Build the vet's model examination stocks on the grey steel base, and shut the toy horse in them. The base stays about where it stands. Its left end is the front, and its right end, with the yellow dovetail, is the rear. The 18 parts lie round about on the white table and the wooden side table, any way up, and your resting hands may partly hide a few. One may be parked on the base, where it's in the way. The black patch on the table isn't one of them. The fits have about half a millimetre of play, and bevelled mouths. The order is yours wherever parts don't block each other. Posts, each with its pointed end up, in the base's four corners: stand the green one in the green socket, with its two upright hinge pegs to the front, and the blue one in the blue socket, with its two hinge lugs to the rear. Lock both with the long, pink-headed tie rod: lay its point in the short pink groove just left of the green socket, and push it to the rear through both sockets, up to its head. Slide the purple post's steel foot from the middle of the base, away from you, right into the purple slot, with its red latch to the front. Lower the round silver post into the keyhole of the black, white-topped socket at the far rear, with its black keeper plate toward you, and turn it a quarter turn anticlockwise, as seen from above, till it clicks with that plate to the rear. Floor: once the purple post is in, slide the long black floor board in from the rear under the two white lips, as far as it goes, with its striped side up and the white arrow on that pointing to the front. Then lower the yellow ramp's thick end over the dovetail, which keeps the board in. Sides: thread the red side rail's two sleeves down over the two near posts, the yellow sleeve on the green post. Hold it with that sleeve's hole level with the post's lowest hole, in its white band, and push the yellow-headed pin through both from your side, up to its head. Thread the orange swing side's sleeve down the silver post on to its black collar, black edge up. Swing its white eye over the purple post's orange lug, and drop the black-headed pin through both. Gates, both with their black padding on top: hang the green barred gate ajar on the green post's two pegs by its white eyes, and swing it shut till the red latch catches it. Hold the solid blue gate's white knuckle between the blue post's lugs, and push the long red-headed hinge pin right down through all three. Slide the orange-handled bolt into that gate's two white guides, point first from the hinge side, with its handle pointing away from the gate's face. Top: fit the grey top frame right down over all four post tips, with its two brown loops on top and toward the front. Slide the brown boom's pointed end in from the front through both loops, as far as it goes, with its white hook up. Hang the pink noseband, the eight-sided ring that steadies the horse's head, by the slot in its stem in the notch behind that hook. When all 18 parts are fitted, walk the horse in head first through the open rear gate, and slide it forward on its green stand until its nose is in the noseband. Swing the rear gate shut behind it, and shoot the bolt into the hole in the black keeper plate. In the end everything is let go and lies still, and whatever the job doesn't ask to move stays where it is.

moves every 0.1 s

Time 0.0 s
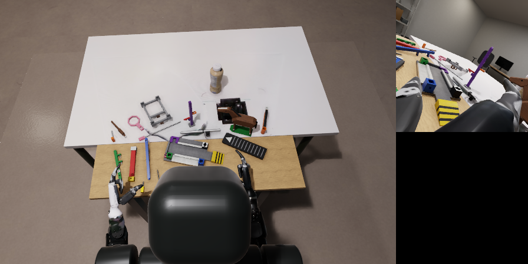C562 R522754353420488559556450566100e548772250 L424742335572478566432456559096e419765233

R507496500500501501500 L507495512500504497460
R514493500 L514491524500508494460
R517492499501502501500 L519486530501510493460
R519491499501502501500 L520486530500510494475
R520488499500502502500e521497498 L522488530498511495492
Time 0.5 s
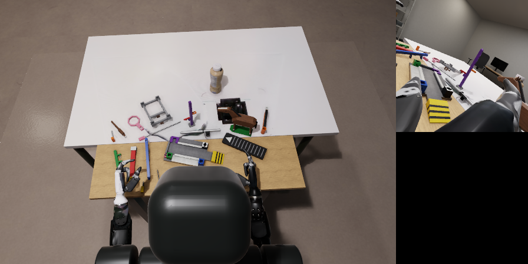C562 R529750353423485561560452564100e552772250 L431737347577470556436464568030e418768244

R521487498500502501500e524497498 L523489529498511495500
R512493497 L514492518500507497500
R515491497501500501500 L515493518499507499500
R522485497501501503500 L521495522496509499500
R527480496501502502500 L526492526495511498500
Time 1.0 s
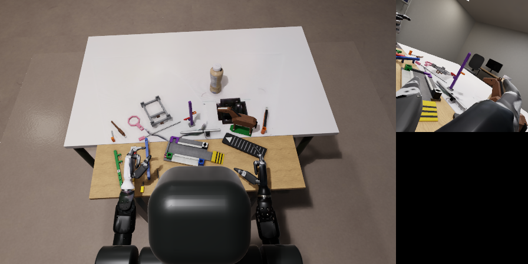C562 R539743353425481563563454562100e559770249 L441734357583468545446472579030e417768257

R515488497 L516493517498507499500
R514487496500500500500 L517495517497506501500
R518481494500499502500 L522498521494508502500
R523476493502499502500 L527496523493511502500
R520474492501498502500 L525496523493510503500
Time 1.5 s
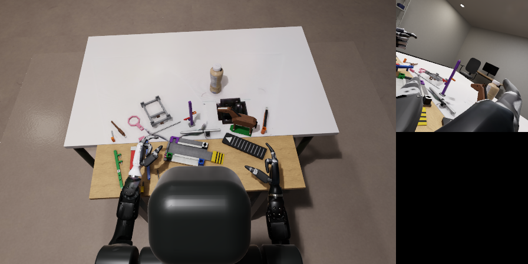C562 R548733351426476562566456561100e567768248 L453732367590473535459480589030e416766270

R518472491500497502500 L524499522492509505500
R515472490501497501500 L521499520493508505500
R511472488501496500500 L517501518493506507500
R508470486500494500500 L515504518492505509500
R506470486500494500500 L512505516492505508500
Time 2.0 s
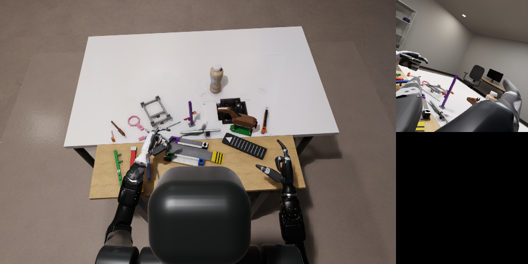C562 R555718345422472557563459566100e577764248 L463734376595488527471490595030e414762283

R500471484499492499500 L507505516493504509500
R495471482498490499500 L504507516492502511500
R494472482498490498500 L502507515493501510500
R496485489499495497500e528482498 L497509516492501512500
R498496496e520486497 L492514519490499515500e429433540
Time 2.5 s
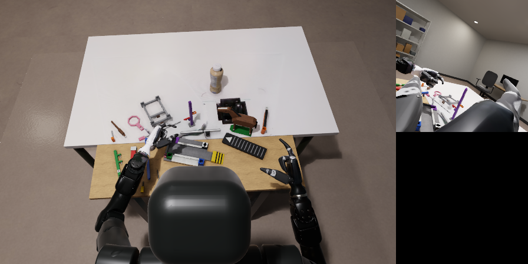C562 R553706339416474547554460574100e589758247 L467739383597505523477503597030e406753295

R499502499 L486522525492497520500
R499502499 L488522529495497520500
L499517524495498512500e496468529
Re510492498 L503519523497498511500
Re512491498 L504518526499497510500
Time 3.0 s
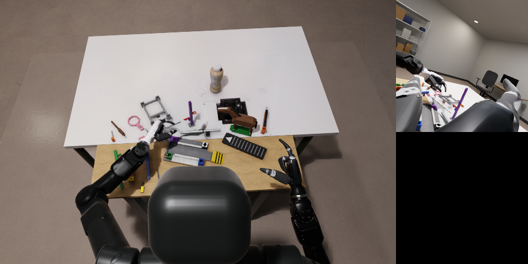C562 R553706339416474547554460574100e592756247 L464750393592531525472506596030e395734309

L505519525499496509500
L509515517499498506500e514487520
L506510516499498506500e511485518
L503507516500499507500
Re510492500 L501504515501498506500
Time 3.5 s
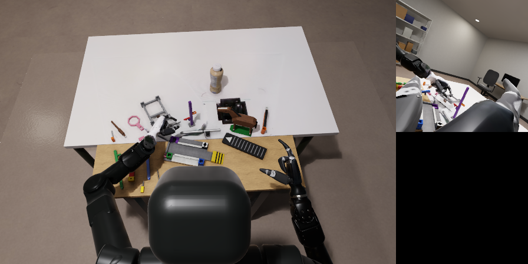C562 R553707338415475547553460575100e593754246 L466757403586542529466504594030e402729317

Re510491500 L503505511501499505500
L502505508500499504500e506487511
L501505507500499503500e504484512
L500502508501500504500
L500501509501499504500
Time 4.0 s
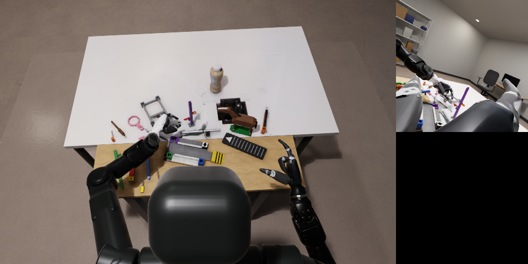C562 R553707338415475547553460575100e596752246 L467760407582548531465501593030e405724322

L500502508501499503500
Re507494501 L502502505e505490508
Re506495501 L500502503e502490506
L498499502
L498498502
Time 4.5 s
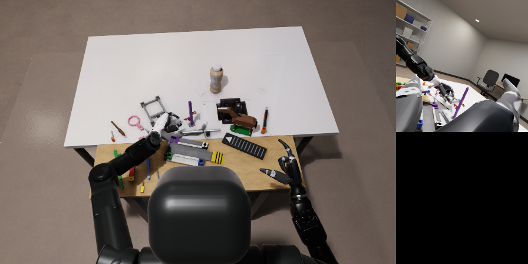C562 R553706338415475547553460574100e597751246 L469761408581550531465500594030e407721325

hold
hold
L501501502
L503503503
L504503503
L508503502e508493507
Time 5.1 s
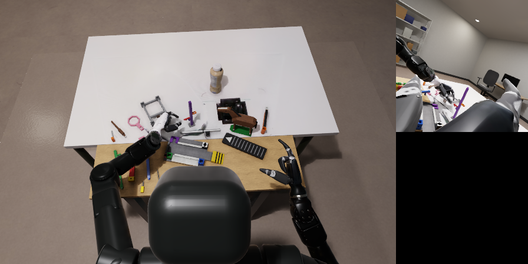C562 R553707338415475547553460574100e597751246 L469762409581550532463500593030e409721325

L508503502e508491508
L506501503
L506500504501500501500
L507503503
L507503502
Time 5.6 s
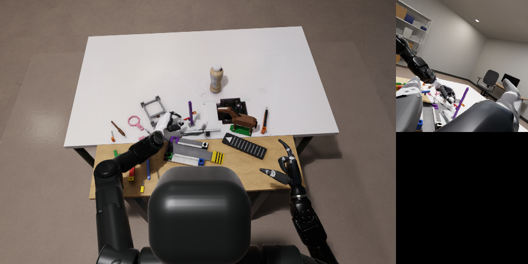C562 R553707338415475547553460574100e597751246 L471763411580550532463500593030e412720327

L507503502e509494506
L507503502e509492507
L506501503
L507501503
L507504502
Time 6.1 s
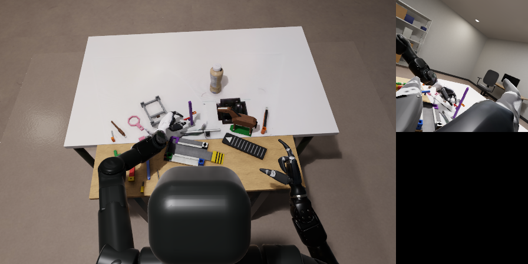C562 R553707338415475547553460574100e597751246 L473764412580550532463499593030e415718329

L507504501
L507504501
L507504502e510497504
L507504501e509496504
L507503501
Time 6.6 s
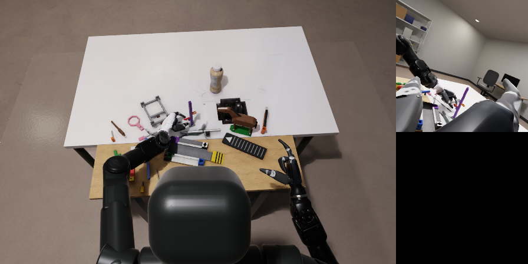C562 R553707338415475547553460574100e597751246 L476766413580550532463500593030e419718330

L507502503
L506503502
L507503501
L508504501
L507504501
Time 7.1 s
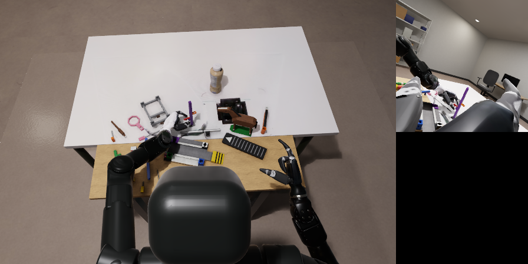C562 R553707338415475547553460574100e597751246 L478767414580550533463499593030e423719331

L508505500
L507505501
L506504500e509498502
L506504500e508498502
L506503501
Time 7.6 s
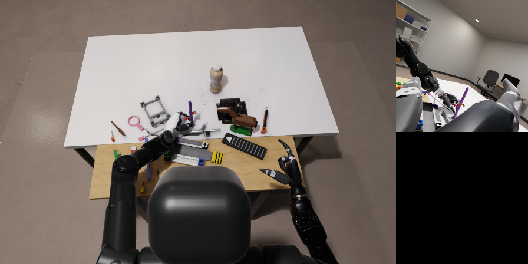C562 R553707338415475547553460574100e597751246 L481769415580550532463500593030e426719331

L505500501
L503500500
hold
hold
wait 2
L501500500500500500471
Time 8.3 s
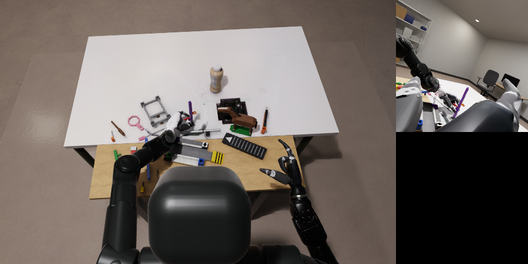C562 R553707338415475547553460574100e597751246 L481769415580550532463499593020e427719331

L501500500500500500471
L501500500500500500494
L500500500500500500494
L500500500500500500494
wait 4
L500497500
L500495500
L499485500
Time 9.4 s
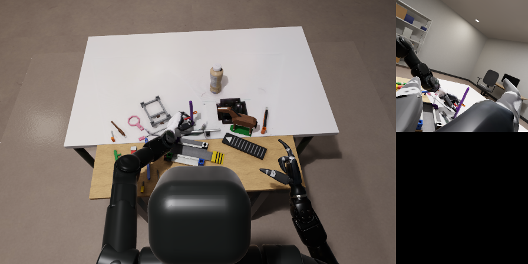C562 R553707338415475547553460574100e597751246 L483768414581550531464500593011e427718332

L499478500
L497471503
L497469504
L498479503
L498489502
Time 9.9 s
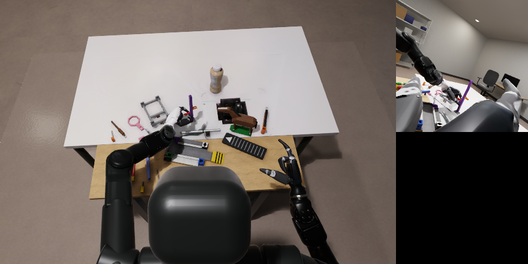C562 R553707338415475547553460574100e597751246 L482758415581550531464499593011e423712333

L499498501
hold
hold
L498501497498504496494
L498502494497508492494
L491499488499512491494
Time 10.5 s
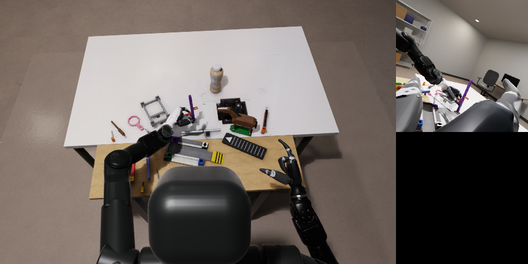C562 R553707338415475547553460574100e597751246 L484758413585546525471504595011e421712333

L485497482500514492494
L479498476500515495494
L477500471501516497494
L483502480501510499494
L481505480501508501494
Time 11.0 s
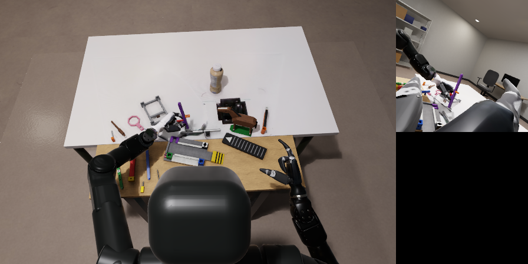C562 R553707338415475547553460574100e597751246 L476756402592538502497504600011e407712328

L481506473503511502494
L482506474502510502494e476506486
L476508479501507504494e476507484
L477508481501506503494
L482507486501504503494
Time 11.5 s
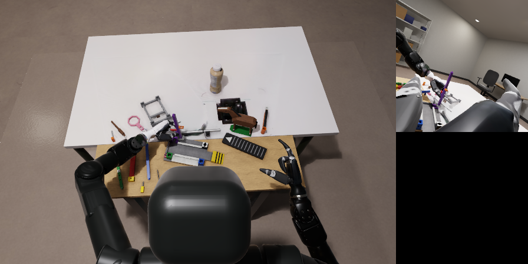C562 R553707338415475547553460574100e597751246 L468759391590543489512500599011e398713323

L485506489501503503494
L488505488501503503494
L488505490501503503494e488506489
L492503494e492509491
L493503496
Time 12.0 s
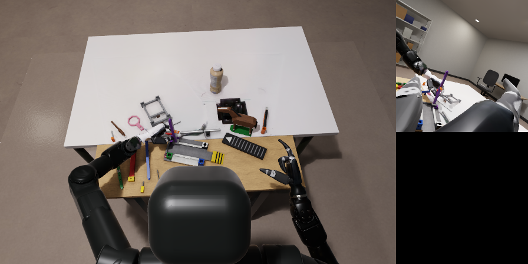C562 R553707338415475547553460574100e597751246 L463760387587547486517498599011e394714320

L494504494499501501494
L493504495500501502494
L492504495500501503494
L493504495e494507492
L493503495500501502494e494509492
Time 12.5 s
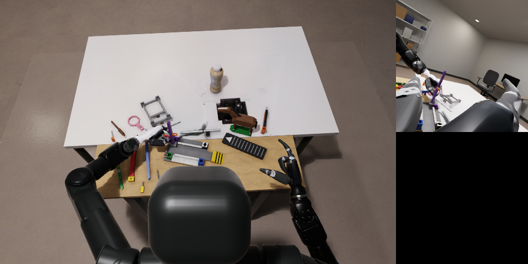C562 R553707338415475547553460574100e597751246 L460761385585550484519499598011e391715318

L495502497
L497503498
L499502499
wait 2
L499504500
L499507500
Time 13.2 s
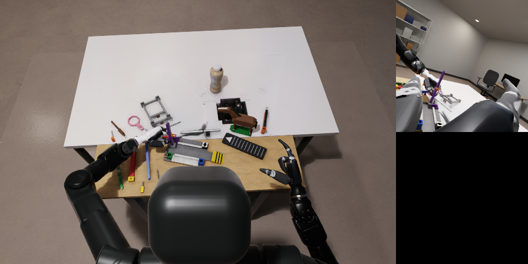C562 R553707338415475547553460574100e597751246 L459762384585550484519499598011e390717316

L500509499
L501507499
L502507499501501500494e503512496
L501508500e504513496
L501507500
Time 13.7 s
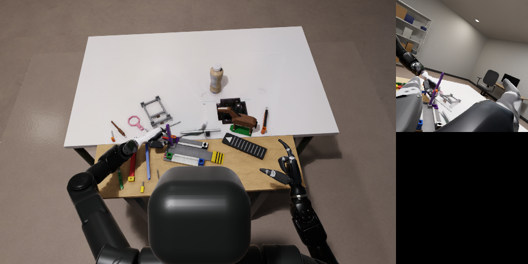C562 R553707338415475547553460574100e597751246 L459765384585551484519498598011e391720316

L501505499
hold
hold
hold
L501501500
L500502500
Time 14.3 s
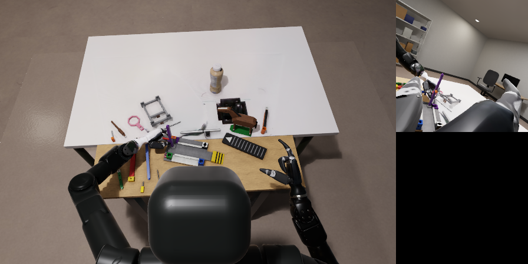C562 R553707338415475547553460574100e597751246 L459766384585550484519499598011e392721315

L500503500
L500503500
L500503500
L500504500e501509496
L500504500e502511495
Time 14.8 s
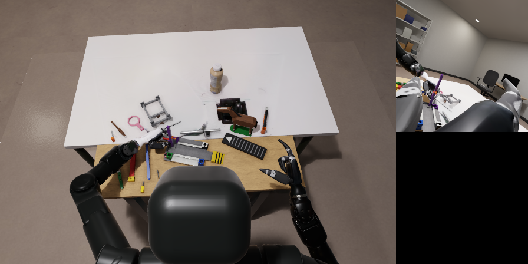C562 R553707338415475547553460574100e597751246 L459767384585551484520498598011e393723315

L501504499
L500504499
L499504499
L499504499
L499503499
L499503499
L499503499
L499503499
L499503500
L499502500
L500500500
hold
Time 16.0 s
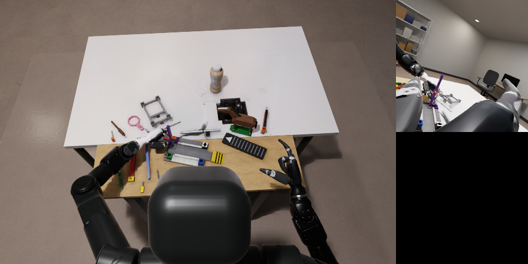C562 R553707338415475547553460574100e597751246 L459767384585550484519498598011e393724314

L500499500
hold
hold
L500499501
L500499503
L500499504
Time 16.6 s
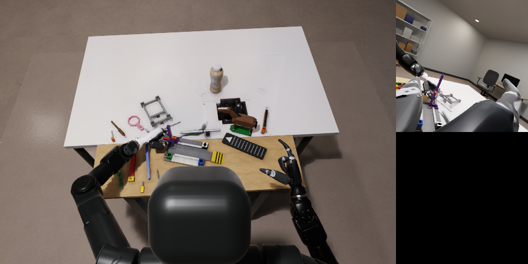C562 R553707338415475547553460574100e597751246 L459767385585550484520498598011e393724315

L500499505
L501499505
L501499505e505507499
L501498505e505508499
L501499505
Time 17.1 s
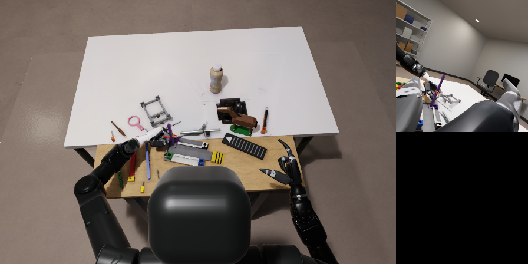C562 R553707338415475547553460574100e597751246 L460767386585550483520498598011e396726315

L500499505
L500499506
L500498507
L501498509
L500498507
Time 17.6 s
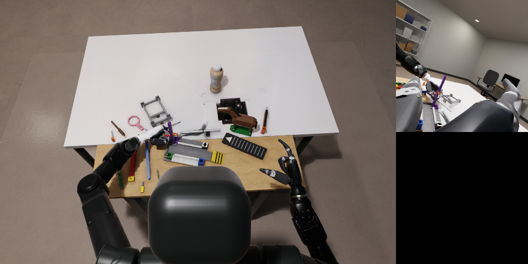C562 R553707338415475547553460574100e597751246 L460767389585550483520498598011e398726317

L500498507e507506501
L501498508e509507502
L500498507
L500498505
L500498504
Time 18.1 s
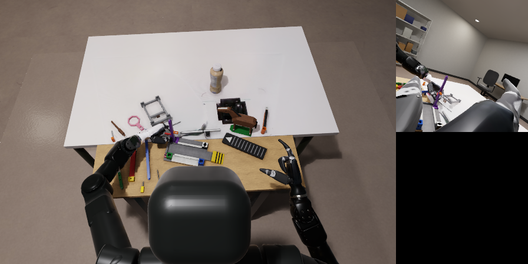C562 R553707338415475547553460574100e597751246 L461767391585550483520499598011e400728317

L499497506
L499495507
L499494507
L498494507
L498494507e505503501
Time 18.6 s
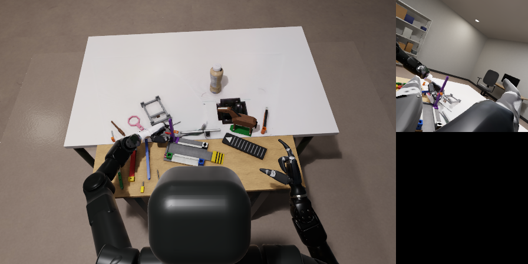C562 R553707338415475547553460574100e597751246 L461767391584551481522500598011e402728318

L498493508e505503501
L498493508502498498494
L500500500500500500494
hold
hold
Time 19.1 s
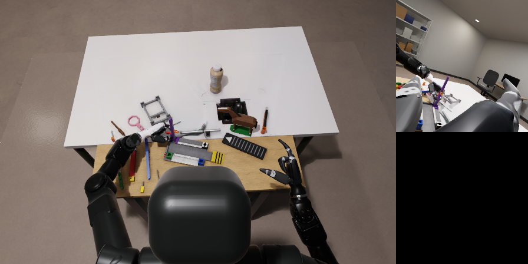C562 R553707338415475547553460574100e597751246 L461767392584551481522500598011e403729318

L500498502
L500498502
L500497501
L500497500
L500498500
L501498500
L501498501
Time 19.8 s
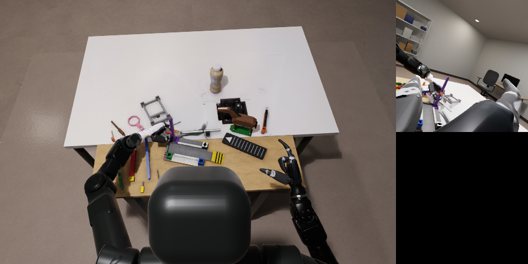C562 R553707338415475547553460574100e597751246 L461767392584551481522501598011e403728318

L500498501
hold
L501499500500500499524
L501499500500500499524
L500499500500500500513
hold
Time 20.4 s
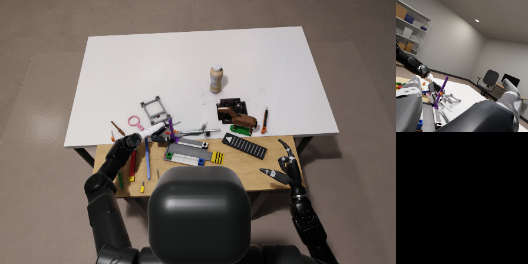C562 R553707338415475547553460574100e597751246 L461767392584551481522501598023e403728319

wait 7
L487497503
L473495506
L469487511
L473478515501499500500
L488461516
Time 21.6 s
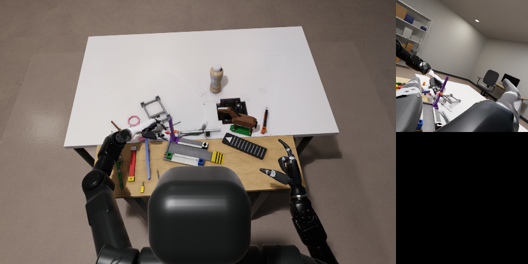C562 R553707338415475547553460574100e597751246 L451761395584550481521501598023e402724320

L497450517502499500500
L502441514503500500540e491478505
L503438511503501500540e492478505
L505438507502501499523
L506438504502501500509
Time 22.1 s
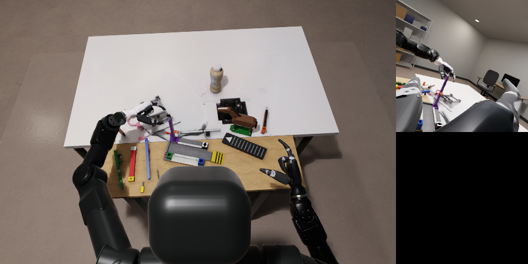C562 R553707338415475547553460574100e597751246 L452735401585550482521500598064e398713323

L516442500503502500505
L525446498503503500500
L533466496503504499500
L538482495503505499500
L541494494502505500500
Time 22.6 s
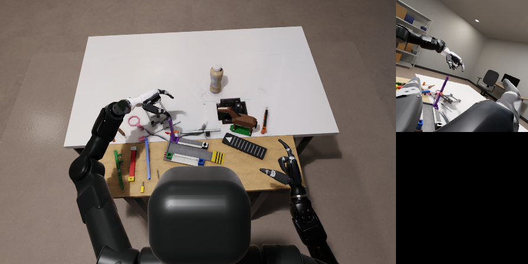C562 R553707338415475547553460574100e597751246 L464717399584550481525496597065e399706326

L527499496501503500500
L526500495501503500500
L531504494501502501500
L537506492501503501500
L529504492500504500500
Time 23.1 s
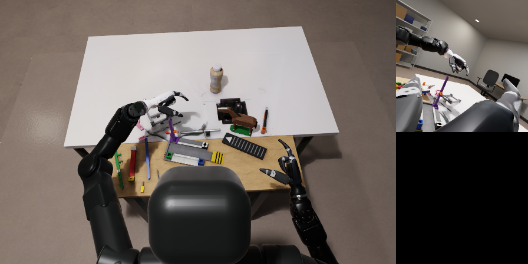C562 R553707338415475547553460574100e597751246 L478718397584550478529494596065e405708328

L526506492500503501500
L530508491501502501500
L535509489501503501500
L527507490500503501500
L524510489499502502500
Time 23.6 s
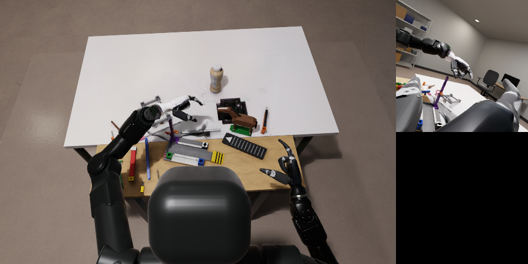C562 R553707338415475547553460574100e597751246 L491721393582552476532494595065e411711330

L528514488500502502500
L533516485500502502500
L525512487499503502500
L521514486499502502500
L522519485500501504500
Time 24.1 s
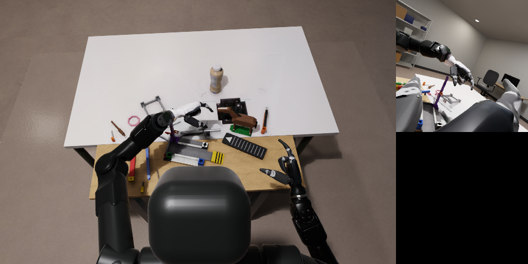C562 R553707338415475547553460574100e597751246 L502727388580555475533495594065e416713331

L526523481500501504500e510503502
L521516485499502503500e507498503
L514519485500501505500
L515521485501499506500
L517528480501500508500
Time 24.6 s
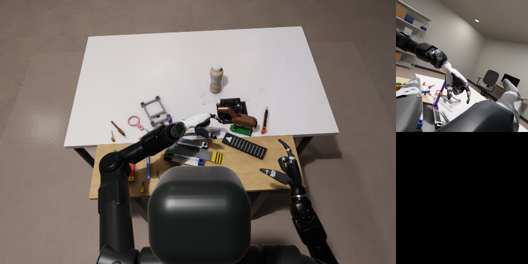C562 R553707338415475547553460574100e597751246 L512738380577559475532499595065e419712332

L509520487502501508500
L502517491503500509500
L498526489503497510500e508464509
L497534485504498513500
L492532488505499514500
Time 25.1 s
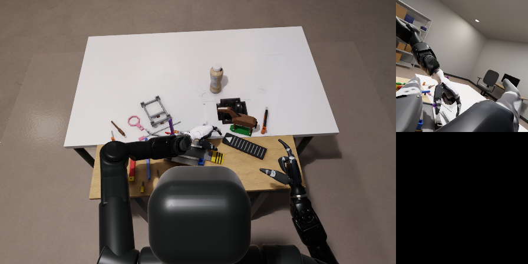C562 R553707338415475547553460574100e597751246 L511751374568571481527500596065e422699336

L489529491504499513500e518475506
L488526493503499512500
L493516496503500508500
L494512497502500506500
L492513497502499506500e511489502
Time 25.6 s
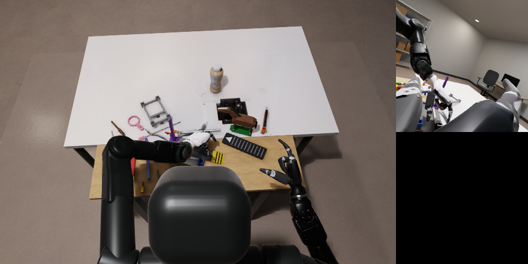C562 R553707338415475547553460574100e597751246 L505762373557581487523500597065e427693338

L492511498502499506500e512489502
L495508498502501505500
L497506499502501503500
L497506499501500503500
L497506498e514489501
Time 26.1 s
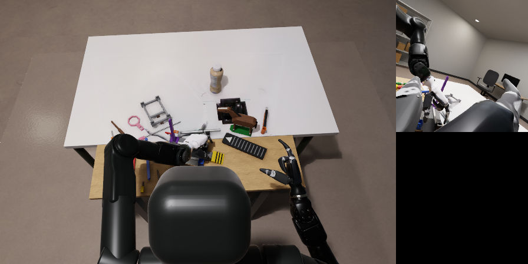C562 R553707338415475547553460574100e597751246 L502766372552585489522499598065e430690338

L497507498501500503500e517486502
L497505500503501504500
hold
L500501498e508493500
L501501498e508493500
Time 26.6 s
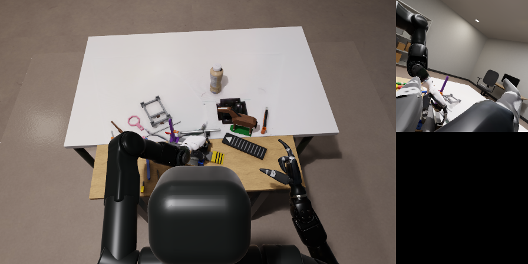C562 R553707338415475547553460574100e597751246 L500768372550586491521498598065e435687338

L502499499
L503499499
hold
hold
hold
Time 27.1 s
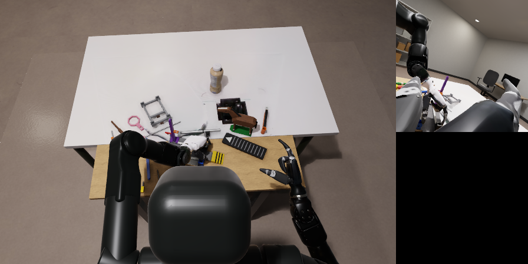C562 R553707338415475547553460574100e597751246 L501768372549587491522498598065e436686338

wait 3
L501503499
L502505499499500501500
L503506499e514496500
L503506499e518495500
L504505500
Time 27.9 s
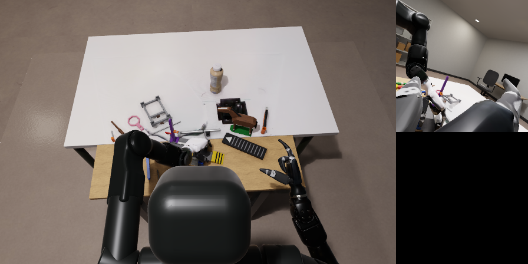C562 R553707338415475547553460574100e597751246 L502770371549587489522500598065e440685338

L504503501
L503505500
L502507500e512500499
L502507500e513500499
L503507499
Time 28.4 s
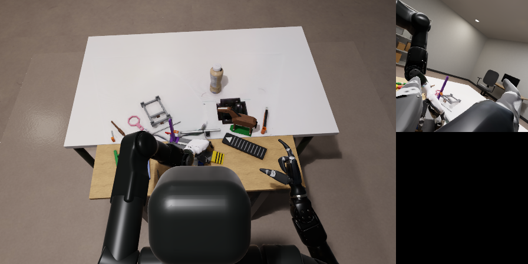C562 R553707338415475547553460574100e597751246 L504773370548587489522500597065e445686338

L504504501
L503505500
L502506500
L502508500
L502506500
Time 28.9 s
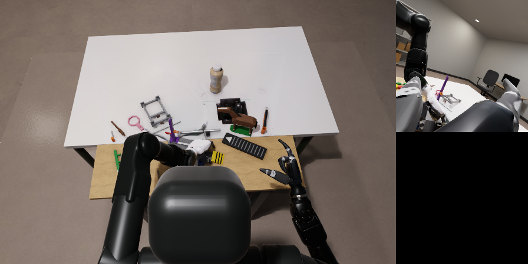C562 R553707338415475547553460574100e597751246 L506775371548587490523499597065e447688338

L501507499
L501507499
L501507500
L501507500
L500506500
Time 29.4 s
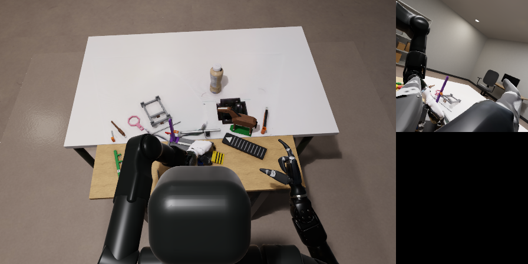C562 R553707338415475547553460574100e597751246 L506777370548587490522499597065e448690338

L500506499
L500506499
L500506500
L500506500
L500506500
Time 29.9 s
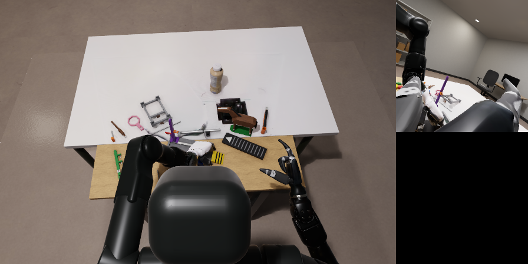C562 R553707338415475547553460574100e597751246 L506779371549587490522499598065e448692338

L500500500
L500500500
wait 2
L500499498
L500497497
L500497498
L499498501
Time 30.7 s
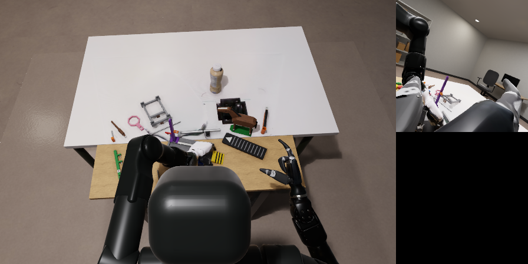C562 R553707338415475547553460574100e597751246 L507778370549587489523499597066e448691338

hold
hold
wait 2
L500499501500500500460
L500499500500500500460
L500499500500500500460
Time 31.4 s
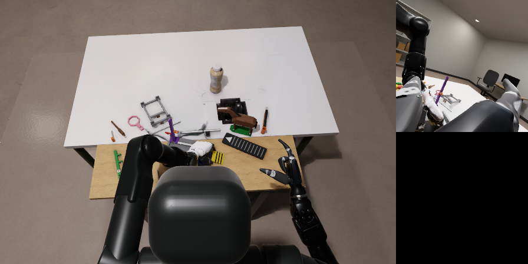C562 R553707338415475547553460574100e597751246 L507778370549587489523499597051e448691338

L500500500500500500460
L500500500500500500460
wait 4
L500497500
L500495500
L500486500
L500479500
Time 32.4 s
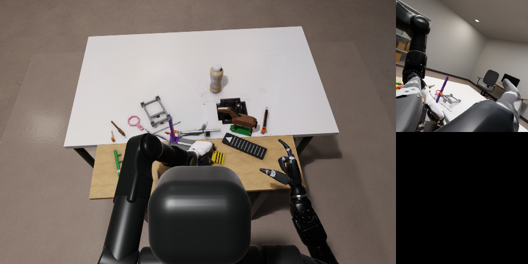C562 R553707338415475547553460574100e597751246 L507775369548587489523500597051e448688338

L500473502
L500471502
L499482502
L499492502e503490499
Le504496499
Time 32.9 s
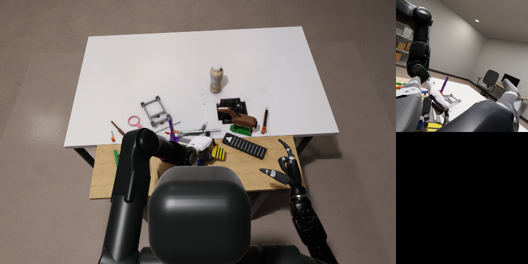C562 R553707338415475547553460574100e597751246 L506767371549587490522499598051e447680338

hold
L502500499
L501500499
L501500499
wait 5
L493495489495501494490
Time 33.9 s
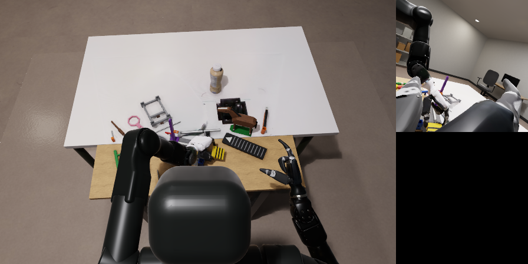C562 R553707338415475547553460574100e597751246 L507767371549587490522499598051e448680338

L486490478489501489490
L485488476488500486490
L492487476490500484490
R487500506498493501472 L501488473492500482490
R473501512495485501472 L505490473493499482490e468522499
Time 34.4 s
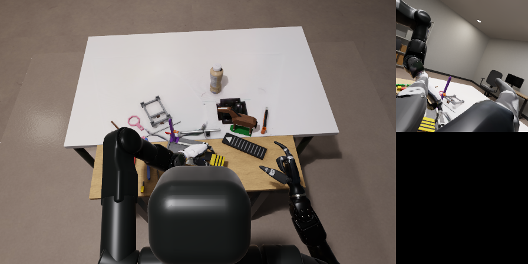C562 R552707339415475545552462577084e598751247 L505760358568569475527509596051e433680338

R467501515494482499492e515488537 L504488476494498481490e468525497
R468498515495483498500e516484540 L502486478495497481490
R470501514493483496500 L498482482496496481490
R471502513492484495500 L497479484496495481490
R477504513491486494500 L492477488497494482490e462529488
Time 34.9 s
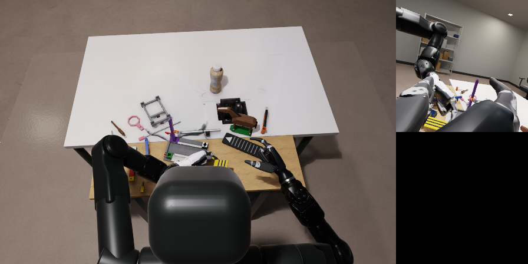C562 R537711345404482521526475593072e603745263 L507751347587541474526506596051e421690337

R480505513491487493500e518468536 L490474489498494482490e458533485
R488508516489490491500e521461533 L483473494498491481490
R494509518488492489500 L480473495498491481490
R495516519490495490500 L479474496499492484490e465527479
R491523517491498491500e504480524 L479477498500492486490e465528476
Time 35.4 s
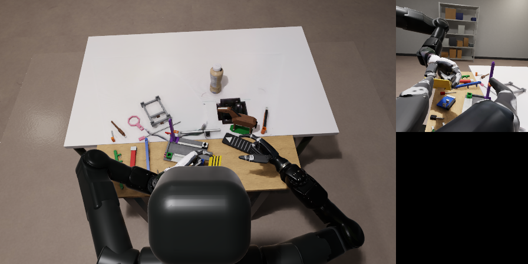C562 R530719353400499507507497600072e609732278 L501733343598508484516499599051e403703329

R490524514491499493500e503481521 L479482500500492489490
R491524512493499491500 L479484499500493490490
R492526513494500491500 L478480498501493489490e475521476
R490530512494500491500 L477478499501493489490e473525472
R491532511494500490500e496489521 L472481499500491489490
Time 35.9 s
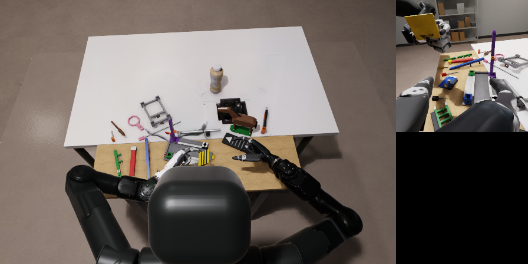C562 R526735359401515506507510599072e609728286 L491722342599489495504495600051e391713319

R492532511495500489500e497485522 L470480498501491489490
R495527510496499489500 L471481497502492490490
R500522511497500489500 L471481497503492491490e478520469
R502523510497501489500 L470480496503492491490e478523465
R502525509497501489500e497483519 L467482495501491490490
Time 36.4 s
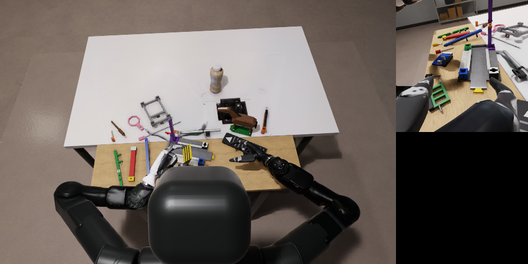C562 R525749362405532504510517598072e607724293 L479711341596472506491491599051e382719308

R500514506499500493500e499483515 L478491497500494494490
R504509507500500492500 L479489496502494495490e489513476
R509512510500501489500 L474483494504493493490e487515470
R512519510499501488500 L469482492503492492490
R507510508500500492500 L479491495501494495490
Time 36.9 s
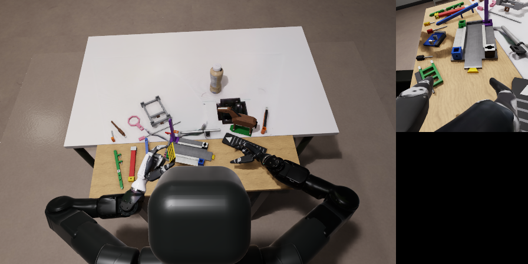C562 R527759364412547503513519597072e606718299 L467703338591460514480489597051e376723297

R511509509501501490500e499481512 L481487494505495496490e492510477
R517513511501501487500e498476515 L477479493509495494490e492512472
R517510512501501488500 L477482493508496494490
R519505514502502488500 L472494500506494499490
R522507514502502487500 L466501506507492504490e484496468
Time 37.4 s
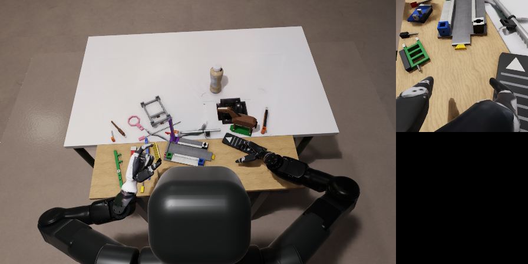C562 R536767368424564504519516597072e605709305 L455694336586450515471477593051e371725286

R522507513502501487500 L467504508506491506490e486498466
R521501514503501488500 L465511506501490505490
R523500514503501488500 L464515504498490505490
R523499514503502488500 L465517503497491506490e487491465
R516497511503502492500 L476513502498494505490e494500470
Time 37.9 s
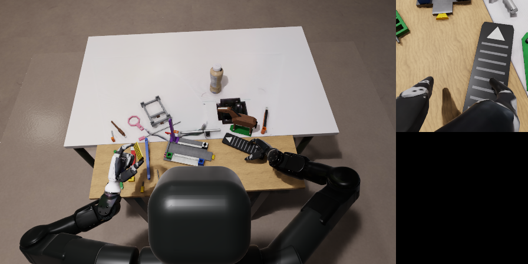C562 R546771373437578507524510597072e604701309 L441697338587456524461472588051e365721273

R512495510503500494500 L479513500497494504490
R514496509502501494500e496483507 L480512499497495503490
R515497507502501494500e495481508 L482511499497496503490e497499477
R510493509503500494500 L485509499497496503490e500505477
R507493509503500496500 L487509499497496502490
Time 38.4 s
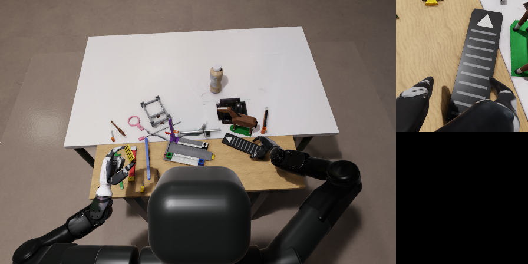C562 R552771375445583510525505597072e602695312 L433701338586461531457473586051e363721262

R506496506502501497500 L489508499498497501490
R506498504501501497500e494487507 L491507500498498502490
R506498503e492484509 L492506500499498502490e503509484
R504495506502499497500 L492505499499498502490e505512482
R502494508502499497500 L490507499498497500490
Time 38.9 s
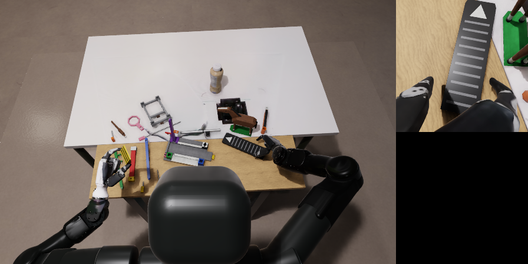C562 R556770377450586512527503596072e600690314 L429703337586463535454474585051e364723256

R500497505 L494506500498498501490
R499498502e493491506 L497504501
Re494492506 L499502500e504508494
R497497503 L499502500e504508494
R496497503 L498502500
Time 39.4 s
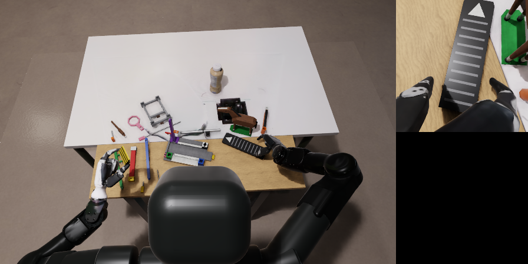C562 R557770377451586512527502596072e599688315 L428704337586464536454474585051e365725254

R497498502 L499502501
hold
hold
hold
hold
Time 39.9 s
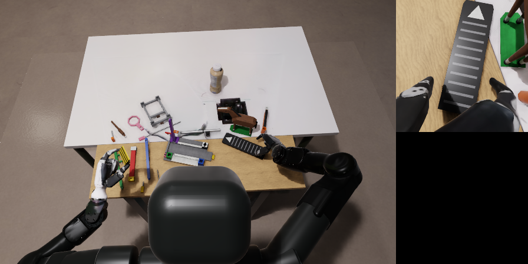C562 R556770378451586512527502596072e598688316 L427704337586464536453474585051e365725254

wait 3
R499502501
R497505503
R497506503500501499500
R497506502e488495511
R496507501e486494512
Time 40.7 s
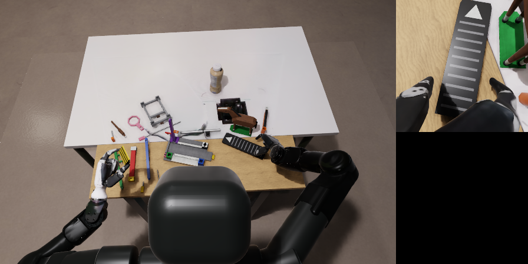C562 R556772378451586513528502596072e596688318 L427704337586464536453474585051e365725254

R496505502
R494502505
R496505502
R497506501e489498508
R497507500e488497509
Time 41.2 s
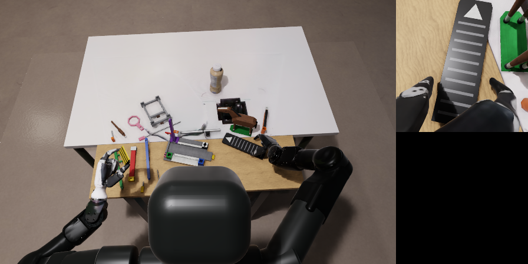C562 R554774380451586513528501596072e592688321 L427704337586464536453474585051e365725254

R496507500
R495502503
R497504501
R498507500
R498507500e492503505
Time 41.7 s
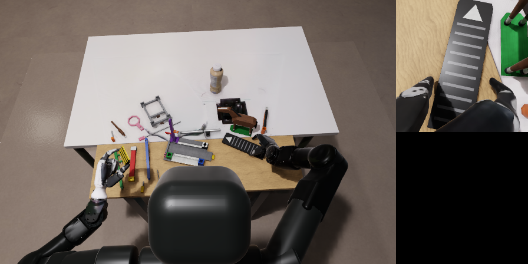C562 R552776381451586513528500596072e589688323 L427704337586464536453474585051e365725254

R498508499e492502505
R498507499
R498505501
R499505500
R500505500
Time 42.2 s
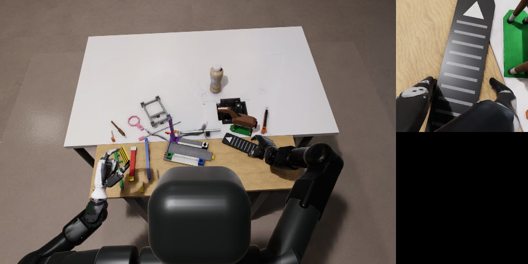C562 R552778381452587513527500596072e587689325 L427704337586464536453474585051e365725254

R500506499
R500507498
R500507498
R500507499
R500500500
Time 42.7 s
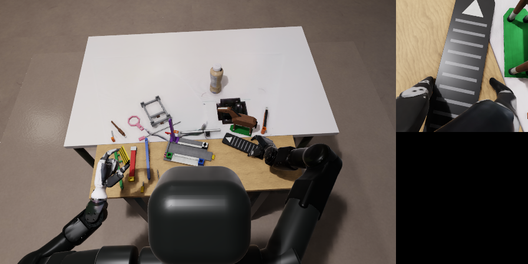C562 R552779381451586514528500596072e587690325 L427704337586464536453474585051e365725254

R500500500
hold
R500502499
R500502499500500500460
R501502499500500500460
R500501499500500500460
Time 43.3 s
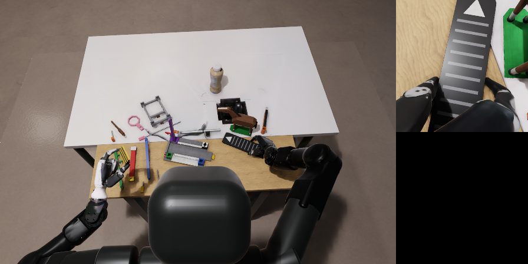C562 R551779381451586514527500596060e587691325 L427704337586464536453474585051e365725254

R500500500500500500460
R500501499500500500460
R501500500
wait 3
R500498499
R500495499
R500486500
R500478500
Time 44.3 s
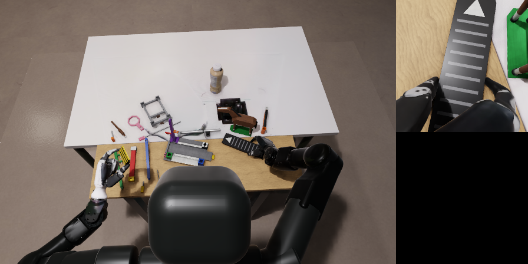C562 R551778380452587512527501596060e587689325 L427704337586464536453474585051e365725254

R501471503
R501468504
R501478504
R501488503
R501495501
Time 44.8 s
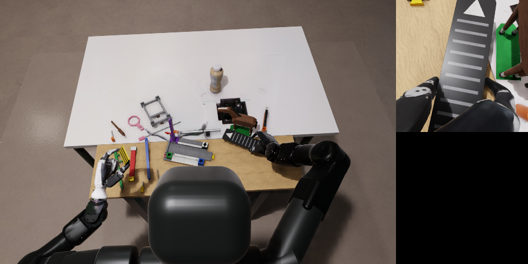C562 R551769381451586514527500596060e589682323 L427704337586464536453474585051e365725254

R501497500
R501497501
R500497501
R500498501
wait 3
R490503490500496499490
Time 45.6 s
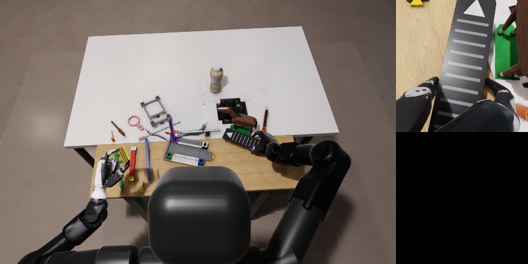C562 R551769381451586514527500596060e589682323 L427704337586464536453474585051e365725254

R479507479500492498490
R478507480500492498490
R478506481500492499490
R480504482501492499490
R482505482500493499490
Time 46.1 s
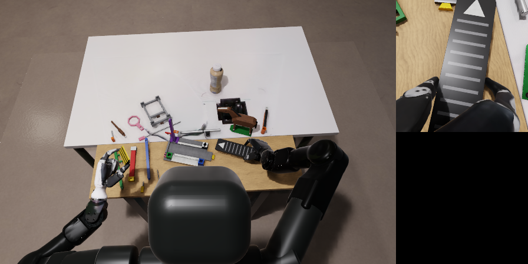C562 R542771371452587508515500599060e587682324 L427704337586464536453474585051e365725254

R488504489500496499490
R490502491500496500490
R491502491500496500490
R491502491500497500490
R492501493
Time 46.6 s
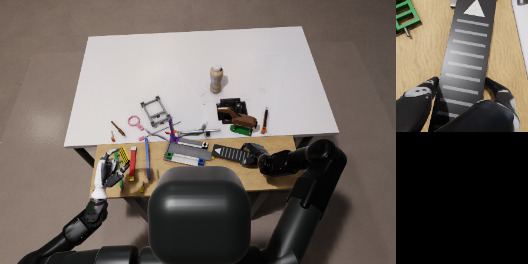C562 R539772367452588505511500599060e587682325 L427704337586464536453474585051e365725254

R492501494501497500490
R493502494500497500490
R493502494500497500490e494499504
R493502494e494499504
R494500497
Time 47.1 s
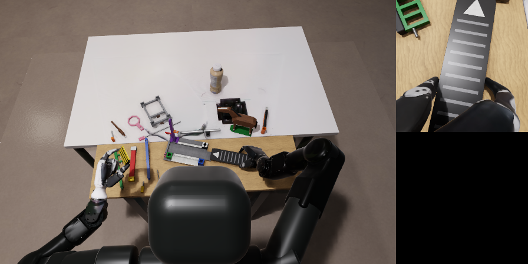C562 R537773364453588503507501600060e585682326 L427704337586464536453474585051e365725254

R495499500
R497499501
R497499501
R497499501
R497499501
R498500500
hold
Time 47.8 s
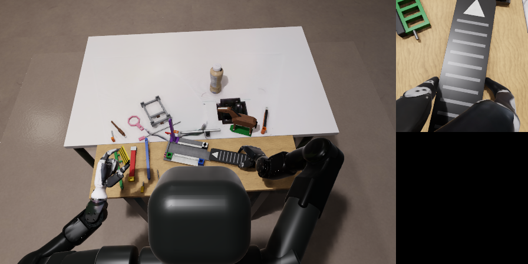C562 R536772364452588503506500600060e585683326 L427704337586464536453474585051e365725254

hold
hold
R498504500
R497507501501500501490
R496509501
R498509500
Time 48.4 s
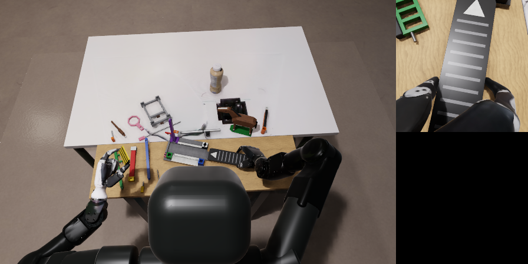C562 R535774364452587504506499600060e584684327 L427704337586464536453474585051e365725254

R497508500
R497507501
R498507501
R499505501
R500503501
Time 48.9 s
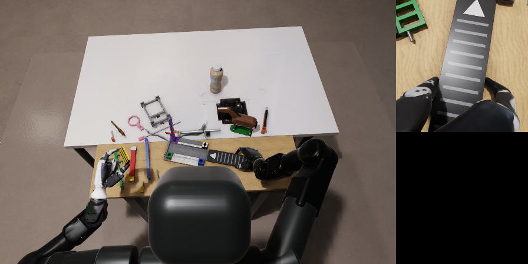C562 R534776364451587504506499600060e583687327 L427704337586464536453474585051e365725254

hold
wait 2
R497501501
R494501501
R492501501
R493501501
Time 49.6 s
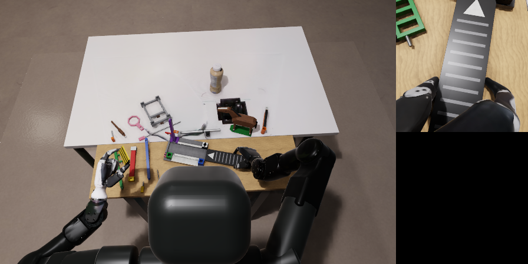C562 R531777365451587504506499600060e581687328 L427704337586464536453474585051e365725254

R493501502
R493501502
R493501502
R493500502
R493500502
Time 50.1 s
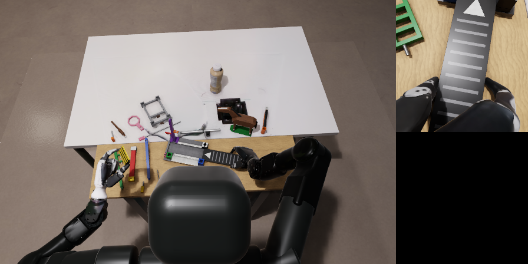C562 R528777365451587504506499600060e579688329 L427704337586464536453474585051e365725254

R493500502
R493501502
R493501502
R493501501500499500490
R492501501
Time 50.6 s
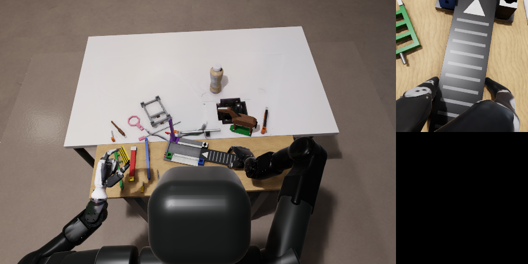C562 R525777366451587504506499600060e576689331 L427704337586464536453474585051e365725254

R495501501e491497504
R497500500e493497503
hold
hold
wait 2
R497500500
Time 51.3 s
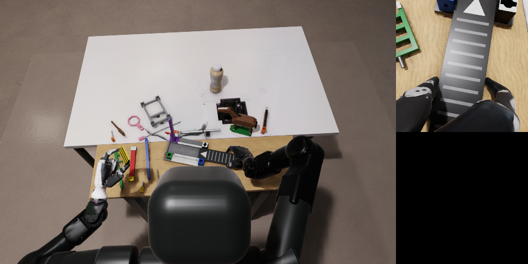C562 R523777367451587504505499600060e574689332 L427704337586464536453474585051e365725254

R495500501
R494500501
R493500501
R491500501
R490499501
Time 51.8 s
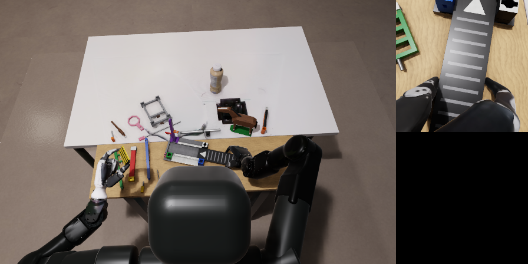C562 R523778367452588503506499600060e573688332 L427704337586464536453474585051e365725254

R500500500500500500490
hold
hold
hold
R498499500
R498498500
R498498500
R498498500
R499498500
R499498501
R499498501
R499499500
R499499500
R498499500
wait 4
R497499501
R494500502
R494500502
R493500502
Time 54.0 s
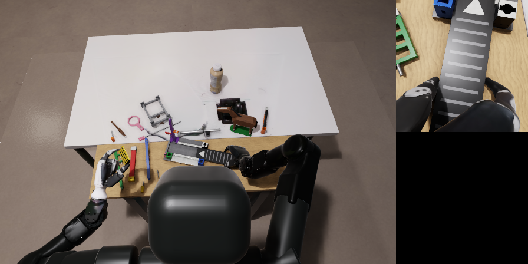C562 R521777367452587503506500600060e571688333 L427704337586464536453474585051e365725254

R493500502e487496504
R494500502e487496504
R493500502
R493501502
R495501502
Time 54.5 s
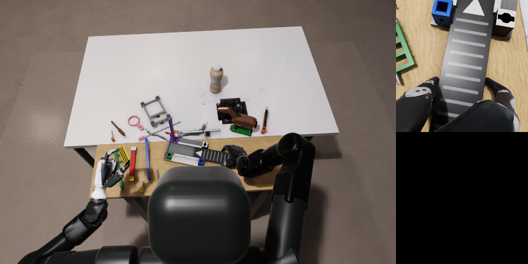C562 R518777368452587504506499600060e568688334 L427704337586464536453474585051e365725254

R495501501
R494501501
R494501501
R494501502
R493501502
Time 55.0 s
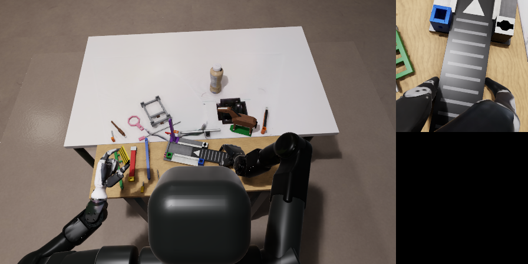C562 R515777369451587504506499600060e565688335 L427704337586464536453474585051e365725254

R494501501
R494501501
R494501502e488497503
R495501501e488497503
R497501500
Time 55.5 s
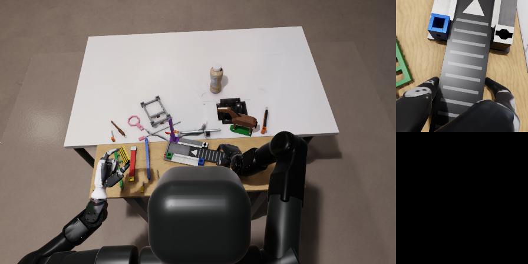C562 R512777369451587504506499600060e562687335 L427704337586464536453474585051e365725254

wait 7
R499500500
R499499500
hold
hold
hold
hold
R497499501
R494499502
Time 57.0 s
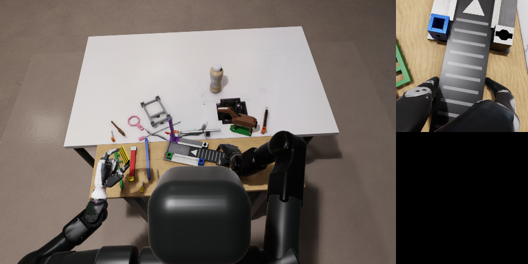C562 R512777369452588504506499600060e561687336 L427704337586464536453474585051e365725254

R493499501
R492499501
R492499502
R493499502
R493499502
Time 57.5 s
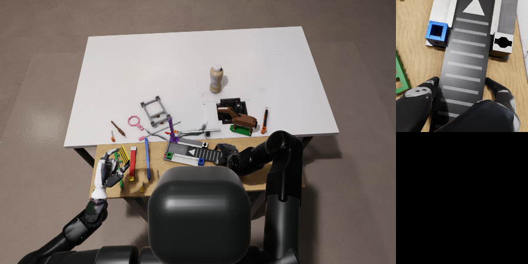C562 R509777370452588503506500600060e559687336 L427704337586464536453474585051e365725254

R491499502
R492499502
R493499502
R492499502
R493499501e490497501
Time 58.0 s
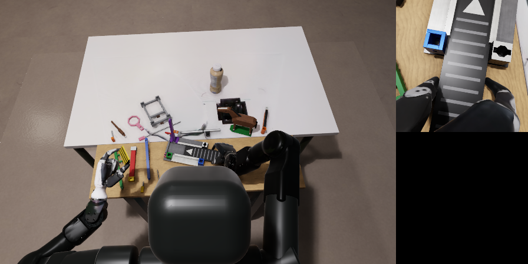C562 R507777371452588503506500600060e557688337 L427704337586464536453474585051e365725254

R493499501e489497501
R492498503
R493499502
R493499501
R492499502
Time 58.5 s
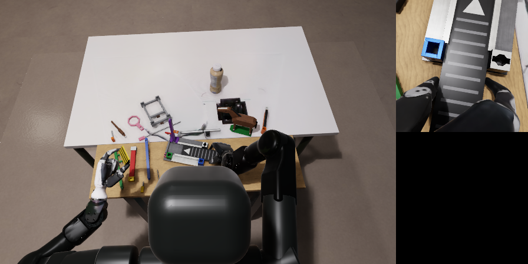C562 R504777371452588503506499600060e553687337 L427704337586464536453474585051e365725254

R493499501
R496499501
R498499500
hold
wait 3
R499499500500500500518
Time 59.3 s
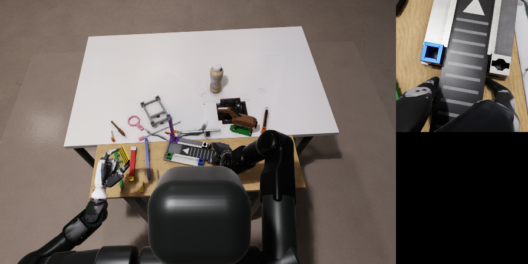C562 R503777371452588504506499600060e552687337 L427704337586464536453474585051e365725254

R499499501500500500518
R499499501500500500513
R502501500
R503501500
R502501500
R502501500
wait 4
R508488500
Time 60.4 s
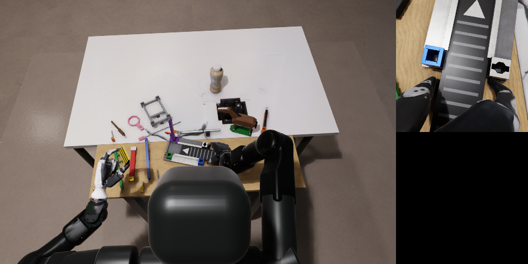C562 R502776371452588503506500600067e552686337 L427704337586464536453474585051e365725254

R514475499
R516469502500499503500
R514471504499498506500
R514478505497496511500
R514482505496493514500
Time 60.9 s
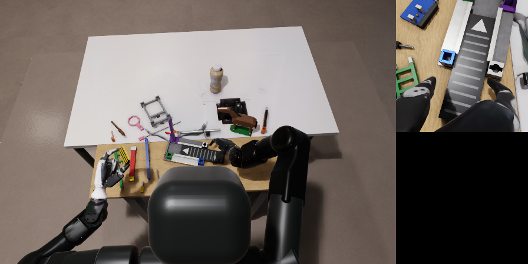C562 R505765370444583496498504600067e561678335 L427704337586464536453474585051e365725254

R517486503497492513460
R517490499498490512460e543511487
R501497489499490512460e532520491
R487502485499492513472
R487506485498494508492
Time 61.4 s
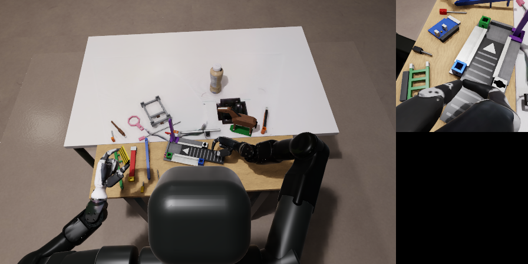C562 R505760366429567481477503597000e576683331 L427704337586464536453474585051e365725254

R482504484501493509500
R475500481504490513500e509532497
R478499482506491515500e516539492
R489501486507495515500
R515507497510503510500
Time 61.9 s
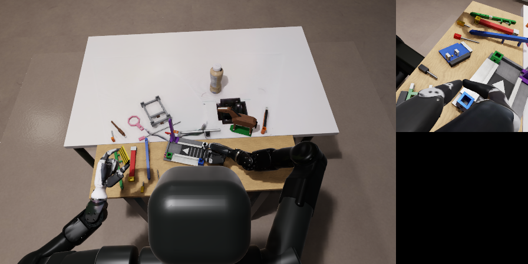C562 R495758358419554476462484591000e580696328 L427704337586464536453474585051e365725254

R533510506513508507500
R541513509510511502500e537529472
R542516509505512498500e536525471
R544518508503512497500
R530513503502508498500
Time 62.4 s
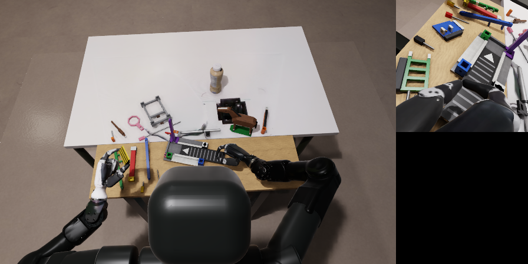C562 R511763362417555496475469592000e593705319 L427704337586464536453474585051e365725254

R528511503502507497500
R532513504503508496500e519510481
R537514505503510495500e521511478
R540517502501510494500
R538517500500509494500
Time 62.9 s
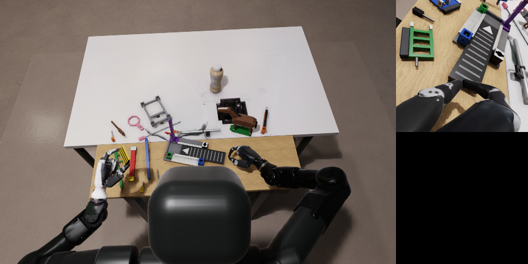C562 R525768364421561508484467593000e599708312 L427704337586464536453474585051e365725254

R526511500500507496500
R508512504500505497500e502511494
R496514509501503498500e494516500
R493511506
R490511501
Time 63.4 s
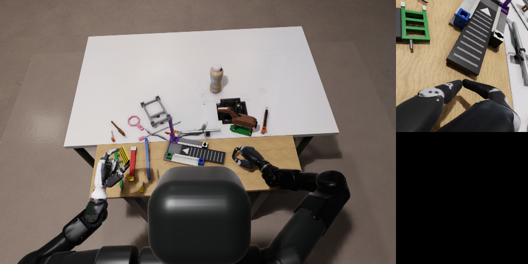C562 R528773366424564513488466593000e600712311 L427704337586464536453474585051e365725254

R490510501
R490509501
R494506501
R495504502
R495505503
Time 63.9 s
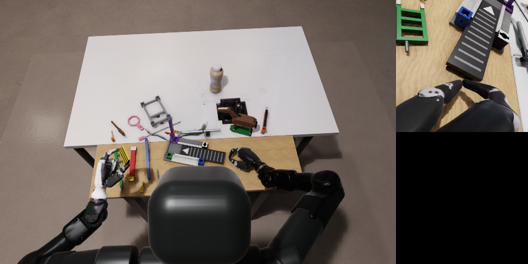C562 R525776366424564513488467594000e597715312 L427704337586464536453474585051e365725254

R494506502
R494506502
R494506502
R496504502
R498502501
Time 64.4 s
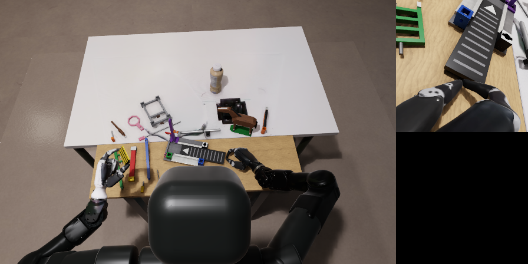C562 R522778367424564512487467594000e595717313 L427704337586464536453474585051e365725254

hold
hold
hold
hold
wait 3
R498499501500501499500
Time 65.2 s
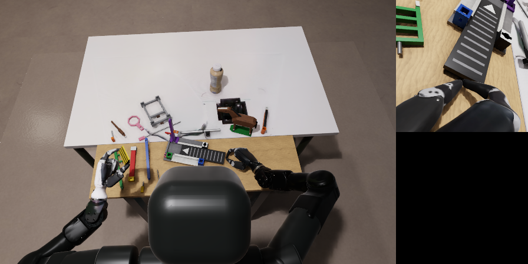C562 R522778367425564514488467594000e595717313 L427704337586464536453474585051e365725254

R495499502
R492498502
R491497502
R491497502
R491497502
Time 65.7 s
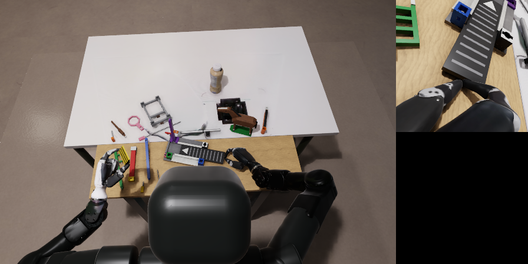C562 R520779368426565514489467594000e593718314 L427704337586464536453474585051e365725254

R490497502
R490497502
R490497502
R491497502
R491497502
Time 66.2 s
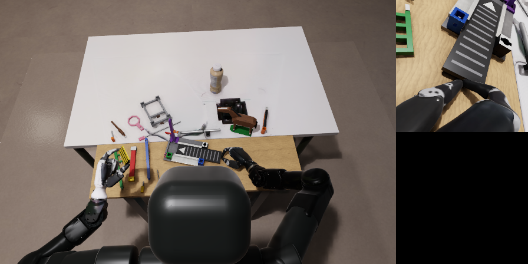C562 R517779368425565514489467594000e591719315 L427704337586464536453474585051e365725254

R491498502
R490498502
R490498502
R491498502
R491498502
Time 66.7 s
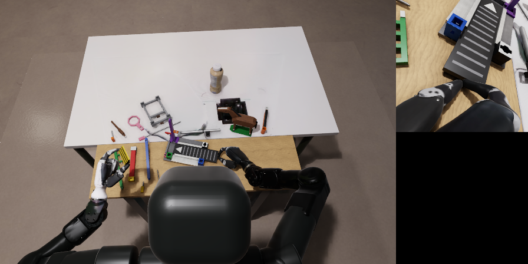C562 R513779369425565514489467594000e589719317 L427704337586464536453474585051e365725254

R491498503
R491498503
R491498503
R492498503
R492498503
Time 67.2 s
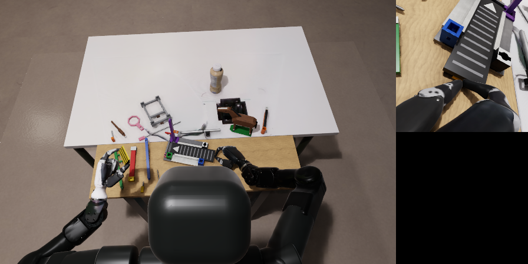C562 R509779370425565513489467594000e586720318 L427704337586464536453474585051e365725254

R492498503
R494498502
R497498501
R499498501
R499498501
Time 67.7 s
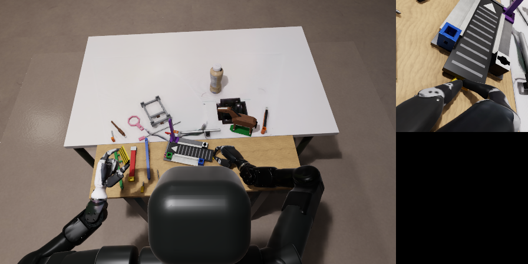C562 R508779370425565514489467594000e585720319 L427704337586464536453474585051e365725254

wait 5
R499500500
R498501500
R497500501
R497500500
R497501500
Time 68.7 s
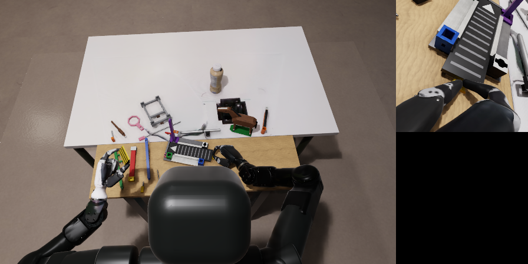C562 R507778371425565514489467594000e584720319 L427704337586464536453474585051e365725254

R497501500
R497501500
R497501500
R496501500
R500500500
hold
R500500499
R501499499
hold
R514496496
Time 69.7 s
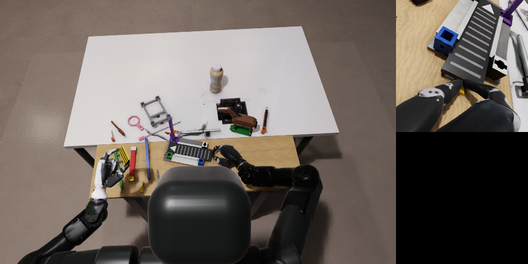C562 R506778371425564514489467594000e585720319 L427704337586464536453474585051e365726254

R527494491
R526490489499501503500 Le506512493
R518489487498501506500 Le509515491
R501487486497500510500 L509507509497503497490
R491487487496501512500 L520513518493507497490
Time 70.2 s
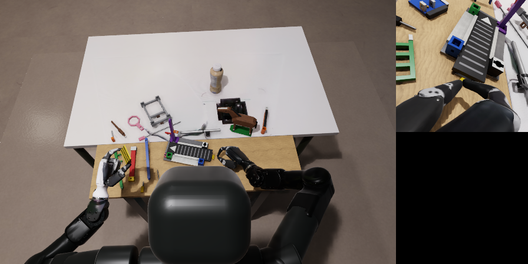C562 R512772366420558513491468594000e591717316 L428705338586464536454476586051e367729253

R486486489496501512500 L526512523493509498490
R487484489496500512500 L530508520495510498490e518526526
R489482490497501512500 L533506518496510499490e520527525
R490481491497501513500e504510491 L534506516496509498490
R494490493498500508500e504510492 L522501510498506498490
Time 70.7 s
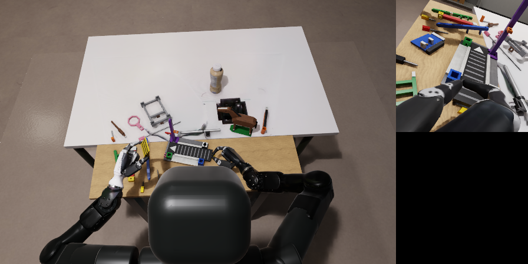C562 R505761363409539512500471596000e592720313 L443713348590466527468489594051e374739266

R498490493498501508500 L523501508498507500490
R498484492498501510500 L530505510496509501490
R498477493498502513500 L536506511495511501490
R501486496498501508500 L524501507498507500490
R505486496499501507500 L525500505498507501490
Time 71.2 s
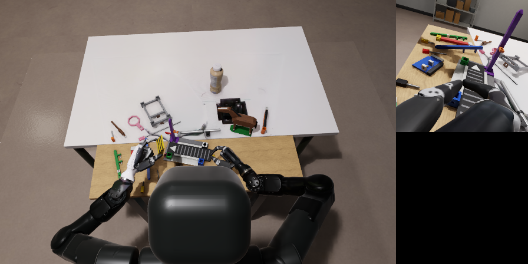C562 R503753360404525513506474596000e594722311 L456716352593469518479495598051e379741276

R508479496500503510500e511509483 L532504505496509503490
R509474495500503512500e512512480 L538504506496512503490
R508488494499502507500 L525499504498508501490
R513488494500502507500 L525500503498507503490
R517478495501504510500 L532505501497510505490
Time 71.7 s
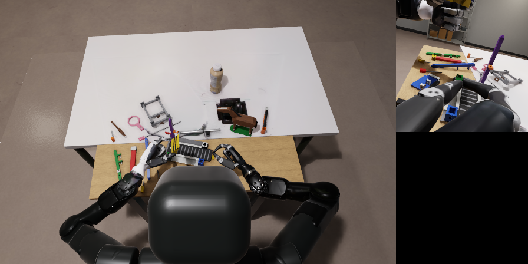C562 R507742359402508517514475596000e598725305 L469720354597477508492500600051e384741286

R521472496502505511500 L538504501497512506490e512491533
R525474494502505510500e517507473 L537504500497511506490e510487534
R529476494502506509500e518509469 L535504500498511508490
R531481492502506508500 L534504499498511508490
R520492493501503504500 L522500499499507504490
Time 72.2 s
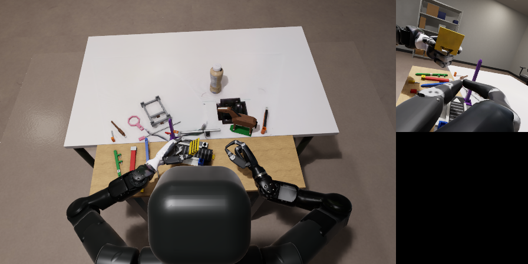C562 R518729357404491525527474593000e605727295 L485724354599490493508505600051e388736300

R521489493502504504500 L520500498499507504490e505483523
R526483491503505505500e513506472 L523505497498508508490e505476528
R531480490504506505500e514506466 L526505498500509511490
R522493492501504503500 L518499499501506506490
R521496490501504502500 L516500499500506505490
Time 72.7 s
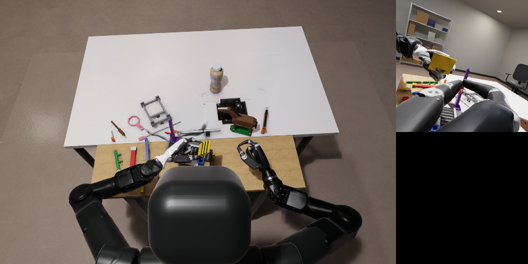C562 R528721354407482532536472589000e610727285 L493728354599502484516508598051e391728310

R526487487503505502500 L518506496499507508490e508476523
R532483486504507502500e513500465 L521507497499508510490e510469528
R522491490503504501500e506507470 L515500498501506507490
R521497487502504501500 L512499501501505507490
R525494484502506500500 L512505499500506510490
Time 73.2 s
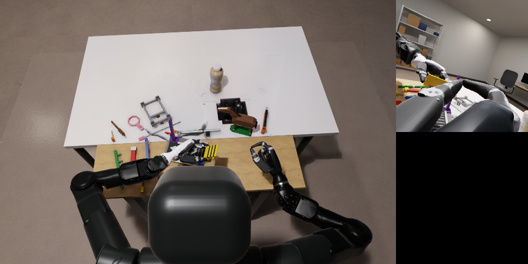C562 R540714349411476538545467583000e613727274 L499733353596517477521512597051e394719318

R531487482504507500500 L514506499500507511490e513471522
R520492487502504499500e505501471 L512500498500505506490e510472518
R519494486501504498500e504503467 L509499501502504507490
R524493480502506500500 L508502502502504510490
R528493477503507499500 L508505502501505512490e514472516
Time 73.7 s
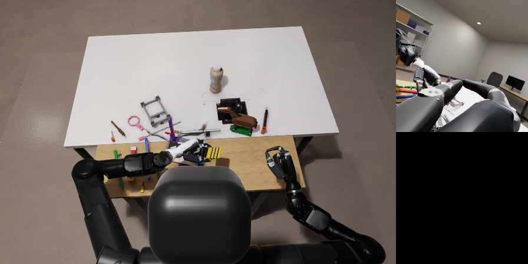C562 R551708341415472545553462576000e617725261 L501738354590533472524515596051e398708325

R519496485501505498500 L509500499500504506490e512473514
R507502494e498506481 L506499503503504510490
R501502497e493516485 L503504507504504516490
R500502497 L503509511504503518490
R499503498 L505513512504503517490e530463517
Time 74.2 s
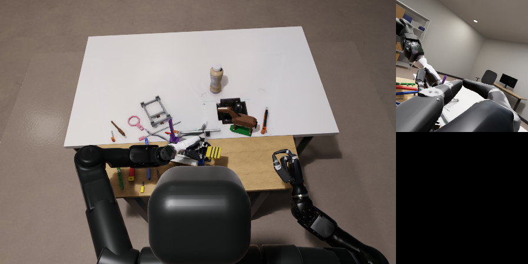C562 R555707339416474548555460574000e617726254 L500743359579555472522516596051e405695331

R499501499 L508522511505503516490
Re492516490 L512526511506502514490
Re490519488 L514527506504502511490e536493512
R501502499 L514530503504503512490e538496510
R500503499 L515528504505504511490
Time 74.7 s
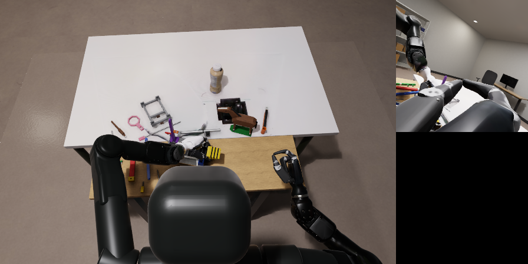C562 R555707339416474548555460574000e615729252 L501756365565573479519511598051e419688336

L516524502504504509490
Re490516492 L515521500504503508490
Re489518491 L513518499504503506490e531498504
L513514498503503505490e529496503
L511508497501503504490
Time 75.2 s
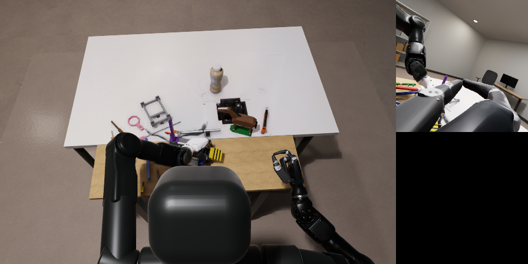C562 R555707339416474548555461574000e613733250 L504766369554583485521504598051e433689338

L512506497501502503490
Re491513495 L511506498501502503490
Re490514494 L511508496501503503490e525494501
L511508496500502503490e527491500
L512506497501503504490
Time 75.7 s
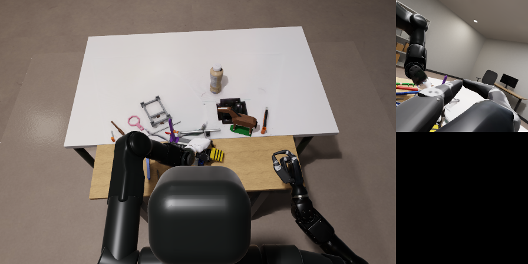C562 R555707339416474548554460574000e611736249 L505770370550586488522501598051e440687339

L512505497502503503490
L509504495
Re494508498 L508503493e511497499
Re495507498 L507502494e510497499
L508501494
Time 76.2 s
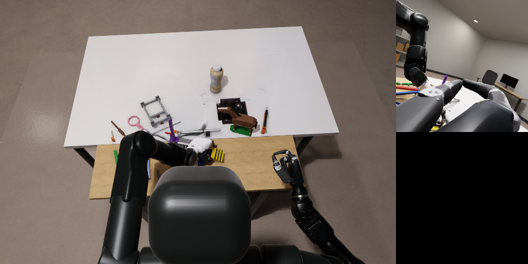C562 R555707339416474548554460574000e609738248 L506771371547588490523498597051e444686338

L508500494
L508501494
L506502495
L503501497
hold
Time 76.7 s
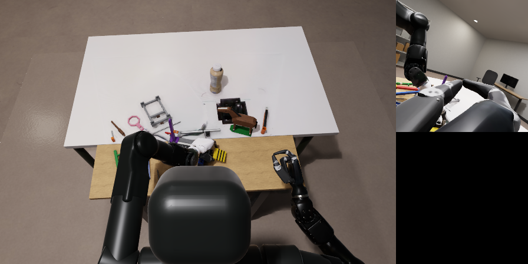C562 R555707339416474548554460574000e609738248 L508770370548587489524499597051e445686338

hold
hold
L499505500
L497508501
L496509501
L497508500e510498499
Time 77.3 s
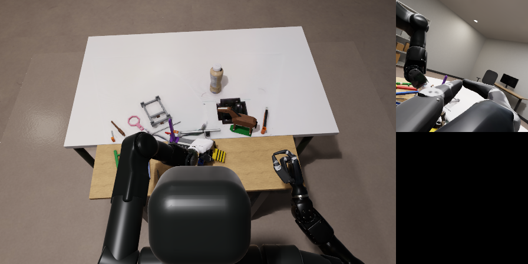C562 R555707339416474548554460574000e609738248 L508772370547587489524499597051e445688338

L498507500e512497499
L499506501
L500505503
L499503502
L500502500
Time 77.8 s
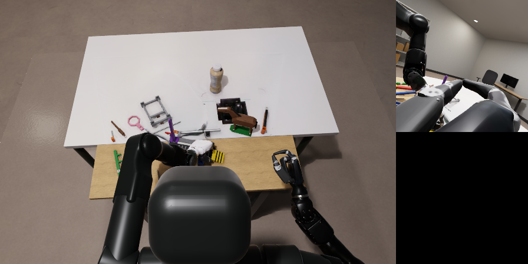C562 R555707339416474548554460574000e609738248 L507775370547587488524500597051e448688338

hold
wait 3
L500502501
L500503500
L499504500
L500504500
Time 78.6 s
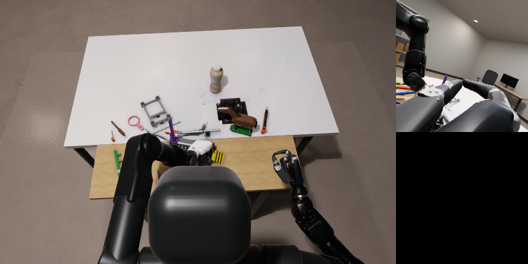C562 R555707339416474548554460574000e609738248 L507776370547587488524500597051e448689338

L500504500
L500505499
L500500500
hold
L499500499
L499499499
hold
L499495501
L499491500
L499492501
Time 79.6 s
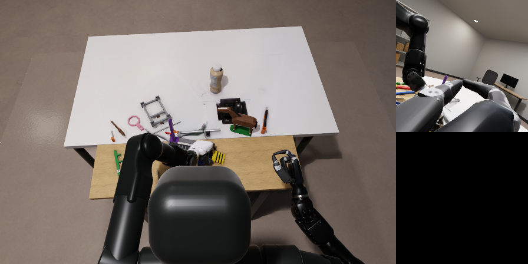C562 R555707339416474548554460574000e609738248 L507776370547587488525500597051e448689338

L499495502
L499498502
L499499501
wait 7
L499500500
L499500501
hold
L500501501
hold
L500503499
L500504499
L500505500
L500505500
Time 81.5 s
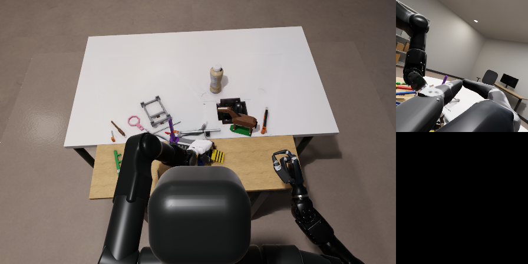C562 R555707339416474548554460574000e609738248 L506775370548587489524500597051e447688338

L500505500
L500506500
L500506500
L499506499
L498507498
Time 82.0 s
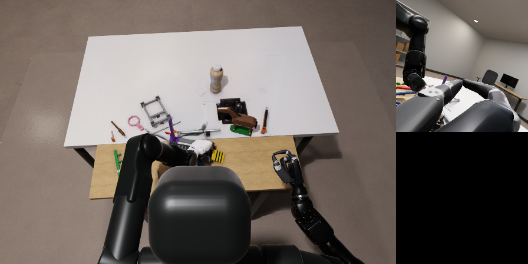C562 R555707339416474548554460574000e609738248 L507776371548587489524499597051e448690338

L498507498
L500500500
L500500500500500500490
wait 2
L500497500
L499492500
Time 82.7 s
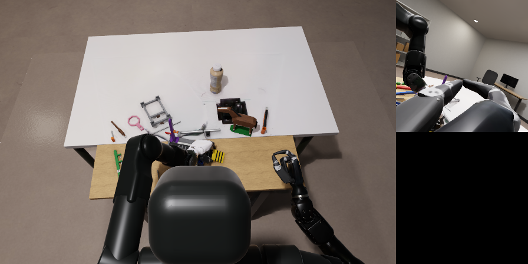C562 R555707339416474548554460574000e609738248 L507776371548587489524499597051e448690338

L499494498
L499497496499499501490
L499499497
hold
hold
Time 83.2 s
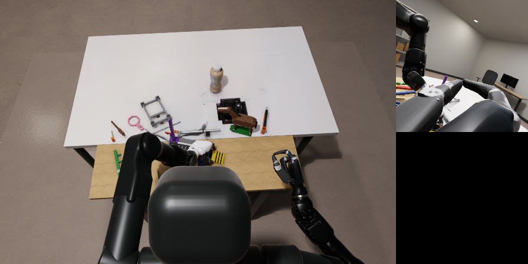C562 R555707339416474548554460574000e609738248 L507775369547587488524500597051e448688338

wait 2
L500500501
L500500502
hold
L500501501
L500502500
L500503500
L500504500
L500505500
L499506500
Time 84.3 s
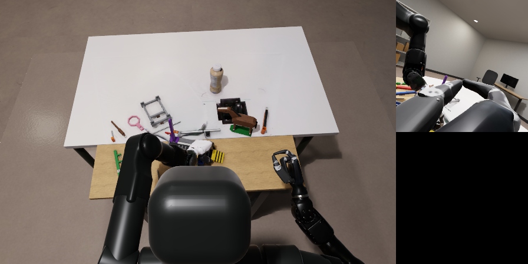C562 R555707339416474548554460574000e609738248 L506776370548587489523500597051e448689338

L500506499
L500506499
L500507499
L499507498
L498508497
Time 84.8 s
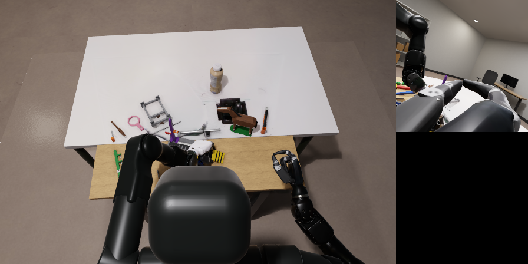C562 R555707339416474548554460574000e609738248 L507777370548587489523499597051e448690338

L500500500
L500500500500500500490
hold
hold
L500497500
L500493500
L500494500
L500497501
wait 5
L499500501
L499501500
L499502500
L500502500
L500502500
L500504500
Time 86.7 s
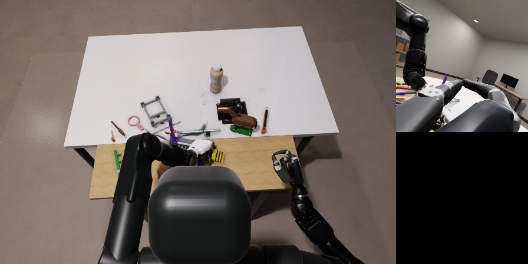C562 R555707339416474548554460574000e609738248 L507775371548587489523499597051e448688338

L500505499
L500505499
L501505499
L500506500
L500506499
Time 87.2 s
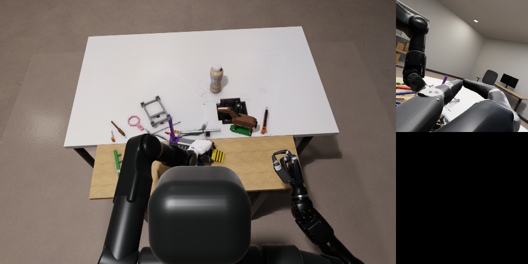C562 R555707339416474548554460574000e609738248 L507776371549587490523499597051e447690338

L499507498
L498508497
L500500500500500500490
hold
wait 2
L500497499
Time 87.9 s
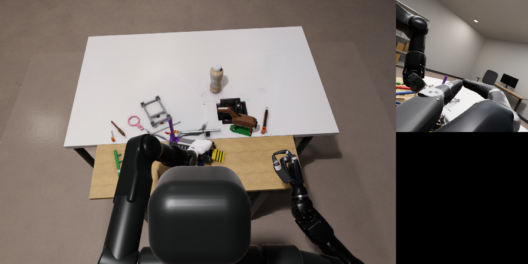C562 R555707339416474548554460574000e609738248 L507776372549586490523498597051e447690338

L500492499
L501494497499500500490
L501497496498500501490
L500499497
L501498499
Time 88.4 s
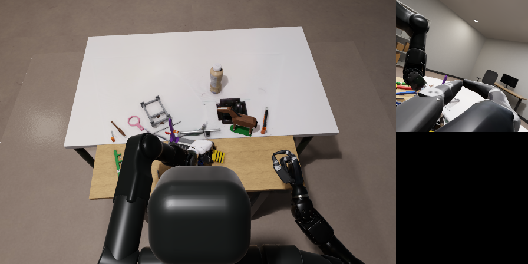C562 R555707339416474548554460574000e609738248 L507775370548587488523500597051e448688338

L502499500
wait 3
L502499500
hold
L501500500
L501502500
L500503500
L500504500
L500505499
L501505499
L501505499
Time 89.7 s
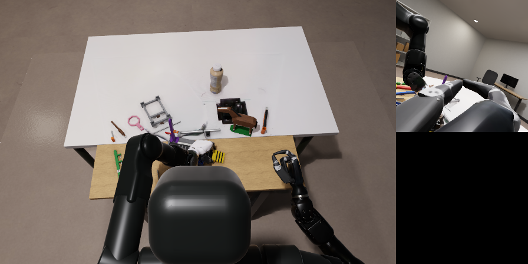C562 R555707339416474548554460574000e609738248 L507776370548587489522501598051e448689338

L500505500
L500506499
L500506498
L499507497
L500500500
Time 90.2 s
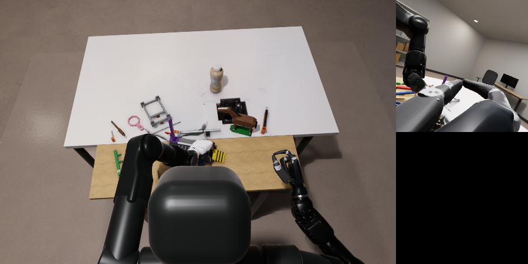C562 R555707339416474548554460574000e609738248 L508776371549587489522500597051e448690338

L500500500500500500490
hold
hold
hold
L500494500
L500487500
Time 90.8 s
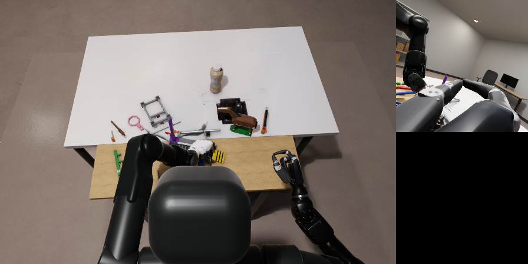C562 R555707339416474548554460574000e609738248 L508776370548587488523500597051e448690338

L500489500
L500493502
L499498501
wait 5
L499502500
L498505499
L497507498
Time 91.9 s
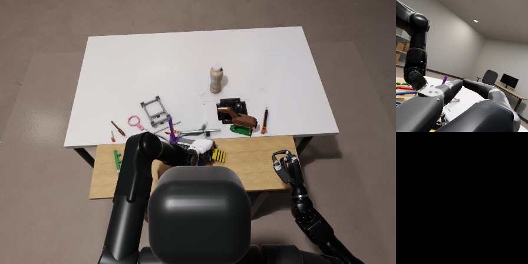C562 R555707339416474548554460574000e609738248 L507774371548587489522500597051e448688338

L497506498
L498504499
L499502500
L500502499
L499502499
L499502499
hold
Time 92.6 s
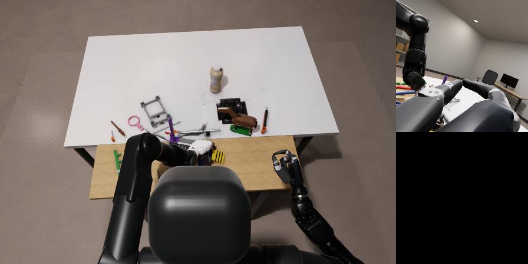C562 R555707339416474548554460574000e609738248 L507775370548587489522500597051e448689338

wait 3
L500502500
L500503500
L501504499
L501504500
L501504500
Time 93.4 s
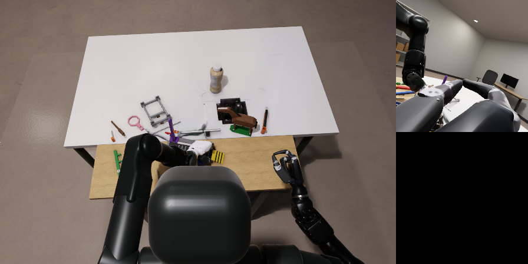C562 R555707339416474548554460574000e609738248 L507776370549587489522500597051e447690338

L500505500
L499505499
L499506499
L500500500
hold
L499500500
hold
L500496499
L500492499
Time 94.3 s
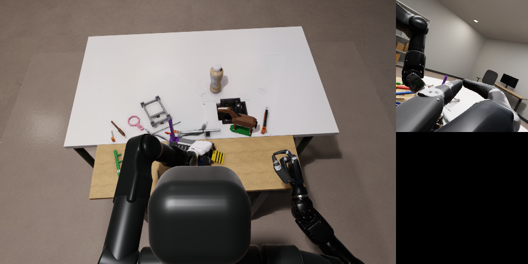C562 R555707339416474548554460574000e609738248 L507777370549587489523500597051e447690338

L499493500
L499496501499500500490
L499498501
L500498501
L501498501
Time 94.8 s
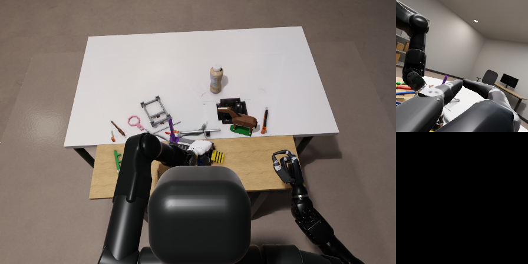C562 R555707339416474548554460574000e609738248 L506775370548587488523500597051e447689338

hold
hold
hold
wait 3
L501500501
L501501501
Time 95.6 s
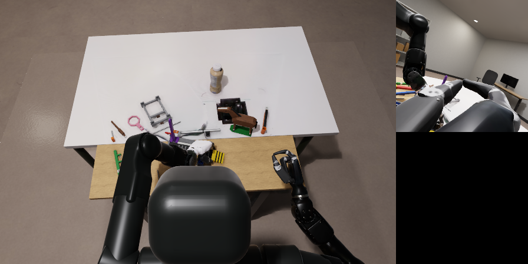C562 R555707339416474548554460574000e609738248 L507775370548587488523501597051e447688338

hold
L500502500
L500503500
L500504501
L499505500
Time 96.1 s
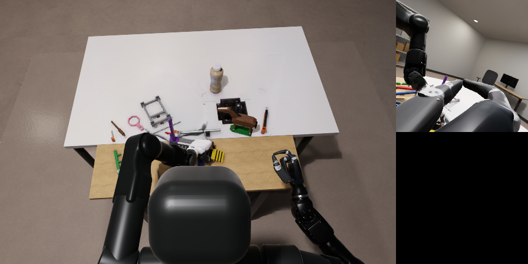C562 R555707339416474548554460574000e609738248 L506775371548587489522500598051e447689338

L500506499
L501506498
L500506499
L500506499
L499507498
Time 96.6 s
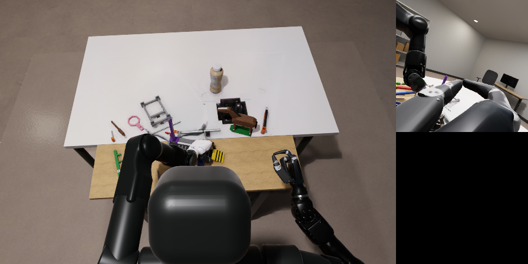C562 R555707339416474548554460574000e609738248 L507776371549586489522500598051e447690338

L498508497
L500500500
L500500500500500500490
hold
L500502499
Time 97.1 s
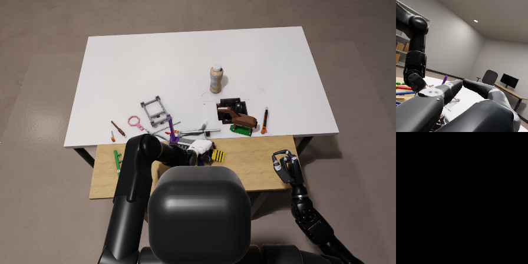C562 R555707339416474548554460574000e609738248 L507776371549586489522500598051e447690338

hold
L499497499
L499492499
L498494497
L497496497
L498499498
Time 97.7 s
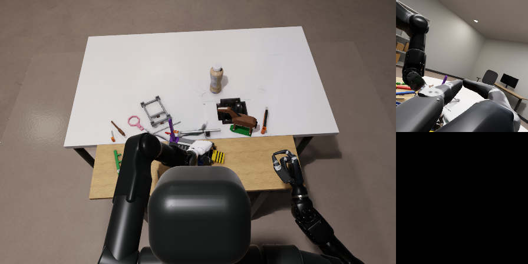C562 R555707339416474548554460574000e609738248 L507775370549586488523500597051e447689338

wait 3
L499499501
L499499501
L499500501
L499501501
L499502501
L500503500
L500504499
L500505499
L500506499
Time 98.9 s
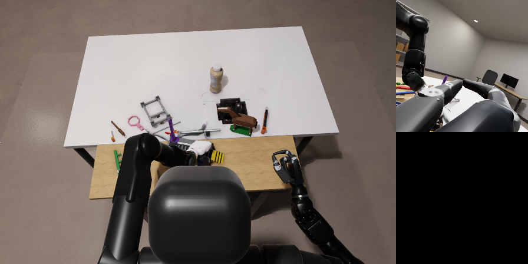C562 R555707339416474548554460574000e609738248 L506776370549586489522500598051e447689338

L500506500
L500506499
L500506499
L499507498
L498508497
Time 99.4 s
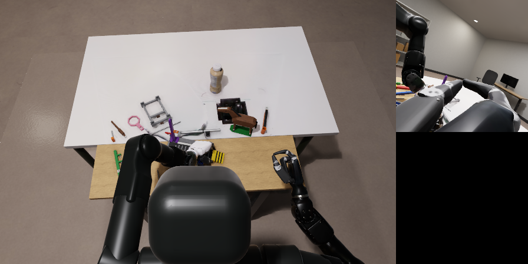C562 R555707339416474548554460574000e609738248 L507777370550586489522500598051e447690338

L497508497
L497507497
L497506498
L500500500500500500490
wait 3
L500497499
L500492499
L500493502499500501490
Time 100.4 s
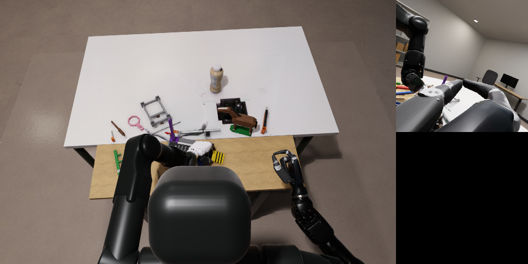C562 R555707339416474548554460574000e609738248 L507776370550586489522500597051e447690338

L501496503498501501490
L501498503
L501498502
hold
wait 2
L501499502
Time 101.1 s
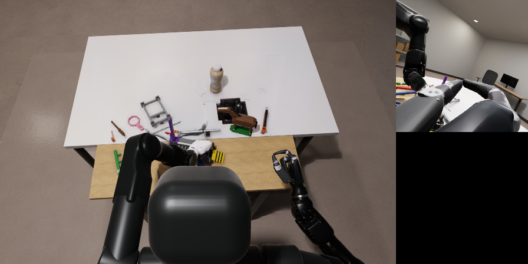C562 R555707339416474548554460574000e609738248 L507776370549586487523501597051e447689338

L501499503
L501500502
hold
L501502500
L500503500
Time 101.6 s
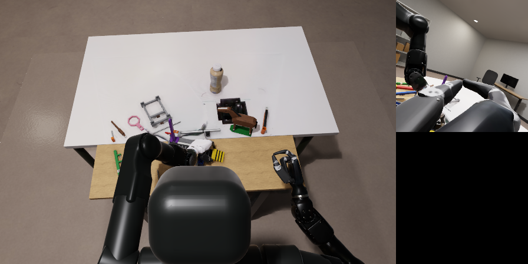C562 R555707339416474548554460574000e609738248 L507775371549586488522501597051e447689338

L500504500
L500505499
L500505499
L501506498
L500506498
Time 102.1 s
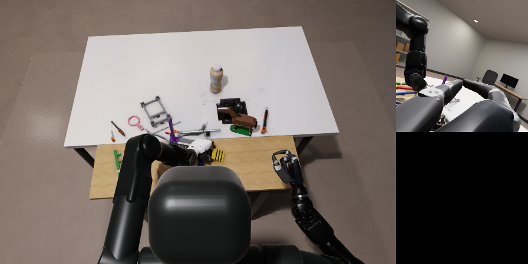C562 R555707339416474548554460574000e609738248 L507776372550586488522500598051e447690338

L500506498
L499507497
L500500500
L500500500500500500490
hold
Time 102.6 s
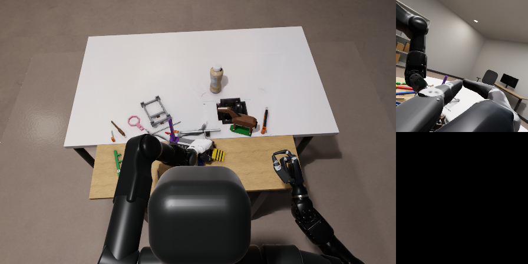C562 R555707339416474548554460574000e609738248 L507776372550586488522500597051e447690338

hold
hold
L500497498
L500492498
L500494496
L500497495500499500490
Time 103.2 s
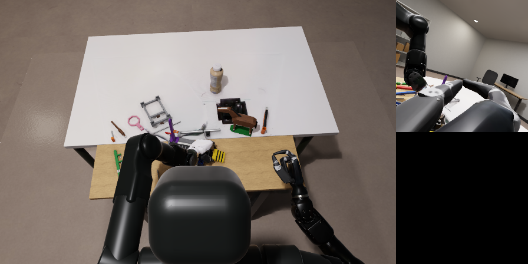C562 R555707339416474548554460574000e609738248 L507775371550586488523501597051e447689338

L499499497
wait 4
L499499502
L499500501
L500501500
L500502500
L500503500
L500504500
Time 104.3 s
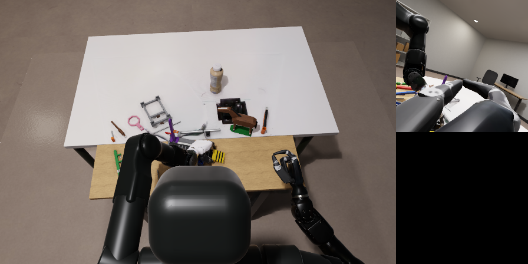C562 R555707339416474548554460574000e609738248 L507775370550586488522501598051e447689338

L500505499
L500506499e505502499
L500506499
L500505500
L500505500
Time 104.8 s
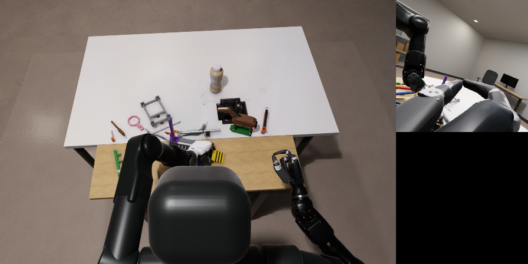C562 R555707339416474548554460574000e609738248 L507777370550586488522501598051e448690338

L500506500
L500500500
hold
L500500499
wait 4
L500493500
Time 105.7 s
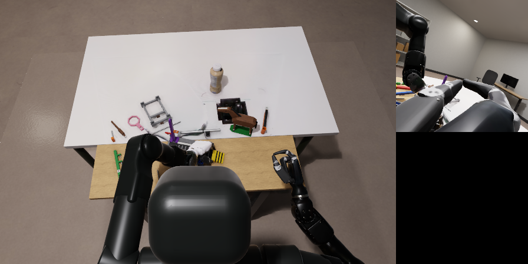C562 R555707339416474548554460574000e609738248 L507777370550586488521501598051e448689338

L500486500
L500488501
L500493502
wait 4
L499503501
L499506501
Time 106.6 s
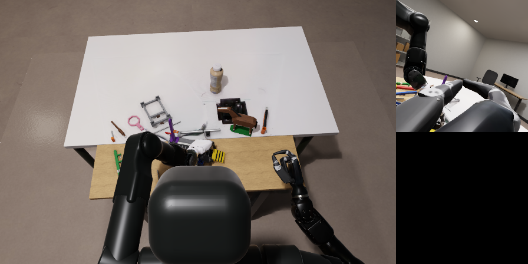C562 R555707339416474548554460574000e609738248 L507774370550586488522501598051e448687338

L500508500
L500506499
L500504499
L500502499
hold
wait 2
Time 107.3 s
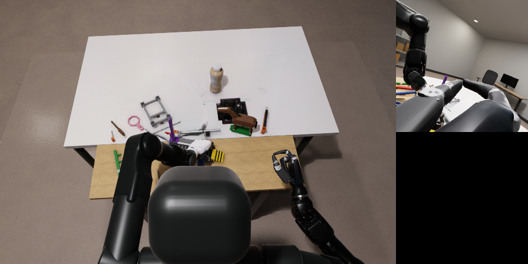C562 R555707339416474548554460574000e609738248 L506775371550586489521501598051e448688338

L501501499
L502501498
L502501498
L501502499
hold
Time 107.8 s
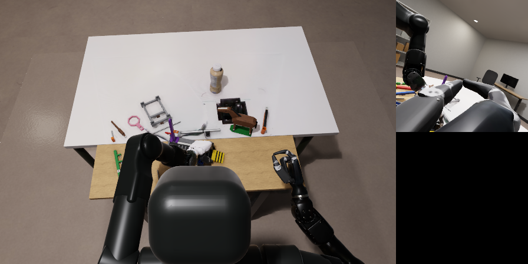C562 R555707339416474548554460574000e609738248 L507776370550586488521501598051e448689338

L501502500
L500503500
L500504500
L500504500
L500504500
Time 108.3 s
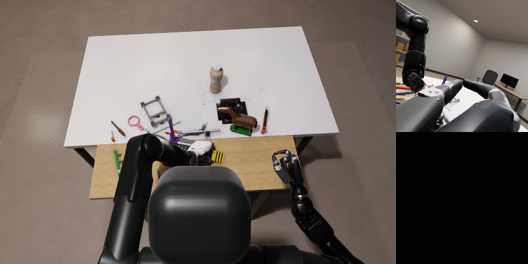C562 R555707339416474548554460574000e609738248 L507777370550586488521501598051e448690338

L500505499
L500505500
L500500500
hold
L500500500
L500499499
L499498499
L499498500
hold
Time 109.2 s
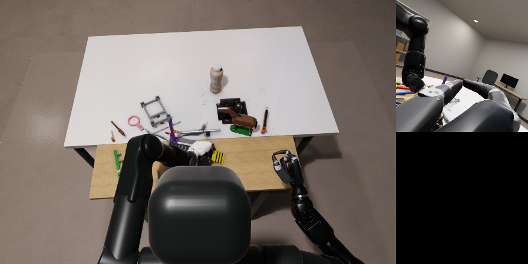C562 R555707339416474548554460574000e609738248 L507777370550586488522501598051e448690338

hold
L499495499
L499491499
L500493500
L500496503
L500498503
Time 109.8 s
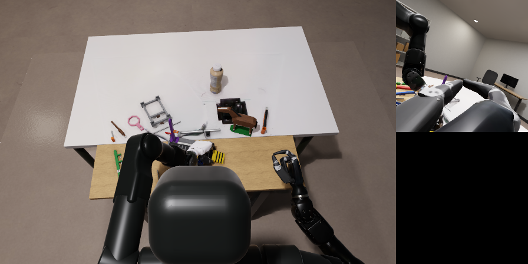C562 R555707339416474548554460574000e609738248 L507775369550586488522501598051e448688338

L500499502
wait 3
L499500502
L499500503
L499500503
hold
hold
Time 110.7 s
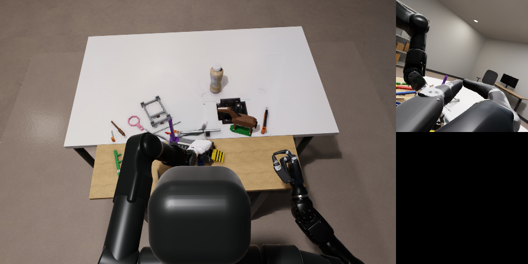C562 R555707339416474548554460574000e609738248 L507775370549586488522501598051e448688338

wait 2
L500501499
L500501498
hold
L500501498
L500502499
L500503500
L501504499
L501504499
L501505499
L500505499
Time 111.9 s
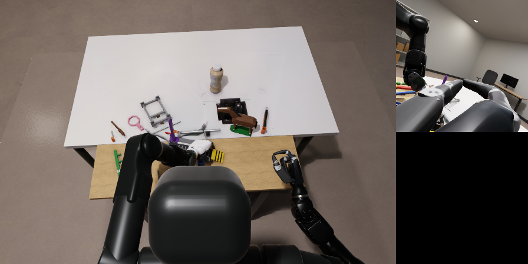C562 R555707339416474548554460574000e609738248 L506776371550586488521501598051e448689338

L500505499
L500506498
L499507497
L499508496
L498508496
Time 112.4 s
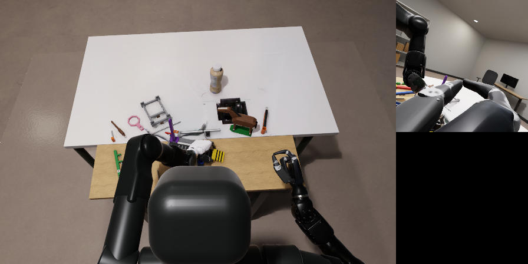C562 R555707339416474548554460574000e609738248 L507776371551585489521499598051e448690338

L500500500500500500490
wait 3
L500497498
L500492498
L500494497
L499497496499501501490
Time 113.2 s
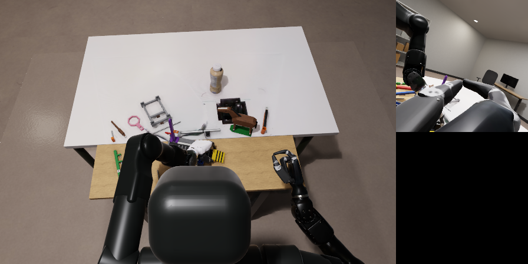C562 R555707339416474548554460574000e609738248 L507775370550586489522500598051e448689338

L499499497
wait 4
L499500500
hold
L499501500
hold
L500502500
L500503500
L500504499
L500505498
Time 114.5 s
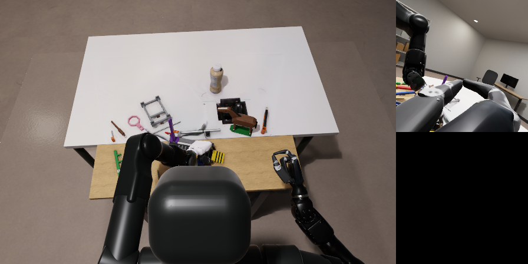C562 R555707339416474548554460574000e609738248 L506776369550586487522502597051e448688338

L500505499
L500505500
L500506500
L500506500
L499507499
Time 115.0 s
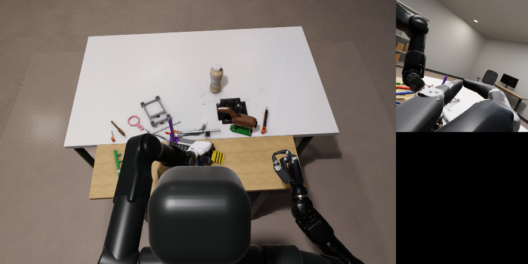C562 R555707339416474548554460574000e609738248 L507777370550585487522501598051e448690338

L499506499
L498507498
L500500500
L500500500500500500490
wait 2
L500497500
L500492499
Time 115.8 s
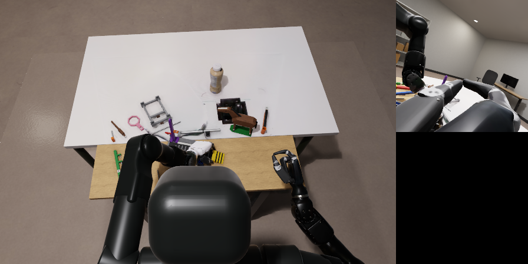C562 R555707339416474548554460574000e609738248 L507777370550585488522501597051e448690338

L501493502
L501496504500500501490
L501499503
L501498502
hold
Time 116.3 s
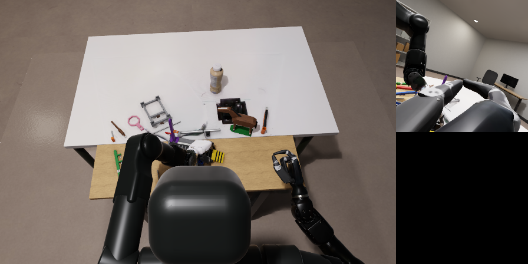C562 R555707339416474548554460574000e609738248 L507776370549586487522502598051e448688338

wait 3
L502500501
L502500501
hold
L501501500
L501502500
L500503500
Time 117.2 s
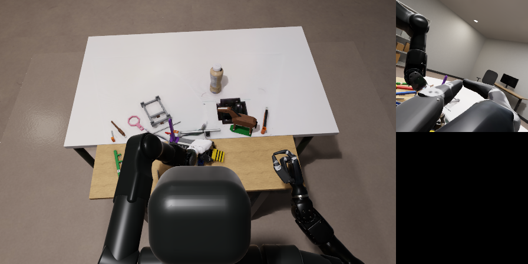C562 R555707339416474548554460574000e609738248 L507775371550586488522501598051e448688338

L500504500
L500505499
L500506499
L500505499
L500505499
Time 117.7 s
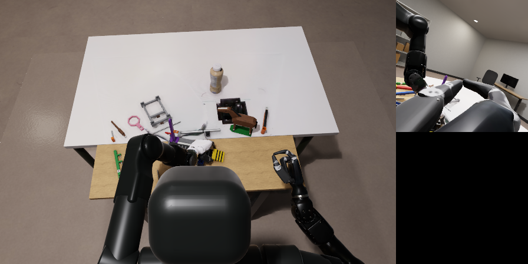C562 R555707339416474548554460574000e609738248 L507776372550586488521501598051e448690338

L500506498
L499508497
L500500500
L500500500500500500490
hold
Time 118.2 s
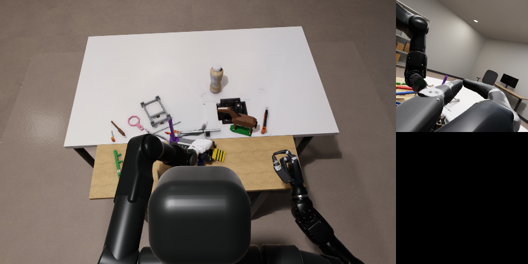C562 R555707339416474548554460574000e609738248 L507776372550586488522501598051e448690338

hold
hold
L499497499
L499492498
L499494495
L498497495500500501490
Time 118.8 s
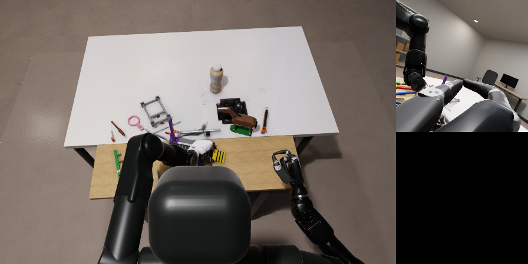C562 R555707339416474548554460574000e609738248 L508776370550586488522501598051e449689338

L498499497
hold
L499498501
hold
hold
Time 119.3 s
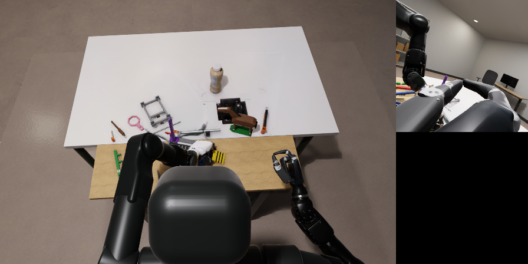C562 R555707339416474548554460574000e609738248 L507776369549586488522502598051e449688338

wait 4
L501500501
L501500502
L501501501
L501502500
L501503500
L501503500
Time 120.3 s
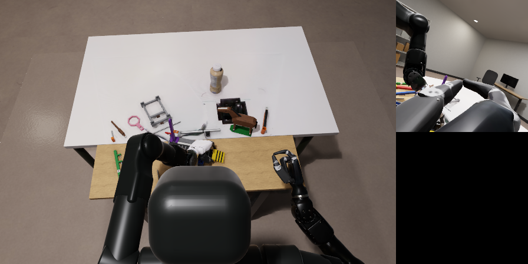C562 R555707339416474548554460574000e609738248 L507775370549586489522501598051e448688338

L500504500
L500505499
L501505499
L501506499
L501506498
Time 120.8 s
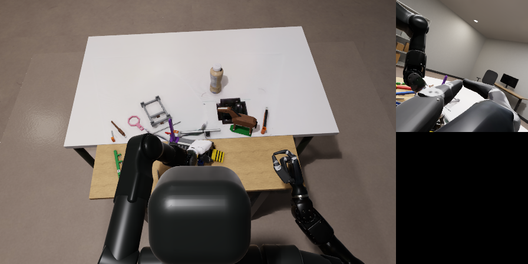C562 R555707339416474548554460574000e609738248 L507776371549586489521501598051e448689338

L501506498
L500507497
L500508496
L500500500500500500490
hold
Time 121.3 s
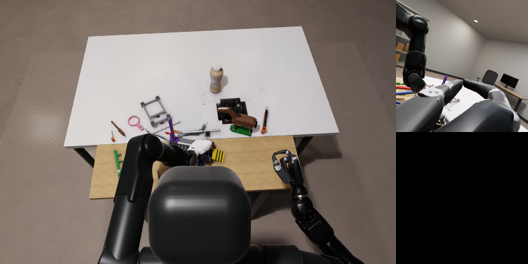C562 R555707339416474548554460574000e609738248 L507776371550586490521499598051e448690338

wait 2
L500495499
L500487499
L501489500
L501493502
L501498501
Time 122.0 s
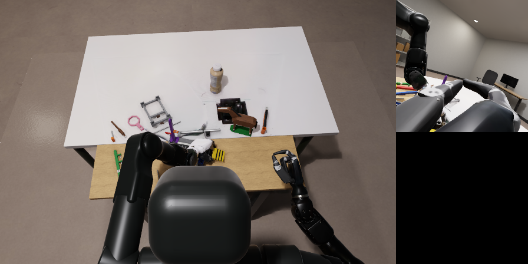C562 R555707339416474548554460574000e609738248 L507774371549586489521500598051e448687338

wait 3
L500501498
L499504496501501499490
L499504495
L499505497
L499505498
L500505499
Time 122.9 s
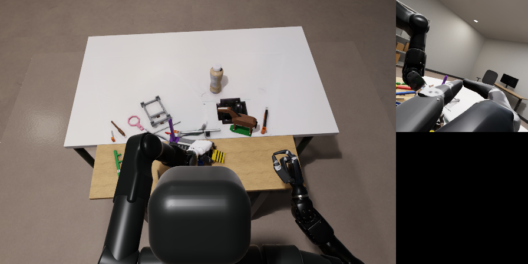C562 R555707339416474548554460574000e609738248 L507775370550586489522500598051e448688338

L500505499
L500505500
L500504500
L501504500
L501504500
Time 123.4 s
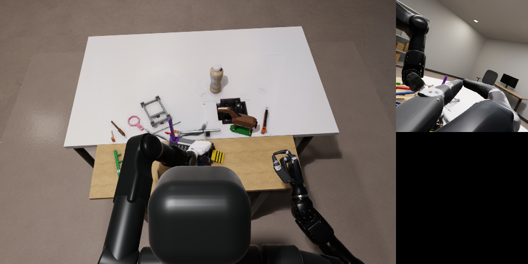C562 R555707339416474548554460574000e609738248 L506776370550586489521500598051e448689338

L501504499
L500505498
L500505499
L500505499
L499506499
L500500500
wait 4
L500501498
L500501497
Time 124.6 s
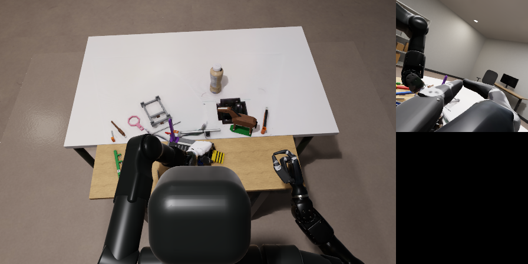C562 R555707339416474548554460574000e609738248 L507777370550586489522499598051e448690338

L500501498
L500501498
L500501498
L500502498
L499502499
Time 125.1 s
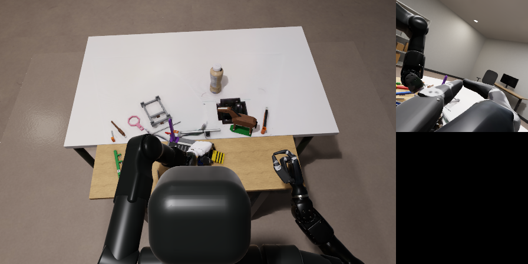C562 R555707339416474548554460574000e609738248 L507777370550586490522499598051e448690338

L499503499
L499503500
L500504500
L500505499
L499505498
L500500500
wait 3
L499500499
hold
L498501499
L498502499
L498502499
L498503499
L498504499
L498505499
L498506499
L500500500
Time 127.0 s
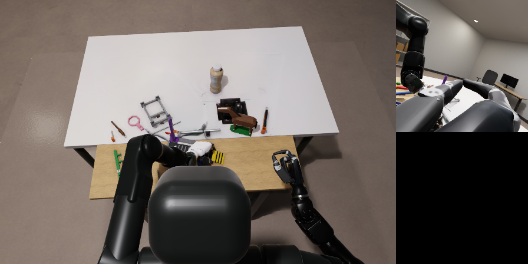C562 R555707339416474548554460574000e609738248 L507777370551586490522499598051e448691338

hold
L499500499
hold
L500500500500500500525
L499500500500500500525
L499500499500500500518
L499500500500500500505
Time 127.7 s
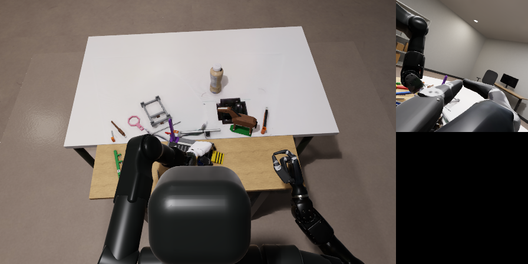C562 R555707339416474548554460574000e609738248 L507777370551586490522499598066e447690338

hold
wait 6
R501488504505501494526 L493487502
R502477508511502488526 L486475503
R495481511513502485515 L487471499497499497500
R487492512512501484505 L493473493494498493500
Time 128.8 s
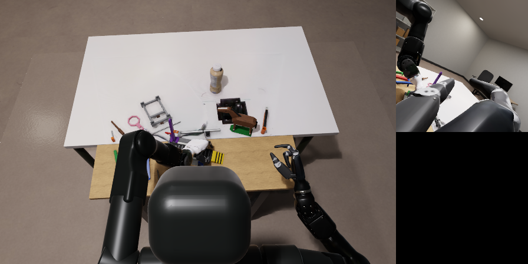C562 R554702341414482547548443566019e610737253 L503770369552584487522501598066e443684338

R481504514509500484500 L502479482489498489500
R479510517508501484500e490513523 L507484476487498487500
R478515520507502483500e488514525 L509483475487498486500
R478517522505502484500 L510480475486498486500
R486509515502501491500 L505487485491499492500
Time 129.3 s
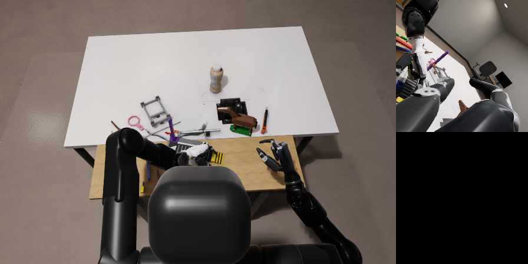C562 R544709349413502549530424558019e607741263 L506762358569567473521518596066e434681338

R486509516502501491500 L504484488493499491500e481502499
R483516521502503487500 L505478484491499488500e477502498
R485515519500502490500 L504481486492499490500
R485513519500502490500 L502478488494499490500
R485517523500503487500 L503471486493500487500
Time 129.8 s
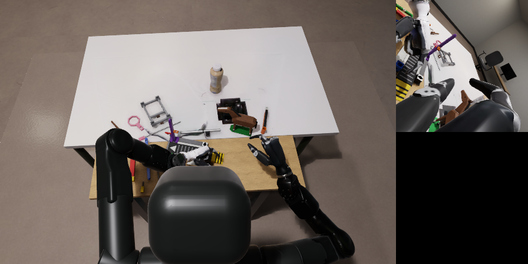C562 R538718358418519553517419556019e604742271 L509752351579551466525525594066e426681337

R485516522499503489500 L501473488493500489500
R486514521498503490500 L498472491494500489500
R485516522497503490500 L497467489495500488500e472501493
R485517523497503490500 L496465490495500488500e469503492
R486516523497503490500 L493465490496501488500
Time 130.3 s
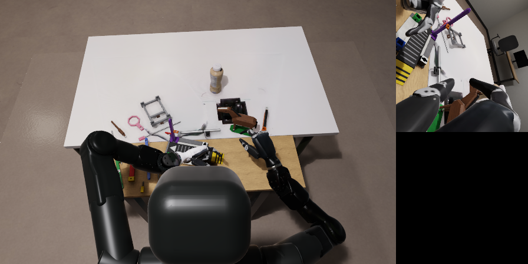C562 R532728368427538557505420560019e600743281 L508736345587530460531529591066e414680334

R486515522496504490500e482507521 L491465490497501488500
R486515522495504490500e480509520 L491464491498501488500
R489508514497502496500 L494477494499500493500e479506492
R490508514497502495500 L493477494500500492500e477510491
R489515517494504491500 L492471490499501488500
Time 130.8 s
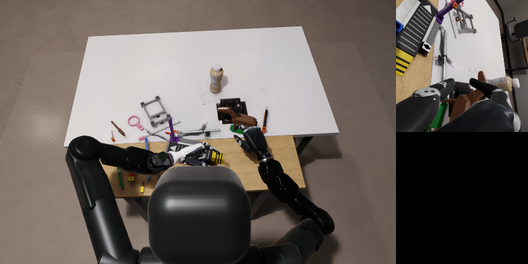C562 R528736377438553558497425566019e592746289 L505722340590514458537525589066e404681330

R486516519494504491500e469517515 L490467490499501487500
R482517520492504491500 L491469491501501485500
R480522522489506491500 L491470492502500482500e476532487
R483511514493504496500e455520510 L494485495500499489500e481533490
R481509511493503497500 L489488499500497488500
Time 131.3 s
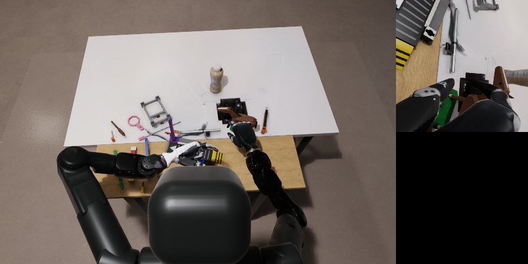C562 R523746386454571553491436577019e574754296 L502708337590494457543513589066e394690325

R482516513490505492500 L486483499502496484500
R479517513488506490500e449506519 L478480503503493482500e478537480
R474513510487505492500 L473484506503491483500e476541475
R472510506487505493500 L466488509502488485500
R475507504489505492500e452496516 L464492509501487487500
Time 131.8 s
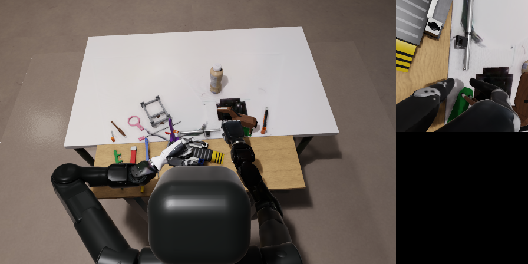C562 R517755390477589540491457590019e555755303 L490699338590471468532495594066e385704316

R479502502493502496500 L474495506501491491500e483527476
R478501499493502497500 L473498506502491493500e484529472
R483503498491505493500e466493510 L466498506502488492500
R483501498492504494500e465493508 L469500506501489494500
R479500496492502496500 L468502505502489495500e485520469
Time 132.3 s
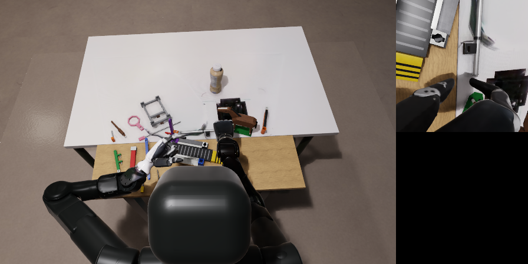C562 R511758389489596528494472596019e539753308 L476696341590461481515487598066e377713305

R483501497491504494500 L465501504503487495500e485524464
R487500498492505494500e468489507 L465505504501487496500
R489504509492504495500e467486509 L465508503500487498500
R490512517489503497500 L463506501501486498500e486514463
R495513520490504496500 L465506500501487499500e489517462
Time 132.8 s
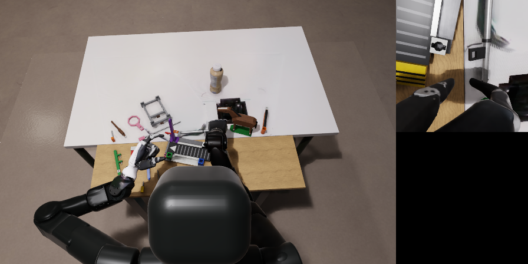C562 R508763391500599512500488599019e528748312 L461696343590457497494482598066e371720291

R493510520493501496500e478477514 L464510499500487499500
R486512517493498498500e475477512 L462511497501486500500
R480514512492497500500 L465509497501487501500
R486506507496498500500 L466510495500487502500e492507461
R494497504 L466509494500487503500e495510458
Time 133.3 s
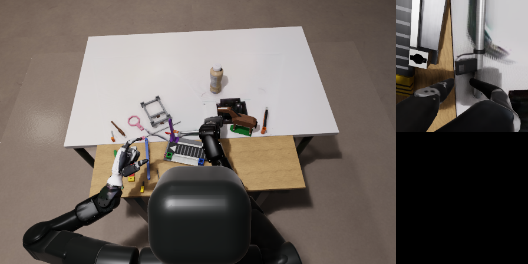C562 R505770398504600500500500600019e521738318 L443699342589457518471478593066e366722274

R498496503e490497499 L468511493499488502500
R498498502e489498497 L480509495499492502500
R494499500 L484506496499494502500
R495499499 L485504495500494502500e502509476
L485504495500494502500e504513474
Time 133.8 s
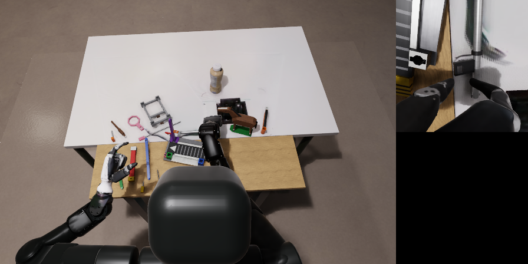C562 R504769398504600500499500600019e518738317 L433702340587461529460476588066e365724262

L487505495499494501500
L490505496499496501500
Re491498497 L492503497500497501500e505510484
Re490498497 L492502497500497501500e507513483
R495500499 L491503497500496500500
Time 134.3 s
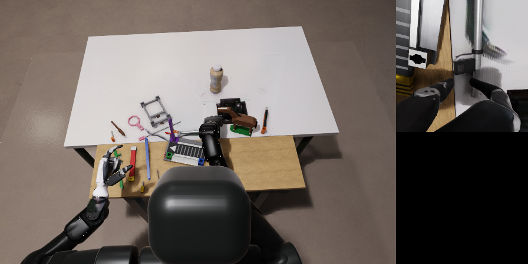C562 R504770398504600500500500600019e516738317 L429704338586463535455475586066e366728255

L492503497500496500500
R502500501 L494502498
R502500501 L497501499e506509492
Le506509494
hold
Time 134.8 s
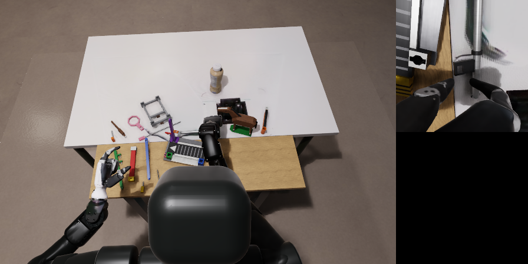C562 R504769398504600500500500600019e516737317 L427704337585463537453475584066e368730251

hold
hold
hold
R498502501
R495503502
R494503501499499500500
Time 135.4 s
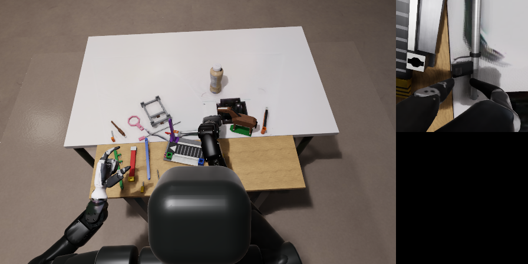C562 R503770399504600501499499600019e515737317 L427704337585463537452475584066e368730251

R494503501
R494503502
R494503501
R493503501
R493503502500499500500
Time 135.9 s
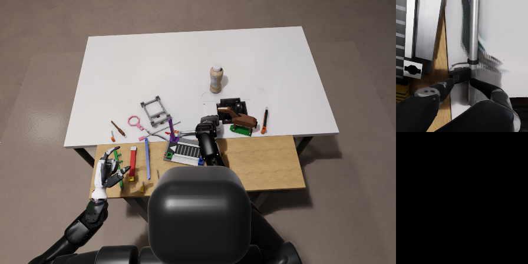C562 R501771400505600501498500600019e514735318 L427704337585463537452475584066e368730251

R493503502
R493503502
R493503501
R494503501
R494503501
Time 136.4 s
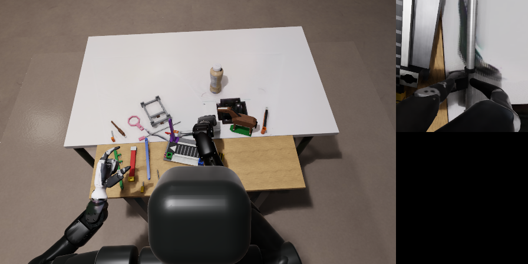C562 R498772401505600501497499600020e513733318 L427704337585463537452475584066e368730251

R493504502499499501500
R493503502
R494502501e493494501
R494503502e493493501
R492504500
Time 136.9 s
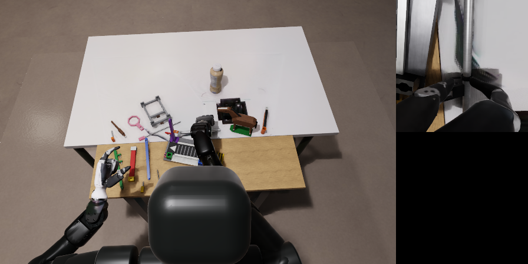C562 R495774402505600500496500600020e511730319 L427704337585463537452475584066e368730251

R494505500
R496506501
R497506500
R499506500
R500507500
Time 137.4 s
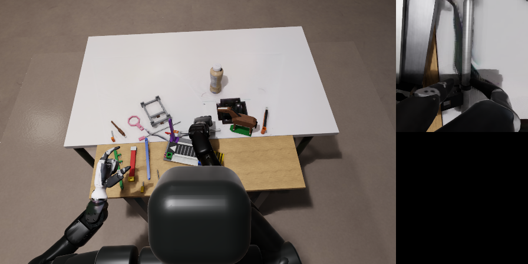C562 R493777403505600501496500600020e510729320 L427704337585463537452475584066e368730251

R501507499
R502507499
R502508500
R502508499
R502507499
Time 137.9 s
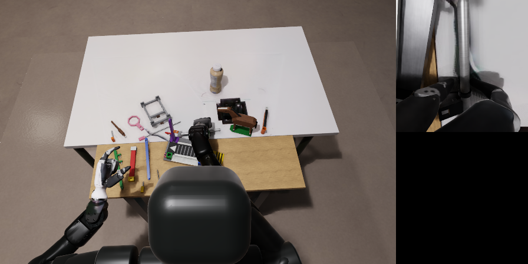C562 R493780402504600500495500600020e510728320 L427704337585463537452475584066e368730251

R502506500
R503504500
R503502500
R504502500
R504502500
R504502499
R504502500
R503502500
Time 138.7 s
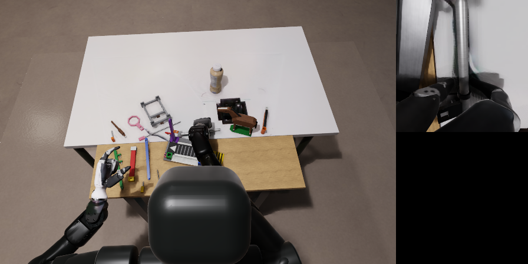C562 R493780403504600501496500600020e510728320 L427704337585463537452475584066e368730251

hold
hold
hold
hold
hold
R500500500500499500477
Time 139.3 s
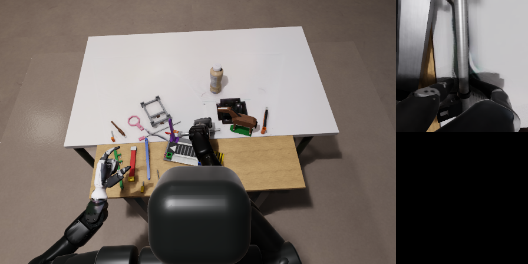C562 R493780403504600501496500600020e511728321 L427704337585463537452475584066e368730251

R499500500500499500477
R499500500500500500493
R500499500500500500493
R500499500500500500494
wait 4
R499497500
R500494500
R499486500
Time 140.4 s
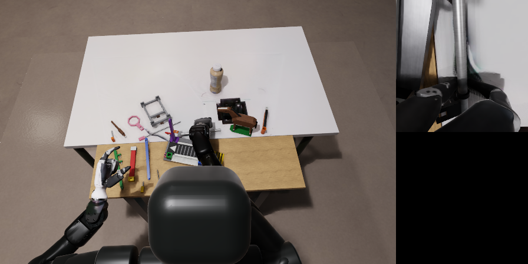C562 R494779402504600499497501600011e511728320 L427704337585463537452475584067e368730251

R499479501
R499475501
R498474500
R497483501
R497494501
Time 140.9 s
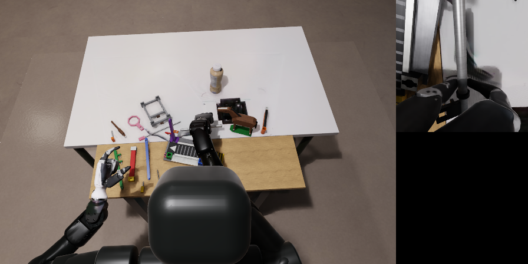C562 R494770403504600500497500600010e510728320 L427704337585463537452475584067e368730251

R497499499
R497500499
R497500499
R498500499
hold
hold
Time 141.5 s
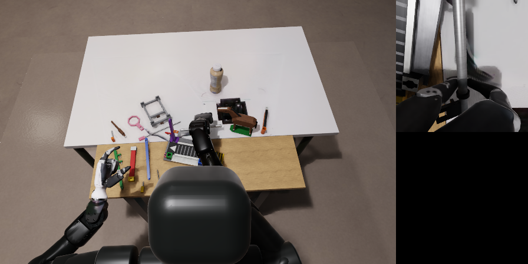C562 R494770402504600500497500600010e510728320 L427704337585463537452475584067e368730251

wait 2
R499499501501499500494e500501500
R498497504503499502494e502502500
R496495509506500506494e504504500
R495492513509500508494e506506499
R496489515511500510494e508508499
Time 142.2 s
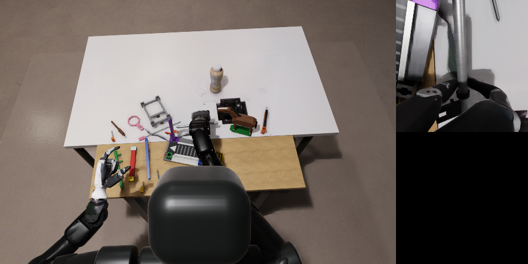C562 R489766406495599509494490599010e511730320 L427704337585463537452475584067e368730251

R498485518513500512494e511510499
R499481519515501514494e513512498
R498478518516501516494e515514497
R499474516517501517494e516515496
R500471513518501517494e517516495
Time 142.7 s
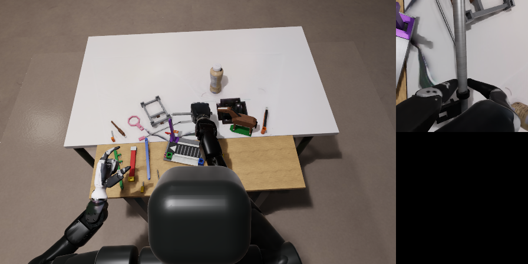C562 R484755413469589533498465594010e516735318 L427704337585463537452475584067e368730251

R502468509518501518494e517517494
R503467504517501519494e518518493
R504466499517501520494e518518492
R506468494515502520494e518518491
R508471491513502520494e518517490
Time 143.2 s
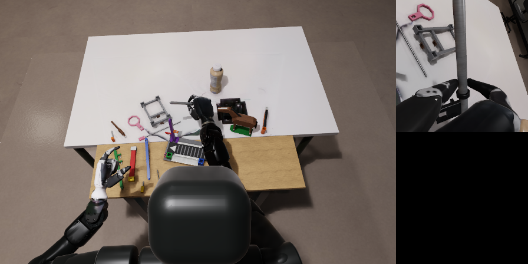C562 R481733414439554557518439577010e524743315 L427704337585463537452475584067e368730251

R509474488512501520494e518517490
R510477485510501519494e518516489
R511482484508501518494e517515489
R511486483506501517494e516514489
R512490484504501515494e515512490
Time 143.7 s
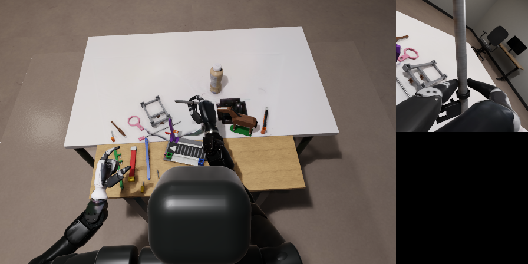C562 R483721405425520563540438568010e530750310 L427704337585463537452475584067e368730251

R511493485502501513494e513511491
R511496487501501512494e511509492
R509498490501501509494e509507493
R508500493500501506494e507505495
R507501496499501504494e505503497
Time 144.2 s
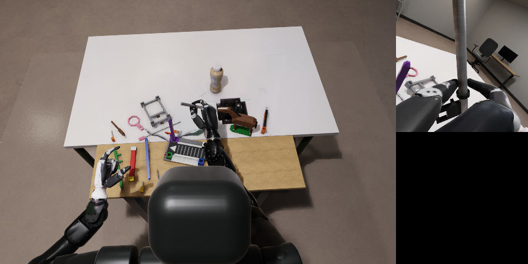C562 R485718400423506563549444567010e534753307 L427704337585463537452475584067e368730251

R505501499e504502499
R504502501
R504501502
R504500502
R504501502
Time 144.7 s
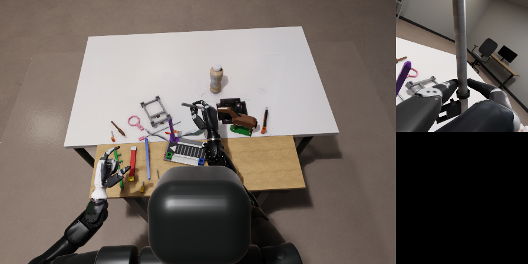C562 R486718399423506563551445567010e535754306 L427704337585463537452475584067e368730251

R503501501
R502501501
hold
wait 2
R501500499e502500500
R502500497500500503494e505501499
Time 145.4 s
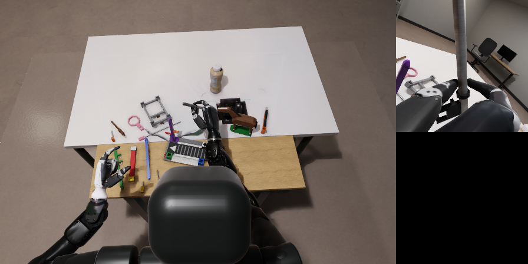C562 R487718399423505564552446567010e536754306 L427704337585463537452475584067e368730251

R504499495500499506494e508502498
R505501492499499508494e512504497
R508503490499500510494e516504496
R509508488497500511494e519505495
R511513487494500511494e521505494
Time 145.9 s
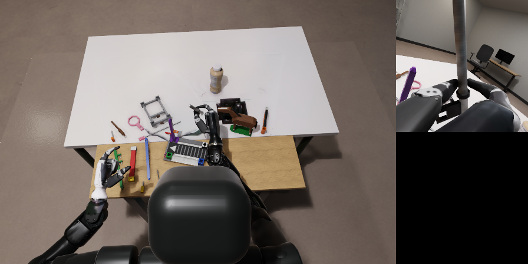C562 R490720395423493563560460569010e542755305 L427704337585463537452475584067e368730251

R512518487492500511494e522505493
R512524486490500510494e522505492
R512529486489501509494e522504492
R511532485488501507494e522504492
R510533485487501506494e520503492
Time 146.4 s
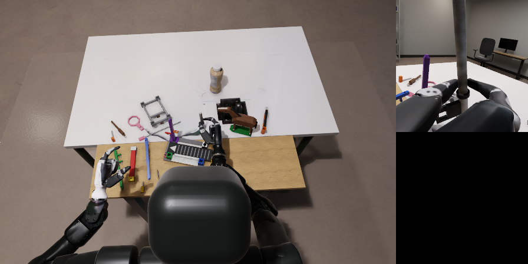C562 R494732390425492565566485574010e551757302 L427704337585463537452475584067e368730251

R509532486487501504494e518502493
R508528487489501502494e515501494
R506522489492501501494e512501495
R504514493495500501494e507501497
R501505497e503500498
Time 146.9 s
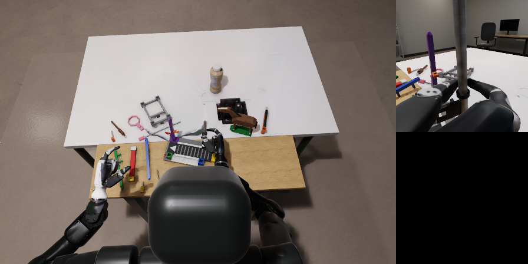C562 R498744384426500568568502574010e557758300 L427704337585463537452475584067e368730251

hold
hold
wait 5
R499503499498498500494
R499506498496495500494
R500505499497496500494
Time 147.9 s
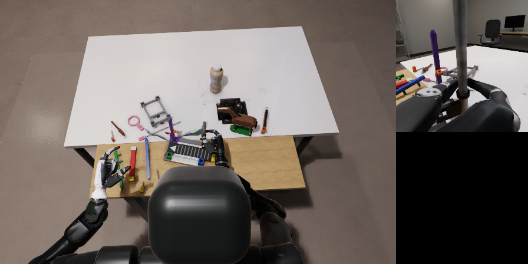C562 R497746384424501565565505576010e559757300 L427704337585463537452475584067e368730251

R503504501499498500494e512492507
R501505501e511492508
R503503502
R503499503
R501499502
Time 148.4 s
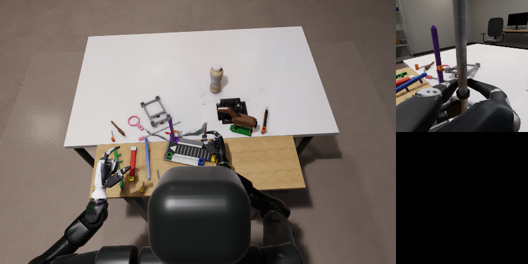C562 R497748383422502563563506577010e562756301 L427704337585463537452475584067e368730251

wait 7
R500500501
R500501502
hold
Re502497503
Re503497503
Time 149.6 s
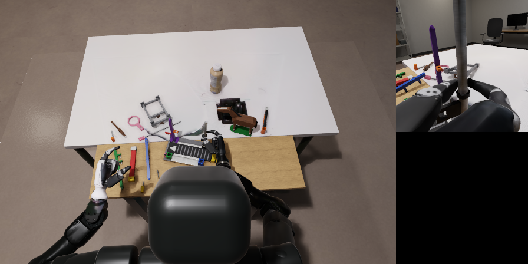C562 R497748384423501563563506577010e562755301 L427704337585463537452475584067e368730251

hold
hold
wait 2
R500502500
R500503499
R500504499
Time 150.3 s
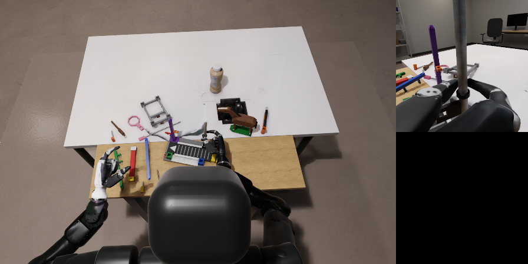C562 R497748384423501563563506577010e562755302 L427704337585463537452475584067e368730251

R500505499
R500506499e504497503
R500505499e504497503
R500506500
R500507499
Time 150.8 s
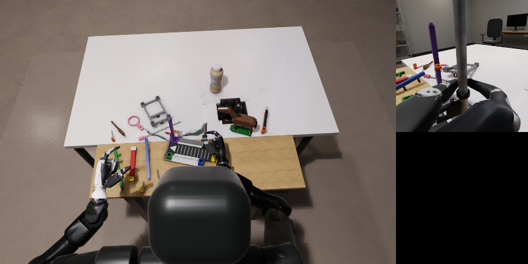C562 R497749384423501563563506577010e563754302 L427704337585463537452475584067e368730251

R500507499
R500506499
R500507499
R500508499
R500507499
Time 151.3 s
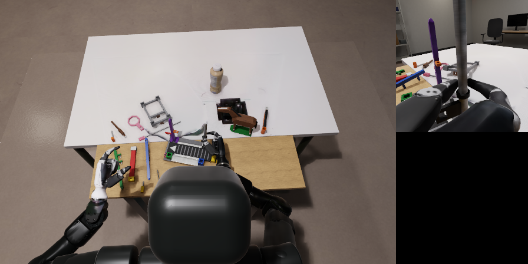C562 R497752384422501563563506577010e563754302 L427704337585463537452475584067e368730251

R500506500
R499506500
R500506499
R500506499
R501507499
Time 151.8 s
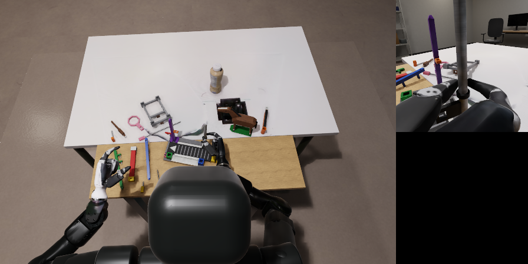C562 R497753384422501563563505578010e563755301 L427704337585463537452475584067e368730251

R501507500
R501507499
R501507499
R501507499
R500507499
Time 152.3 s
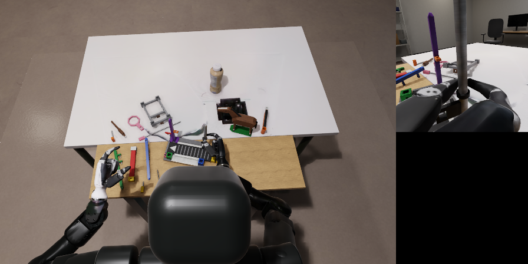C562 R497754384422500563563505578010e563755301 L427704337585463537452475584067e368730251

R500507499
R501507499
R500500500500500500494
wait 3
R499500501499493499494
R499499502498486499494
R501500501498483498494
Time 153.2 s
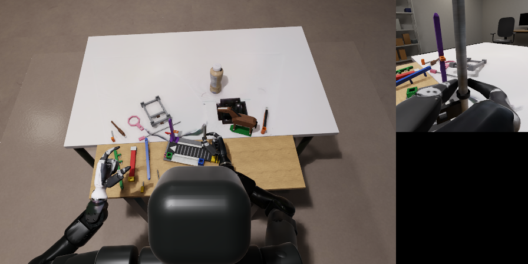C562 R497754384415501553553507584010e567753302 L427704337585463537452475584067e368730251

R502501500499482498494
R502501500500482499494
R502501500500483499494e521477513
R502501500500483498494e518478514
R501500500501482497494
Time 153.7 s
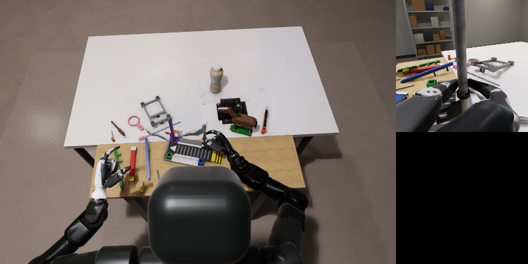C562 R497754383403501524524507597010e577744307 L427704337585463537452475584067e368730251

R502500501500483499494
R501500501500483499494
R501500501500483499494
R501501501500483499494
R501500501500483499494
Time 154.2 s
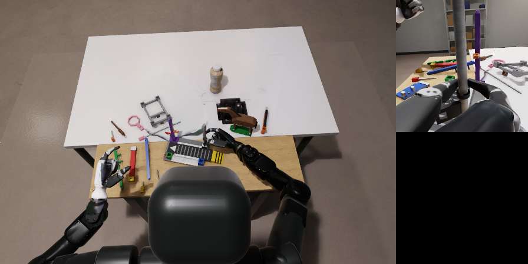C562 R497754383400501496496506600010e578738312 L427704337585463537452475584067e368730251

R500500502500483499494
R499499502501483499494
R498499502501483499494
R498499503500483499494
R497499503500483499494
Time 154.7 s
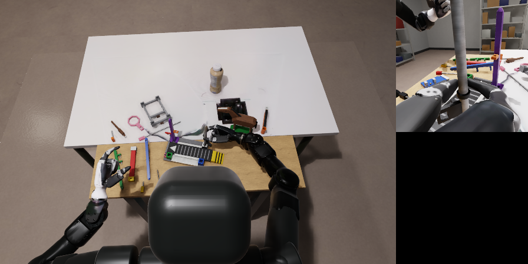C562 R498754382408501462462506592010e567732322 L427704337585463537452475584067e368730251

R496498503500491499494
R495498504
R497499502
hold
hold
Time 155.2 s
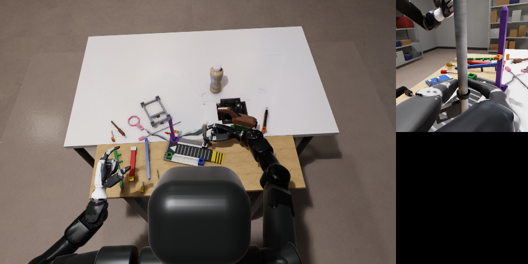C562 R497754383409502458458507591010e560730325 L427704337585463537452475584067e368730251

hold
hold
R500500499
R499499499
R499499499
R499498499
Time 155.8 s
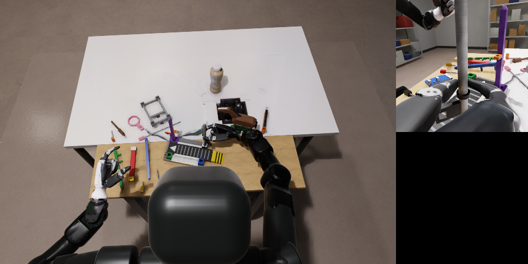C562 R497754383409502458458507591010e561730325 L427704337585463537452475584067e368730251

R499498499
R499498499
R499498499
R499498499
hold
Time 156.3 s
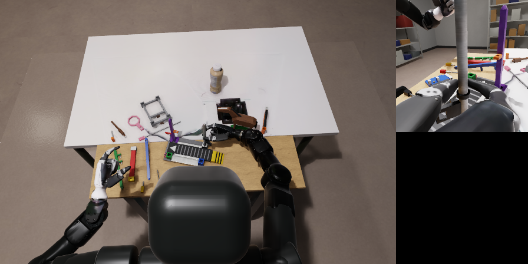C562 R497754383409503458458507591010e561730325 L427704337585463537452475584067e368730251

R500499499500499500522
R500499499501499500522
R500500500500500500511
hold
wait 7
R509500501
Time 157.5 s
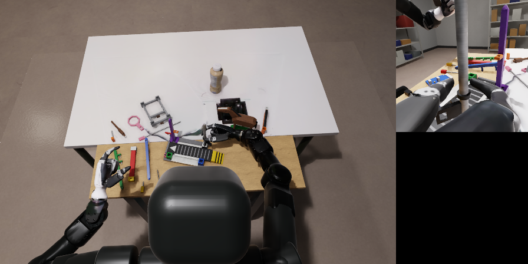C562 R497754382410502458458507590020e561730325 L427704337585463537452475584067e368730251

R516499501
R519499503
R514499503
R511500503
R509498502
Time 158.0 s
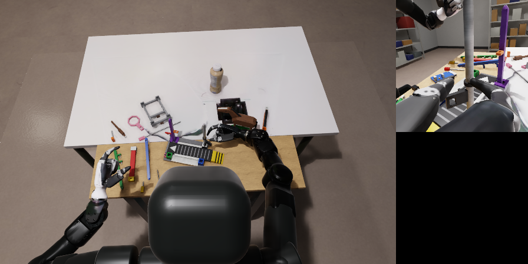C562 R504755383409502458458508590020e562729325 L427704337585463537452475584067e368730251

R509498502
R508497502
R508498501
R508498502
R507498502
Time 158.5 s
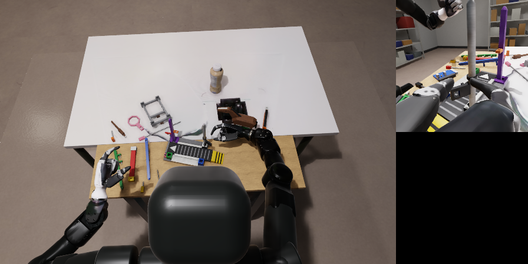C562 R508755383409502458458508591020e562729325 L427704337585463537452475584067e368730251

R504498501
R500498501e501502499
R498498500
R500498501
hold
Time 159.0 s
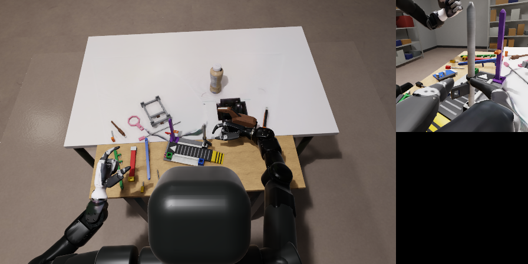C562 R509754384409503459459507591020e561728326 L427704337585463537452475584067e368730251

hold
hold
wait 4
R502496486499496497476
R503492471499491493476
R510493473500492494500
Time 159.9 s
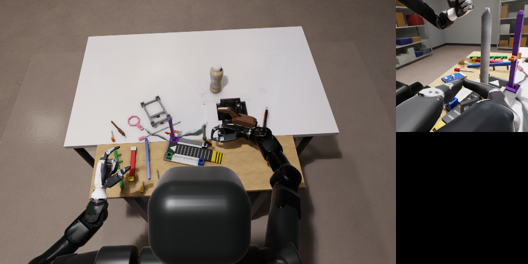C562 R505751378413505451452508587000e569728323 L427704337585463537452475584068e368730251

R515499474501495491500
R510501469502495489500
R509498464503494489500
R512500465504495489500
R513500464505496488500
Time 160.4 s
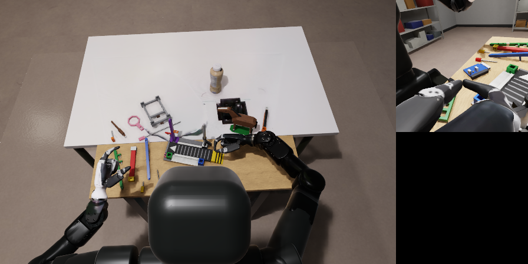C562 R508750361421523443444514582000e587723316 L427704337585463537452475584068e368730251

R512500466505496489500
R513499465507496489500e529487482
R513500465508497488500
R512499467507498491500
R512501469510498490500
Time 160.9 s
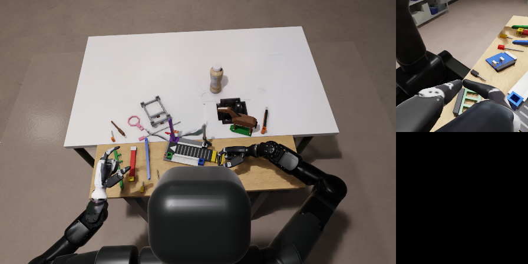C562 R512750345431544442441513580000e599716309 L427704337585463537452475584068e368730251

R512505467513498488500
R508507481515499490500
R505511496516501492500e508486496
R501514510517502494500e502491502
R499513514518501494500
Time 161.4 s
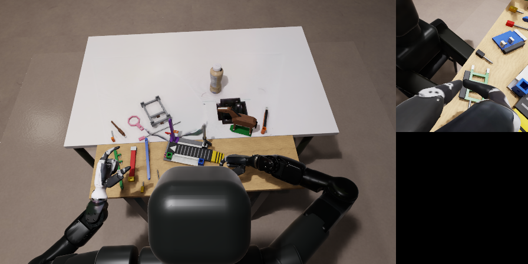C562 R515756341440569459443499582000e604712305 L427704337585463537452475584068e368730251

R495509519519501496500
R493510517518501497500
R492510517518501497500
R493509517518501497500
R493509515517501497500e493503507
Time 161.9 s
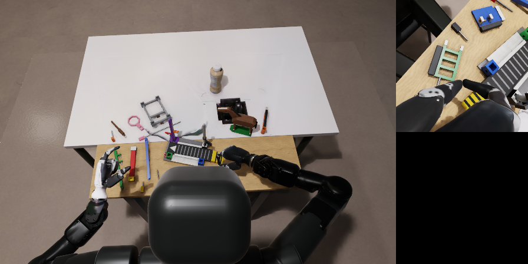C562 R512760352445582488444474579000e601715307 L427704337585463537452475584068e368730251

R493508515517501497500e492503507
R494506514517501495500
R493500516518501496500
R492500513518501496500
R492501512518501496500
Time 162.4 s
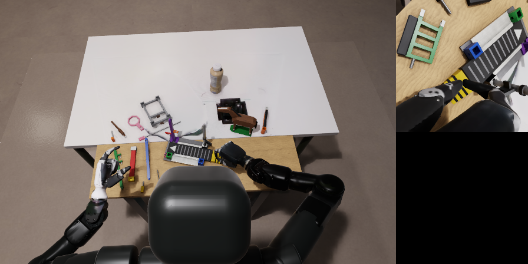C562 R510762360453586517442455568000e598719309 L427704337585463537452475584068e368730251

R492500510517501496500
R493500509517501496500
R494504506514502497500
R494507503513502496500
R495503504515503495500e487535482
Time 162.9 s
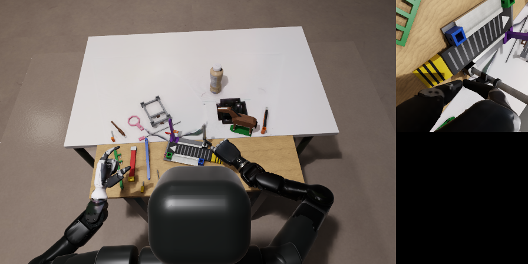C562 R508760366461581544437442552000e594731305 L427704337585463537452475584068e368730251

R494501503515503495500e486532483
R494504500514502495500
R493503500514501494500
R495501501514502493500
R495500500514502492500e487521488
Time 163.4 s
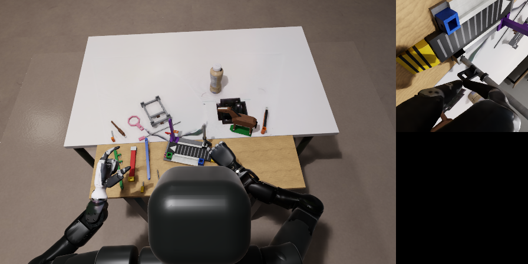C562 R506758369474566570429437533000e587743300 L427704337585463537452475584068e368730251

R495504503511502494500
R494509505507502496500
R495510508503501498500
R494508508e486515492
R496507509e485517489
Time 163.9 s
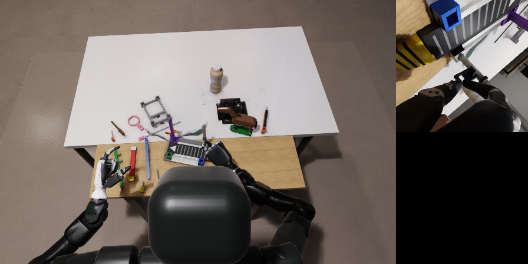C562 R504761372480561577426440529000e582748298 L427704337585463537452475584068e368730251

R497505504
R498506502
R498504504
R498504505e487513490
R497504505e485515488
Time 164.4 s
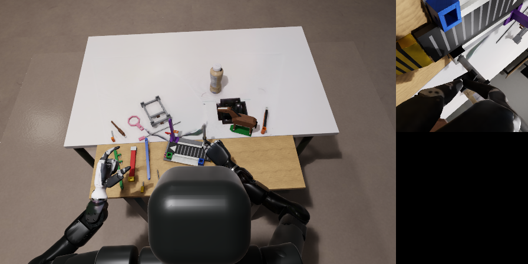C562 R503763376480561577426439529000e577753295 L427704337585463537452475584068e368730251

R497506504
R497505501
hold
Re496505495
Re496505495
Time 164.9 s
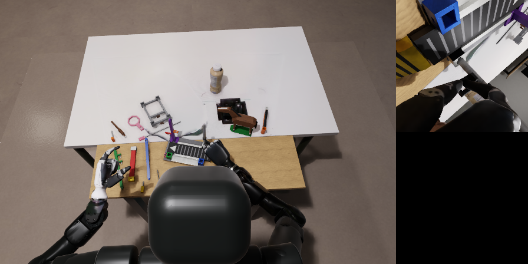C562 R503764377480561576427439529000e574756293 L427704337585463537452475584068e368730251

hold
hold
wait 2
R502500503
R504500505
R504500505
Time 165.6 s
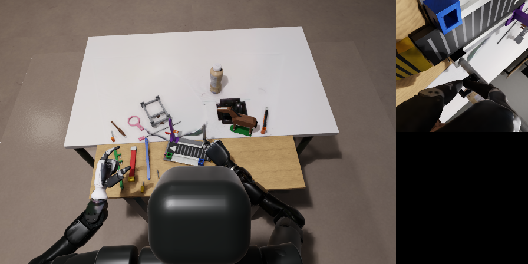C562 R503765377479561576427439529000e574756293 L427704337585463537452475584068e368730251

R504499505501498500500e500501499
R505499506501495501500e503498501
R506500505
R506501506499495499500
R506499507500490499500
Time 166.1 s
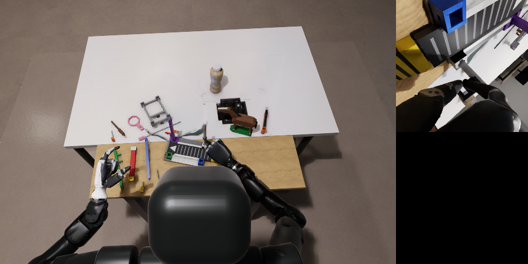C562 R503766378470561573425437522000e575755293 L427704337585463537452475584068e368730251

R508497508501494499500
R507497506
R502498502
R501498501
R501498501
R501498501
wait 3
R501500501
R501500502
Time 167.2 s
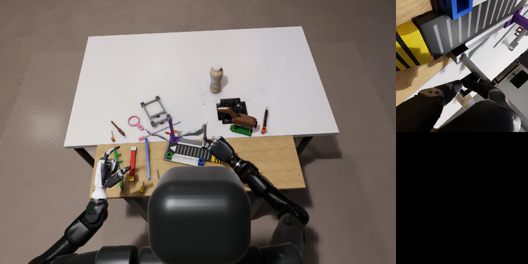C562 R505765380469561573424438519000e577753296 L427704337585463537452475584068e368730251

R501500503
R502500503
R502500503
R502500503
R502500503
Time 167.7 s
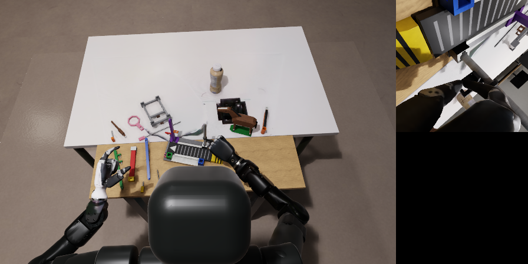C562 R505765381469561573424438519000e577752296 L427704337585463537452475584068e368730251

R502499503
R502499503
R502499504
R502499503
R502499503
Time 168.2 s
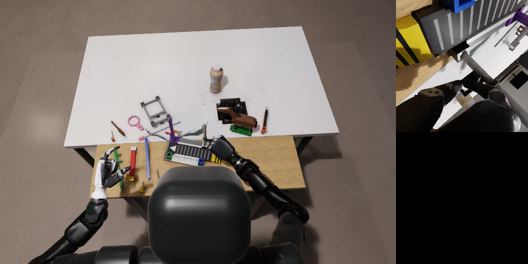C562 R506765381468561573424438519000e577752296 L427704337585463537452475584068e368730251

R500500500
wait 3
R499499492
R498499485
R497499482
R500503488
R500503490
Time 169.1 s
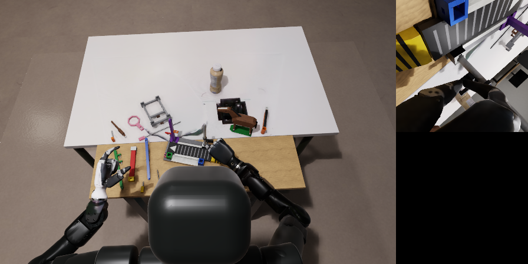C562 R504764376468560574425437519000e578754294 L427704337585463537452475584068e368730251

R500502490
R499502489
R499503490
R500503491
R500502491
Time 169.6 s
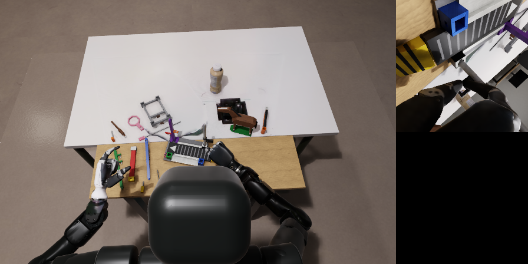C562 R504763373468560573425437519000e579754291 L427704337585463537452475584068e368730251

R500502492
R500502494
R500502497
R501502499
R501502499
R501502499
R501502499
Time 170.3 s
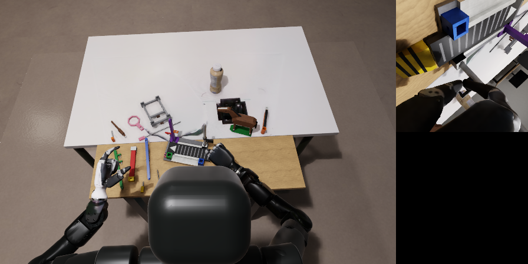C562 R504764371469560573424437519000e579755290 L427704337585463537452475584068e368730251

hold
hold
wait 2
R515502502502501493534
R529504503504502486534
R527503504503502489519
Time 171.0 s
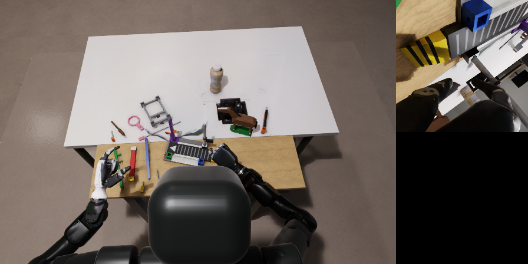C562 R510765371477561576419445519026e583753289 L427704337585463537452475584068e368730251

R526505508503502491506
R529508512503502489500
R534511514503502488500
R523506511502501492500
R523504510502501492500
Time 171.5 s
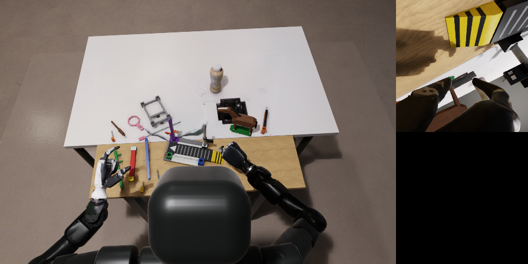C562 R523769375489561578412457521027e589749289 L427704337585463537452475584068e368730251

R527504511503501490500
R535506514503502489500
R524504510502501493500
R525502509502501492500
R529502510502501490500
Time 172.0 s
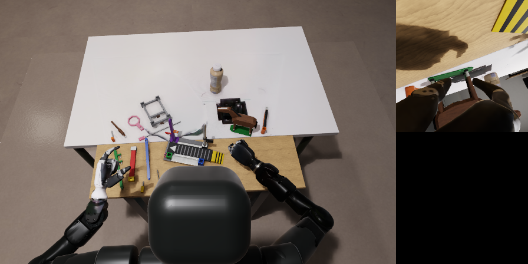C562 R536772380500558581407471521027e594744290 L427704337585463537452475584068e368730251

R537502512502502489500
R526500509502501493500
R525499508502501493500
R530499509502501491500
R535499510502502490500e513482503
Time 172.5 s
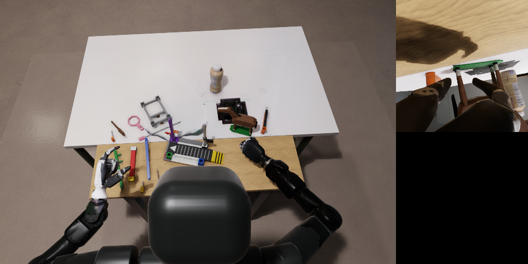C562 R551773384511555583404485523027e599739290 L427704337585463537452475584068e368730251

R526498507501501493500
R521496506501501494500
R519496506502501495500
R519497505501501495500
R516497504501501496500
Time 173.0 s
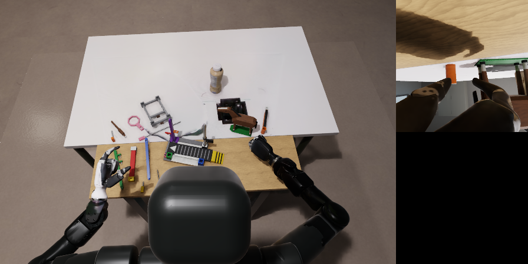C562 R561772386518552583403494525027e603734290 L427704337585463537452475584068e368730251

R512497504501500496500
R509498503
R508498503500500498500
R508498503500500498500
R507498502501500498500
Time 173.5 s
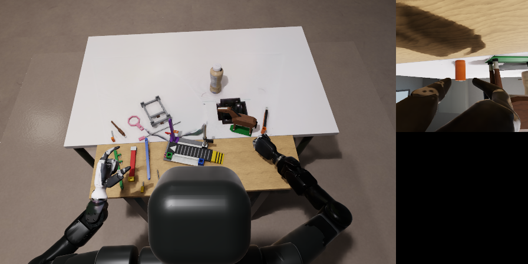C562 R566771387521550584403497526027e604732290 L427704337585463537452475584068e368730251

R507499502501500497500
R504499502
R502499501
R500498501
hold
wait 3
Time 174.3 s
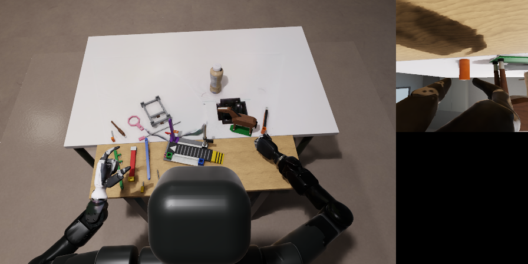C562 R567771387522549584403500526028e605731290 L427704337585463537452475584068e368730251

hold
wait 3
R501501503
R501502506
R500502506
R498502506
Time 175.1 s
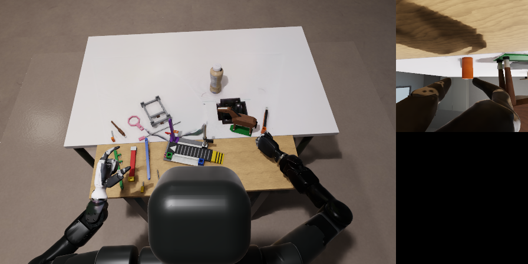C562 R569771389523549584404500526028e604731291 L427704337585463537452475584068e368730251

R497503507
R497503506
R497503506
R497503507
R497503506
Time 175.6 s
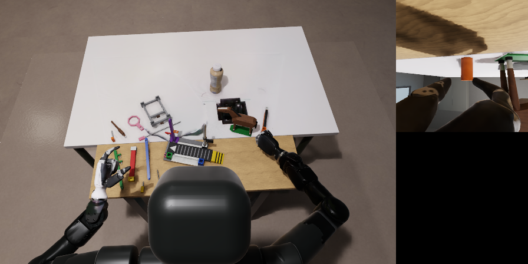C562 R569772393523549584404500526028e602731294 L427704337585463537452475584068e368730251

R496503506
R497503507
R497503506
R497503506
R497504506
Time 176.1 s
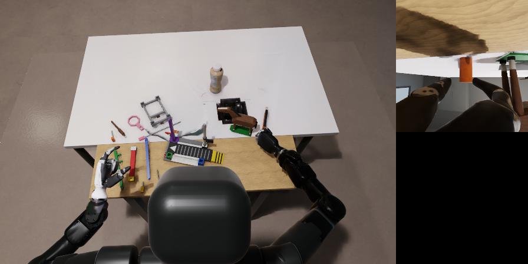C562 R569772395523549584403500526028e601732296 L427704337585463537452475584068e368730251

R497503506499500501500
R496503506
R497504506
R497504505
R497504506
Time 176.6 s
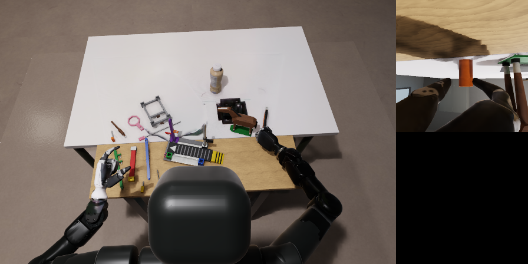C562 R570774398523550584404499526028e598732299 L427704337585463537452475584068e368730251

R497504506
R497503506
R497504506
R498504506
R498504505
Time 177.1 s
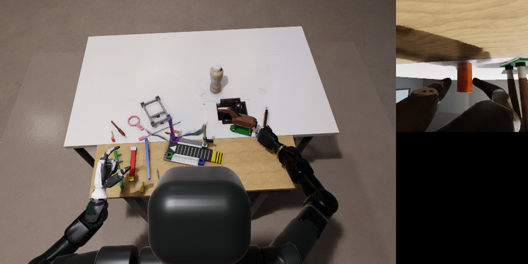C562 R571776401523550584404499526028e596733301 L427704337585463537452475584068e368730251

R497503504
R497503505
R497502503
R496501502
R497501500
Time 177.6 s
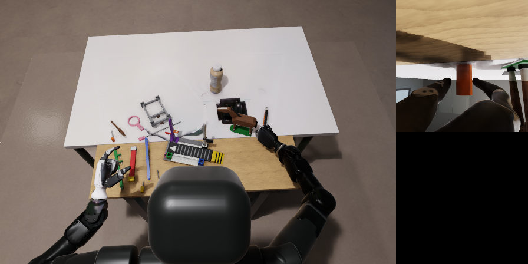C562 R571776402523550584404499527028e595733303 L427704337585463537452475584068e368730251

R497501500
R497501500
R497501500
R498501500
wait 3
R500500500500500500468
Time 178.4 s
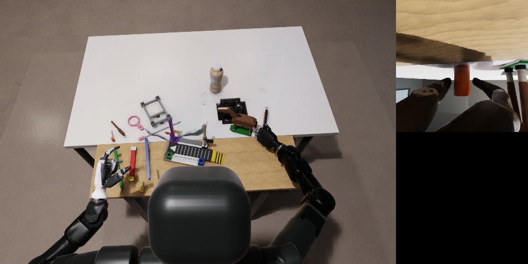C562 R570777402522550584403499526023e594733303 L427704337585463537452475584068e368730251

R500500500500500500468
R500500500500500500485
R500500500500500500485
R500500500500500500485
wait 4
R500497500
R500494500
R501486500
R502478500
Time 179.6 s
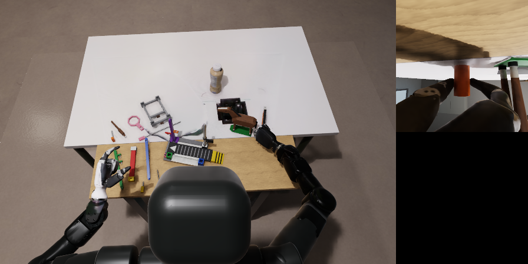C562 R568775402521551584403499525019e595732302 L427704337585463537452475584068e368730251

R504471501
R505469502
R505479502
R505490501
R504497500
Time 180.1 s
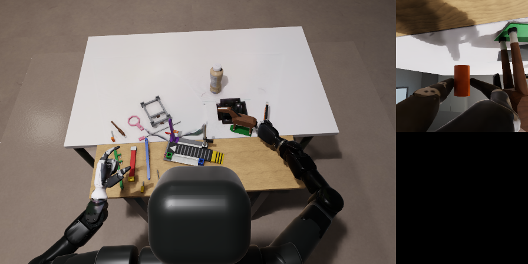C562 R569766402521550584403499525019e599728302 L427704337585463537452475584068e368730251

R502498500
R503498500
R503499500
R502499501
hold
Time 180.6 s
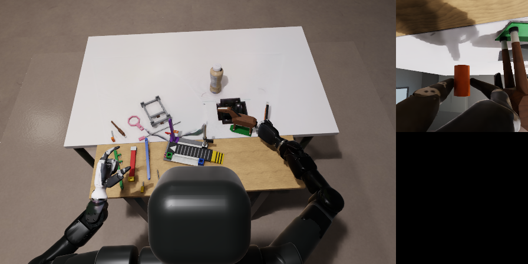C562 R569766402522550584403499525019e599727302 L427704337585463537452475584068e368730251

hold
R507492502
R513486504
R516479506
R516478506500499499490 Le507511494
R514473507500498500490e508476506 Le509514493
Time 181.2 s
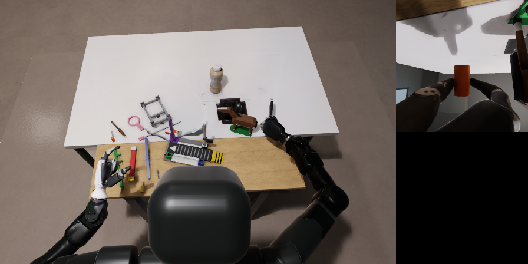C562 R574759403521552583403499525019e601723303 L427704337585463537453475584068e369732250

R513467509501498501490
R502462510503496501490
R491462509503495503490
R483463508503494504490 Le509513494
R487475506503496502490e501480508 Le511514494
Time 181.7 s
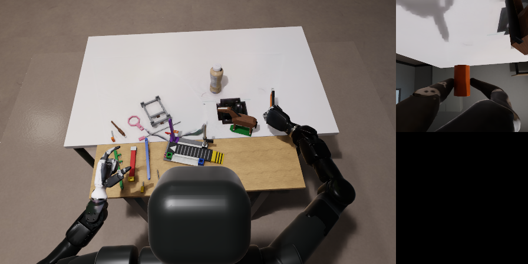C562 R574746407514551585402495519019e603715306 L427704337586464536453475585068e371734249

R481480504503496502490e500481508
R475480502502494501490
R469474503503493503490
R478482503502495502490 Le508510496
R476485501501495502490 Le509511496
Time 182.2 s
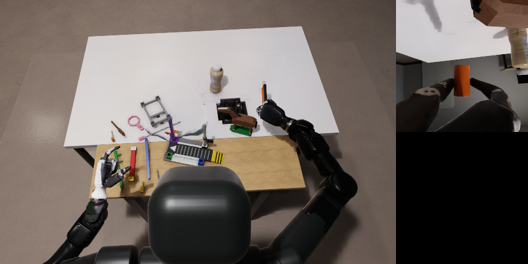C562 R563735408505548588401490511019e602708309 L427704337585463537453475584068e373737248

R469484499501494503490e495487509
R462480499502492504490e494485511
R475485500502494501490
R476483500502495502490
R469483497501493503490
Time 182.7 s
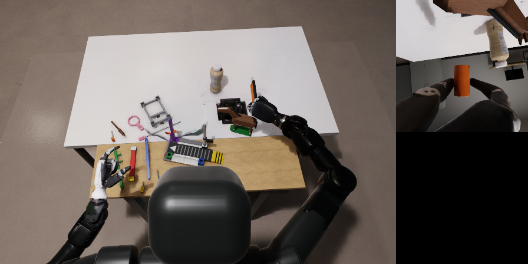C562 R551728407495547588401485502019e600703312 L427704337585463537452475584068e374739248

R462482495501492503490 Le507508498
R473487497501494502490e495487508 Le507508498
R473487495501494502490e495485508
R470483493502493501490
R465478492502492502490
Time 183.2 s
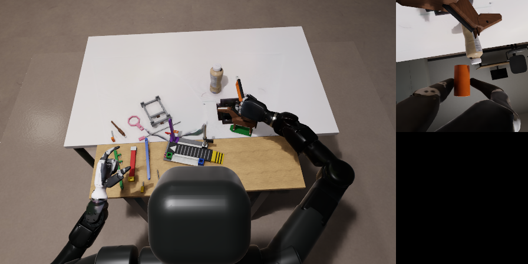C562 R537721405483546587402481491019e598699316 L427704337585462537452475584068e375741247

R476485495501495502490
R474487493501494502490
R470486490500493502490e493486508
R464482487500491502490e491482509
R475485492502494500490 Le505505499
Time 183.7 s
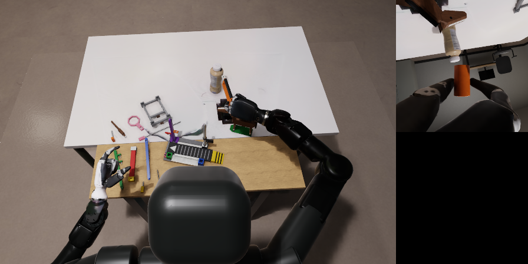C562 R525715400473546585404478482019e595694318 L427704337585463537453475584068e376741247

R475484491502494501490 Le505506499
R471485487500493502490
R465484484500491502490
R475489489500493501490e492486507
R476489487500493500490e492483506
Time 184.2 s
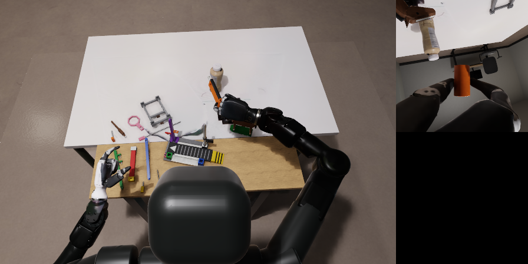C562 R513709395464546581407476472019e592690321 L427704337585463537452475584068e377742247

R473486483501492500490
R467481480501491501490
R476488486500494501490
R477490484500493500490
R474490480499492500490e491483505
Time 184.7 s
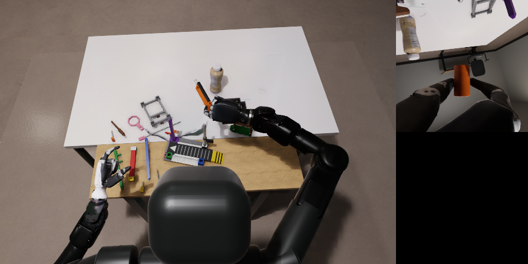C562 R502704387455546576411475462019e590685323 L427704337585463537452475584068e377742247

R469487476499491500490e489480506
R478488483501493499490
R479488482501493499490
R476491477500492499490
R471490471499490499490
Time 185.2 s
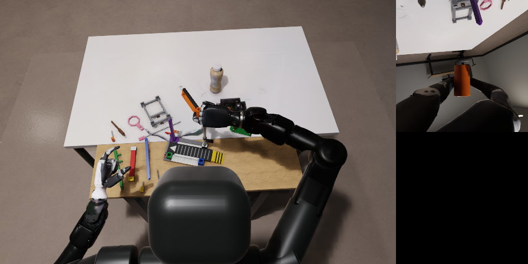C562 R491699377446547570416475452019e586679325 L427704337585463537452475584069e377742247

R479493480499493499490e490484503
R480495480500493499490e489482503
R478497475500491498490
R472496468499489498490 Le504504499
R480497478499493499490 Le504504499
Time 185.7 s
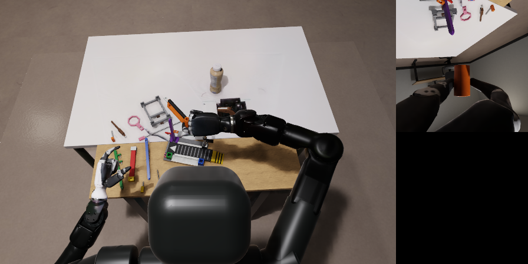C562 R481697366439550561422476442019e581674326 L427704337585463537453475584069e377743247

R483512487499494499490 L506503505501504503460
R482526492498495499490e484505509 L514507510501508507460
R479533491497494499490e480508511 L515508513502509508482
R484537496498496498490 L516506512503509508500
R487536501 L517507511502509509500
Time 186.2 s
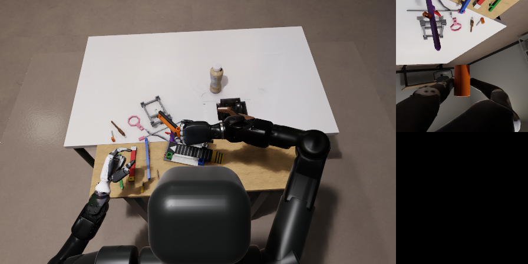C562 R474707363436552557426477437019e575677330 L434708341593472524468470590030e377743254

R490541504499498500490 L518507510502509509500e504505522
R493530501 L512503508502506506500e507507515
R493530500 L510503509502505504500
R492534499 L514507509502507507500
R491539498499498500490 L516509510502508509500
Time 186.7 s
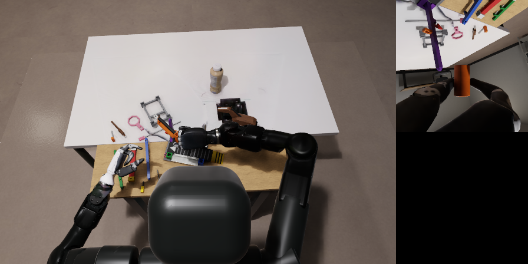C562 R471720365435552556426477437019e571685333 L441712344598482512482465592030e378744261

R494532496498497500490 L511504507502505506500
R493530494 L510504507502505506500
R492533493500498500490 L513508507502507508500e505503517
R491540491499497499490 L515509508501508509500e506503520
R494530492498497500490 L509504507501505505500
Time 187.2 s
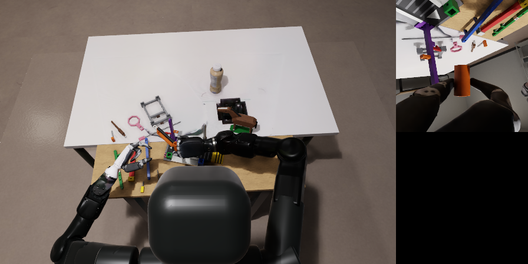C562 R469738363434553553428477434019e567697334 L448716347600495499499462592030e379743270

R493529490499497500490 L508505507501505505500
R492532489500496500490 L511509507501506508500
R491538486499496500490 L513509508501507509500
R494529488499497500490 L508504506502505506500
R496514492 L509507508502507509500
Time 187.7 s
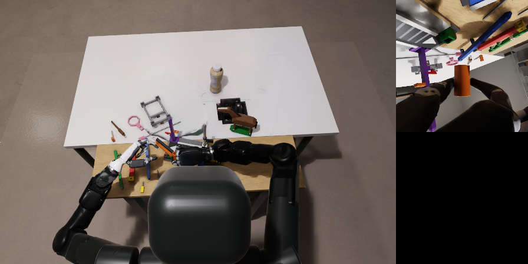C562 R467750360433554550431478431019e563705334 L452720349599505490511461592030e380742276

R497504497 L512514510501510513500e507496526
R498500499 L512515513501511516500e507493530
R498500498 L510511514501510515500
R498500498 L508511513501510515500
R498500498 L506511513501509516500
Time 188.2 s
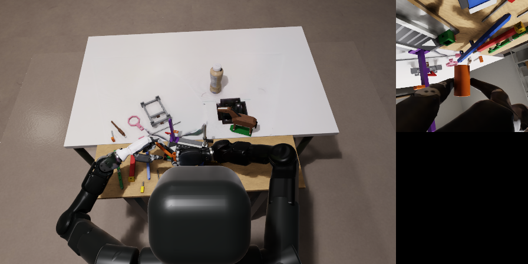C562 R466751359432554550431477431019e563706334 L458730353590533471540469587030e382737290

R498500498 L503510513501509517500
Re502506498 L500509514501509517500
Re502506498 L497507515501508517500e508484528
L495506515500507517500e509484526
R502503500 L498503515500506516500
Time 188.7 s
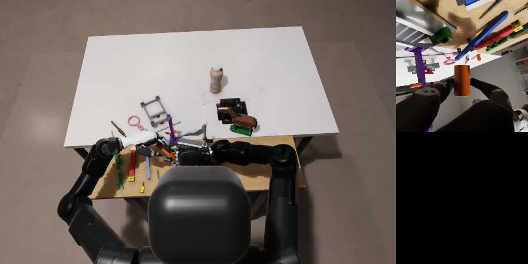C562 R466750359431553550432477430019e563707333 L456736359571557458559485580030e384728303

L500504514500506517500
L504503513499506518500
L507501513499505517500
L507498509501503510500
L506497508501502510500
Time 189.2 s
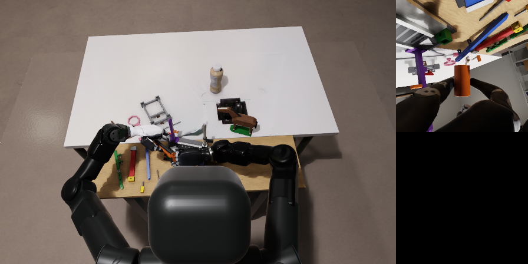C562 R466751359431553549432477430019e563707333 L457739363550573453566503575030e389719314

L503501508500502512500
L505498508500503511500e507476517
L505496509501502511500e506473516
L502496510501501513500
L500494511502500513500
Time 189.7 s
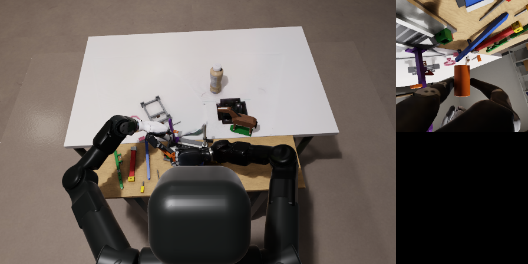C562 R466751359431553550432477430019e563707333 L458740366533581451567517573030e392711320

L501495507501500508500
L502496503e502487505
L501498502e499490502
L499499502
L499497502
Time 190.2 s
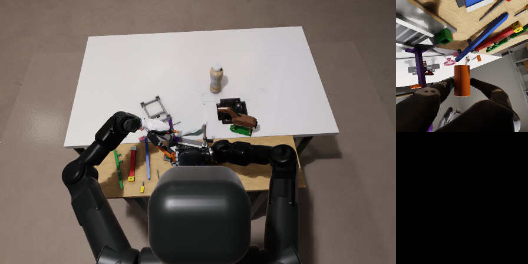C562 R466751359431553550432477430019e563707333 L459740367528583451566520572030e393706322

L499498502
hold
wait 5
L500503498
L501506497
L501506497
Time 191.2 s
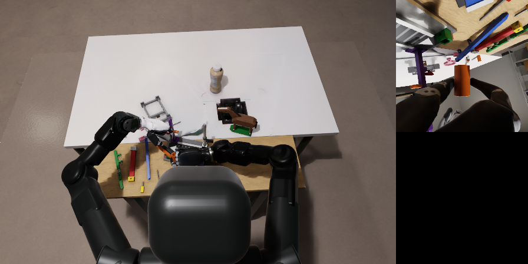C562 R466751359431553550432477430019e563707333 L459740367529583452566520573030e393706322

L501507497
L501508496e496496499
L500508497e496494499
L499507496
L502505496
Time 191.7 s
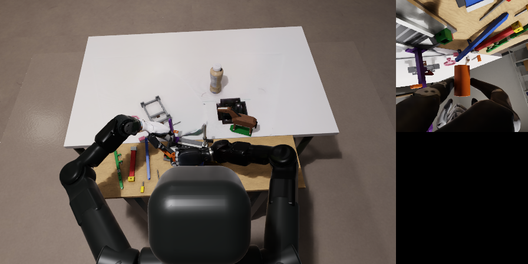C562 R466751359431553550432477430019e563707333 L459743366529583452566520573030e392706321

L502505496
L502506496
L502508496
L502507496
L502507496
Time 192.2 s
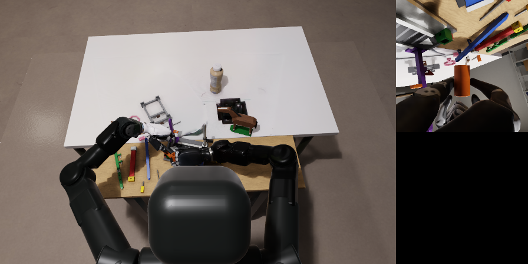C562 R466751359431553550432477430019e563707333 L460745365529583452566520573030e391707321

L502508495
L502507496
L502508495
L503508495
L503507495
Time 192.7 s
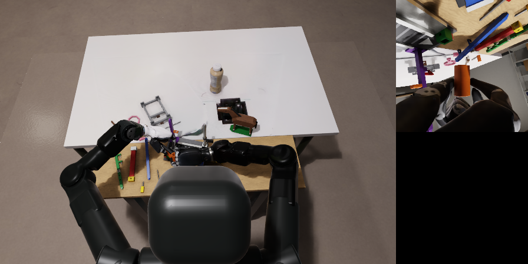C562 R466751359431553550432477430019e563707333 L461747363529583452566520573029e391708320

L502505497
L501503499
L501502499
L500502499
L500502499
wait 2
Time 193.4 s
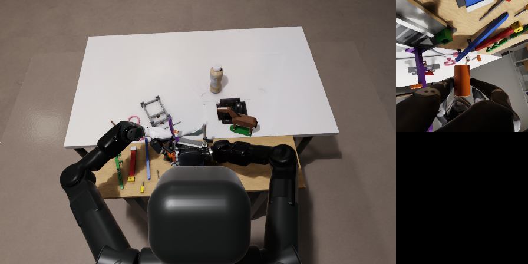C562 R466751359431553550432477430019e563707333 L461748363529583452566520573029e391709320

hold
hold
L500500500500501500474
L500500500500501500474
L500500500500500500495
L500500500500500500495
L500500500500500500495
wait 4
R500500500500500500519
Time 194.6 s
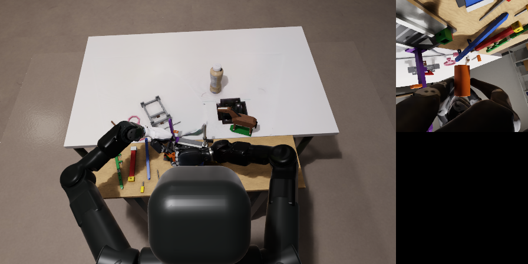C562 R466751359431553550432477430019e563707333 L461748363528583452566520573010e391709320

R500500500500500500519
R500500500500500500512
R500500500500500500505
hold
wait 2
R507494495
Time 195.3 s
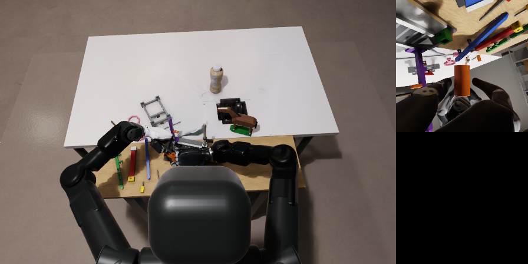C562 R466751359431553550432477430027e563707333 L461748363528583452566520573010e391709320

R515488489
R521483487
R523482490
R515487495
R507493500
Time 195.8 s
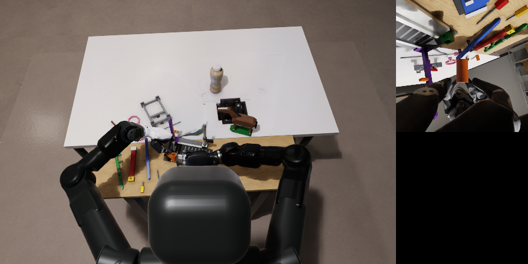C562 R473746353432554549432477431027e572703331 L461748363528583452566520573010e391709320

R502497502
R499498500
R500498501
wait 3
R499497500497502503500
R498494500494504505500
R498493499492505506500
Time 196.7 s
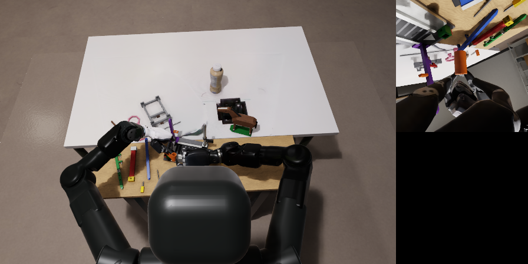C562 R473743354431552549431471434027e573703331 L461748363528583452566520573010e391709320

R499496498492504506500
R499495497492504506500
R499494497490505507500
R498492497489505508500
R499493498488505509500
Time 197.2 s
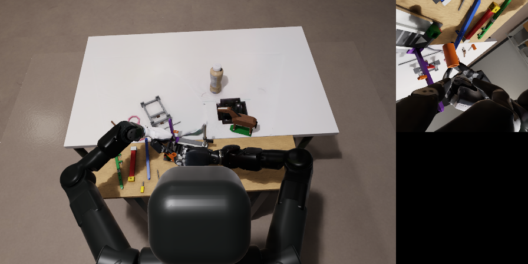C562 R471738353428551547431452446027e575708329 L461748363528583452566520573010e391709320

R501492498488505510500e507522490
R502491498487506510500e508524489
R504492498485506510500
R505492498485506511500
R507491501485506512500
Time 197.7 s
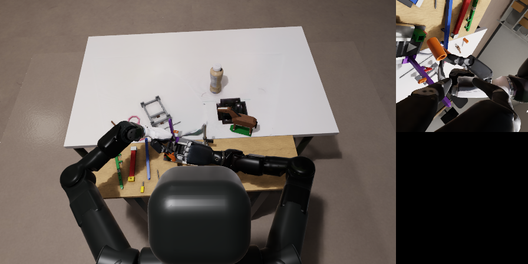C562 R472731353423547543438429466027e578716325 L461748363528583452566520573010e391709320

R508491501484506511500
R510491502485506511500
R512490502486505512500e509523484
R514492503485505512500e510525482
R515494503483506512500
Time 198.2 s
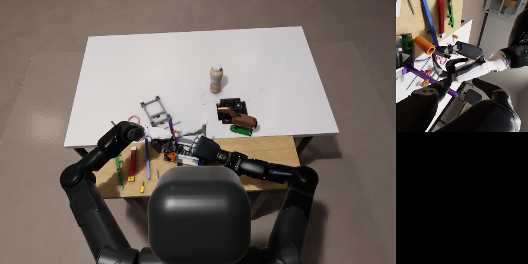C562 R477724355417540539453412492027e582724319 L461748363528583452566520573010e391709320

R517497502484505511500
R518495503485505512500
R521494503485505512500
R522494503485505512500
R524494503486505512500e511518478
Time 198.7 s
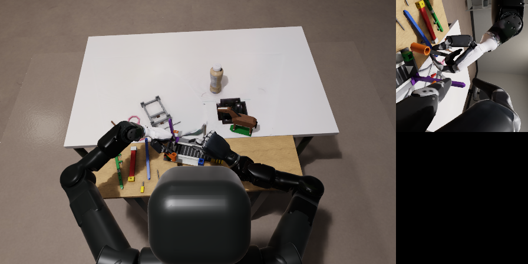C562 R486719357413532537473406519027e587730312 L461748363528583452566520573010e391709320

R525495503486505513500e511519477
R527499501485504513500
R529499501485504513500
R528498500488504512500 L502485498499501498495
R525499499490503510500 L504471495499502497495
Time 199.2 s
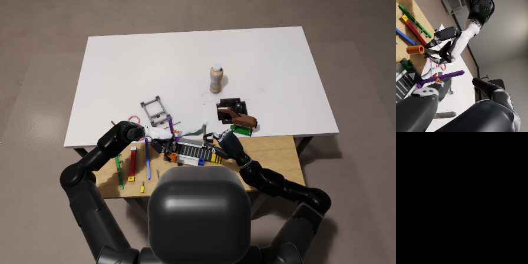C562 R499716359409521536496409542027e592735303 L462746361529581450567520572010e391708320

R522500498491502509500 L505465496500503497495
R523499498492503509500 L510463500501502497495
R524499497491503510500 L515464503501501497495
R524500497491502509500 L519465503502501497495
R526500496492502509500 L526472503502501496495
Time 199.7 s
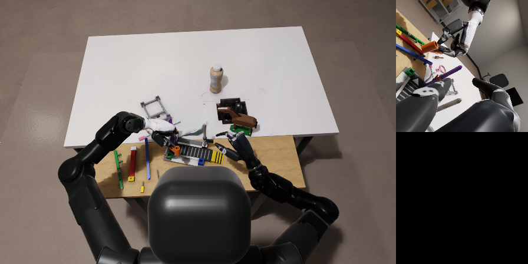C562 R508715358408512537511417554027e597737296 L466731362532580450569517571010e392702323

R527499496492503510500e512504477 L533478502501500496495e516486513
R527500495491503510500 L536481501501500496495e518487514
R528501493492502510500 L535481505503498498495
R530500491492502510500 L536481507503496498495
R531501492492503510500 L536481507503496499495
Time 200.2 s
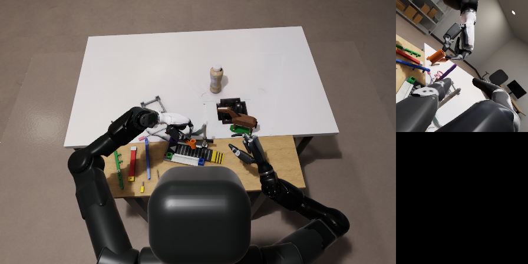C562 R523713356408500539528430565027e604737285 L483722364539579453565512575010e401696329

R533500489492503511500 L529482512505493500495
R535500486492503512500 L523482518507490501495
R532500487493503510500 L517484517506491501495
R531501485493502509500 L511490519506493501495e507467504
R532499482494502510500 L504496524506492503495
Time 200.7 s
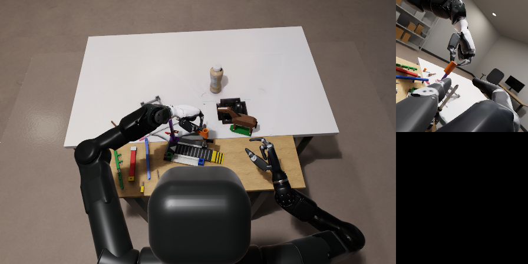C562 R538710349411486543543445571027e610733272 L493717372545583466554505584010e408688333

R532499482494503509500 L500498527506492504495
R522501488495502506500 L499497519505494502495
R517501489496501505500 L500498514503496501495e505486501
R516499488497501505500e503499477 L499501512503498502495
R516498488498501504500e502501476 L500500512503498501495
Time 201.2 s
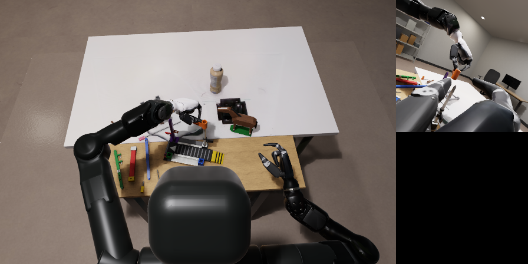C562 R548708343414479546550453573027e615729262 L492717381545586476545502589010e411680333

R513501489497501504500 L502500509
R510502491497501504500 L502500507502499500495e504490501
R508501493498500503500 L501500506e503488500
R507500495e497505486 L500499505502499501495
R507500495499501502500e496508485 L500498506
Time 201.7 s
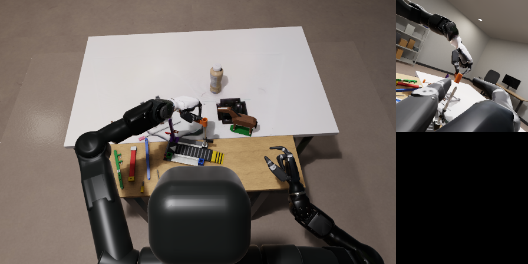C562 R552707340414476546552456574027e615729256 L492718384545587478544500590010e412678334

R508501494498502504500 L501499506
R506503494497501504500 L501500506501499500495e504490500
R504501496 L501500503e503487499
R502501498e495509492 L500498501
R502500499e495509494 L500496501
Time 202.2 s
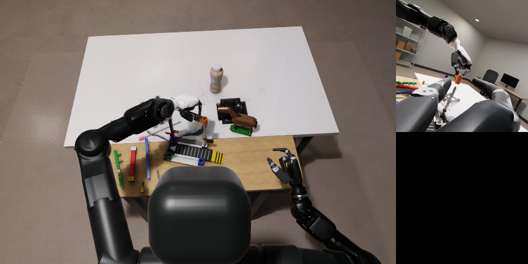C562 R554707339416475547554459574028e615730252 L492718386545587480543499590010e413675334

L501497500
R500502500
hold
hold
hold
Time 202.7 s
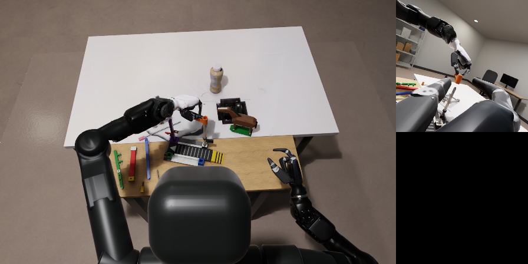C562 R554707338416474548554460574028e614731251 L492718386545587480543499590010e413675334

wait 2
L499503501499499501495
L499506501498498501495
L499508501498498502495
L499509500498498502495e506491500
L499506500e504491500
L498501502
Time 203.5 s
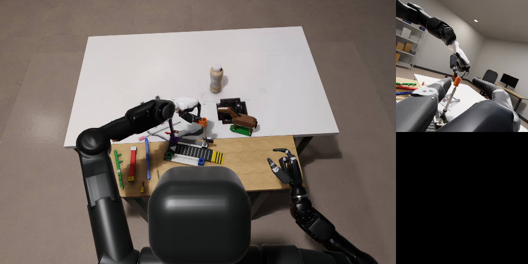C562 R554707338416474548554460574028e614731251 L491721386544587478540503592010e415673334

L501498501
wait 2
L501502500
L500504500
L500506500
L500507500e504493500
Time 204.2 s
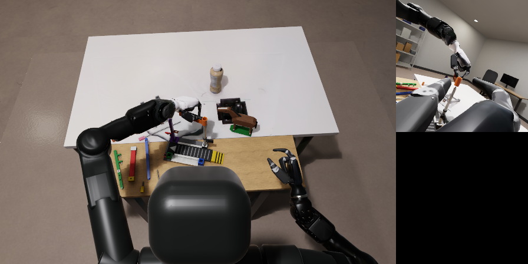C562 R554707338416474548554460574028e614731251 L492721386544587479540502592010e415673334

L500509500e505491500
L499507500
L500504501
L501505500
L500504500e503495500
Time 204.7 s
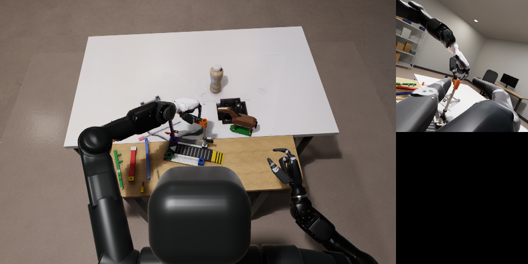C562 R554707338416474548554460574028e614731251 L492724386544587479540502592010e416671334

L500503499e503494499
hold
hold
hold
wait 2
L501503499
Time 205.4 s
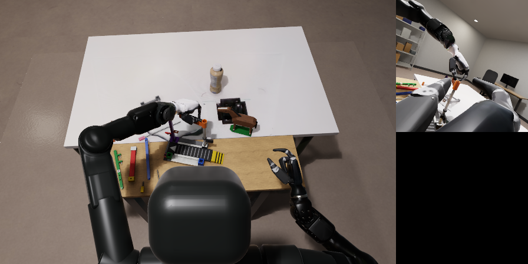C562 R554707338416474548554460574028e614731251 L492725387544588479540502592010e417670334

L500506499
L500507499
L500509498e505495500
L500510498e506493500
L499508499
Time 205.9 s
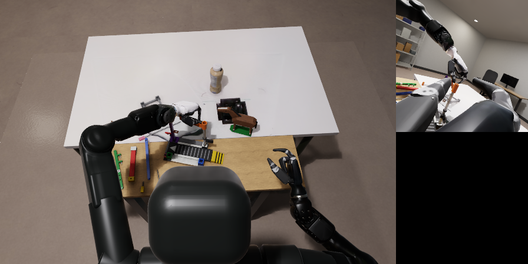C562 R554707338416474548554460574028e614731251 L492728386544587479539502592010e418669334

L501505499
L501507498
L500508498
L499509498e506494500
L499510498499499501495e508493500
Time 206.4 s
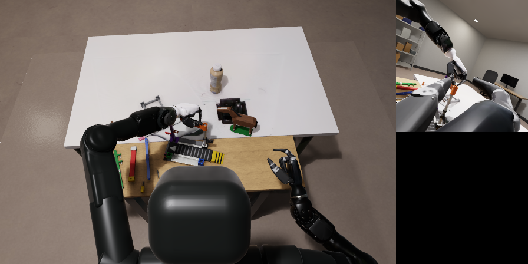C562 R554707338416474548554460574028e614731251 L492731386545587479539502592010e419669334

L499507499
L500507499500499501495
L499509499
L499509498499498500495e506496500
L499510498e508495500
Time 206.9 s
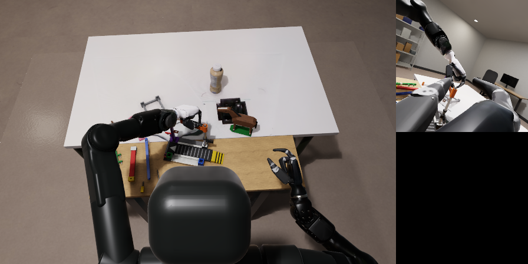C562 R554707338416474548554460574028e614731251 L492734386545587480537502593010e421668334

L499509498500499502495
L500507498
L499508498500498501495
L499510499500497500495
L499510498e508496501
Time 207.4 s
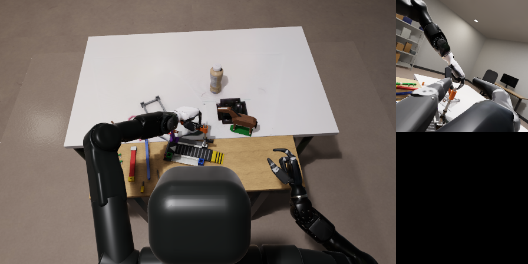C562 R554707338416474548554460574028e614731251 L492737386546587483534501594010e423668335

L499510498499498501495e510494500
L499509499500499502495
L500506498
L498508499499498501495
L499510498499497501495e509497501
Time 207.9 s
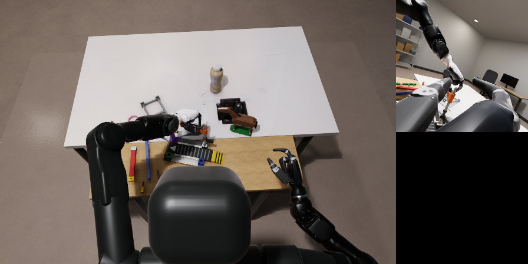C562 R554707338416474548554460574028e614731251 L492740386546587484530502595010e426667335

L499510498499497500495e510496501
L500509497500498501495
L500507498500497501495
L499507498
L499508498500498501495
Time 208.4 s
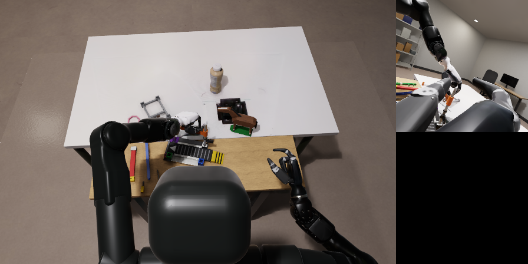C562 R554707338416474548554460574028e614731251 L492743386547587486526501597010e429667335

L499509499500496500495e511497501
L500510497499497500495e513496500
L500509497500499502495
L500507499500498501495
L499507499
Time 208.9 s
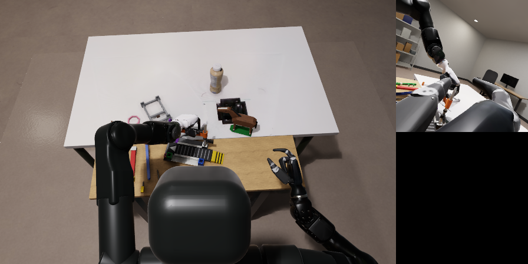C562 R554707338416474548554460574028e614731251 L492746385547587488521502598010e432666336

L500508499
L499509499e506503501
L499509499500499500495e507502501
L499506498
L500503499
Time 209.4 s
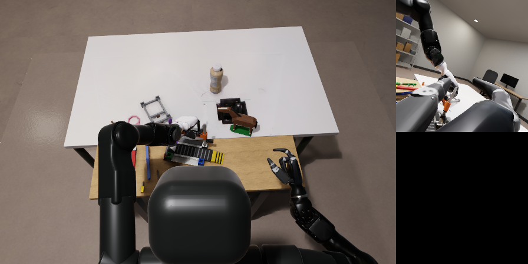C562 R554707338416474548554460574028e614731251 L492749385547587489520502598010e434668336

hold
hold
L500502499
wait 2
L499501499
L499500499500498500495
L500500499
L500500499500498501495
hold
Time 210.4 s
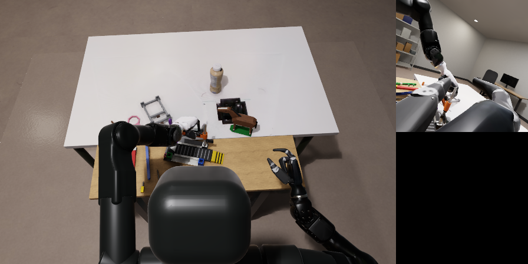C562 R554707338416474548554460574028e614731251 L492749385548587490518502598010e434667336

hold
hold
hold
L500500499499500500523
L500500499499500500523
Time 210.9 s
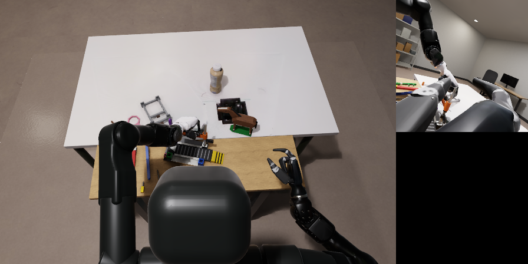C562 R554707338416474548554460574028e614731251 L492749385548587490517502598016e435667336

L500500500500500500513
L500500501500500500505
hold
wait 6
L498486501
L497471502
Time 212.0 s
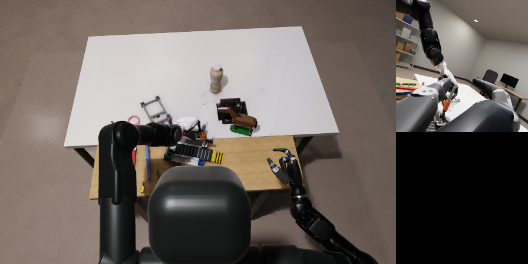C562 R554707338416474548554460574028e614731251 L492748384547588488518504598022e434665335

L492459500502501500500
L487456497503501500500
L483459483502506500500
L481461472501510501500
L489476469501513500500
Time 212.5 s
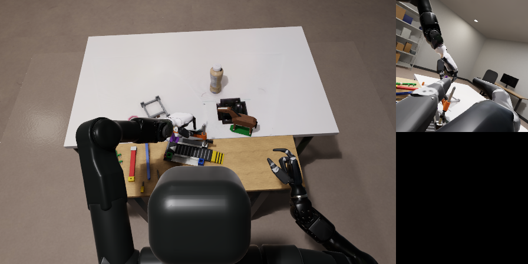C562 R554707338416474548554460574028e614731251 L487732377545588485526503596022e427651329

L500489471502517500500
L506503471501518501500
L508509472500518501500e490509502
L508511473501518501500e489513504
L508511474501517499500
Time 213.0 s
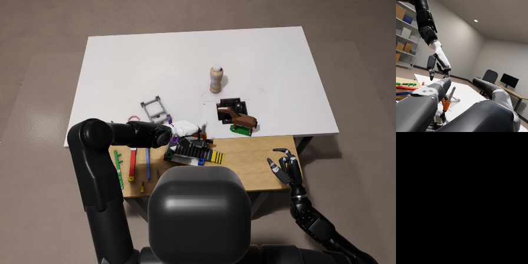C562 R554707338416474548554460574028e614731251 L489732362535590475559500581022e422651328

L505512474501517500500
L504511474502518501500
L503510475503518501500
L502511476503517501500e494510503
L500511476504517501500e493511503
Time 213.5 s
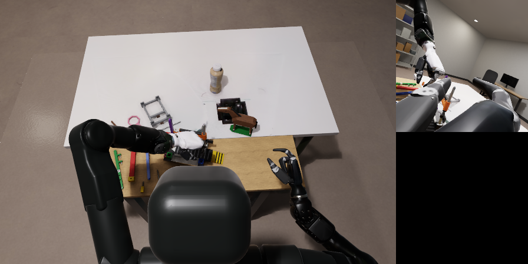C562 R554707338416474548554460574028e614731251 L491737349523593471582497557022e421654329

L499511477505517500500
L497510480506517501500
L496510481506516501500
L494510484507516501500
L493510485507516502500e494508501
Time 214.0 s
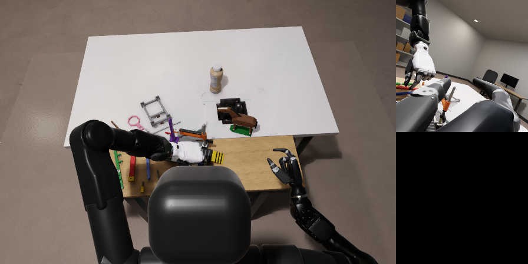C562 R554707338416474548554460574028e614731251 L489742340512597478596495528022e420656330

L493511487508515502500e494508501
L493510489509514501500
L492513494511513502500
L491516496512512503500
L493525499512512503500
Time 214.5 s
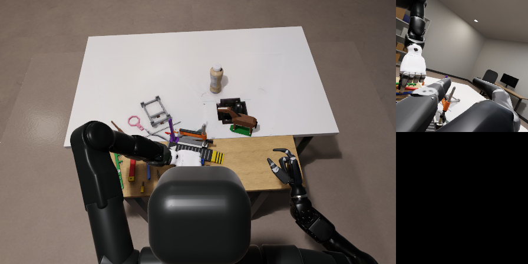C562 R554707338416474548554460574028e614731251 L485748337504600494600496505022e419659331

L496531500511511502500e499526509
L498525499506507501500e495525507
L499521497502503500500
L501519500503502500500
L501519500503502500500
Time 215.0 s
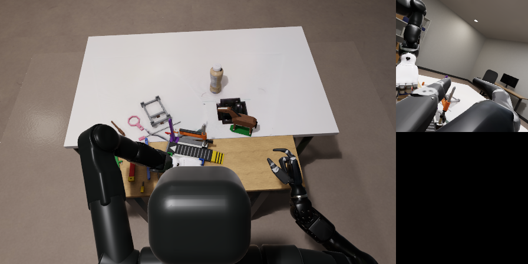C562 R554707338416474548554460574028e614731251 L484760337503600507600498491022e420669334

L501517499503503501500
L500513499502502501500e495517502
L501510500502502500500e492516501
L501509499
L499509500501500500500
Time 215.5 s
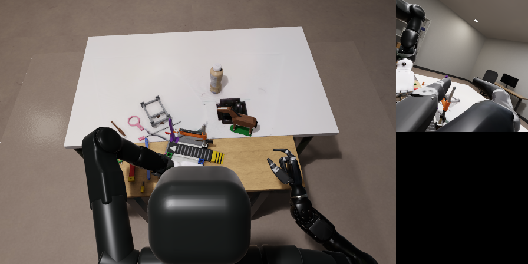C562 R554707338416474548554460574028e614731251 L485766337502599511599499486022e420675335

L500508500
L500508501502501500500
L500506501e496509500
L499503500e495507500
hold
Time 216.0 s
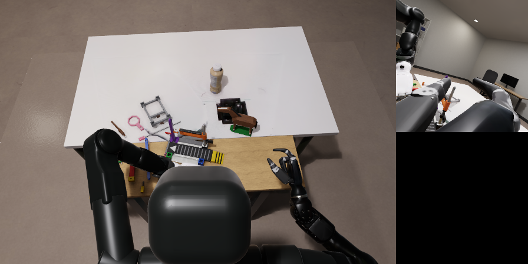C562 R554707338416474548554460574028e614731251 L485768337502599513599500485022e419678336

hold
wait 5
L500502498
L501504496
L501505495
L500505494
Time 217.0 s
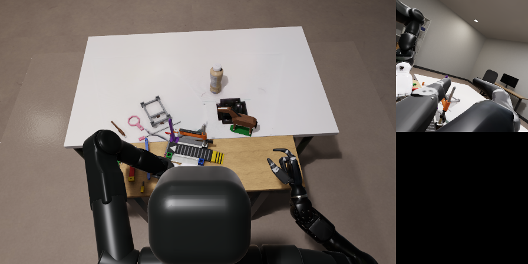C562 R554707338416474548554460574029e614731251 L484769337502599514599500486022e419679336

L500505493e493511499
L500504493e492511499
L501504492
L501505493499501500500
L501504494
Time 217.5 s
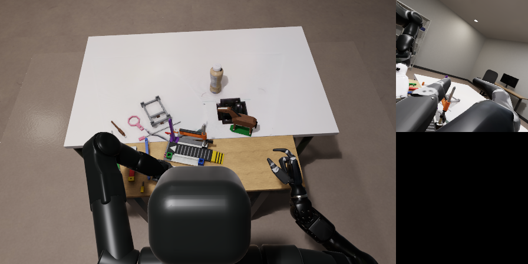C562 R554707338416474548554460574029e614731251 L484771334502599513599500485022e417683335

L501505495e493511498
L501506494e492514498
L501505493
L500506495
L501506497
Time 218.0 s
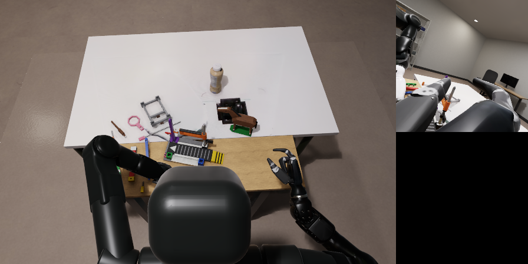C562 R554707338416474548554460574029e614731251 L485774332502599513599500485022e415688335

L501506498
L501507499e494513498
L501507500e493515497
L501507498
L500507500
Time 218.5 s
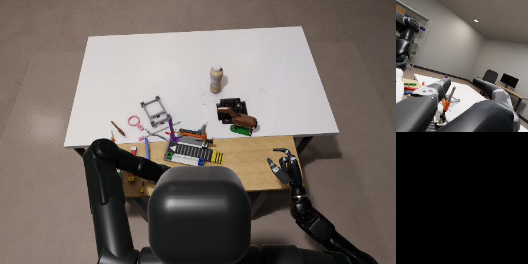C562 R554707338416474548554460574029e614731251 L485777332502599513599500485022e413692334

L500507500
L501504500
L501504499
L501505499e496509498
L501504499e496508498
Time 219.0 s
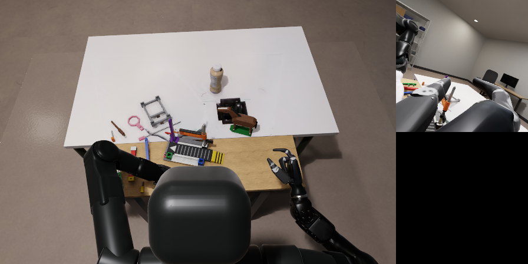C562 R554707338416474548554460574029e614731251 L485779332502599513599500484022e413695334

L501502499
hold
hold
hold
L501500499499500499475
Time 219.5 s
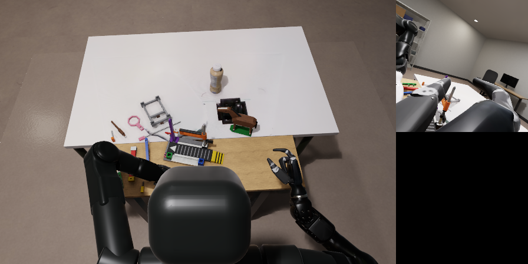C562 R554707338416474548554460574029e614731251 L485779332502599513599500485016e413696334

L501499499499500499475
L500500500500500500495
L500500500500500500495
L500499500500500500495
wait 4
L500497500
L500495500
L500486501
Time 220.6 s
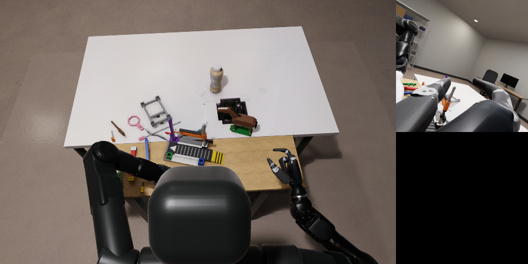C562 R554707338416474548554460574029e614731251 L485778332502599512599500485010e412695334

L501478500
L501473502
L500472502
L500482502e493490498
L500492502e495498498
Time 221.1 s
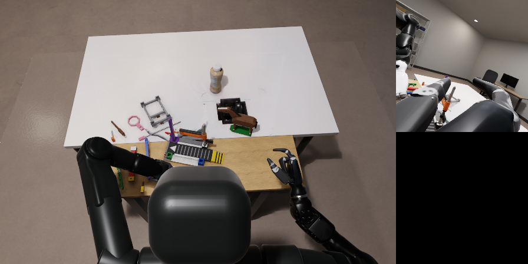C562 R554707338416474548554460574029e614731251 L485768332502599513599500485010e410687333

hold
hold
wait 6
L500494514499492500494
L501488528498484499494
L502490523500489499494
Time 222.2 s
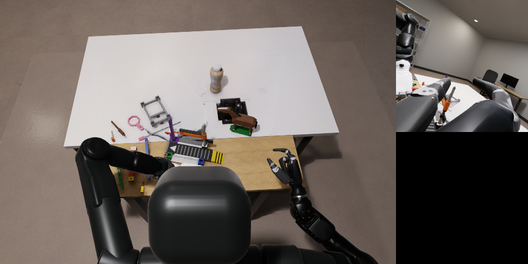C562 R554707338416474548554460574029e614731251 L485766337501599510600499496010e409687333

L501487525500489498494
L501484529498486498494
L501485529500488498494
L500481531499487497494e494497497
L498478533496483497494e492497496
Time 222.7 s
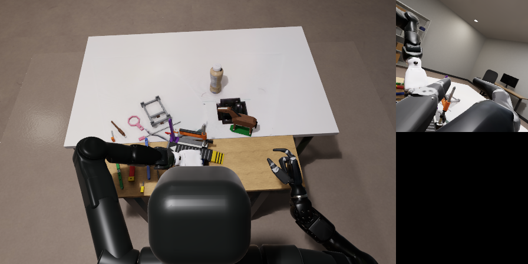C562 R554707338416474548554460574029e614731251 L486760347502600506599497514010e408685332

L496473537496481495494
L495472534495482494494
L493470533494483494494
L492468531494484493494
L491466529493484492494
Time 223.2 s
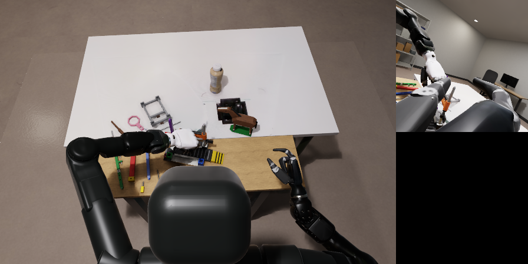C562 R554707338416474548554460574029e614731251 L483746363513599494588492547010e403681330

L490465527492485491494
L489463525492486490494
L487463523492486490494
L486461520492488489494e486497491
L486460519492489488494e486499491
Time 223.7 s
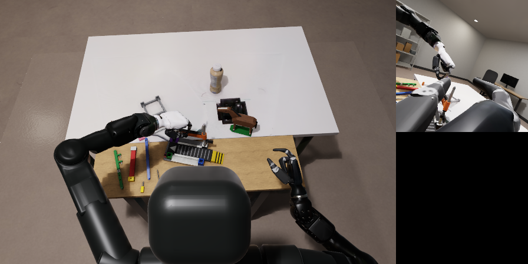C562 R554707338416474548554460574029e614731251 L478728373532593482573488567010e398678327

L486459516491489485494
L484462514490490485494
L485470513491492485494
L488478514491492485494
L492494513490492486494
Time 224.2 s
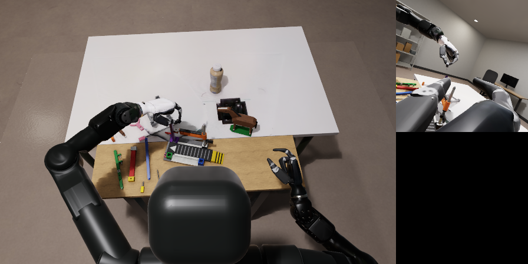C562 R554707338416474548554460574029e614731251 L472713379558577473558484580010e392680324

L495505513490492486494
L498515512490493486494e499534501
L499519512491493487494e501537501
L500520509491494489494
L499519507492494491494
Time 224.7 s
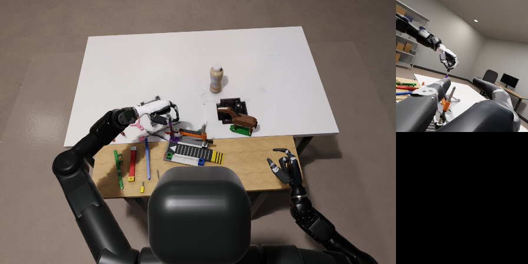C562 R554707338416474548554460574029e614731251 L470719384575559470546486588010e392692324

L499514506494495492494
L499512506494496493494
L498512506495496494494
L499511505495496494494e502522498
L498511505495495494494e502523497
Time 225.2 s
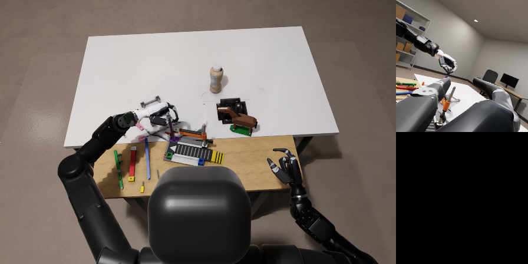C562 R554707338416474548554460574029e614731251 L469723387583547471538488592010e392700323

L498513505494495494494
L497514505494496494494
L497513505495496494494
L497513504495495495494
L497513504495495495494
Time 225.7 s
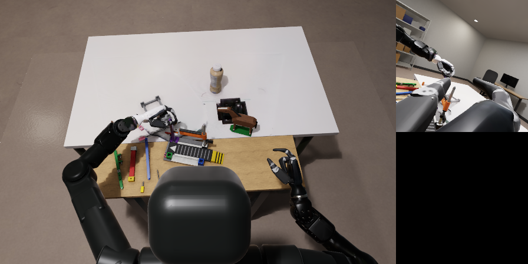C562 R554707338416474548554460574029e614731251 L468729388589538473531494595010e393707322

L497511504496496495494e503520496
L497511504496496495494e504520496
L498510503496497495494
L498510502496497497494
L498507502496497497494
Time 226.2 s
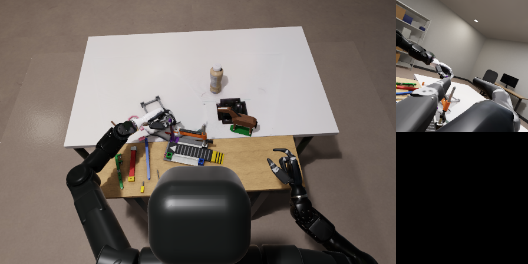C562 R554707338416474548554460574029e614731251 L466734390592531476526497597010e393713320

L498506502497497497494
L498507502497498497494
L499505503498498498494e503510498
L500502502e503508498
hold
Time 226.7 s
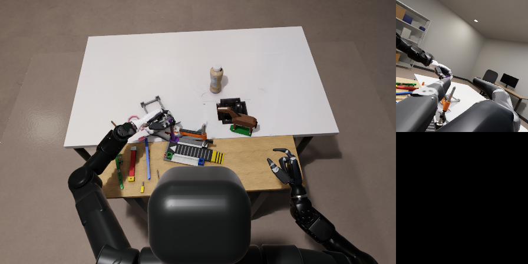C562 R554707338416474548554460574029e614731251 L465735391594527478523499597010e394716319

hold
hold
hold
L502503500
L503506500500500499494
L503507499500500498494
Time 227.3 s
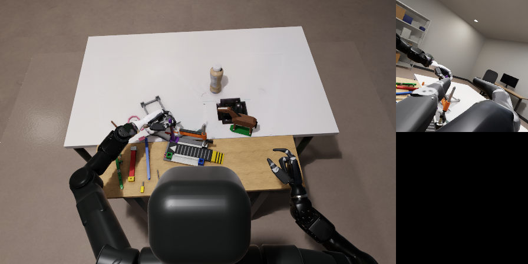C562 R554707338416474548554460574029e614731251 L466737390594526478523499597010e395717319

L503508499
L501505500
L501502500e504507499
Le503506499
hold
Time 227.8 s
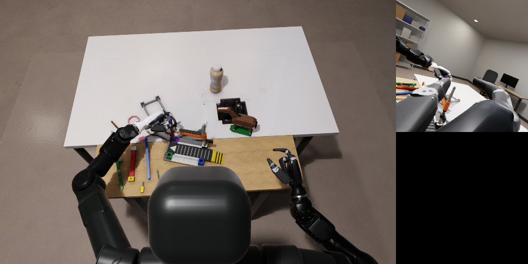C562 R554707338416474548554460574029e614731251 L466738390594526478523499597010e396720319

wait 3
L500501501
L500503501
L500504500
L500505500
L500505500
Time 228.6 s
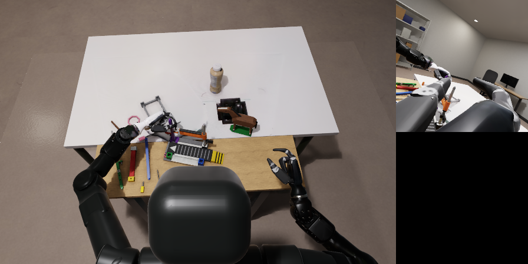C562 R554707338416474548554460574029e614731251 L466739391594525478522499597010e396721319

L500505500
L499505499e504510498
L499505499e504510497
L500504500
L500505500
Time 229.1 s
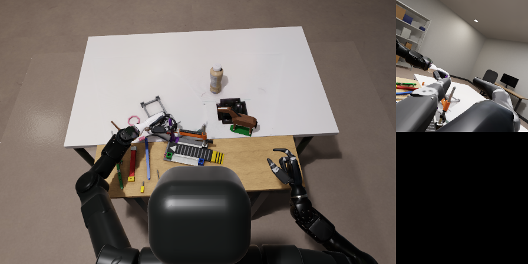C562 R554707338416474548554460574029e614731251 L466741390594525478523499597010e398724318

L499504500
L500505500
L500504500
L500505500
L500506499e505509498
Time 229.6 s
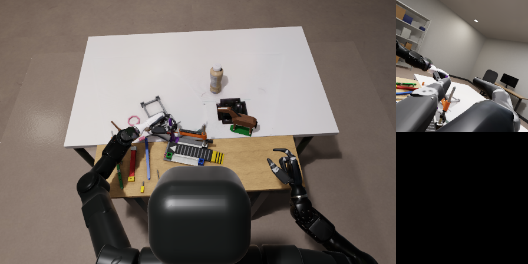C562 R554707338416474548554460574029e614731251 L466742391594526478523498597010e398725318

L500506499e506510498
L500509499
L500511499
L500512498
L500513498
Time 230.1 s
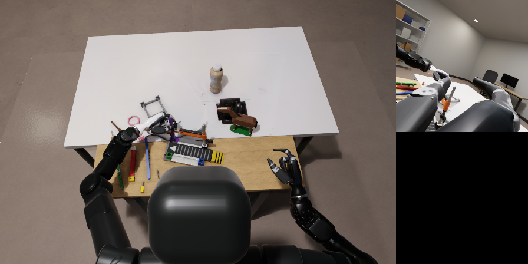C562 R554707338416474548554460574029e614731251 L466743391595524479522496597010e400727318

L500500500500500500494
hold
hold
L499502500
L498501500
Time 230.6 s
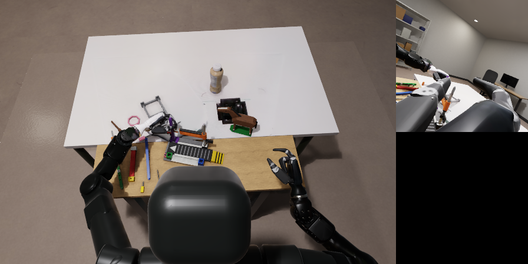C562 R554707338416474548554460574029e614731251 L466743391595524479523497597010e400727318

L498500499499500501494
L499499498
L499497498499500502494
L500497498
L500498499
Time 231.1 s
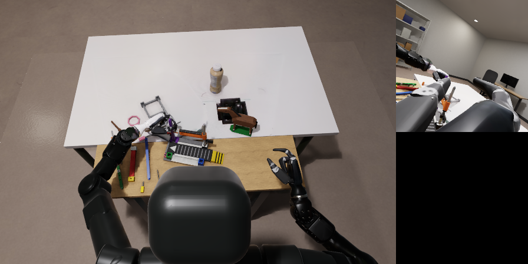C562 R554707338416474548554460574029e614731251 L466743390594525478523499597010e399726317

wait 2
L501500500
L501502500
L501503500
L501504500
L500505500
L500505500
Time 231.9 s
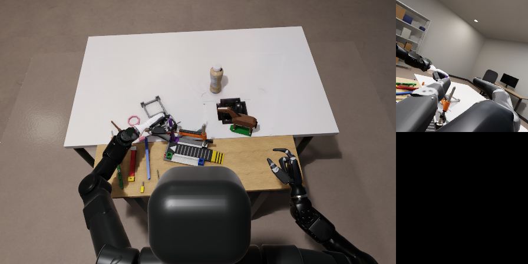C562 R554707338416474548554460574029e614731251 L466743390594525478523498597010e399727317

L500508500
L500510500e508510499
L500511499e508511498
L499512499
L499513498
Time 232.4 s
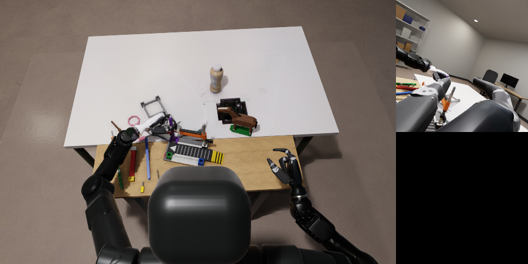C562 R554707338416474548554460574029e614731251 L466743391595525479523496597010e401729317

L499514498
L500500500500500500494
hold
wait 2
L500501499
L500500499498500501494
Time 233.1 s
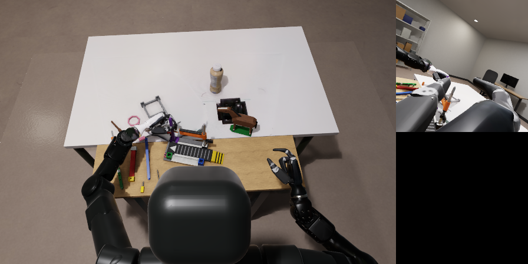C562 R554707338416474548554460574029e614731251 L466743391595525479523496597010e401729317

L500499499
L500497498498500501494
L500498498
L501499499
hold
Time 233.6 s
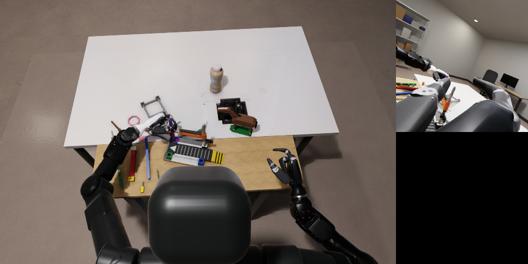C562 R554707338416474548554460574030e614731251 L466743391594525479522499597010e400729317

hold
L501498499
L501500499
L501502499
L500504500
L500505500
L500507500
L500509499
L500508499
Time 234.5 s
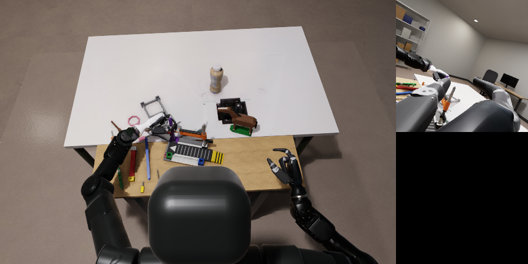C562 R554707338416474548554460574030e614731251 L466743391595525479523497597010e401729317

L500509498
L500511498e506509498
L500512498e507510498
L500513498
L500515498
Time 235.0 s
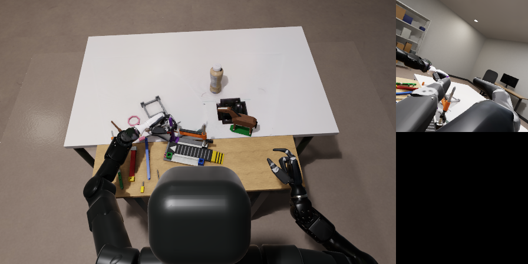C562 R554707338416474548554460574030e614731251 L466743391595524479523496597010e402731316

L499516498
L500500500500500500494
L500500500
hold
hold
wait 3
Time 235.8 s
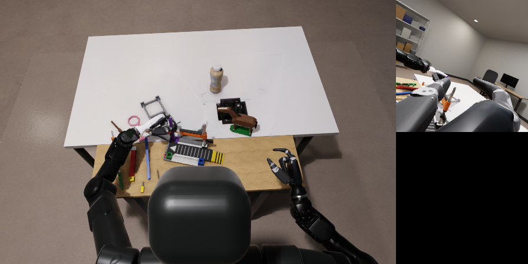C562 R554707338416474548554460574030e614731251 L466745391595524479523496597010e402731316

hold
L500499500499500501494
L500498500498500502494
hold
hold
hold
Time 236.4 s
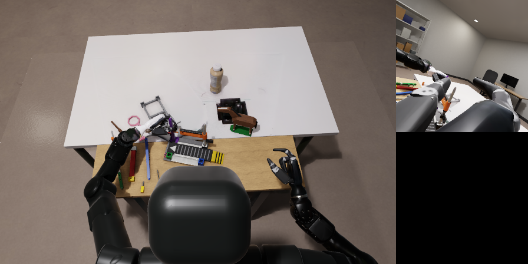C562 R554707338416474548554460574030e614731251 L466745391594525478523499597010e402731316

hold
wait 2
L500503500
L500506500
L500505500
L500504500
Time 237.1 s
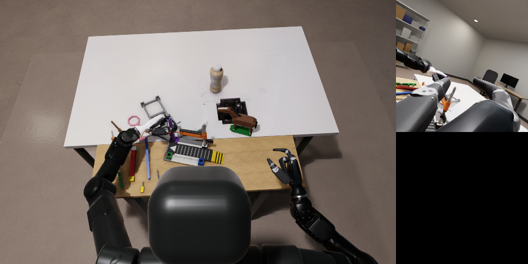C562 R554707338416474548554460574030e614731251 L466746391594526478523499597010e402731316

L500505500
L500506499
L500507499
L500508499
L500509499
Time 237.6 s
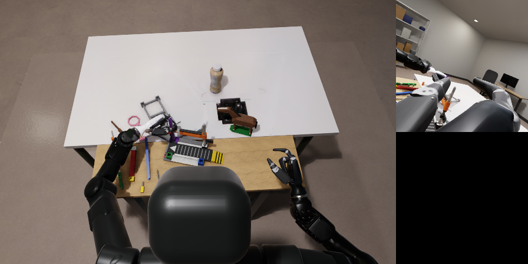C562 R554707338416474548554460574030e614731251 L466746391594525478523497597010e403731316

L500509498
L499509498e505509497
L499509498e505509497
L500509499
L500509499
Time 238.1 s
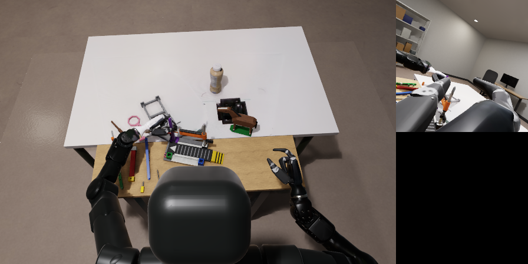C562 R554707338416474548554460574030e614731251 L466746391594525478523496597010e404733316

L500509499
L500508499
L500508499
L500508498
L500507498
L500507499
L500506499
L500506499
L500505499
L500503499
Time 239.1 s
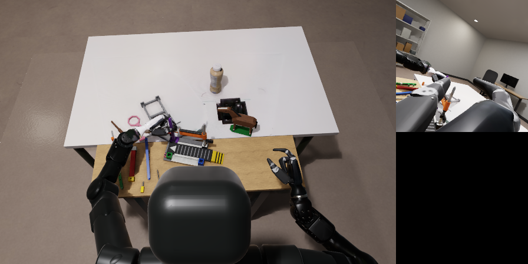C562 R554707338416474548554460574030e614731251 L466747391594525479523497597010e404733316

L500503499
L500504499
L500503499
L500503499
L500503499
L500503499
L500503499
L500503499
L500503499499500500533
L500503499499500500533
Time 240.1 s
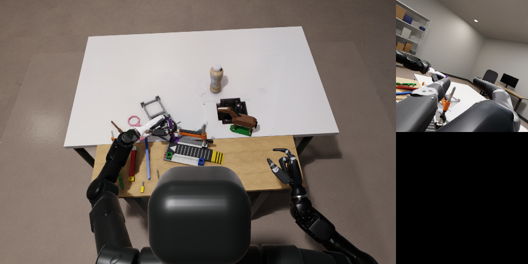C562 R554707338416474548554460574030e614731251 L466748390594526478523499597023e404733316

L500502499499500500520
L500494501501500499505
L500493501
L500495501
L500496501
L500497501
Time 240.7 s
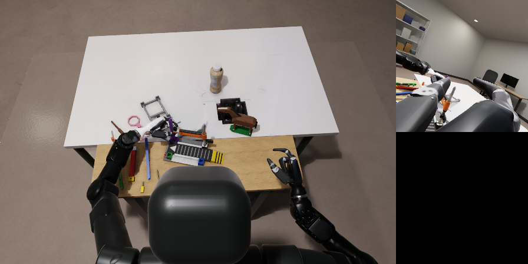C562 R554707338416474548554460574030e614731251 L466749390594526478523500597032e404734315

L500498501
hold
hold
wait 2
L487495503
L473491507
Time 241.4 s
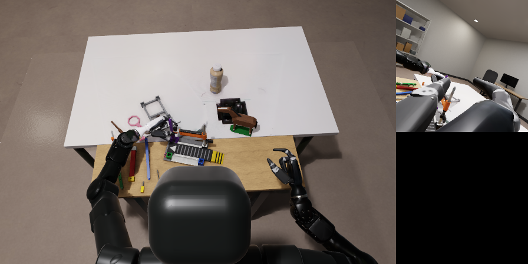C562 R554707338416474548554460574030e614731251 L466748390594525477524500597033e404733316

L469491509502499503500
L472492509503499505500
L483496505505500509500
L489500503506500513500
L492501500507501515493
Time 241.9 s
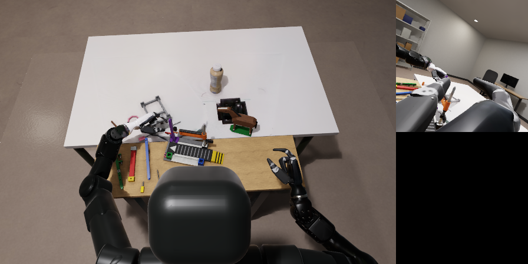C562 R554707338416474548554460574030e614731251 L455746393591536479524496597033e400727317

L492501500508502515493e492495498
L490501500508502516500e492495498
L490501500509501515500
L488501499510501516500
L486501499510502517500
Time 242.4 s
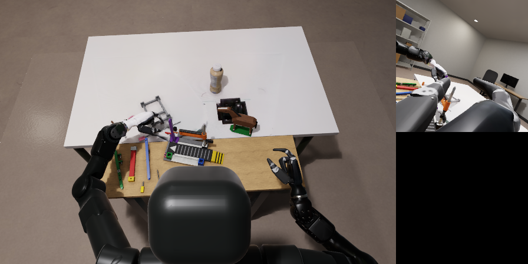C562 R554707338416474548554460574030e614731251 L450747393574565485529488595032e394724316

L486502499510502517500
L486502500510502517500
L487504500510503516500
L488505501511503516500
L489506501512504516500
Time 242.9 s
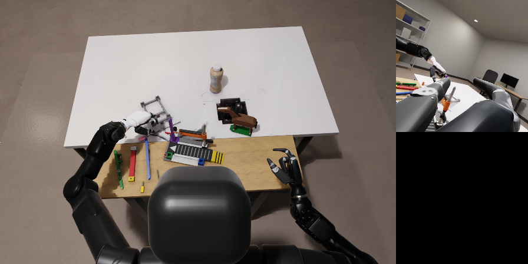C562 R554707338416474548554460574030e614731251 L443750394551586498538480590032e389720314

L490506500511505515500
L489506500511506514500
L489505500511507514500
L490505498511507515500
L491505497511508514500
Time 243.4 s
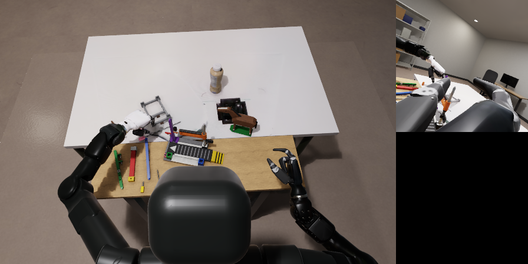C562 R554707338416474548554460574030e614731251 L438752394529595513553473580032e386717312

L492505496510510513500e490485497
L490506495509510514500e489482498
L489505494510510515500
L491503493510511513500
L493506489508512512500
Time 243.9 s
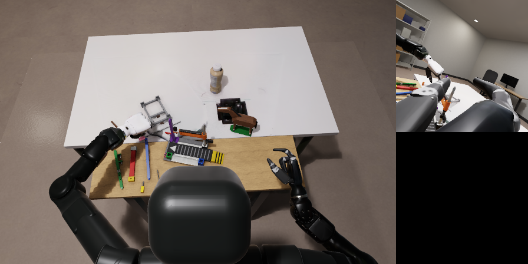C562 R554707338416474548554460574030e614731251 L434754392510596527573474564032e382712311

L492507487507513512500e489481496
L492508485507514512500e489478496
L489508485507514514500
L490507483506514512500
L492509479505515511500
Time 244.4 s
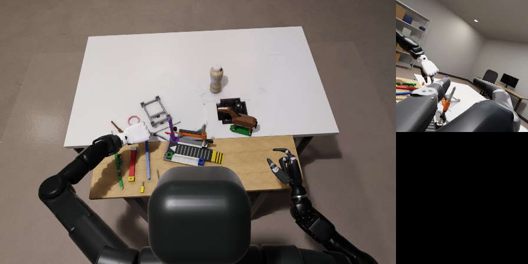C562 R554707338416474548554460574030e614731251 L431758384499592539590485540032e377705308

L491511477503515510500e491481494
L491511478501513508500e492479496
L491507484502510508500
L494503489502507505500
L496503489501506503500
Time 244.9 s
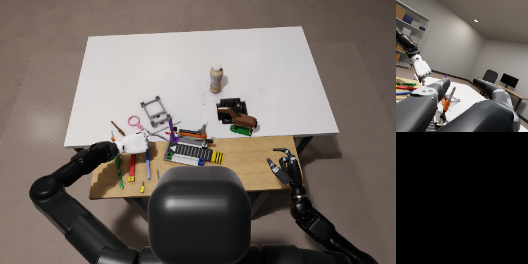C562 R554707338416474548554460574030e614731251 L428762376496591542597494522032e374699306

L495504490500505503500e499485501
L496505491500505503500e500482504
L496502493500504504500
L497500494501504503500
L497502493501504503500
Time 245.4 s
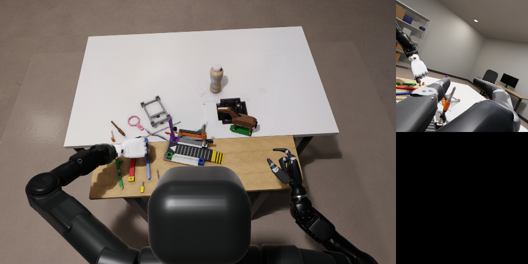C562 R554707338416474548554460574030e614731251 L427764372495590543599499514032e374695307

L496503493500504502500e501488503
L498502496e502488504
L498499500
L499498501
hold
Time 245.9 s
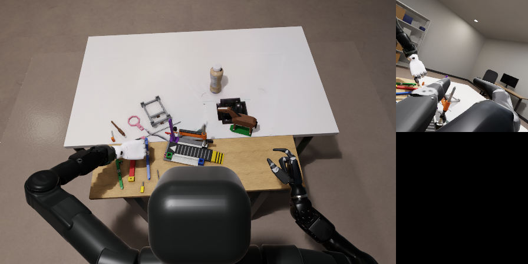C562 R554707338416474548554460574030e614731251 L426764370495590543599500511032e374692307

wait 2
L502502501
L504504502
L505505502
L506505501e507495509
L506506501e508494510
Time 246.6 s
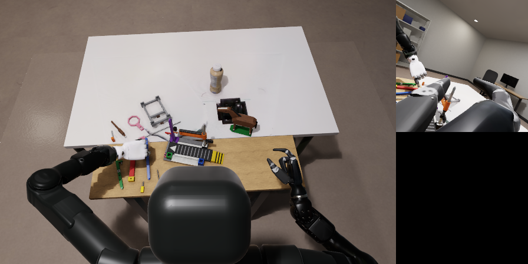C562 R554707338416474548554460574030e614731251 L427766370495590543599500512032e376692309

L504504502
L506502503
L506504503
L506505502
L505506502e507497508
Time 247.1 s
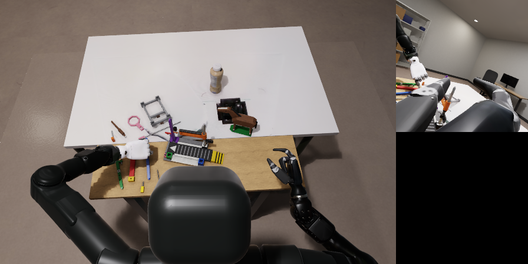C562 R554707338416474548554460574030e614731251 L430767372496590543599500511032e378691311

L505506502e508497509
L504504502
L505504503
L503506503
L503506502
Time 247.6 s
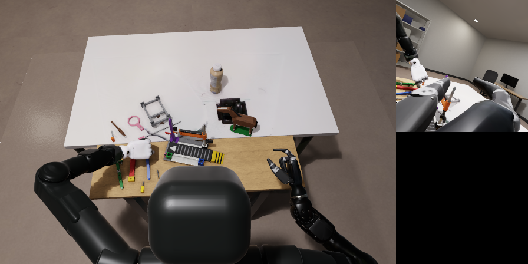C562 R554707338416474548554460574030e614731251 L431769373495590543599500511032e380691314

L502507501
L501509502
L500508501e506501506
L500508501e506500506
L500508502
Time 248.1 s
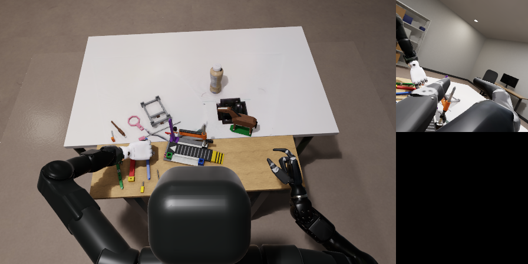C562 R554707338416474548554460574030e614731251 L431773373495590542599500511031e382692315

L501504504
L501505502
L501506501
L501505500
L501503499
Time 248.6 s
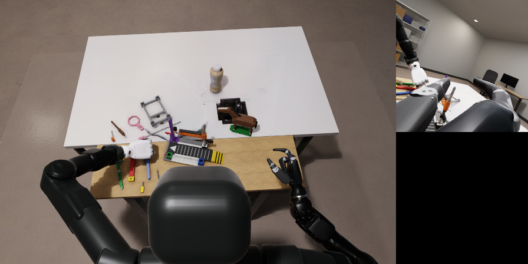C562 R554707338416474548554460574030e614731251 L431773375495590543599500511031e383693317

L500502499
L500502499
L500502499
hold
hold
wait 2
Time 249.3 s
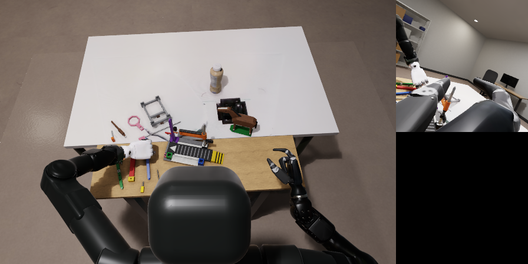C562 R554707338416474548554460574030e614731251 L431774375495590543599500511031e383694317

L500500500500500500472
L500500500500500500472
L500500500500500500494
L500500500500500500494
L500500500500500500494
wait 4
L500497500
L500495500
L500486501
L500477501
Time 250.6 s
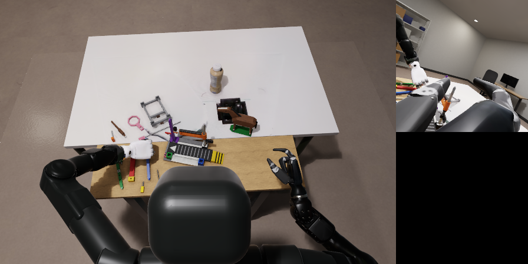C562 R554707338416474548554460574030e614731251 L432772374496591542599500511011e383692316

L499471502
L499469503
L500479503
L499489503
L499496501
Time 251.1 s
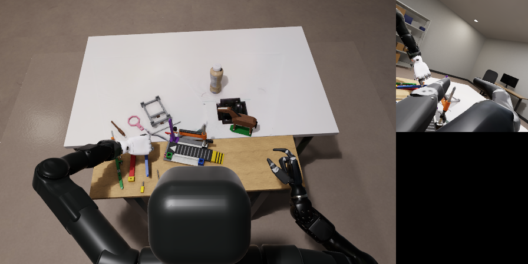C562 R554707338416474548554460574030e614731251 L431764375496590543599500511011e381686315

hold
hold
hold
hold
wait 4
L510499490498495493494
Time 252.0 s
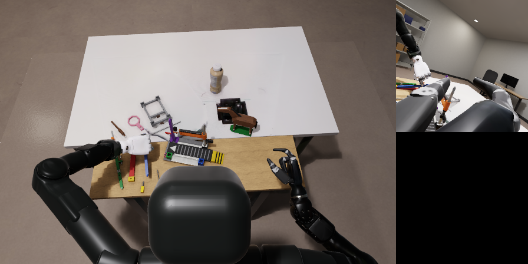C562 R554707338416474548554460574030e614731251 L432763375496590543599498512011e381687315

L520497480496491486494
L526497479495491484494
L527497482494491484494
L531495490493491484494
L532496495492492484494
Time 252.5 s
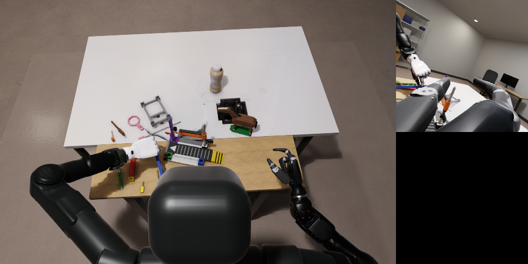C562 R554707338416474548554460574030e614731251 L444759368513593535593476529011e378690312

L531497499492492485494
L534497499492492485494
L532497498491492485494
L530497497490493485494
L528498497489493486494e506522502
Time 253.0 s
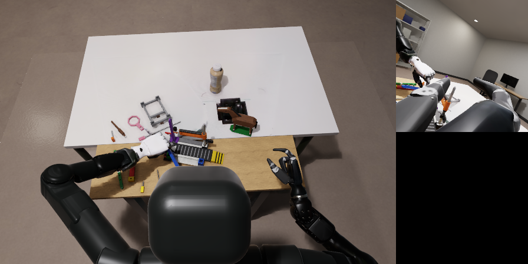C562 R554707338416474548554460574030e614731251 L460756368535591523576458550010e381697314

L527498497489492486494e506524501
L525498496488492485494
L524499495487493486494
L522499495487494487494
L522498494487494487494
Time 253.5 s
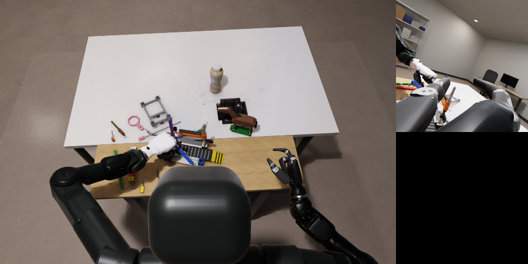C562 R554707338416474548554460574030e614731251 L471753367555583509556455569010e384706315

L520498494487494487494
L520498493486495487494
L518498493486495487494
L517498492486495488494e506520497
L517498491485496488494
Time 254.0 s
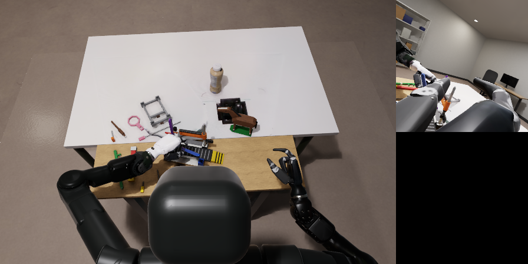C562 R554707338416474548554460574030e614731251 L479750364572569496539464585010e387713315

L517498491485496487494
L515498491485497488494
L514497490485497488494
L514497491485497488494
L514498492485498487494
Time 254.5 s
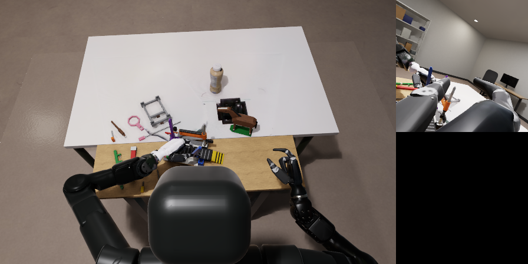C562 R554707338416474548554460574030e614731251 L486748361585551485529480594010e389719314

L514502497485499488494
L513504500486499489494e510511502
L508504502492499493494e507505503
L505505503496500496494
L503507505497499497494
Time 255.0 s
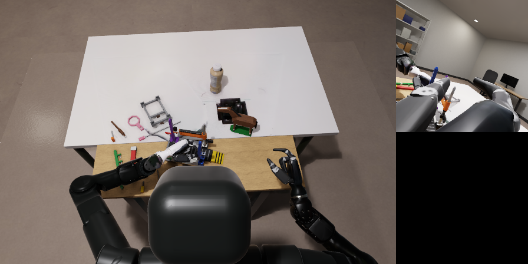C562 R554707338416474548554460574030e614731251 L490748361592533478526494596010e393723315

L504507505497499497494
L505507504496500497494
L505507504495500497494
L504506504496499497494
L503504502
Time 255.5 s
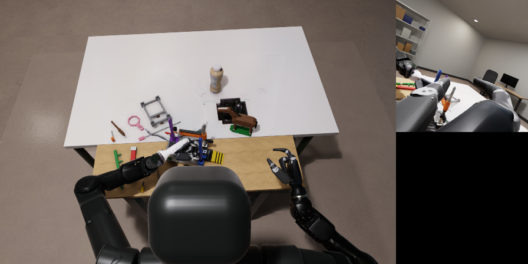C562 R554707338416474548554460574030e614731251 L492750363593527477525498597010e395726315

L502503500
L501502500
hold
hold
hold
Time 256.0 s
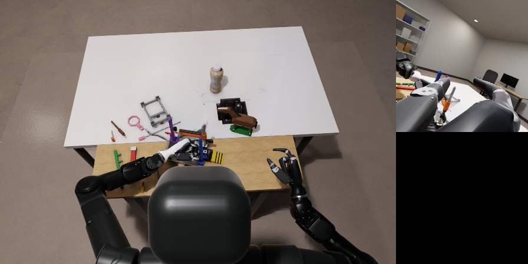C562 R554707338416474548554460574030e614731251 L492751363593527477525499597010e396726315

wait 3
L500503500
L500506500
L500508499
L500509498
L500507499
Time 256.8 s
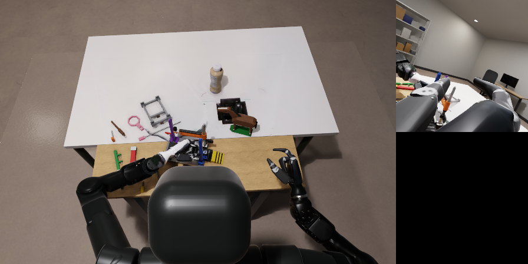C562 R554707338416474548554460574031e614731251 L492753363594526477524499597010e396728314

L500504499
hold
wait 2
L500502499
L499502498
L500502498
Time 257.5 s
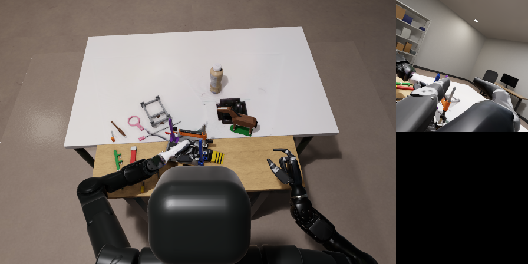C562 R554707338416474548554460574031e614731251 L492754363594526477524499597010e396728314

L500502499
L499503500
L500504500
L500505500
L500504500
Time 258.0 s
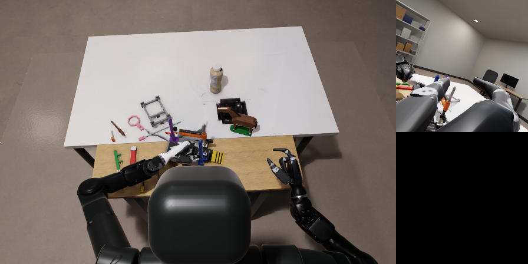C562 R554707338416474548554460574031e614731251 L492756362594526477524499597010e397729314

L499504500
L499504500
L499505500
L500505500
L500506500
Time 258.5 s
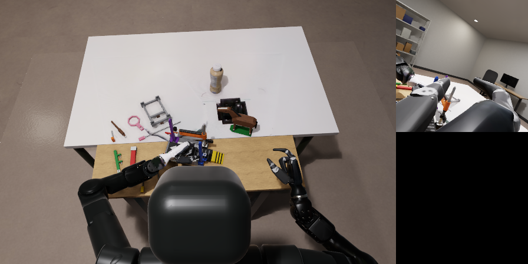C562 R554707338416474548554460574031e614731251 L492757362594526477524498597010e397730313

L500507500
L500508500
L500509500
L500508500
L500506500
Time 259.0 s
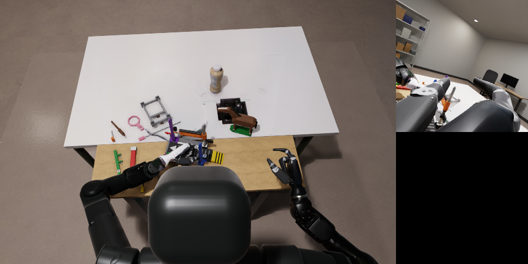C562 R554707338416474548554460574031e614731251 L492761363594526477524499597010e398732313

L499504500
L499504500
L499505499
L499506499
L498506499
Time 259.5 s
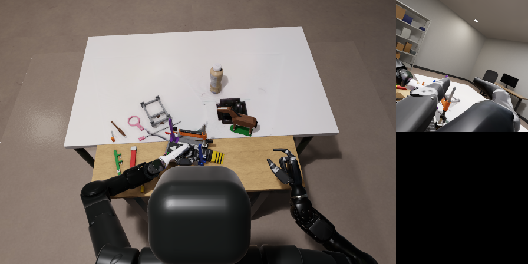C562 R554707338416474548554460574031e614731251 L492762362594525477525498597010e398733313

L498507499
L499507499
L499507499
L500500500500500500494
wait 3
L500501500500500500524
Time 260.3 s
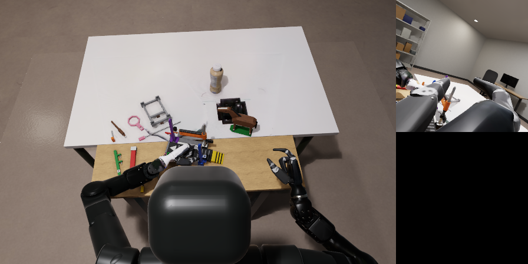C562 R554707338416474548554460574031e614731251 L492762362594525477525497597011e398733312

L500501500500500500524
L500501500500500500514
L500500500500500500505
hold
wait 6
L486496504
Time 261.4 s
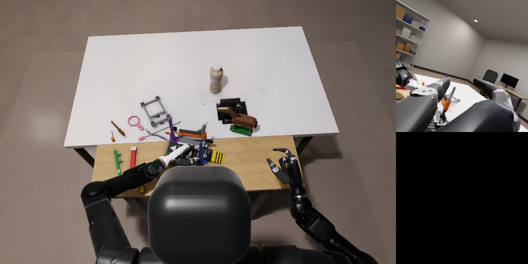C562 R554707338416474548554460574031e614731251 L492762362594525476526498597023e397732312

L472492507
L465480509504498499500
L466470507507497498500
L476455502512498496500
L482445500517498495500e478491485
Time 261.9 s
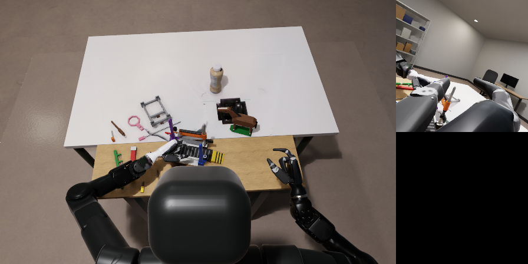C562 R554707338416474548554460574031e614731251 L480752364595524479524489597024e389727309

L489439504519497495500e485494489
L492441508518496494500
L496443511518496495500
L499441514519496495500
L500437515519496495500
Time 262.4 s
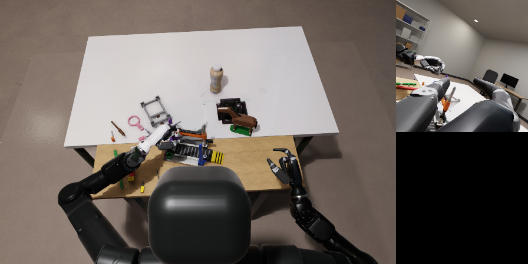C562 R554707338416474548554460574031e614731251 L477721368598520493515454587024e385722308

L499438514519496495500e506495509
L497438512519495494500e506497508
L496439511518494493500
L495440506518495494500
L493437505518494493500
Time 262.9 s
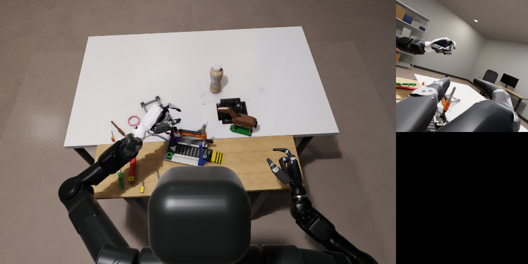C562 R554707338416474548554460574031e614731251 L474692373599511508502428570024e387719312

L490437503518494493500e505492509
L489439501518494493500e505493508
L485440498517493492500
L483441496516492492500
L480441493516491491500
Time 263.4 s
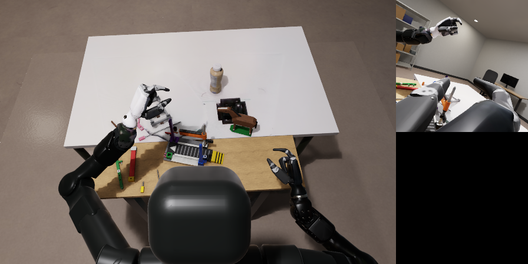C562 R554707338416474548554460574031e614731251 L468664373598494521484412545024e388714316

L479442492517491491500
L475445489516491491500
L473446488515491491500
L470449486515490490500e500494502
L468451484515490490500e501496503
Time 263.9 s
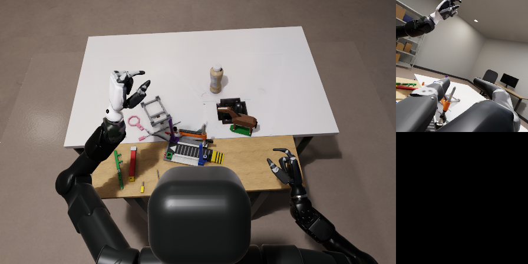C562 R554707338416474548554460574031e614731251 L454639369590472533465408517024e388709317

L466454483514490489500
L465456482513490489500
L463460480513490488500
L460463478512489488500
L464471480510490489500
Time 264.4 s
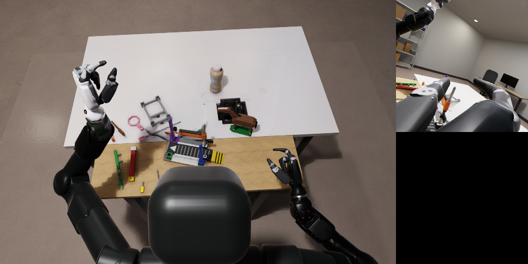C562 R554707338416474548554460574031e614731251 L436620360575447540446416490024e387707317

L468477482509491490500
L472481485507493491500
L471483484507493491500
L469484483507492491500
L470486484506492491500
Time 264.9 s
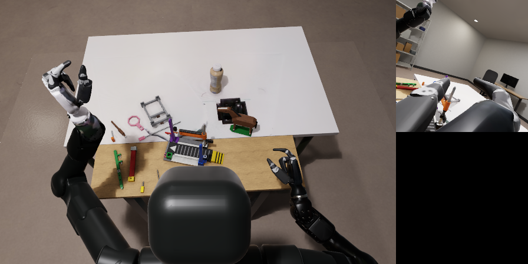C562 R554707338416474548554460574031e614731251 L421611353559431542436428473024e386706316

L469489484506492490500e502505500
L467492484505492490500e504508501
L468494486504494490500
L469497487504494489500
L467498485505492488500
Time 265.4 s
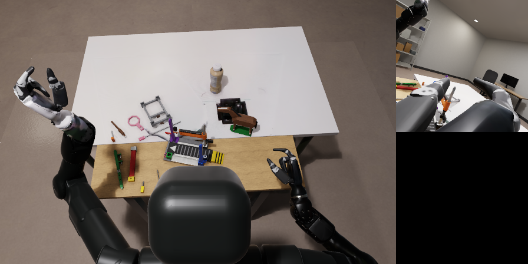C562 R554707338416474548554460574031e614731251 L405607346540419543429443458024e386708316

L470499486504493490500
L469501487503493490500e509511504
L467503486503492488500e513513506
L469506489503495488500
L470509490502495488500
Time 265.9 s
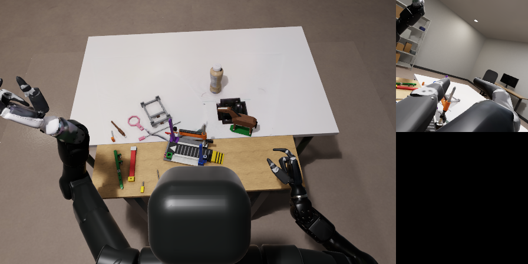C562 R554707338416474548554460574031e614731251 L390608340519411542426459447024e390713318

L467511489501493487500
L471511489501494489500e517513508
L472513490501494489500e527516513
L469518492501495486500
L473516493501496487500
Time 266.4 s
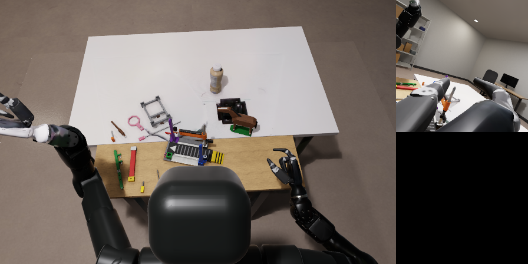C562 R554707338416474548554460574031e614731251 L375615335495410543427474437024e398718321

L473518493501496487500e534508516
L472520493500495486500
L475520494501497487500
L478522495500497487500
L477525495498496486500e533500513
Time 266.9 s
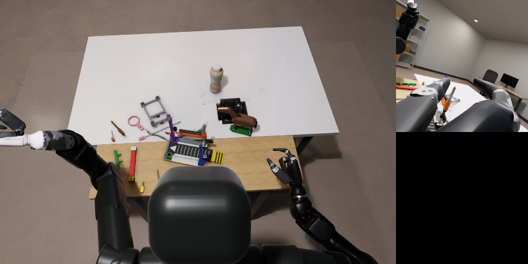C562 R554707338416474548554460574031e614731251 L362625333472414543429488430024e412721326

L479524497499497487500
L481526497500497487500
L480529498498496487500
L483527500498498488500
L485529501497498487500e527495508
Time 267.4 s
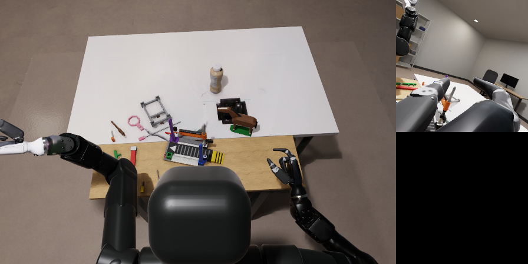C562 R554707338416474548554460574031e614731251 L353638332452424544433499426024e423721330

L485532501497497486500e529493508
L487530501498498487500
L490530502497499488500
L492533503495499488500
L493533503496499488500
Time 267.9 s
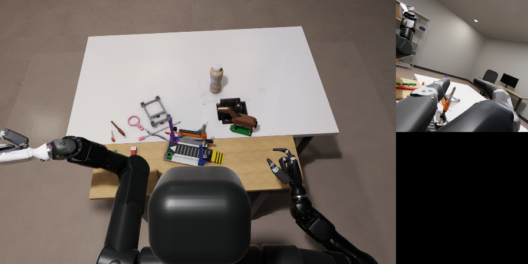C562 R554707338416474548554460574031e614731251 L347654333435440547437507422024e434720332

L495534504496499488500e525492504
L496535504495499487500e526491504
L498533505496500488500
L500533505496500488500
L501536505494499488500e522492502
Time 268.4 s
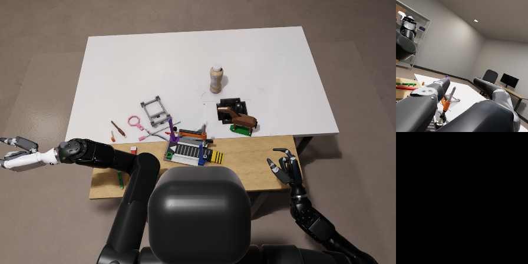C562 R554707338416474548554460574031e614731251 L345671335423460551441511420024e444718333

L502535506494500488500
L505534507494501489500
L507534507493501489500
L509535506494501489500e522489500
L511534507494502489500e523488500
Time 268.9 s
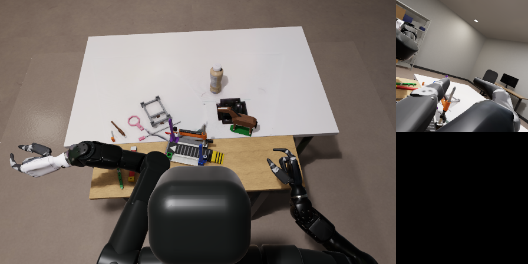C562 R554707338416474548554460574031e614731251 L347687337418480554443511419024e453715333

L512533507493503489500
L512532507494502489500
L514533505493502490500
L516533506492503490500
L516533507492503490500e519488498
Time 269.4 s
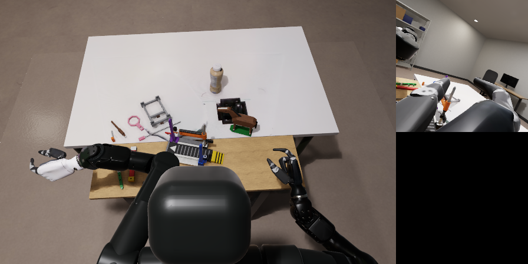C562 R554707338416474548554460574031e614731251 L352703340419503559442509419024e461713331

L518532506493503490500e519487498
L521530507493504490500
L521529506492504491500
L522529505492504491500
L523530504492504491500e518488496
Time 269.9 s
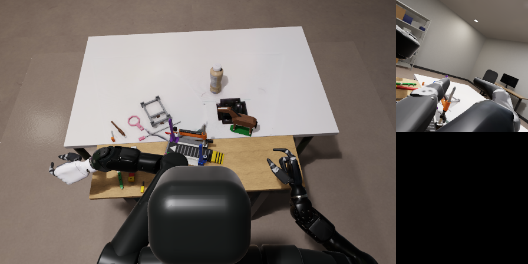C562 R554707338416474548554460574031e614731251 L362721343426527561438506422024e471710329

L523529504492504491500e518486496
L525527504492505491500
L526526504492506491500
L526526503492505492500
L526525501491505493500e516486494
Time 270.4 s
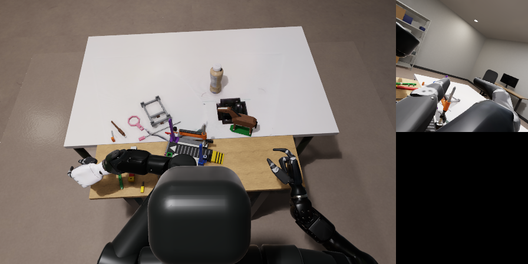C562 R554707338416474548554460574031e614731251 L374735344436547561432504427024e478707326

L528525500491506492500e516484495
L528522501493506492500
L528521501492506493500
L529523501491507493500
L526520502493506493500
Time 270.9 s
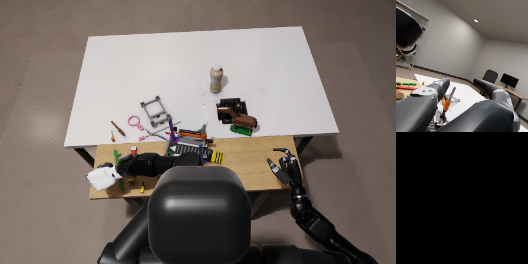C562 R554707338416474548554460574031e614731251 L387748344450564558425501434024e484699324

L526520502493506493500
L526523501491506493500
L521519501493505494500
L520519504493506495500e499488502
L520520503492506495500e498489503
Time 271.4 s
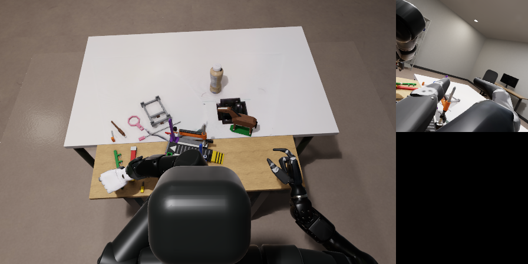C562 R554707338416474548554460574031e614731251 L399759344463578551418499443024e486693323

L520520504494505494500
L510510503497502497500
L508508502497502498500e493490505
L508510501496502498500e491488507
L508510502497502497500
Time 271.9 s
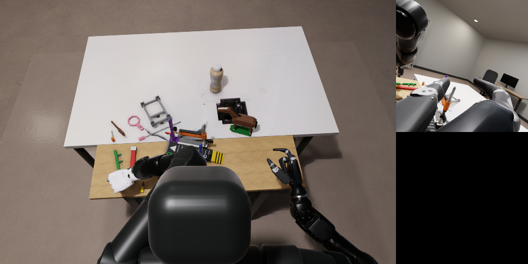C562 R554707338416474548554460574031e614731251 L404765345470583547415499448024e484690325

L506507502498502498500
L505506501498501498500e491490506
L505506501498501498500e488488507
L505505502499500498500
L504504502499501499500
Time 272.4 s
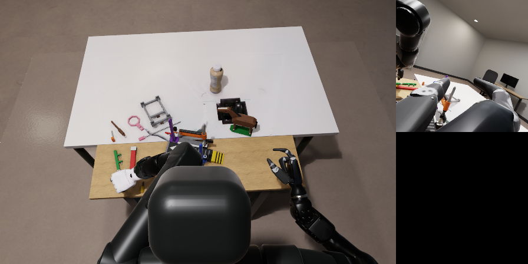C562 R554707338416474548554460574031e614731251 L407768345474586544414500450024e481687327

L504504502498502499500
L503503501e495496503
Le495495503
hold
L499498501
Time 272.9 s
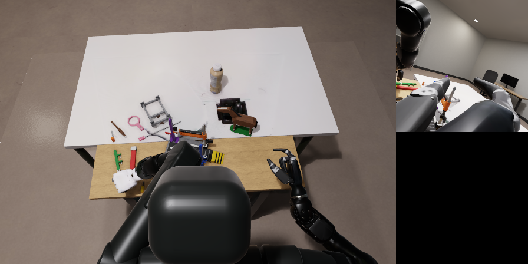C562 R554707338416474548554460574031e614731251 L408770345476587543413499451024e480687327

L499498501
L499498501
L499498500
hold
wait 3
L498501502
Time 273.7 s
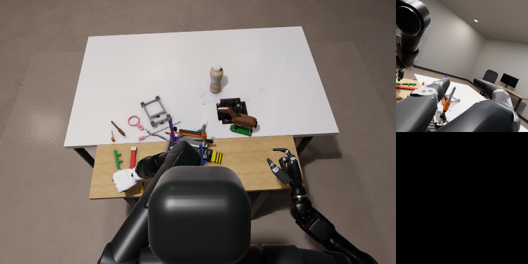C562 R554707338416474548554460574031e614731251 L408769346476587543413500452024e480686328

L496503504
L495503503
L495504502
L494504503
L495503503
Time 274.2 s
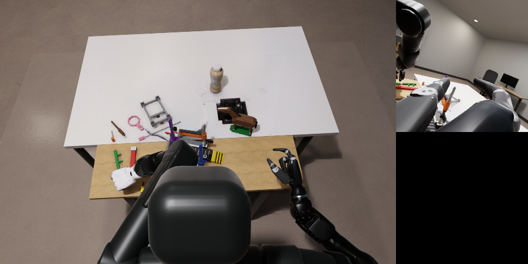C562 R554707338416474548554460574031e614731251 L407770348476587544412500452024e477687329

L495503503
L494504503
L495504502
L495504501
L495504503
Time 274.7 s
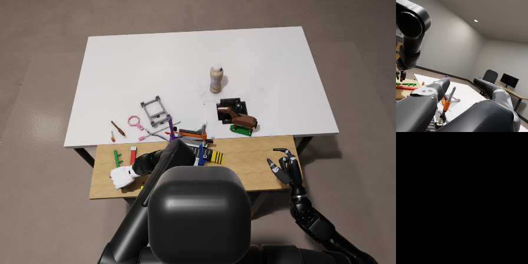C562 R554707338416474548554460574031e614731251 L404772350476586544412500452024e475688330

L495504502
L495504502
L494504502
L495503502
L495504502
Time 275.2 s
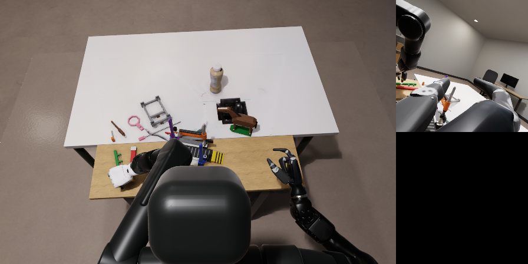C562 R554707338416474548554460574031e614731251 L402773352476586544412500452025e472690331

L495505503
L495505502
L496505501
L496506501
L497506501
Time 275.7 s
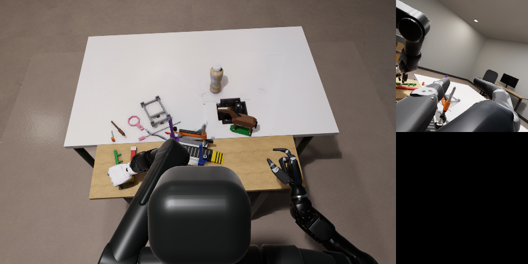C562 R554707338416474548554460574031e614731251 L401775354476586544412500452025e470691332

L497507501
L497507501
L498507501
L497507500
L498507501
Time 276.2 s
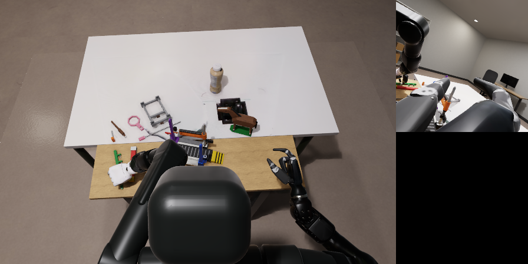C562 R554707338416474548554460574031e614731251 L400778355476586544412500452025e469694333

L498505500
L498505500
L498505500
L498504499
L499503498
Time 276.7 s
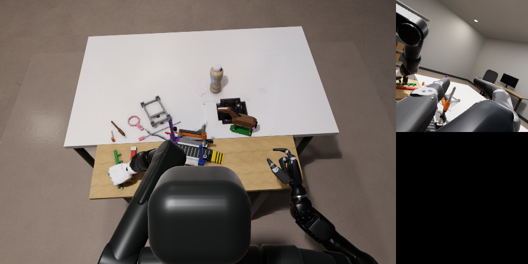C562 R554707338416474548554460574031e614731251 L399779356476586544412500452025e467695333

L499501498
hold
hold
L500501499500500500473
L500501499500500499473
L500501499500499499494
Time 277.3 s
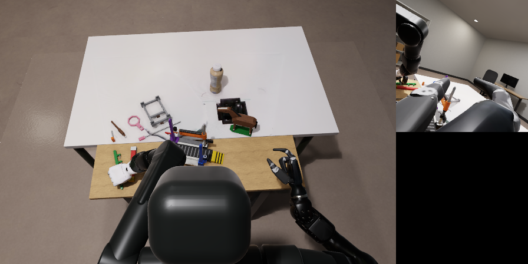C562 R554707338416474548554460574031e614731251 L399779356476587544412500452011e467695333

L500500500500500500494
L500500500500500500494
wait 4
L500497500
L500495500
L500486500
L500478501
L500472503
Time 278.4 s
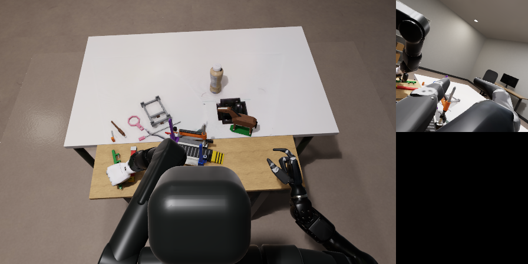C562 R554707338416474548554460574031e614731251 L399774355476587543413500451011e468692333

L500471503
L500481503
L501491503
L501498501
hold
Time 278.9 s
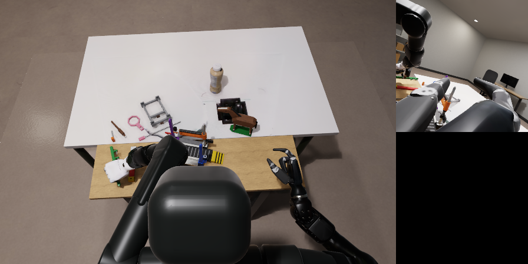C562 R554707338416474548554460574031e614731251 L399768355475586544413500451011e469686333

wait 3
L483485504503498504494
L465470509507496509494
L452462507508494512494
L450463500506493513494
L450465493505492512494
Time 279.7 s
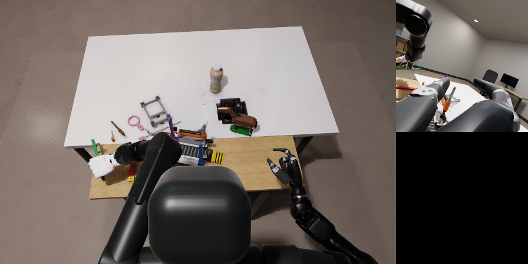C562 R554707338416474548554460574031e614731251 L384756358462579549416493446011e465684334

L449466491505492512494
L450465487504492512494
L452464484504492513494
L455462483503492513494
L457462482503492513494
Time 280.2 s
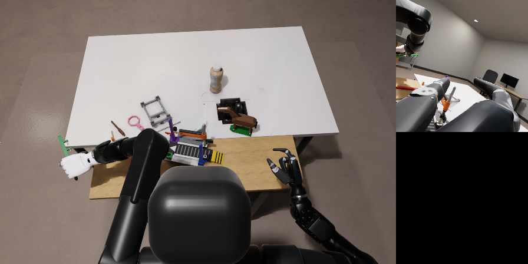C562 R554707338416474548554460574031e614731251 L359737352439563548427480434011e454682337

L458459482504492514494
L460458480503492514494
L463456479503493514494
L466454478503493514494e486504502
L469452477502493515494e488506501
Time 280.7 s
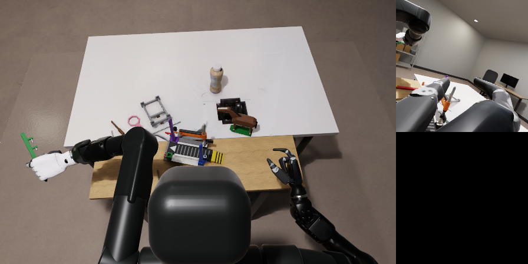C562 R554707338416474548554460574031e614731251 L341715343421543543442468425011e446681338

L471453478502494515494
L474452477502494515494
L476449476502493515494
L481447476502494516494
L484446477502495516494e489506500
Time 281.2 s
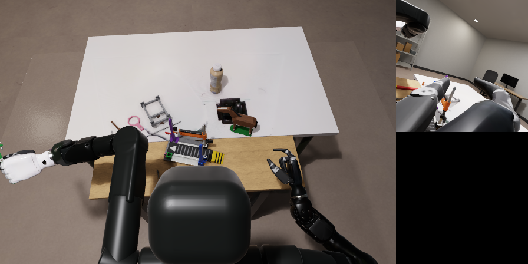C562 R554707338416474548554460574031e614731251 L330690333409520536459458419011e439681338

L489445477501494517494e490509501
L492445479500495517494
L495445479500495517494
L498443478500495518494e487508500
L504443481499496518494e489512500
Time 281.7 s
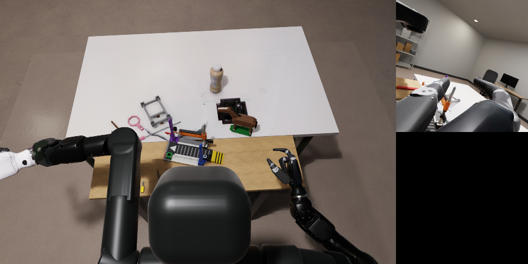C562 R554707338416474548554460574031e614731251 L328663323405492529479450416011e434683338

L508444483498496518494
L513445486498496519494
L517445487498497519494e489512499
L522446489498497519494e489517499
L525448492497497520494
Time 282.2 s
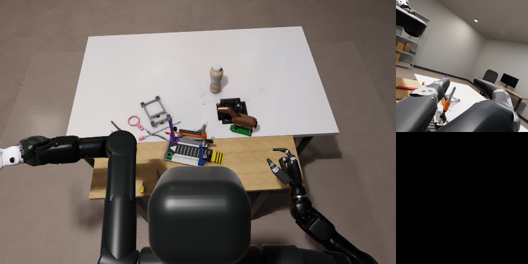C562 R554707338416474548554460574031e614731251 L335638317410465525498444417011e430687338

L529450496496498520494
L532451497496498520494e486515498
L537455500496498520494e485520497
L539460505494498520494
L542465510493499519494
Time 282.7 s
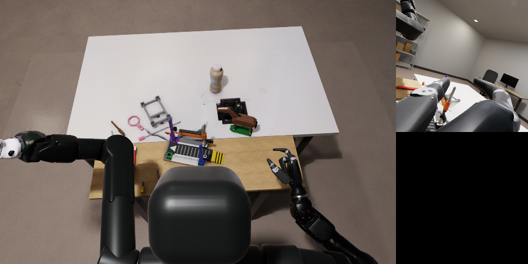C562 R554707338416474548554460574031e614731251 L354613317427437527522442422011e425694337

L545468511493500519494e485519495
L541475511494500517494e482523494
L535483513493499515494
L532487513494499513494
L533488513495500513494e485516493
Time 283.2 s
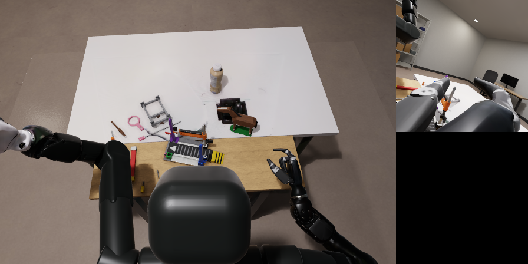C562 R554707338416474548554460574031e614731251 L373602323446423534537443427011e419700335

L534490514494501513494e481518491
L533492516493500513494
L534495516493500512494
L534497517494501512494e484513492
L534499517494501512494e479514489
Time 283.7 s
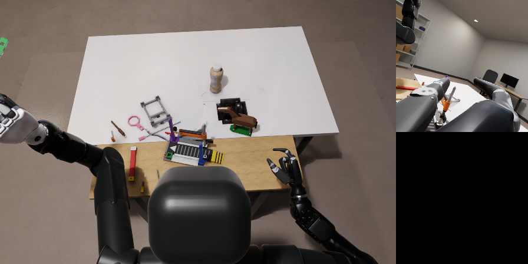C562 R554707338416474548554460574031e614731251 L390599330464417542548445432011e413706332

L520501513495499508494
L520503513495500507494
L526505516494501509494
L533506519493501512494e483510490
L520505513495501507494e480508489
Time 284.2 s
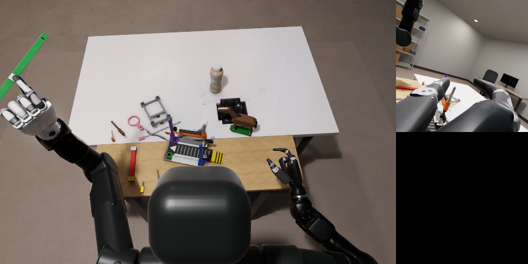C562 R554707338416474548554460574031e614731251 L402600337477416550555447436011e408710329

L518508513494500507494
L525510516493500509494
L531512520492501511494
L520508513495501507494e485504491
L518510512495501507494e482505489
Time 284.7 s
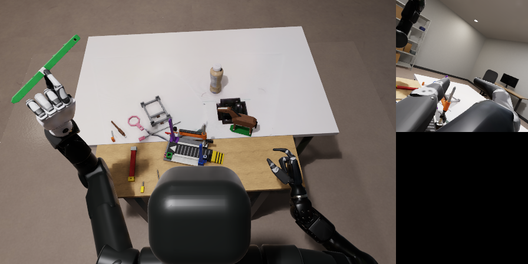C562 R554707338416474548554460574031e614731251 L414604344489419558561448440011e403712326

L523515516493500509494
L527518520492501510494
L518512514495501507494
L517514513495501507494e486503490
L521519516493501508494e483503488
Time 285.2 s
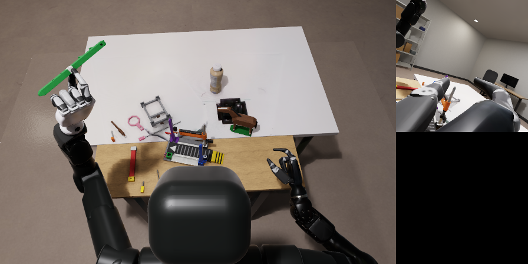C562 R554707338416474548554460574031e614731251 L423610349499423564567452443011e399714323

L524524520491501510494
L515516513494501506494
L515517511494501506494
L518523513493501507494e487503489
L521528516491502509494e484502487
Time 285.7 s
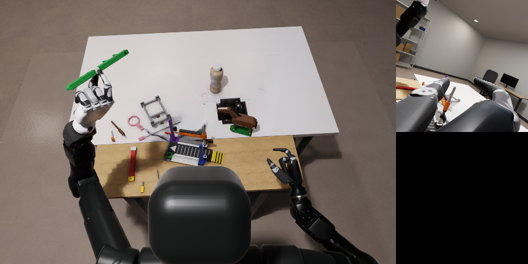C562 R554707338416474548554460574031e614731251 L434621358511434574572454448011e394716319

L513520512494501507494
L512520511494501506494
L515525513492501507494
L518531515491501508494e488501490
L512521509494501505494e487498490
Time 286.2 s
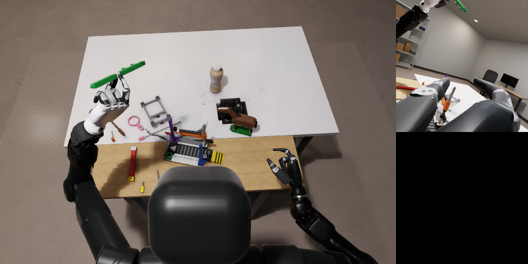C562 R554707338416474548554460574031e614731251 L441632364519445581577457452011e390717316

L510522509494501506494
L511527510493501507494
L514533512491501507494
L510524508494501505494
L508524506494501505494e488497490
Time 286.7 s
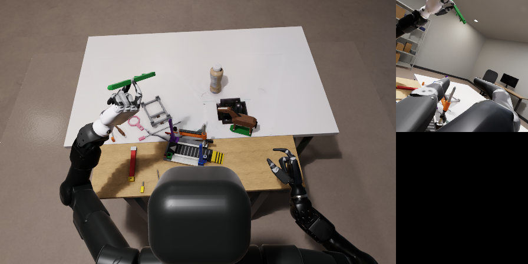C562 R554707338416474548554460574031e614731251 L447644368525456586580459456011e387718313

L509530508492501506494e486496488
L510537509490501508494
L506524506494501505494
L506524505494501505494
L506531506492501506494
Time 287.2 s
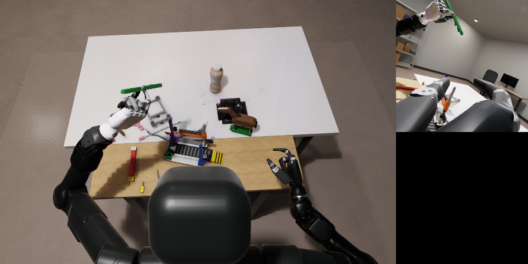C562 R554707338416474548554460574031e614731251 L451657371530469590583462459011e383718309

L508538507490501507494e490497490
L506526505493501504494e490494492
L504525503494500504494
L503531503493500505494
L504538503491501506494
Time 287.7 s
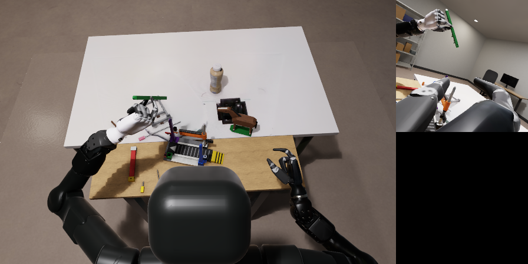C562 R554707338416474548554460574031e614731251 L454670373533482592586465462011e380718306

L503527503493501504494
L502526502493501504494e492494494
L503532502492501505494e491494493
L503538503491500507494
L502524502494500504494
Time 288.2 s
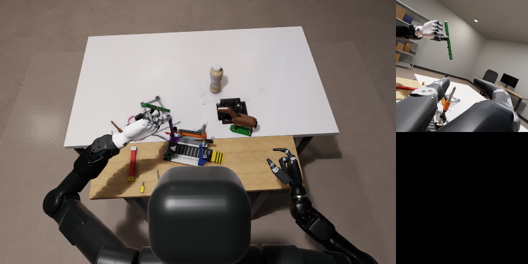C562 R554707338416474548554460574031e614731251 L456687374536498593588468465011e377717303

L501526501494500504494
L501532502493501504494
L502540502491501505494e496498495
L501528502493500504494e495494497
L500526500494500504494
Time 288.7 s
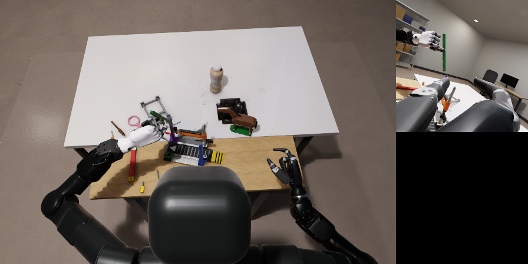C562 R554707338416474548554460574031e614731251 L458701374537511592590471467011e376718301

L499528501494500504494
L500528501494500504494
L500532500493500504494
L501535499492501505494e498498499
L501529499493501504494e498495500
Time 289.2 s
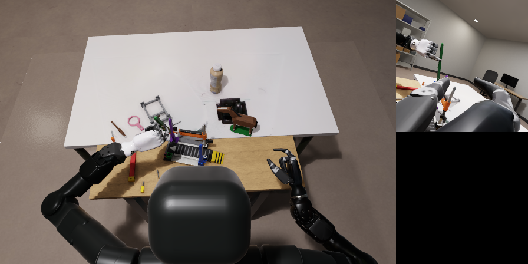C562 R554707338416474548554460574031e614731251 L458717374536525590592475471011e376718300

L501528498494501504494
L499528498494501504494
L500525498494501503494
L499526496494500503494
L499527495494501504494
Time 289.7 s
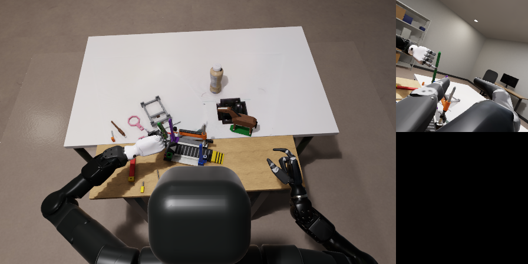C562 R554707338416474548554460574031e614731251 L457728373535535587593478472011e376719300

L499528495494501504494e498496500
L499517497497500502494e498494502
L499512498497500502494
L498510500
L499511500498500502494
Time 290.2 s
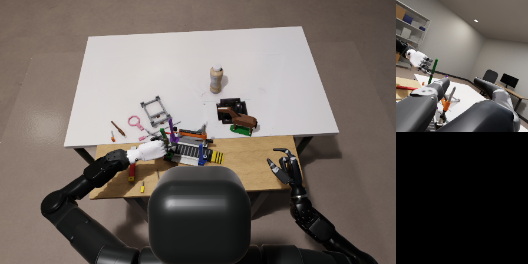C562 R554707338416474548554460574031e614731251 L457736371534541584594480472011e376718300

L499511499497500502494
L499509499
L499509499498500501494
L499510498e499495502
L500509498498501501494e499494503
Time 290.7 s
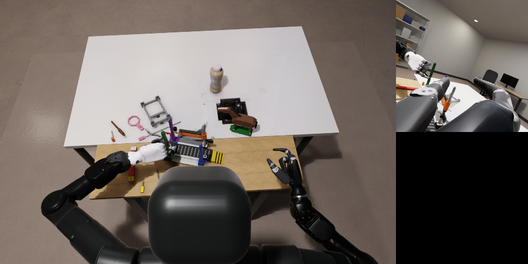C562 R554707338416474548554460574032e614731251 L457742370534545583594481472011e376718300

L500506499
L498501502
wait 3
L499502500499499500494
L499505500
L499507499499499501494
L499508499
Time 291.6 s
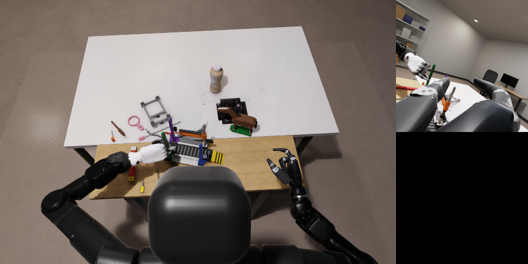C562 R554707338416474548554460574032e614731251 L457744370533547582595482473011e376718300

L500506500
L500503500
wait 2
L500501500
L500502499
L501503499
L501503500
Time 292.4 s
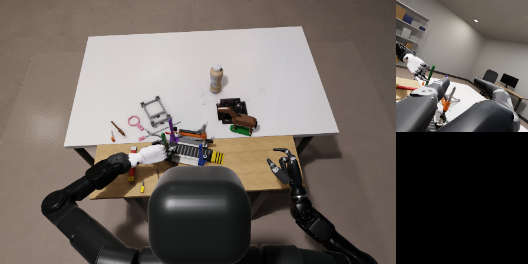C562 R554707338416474548554460574032e614731251 L457746370532547582595482473011e376718300

L501503500
L500504500
L500505499
L500505499
L500505499
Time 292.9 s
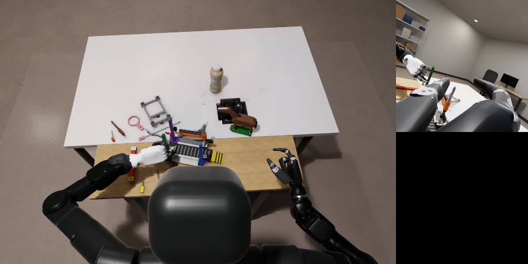C562 R554707338416474548554460574032e614731251 L456747370531547583595482474011e376719300

L499505499
L499505499
L499506499
L499509499
L500511499
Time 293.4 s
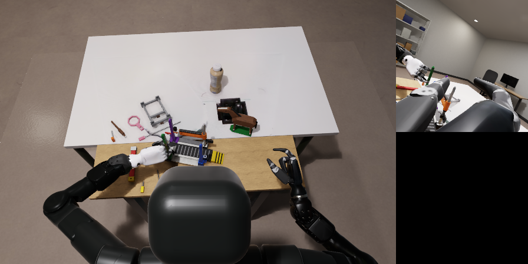C562 R554707338416474548554460574032e614731251 L457747371532545583595482473011e376720300

L499511498
L500500500500500500494
hold
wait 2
L500496499
L500489499498500501494
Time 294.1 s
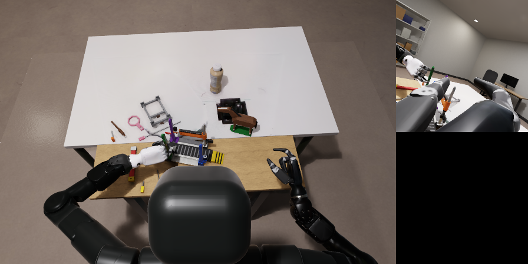C562 R554707338416474548554460574032e614731251 L457747371532546583595481474011e377720300

L500494499498500502494
L500497500499500502494
hold
hold
L500498500
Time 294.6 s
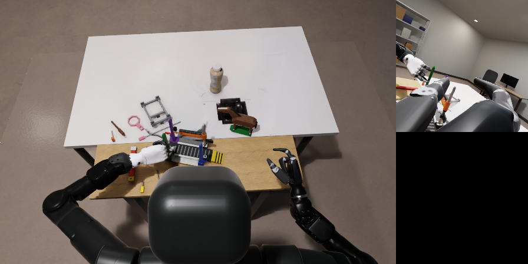C562 R554707338416474548554460574032e614731251 L457747370531548582595483474011e376719300

L500498500
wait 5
L500500501
L500501501
L500501500
L501502500
L501503500
L500504500
L500505500
L499505500
L500506499
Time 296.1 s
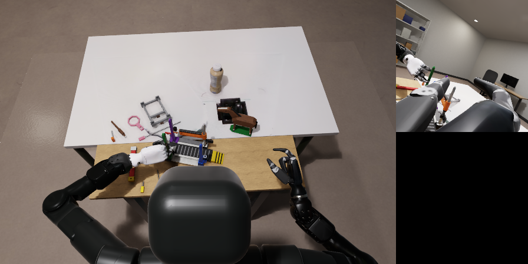C562 R554707338416474548554460574032e614731251 L457747371530548582595483474011e376719300

L500506499
L500506499
L499509500
L500511500
L500513500
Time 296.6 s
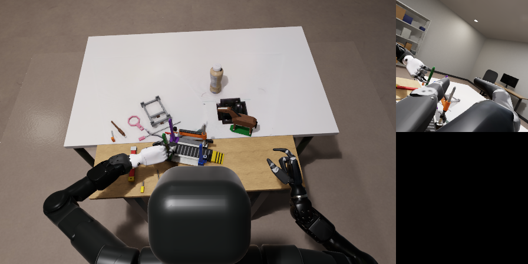C562 R554707338416474548554460574032e614731251 L457748371532546583595482473011e377720300

L500515499
L500500500500500500494
L500500500
hold
hold
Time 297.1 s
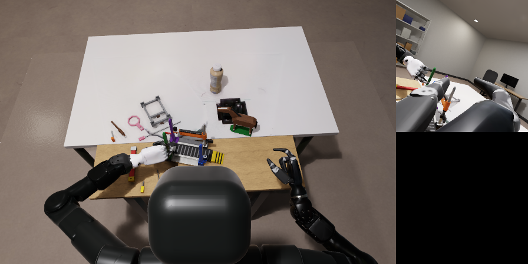C562 R554707338416474548554460574032e614731251 L457748371532546583595482474011e377720300

hold
L500497499
L500493499
L501490497
L501489495499500501494
L500495497
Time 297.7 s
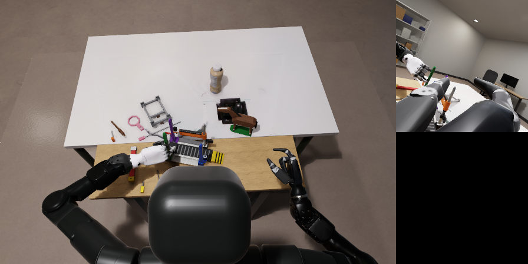C562 R554707338416474548554460574032e614731251 L457746370531548582595483474011e376719300

L499500500
L499503501
L500502501
hold
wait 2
L499501501504499499494
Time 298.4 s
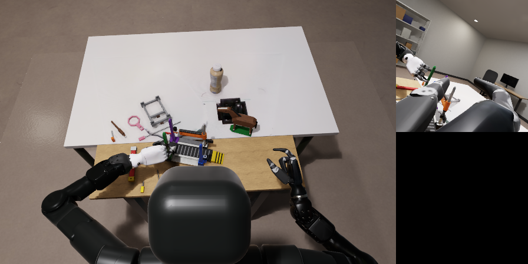C562 R554707338416474548554460574032e614731251 L457746370531548582595483474011e376718300

L500502501508498498494
L501504499504499498494
L502503498
hold
hold
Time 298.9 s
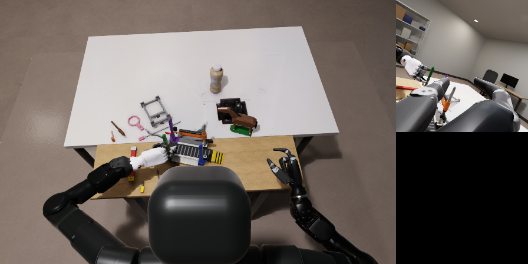C562 R554707338416474548554460574032e614731251 L457747369531542585595483474011e376721298

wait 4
L500501500
L500503500
L500504501
L500505500
L500505499
L499506498
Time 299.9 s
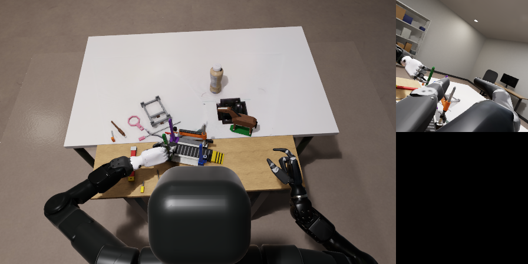C562 R554707338416474548554460574032e614731251 L457748370530541586595483475011e377722298

L500506498
L500508498
L500510498
L500500500500500500494
hold
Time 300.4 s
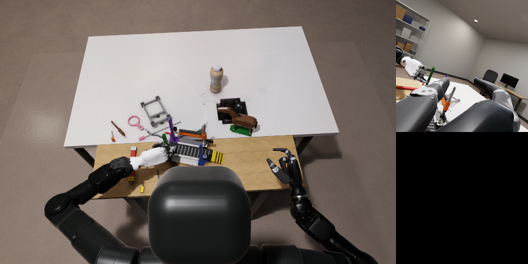C562 R554707338416474548554460574032e614731251 L457747370531540586595482474011e377722298

hold
L499502500
L498502499
L498501499498500502494
L499501500
L502502500
L503502498
L503503496
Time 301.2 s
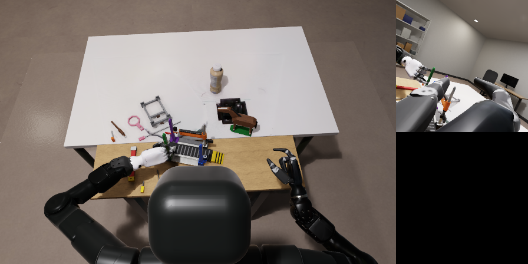C562 R554707338416474548554460574032e614731251 L457748370530542586595483475011e377722299

L502502495
L500502494
L497502496
L496502498
L497503500
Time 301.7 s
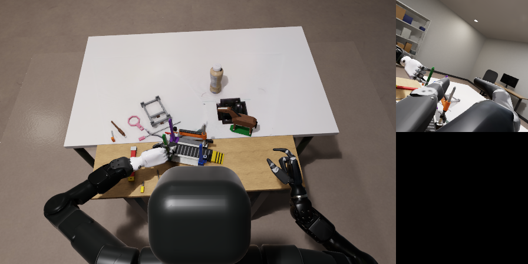C562 R554707338416474548554460574032e614731251 L457748370530541586595483475011e376722298

L497503503
L502502502
L505502501
L504503498
L505502495
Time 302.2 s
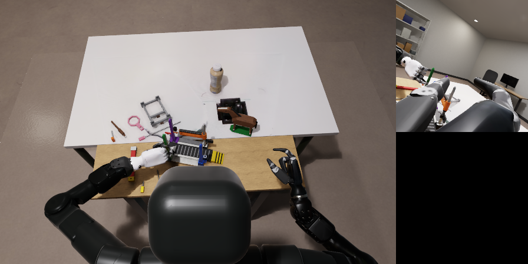C562 R554707338416474548554460574032e614731251 L457749370529542586595483475011e377722298

L501501495
L499500495
L498501497
L499501499
hold
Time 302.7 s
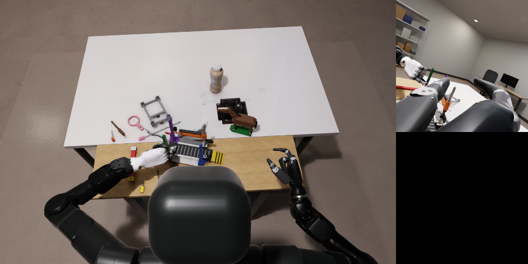C562 R554707338416474548554460574032e614731251 L457749370529542586595483475011e377722298

hold
hold
hold
L501502499
L501504500
L501507500
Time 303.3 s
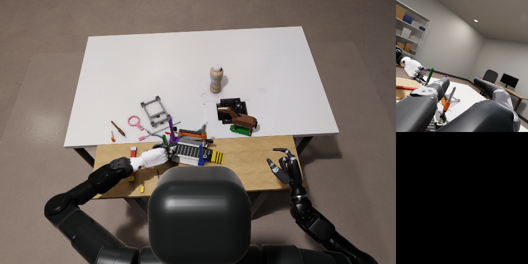C562 R554707338416474548554460574032e614731251 L457749370530542586595483475011e377722298

L501509499
L501510499
L501509499
L501507499
L501505499
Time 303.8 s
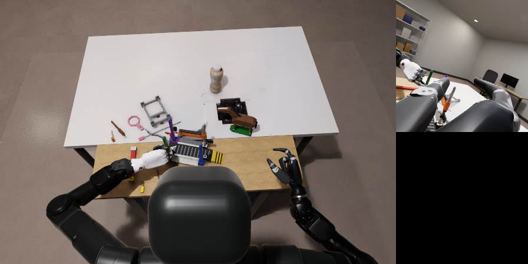C562 R554707338416474548554460574032e614731251 L457752370530542586595483475011e377724298

L501505499
L500506498
L500506498
L500506498
L500507498
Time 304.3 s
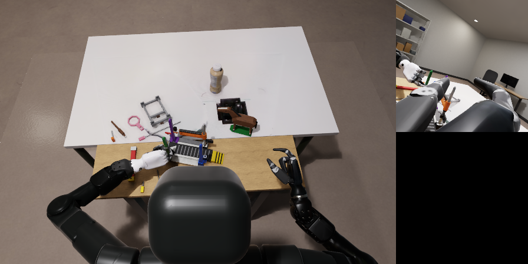C562 R554707338416474548554460574032e614731251 L456753370530541586595483475011e377725297

L500508498
L500509498
L500509497
L500509497
L500509498
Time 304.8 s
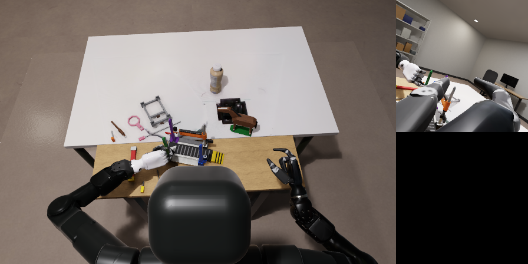C562 R554707338416474548554460574032e614731251 L456753370531540586595483474011e378725297

L500509498
L500500500500500500494
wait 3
L500501500500500500523
L500501500500500500523
L500501500500500500514
L500500500500500500505
hold
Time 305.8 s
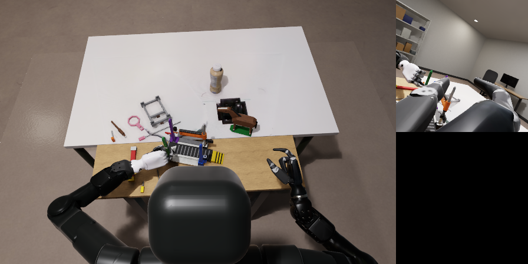C562 R554707338416474548554460574032e614731251 L456754370531540586595482474023e378725297

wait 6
L495493488
L491486475
L482478473499497499500
L475472477499495497500
L470462482498493495500
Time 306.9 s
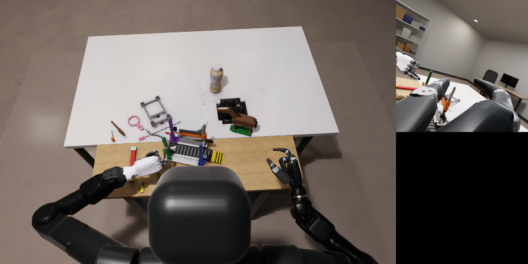C562 R554707338416474548554460574032e614731251 L451744359530541586595478478023e369718288

L467455484497491494500
L468450482497490494540
L472450479496491494540
L486463488494490492534
L497475499493488490520e498499493
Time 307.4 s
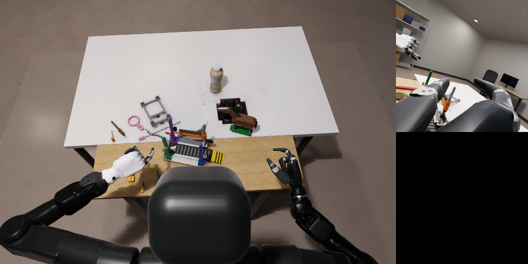C562 R554707338416474548554460574032e614731251 L439723353519546587593464498072e361703278

L511490507491489488510e507521508
L518499511490490487500
L523507512488492487500
L527507511488493487500
L529509508487493489500
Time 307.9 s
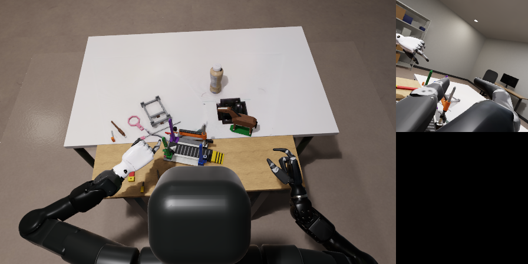C562 R554707338416474548554460574032e614731251 L446725359514560578582449525077e367715285

L532511504485495490500e527536525
L535513499484497491500e529536525
L537514495483498491500
L525507495490500494500
L524506493491501497500
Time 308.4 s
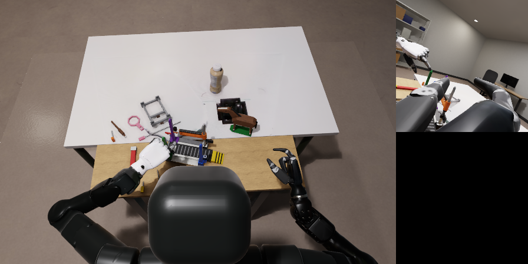C562 R554707338416474548554460574032e614731251 L460733358517577561574449543077e379728296

L526513489486500498500e526520516
L526509490489501497500e526522513
L527507487489502497500
L526512483486502500500
L524508485489503500500
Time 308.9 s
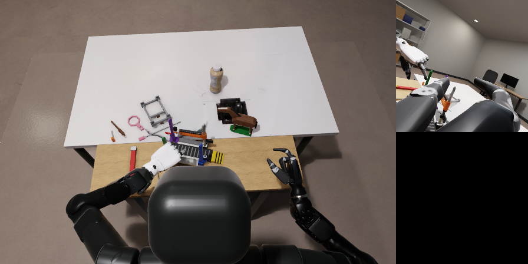C562 R554707338416474548554460574032e614731251 L470739352518589542574460554077e389735303

L526508481489504500500e527515512
L525510477487504502500e530515512
L525508478489505501500
L523507478489506502500
L523509474488506504500
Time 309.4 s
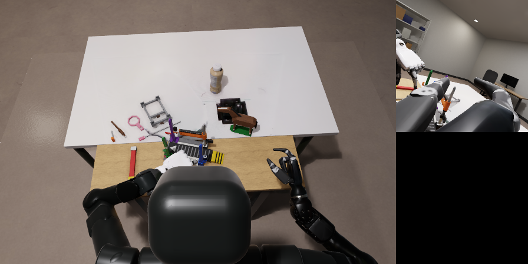C562 R554707338416474548554460574032e614731251 L480745341515597521579476556077e401739309

L520507478490505503500
L524512485491505504500
L527519493490504506500
L525517496491503505500
L521518507495500504500
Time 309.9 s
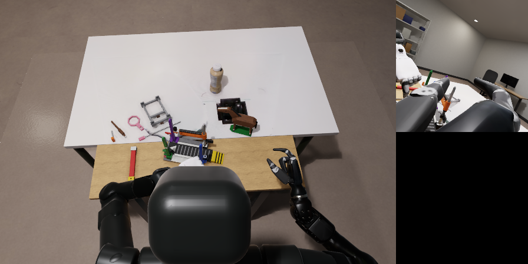C562 R554707338416474548554460574032e614731251 L491753336508600505584490554077e413740314

L518520515497499503500e514498508
L513517514498499502500e509496507
L510515511498499503500
L509514509498499503500
L509513507
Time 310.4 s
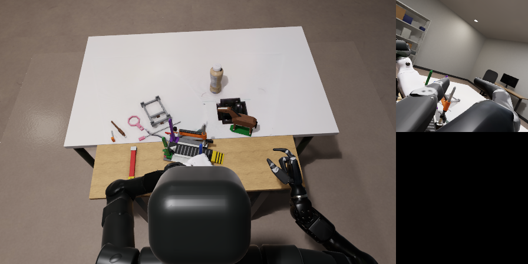C562 R554707338416474548554460574032e614731251 L497761342504600501583496556077e418740316

L506507504
L504507503499500501500
L504507503
L504508503499500502500
L503507502
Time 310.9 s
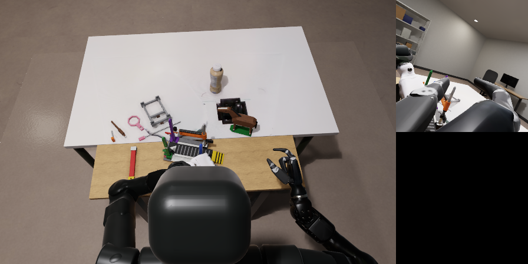C562 R554707338416474548554460574032e614731251 L499765344502600500583498556077e420741317

L504507502499500501500
L504506503
L503506502499500501500
L502503501
hold
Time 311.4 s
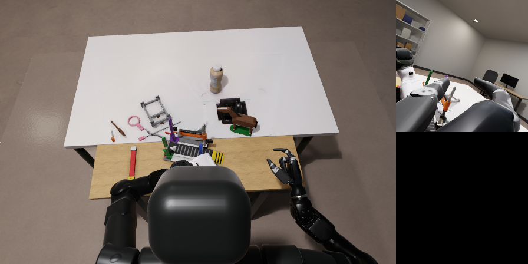C562 R554707338416474548554460574032e614731251 L500767345501600499582500557077e422741317

hold
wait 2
L502502498
L504503497
L504503496
L504504496
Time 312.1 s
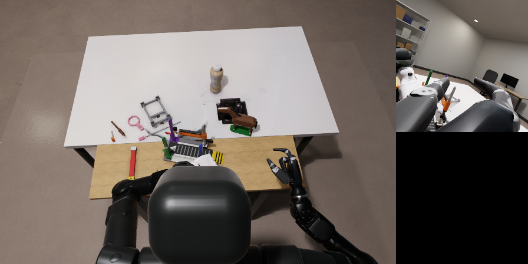C562 R554707338416474548554460574032e614731251 L501767344501600500583500556077e423742317

L504505495
L504504495
L504504495
L505504495
L504504494
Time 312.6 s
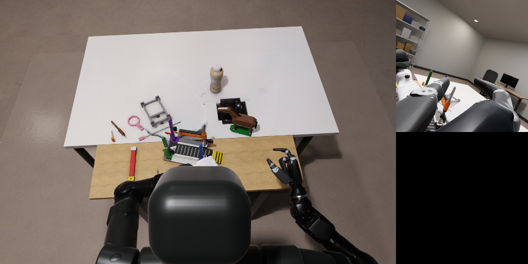C562 R554707338416474548554460574032e614731251 L503769342501600500583499556077e425743316

L504504494
L504505495
L504504495
L504504495
L504504495
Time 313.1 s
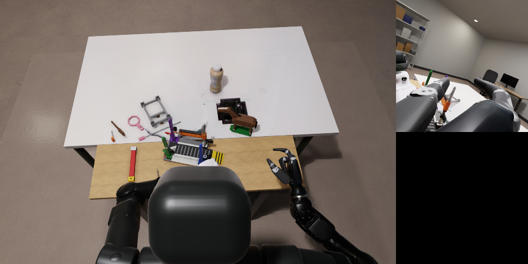C562 R554707338416474548554460574032e614731251 L505770340501600500583499556077e426745315

L504504494
L503505495e505508493
L503507495e505509492
L503507495
L501507497
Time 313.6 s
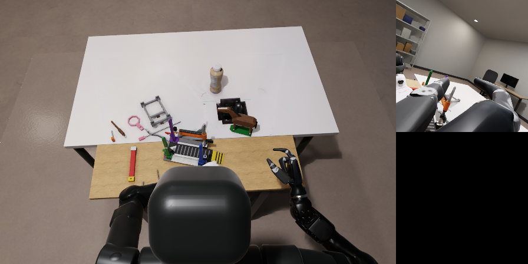C562 R554707338416474548554460574032e614731251 L507773338501600499583499556077e428747312

L500507498
L500507499
L500508499
L500508499
L500507498
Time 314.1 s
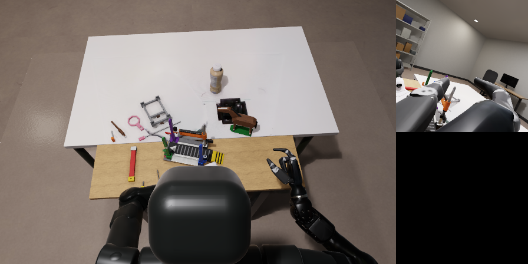C562 R554707338416474548554460574032e614731251 L507776338501600499583500556077e428749311

L500507499e502507493
L500507499e502507492
L500507499
L500506499
L500504500
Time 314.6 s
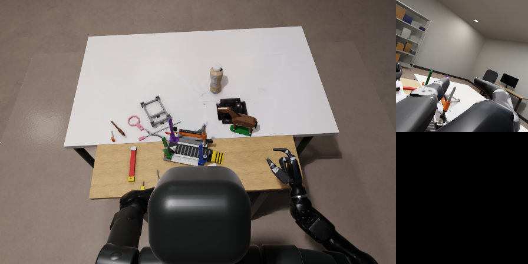C562 R554707338416474548554460574032e614731251 L507779338501600499583500556077e428751309

L500502499
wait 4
L500500500
hold
hold
hold
L500500500500500500460
L500500500500500500460
L500500500500500500460
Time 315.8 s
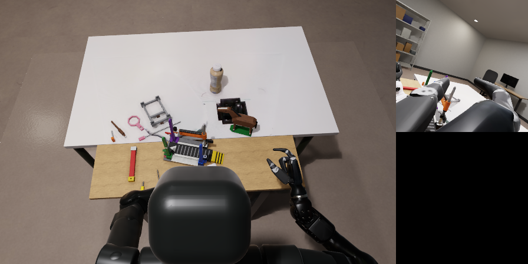C562 R554707338416474548554460574032e614731251 L507779338501600499583500556063e428751309

L500500500500500500460
L500500500500500500460
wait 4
L500497500
L500494500
L500485501
L500478500
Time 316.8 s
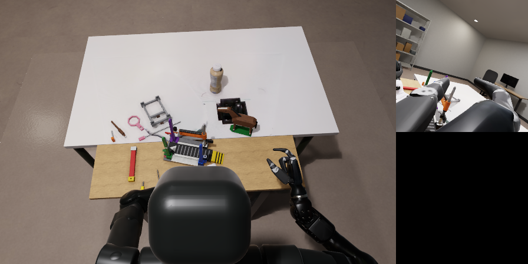C562 R554707338416474548554460574032e614731251 L506777338500600498583501556063e429750310

L502471502
L502469502
L502479502
L502489503
L500496501
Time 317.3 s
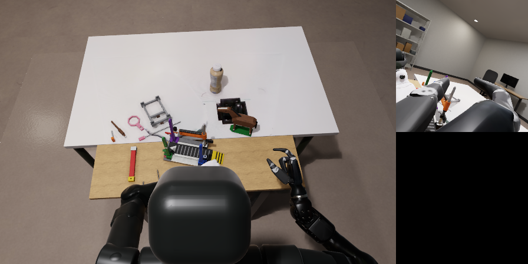C562 R554707338416474548554460574032e614731251 L507769338501600499583500556063e430747313

L500498500
L500498500
L500498500
L500498500
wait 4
L490501490498501499490
L479502479495502498490
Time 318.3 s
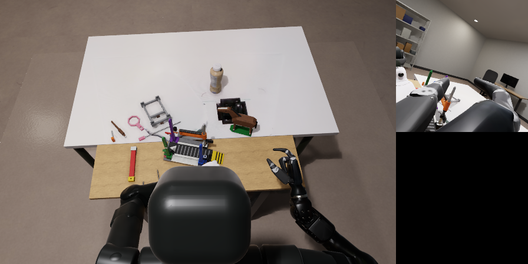C562 R554707338416474548554460574032e614731251 L507767336502600498584499555063e430747313

L471505474493502497490
L480506484496500499490
L479503485497499499490
L475499480496499497490
L469499477495499497490
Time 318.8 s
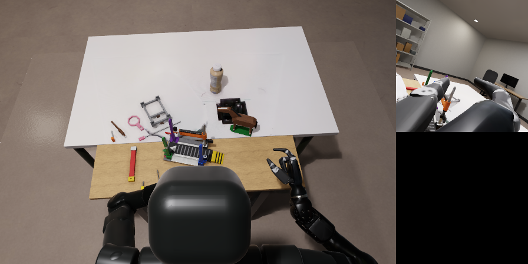C562 R554707338416474548554460574032e614731251 L495767325507599489585500553063e417750306

L478502485497499499490e475498490
L479501484497499499490e476497490
L476499478496500498490
L472498474495500498490
L481500484497499499490
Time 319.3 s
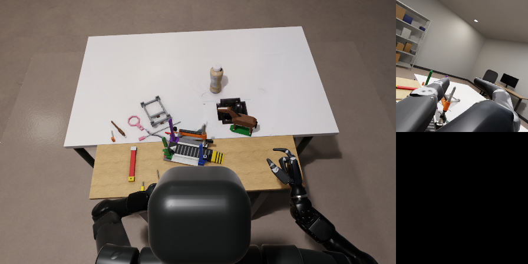C562 R554707338416474548554460574032e614731251 L484766315510598482584501554063e404749299

L482503484493498497490
L479506476486498494490
L481506484490498497490
L486507493491497496490
L493505494487496491490
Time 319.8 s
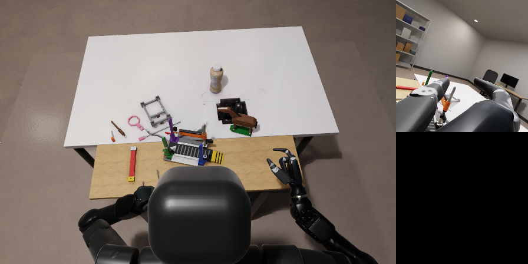C562 R554707338416474548554460574032e614731251 L478767307520591465584502554063e394749290

L490506497485493491490
L488504500486492491490
L489501503487491490490
L489500504487490490490
L488498507488489490490
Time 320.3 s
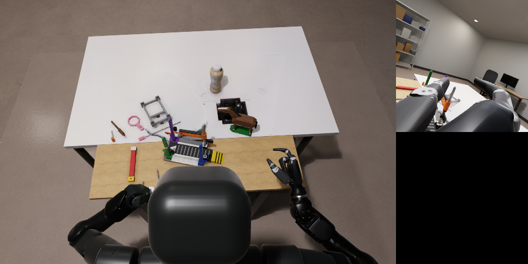C562 R554707338416474548554460574032e614731251 L474765308542575448577501564063e388749280

L488496509489488489490
L486495512490487489490
L485495513490487490490
L483494516491486490490
L483493518492486490490
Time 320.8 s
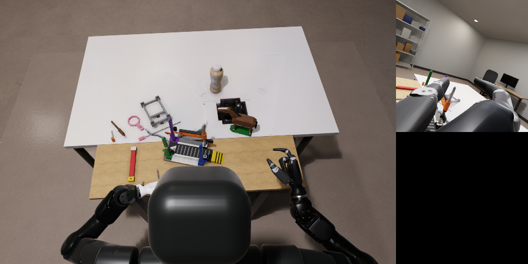C562 R554707338416474548554460574032e614731251 L469760314566554449561500579063e384749271

L480493519492485490490
L479493520492485490490
L476494522493484491490
L475493524494483491490
L473493524495483491490
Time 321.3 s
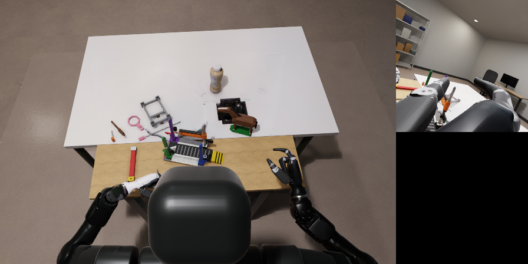C562 R554707338416474548554460574032e614731251 L459755326586535463539500592063e383749264

L471494523495483492490
L480498515496489496490
L480499515497490496490
L476495520497487493490
L479497518497488495490
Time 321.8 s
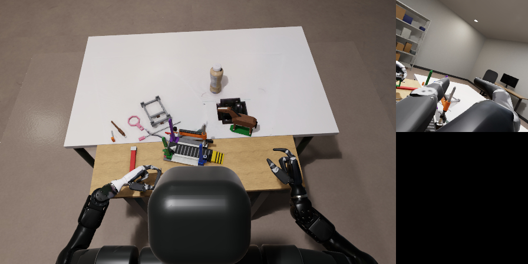C562 R554707338416474548554460574032e614731251 L448751335595523481519503598063e383749260

L480499519497489496490
L478499524497487494490
L480499523498488495490
L486501526498490496490e500500508
L489502532498489495490e502501514
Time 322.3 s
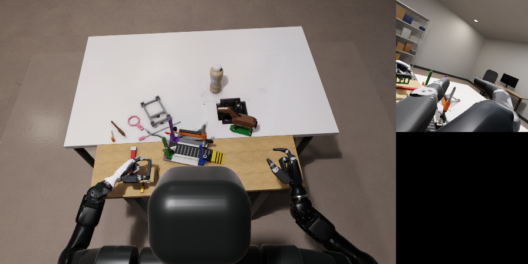C562 R554707338416474548554460574032e614731251 L439751347599514499500507600063e384750262

L490503535498489495490
L496503536498491496490
L502504537498492496490
L504503539499492496490
L506504539499492496490
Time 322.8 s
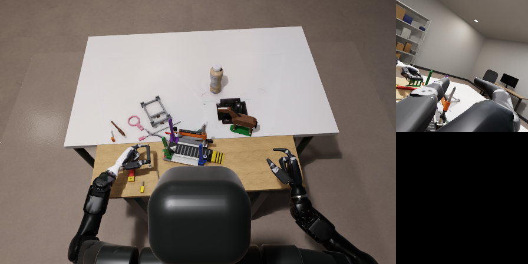C562 R554707338416474548554460574032e614731251 L437753365599507514485511598063e389752272

L507503536498493496490e511501527
L507501525499496497490e505497520
L506501520499497499490
L505502520499496499490
L505502518499497498490
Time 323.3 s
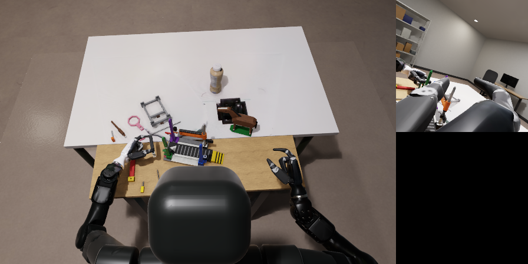C562 R554707338416474548554460574032e614731251 L440754376598503522478514596063e393752281

L504502511
L503501509499498500490e498495508
L503501509e497494508
L503502508499499500490
L500501509
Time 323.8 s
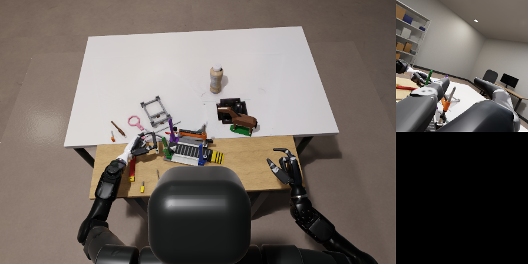C562 R554707338416474548554460574032e614731251 L442754381597502524476516596063e395752285

L501501508
L502501508500498500490
L503502507e498495507
L502502504e496495505
L501502501
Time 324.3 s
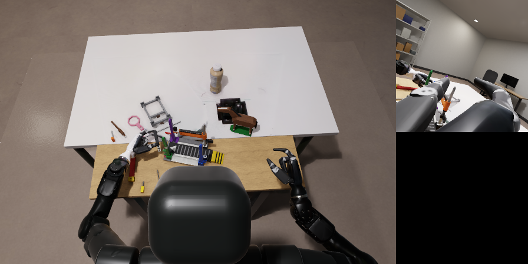C562 R554707338416474548554460574032e614731251 L443755383597502525475517595063e395751287

L497500502
L498500501
hold
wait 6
L505501499
L509501498500499500490
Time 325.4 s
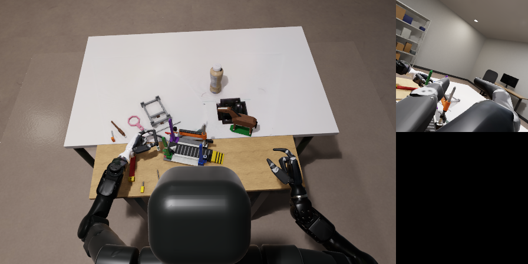C562 R554707338416474548554460574032e614731251 L443754384596502527473516595063e395751287

L511501497
L511501496
L509501496
L509500497e495496500
L509500497e493495501
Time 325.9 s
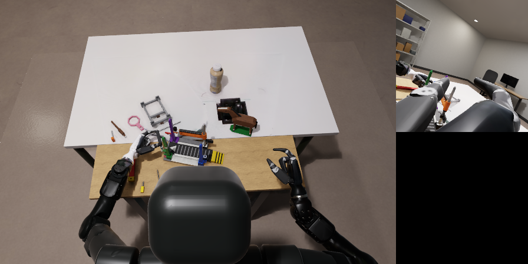C562 R554707338416474548554460574032e614731251 L447755383596502528473518594063e395751287

L510500496
L505497499
L503498499
L502499499
hold
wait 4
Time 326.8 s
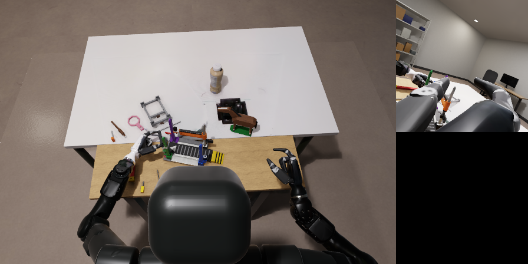C562 R554707338416474548554460574032e614731251 L449754382596502527473517595063e395751287

L502500500
L501501500
L501501500
L500502500e493494502
L500503500e492493502
L499503500
L498502501
L499503501
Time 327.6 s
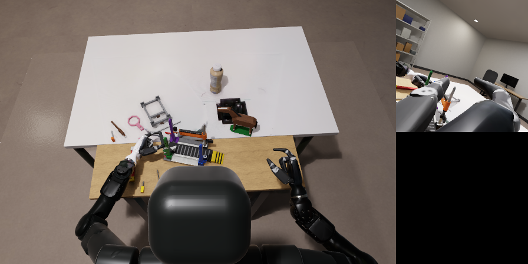C562 R554707338416474548554460574032e614731251 L450756381596502527473517595063e393749288

L500504501
L500504500e495495502
L500504500e494494502
L499505500
L499505500
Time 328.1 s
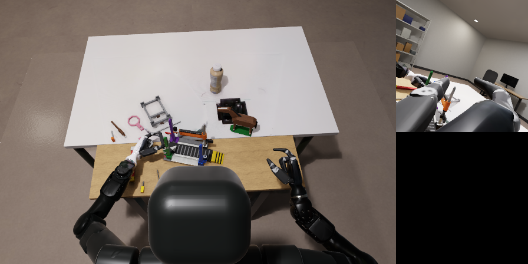C562 R554707338416474548554460574032e614731251 L449757382596502527473517595063e392748288

L500505500
L500505500
L500505500
L499505500
L499505500e497497501
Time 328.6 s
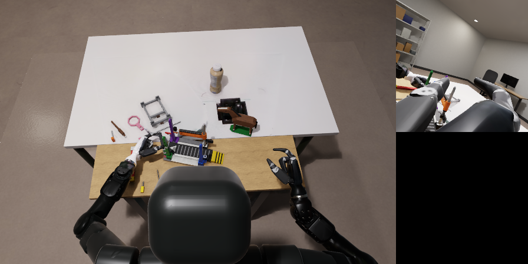C562 R554707338416474548554460574032e614731251 L449758382596501527473516595063e392748288

L499506500e497497501
L500507499
L500504500
L499505500
L499507499
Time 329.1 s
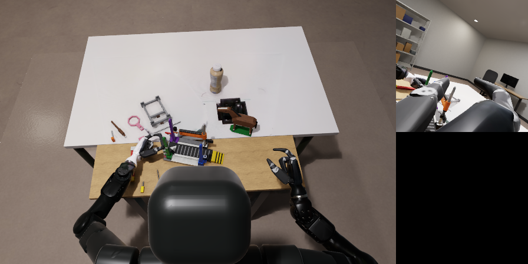C562 R554707338416474548554460574032e614731251 L449760382596501527473516595063e392748288

L499506499
L499505500
L499504500
L499504500
L499505500
L499505500
L500500500500500500490
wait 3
L500500500500500500518
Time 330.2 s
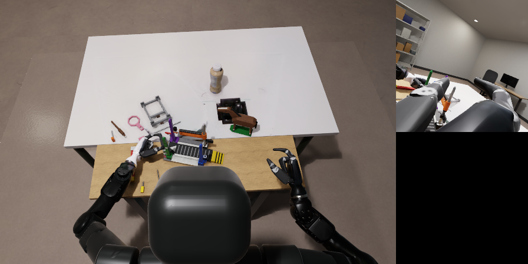C562 R554707338416474548554460574032e614731251 L449760382596501527473515595063e392748289

L500500500500500500518
L500500500500500500514
L501500499500500500505
hold
hold
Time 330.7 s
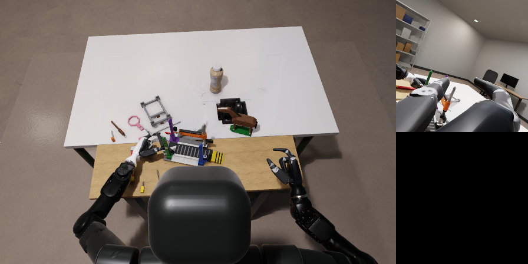C562 R554707338416474548554460574032e614731251 L448760382596501528473515595071e391747288

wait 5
L493493502
L485485503
L478480505
L473475508
L482481507
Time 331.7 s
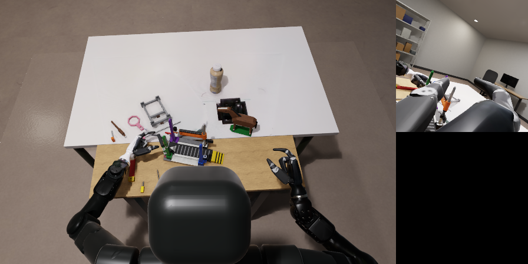C562 R554707338416474548554460574032e614731251 L442756382596502527473517595071e388744288

L492488505
L498492503
L500493502
L500493502
L500493502
L500494502
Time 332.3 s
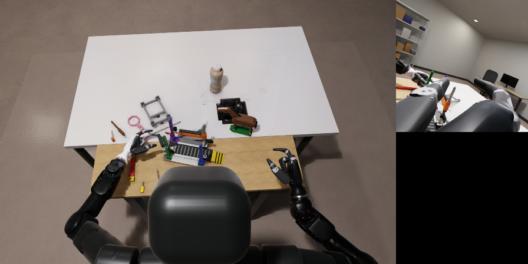C562 R554707338416474548554460574032e614731251 L440755383596503527472517595071e386743288

L499496502
L499498501
hold
hold
hold
L491507497501501499460
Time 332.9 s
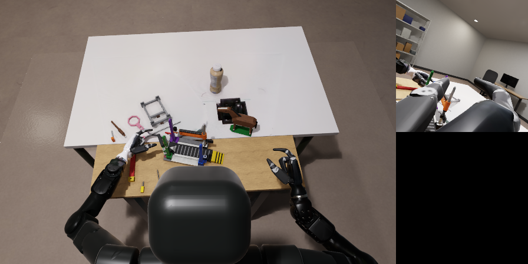C562 R554707338416474548554460574032e614731251 L440754383596501526474515595063e386743288

L483514493502501499460
L481520492501499500460
L486522490500500501469
L499514495499500501485
L509507501
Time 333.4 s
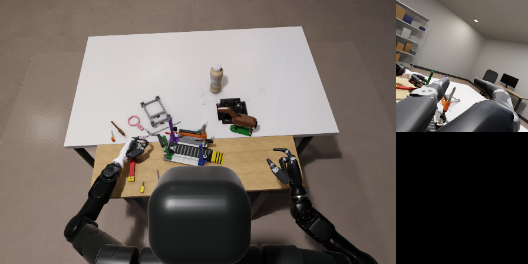C562 R554707338416474548554460574032e614731251 L435760380597500526474514596000e386745286

L508503502
L512501502
L511501503
L512500502
L508500501
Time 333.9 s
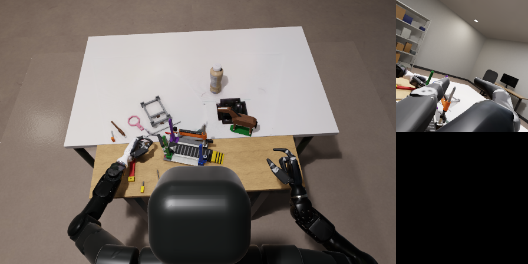C562 R554707338416474548554460574032e614731251 L440760381597500526474514596000e388746287

L507500501
L507501502
L509501502
L509501502
L507501502
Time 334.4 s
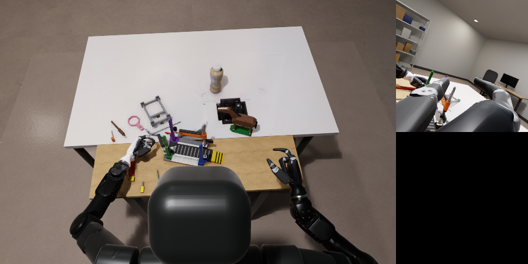C562 R554707338416474548554460574032e614731251 L442760382597500526474514596000e390746288

L505500501
L502501500
L501501500
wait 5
L503500501
L506500502501500501500
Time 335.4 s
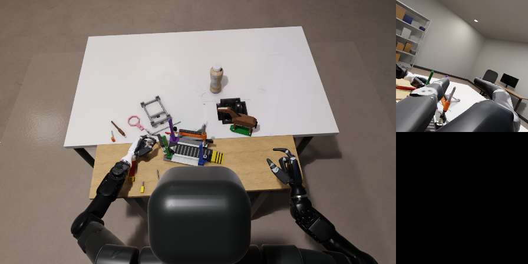C562 R554707338416474548554460574032e614731251 L444760383597501526474514596000e390747289

L506500502
L506499502500501500500
L506500503500502500500
L504500502
L505500502500503500500
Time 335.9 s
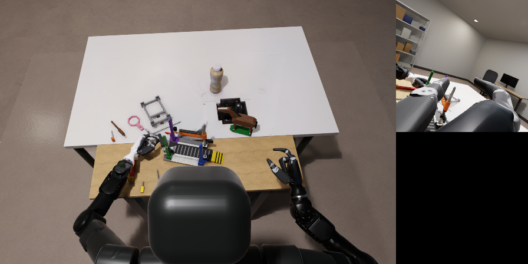C562 R554707338416474548554460574032e614731251 L447760384597501524476513596000e392747291

L506500503500505500500
L505499503500504500500
L505498503500503500500
L506499502500505499500
L505499502501504499500
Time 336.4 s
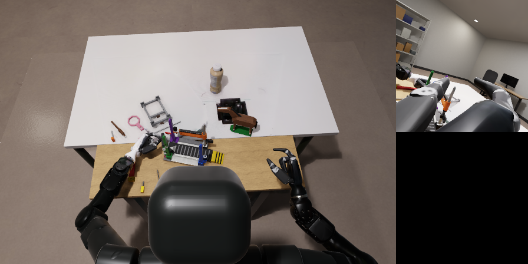C562 R554707338416474548554460574032e614731251 L449760384599501517483513598000e393746294

L505499502501505499500
L506499501500508500500
L504499502500506500500
L502497503
L501498501
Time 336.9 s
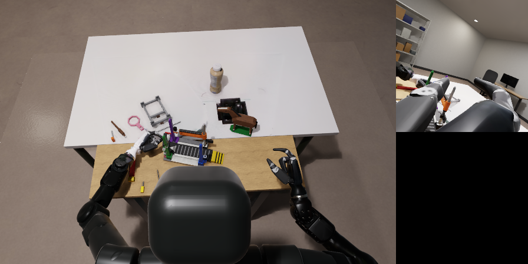C562 R554707338416474548554460574032e614731251 L451760385600502509491513599000e395744297

hold
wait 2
L501500500
L502500500
L503500500
L503500500
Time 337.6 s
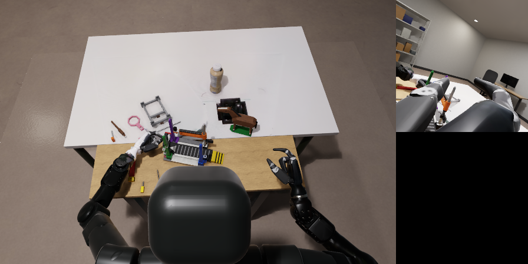C562 R554707338416474548554460574032e614731251 L452760385600501509491513599000e395745297

L503500500
L503500501
L504500501
L504500501
L505500500
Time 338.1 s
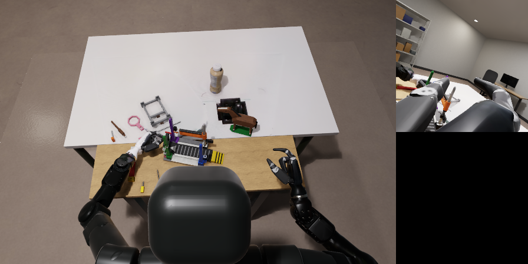C562 R554707338416474548554460574032e614731251 L453760385600501509491513599000e396745298

L504500500
L504500501
L503500501
L503500500
L502501500
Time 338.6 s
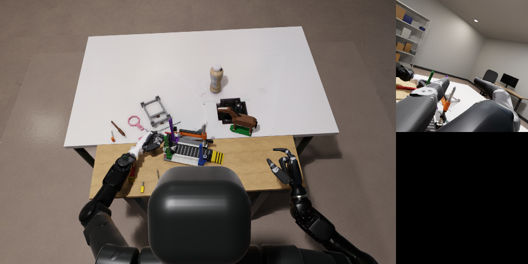C562 R554707338416474548554460574032e614731251 L454760385600501509491513599000e396745298

L502501500
hold
L502500499
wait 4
L493497502
L486495504
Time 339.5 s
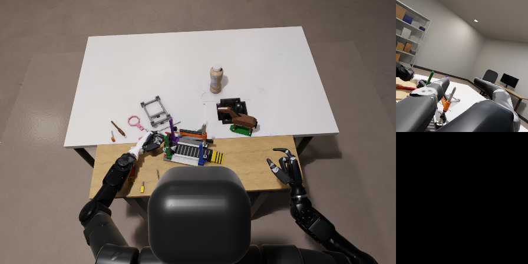C562 R554707338416474548554460574032e614731251 L454760385600501508492513599000e396745298

L481494506
L485494505
L485495506
L486495505
L485495506
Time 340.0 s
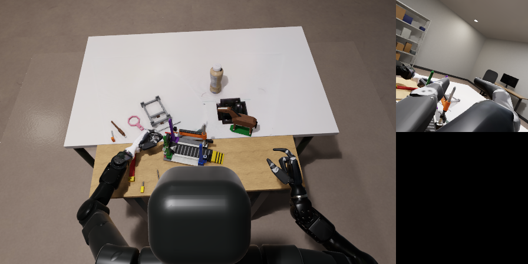C562 R554707338416474548554460574032e614731251 L450758386600501507493513599000e395743299

L486495505
L487495505
L487495504
L486495505
L489496504e500501499
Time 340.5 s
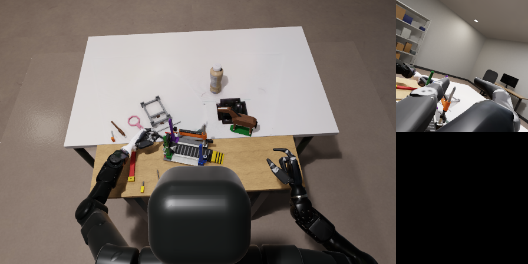C562 R554707338416474548554460574032e614731251 L447757388600501507493513599000e394742300

L492497503e501502499
L494498502
L496501500
L496501501
L496501501
L496501501
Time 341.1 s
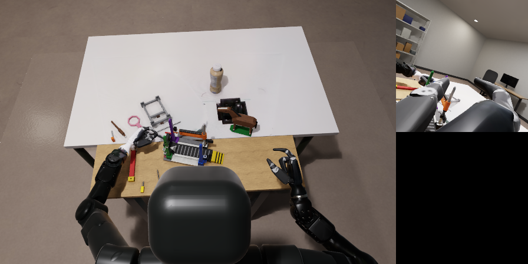C562 R554707338416474548554460574032e614731251 L445756388600501508492512599000e393742299

L497500501
hold
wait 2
L492487489502506504528
L484473478505512508528
L477471474506513512517
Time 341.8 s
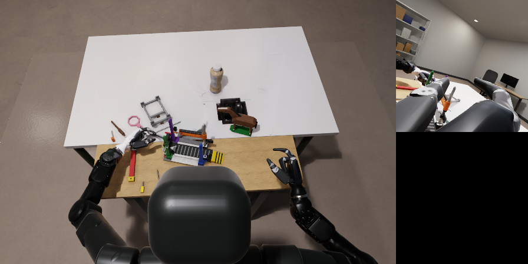C562 R554707338416474548554460574032e614731251 L442751383600507498501510600021e388738298

L478476473506512513505
L487486483504508509500
L493489481504509509500
L497488474505513511500
L503486469508515511500e487489491
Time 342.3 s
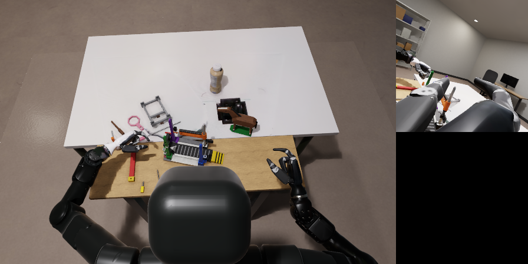C562 R554707338416474548554460574032e614731251 L437745370594526480520504598022e378729294

L506487470509514511500e490492491
L513489470510514509500
L516493469510515508500
L516495469510514508500
L515496470511514509500
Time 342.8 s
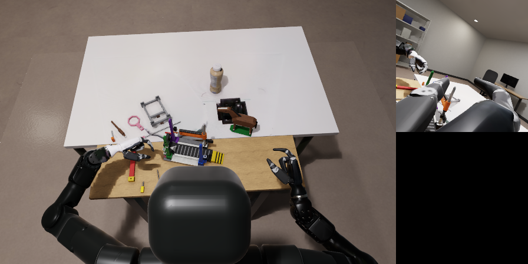C562 R554707338416474548554460574032e614731251 L444740356582545465543491590022e375726292

L514497470511514509500
L513498471511513509500e498502495
L510499473512513510500e499503495
L509499474513512509500
L508500475513512509500
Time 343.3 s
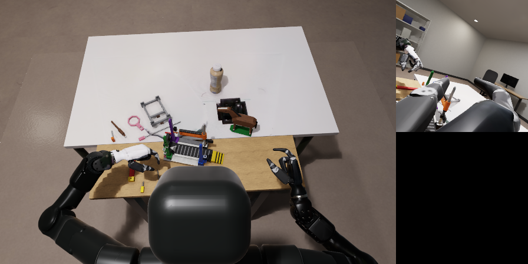C562 R554707338416474548554460574032e614731251 L449740342564566460564483575022e373725290

L506501475512511509500
L503502477513510510500
L501503478513510511500
L500502481513509511500
L499502482514508511500e496497494
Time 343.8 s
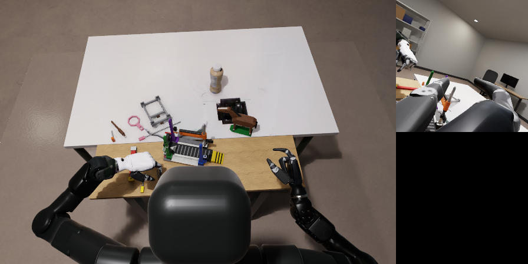C562 R554707338416474548554460574032e614731251 L450742332543585470578481559022e370722287

L498503483514508511500e496497493
L497503484514507511500
L495503487515506512500
L494502489515506512500
L494501490514505511500
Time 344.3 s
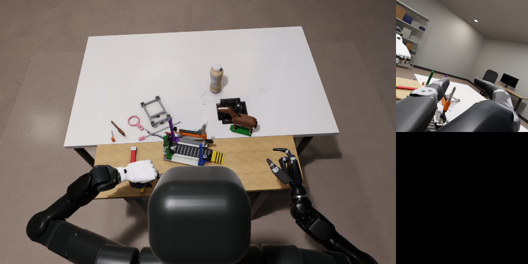C562 R554707338416474548554460574032e614731251 L448744327522597491588484545022e368719284

L493501491515504511500
L492501493515503511500e492485493
L492502494514502512500e492485494
L491506497514501513500
L494510500514499513500
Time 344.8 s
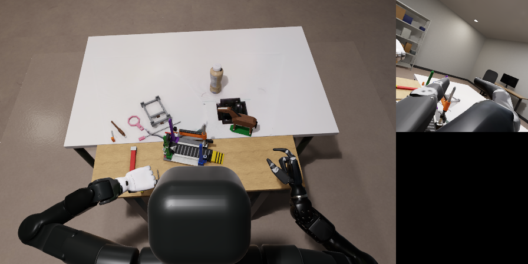C562 R554707338416474548554460574032e614731251 L443745326499598519591493541022e366717282

L499522503509497512500
L506532504505496510500e516528510
L509531504503496507500
L512532500505498508500
L513534501508499509500
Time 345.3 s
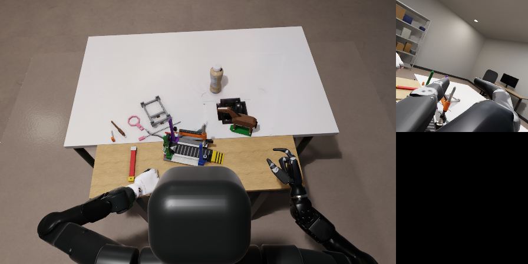C562 R554707338416474548554460574032e614731251 L443759331478592533587503549022e373729285

L516530495504500506500e518526502
L517526492506502505500e517523499
L516521495510503506500
L516518491506503504500
L516514489504503502500
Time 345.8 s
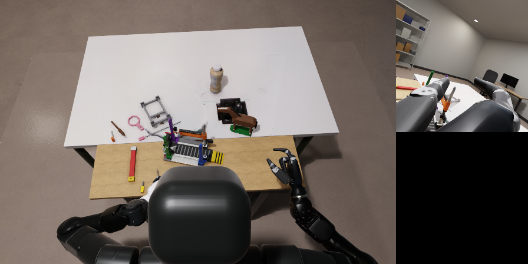C562 R554707338416474548554460574032e614731251 L449768330470583548588504548022e382741283

L514509492506504502500e508510497
L510507493503503501500e503502502
L509505494503503500500
L508501497505503500500
L509503494503503500500
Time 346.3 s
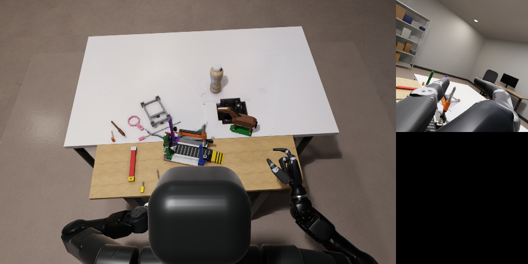C562 R554707338416474548554460574032e614731251 L453770329471578555589502545022e384744281

L508503494503502501500
L509502494503503500500e503503501
L509502493503503500500e502501502
L507501496502502500500
L504500498
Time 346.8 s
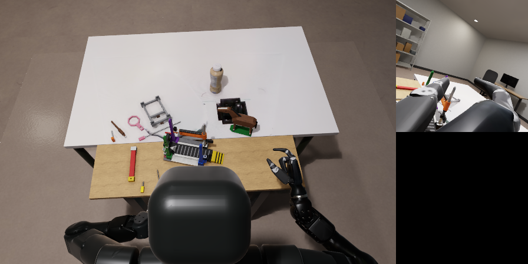C562 R554707338416474548554460574032e614731251 L456771326472575560591501542022e385746280

L503499500
hold
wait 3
L499500502
L496502504
L495503504
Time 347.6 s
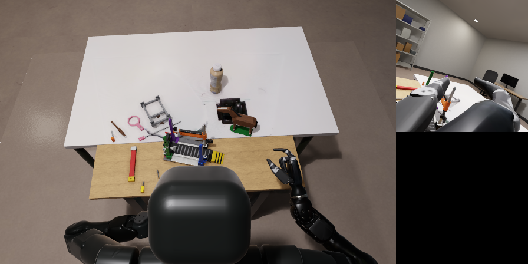C562 R554707338416474548554460574032e614731251 L457771326473575561591499541022e385746281

L493503505
L494502505
L494502505
L494503505
L494503506
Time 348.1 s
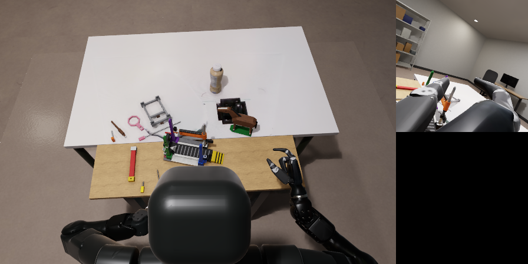C562 R554707338416474548554460574032e614731251 L455773329473575561591499541023e383744281

L494503505
L493502505
L493502505e493491503
L493502505
L494503505
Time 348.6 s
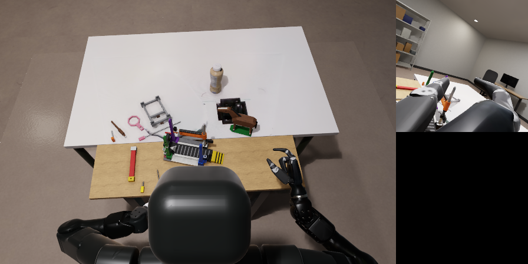C562 R554707338416474548554460574032e614731251 L452773331473575561591499542023e381741281

L494504504
L494503504
L494503504
L494503505
L495503505
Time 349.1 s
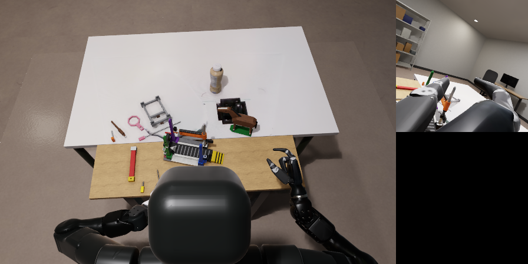C562 R554707338416474548554460574032e614731251 L450775333473575561591500541023e379740281

L495504505
L495505505
L495504505
L495505504
L496505505
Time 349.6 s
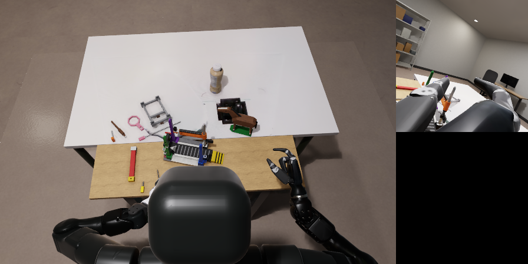C562 R554707338416474548554460574032e614731251 L449777335473575561591499541023e379739281

L496505504
L496505504
L497506504
L497504503
L497504503
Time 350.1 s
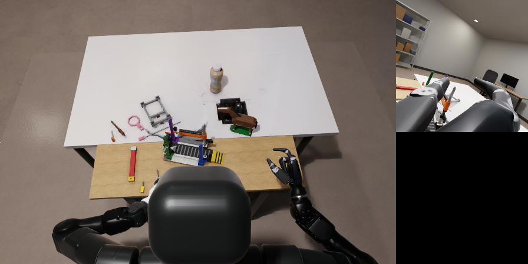C562 R554707338416474548554460574032e614731251 L448779337473575561591500541023e378739281

L498504503
L498503502
L499501501
hold
hold
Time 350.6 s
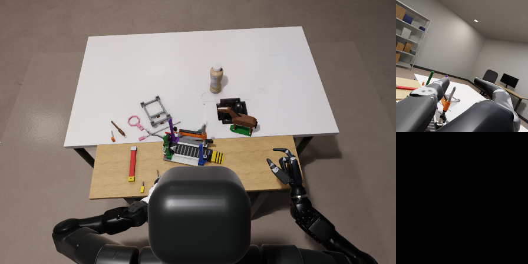C562 R554707338416474548554460574032e614731251 L448780337473575561591500541023e378739281

L499501500500500500475
L499501500500500500475
L499500500500500500493
L499500500500500500494
L499500500500500500494
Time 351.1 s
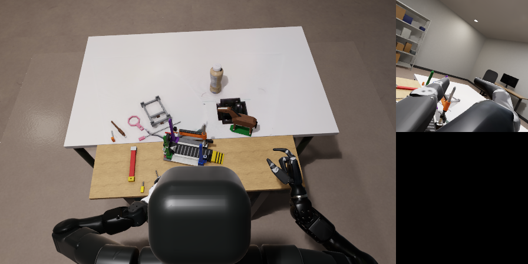C562 R554707338416474548554460574032e614731251 L448780337473575561591500541011e378738281

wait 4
L500498500
L500495500
L500486500
L500478500
L501472502
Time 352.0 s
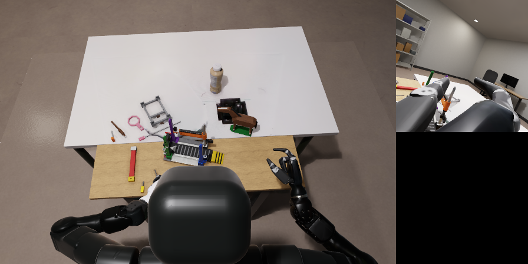C562 R554707338416474548554460574032e614731251 L447775337473576559591500542011e377737282

L501472502
L501481502
L500491502
hold
hold
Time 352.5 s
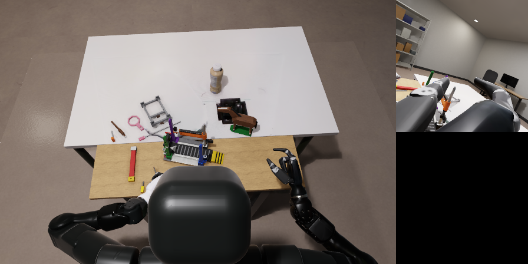C562 R554707338416474548554460574032e614731251 L447769338473575560591499542011e376734285

hold
hold
L499497495494501496494
L498495490488501492494
L500483492489500489494
Re493510494 L505475493490500487494
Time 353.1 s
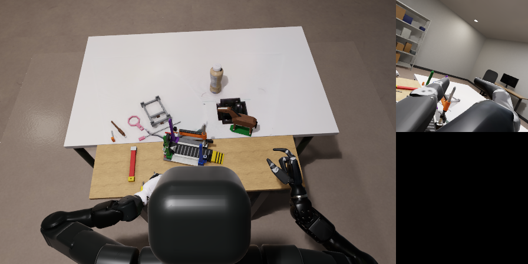C562 R554707339416475548554460574032e614732251 L448767332483587546591496541011e373728285

Re492513493 L511476492491501486494
L514480492492501485494
L517485490492501484494
L517487489492501484494
Re493510495 L517489488491501484494
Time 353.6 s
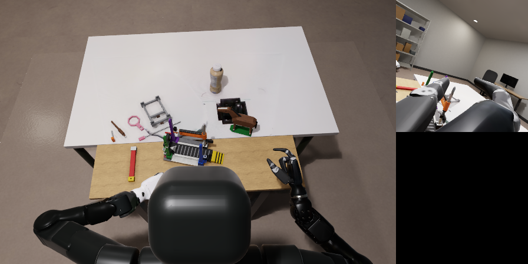C562 R554707339416474548554460574032e612734250 L457758327510595530589477541011e370724285

Re492512494 L516490489491500484494e501510490
L516489491491499484494e502513488
L516489491491499483494
L515487492491499483494
L513486493491498483494
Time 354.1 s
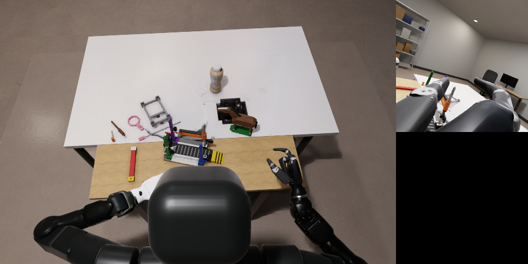C562 R554707338416474548554460574032e610737249 L465750321538591514579460546011e370727281

R487506504505498493539e488517506 L511484496492497483494
R474512508509497488539e481525515 L509484497492497484494
R481510510506499493519 L505490499495498490494e504511490
R478506509507498493505 L503490500496498490494e504512489
R470508507510496489500 L505485499494498486494
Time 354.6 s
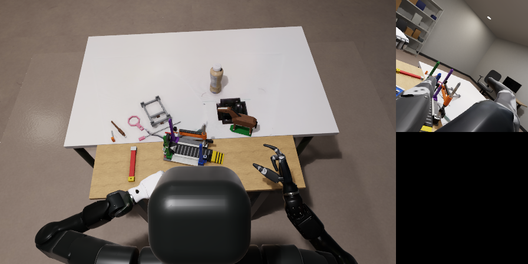C562 R544712341411484542543443570067e604744254 L468743320559581506567448553011e371730277

R475506506507496492500 L503489500495498489494
R474505506508496493500 L502488501495497490494
R468507505510496489500e484515520 L502484501494497487494
R474506504507496493500 L501487502496497489494
R474504503508496493500 L499488503495497489494e504510489
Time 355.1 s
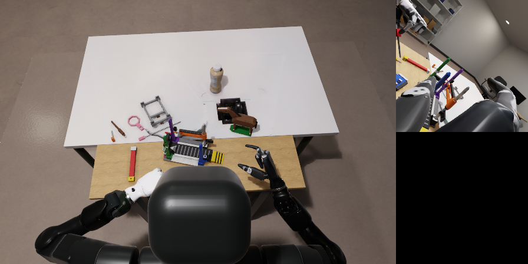C562 R531717342406494535528429564067e598750262 L469735320573568501554441560011e371732273

R469508503511495489500 L498483503493496486494e504511488
R475505502508495492500 L498487504496496489494
R475505502508496493500 L496488504496496489494
R468509500511495489500 L495483505494496485494
R475506500508495493500 L495488505496497490494
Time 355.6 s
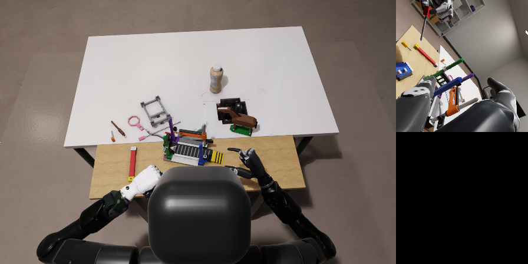C562 R517721342404506527510416553067e594753270 L468727321586551500537437568011e372735269

R476505500509495493500 L493488506495496490494
R470510498512494489500 L491483507494495485494
R477506499507496493500e499495520 L493489505496496490494
R478505498508496493500e501492522 L491490506495496490494
R473510496513494488500 L486484508494494485494
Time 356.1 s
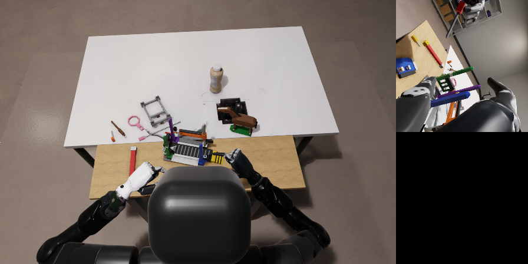C562 R505726340404517521493408539067e591752279 L464719324595532502519438576011e372737265

R470512496515493487500 L482483511494493483494
R470511496515493488500 L480485510493493483494
R471512495514492489500e497486532 L478486511493492484494
R472513494514492489500e499482534 L476486511493492484494
R476513496515493488500 L474488511493492483494
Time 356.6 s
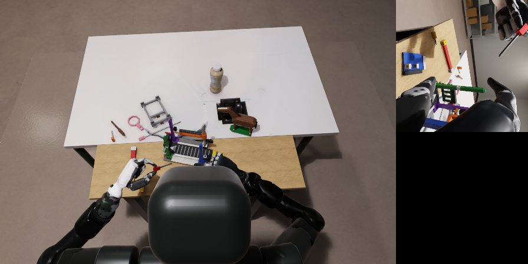C562 R491734336407533515469406514067e588748291 L454709329599503511492446584011e373739259

R478513497516493488500 L472490511494491484494e507509483
R479514495516493489500e495483529 L470492511493491484494
R479513494515492490500e495480531 L469493510493491483494
R482515496516492489500 L467495510493491484494
R485514499516493489500 L466497509493491484494
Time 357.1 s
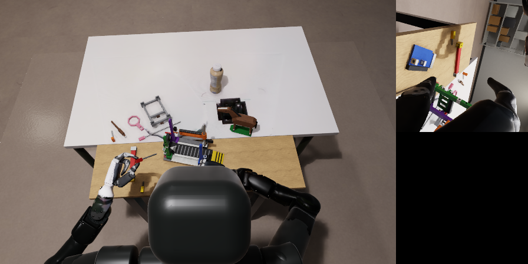C562 R482743333413547515451414485067e585742302 L439704335594477526467462586011e375741252

R485515498515492490500e492479527 L465499508494491484494
R486515497515492490500e492476529 L464501507493491484494
R489516499517492489500 L477503505495494491494
R490514501517492490500 L492503501499497498494
R491515501516492491500e489477525 L498502500
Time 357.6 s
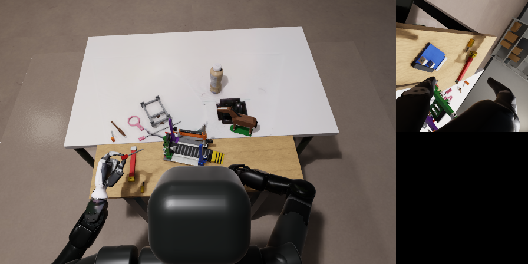C562 R476753331420558517441432457067e581734313 L428703337586464536454475585011e376742247

R492515500516491491500e488473526 L499502500
R494515503517491490500 L499502501
R495513506517492490500 L499502501
R496514505516492491500e486475521
R498515505516491491500e485472522
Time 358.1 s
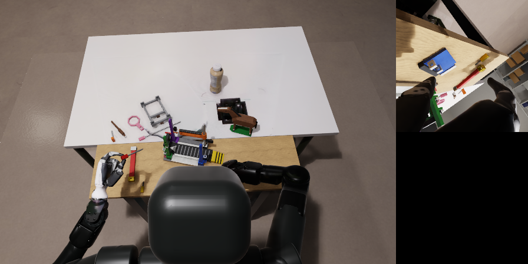C562 R474761331427565522439453436067e576726321 L428704337586463536453475585011e377742247

R500514508517490490500
R500511511517491491500
R501510510515492492500
R501509508512493492500e486477514
R501507508510494494500e486476513
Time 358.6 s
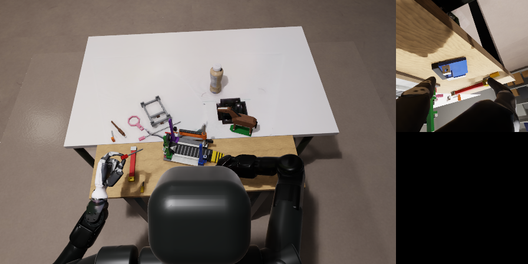C562 R476770335435570529445483418067e570716328 L428704337586463537453475585011e377742247

R500501507507496497500
R500500506506497497500
R501503506507496497500
R501504507507496496500
R502504507507496496500e491486507
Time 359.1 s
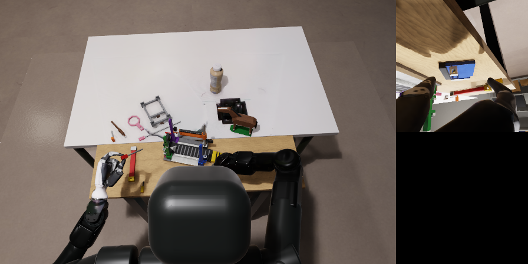C562 R477771337437570533449494414067e567711331 L428704337586463537453475585011e377742247

R502504506507496496500e491486507
R500501505505497498500
R498498504503499500500
R499499502
hold
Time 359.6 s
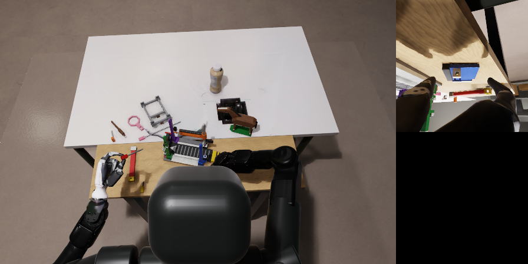C562 R477772338438570534451499413067e565708332 L428704337586463537453475585011e377742247

hold
hold
hold
R498501502
R496504503
R496504503
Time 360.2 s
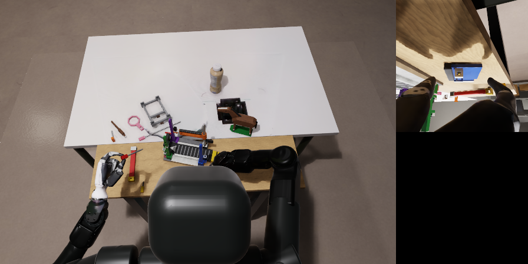C562 R476773339438570535451501413067e564709333 L428704337586463537453475585011e377742247

R496505501
R496506501
R496505501e491499502
R495505501e491499503
R495506501
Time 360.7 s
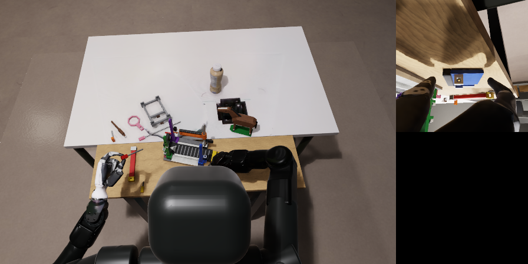C562 R475776340438570535451501413067e561709333 L428704337586463537453475585011e377742247

R494503502
R495503501
R495504501
R495504501
R495505501
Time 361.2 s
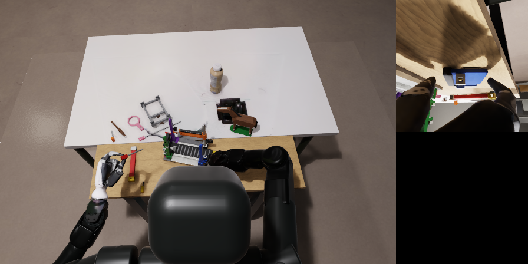C562 R472777342438570536452502413067e558710333 L428704337586463537453475585011e377742247

R495506501
R496505500
R496505499
R496506500
R497506500
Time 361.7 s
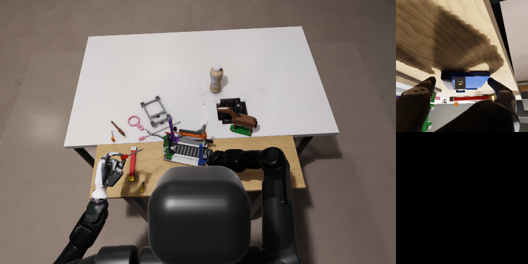C562 R471779343438570536451501413067e556712333 L428704337586463537453475585011e377742247

R497506499
R499504498
R500503498
R500502499
hold
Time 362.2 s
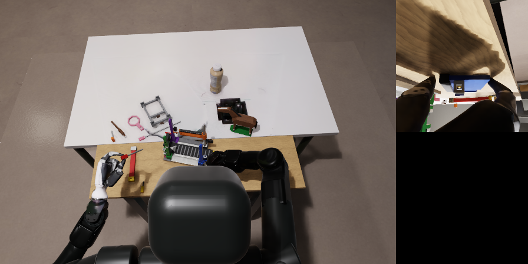C562 R470780343438570535451501413067e555713333 L428704337586463537453475585011e377742247

R500502499
R500502498
hold
R500500500
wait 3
R500500500500500500460
R500500500500500500460
R500500500500500500460
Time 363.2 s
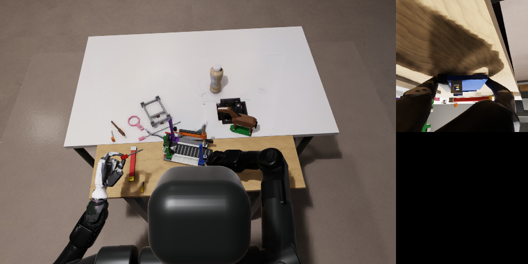C562 R470780344437569535451501413060e555713333 L428704337586463537453475585011e377742247

R500500500500500500460
R500500500500500500460
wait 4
R500497500
R500495500
R500486501
R500478501
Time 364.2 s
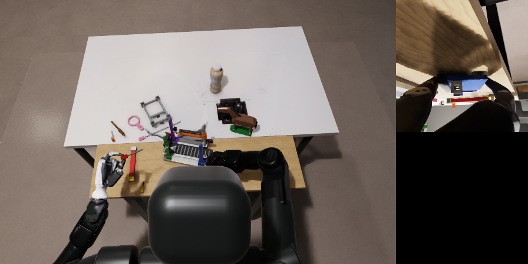C562 R470778341437570534452500412060e555712334 L428704337586463537453475585011e377742247

R501471504
R501469506
R501479506
R501489505
R501496504
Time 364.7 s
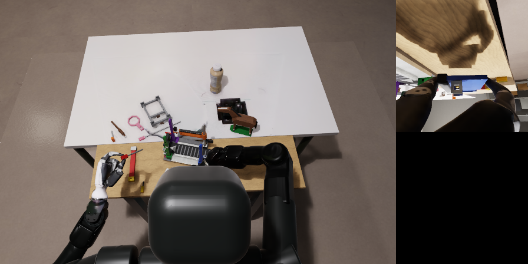C562 R470770342437570534452500412060e557706335 L428704337586463537453475585011e377742247

R501498503
R501498503
R501497503
R500498502
R500498501
hold
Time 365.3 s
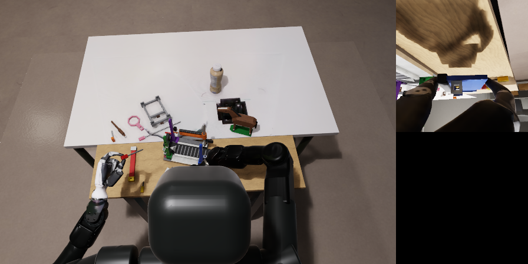C562 R470770343437570535452501412060e558705335 L428704337586463537453475585010e377742247

hold
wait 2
R504477505496504502490
R508454510492508503490
R509441511492509505490
R508440508491508506490
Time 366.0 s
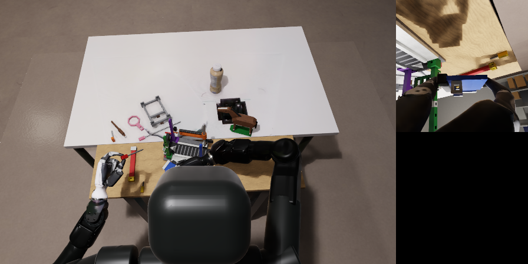C562 R471755344437571533444489418060e563699335 L428704337586463537453475585010e377742247

R505449502488507508490e515468498
R502457502487508509490e511474498
R500466501488507508490
R499470500487507509490
R499474501486507510490
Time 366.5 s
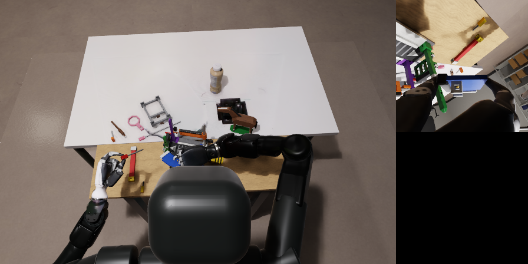C562 R471733345430567524437458434060e570689333 L428704337586463537453475585010e377742247

R499477502485507511490
R500480504485507511490e506501498
R501482504484507510490e505500498
R502482506485507509490
R502480507486507510490
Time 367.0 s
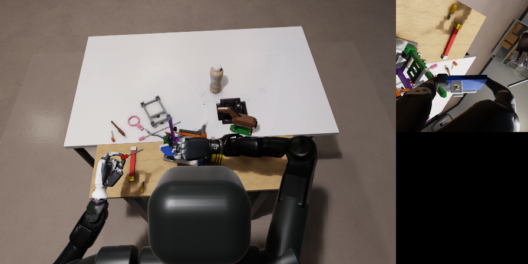C562 R470721347421559516440432458060e573690332 L428704337586463537453475585010e377742247

R503480509486508511490
R505482511485508510490
R507483512484507510490
R507483513485507511490
R508485513485507511490
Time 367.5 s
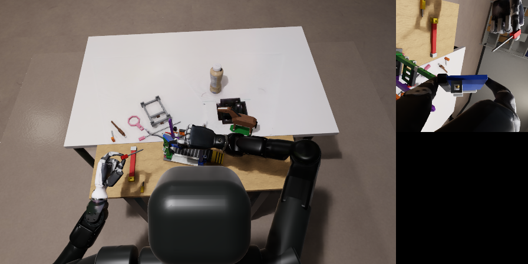C562 R472711353413548513451414487060e577694330 L428704337586463537453475585010e377742247

R510486513485508510490
R511487515485508510490
R512487516485508510490
R513489517485507510490
R515490517485507510490
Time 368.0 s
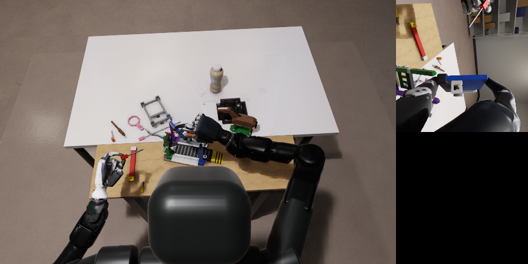C562 R477704360408537513465407514060e580697328 L428704337586463537453475585010e377742247

R516492518485508510490
R516493518485508510490
R517494518484507510490
R518495518485507510490
R519498518485508510490
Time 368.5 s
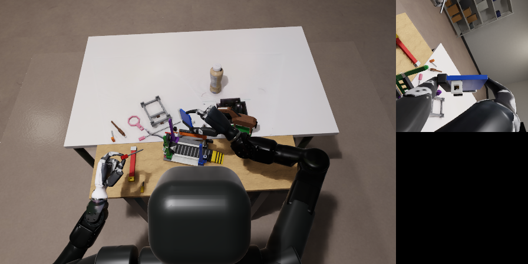C562 R485699370404523516487412546060e584701326 L428704337586463537453475585011e377742247

R519499517485508510490
R520501518484507510490
R521502518484507510490
R521504517485507509490
R521505515485507509490
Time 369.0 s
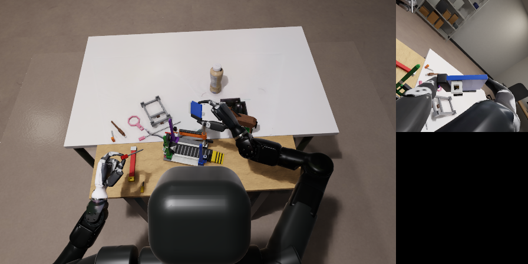C562 R494699379403511522508429570060e587704323 L428704337586463537453475585011e377742247

R522507515484507509490
R522508515484507509490
R522510514484507509490
R522511513485507509490
R522513512485507509490
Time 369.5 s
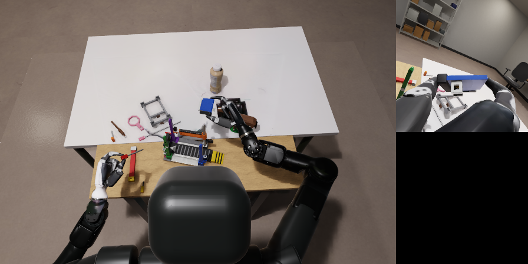C562 R504702386405503531526455585060e591706320 L428704337586463537453475585011e377742247

R522514511484507509490
R521515509484507509490
R521515508484506510490
R520517506484506510490
R520518505484505509490
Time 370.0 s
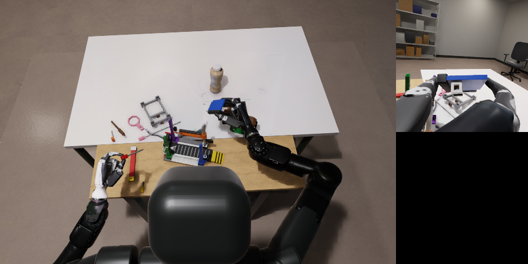C562 R513708390408496539539484591060e594709317 L428704337586463537453475585011e377742247

R519519504483505509490
R519519503484505509490
R517519500484505509490
R517520499484505509490
R515520498484504509490
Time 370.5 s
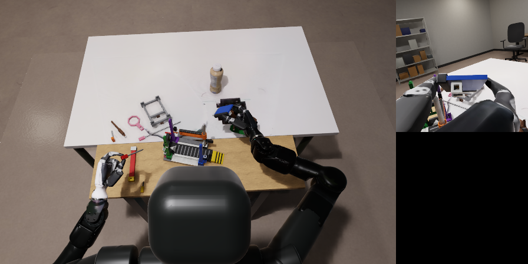C562 R522717391413493548545523586060e597711313 L428704337586463537453475585011e377742247

R515521497483504509490
R514520495483504509490
R513519494484504509490e507509490
R512519492484503509490e506509490
R511521490483503509490
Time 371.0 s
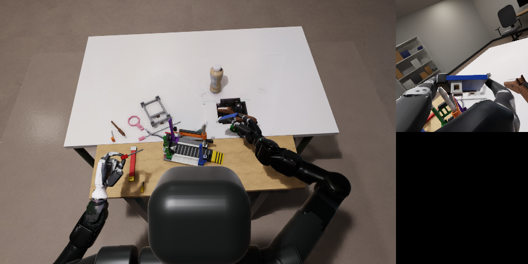C562 R526725389416492554542552574060e600713310 L428704337586463537453475585011e377742247

R510520489483503509490
R509518488484503510490
R507516487484503510490
R507517486484502509490
R505514485485502510490
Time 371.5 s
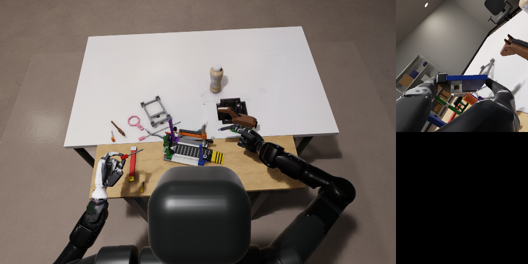C562 R529733382420493559530581551060e603714306 L428704337586463537453475585011e377742247

R505513484484502510490
R503512483484501510490
R503510483484501510490
R502510482484501511490
R501510481485500510490
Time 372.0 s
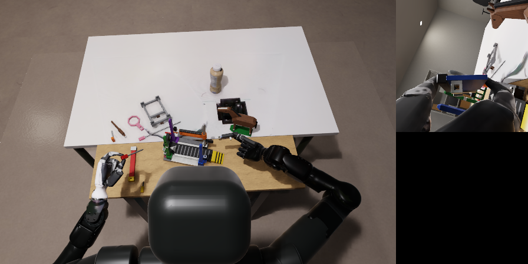C562 R529737374421494562512596524060e606715302 L428704337586463537453475585011e377742247

R498514480485500510490
R496517480485500511490
R493526484488501509490
R492535487491501507490
R492528491494500504490
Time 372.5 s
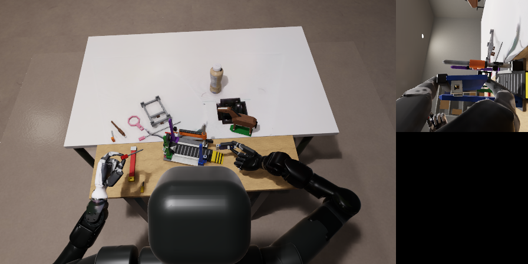C562 R526746366423494563496600505060e606719298 L428704337586463537453475585011e377742247

R493527492496500501490
R492527494
R493520496
R493521495
R494519496e493518495
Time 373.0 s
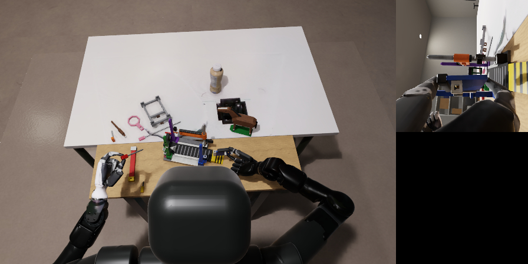C562 R524755365423494563496600504060e604725297 L428704337586463537453475585011e377742247

R493520495e492518495
R494515495
R496513495
R497511496499499500490
R496512496
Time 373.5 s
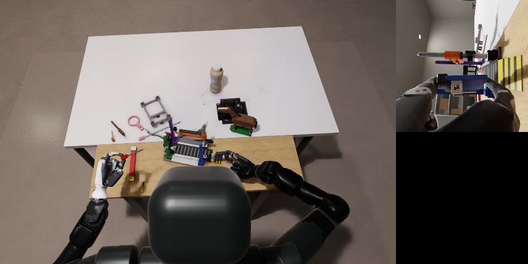C562 R522760364423494563495600503060e602729296 L428704337586463537453475585011e377742247

R495511496
R495511496
R496511496
R497510497
R497507497
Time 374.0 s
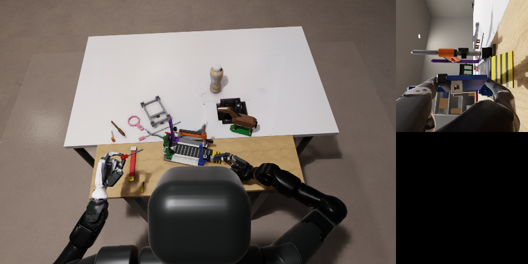C562 R521763363423495563495600503060e601731295 L428704337586463537453475585011e377742247

R498505498
R498504498
R499503499
R499503499
R499503499
R499502499
R499501499
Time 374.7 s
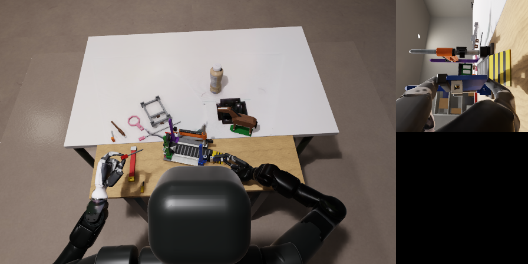C562 R521764362422495563495600503060e601732295 L428704337586463537453475585011e377742247

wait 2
R497501500
R494501500
R492501500
R495501500
R498501500
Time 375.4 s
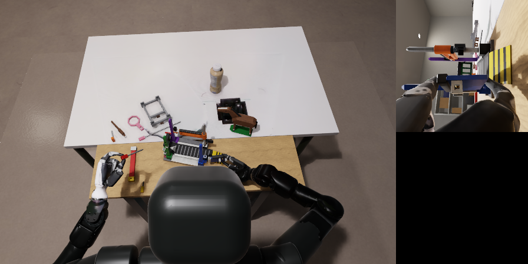C562 R518765362422494563495600503060e600733296 L428704337586463537453475585011e377742247

hold
hold
hold
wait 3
R498500500
R497500501
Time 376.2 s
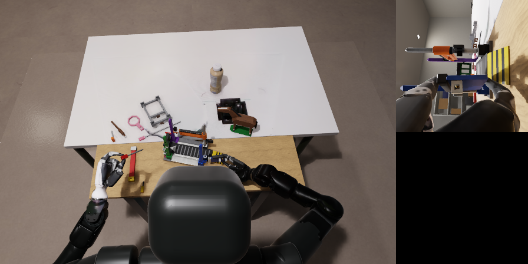C562 R518766362423495563495600502060e599734296 L428704337586463537453475585011e377742247

R495499501
R496499501
R496499501
R496499501
R495499501
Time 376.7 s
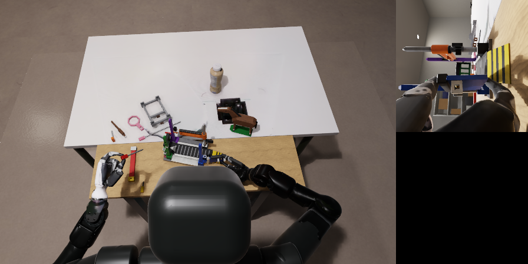C562 R517766362423495563496600502060e598734297 L428704337586463537453475585011e377742247

R495498501
R493498500
R500500500500500500490
R500500500
hold
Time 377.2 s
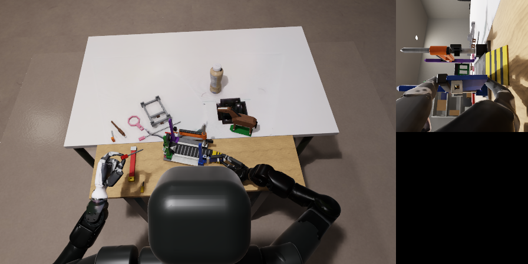C562 R517766363423497564497600502060e598734297 L428704337586463537453475585011e377742247

hold
hold
R502498499
R505497498
R507497497
R508498497500499501490
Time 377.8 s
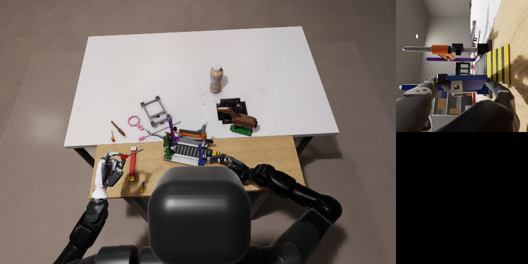C562 R518766362422496563496600502060e599734297 L428704337586463537453475585011e377742247

R504498499
R500498501
hold
hold
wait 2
R501500501
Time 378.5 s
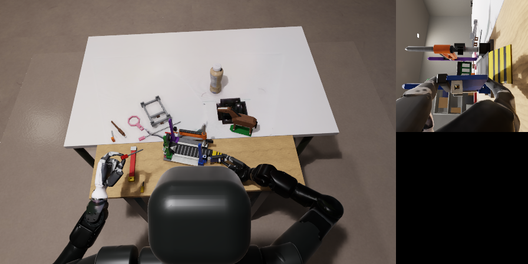C562 R518765362422495563496600502060e599733296 L428704337586463537453475585011e377742247

R501500502
hold
R499500501
hold
R498501500
R496501501
R495500501
R495500501
R495499501
R495499501
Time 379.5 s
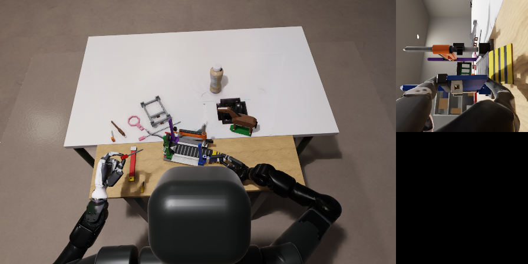C562 R517765363423495563495600502060e598734297 L428704337586463537453475585011e377742247

R494499501
R493499500
R500500500
R500500500
hold
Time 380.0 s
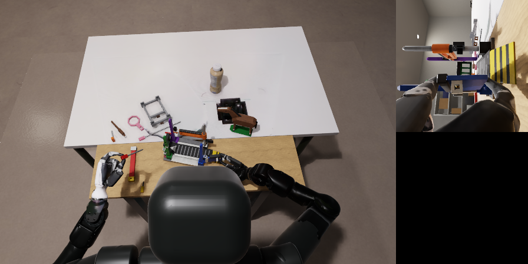C562 R516765363422495563495600501060e598734298 L428704337586463537453475585011e377742247

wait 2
R500502499
R501504499
R500501500
R499499500
R499497500
R499496499
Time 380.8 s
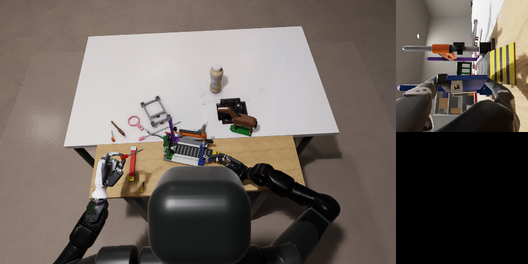C562 R515765363422495563495600502060e598734298 L428704337586463537453475585011e377742247

R499497499
R499499499
R499502500
R499504500
R499504499
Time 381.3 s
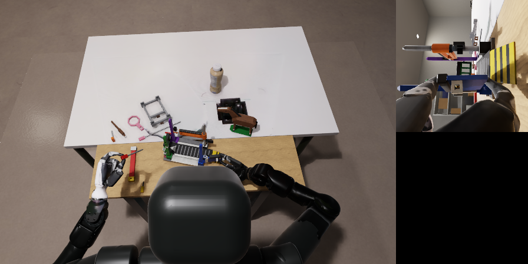C562 R515765363422495563496600502060e598734298 L428704337586463537453475585011e377742247

R499503499
R498500500
R499497500
R499495500
R499494500
R499498500
R499500501
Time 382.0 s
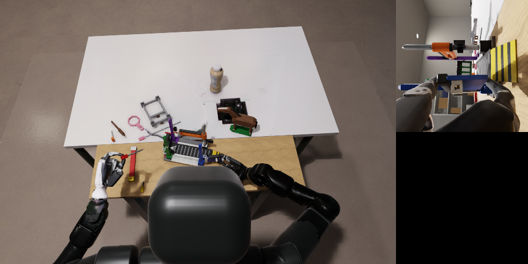C562 R515765362422496563496600501060e597734298 L428704337586463537453475585011e377742247

R499501500
R499502500
R500502500
hold
hold
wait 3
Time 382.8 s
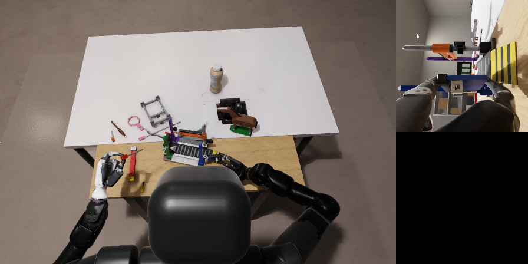C562 R515765363422495563496600502060e597734298 L428704337586463537453475585011e377742247

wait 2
R498500501
R497500502
R496500501
R496500501
R498500501
hold
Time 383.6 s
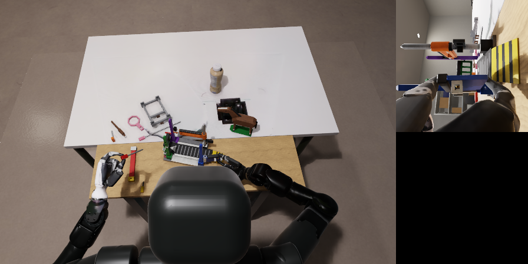C562 R513765363422495562495600502060e596735298 L428704337586463537453475585011e377742247

hold
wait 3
R502500502500500501490
hold
hold
hold
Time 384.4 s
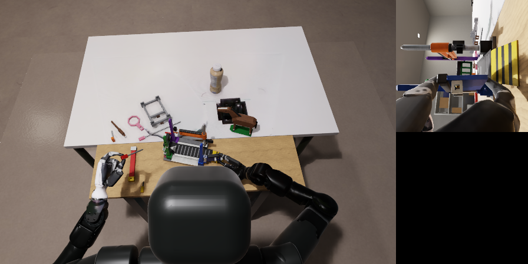C562 R514765363422495562495600502060e596735298 L428704337586463537453475585011e377742248

hold
L511495508498506495494
L522490517496512490494
L518489514499509493494
L522488511500509495494
L529490513498512494494
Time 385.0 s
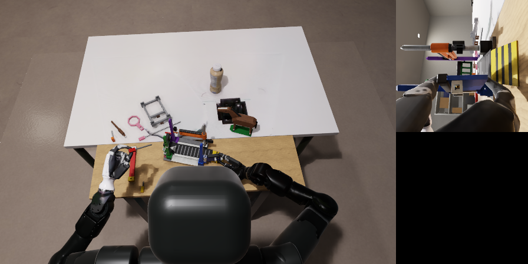C562 R514765363422495562494600502060e596735298 L436701343585455527463485592011e379745258

L530489513498512495494
L531488511498512496494
L534487510498513496494
L534488510498513496494
L534487508497512498494
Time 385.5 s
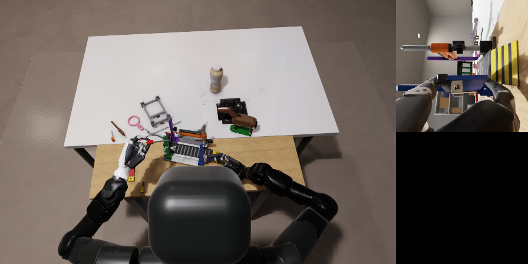C562 R514765363422494562494600502060e596735298 L451698348586450512483494598011e383746275

L536488506497513499494
L537487505498513499494
L538488504497513500494e503483539
L539489502496513502494e500476540
L537489501497512504494
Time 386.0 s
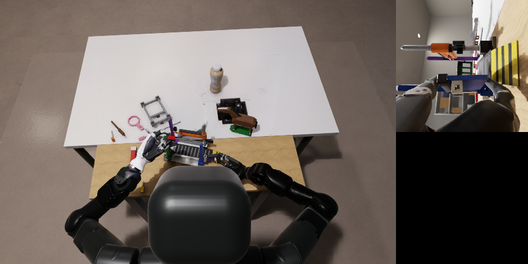C562 R514765363422494562494600502060e596735298 L470694350587451497506503600011e387741292

L537490499498512505494
L538492497497512505494
L536492496496512505494e505471536
L536493495497511507494e502464537
L536496495498511510494
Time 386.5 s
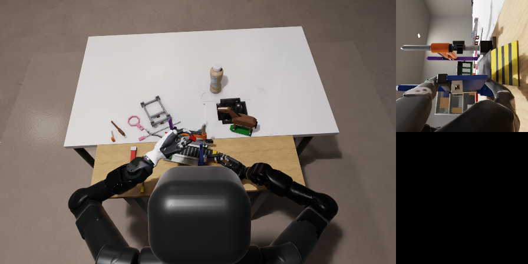C562 R514765363422494562494600502060e596735298 L487693348589459483525513596011e391730308

L531495495498509509494
L531498494497509511494e509465530
L535501491497510513494e511458532
L524499494500507510494
L521500495500505512494
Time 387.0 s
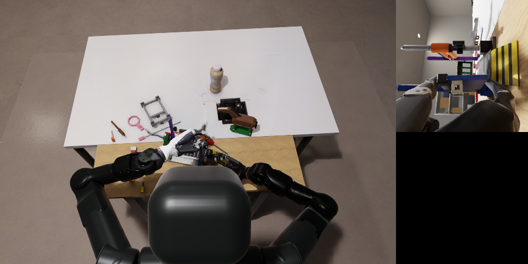C562 R514765363422494562494600502060e596735298 L501694345592474472534525591011e396715321

L525507494497506516494
L524507494498506518494e514447524
L520505496500504519494e512436522
L511505502502501521494
L506503505503499521494
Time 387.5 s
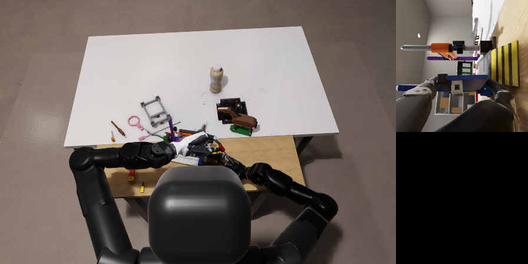C562 R514765363422494562494600502060e596735298 L510701343594503467529542586011e402692329

L500502509503496520494
L495500511504495520494
L489496515505493519494e512429493
L486493518506491519494
L486502522508489518494
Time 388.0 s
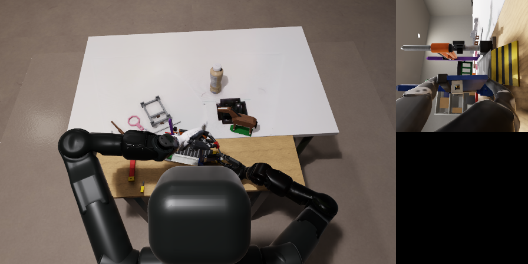C562 R514765363422494562494600502060e596735298 L507704348592532476506547588011e407665329

L488514522508489517494
L491527516505492514494e522480501
L495530511504495511494e523488503
L497526509504496509494
L498524506504497508494
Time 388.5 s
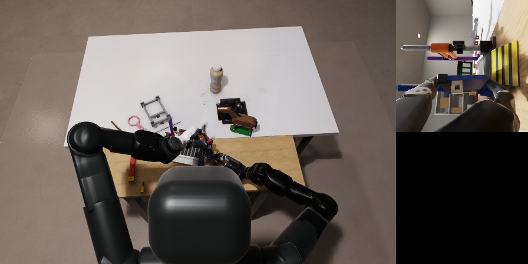C562 R514765363422494562494600502060e596735298 L501716357584555495483535592011e417657329

L498523505504497507494
L498524504503497506494e522494503
L497525504503498507494e524492502
L496522504504499508494
L499512502503499504494
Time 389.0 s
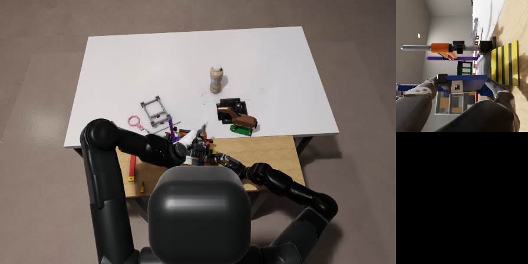C562 R514765363422494562494600502060e596735298 L500726360577563502475527593011e426657331

L498512501502499504494e518492500
L497513502502499504494e521490499
L497512502503500505494
L499506500502500503494
L499506500502499502494e517491498
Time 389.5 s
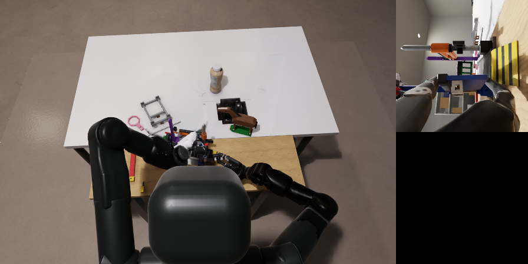C562 R514765363422494562494600502060e596735298 L498732361574567506471523593011e432655332

L499506501502499502494e520490497
L499507500502500504494
L499506500501500503494
L498507501501500503494
L498506501e517494497
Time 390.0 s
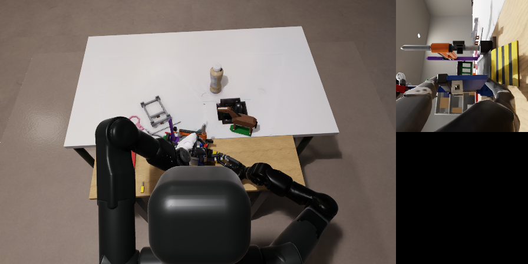C562 R514765363422494562494600502060e596735298 L498735361571570508470520593011e438653331

L499504500e515493497
hold
hold
hold
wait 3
L500500500504506501494
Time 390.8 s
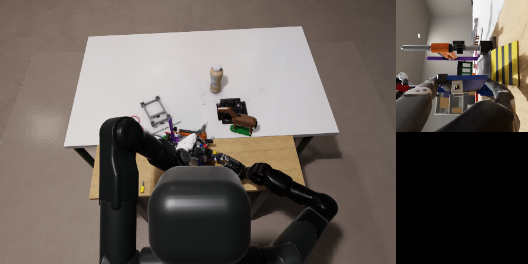C562 R514765363422494562494600502060e596735298 L497735361571570509470519593011e441652330

L501500500508513502494
L499502500509516503494
L497504499509515504494
L496507500505509502494
L497509500502504501494
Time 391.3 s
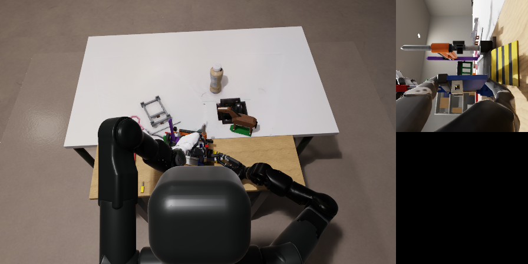C562 R514765363422494562494600502060e596735298 L499736361569573502494503600011e440653331

L498509500501502501494
L499506500e492509504
L500502501e492507503
hold
hold
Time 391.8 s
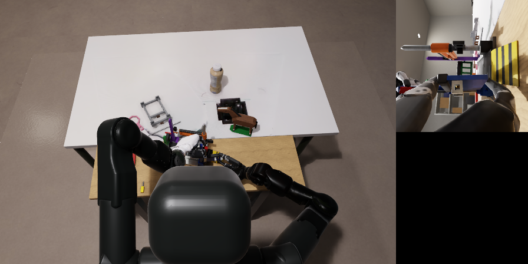C562 R514765363422494562494600502060e596735298 L498738360568573500496504600011e438656332

hold
hold
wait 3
L499501500502499499494
L498501501505498499494
L498503499
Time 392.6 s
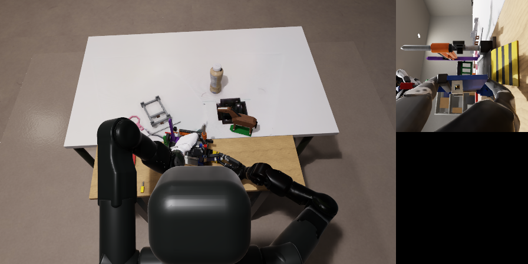C562 R514765363422494562494600502060e596735298 L497737362569572506493499600011e438657333

L500502498
L501501498
L501501498
hold
hold
hold
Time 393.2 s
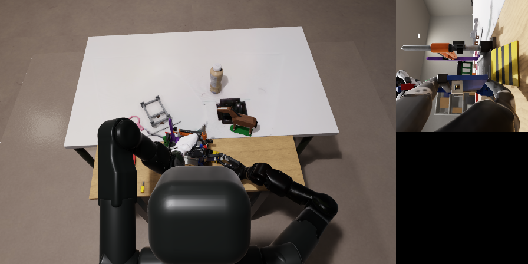C562 R514765363422494562494600502060e596735298 L497738362569572506493498600011e438658333

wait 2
L501501499
L501502498
L501503496
L501503496
L501502497
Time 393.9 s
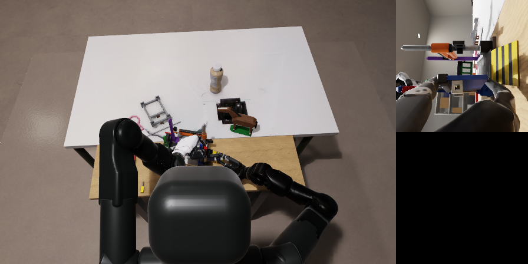C562 R514765363422494562494600502060e596735298 L498739361569572506493498600011e438659333

Le496503501
Le495503501
hold
L499499501
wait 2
L499499502
hold
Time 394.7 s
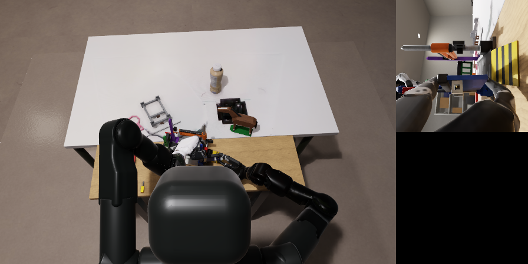C562 R514765363422494562494600502060e596735298 L498739360569572506493499600011e438660334

L500501501
L500502501
L500503500
L500504500
L500504500
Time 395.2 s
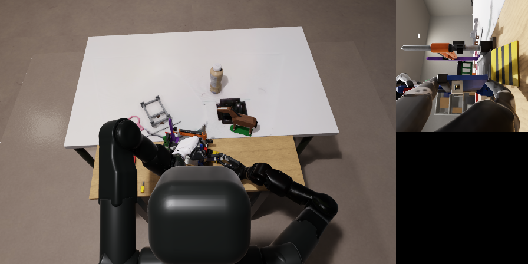C562 R514765363422494562494600502060e596735298 L498740360569572505494499600011e438660334

L500504501
L500504501
L500505501e496507502
L500505501e495508502
L500505500
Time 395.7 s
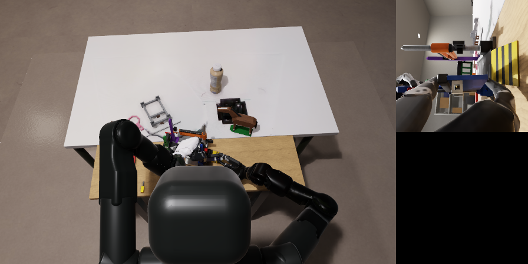C562 R514765363422494562494600502060e596735298 L498742360569572505494499600011e437663335

L500505500
L500505500
L500506499
L500505500
L500504500
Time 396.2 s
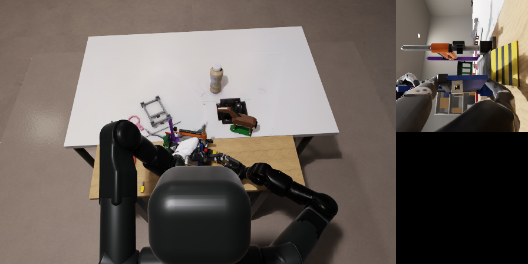C562 R514765363422494562494600502060e596735298 L498743360569572505493499600011e436664335

L500502500
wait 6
L500504500
L500507499
L499505499
L500505499
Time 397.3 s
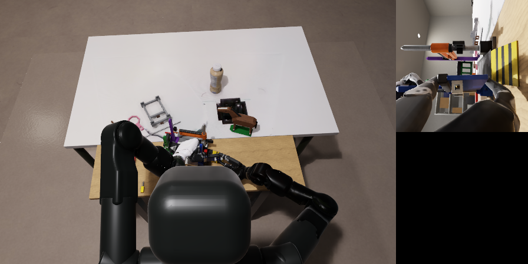C562 R514765363422494562494600502060e596735298 L498745360569572505494499600011e437666336

L500507500
L500506500
L500506499
L500506499
L500505499
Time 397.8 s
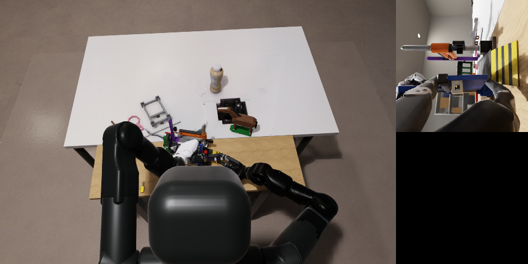C562 R514765363422494562494600502060e596735298 L498747361569572506494499600011e437669336

L500506499e495508502
L500507499e495510502
L500508499
L500508499
L500505499
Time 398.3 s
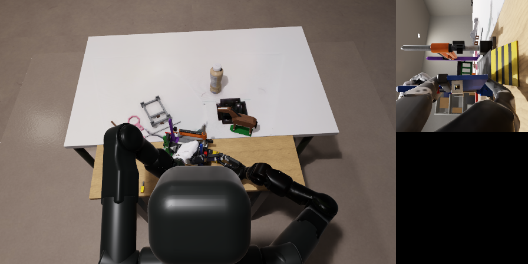C562 R514765363422494562494600502060e596735298 L498750361569572506494498600011e436672337

L500504499
L500503499
L500504499
L501505499
L500505499
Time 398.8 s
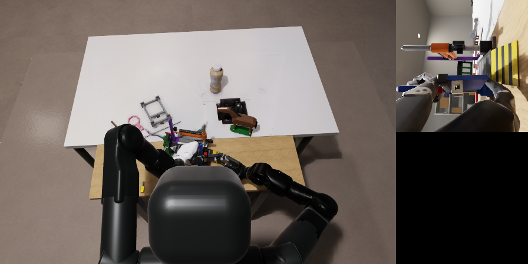C562 R514765363422494562494600502060e596735298 L498752361569572506493499600011e436674337

L500505498
L500505498
L500505499
L500506499
L500500500
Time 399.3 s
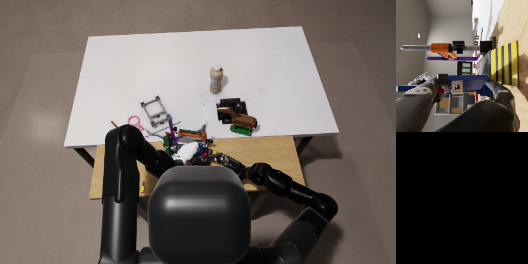C562 R514765363422494562494600502060e596735298 L498753361569572506493498600011e436675338

L500500500
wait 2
L500499499
L500498499
L500497499
L500500500
L500500500
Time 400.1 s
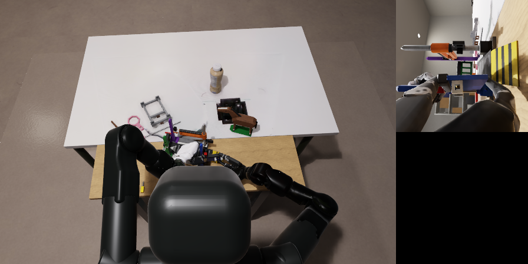C562 R514765363422494562494600502060e596735298 L498753361569572506493498600011e436675337

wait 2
L501501499
L501502499
L501504499
L501505499
L501506498
L500500500
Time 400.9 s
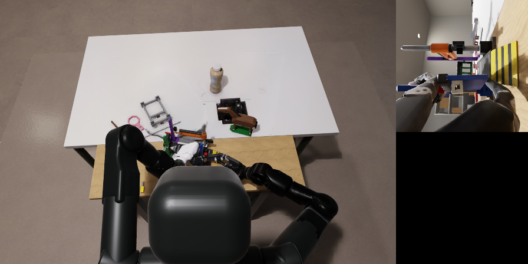C562 R514765363422494562494600502060e596735298 L498753361569572506493498600011e437675338

hold
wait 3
L500499499
L500498499
L500497499
L500500500
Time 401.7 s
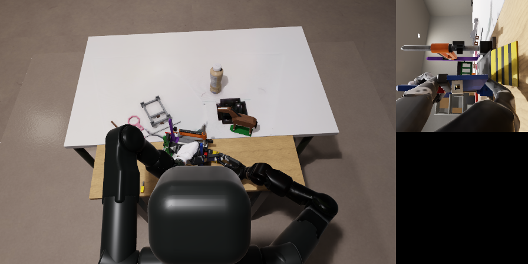C562 R514765363422494562494600502060e596735298 L498753361569572506493498600011e437675338

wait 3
L500499499
L501498499
L500499500
L499501499
L498501500
L499501501
L501500501
L502501500
L502501497
L502501496
L501501496
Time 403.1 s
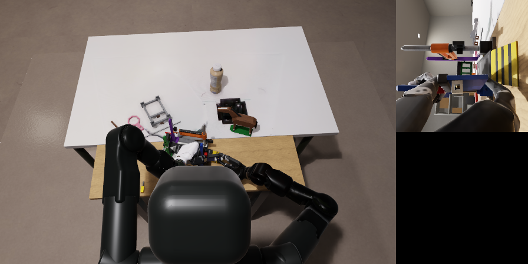C562 R514765364422495562494600502060e596735298 L498753361569572506493498600011e437675338

L499501497
L498502498
L498502500
L499501501
L500501502
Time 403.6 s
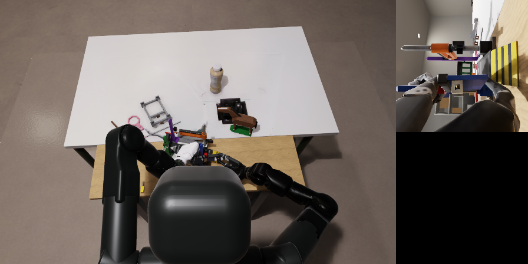C562 R514765363422495562494600502060e596735298 L498753361569572506493498600011e437675338

L501502499
L502501498
L501501498
L500502497
L500502497
L501501498
L501502498
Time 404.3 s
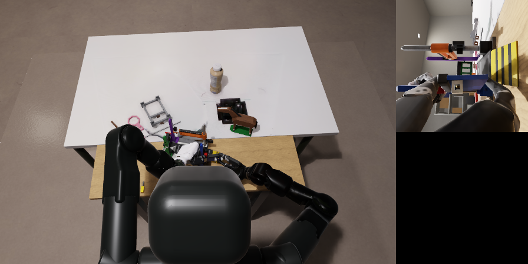C562 R514765363422495562494600502060e596735298 L498753361569572506493498600011e437675338

L501502498
L501502498
L501501499
hold
L501500500
L501499500
L501498500
L501497501
L500498501
L500500500
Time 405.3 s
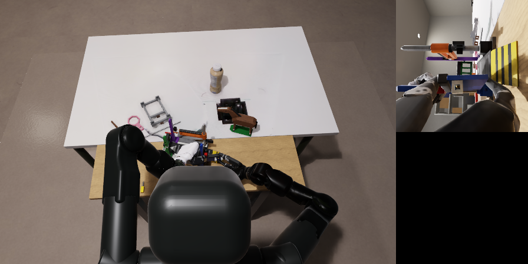C562 R514765363422495562494600502060e596735298 L498753361569572506493498600011e437675338

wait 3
L500501500
L499502500
L499503499
L499505499
L499506498
L498508497
L498509496
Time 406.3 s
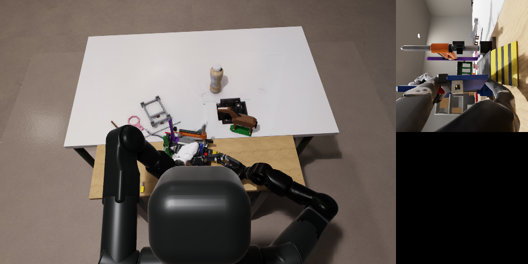C562 R514765363422495562494600502060e596735298 L498753361570571507493497600011e437676338

L498510495
L497511495e491513501
L500500500500500500494
hold
hold
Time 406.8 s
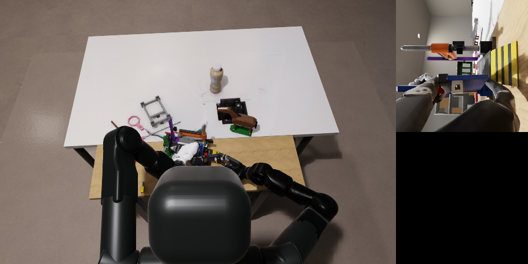C562 R514765363422495562494600502060e596735298 L498753361570571507494497600011e434678338

hold
L498502499
L497502499
L497502499
L498502499
L498502500
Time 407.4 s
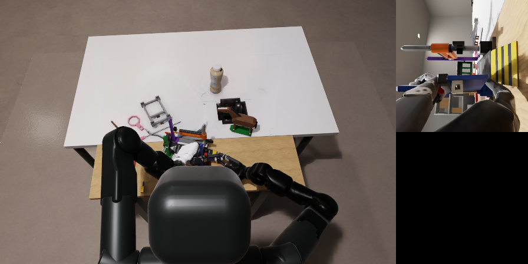C562 R514765363422495562494600502060e596735298 L498753361570571507493497600011e433678338

L498502500e502498500
L498502500e503497500
L498502499e504496500
L498502499e504496500
L499501500
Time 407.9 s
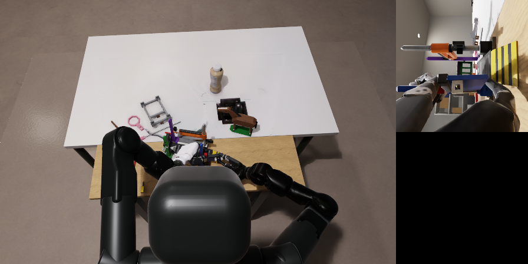C562 R514765363422495562494600502060e596735298 L498753361570571507494497600011e433678338

hold
hold
hold
L499502499501500501494
L499503499502500502494
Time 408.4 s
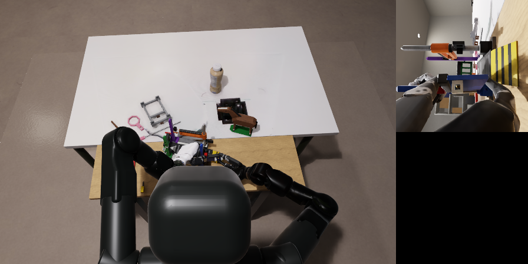C562 R514765363422495562494600502060e596735298 L498753361569572507495496600011e431680338

L498504498504500501494
L497505498503501498494e460549494
L497505499500498495494
L499505498
L499504498
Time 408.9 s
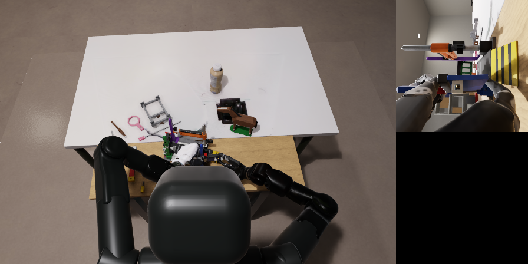C562 R514765363422495562494600502060e596735298 L498753360571570509496492600011e421691337

L499504498
L499504498
L499504498
L499504498
L499504498
L500506498496499502494
L502507498492498503494
L501508497494498503494e515485503
L500500500500500500494
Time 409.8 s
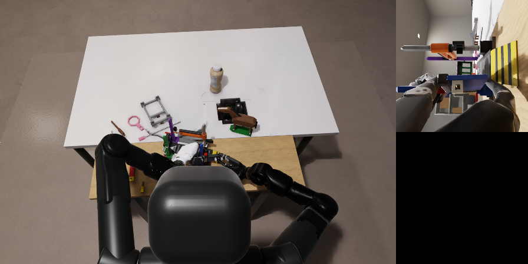C562 R514765363422495562494600502060e596735298 L498753361570571507493497600011e423689337

L500500500500500500494
hold
hold
hold
L501500499
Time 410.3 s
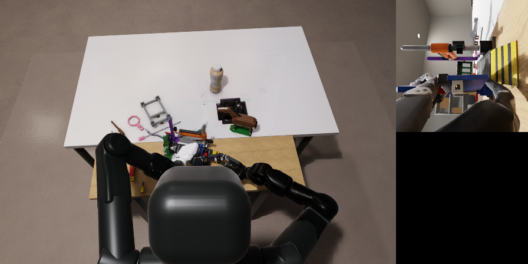C562 R514765363422495562494600502060e596735298 L498753361570571507493497600011e424688337

L501498498498500501494
L501498498e509487501
Le508489501
L501498501
L500500500
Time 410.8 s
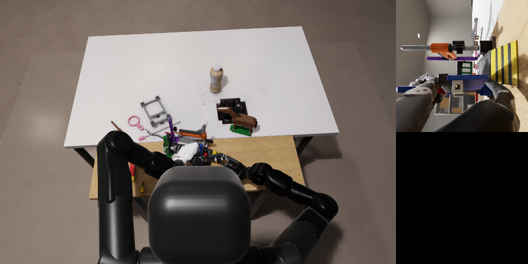C562 R514765363422495562494600502060e596735298 L498754360569572506492499600011e427684338

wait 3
L500501501
L501502501501501500494
L500504500e512492501
L500505498e516490502
L500505497
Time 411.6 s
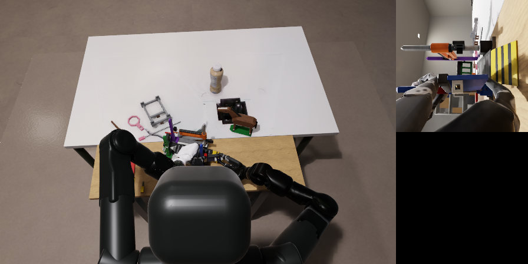C562 R514765363422495562494600502060e596735298 L498755361570571506493498600011e429683338

L499504498
L499505498e508497501
L499505497e506499501
L500500500500500500494
hold
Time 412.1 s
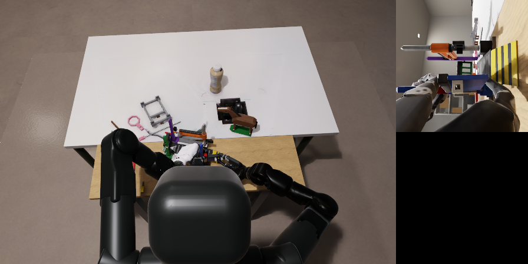C562 R514765363422495562494600502060e596735298 L498755361570571507493497600011e431682338

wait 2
L500499500
L500498500
hold
Le505494500
Le505494500
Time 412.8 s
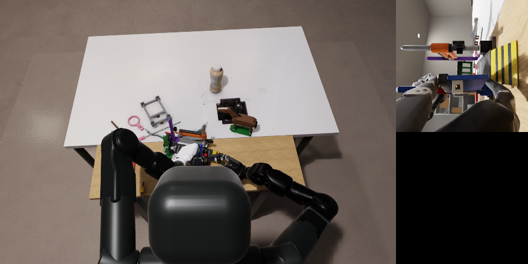C562 R514765363422495562494600502060e596735298 L498755361571571507493498600011e431681338

hold
hold
hold
L500499500500500500533
L500500499500500500533
L501499500500501500519
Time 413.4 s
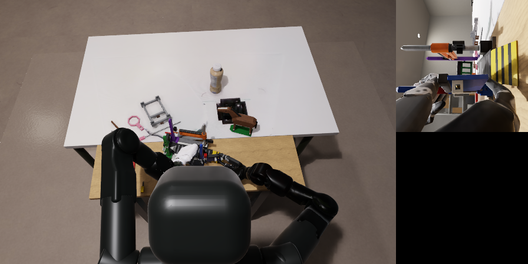C562 R514765363422495562494600502060e596735298 L497756360570571506493499600031e432681338

L502498502501500499505
L502498502
L501498501
L501498501
hold
hold
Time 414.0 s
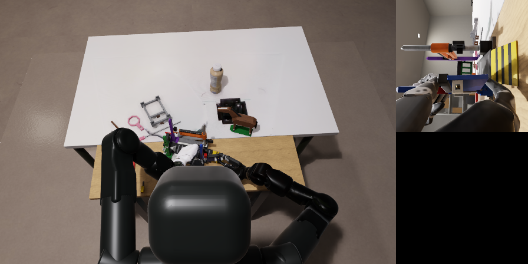C562 R514765363422495562494600502060e596735298 L498755360570571505494499600032e432681338

hold
hold
R500500500500500500519
R500500500500500500519
R499500500500500500514
hold
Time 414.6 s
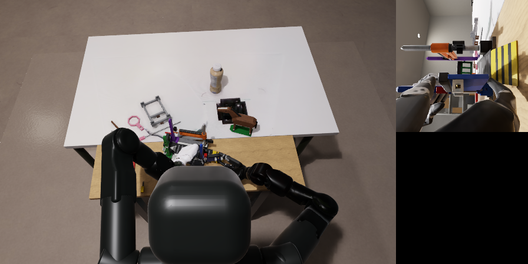C562 R514765363422495562494600502068e597735298 L498755360570571505494499600032e431680338

hold
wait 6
R511496491 L486495504
R522492482 L473490507
R532487484503501500500 L464484503499498501500
R536484490507503500500 L465479497498498500500
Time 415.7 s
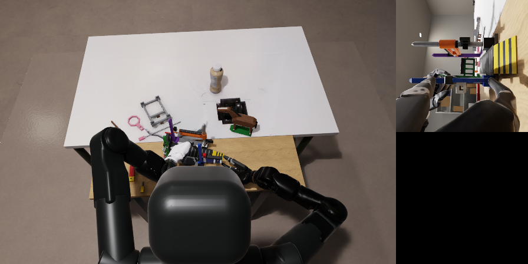C562 R520761358422492562493600504069e603732293 L489751360570572505493499600032e423676336

R536474499514504501500 L471472483498500498500
R534471503517504500500 L472466475498499498500e471467485
R532473500517503499500 L475460469499501497493e470464481
R530471498518502498500 L477454468501503496493
R525472496518501497500 L495454482505506491500
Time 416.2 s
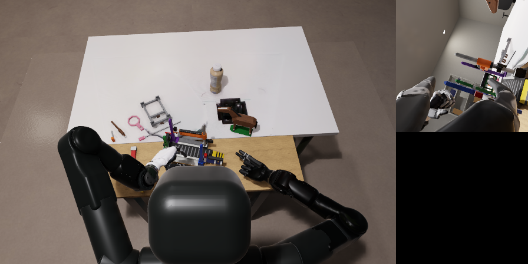C562 R534745360425471559494593537069e612726283 L478734347574567501498501600032e409663329

R520474494518500497500 L513455497509509488500
R513479494516500497500 L522464508509509488500
R508483495514501496500 L524471514509508490500
R504486496511500497500 L520478514507506492500
R502486496511500498500 L519478514508507492500e494509500
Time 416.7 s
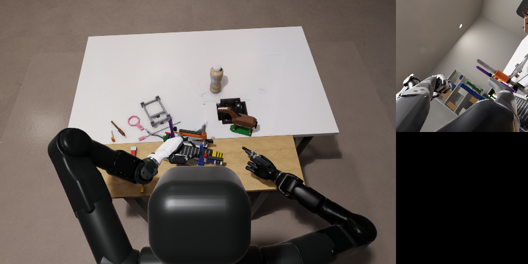C562 R538735358423461550499580560069e615723277 L488718350585553498512485598032e405660326

R501485496513501497500 L520475515510508492500e492511501
R500488496511500497500 L514479514508505493500
R500488496511500497500 L511479516509505494500
R501485496514502496500 L512475518511507494500
R501488496511502498500 L509479517510505495500
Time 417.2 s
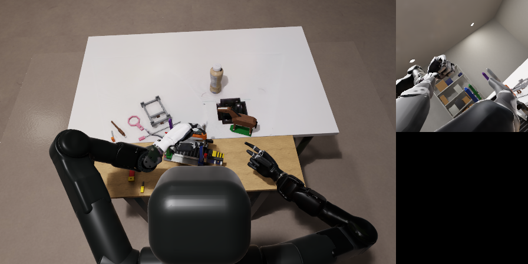C562 R539727357421456543506564577069e615724275 L495706357590544496521466592032e404662326

R501489494510501498500 L504480520511503497500e495507500
R502487494513502496500 L502478524513504498500e494507499
R501488495511502497500e497510491 L499481523511502498500
R502491494509502497500e497512490 L491487527510499501500
R502492493510503496500 L487490529511499503500
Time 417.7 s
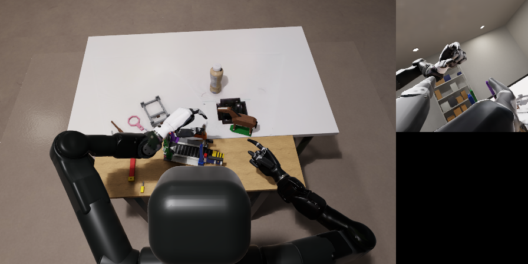C562 R540721354419453535512545588069e614727272 L496698368590543500525448581032e402664326

R503493494509503496500 L484489533512497503500
R504492494509503496500 L480495532509495505500
R505492494510504496500e496512488 L478501531507495506500e491507497
R505492494510504496500e495514487 L476502531507494506500e490510497
R503498496505503498500 L482502522504495503500
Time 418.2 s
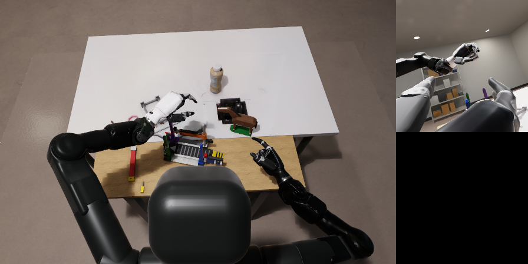C562 R541716351418453531521527594069e613731268 L487696382586549513525437574032e400665325

R503499495504503497500 L480507519501495504500
R505495494507504495500 L477509521501494506500
R506493494509505495500e495511487 L472510526502492507500
R505496496506504496500e493513488 L480507518501495505500
R505498495505504497500 L479510516500495505500e493508498
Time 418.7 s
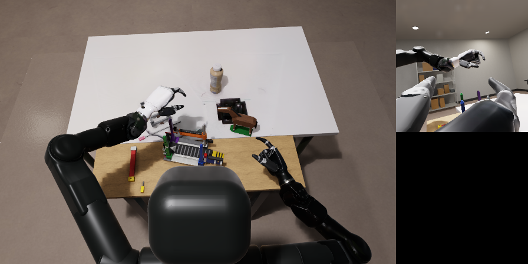C562 R543713349416455531528513595069e611734264 L477700392580556522524438575032e398667325

R505497494507504495500 L475513518499494506500e492509498
R506495494508505495500 L469515522499491505500
R505497495505504497500e495509490 L478511515499494504500
R505498495504504497500e494511489 L478513512498495504500
R505498494506505495500 L474516514498494505500
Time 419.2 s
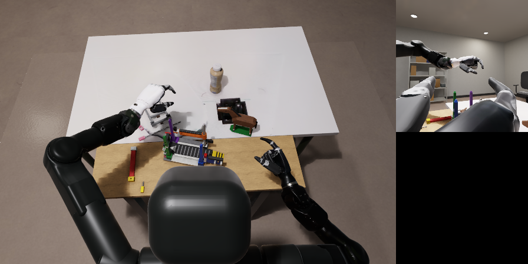C562 R546711346415459532536498593069e610737260 L466705400572563529520440578032e396669324

R506497493507506494500 L468518516497492506500
R505498495504504496500 L478514511497495505500
R505498495504504496500 L477514509497495504500
R507497494506506494500e495508488 L473517510496493504500
R508497493507507493500e493509486 L468521511495492505500
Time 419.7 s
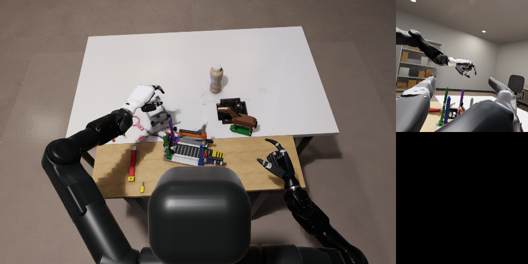C562 R548708344414464535544483588069e609738256 L454713406563570533517446582032e394671323

R505500495504505496500 L477515508497494504500e494509498
R505501495503504496500 L477516507496495504500e493509497
R506500494505506493500 L473519506495494503500
R508499494506507493500 L468522507494492504500
R506499495503505496500 L476517504496495504500
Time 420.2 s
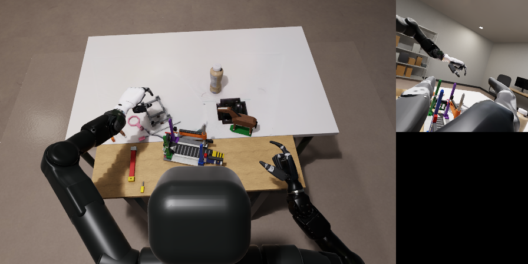C562 R551708341414469540549470582069e608740252 L442721410555576534512453587032e392674323

R506500496503505495500e495505490 L477517503495495503500
R507500494505507493500e495506488 L473521502494494504500
R508501494504508493500 L469525502493493504500
R506501495502505496500 L477518501495494503500
R503501498 L477518499495495503500
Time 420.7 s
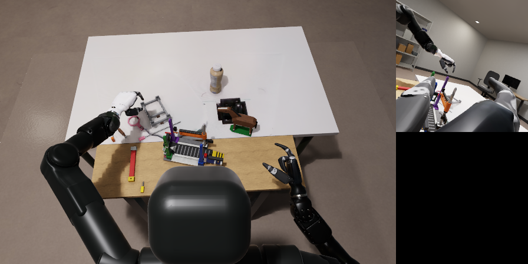C562 R553707339415474546553460575069e607741248 L431730411547582532506461592032e391677322

L474521497493494503500
L468525497492493503500
L477518498495495502500
Re496504498 L478518496494495502500
Re496505498 L475521493493494503500
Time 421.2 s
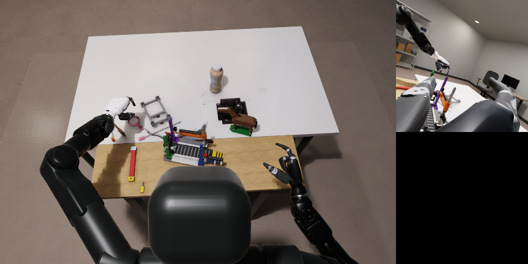C562 R554707339416474547554460574069e607741248 L420740410540587527500471596032e389679322

L469524492492492504500e492511495
L477518494494494502500e493510495
L478517493495494501500
L475520490493494502500
L470523487491492503500
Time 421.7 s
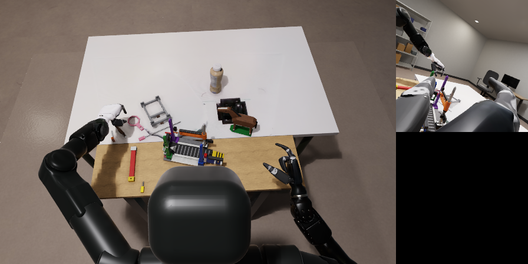C562 R554707339416474547554460575069e606742247 L408749406533592521490481598031e387683320

L477516490494494502500
L479515489495494502500
L475517486493493502500
L472520483492492502500
L478516487494494501500
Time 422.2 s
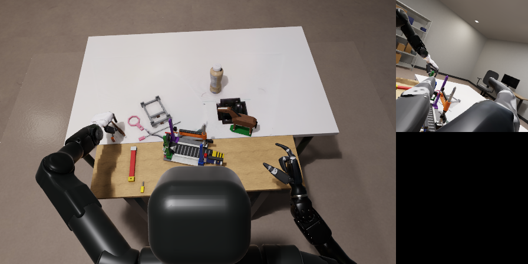C562 R554707339416474547554460574069e606742247 L396757401528595515480491598031e385684318

L482512489495495501500
L484510489495495501500
L485509489496495501500
L487508491497496501500
L489507492497497500500
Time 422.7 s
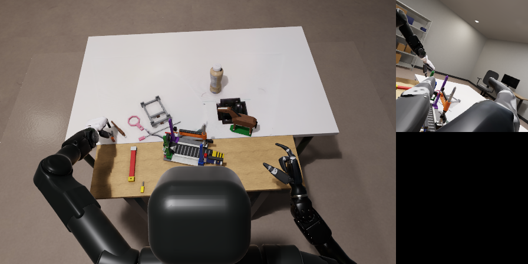C562 R554707339416474547554460574069e606742247 L390761397525596512473495596031e383685317

L492506493497497500500
L493505494498497500500
L493505495498498500500
L493505495498498500500
Re497504499 L494505494498498500500e503496502
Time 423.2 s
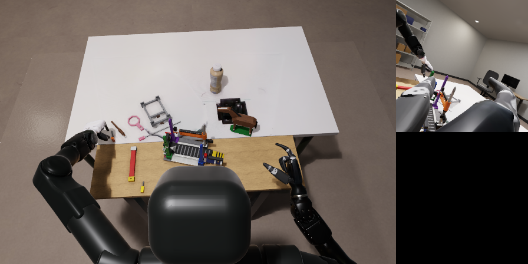C562 R554707339416474547554460574069e606742247 L387763395524597509470499595031e383686316

Re497504498 L495503496e503495503
L498500499
L502497502
L502497502
L502499501
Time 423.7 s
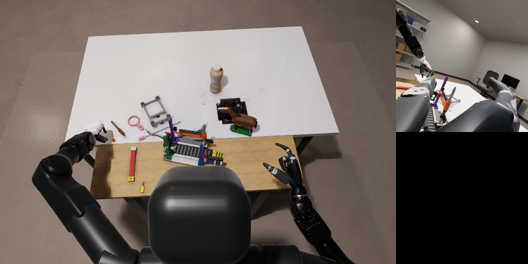C562 R554707339416474547554460574069e605743247 L384765393524597508468500595031e383685317

L502499501
hold
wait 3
L501503500
L502505501
L502505501
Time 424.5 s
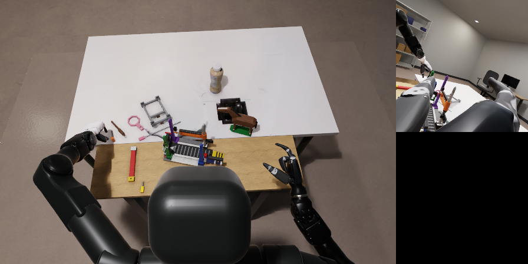C562 R554707339416474547554460574069e605743247 L385765393524597508468500595031e384685317

L502507500
L502508500
L502507500
L502507500
L501507501e506502506
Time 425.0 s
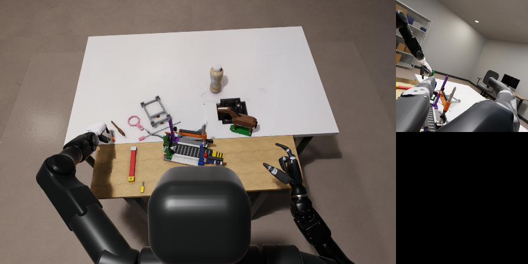C562 R554707339416474547554460575069e605743247 L387768394525597508468500595031e385687318

L501507501e506502506
L501507500
L502505502
L501505501
L501507500
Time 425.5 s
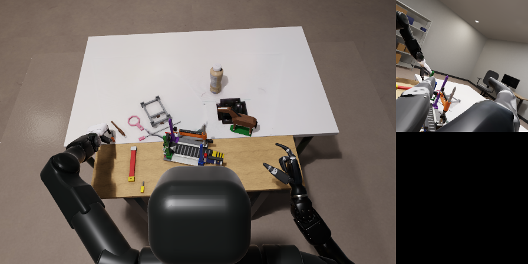C562 R554707339416474547554460575069e605743247 L387770394524597508468500595031e387688320

L501508499
L501508499
L501508500
L501508500
L501506500
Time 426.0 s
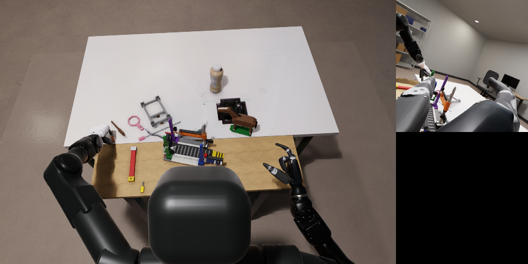C562 R554707339416474547554460575069e605743247 L388773394524597508468500595031e388691321

L501505500
L501505500
L500504499
L500503499
hold
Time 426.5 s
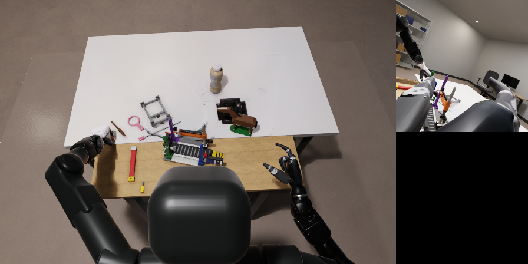C562 R554707339416474547554460575069e605743247 L388775394524597508468500595031e388692321

hold
hold
hold
L499500500500499500472
L500500500500500500472
L500500500500500500495
L499500500500500500495
L499500500500500500495
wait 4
L500497500
L500494500
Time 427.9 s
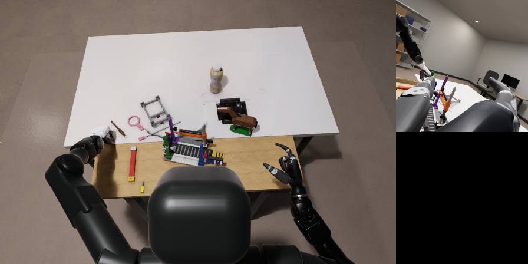C562 R554707339416474547554460575069e605743247 L388775394524597508468500595010e388691321

L500486500
L500478501
L498472502
L498470501
L498480501
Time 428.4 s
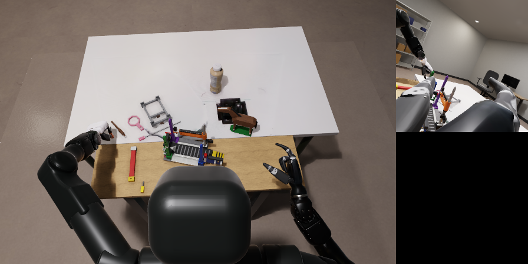C562 R554707339416474547554460575069e605743247 L389765395525596509468500595010e386685320

L499491501
hold
hold
hold
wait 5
L510482489497506500495
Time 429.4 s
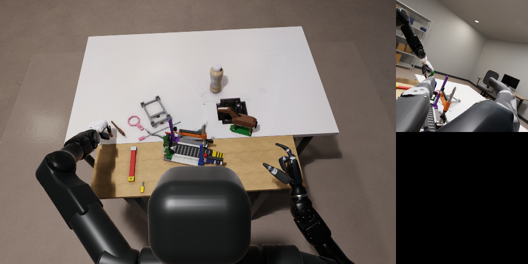C562 R554707339416474547554460575069e605743247 L390764393524597506470501595010e386681318

L520465478495513501495
L523452474497516502495
L524450473498516503495
L524453469499516504495
L524454469501517505495
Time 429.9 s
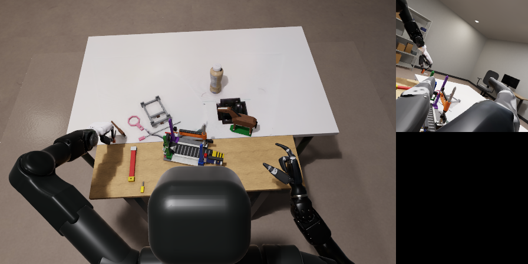C562 R554707339416474547554460575069e605743247 L401746378517598493498508600010e381663310

L521467474503518505495e488478474
L519480481504517506495e489490481
L517496486504516506495
L517505489504517506495
L517510492504517506495
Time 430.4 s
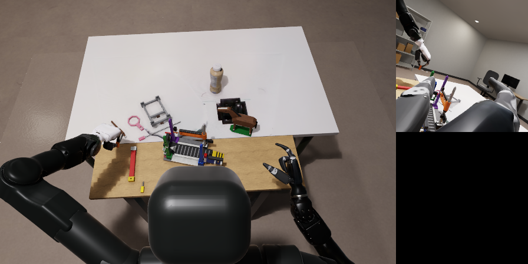C562 R554707339416474547554460575069e605743247 L408741369502600497527503596010e378659303

L517514493504517506495
L519516493504518505495e497514505
L519517491504518505495e496516504
L519517490504516504495
L518516489505516504495
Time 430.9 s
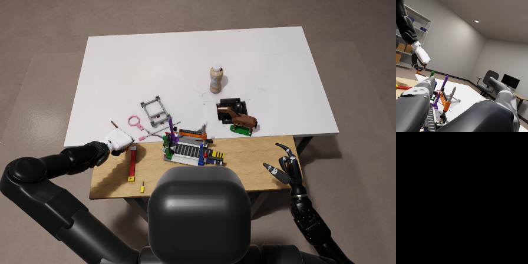C562 R554707339416474547554460575069e605743247 L416747366491599508556498583010e378663305

L518513490506517504495
L519513488505517504495e496515502
L519512488506517504495e494517500
L519511488506516503495
L518510487507515503495
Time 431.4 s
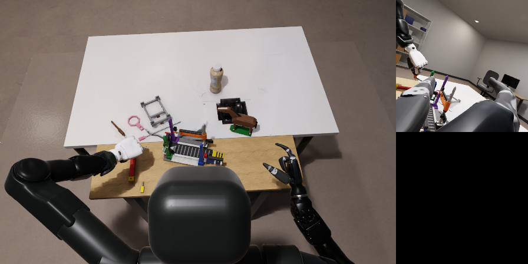C562 R554707339416474547554460575069e605743247 L425752361487596525579494561010e377668307

L519509487508516503495
L520508486507516503495e494518498
L519507486508516503495e491521495
L518506485508514501495
L516507484508514502495
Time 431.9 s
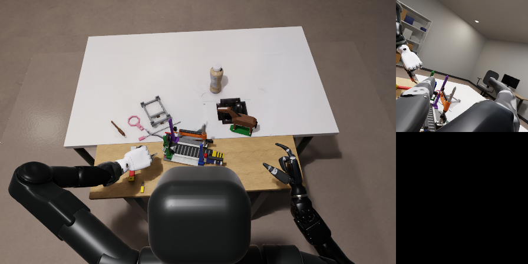C562 R554707339416474547554460575069e605743247 L435754356492589545593491534010e375675307

L516504485510514503495
L516503485510514503495e492519493
L516502484510513503495e490522490
L514501484510512502495
L512501484511512502495
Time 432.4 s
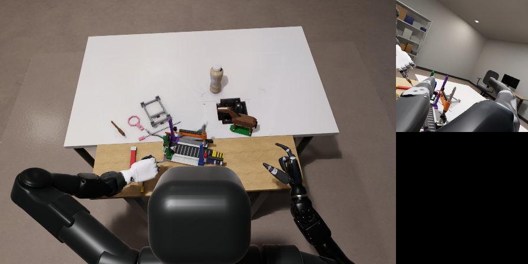C562 R554707339416474547554460575069e605743247 L443753349501576565599493507010e373682305

L513498485512512502495
L512498485512511503495e491519489
L512497486513510503495e490522486
L512500489513508503495
L515504491513508503495
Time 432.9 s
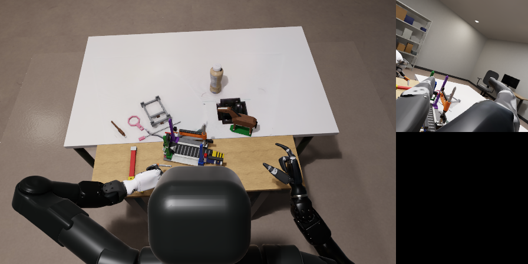C562 R554707339416474547554460575069e605743247 L449750344511556582599500487010e371690302

L523511501511506501495e506534506
L530517508509504500495e512545510
L530520510508502500495
L532520508506502499495
L535519508506502498495e521545509
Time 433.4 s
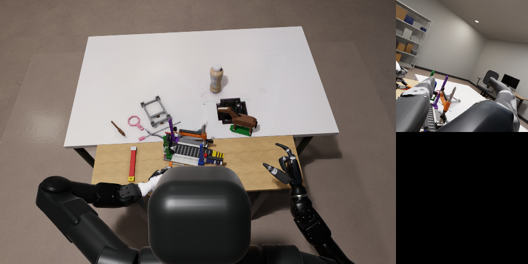C562 R554707339416474547554460575070e605743247 L462756349516540590598504481010e377706308

L533516508506501498495e519545503
L530516506504500498495
L530514505505500499495
L530510504505500498495e521534501
L528509502504500498495e519533498
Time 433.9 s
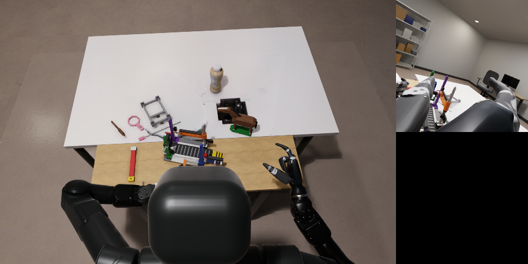C562 R554707339416474547554460575070e605743247 L475760352517530594598504481010e386721310

L516507500
L514506499501500499495
L515503502503500499495
L515504502
L511503500e507515495
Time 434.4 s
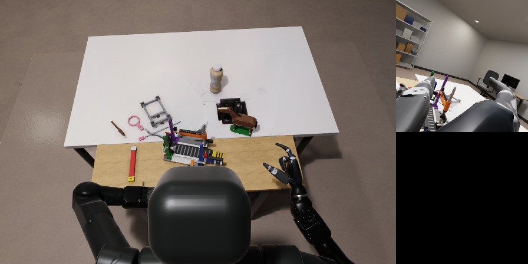C562 R554707339416474547554460575070e605743247 L483762352518526595598503481010e392729311

L508502500501500500495e505514493
L507504500501499499495
L509504499
L509503500501500499495
L508501501502500500495
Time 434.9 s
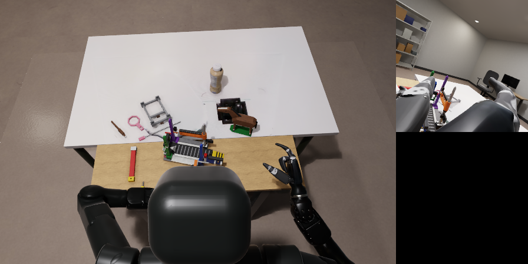C562 R554707339416474547554460575070e605743247 L487763353518523596598503481010e395733309

L508502501502500500495
L506501500
L503502500
L501502500
hold
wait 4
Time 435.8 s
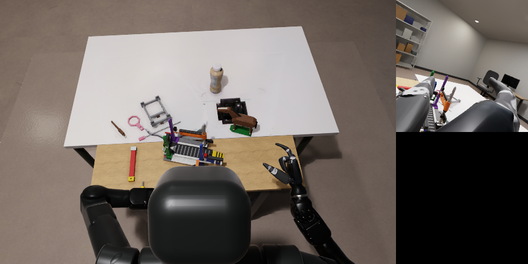C562 R554707339416474547554460575070e605743247 L489763353518521596598503481010e397735310

hold
L502500502
L504501504
L506501505
L504500504
L503499503
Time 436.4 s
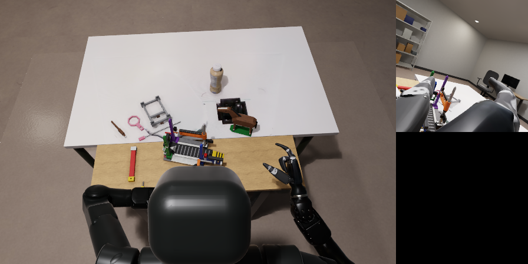C562 R554707339416474547554460575070e605743247 L490764354517521596598503482010e398736310

L501499502
hold
hold
L501498501
L501498501499501499495
hold
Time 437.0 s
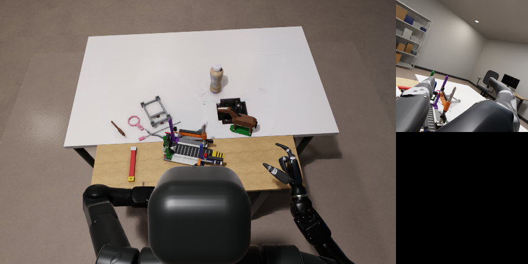C562 R554707339416474547554460575070e605743247 L490764354518522596598503481010e399735311

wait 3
L502499500
L503499499
L504500499
L505500499
L505500498
L504500499
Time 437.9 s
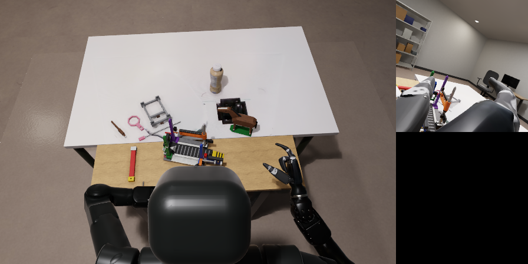C562 R554707339416474547554460575070e605743247 L492764354519522596598502480010e400736311

L504500498
L504500498e503506497
L506500498e505506498
L508500497
L506500497
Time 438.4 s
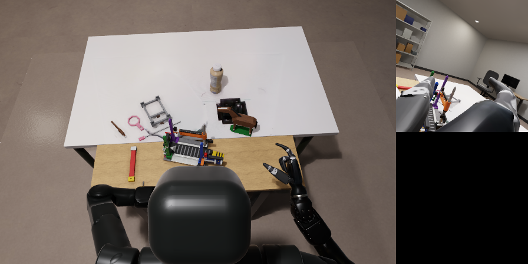C562 R554707339416474547554460575070e605743247 L494764354518522596598502481010e402737311

L506500498
L506501499
L506500498
L505500498
L504500499
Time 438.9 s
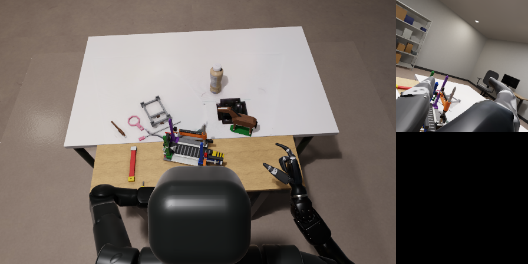C562 R554707339416474547554460575070e605743247 L496764353519522596598502481010e403738311

L505500498
L505500498
L505500498
L505500498
L506500497
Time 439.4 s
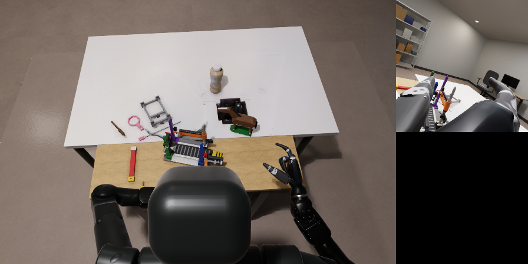C562 R554707339416474547554460575070e605743247 L498764353518522596598502481010e405739312

L506500497
L505500498
L504501498
L503500498
L502500498
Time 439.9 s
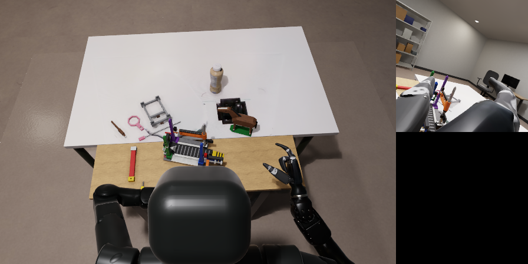C562 R554707339416474547554460575070e605743247 L499764353518522596598502481010e406739312

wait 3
L501500499500503500495
L501500499500507500495
L498500499500512500495
L496500499499515501495
L492500502500514501495
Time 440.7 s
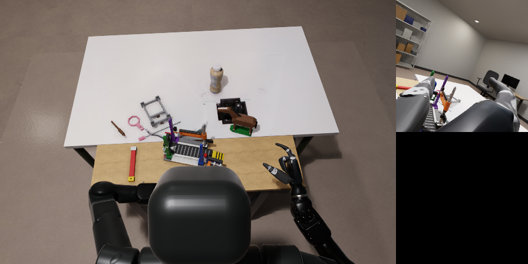C562 R554707339416474547554460575070e605743247 L500764351535523591593501464010e403735313

L491499504501514501495e486489499
L493499504500508501495e491496497
L495499504
L497500502
L497499502
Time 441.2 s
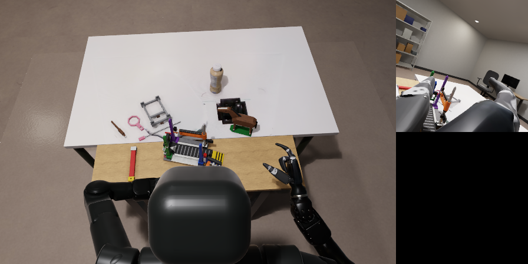C562 R554707339416474547554460575070e605743247 L499764351545523586589502454010e400733313

L497499502
L497500502
L497500502
L498500502
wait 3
L499500501501500500524
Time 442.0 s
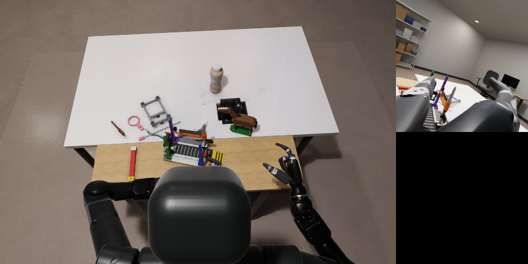C562 R554707339416474547554460575070e605743247 L499764351545523586588502453011e400733313

L499500501500500500524
L499500501500499500514
L503500497500501500505
L504500496
L503500497
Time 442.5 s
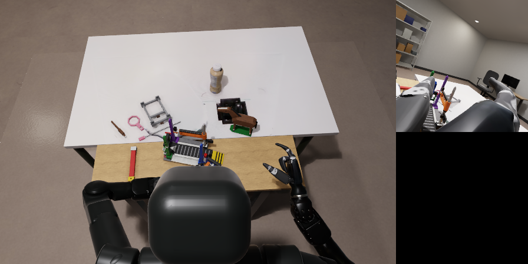C562 R554707339416474547554460575070e605743247 L497764353543523587589503455023e399733313

L501500498
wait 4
L502500499
L503501498
L503500498
L502500499e501505497
Le500505496
hold
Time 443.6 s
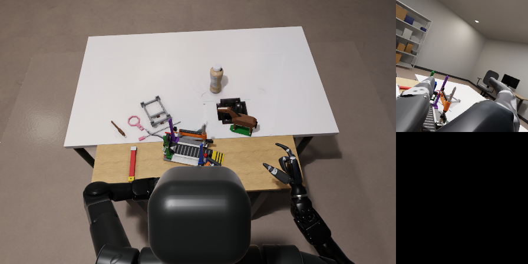C562 R554707339416474547554460575070e605743247 L498764352543523587589503455024e399734312

hold
hold
hold
L500500500500499500474
L500500500500500500474
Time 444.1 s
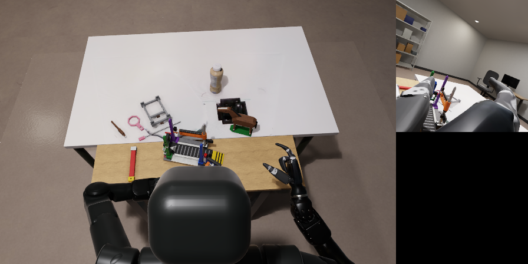C562 R554707339416474547554460575070e605743247 L498764352544523587589503455011e399734312

L501500499500500499493
L500500501500499499494
L500500500500500500494
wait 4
L498500501
L497500502
L497499502
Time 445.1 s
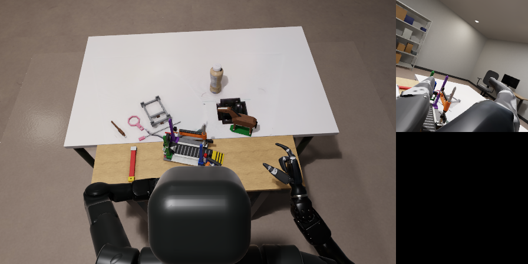C562 R554707339416474547554460575070e605743247 L498764352544523587589502455011e399735312

L498499502
L496500502e497505494
L496499502e497506492
L496500502
L497501502
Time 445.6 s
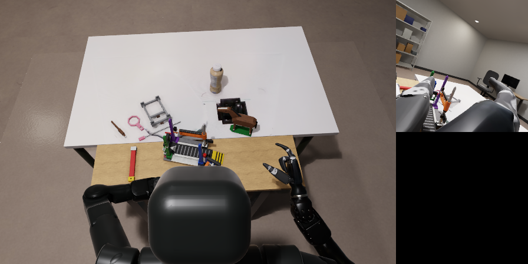C562 R554707339416474547554460575070e605743247 L498763352545522586589502453011e399736310

L498501502
L498500502
L498500502
L498500501
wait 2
L498501501499499499494
L498501501498499498494
L498501501498500497494
L498502501498501496494
L498502501497500497494e500510491
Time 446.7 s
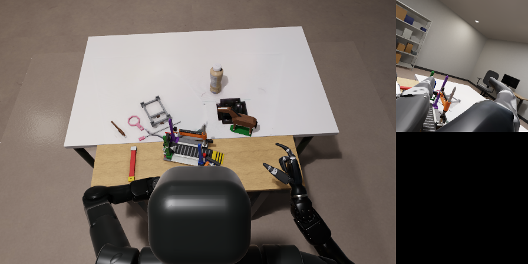C562 R554707339416474547554460575070e605743247 L498763352547522586588498452011e399737309

L498502501497498498494e501512489
L499501501500497500494
L501501499502498502494
L501500499500500501494
L502500498
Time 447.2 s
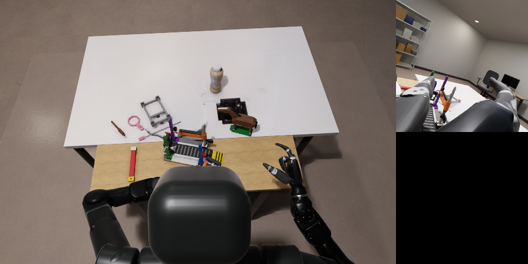C562 R554707339416474547554460575070e605743247 L496764353544522587590498456011e398739307

L502500499
L503500498
L503500498
L502499498
L502499499
hold
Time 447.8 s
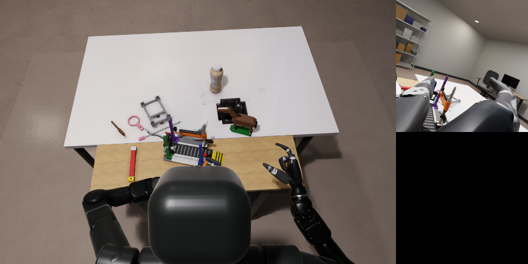C562 R554707339416474547554460575070e605743247 L496764353544523587589498455011e398739307

L502500499
L502500498
L502500499
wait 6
L500500499500500500521
L500500499500500500521
L500501500500500500512
L500500500500500500505
hold
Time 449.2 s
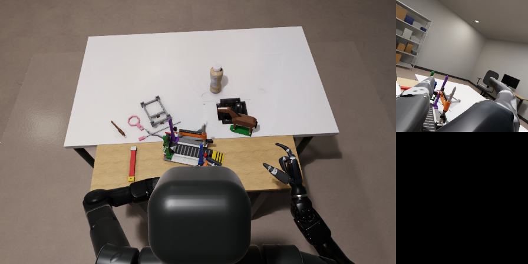C562 R554707339416474547554460575070e605743247 L497764353544523587589498455021e398739306

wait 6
L493502488
L487504476
L478510476497500502500
L471515483495499505500
L466514497494498507500
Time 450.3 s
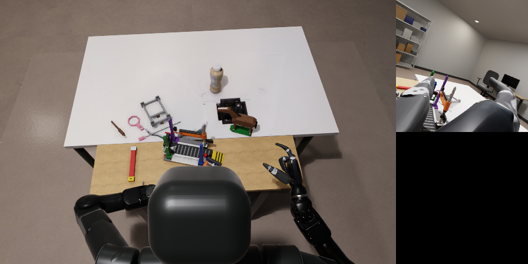C562 R554707339416474547554460575070e605743247 L491766345544525586589499454021e392738302

L464513506492498508500e478486491
L464511511492498508500e481484494
L463506513493497507516
L461506512493496507516
L461504513493496507509
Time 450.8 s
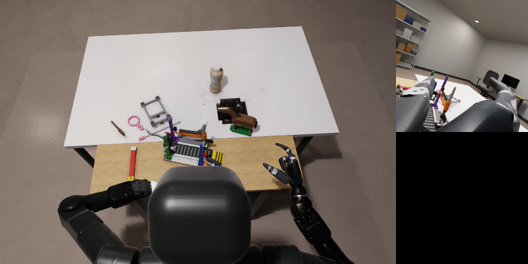C562 R554707339416474547554460575070e605743247 L472772348536545581590504457033e382730299

L461501512493496506500
L461497512494495506500
L461496512494495506500
L461493510493495504500
L461491509493494503500
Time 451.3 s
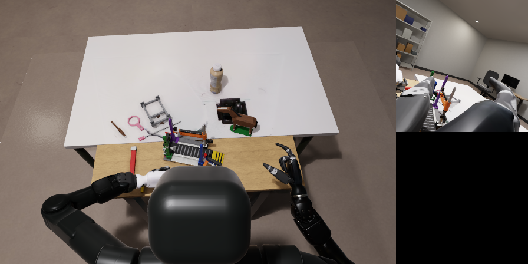C562 R554707339416474547554460575070e605743247 L455771352527559576593506463034e374719297

L461490509494494504500
L461492507492493503500
L460492506491491502500
L464493505493491502500
L464495502492490501500
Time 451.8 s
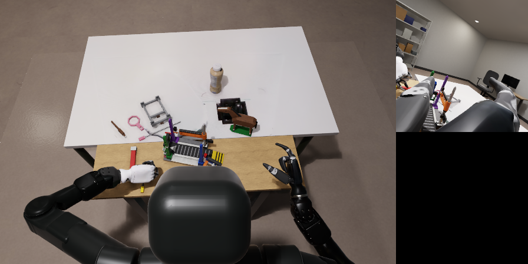C562 R554707339416474547554460575070e605743247 L437768354515571569597504475034e368709292

L464497499489489500500
L473499500493492501500e494482496
L477500500494492500500e495483498
L478501499493491500500
L478501500494491500500
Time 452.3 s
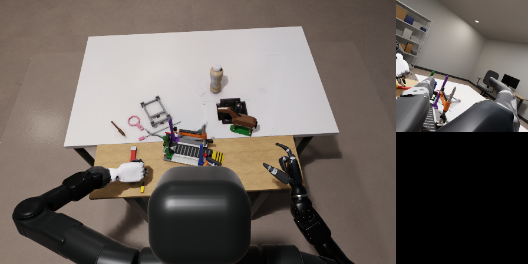C562 R554707339416474547554460575070e605743247 L427768352507580560599500488034e365703290

L484500500497494500500
L487501499497495500500
L487501498496495500500e499489501
L487502498496495500500e499487502
L488499501498496501500
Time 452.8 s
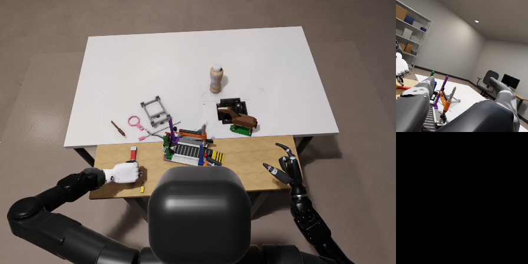C562 R554707339416474547554460575070e605743247 L420770351502584554600500497034e364699289

L490498502498496500500
L491499501498496500500
L490500500498496500500
L492501500498497500500
L494501500e500493502
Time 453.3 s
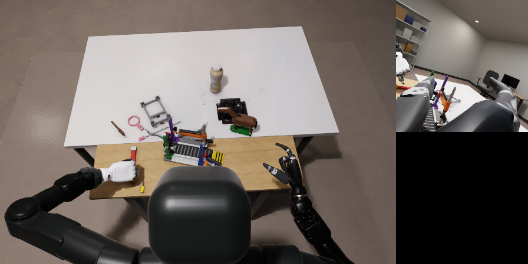C562 R554707339416474547554460575070e605743247 L417769351500586552600499502034e363697288

L497500500e501494503
L498498502
L499497503
L499498502
hold
hold
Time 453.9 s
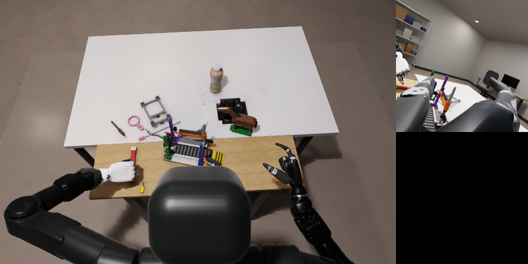C562 R554707339416474547554460575070e605743247 L416770351499586551600500503034e364696289

hold
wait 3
L500503501
L500505503
L500505503
L502506502
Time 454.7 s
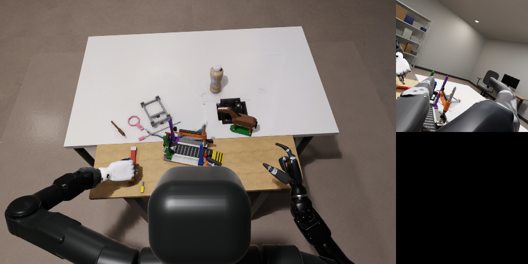C562 R554707339416474547554460575070e605743247 L415770353498586551600500504034e364696289

L502507503500500500500
L502507502
L501508501e503500507
L501508502e504499508
L501505503
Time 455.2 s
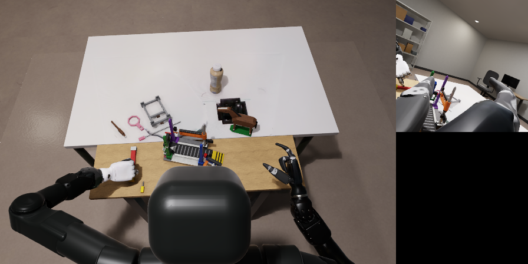C562 R554707339416474547554460575070e605743247 L415773353498586551600500504034e365697291

L502504504
L502506503
L502506502
L502506502
L501507502
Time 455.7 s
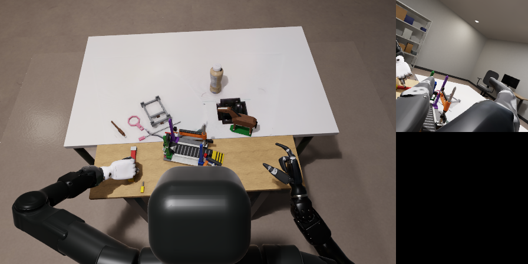C562 R554707339416474547554460575070e605743247 L415775356498586551600500504034e366699293

L501507501
L502508501
L502508502
L501508502
L501507501
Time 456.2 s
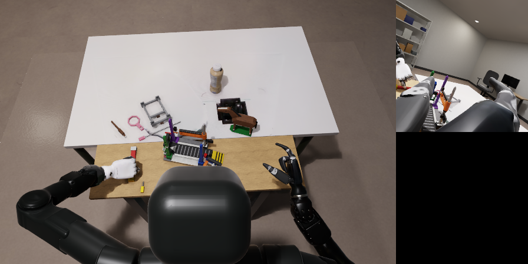C562 R554707339416474547554460575070e605743247 L415777357498586551600500504034e367701295

L501505500
L502504499
L502503498
L501502498e501497503
L501502498e501497503
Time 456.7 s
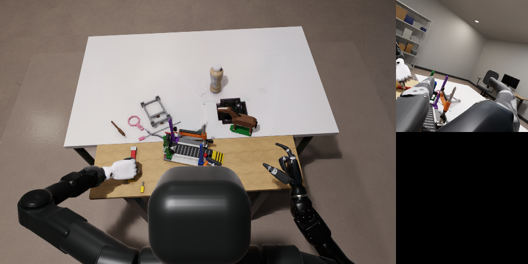C562 R554707339416474547554460575070e605743247 L415779357498586551600500504034e368701295

hold
L502499501
hold
hold
hold
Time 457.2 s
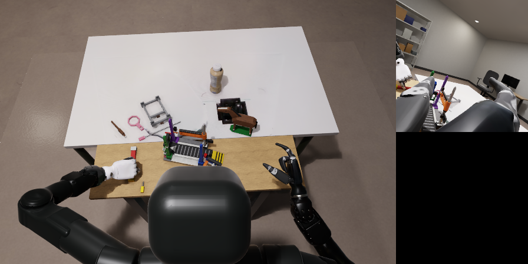C562 R554707339416474547554460575071e605743247 L415779357498586551600500504034e368701296

hold
hold
L500500500499499500463
L500500500499499500463
L500500500500500500485
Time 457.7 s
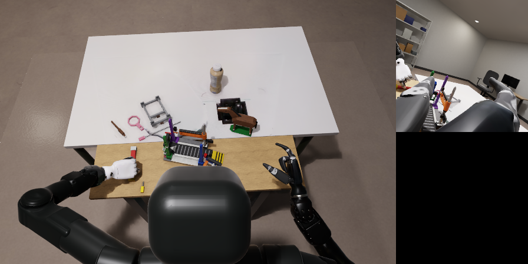C562 R554707339416474547554460575071e605743247 L415778357498586551600500504020e368700296

L500501500500500500485
L499501500500500500485
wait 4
L500497500
L500495500
L500486500
L500478500
L498472502
L499470503
L499480503
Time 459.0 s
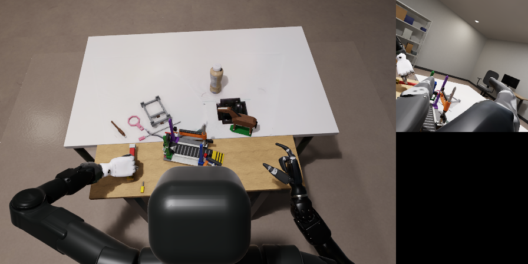C562 R554707339416474547554460575071e605743247 L416769357499586550600499504020e366695294

L499490503
L500498501
hold
hold
R486497502504497495464 L502495505499494497490
R471493504509494491464 L503492509498489493490
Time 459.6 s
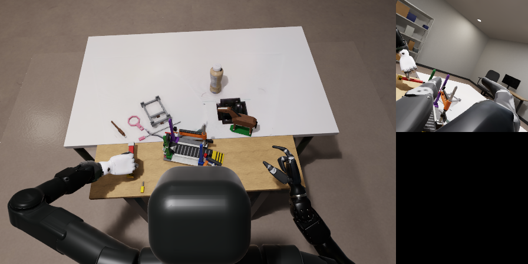C562 R551707339413477544550455574045e605744249 L416767358499587549599496510020e366694294

R472492505509494493487 L503492509499491494490
R472490505509494494500 L503493509498490493490
R467491503510493492500 L505492509497488491490
R471491502509494493500 L504494507498491494490
R471491502510494493500 L505494507498491493490
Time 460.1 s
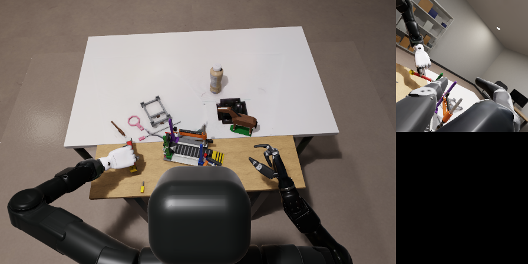C562 R537704340407484532535438570036e602747261 L417762363501589545595485528020e366694293

R466491500512493491500 L505492508496489491490
R473492500509494494500 L504494506497492494490
R473490498510494493500 L505495505497492493490
R467492496513493490500 L506493506495489490490
R475493497509494494500 L504496504496492493490
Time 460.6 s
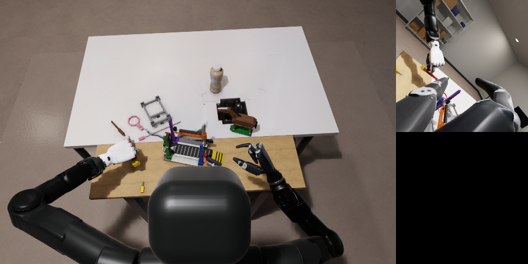C562 R522702339402494521518422560036e598748272 L419759366507592539585474546020e366694293

R475493496510494494500 L504496504495492493490
R469495493513494490500 L506495504493489490490
R464494491515492489500 L507493504492489489490
R465494490516492490500 L508494502491489489490
R467495490516492490500 L508494500490490489490
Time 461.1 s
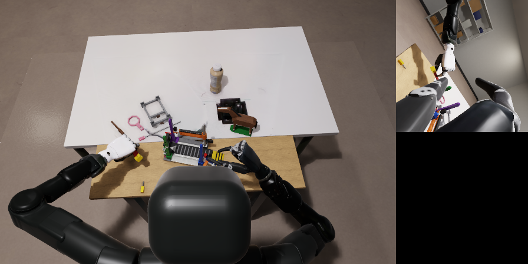C562 R509701335401506512500410544036e594748283 L421756367516595528570469564020e366695294

R468497489516492489500 L509494499490491488490
R470499489516493489500 L509494498490491488490
R472500488516493490500 L509494497489491488490
R474502488516493490500e495484527 L510494495488493488490
R475503489516493489500e497481528 L510494495488494488490
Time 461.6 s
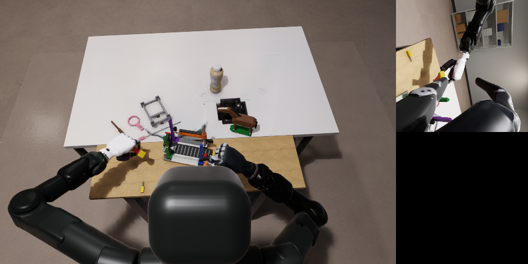C562 R494703329403525504476404515036e590743296 L426752366536593511549471582020e366695294

R478504490517494489500 L511493493488494488490
R480505491517494489500 L513492492488495488490
R481507491516494489500 L514490490488496488490
R482508491517494489500e499474525 L514490490488497488490
R484509492517494489500e501470525 L515488489487498488490
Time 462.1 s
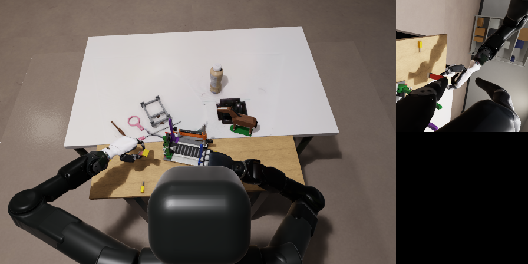C562 R484708324409542504458411485036e587735307 L434748361556583493537483591020e366695294

R488509493517494489500 L514486488487498487490
R490509496517494490500 L515483487488500487490
R490511496517495489500e499469521 L514483486488500487490
R491512498517495489500e501464522 L514482486488501487490
R494510499518495489500 L514482485488502487490
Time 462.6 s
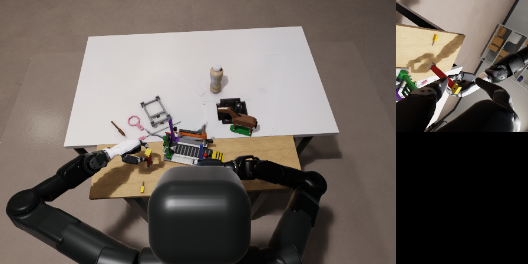C562 R479714321417555509446426460036e587724316 L441740354573565477534496594020e366694293

R496509502518495490500 L515483485488503486490
R497511502518495489500e498467516 L516485485489503486490
R498512504517495489500e499462516 L516489486489503486490
R501509506518495490500 L517493485488504486490e502518500
R502508509518496490500 L519498485488504486490e504524501
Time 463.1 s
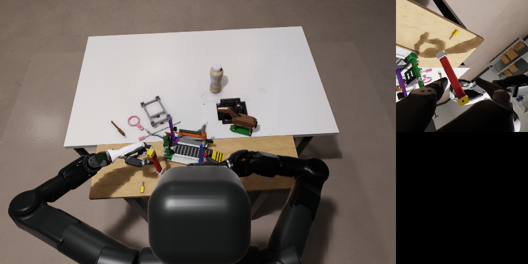C562 R478721323427565522440455434036e585710323 L449731346585536461540507592020e366697293

R503510509517496490500e497466511 L519501487487503485490
R504509511518496490500e497461510 L519505487487503485490
R505507513519496489500 L519506488488503485490
R503501509511497493500 L518506489487503485490e509535499
R501499503504499498500 L517506489487502485490e510539497
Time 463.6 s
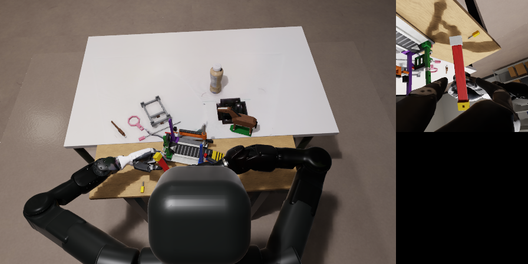C562 R480725326435568534439481423036e583698326 L458731340587503451548514587020e369709295

R501499502e500479502 L516505491487501484490
Re500476502 L514506490488501484490
R502498502 L509504494493501490490
R501497502 L507503495492501490490e509529491
Re498481501 L507500496491500488490e511533488
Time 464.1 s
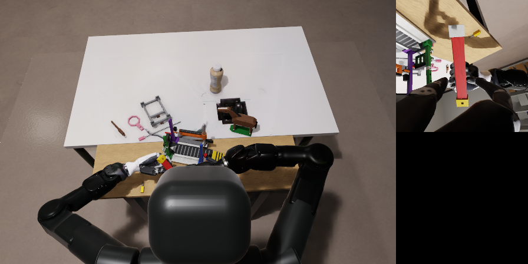C562 R480725327435568534439481423036e583692327 L463730337584476451553516583020e373722293

Re498476502 L506503496492499490490
L506504495492500490490
R500497500 L506501496491500487490
L505501497493500490490e513527488
Re495479501 L505503496492500489490e515531484
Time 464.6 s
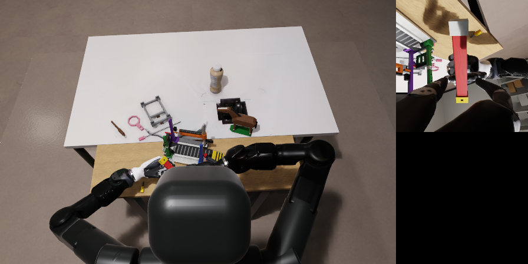C562 R480725327435568535439481423036e583687327 L466730336577455455557517581020e378734289

Re494476502 L503501497490499485490
L503502496488499483490
L503502497489498483490
L502503498493499490490e515523485
Re497491501 L501504498497500497490e509514490
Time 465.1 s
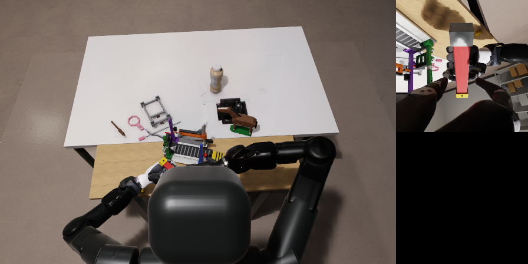C562 R480725327435568535439482423036e582682328 L467730335565433464560516579020e385745283

Re497492501 L499502500
hold
hold
L501502500
hold
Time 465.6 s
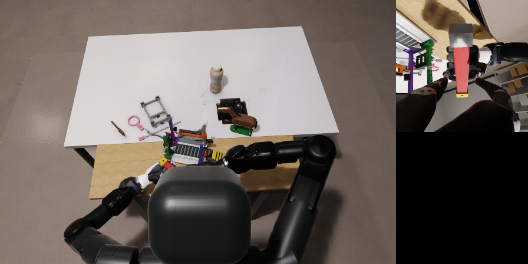C562 R480725327435568535439482423036e581681328 L467730335565432465559516579020e386746282

hold
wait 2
R498503501
R497505502
R497505502500499501500
R496506503
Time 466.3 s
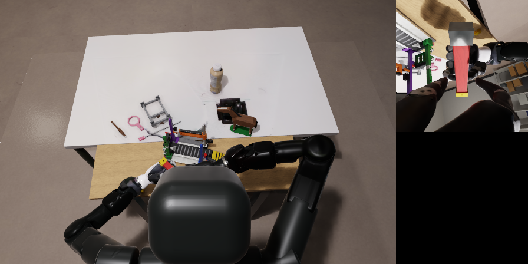C562 R479726328435567535440482422036e581681328 L467730335565433465559516579020e386746282

R495508504501499501500e492499504
R495507502e492498504
R496507502
R494504503
R494505503
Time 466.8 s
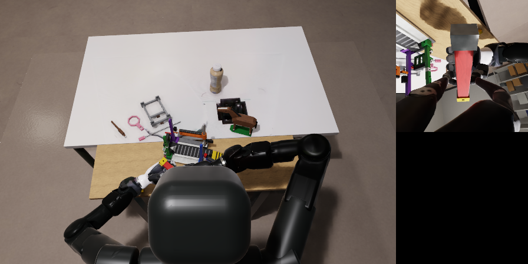C562 R478728329434567535440481422036e578682329 L467730335565433465559516579020e386746282

R494506502
R494506502
R495505502
R495506501
R494507502
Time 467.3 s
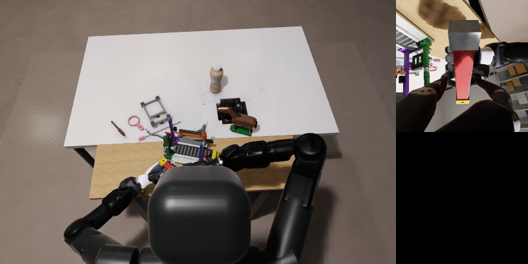C562 R475730330434566535440482422036e576683330 L467730335565433465559516579020e386746282

R495507502
R495507502
R494507502
R495506501
R497504500
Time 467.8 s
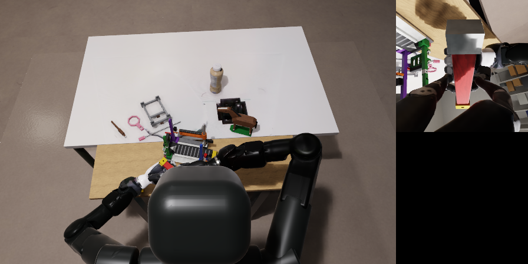C562 R473732331434567535440482422036e574684332 L467730335565433465559516579020e386746282

R498503500
R499502500
R499502500
R499502500
hold
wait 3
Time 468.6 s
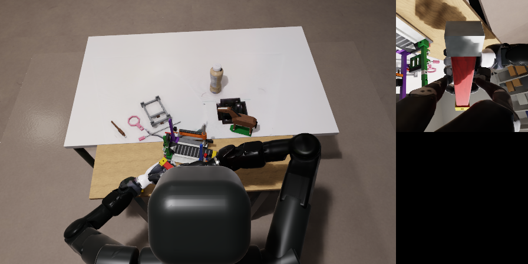C562 R473733331434567535441482422036e573685332 L467730335565433465559516579020e386746282

R500500500500500500463
R500500500500500500463
R500500501500500500483
R500500500500500500483
R500500500500500500483
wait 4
L500500499500500500524
L500500500500500500524
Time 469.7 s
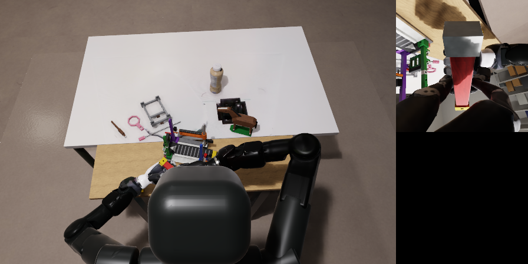C562 R473733331434566535441482422021e573685332 L467730335565433465559516579026e386746282

L499500500500500500515
L500500500500500500505
hold
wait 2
L494506503
L489511506
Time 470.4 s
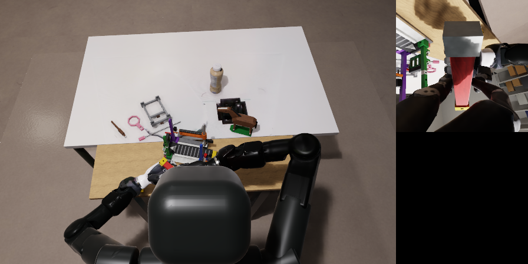C562 R473733331434566535441482422021e573685332 L466732335565433464560516578034e386746282

L488513508
L493507506e506508495
L495504505e508509494
L495505504
L495507504
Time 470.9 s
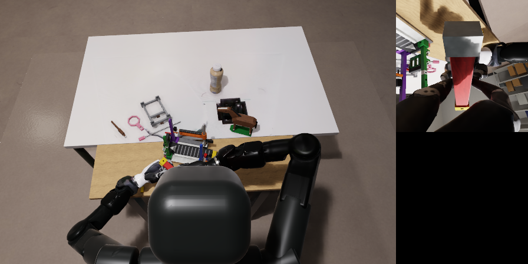C562 R473733331434566535441482422021e573685332 L462735337565433465559516579034e388748281

L495506503
L495505503
L495505504
L496504504e506506497
L498502503e505506496
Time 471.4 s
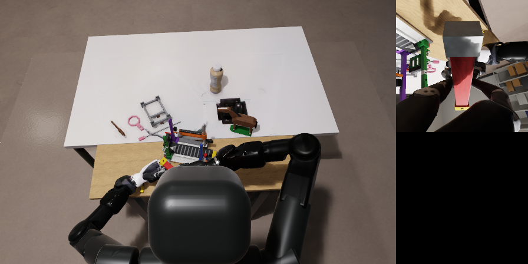C562 R473733331434566535441482422021e573685332 L460737339566433465559516579034e389749281

hold
hold
hold
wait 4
R507498492503499496490 L499498496502500505492
R515495483506499492490 L498497493505500510492
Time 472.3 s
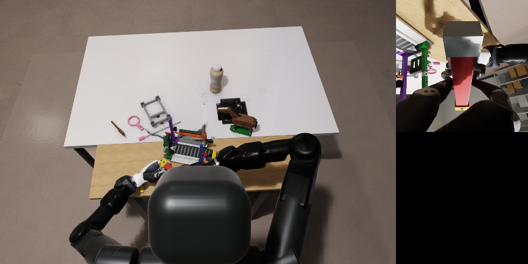C562 R474733329436568535440485421021e574684331 L460738338568436463559517579033e388749280

R519494480510498489490 L497499490507501513500
R520493484512498489490 L498503489507502514500
R519497493514498488490 L499506488507502515500
R517501502516499488490 L500507488508502516500
R515502510517500489490 L498508488509502517500
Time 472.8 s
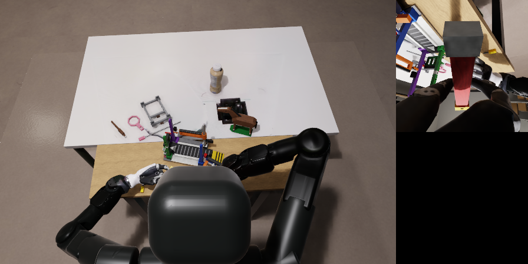C562 R483734325450570550442515420021e574672329 L460741332580461454556522580032e380742279

R513501512517500490490e490471496 L496509488509502517500
R512500516517500490490e488470496 L494509489509502517500
R511497518518500490490 L494509489509502517500
R509494518518499491490 L492509491510501516500e488485495
R509495518517499492490 L491509492510501516500e488486494
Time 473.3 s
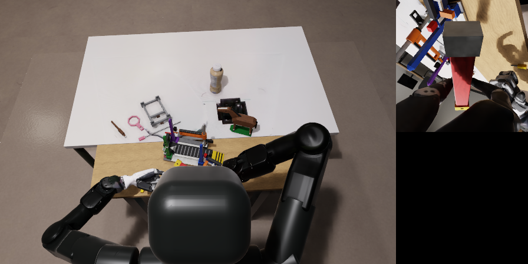C562 R489734334461560570446547430021e570661328 L458748326585495448552524582032e373734278

R508492519518500492490e485475495 L490508494510501515500
R508490519518500492490e482472494 L488509493511501516500
R506485519519499493490 L487508495511500516500
R505482520519499494490 L486507495511501515500
R506482518519499494490 L486506496512501515500
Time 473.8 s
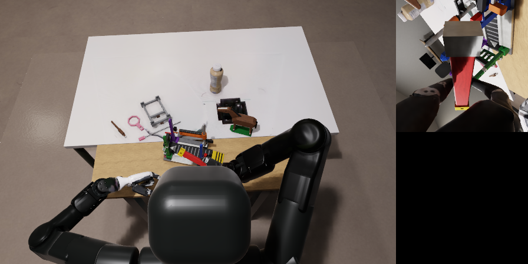C562 R494728344468538587453573450021e564652326 L452753324581529449546521586032e368726275

R505480518519499494490e482475491 L485505498512501515500
R504478516518499495490e479473490 L484504499512501515500
R501474516519499495490 L484504500512501514500
R499472515520499496490 L485504501513501514500
R499473514520498495490 L485505503513501514500
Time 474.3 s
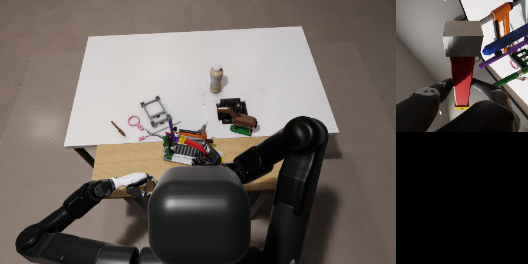C562 R495717353470511595459589477021e556643322 L444757324568560458543513589032e364718273

R495476513518498493490e471479489 L485506504513501513500
R490479513517498492490e461477488 L484507505514501512500
R479496511511498489490 L486508504512502511500
R473514511503499487490 L488509503510502510500
R475520508499499487490e443498494 L492506503509501507500
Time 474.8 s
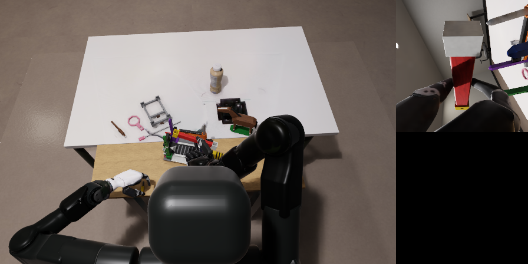C562 R489715360470501595475596491021e538638320 L437761328553581473543501590032e362714271

R476520509501501487490e439500490 L491507504510502508500
R474517513505502485490 L488510505513503510500
R470513515507500486490 L488510506514504511500
R470508516508500487490 L489510504513505511500
R482504510505500492490e459504483 L491507503513506510500
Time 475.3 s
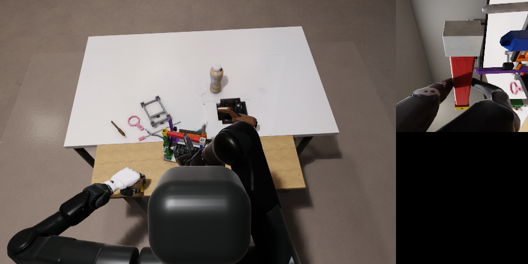C562 R478722367474499596495600499021e515641316 L430766332534594493549488586032e362714269

R491501502502499497490e473499485 L491506503513506510500
R498499499 L492505502513507510500
L494504501512508509500
L495503500512508509500
L495503500513508510500e500502492
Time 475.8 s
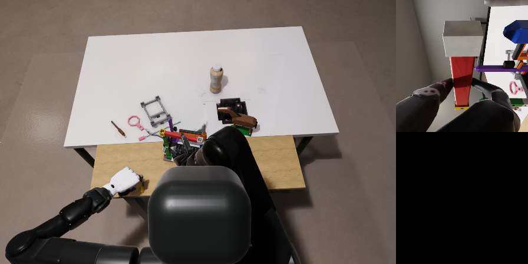C562 R477722367473499596498600501021e509641313 L426768335516598515563478575032e361714267

L497502498512509509500
L499502497511510508500
L500501497512511509500
L500501496511511509500
L501502493510511509500
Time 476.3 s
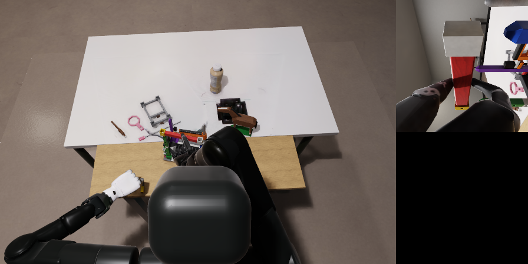C562 R477722367473499596498600501021e508641313 L424769335503593536579475557032e361714264

L502501493510512509500
L503502491510512509500
L503502491510512509500
L504502489509513508500
L505502489508514509500
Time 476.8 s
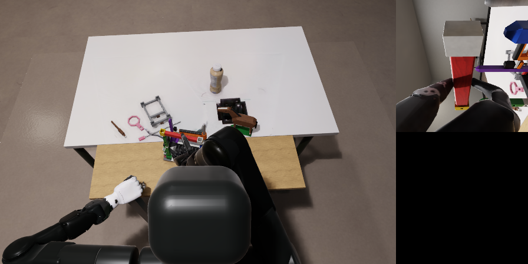C562 R477722367473499596498600501021e508641313 L425769333498585553591480536032e361713263

L505503488508514509500
L506503487508514509500
L505504486507513508500
L505504487505511507500
L503504489504509505500
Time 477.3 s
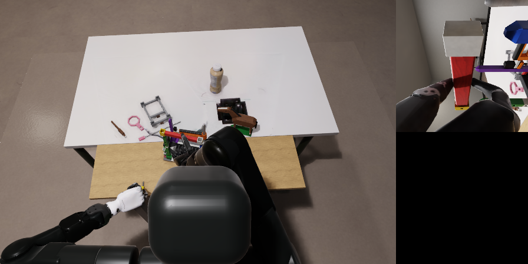C562 R477722367473499596498600501021e508641313 L427771328499575567599492511032e360712261

L503503490503508504500
L502503490503508505500
L502503491503508505500
L503503490503507504500
L502502493501505503500
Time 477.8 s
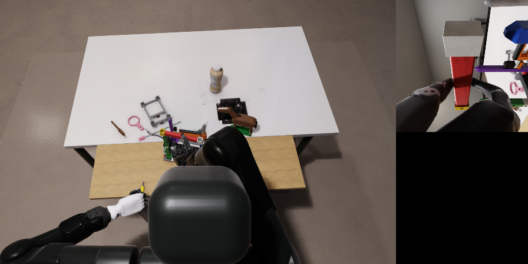C562 R477722367473499596498600501021e508641313 L428772325501570572600500498032e360712261

L502501495
L501500498e500502497
L501499498e500502496
L501499498
L502500497
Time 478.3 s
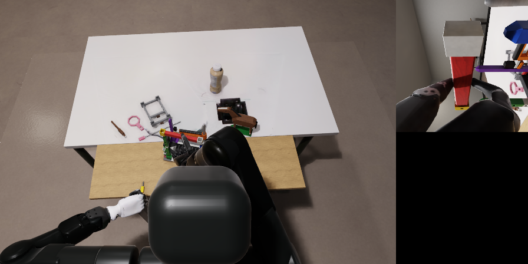C562 R477722367473499596498600501021e508641313 L428772324501570571600501497032e360711260

hold
hold
hold
hold
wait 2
L500502502
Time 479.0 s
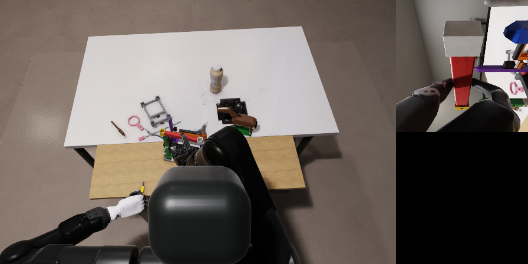C562 R477722367473499596498600501021e508641313 L428772323502570571600501496032e360712260

L500505504
L501504505
L500505506
L500505507
L500504506
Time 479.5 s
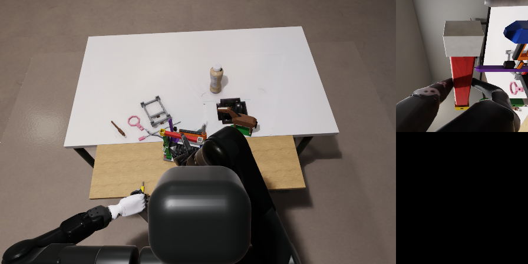C562 R477722367473499596498600501021e508641313 L429774325502570571600501496032e361714261

L500504505
L500505506
L500505505
L500504505
L500505506
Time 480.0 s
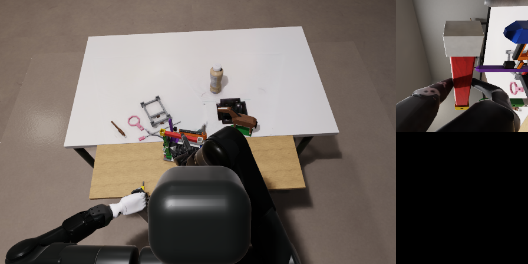C562 R477722367473499596498600501021e508641313 L429776327502570571600501496032e361716262

L499505506
L500504506
L500505506
L500504505
L500505505
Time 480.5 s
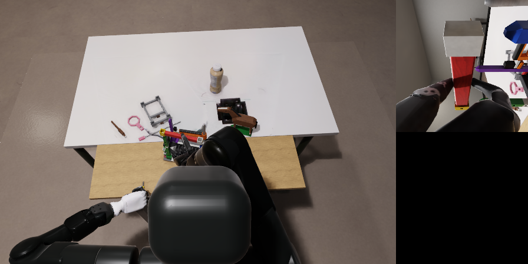C562 R477722367473499596498600501021e508641313 L429778329502570571600501496032e362718263

L500505506
L500505506
L500504505
L500503503
L500502502
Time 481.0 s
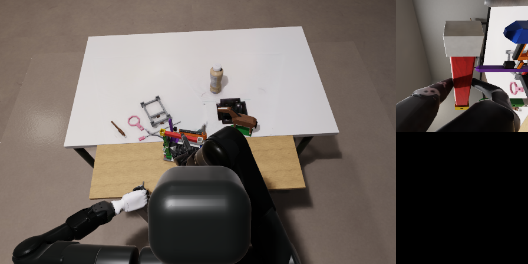C562 R477722367473499596498600501021e508641313 L429780331502570571600501496032e363720264

hold
hold
hold
L499500501500500500472
L499500501500499500472
L499500500500499500494
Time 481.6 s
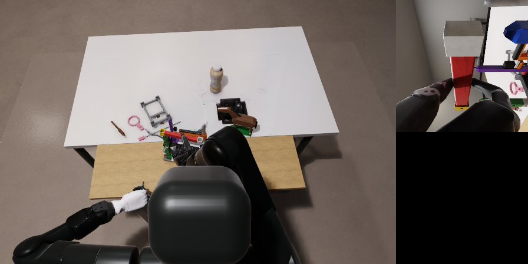C562 R477722367473499596498600501021e508641313 L429780331502570571600501496010e363720264

L500500500500500500494
L500500500500500500494
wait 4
L500497500
L500494500
L499486500
L499479500
L498473502
L498472502
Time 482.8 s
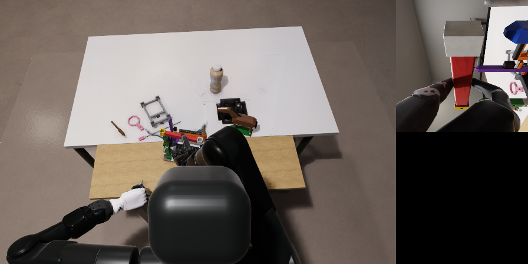C562 R477722367473499596498600501021e508641313 L429772330503571570600500497010e361715264

L499482502
L499493502
L499499501
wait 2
R502503501
R503505501499499500490
R503507501498498500490
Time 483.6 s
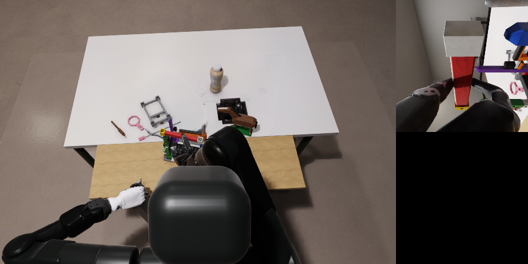C562 R477722367472499596498600501021e509641313 L429769331502571571600501496010e360712264

R502506501
R503507501
R502508501
R501506500
R500503500
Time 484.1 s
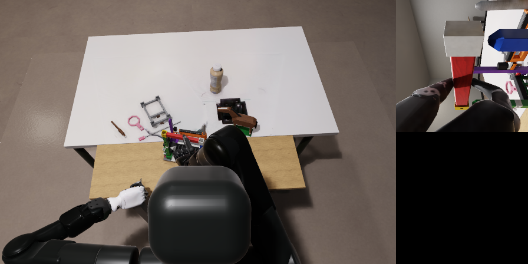C562 R478725368472500596498600499021e509643315 L429769331502571571600501496010e360712264

hold
hold
hold
R500503500
R500505500
R500507500
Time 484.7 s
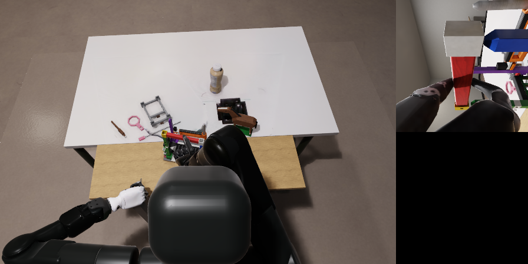C562 R478726368472500596498600499021e509644316 L429769331502571571600501496010e360712264

R499507500
R500507500
R500507500
R500507501
R499507500
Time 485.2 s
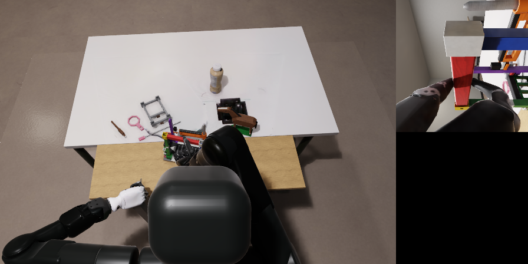C562 R478729368471500596498600499021e508646317 L429769331502571571600501496010e360712264

R499504500
R500502500
hold
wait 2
R499503501500499500490
R499506501
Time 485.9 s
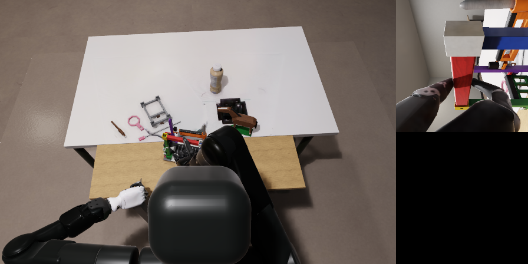C562 R478731368471500596498600499021e508647318 L429769331502571571600501496010e360712264

R500507500
R500508499499499500490
R499508500
R500507500
R499508500500499500490e504508507
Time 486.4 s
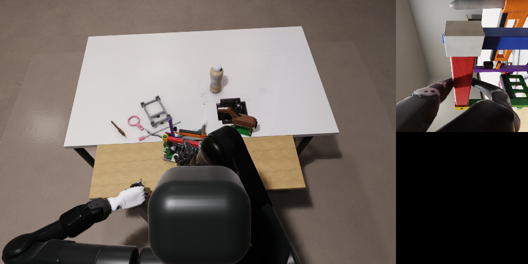C562 R478733368470501595498600498021e508650319 L429769331502571571600501496010e360712264

R499508500e504509507
R500508500
R500507500500499500490
R499507500
R501507500
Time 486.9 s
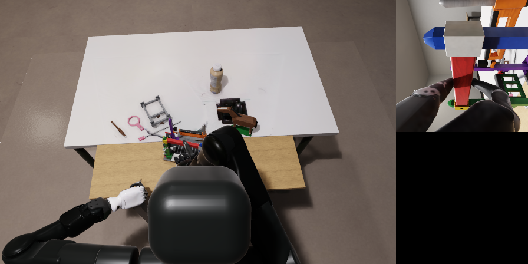C562 R478737368468501595498600499021e509654322 L429769331502571571600501496010e360712264

R500507500
R500508500
R499507500
R500508500
R500508500e503508505
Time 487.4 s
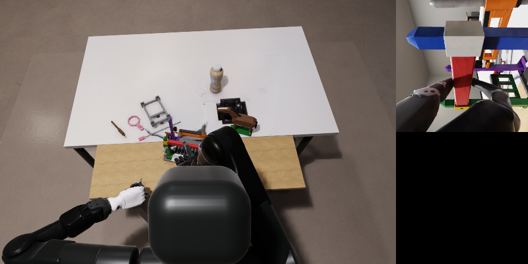C562 R478740368468500595498600499021e508656323 L429769331502571571600501496010e360712264

R500508500
R500509499
R500500500500500500490
R500500500
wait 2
R500503500
R500506500
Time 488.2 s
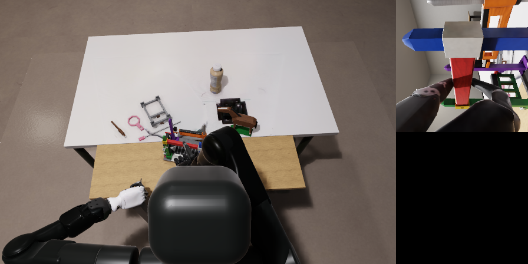C562 R477741368468499595497600501021e509658324 L429769331502571571600501496010e360712264

R501508499
R500500500
R500500500500500500490
hold
hold
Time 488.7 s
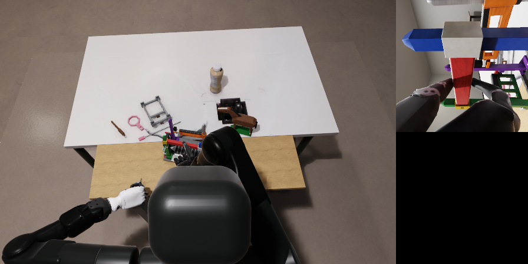C562 R477741369468498595497600501021e508658324 L429769331502571571600501496010e360712264

hold
R501502499
R502502499
R502502498
R503502498
R501501499
R500501499
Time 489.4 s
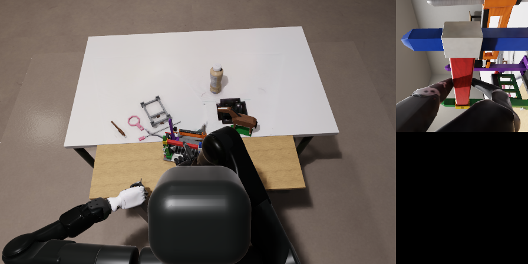C562 R477741368468498595496600501021e509658324 L429769331502571571600501496010e360712264

hold
R501501500
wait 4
R500503500
R500505500
R501508499498500499490
R502510497496499498490
R500500500500500500490
hold
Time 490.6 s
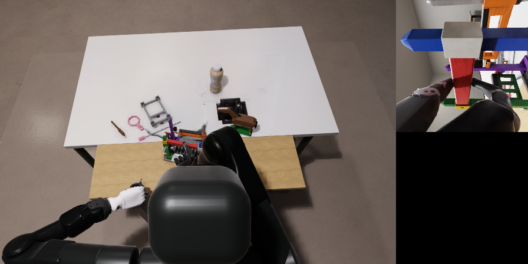C562 R477741369467497595496600502021e509659324 L429769331502571571600501496010e360712264

R500500499
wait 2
R501501499
R502501499
R502501499
R502501498
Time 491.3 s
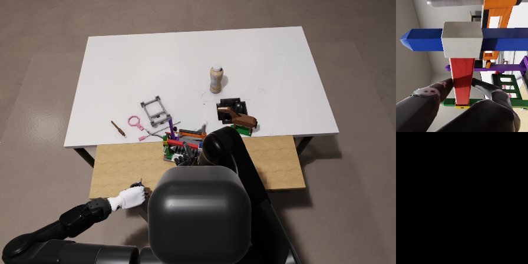C562 R477741368468497595496600502021e509659324 L429769331502571571600501496010e360712264

R501500499
R499501499
R499500500
R500500500
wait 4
R501503500
R500505500
R500507499
R501510497497499500490
R500500500500500500490
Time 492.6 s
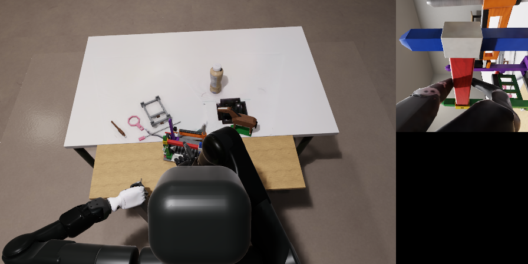C562 R477741369468496595496600503021e509659324 L429769331502571571600501496010e360712264

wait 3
R500502499
R501502499
R501502498
R502502498
R500501498
R499501498
R500501499
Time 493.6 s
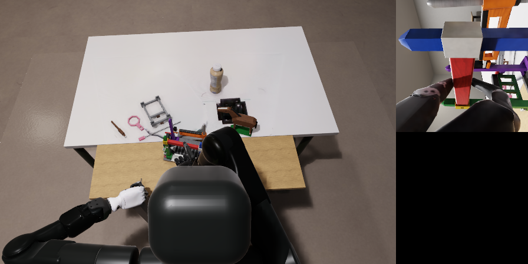C562 R477741368468496595495600503021e509659324 L429769331502571571600501496010e360712264

hold
hold
Re504502503
Re504502503
hold
hold
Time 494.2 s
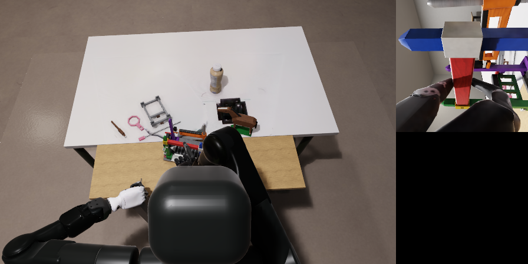C562 R477741368468496595495600503021e509660325 L429769331502571571600501496010e360712264

hold
R501504500
R501506500
R501508499498499500490
R502510497495499498490
R500500500500500500490
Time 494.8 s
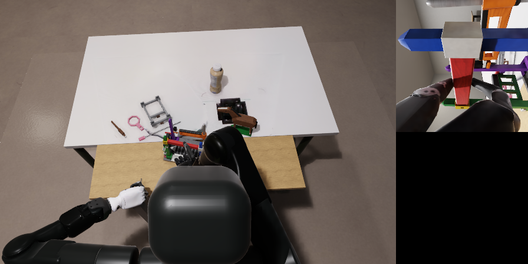C562 R477741369468496594495600503021e510660325 L429769331502571571600501496010e360712264

hold
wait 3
R499498500
R499495500
R499493501
R500491501
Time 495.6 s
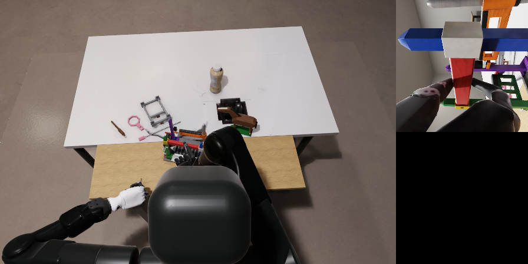C562 R478741368468496595496600503021e510660325 L429769331502571571600501496010e360712264

R500491500
R499490501
R499488503
R499486503
R500487503
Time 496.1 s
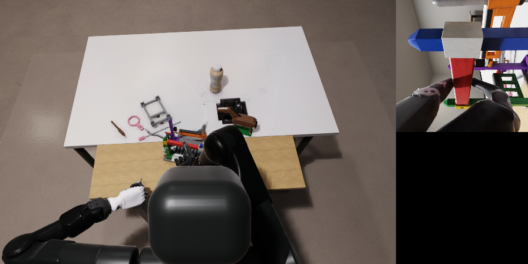C562 R477739367467497594496600502021e510657324 L429769331502571571600501496010e360712264

R500487504
R500487503
R499487503e499488494
R499487503e499488493
R499486503
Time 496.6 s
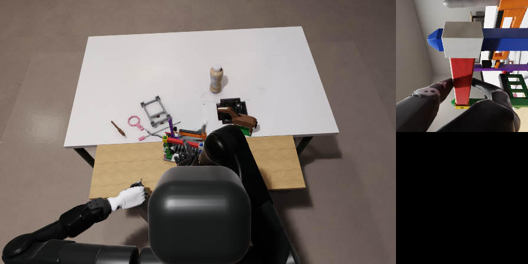C562 R478735368468497595496600502021e510654322 L429769331502571571600501496010e360712264

R499488502
R499488502
R499487503
R499487503
R499487503
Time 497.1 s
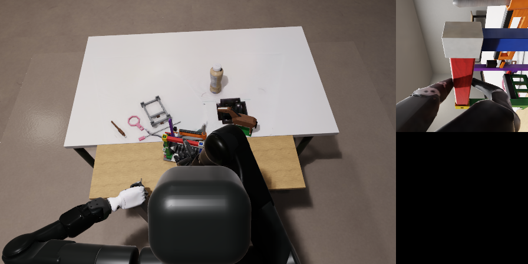C562 R478732368467497594497600502021e510651321 L429769331502571571600501496010e360712264

R499487502
R499487502
R499487502
R499486503
R499487503
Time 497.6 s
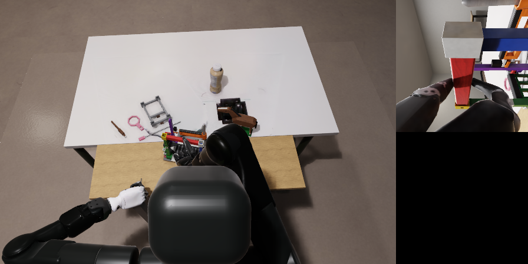C562 R478729368467497594496600502021e511648319 L429769331502571571600501496010e360712264

R499486503e500489492
R499487502e500489492
R499487502
R499488502
R499487502
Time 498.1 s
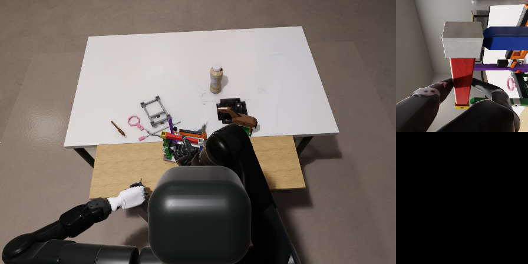C562 R477726368467497594497600502021e511645318 L429769331502571571600501496010e360712264

R499487502
R499490502
R499493502
R500494502
R500494502
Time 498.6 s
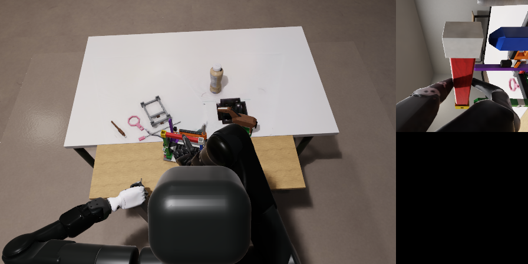C562 R478724368467497595496600502021e511644317 L429769331502571571600501496010e360712264

R499494502
R499496501
R499498501
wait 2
R500502500497500500490
R500505500494499501490
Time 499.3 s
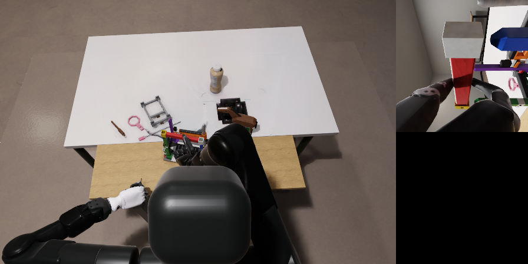C562 R478724368468498595496600501021e512643317 L429769331502571571600501496010e360712264

R500505501493499502490
R501506501493500502490
R500504501496500501490
R499502501
hold
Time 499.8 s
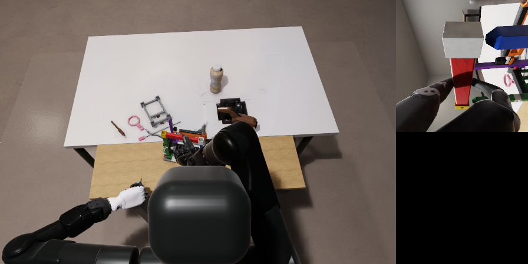C562 R478726368467505594494600493021e515642317 L429769331502571571600501496010e360712264

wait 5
R500503500
R500505500
R500507500
R500506500
R500507500
R501508500
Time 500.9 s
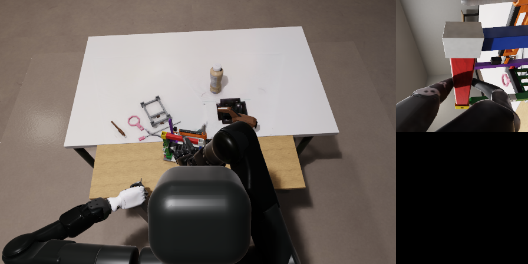C562 R478728368467505594494600492021e515644319 L429769331502571571600501496010e360712264

R500508500
R500508499
R500508499
R500509500
R500507499
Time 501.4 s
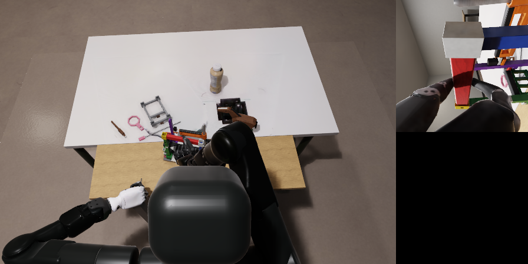C562 R477730369467504594493600493021e514647320 L429769331502571571600501496010e360712264

R500509498
R500510498
R500500500500500500490
R500500500
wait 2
R501501498
R502501497501500500490
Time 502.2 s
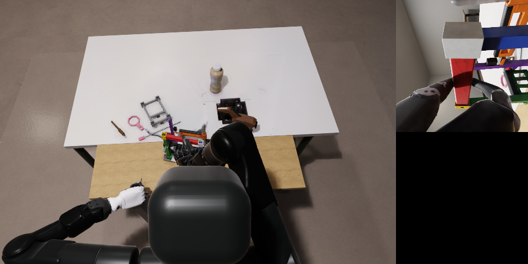C562 R477731369467503594493600494021e514648321 L429769331502571571600501496010e360712264

R502503497
R502505497
R502509497
R501511497
R501512497
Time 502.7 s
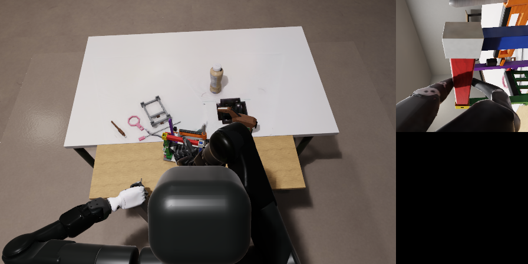C562 R478732369467501594492600496021e513649321 L429769331502571571600501496010e360712264

R501513497
R502512497
R500500500500500500490
R500500500
hold
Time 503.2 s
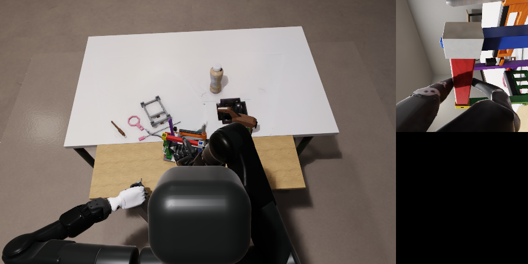C562 R477733369467500594491600497021e513650322 L429769331502571571600501496010e360712264

hold
hold
R501502499500500500514
R500501499500500500509
R500501500500500500505
hold
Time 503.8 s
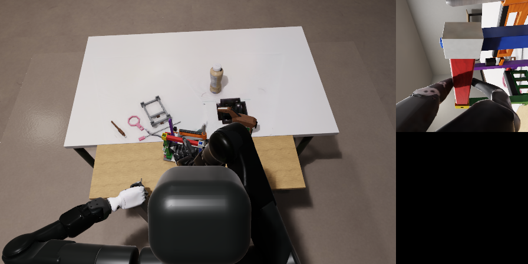C562 R477733369467500594491600497022e513650322 L429769331502571571600501496010e360712264

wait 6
R501500499499500499506
R501499500499500499506
R501498500
R501497500499500498500
R501497500
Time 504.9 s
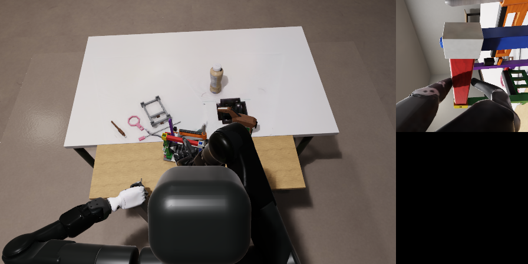C562 R477733369466502594493600495023e513650322 L429769331502571571600501496010e360712264

R500497501
R501497501
R501498500
R501498500
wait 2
R500499500
R500498500
R500497500
R501496500
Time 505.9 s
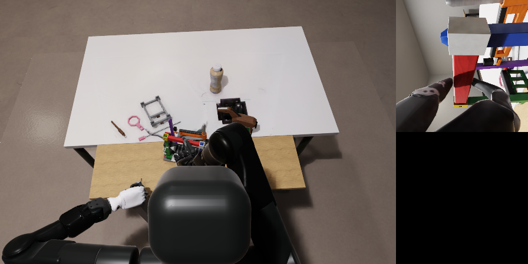C562 R477733368466503594494600495023e513649321 L429769331502571571600501496010e360712264

R501497501
R500498501
R500498501
R500498501
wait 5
R500502500
R500504500
R500506500
R500507500
R500508500
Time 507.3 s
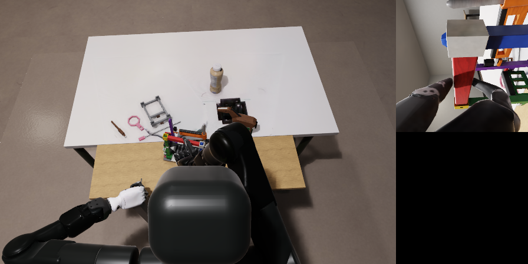C562 R478733369467502594493600495024e513649322 L429769331502571571600501496010e360712264

R500509499
R499509499
R499510498
R500500500500500500500
R500500500
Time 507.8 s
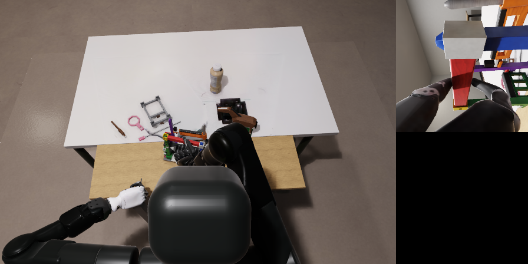C562 R478734369467501594493600497024e513651322 L429769331502571571600501496010e360712264

hold
R500503499
R500503499
R499501498
R499499497
R499499497
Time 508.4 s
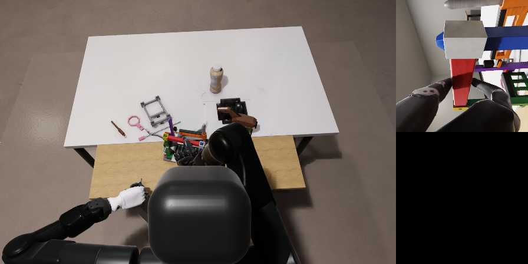C562 R478734369467501595493600496024e513651322 L429769331502571571600501496010e360712264

R500499497
R500499497
hold
hold
hold
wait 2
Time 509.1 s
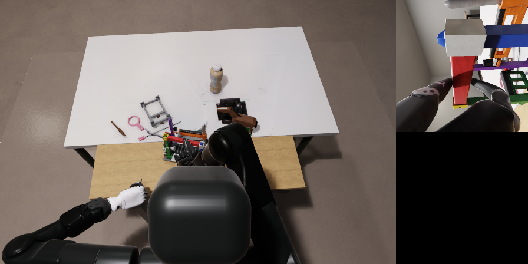C562 R478734368467502594493600496024e513650322 L429769331502571571600501496010e360712264

R499500500501500500473
R499500500501500500473
R500500500500500500483
R500500500500500500483
R500500500500500500483
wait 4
R500500499499500499490
R499499498498500498490
R499498498498499497490
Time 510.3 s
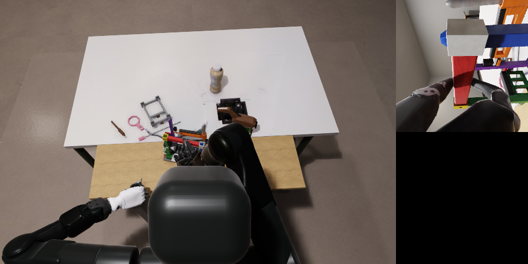C562 R478733368467503594494600495021e512649321 L429769331502571571600501496010e360712264

R499498498498499496490
R499498499498500496490
R499498498498500496490
R499499498
R499498500
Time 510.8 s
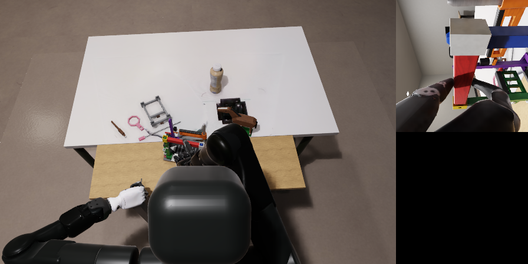C562 R478733367467508594499600491021e511647319 L429769331502571571600501496010e360712264

R500500500
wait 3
R500500500501500500490
R500500500503500499490
R500500500504500499490
R500501500503500499490
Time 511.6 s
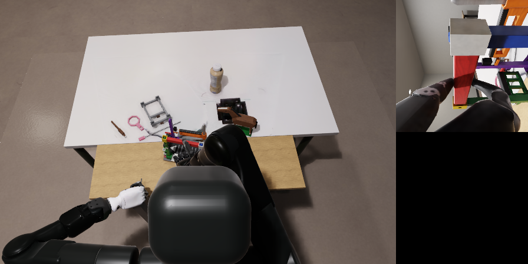C562 R477733367467505594500600495021e510648319 L429769331502571571600501496010e360712264

hold
hold
hold
hold
R500503500
R500506500
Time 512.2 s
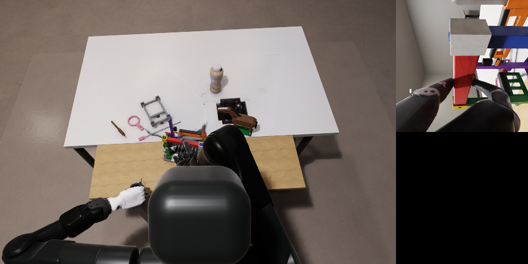C562 R477733367467504594501600496021e509649319 L429769331502571571600501496010e360712264

R500507500
R500509500
R500509500
R500509500
R500509500
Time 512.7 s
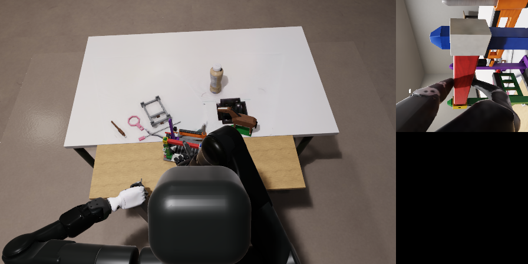C562 R477736367467504594501600496021e508652320 L429769331502571571600501496010e360712264

R500509500
R500507500
R500507500
R500508500
R500507500
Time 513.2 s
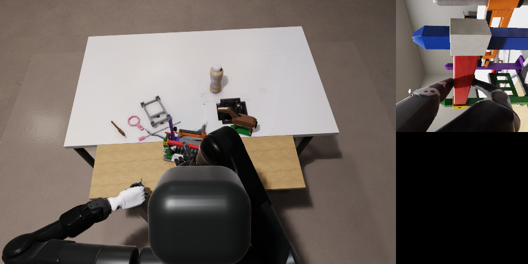C562 R477739367467504594501600496021e507654321 L429769331502571571600501496010e360712264

R500507500
R500508500
R500507500
R500508500
R500508500
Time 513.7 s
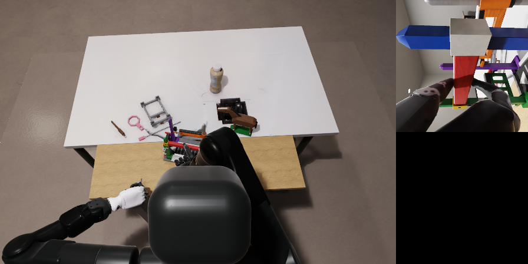C562 R477742367467504594501600496021e507657322 L429769331502571571600501496010e360712264

R500507500e504508506
R500507500e504508506
R500509500
R500500500500500500490
R500500500
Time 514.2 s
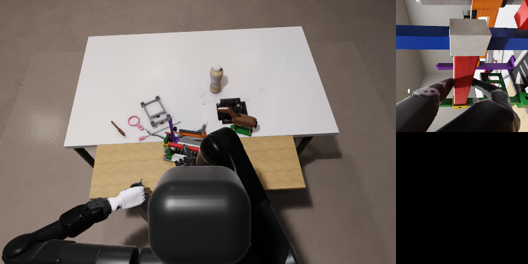C562 R477744367467504594501600496021e508659324 L429769331502571571600501496010e360712264

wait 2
R500502501
R499505501
R499506501
R499508501
R500508501
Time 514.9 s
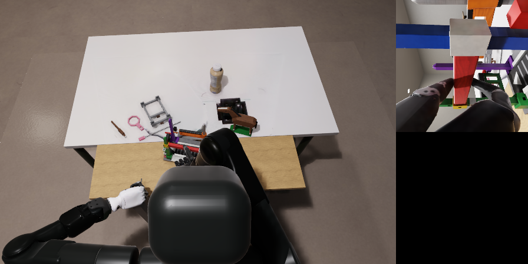C562 R477746367467503594501600497021e507661324 L429769331502571571600501496010e360712264

R499508500
R499508500
R500500500
R500500500500500500490
hold
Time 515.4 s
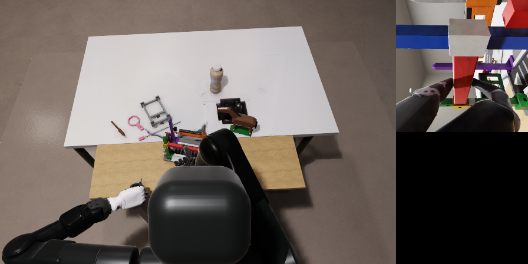C562 R477746368467502594501600498021e507662325 L429769331502571571600501496010e360712264

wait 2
R501501499
R501501498499500499490
R501502498
R500503499500500501490
R500505499500500500490
R501507499500500498490
R500500500500500500490
hold
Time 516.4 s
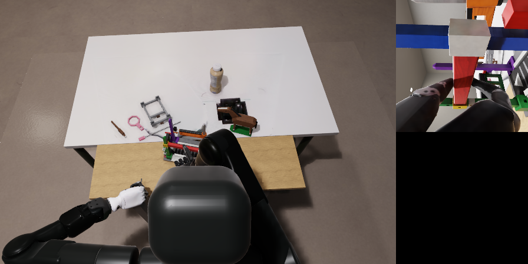C562 R477747368467501594501600500021e506663325 L429769331502571571600501496010e360712264

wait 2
R500499500
R501498499498500499490
R501498498
R500497499
R500496500
R500497500
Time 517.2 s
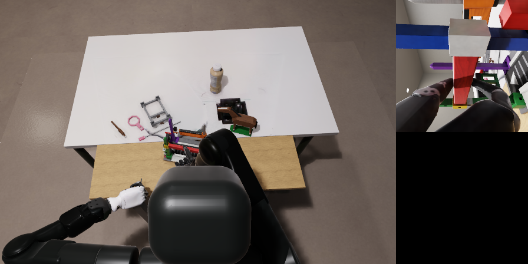C562 R477747367467504594502600497021e507662324 L429769331502571571600501496010e360712264

R499497501
R499497501
R499497501
R499497501
R499498501
R499498500
R499498500
hold
R500500500
R500502500501500501490
R500503501
R500506500501500499490
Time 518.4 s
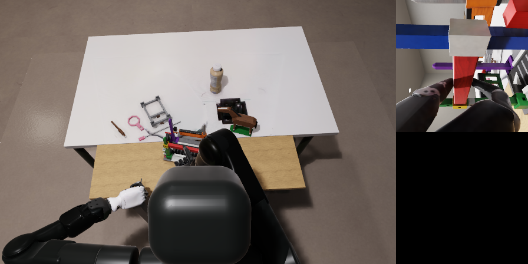C562 R477746367467502595501600498021e507662324 L429769331502571571600501496010e360712264

R501508499
R502508500498500498490
R502510499
R502511498497500500490
R502512498498500499490
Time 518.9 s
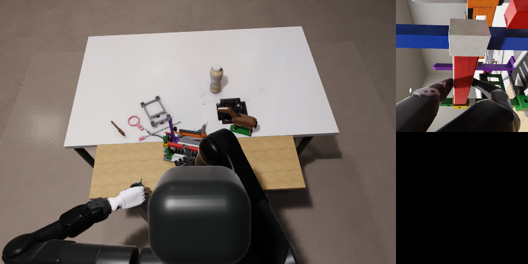C562 R477746368468502595501600499021e507662324 L429769331502571571600501496010e360712264

R500500500500500500490
R500500500
R501502500
R501504499
R501504497498500499490
R502505495496500499490
R503504495496500499490
R503504495495500499490
R503505496497500499490
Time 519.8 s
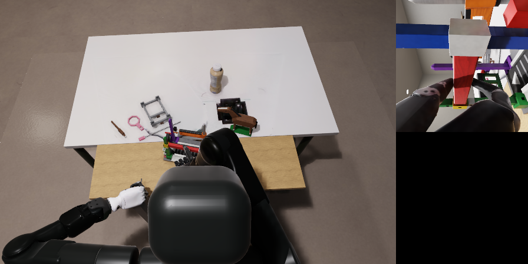C562 R477746368468505595502600495021e507661324 L429769331502571571600501496010e360712264

R502506497
R500500500500500500490
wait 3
R500503499
R501504498
R501504498500499500490
R501505498
R502505499
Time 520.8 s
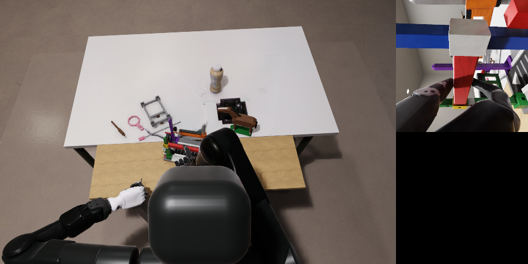C562 R477746368467504594501600496021e507661325 L429769331502571571600501496010e360712264

R502505499
R502507499
R502507499
R501508498
R501509498
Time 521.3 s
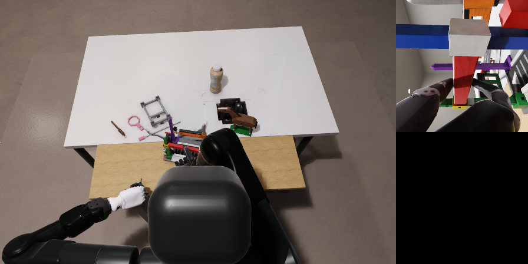C562 R477747368467503594500600497021e508662325 L429769331502571571600501496010e360712264

R502510498
R502509498
R501509498
R501509499
R502510498e503508504
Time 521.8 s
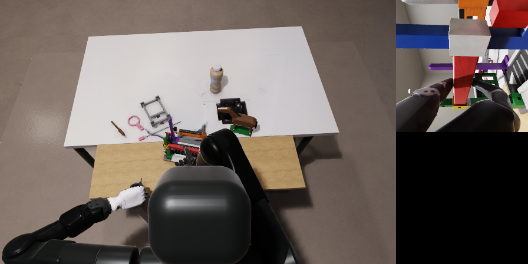C562 R477749368467503594501600497021e507664326 L429769331502571571600501496010e360712264

R502509498e504508505
R502509498
R502508498
R502507498
R502506498
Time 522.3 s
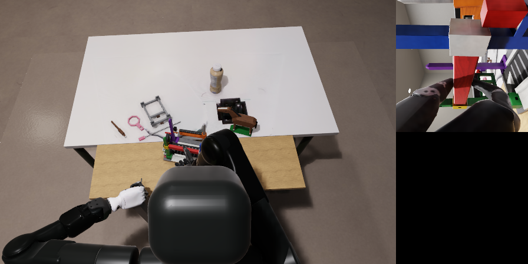C562 R477750368467503594500600497021e508666326 L429769331502571571600501496010e360712264

R502506498
R503505499
R502504499
R502503499
R501502499
R501502499
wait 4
R501501500500500499490
hold
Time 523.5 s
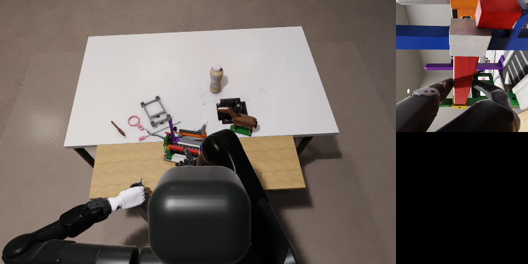C562 R477751368467504594501600496021e508666327 L429769331502571571600501496010e360712264

hold
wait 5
R499500500501501499490
R499499500
R498499501
R498498502
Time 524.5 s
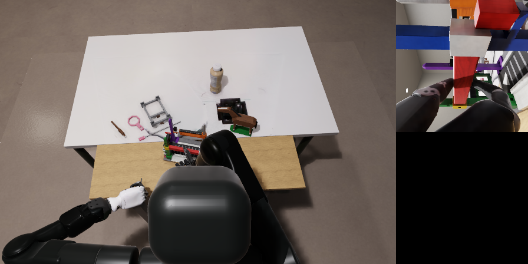C562 R477752367467504594503600497021e507667326 L429769331502571571600501496010e360712264

R498498502
R498498501
R498497501
R498497501
R499498502
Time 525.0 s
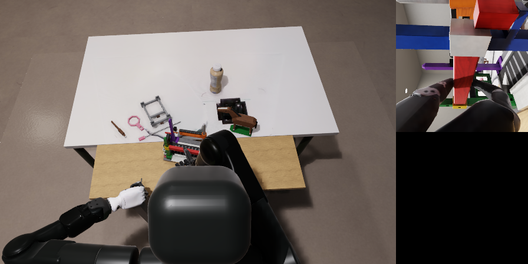C562 R477752367468504595503600496021e507667326 L429769331502571571600501496010e361713265

R499498501
R499498501
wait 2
L508500507498502494494
L517500515496503488494
L523495523497504486494
L526489526499505485494
L517490519500503490494
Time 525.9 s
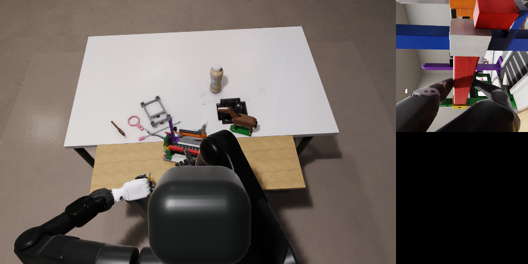C562 R477752367468504595503600496021e507667326 L438767338521572566598481490010e364719271

L516489519500503491494e506503521
L521486520499504488494e508504525
L517486519501503491494
L520482521502504490494
L524477524501506486494
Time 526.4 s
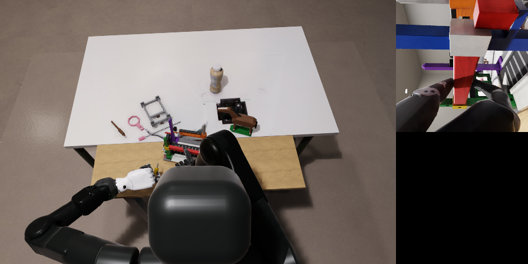C562 R477752367468504595503600496021e507667326 L446760346538567563592463484010e367721280

L525473526502506486494
L524473525503505487494
L514484515502503493494e507499518
L506494506e502495510
hold
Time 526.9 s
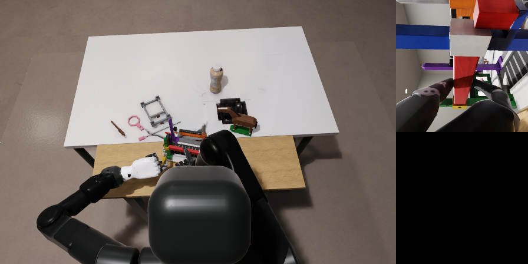C562 R477752367468504595503600496021e507667326 L454752353551560562584451478010e372724289

hold
hold
hold
L499500504
L499500506
L499499508
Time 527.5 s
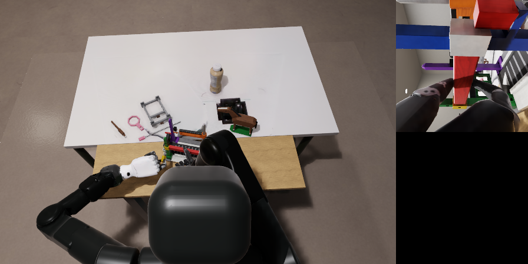C562 R477752367468504595503600496021e507667326 L453752354550560563585451478010e372723289

L500499507
L501499503
Le500495504
Le499495503
hold
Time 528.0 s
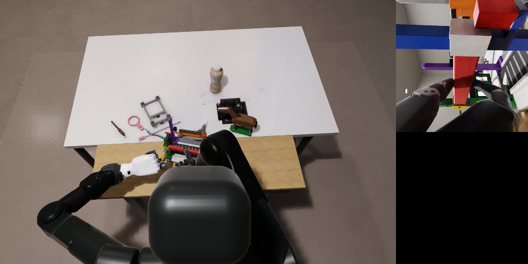C562 R477752367468504595503600496021e507667326 L454752356551560562585451478010e373722291

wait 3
L501501500
L502501500
L502501501
L501501502
L501500503
L501500503
L502501503e501494506
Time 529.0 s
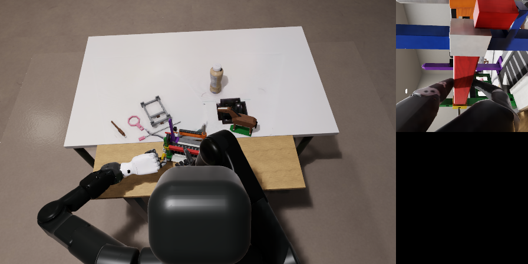C562 R477752367468504595503600496021e507667326 L454752357550560562585451478010e373722292

L502501504e501494507
L501500504
L501499505
L501499506
L501499506
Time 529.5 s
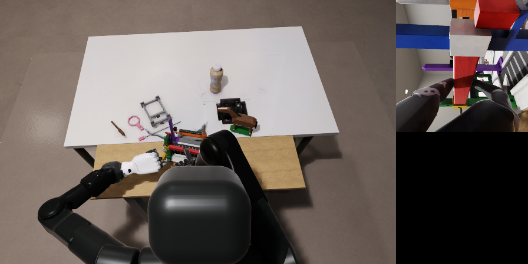C562 R477752368468504595503600497021e507667326 L454752357551560561584451477010e373721294

L501499507
L501499507
L500500500500500500494
hold
L500500500
hold
L499500500
L498500500
L498500500
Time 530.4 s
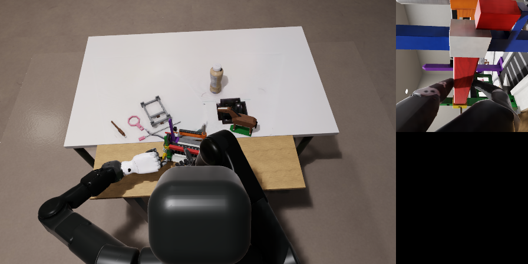C562 R477752368468504595503600497021e507667326 L454752358552560561584451477010e373720294

L498500499
L499500500
L500500502
L500500503
L500500503e501495505
L501500504e501495506
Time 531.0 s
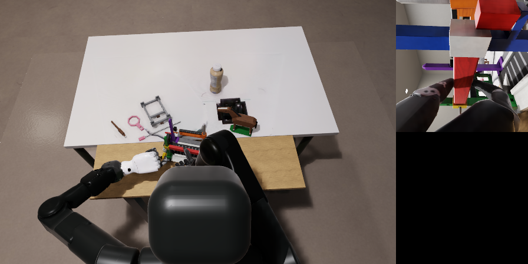C562 R477752368468504595503600497021e507667326 L454752358552560561584451477010e373720295

L502500505
L501500506
L500500505
L500501505
L500501505
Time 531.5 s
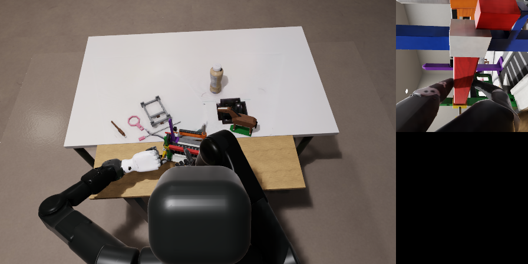C562 R477752368468504595503600497021e507667326 L454752360551560561584451477010e374719296

L500500506
L500500506
L500500506
L500501506
L500501506
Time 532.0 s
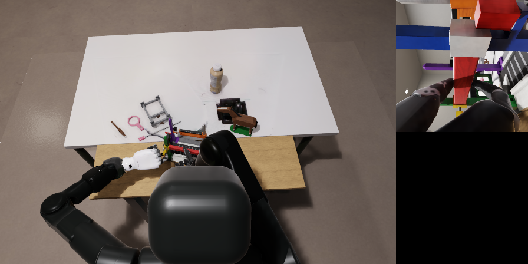C562 R477752368468504595503600497021e507667326 L455752361551560561584451477010e375719298

L501500506
L501500505e502495506
L500500505e502495506
L500500503
hold
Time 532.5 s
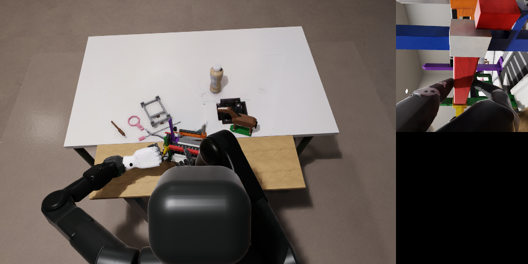C562 R477752368468504595503600497021e507667326 L455752363551560561584451477010e376718300

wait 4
L500501502
L500500503
L500500504
L500501503
L501501504
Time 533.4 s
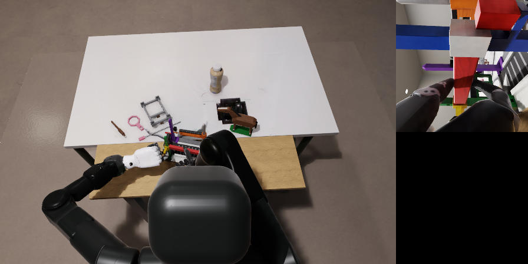C562 R477752368468504595503600497021e507667326 L455752364552560561584451477010e376718300

L501500504
L500500505
L500500500
L500500500500500500494
L499500500
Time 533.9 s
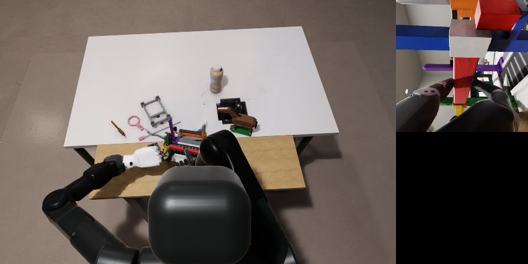C562 R477752368468504595503600497021e507667326 L455752364552560561584451477010e376718300

hold
hold
hold
L500500500500500500524
L500500500500500500524
L500500500500500500514
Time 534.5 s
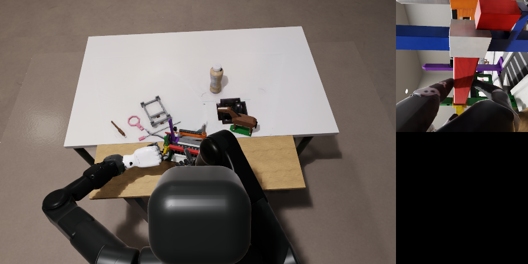C562 R477752368468504595503600497021e507667326 L455752364552560561584451477022e376718300

L501500499500500500505
hold
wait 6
R500500500500500500521
R500500500500500500521
R500500500500500500514
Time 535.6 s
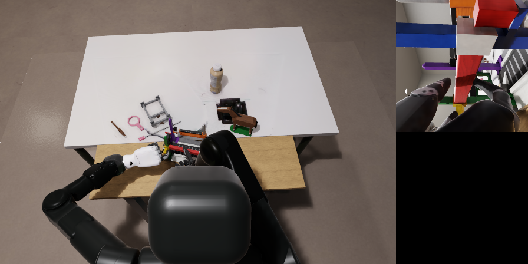C562 R477752367468504595503600496030e507667326 L455752364552560561584451477024e376718300

R501500502501501500505
R501499502
hold
hold
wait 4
R505500487 L492491491
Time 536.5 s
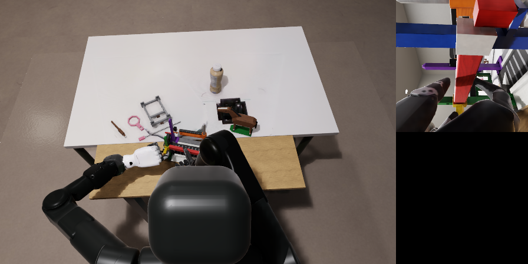C562 R477751367469503595502600497031e507666326 L455751364552560561584451477024e375717300

R509499473 L484482482
R503489467498498503500 L474477491502497500500
R494476471498498507500 L469476504503494500500
R488466485500499509500 L472478516504492500500
R487462496501499510500 L475480522505491500500
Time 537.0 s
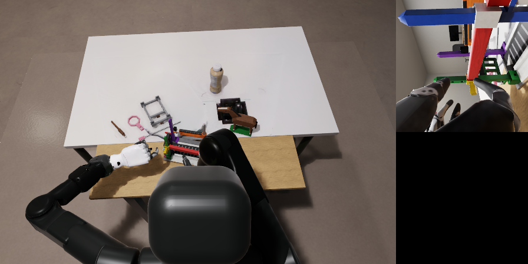C562 R476744354467503594494600495031e507660324 L444741364548557567585451481024e369711294

R487460500501499510500 L478481525506491499500
R493471501501500507500e502475489 L485487518504494500500
R493472496498501509500e505474488 L485483526505491499500
R491469491494501511500 L482475538507486498500
R493478488491502511500 L490473541507485497500
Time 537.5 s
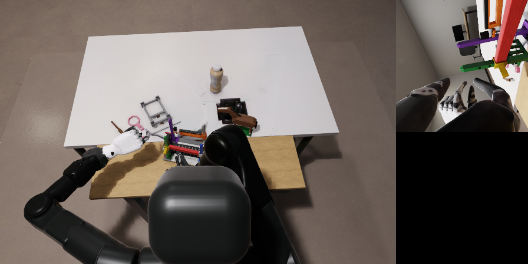C562 R471730352467502595477597490031e511650320 L435731378534549580587451493024e370709295

R499490491490504509500 L502478535506487496500
R500500490489503506500 L508483529505489496500
R501507487487503506500 L508483528503488495500
R502513484484505506500 L507481530503486494500
R502512488487504504500 L507485521503491495500e513514511
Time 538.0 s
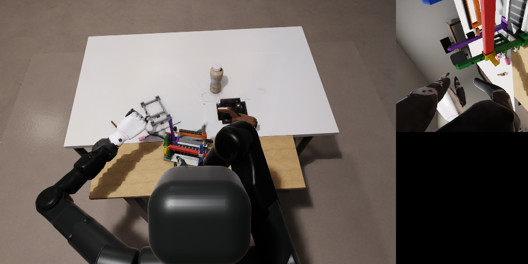C562 R471732346473518595467590473031e517647322 L436722394517541590583445510024e375713302

R500511487487503504500 L505486519502490493500e514517510
R501513483483504506500 L499486524500485491500
R500513479481505507500 L497488522499484490500
R500513479481505507500 L497488520498485490500
R499511478481504507500 L495490517497485489500e520522509
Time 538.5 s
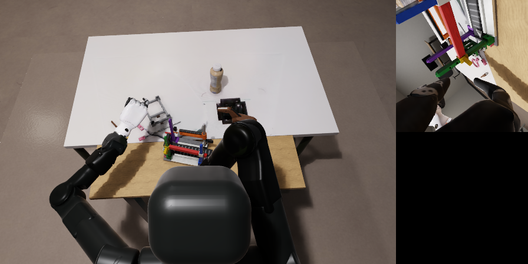C562 R470737338476539589457578454031e522650325 L434717404499541591570435530024e381718307

R499509478481505507500 L494492515497485488500e522526507
R498506478481505508500 L492499510495486487500
R498504478481504508500 L490505508494487488500
R498502478481504508500 L490506506494487488500e521521504
R498500479481505508500e525517511 L489508505493487487500e524524503
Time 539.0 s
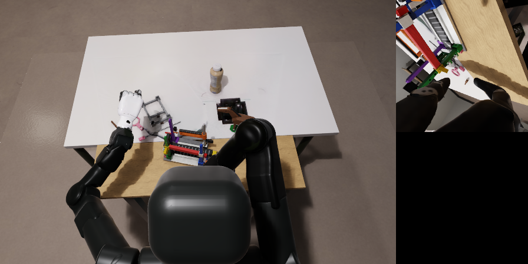C562 R469741325476565572444552435031e531655330 L426715411482551584542426553024e391728310

R497498479481505508500e526519511 L492515502492488486500
R498498479481505508500 L492518500491488487500
R498495481482504509500 L492518498491489487500
R497493482482504509500 L494519496491489487500e525521501
R498490484482505509500 L495523494490490487500e529524499
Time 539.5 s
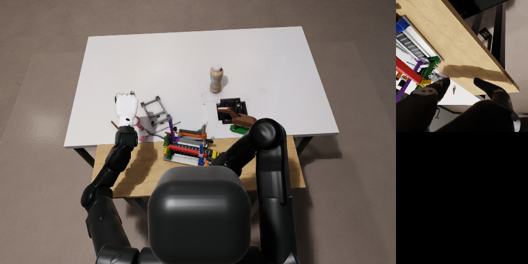C562 R467739316472580553435525428031e540662333 L421722410478566572515429569024e399735311

R498488484482505510500e527520506 L499528492489491485500
R498486486482505510500e528522505 L500529491488491486500
R499486487481505510500 L500527490488491487500e526516499
R500485489482505510500 L502528489488492487500e530518498
R500483490482505510500 L505532488488492485500
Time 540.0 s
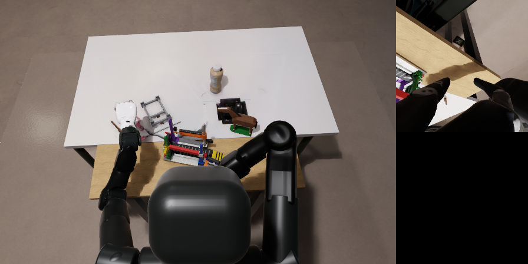C562 R466732307460588526428488431031e553671335 L420737405487585551484447584024e412743311

R501481492483505510500 L503534488487493486500
R501479494483505510500 L500533489487493487500
R503478497483505511500 L499536490487493487500e526511499
R504478499484506511500e528522497 L500537490487493487500e530511499
R506479501483506510500e528523496 L505541490486494485500
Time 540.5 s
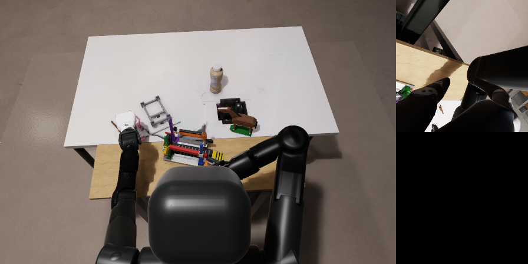C562 R466721304447585504428457445031e563678334 L419753400503595530464473589024e422747311

R506477500483506511500 L504540490485495486500
R505486503490504507500 L502524494491498492500
R506486504490504507500 L503522494492497492500e520502502
R507480504486505509500 L506528492489497488500e525502504
R506486505491504507500 L511522494491498490500
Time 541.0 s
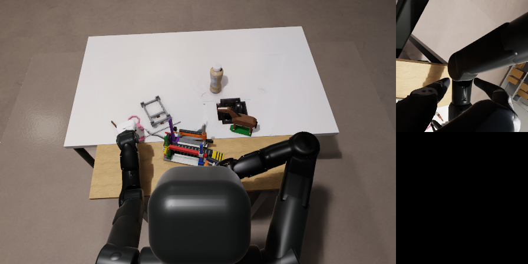C562 R468713304436576490432437462031e572684332 L420768396518598512455498589024e428748311

R508486507491505507500 L507508498497500496500
R510479506487505510500 L502499501
R514476510485507512500 Le512500502
R517478513485507511500 Le514500502
R519478515485507511500 L506499501
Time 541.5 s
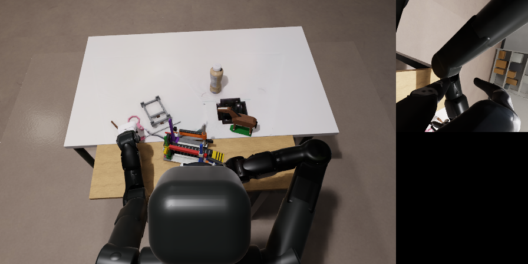C562 R473702308423560480442420484031e582690328 L421769395521597510455500589024e432748312

R519478516485508512500 L503499501
R522479518485509512500
R524481518486509511500
R526482519486509511500 Le511499502
R528482519486509512500 Le512499502
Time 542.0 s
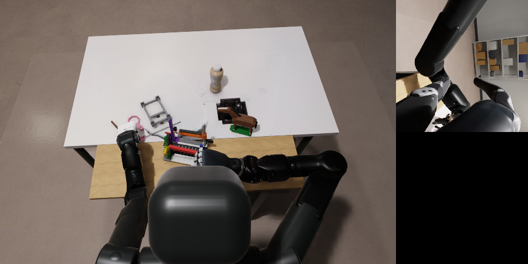C562 R483691316410538478459410513031e593694320 L420769395520597510455500589024e434748312

R530484520486509511500 L503500501
R531486521486509511500
R521492514492507507500
R522494514493507506500
R528490516490508509500
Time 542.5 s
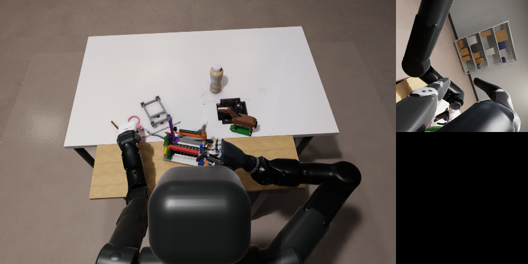C562 R493685322404521482474409532031e601697313 L421769395521597510455500589024e435748313

R523493514492507507500e516507482
R525495513492507506500
R530494514489507509500 Le508499501
R526496513492507507500 Le508499501
R527497513492508506500 L503500500
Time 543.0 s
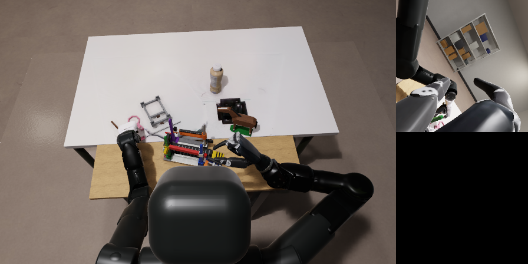C562 R506681330400504492492414550031e609699303 L421769395521597510455500589024e437748313

R532495514490509508500
R529497512492508506500e514505477
R530499511492508506500e514505475
R534500512490508508500
R530501511491508506500
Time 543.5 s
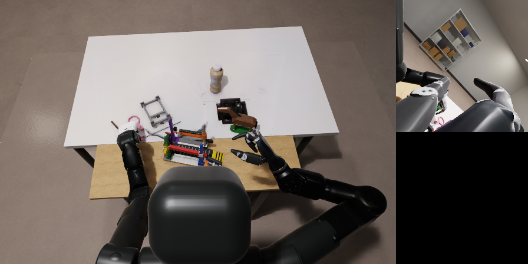C562 R520679335401491504510423563031e615700293 L421769395521597510455500589024e437748313

R532501510492509505500
R536499509491509507500e513499471
R533500508492508506500e511502473 Le507499501
R532505506491508505500 Le508498502
R536506507490509506500 L503499501
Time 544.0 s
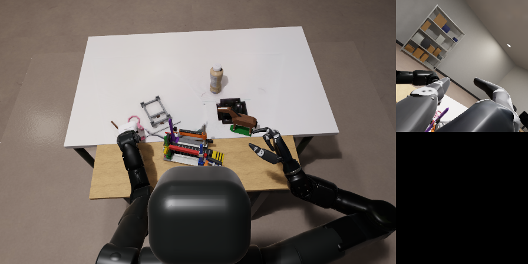C562 R535679340404480519527435571031e620698281 L421769395521597510455500589024e439748313

R534504506492509505500
R534504504492510505500e508494472
R537504504490510506500e508494469
R534508502490509505500
R531517500490509504500
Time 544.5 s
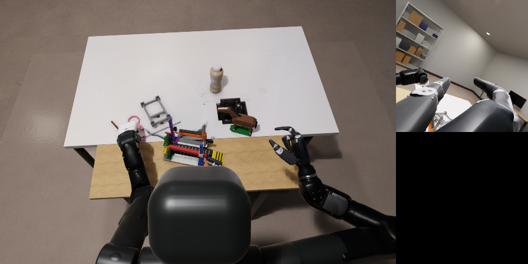C562 R551679342410474536544449574031e623696269 L421769395521597510455500589024e440747313

R531522499490509504500
R528525499490508505500
R515534498493505503500e499528479 Le507498501
R503541496496503501500 Le508498502
R499543497496502502500 L502500501
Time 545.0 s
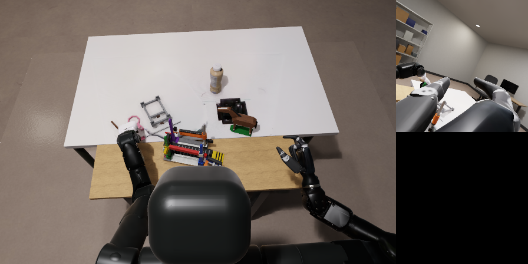C562 R558691341415473545552458574031e623705260 L421769395521597510455500589024e441747314

R500530499496502503500
R497523498e490538487
R494520496e488540485
R495520496499501501500
R497518497
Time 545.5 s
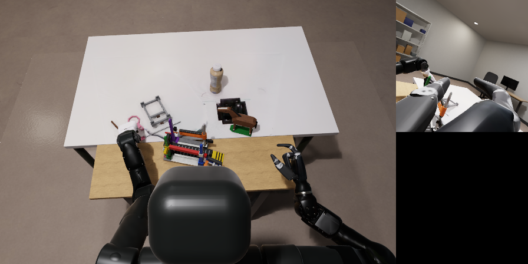C562 R556701339416473547554460574031e619720256 L421769395521597510455500589024e441747314

R497513498e490524489
R497511498e489526488 Le507499501
R499509498 Le507498501
R499509499 L503500500
R498509499
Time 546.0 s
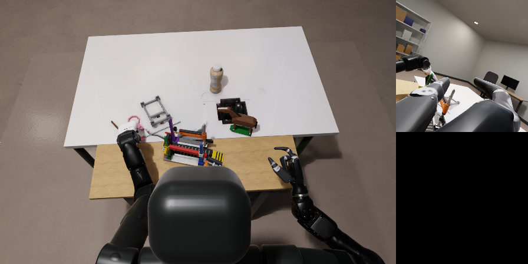C562 R554705339416473547554460574031e616728253 L421769395521597510455500589024e443746314

R497509499e489519491
R498507499e489519490
R501503500
R501502500
hold
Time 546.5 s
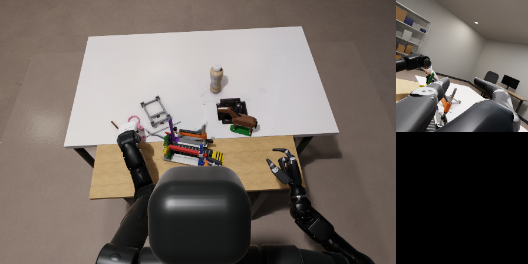C562 R554707338416473547554461575032e613733251 L421769395521597510455500589024e443746314

hold
hold
L501502501
L502505501
L503506501
L503507500
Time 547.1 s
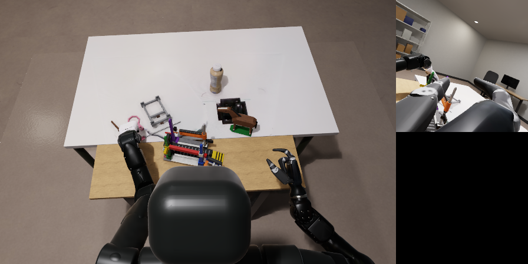C562 R554707338416473547554460574032e613733250 L421769396520597511456499590024e444747314

L503508500
L502508500
L502509499
L502509500
L502508499
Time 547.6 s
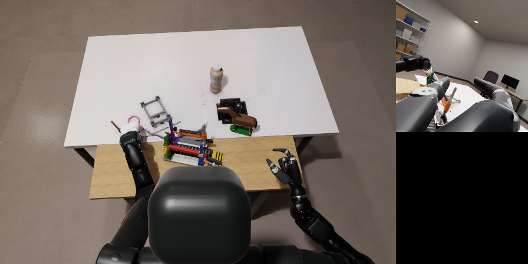C562 R554707338416474547554460574032e613733250 L422772397520597511456499590024e444747313

L502508499
L502509500
L502509499
L502509499
L502509499
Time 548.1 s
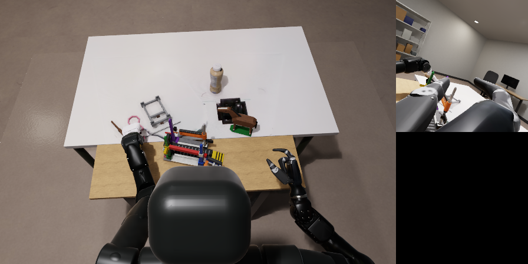C562 R554707338416474547554460574032e613733250 L423775397520597512456499590024e444748313

L502509499
L502509499
L501509500
L501509499
L501508499
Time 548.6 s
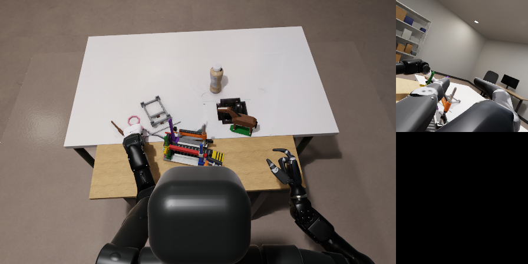C562 R554707338416474547554460574032e613733250 L424778397521597511456499590025e445748312

L501506499
L500504499
L500502499
L500502499
L500502499
L500502499
hold
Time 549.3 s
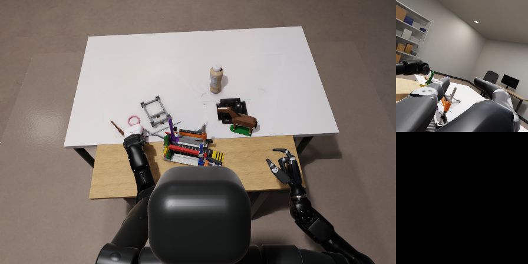C562 R554707338416474547554460574032e613733250 L424779397521597511455499590025e445748312

hold
hold
L500500500500500500473
L500500500500500501473
L500500500500500500494
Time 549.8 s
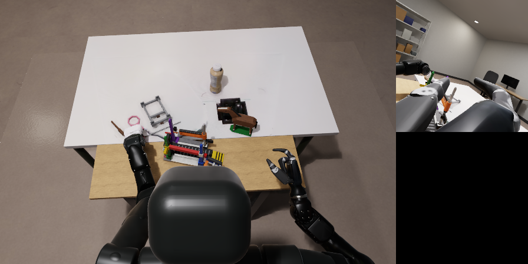C562 R554707338416474547554460574032e613733250 L424779397520597511455499589010e445748312

L500500500500500500494
L500500499500500500494
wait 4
L500498500
L500495500
L500486500
L499477501
L500471503
L500468505
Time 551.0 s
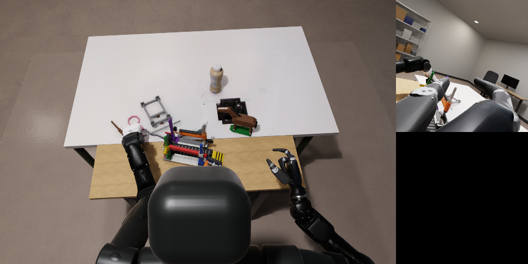C562 R554708338416474547554460574032e613733250 L424773396521597509455501589010e445747313

L500478505
L499488504
L499495502
L499496501
L500496501
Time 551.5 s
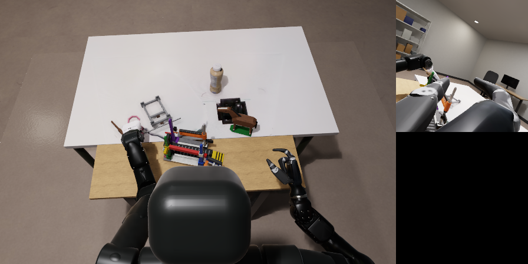C562 R554708338416474547554460574032e613733250 L424770397521597510455500589011e445746314

L500496501
L500497501
L500498501
hold
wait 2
L499492509505506501494
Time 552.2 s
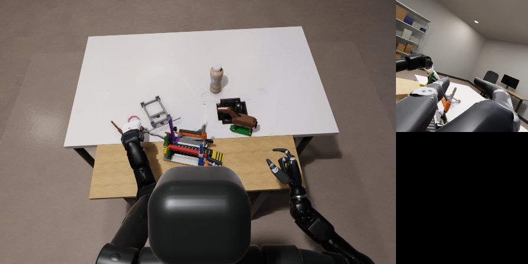C562 R554708338416474547554460574032e613733250 L425768397521597511457499590011e444745315

L498484517509511501494
L487474521512511503494
L477468523513510506494
L474466521513510507494e460493505
L476466519513511507494e455492503
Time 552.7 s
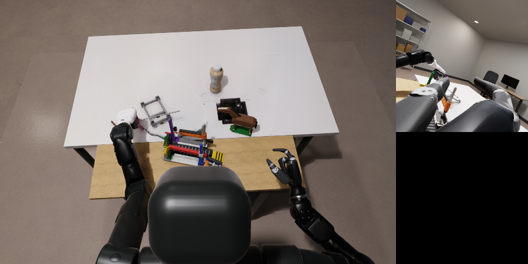C562 R554708338416474547554460574032e613733250 L420754408519594528478476595011e433743317

L472468513511511509494
L473470510510511508494
L474468507511512506494
L474466504511513505494e450484495
L466466496509513504494e431479486
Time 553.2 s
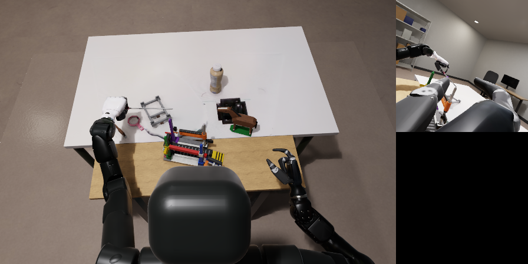C562 R554708338416474547554460574032e613733250 L412736412521588543505456589011e413737317

L455470487507513506494
L453496480504509505494
L459519477502506503494
L475527481499504501494
L484534483497501501494
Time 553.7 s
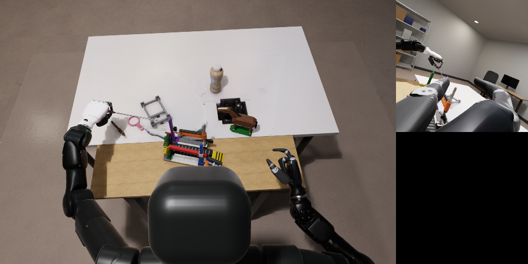C562 R554708338416474547554460574032e613733250 L398736404525585546519449584011e386729305

L494535486499501499494
L499538486500502498494
L498542483499502498494
L497541481498501497494
L496539480498501497494
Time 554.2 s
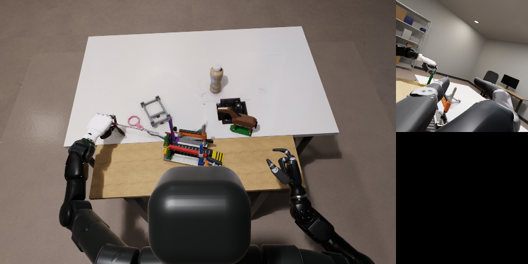C562 R554708338416474547554460574032e613733250 L399752398530583546521447582011e383734297

L497537479499501497494e491506480
L495536479499500498494
L494532480498500498494
L496521487
L497516489
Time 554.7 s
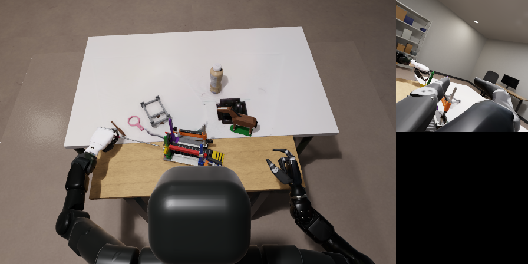C562 R554708338416474547554460574032e613733250 L398765390533583544520448583011e381737290

L497513490500500498494e490493492
L498514489e489491493
L494514490
L495509493
L497507494500499499494
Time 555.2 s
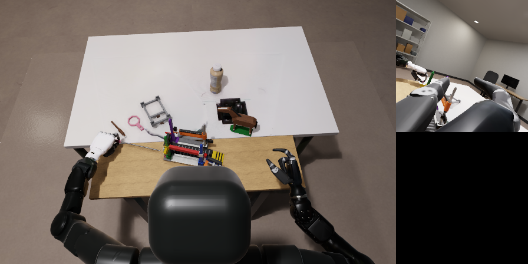C562 R554708338416474547554460574032e613733250 L399769387536582544520447582011e378735287

L497507494e493492497
L497508494e492490498
L495509494499500501494
L496502498
L497499500
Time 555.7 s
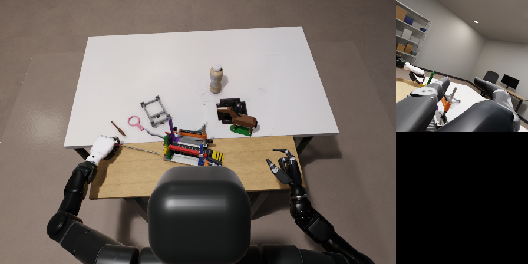C562 R554708338416474547554460574032e613733250 L398773384536582544520447583011e377733286

L498499500
L498499500
L498499500
L498500500
hold
Le498496501
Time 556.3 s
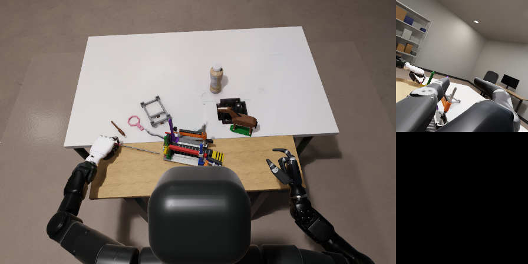C562 R554708338416474547554460574032e613733250 L398773384536582544519447582011e377733286

Le498496501
hold
L500498501
hold
hold
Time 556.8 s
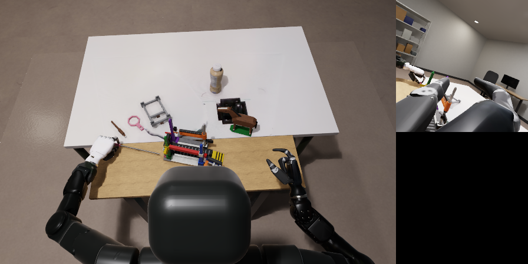C562 R554708338416474547554460574032e613733250 L398773384536582544519447583011e376732286

hold
hold
hold
L504501499
L507502498500499499494
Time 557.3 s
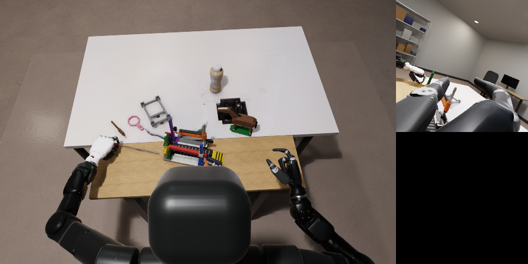C562 R554708338416474547554460574032e613733250 L398772385536582545519446582011e376732286

L509503496
L508505495
L508504496e497496498
L509504497e496495500
L510504496
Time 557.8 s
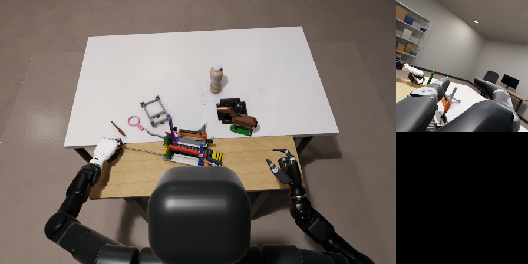C562 R554708338416474547554460574032e613733250 L402774383536582544518447583011e375732286

L505499499
L502499499
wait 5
L502503500
L503505500500499500494
L504506500
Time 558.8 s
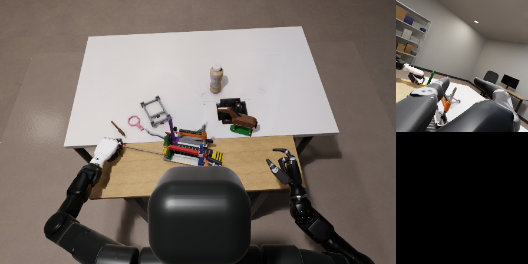C562 R554708338416474547554460574032e613733250 L402774383536582545517447583011e375732285

L505506499
L505504499
L502502499
Le498497501
hold
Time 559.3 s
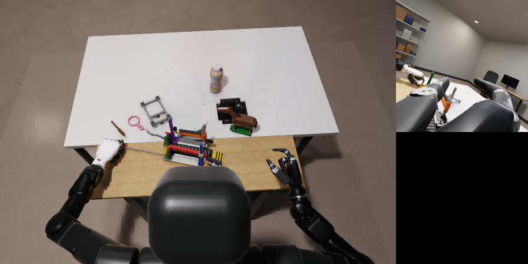C562 R554708338416474547554460574032e613733250 L404776382536582545517447583011e376733285

L502501500
hold
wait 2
L501501500
L502501499
L503501499
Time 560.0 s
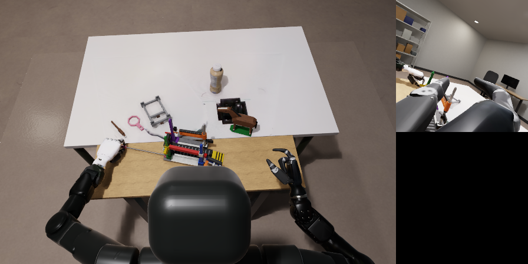C562 R554708338416474547554460574032e613733250 L404776383536582545517447583011e376733286

L504501499
L505500499
L505500499
L504501499
L504501498
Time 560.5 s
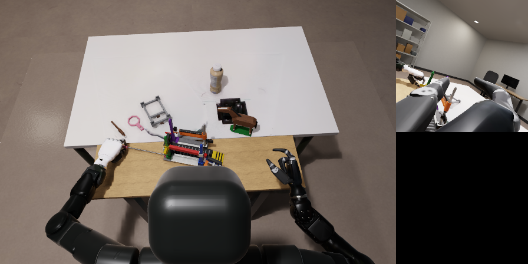C562 R554708338416474547554460574032e613733250 L406775382536581546517446583011e376733286

L506501498e498497501
L508501498e498497501
L508501498
L507500498
L508500498
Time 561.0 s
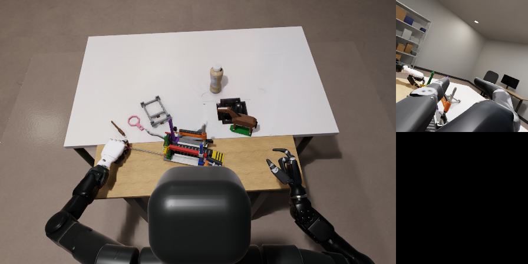C562 R554708338416474547554460574032e613733250 L409775382536582546517446583011e376732286

L507500498
L507500498
L508500498
L508500498
L508501498
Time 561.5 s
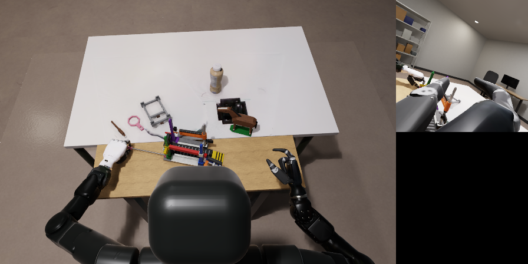C562 R554708338416474547554460574032e613733250 L411775381535582546517446583011e376733285

L510501497
L509501497
L509501497
L509501498
L509501498
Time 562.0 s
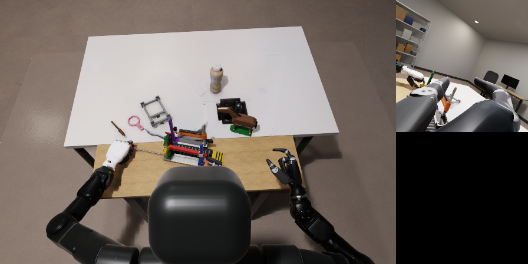C562 R554708338416474547554460574033e613733250 L414775380535582546517446583011e376733285

L509501498
L509501498
L509501498
L509501498
L509501497
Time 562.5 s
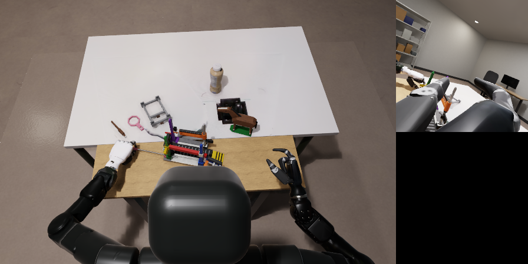C562 R554708338416474547554460574033e613733250 L418775380535582546517446583011e377735285

L508501497
L509501498
L509501498
L509501498
L509501498
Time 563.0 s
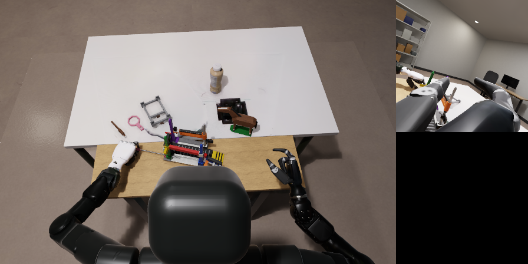C562 R554708338416474547554460574033e613733250 L421775379535582546517446583011e377736285

L509500497e506510496
L509500497e506510495
L508502497
L509502497
L509501498
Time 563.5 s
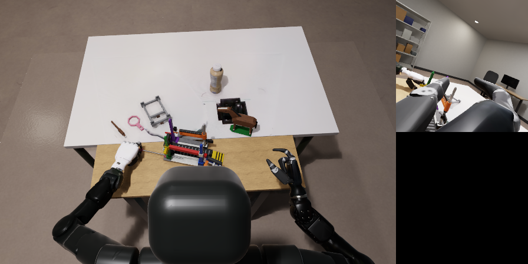C562 R554708338416474547554460574033e613733250 L425775378535582546517446583011e379739283

L509501497
L509500498
L509501498e507511495
L509501498e509512495
L509502497
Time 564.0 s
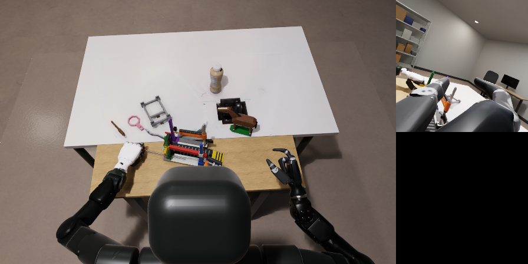C562 R554708338416474547554460574033e613733250 L428775378535582546517446583011e382741283

L509501497
L509500497
L510501497
L509501497e509511495
L509500497e510513494
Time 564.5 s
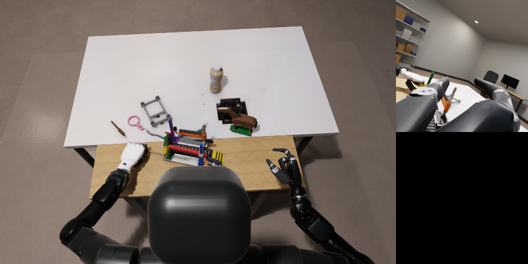C562 R554708338416474547554460574033e613733250 L431775377534582546518446582011e384744282

L510501497
L509501497
L509501497
L509501497
L509501498e511512495
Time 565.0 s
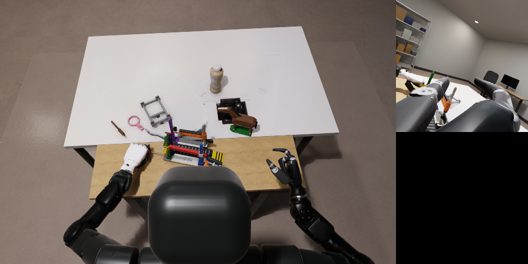C562 R554708338416474547554460574033e613733250 L434775376535582546518446582011e386747281

L509500498e513513494
L510502497
L509501497
L508500497
L509500497
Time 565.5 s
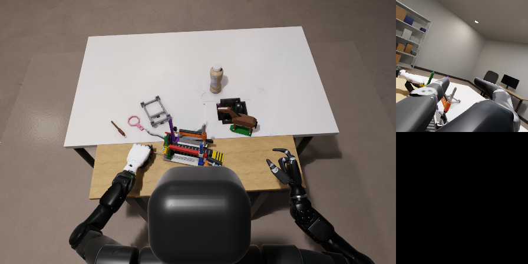C562 R554708338416474547554460574033e613733250 L437775375535582546517446583011e390750279

L510500497e512511495
L509500498e513512495
L507501498
L505501498
L505500498
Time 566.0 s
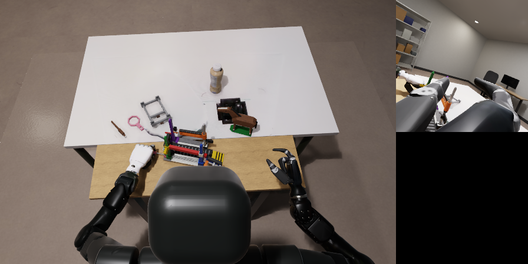C562 R554708338416474547554460574033e613733250 L440775375535582546517446583011e393753278

L505500498
L506501498e510508496
L506500498e512509496
L507501498
L508501498
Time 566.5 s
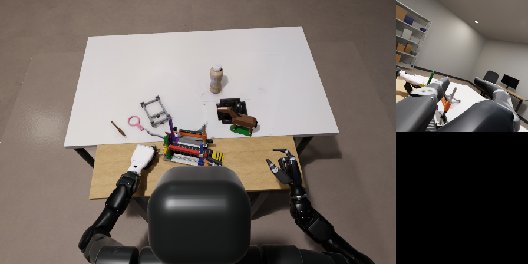C562 R554708338416474547554460574033e613733250 L442775374535582546517446583011e396756277

L509500498
L510500497
L500500500500500500494
L500500500
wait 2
L500500500
L499501500
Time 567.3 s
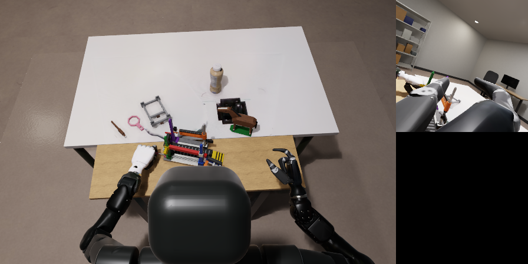C562 R554708338416474547554460574033e613733250 L442775374534582546516446583011e397756277

L499500500499502499494
L498501499
Le502501498
Le503503498
L500500500
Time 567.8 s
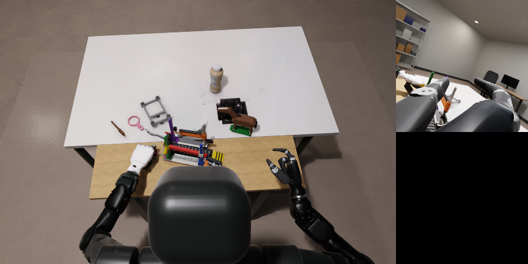C562 R554708338416474547554460574033e613733250 L441775374536582545518447583011e396756277

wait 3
L501500500
L503500500
L504499500
L505499499
L507499499
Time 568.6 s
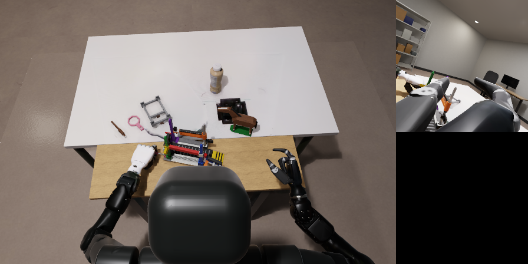C562 R554708338416474547554460574033e613733250 L442775374536582545517447583011e397757277

L509499498
L510500498
L511500498e511507498
L510500498e512507498
L512500498
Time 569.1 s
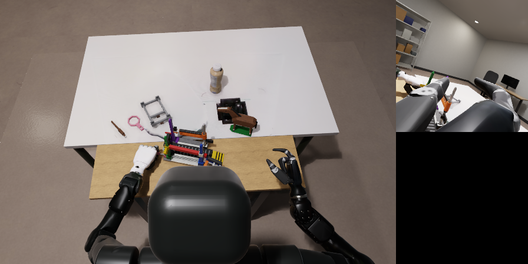C562 R554708338416474547554460574033e613733250 L444776374535582545516447583011e400758276

L500500500500500500494
L500500500
hold
hold
L500499500
L500499501501501500494
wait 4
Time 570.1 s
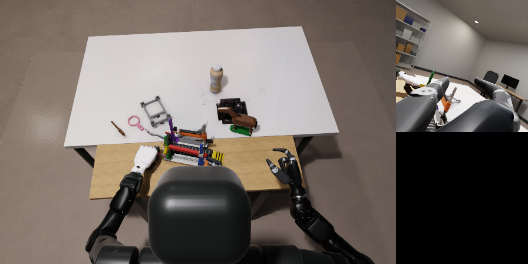C562 R554708338416474547554460574033e613733250 L445776374535582545517447583011e401759276

L503499499
L506499498
L507500497
L507500497
L507500497
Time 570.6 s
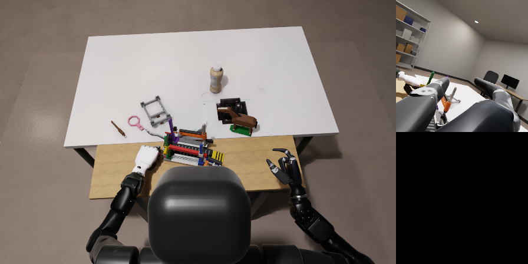C562 R554708338416474547554460574033e613733250 L446776373535582546517447583011e401759276

L506500498
L506500498
L506500498
L507500498
L507500498e509505498
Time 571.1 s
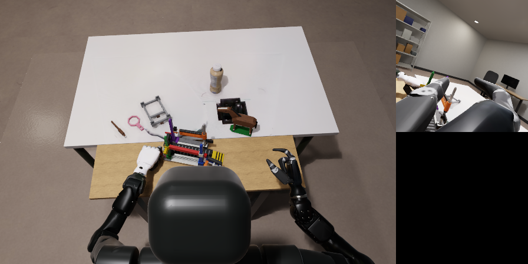C562 R554708338416474547554460574033e613733250 L448776373535582546517447583011e403760276

L506500498e510506497
L507500498
L506500498
L505500499
L506500499
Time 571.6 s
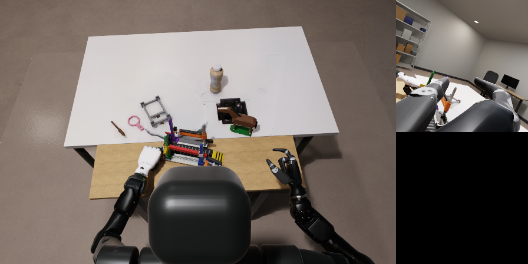C562 R554708338416474547554460574033e613733250 L449776373534582546517446583011e405761275

L505500498
L505500498
L505500499
L505500499
L505500499
L505500499
L505500499
L505500499
L504500498
L502500498
L502501498
L503500498
L503500498
L502500498
L503500499
L502500499
L502500499
L502500499
L502500499500501499517
L502500499500501499517
L502500499500501500508
L498501501
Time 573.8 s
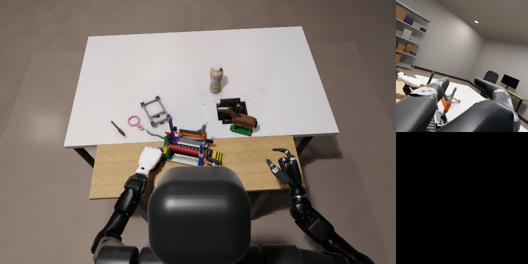C562 R554708338416474547554460574033e613733250 L450775372536582545517447583017e405761275

L498501501
L498501500
hold
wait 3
L488490496
L478480492
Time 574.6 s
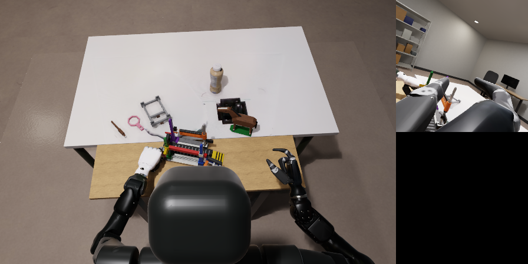C562 R554708338416474547554460574033e613733250 L449774371537582545518447583017e404761275

L469474502501496501500
L462477514501491503500
L466482523500489502500
L470483530500489502500
L473484532500488501500e512498524
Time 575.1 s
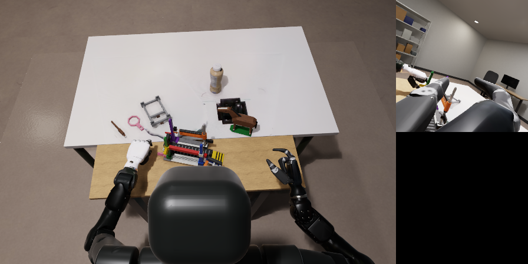C562 R554708338416474547554460574033e613733250 L436766378528583548508448585017e400757279

L480487524500491501500e514502517
L482487522499491498506
L478488525497489497506
L472485530497486498500
L471483531496485496500e519494532
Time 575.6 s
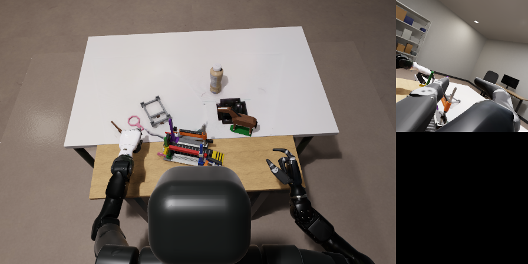C562 R554708338416474547554460574033e613733250 L426762388521585548494452588019e404756288

L473483531495484494500e525493535
L485487522497489494500
L490489519495490492500
L486492519491487490500
L491492519490487488500e527487533
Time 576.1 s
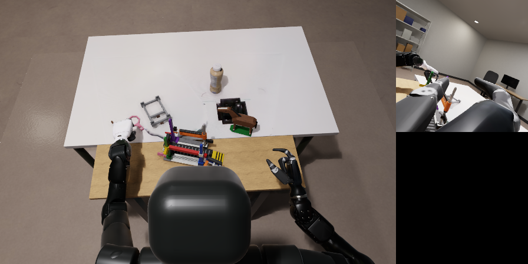C562 R554708338416474547554460574033e613733250 L416759399520590540467468589019e413751302

L499490518490489488500e532486533
L513496517489492484500
L517499519489493484500
L519503522489496486500
L521506523490499488500e527474530
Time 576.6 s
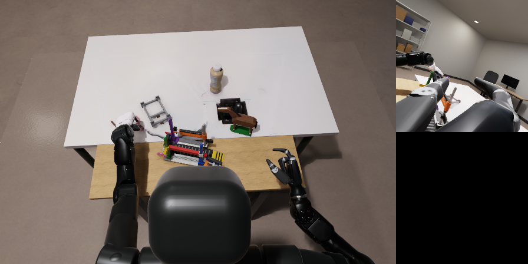C562 R554708338416474547554460574033e613733250 L422761407535590524453495588019e424743316

L520505520492499490500e527475527
L518500513496500492500
L515499509497501495500
L512500507497500496500
L510501506497500495500
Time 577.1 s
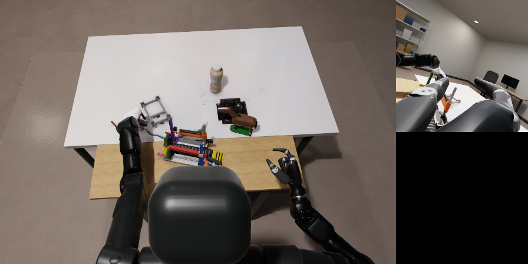C562 R554708338416474547554460574033e613733250 L430764412544588515455507589019e432736323

L509499506497500496500e512489509
L507499504498500497500e513490508
L512498504499500495500
L509500504498500496500
L506501503498500497500
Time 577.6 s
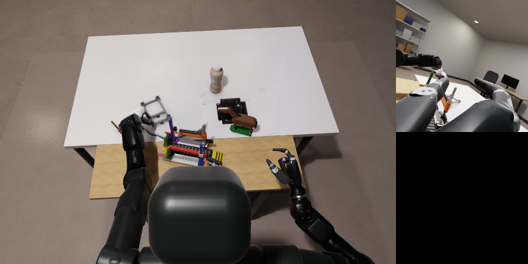C562 R554708338416474547554460574033e613733250 L434765413548587511456513589019e435732326

L505499504498500498500
L502498503
L500497502
L498498501e505498501
L498499501e505498501
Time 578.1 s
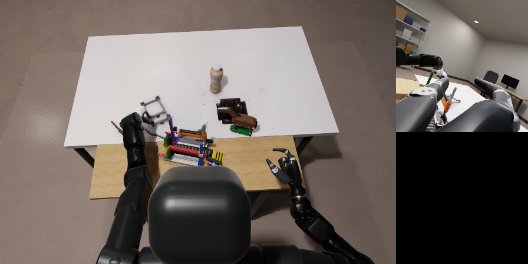C562 R554708338416474547554460574033e613733250 L434765414548587510456514589019e436730327

L502498501
hold
hold
hold
L500503500
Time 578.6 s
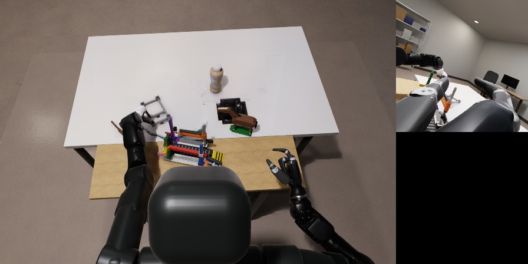C562 R554708338416474547554460574033e613733250 L435764414550586510456515588019e437730327

L503505501
L503506500
L504506500
L503507500
L503507500
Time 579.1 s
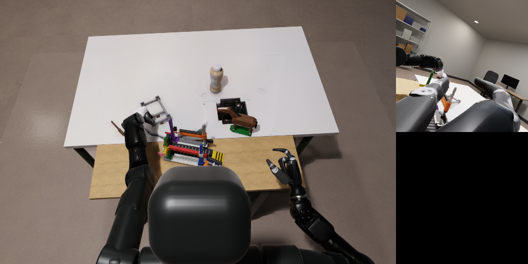C562 R554708338416474547554460574033e613733250 L437767414550586510456515589019e438730327

L503506500
L503507500500500499500
L503506500e508500500
L503507499e509499500
L507506501
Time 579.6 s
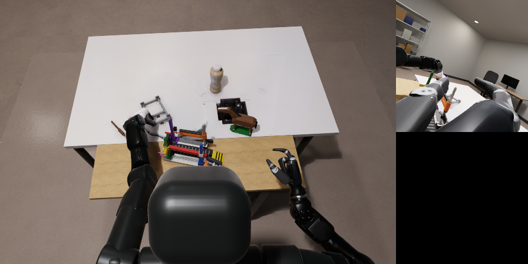C562 R554708338416474547554460574033e613733250 L438770415550586511456515588019e440730327

L505505501
L503505500
L503506500
L503506500
L504507500
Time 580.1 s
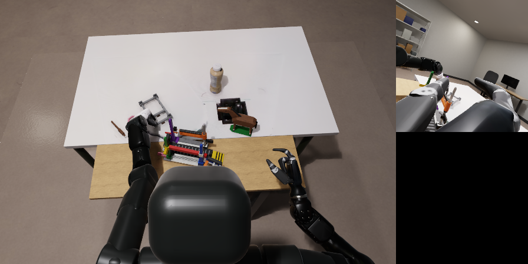C562 R554708338416474547554460574033e613733250 L439772415550586511456515589019e440730327

L504507500
L503505500
L503505500
L502504500
L501503500
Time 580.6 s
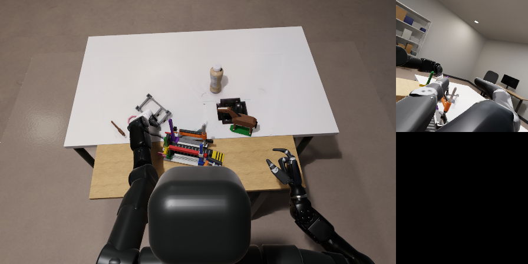C562 R554708338416474547554460574034e613733250 L441774415550586510456515589019e441730327

hold
hold
hold
hold
L500500500500499500478
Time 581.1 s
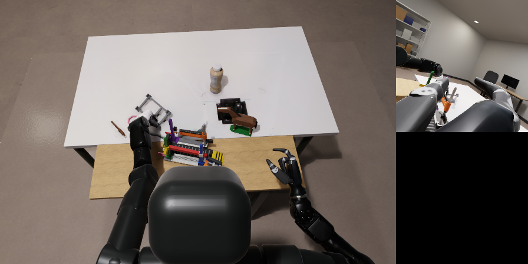C562 R554708338416474547554460574034e613733250 L441774415550586510456515589019e441729327

L500500500500499500478
hold
hold
hold
hold
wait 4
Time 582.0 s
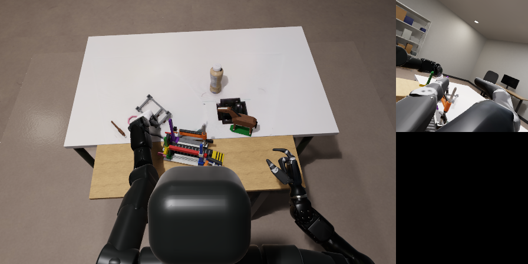C562 R554708338416474547554460574034e613733250 L441774415550586510456515588000e441729327

L500500500500500500525
L500500500500500500525
L500500500500500500515
L500500500500500500505
hold
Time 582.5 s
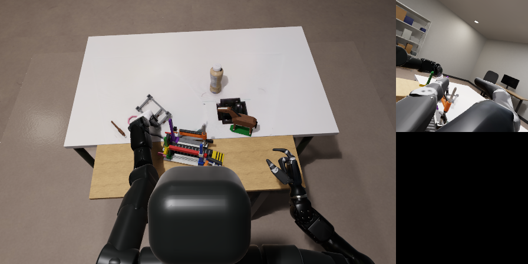C562 R554708338416474547554460574034e613733250 L441774415550586510456515588019e441730327

hold
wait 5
L493489498
L485478497
L482474498
L484477499
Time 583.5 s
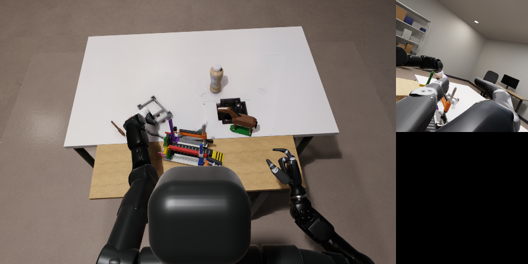C562 R554708338416474547554460574034e613733250 L438767414551585510456516588019e441730327

L489487500
L495495500
L498499500
hold
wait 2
L505489507505505503500
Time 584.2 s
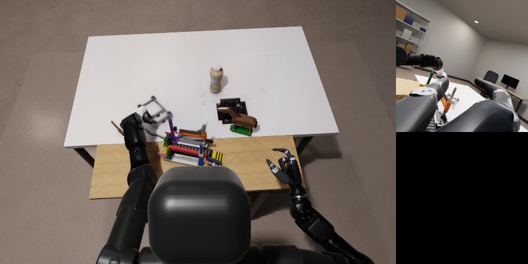C562 R554708338416474547554460574034e613733250 L436765414550586511457514589019e440729327

L511480513509511505500
L510473517511512508500
L505470518511510511500
L503472516511509513500
L505473515510510513500
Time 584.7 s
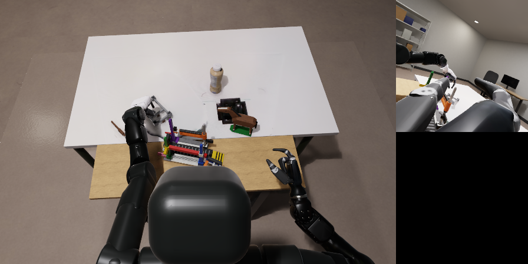C562 R554708338416474547554460574034e613733250 L440753421538591517474492596019e439726329

L507476513509511513500
L506476513509510513500
L508481510509511513500
L509484508508512513500
L509488506507511513500
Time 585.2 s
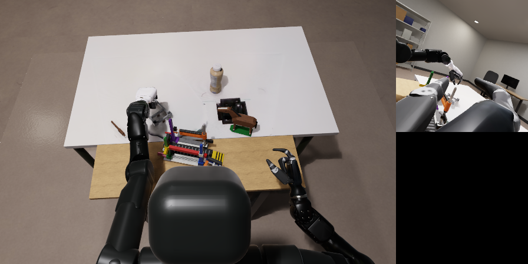C562 R554708338416474547554460574034e613733250 L444744426520594526497474597019e438724330

L508489506506511513500
L509493504505512514500e486496501
L507495503505512514500e483497501
L501503500503512516500
L501508497502512515500
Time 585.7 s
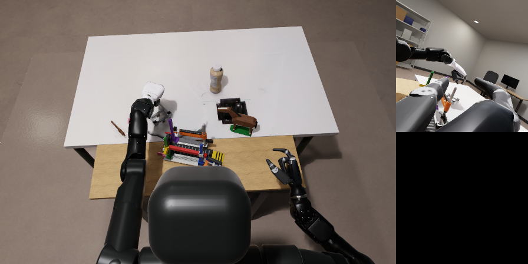C562 R554708338416474547554460574034e613733250 L448741428505595532523468592019e434722331

L500513495501512514500
L497517493500513514500e480500498
L490522491498512514500e473498497
L481526489497511517500
L476528487495510515500
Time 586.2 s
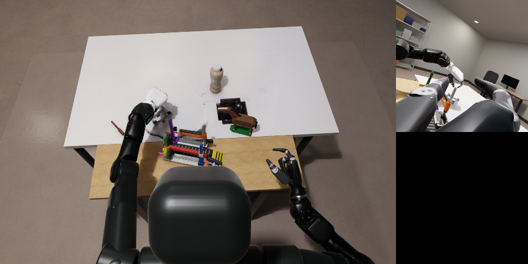C562 R554708338416474547554460574034e613733250 L447750423488594532552479583019e424722330

L475528486494508513500
L474522489496505512500
L478516491497504508500
L483514491497503505500
L483511493497502505500
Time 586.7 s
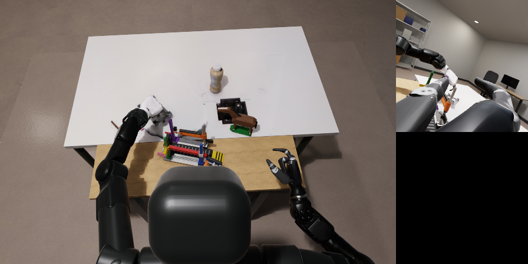C562 R554708338416474547554460574034e613733250 L437760418477594526561493579019e414719328

L487509494497502504500
L490506496498502503500
L492503498
L493502498499500502500
L494504497499501502500e493491501
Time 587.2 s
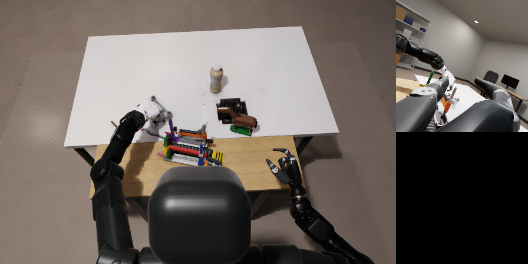C562 R554708338416474547554460574034e613733250 L434764416474594524563498577019e411717328

L495504497e492490501
L490502499500501504500
L493500500
hold
hold
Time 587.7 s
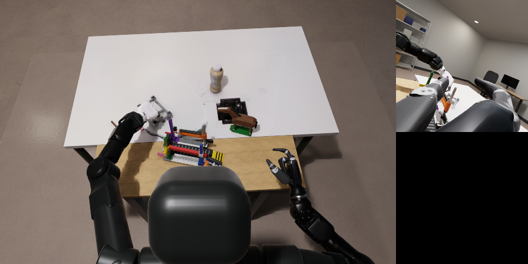C562 R554708338416474547554460574034e613733250 L431765415471593523564500577019e408715328

hold
L501498501
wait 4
L502503500
L504505501
L505505501
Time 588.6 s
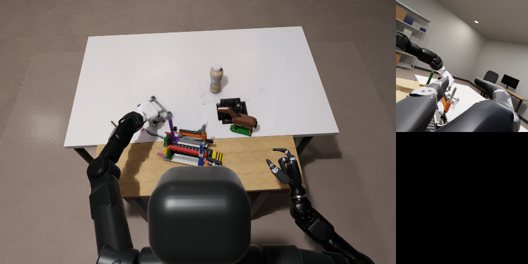C562 R554708338416474547554460574034e613733250 L432765415472593524564500577019e409715328

L505506501
L506506501e504493504
L506506501e503491505
L502504502
L503504502500499501500
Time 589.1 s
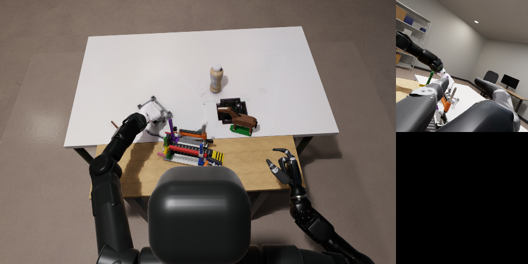C562 R554708338416474547554460574034e613733250 L434768416471593524564500577019e411713329

L503504501
L505506501
L503508501
L503507501
L502508501e507495504
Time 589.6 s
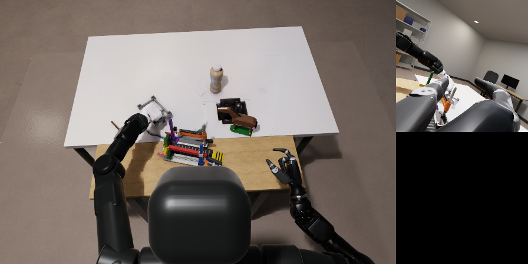C562 R554708338416474547554460574034e613733250 L436771416472593523563500577019e413714330

L500508501e507495504
L496506502
L498505503
L500507502
L500506501
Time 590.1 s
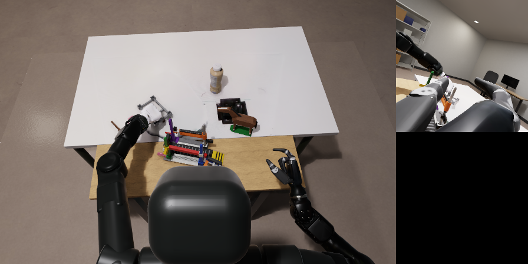C562 R554708338416474547554460574034e613733250 L434773417472593523563500578019e416713331

L500506500
L500506500
L500505500
L501503499
L501502499
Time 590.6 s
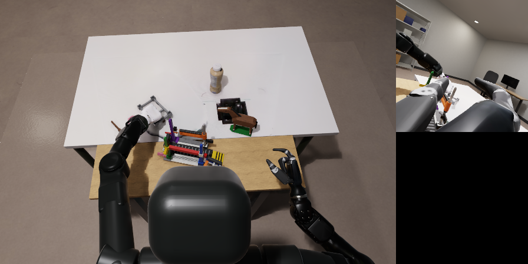C562 R554708338416474547554460574034e613733250 L434775418472593523563500578019e418714331

L501502499
hold
hold
L500501499499500500478
L500501500500500500478
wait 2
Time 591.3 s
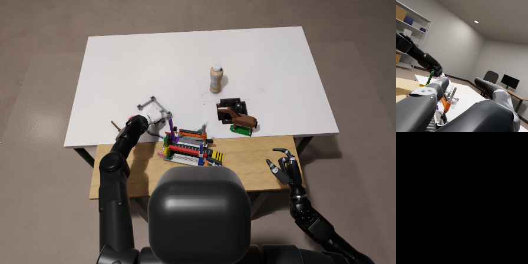C562 R554708338416474547554460574034e613733250 L434775418472593523563500577009e418714332

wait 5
L500497500
L500494500
L500486500
L499478500
L498471502
L497468504
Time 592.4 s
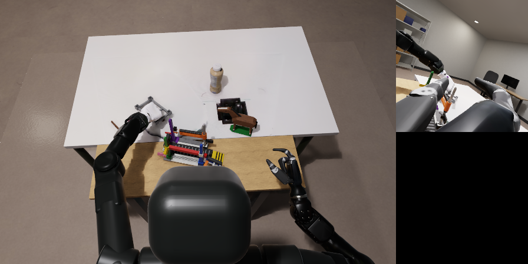C562 R554708338416474547554460574034e613733250 L435770416471593522564502577008e414711331

L499477504e492483502
L499488503e497488502
L498494502
L500496502
L500496502
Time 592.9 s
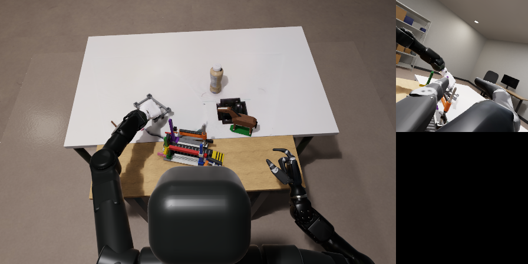C562 R554708338416474547554460574034e613733250 L435765417471593522564501577008e412707332

L500496502
L500497501
hold
hold
hold
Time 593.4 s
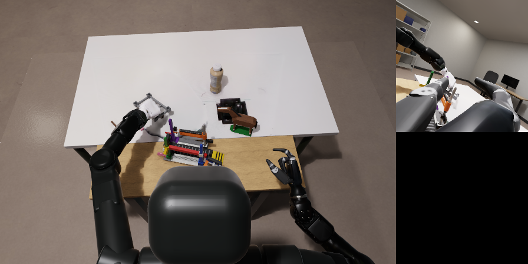C562 R554708338416474547554460574034e613733250 L434764417471593523563501577008e412707332

hold
R491499498505498494487 L511492498498499492497
R482498497510497488487 L521483496497497485497
R479498497511497487495 L525475497498497483497
R478496499512497488500e490515510 L525473499499497483497
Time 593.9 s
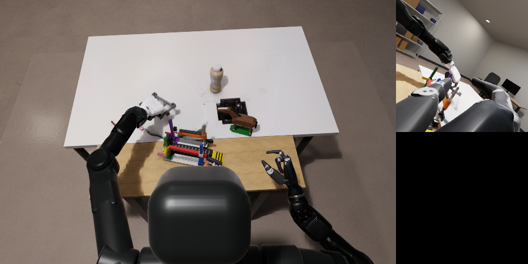C562 R548707337412481543546446571026e612734252 L442759416487597519561492579008e411706331

R485497500507498493500e490514507 L515481500500498489497
R487497501507499493500 L515481499499498489497
R483499500510499489500 L519477497497497486497
R487498501507499492500 L515481498499498489497e496491500
R486500502507499492500 L516479497499499489497e495490500
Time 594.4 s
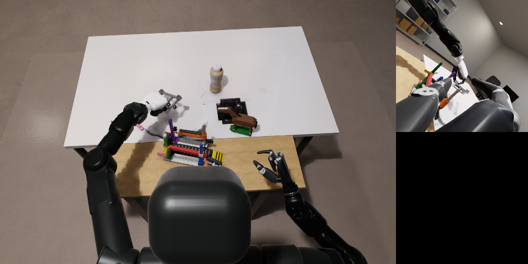C562 R540707336408491538532428562026e609739257 L452748415511598516553481583008e409704331

R482502502509500488500 L517476495497499488497
R486501503507500492500 L514479497498499490497
R487501504507500492500 L516478496498499490497
R485503505508500488500 L519475492495499487497
R487502504506500491500 L516478494497500489497
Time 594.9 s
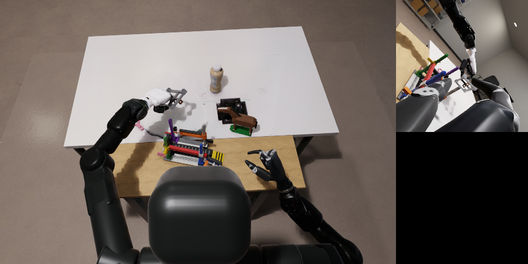C562 R534709337408503538519417552026e607740262 L460738412529595510547476585008e407702331

R488501506507501491500e494505512 L514476494497500489497
R486504508508502489500 L517475490495499487497
R489502507506502492500 L514478492496500489497
R489501508506502491500 L514477490496501490497
R488503510508503489500 L516474488494501488497
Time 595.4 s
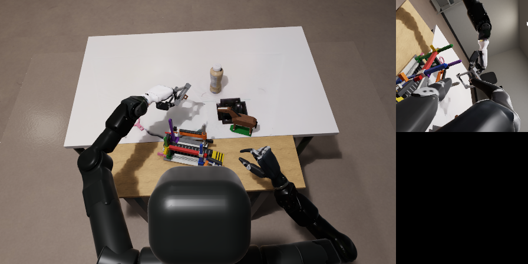C562 R528711340411514543506409541026e605742267 L467727408548588503541474587008e406701331

R490502509507503491500 L515476490496501489497
R491502510506503491500 L514476489496501490497
R490503512507504490500 L515474485493502488497
R491501512506504491500 L513477487494502490497
R492501513506505492500 L512476487495502491497
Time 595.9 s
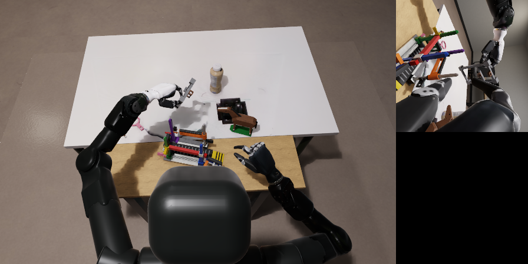C562 R524713346418524552490405529026e603743274 L475713401565575492538477590008e405700331

R492500515507506490500 L514473483493503489497
R493500513505505492500 L512475485494503490497
R494498514506505492500 L511475484494503491497
R495499516506506491500 L512473481493503490497
R495499515505505493500 L511475483494504491497
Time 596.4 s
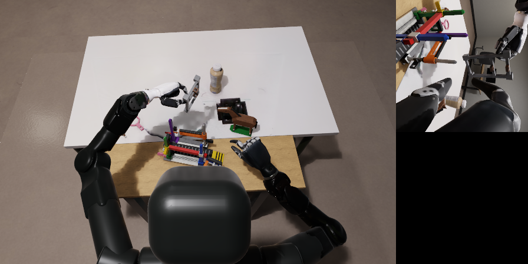C562 R522714353429531563478405521026e601743280 L482701393577561480538482591008e405699330

R496497514505505494500 L510476482494504491497
R497497515505507493500 L511475479492504490497
R497497513505506494500e487509508 L510477480493505491497
R497495513505506494500e484512508 L511482478492506492497
R498495516505507494500 L514485473490506491497
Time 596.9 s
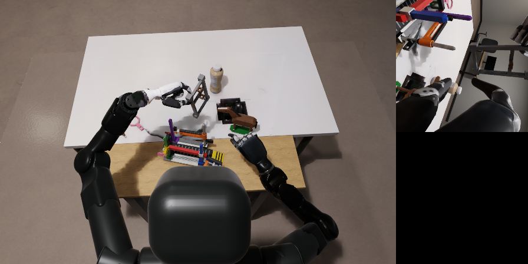C562 R521714360441533574468407516026e596745284 L486689382583544466543489590008e405699330

R498495512503505496500 L512490478493505493497
R499496506 L513506481494504494497e495505497
R499498501e488511498 L517518479492504494497e495510496
Re487514496 L516526479492504497497
L514528482493503496497
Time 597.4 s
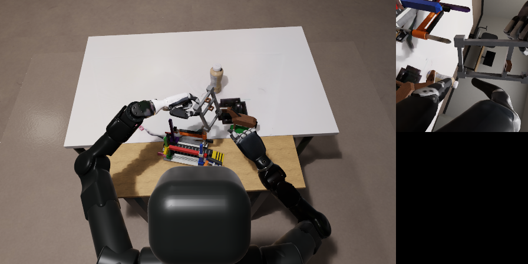C562 R521711363444533576466407515026e592748286 L493693372584531456548496588008e404703329

L515530482493503496497
L516531481493503496497e497514495
L511522487495502497497e494502497
Re491509497 L507519488497501500497
Re490509497 L505513490498500498497
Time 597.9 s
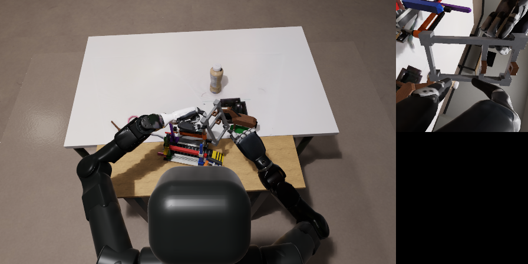C562 R521712363444533576466407515026e591749286 L499704366584523451550501587008e403708328

L507513488497502498497
L506514491496501498497e496498499
L506510492497501498497e495492500
L504508492
L502503496500500499497
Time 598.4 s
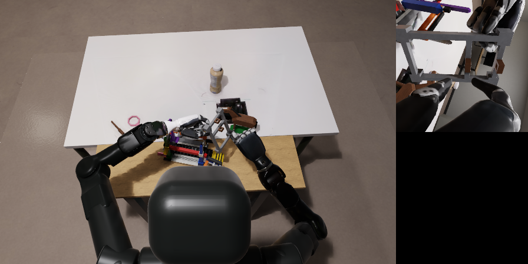C562 R520712363444533576466407515026e590750285 L502709362584519450551504586008e402709327

L503503495
L503505494498501498497e497493501
Re495504499 L503507494e497491501
Re495504499 L501505497
hold
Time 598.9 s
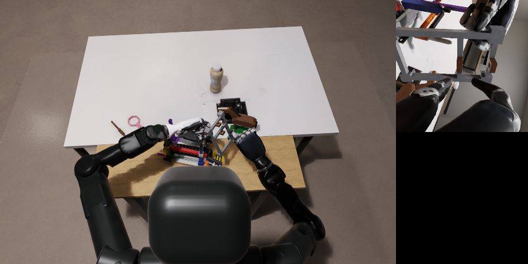C562 R520712363444533576466407515025e589751285 L503712360584517449551505586008e401707327

L501497499
L501498499
hold
hold
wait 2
R498501503
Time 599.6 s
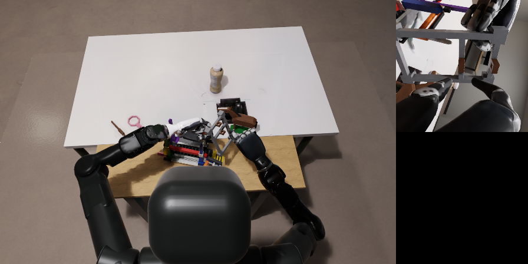C562 R521712363445533576466407515025e588752285 L503711360584516449551505586008e401707327

R497502505
R496501505500500501500
R495500504
R494500505
R495499504
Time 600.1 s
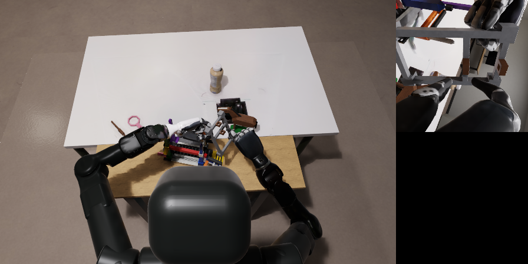C562 R520714365445534576466407517025e586752286 L503711360584516449551505586008e401707327

R494499504
R494499505
R494499505
R494498504
R494499504
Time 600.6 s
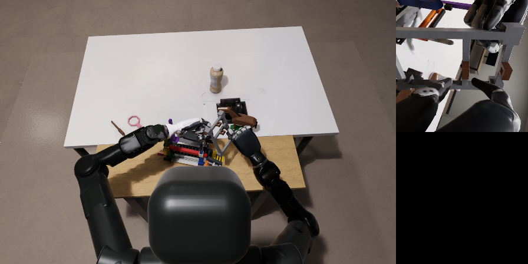C562 R518715368445534576466407517025e584753288 L503711360584516449551505586008e401707327

R495499504
R495499504
R494499505
R494499505
R494499505
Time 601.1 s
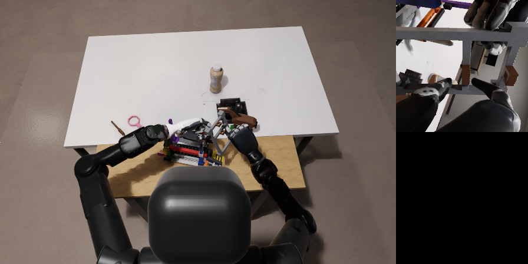C562 R516716370445534576466407517025e582753290 L503711360584516449551505586008e401707327

R494499504
R495499504
R496498502
R498497500
R498497499
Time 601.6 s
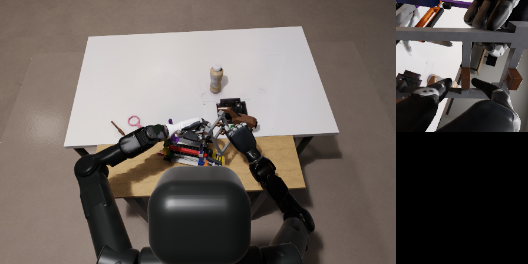C562 R515717372445534576467407517025e581753291 L503711360584516449551505586008e401707327

R498497499
R498497499
R499498499
hold
hold
hold
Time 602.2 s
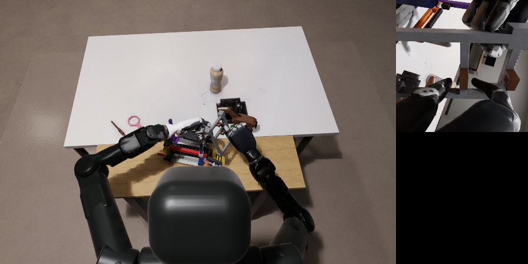C562 R515716372445533576467407517025e581753291 L503711360584516449551505586008e401707327

R500500500500500501476
R500500500500500501476
hold
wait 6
L500500500500500500522
L500500500500500500522
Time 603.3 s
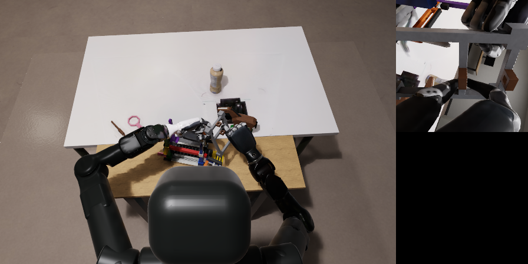C562 R514716372445533577467407516008e581753291 L503711360584516449551504586014e401707327

L500500500500500500512
L500501500500500500505
hold
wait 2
L492499504
L486498508
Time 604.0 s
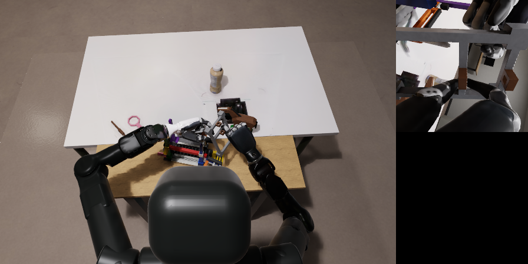C562 R514716372444533576467407516008e581753291 L502710360584516448552504585019e401707327

L484498510
L489498508
L492498506e496490500
L492498504e496489500
L491499506
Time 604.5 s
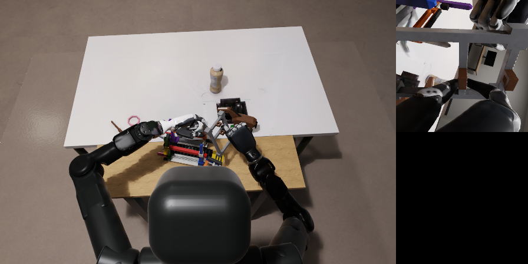C562 R514716372444533576467407516008e581753291 L497709363584515449552503586019e398704326

L492499505
L493499505
L493499504
L493499504
L495499503
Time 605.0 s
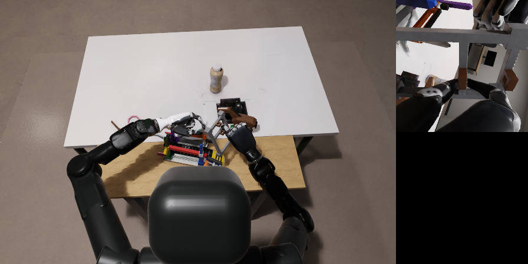C562 R514716372444533576467407516008e581753291 L494709365584516449551504586019e397703326

L497499502
hold
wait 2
L498495497499499496500
L497491494498498492500
L490493492498497490500
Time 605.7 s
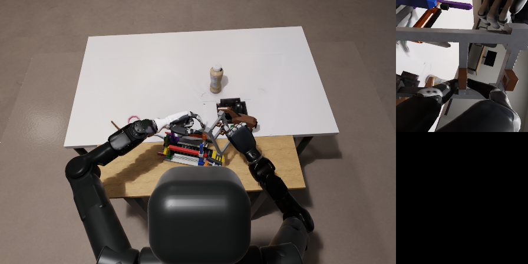C562 R514716372444533576467407516008e581753291 L493706364586509450550501586019e395704324

L485498492498496489500
L475498492498493486500
L469498492498491485500
L464500492499490486500
L462501492499489488500
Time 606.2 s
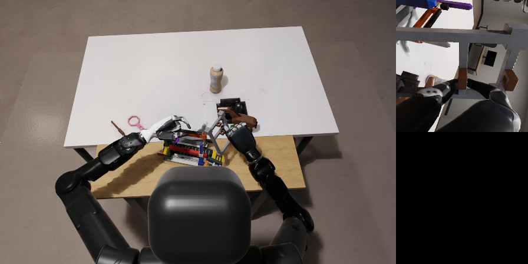C562 R514716372444533576467407516008e581753291 L482702361591489459540491591019e386712315

L469502493499491491500
R496486505498498499496 L474504493500491493500e486523472
R492473510496495498496 L476504492500490493500e489526470
R490460513498494498496 L474506490499490492500
R495467510501496498496 L483508492499494495500
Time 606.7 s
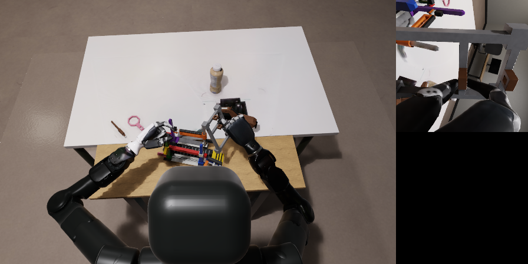C562 R511710374440538571466408520008e581748299 L469702358593475475522485596019e379722301

R488471506500495497496 L482507492500492496500
R480472505497492495496 L479504491501489495500e493520470
R477467505497491495496 L476506488501488495500e494523466
R471475503497491493496 L473508488500487495500
R465489500497490492496 L472508487500487496500
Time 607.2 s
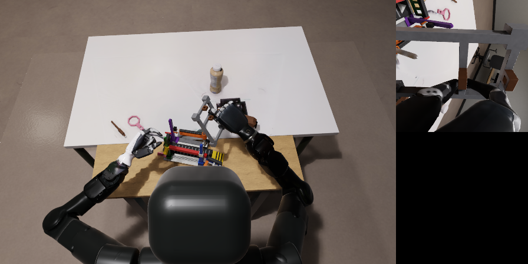C562 R501699377435549559455414522008e579736313 L457703353594467493501481598019e374729287

R465497499496490492496 L473506488500487497500
R464501497496490492496e486478522 L472505487500487498500e497517461
R463503496496490491496 L471505484501486498500e499519458
R466504496496491491496 L472506486500487497500
R467505495496492490496 L472507484499487498500
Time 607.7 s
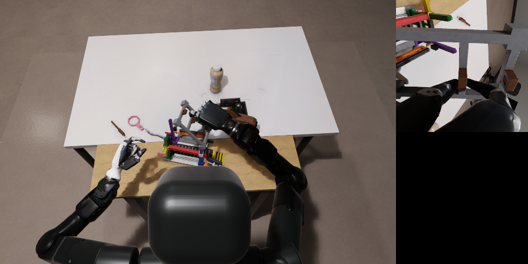C562 R485703375436564543439424521008e572727323 L443704348592463514478479595019e372734270

R466507494496491488496 L469504482501484499500e499507458
R471505494497492490496 L474504484500487500500e502509462
R474504495497494489496 L474505483499487500500
R475507494496494487496 L471503480500485501500
R478505494498494489496 L475503482500487501500
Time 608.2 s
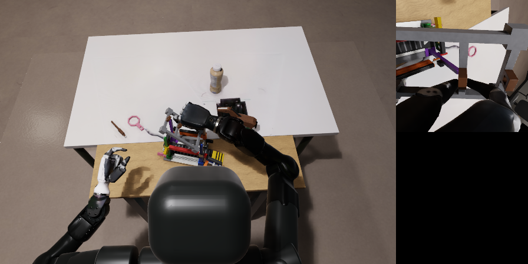C562 R473709373447579531422440519008e563718330 L429703340586463535455476586020e371735254

R479505495498494487496e484472514 L488504490499494501500e505506478
R480509496497494483496e481466515 L497503496e508511489
R483507498499496480496
R485504499500497481496
R491502503500498481496
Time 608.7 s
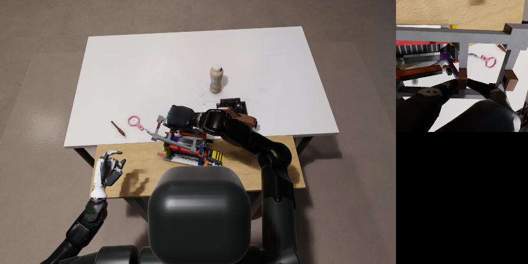C562 R467715372468592523408464517008e555706335 L427704338585463538452476584020e372736249

R496502506500500480496e479460508
R503504512502501482496e485464505 Le506508497
R508503516503502485496 Le507509497
R508503514502502490496
R506504510501501494496
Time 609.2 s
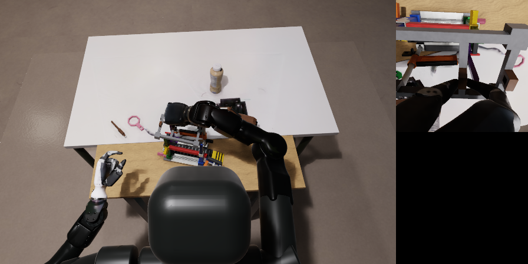C562 R469719378495597524402490519008e549692338 L427704338585463538452476585020e373738248

R506505508501501495496
R506506508501502496496e500489500
R505504506501501496496e501488500
R505501506501501497496 Le505507498
R506499508501501498496 Le506507498
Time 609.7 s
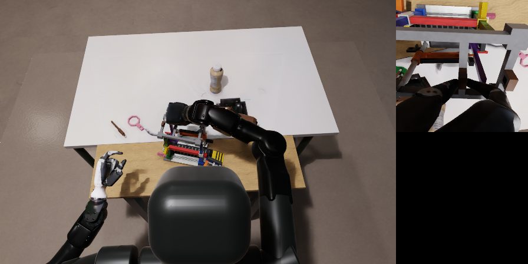C562 R471722381502597525402497520008e548690338 L427704338585464538452476585020e374739248

R506501507501501498496
R505502506
R504501505501501498496e501489500
R503500503e501489500
R503497503
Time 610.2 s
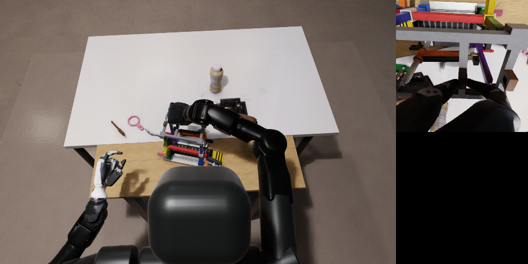C562 R473724382505597525402500521008e548688338 L427704338585464538452476585020e375740248

R501496503
R501497502
R501498501
hold
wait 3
R499502502498499501496
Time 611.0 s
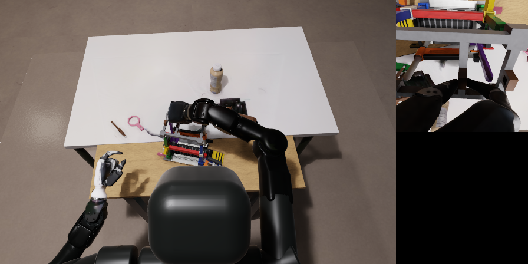C562 R473723383505597525402499521008e548687338 L427704338585464538452476585020e375740248

R498504504495498502496
R498505505495498502496
R497503501497499501496
R496502498e498496500
R497501498
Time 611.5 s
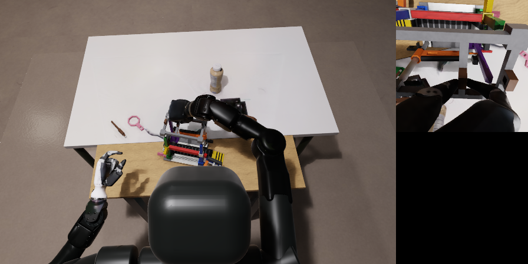C562 R473725384502598520402498520008e547687338 L427704338585464538452476585020e375740248

hold
hold
hold
hold
R499503499
R498505499
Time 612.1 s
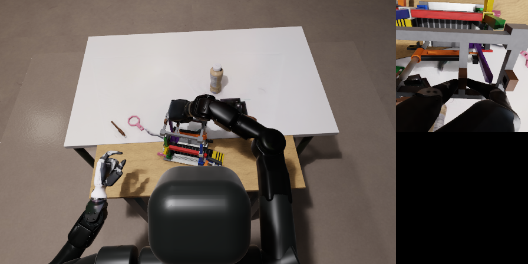C562 R473724384502598520402498520008e547686338 L427704338585464538452476585020e375740248

R498506498
R499507498
R500506498
R502505498e505494500
R503504497e506492499
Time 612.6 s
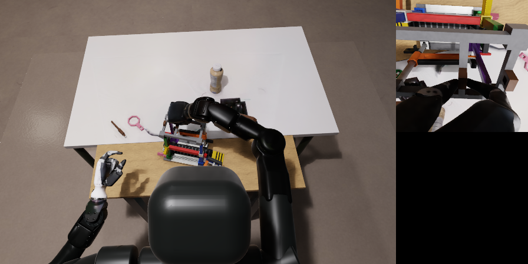C562 R472727383501598519402497520008e547687338 L427704338585464538452476585020e375740248

R506502499
R505501500
R502502500
R501503500
R502503500
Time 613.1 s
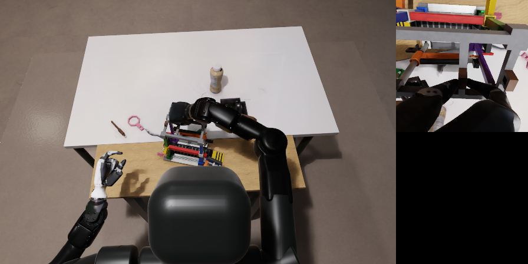C562 R473727383502598520402498519008e548685338 L427704338585464538452476585020e375740248

R501504500501501499496e502493499
R501504500502501498496e501492499
R502503500503500497496
R500500500503500498496
R500502500
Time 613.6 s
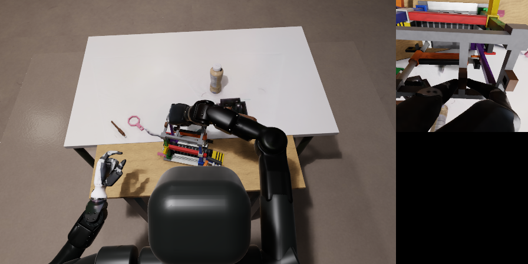C562 R473729383504597523402500521008e548684338 L427704338585464538452476585020e375740248

R500503500502500498496
R500504500502500498496
R500505499
R500505499e499494500
R500506499e499494500
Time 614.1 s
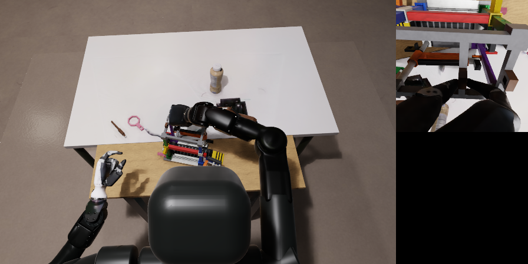C562 R473730384506597524402500521008e548683337 L427704338585464538452476585020e375740248

R501504500
R500504499
R500503499
R501503499
R501503499
R501503499
R501503499
R501502499
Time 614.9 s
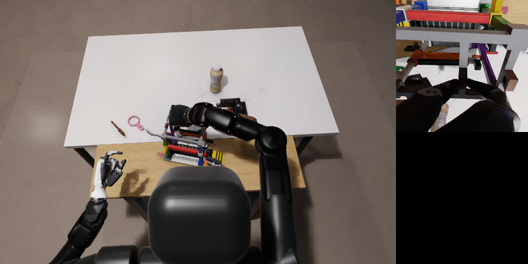C562 R473731384506597525402501521008e547682337 L427704338585464538452476585020e375740248

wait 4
R500501500501500499496
R500502500
R500503499
R502503500
R502504500500500498496
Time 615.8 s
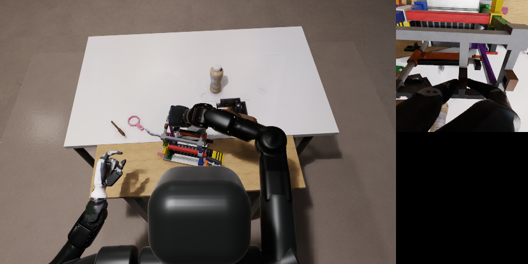C562 R473731383507596526402501521008e547682337 L427704338585464538452476585020e375740248

R502505500
R502504500
R501503500
R501503500
R501503500
R502504500
R501503500
R501503500
R501503500
R501503500
R501502499
R501501499
R501499500
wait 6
R500500500500500500520
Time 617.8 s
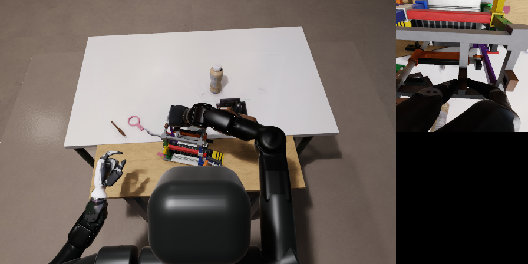C562 R473731384508596527402503521009e547682337 L427704338585464538452476585020e375740248

R500500500500500500520
R500500500500500500510
R498497501500500501505
R498497501
R498498500
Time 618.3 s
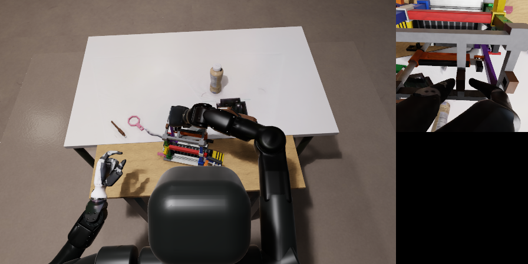C562 R474732384509596526402504521018e547681337 L427704338585464538452476585020e375740248

R499498500
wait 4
R499486502 L502509510502499508507
R499471504 L505518519503498516507
R498465502499500504500 L507522524503498518505
R497465498497500507500 L510521522504499518500
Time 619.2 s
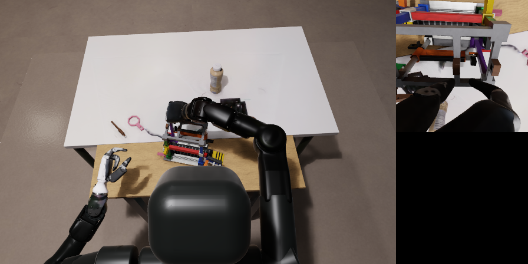C562 R472723382505597522402500520018e546678337 L430711344590481538457462582023e375741253

R499475492493499510500 L511522521504499518500
R501481490491500513500 L511523520504499518500
R502484488489500514500 L510523519504499519500
R502485487489499515500e520504499 L510523519504500519500
R502488487489499515500 L508523518504500518500
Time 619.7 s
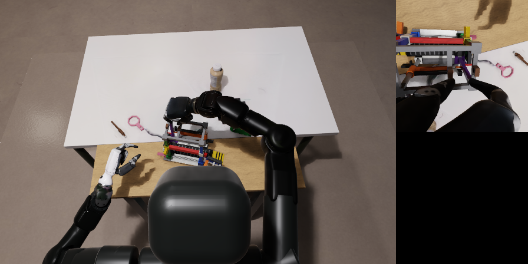C562 R470712375481598505404480519018e553678336 L435723353591510540472444578023e376741261

R504489488490499515500 L507523518504500518500
R503493487490499516500 L506523517504501519500
R503497487489500516500 L505523516504501519500
R504502487489501516500 L503523516504500519500e502499515
R505504488489501516500 L502523516504501518500
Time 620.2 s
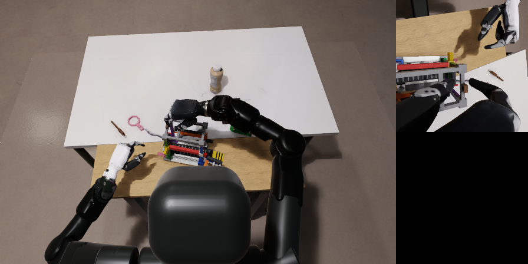C562 R469707368456589489411459522018e561685336 L437735360584535541492433574023e376741268

R507505489489502516500 L500522515504501518500
R508504490489503516500 L499523515504501519500
R511503491489504516500 L497522515504501519500
R513502493489504516500e520538489 L495522515504501519500
R517501494489505515500e520539487 L493521515504502519500
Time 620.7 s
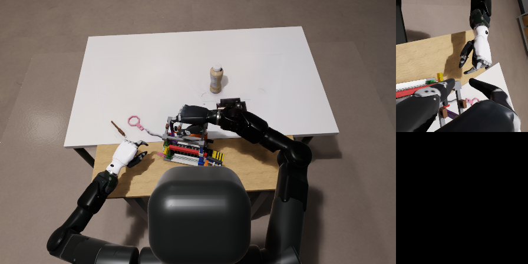C562 R472706362430568476429439534018e571701332 L436749367567560544518429568023e377739275

R518501494488505516500 L491521514503502519500e495486517
R521501496489506516500 L488520515504501519500e494484517
R524500498490507516500 L486518515504501520500
R528500498490507515500 L484517515504501520500
R530501498489508515500 L483515515504501519500
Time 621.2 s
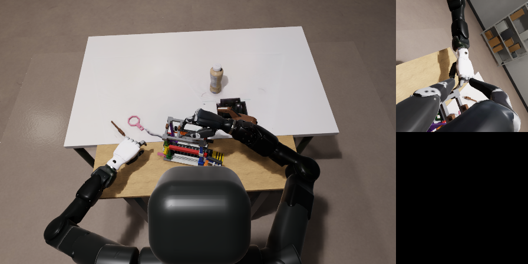C562 R481702360412540474453428551018e580715324 L431760373544576547544436563023e375733282

R533502499490509514500e521535472 L481515515504501519500
R535503499490509514500e520535470 L481514515504502520500
R537504498489510515500 L479513514504502520500e495481516
R539506498490510514500 L477510514504502519500e495480516
R541506497491510512500 L474508515504501519500
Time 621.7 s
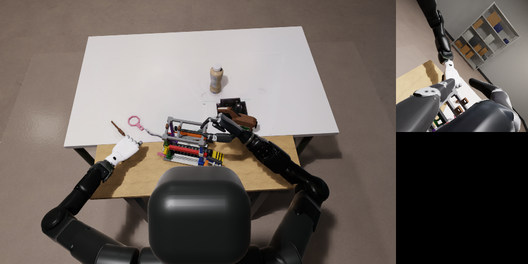C562 R497700359402511484481429568018e590728311 L421769379518584551566451557023e374727289

R542506497491511512500 L475506515503501518500
R530506497494508508500e513520471 L483503510502501512500
R529508496494508506500e511519470 L483501509502501511500
R534507494493509508500 L479504510503501514500
R531507493493508508500 L480503509502501513500
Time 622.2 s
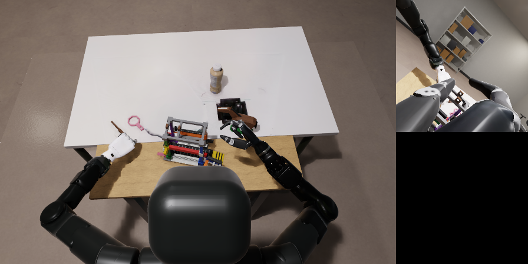C562 R513700357400493498503435576018e597736296 L411772384498584555577466555023e374724293

R533508494494509506500 L481501509502501512500e498485510
R535507491494510507500 L479500509503501514500e497484510
R535508491494510506500e511512463 L477498510503501514500
R535510489493509505500e510511461 L477496510502500513500
R536509487493510506500 L477497510502500513500
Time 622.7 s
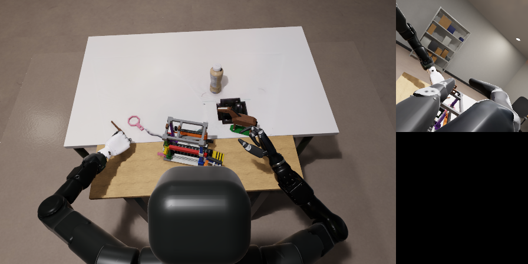C562 R529700353403481514522443579018e602740281 L402773388481579558583482552024e374719296

R536509486493511506500 L477497510502501513500
R535511484493511505500 L476496509502501513500
R533512482493511504500 L476495509502500513500
R530511482493510503500 L479495508502500512500
R521509487495506502500 L485496506501500508500
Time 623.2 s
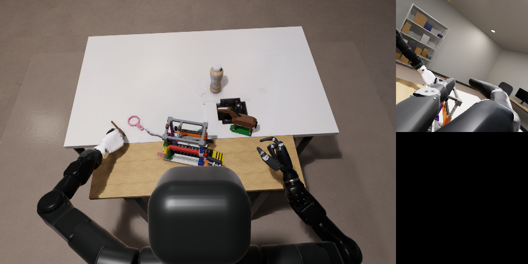C562 R545703346409475532541453578018e608740263 L392772392466572561586498551024e374716299

R516510489496506501500e499504473 L491497503500500504500
R514509489497506501500e496507474 L495497501
R512509489497506502500 L497499500
R510509491497505501500 L498499500e499493502
R508507493497504501500 Le499493503
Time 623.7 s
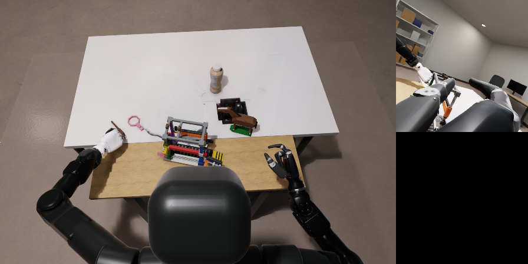C562 R551706341413474541549457576018e607741253 L391772392464571560586500551024e374714299

R506505494498503501500 L498497501
R506504494498503500500 L498498501
R506504495499503500500
R506504495499503500500e495505488
R505504496e494506490
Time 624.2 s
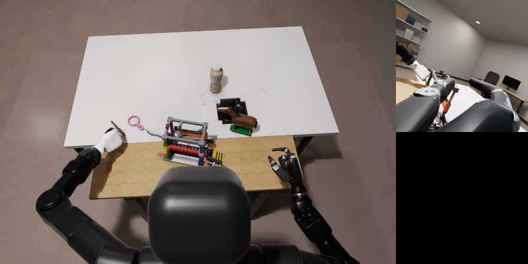C562 R554707339415474546553459575018e607741249 L390772393464571561586500551024e374714300

R501503497
R499502498
hold
hold
hold
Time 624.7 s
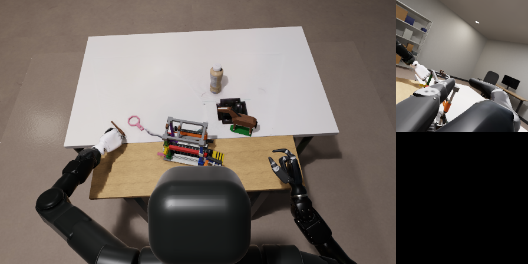C562 R554707339415474546553460575018e606742247 L390772393464571560586500551024e373713299

hold
hold
L495498489501507499500
L490496477502513499500
L482497467502514501500
L484499463501514502500
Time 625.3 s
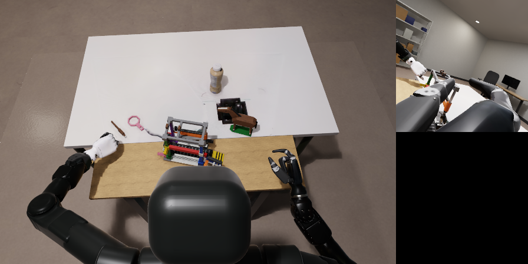C562 R554707339415474546553460575018e606742247 L387769385477569569594497535024e369710294

L489499461500515501500
L492499461499515501500
L492501475499508502500
L494502478499507502500
L498500476499509501500
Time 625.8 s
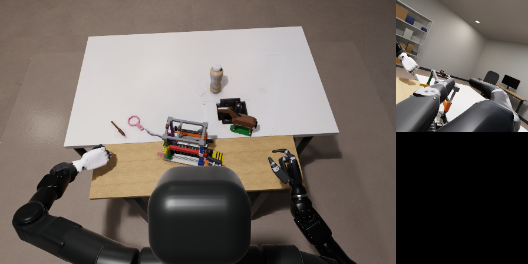C562 R554707339415474546553460575018e606742247 L384767371490568573599498515024e364706286

L499502475498509501500
L496502482498506501500
L498505487498505500500
L499507489499504500500
L498509490499503501500
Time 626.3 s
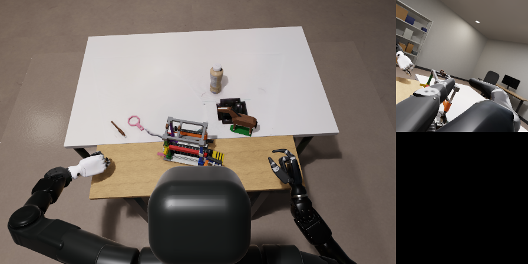C562 R554707339415474546553460575018e606742247 L384767364497569572600498505024e363704284

L499509490498503501500
L500508491498503501500
L500507492
L500507492499503500500
L500507493499503500500
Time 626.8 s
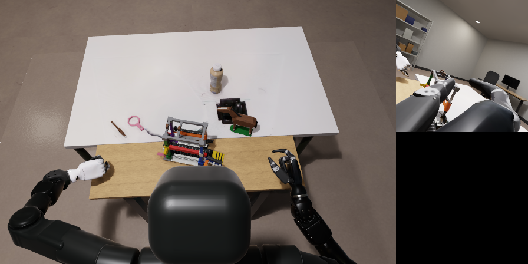C562 R554707339415474546553460575018e606742247 L383770360500570571600499500024e363705283

L499505496
L501503498
L502503498
L501503498
L501503498
L502502499
hold
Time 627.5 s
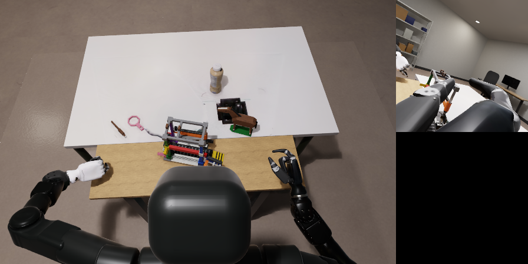C562 R554707339415474546553460575018e606742247 L383771360500570571600500500024e363705283

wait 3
L499499515502495500500
L499499530503490499500
L502497534504489498500
L503495536504488499500
L502495537503487500500
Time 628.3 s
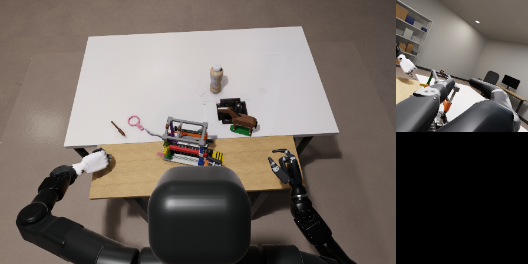C562 R554707339415474546553460575018e606742247 L382772371489568573599500515024e365709287

L503494533502490499500
L505493534502489498500
L503492537502486499500
L505493529502490499500
L507492530501489499500
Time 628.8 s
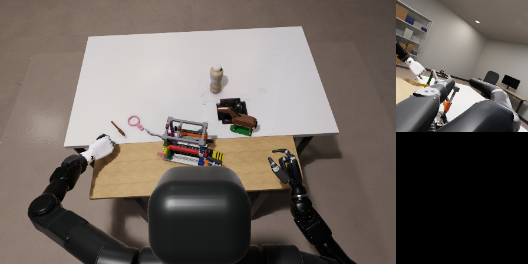C562 R554707339415474546553460575018e606742247 L383770387473566570593499537024e370712295

L505493533500485499500
L508492526501490498500
L510493523500492498500
L506495521499490499500
L506493521499490499500
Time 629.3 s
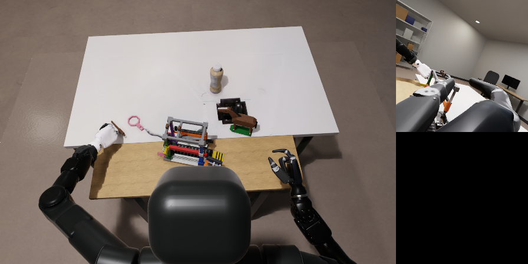C562 R554707339415474546553460575018e606742247 L385769398460567562583499555024e376714302

L508494516500494498500
L507494513500495499500
L504496510498494499500
L506495510498495499500
L506494510499496499500
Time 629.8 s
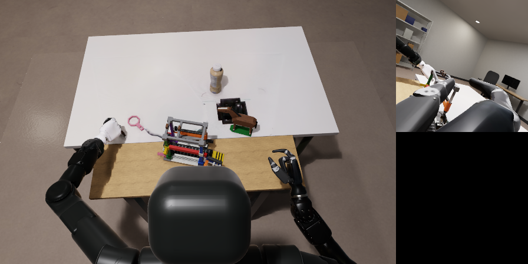C562 R554707339415474546553460575018e606742247 L387768403455569556578500563024e380714307

L505495509500496499500
L504496508499495499500
L504497508499495499500
L504496506
L503497503e501495504
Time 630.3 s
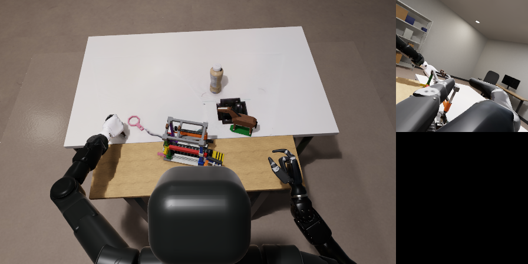C562 R554707339415474546553460575018e606742247 L389767406452571552574500568024e382714310

L500498501
L499497502
L500496502
L499497501
L500498501
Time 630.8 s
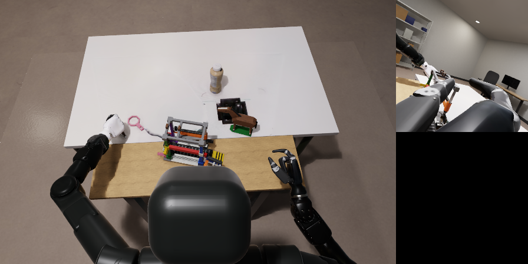C562 R554707339415474546553460575019e606742247 L390767406452571552574500568024e382713310

hold
hold
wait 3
L502502499
L504504498
L504505498
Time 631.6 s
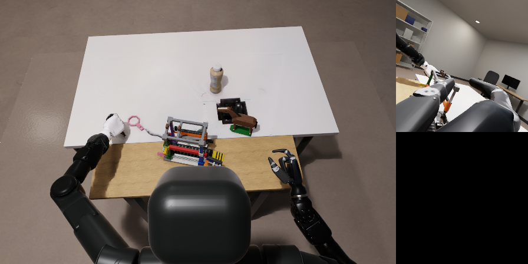C562 R554707339415474546553460575019e606742247 L390767407452570552573500568024e382713311

L505507497
L505507497
L505507497
L506507497
L507508497
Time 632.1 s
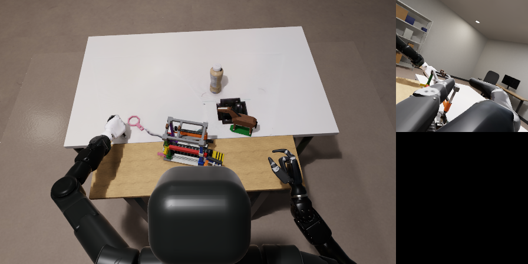C562 R554707339415474546553460575019e606742247 L391768406452570552573499569024e382714310

L507508497499501501500
L507508497
L507507497
L506507497
L506508497
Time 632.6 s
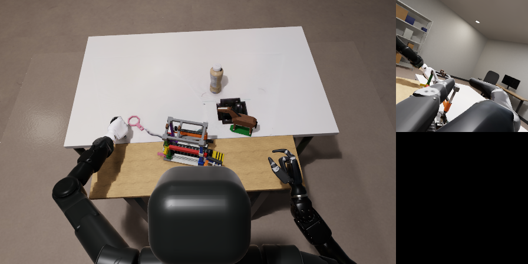C562 R554707339415474546553460575019e606742247 L393771405452570552573500568024e383716310

L506508497500501500500
L506507496
L506508496
L506508497
L506508498
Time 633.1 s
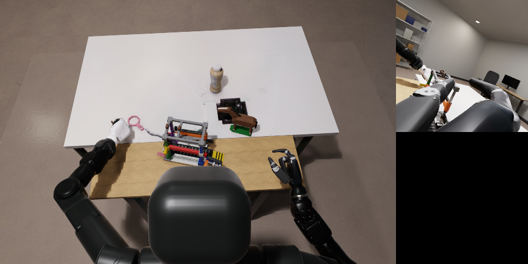C562 R554707339415474546553460575019e606742247 L396773404452570552574500568024e383717310

L505509499
L503509500
L502509500
L499508501
L498508502
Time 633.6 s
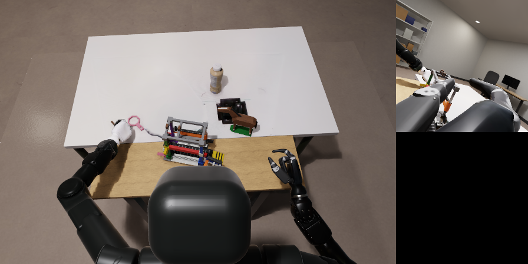C562 R554707339415474546553460575019e606742247 L396776405452570552574500568024e385719311

L498507502
L499507502
L499507503
L499506502
L500506501
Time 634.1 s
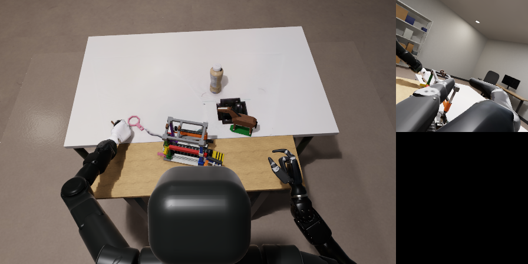C562 R554707339415474546553460575019e606742247 L395778406452571552573500568024e387721312

L500505502
L500504501
L501502500
hold
L502501500
L502501500
hold
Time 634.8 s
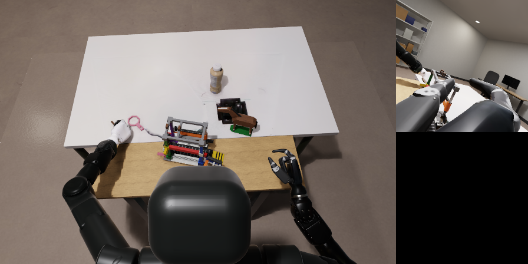C562 R554707339415474546553460575019e606742247 L394779406452570552573500568024e388721312

hold
hold
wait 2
L500500500500501500473
L500500500500501500473
L499500500500500500494
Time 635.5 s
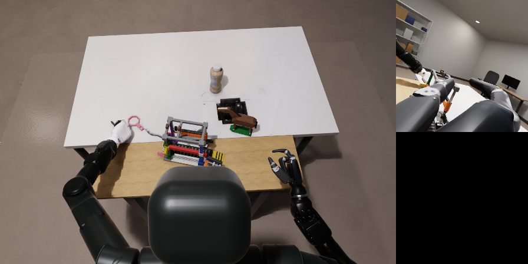C562 R554708339415474546553460575019e606742247 L395779406452570553574500567011e388721312

L499500500500500500494
L500500500500500500494
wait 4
L499497500
L500495500
L500486500
L499478500
L497472501
L497470502
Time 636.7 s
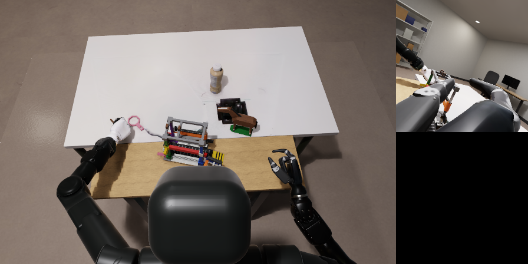C562 R554707339415474546553460575019e606742247 L395772406453571552575501567011e385717311

L498480502
L499491501
hold
hold
hold
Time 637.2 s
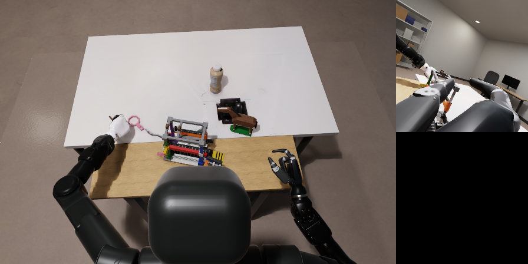C562 R554707339415474546553460575019e606742247 L396768407453570553575500566011e383714311

hold
L492482500498495494494
L484465501496490488493
L484460505498488486493
L490466506500488486493
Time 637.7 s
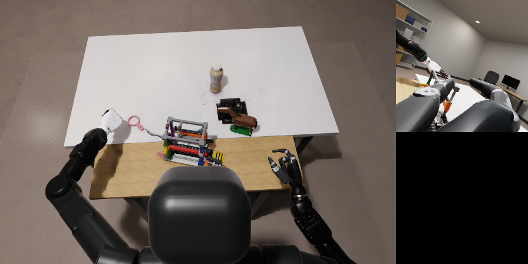C562 R554707339415474546553460575019e606742247 L390758407459580543564492577011e381709310

L498479503499489485493
L503487501498490484493e499492502
L504492501498490484493e500494502
L502494501498490486493
L503497500497490485493
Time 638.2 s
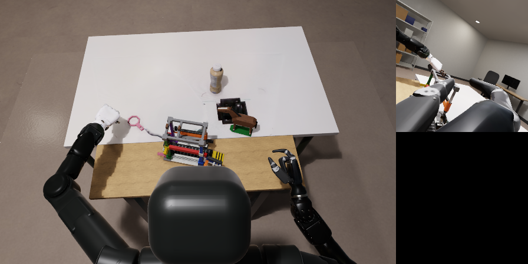C562 R554708339415474546553460575019e606742247 L393754406478592532545480587011e380708311

L505500500497491484493
L506502499497491484493
L508504498496491484493
L509504498495491483493
L509503498495491483493
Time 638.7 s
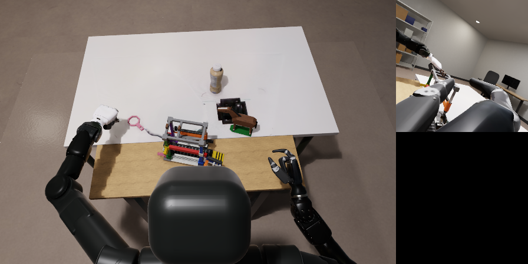C562 R554707339415474546553460575019e606742247 L396753406499597524526477594011e381710311

L509502497495492483493
L510502497495493483493
L510502497495493483493
L512502496494493483493
L513501496494494483493
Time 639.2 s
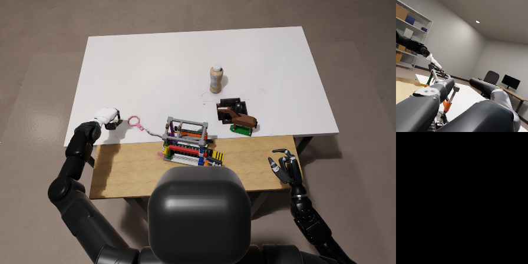C562 R554707339415474546553460575019e606742247 L402753404529594515506482598011e382713310

L513500496494495482493
L513499496494495482493
L513498496494495482493
L514496496494496482493
L514496495494497482493
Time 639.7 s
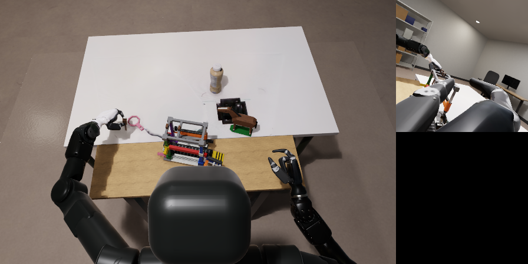C562 R554707339415474546553460575019e606742247 L409751401558581509494493600011e383716310

L514494495494497482493
L514494495494497482493
L513492496495498482493
L513490495495499481493
L513488495495499481493
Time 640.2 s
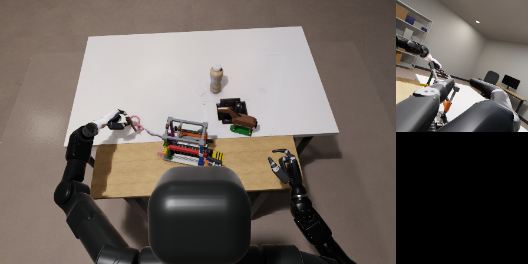C562 R554707339415474546553460575019e606742247 L416745399581558504492505600011e384718310

L512488495495499481493
L511486495495500481493
L510486495496500481493
L509483495496500481493
L508483494496501481493
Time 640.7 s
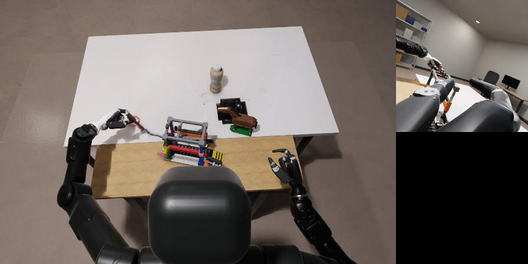C562 R554707339415474546553460575019e606742247 L421737396595531500496514599011e385721309

L506481494497501481493
L505480494497501481493
L503480494498502481493
L502479494499503481493
L499478494499502481493
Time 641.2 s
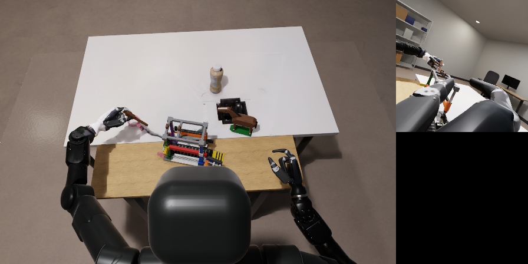C562 R554707339415474546553460575019e606742247 L423723392600493495506518598011e387724309

L498477493499502481493
L496479492500503481493
L496480492500504481493
L496484493501503481493
L497486493502503480493
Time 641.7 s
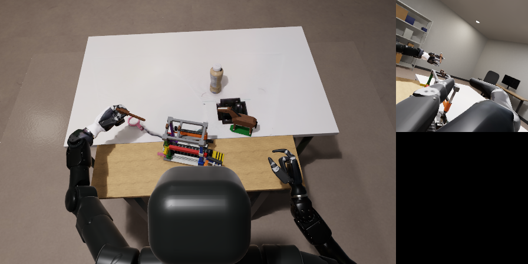C562 R554707339415474546553460575019e606742247 L421711388591461488518512598011e390728309

L503499495502502480493
L509509497502502481493e519518501
L519522499501501484493e523521501
L523529501500500489493
L522528500500500491493
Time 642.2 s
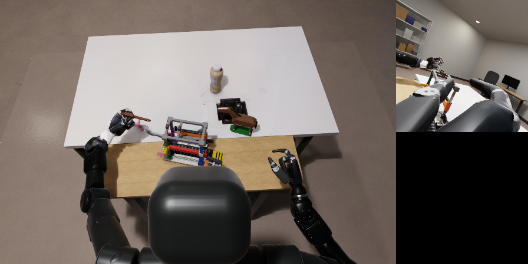C562 R554707339415474546553460575019e606742247 L426716387578439485521503598011e398736309

L517520500500500493493
L513515500500500495493
L511512500500500496493
L509510500499499496493
L508508499499499497493
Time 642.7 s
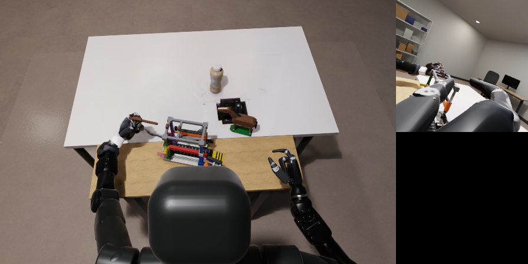C562 R554707339415474546553460575019e606742247 L432723386573433485521501598011e405741310

L507509499500500497493
L506507499
L506506501499499498493
L506504500500499498493
L505505500
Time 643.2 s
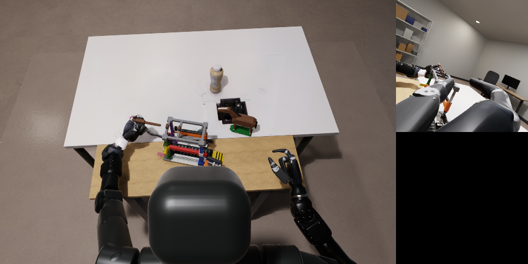C562 R554707339415474546553460575019e606742247 L435726386571431485521500598011e408743309

L503504500
hold
hold
hold
L504500499499500499493
L506500498499499499493
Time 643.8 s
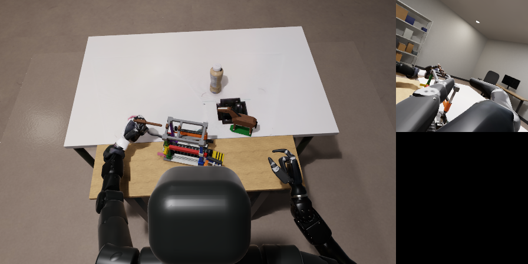C562 R554707339415474546553460575019e606742247 L436726386570430486520500598011e409744309

L508502497
L507503497498499499493
L504502499
L502502499
hold
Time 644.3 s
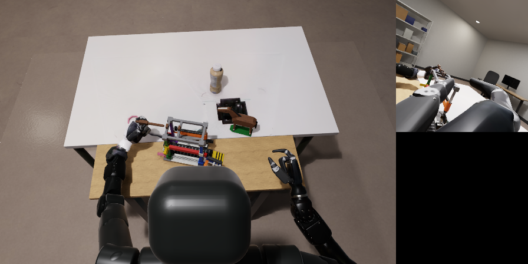C562 R554707339415474546553460575019e606742247 L438727385570429487519501598011e409746306

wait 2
L502501500
L503502499
L504502499
L504501499
L505500499
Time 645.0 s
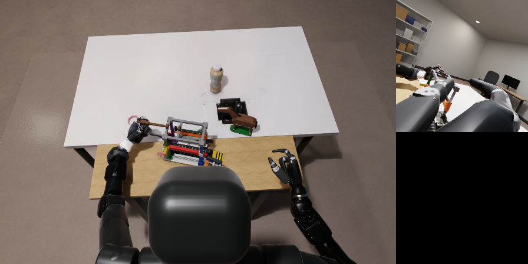C562 R554707339415474546553460575019e606742247 L439727385569429488519501598011e410747306

L504500499
L504501499
L504501499
L505501499
L505501499
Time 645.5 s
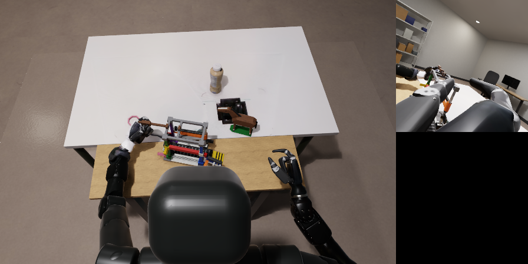C562 R554707339415474546553460575019e606742247 L440727385569429488518501598011e410748305

L506500499
L508500498
L506501498
L506501498
L507500498
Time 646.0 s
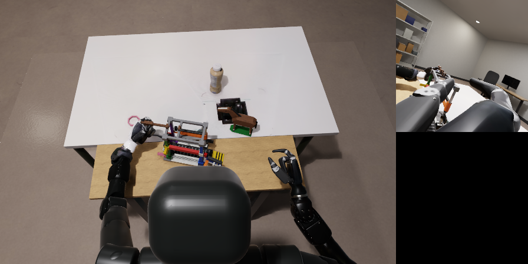C562 R554707339415474546553460575019e606742247 L443727384569429488518501598011e411749304

L505500499
L506501499
L507500498
L509500498
L509501498
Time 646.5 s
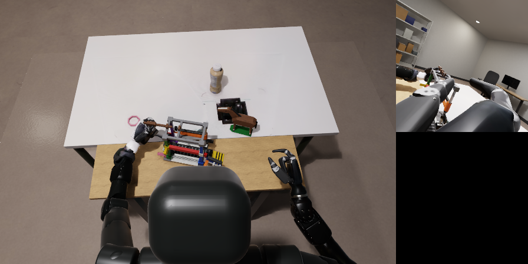C562 R554707339415474546553460575019e606742247 L446727384569429488518501598011e412750303

L506500499
L505500498e508504499
L506501498e508504498
L504501499
L505501498
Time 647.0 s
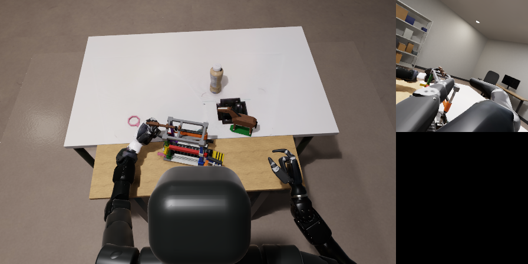C562 R554707339415474546553460575019e606742247 L448727383569429488519501598011e414752303

L506500498
L506501499
L505501499
L504500499
L504500499
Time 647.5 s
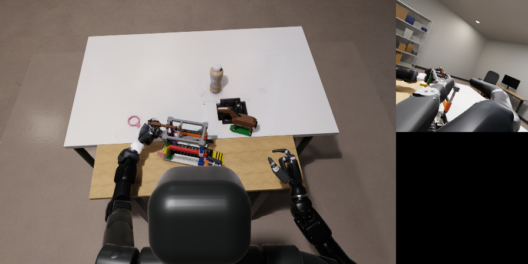C562 R554707339415474546553460575019e606742247 L450727383569429488518501598011e415753302

L505501499
L505501499
L505500499
L505500499
L505501498
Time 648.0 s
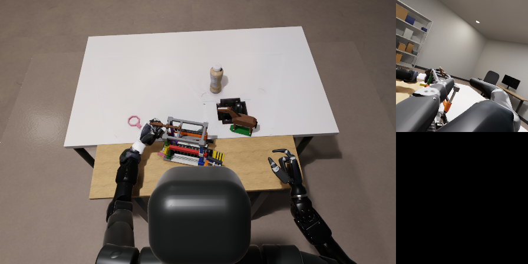C562 R554707339415474546553460575020e606742247 L452727383569429488518501598011e416753302

L506501498
L507501498
L506500499
L506500498
L500500500500500500493
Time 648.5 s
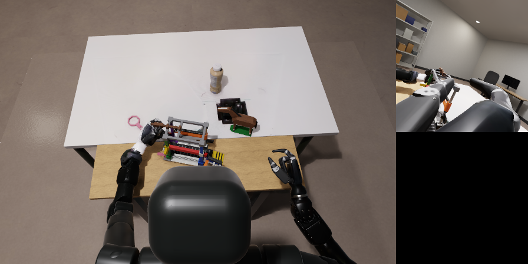C562 R554707339415474546553460575020e606742247 L453727382569429489518502598011e417754301

hold
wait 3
L499500500501501501493
hold
hold
hold
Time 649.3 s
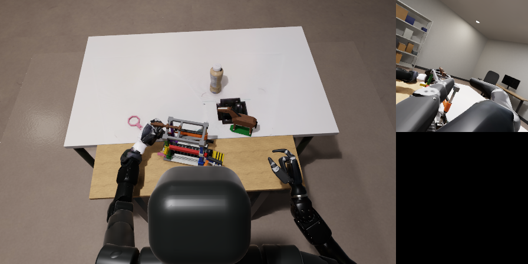C562 R554707339415474546553460575020e606742247 L453727382569429488518501598011e417753301

hold
L502500499
L504500499
L506500499
L508501498
L505501499
L503501499
L503500499
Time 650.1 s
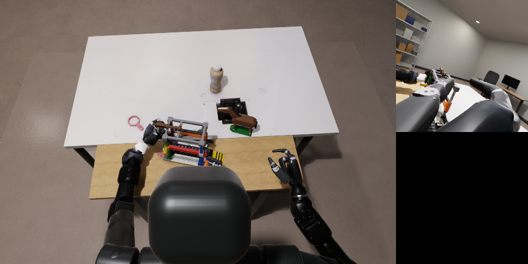C562 R554707339415474546553460575020e606742247 L455727382570430487519501598011e417754301

L504501499
L503501499
L503501499
L504501499
L505501499
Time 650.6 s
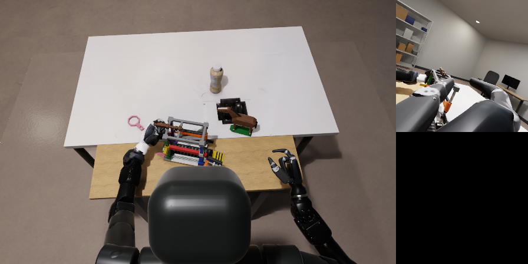C562 R554707339415474546553460575020e606742247 L456727382570429488519501598011e418754301

L507501498
L507501498
L507501498
L500500500
L500500500500500500493
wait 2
L501500500500500500524
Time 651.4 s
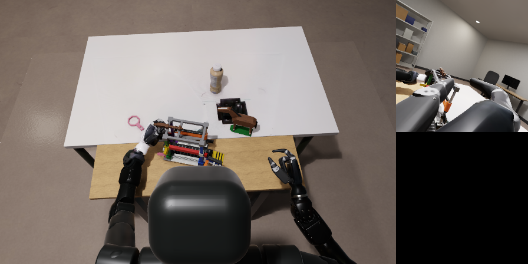C562 R554707339415474546553460575020e606742247 L456727382570429488518501598012e418754300

L501500500500500500524
L501500500500500500514
L499500500500500500505
hold
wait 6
L489510502
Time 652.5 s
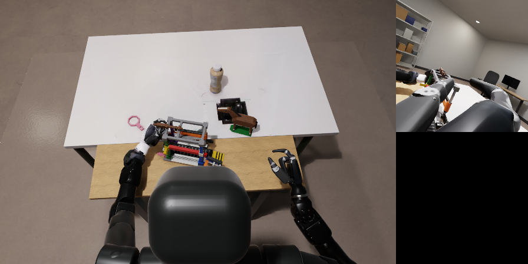C562 R554707339415474546553460575020e606742247 L457727381570429488518501598024e418755300

L479521504
L478522506499499501500
L481517506499499503500
L488509504500500505500
L493504504500500507500
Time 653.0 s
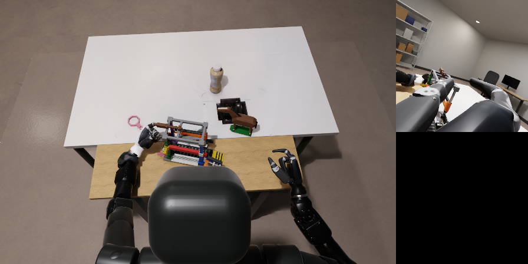C562 R554707339415474546553460575020e606742247 L449736383573432488519503598024e416751304

L496502502500501509507
L496503501500502509507
L496503501500502508505
L496503502500501508500
L497504501500501508500
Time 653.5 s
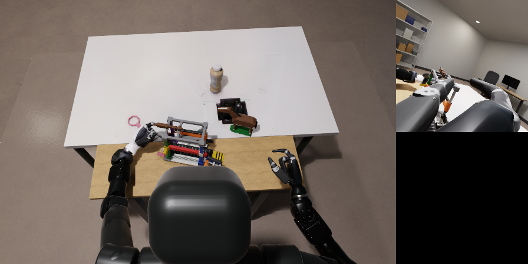C562 R554707339415474546553460575020e606742247 L448738383581444486520505598028e411748305

L496504501500501509500
L496504502500501509500
L496504502500502509500
L495506502500502513500
L495507501500502516500
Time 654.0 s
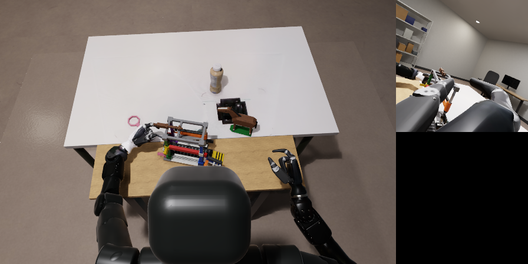C562 R554707339415474546553460575020e606742247 L447741383589457484522509597028e407745307

L494507501501501518500e487491502
L495508502502501519500e488490502
L495506503503501518500
L496507502503502520500
L495507501504501520500
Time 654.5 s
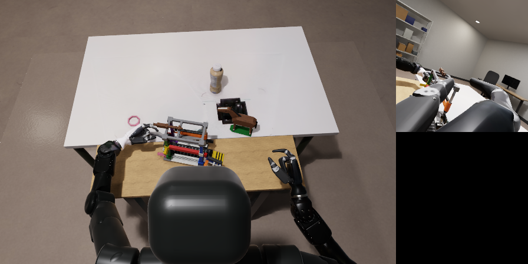C562 R554707339415474546553460575020e606742247 L445747384598493480521513597028e400740307

L494508501505501519500
L493510501505502519500
L492509501505501520500
L490507501506501520500
L488508500506502519500
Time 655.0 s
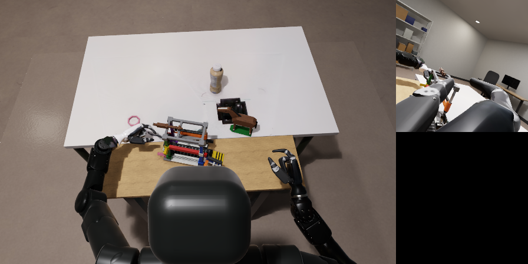C562 R554707339415474546553460575020e606742247 L441754384594528479518512598028e394735307

L487509501506501519500
L486507501507501519500
L485506500507502518500
L483506501507502518500e491493498
L482506501507502519500
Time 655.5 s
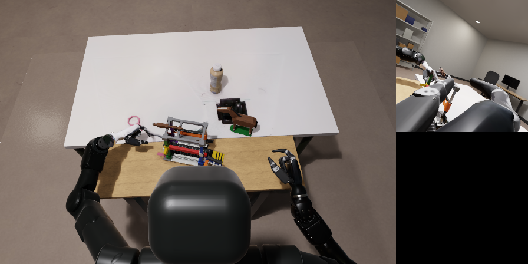C562 R554707339415474546553460575020e606742247 L434759384578560482518507598028e389730306

L483504501508502518500
L480503500508503518500
L479503499508503518500
L479501499509503518500
L480501499509504517500
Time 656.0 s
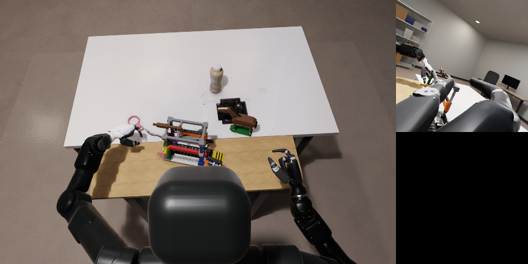C562 R554707339415474546553460575020e606742247 L424761385554584490522498598028e383726304

L479501498508505517500
L478501497508505517500
L478499497509505517500
L479498496509506517500
L480498494508507517500
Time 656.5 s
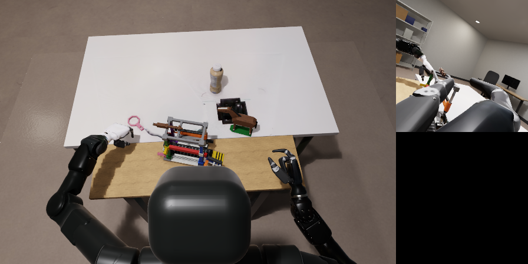C562 R554707339415474546553460575020e606742247 L414761384525597501532491594028e378721300

L480498493508507516500
L480497492508508516500
L480498491508508516500e484482488
L482498492508509516500e485480490
L482499493507509517500
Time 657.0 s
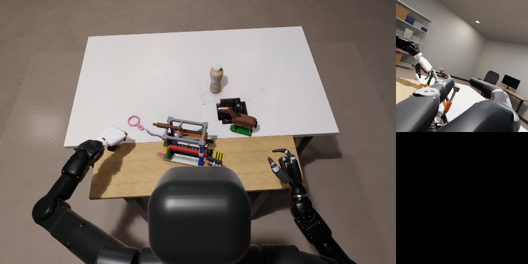C562 R554707339415474546553460575020e606742247 L404761380498599514548489587028e372716296

L491503510507509514500
L500511525507510512500
L509514533505507509500
L516513534503504506500e523498533
L519511535503504504500e525495535
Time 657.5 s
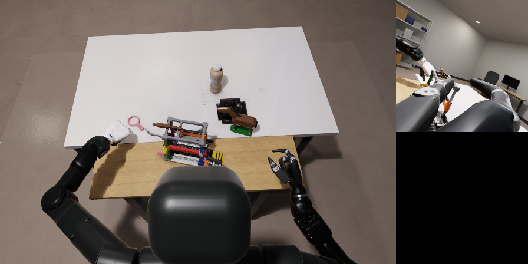C562 R554707339415474546553460575020e606742247 L404766390483596524560491580028e377715303

L512505525502503504500
L514503525502503505500
L517505530503504507500
L521506532503505507500
L521504524502505504500e525492525
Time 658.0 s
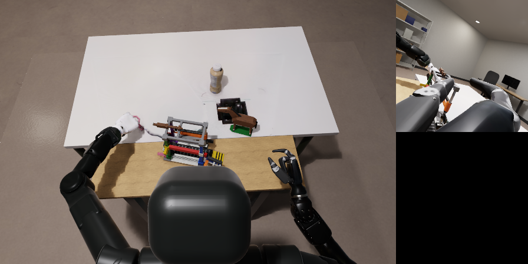C562 R554707339415474546553460575020e606742247 L411771405474592529566494575028e389715316

L517500519502504504500e521488521
L512497519502503507500
L511495518502502506500
L513497514502503504500
L512498511502503503500
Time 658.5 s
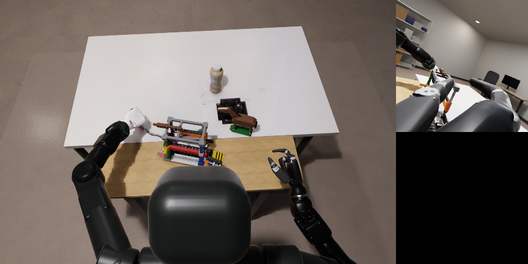C562 R554707339415474546553460575020e606742247 L416770412468589533569498572028e398712324

L508499509501502502500
L507499507501502502500e511492509
L506499507e510491509
L504497508501502504500
L505497508501501503500
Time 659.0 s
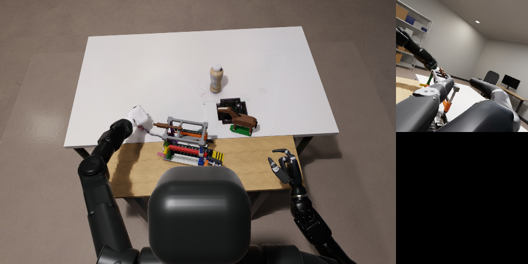C562 R554707339415474546553460575020e606742247 L418770415466587535571500571028e402710327

L506498505
L504499503
hold
hold
hold
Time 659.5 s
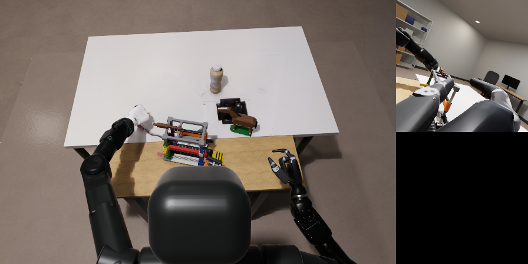C562 R554707339415474546553460575020e606742247 L419770417465587535571500570028e404710328

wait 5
L499502498
L498504496
L497505495
L496507494
L495507494
L495506494
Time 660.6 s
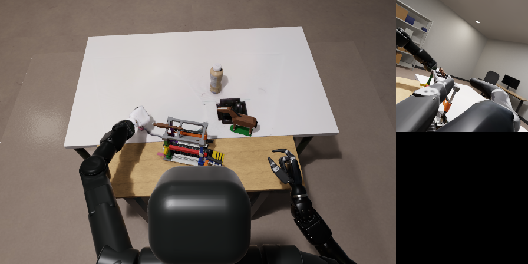C562 R554707339415474546553460575020e606742247 L420771415466587536572499569029e403711327

L495506494
L495507495e496497499
L495507495e497496500
L495507497
L496504500
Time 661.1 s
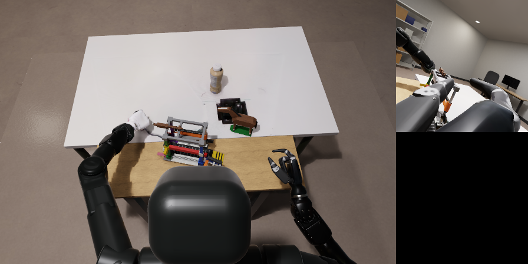C562 R554707339415474546553460575020e606742247 L419775413465587535572500569029e402711326

L497504500
L496506501
L497508501
L498508500
L498509500
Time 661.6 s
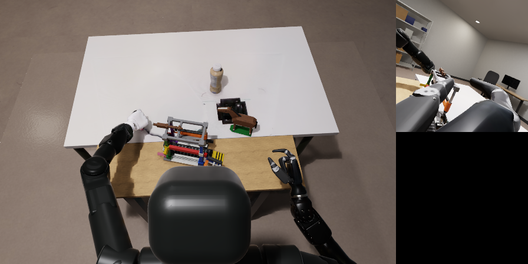C562 R554707339415474546553460575020e606742247 L417776414465587536571499570029e403712327

L497509501
L498507500
L499507500
L498507500
L498506499
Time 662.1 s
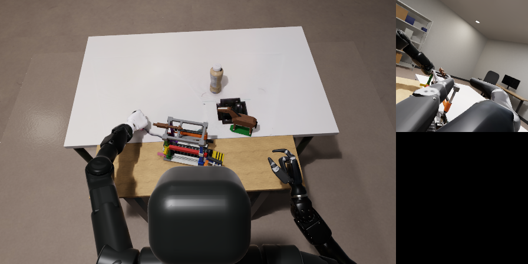C562 R554707339415474546553460575020e606742247 L416779415465587536571499570029e406714327

L499504498
L500502499
hold
L499502499
L500502499
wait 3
L500500500500500500469
L500500500500500500469
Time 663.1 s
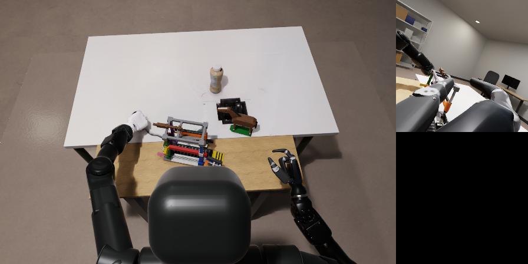C562 R554707339415474546553460575020e606742247 L416780415465587536571500570015e406714327

L499500500500500500490
L500500500500500500490
L500500500500500500490
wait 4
L500497500
L500494500
L500486500
L499478500
L498470502
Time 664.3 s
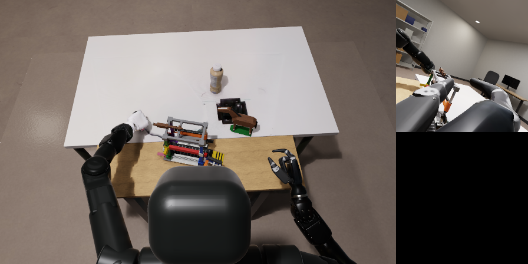C562 R554707339415474546553460575020e606742247 L417776413465587534572501569015e403711327

L498467504
L498478504
L499489503
L500496501
L500498500
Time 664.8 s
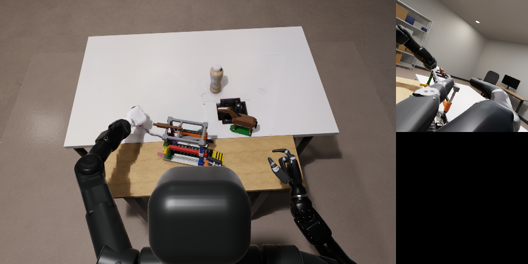C562 R554707339415474546553460575020e606742247 L417769414465587536572500569015e400707327

L499498501
L498498501
L499498501
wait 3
L506491498500499492490
L513483496500497485490
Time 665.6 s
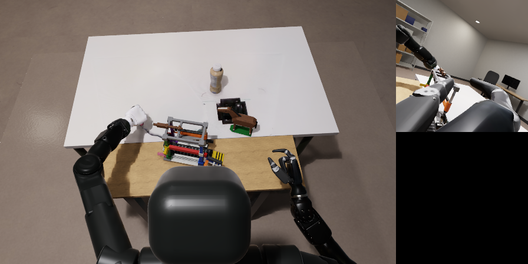C562 R554707339415474546553460575020e606742247 L419767414472589535570495571015e399706326

L513477495501496482490
L513475495502496481490
L511475493501496482490
L510475492500495482490
L509475491499495482490
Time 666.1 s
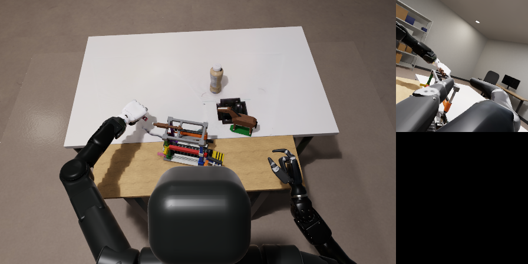C562 R554707339415474546553460575020e606742247 L426753411501594534559472576015e391704321

L509475490499495482490e484493489
L506476489498494483490e484494488
L505476487497494484490
L504477486497494483490
L503479485496494483490
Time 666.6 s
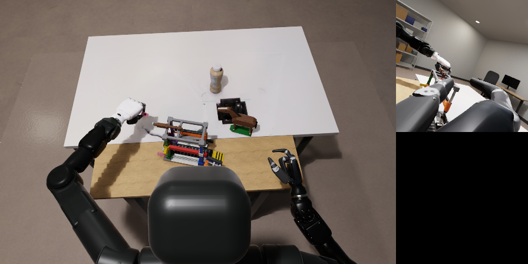C562 R554707339415474546553460575020e606742247 L431740405528591531539460583015e383702315

L501482484494493484490
L501482484494493484490
L501483483494493484490
L501485483493492485490
L503490483491492486490
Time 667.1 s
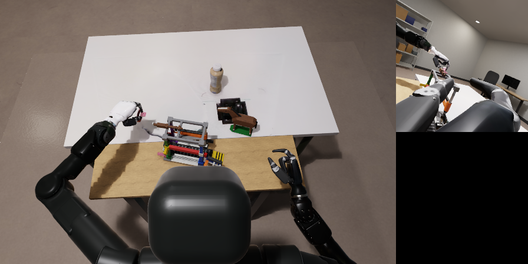C562 R554707339415474546553460575020e606742247 L432731398550583525515463592015e377702309

L506491483491493486490
L508494483490493486490
L508496483490493487490
L507500484490493490490
L507501485490494491490
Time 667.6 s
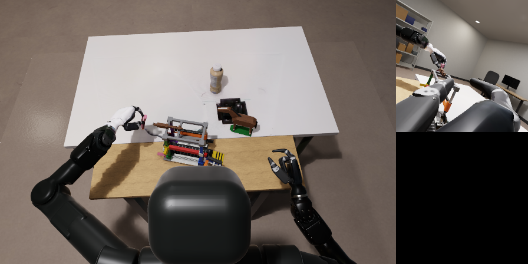C562 R554707339415474546553460575020e606742247 L436728389567572518496480598015e374702305

L506502487491495493490
L499500491494496498490
L499495494497497499490
L501497494497497498490e500478501
L502500493496498499490
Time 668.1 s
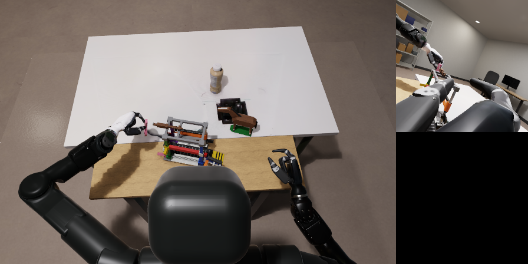C562 R554707339415474546553460575020e606742247 L437730384571569514487493599015e373690305

L502499494496498499490
L503499494496498498490
L501500496
hold
hold
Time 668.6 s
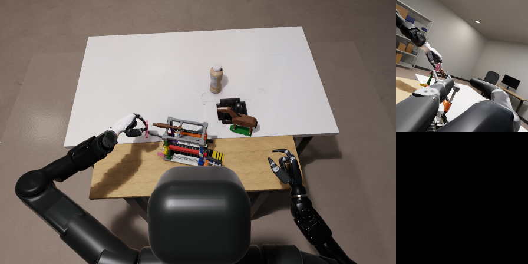C562 R554707339415474546553460575021e606742247 L438729382572568512486497599015e373685306

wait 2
L502501500
L505502501499501501490
L508503501
L509501501499502501490
L506501501e506489506
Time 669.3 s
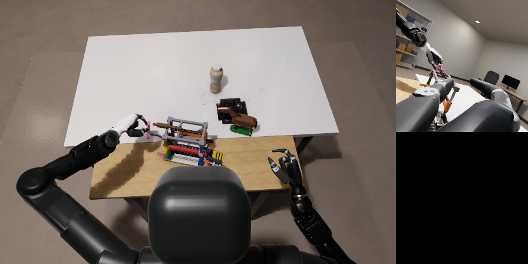C562 R554707339415474546553460575021e606742247 L440730382572569510487499599015e374684307

L503500501e504490504
L501498502
L501498501
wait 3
L502500501
L503500501
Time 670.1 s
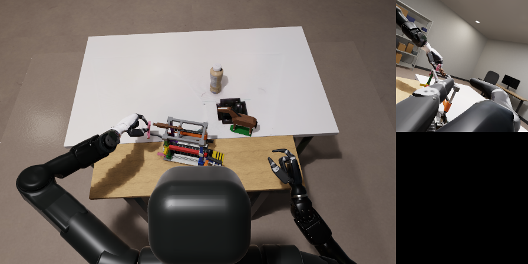C562 R554707339415474546553460575021e606742247 L440730382571569510487499599015e375681308

L503500501501500500490
L503500501e505487505
L503501500e507484505
L503499501
L504496502
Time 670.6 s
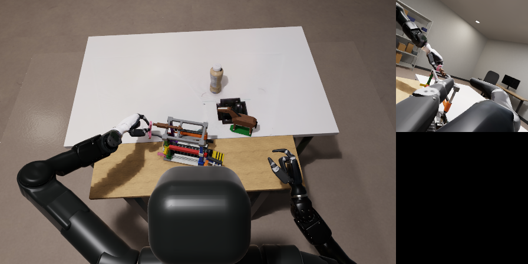C562 R554707339415474546553460575021e606742247 L442731383571569511487498599015e377678310

L504499501
L503501500e507488505
L503501500e508485506
L502499501
L502498502
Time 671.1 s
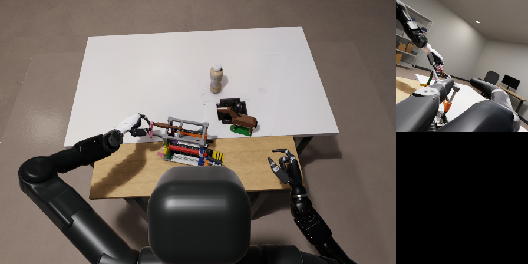C562 R554707339415474546553460575021e606742247 L442731383571569511487498599015e379674311

L502501502
L501502501e507490505
L501503501e508488505
L501501502
L502501502501502500490
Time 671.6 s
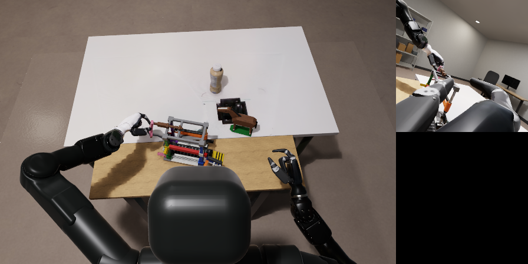C562 R554707339415474546553460575021e606742247 L443731384572569511487497599015e381672313

L502502501500504498490
L502502500500506495490
L502503500500508494490
L502504499500508494490e500507502
L502503500500507494490
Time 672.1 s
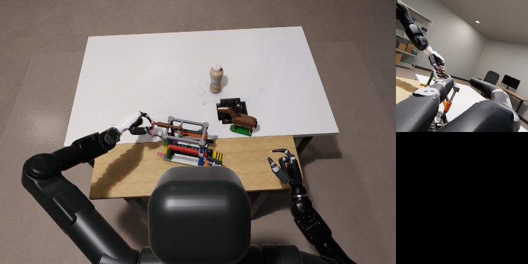C562 R554707339415474546553460575021e606742247 L444731385579562504498497600015e381675313

L502503500499507495490
L502503500499508494490
L503503499499507494490
L503503499499506495490
L503502499499507495490e497520499
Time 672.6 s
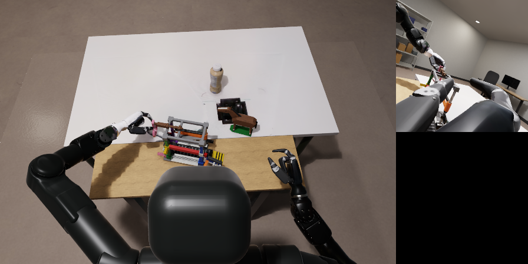C562 R554707339415474546553460575021e606742247 L445731385584554492511498599015e382679315

L503502499499506495490e496523499
L502502499499504495490
L502503498499503497490
L502502498
L503500498e496511496
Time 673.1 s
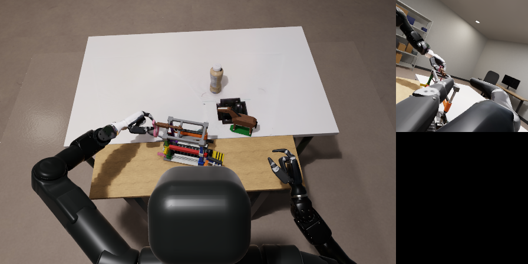C562 R554707339415474546553460575021e606742247 L446731385586550487516497599015e381685315

L503500498e495513496
L502500498
L503502497
L503501498
L503501498
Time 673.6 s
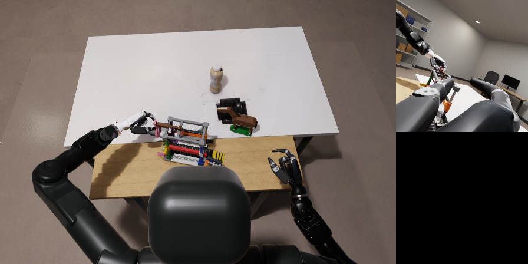C562 R554707339415474546553460575021e606742247 L448731384586549487516498599015e380688314

L503501499e498510497
L502500499e497509497
L501500498
L500501498
hold
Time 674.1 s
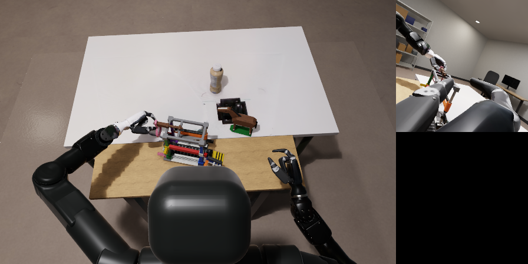C562 R554707339415474546553460575021e606742247 L448731384586549487516497599015e380690313

hold
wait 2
L500502499
L500504498
L499505498
L499505499
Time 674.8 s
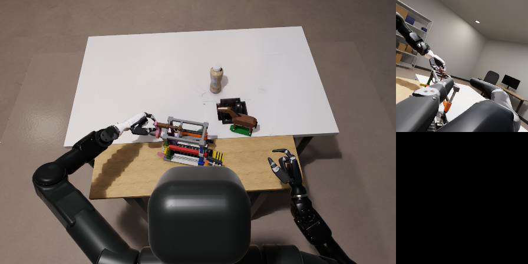C562 R554707339415474546553460575021e606742247 L448733384586549487516498599015e379691313

L500504499
Le499507498
Le499507498
hold
hold
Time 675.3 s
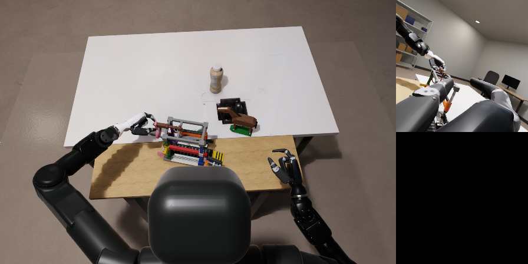C562 R554707339415474546553460575021e606742247 L448733384586549487516497599015e379693313

hold
hold
L500500500500500500525
L500500500500500500525
L500500500500500500515
L499501500500500500505
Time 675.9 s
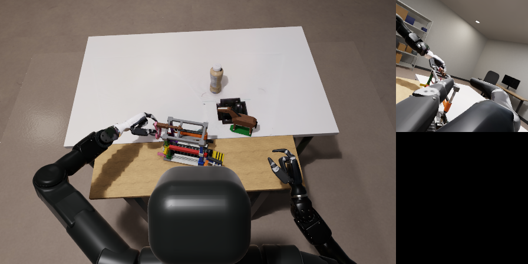C562 R554707339415474546553460575021e606742247 L448733384586549487516497599029e379693313

hold
hold
hold
hold
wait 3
R497505514496496500531 L491494501
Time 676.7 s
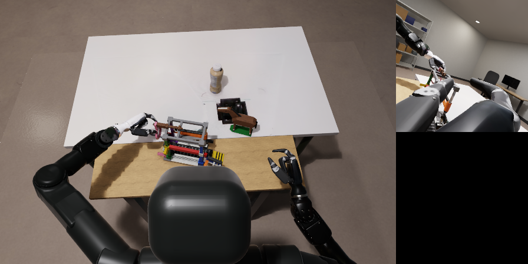C562 R554708339415474546553461576028e606742249 L448733383586549486517498599029e379693312

R494509528492492499531 L482489503
R493507532493491497515 L479487505
R484504527496490496500 L476487499501499499500
R476508524496489495500 L476489491500500497500e486505482
R475508519496490495500 L476491491500499497500e486508482
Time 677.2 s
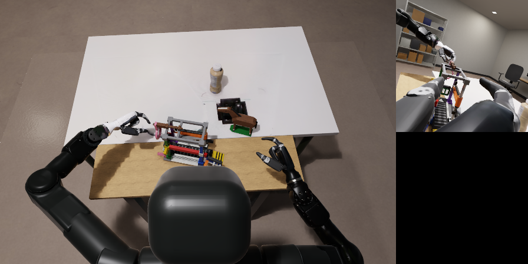C562 R547715351407484534537469588047e608740262 L439728381587547485519497598029e375692307

R477507516496491495500 L476497482499499496500
R476508513496490495500 L478500472498500495500
R475510513496490494500 L477500468498500495500
R484505509498494496500 L485501480499499497500e487508478
R486505508498494496500 L486499479499500498500e488508476
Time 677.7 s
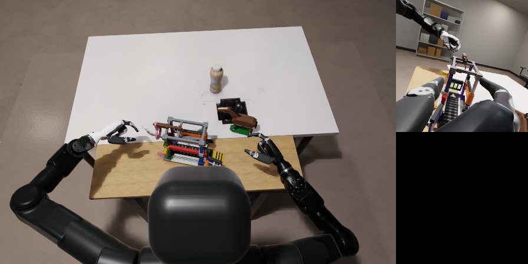C562 R537720356402494521522473594047e607739273 L429726371590542484518497598029e367693296

R483510509497492494500 L486496472499501496500
R480513511496491492500 L482497466499501496500
R487505508498495495500 L486498479
R489506508498495494500 L504499481500501496500e494510484
R486513509496493491500e502484522 L519498477500503492500e496517486
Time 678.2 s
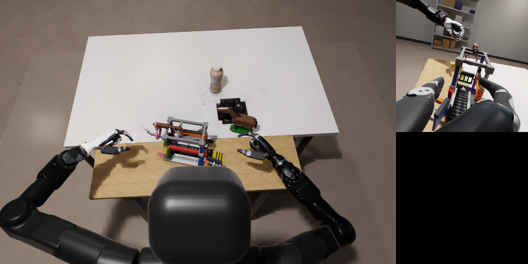C562 R530726360401506510508479597047e606736281 L427724359592536482521495598029e363694286

R487513510496493491500e502482524 L522502474499504491500
R492509510497494490500 L525504480499503489500
R495510511497495489500 L532501485500502487500
R495511511497495489500 L535500487500502487500e505533498
R500513513496495487500e503473523 L534496484501500485500e505539493
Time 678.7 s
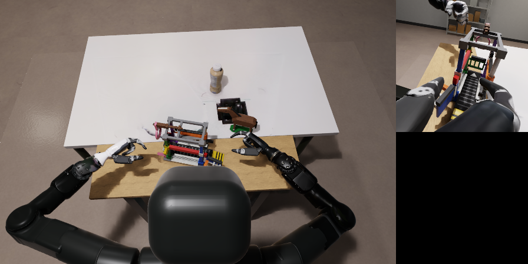C562 R525734364403523498495487599047e606729290 L441723350596518478524489597029e363704284

R504515516495495484500e504466526 L532492483501497481500
R506505513498497488500 L519498486499499488500
R512500515499499488500 L512495487500497489500
R518507516497498484500 L509485487503493485500e505532480
R528507521496500482500 L505484484502491484500e506536472
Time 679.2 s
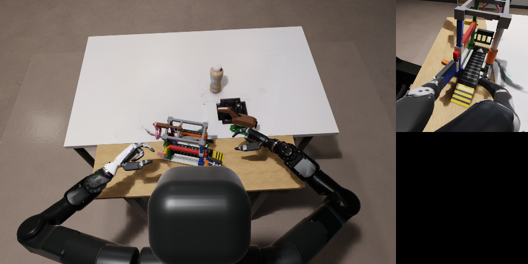C562 R529741369410543490487496599047e607719298 L449718345599498484515481597029e365716279

R532500523497502483500e504458516 L498487485501489484500
R523496517499502488500e504464512 L496495490500493491500
R526489516501502489500 L493494491500493493500
R530488517500503489500 L489490492501490492500e506522473
R534492517499505488500 L489491490501491492500e509526470
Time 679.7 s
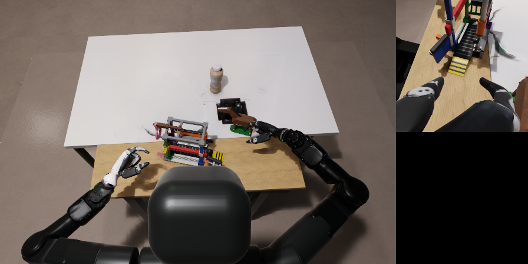C562 R543741377422562490491505599047e608704303 L446712340598479501494477597029e366726267

R534489516499505489500e503467504 L485494492500490492500
R534486514499505489500e503464503 L483494493500489493500
R537481516501506489500 L483493493501488494500e508515473
R528485526502507489500 L480492494502487494500e510518472
R521495533501508487500 L476492497502485494500
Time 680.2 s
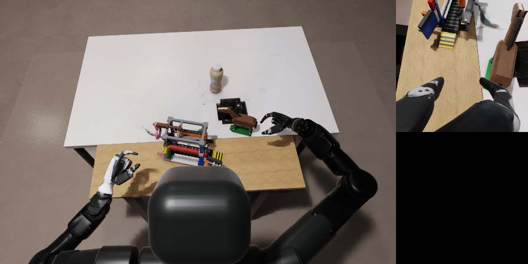C562 R560738386436576497504507600047e607693306 L437707337593468519472476593029e370733256

R508498527500506491500e484483520 L481495498501488496500
R489503525501503494500e480487523 L482495499501489497500e509511483
R483506527503502494500 L481495501501489497500e511514484
R479507526503501495500 L480494502501489497500
R484507516501500496500 L487496501501492498500
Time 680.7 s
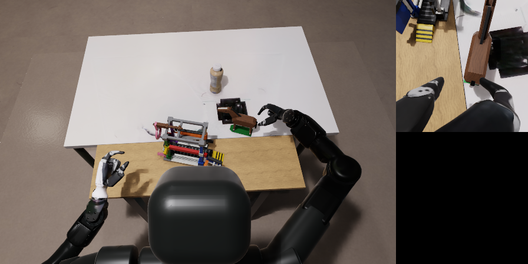C562 R556742397444583501510506599047e599691316 L428704337586464535454475586029e373737249

R487506513501501497500e484492514 L495498500500497499500
R489504513502501497500e484489513
R490501513502500496500 Le506508497
R489499511502500497500 Le508509497
R491500509
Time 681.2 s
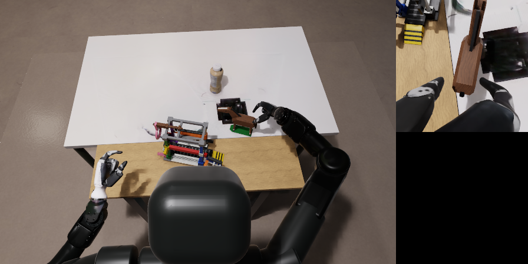C562 R552745402448585503512504599047e592688321 L427704337585463537452475584029e374739248

R494502507501501498500
R495503507e489489507
R494502506501500498500e488486508
R495498508502499497500
R495495507 Le506507498
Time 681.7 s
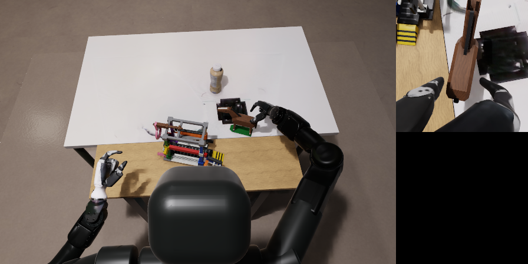C562 R550747404450586504513503599047e588686324 L427704338585464537453476585029e374740247

R497498503 Le505506498
Re497493502
Re497493502
R500497502
R499496503
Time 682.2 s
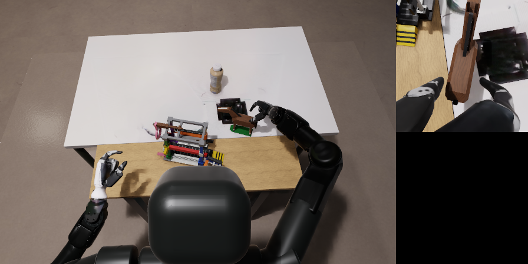C562 R550747404450586504513503599047e587685324 L427704337585463537453476585029e376741247

hold
hold
hold
hold
hold
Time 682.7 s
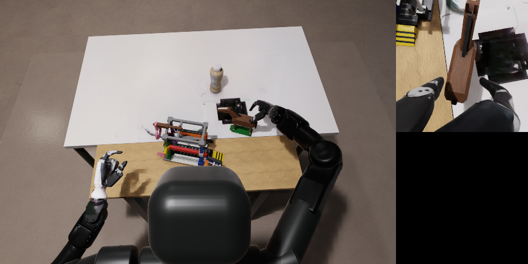C562 R549746405450587505513502599047e587685325 L427704338585463537453476585029e376741247

R498502501
R497505501
R496506500
R496507500e493494504
R496508500500500499500e491493505
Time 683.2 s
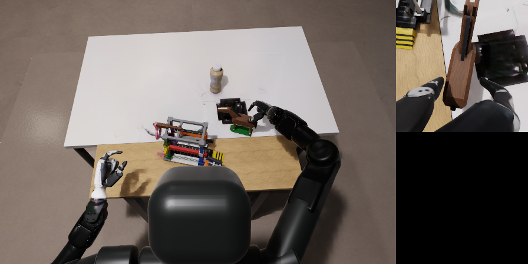C562 R548749405450586505514502599047e585684326 L427704338585463537453476585029e376741247

R498506500
R494502501
R495505500
R496507500
R496508500e491496505
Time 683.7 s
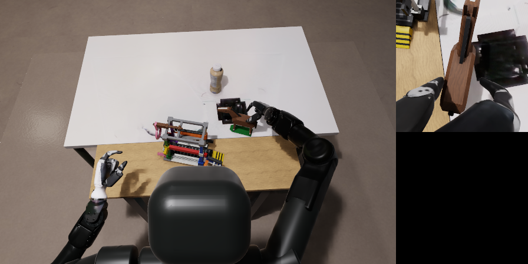C562 R546750406450586506513501599047e583684327 L427704338585463537453476585029e376741247

R496509500e490494505
R497507500
R495503502
R495505501
R497506500
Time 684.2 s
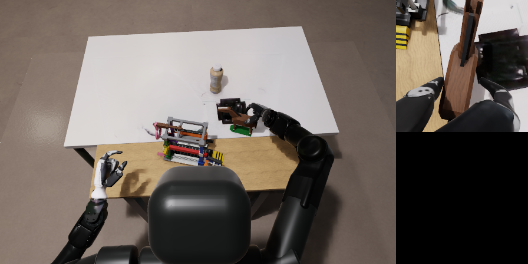C562 R544753406451587506513501599047e580684329 L427704338585463537453476585030e376741247

R497506499e493497503
R498506499e492496504
R499504500
R498499502
hold
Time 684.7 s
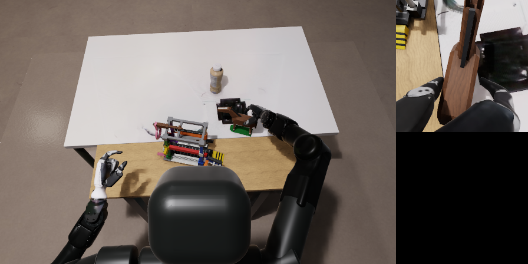C562 R544756406451587505513501599047e578683330 L427704338585463537453476585030e376741247

hold
hold
hold
R500500499500500500460
R500501499500500500460
R500500500500500500466
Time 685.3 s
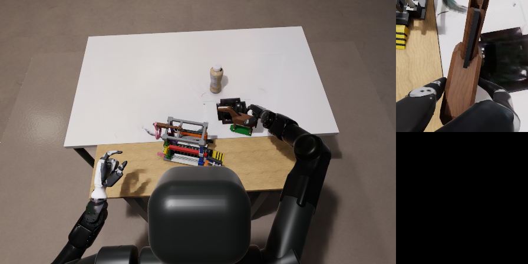C562 R544756406451587505513501599039e578683330 L427704338585463537453476585030e376741247

R501500500500501500465
R500500499500500500465
hold
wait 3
R500497500
R500495500
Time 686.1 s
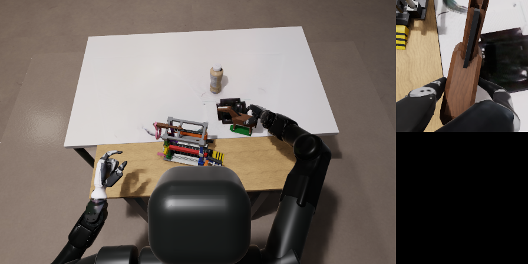C562 R544756406451587505513501599039e578683330 L427704338585463537453476585030e376741247

R500486500
R501477501
R501469504
R502466505e497473497
R501476504e496480498
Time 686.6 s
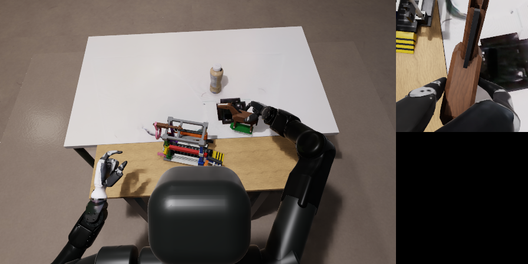C562 R544748405451587504513503599039e578677329 L427704338585463537453476585030e376741247

R501485504
R499493503
R500497501
R500497501
R500497501
R500497501
R500497501
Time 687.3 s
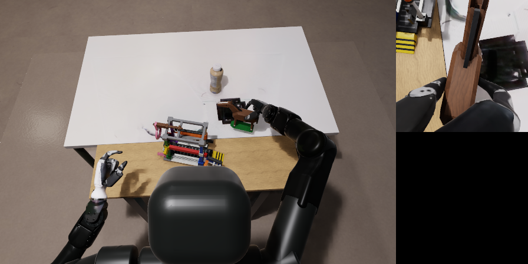C562 R544745405451587505513502599039e577674329 L427704338585463537453476585030e376741247

R500498501
hold
hold
R500502486501499499490
R500504471502497497490
R502505466502496497490
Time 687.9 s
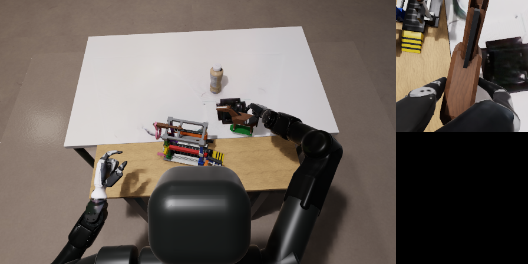C562 R542746399452588505510500600039e580671326 L427704338585463537453476585030e376741247

R502504466501497498490
R502502465501497498490e510483489
R501502466501497498490e507483490
R498499465501497500490
R496497465
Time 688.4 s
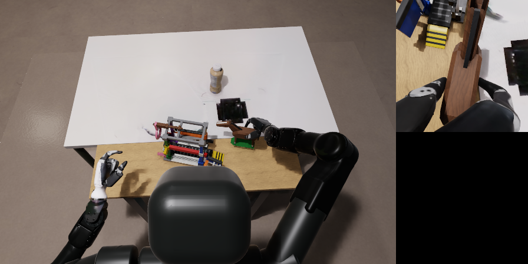C562 R542747382453588505505498600039e586665321 L427704338585463537453476585030e376741247

R499498465500498501490
R497498465
R496497469500499501490
R495497473
R496499479500499501490
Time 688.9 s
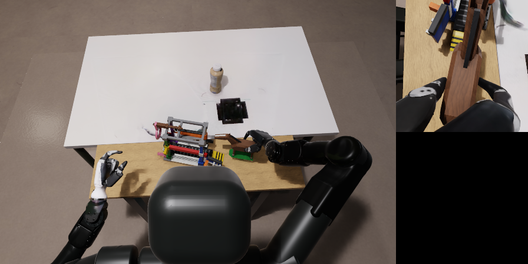C562 R539746367451587503503498600039e591662316 L427704338585463537453476585030e376741247

R493501488
R490502495e489496507
R489502498500500500490e486496509
R487501498
R488501498
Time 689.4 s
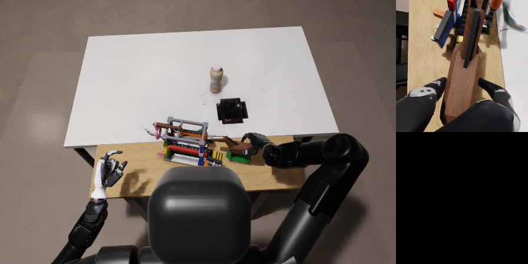C562 R536746365450587504504498600039e589661318 L427704338585463537453476585030e376741247

R490502498
R489501498
R490502498500499500490
R493502498
R496502499
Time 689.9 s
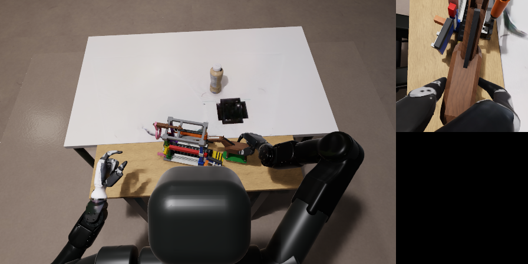C562 R532746365449586504504498600039e586661319 L427704338585463537453476585030e376741247

R498503499
R499503498
R499503498
R499502498
R499502499
hold
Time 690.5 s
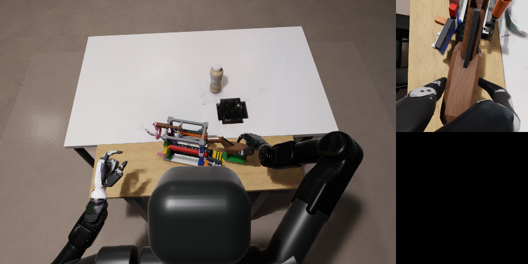C562 R532746365450586503503498600039e586662320 L427704338585463537453476585030e376741247

hold
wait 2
R494502501
R489504502
R487506502
R492504501
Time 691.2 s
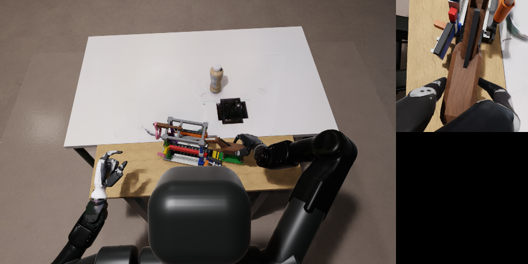C562 R528748365450586503503498600039e583663322 L427704338585463537453476585030e376741247

R494504501
R494503502e489498506
R493504502e487498506
R493502503
R492501503
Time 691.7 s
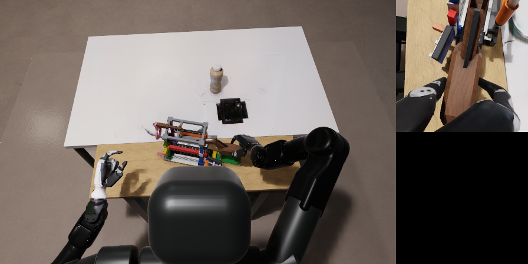C562 R525750365450587503503498600039e579663325 L427704338585463537453476585030e376741247

R494501503
R496500502
hold
hold
hold
R497500502
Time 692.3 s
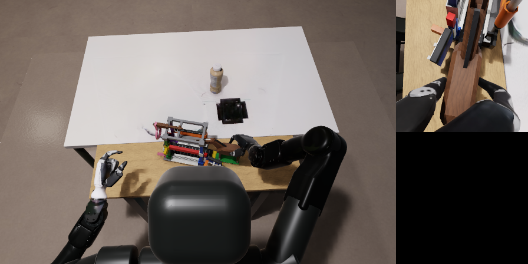C562 R524750366450587503503498600039e578664325 L427704338585463537453476585030e376741247

R494500502
R493500502
R494500502
R494500502
R494500502
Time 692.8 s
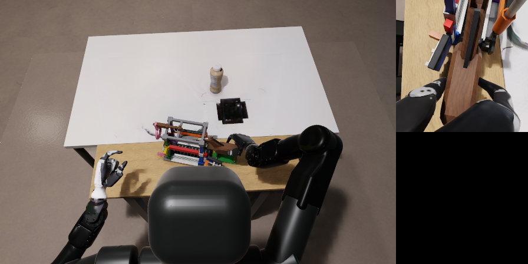C562 R521750367449586503503498600039e575664327 L427704338585463537453476585030e376741247

R493500502
R493500502
R494500502e490496503
R494500502e490496503
R493499503
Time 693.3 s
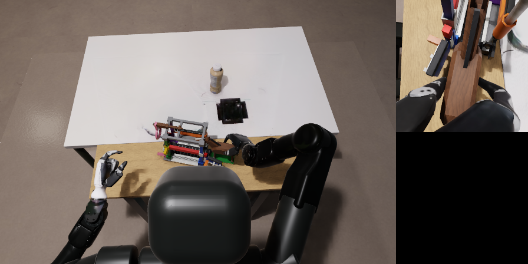C562 R518751367450586503503499600039e572664328 L427704338585463537453476585030e376741247

R493498503500499500490
R493498503
R493498502
R493498501
R493499501
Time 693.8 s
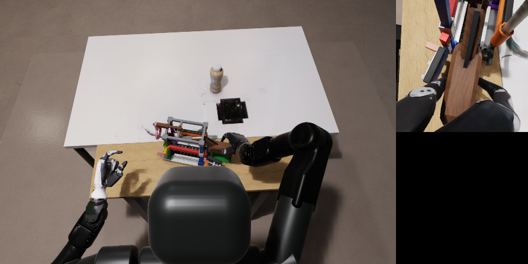C562 R515750368449586503503499600039e569664329 L427704338585463537453476585030e376741247

R493499502
R494499501
R493499501
R493499502
R493499502
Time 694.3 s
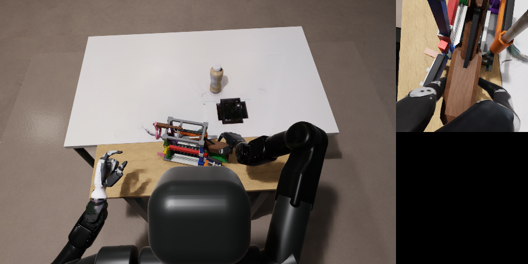C562 R512750369449586502503499600039e567664330 L427704338585463537453476585030e376741247

R493499502e488496502
R493499503e488496502
R493498503
R494498503
R493498502
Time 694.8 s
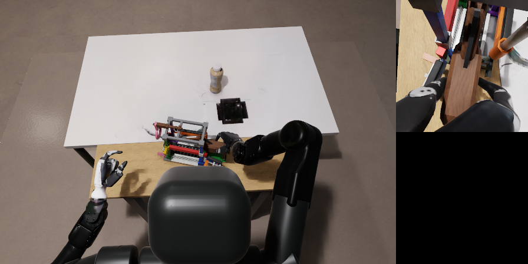C562 R509751370450586502503499600039e563663331 L427704338585463537453476585030e376741247

R493498502
R493498502
R493499503
R494499503
R494499503
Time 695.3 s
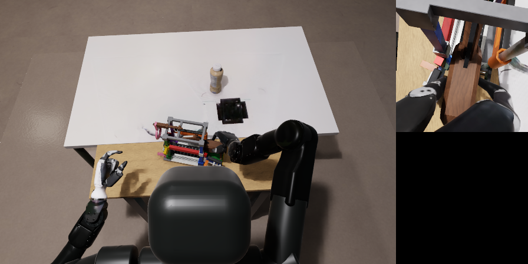C562 R506750370449586502503499600039e560664332 L427704338585463537453476585030e376741247

R493499503
R494499502e489496501
R496499501e492496500
R498498501
R500498501
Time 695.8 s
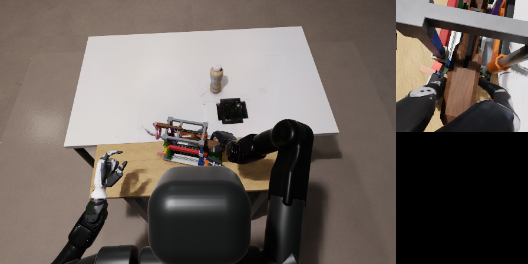C562 R504750371450586502502499600039e557663332 L427704337585463537453476585030e376741247

R501498501
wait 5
R500501500
R500503500
R500504500
R500505500
R500504499
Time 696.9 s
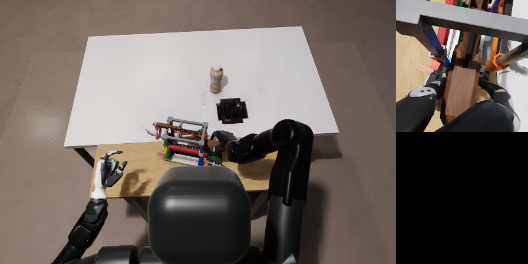C562 R505751371450586503503499600039e557663332 L427704337585463537453476585030e376741247

R499502499
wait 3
R500501500501499501520
R500501500501499501520
R501501500500501500515
R501501499500500499505
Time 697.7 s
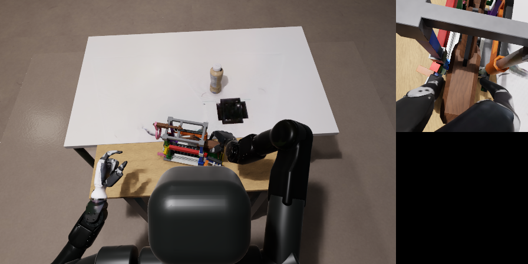C562 R504751371449586503502498600047e557664332 L427704337585463537453476585030e376741247

hold
R502501500
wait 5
R507488499
R514476499
R516466498501499503500
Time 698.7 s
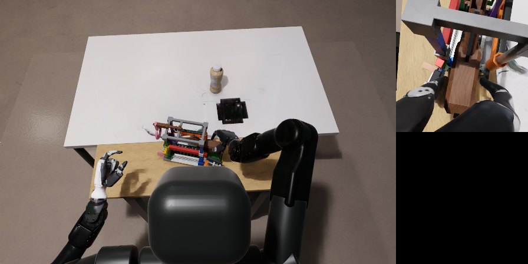C562 R506746370449586502501498600048e561660330 L427704337585463537453476585030e376741247

R515463496503497505500
R511462488505494509500
R507461482508491512500
R504464483509491512460
R502467487510492512460
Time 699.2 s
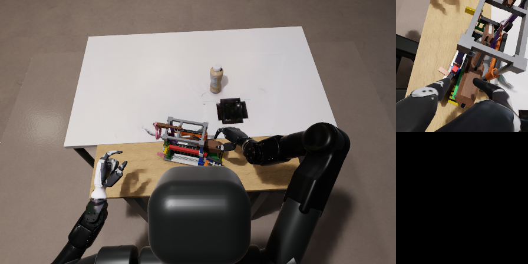C562 R509731364438578503487487598029e574653322 L427704337585463537453476585031e376741247

R495473496511492512474e531513490
R490479502512493512491e524520497
R489486508512494512500
R488491510511493511500
R488492510512493510500
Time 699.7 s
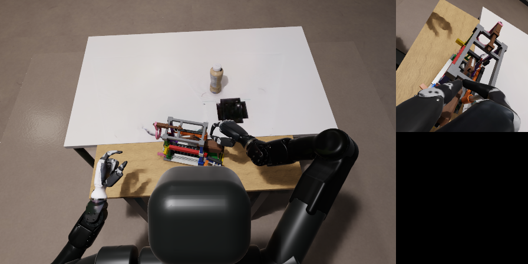C562 R503718365422562509477457587000e583661321 L427704337585463537453476585031e376741247

R490493510513494510500
R492495508513494510500
R495496507513495509500e511535504
R499498506513495508500e515539501
R505501506514497509500
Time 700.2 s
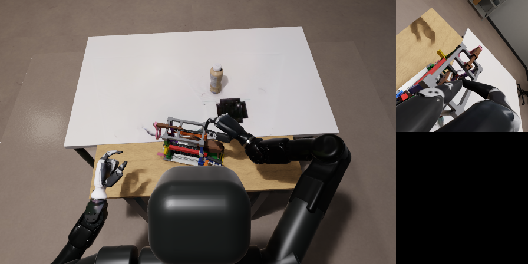C562 R498712368412546514475431568000e586674324 L427704337585463537453476585031e376741247

R513506507514499507500
R514509504514498506500
R517513503515499504500e516542492
R521519502516500502500e519547489
R528530501513502500500
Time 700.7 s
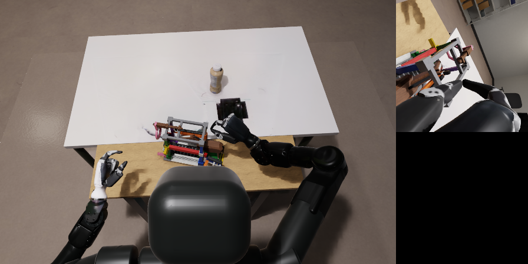C562 R505715369409534522477412541000e592690321 L427704337585463537453476585031e376741247

R532535500512504498500
R524528499509503498500
R522528499506503497500e514530484
R522531497506502495500e516531481
R527537496505504494500
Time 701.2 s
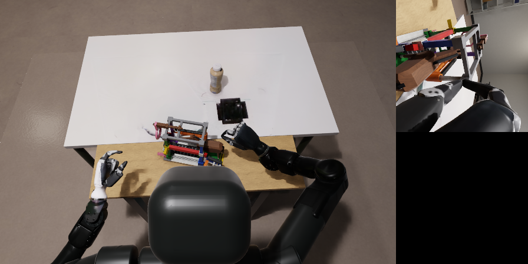C562 R515728367411535531472407524000e597703316 L427704337585463537453476585031e376741247

R520527497502503496500
R517523497501503496500
R519527495503502494500e511521482
R522531495504503493500e512525479
R519526497500504496500
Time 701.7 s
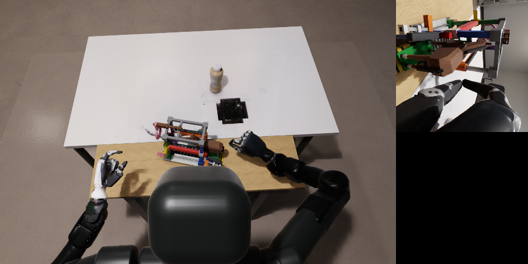C562 R523740365416540536464409519000e601711310 L427704337585463537453476585031e376741247

R512525496499502496500
R508524497501501495500
R507522499501502496500e501518490
R498518501e498520492
R493513503
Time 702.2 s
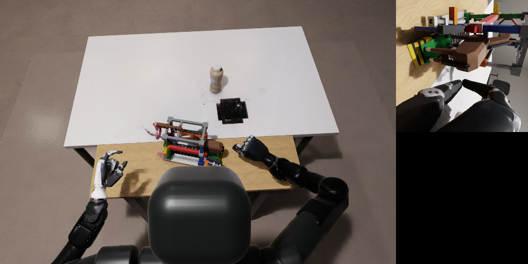C562 R526749366420545540459411519000e601717306 L427704337585463537453476585031e376741247

R489510502
R492505501
R493504501
R494504503e497511497
R493505503e496512497
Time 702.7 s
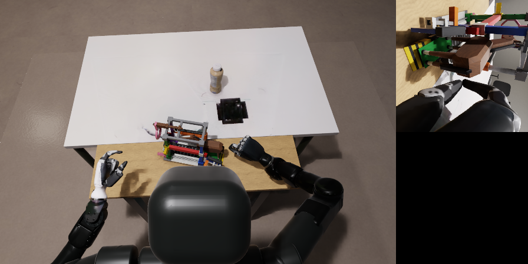C562 R523751367420545540459411518000e599720307 L427704337585463537453476585031e376741247

R493506502
R493507501
R494504501
R497503500
R499502500
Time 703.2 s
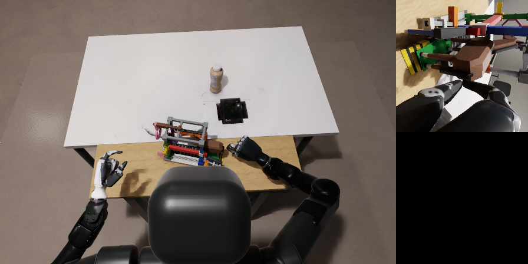C562 R521752368420545539459411519000e597723307 L427704337585463537453476585031e376741247

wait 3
R496501500
R493501500499500499500
R493500501
R493498502
R492498502
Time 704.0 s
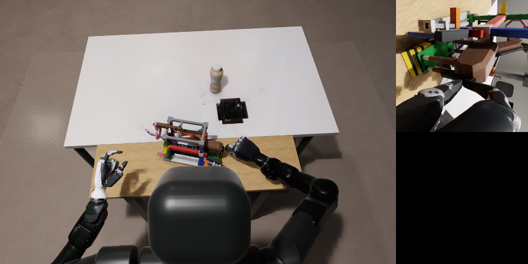C562 R519754368421547539458412520000e596723308 L427704337585463537453476585031e376741247

R493498502
R492498502
R491498502
R491498502
R491498502
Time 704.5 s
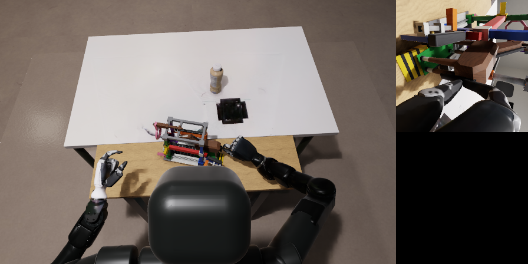C562 R516754368421547539458412521000e595724309 L427704337585463537453476585031e376741247

R491498502e496506500
R492498502e496506500
R492498501
R492501500
R492500500
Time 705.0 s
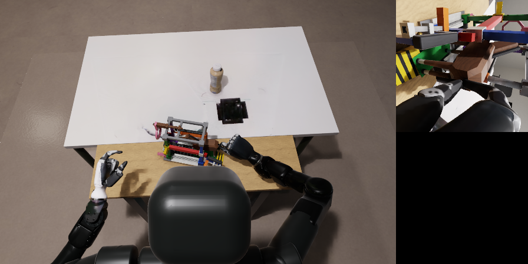C562 R513753370420546539459411520000e593726310 L427704337585463537453476585031e376741247

R492500501
R492500502
R492500501
R491500501
R491500502
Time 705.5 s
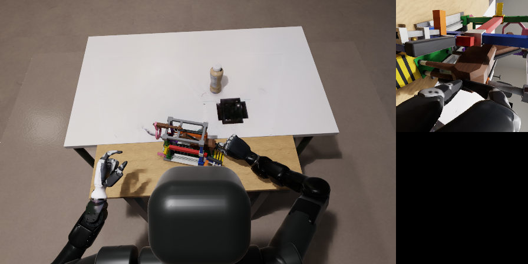C562 R510754370420546539458411520000e591727310 L427704337585463537453476585031e376741247

R492500502
R492499502
R492498503
R493498503
R493499503
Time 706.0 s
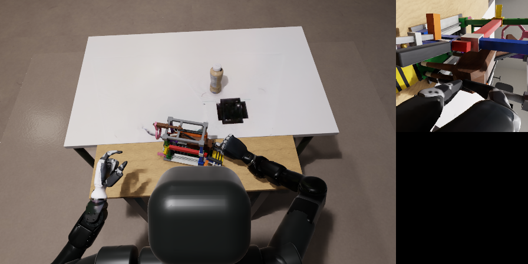C562 R506754370420546539458411520000e589728312 L427704337585463537453476585031e376741247

R492499503
R492499503
R492499502
R492499503
R493498503
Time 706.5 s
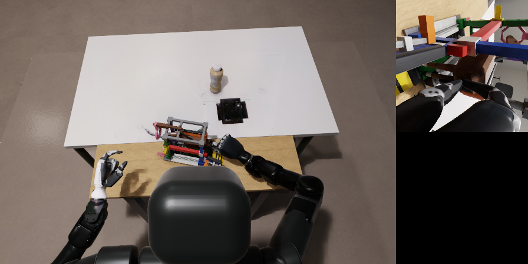C562 R503754371420546538458411520000e587729313 L427704337585463537453476585031e376741247

R493498503
R492498503
R492499503
R492499503
R492499503
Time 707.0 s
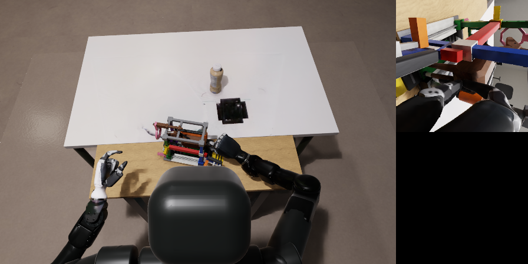C562 R500754371420546538458411520000e585729314 L427704337585463537453476585031e376741247

R493499503
R493499503
R493498504
R493498504
R493498504
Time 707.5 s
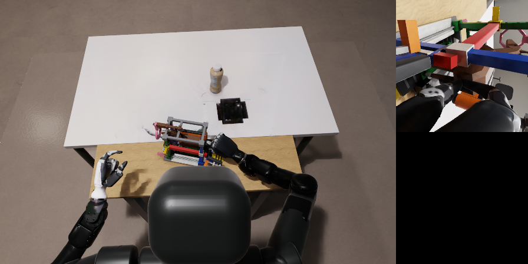C562 R497754372420546538458411520000e583730315 L427704337585463537453476585031e376741247

R492499503
R493499503
R492498503
R492498504
R493498503
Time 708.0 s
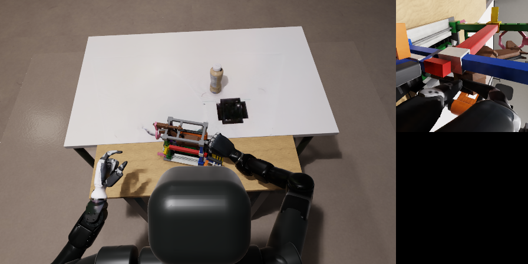C562 R494754373420546538458411520000e581730316 L427704337585463537453476585031e376741247

R493499503
R492499504
R493498504
R496498503
R498498502
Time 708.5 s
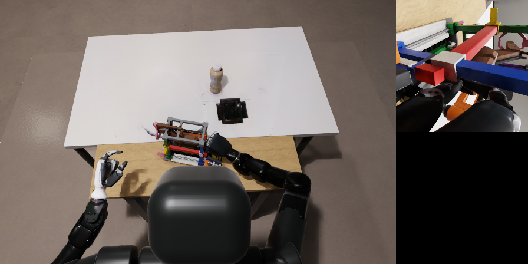C562 R491754373420546538458411520000e578731317 L427704337585463537453476585031e376741247

R499498502
R500498502
R500498502
R499498501
hold
hold
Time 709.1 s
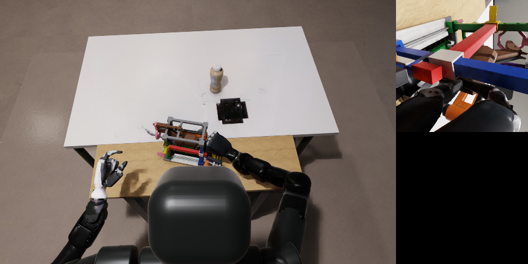C562 R491754374420546539458411521000e578731317 L427704337585463537453476585031e376741247

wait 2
R499500500
R498500501
R497500501
R497500501
R497500501
R497500501
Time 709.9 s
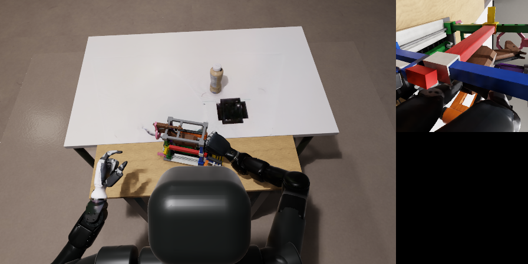C562 R490753374420546538459411520000e577731318 L427704337585463537453476585031e376741247

R497501501
R498501501
hold
hold
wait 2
R511501498
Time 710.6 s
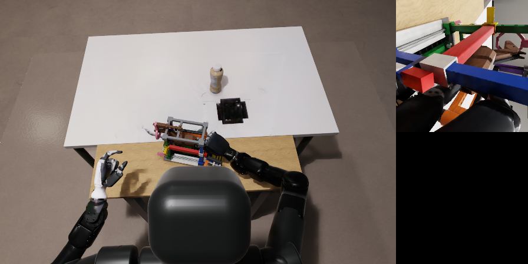C562 R489753374420546538459411520000e577731318 L427704337585463537453476585031e376741247

R523501495
R520501496
R521501496
R520500494
R520500493
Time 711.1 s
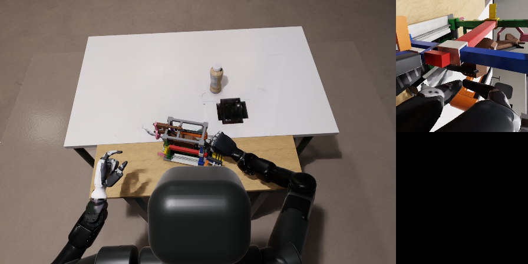C562 R497753374420546539459411520000e582729316 L427704337585463537453476585031e376741247

R515501496
R511500495
R510500495
R511500495
R511501496
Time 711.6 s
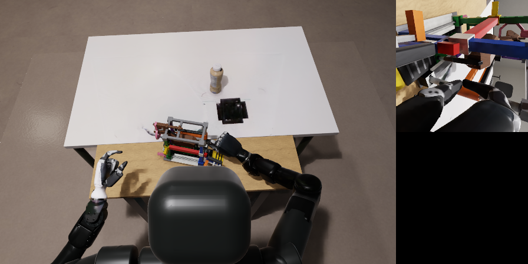C562 R502753373421546539459411521000e586728314 L427704337585463537453476585031e376741247

R510501495
R510501495
R510501495
R507501496
R503500496
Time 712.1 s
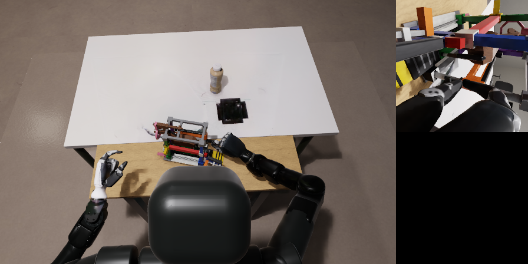C562 R505753372421546540459411521000e588727313 L427704337585463537453476585031e376741247

R501500496
R501501497
R502501497
R502501497
R502501498
hold
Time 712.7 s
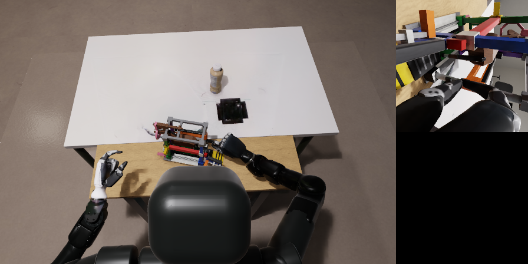C562 R505753371420546539459411520000e590727312 L427704337585463537453476585031e376741247

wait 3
R513483496499500500500
R526466492498500499500
R518465482497498496500
R501468474498496495500
R483481471499497495500
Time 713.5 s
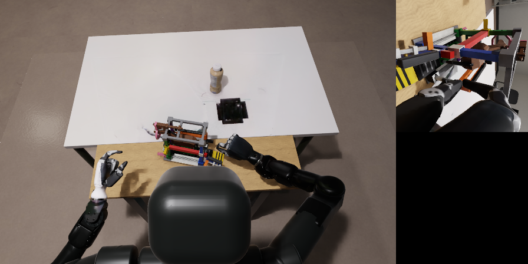C562 R509742362421551534454414523000e599718308 L427704337585463537453476585031e376741247

R475492475499498494500
R471500475498498494500
R480499484499499497500
R490494486498505495500
R499493486498513491500
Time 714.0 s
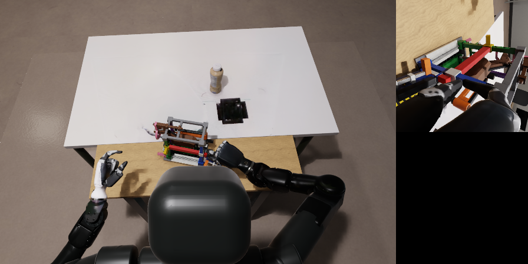C562 R501742354427560534447420527000e599717309 L427704337585463537453476585031e376741247

R510491485497514493500
R521495490495515494500
R531506494493519496500e502572437
R533517491490520499500e491574435
R520533486488518500500
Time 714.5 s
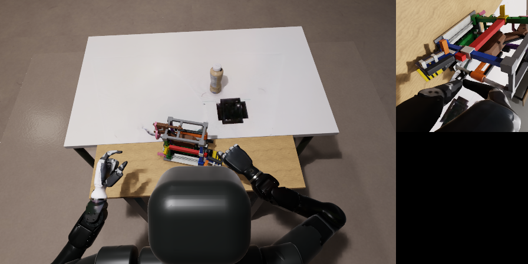C562 R512738351449570550446429545000e601736291 L427704337585463537453476585031e376741247

R509539486489517501500
R500530488491511502500e467547463
R494525491493507503500e470534472
R494523496495507501500
R494521498496505501500
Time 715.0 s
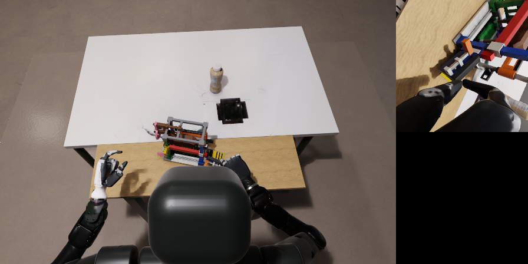C562 R514752348460576552456434561000e587756275 L427704337585463537453476585031e376741247

R493518501497503501500e477518486
R493514505e476517487
R493512505498501502500
R496507503
R497504504e483510492
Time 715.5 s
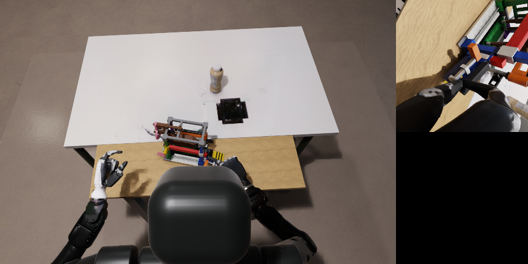C562 R512757349461576552456435563000e580761271 L427704337585463537453476585031e376741247

R496504504e478512490
R495508504498501502500
R495509503
R497507504e483508494
R498503503e482509493
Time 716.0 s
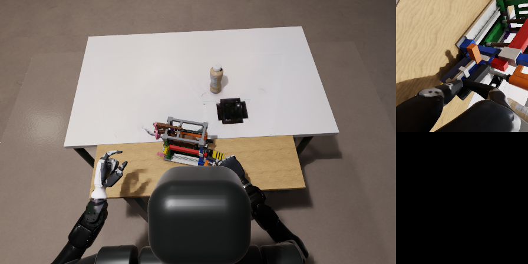C562 R510760351461576552456435562000e574765268 L427704337585463537453476585031e376741247

R498502501
R499502500
R500502501
hold
hold
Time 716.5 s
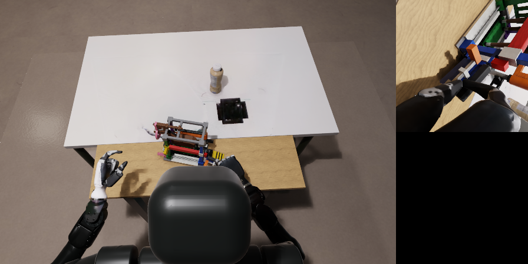C562 R510760351461576552458435563000e572766267 L427704337585463537453476585031e376741247

hold
hold
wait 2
R500500502
R502500505
R502500506
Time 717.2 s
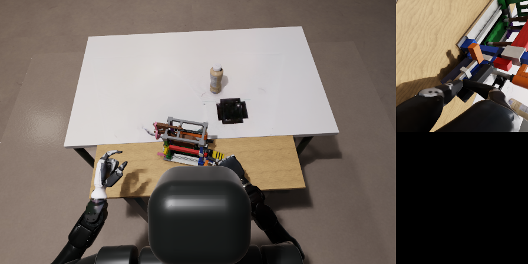C562 R511761352461577551458436564000e571766268 L427704337585463537453476585031e376741247

R503499507500499500500e499500504
R503498507500497500500e502498506
R503498507501497500500
R504498507501497500500
R505498508501497500500
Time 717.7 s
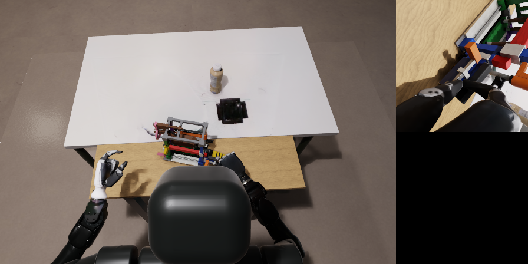C562 R511762355458577548455436562000e572765270 L427704337585463537453476585032e376741247

R505498508501497499500
R504498508501497499500
R504498508501496500500
R504497508501497500500
R505497509502497499500
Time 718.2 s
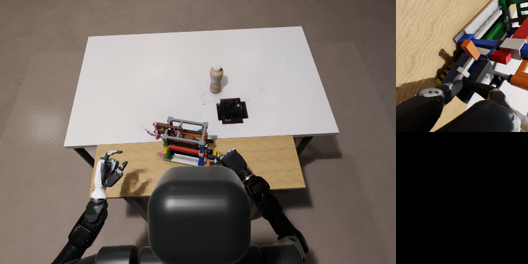C562 R512762358455577545451436560000e576763274 L427704337585463537453476585032e376741247

R503497509502496500500
R504498508
R504498508501498499500
R502497508501496500500
R502497508501497500500
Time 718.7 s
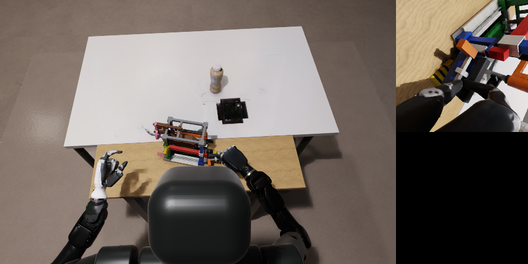C562 R513762361452577543448436556000e578761278 L427704337585463537453476585032e376741247

R502498509501497499500e512489513
R501497509501496500500e514487515
R503498509501497499500
R503498509501497499500
R500498508501496500500
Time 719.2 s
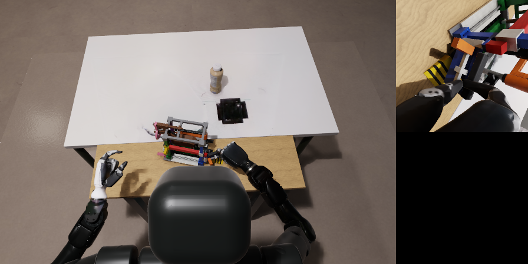C562 R513762364450576540445436553000e582757283 L427704337585463537453476585032e376741247

R500498508501497500500
R500497508501497499500e512486514
R498497507501496499500e514483517
R502497509501497498500
R502497510501498499500
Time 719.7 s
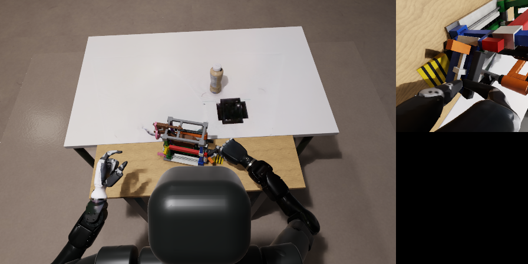C562 R512761367448577537441436550000e585752289 L427704337585463537453476585032e376741247

R499498508501497500500
R498498506501497500500e508486513
R498497507501497500500e510483515
R500497509501496499500
R500497509501497499500
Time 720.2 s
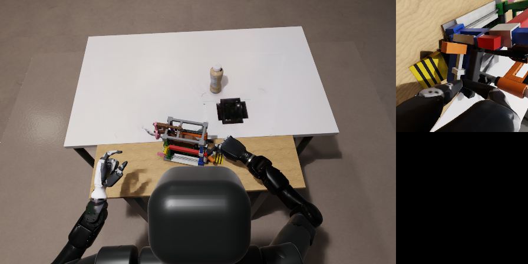C562 R510761370446577534438436546000e587747295 L427704337585463537453476585032e376741247

R498497508501497500500
R497497507501496500500e505484515
R497497506501497500500e507482515
R499497508502497499500
R499496509501497499500
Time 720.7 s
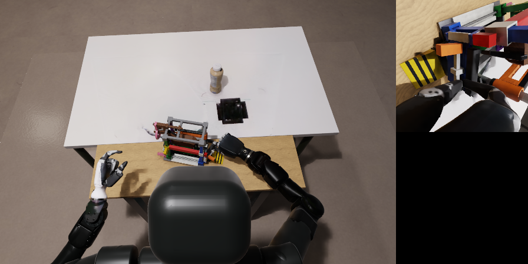C562 R508761372444577531436436542000e587742301 L427704337585463537453476585032e376741247

R497498506
R496497506501497500500e502484514
R495498505501496501500e503481516
R498498507501497499500
R498495508502496499500
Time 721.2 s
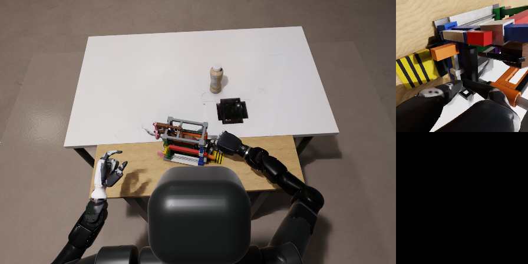C562 R506762374442577527433436538000e587737306 L427704337585463537453476585032e376741247

R495496505501494500500
R495497505501495500500e499481516
R496497504e501484513
R500497504
R502496503
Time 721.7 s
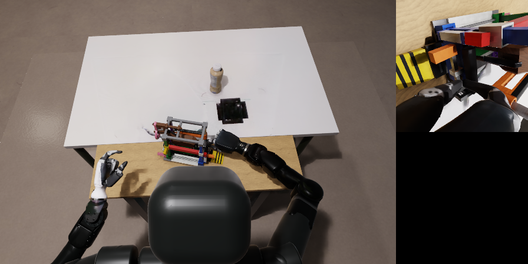C562 R504761375440577524431436533000e586732311 L427704337585463537453476585032e376741247

R502497502
R502498502
R501498501
R502499501
hold
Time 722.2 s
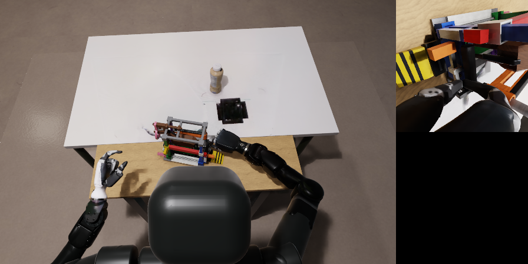C562 R505761375440576525431436533000e586732311 L427704337585463537453476585032e376741247

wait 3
R499500501
R498500501
R497500501
R496500501e500489508
R496501502e500486509
R500500500500500500500
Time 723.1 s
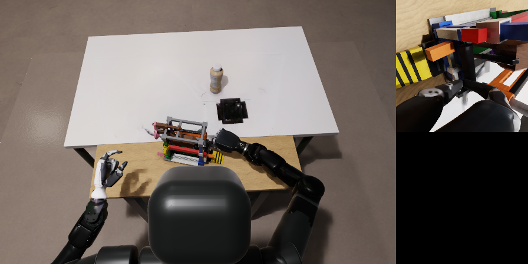C562 R504761376440576525432435534000e587729313 L427704337585463537453476585032e376741247

R500500500
hold
hold
hold
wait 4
R507496497
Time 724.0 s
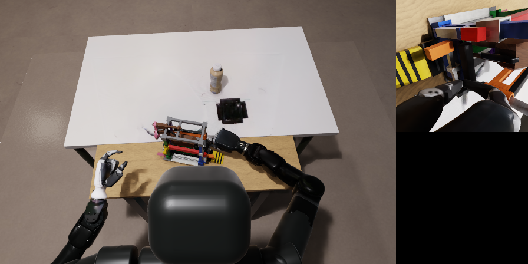C562 R504760376439576525432435534000e587728313 L427704337585463537453476585032e376741247

R513492494
R516491494
R512496497e511485500
R510498497e509483502
R509497496501499497500
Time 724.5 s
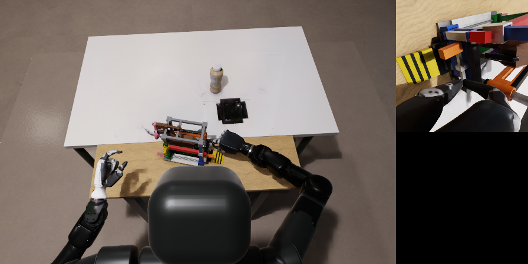C562 R508759373439576524433435535000e592724312 L427704337585463537453476585032e376741247

R509492499
R509494499
R508496498
R507496497e507487501
R507496497e506486502
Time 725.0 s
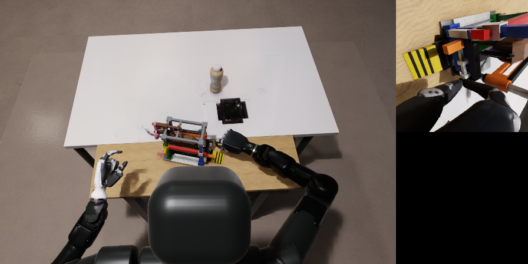C562 R512756372439576524433435534000e595721311 L427704337585463537453476585032e376741247

R506497499
R503497501
hold
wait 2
R496500486501499500500
R492500472502498500500
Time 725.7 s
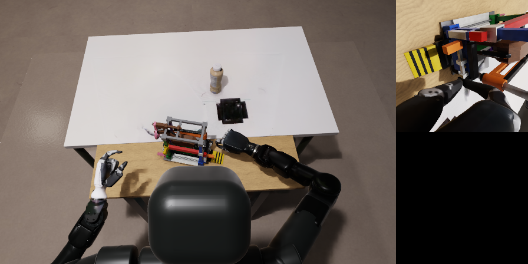C562 R511754370439575526432434532000e597719310 L427704337585463537453476585032e376741247

R490502466501497500500
R493502464503500500500
R493498463507502501500
R495498467506501501500
R497507480506506501500
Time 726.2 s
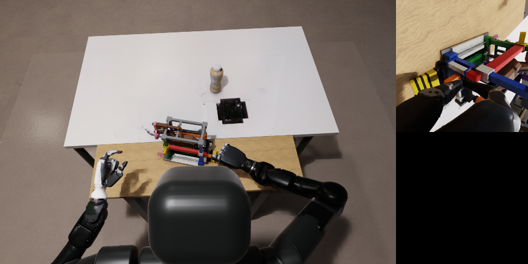C562 R507752355439571536433430526000e601723303 L427704337585463537453476585032e376741247

R498513491508512501500
R502516493507515502500
R503515493505515503500
R502516497502510502500e491534477
R497517501499506501500e489531481
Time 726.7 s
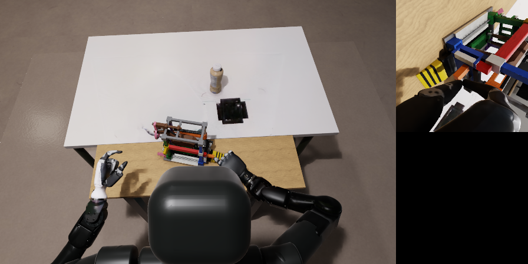C562 R509757356449564557441426530000e599734296 L427704337585463537453476585032e376741247

R494517504498503501500
R492515504
R493510505
R495505503e490518490
R495504502e490520486
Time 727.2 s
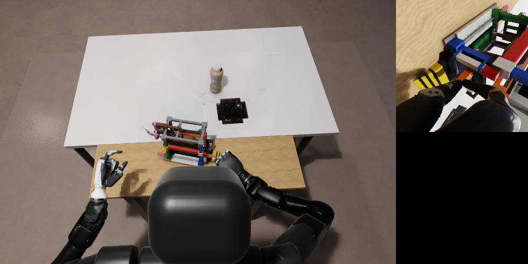C562 R507760358449564558441425531000e595741293 L427704337585463537453476585032e376741247

R496508502
R495511502
R495508503
R495506503e488517490
R496503502e490515490
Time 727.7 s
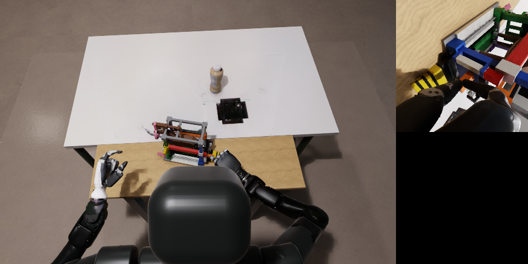C562 R505763360449564558441425531000e591746291 L427704337585463537453476585032e376741247

R498505500
R498506498
R499504499
R499503499
R499503499
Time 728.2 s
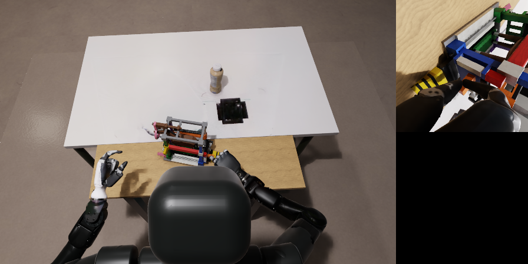C562 R505764360449564557442425532000e590748289 L427704337585463537453476585032e376741247

R499502499
hold
hold
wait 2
R501500503
R502500506
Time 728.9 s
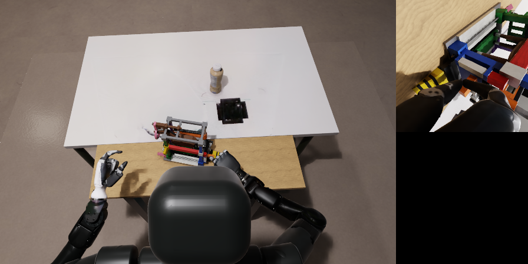C562 R505765360450565557441426533000e589749289 L427704337585463537453476585032e376741247

R502499505500501500500
R501498505e494508495
R501497507e492509495
R500499505
R501502504
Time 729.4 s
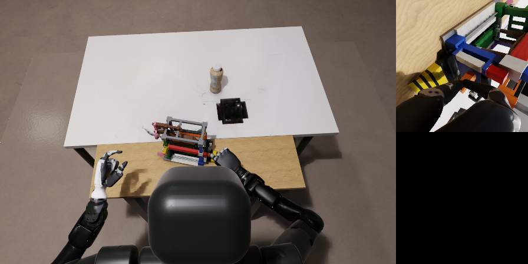C562 R506764363450565558442426533000e588750288 L427704337585463537453476585032e376741247

R501501506
R501500506
R502500507
R503501509e495502501
R503501509e495503501
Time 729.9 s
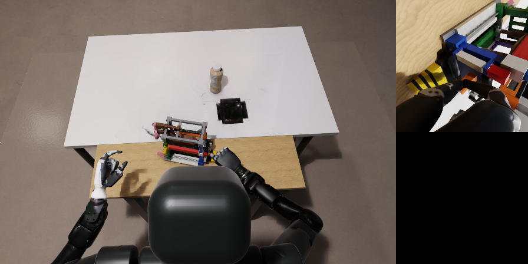C562 R506765364449565557441426533000e587751289 L427704337585463537453476585032e376741247

R503501507
R501500502
R501500502
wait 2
R501501502
R501500503
R501500504
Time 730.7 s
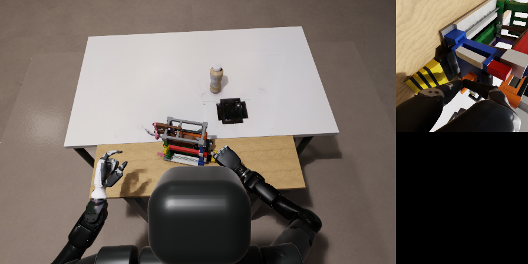C562 R506765365450565557442426533000e586751289 L427704337585463537453476585032e376741247

R501500504
R501500504
R501500505
R501500505
R500500500
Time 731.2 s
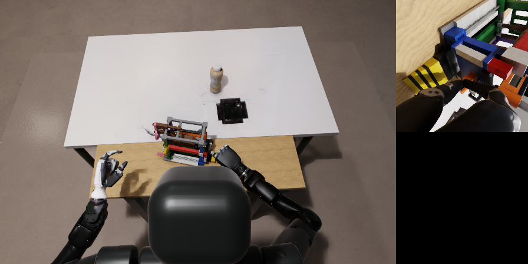C562 R506765366450565557441426533000e586751290 L427704337585463537453476585032e376741247

R500500500
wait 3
R500499501
R500500502
R500500502
R501500503
R501500504
R500500500
hold
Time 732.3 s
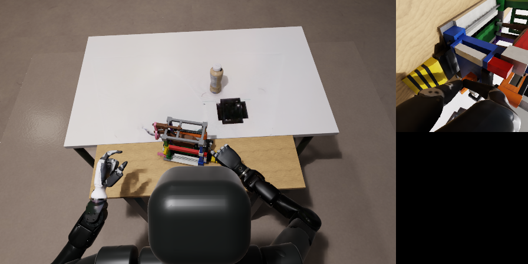C562 R506765367450565557442426533000e586751290 L427704337585463537453476585032e376741247

hold
hold
R501498486
R502496471
R502494468499499502500
R505497473497500503500
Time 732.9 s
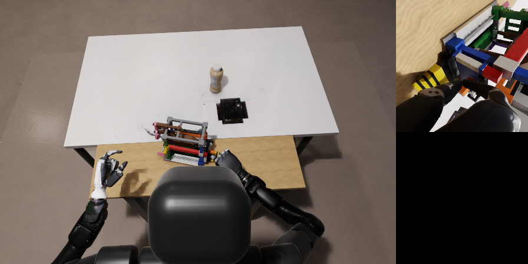C562 R506762360449564558443425533000e588752285 L427704337585463537453476585032e376741247

R506496485497501504500
R506494492496501506500
R507492497496502507540e500505488
R507491498497502507540e498506488
R506492497496501508532
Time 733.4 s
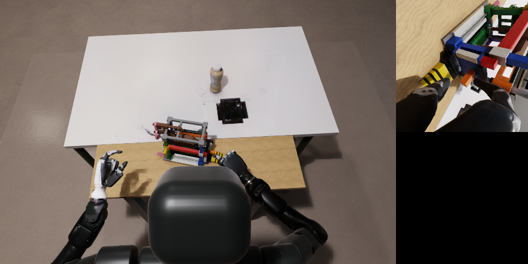C562 R510759357445562555453422541034e590753279 L427704337585463537453476585032e376741247

R505490496495501510515
R509485497494502512508
R511482497493503514500
R514479497493503516500
R517478496493504517500
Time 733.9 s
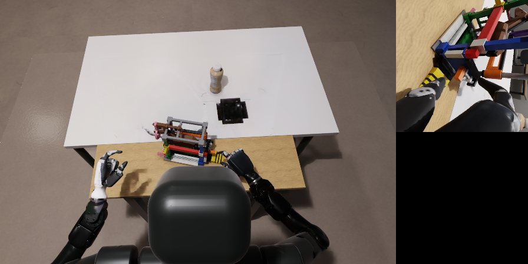C562 R514751356432554550475419553043e590754275 L427704337585463537453476585032e376741247

R519477496494504517500e502504481
R520478495494503517500
R520478494494503518500
R520477492494503518500
R521476492495502518500
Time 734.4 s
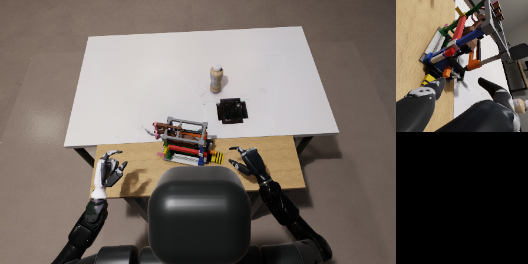C562 R524740354420536548504423564043e591755267 L427704337585463537453476585032e376741247

R523476492495502518500
R524475491496502518500
R525474490496502518500
R526474489496502518500
R526474488497502517500
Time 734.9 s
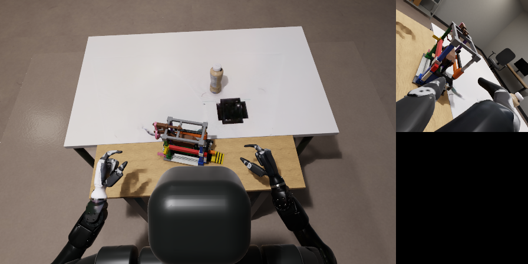C562 R535727350413512547530436571043e594755259 L427704337585463537453476585032e376741247

R526474486498502518500
R527473485498501518500
R527473483498500518500
R528472482498500518500
R527472480498500518500
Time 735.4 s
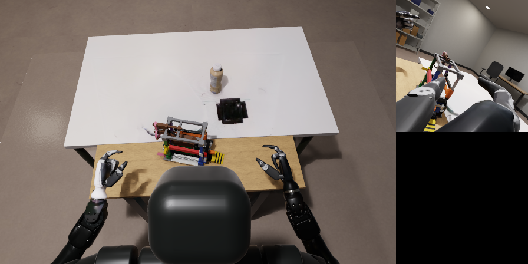C562 R548713343413485547548454575043e596753251 L427704337585463537453476585032e376741247

R527471479499499518500
R516483486500500510500
R506495494
R501499498e505496498
R501498499e505496500
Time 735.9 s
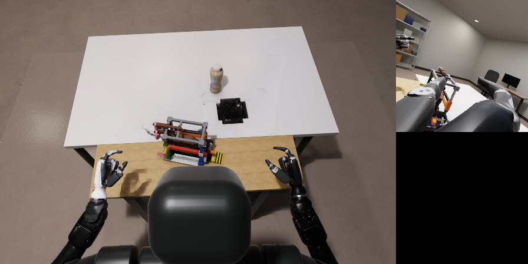C562 R554708339416474547553461575043e597751246 L427704337585463537453476585032e376741247

R500498499
R500498499
R500498499
hold
hold
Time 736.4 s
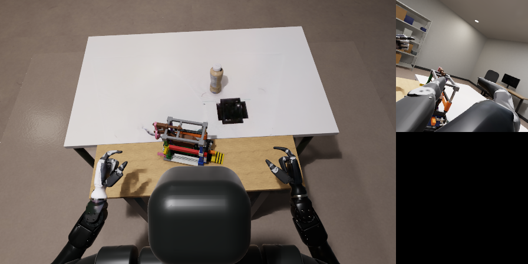C562 R554707339416474547554461575043e598750246 L427704337585463537453476585032e376741247

hold
hold
hold
hold
hold
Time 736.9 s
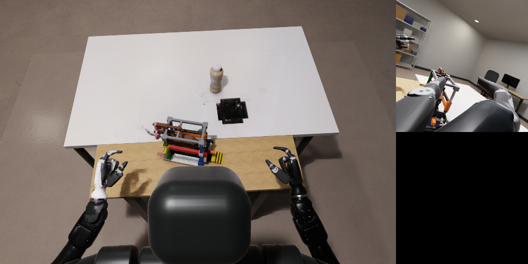C562 R554707339416474547554461575043e598750246 L427704337585463537453476585032e376741247

hold
hold
hold
hold
hold
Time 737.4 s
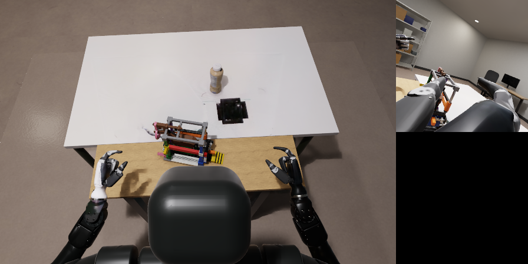C562 R554707339416474547554461575043e598750246 L427704337585463537453476585032e376741247

done
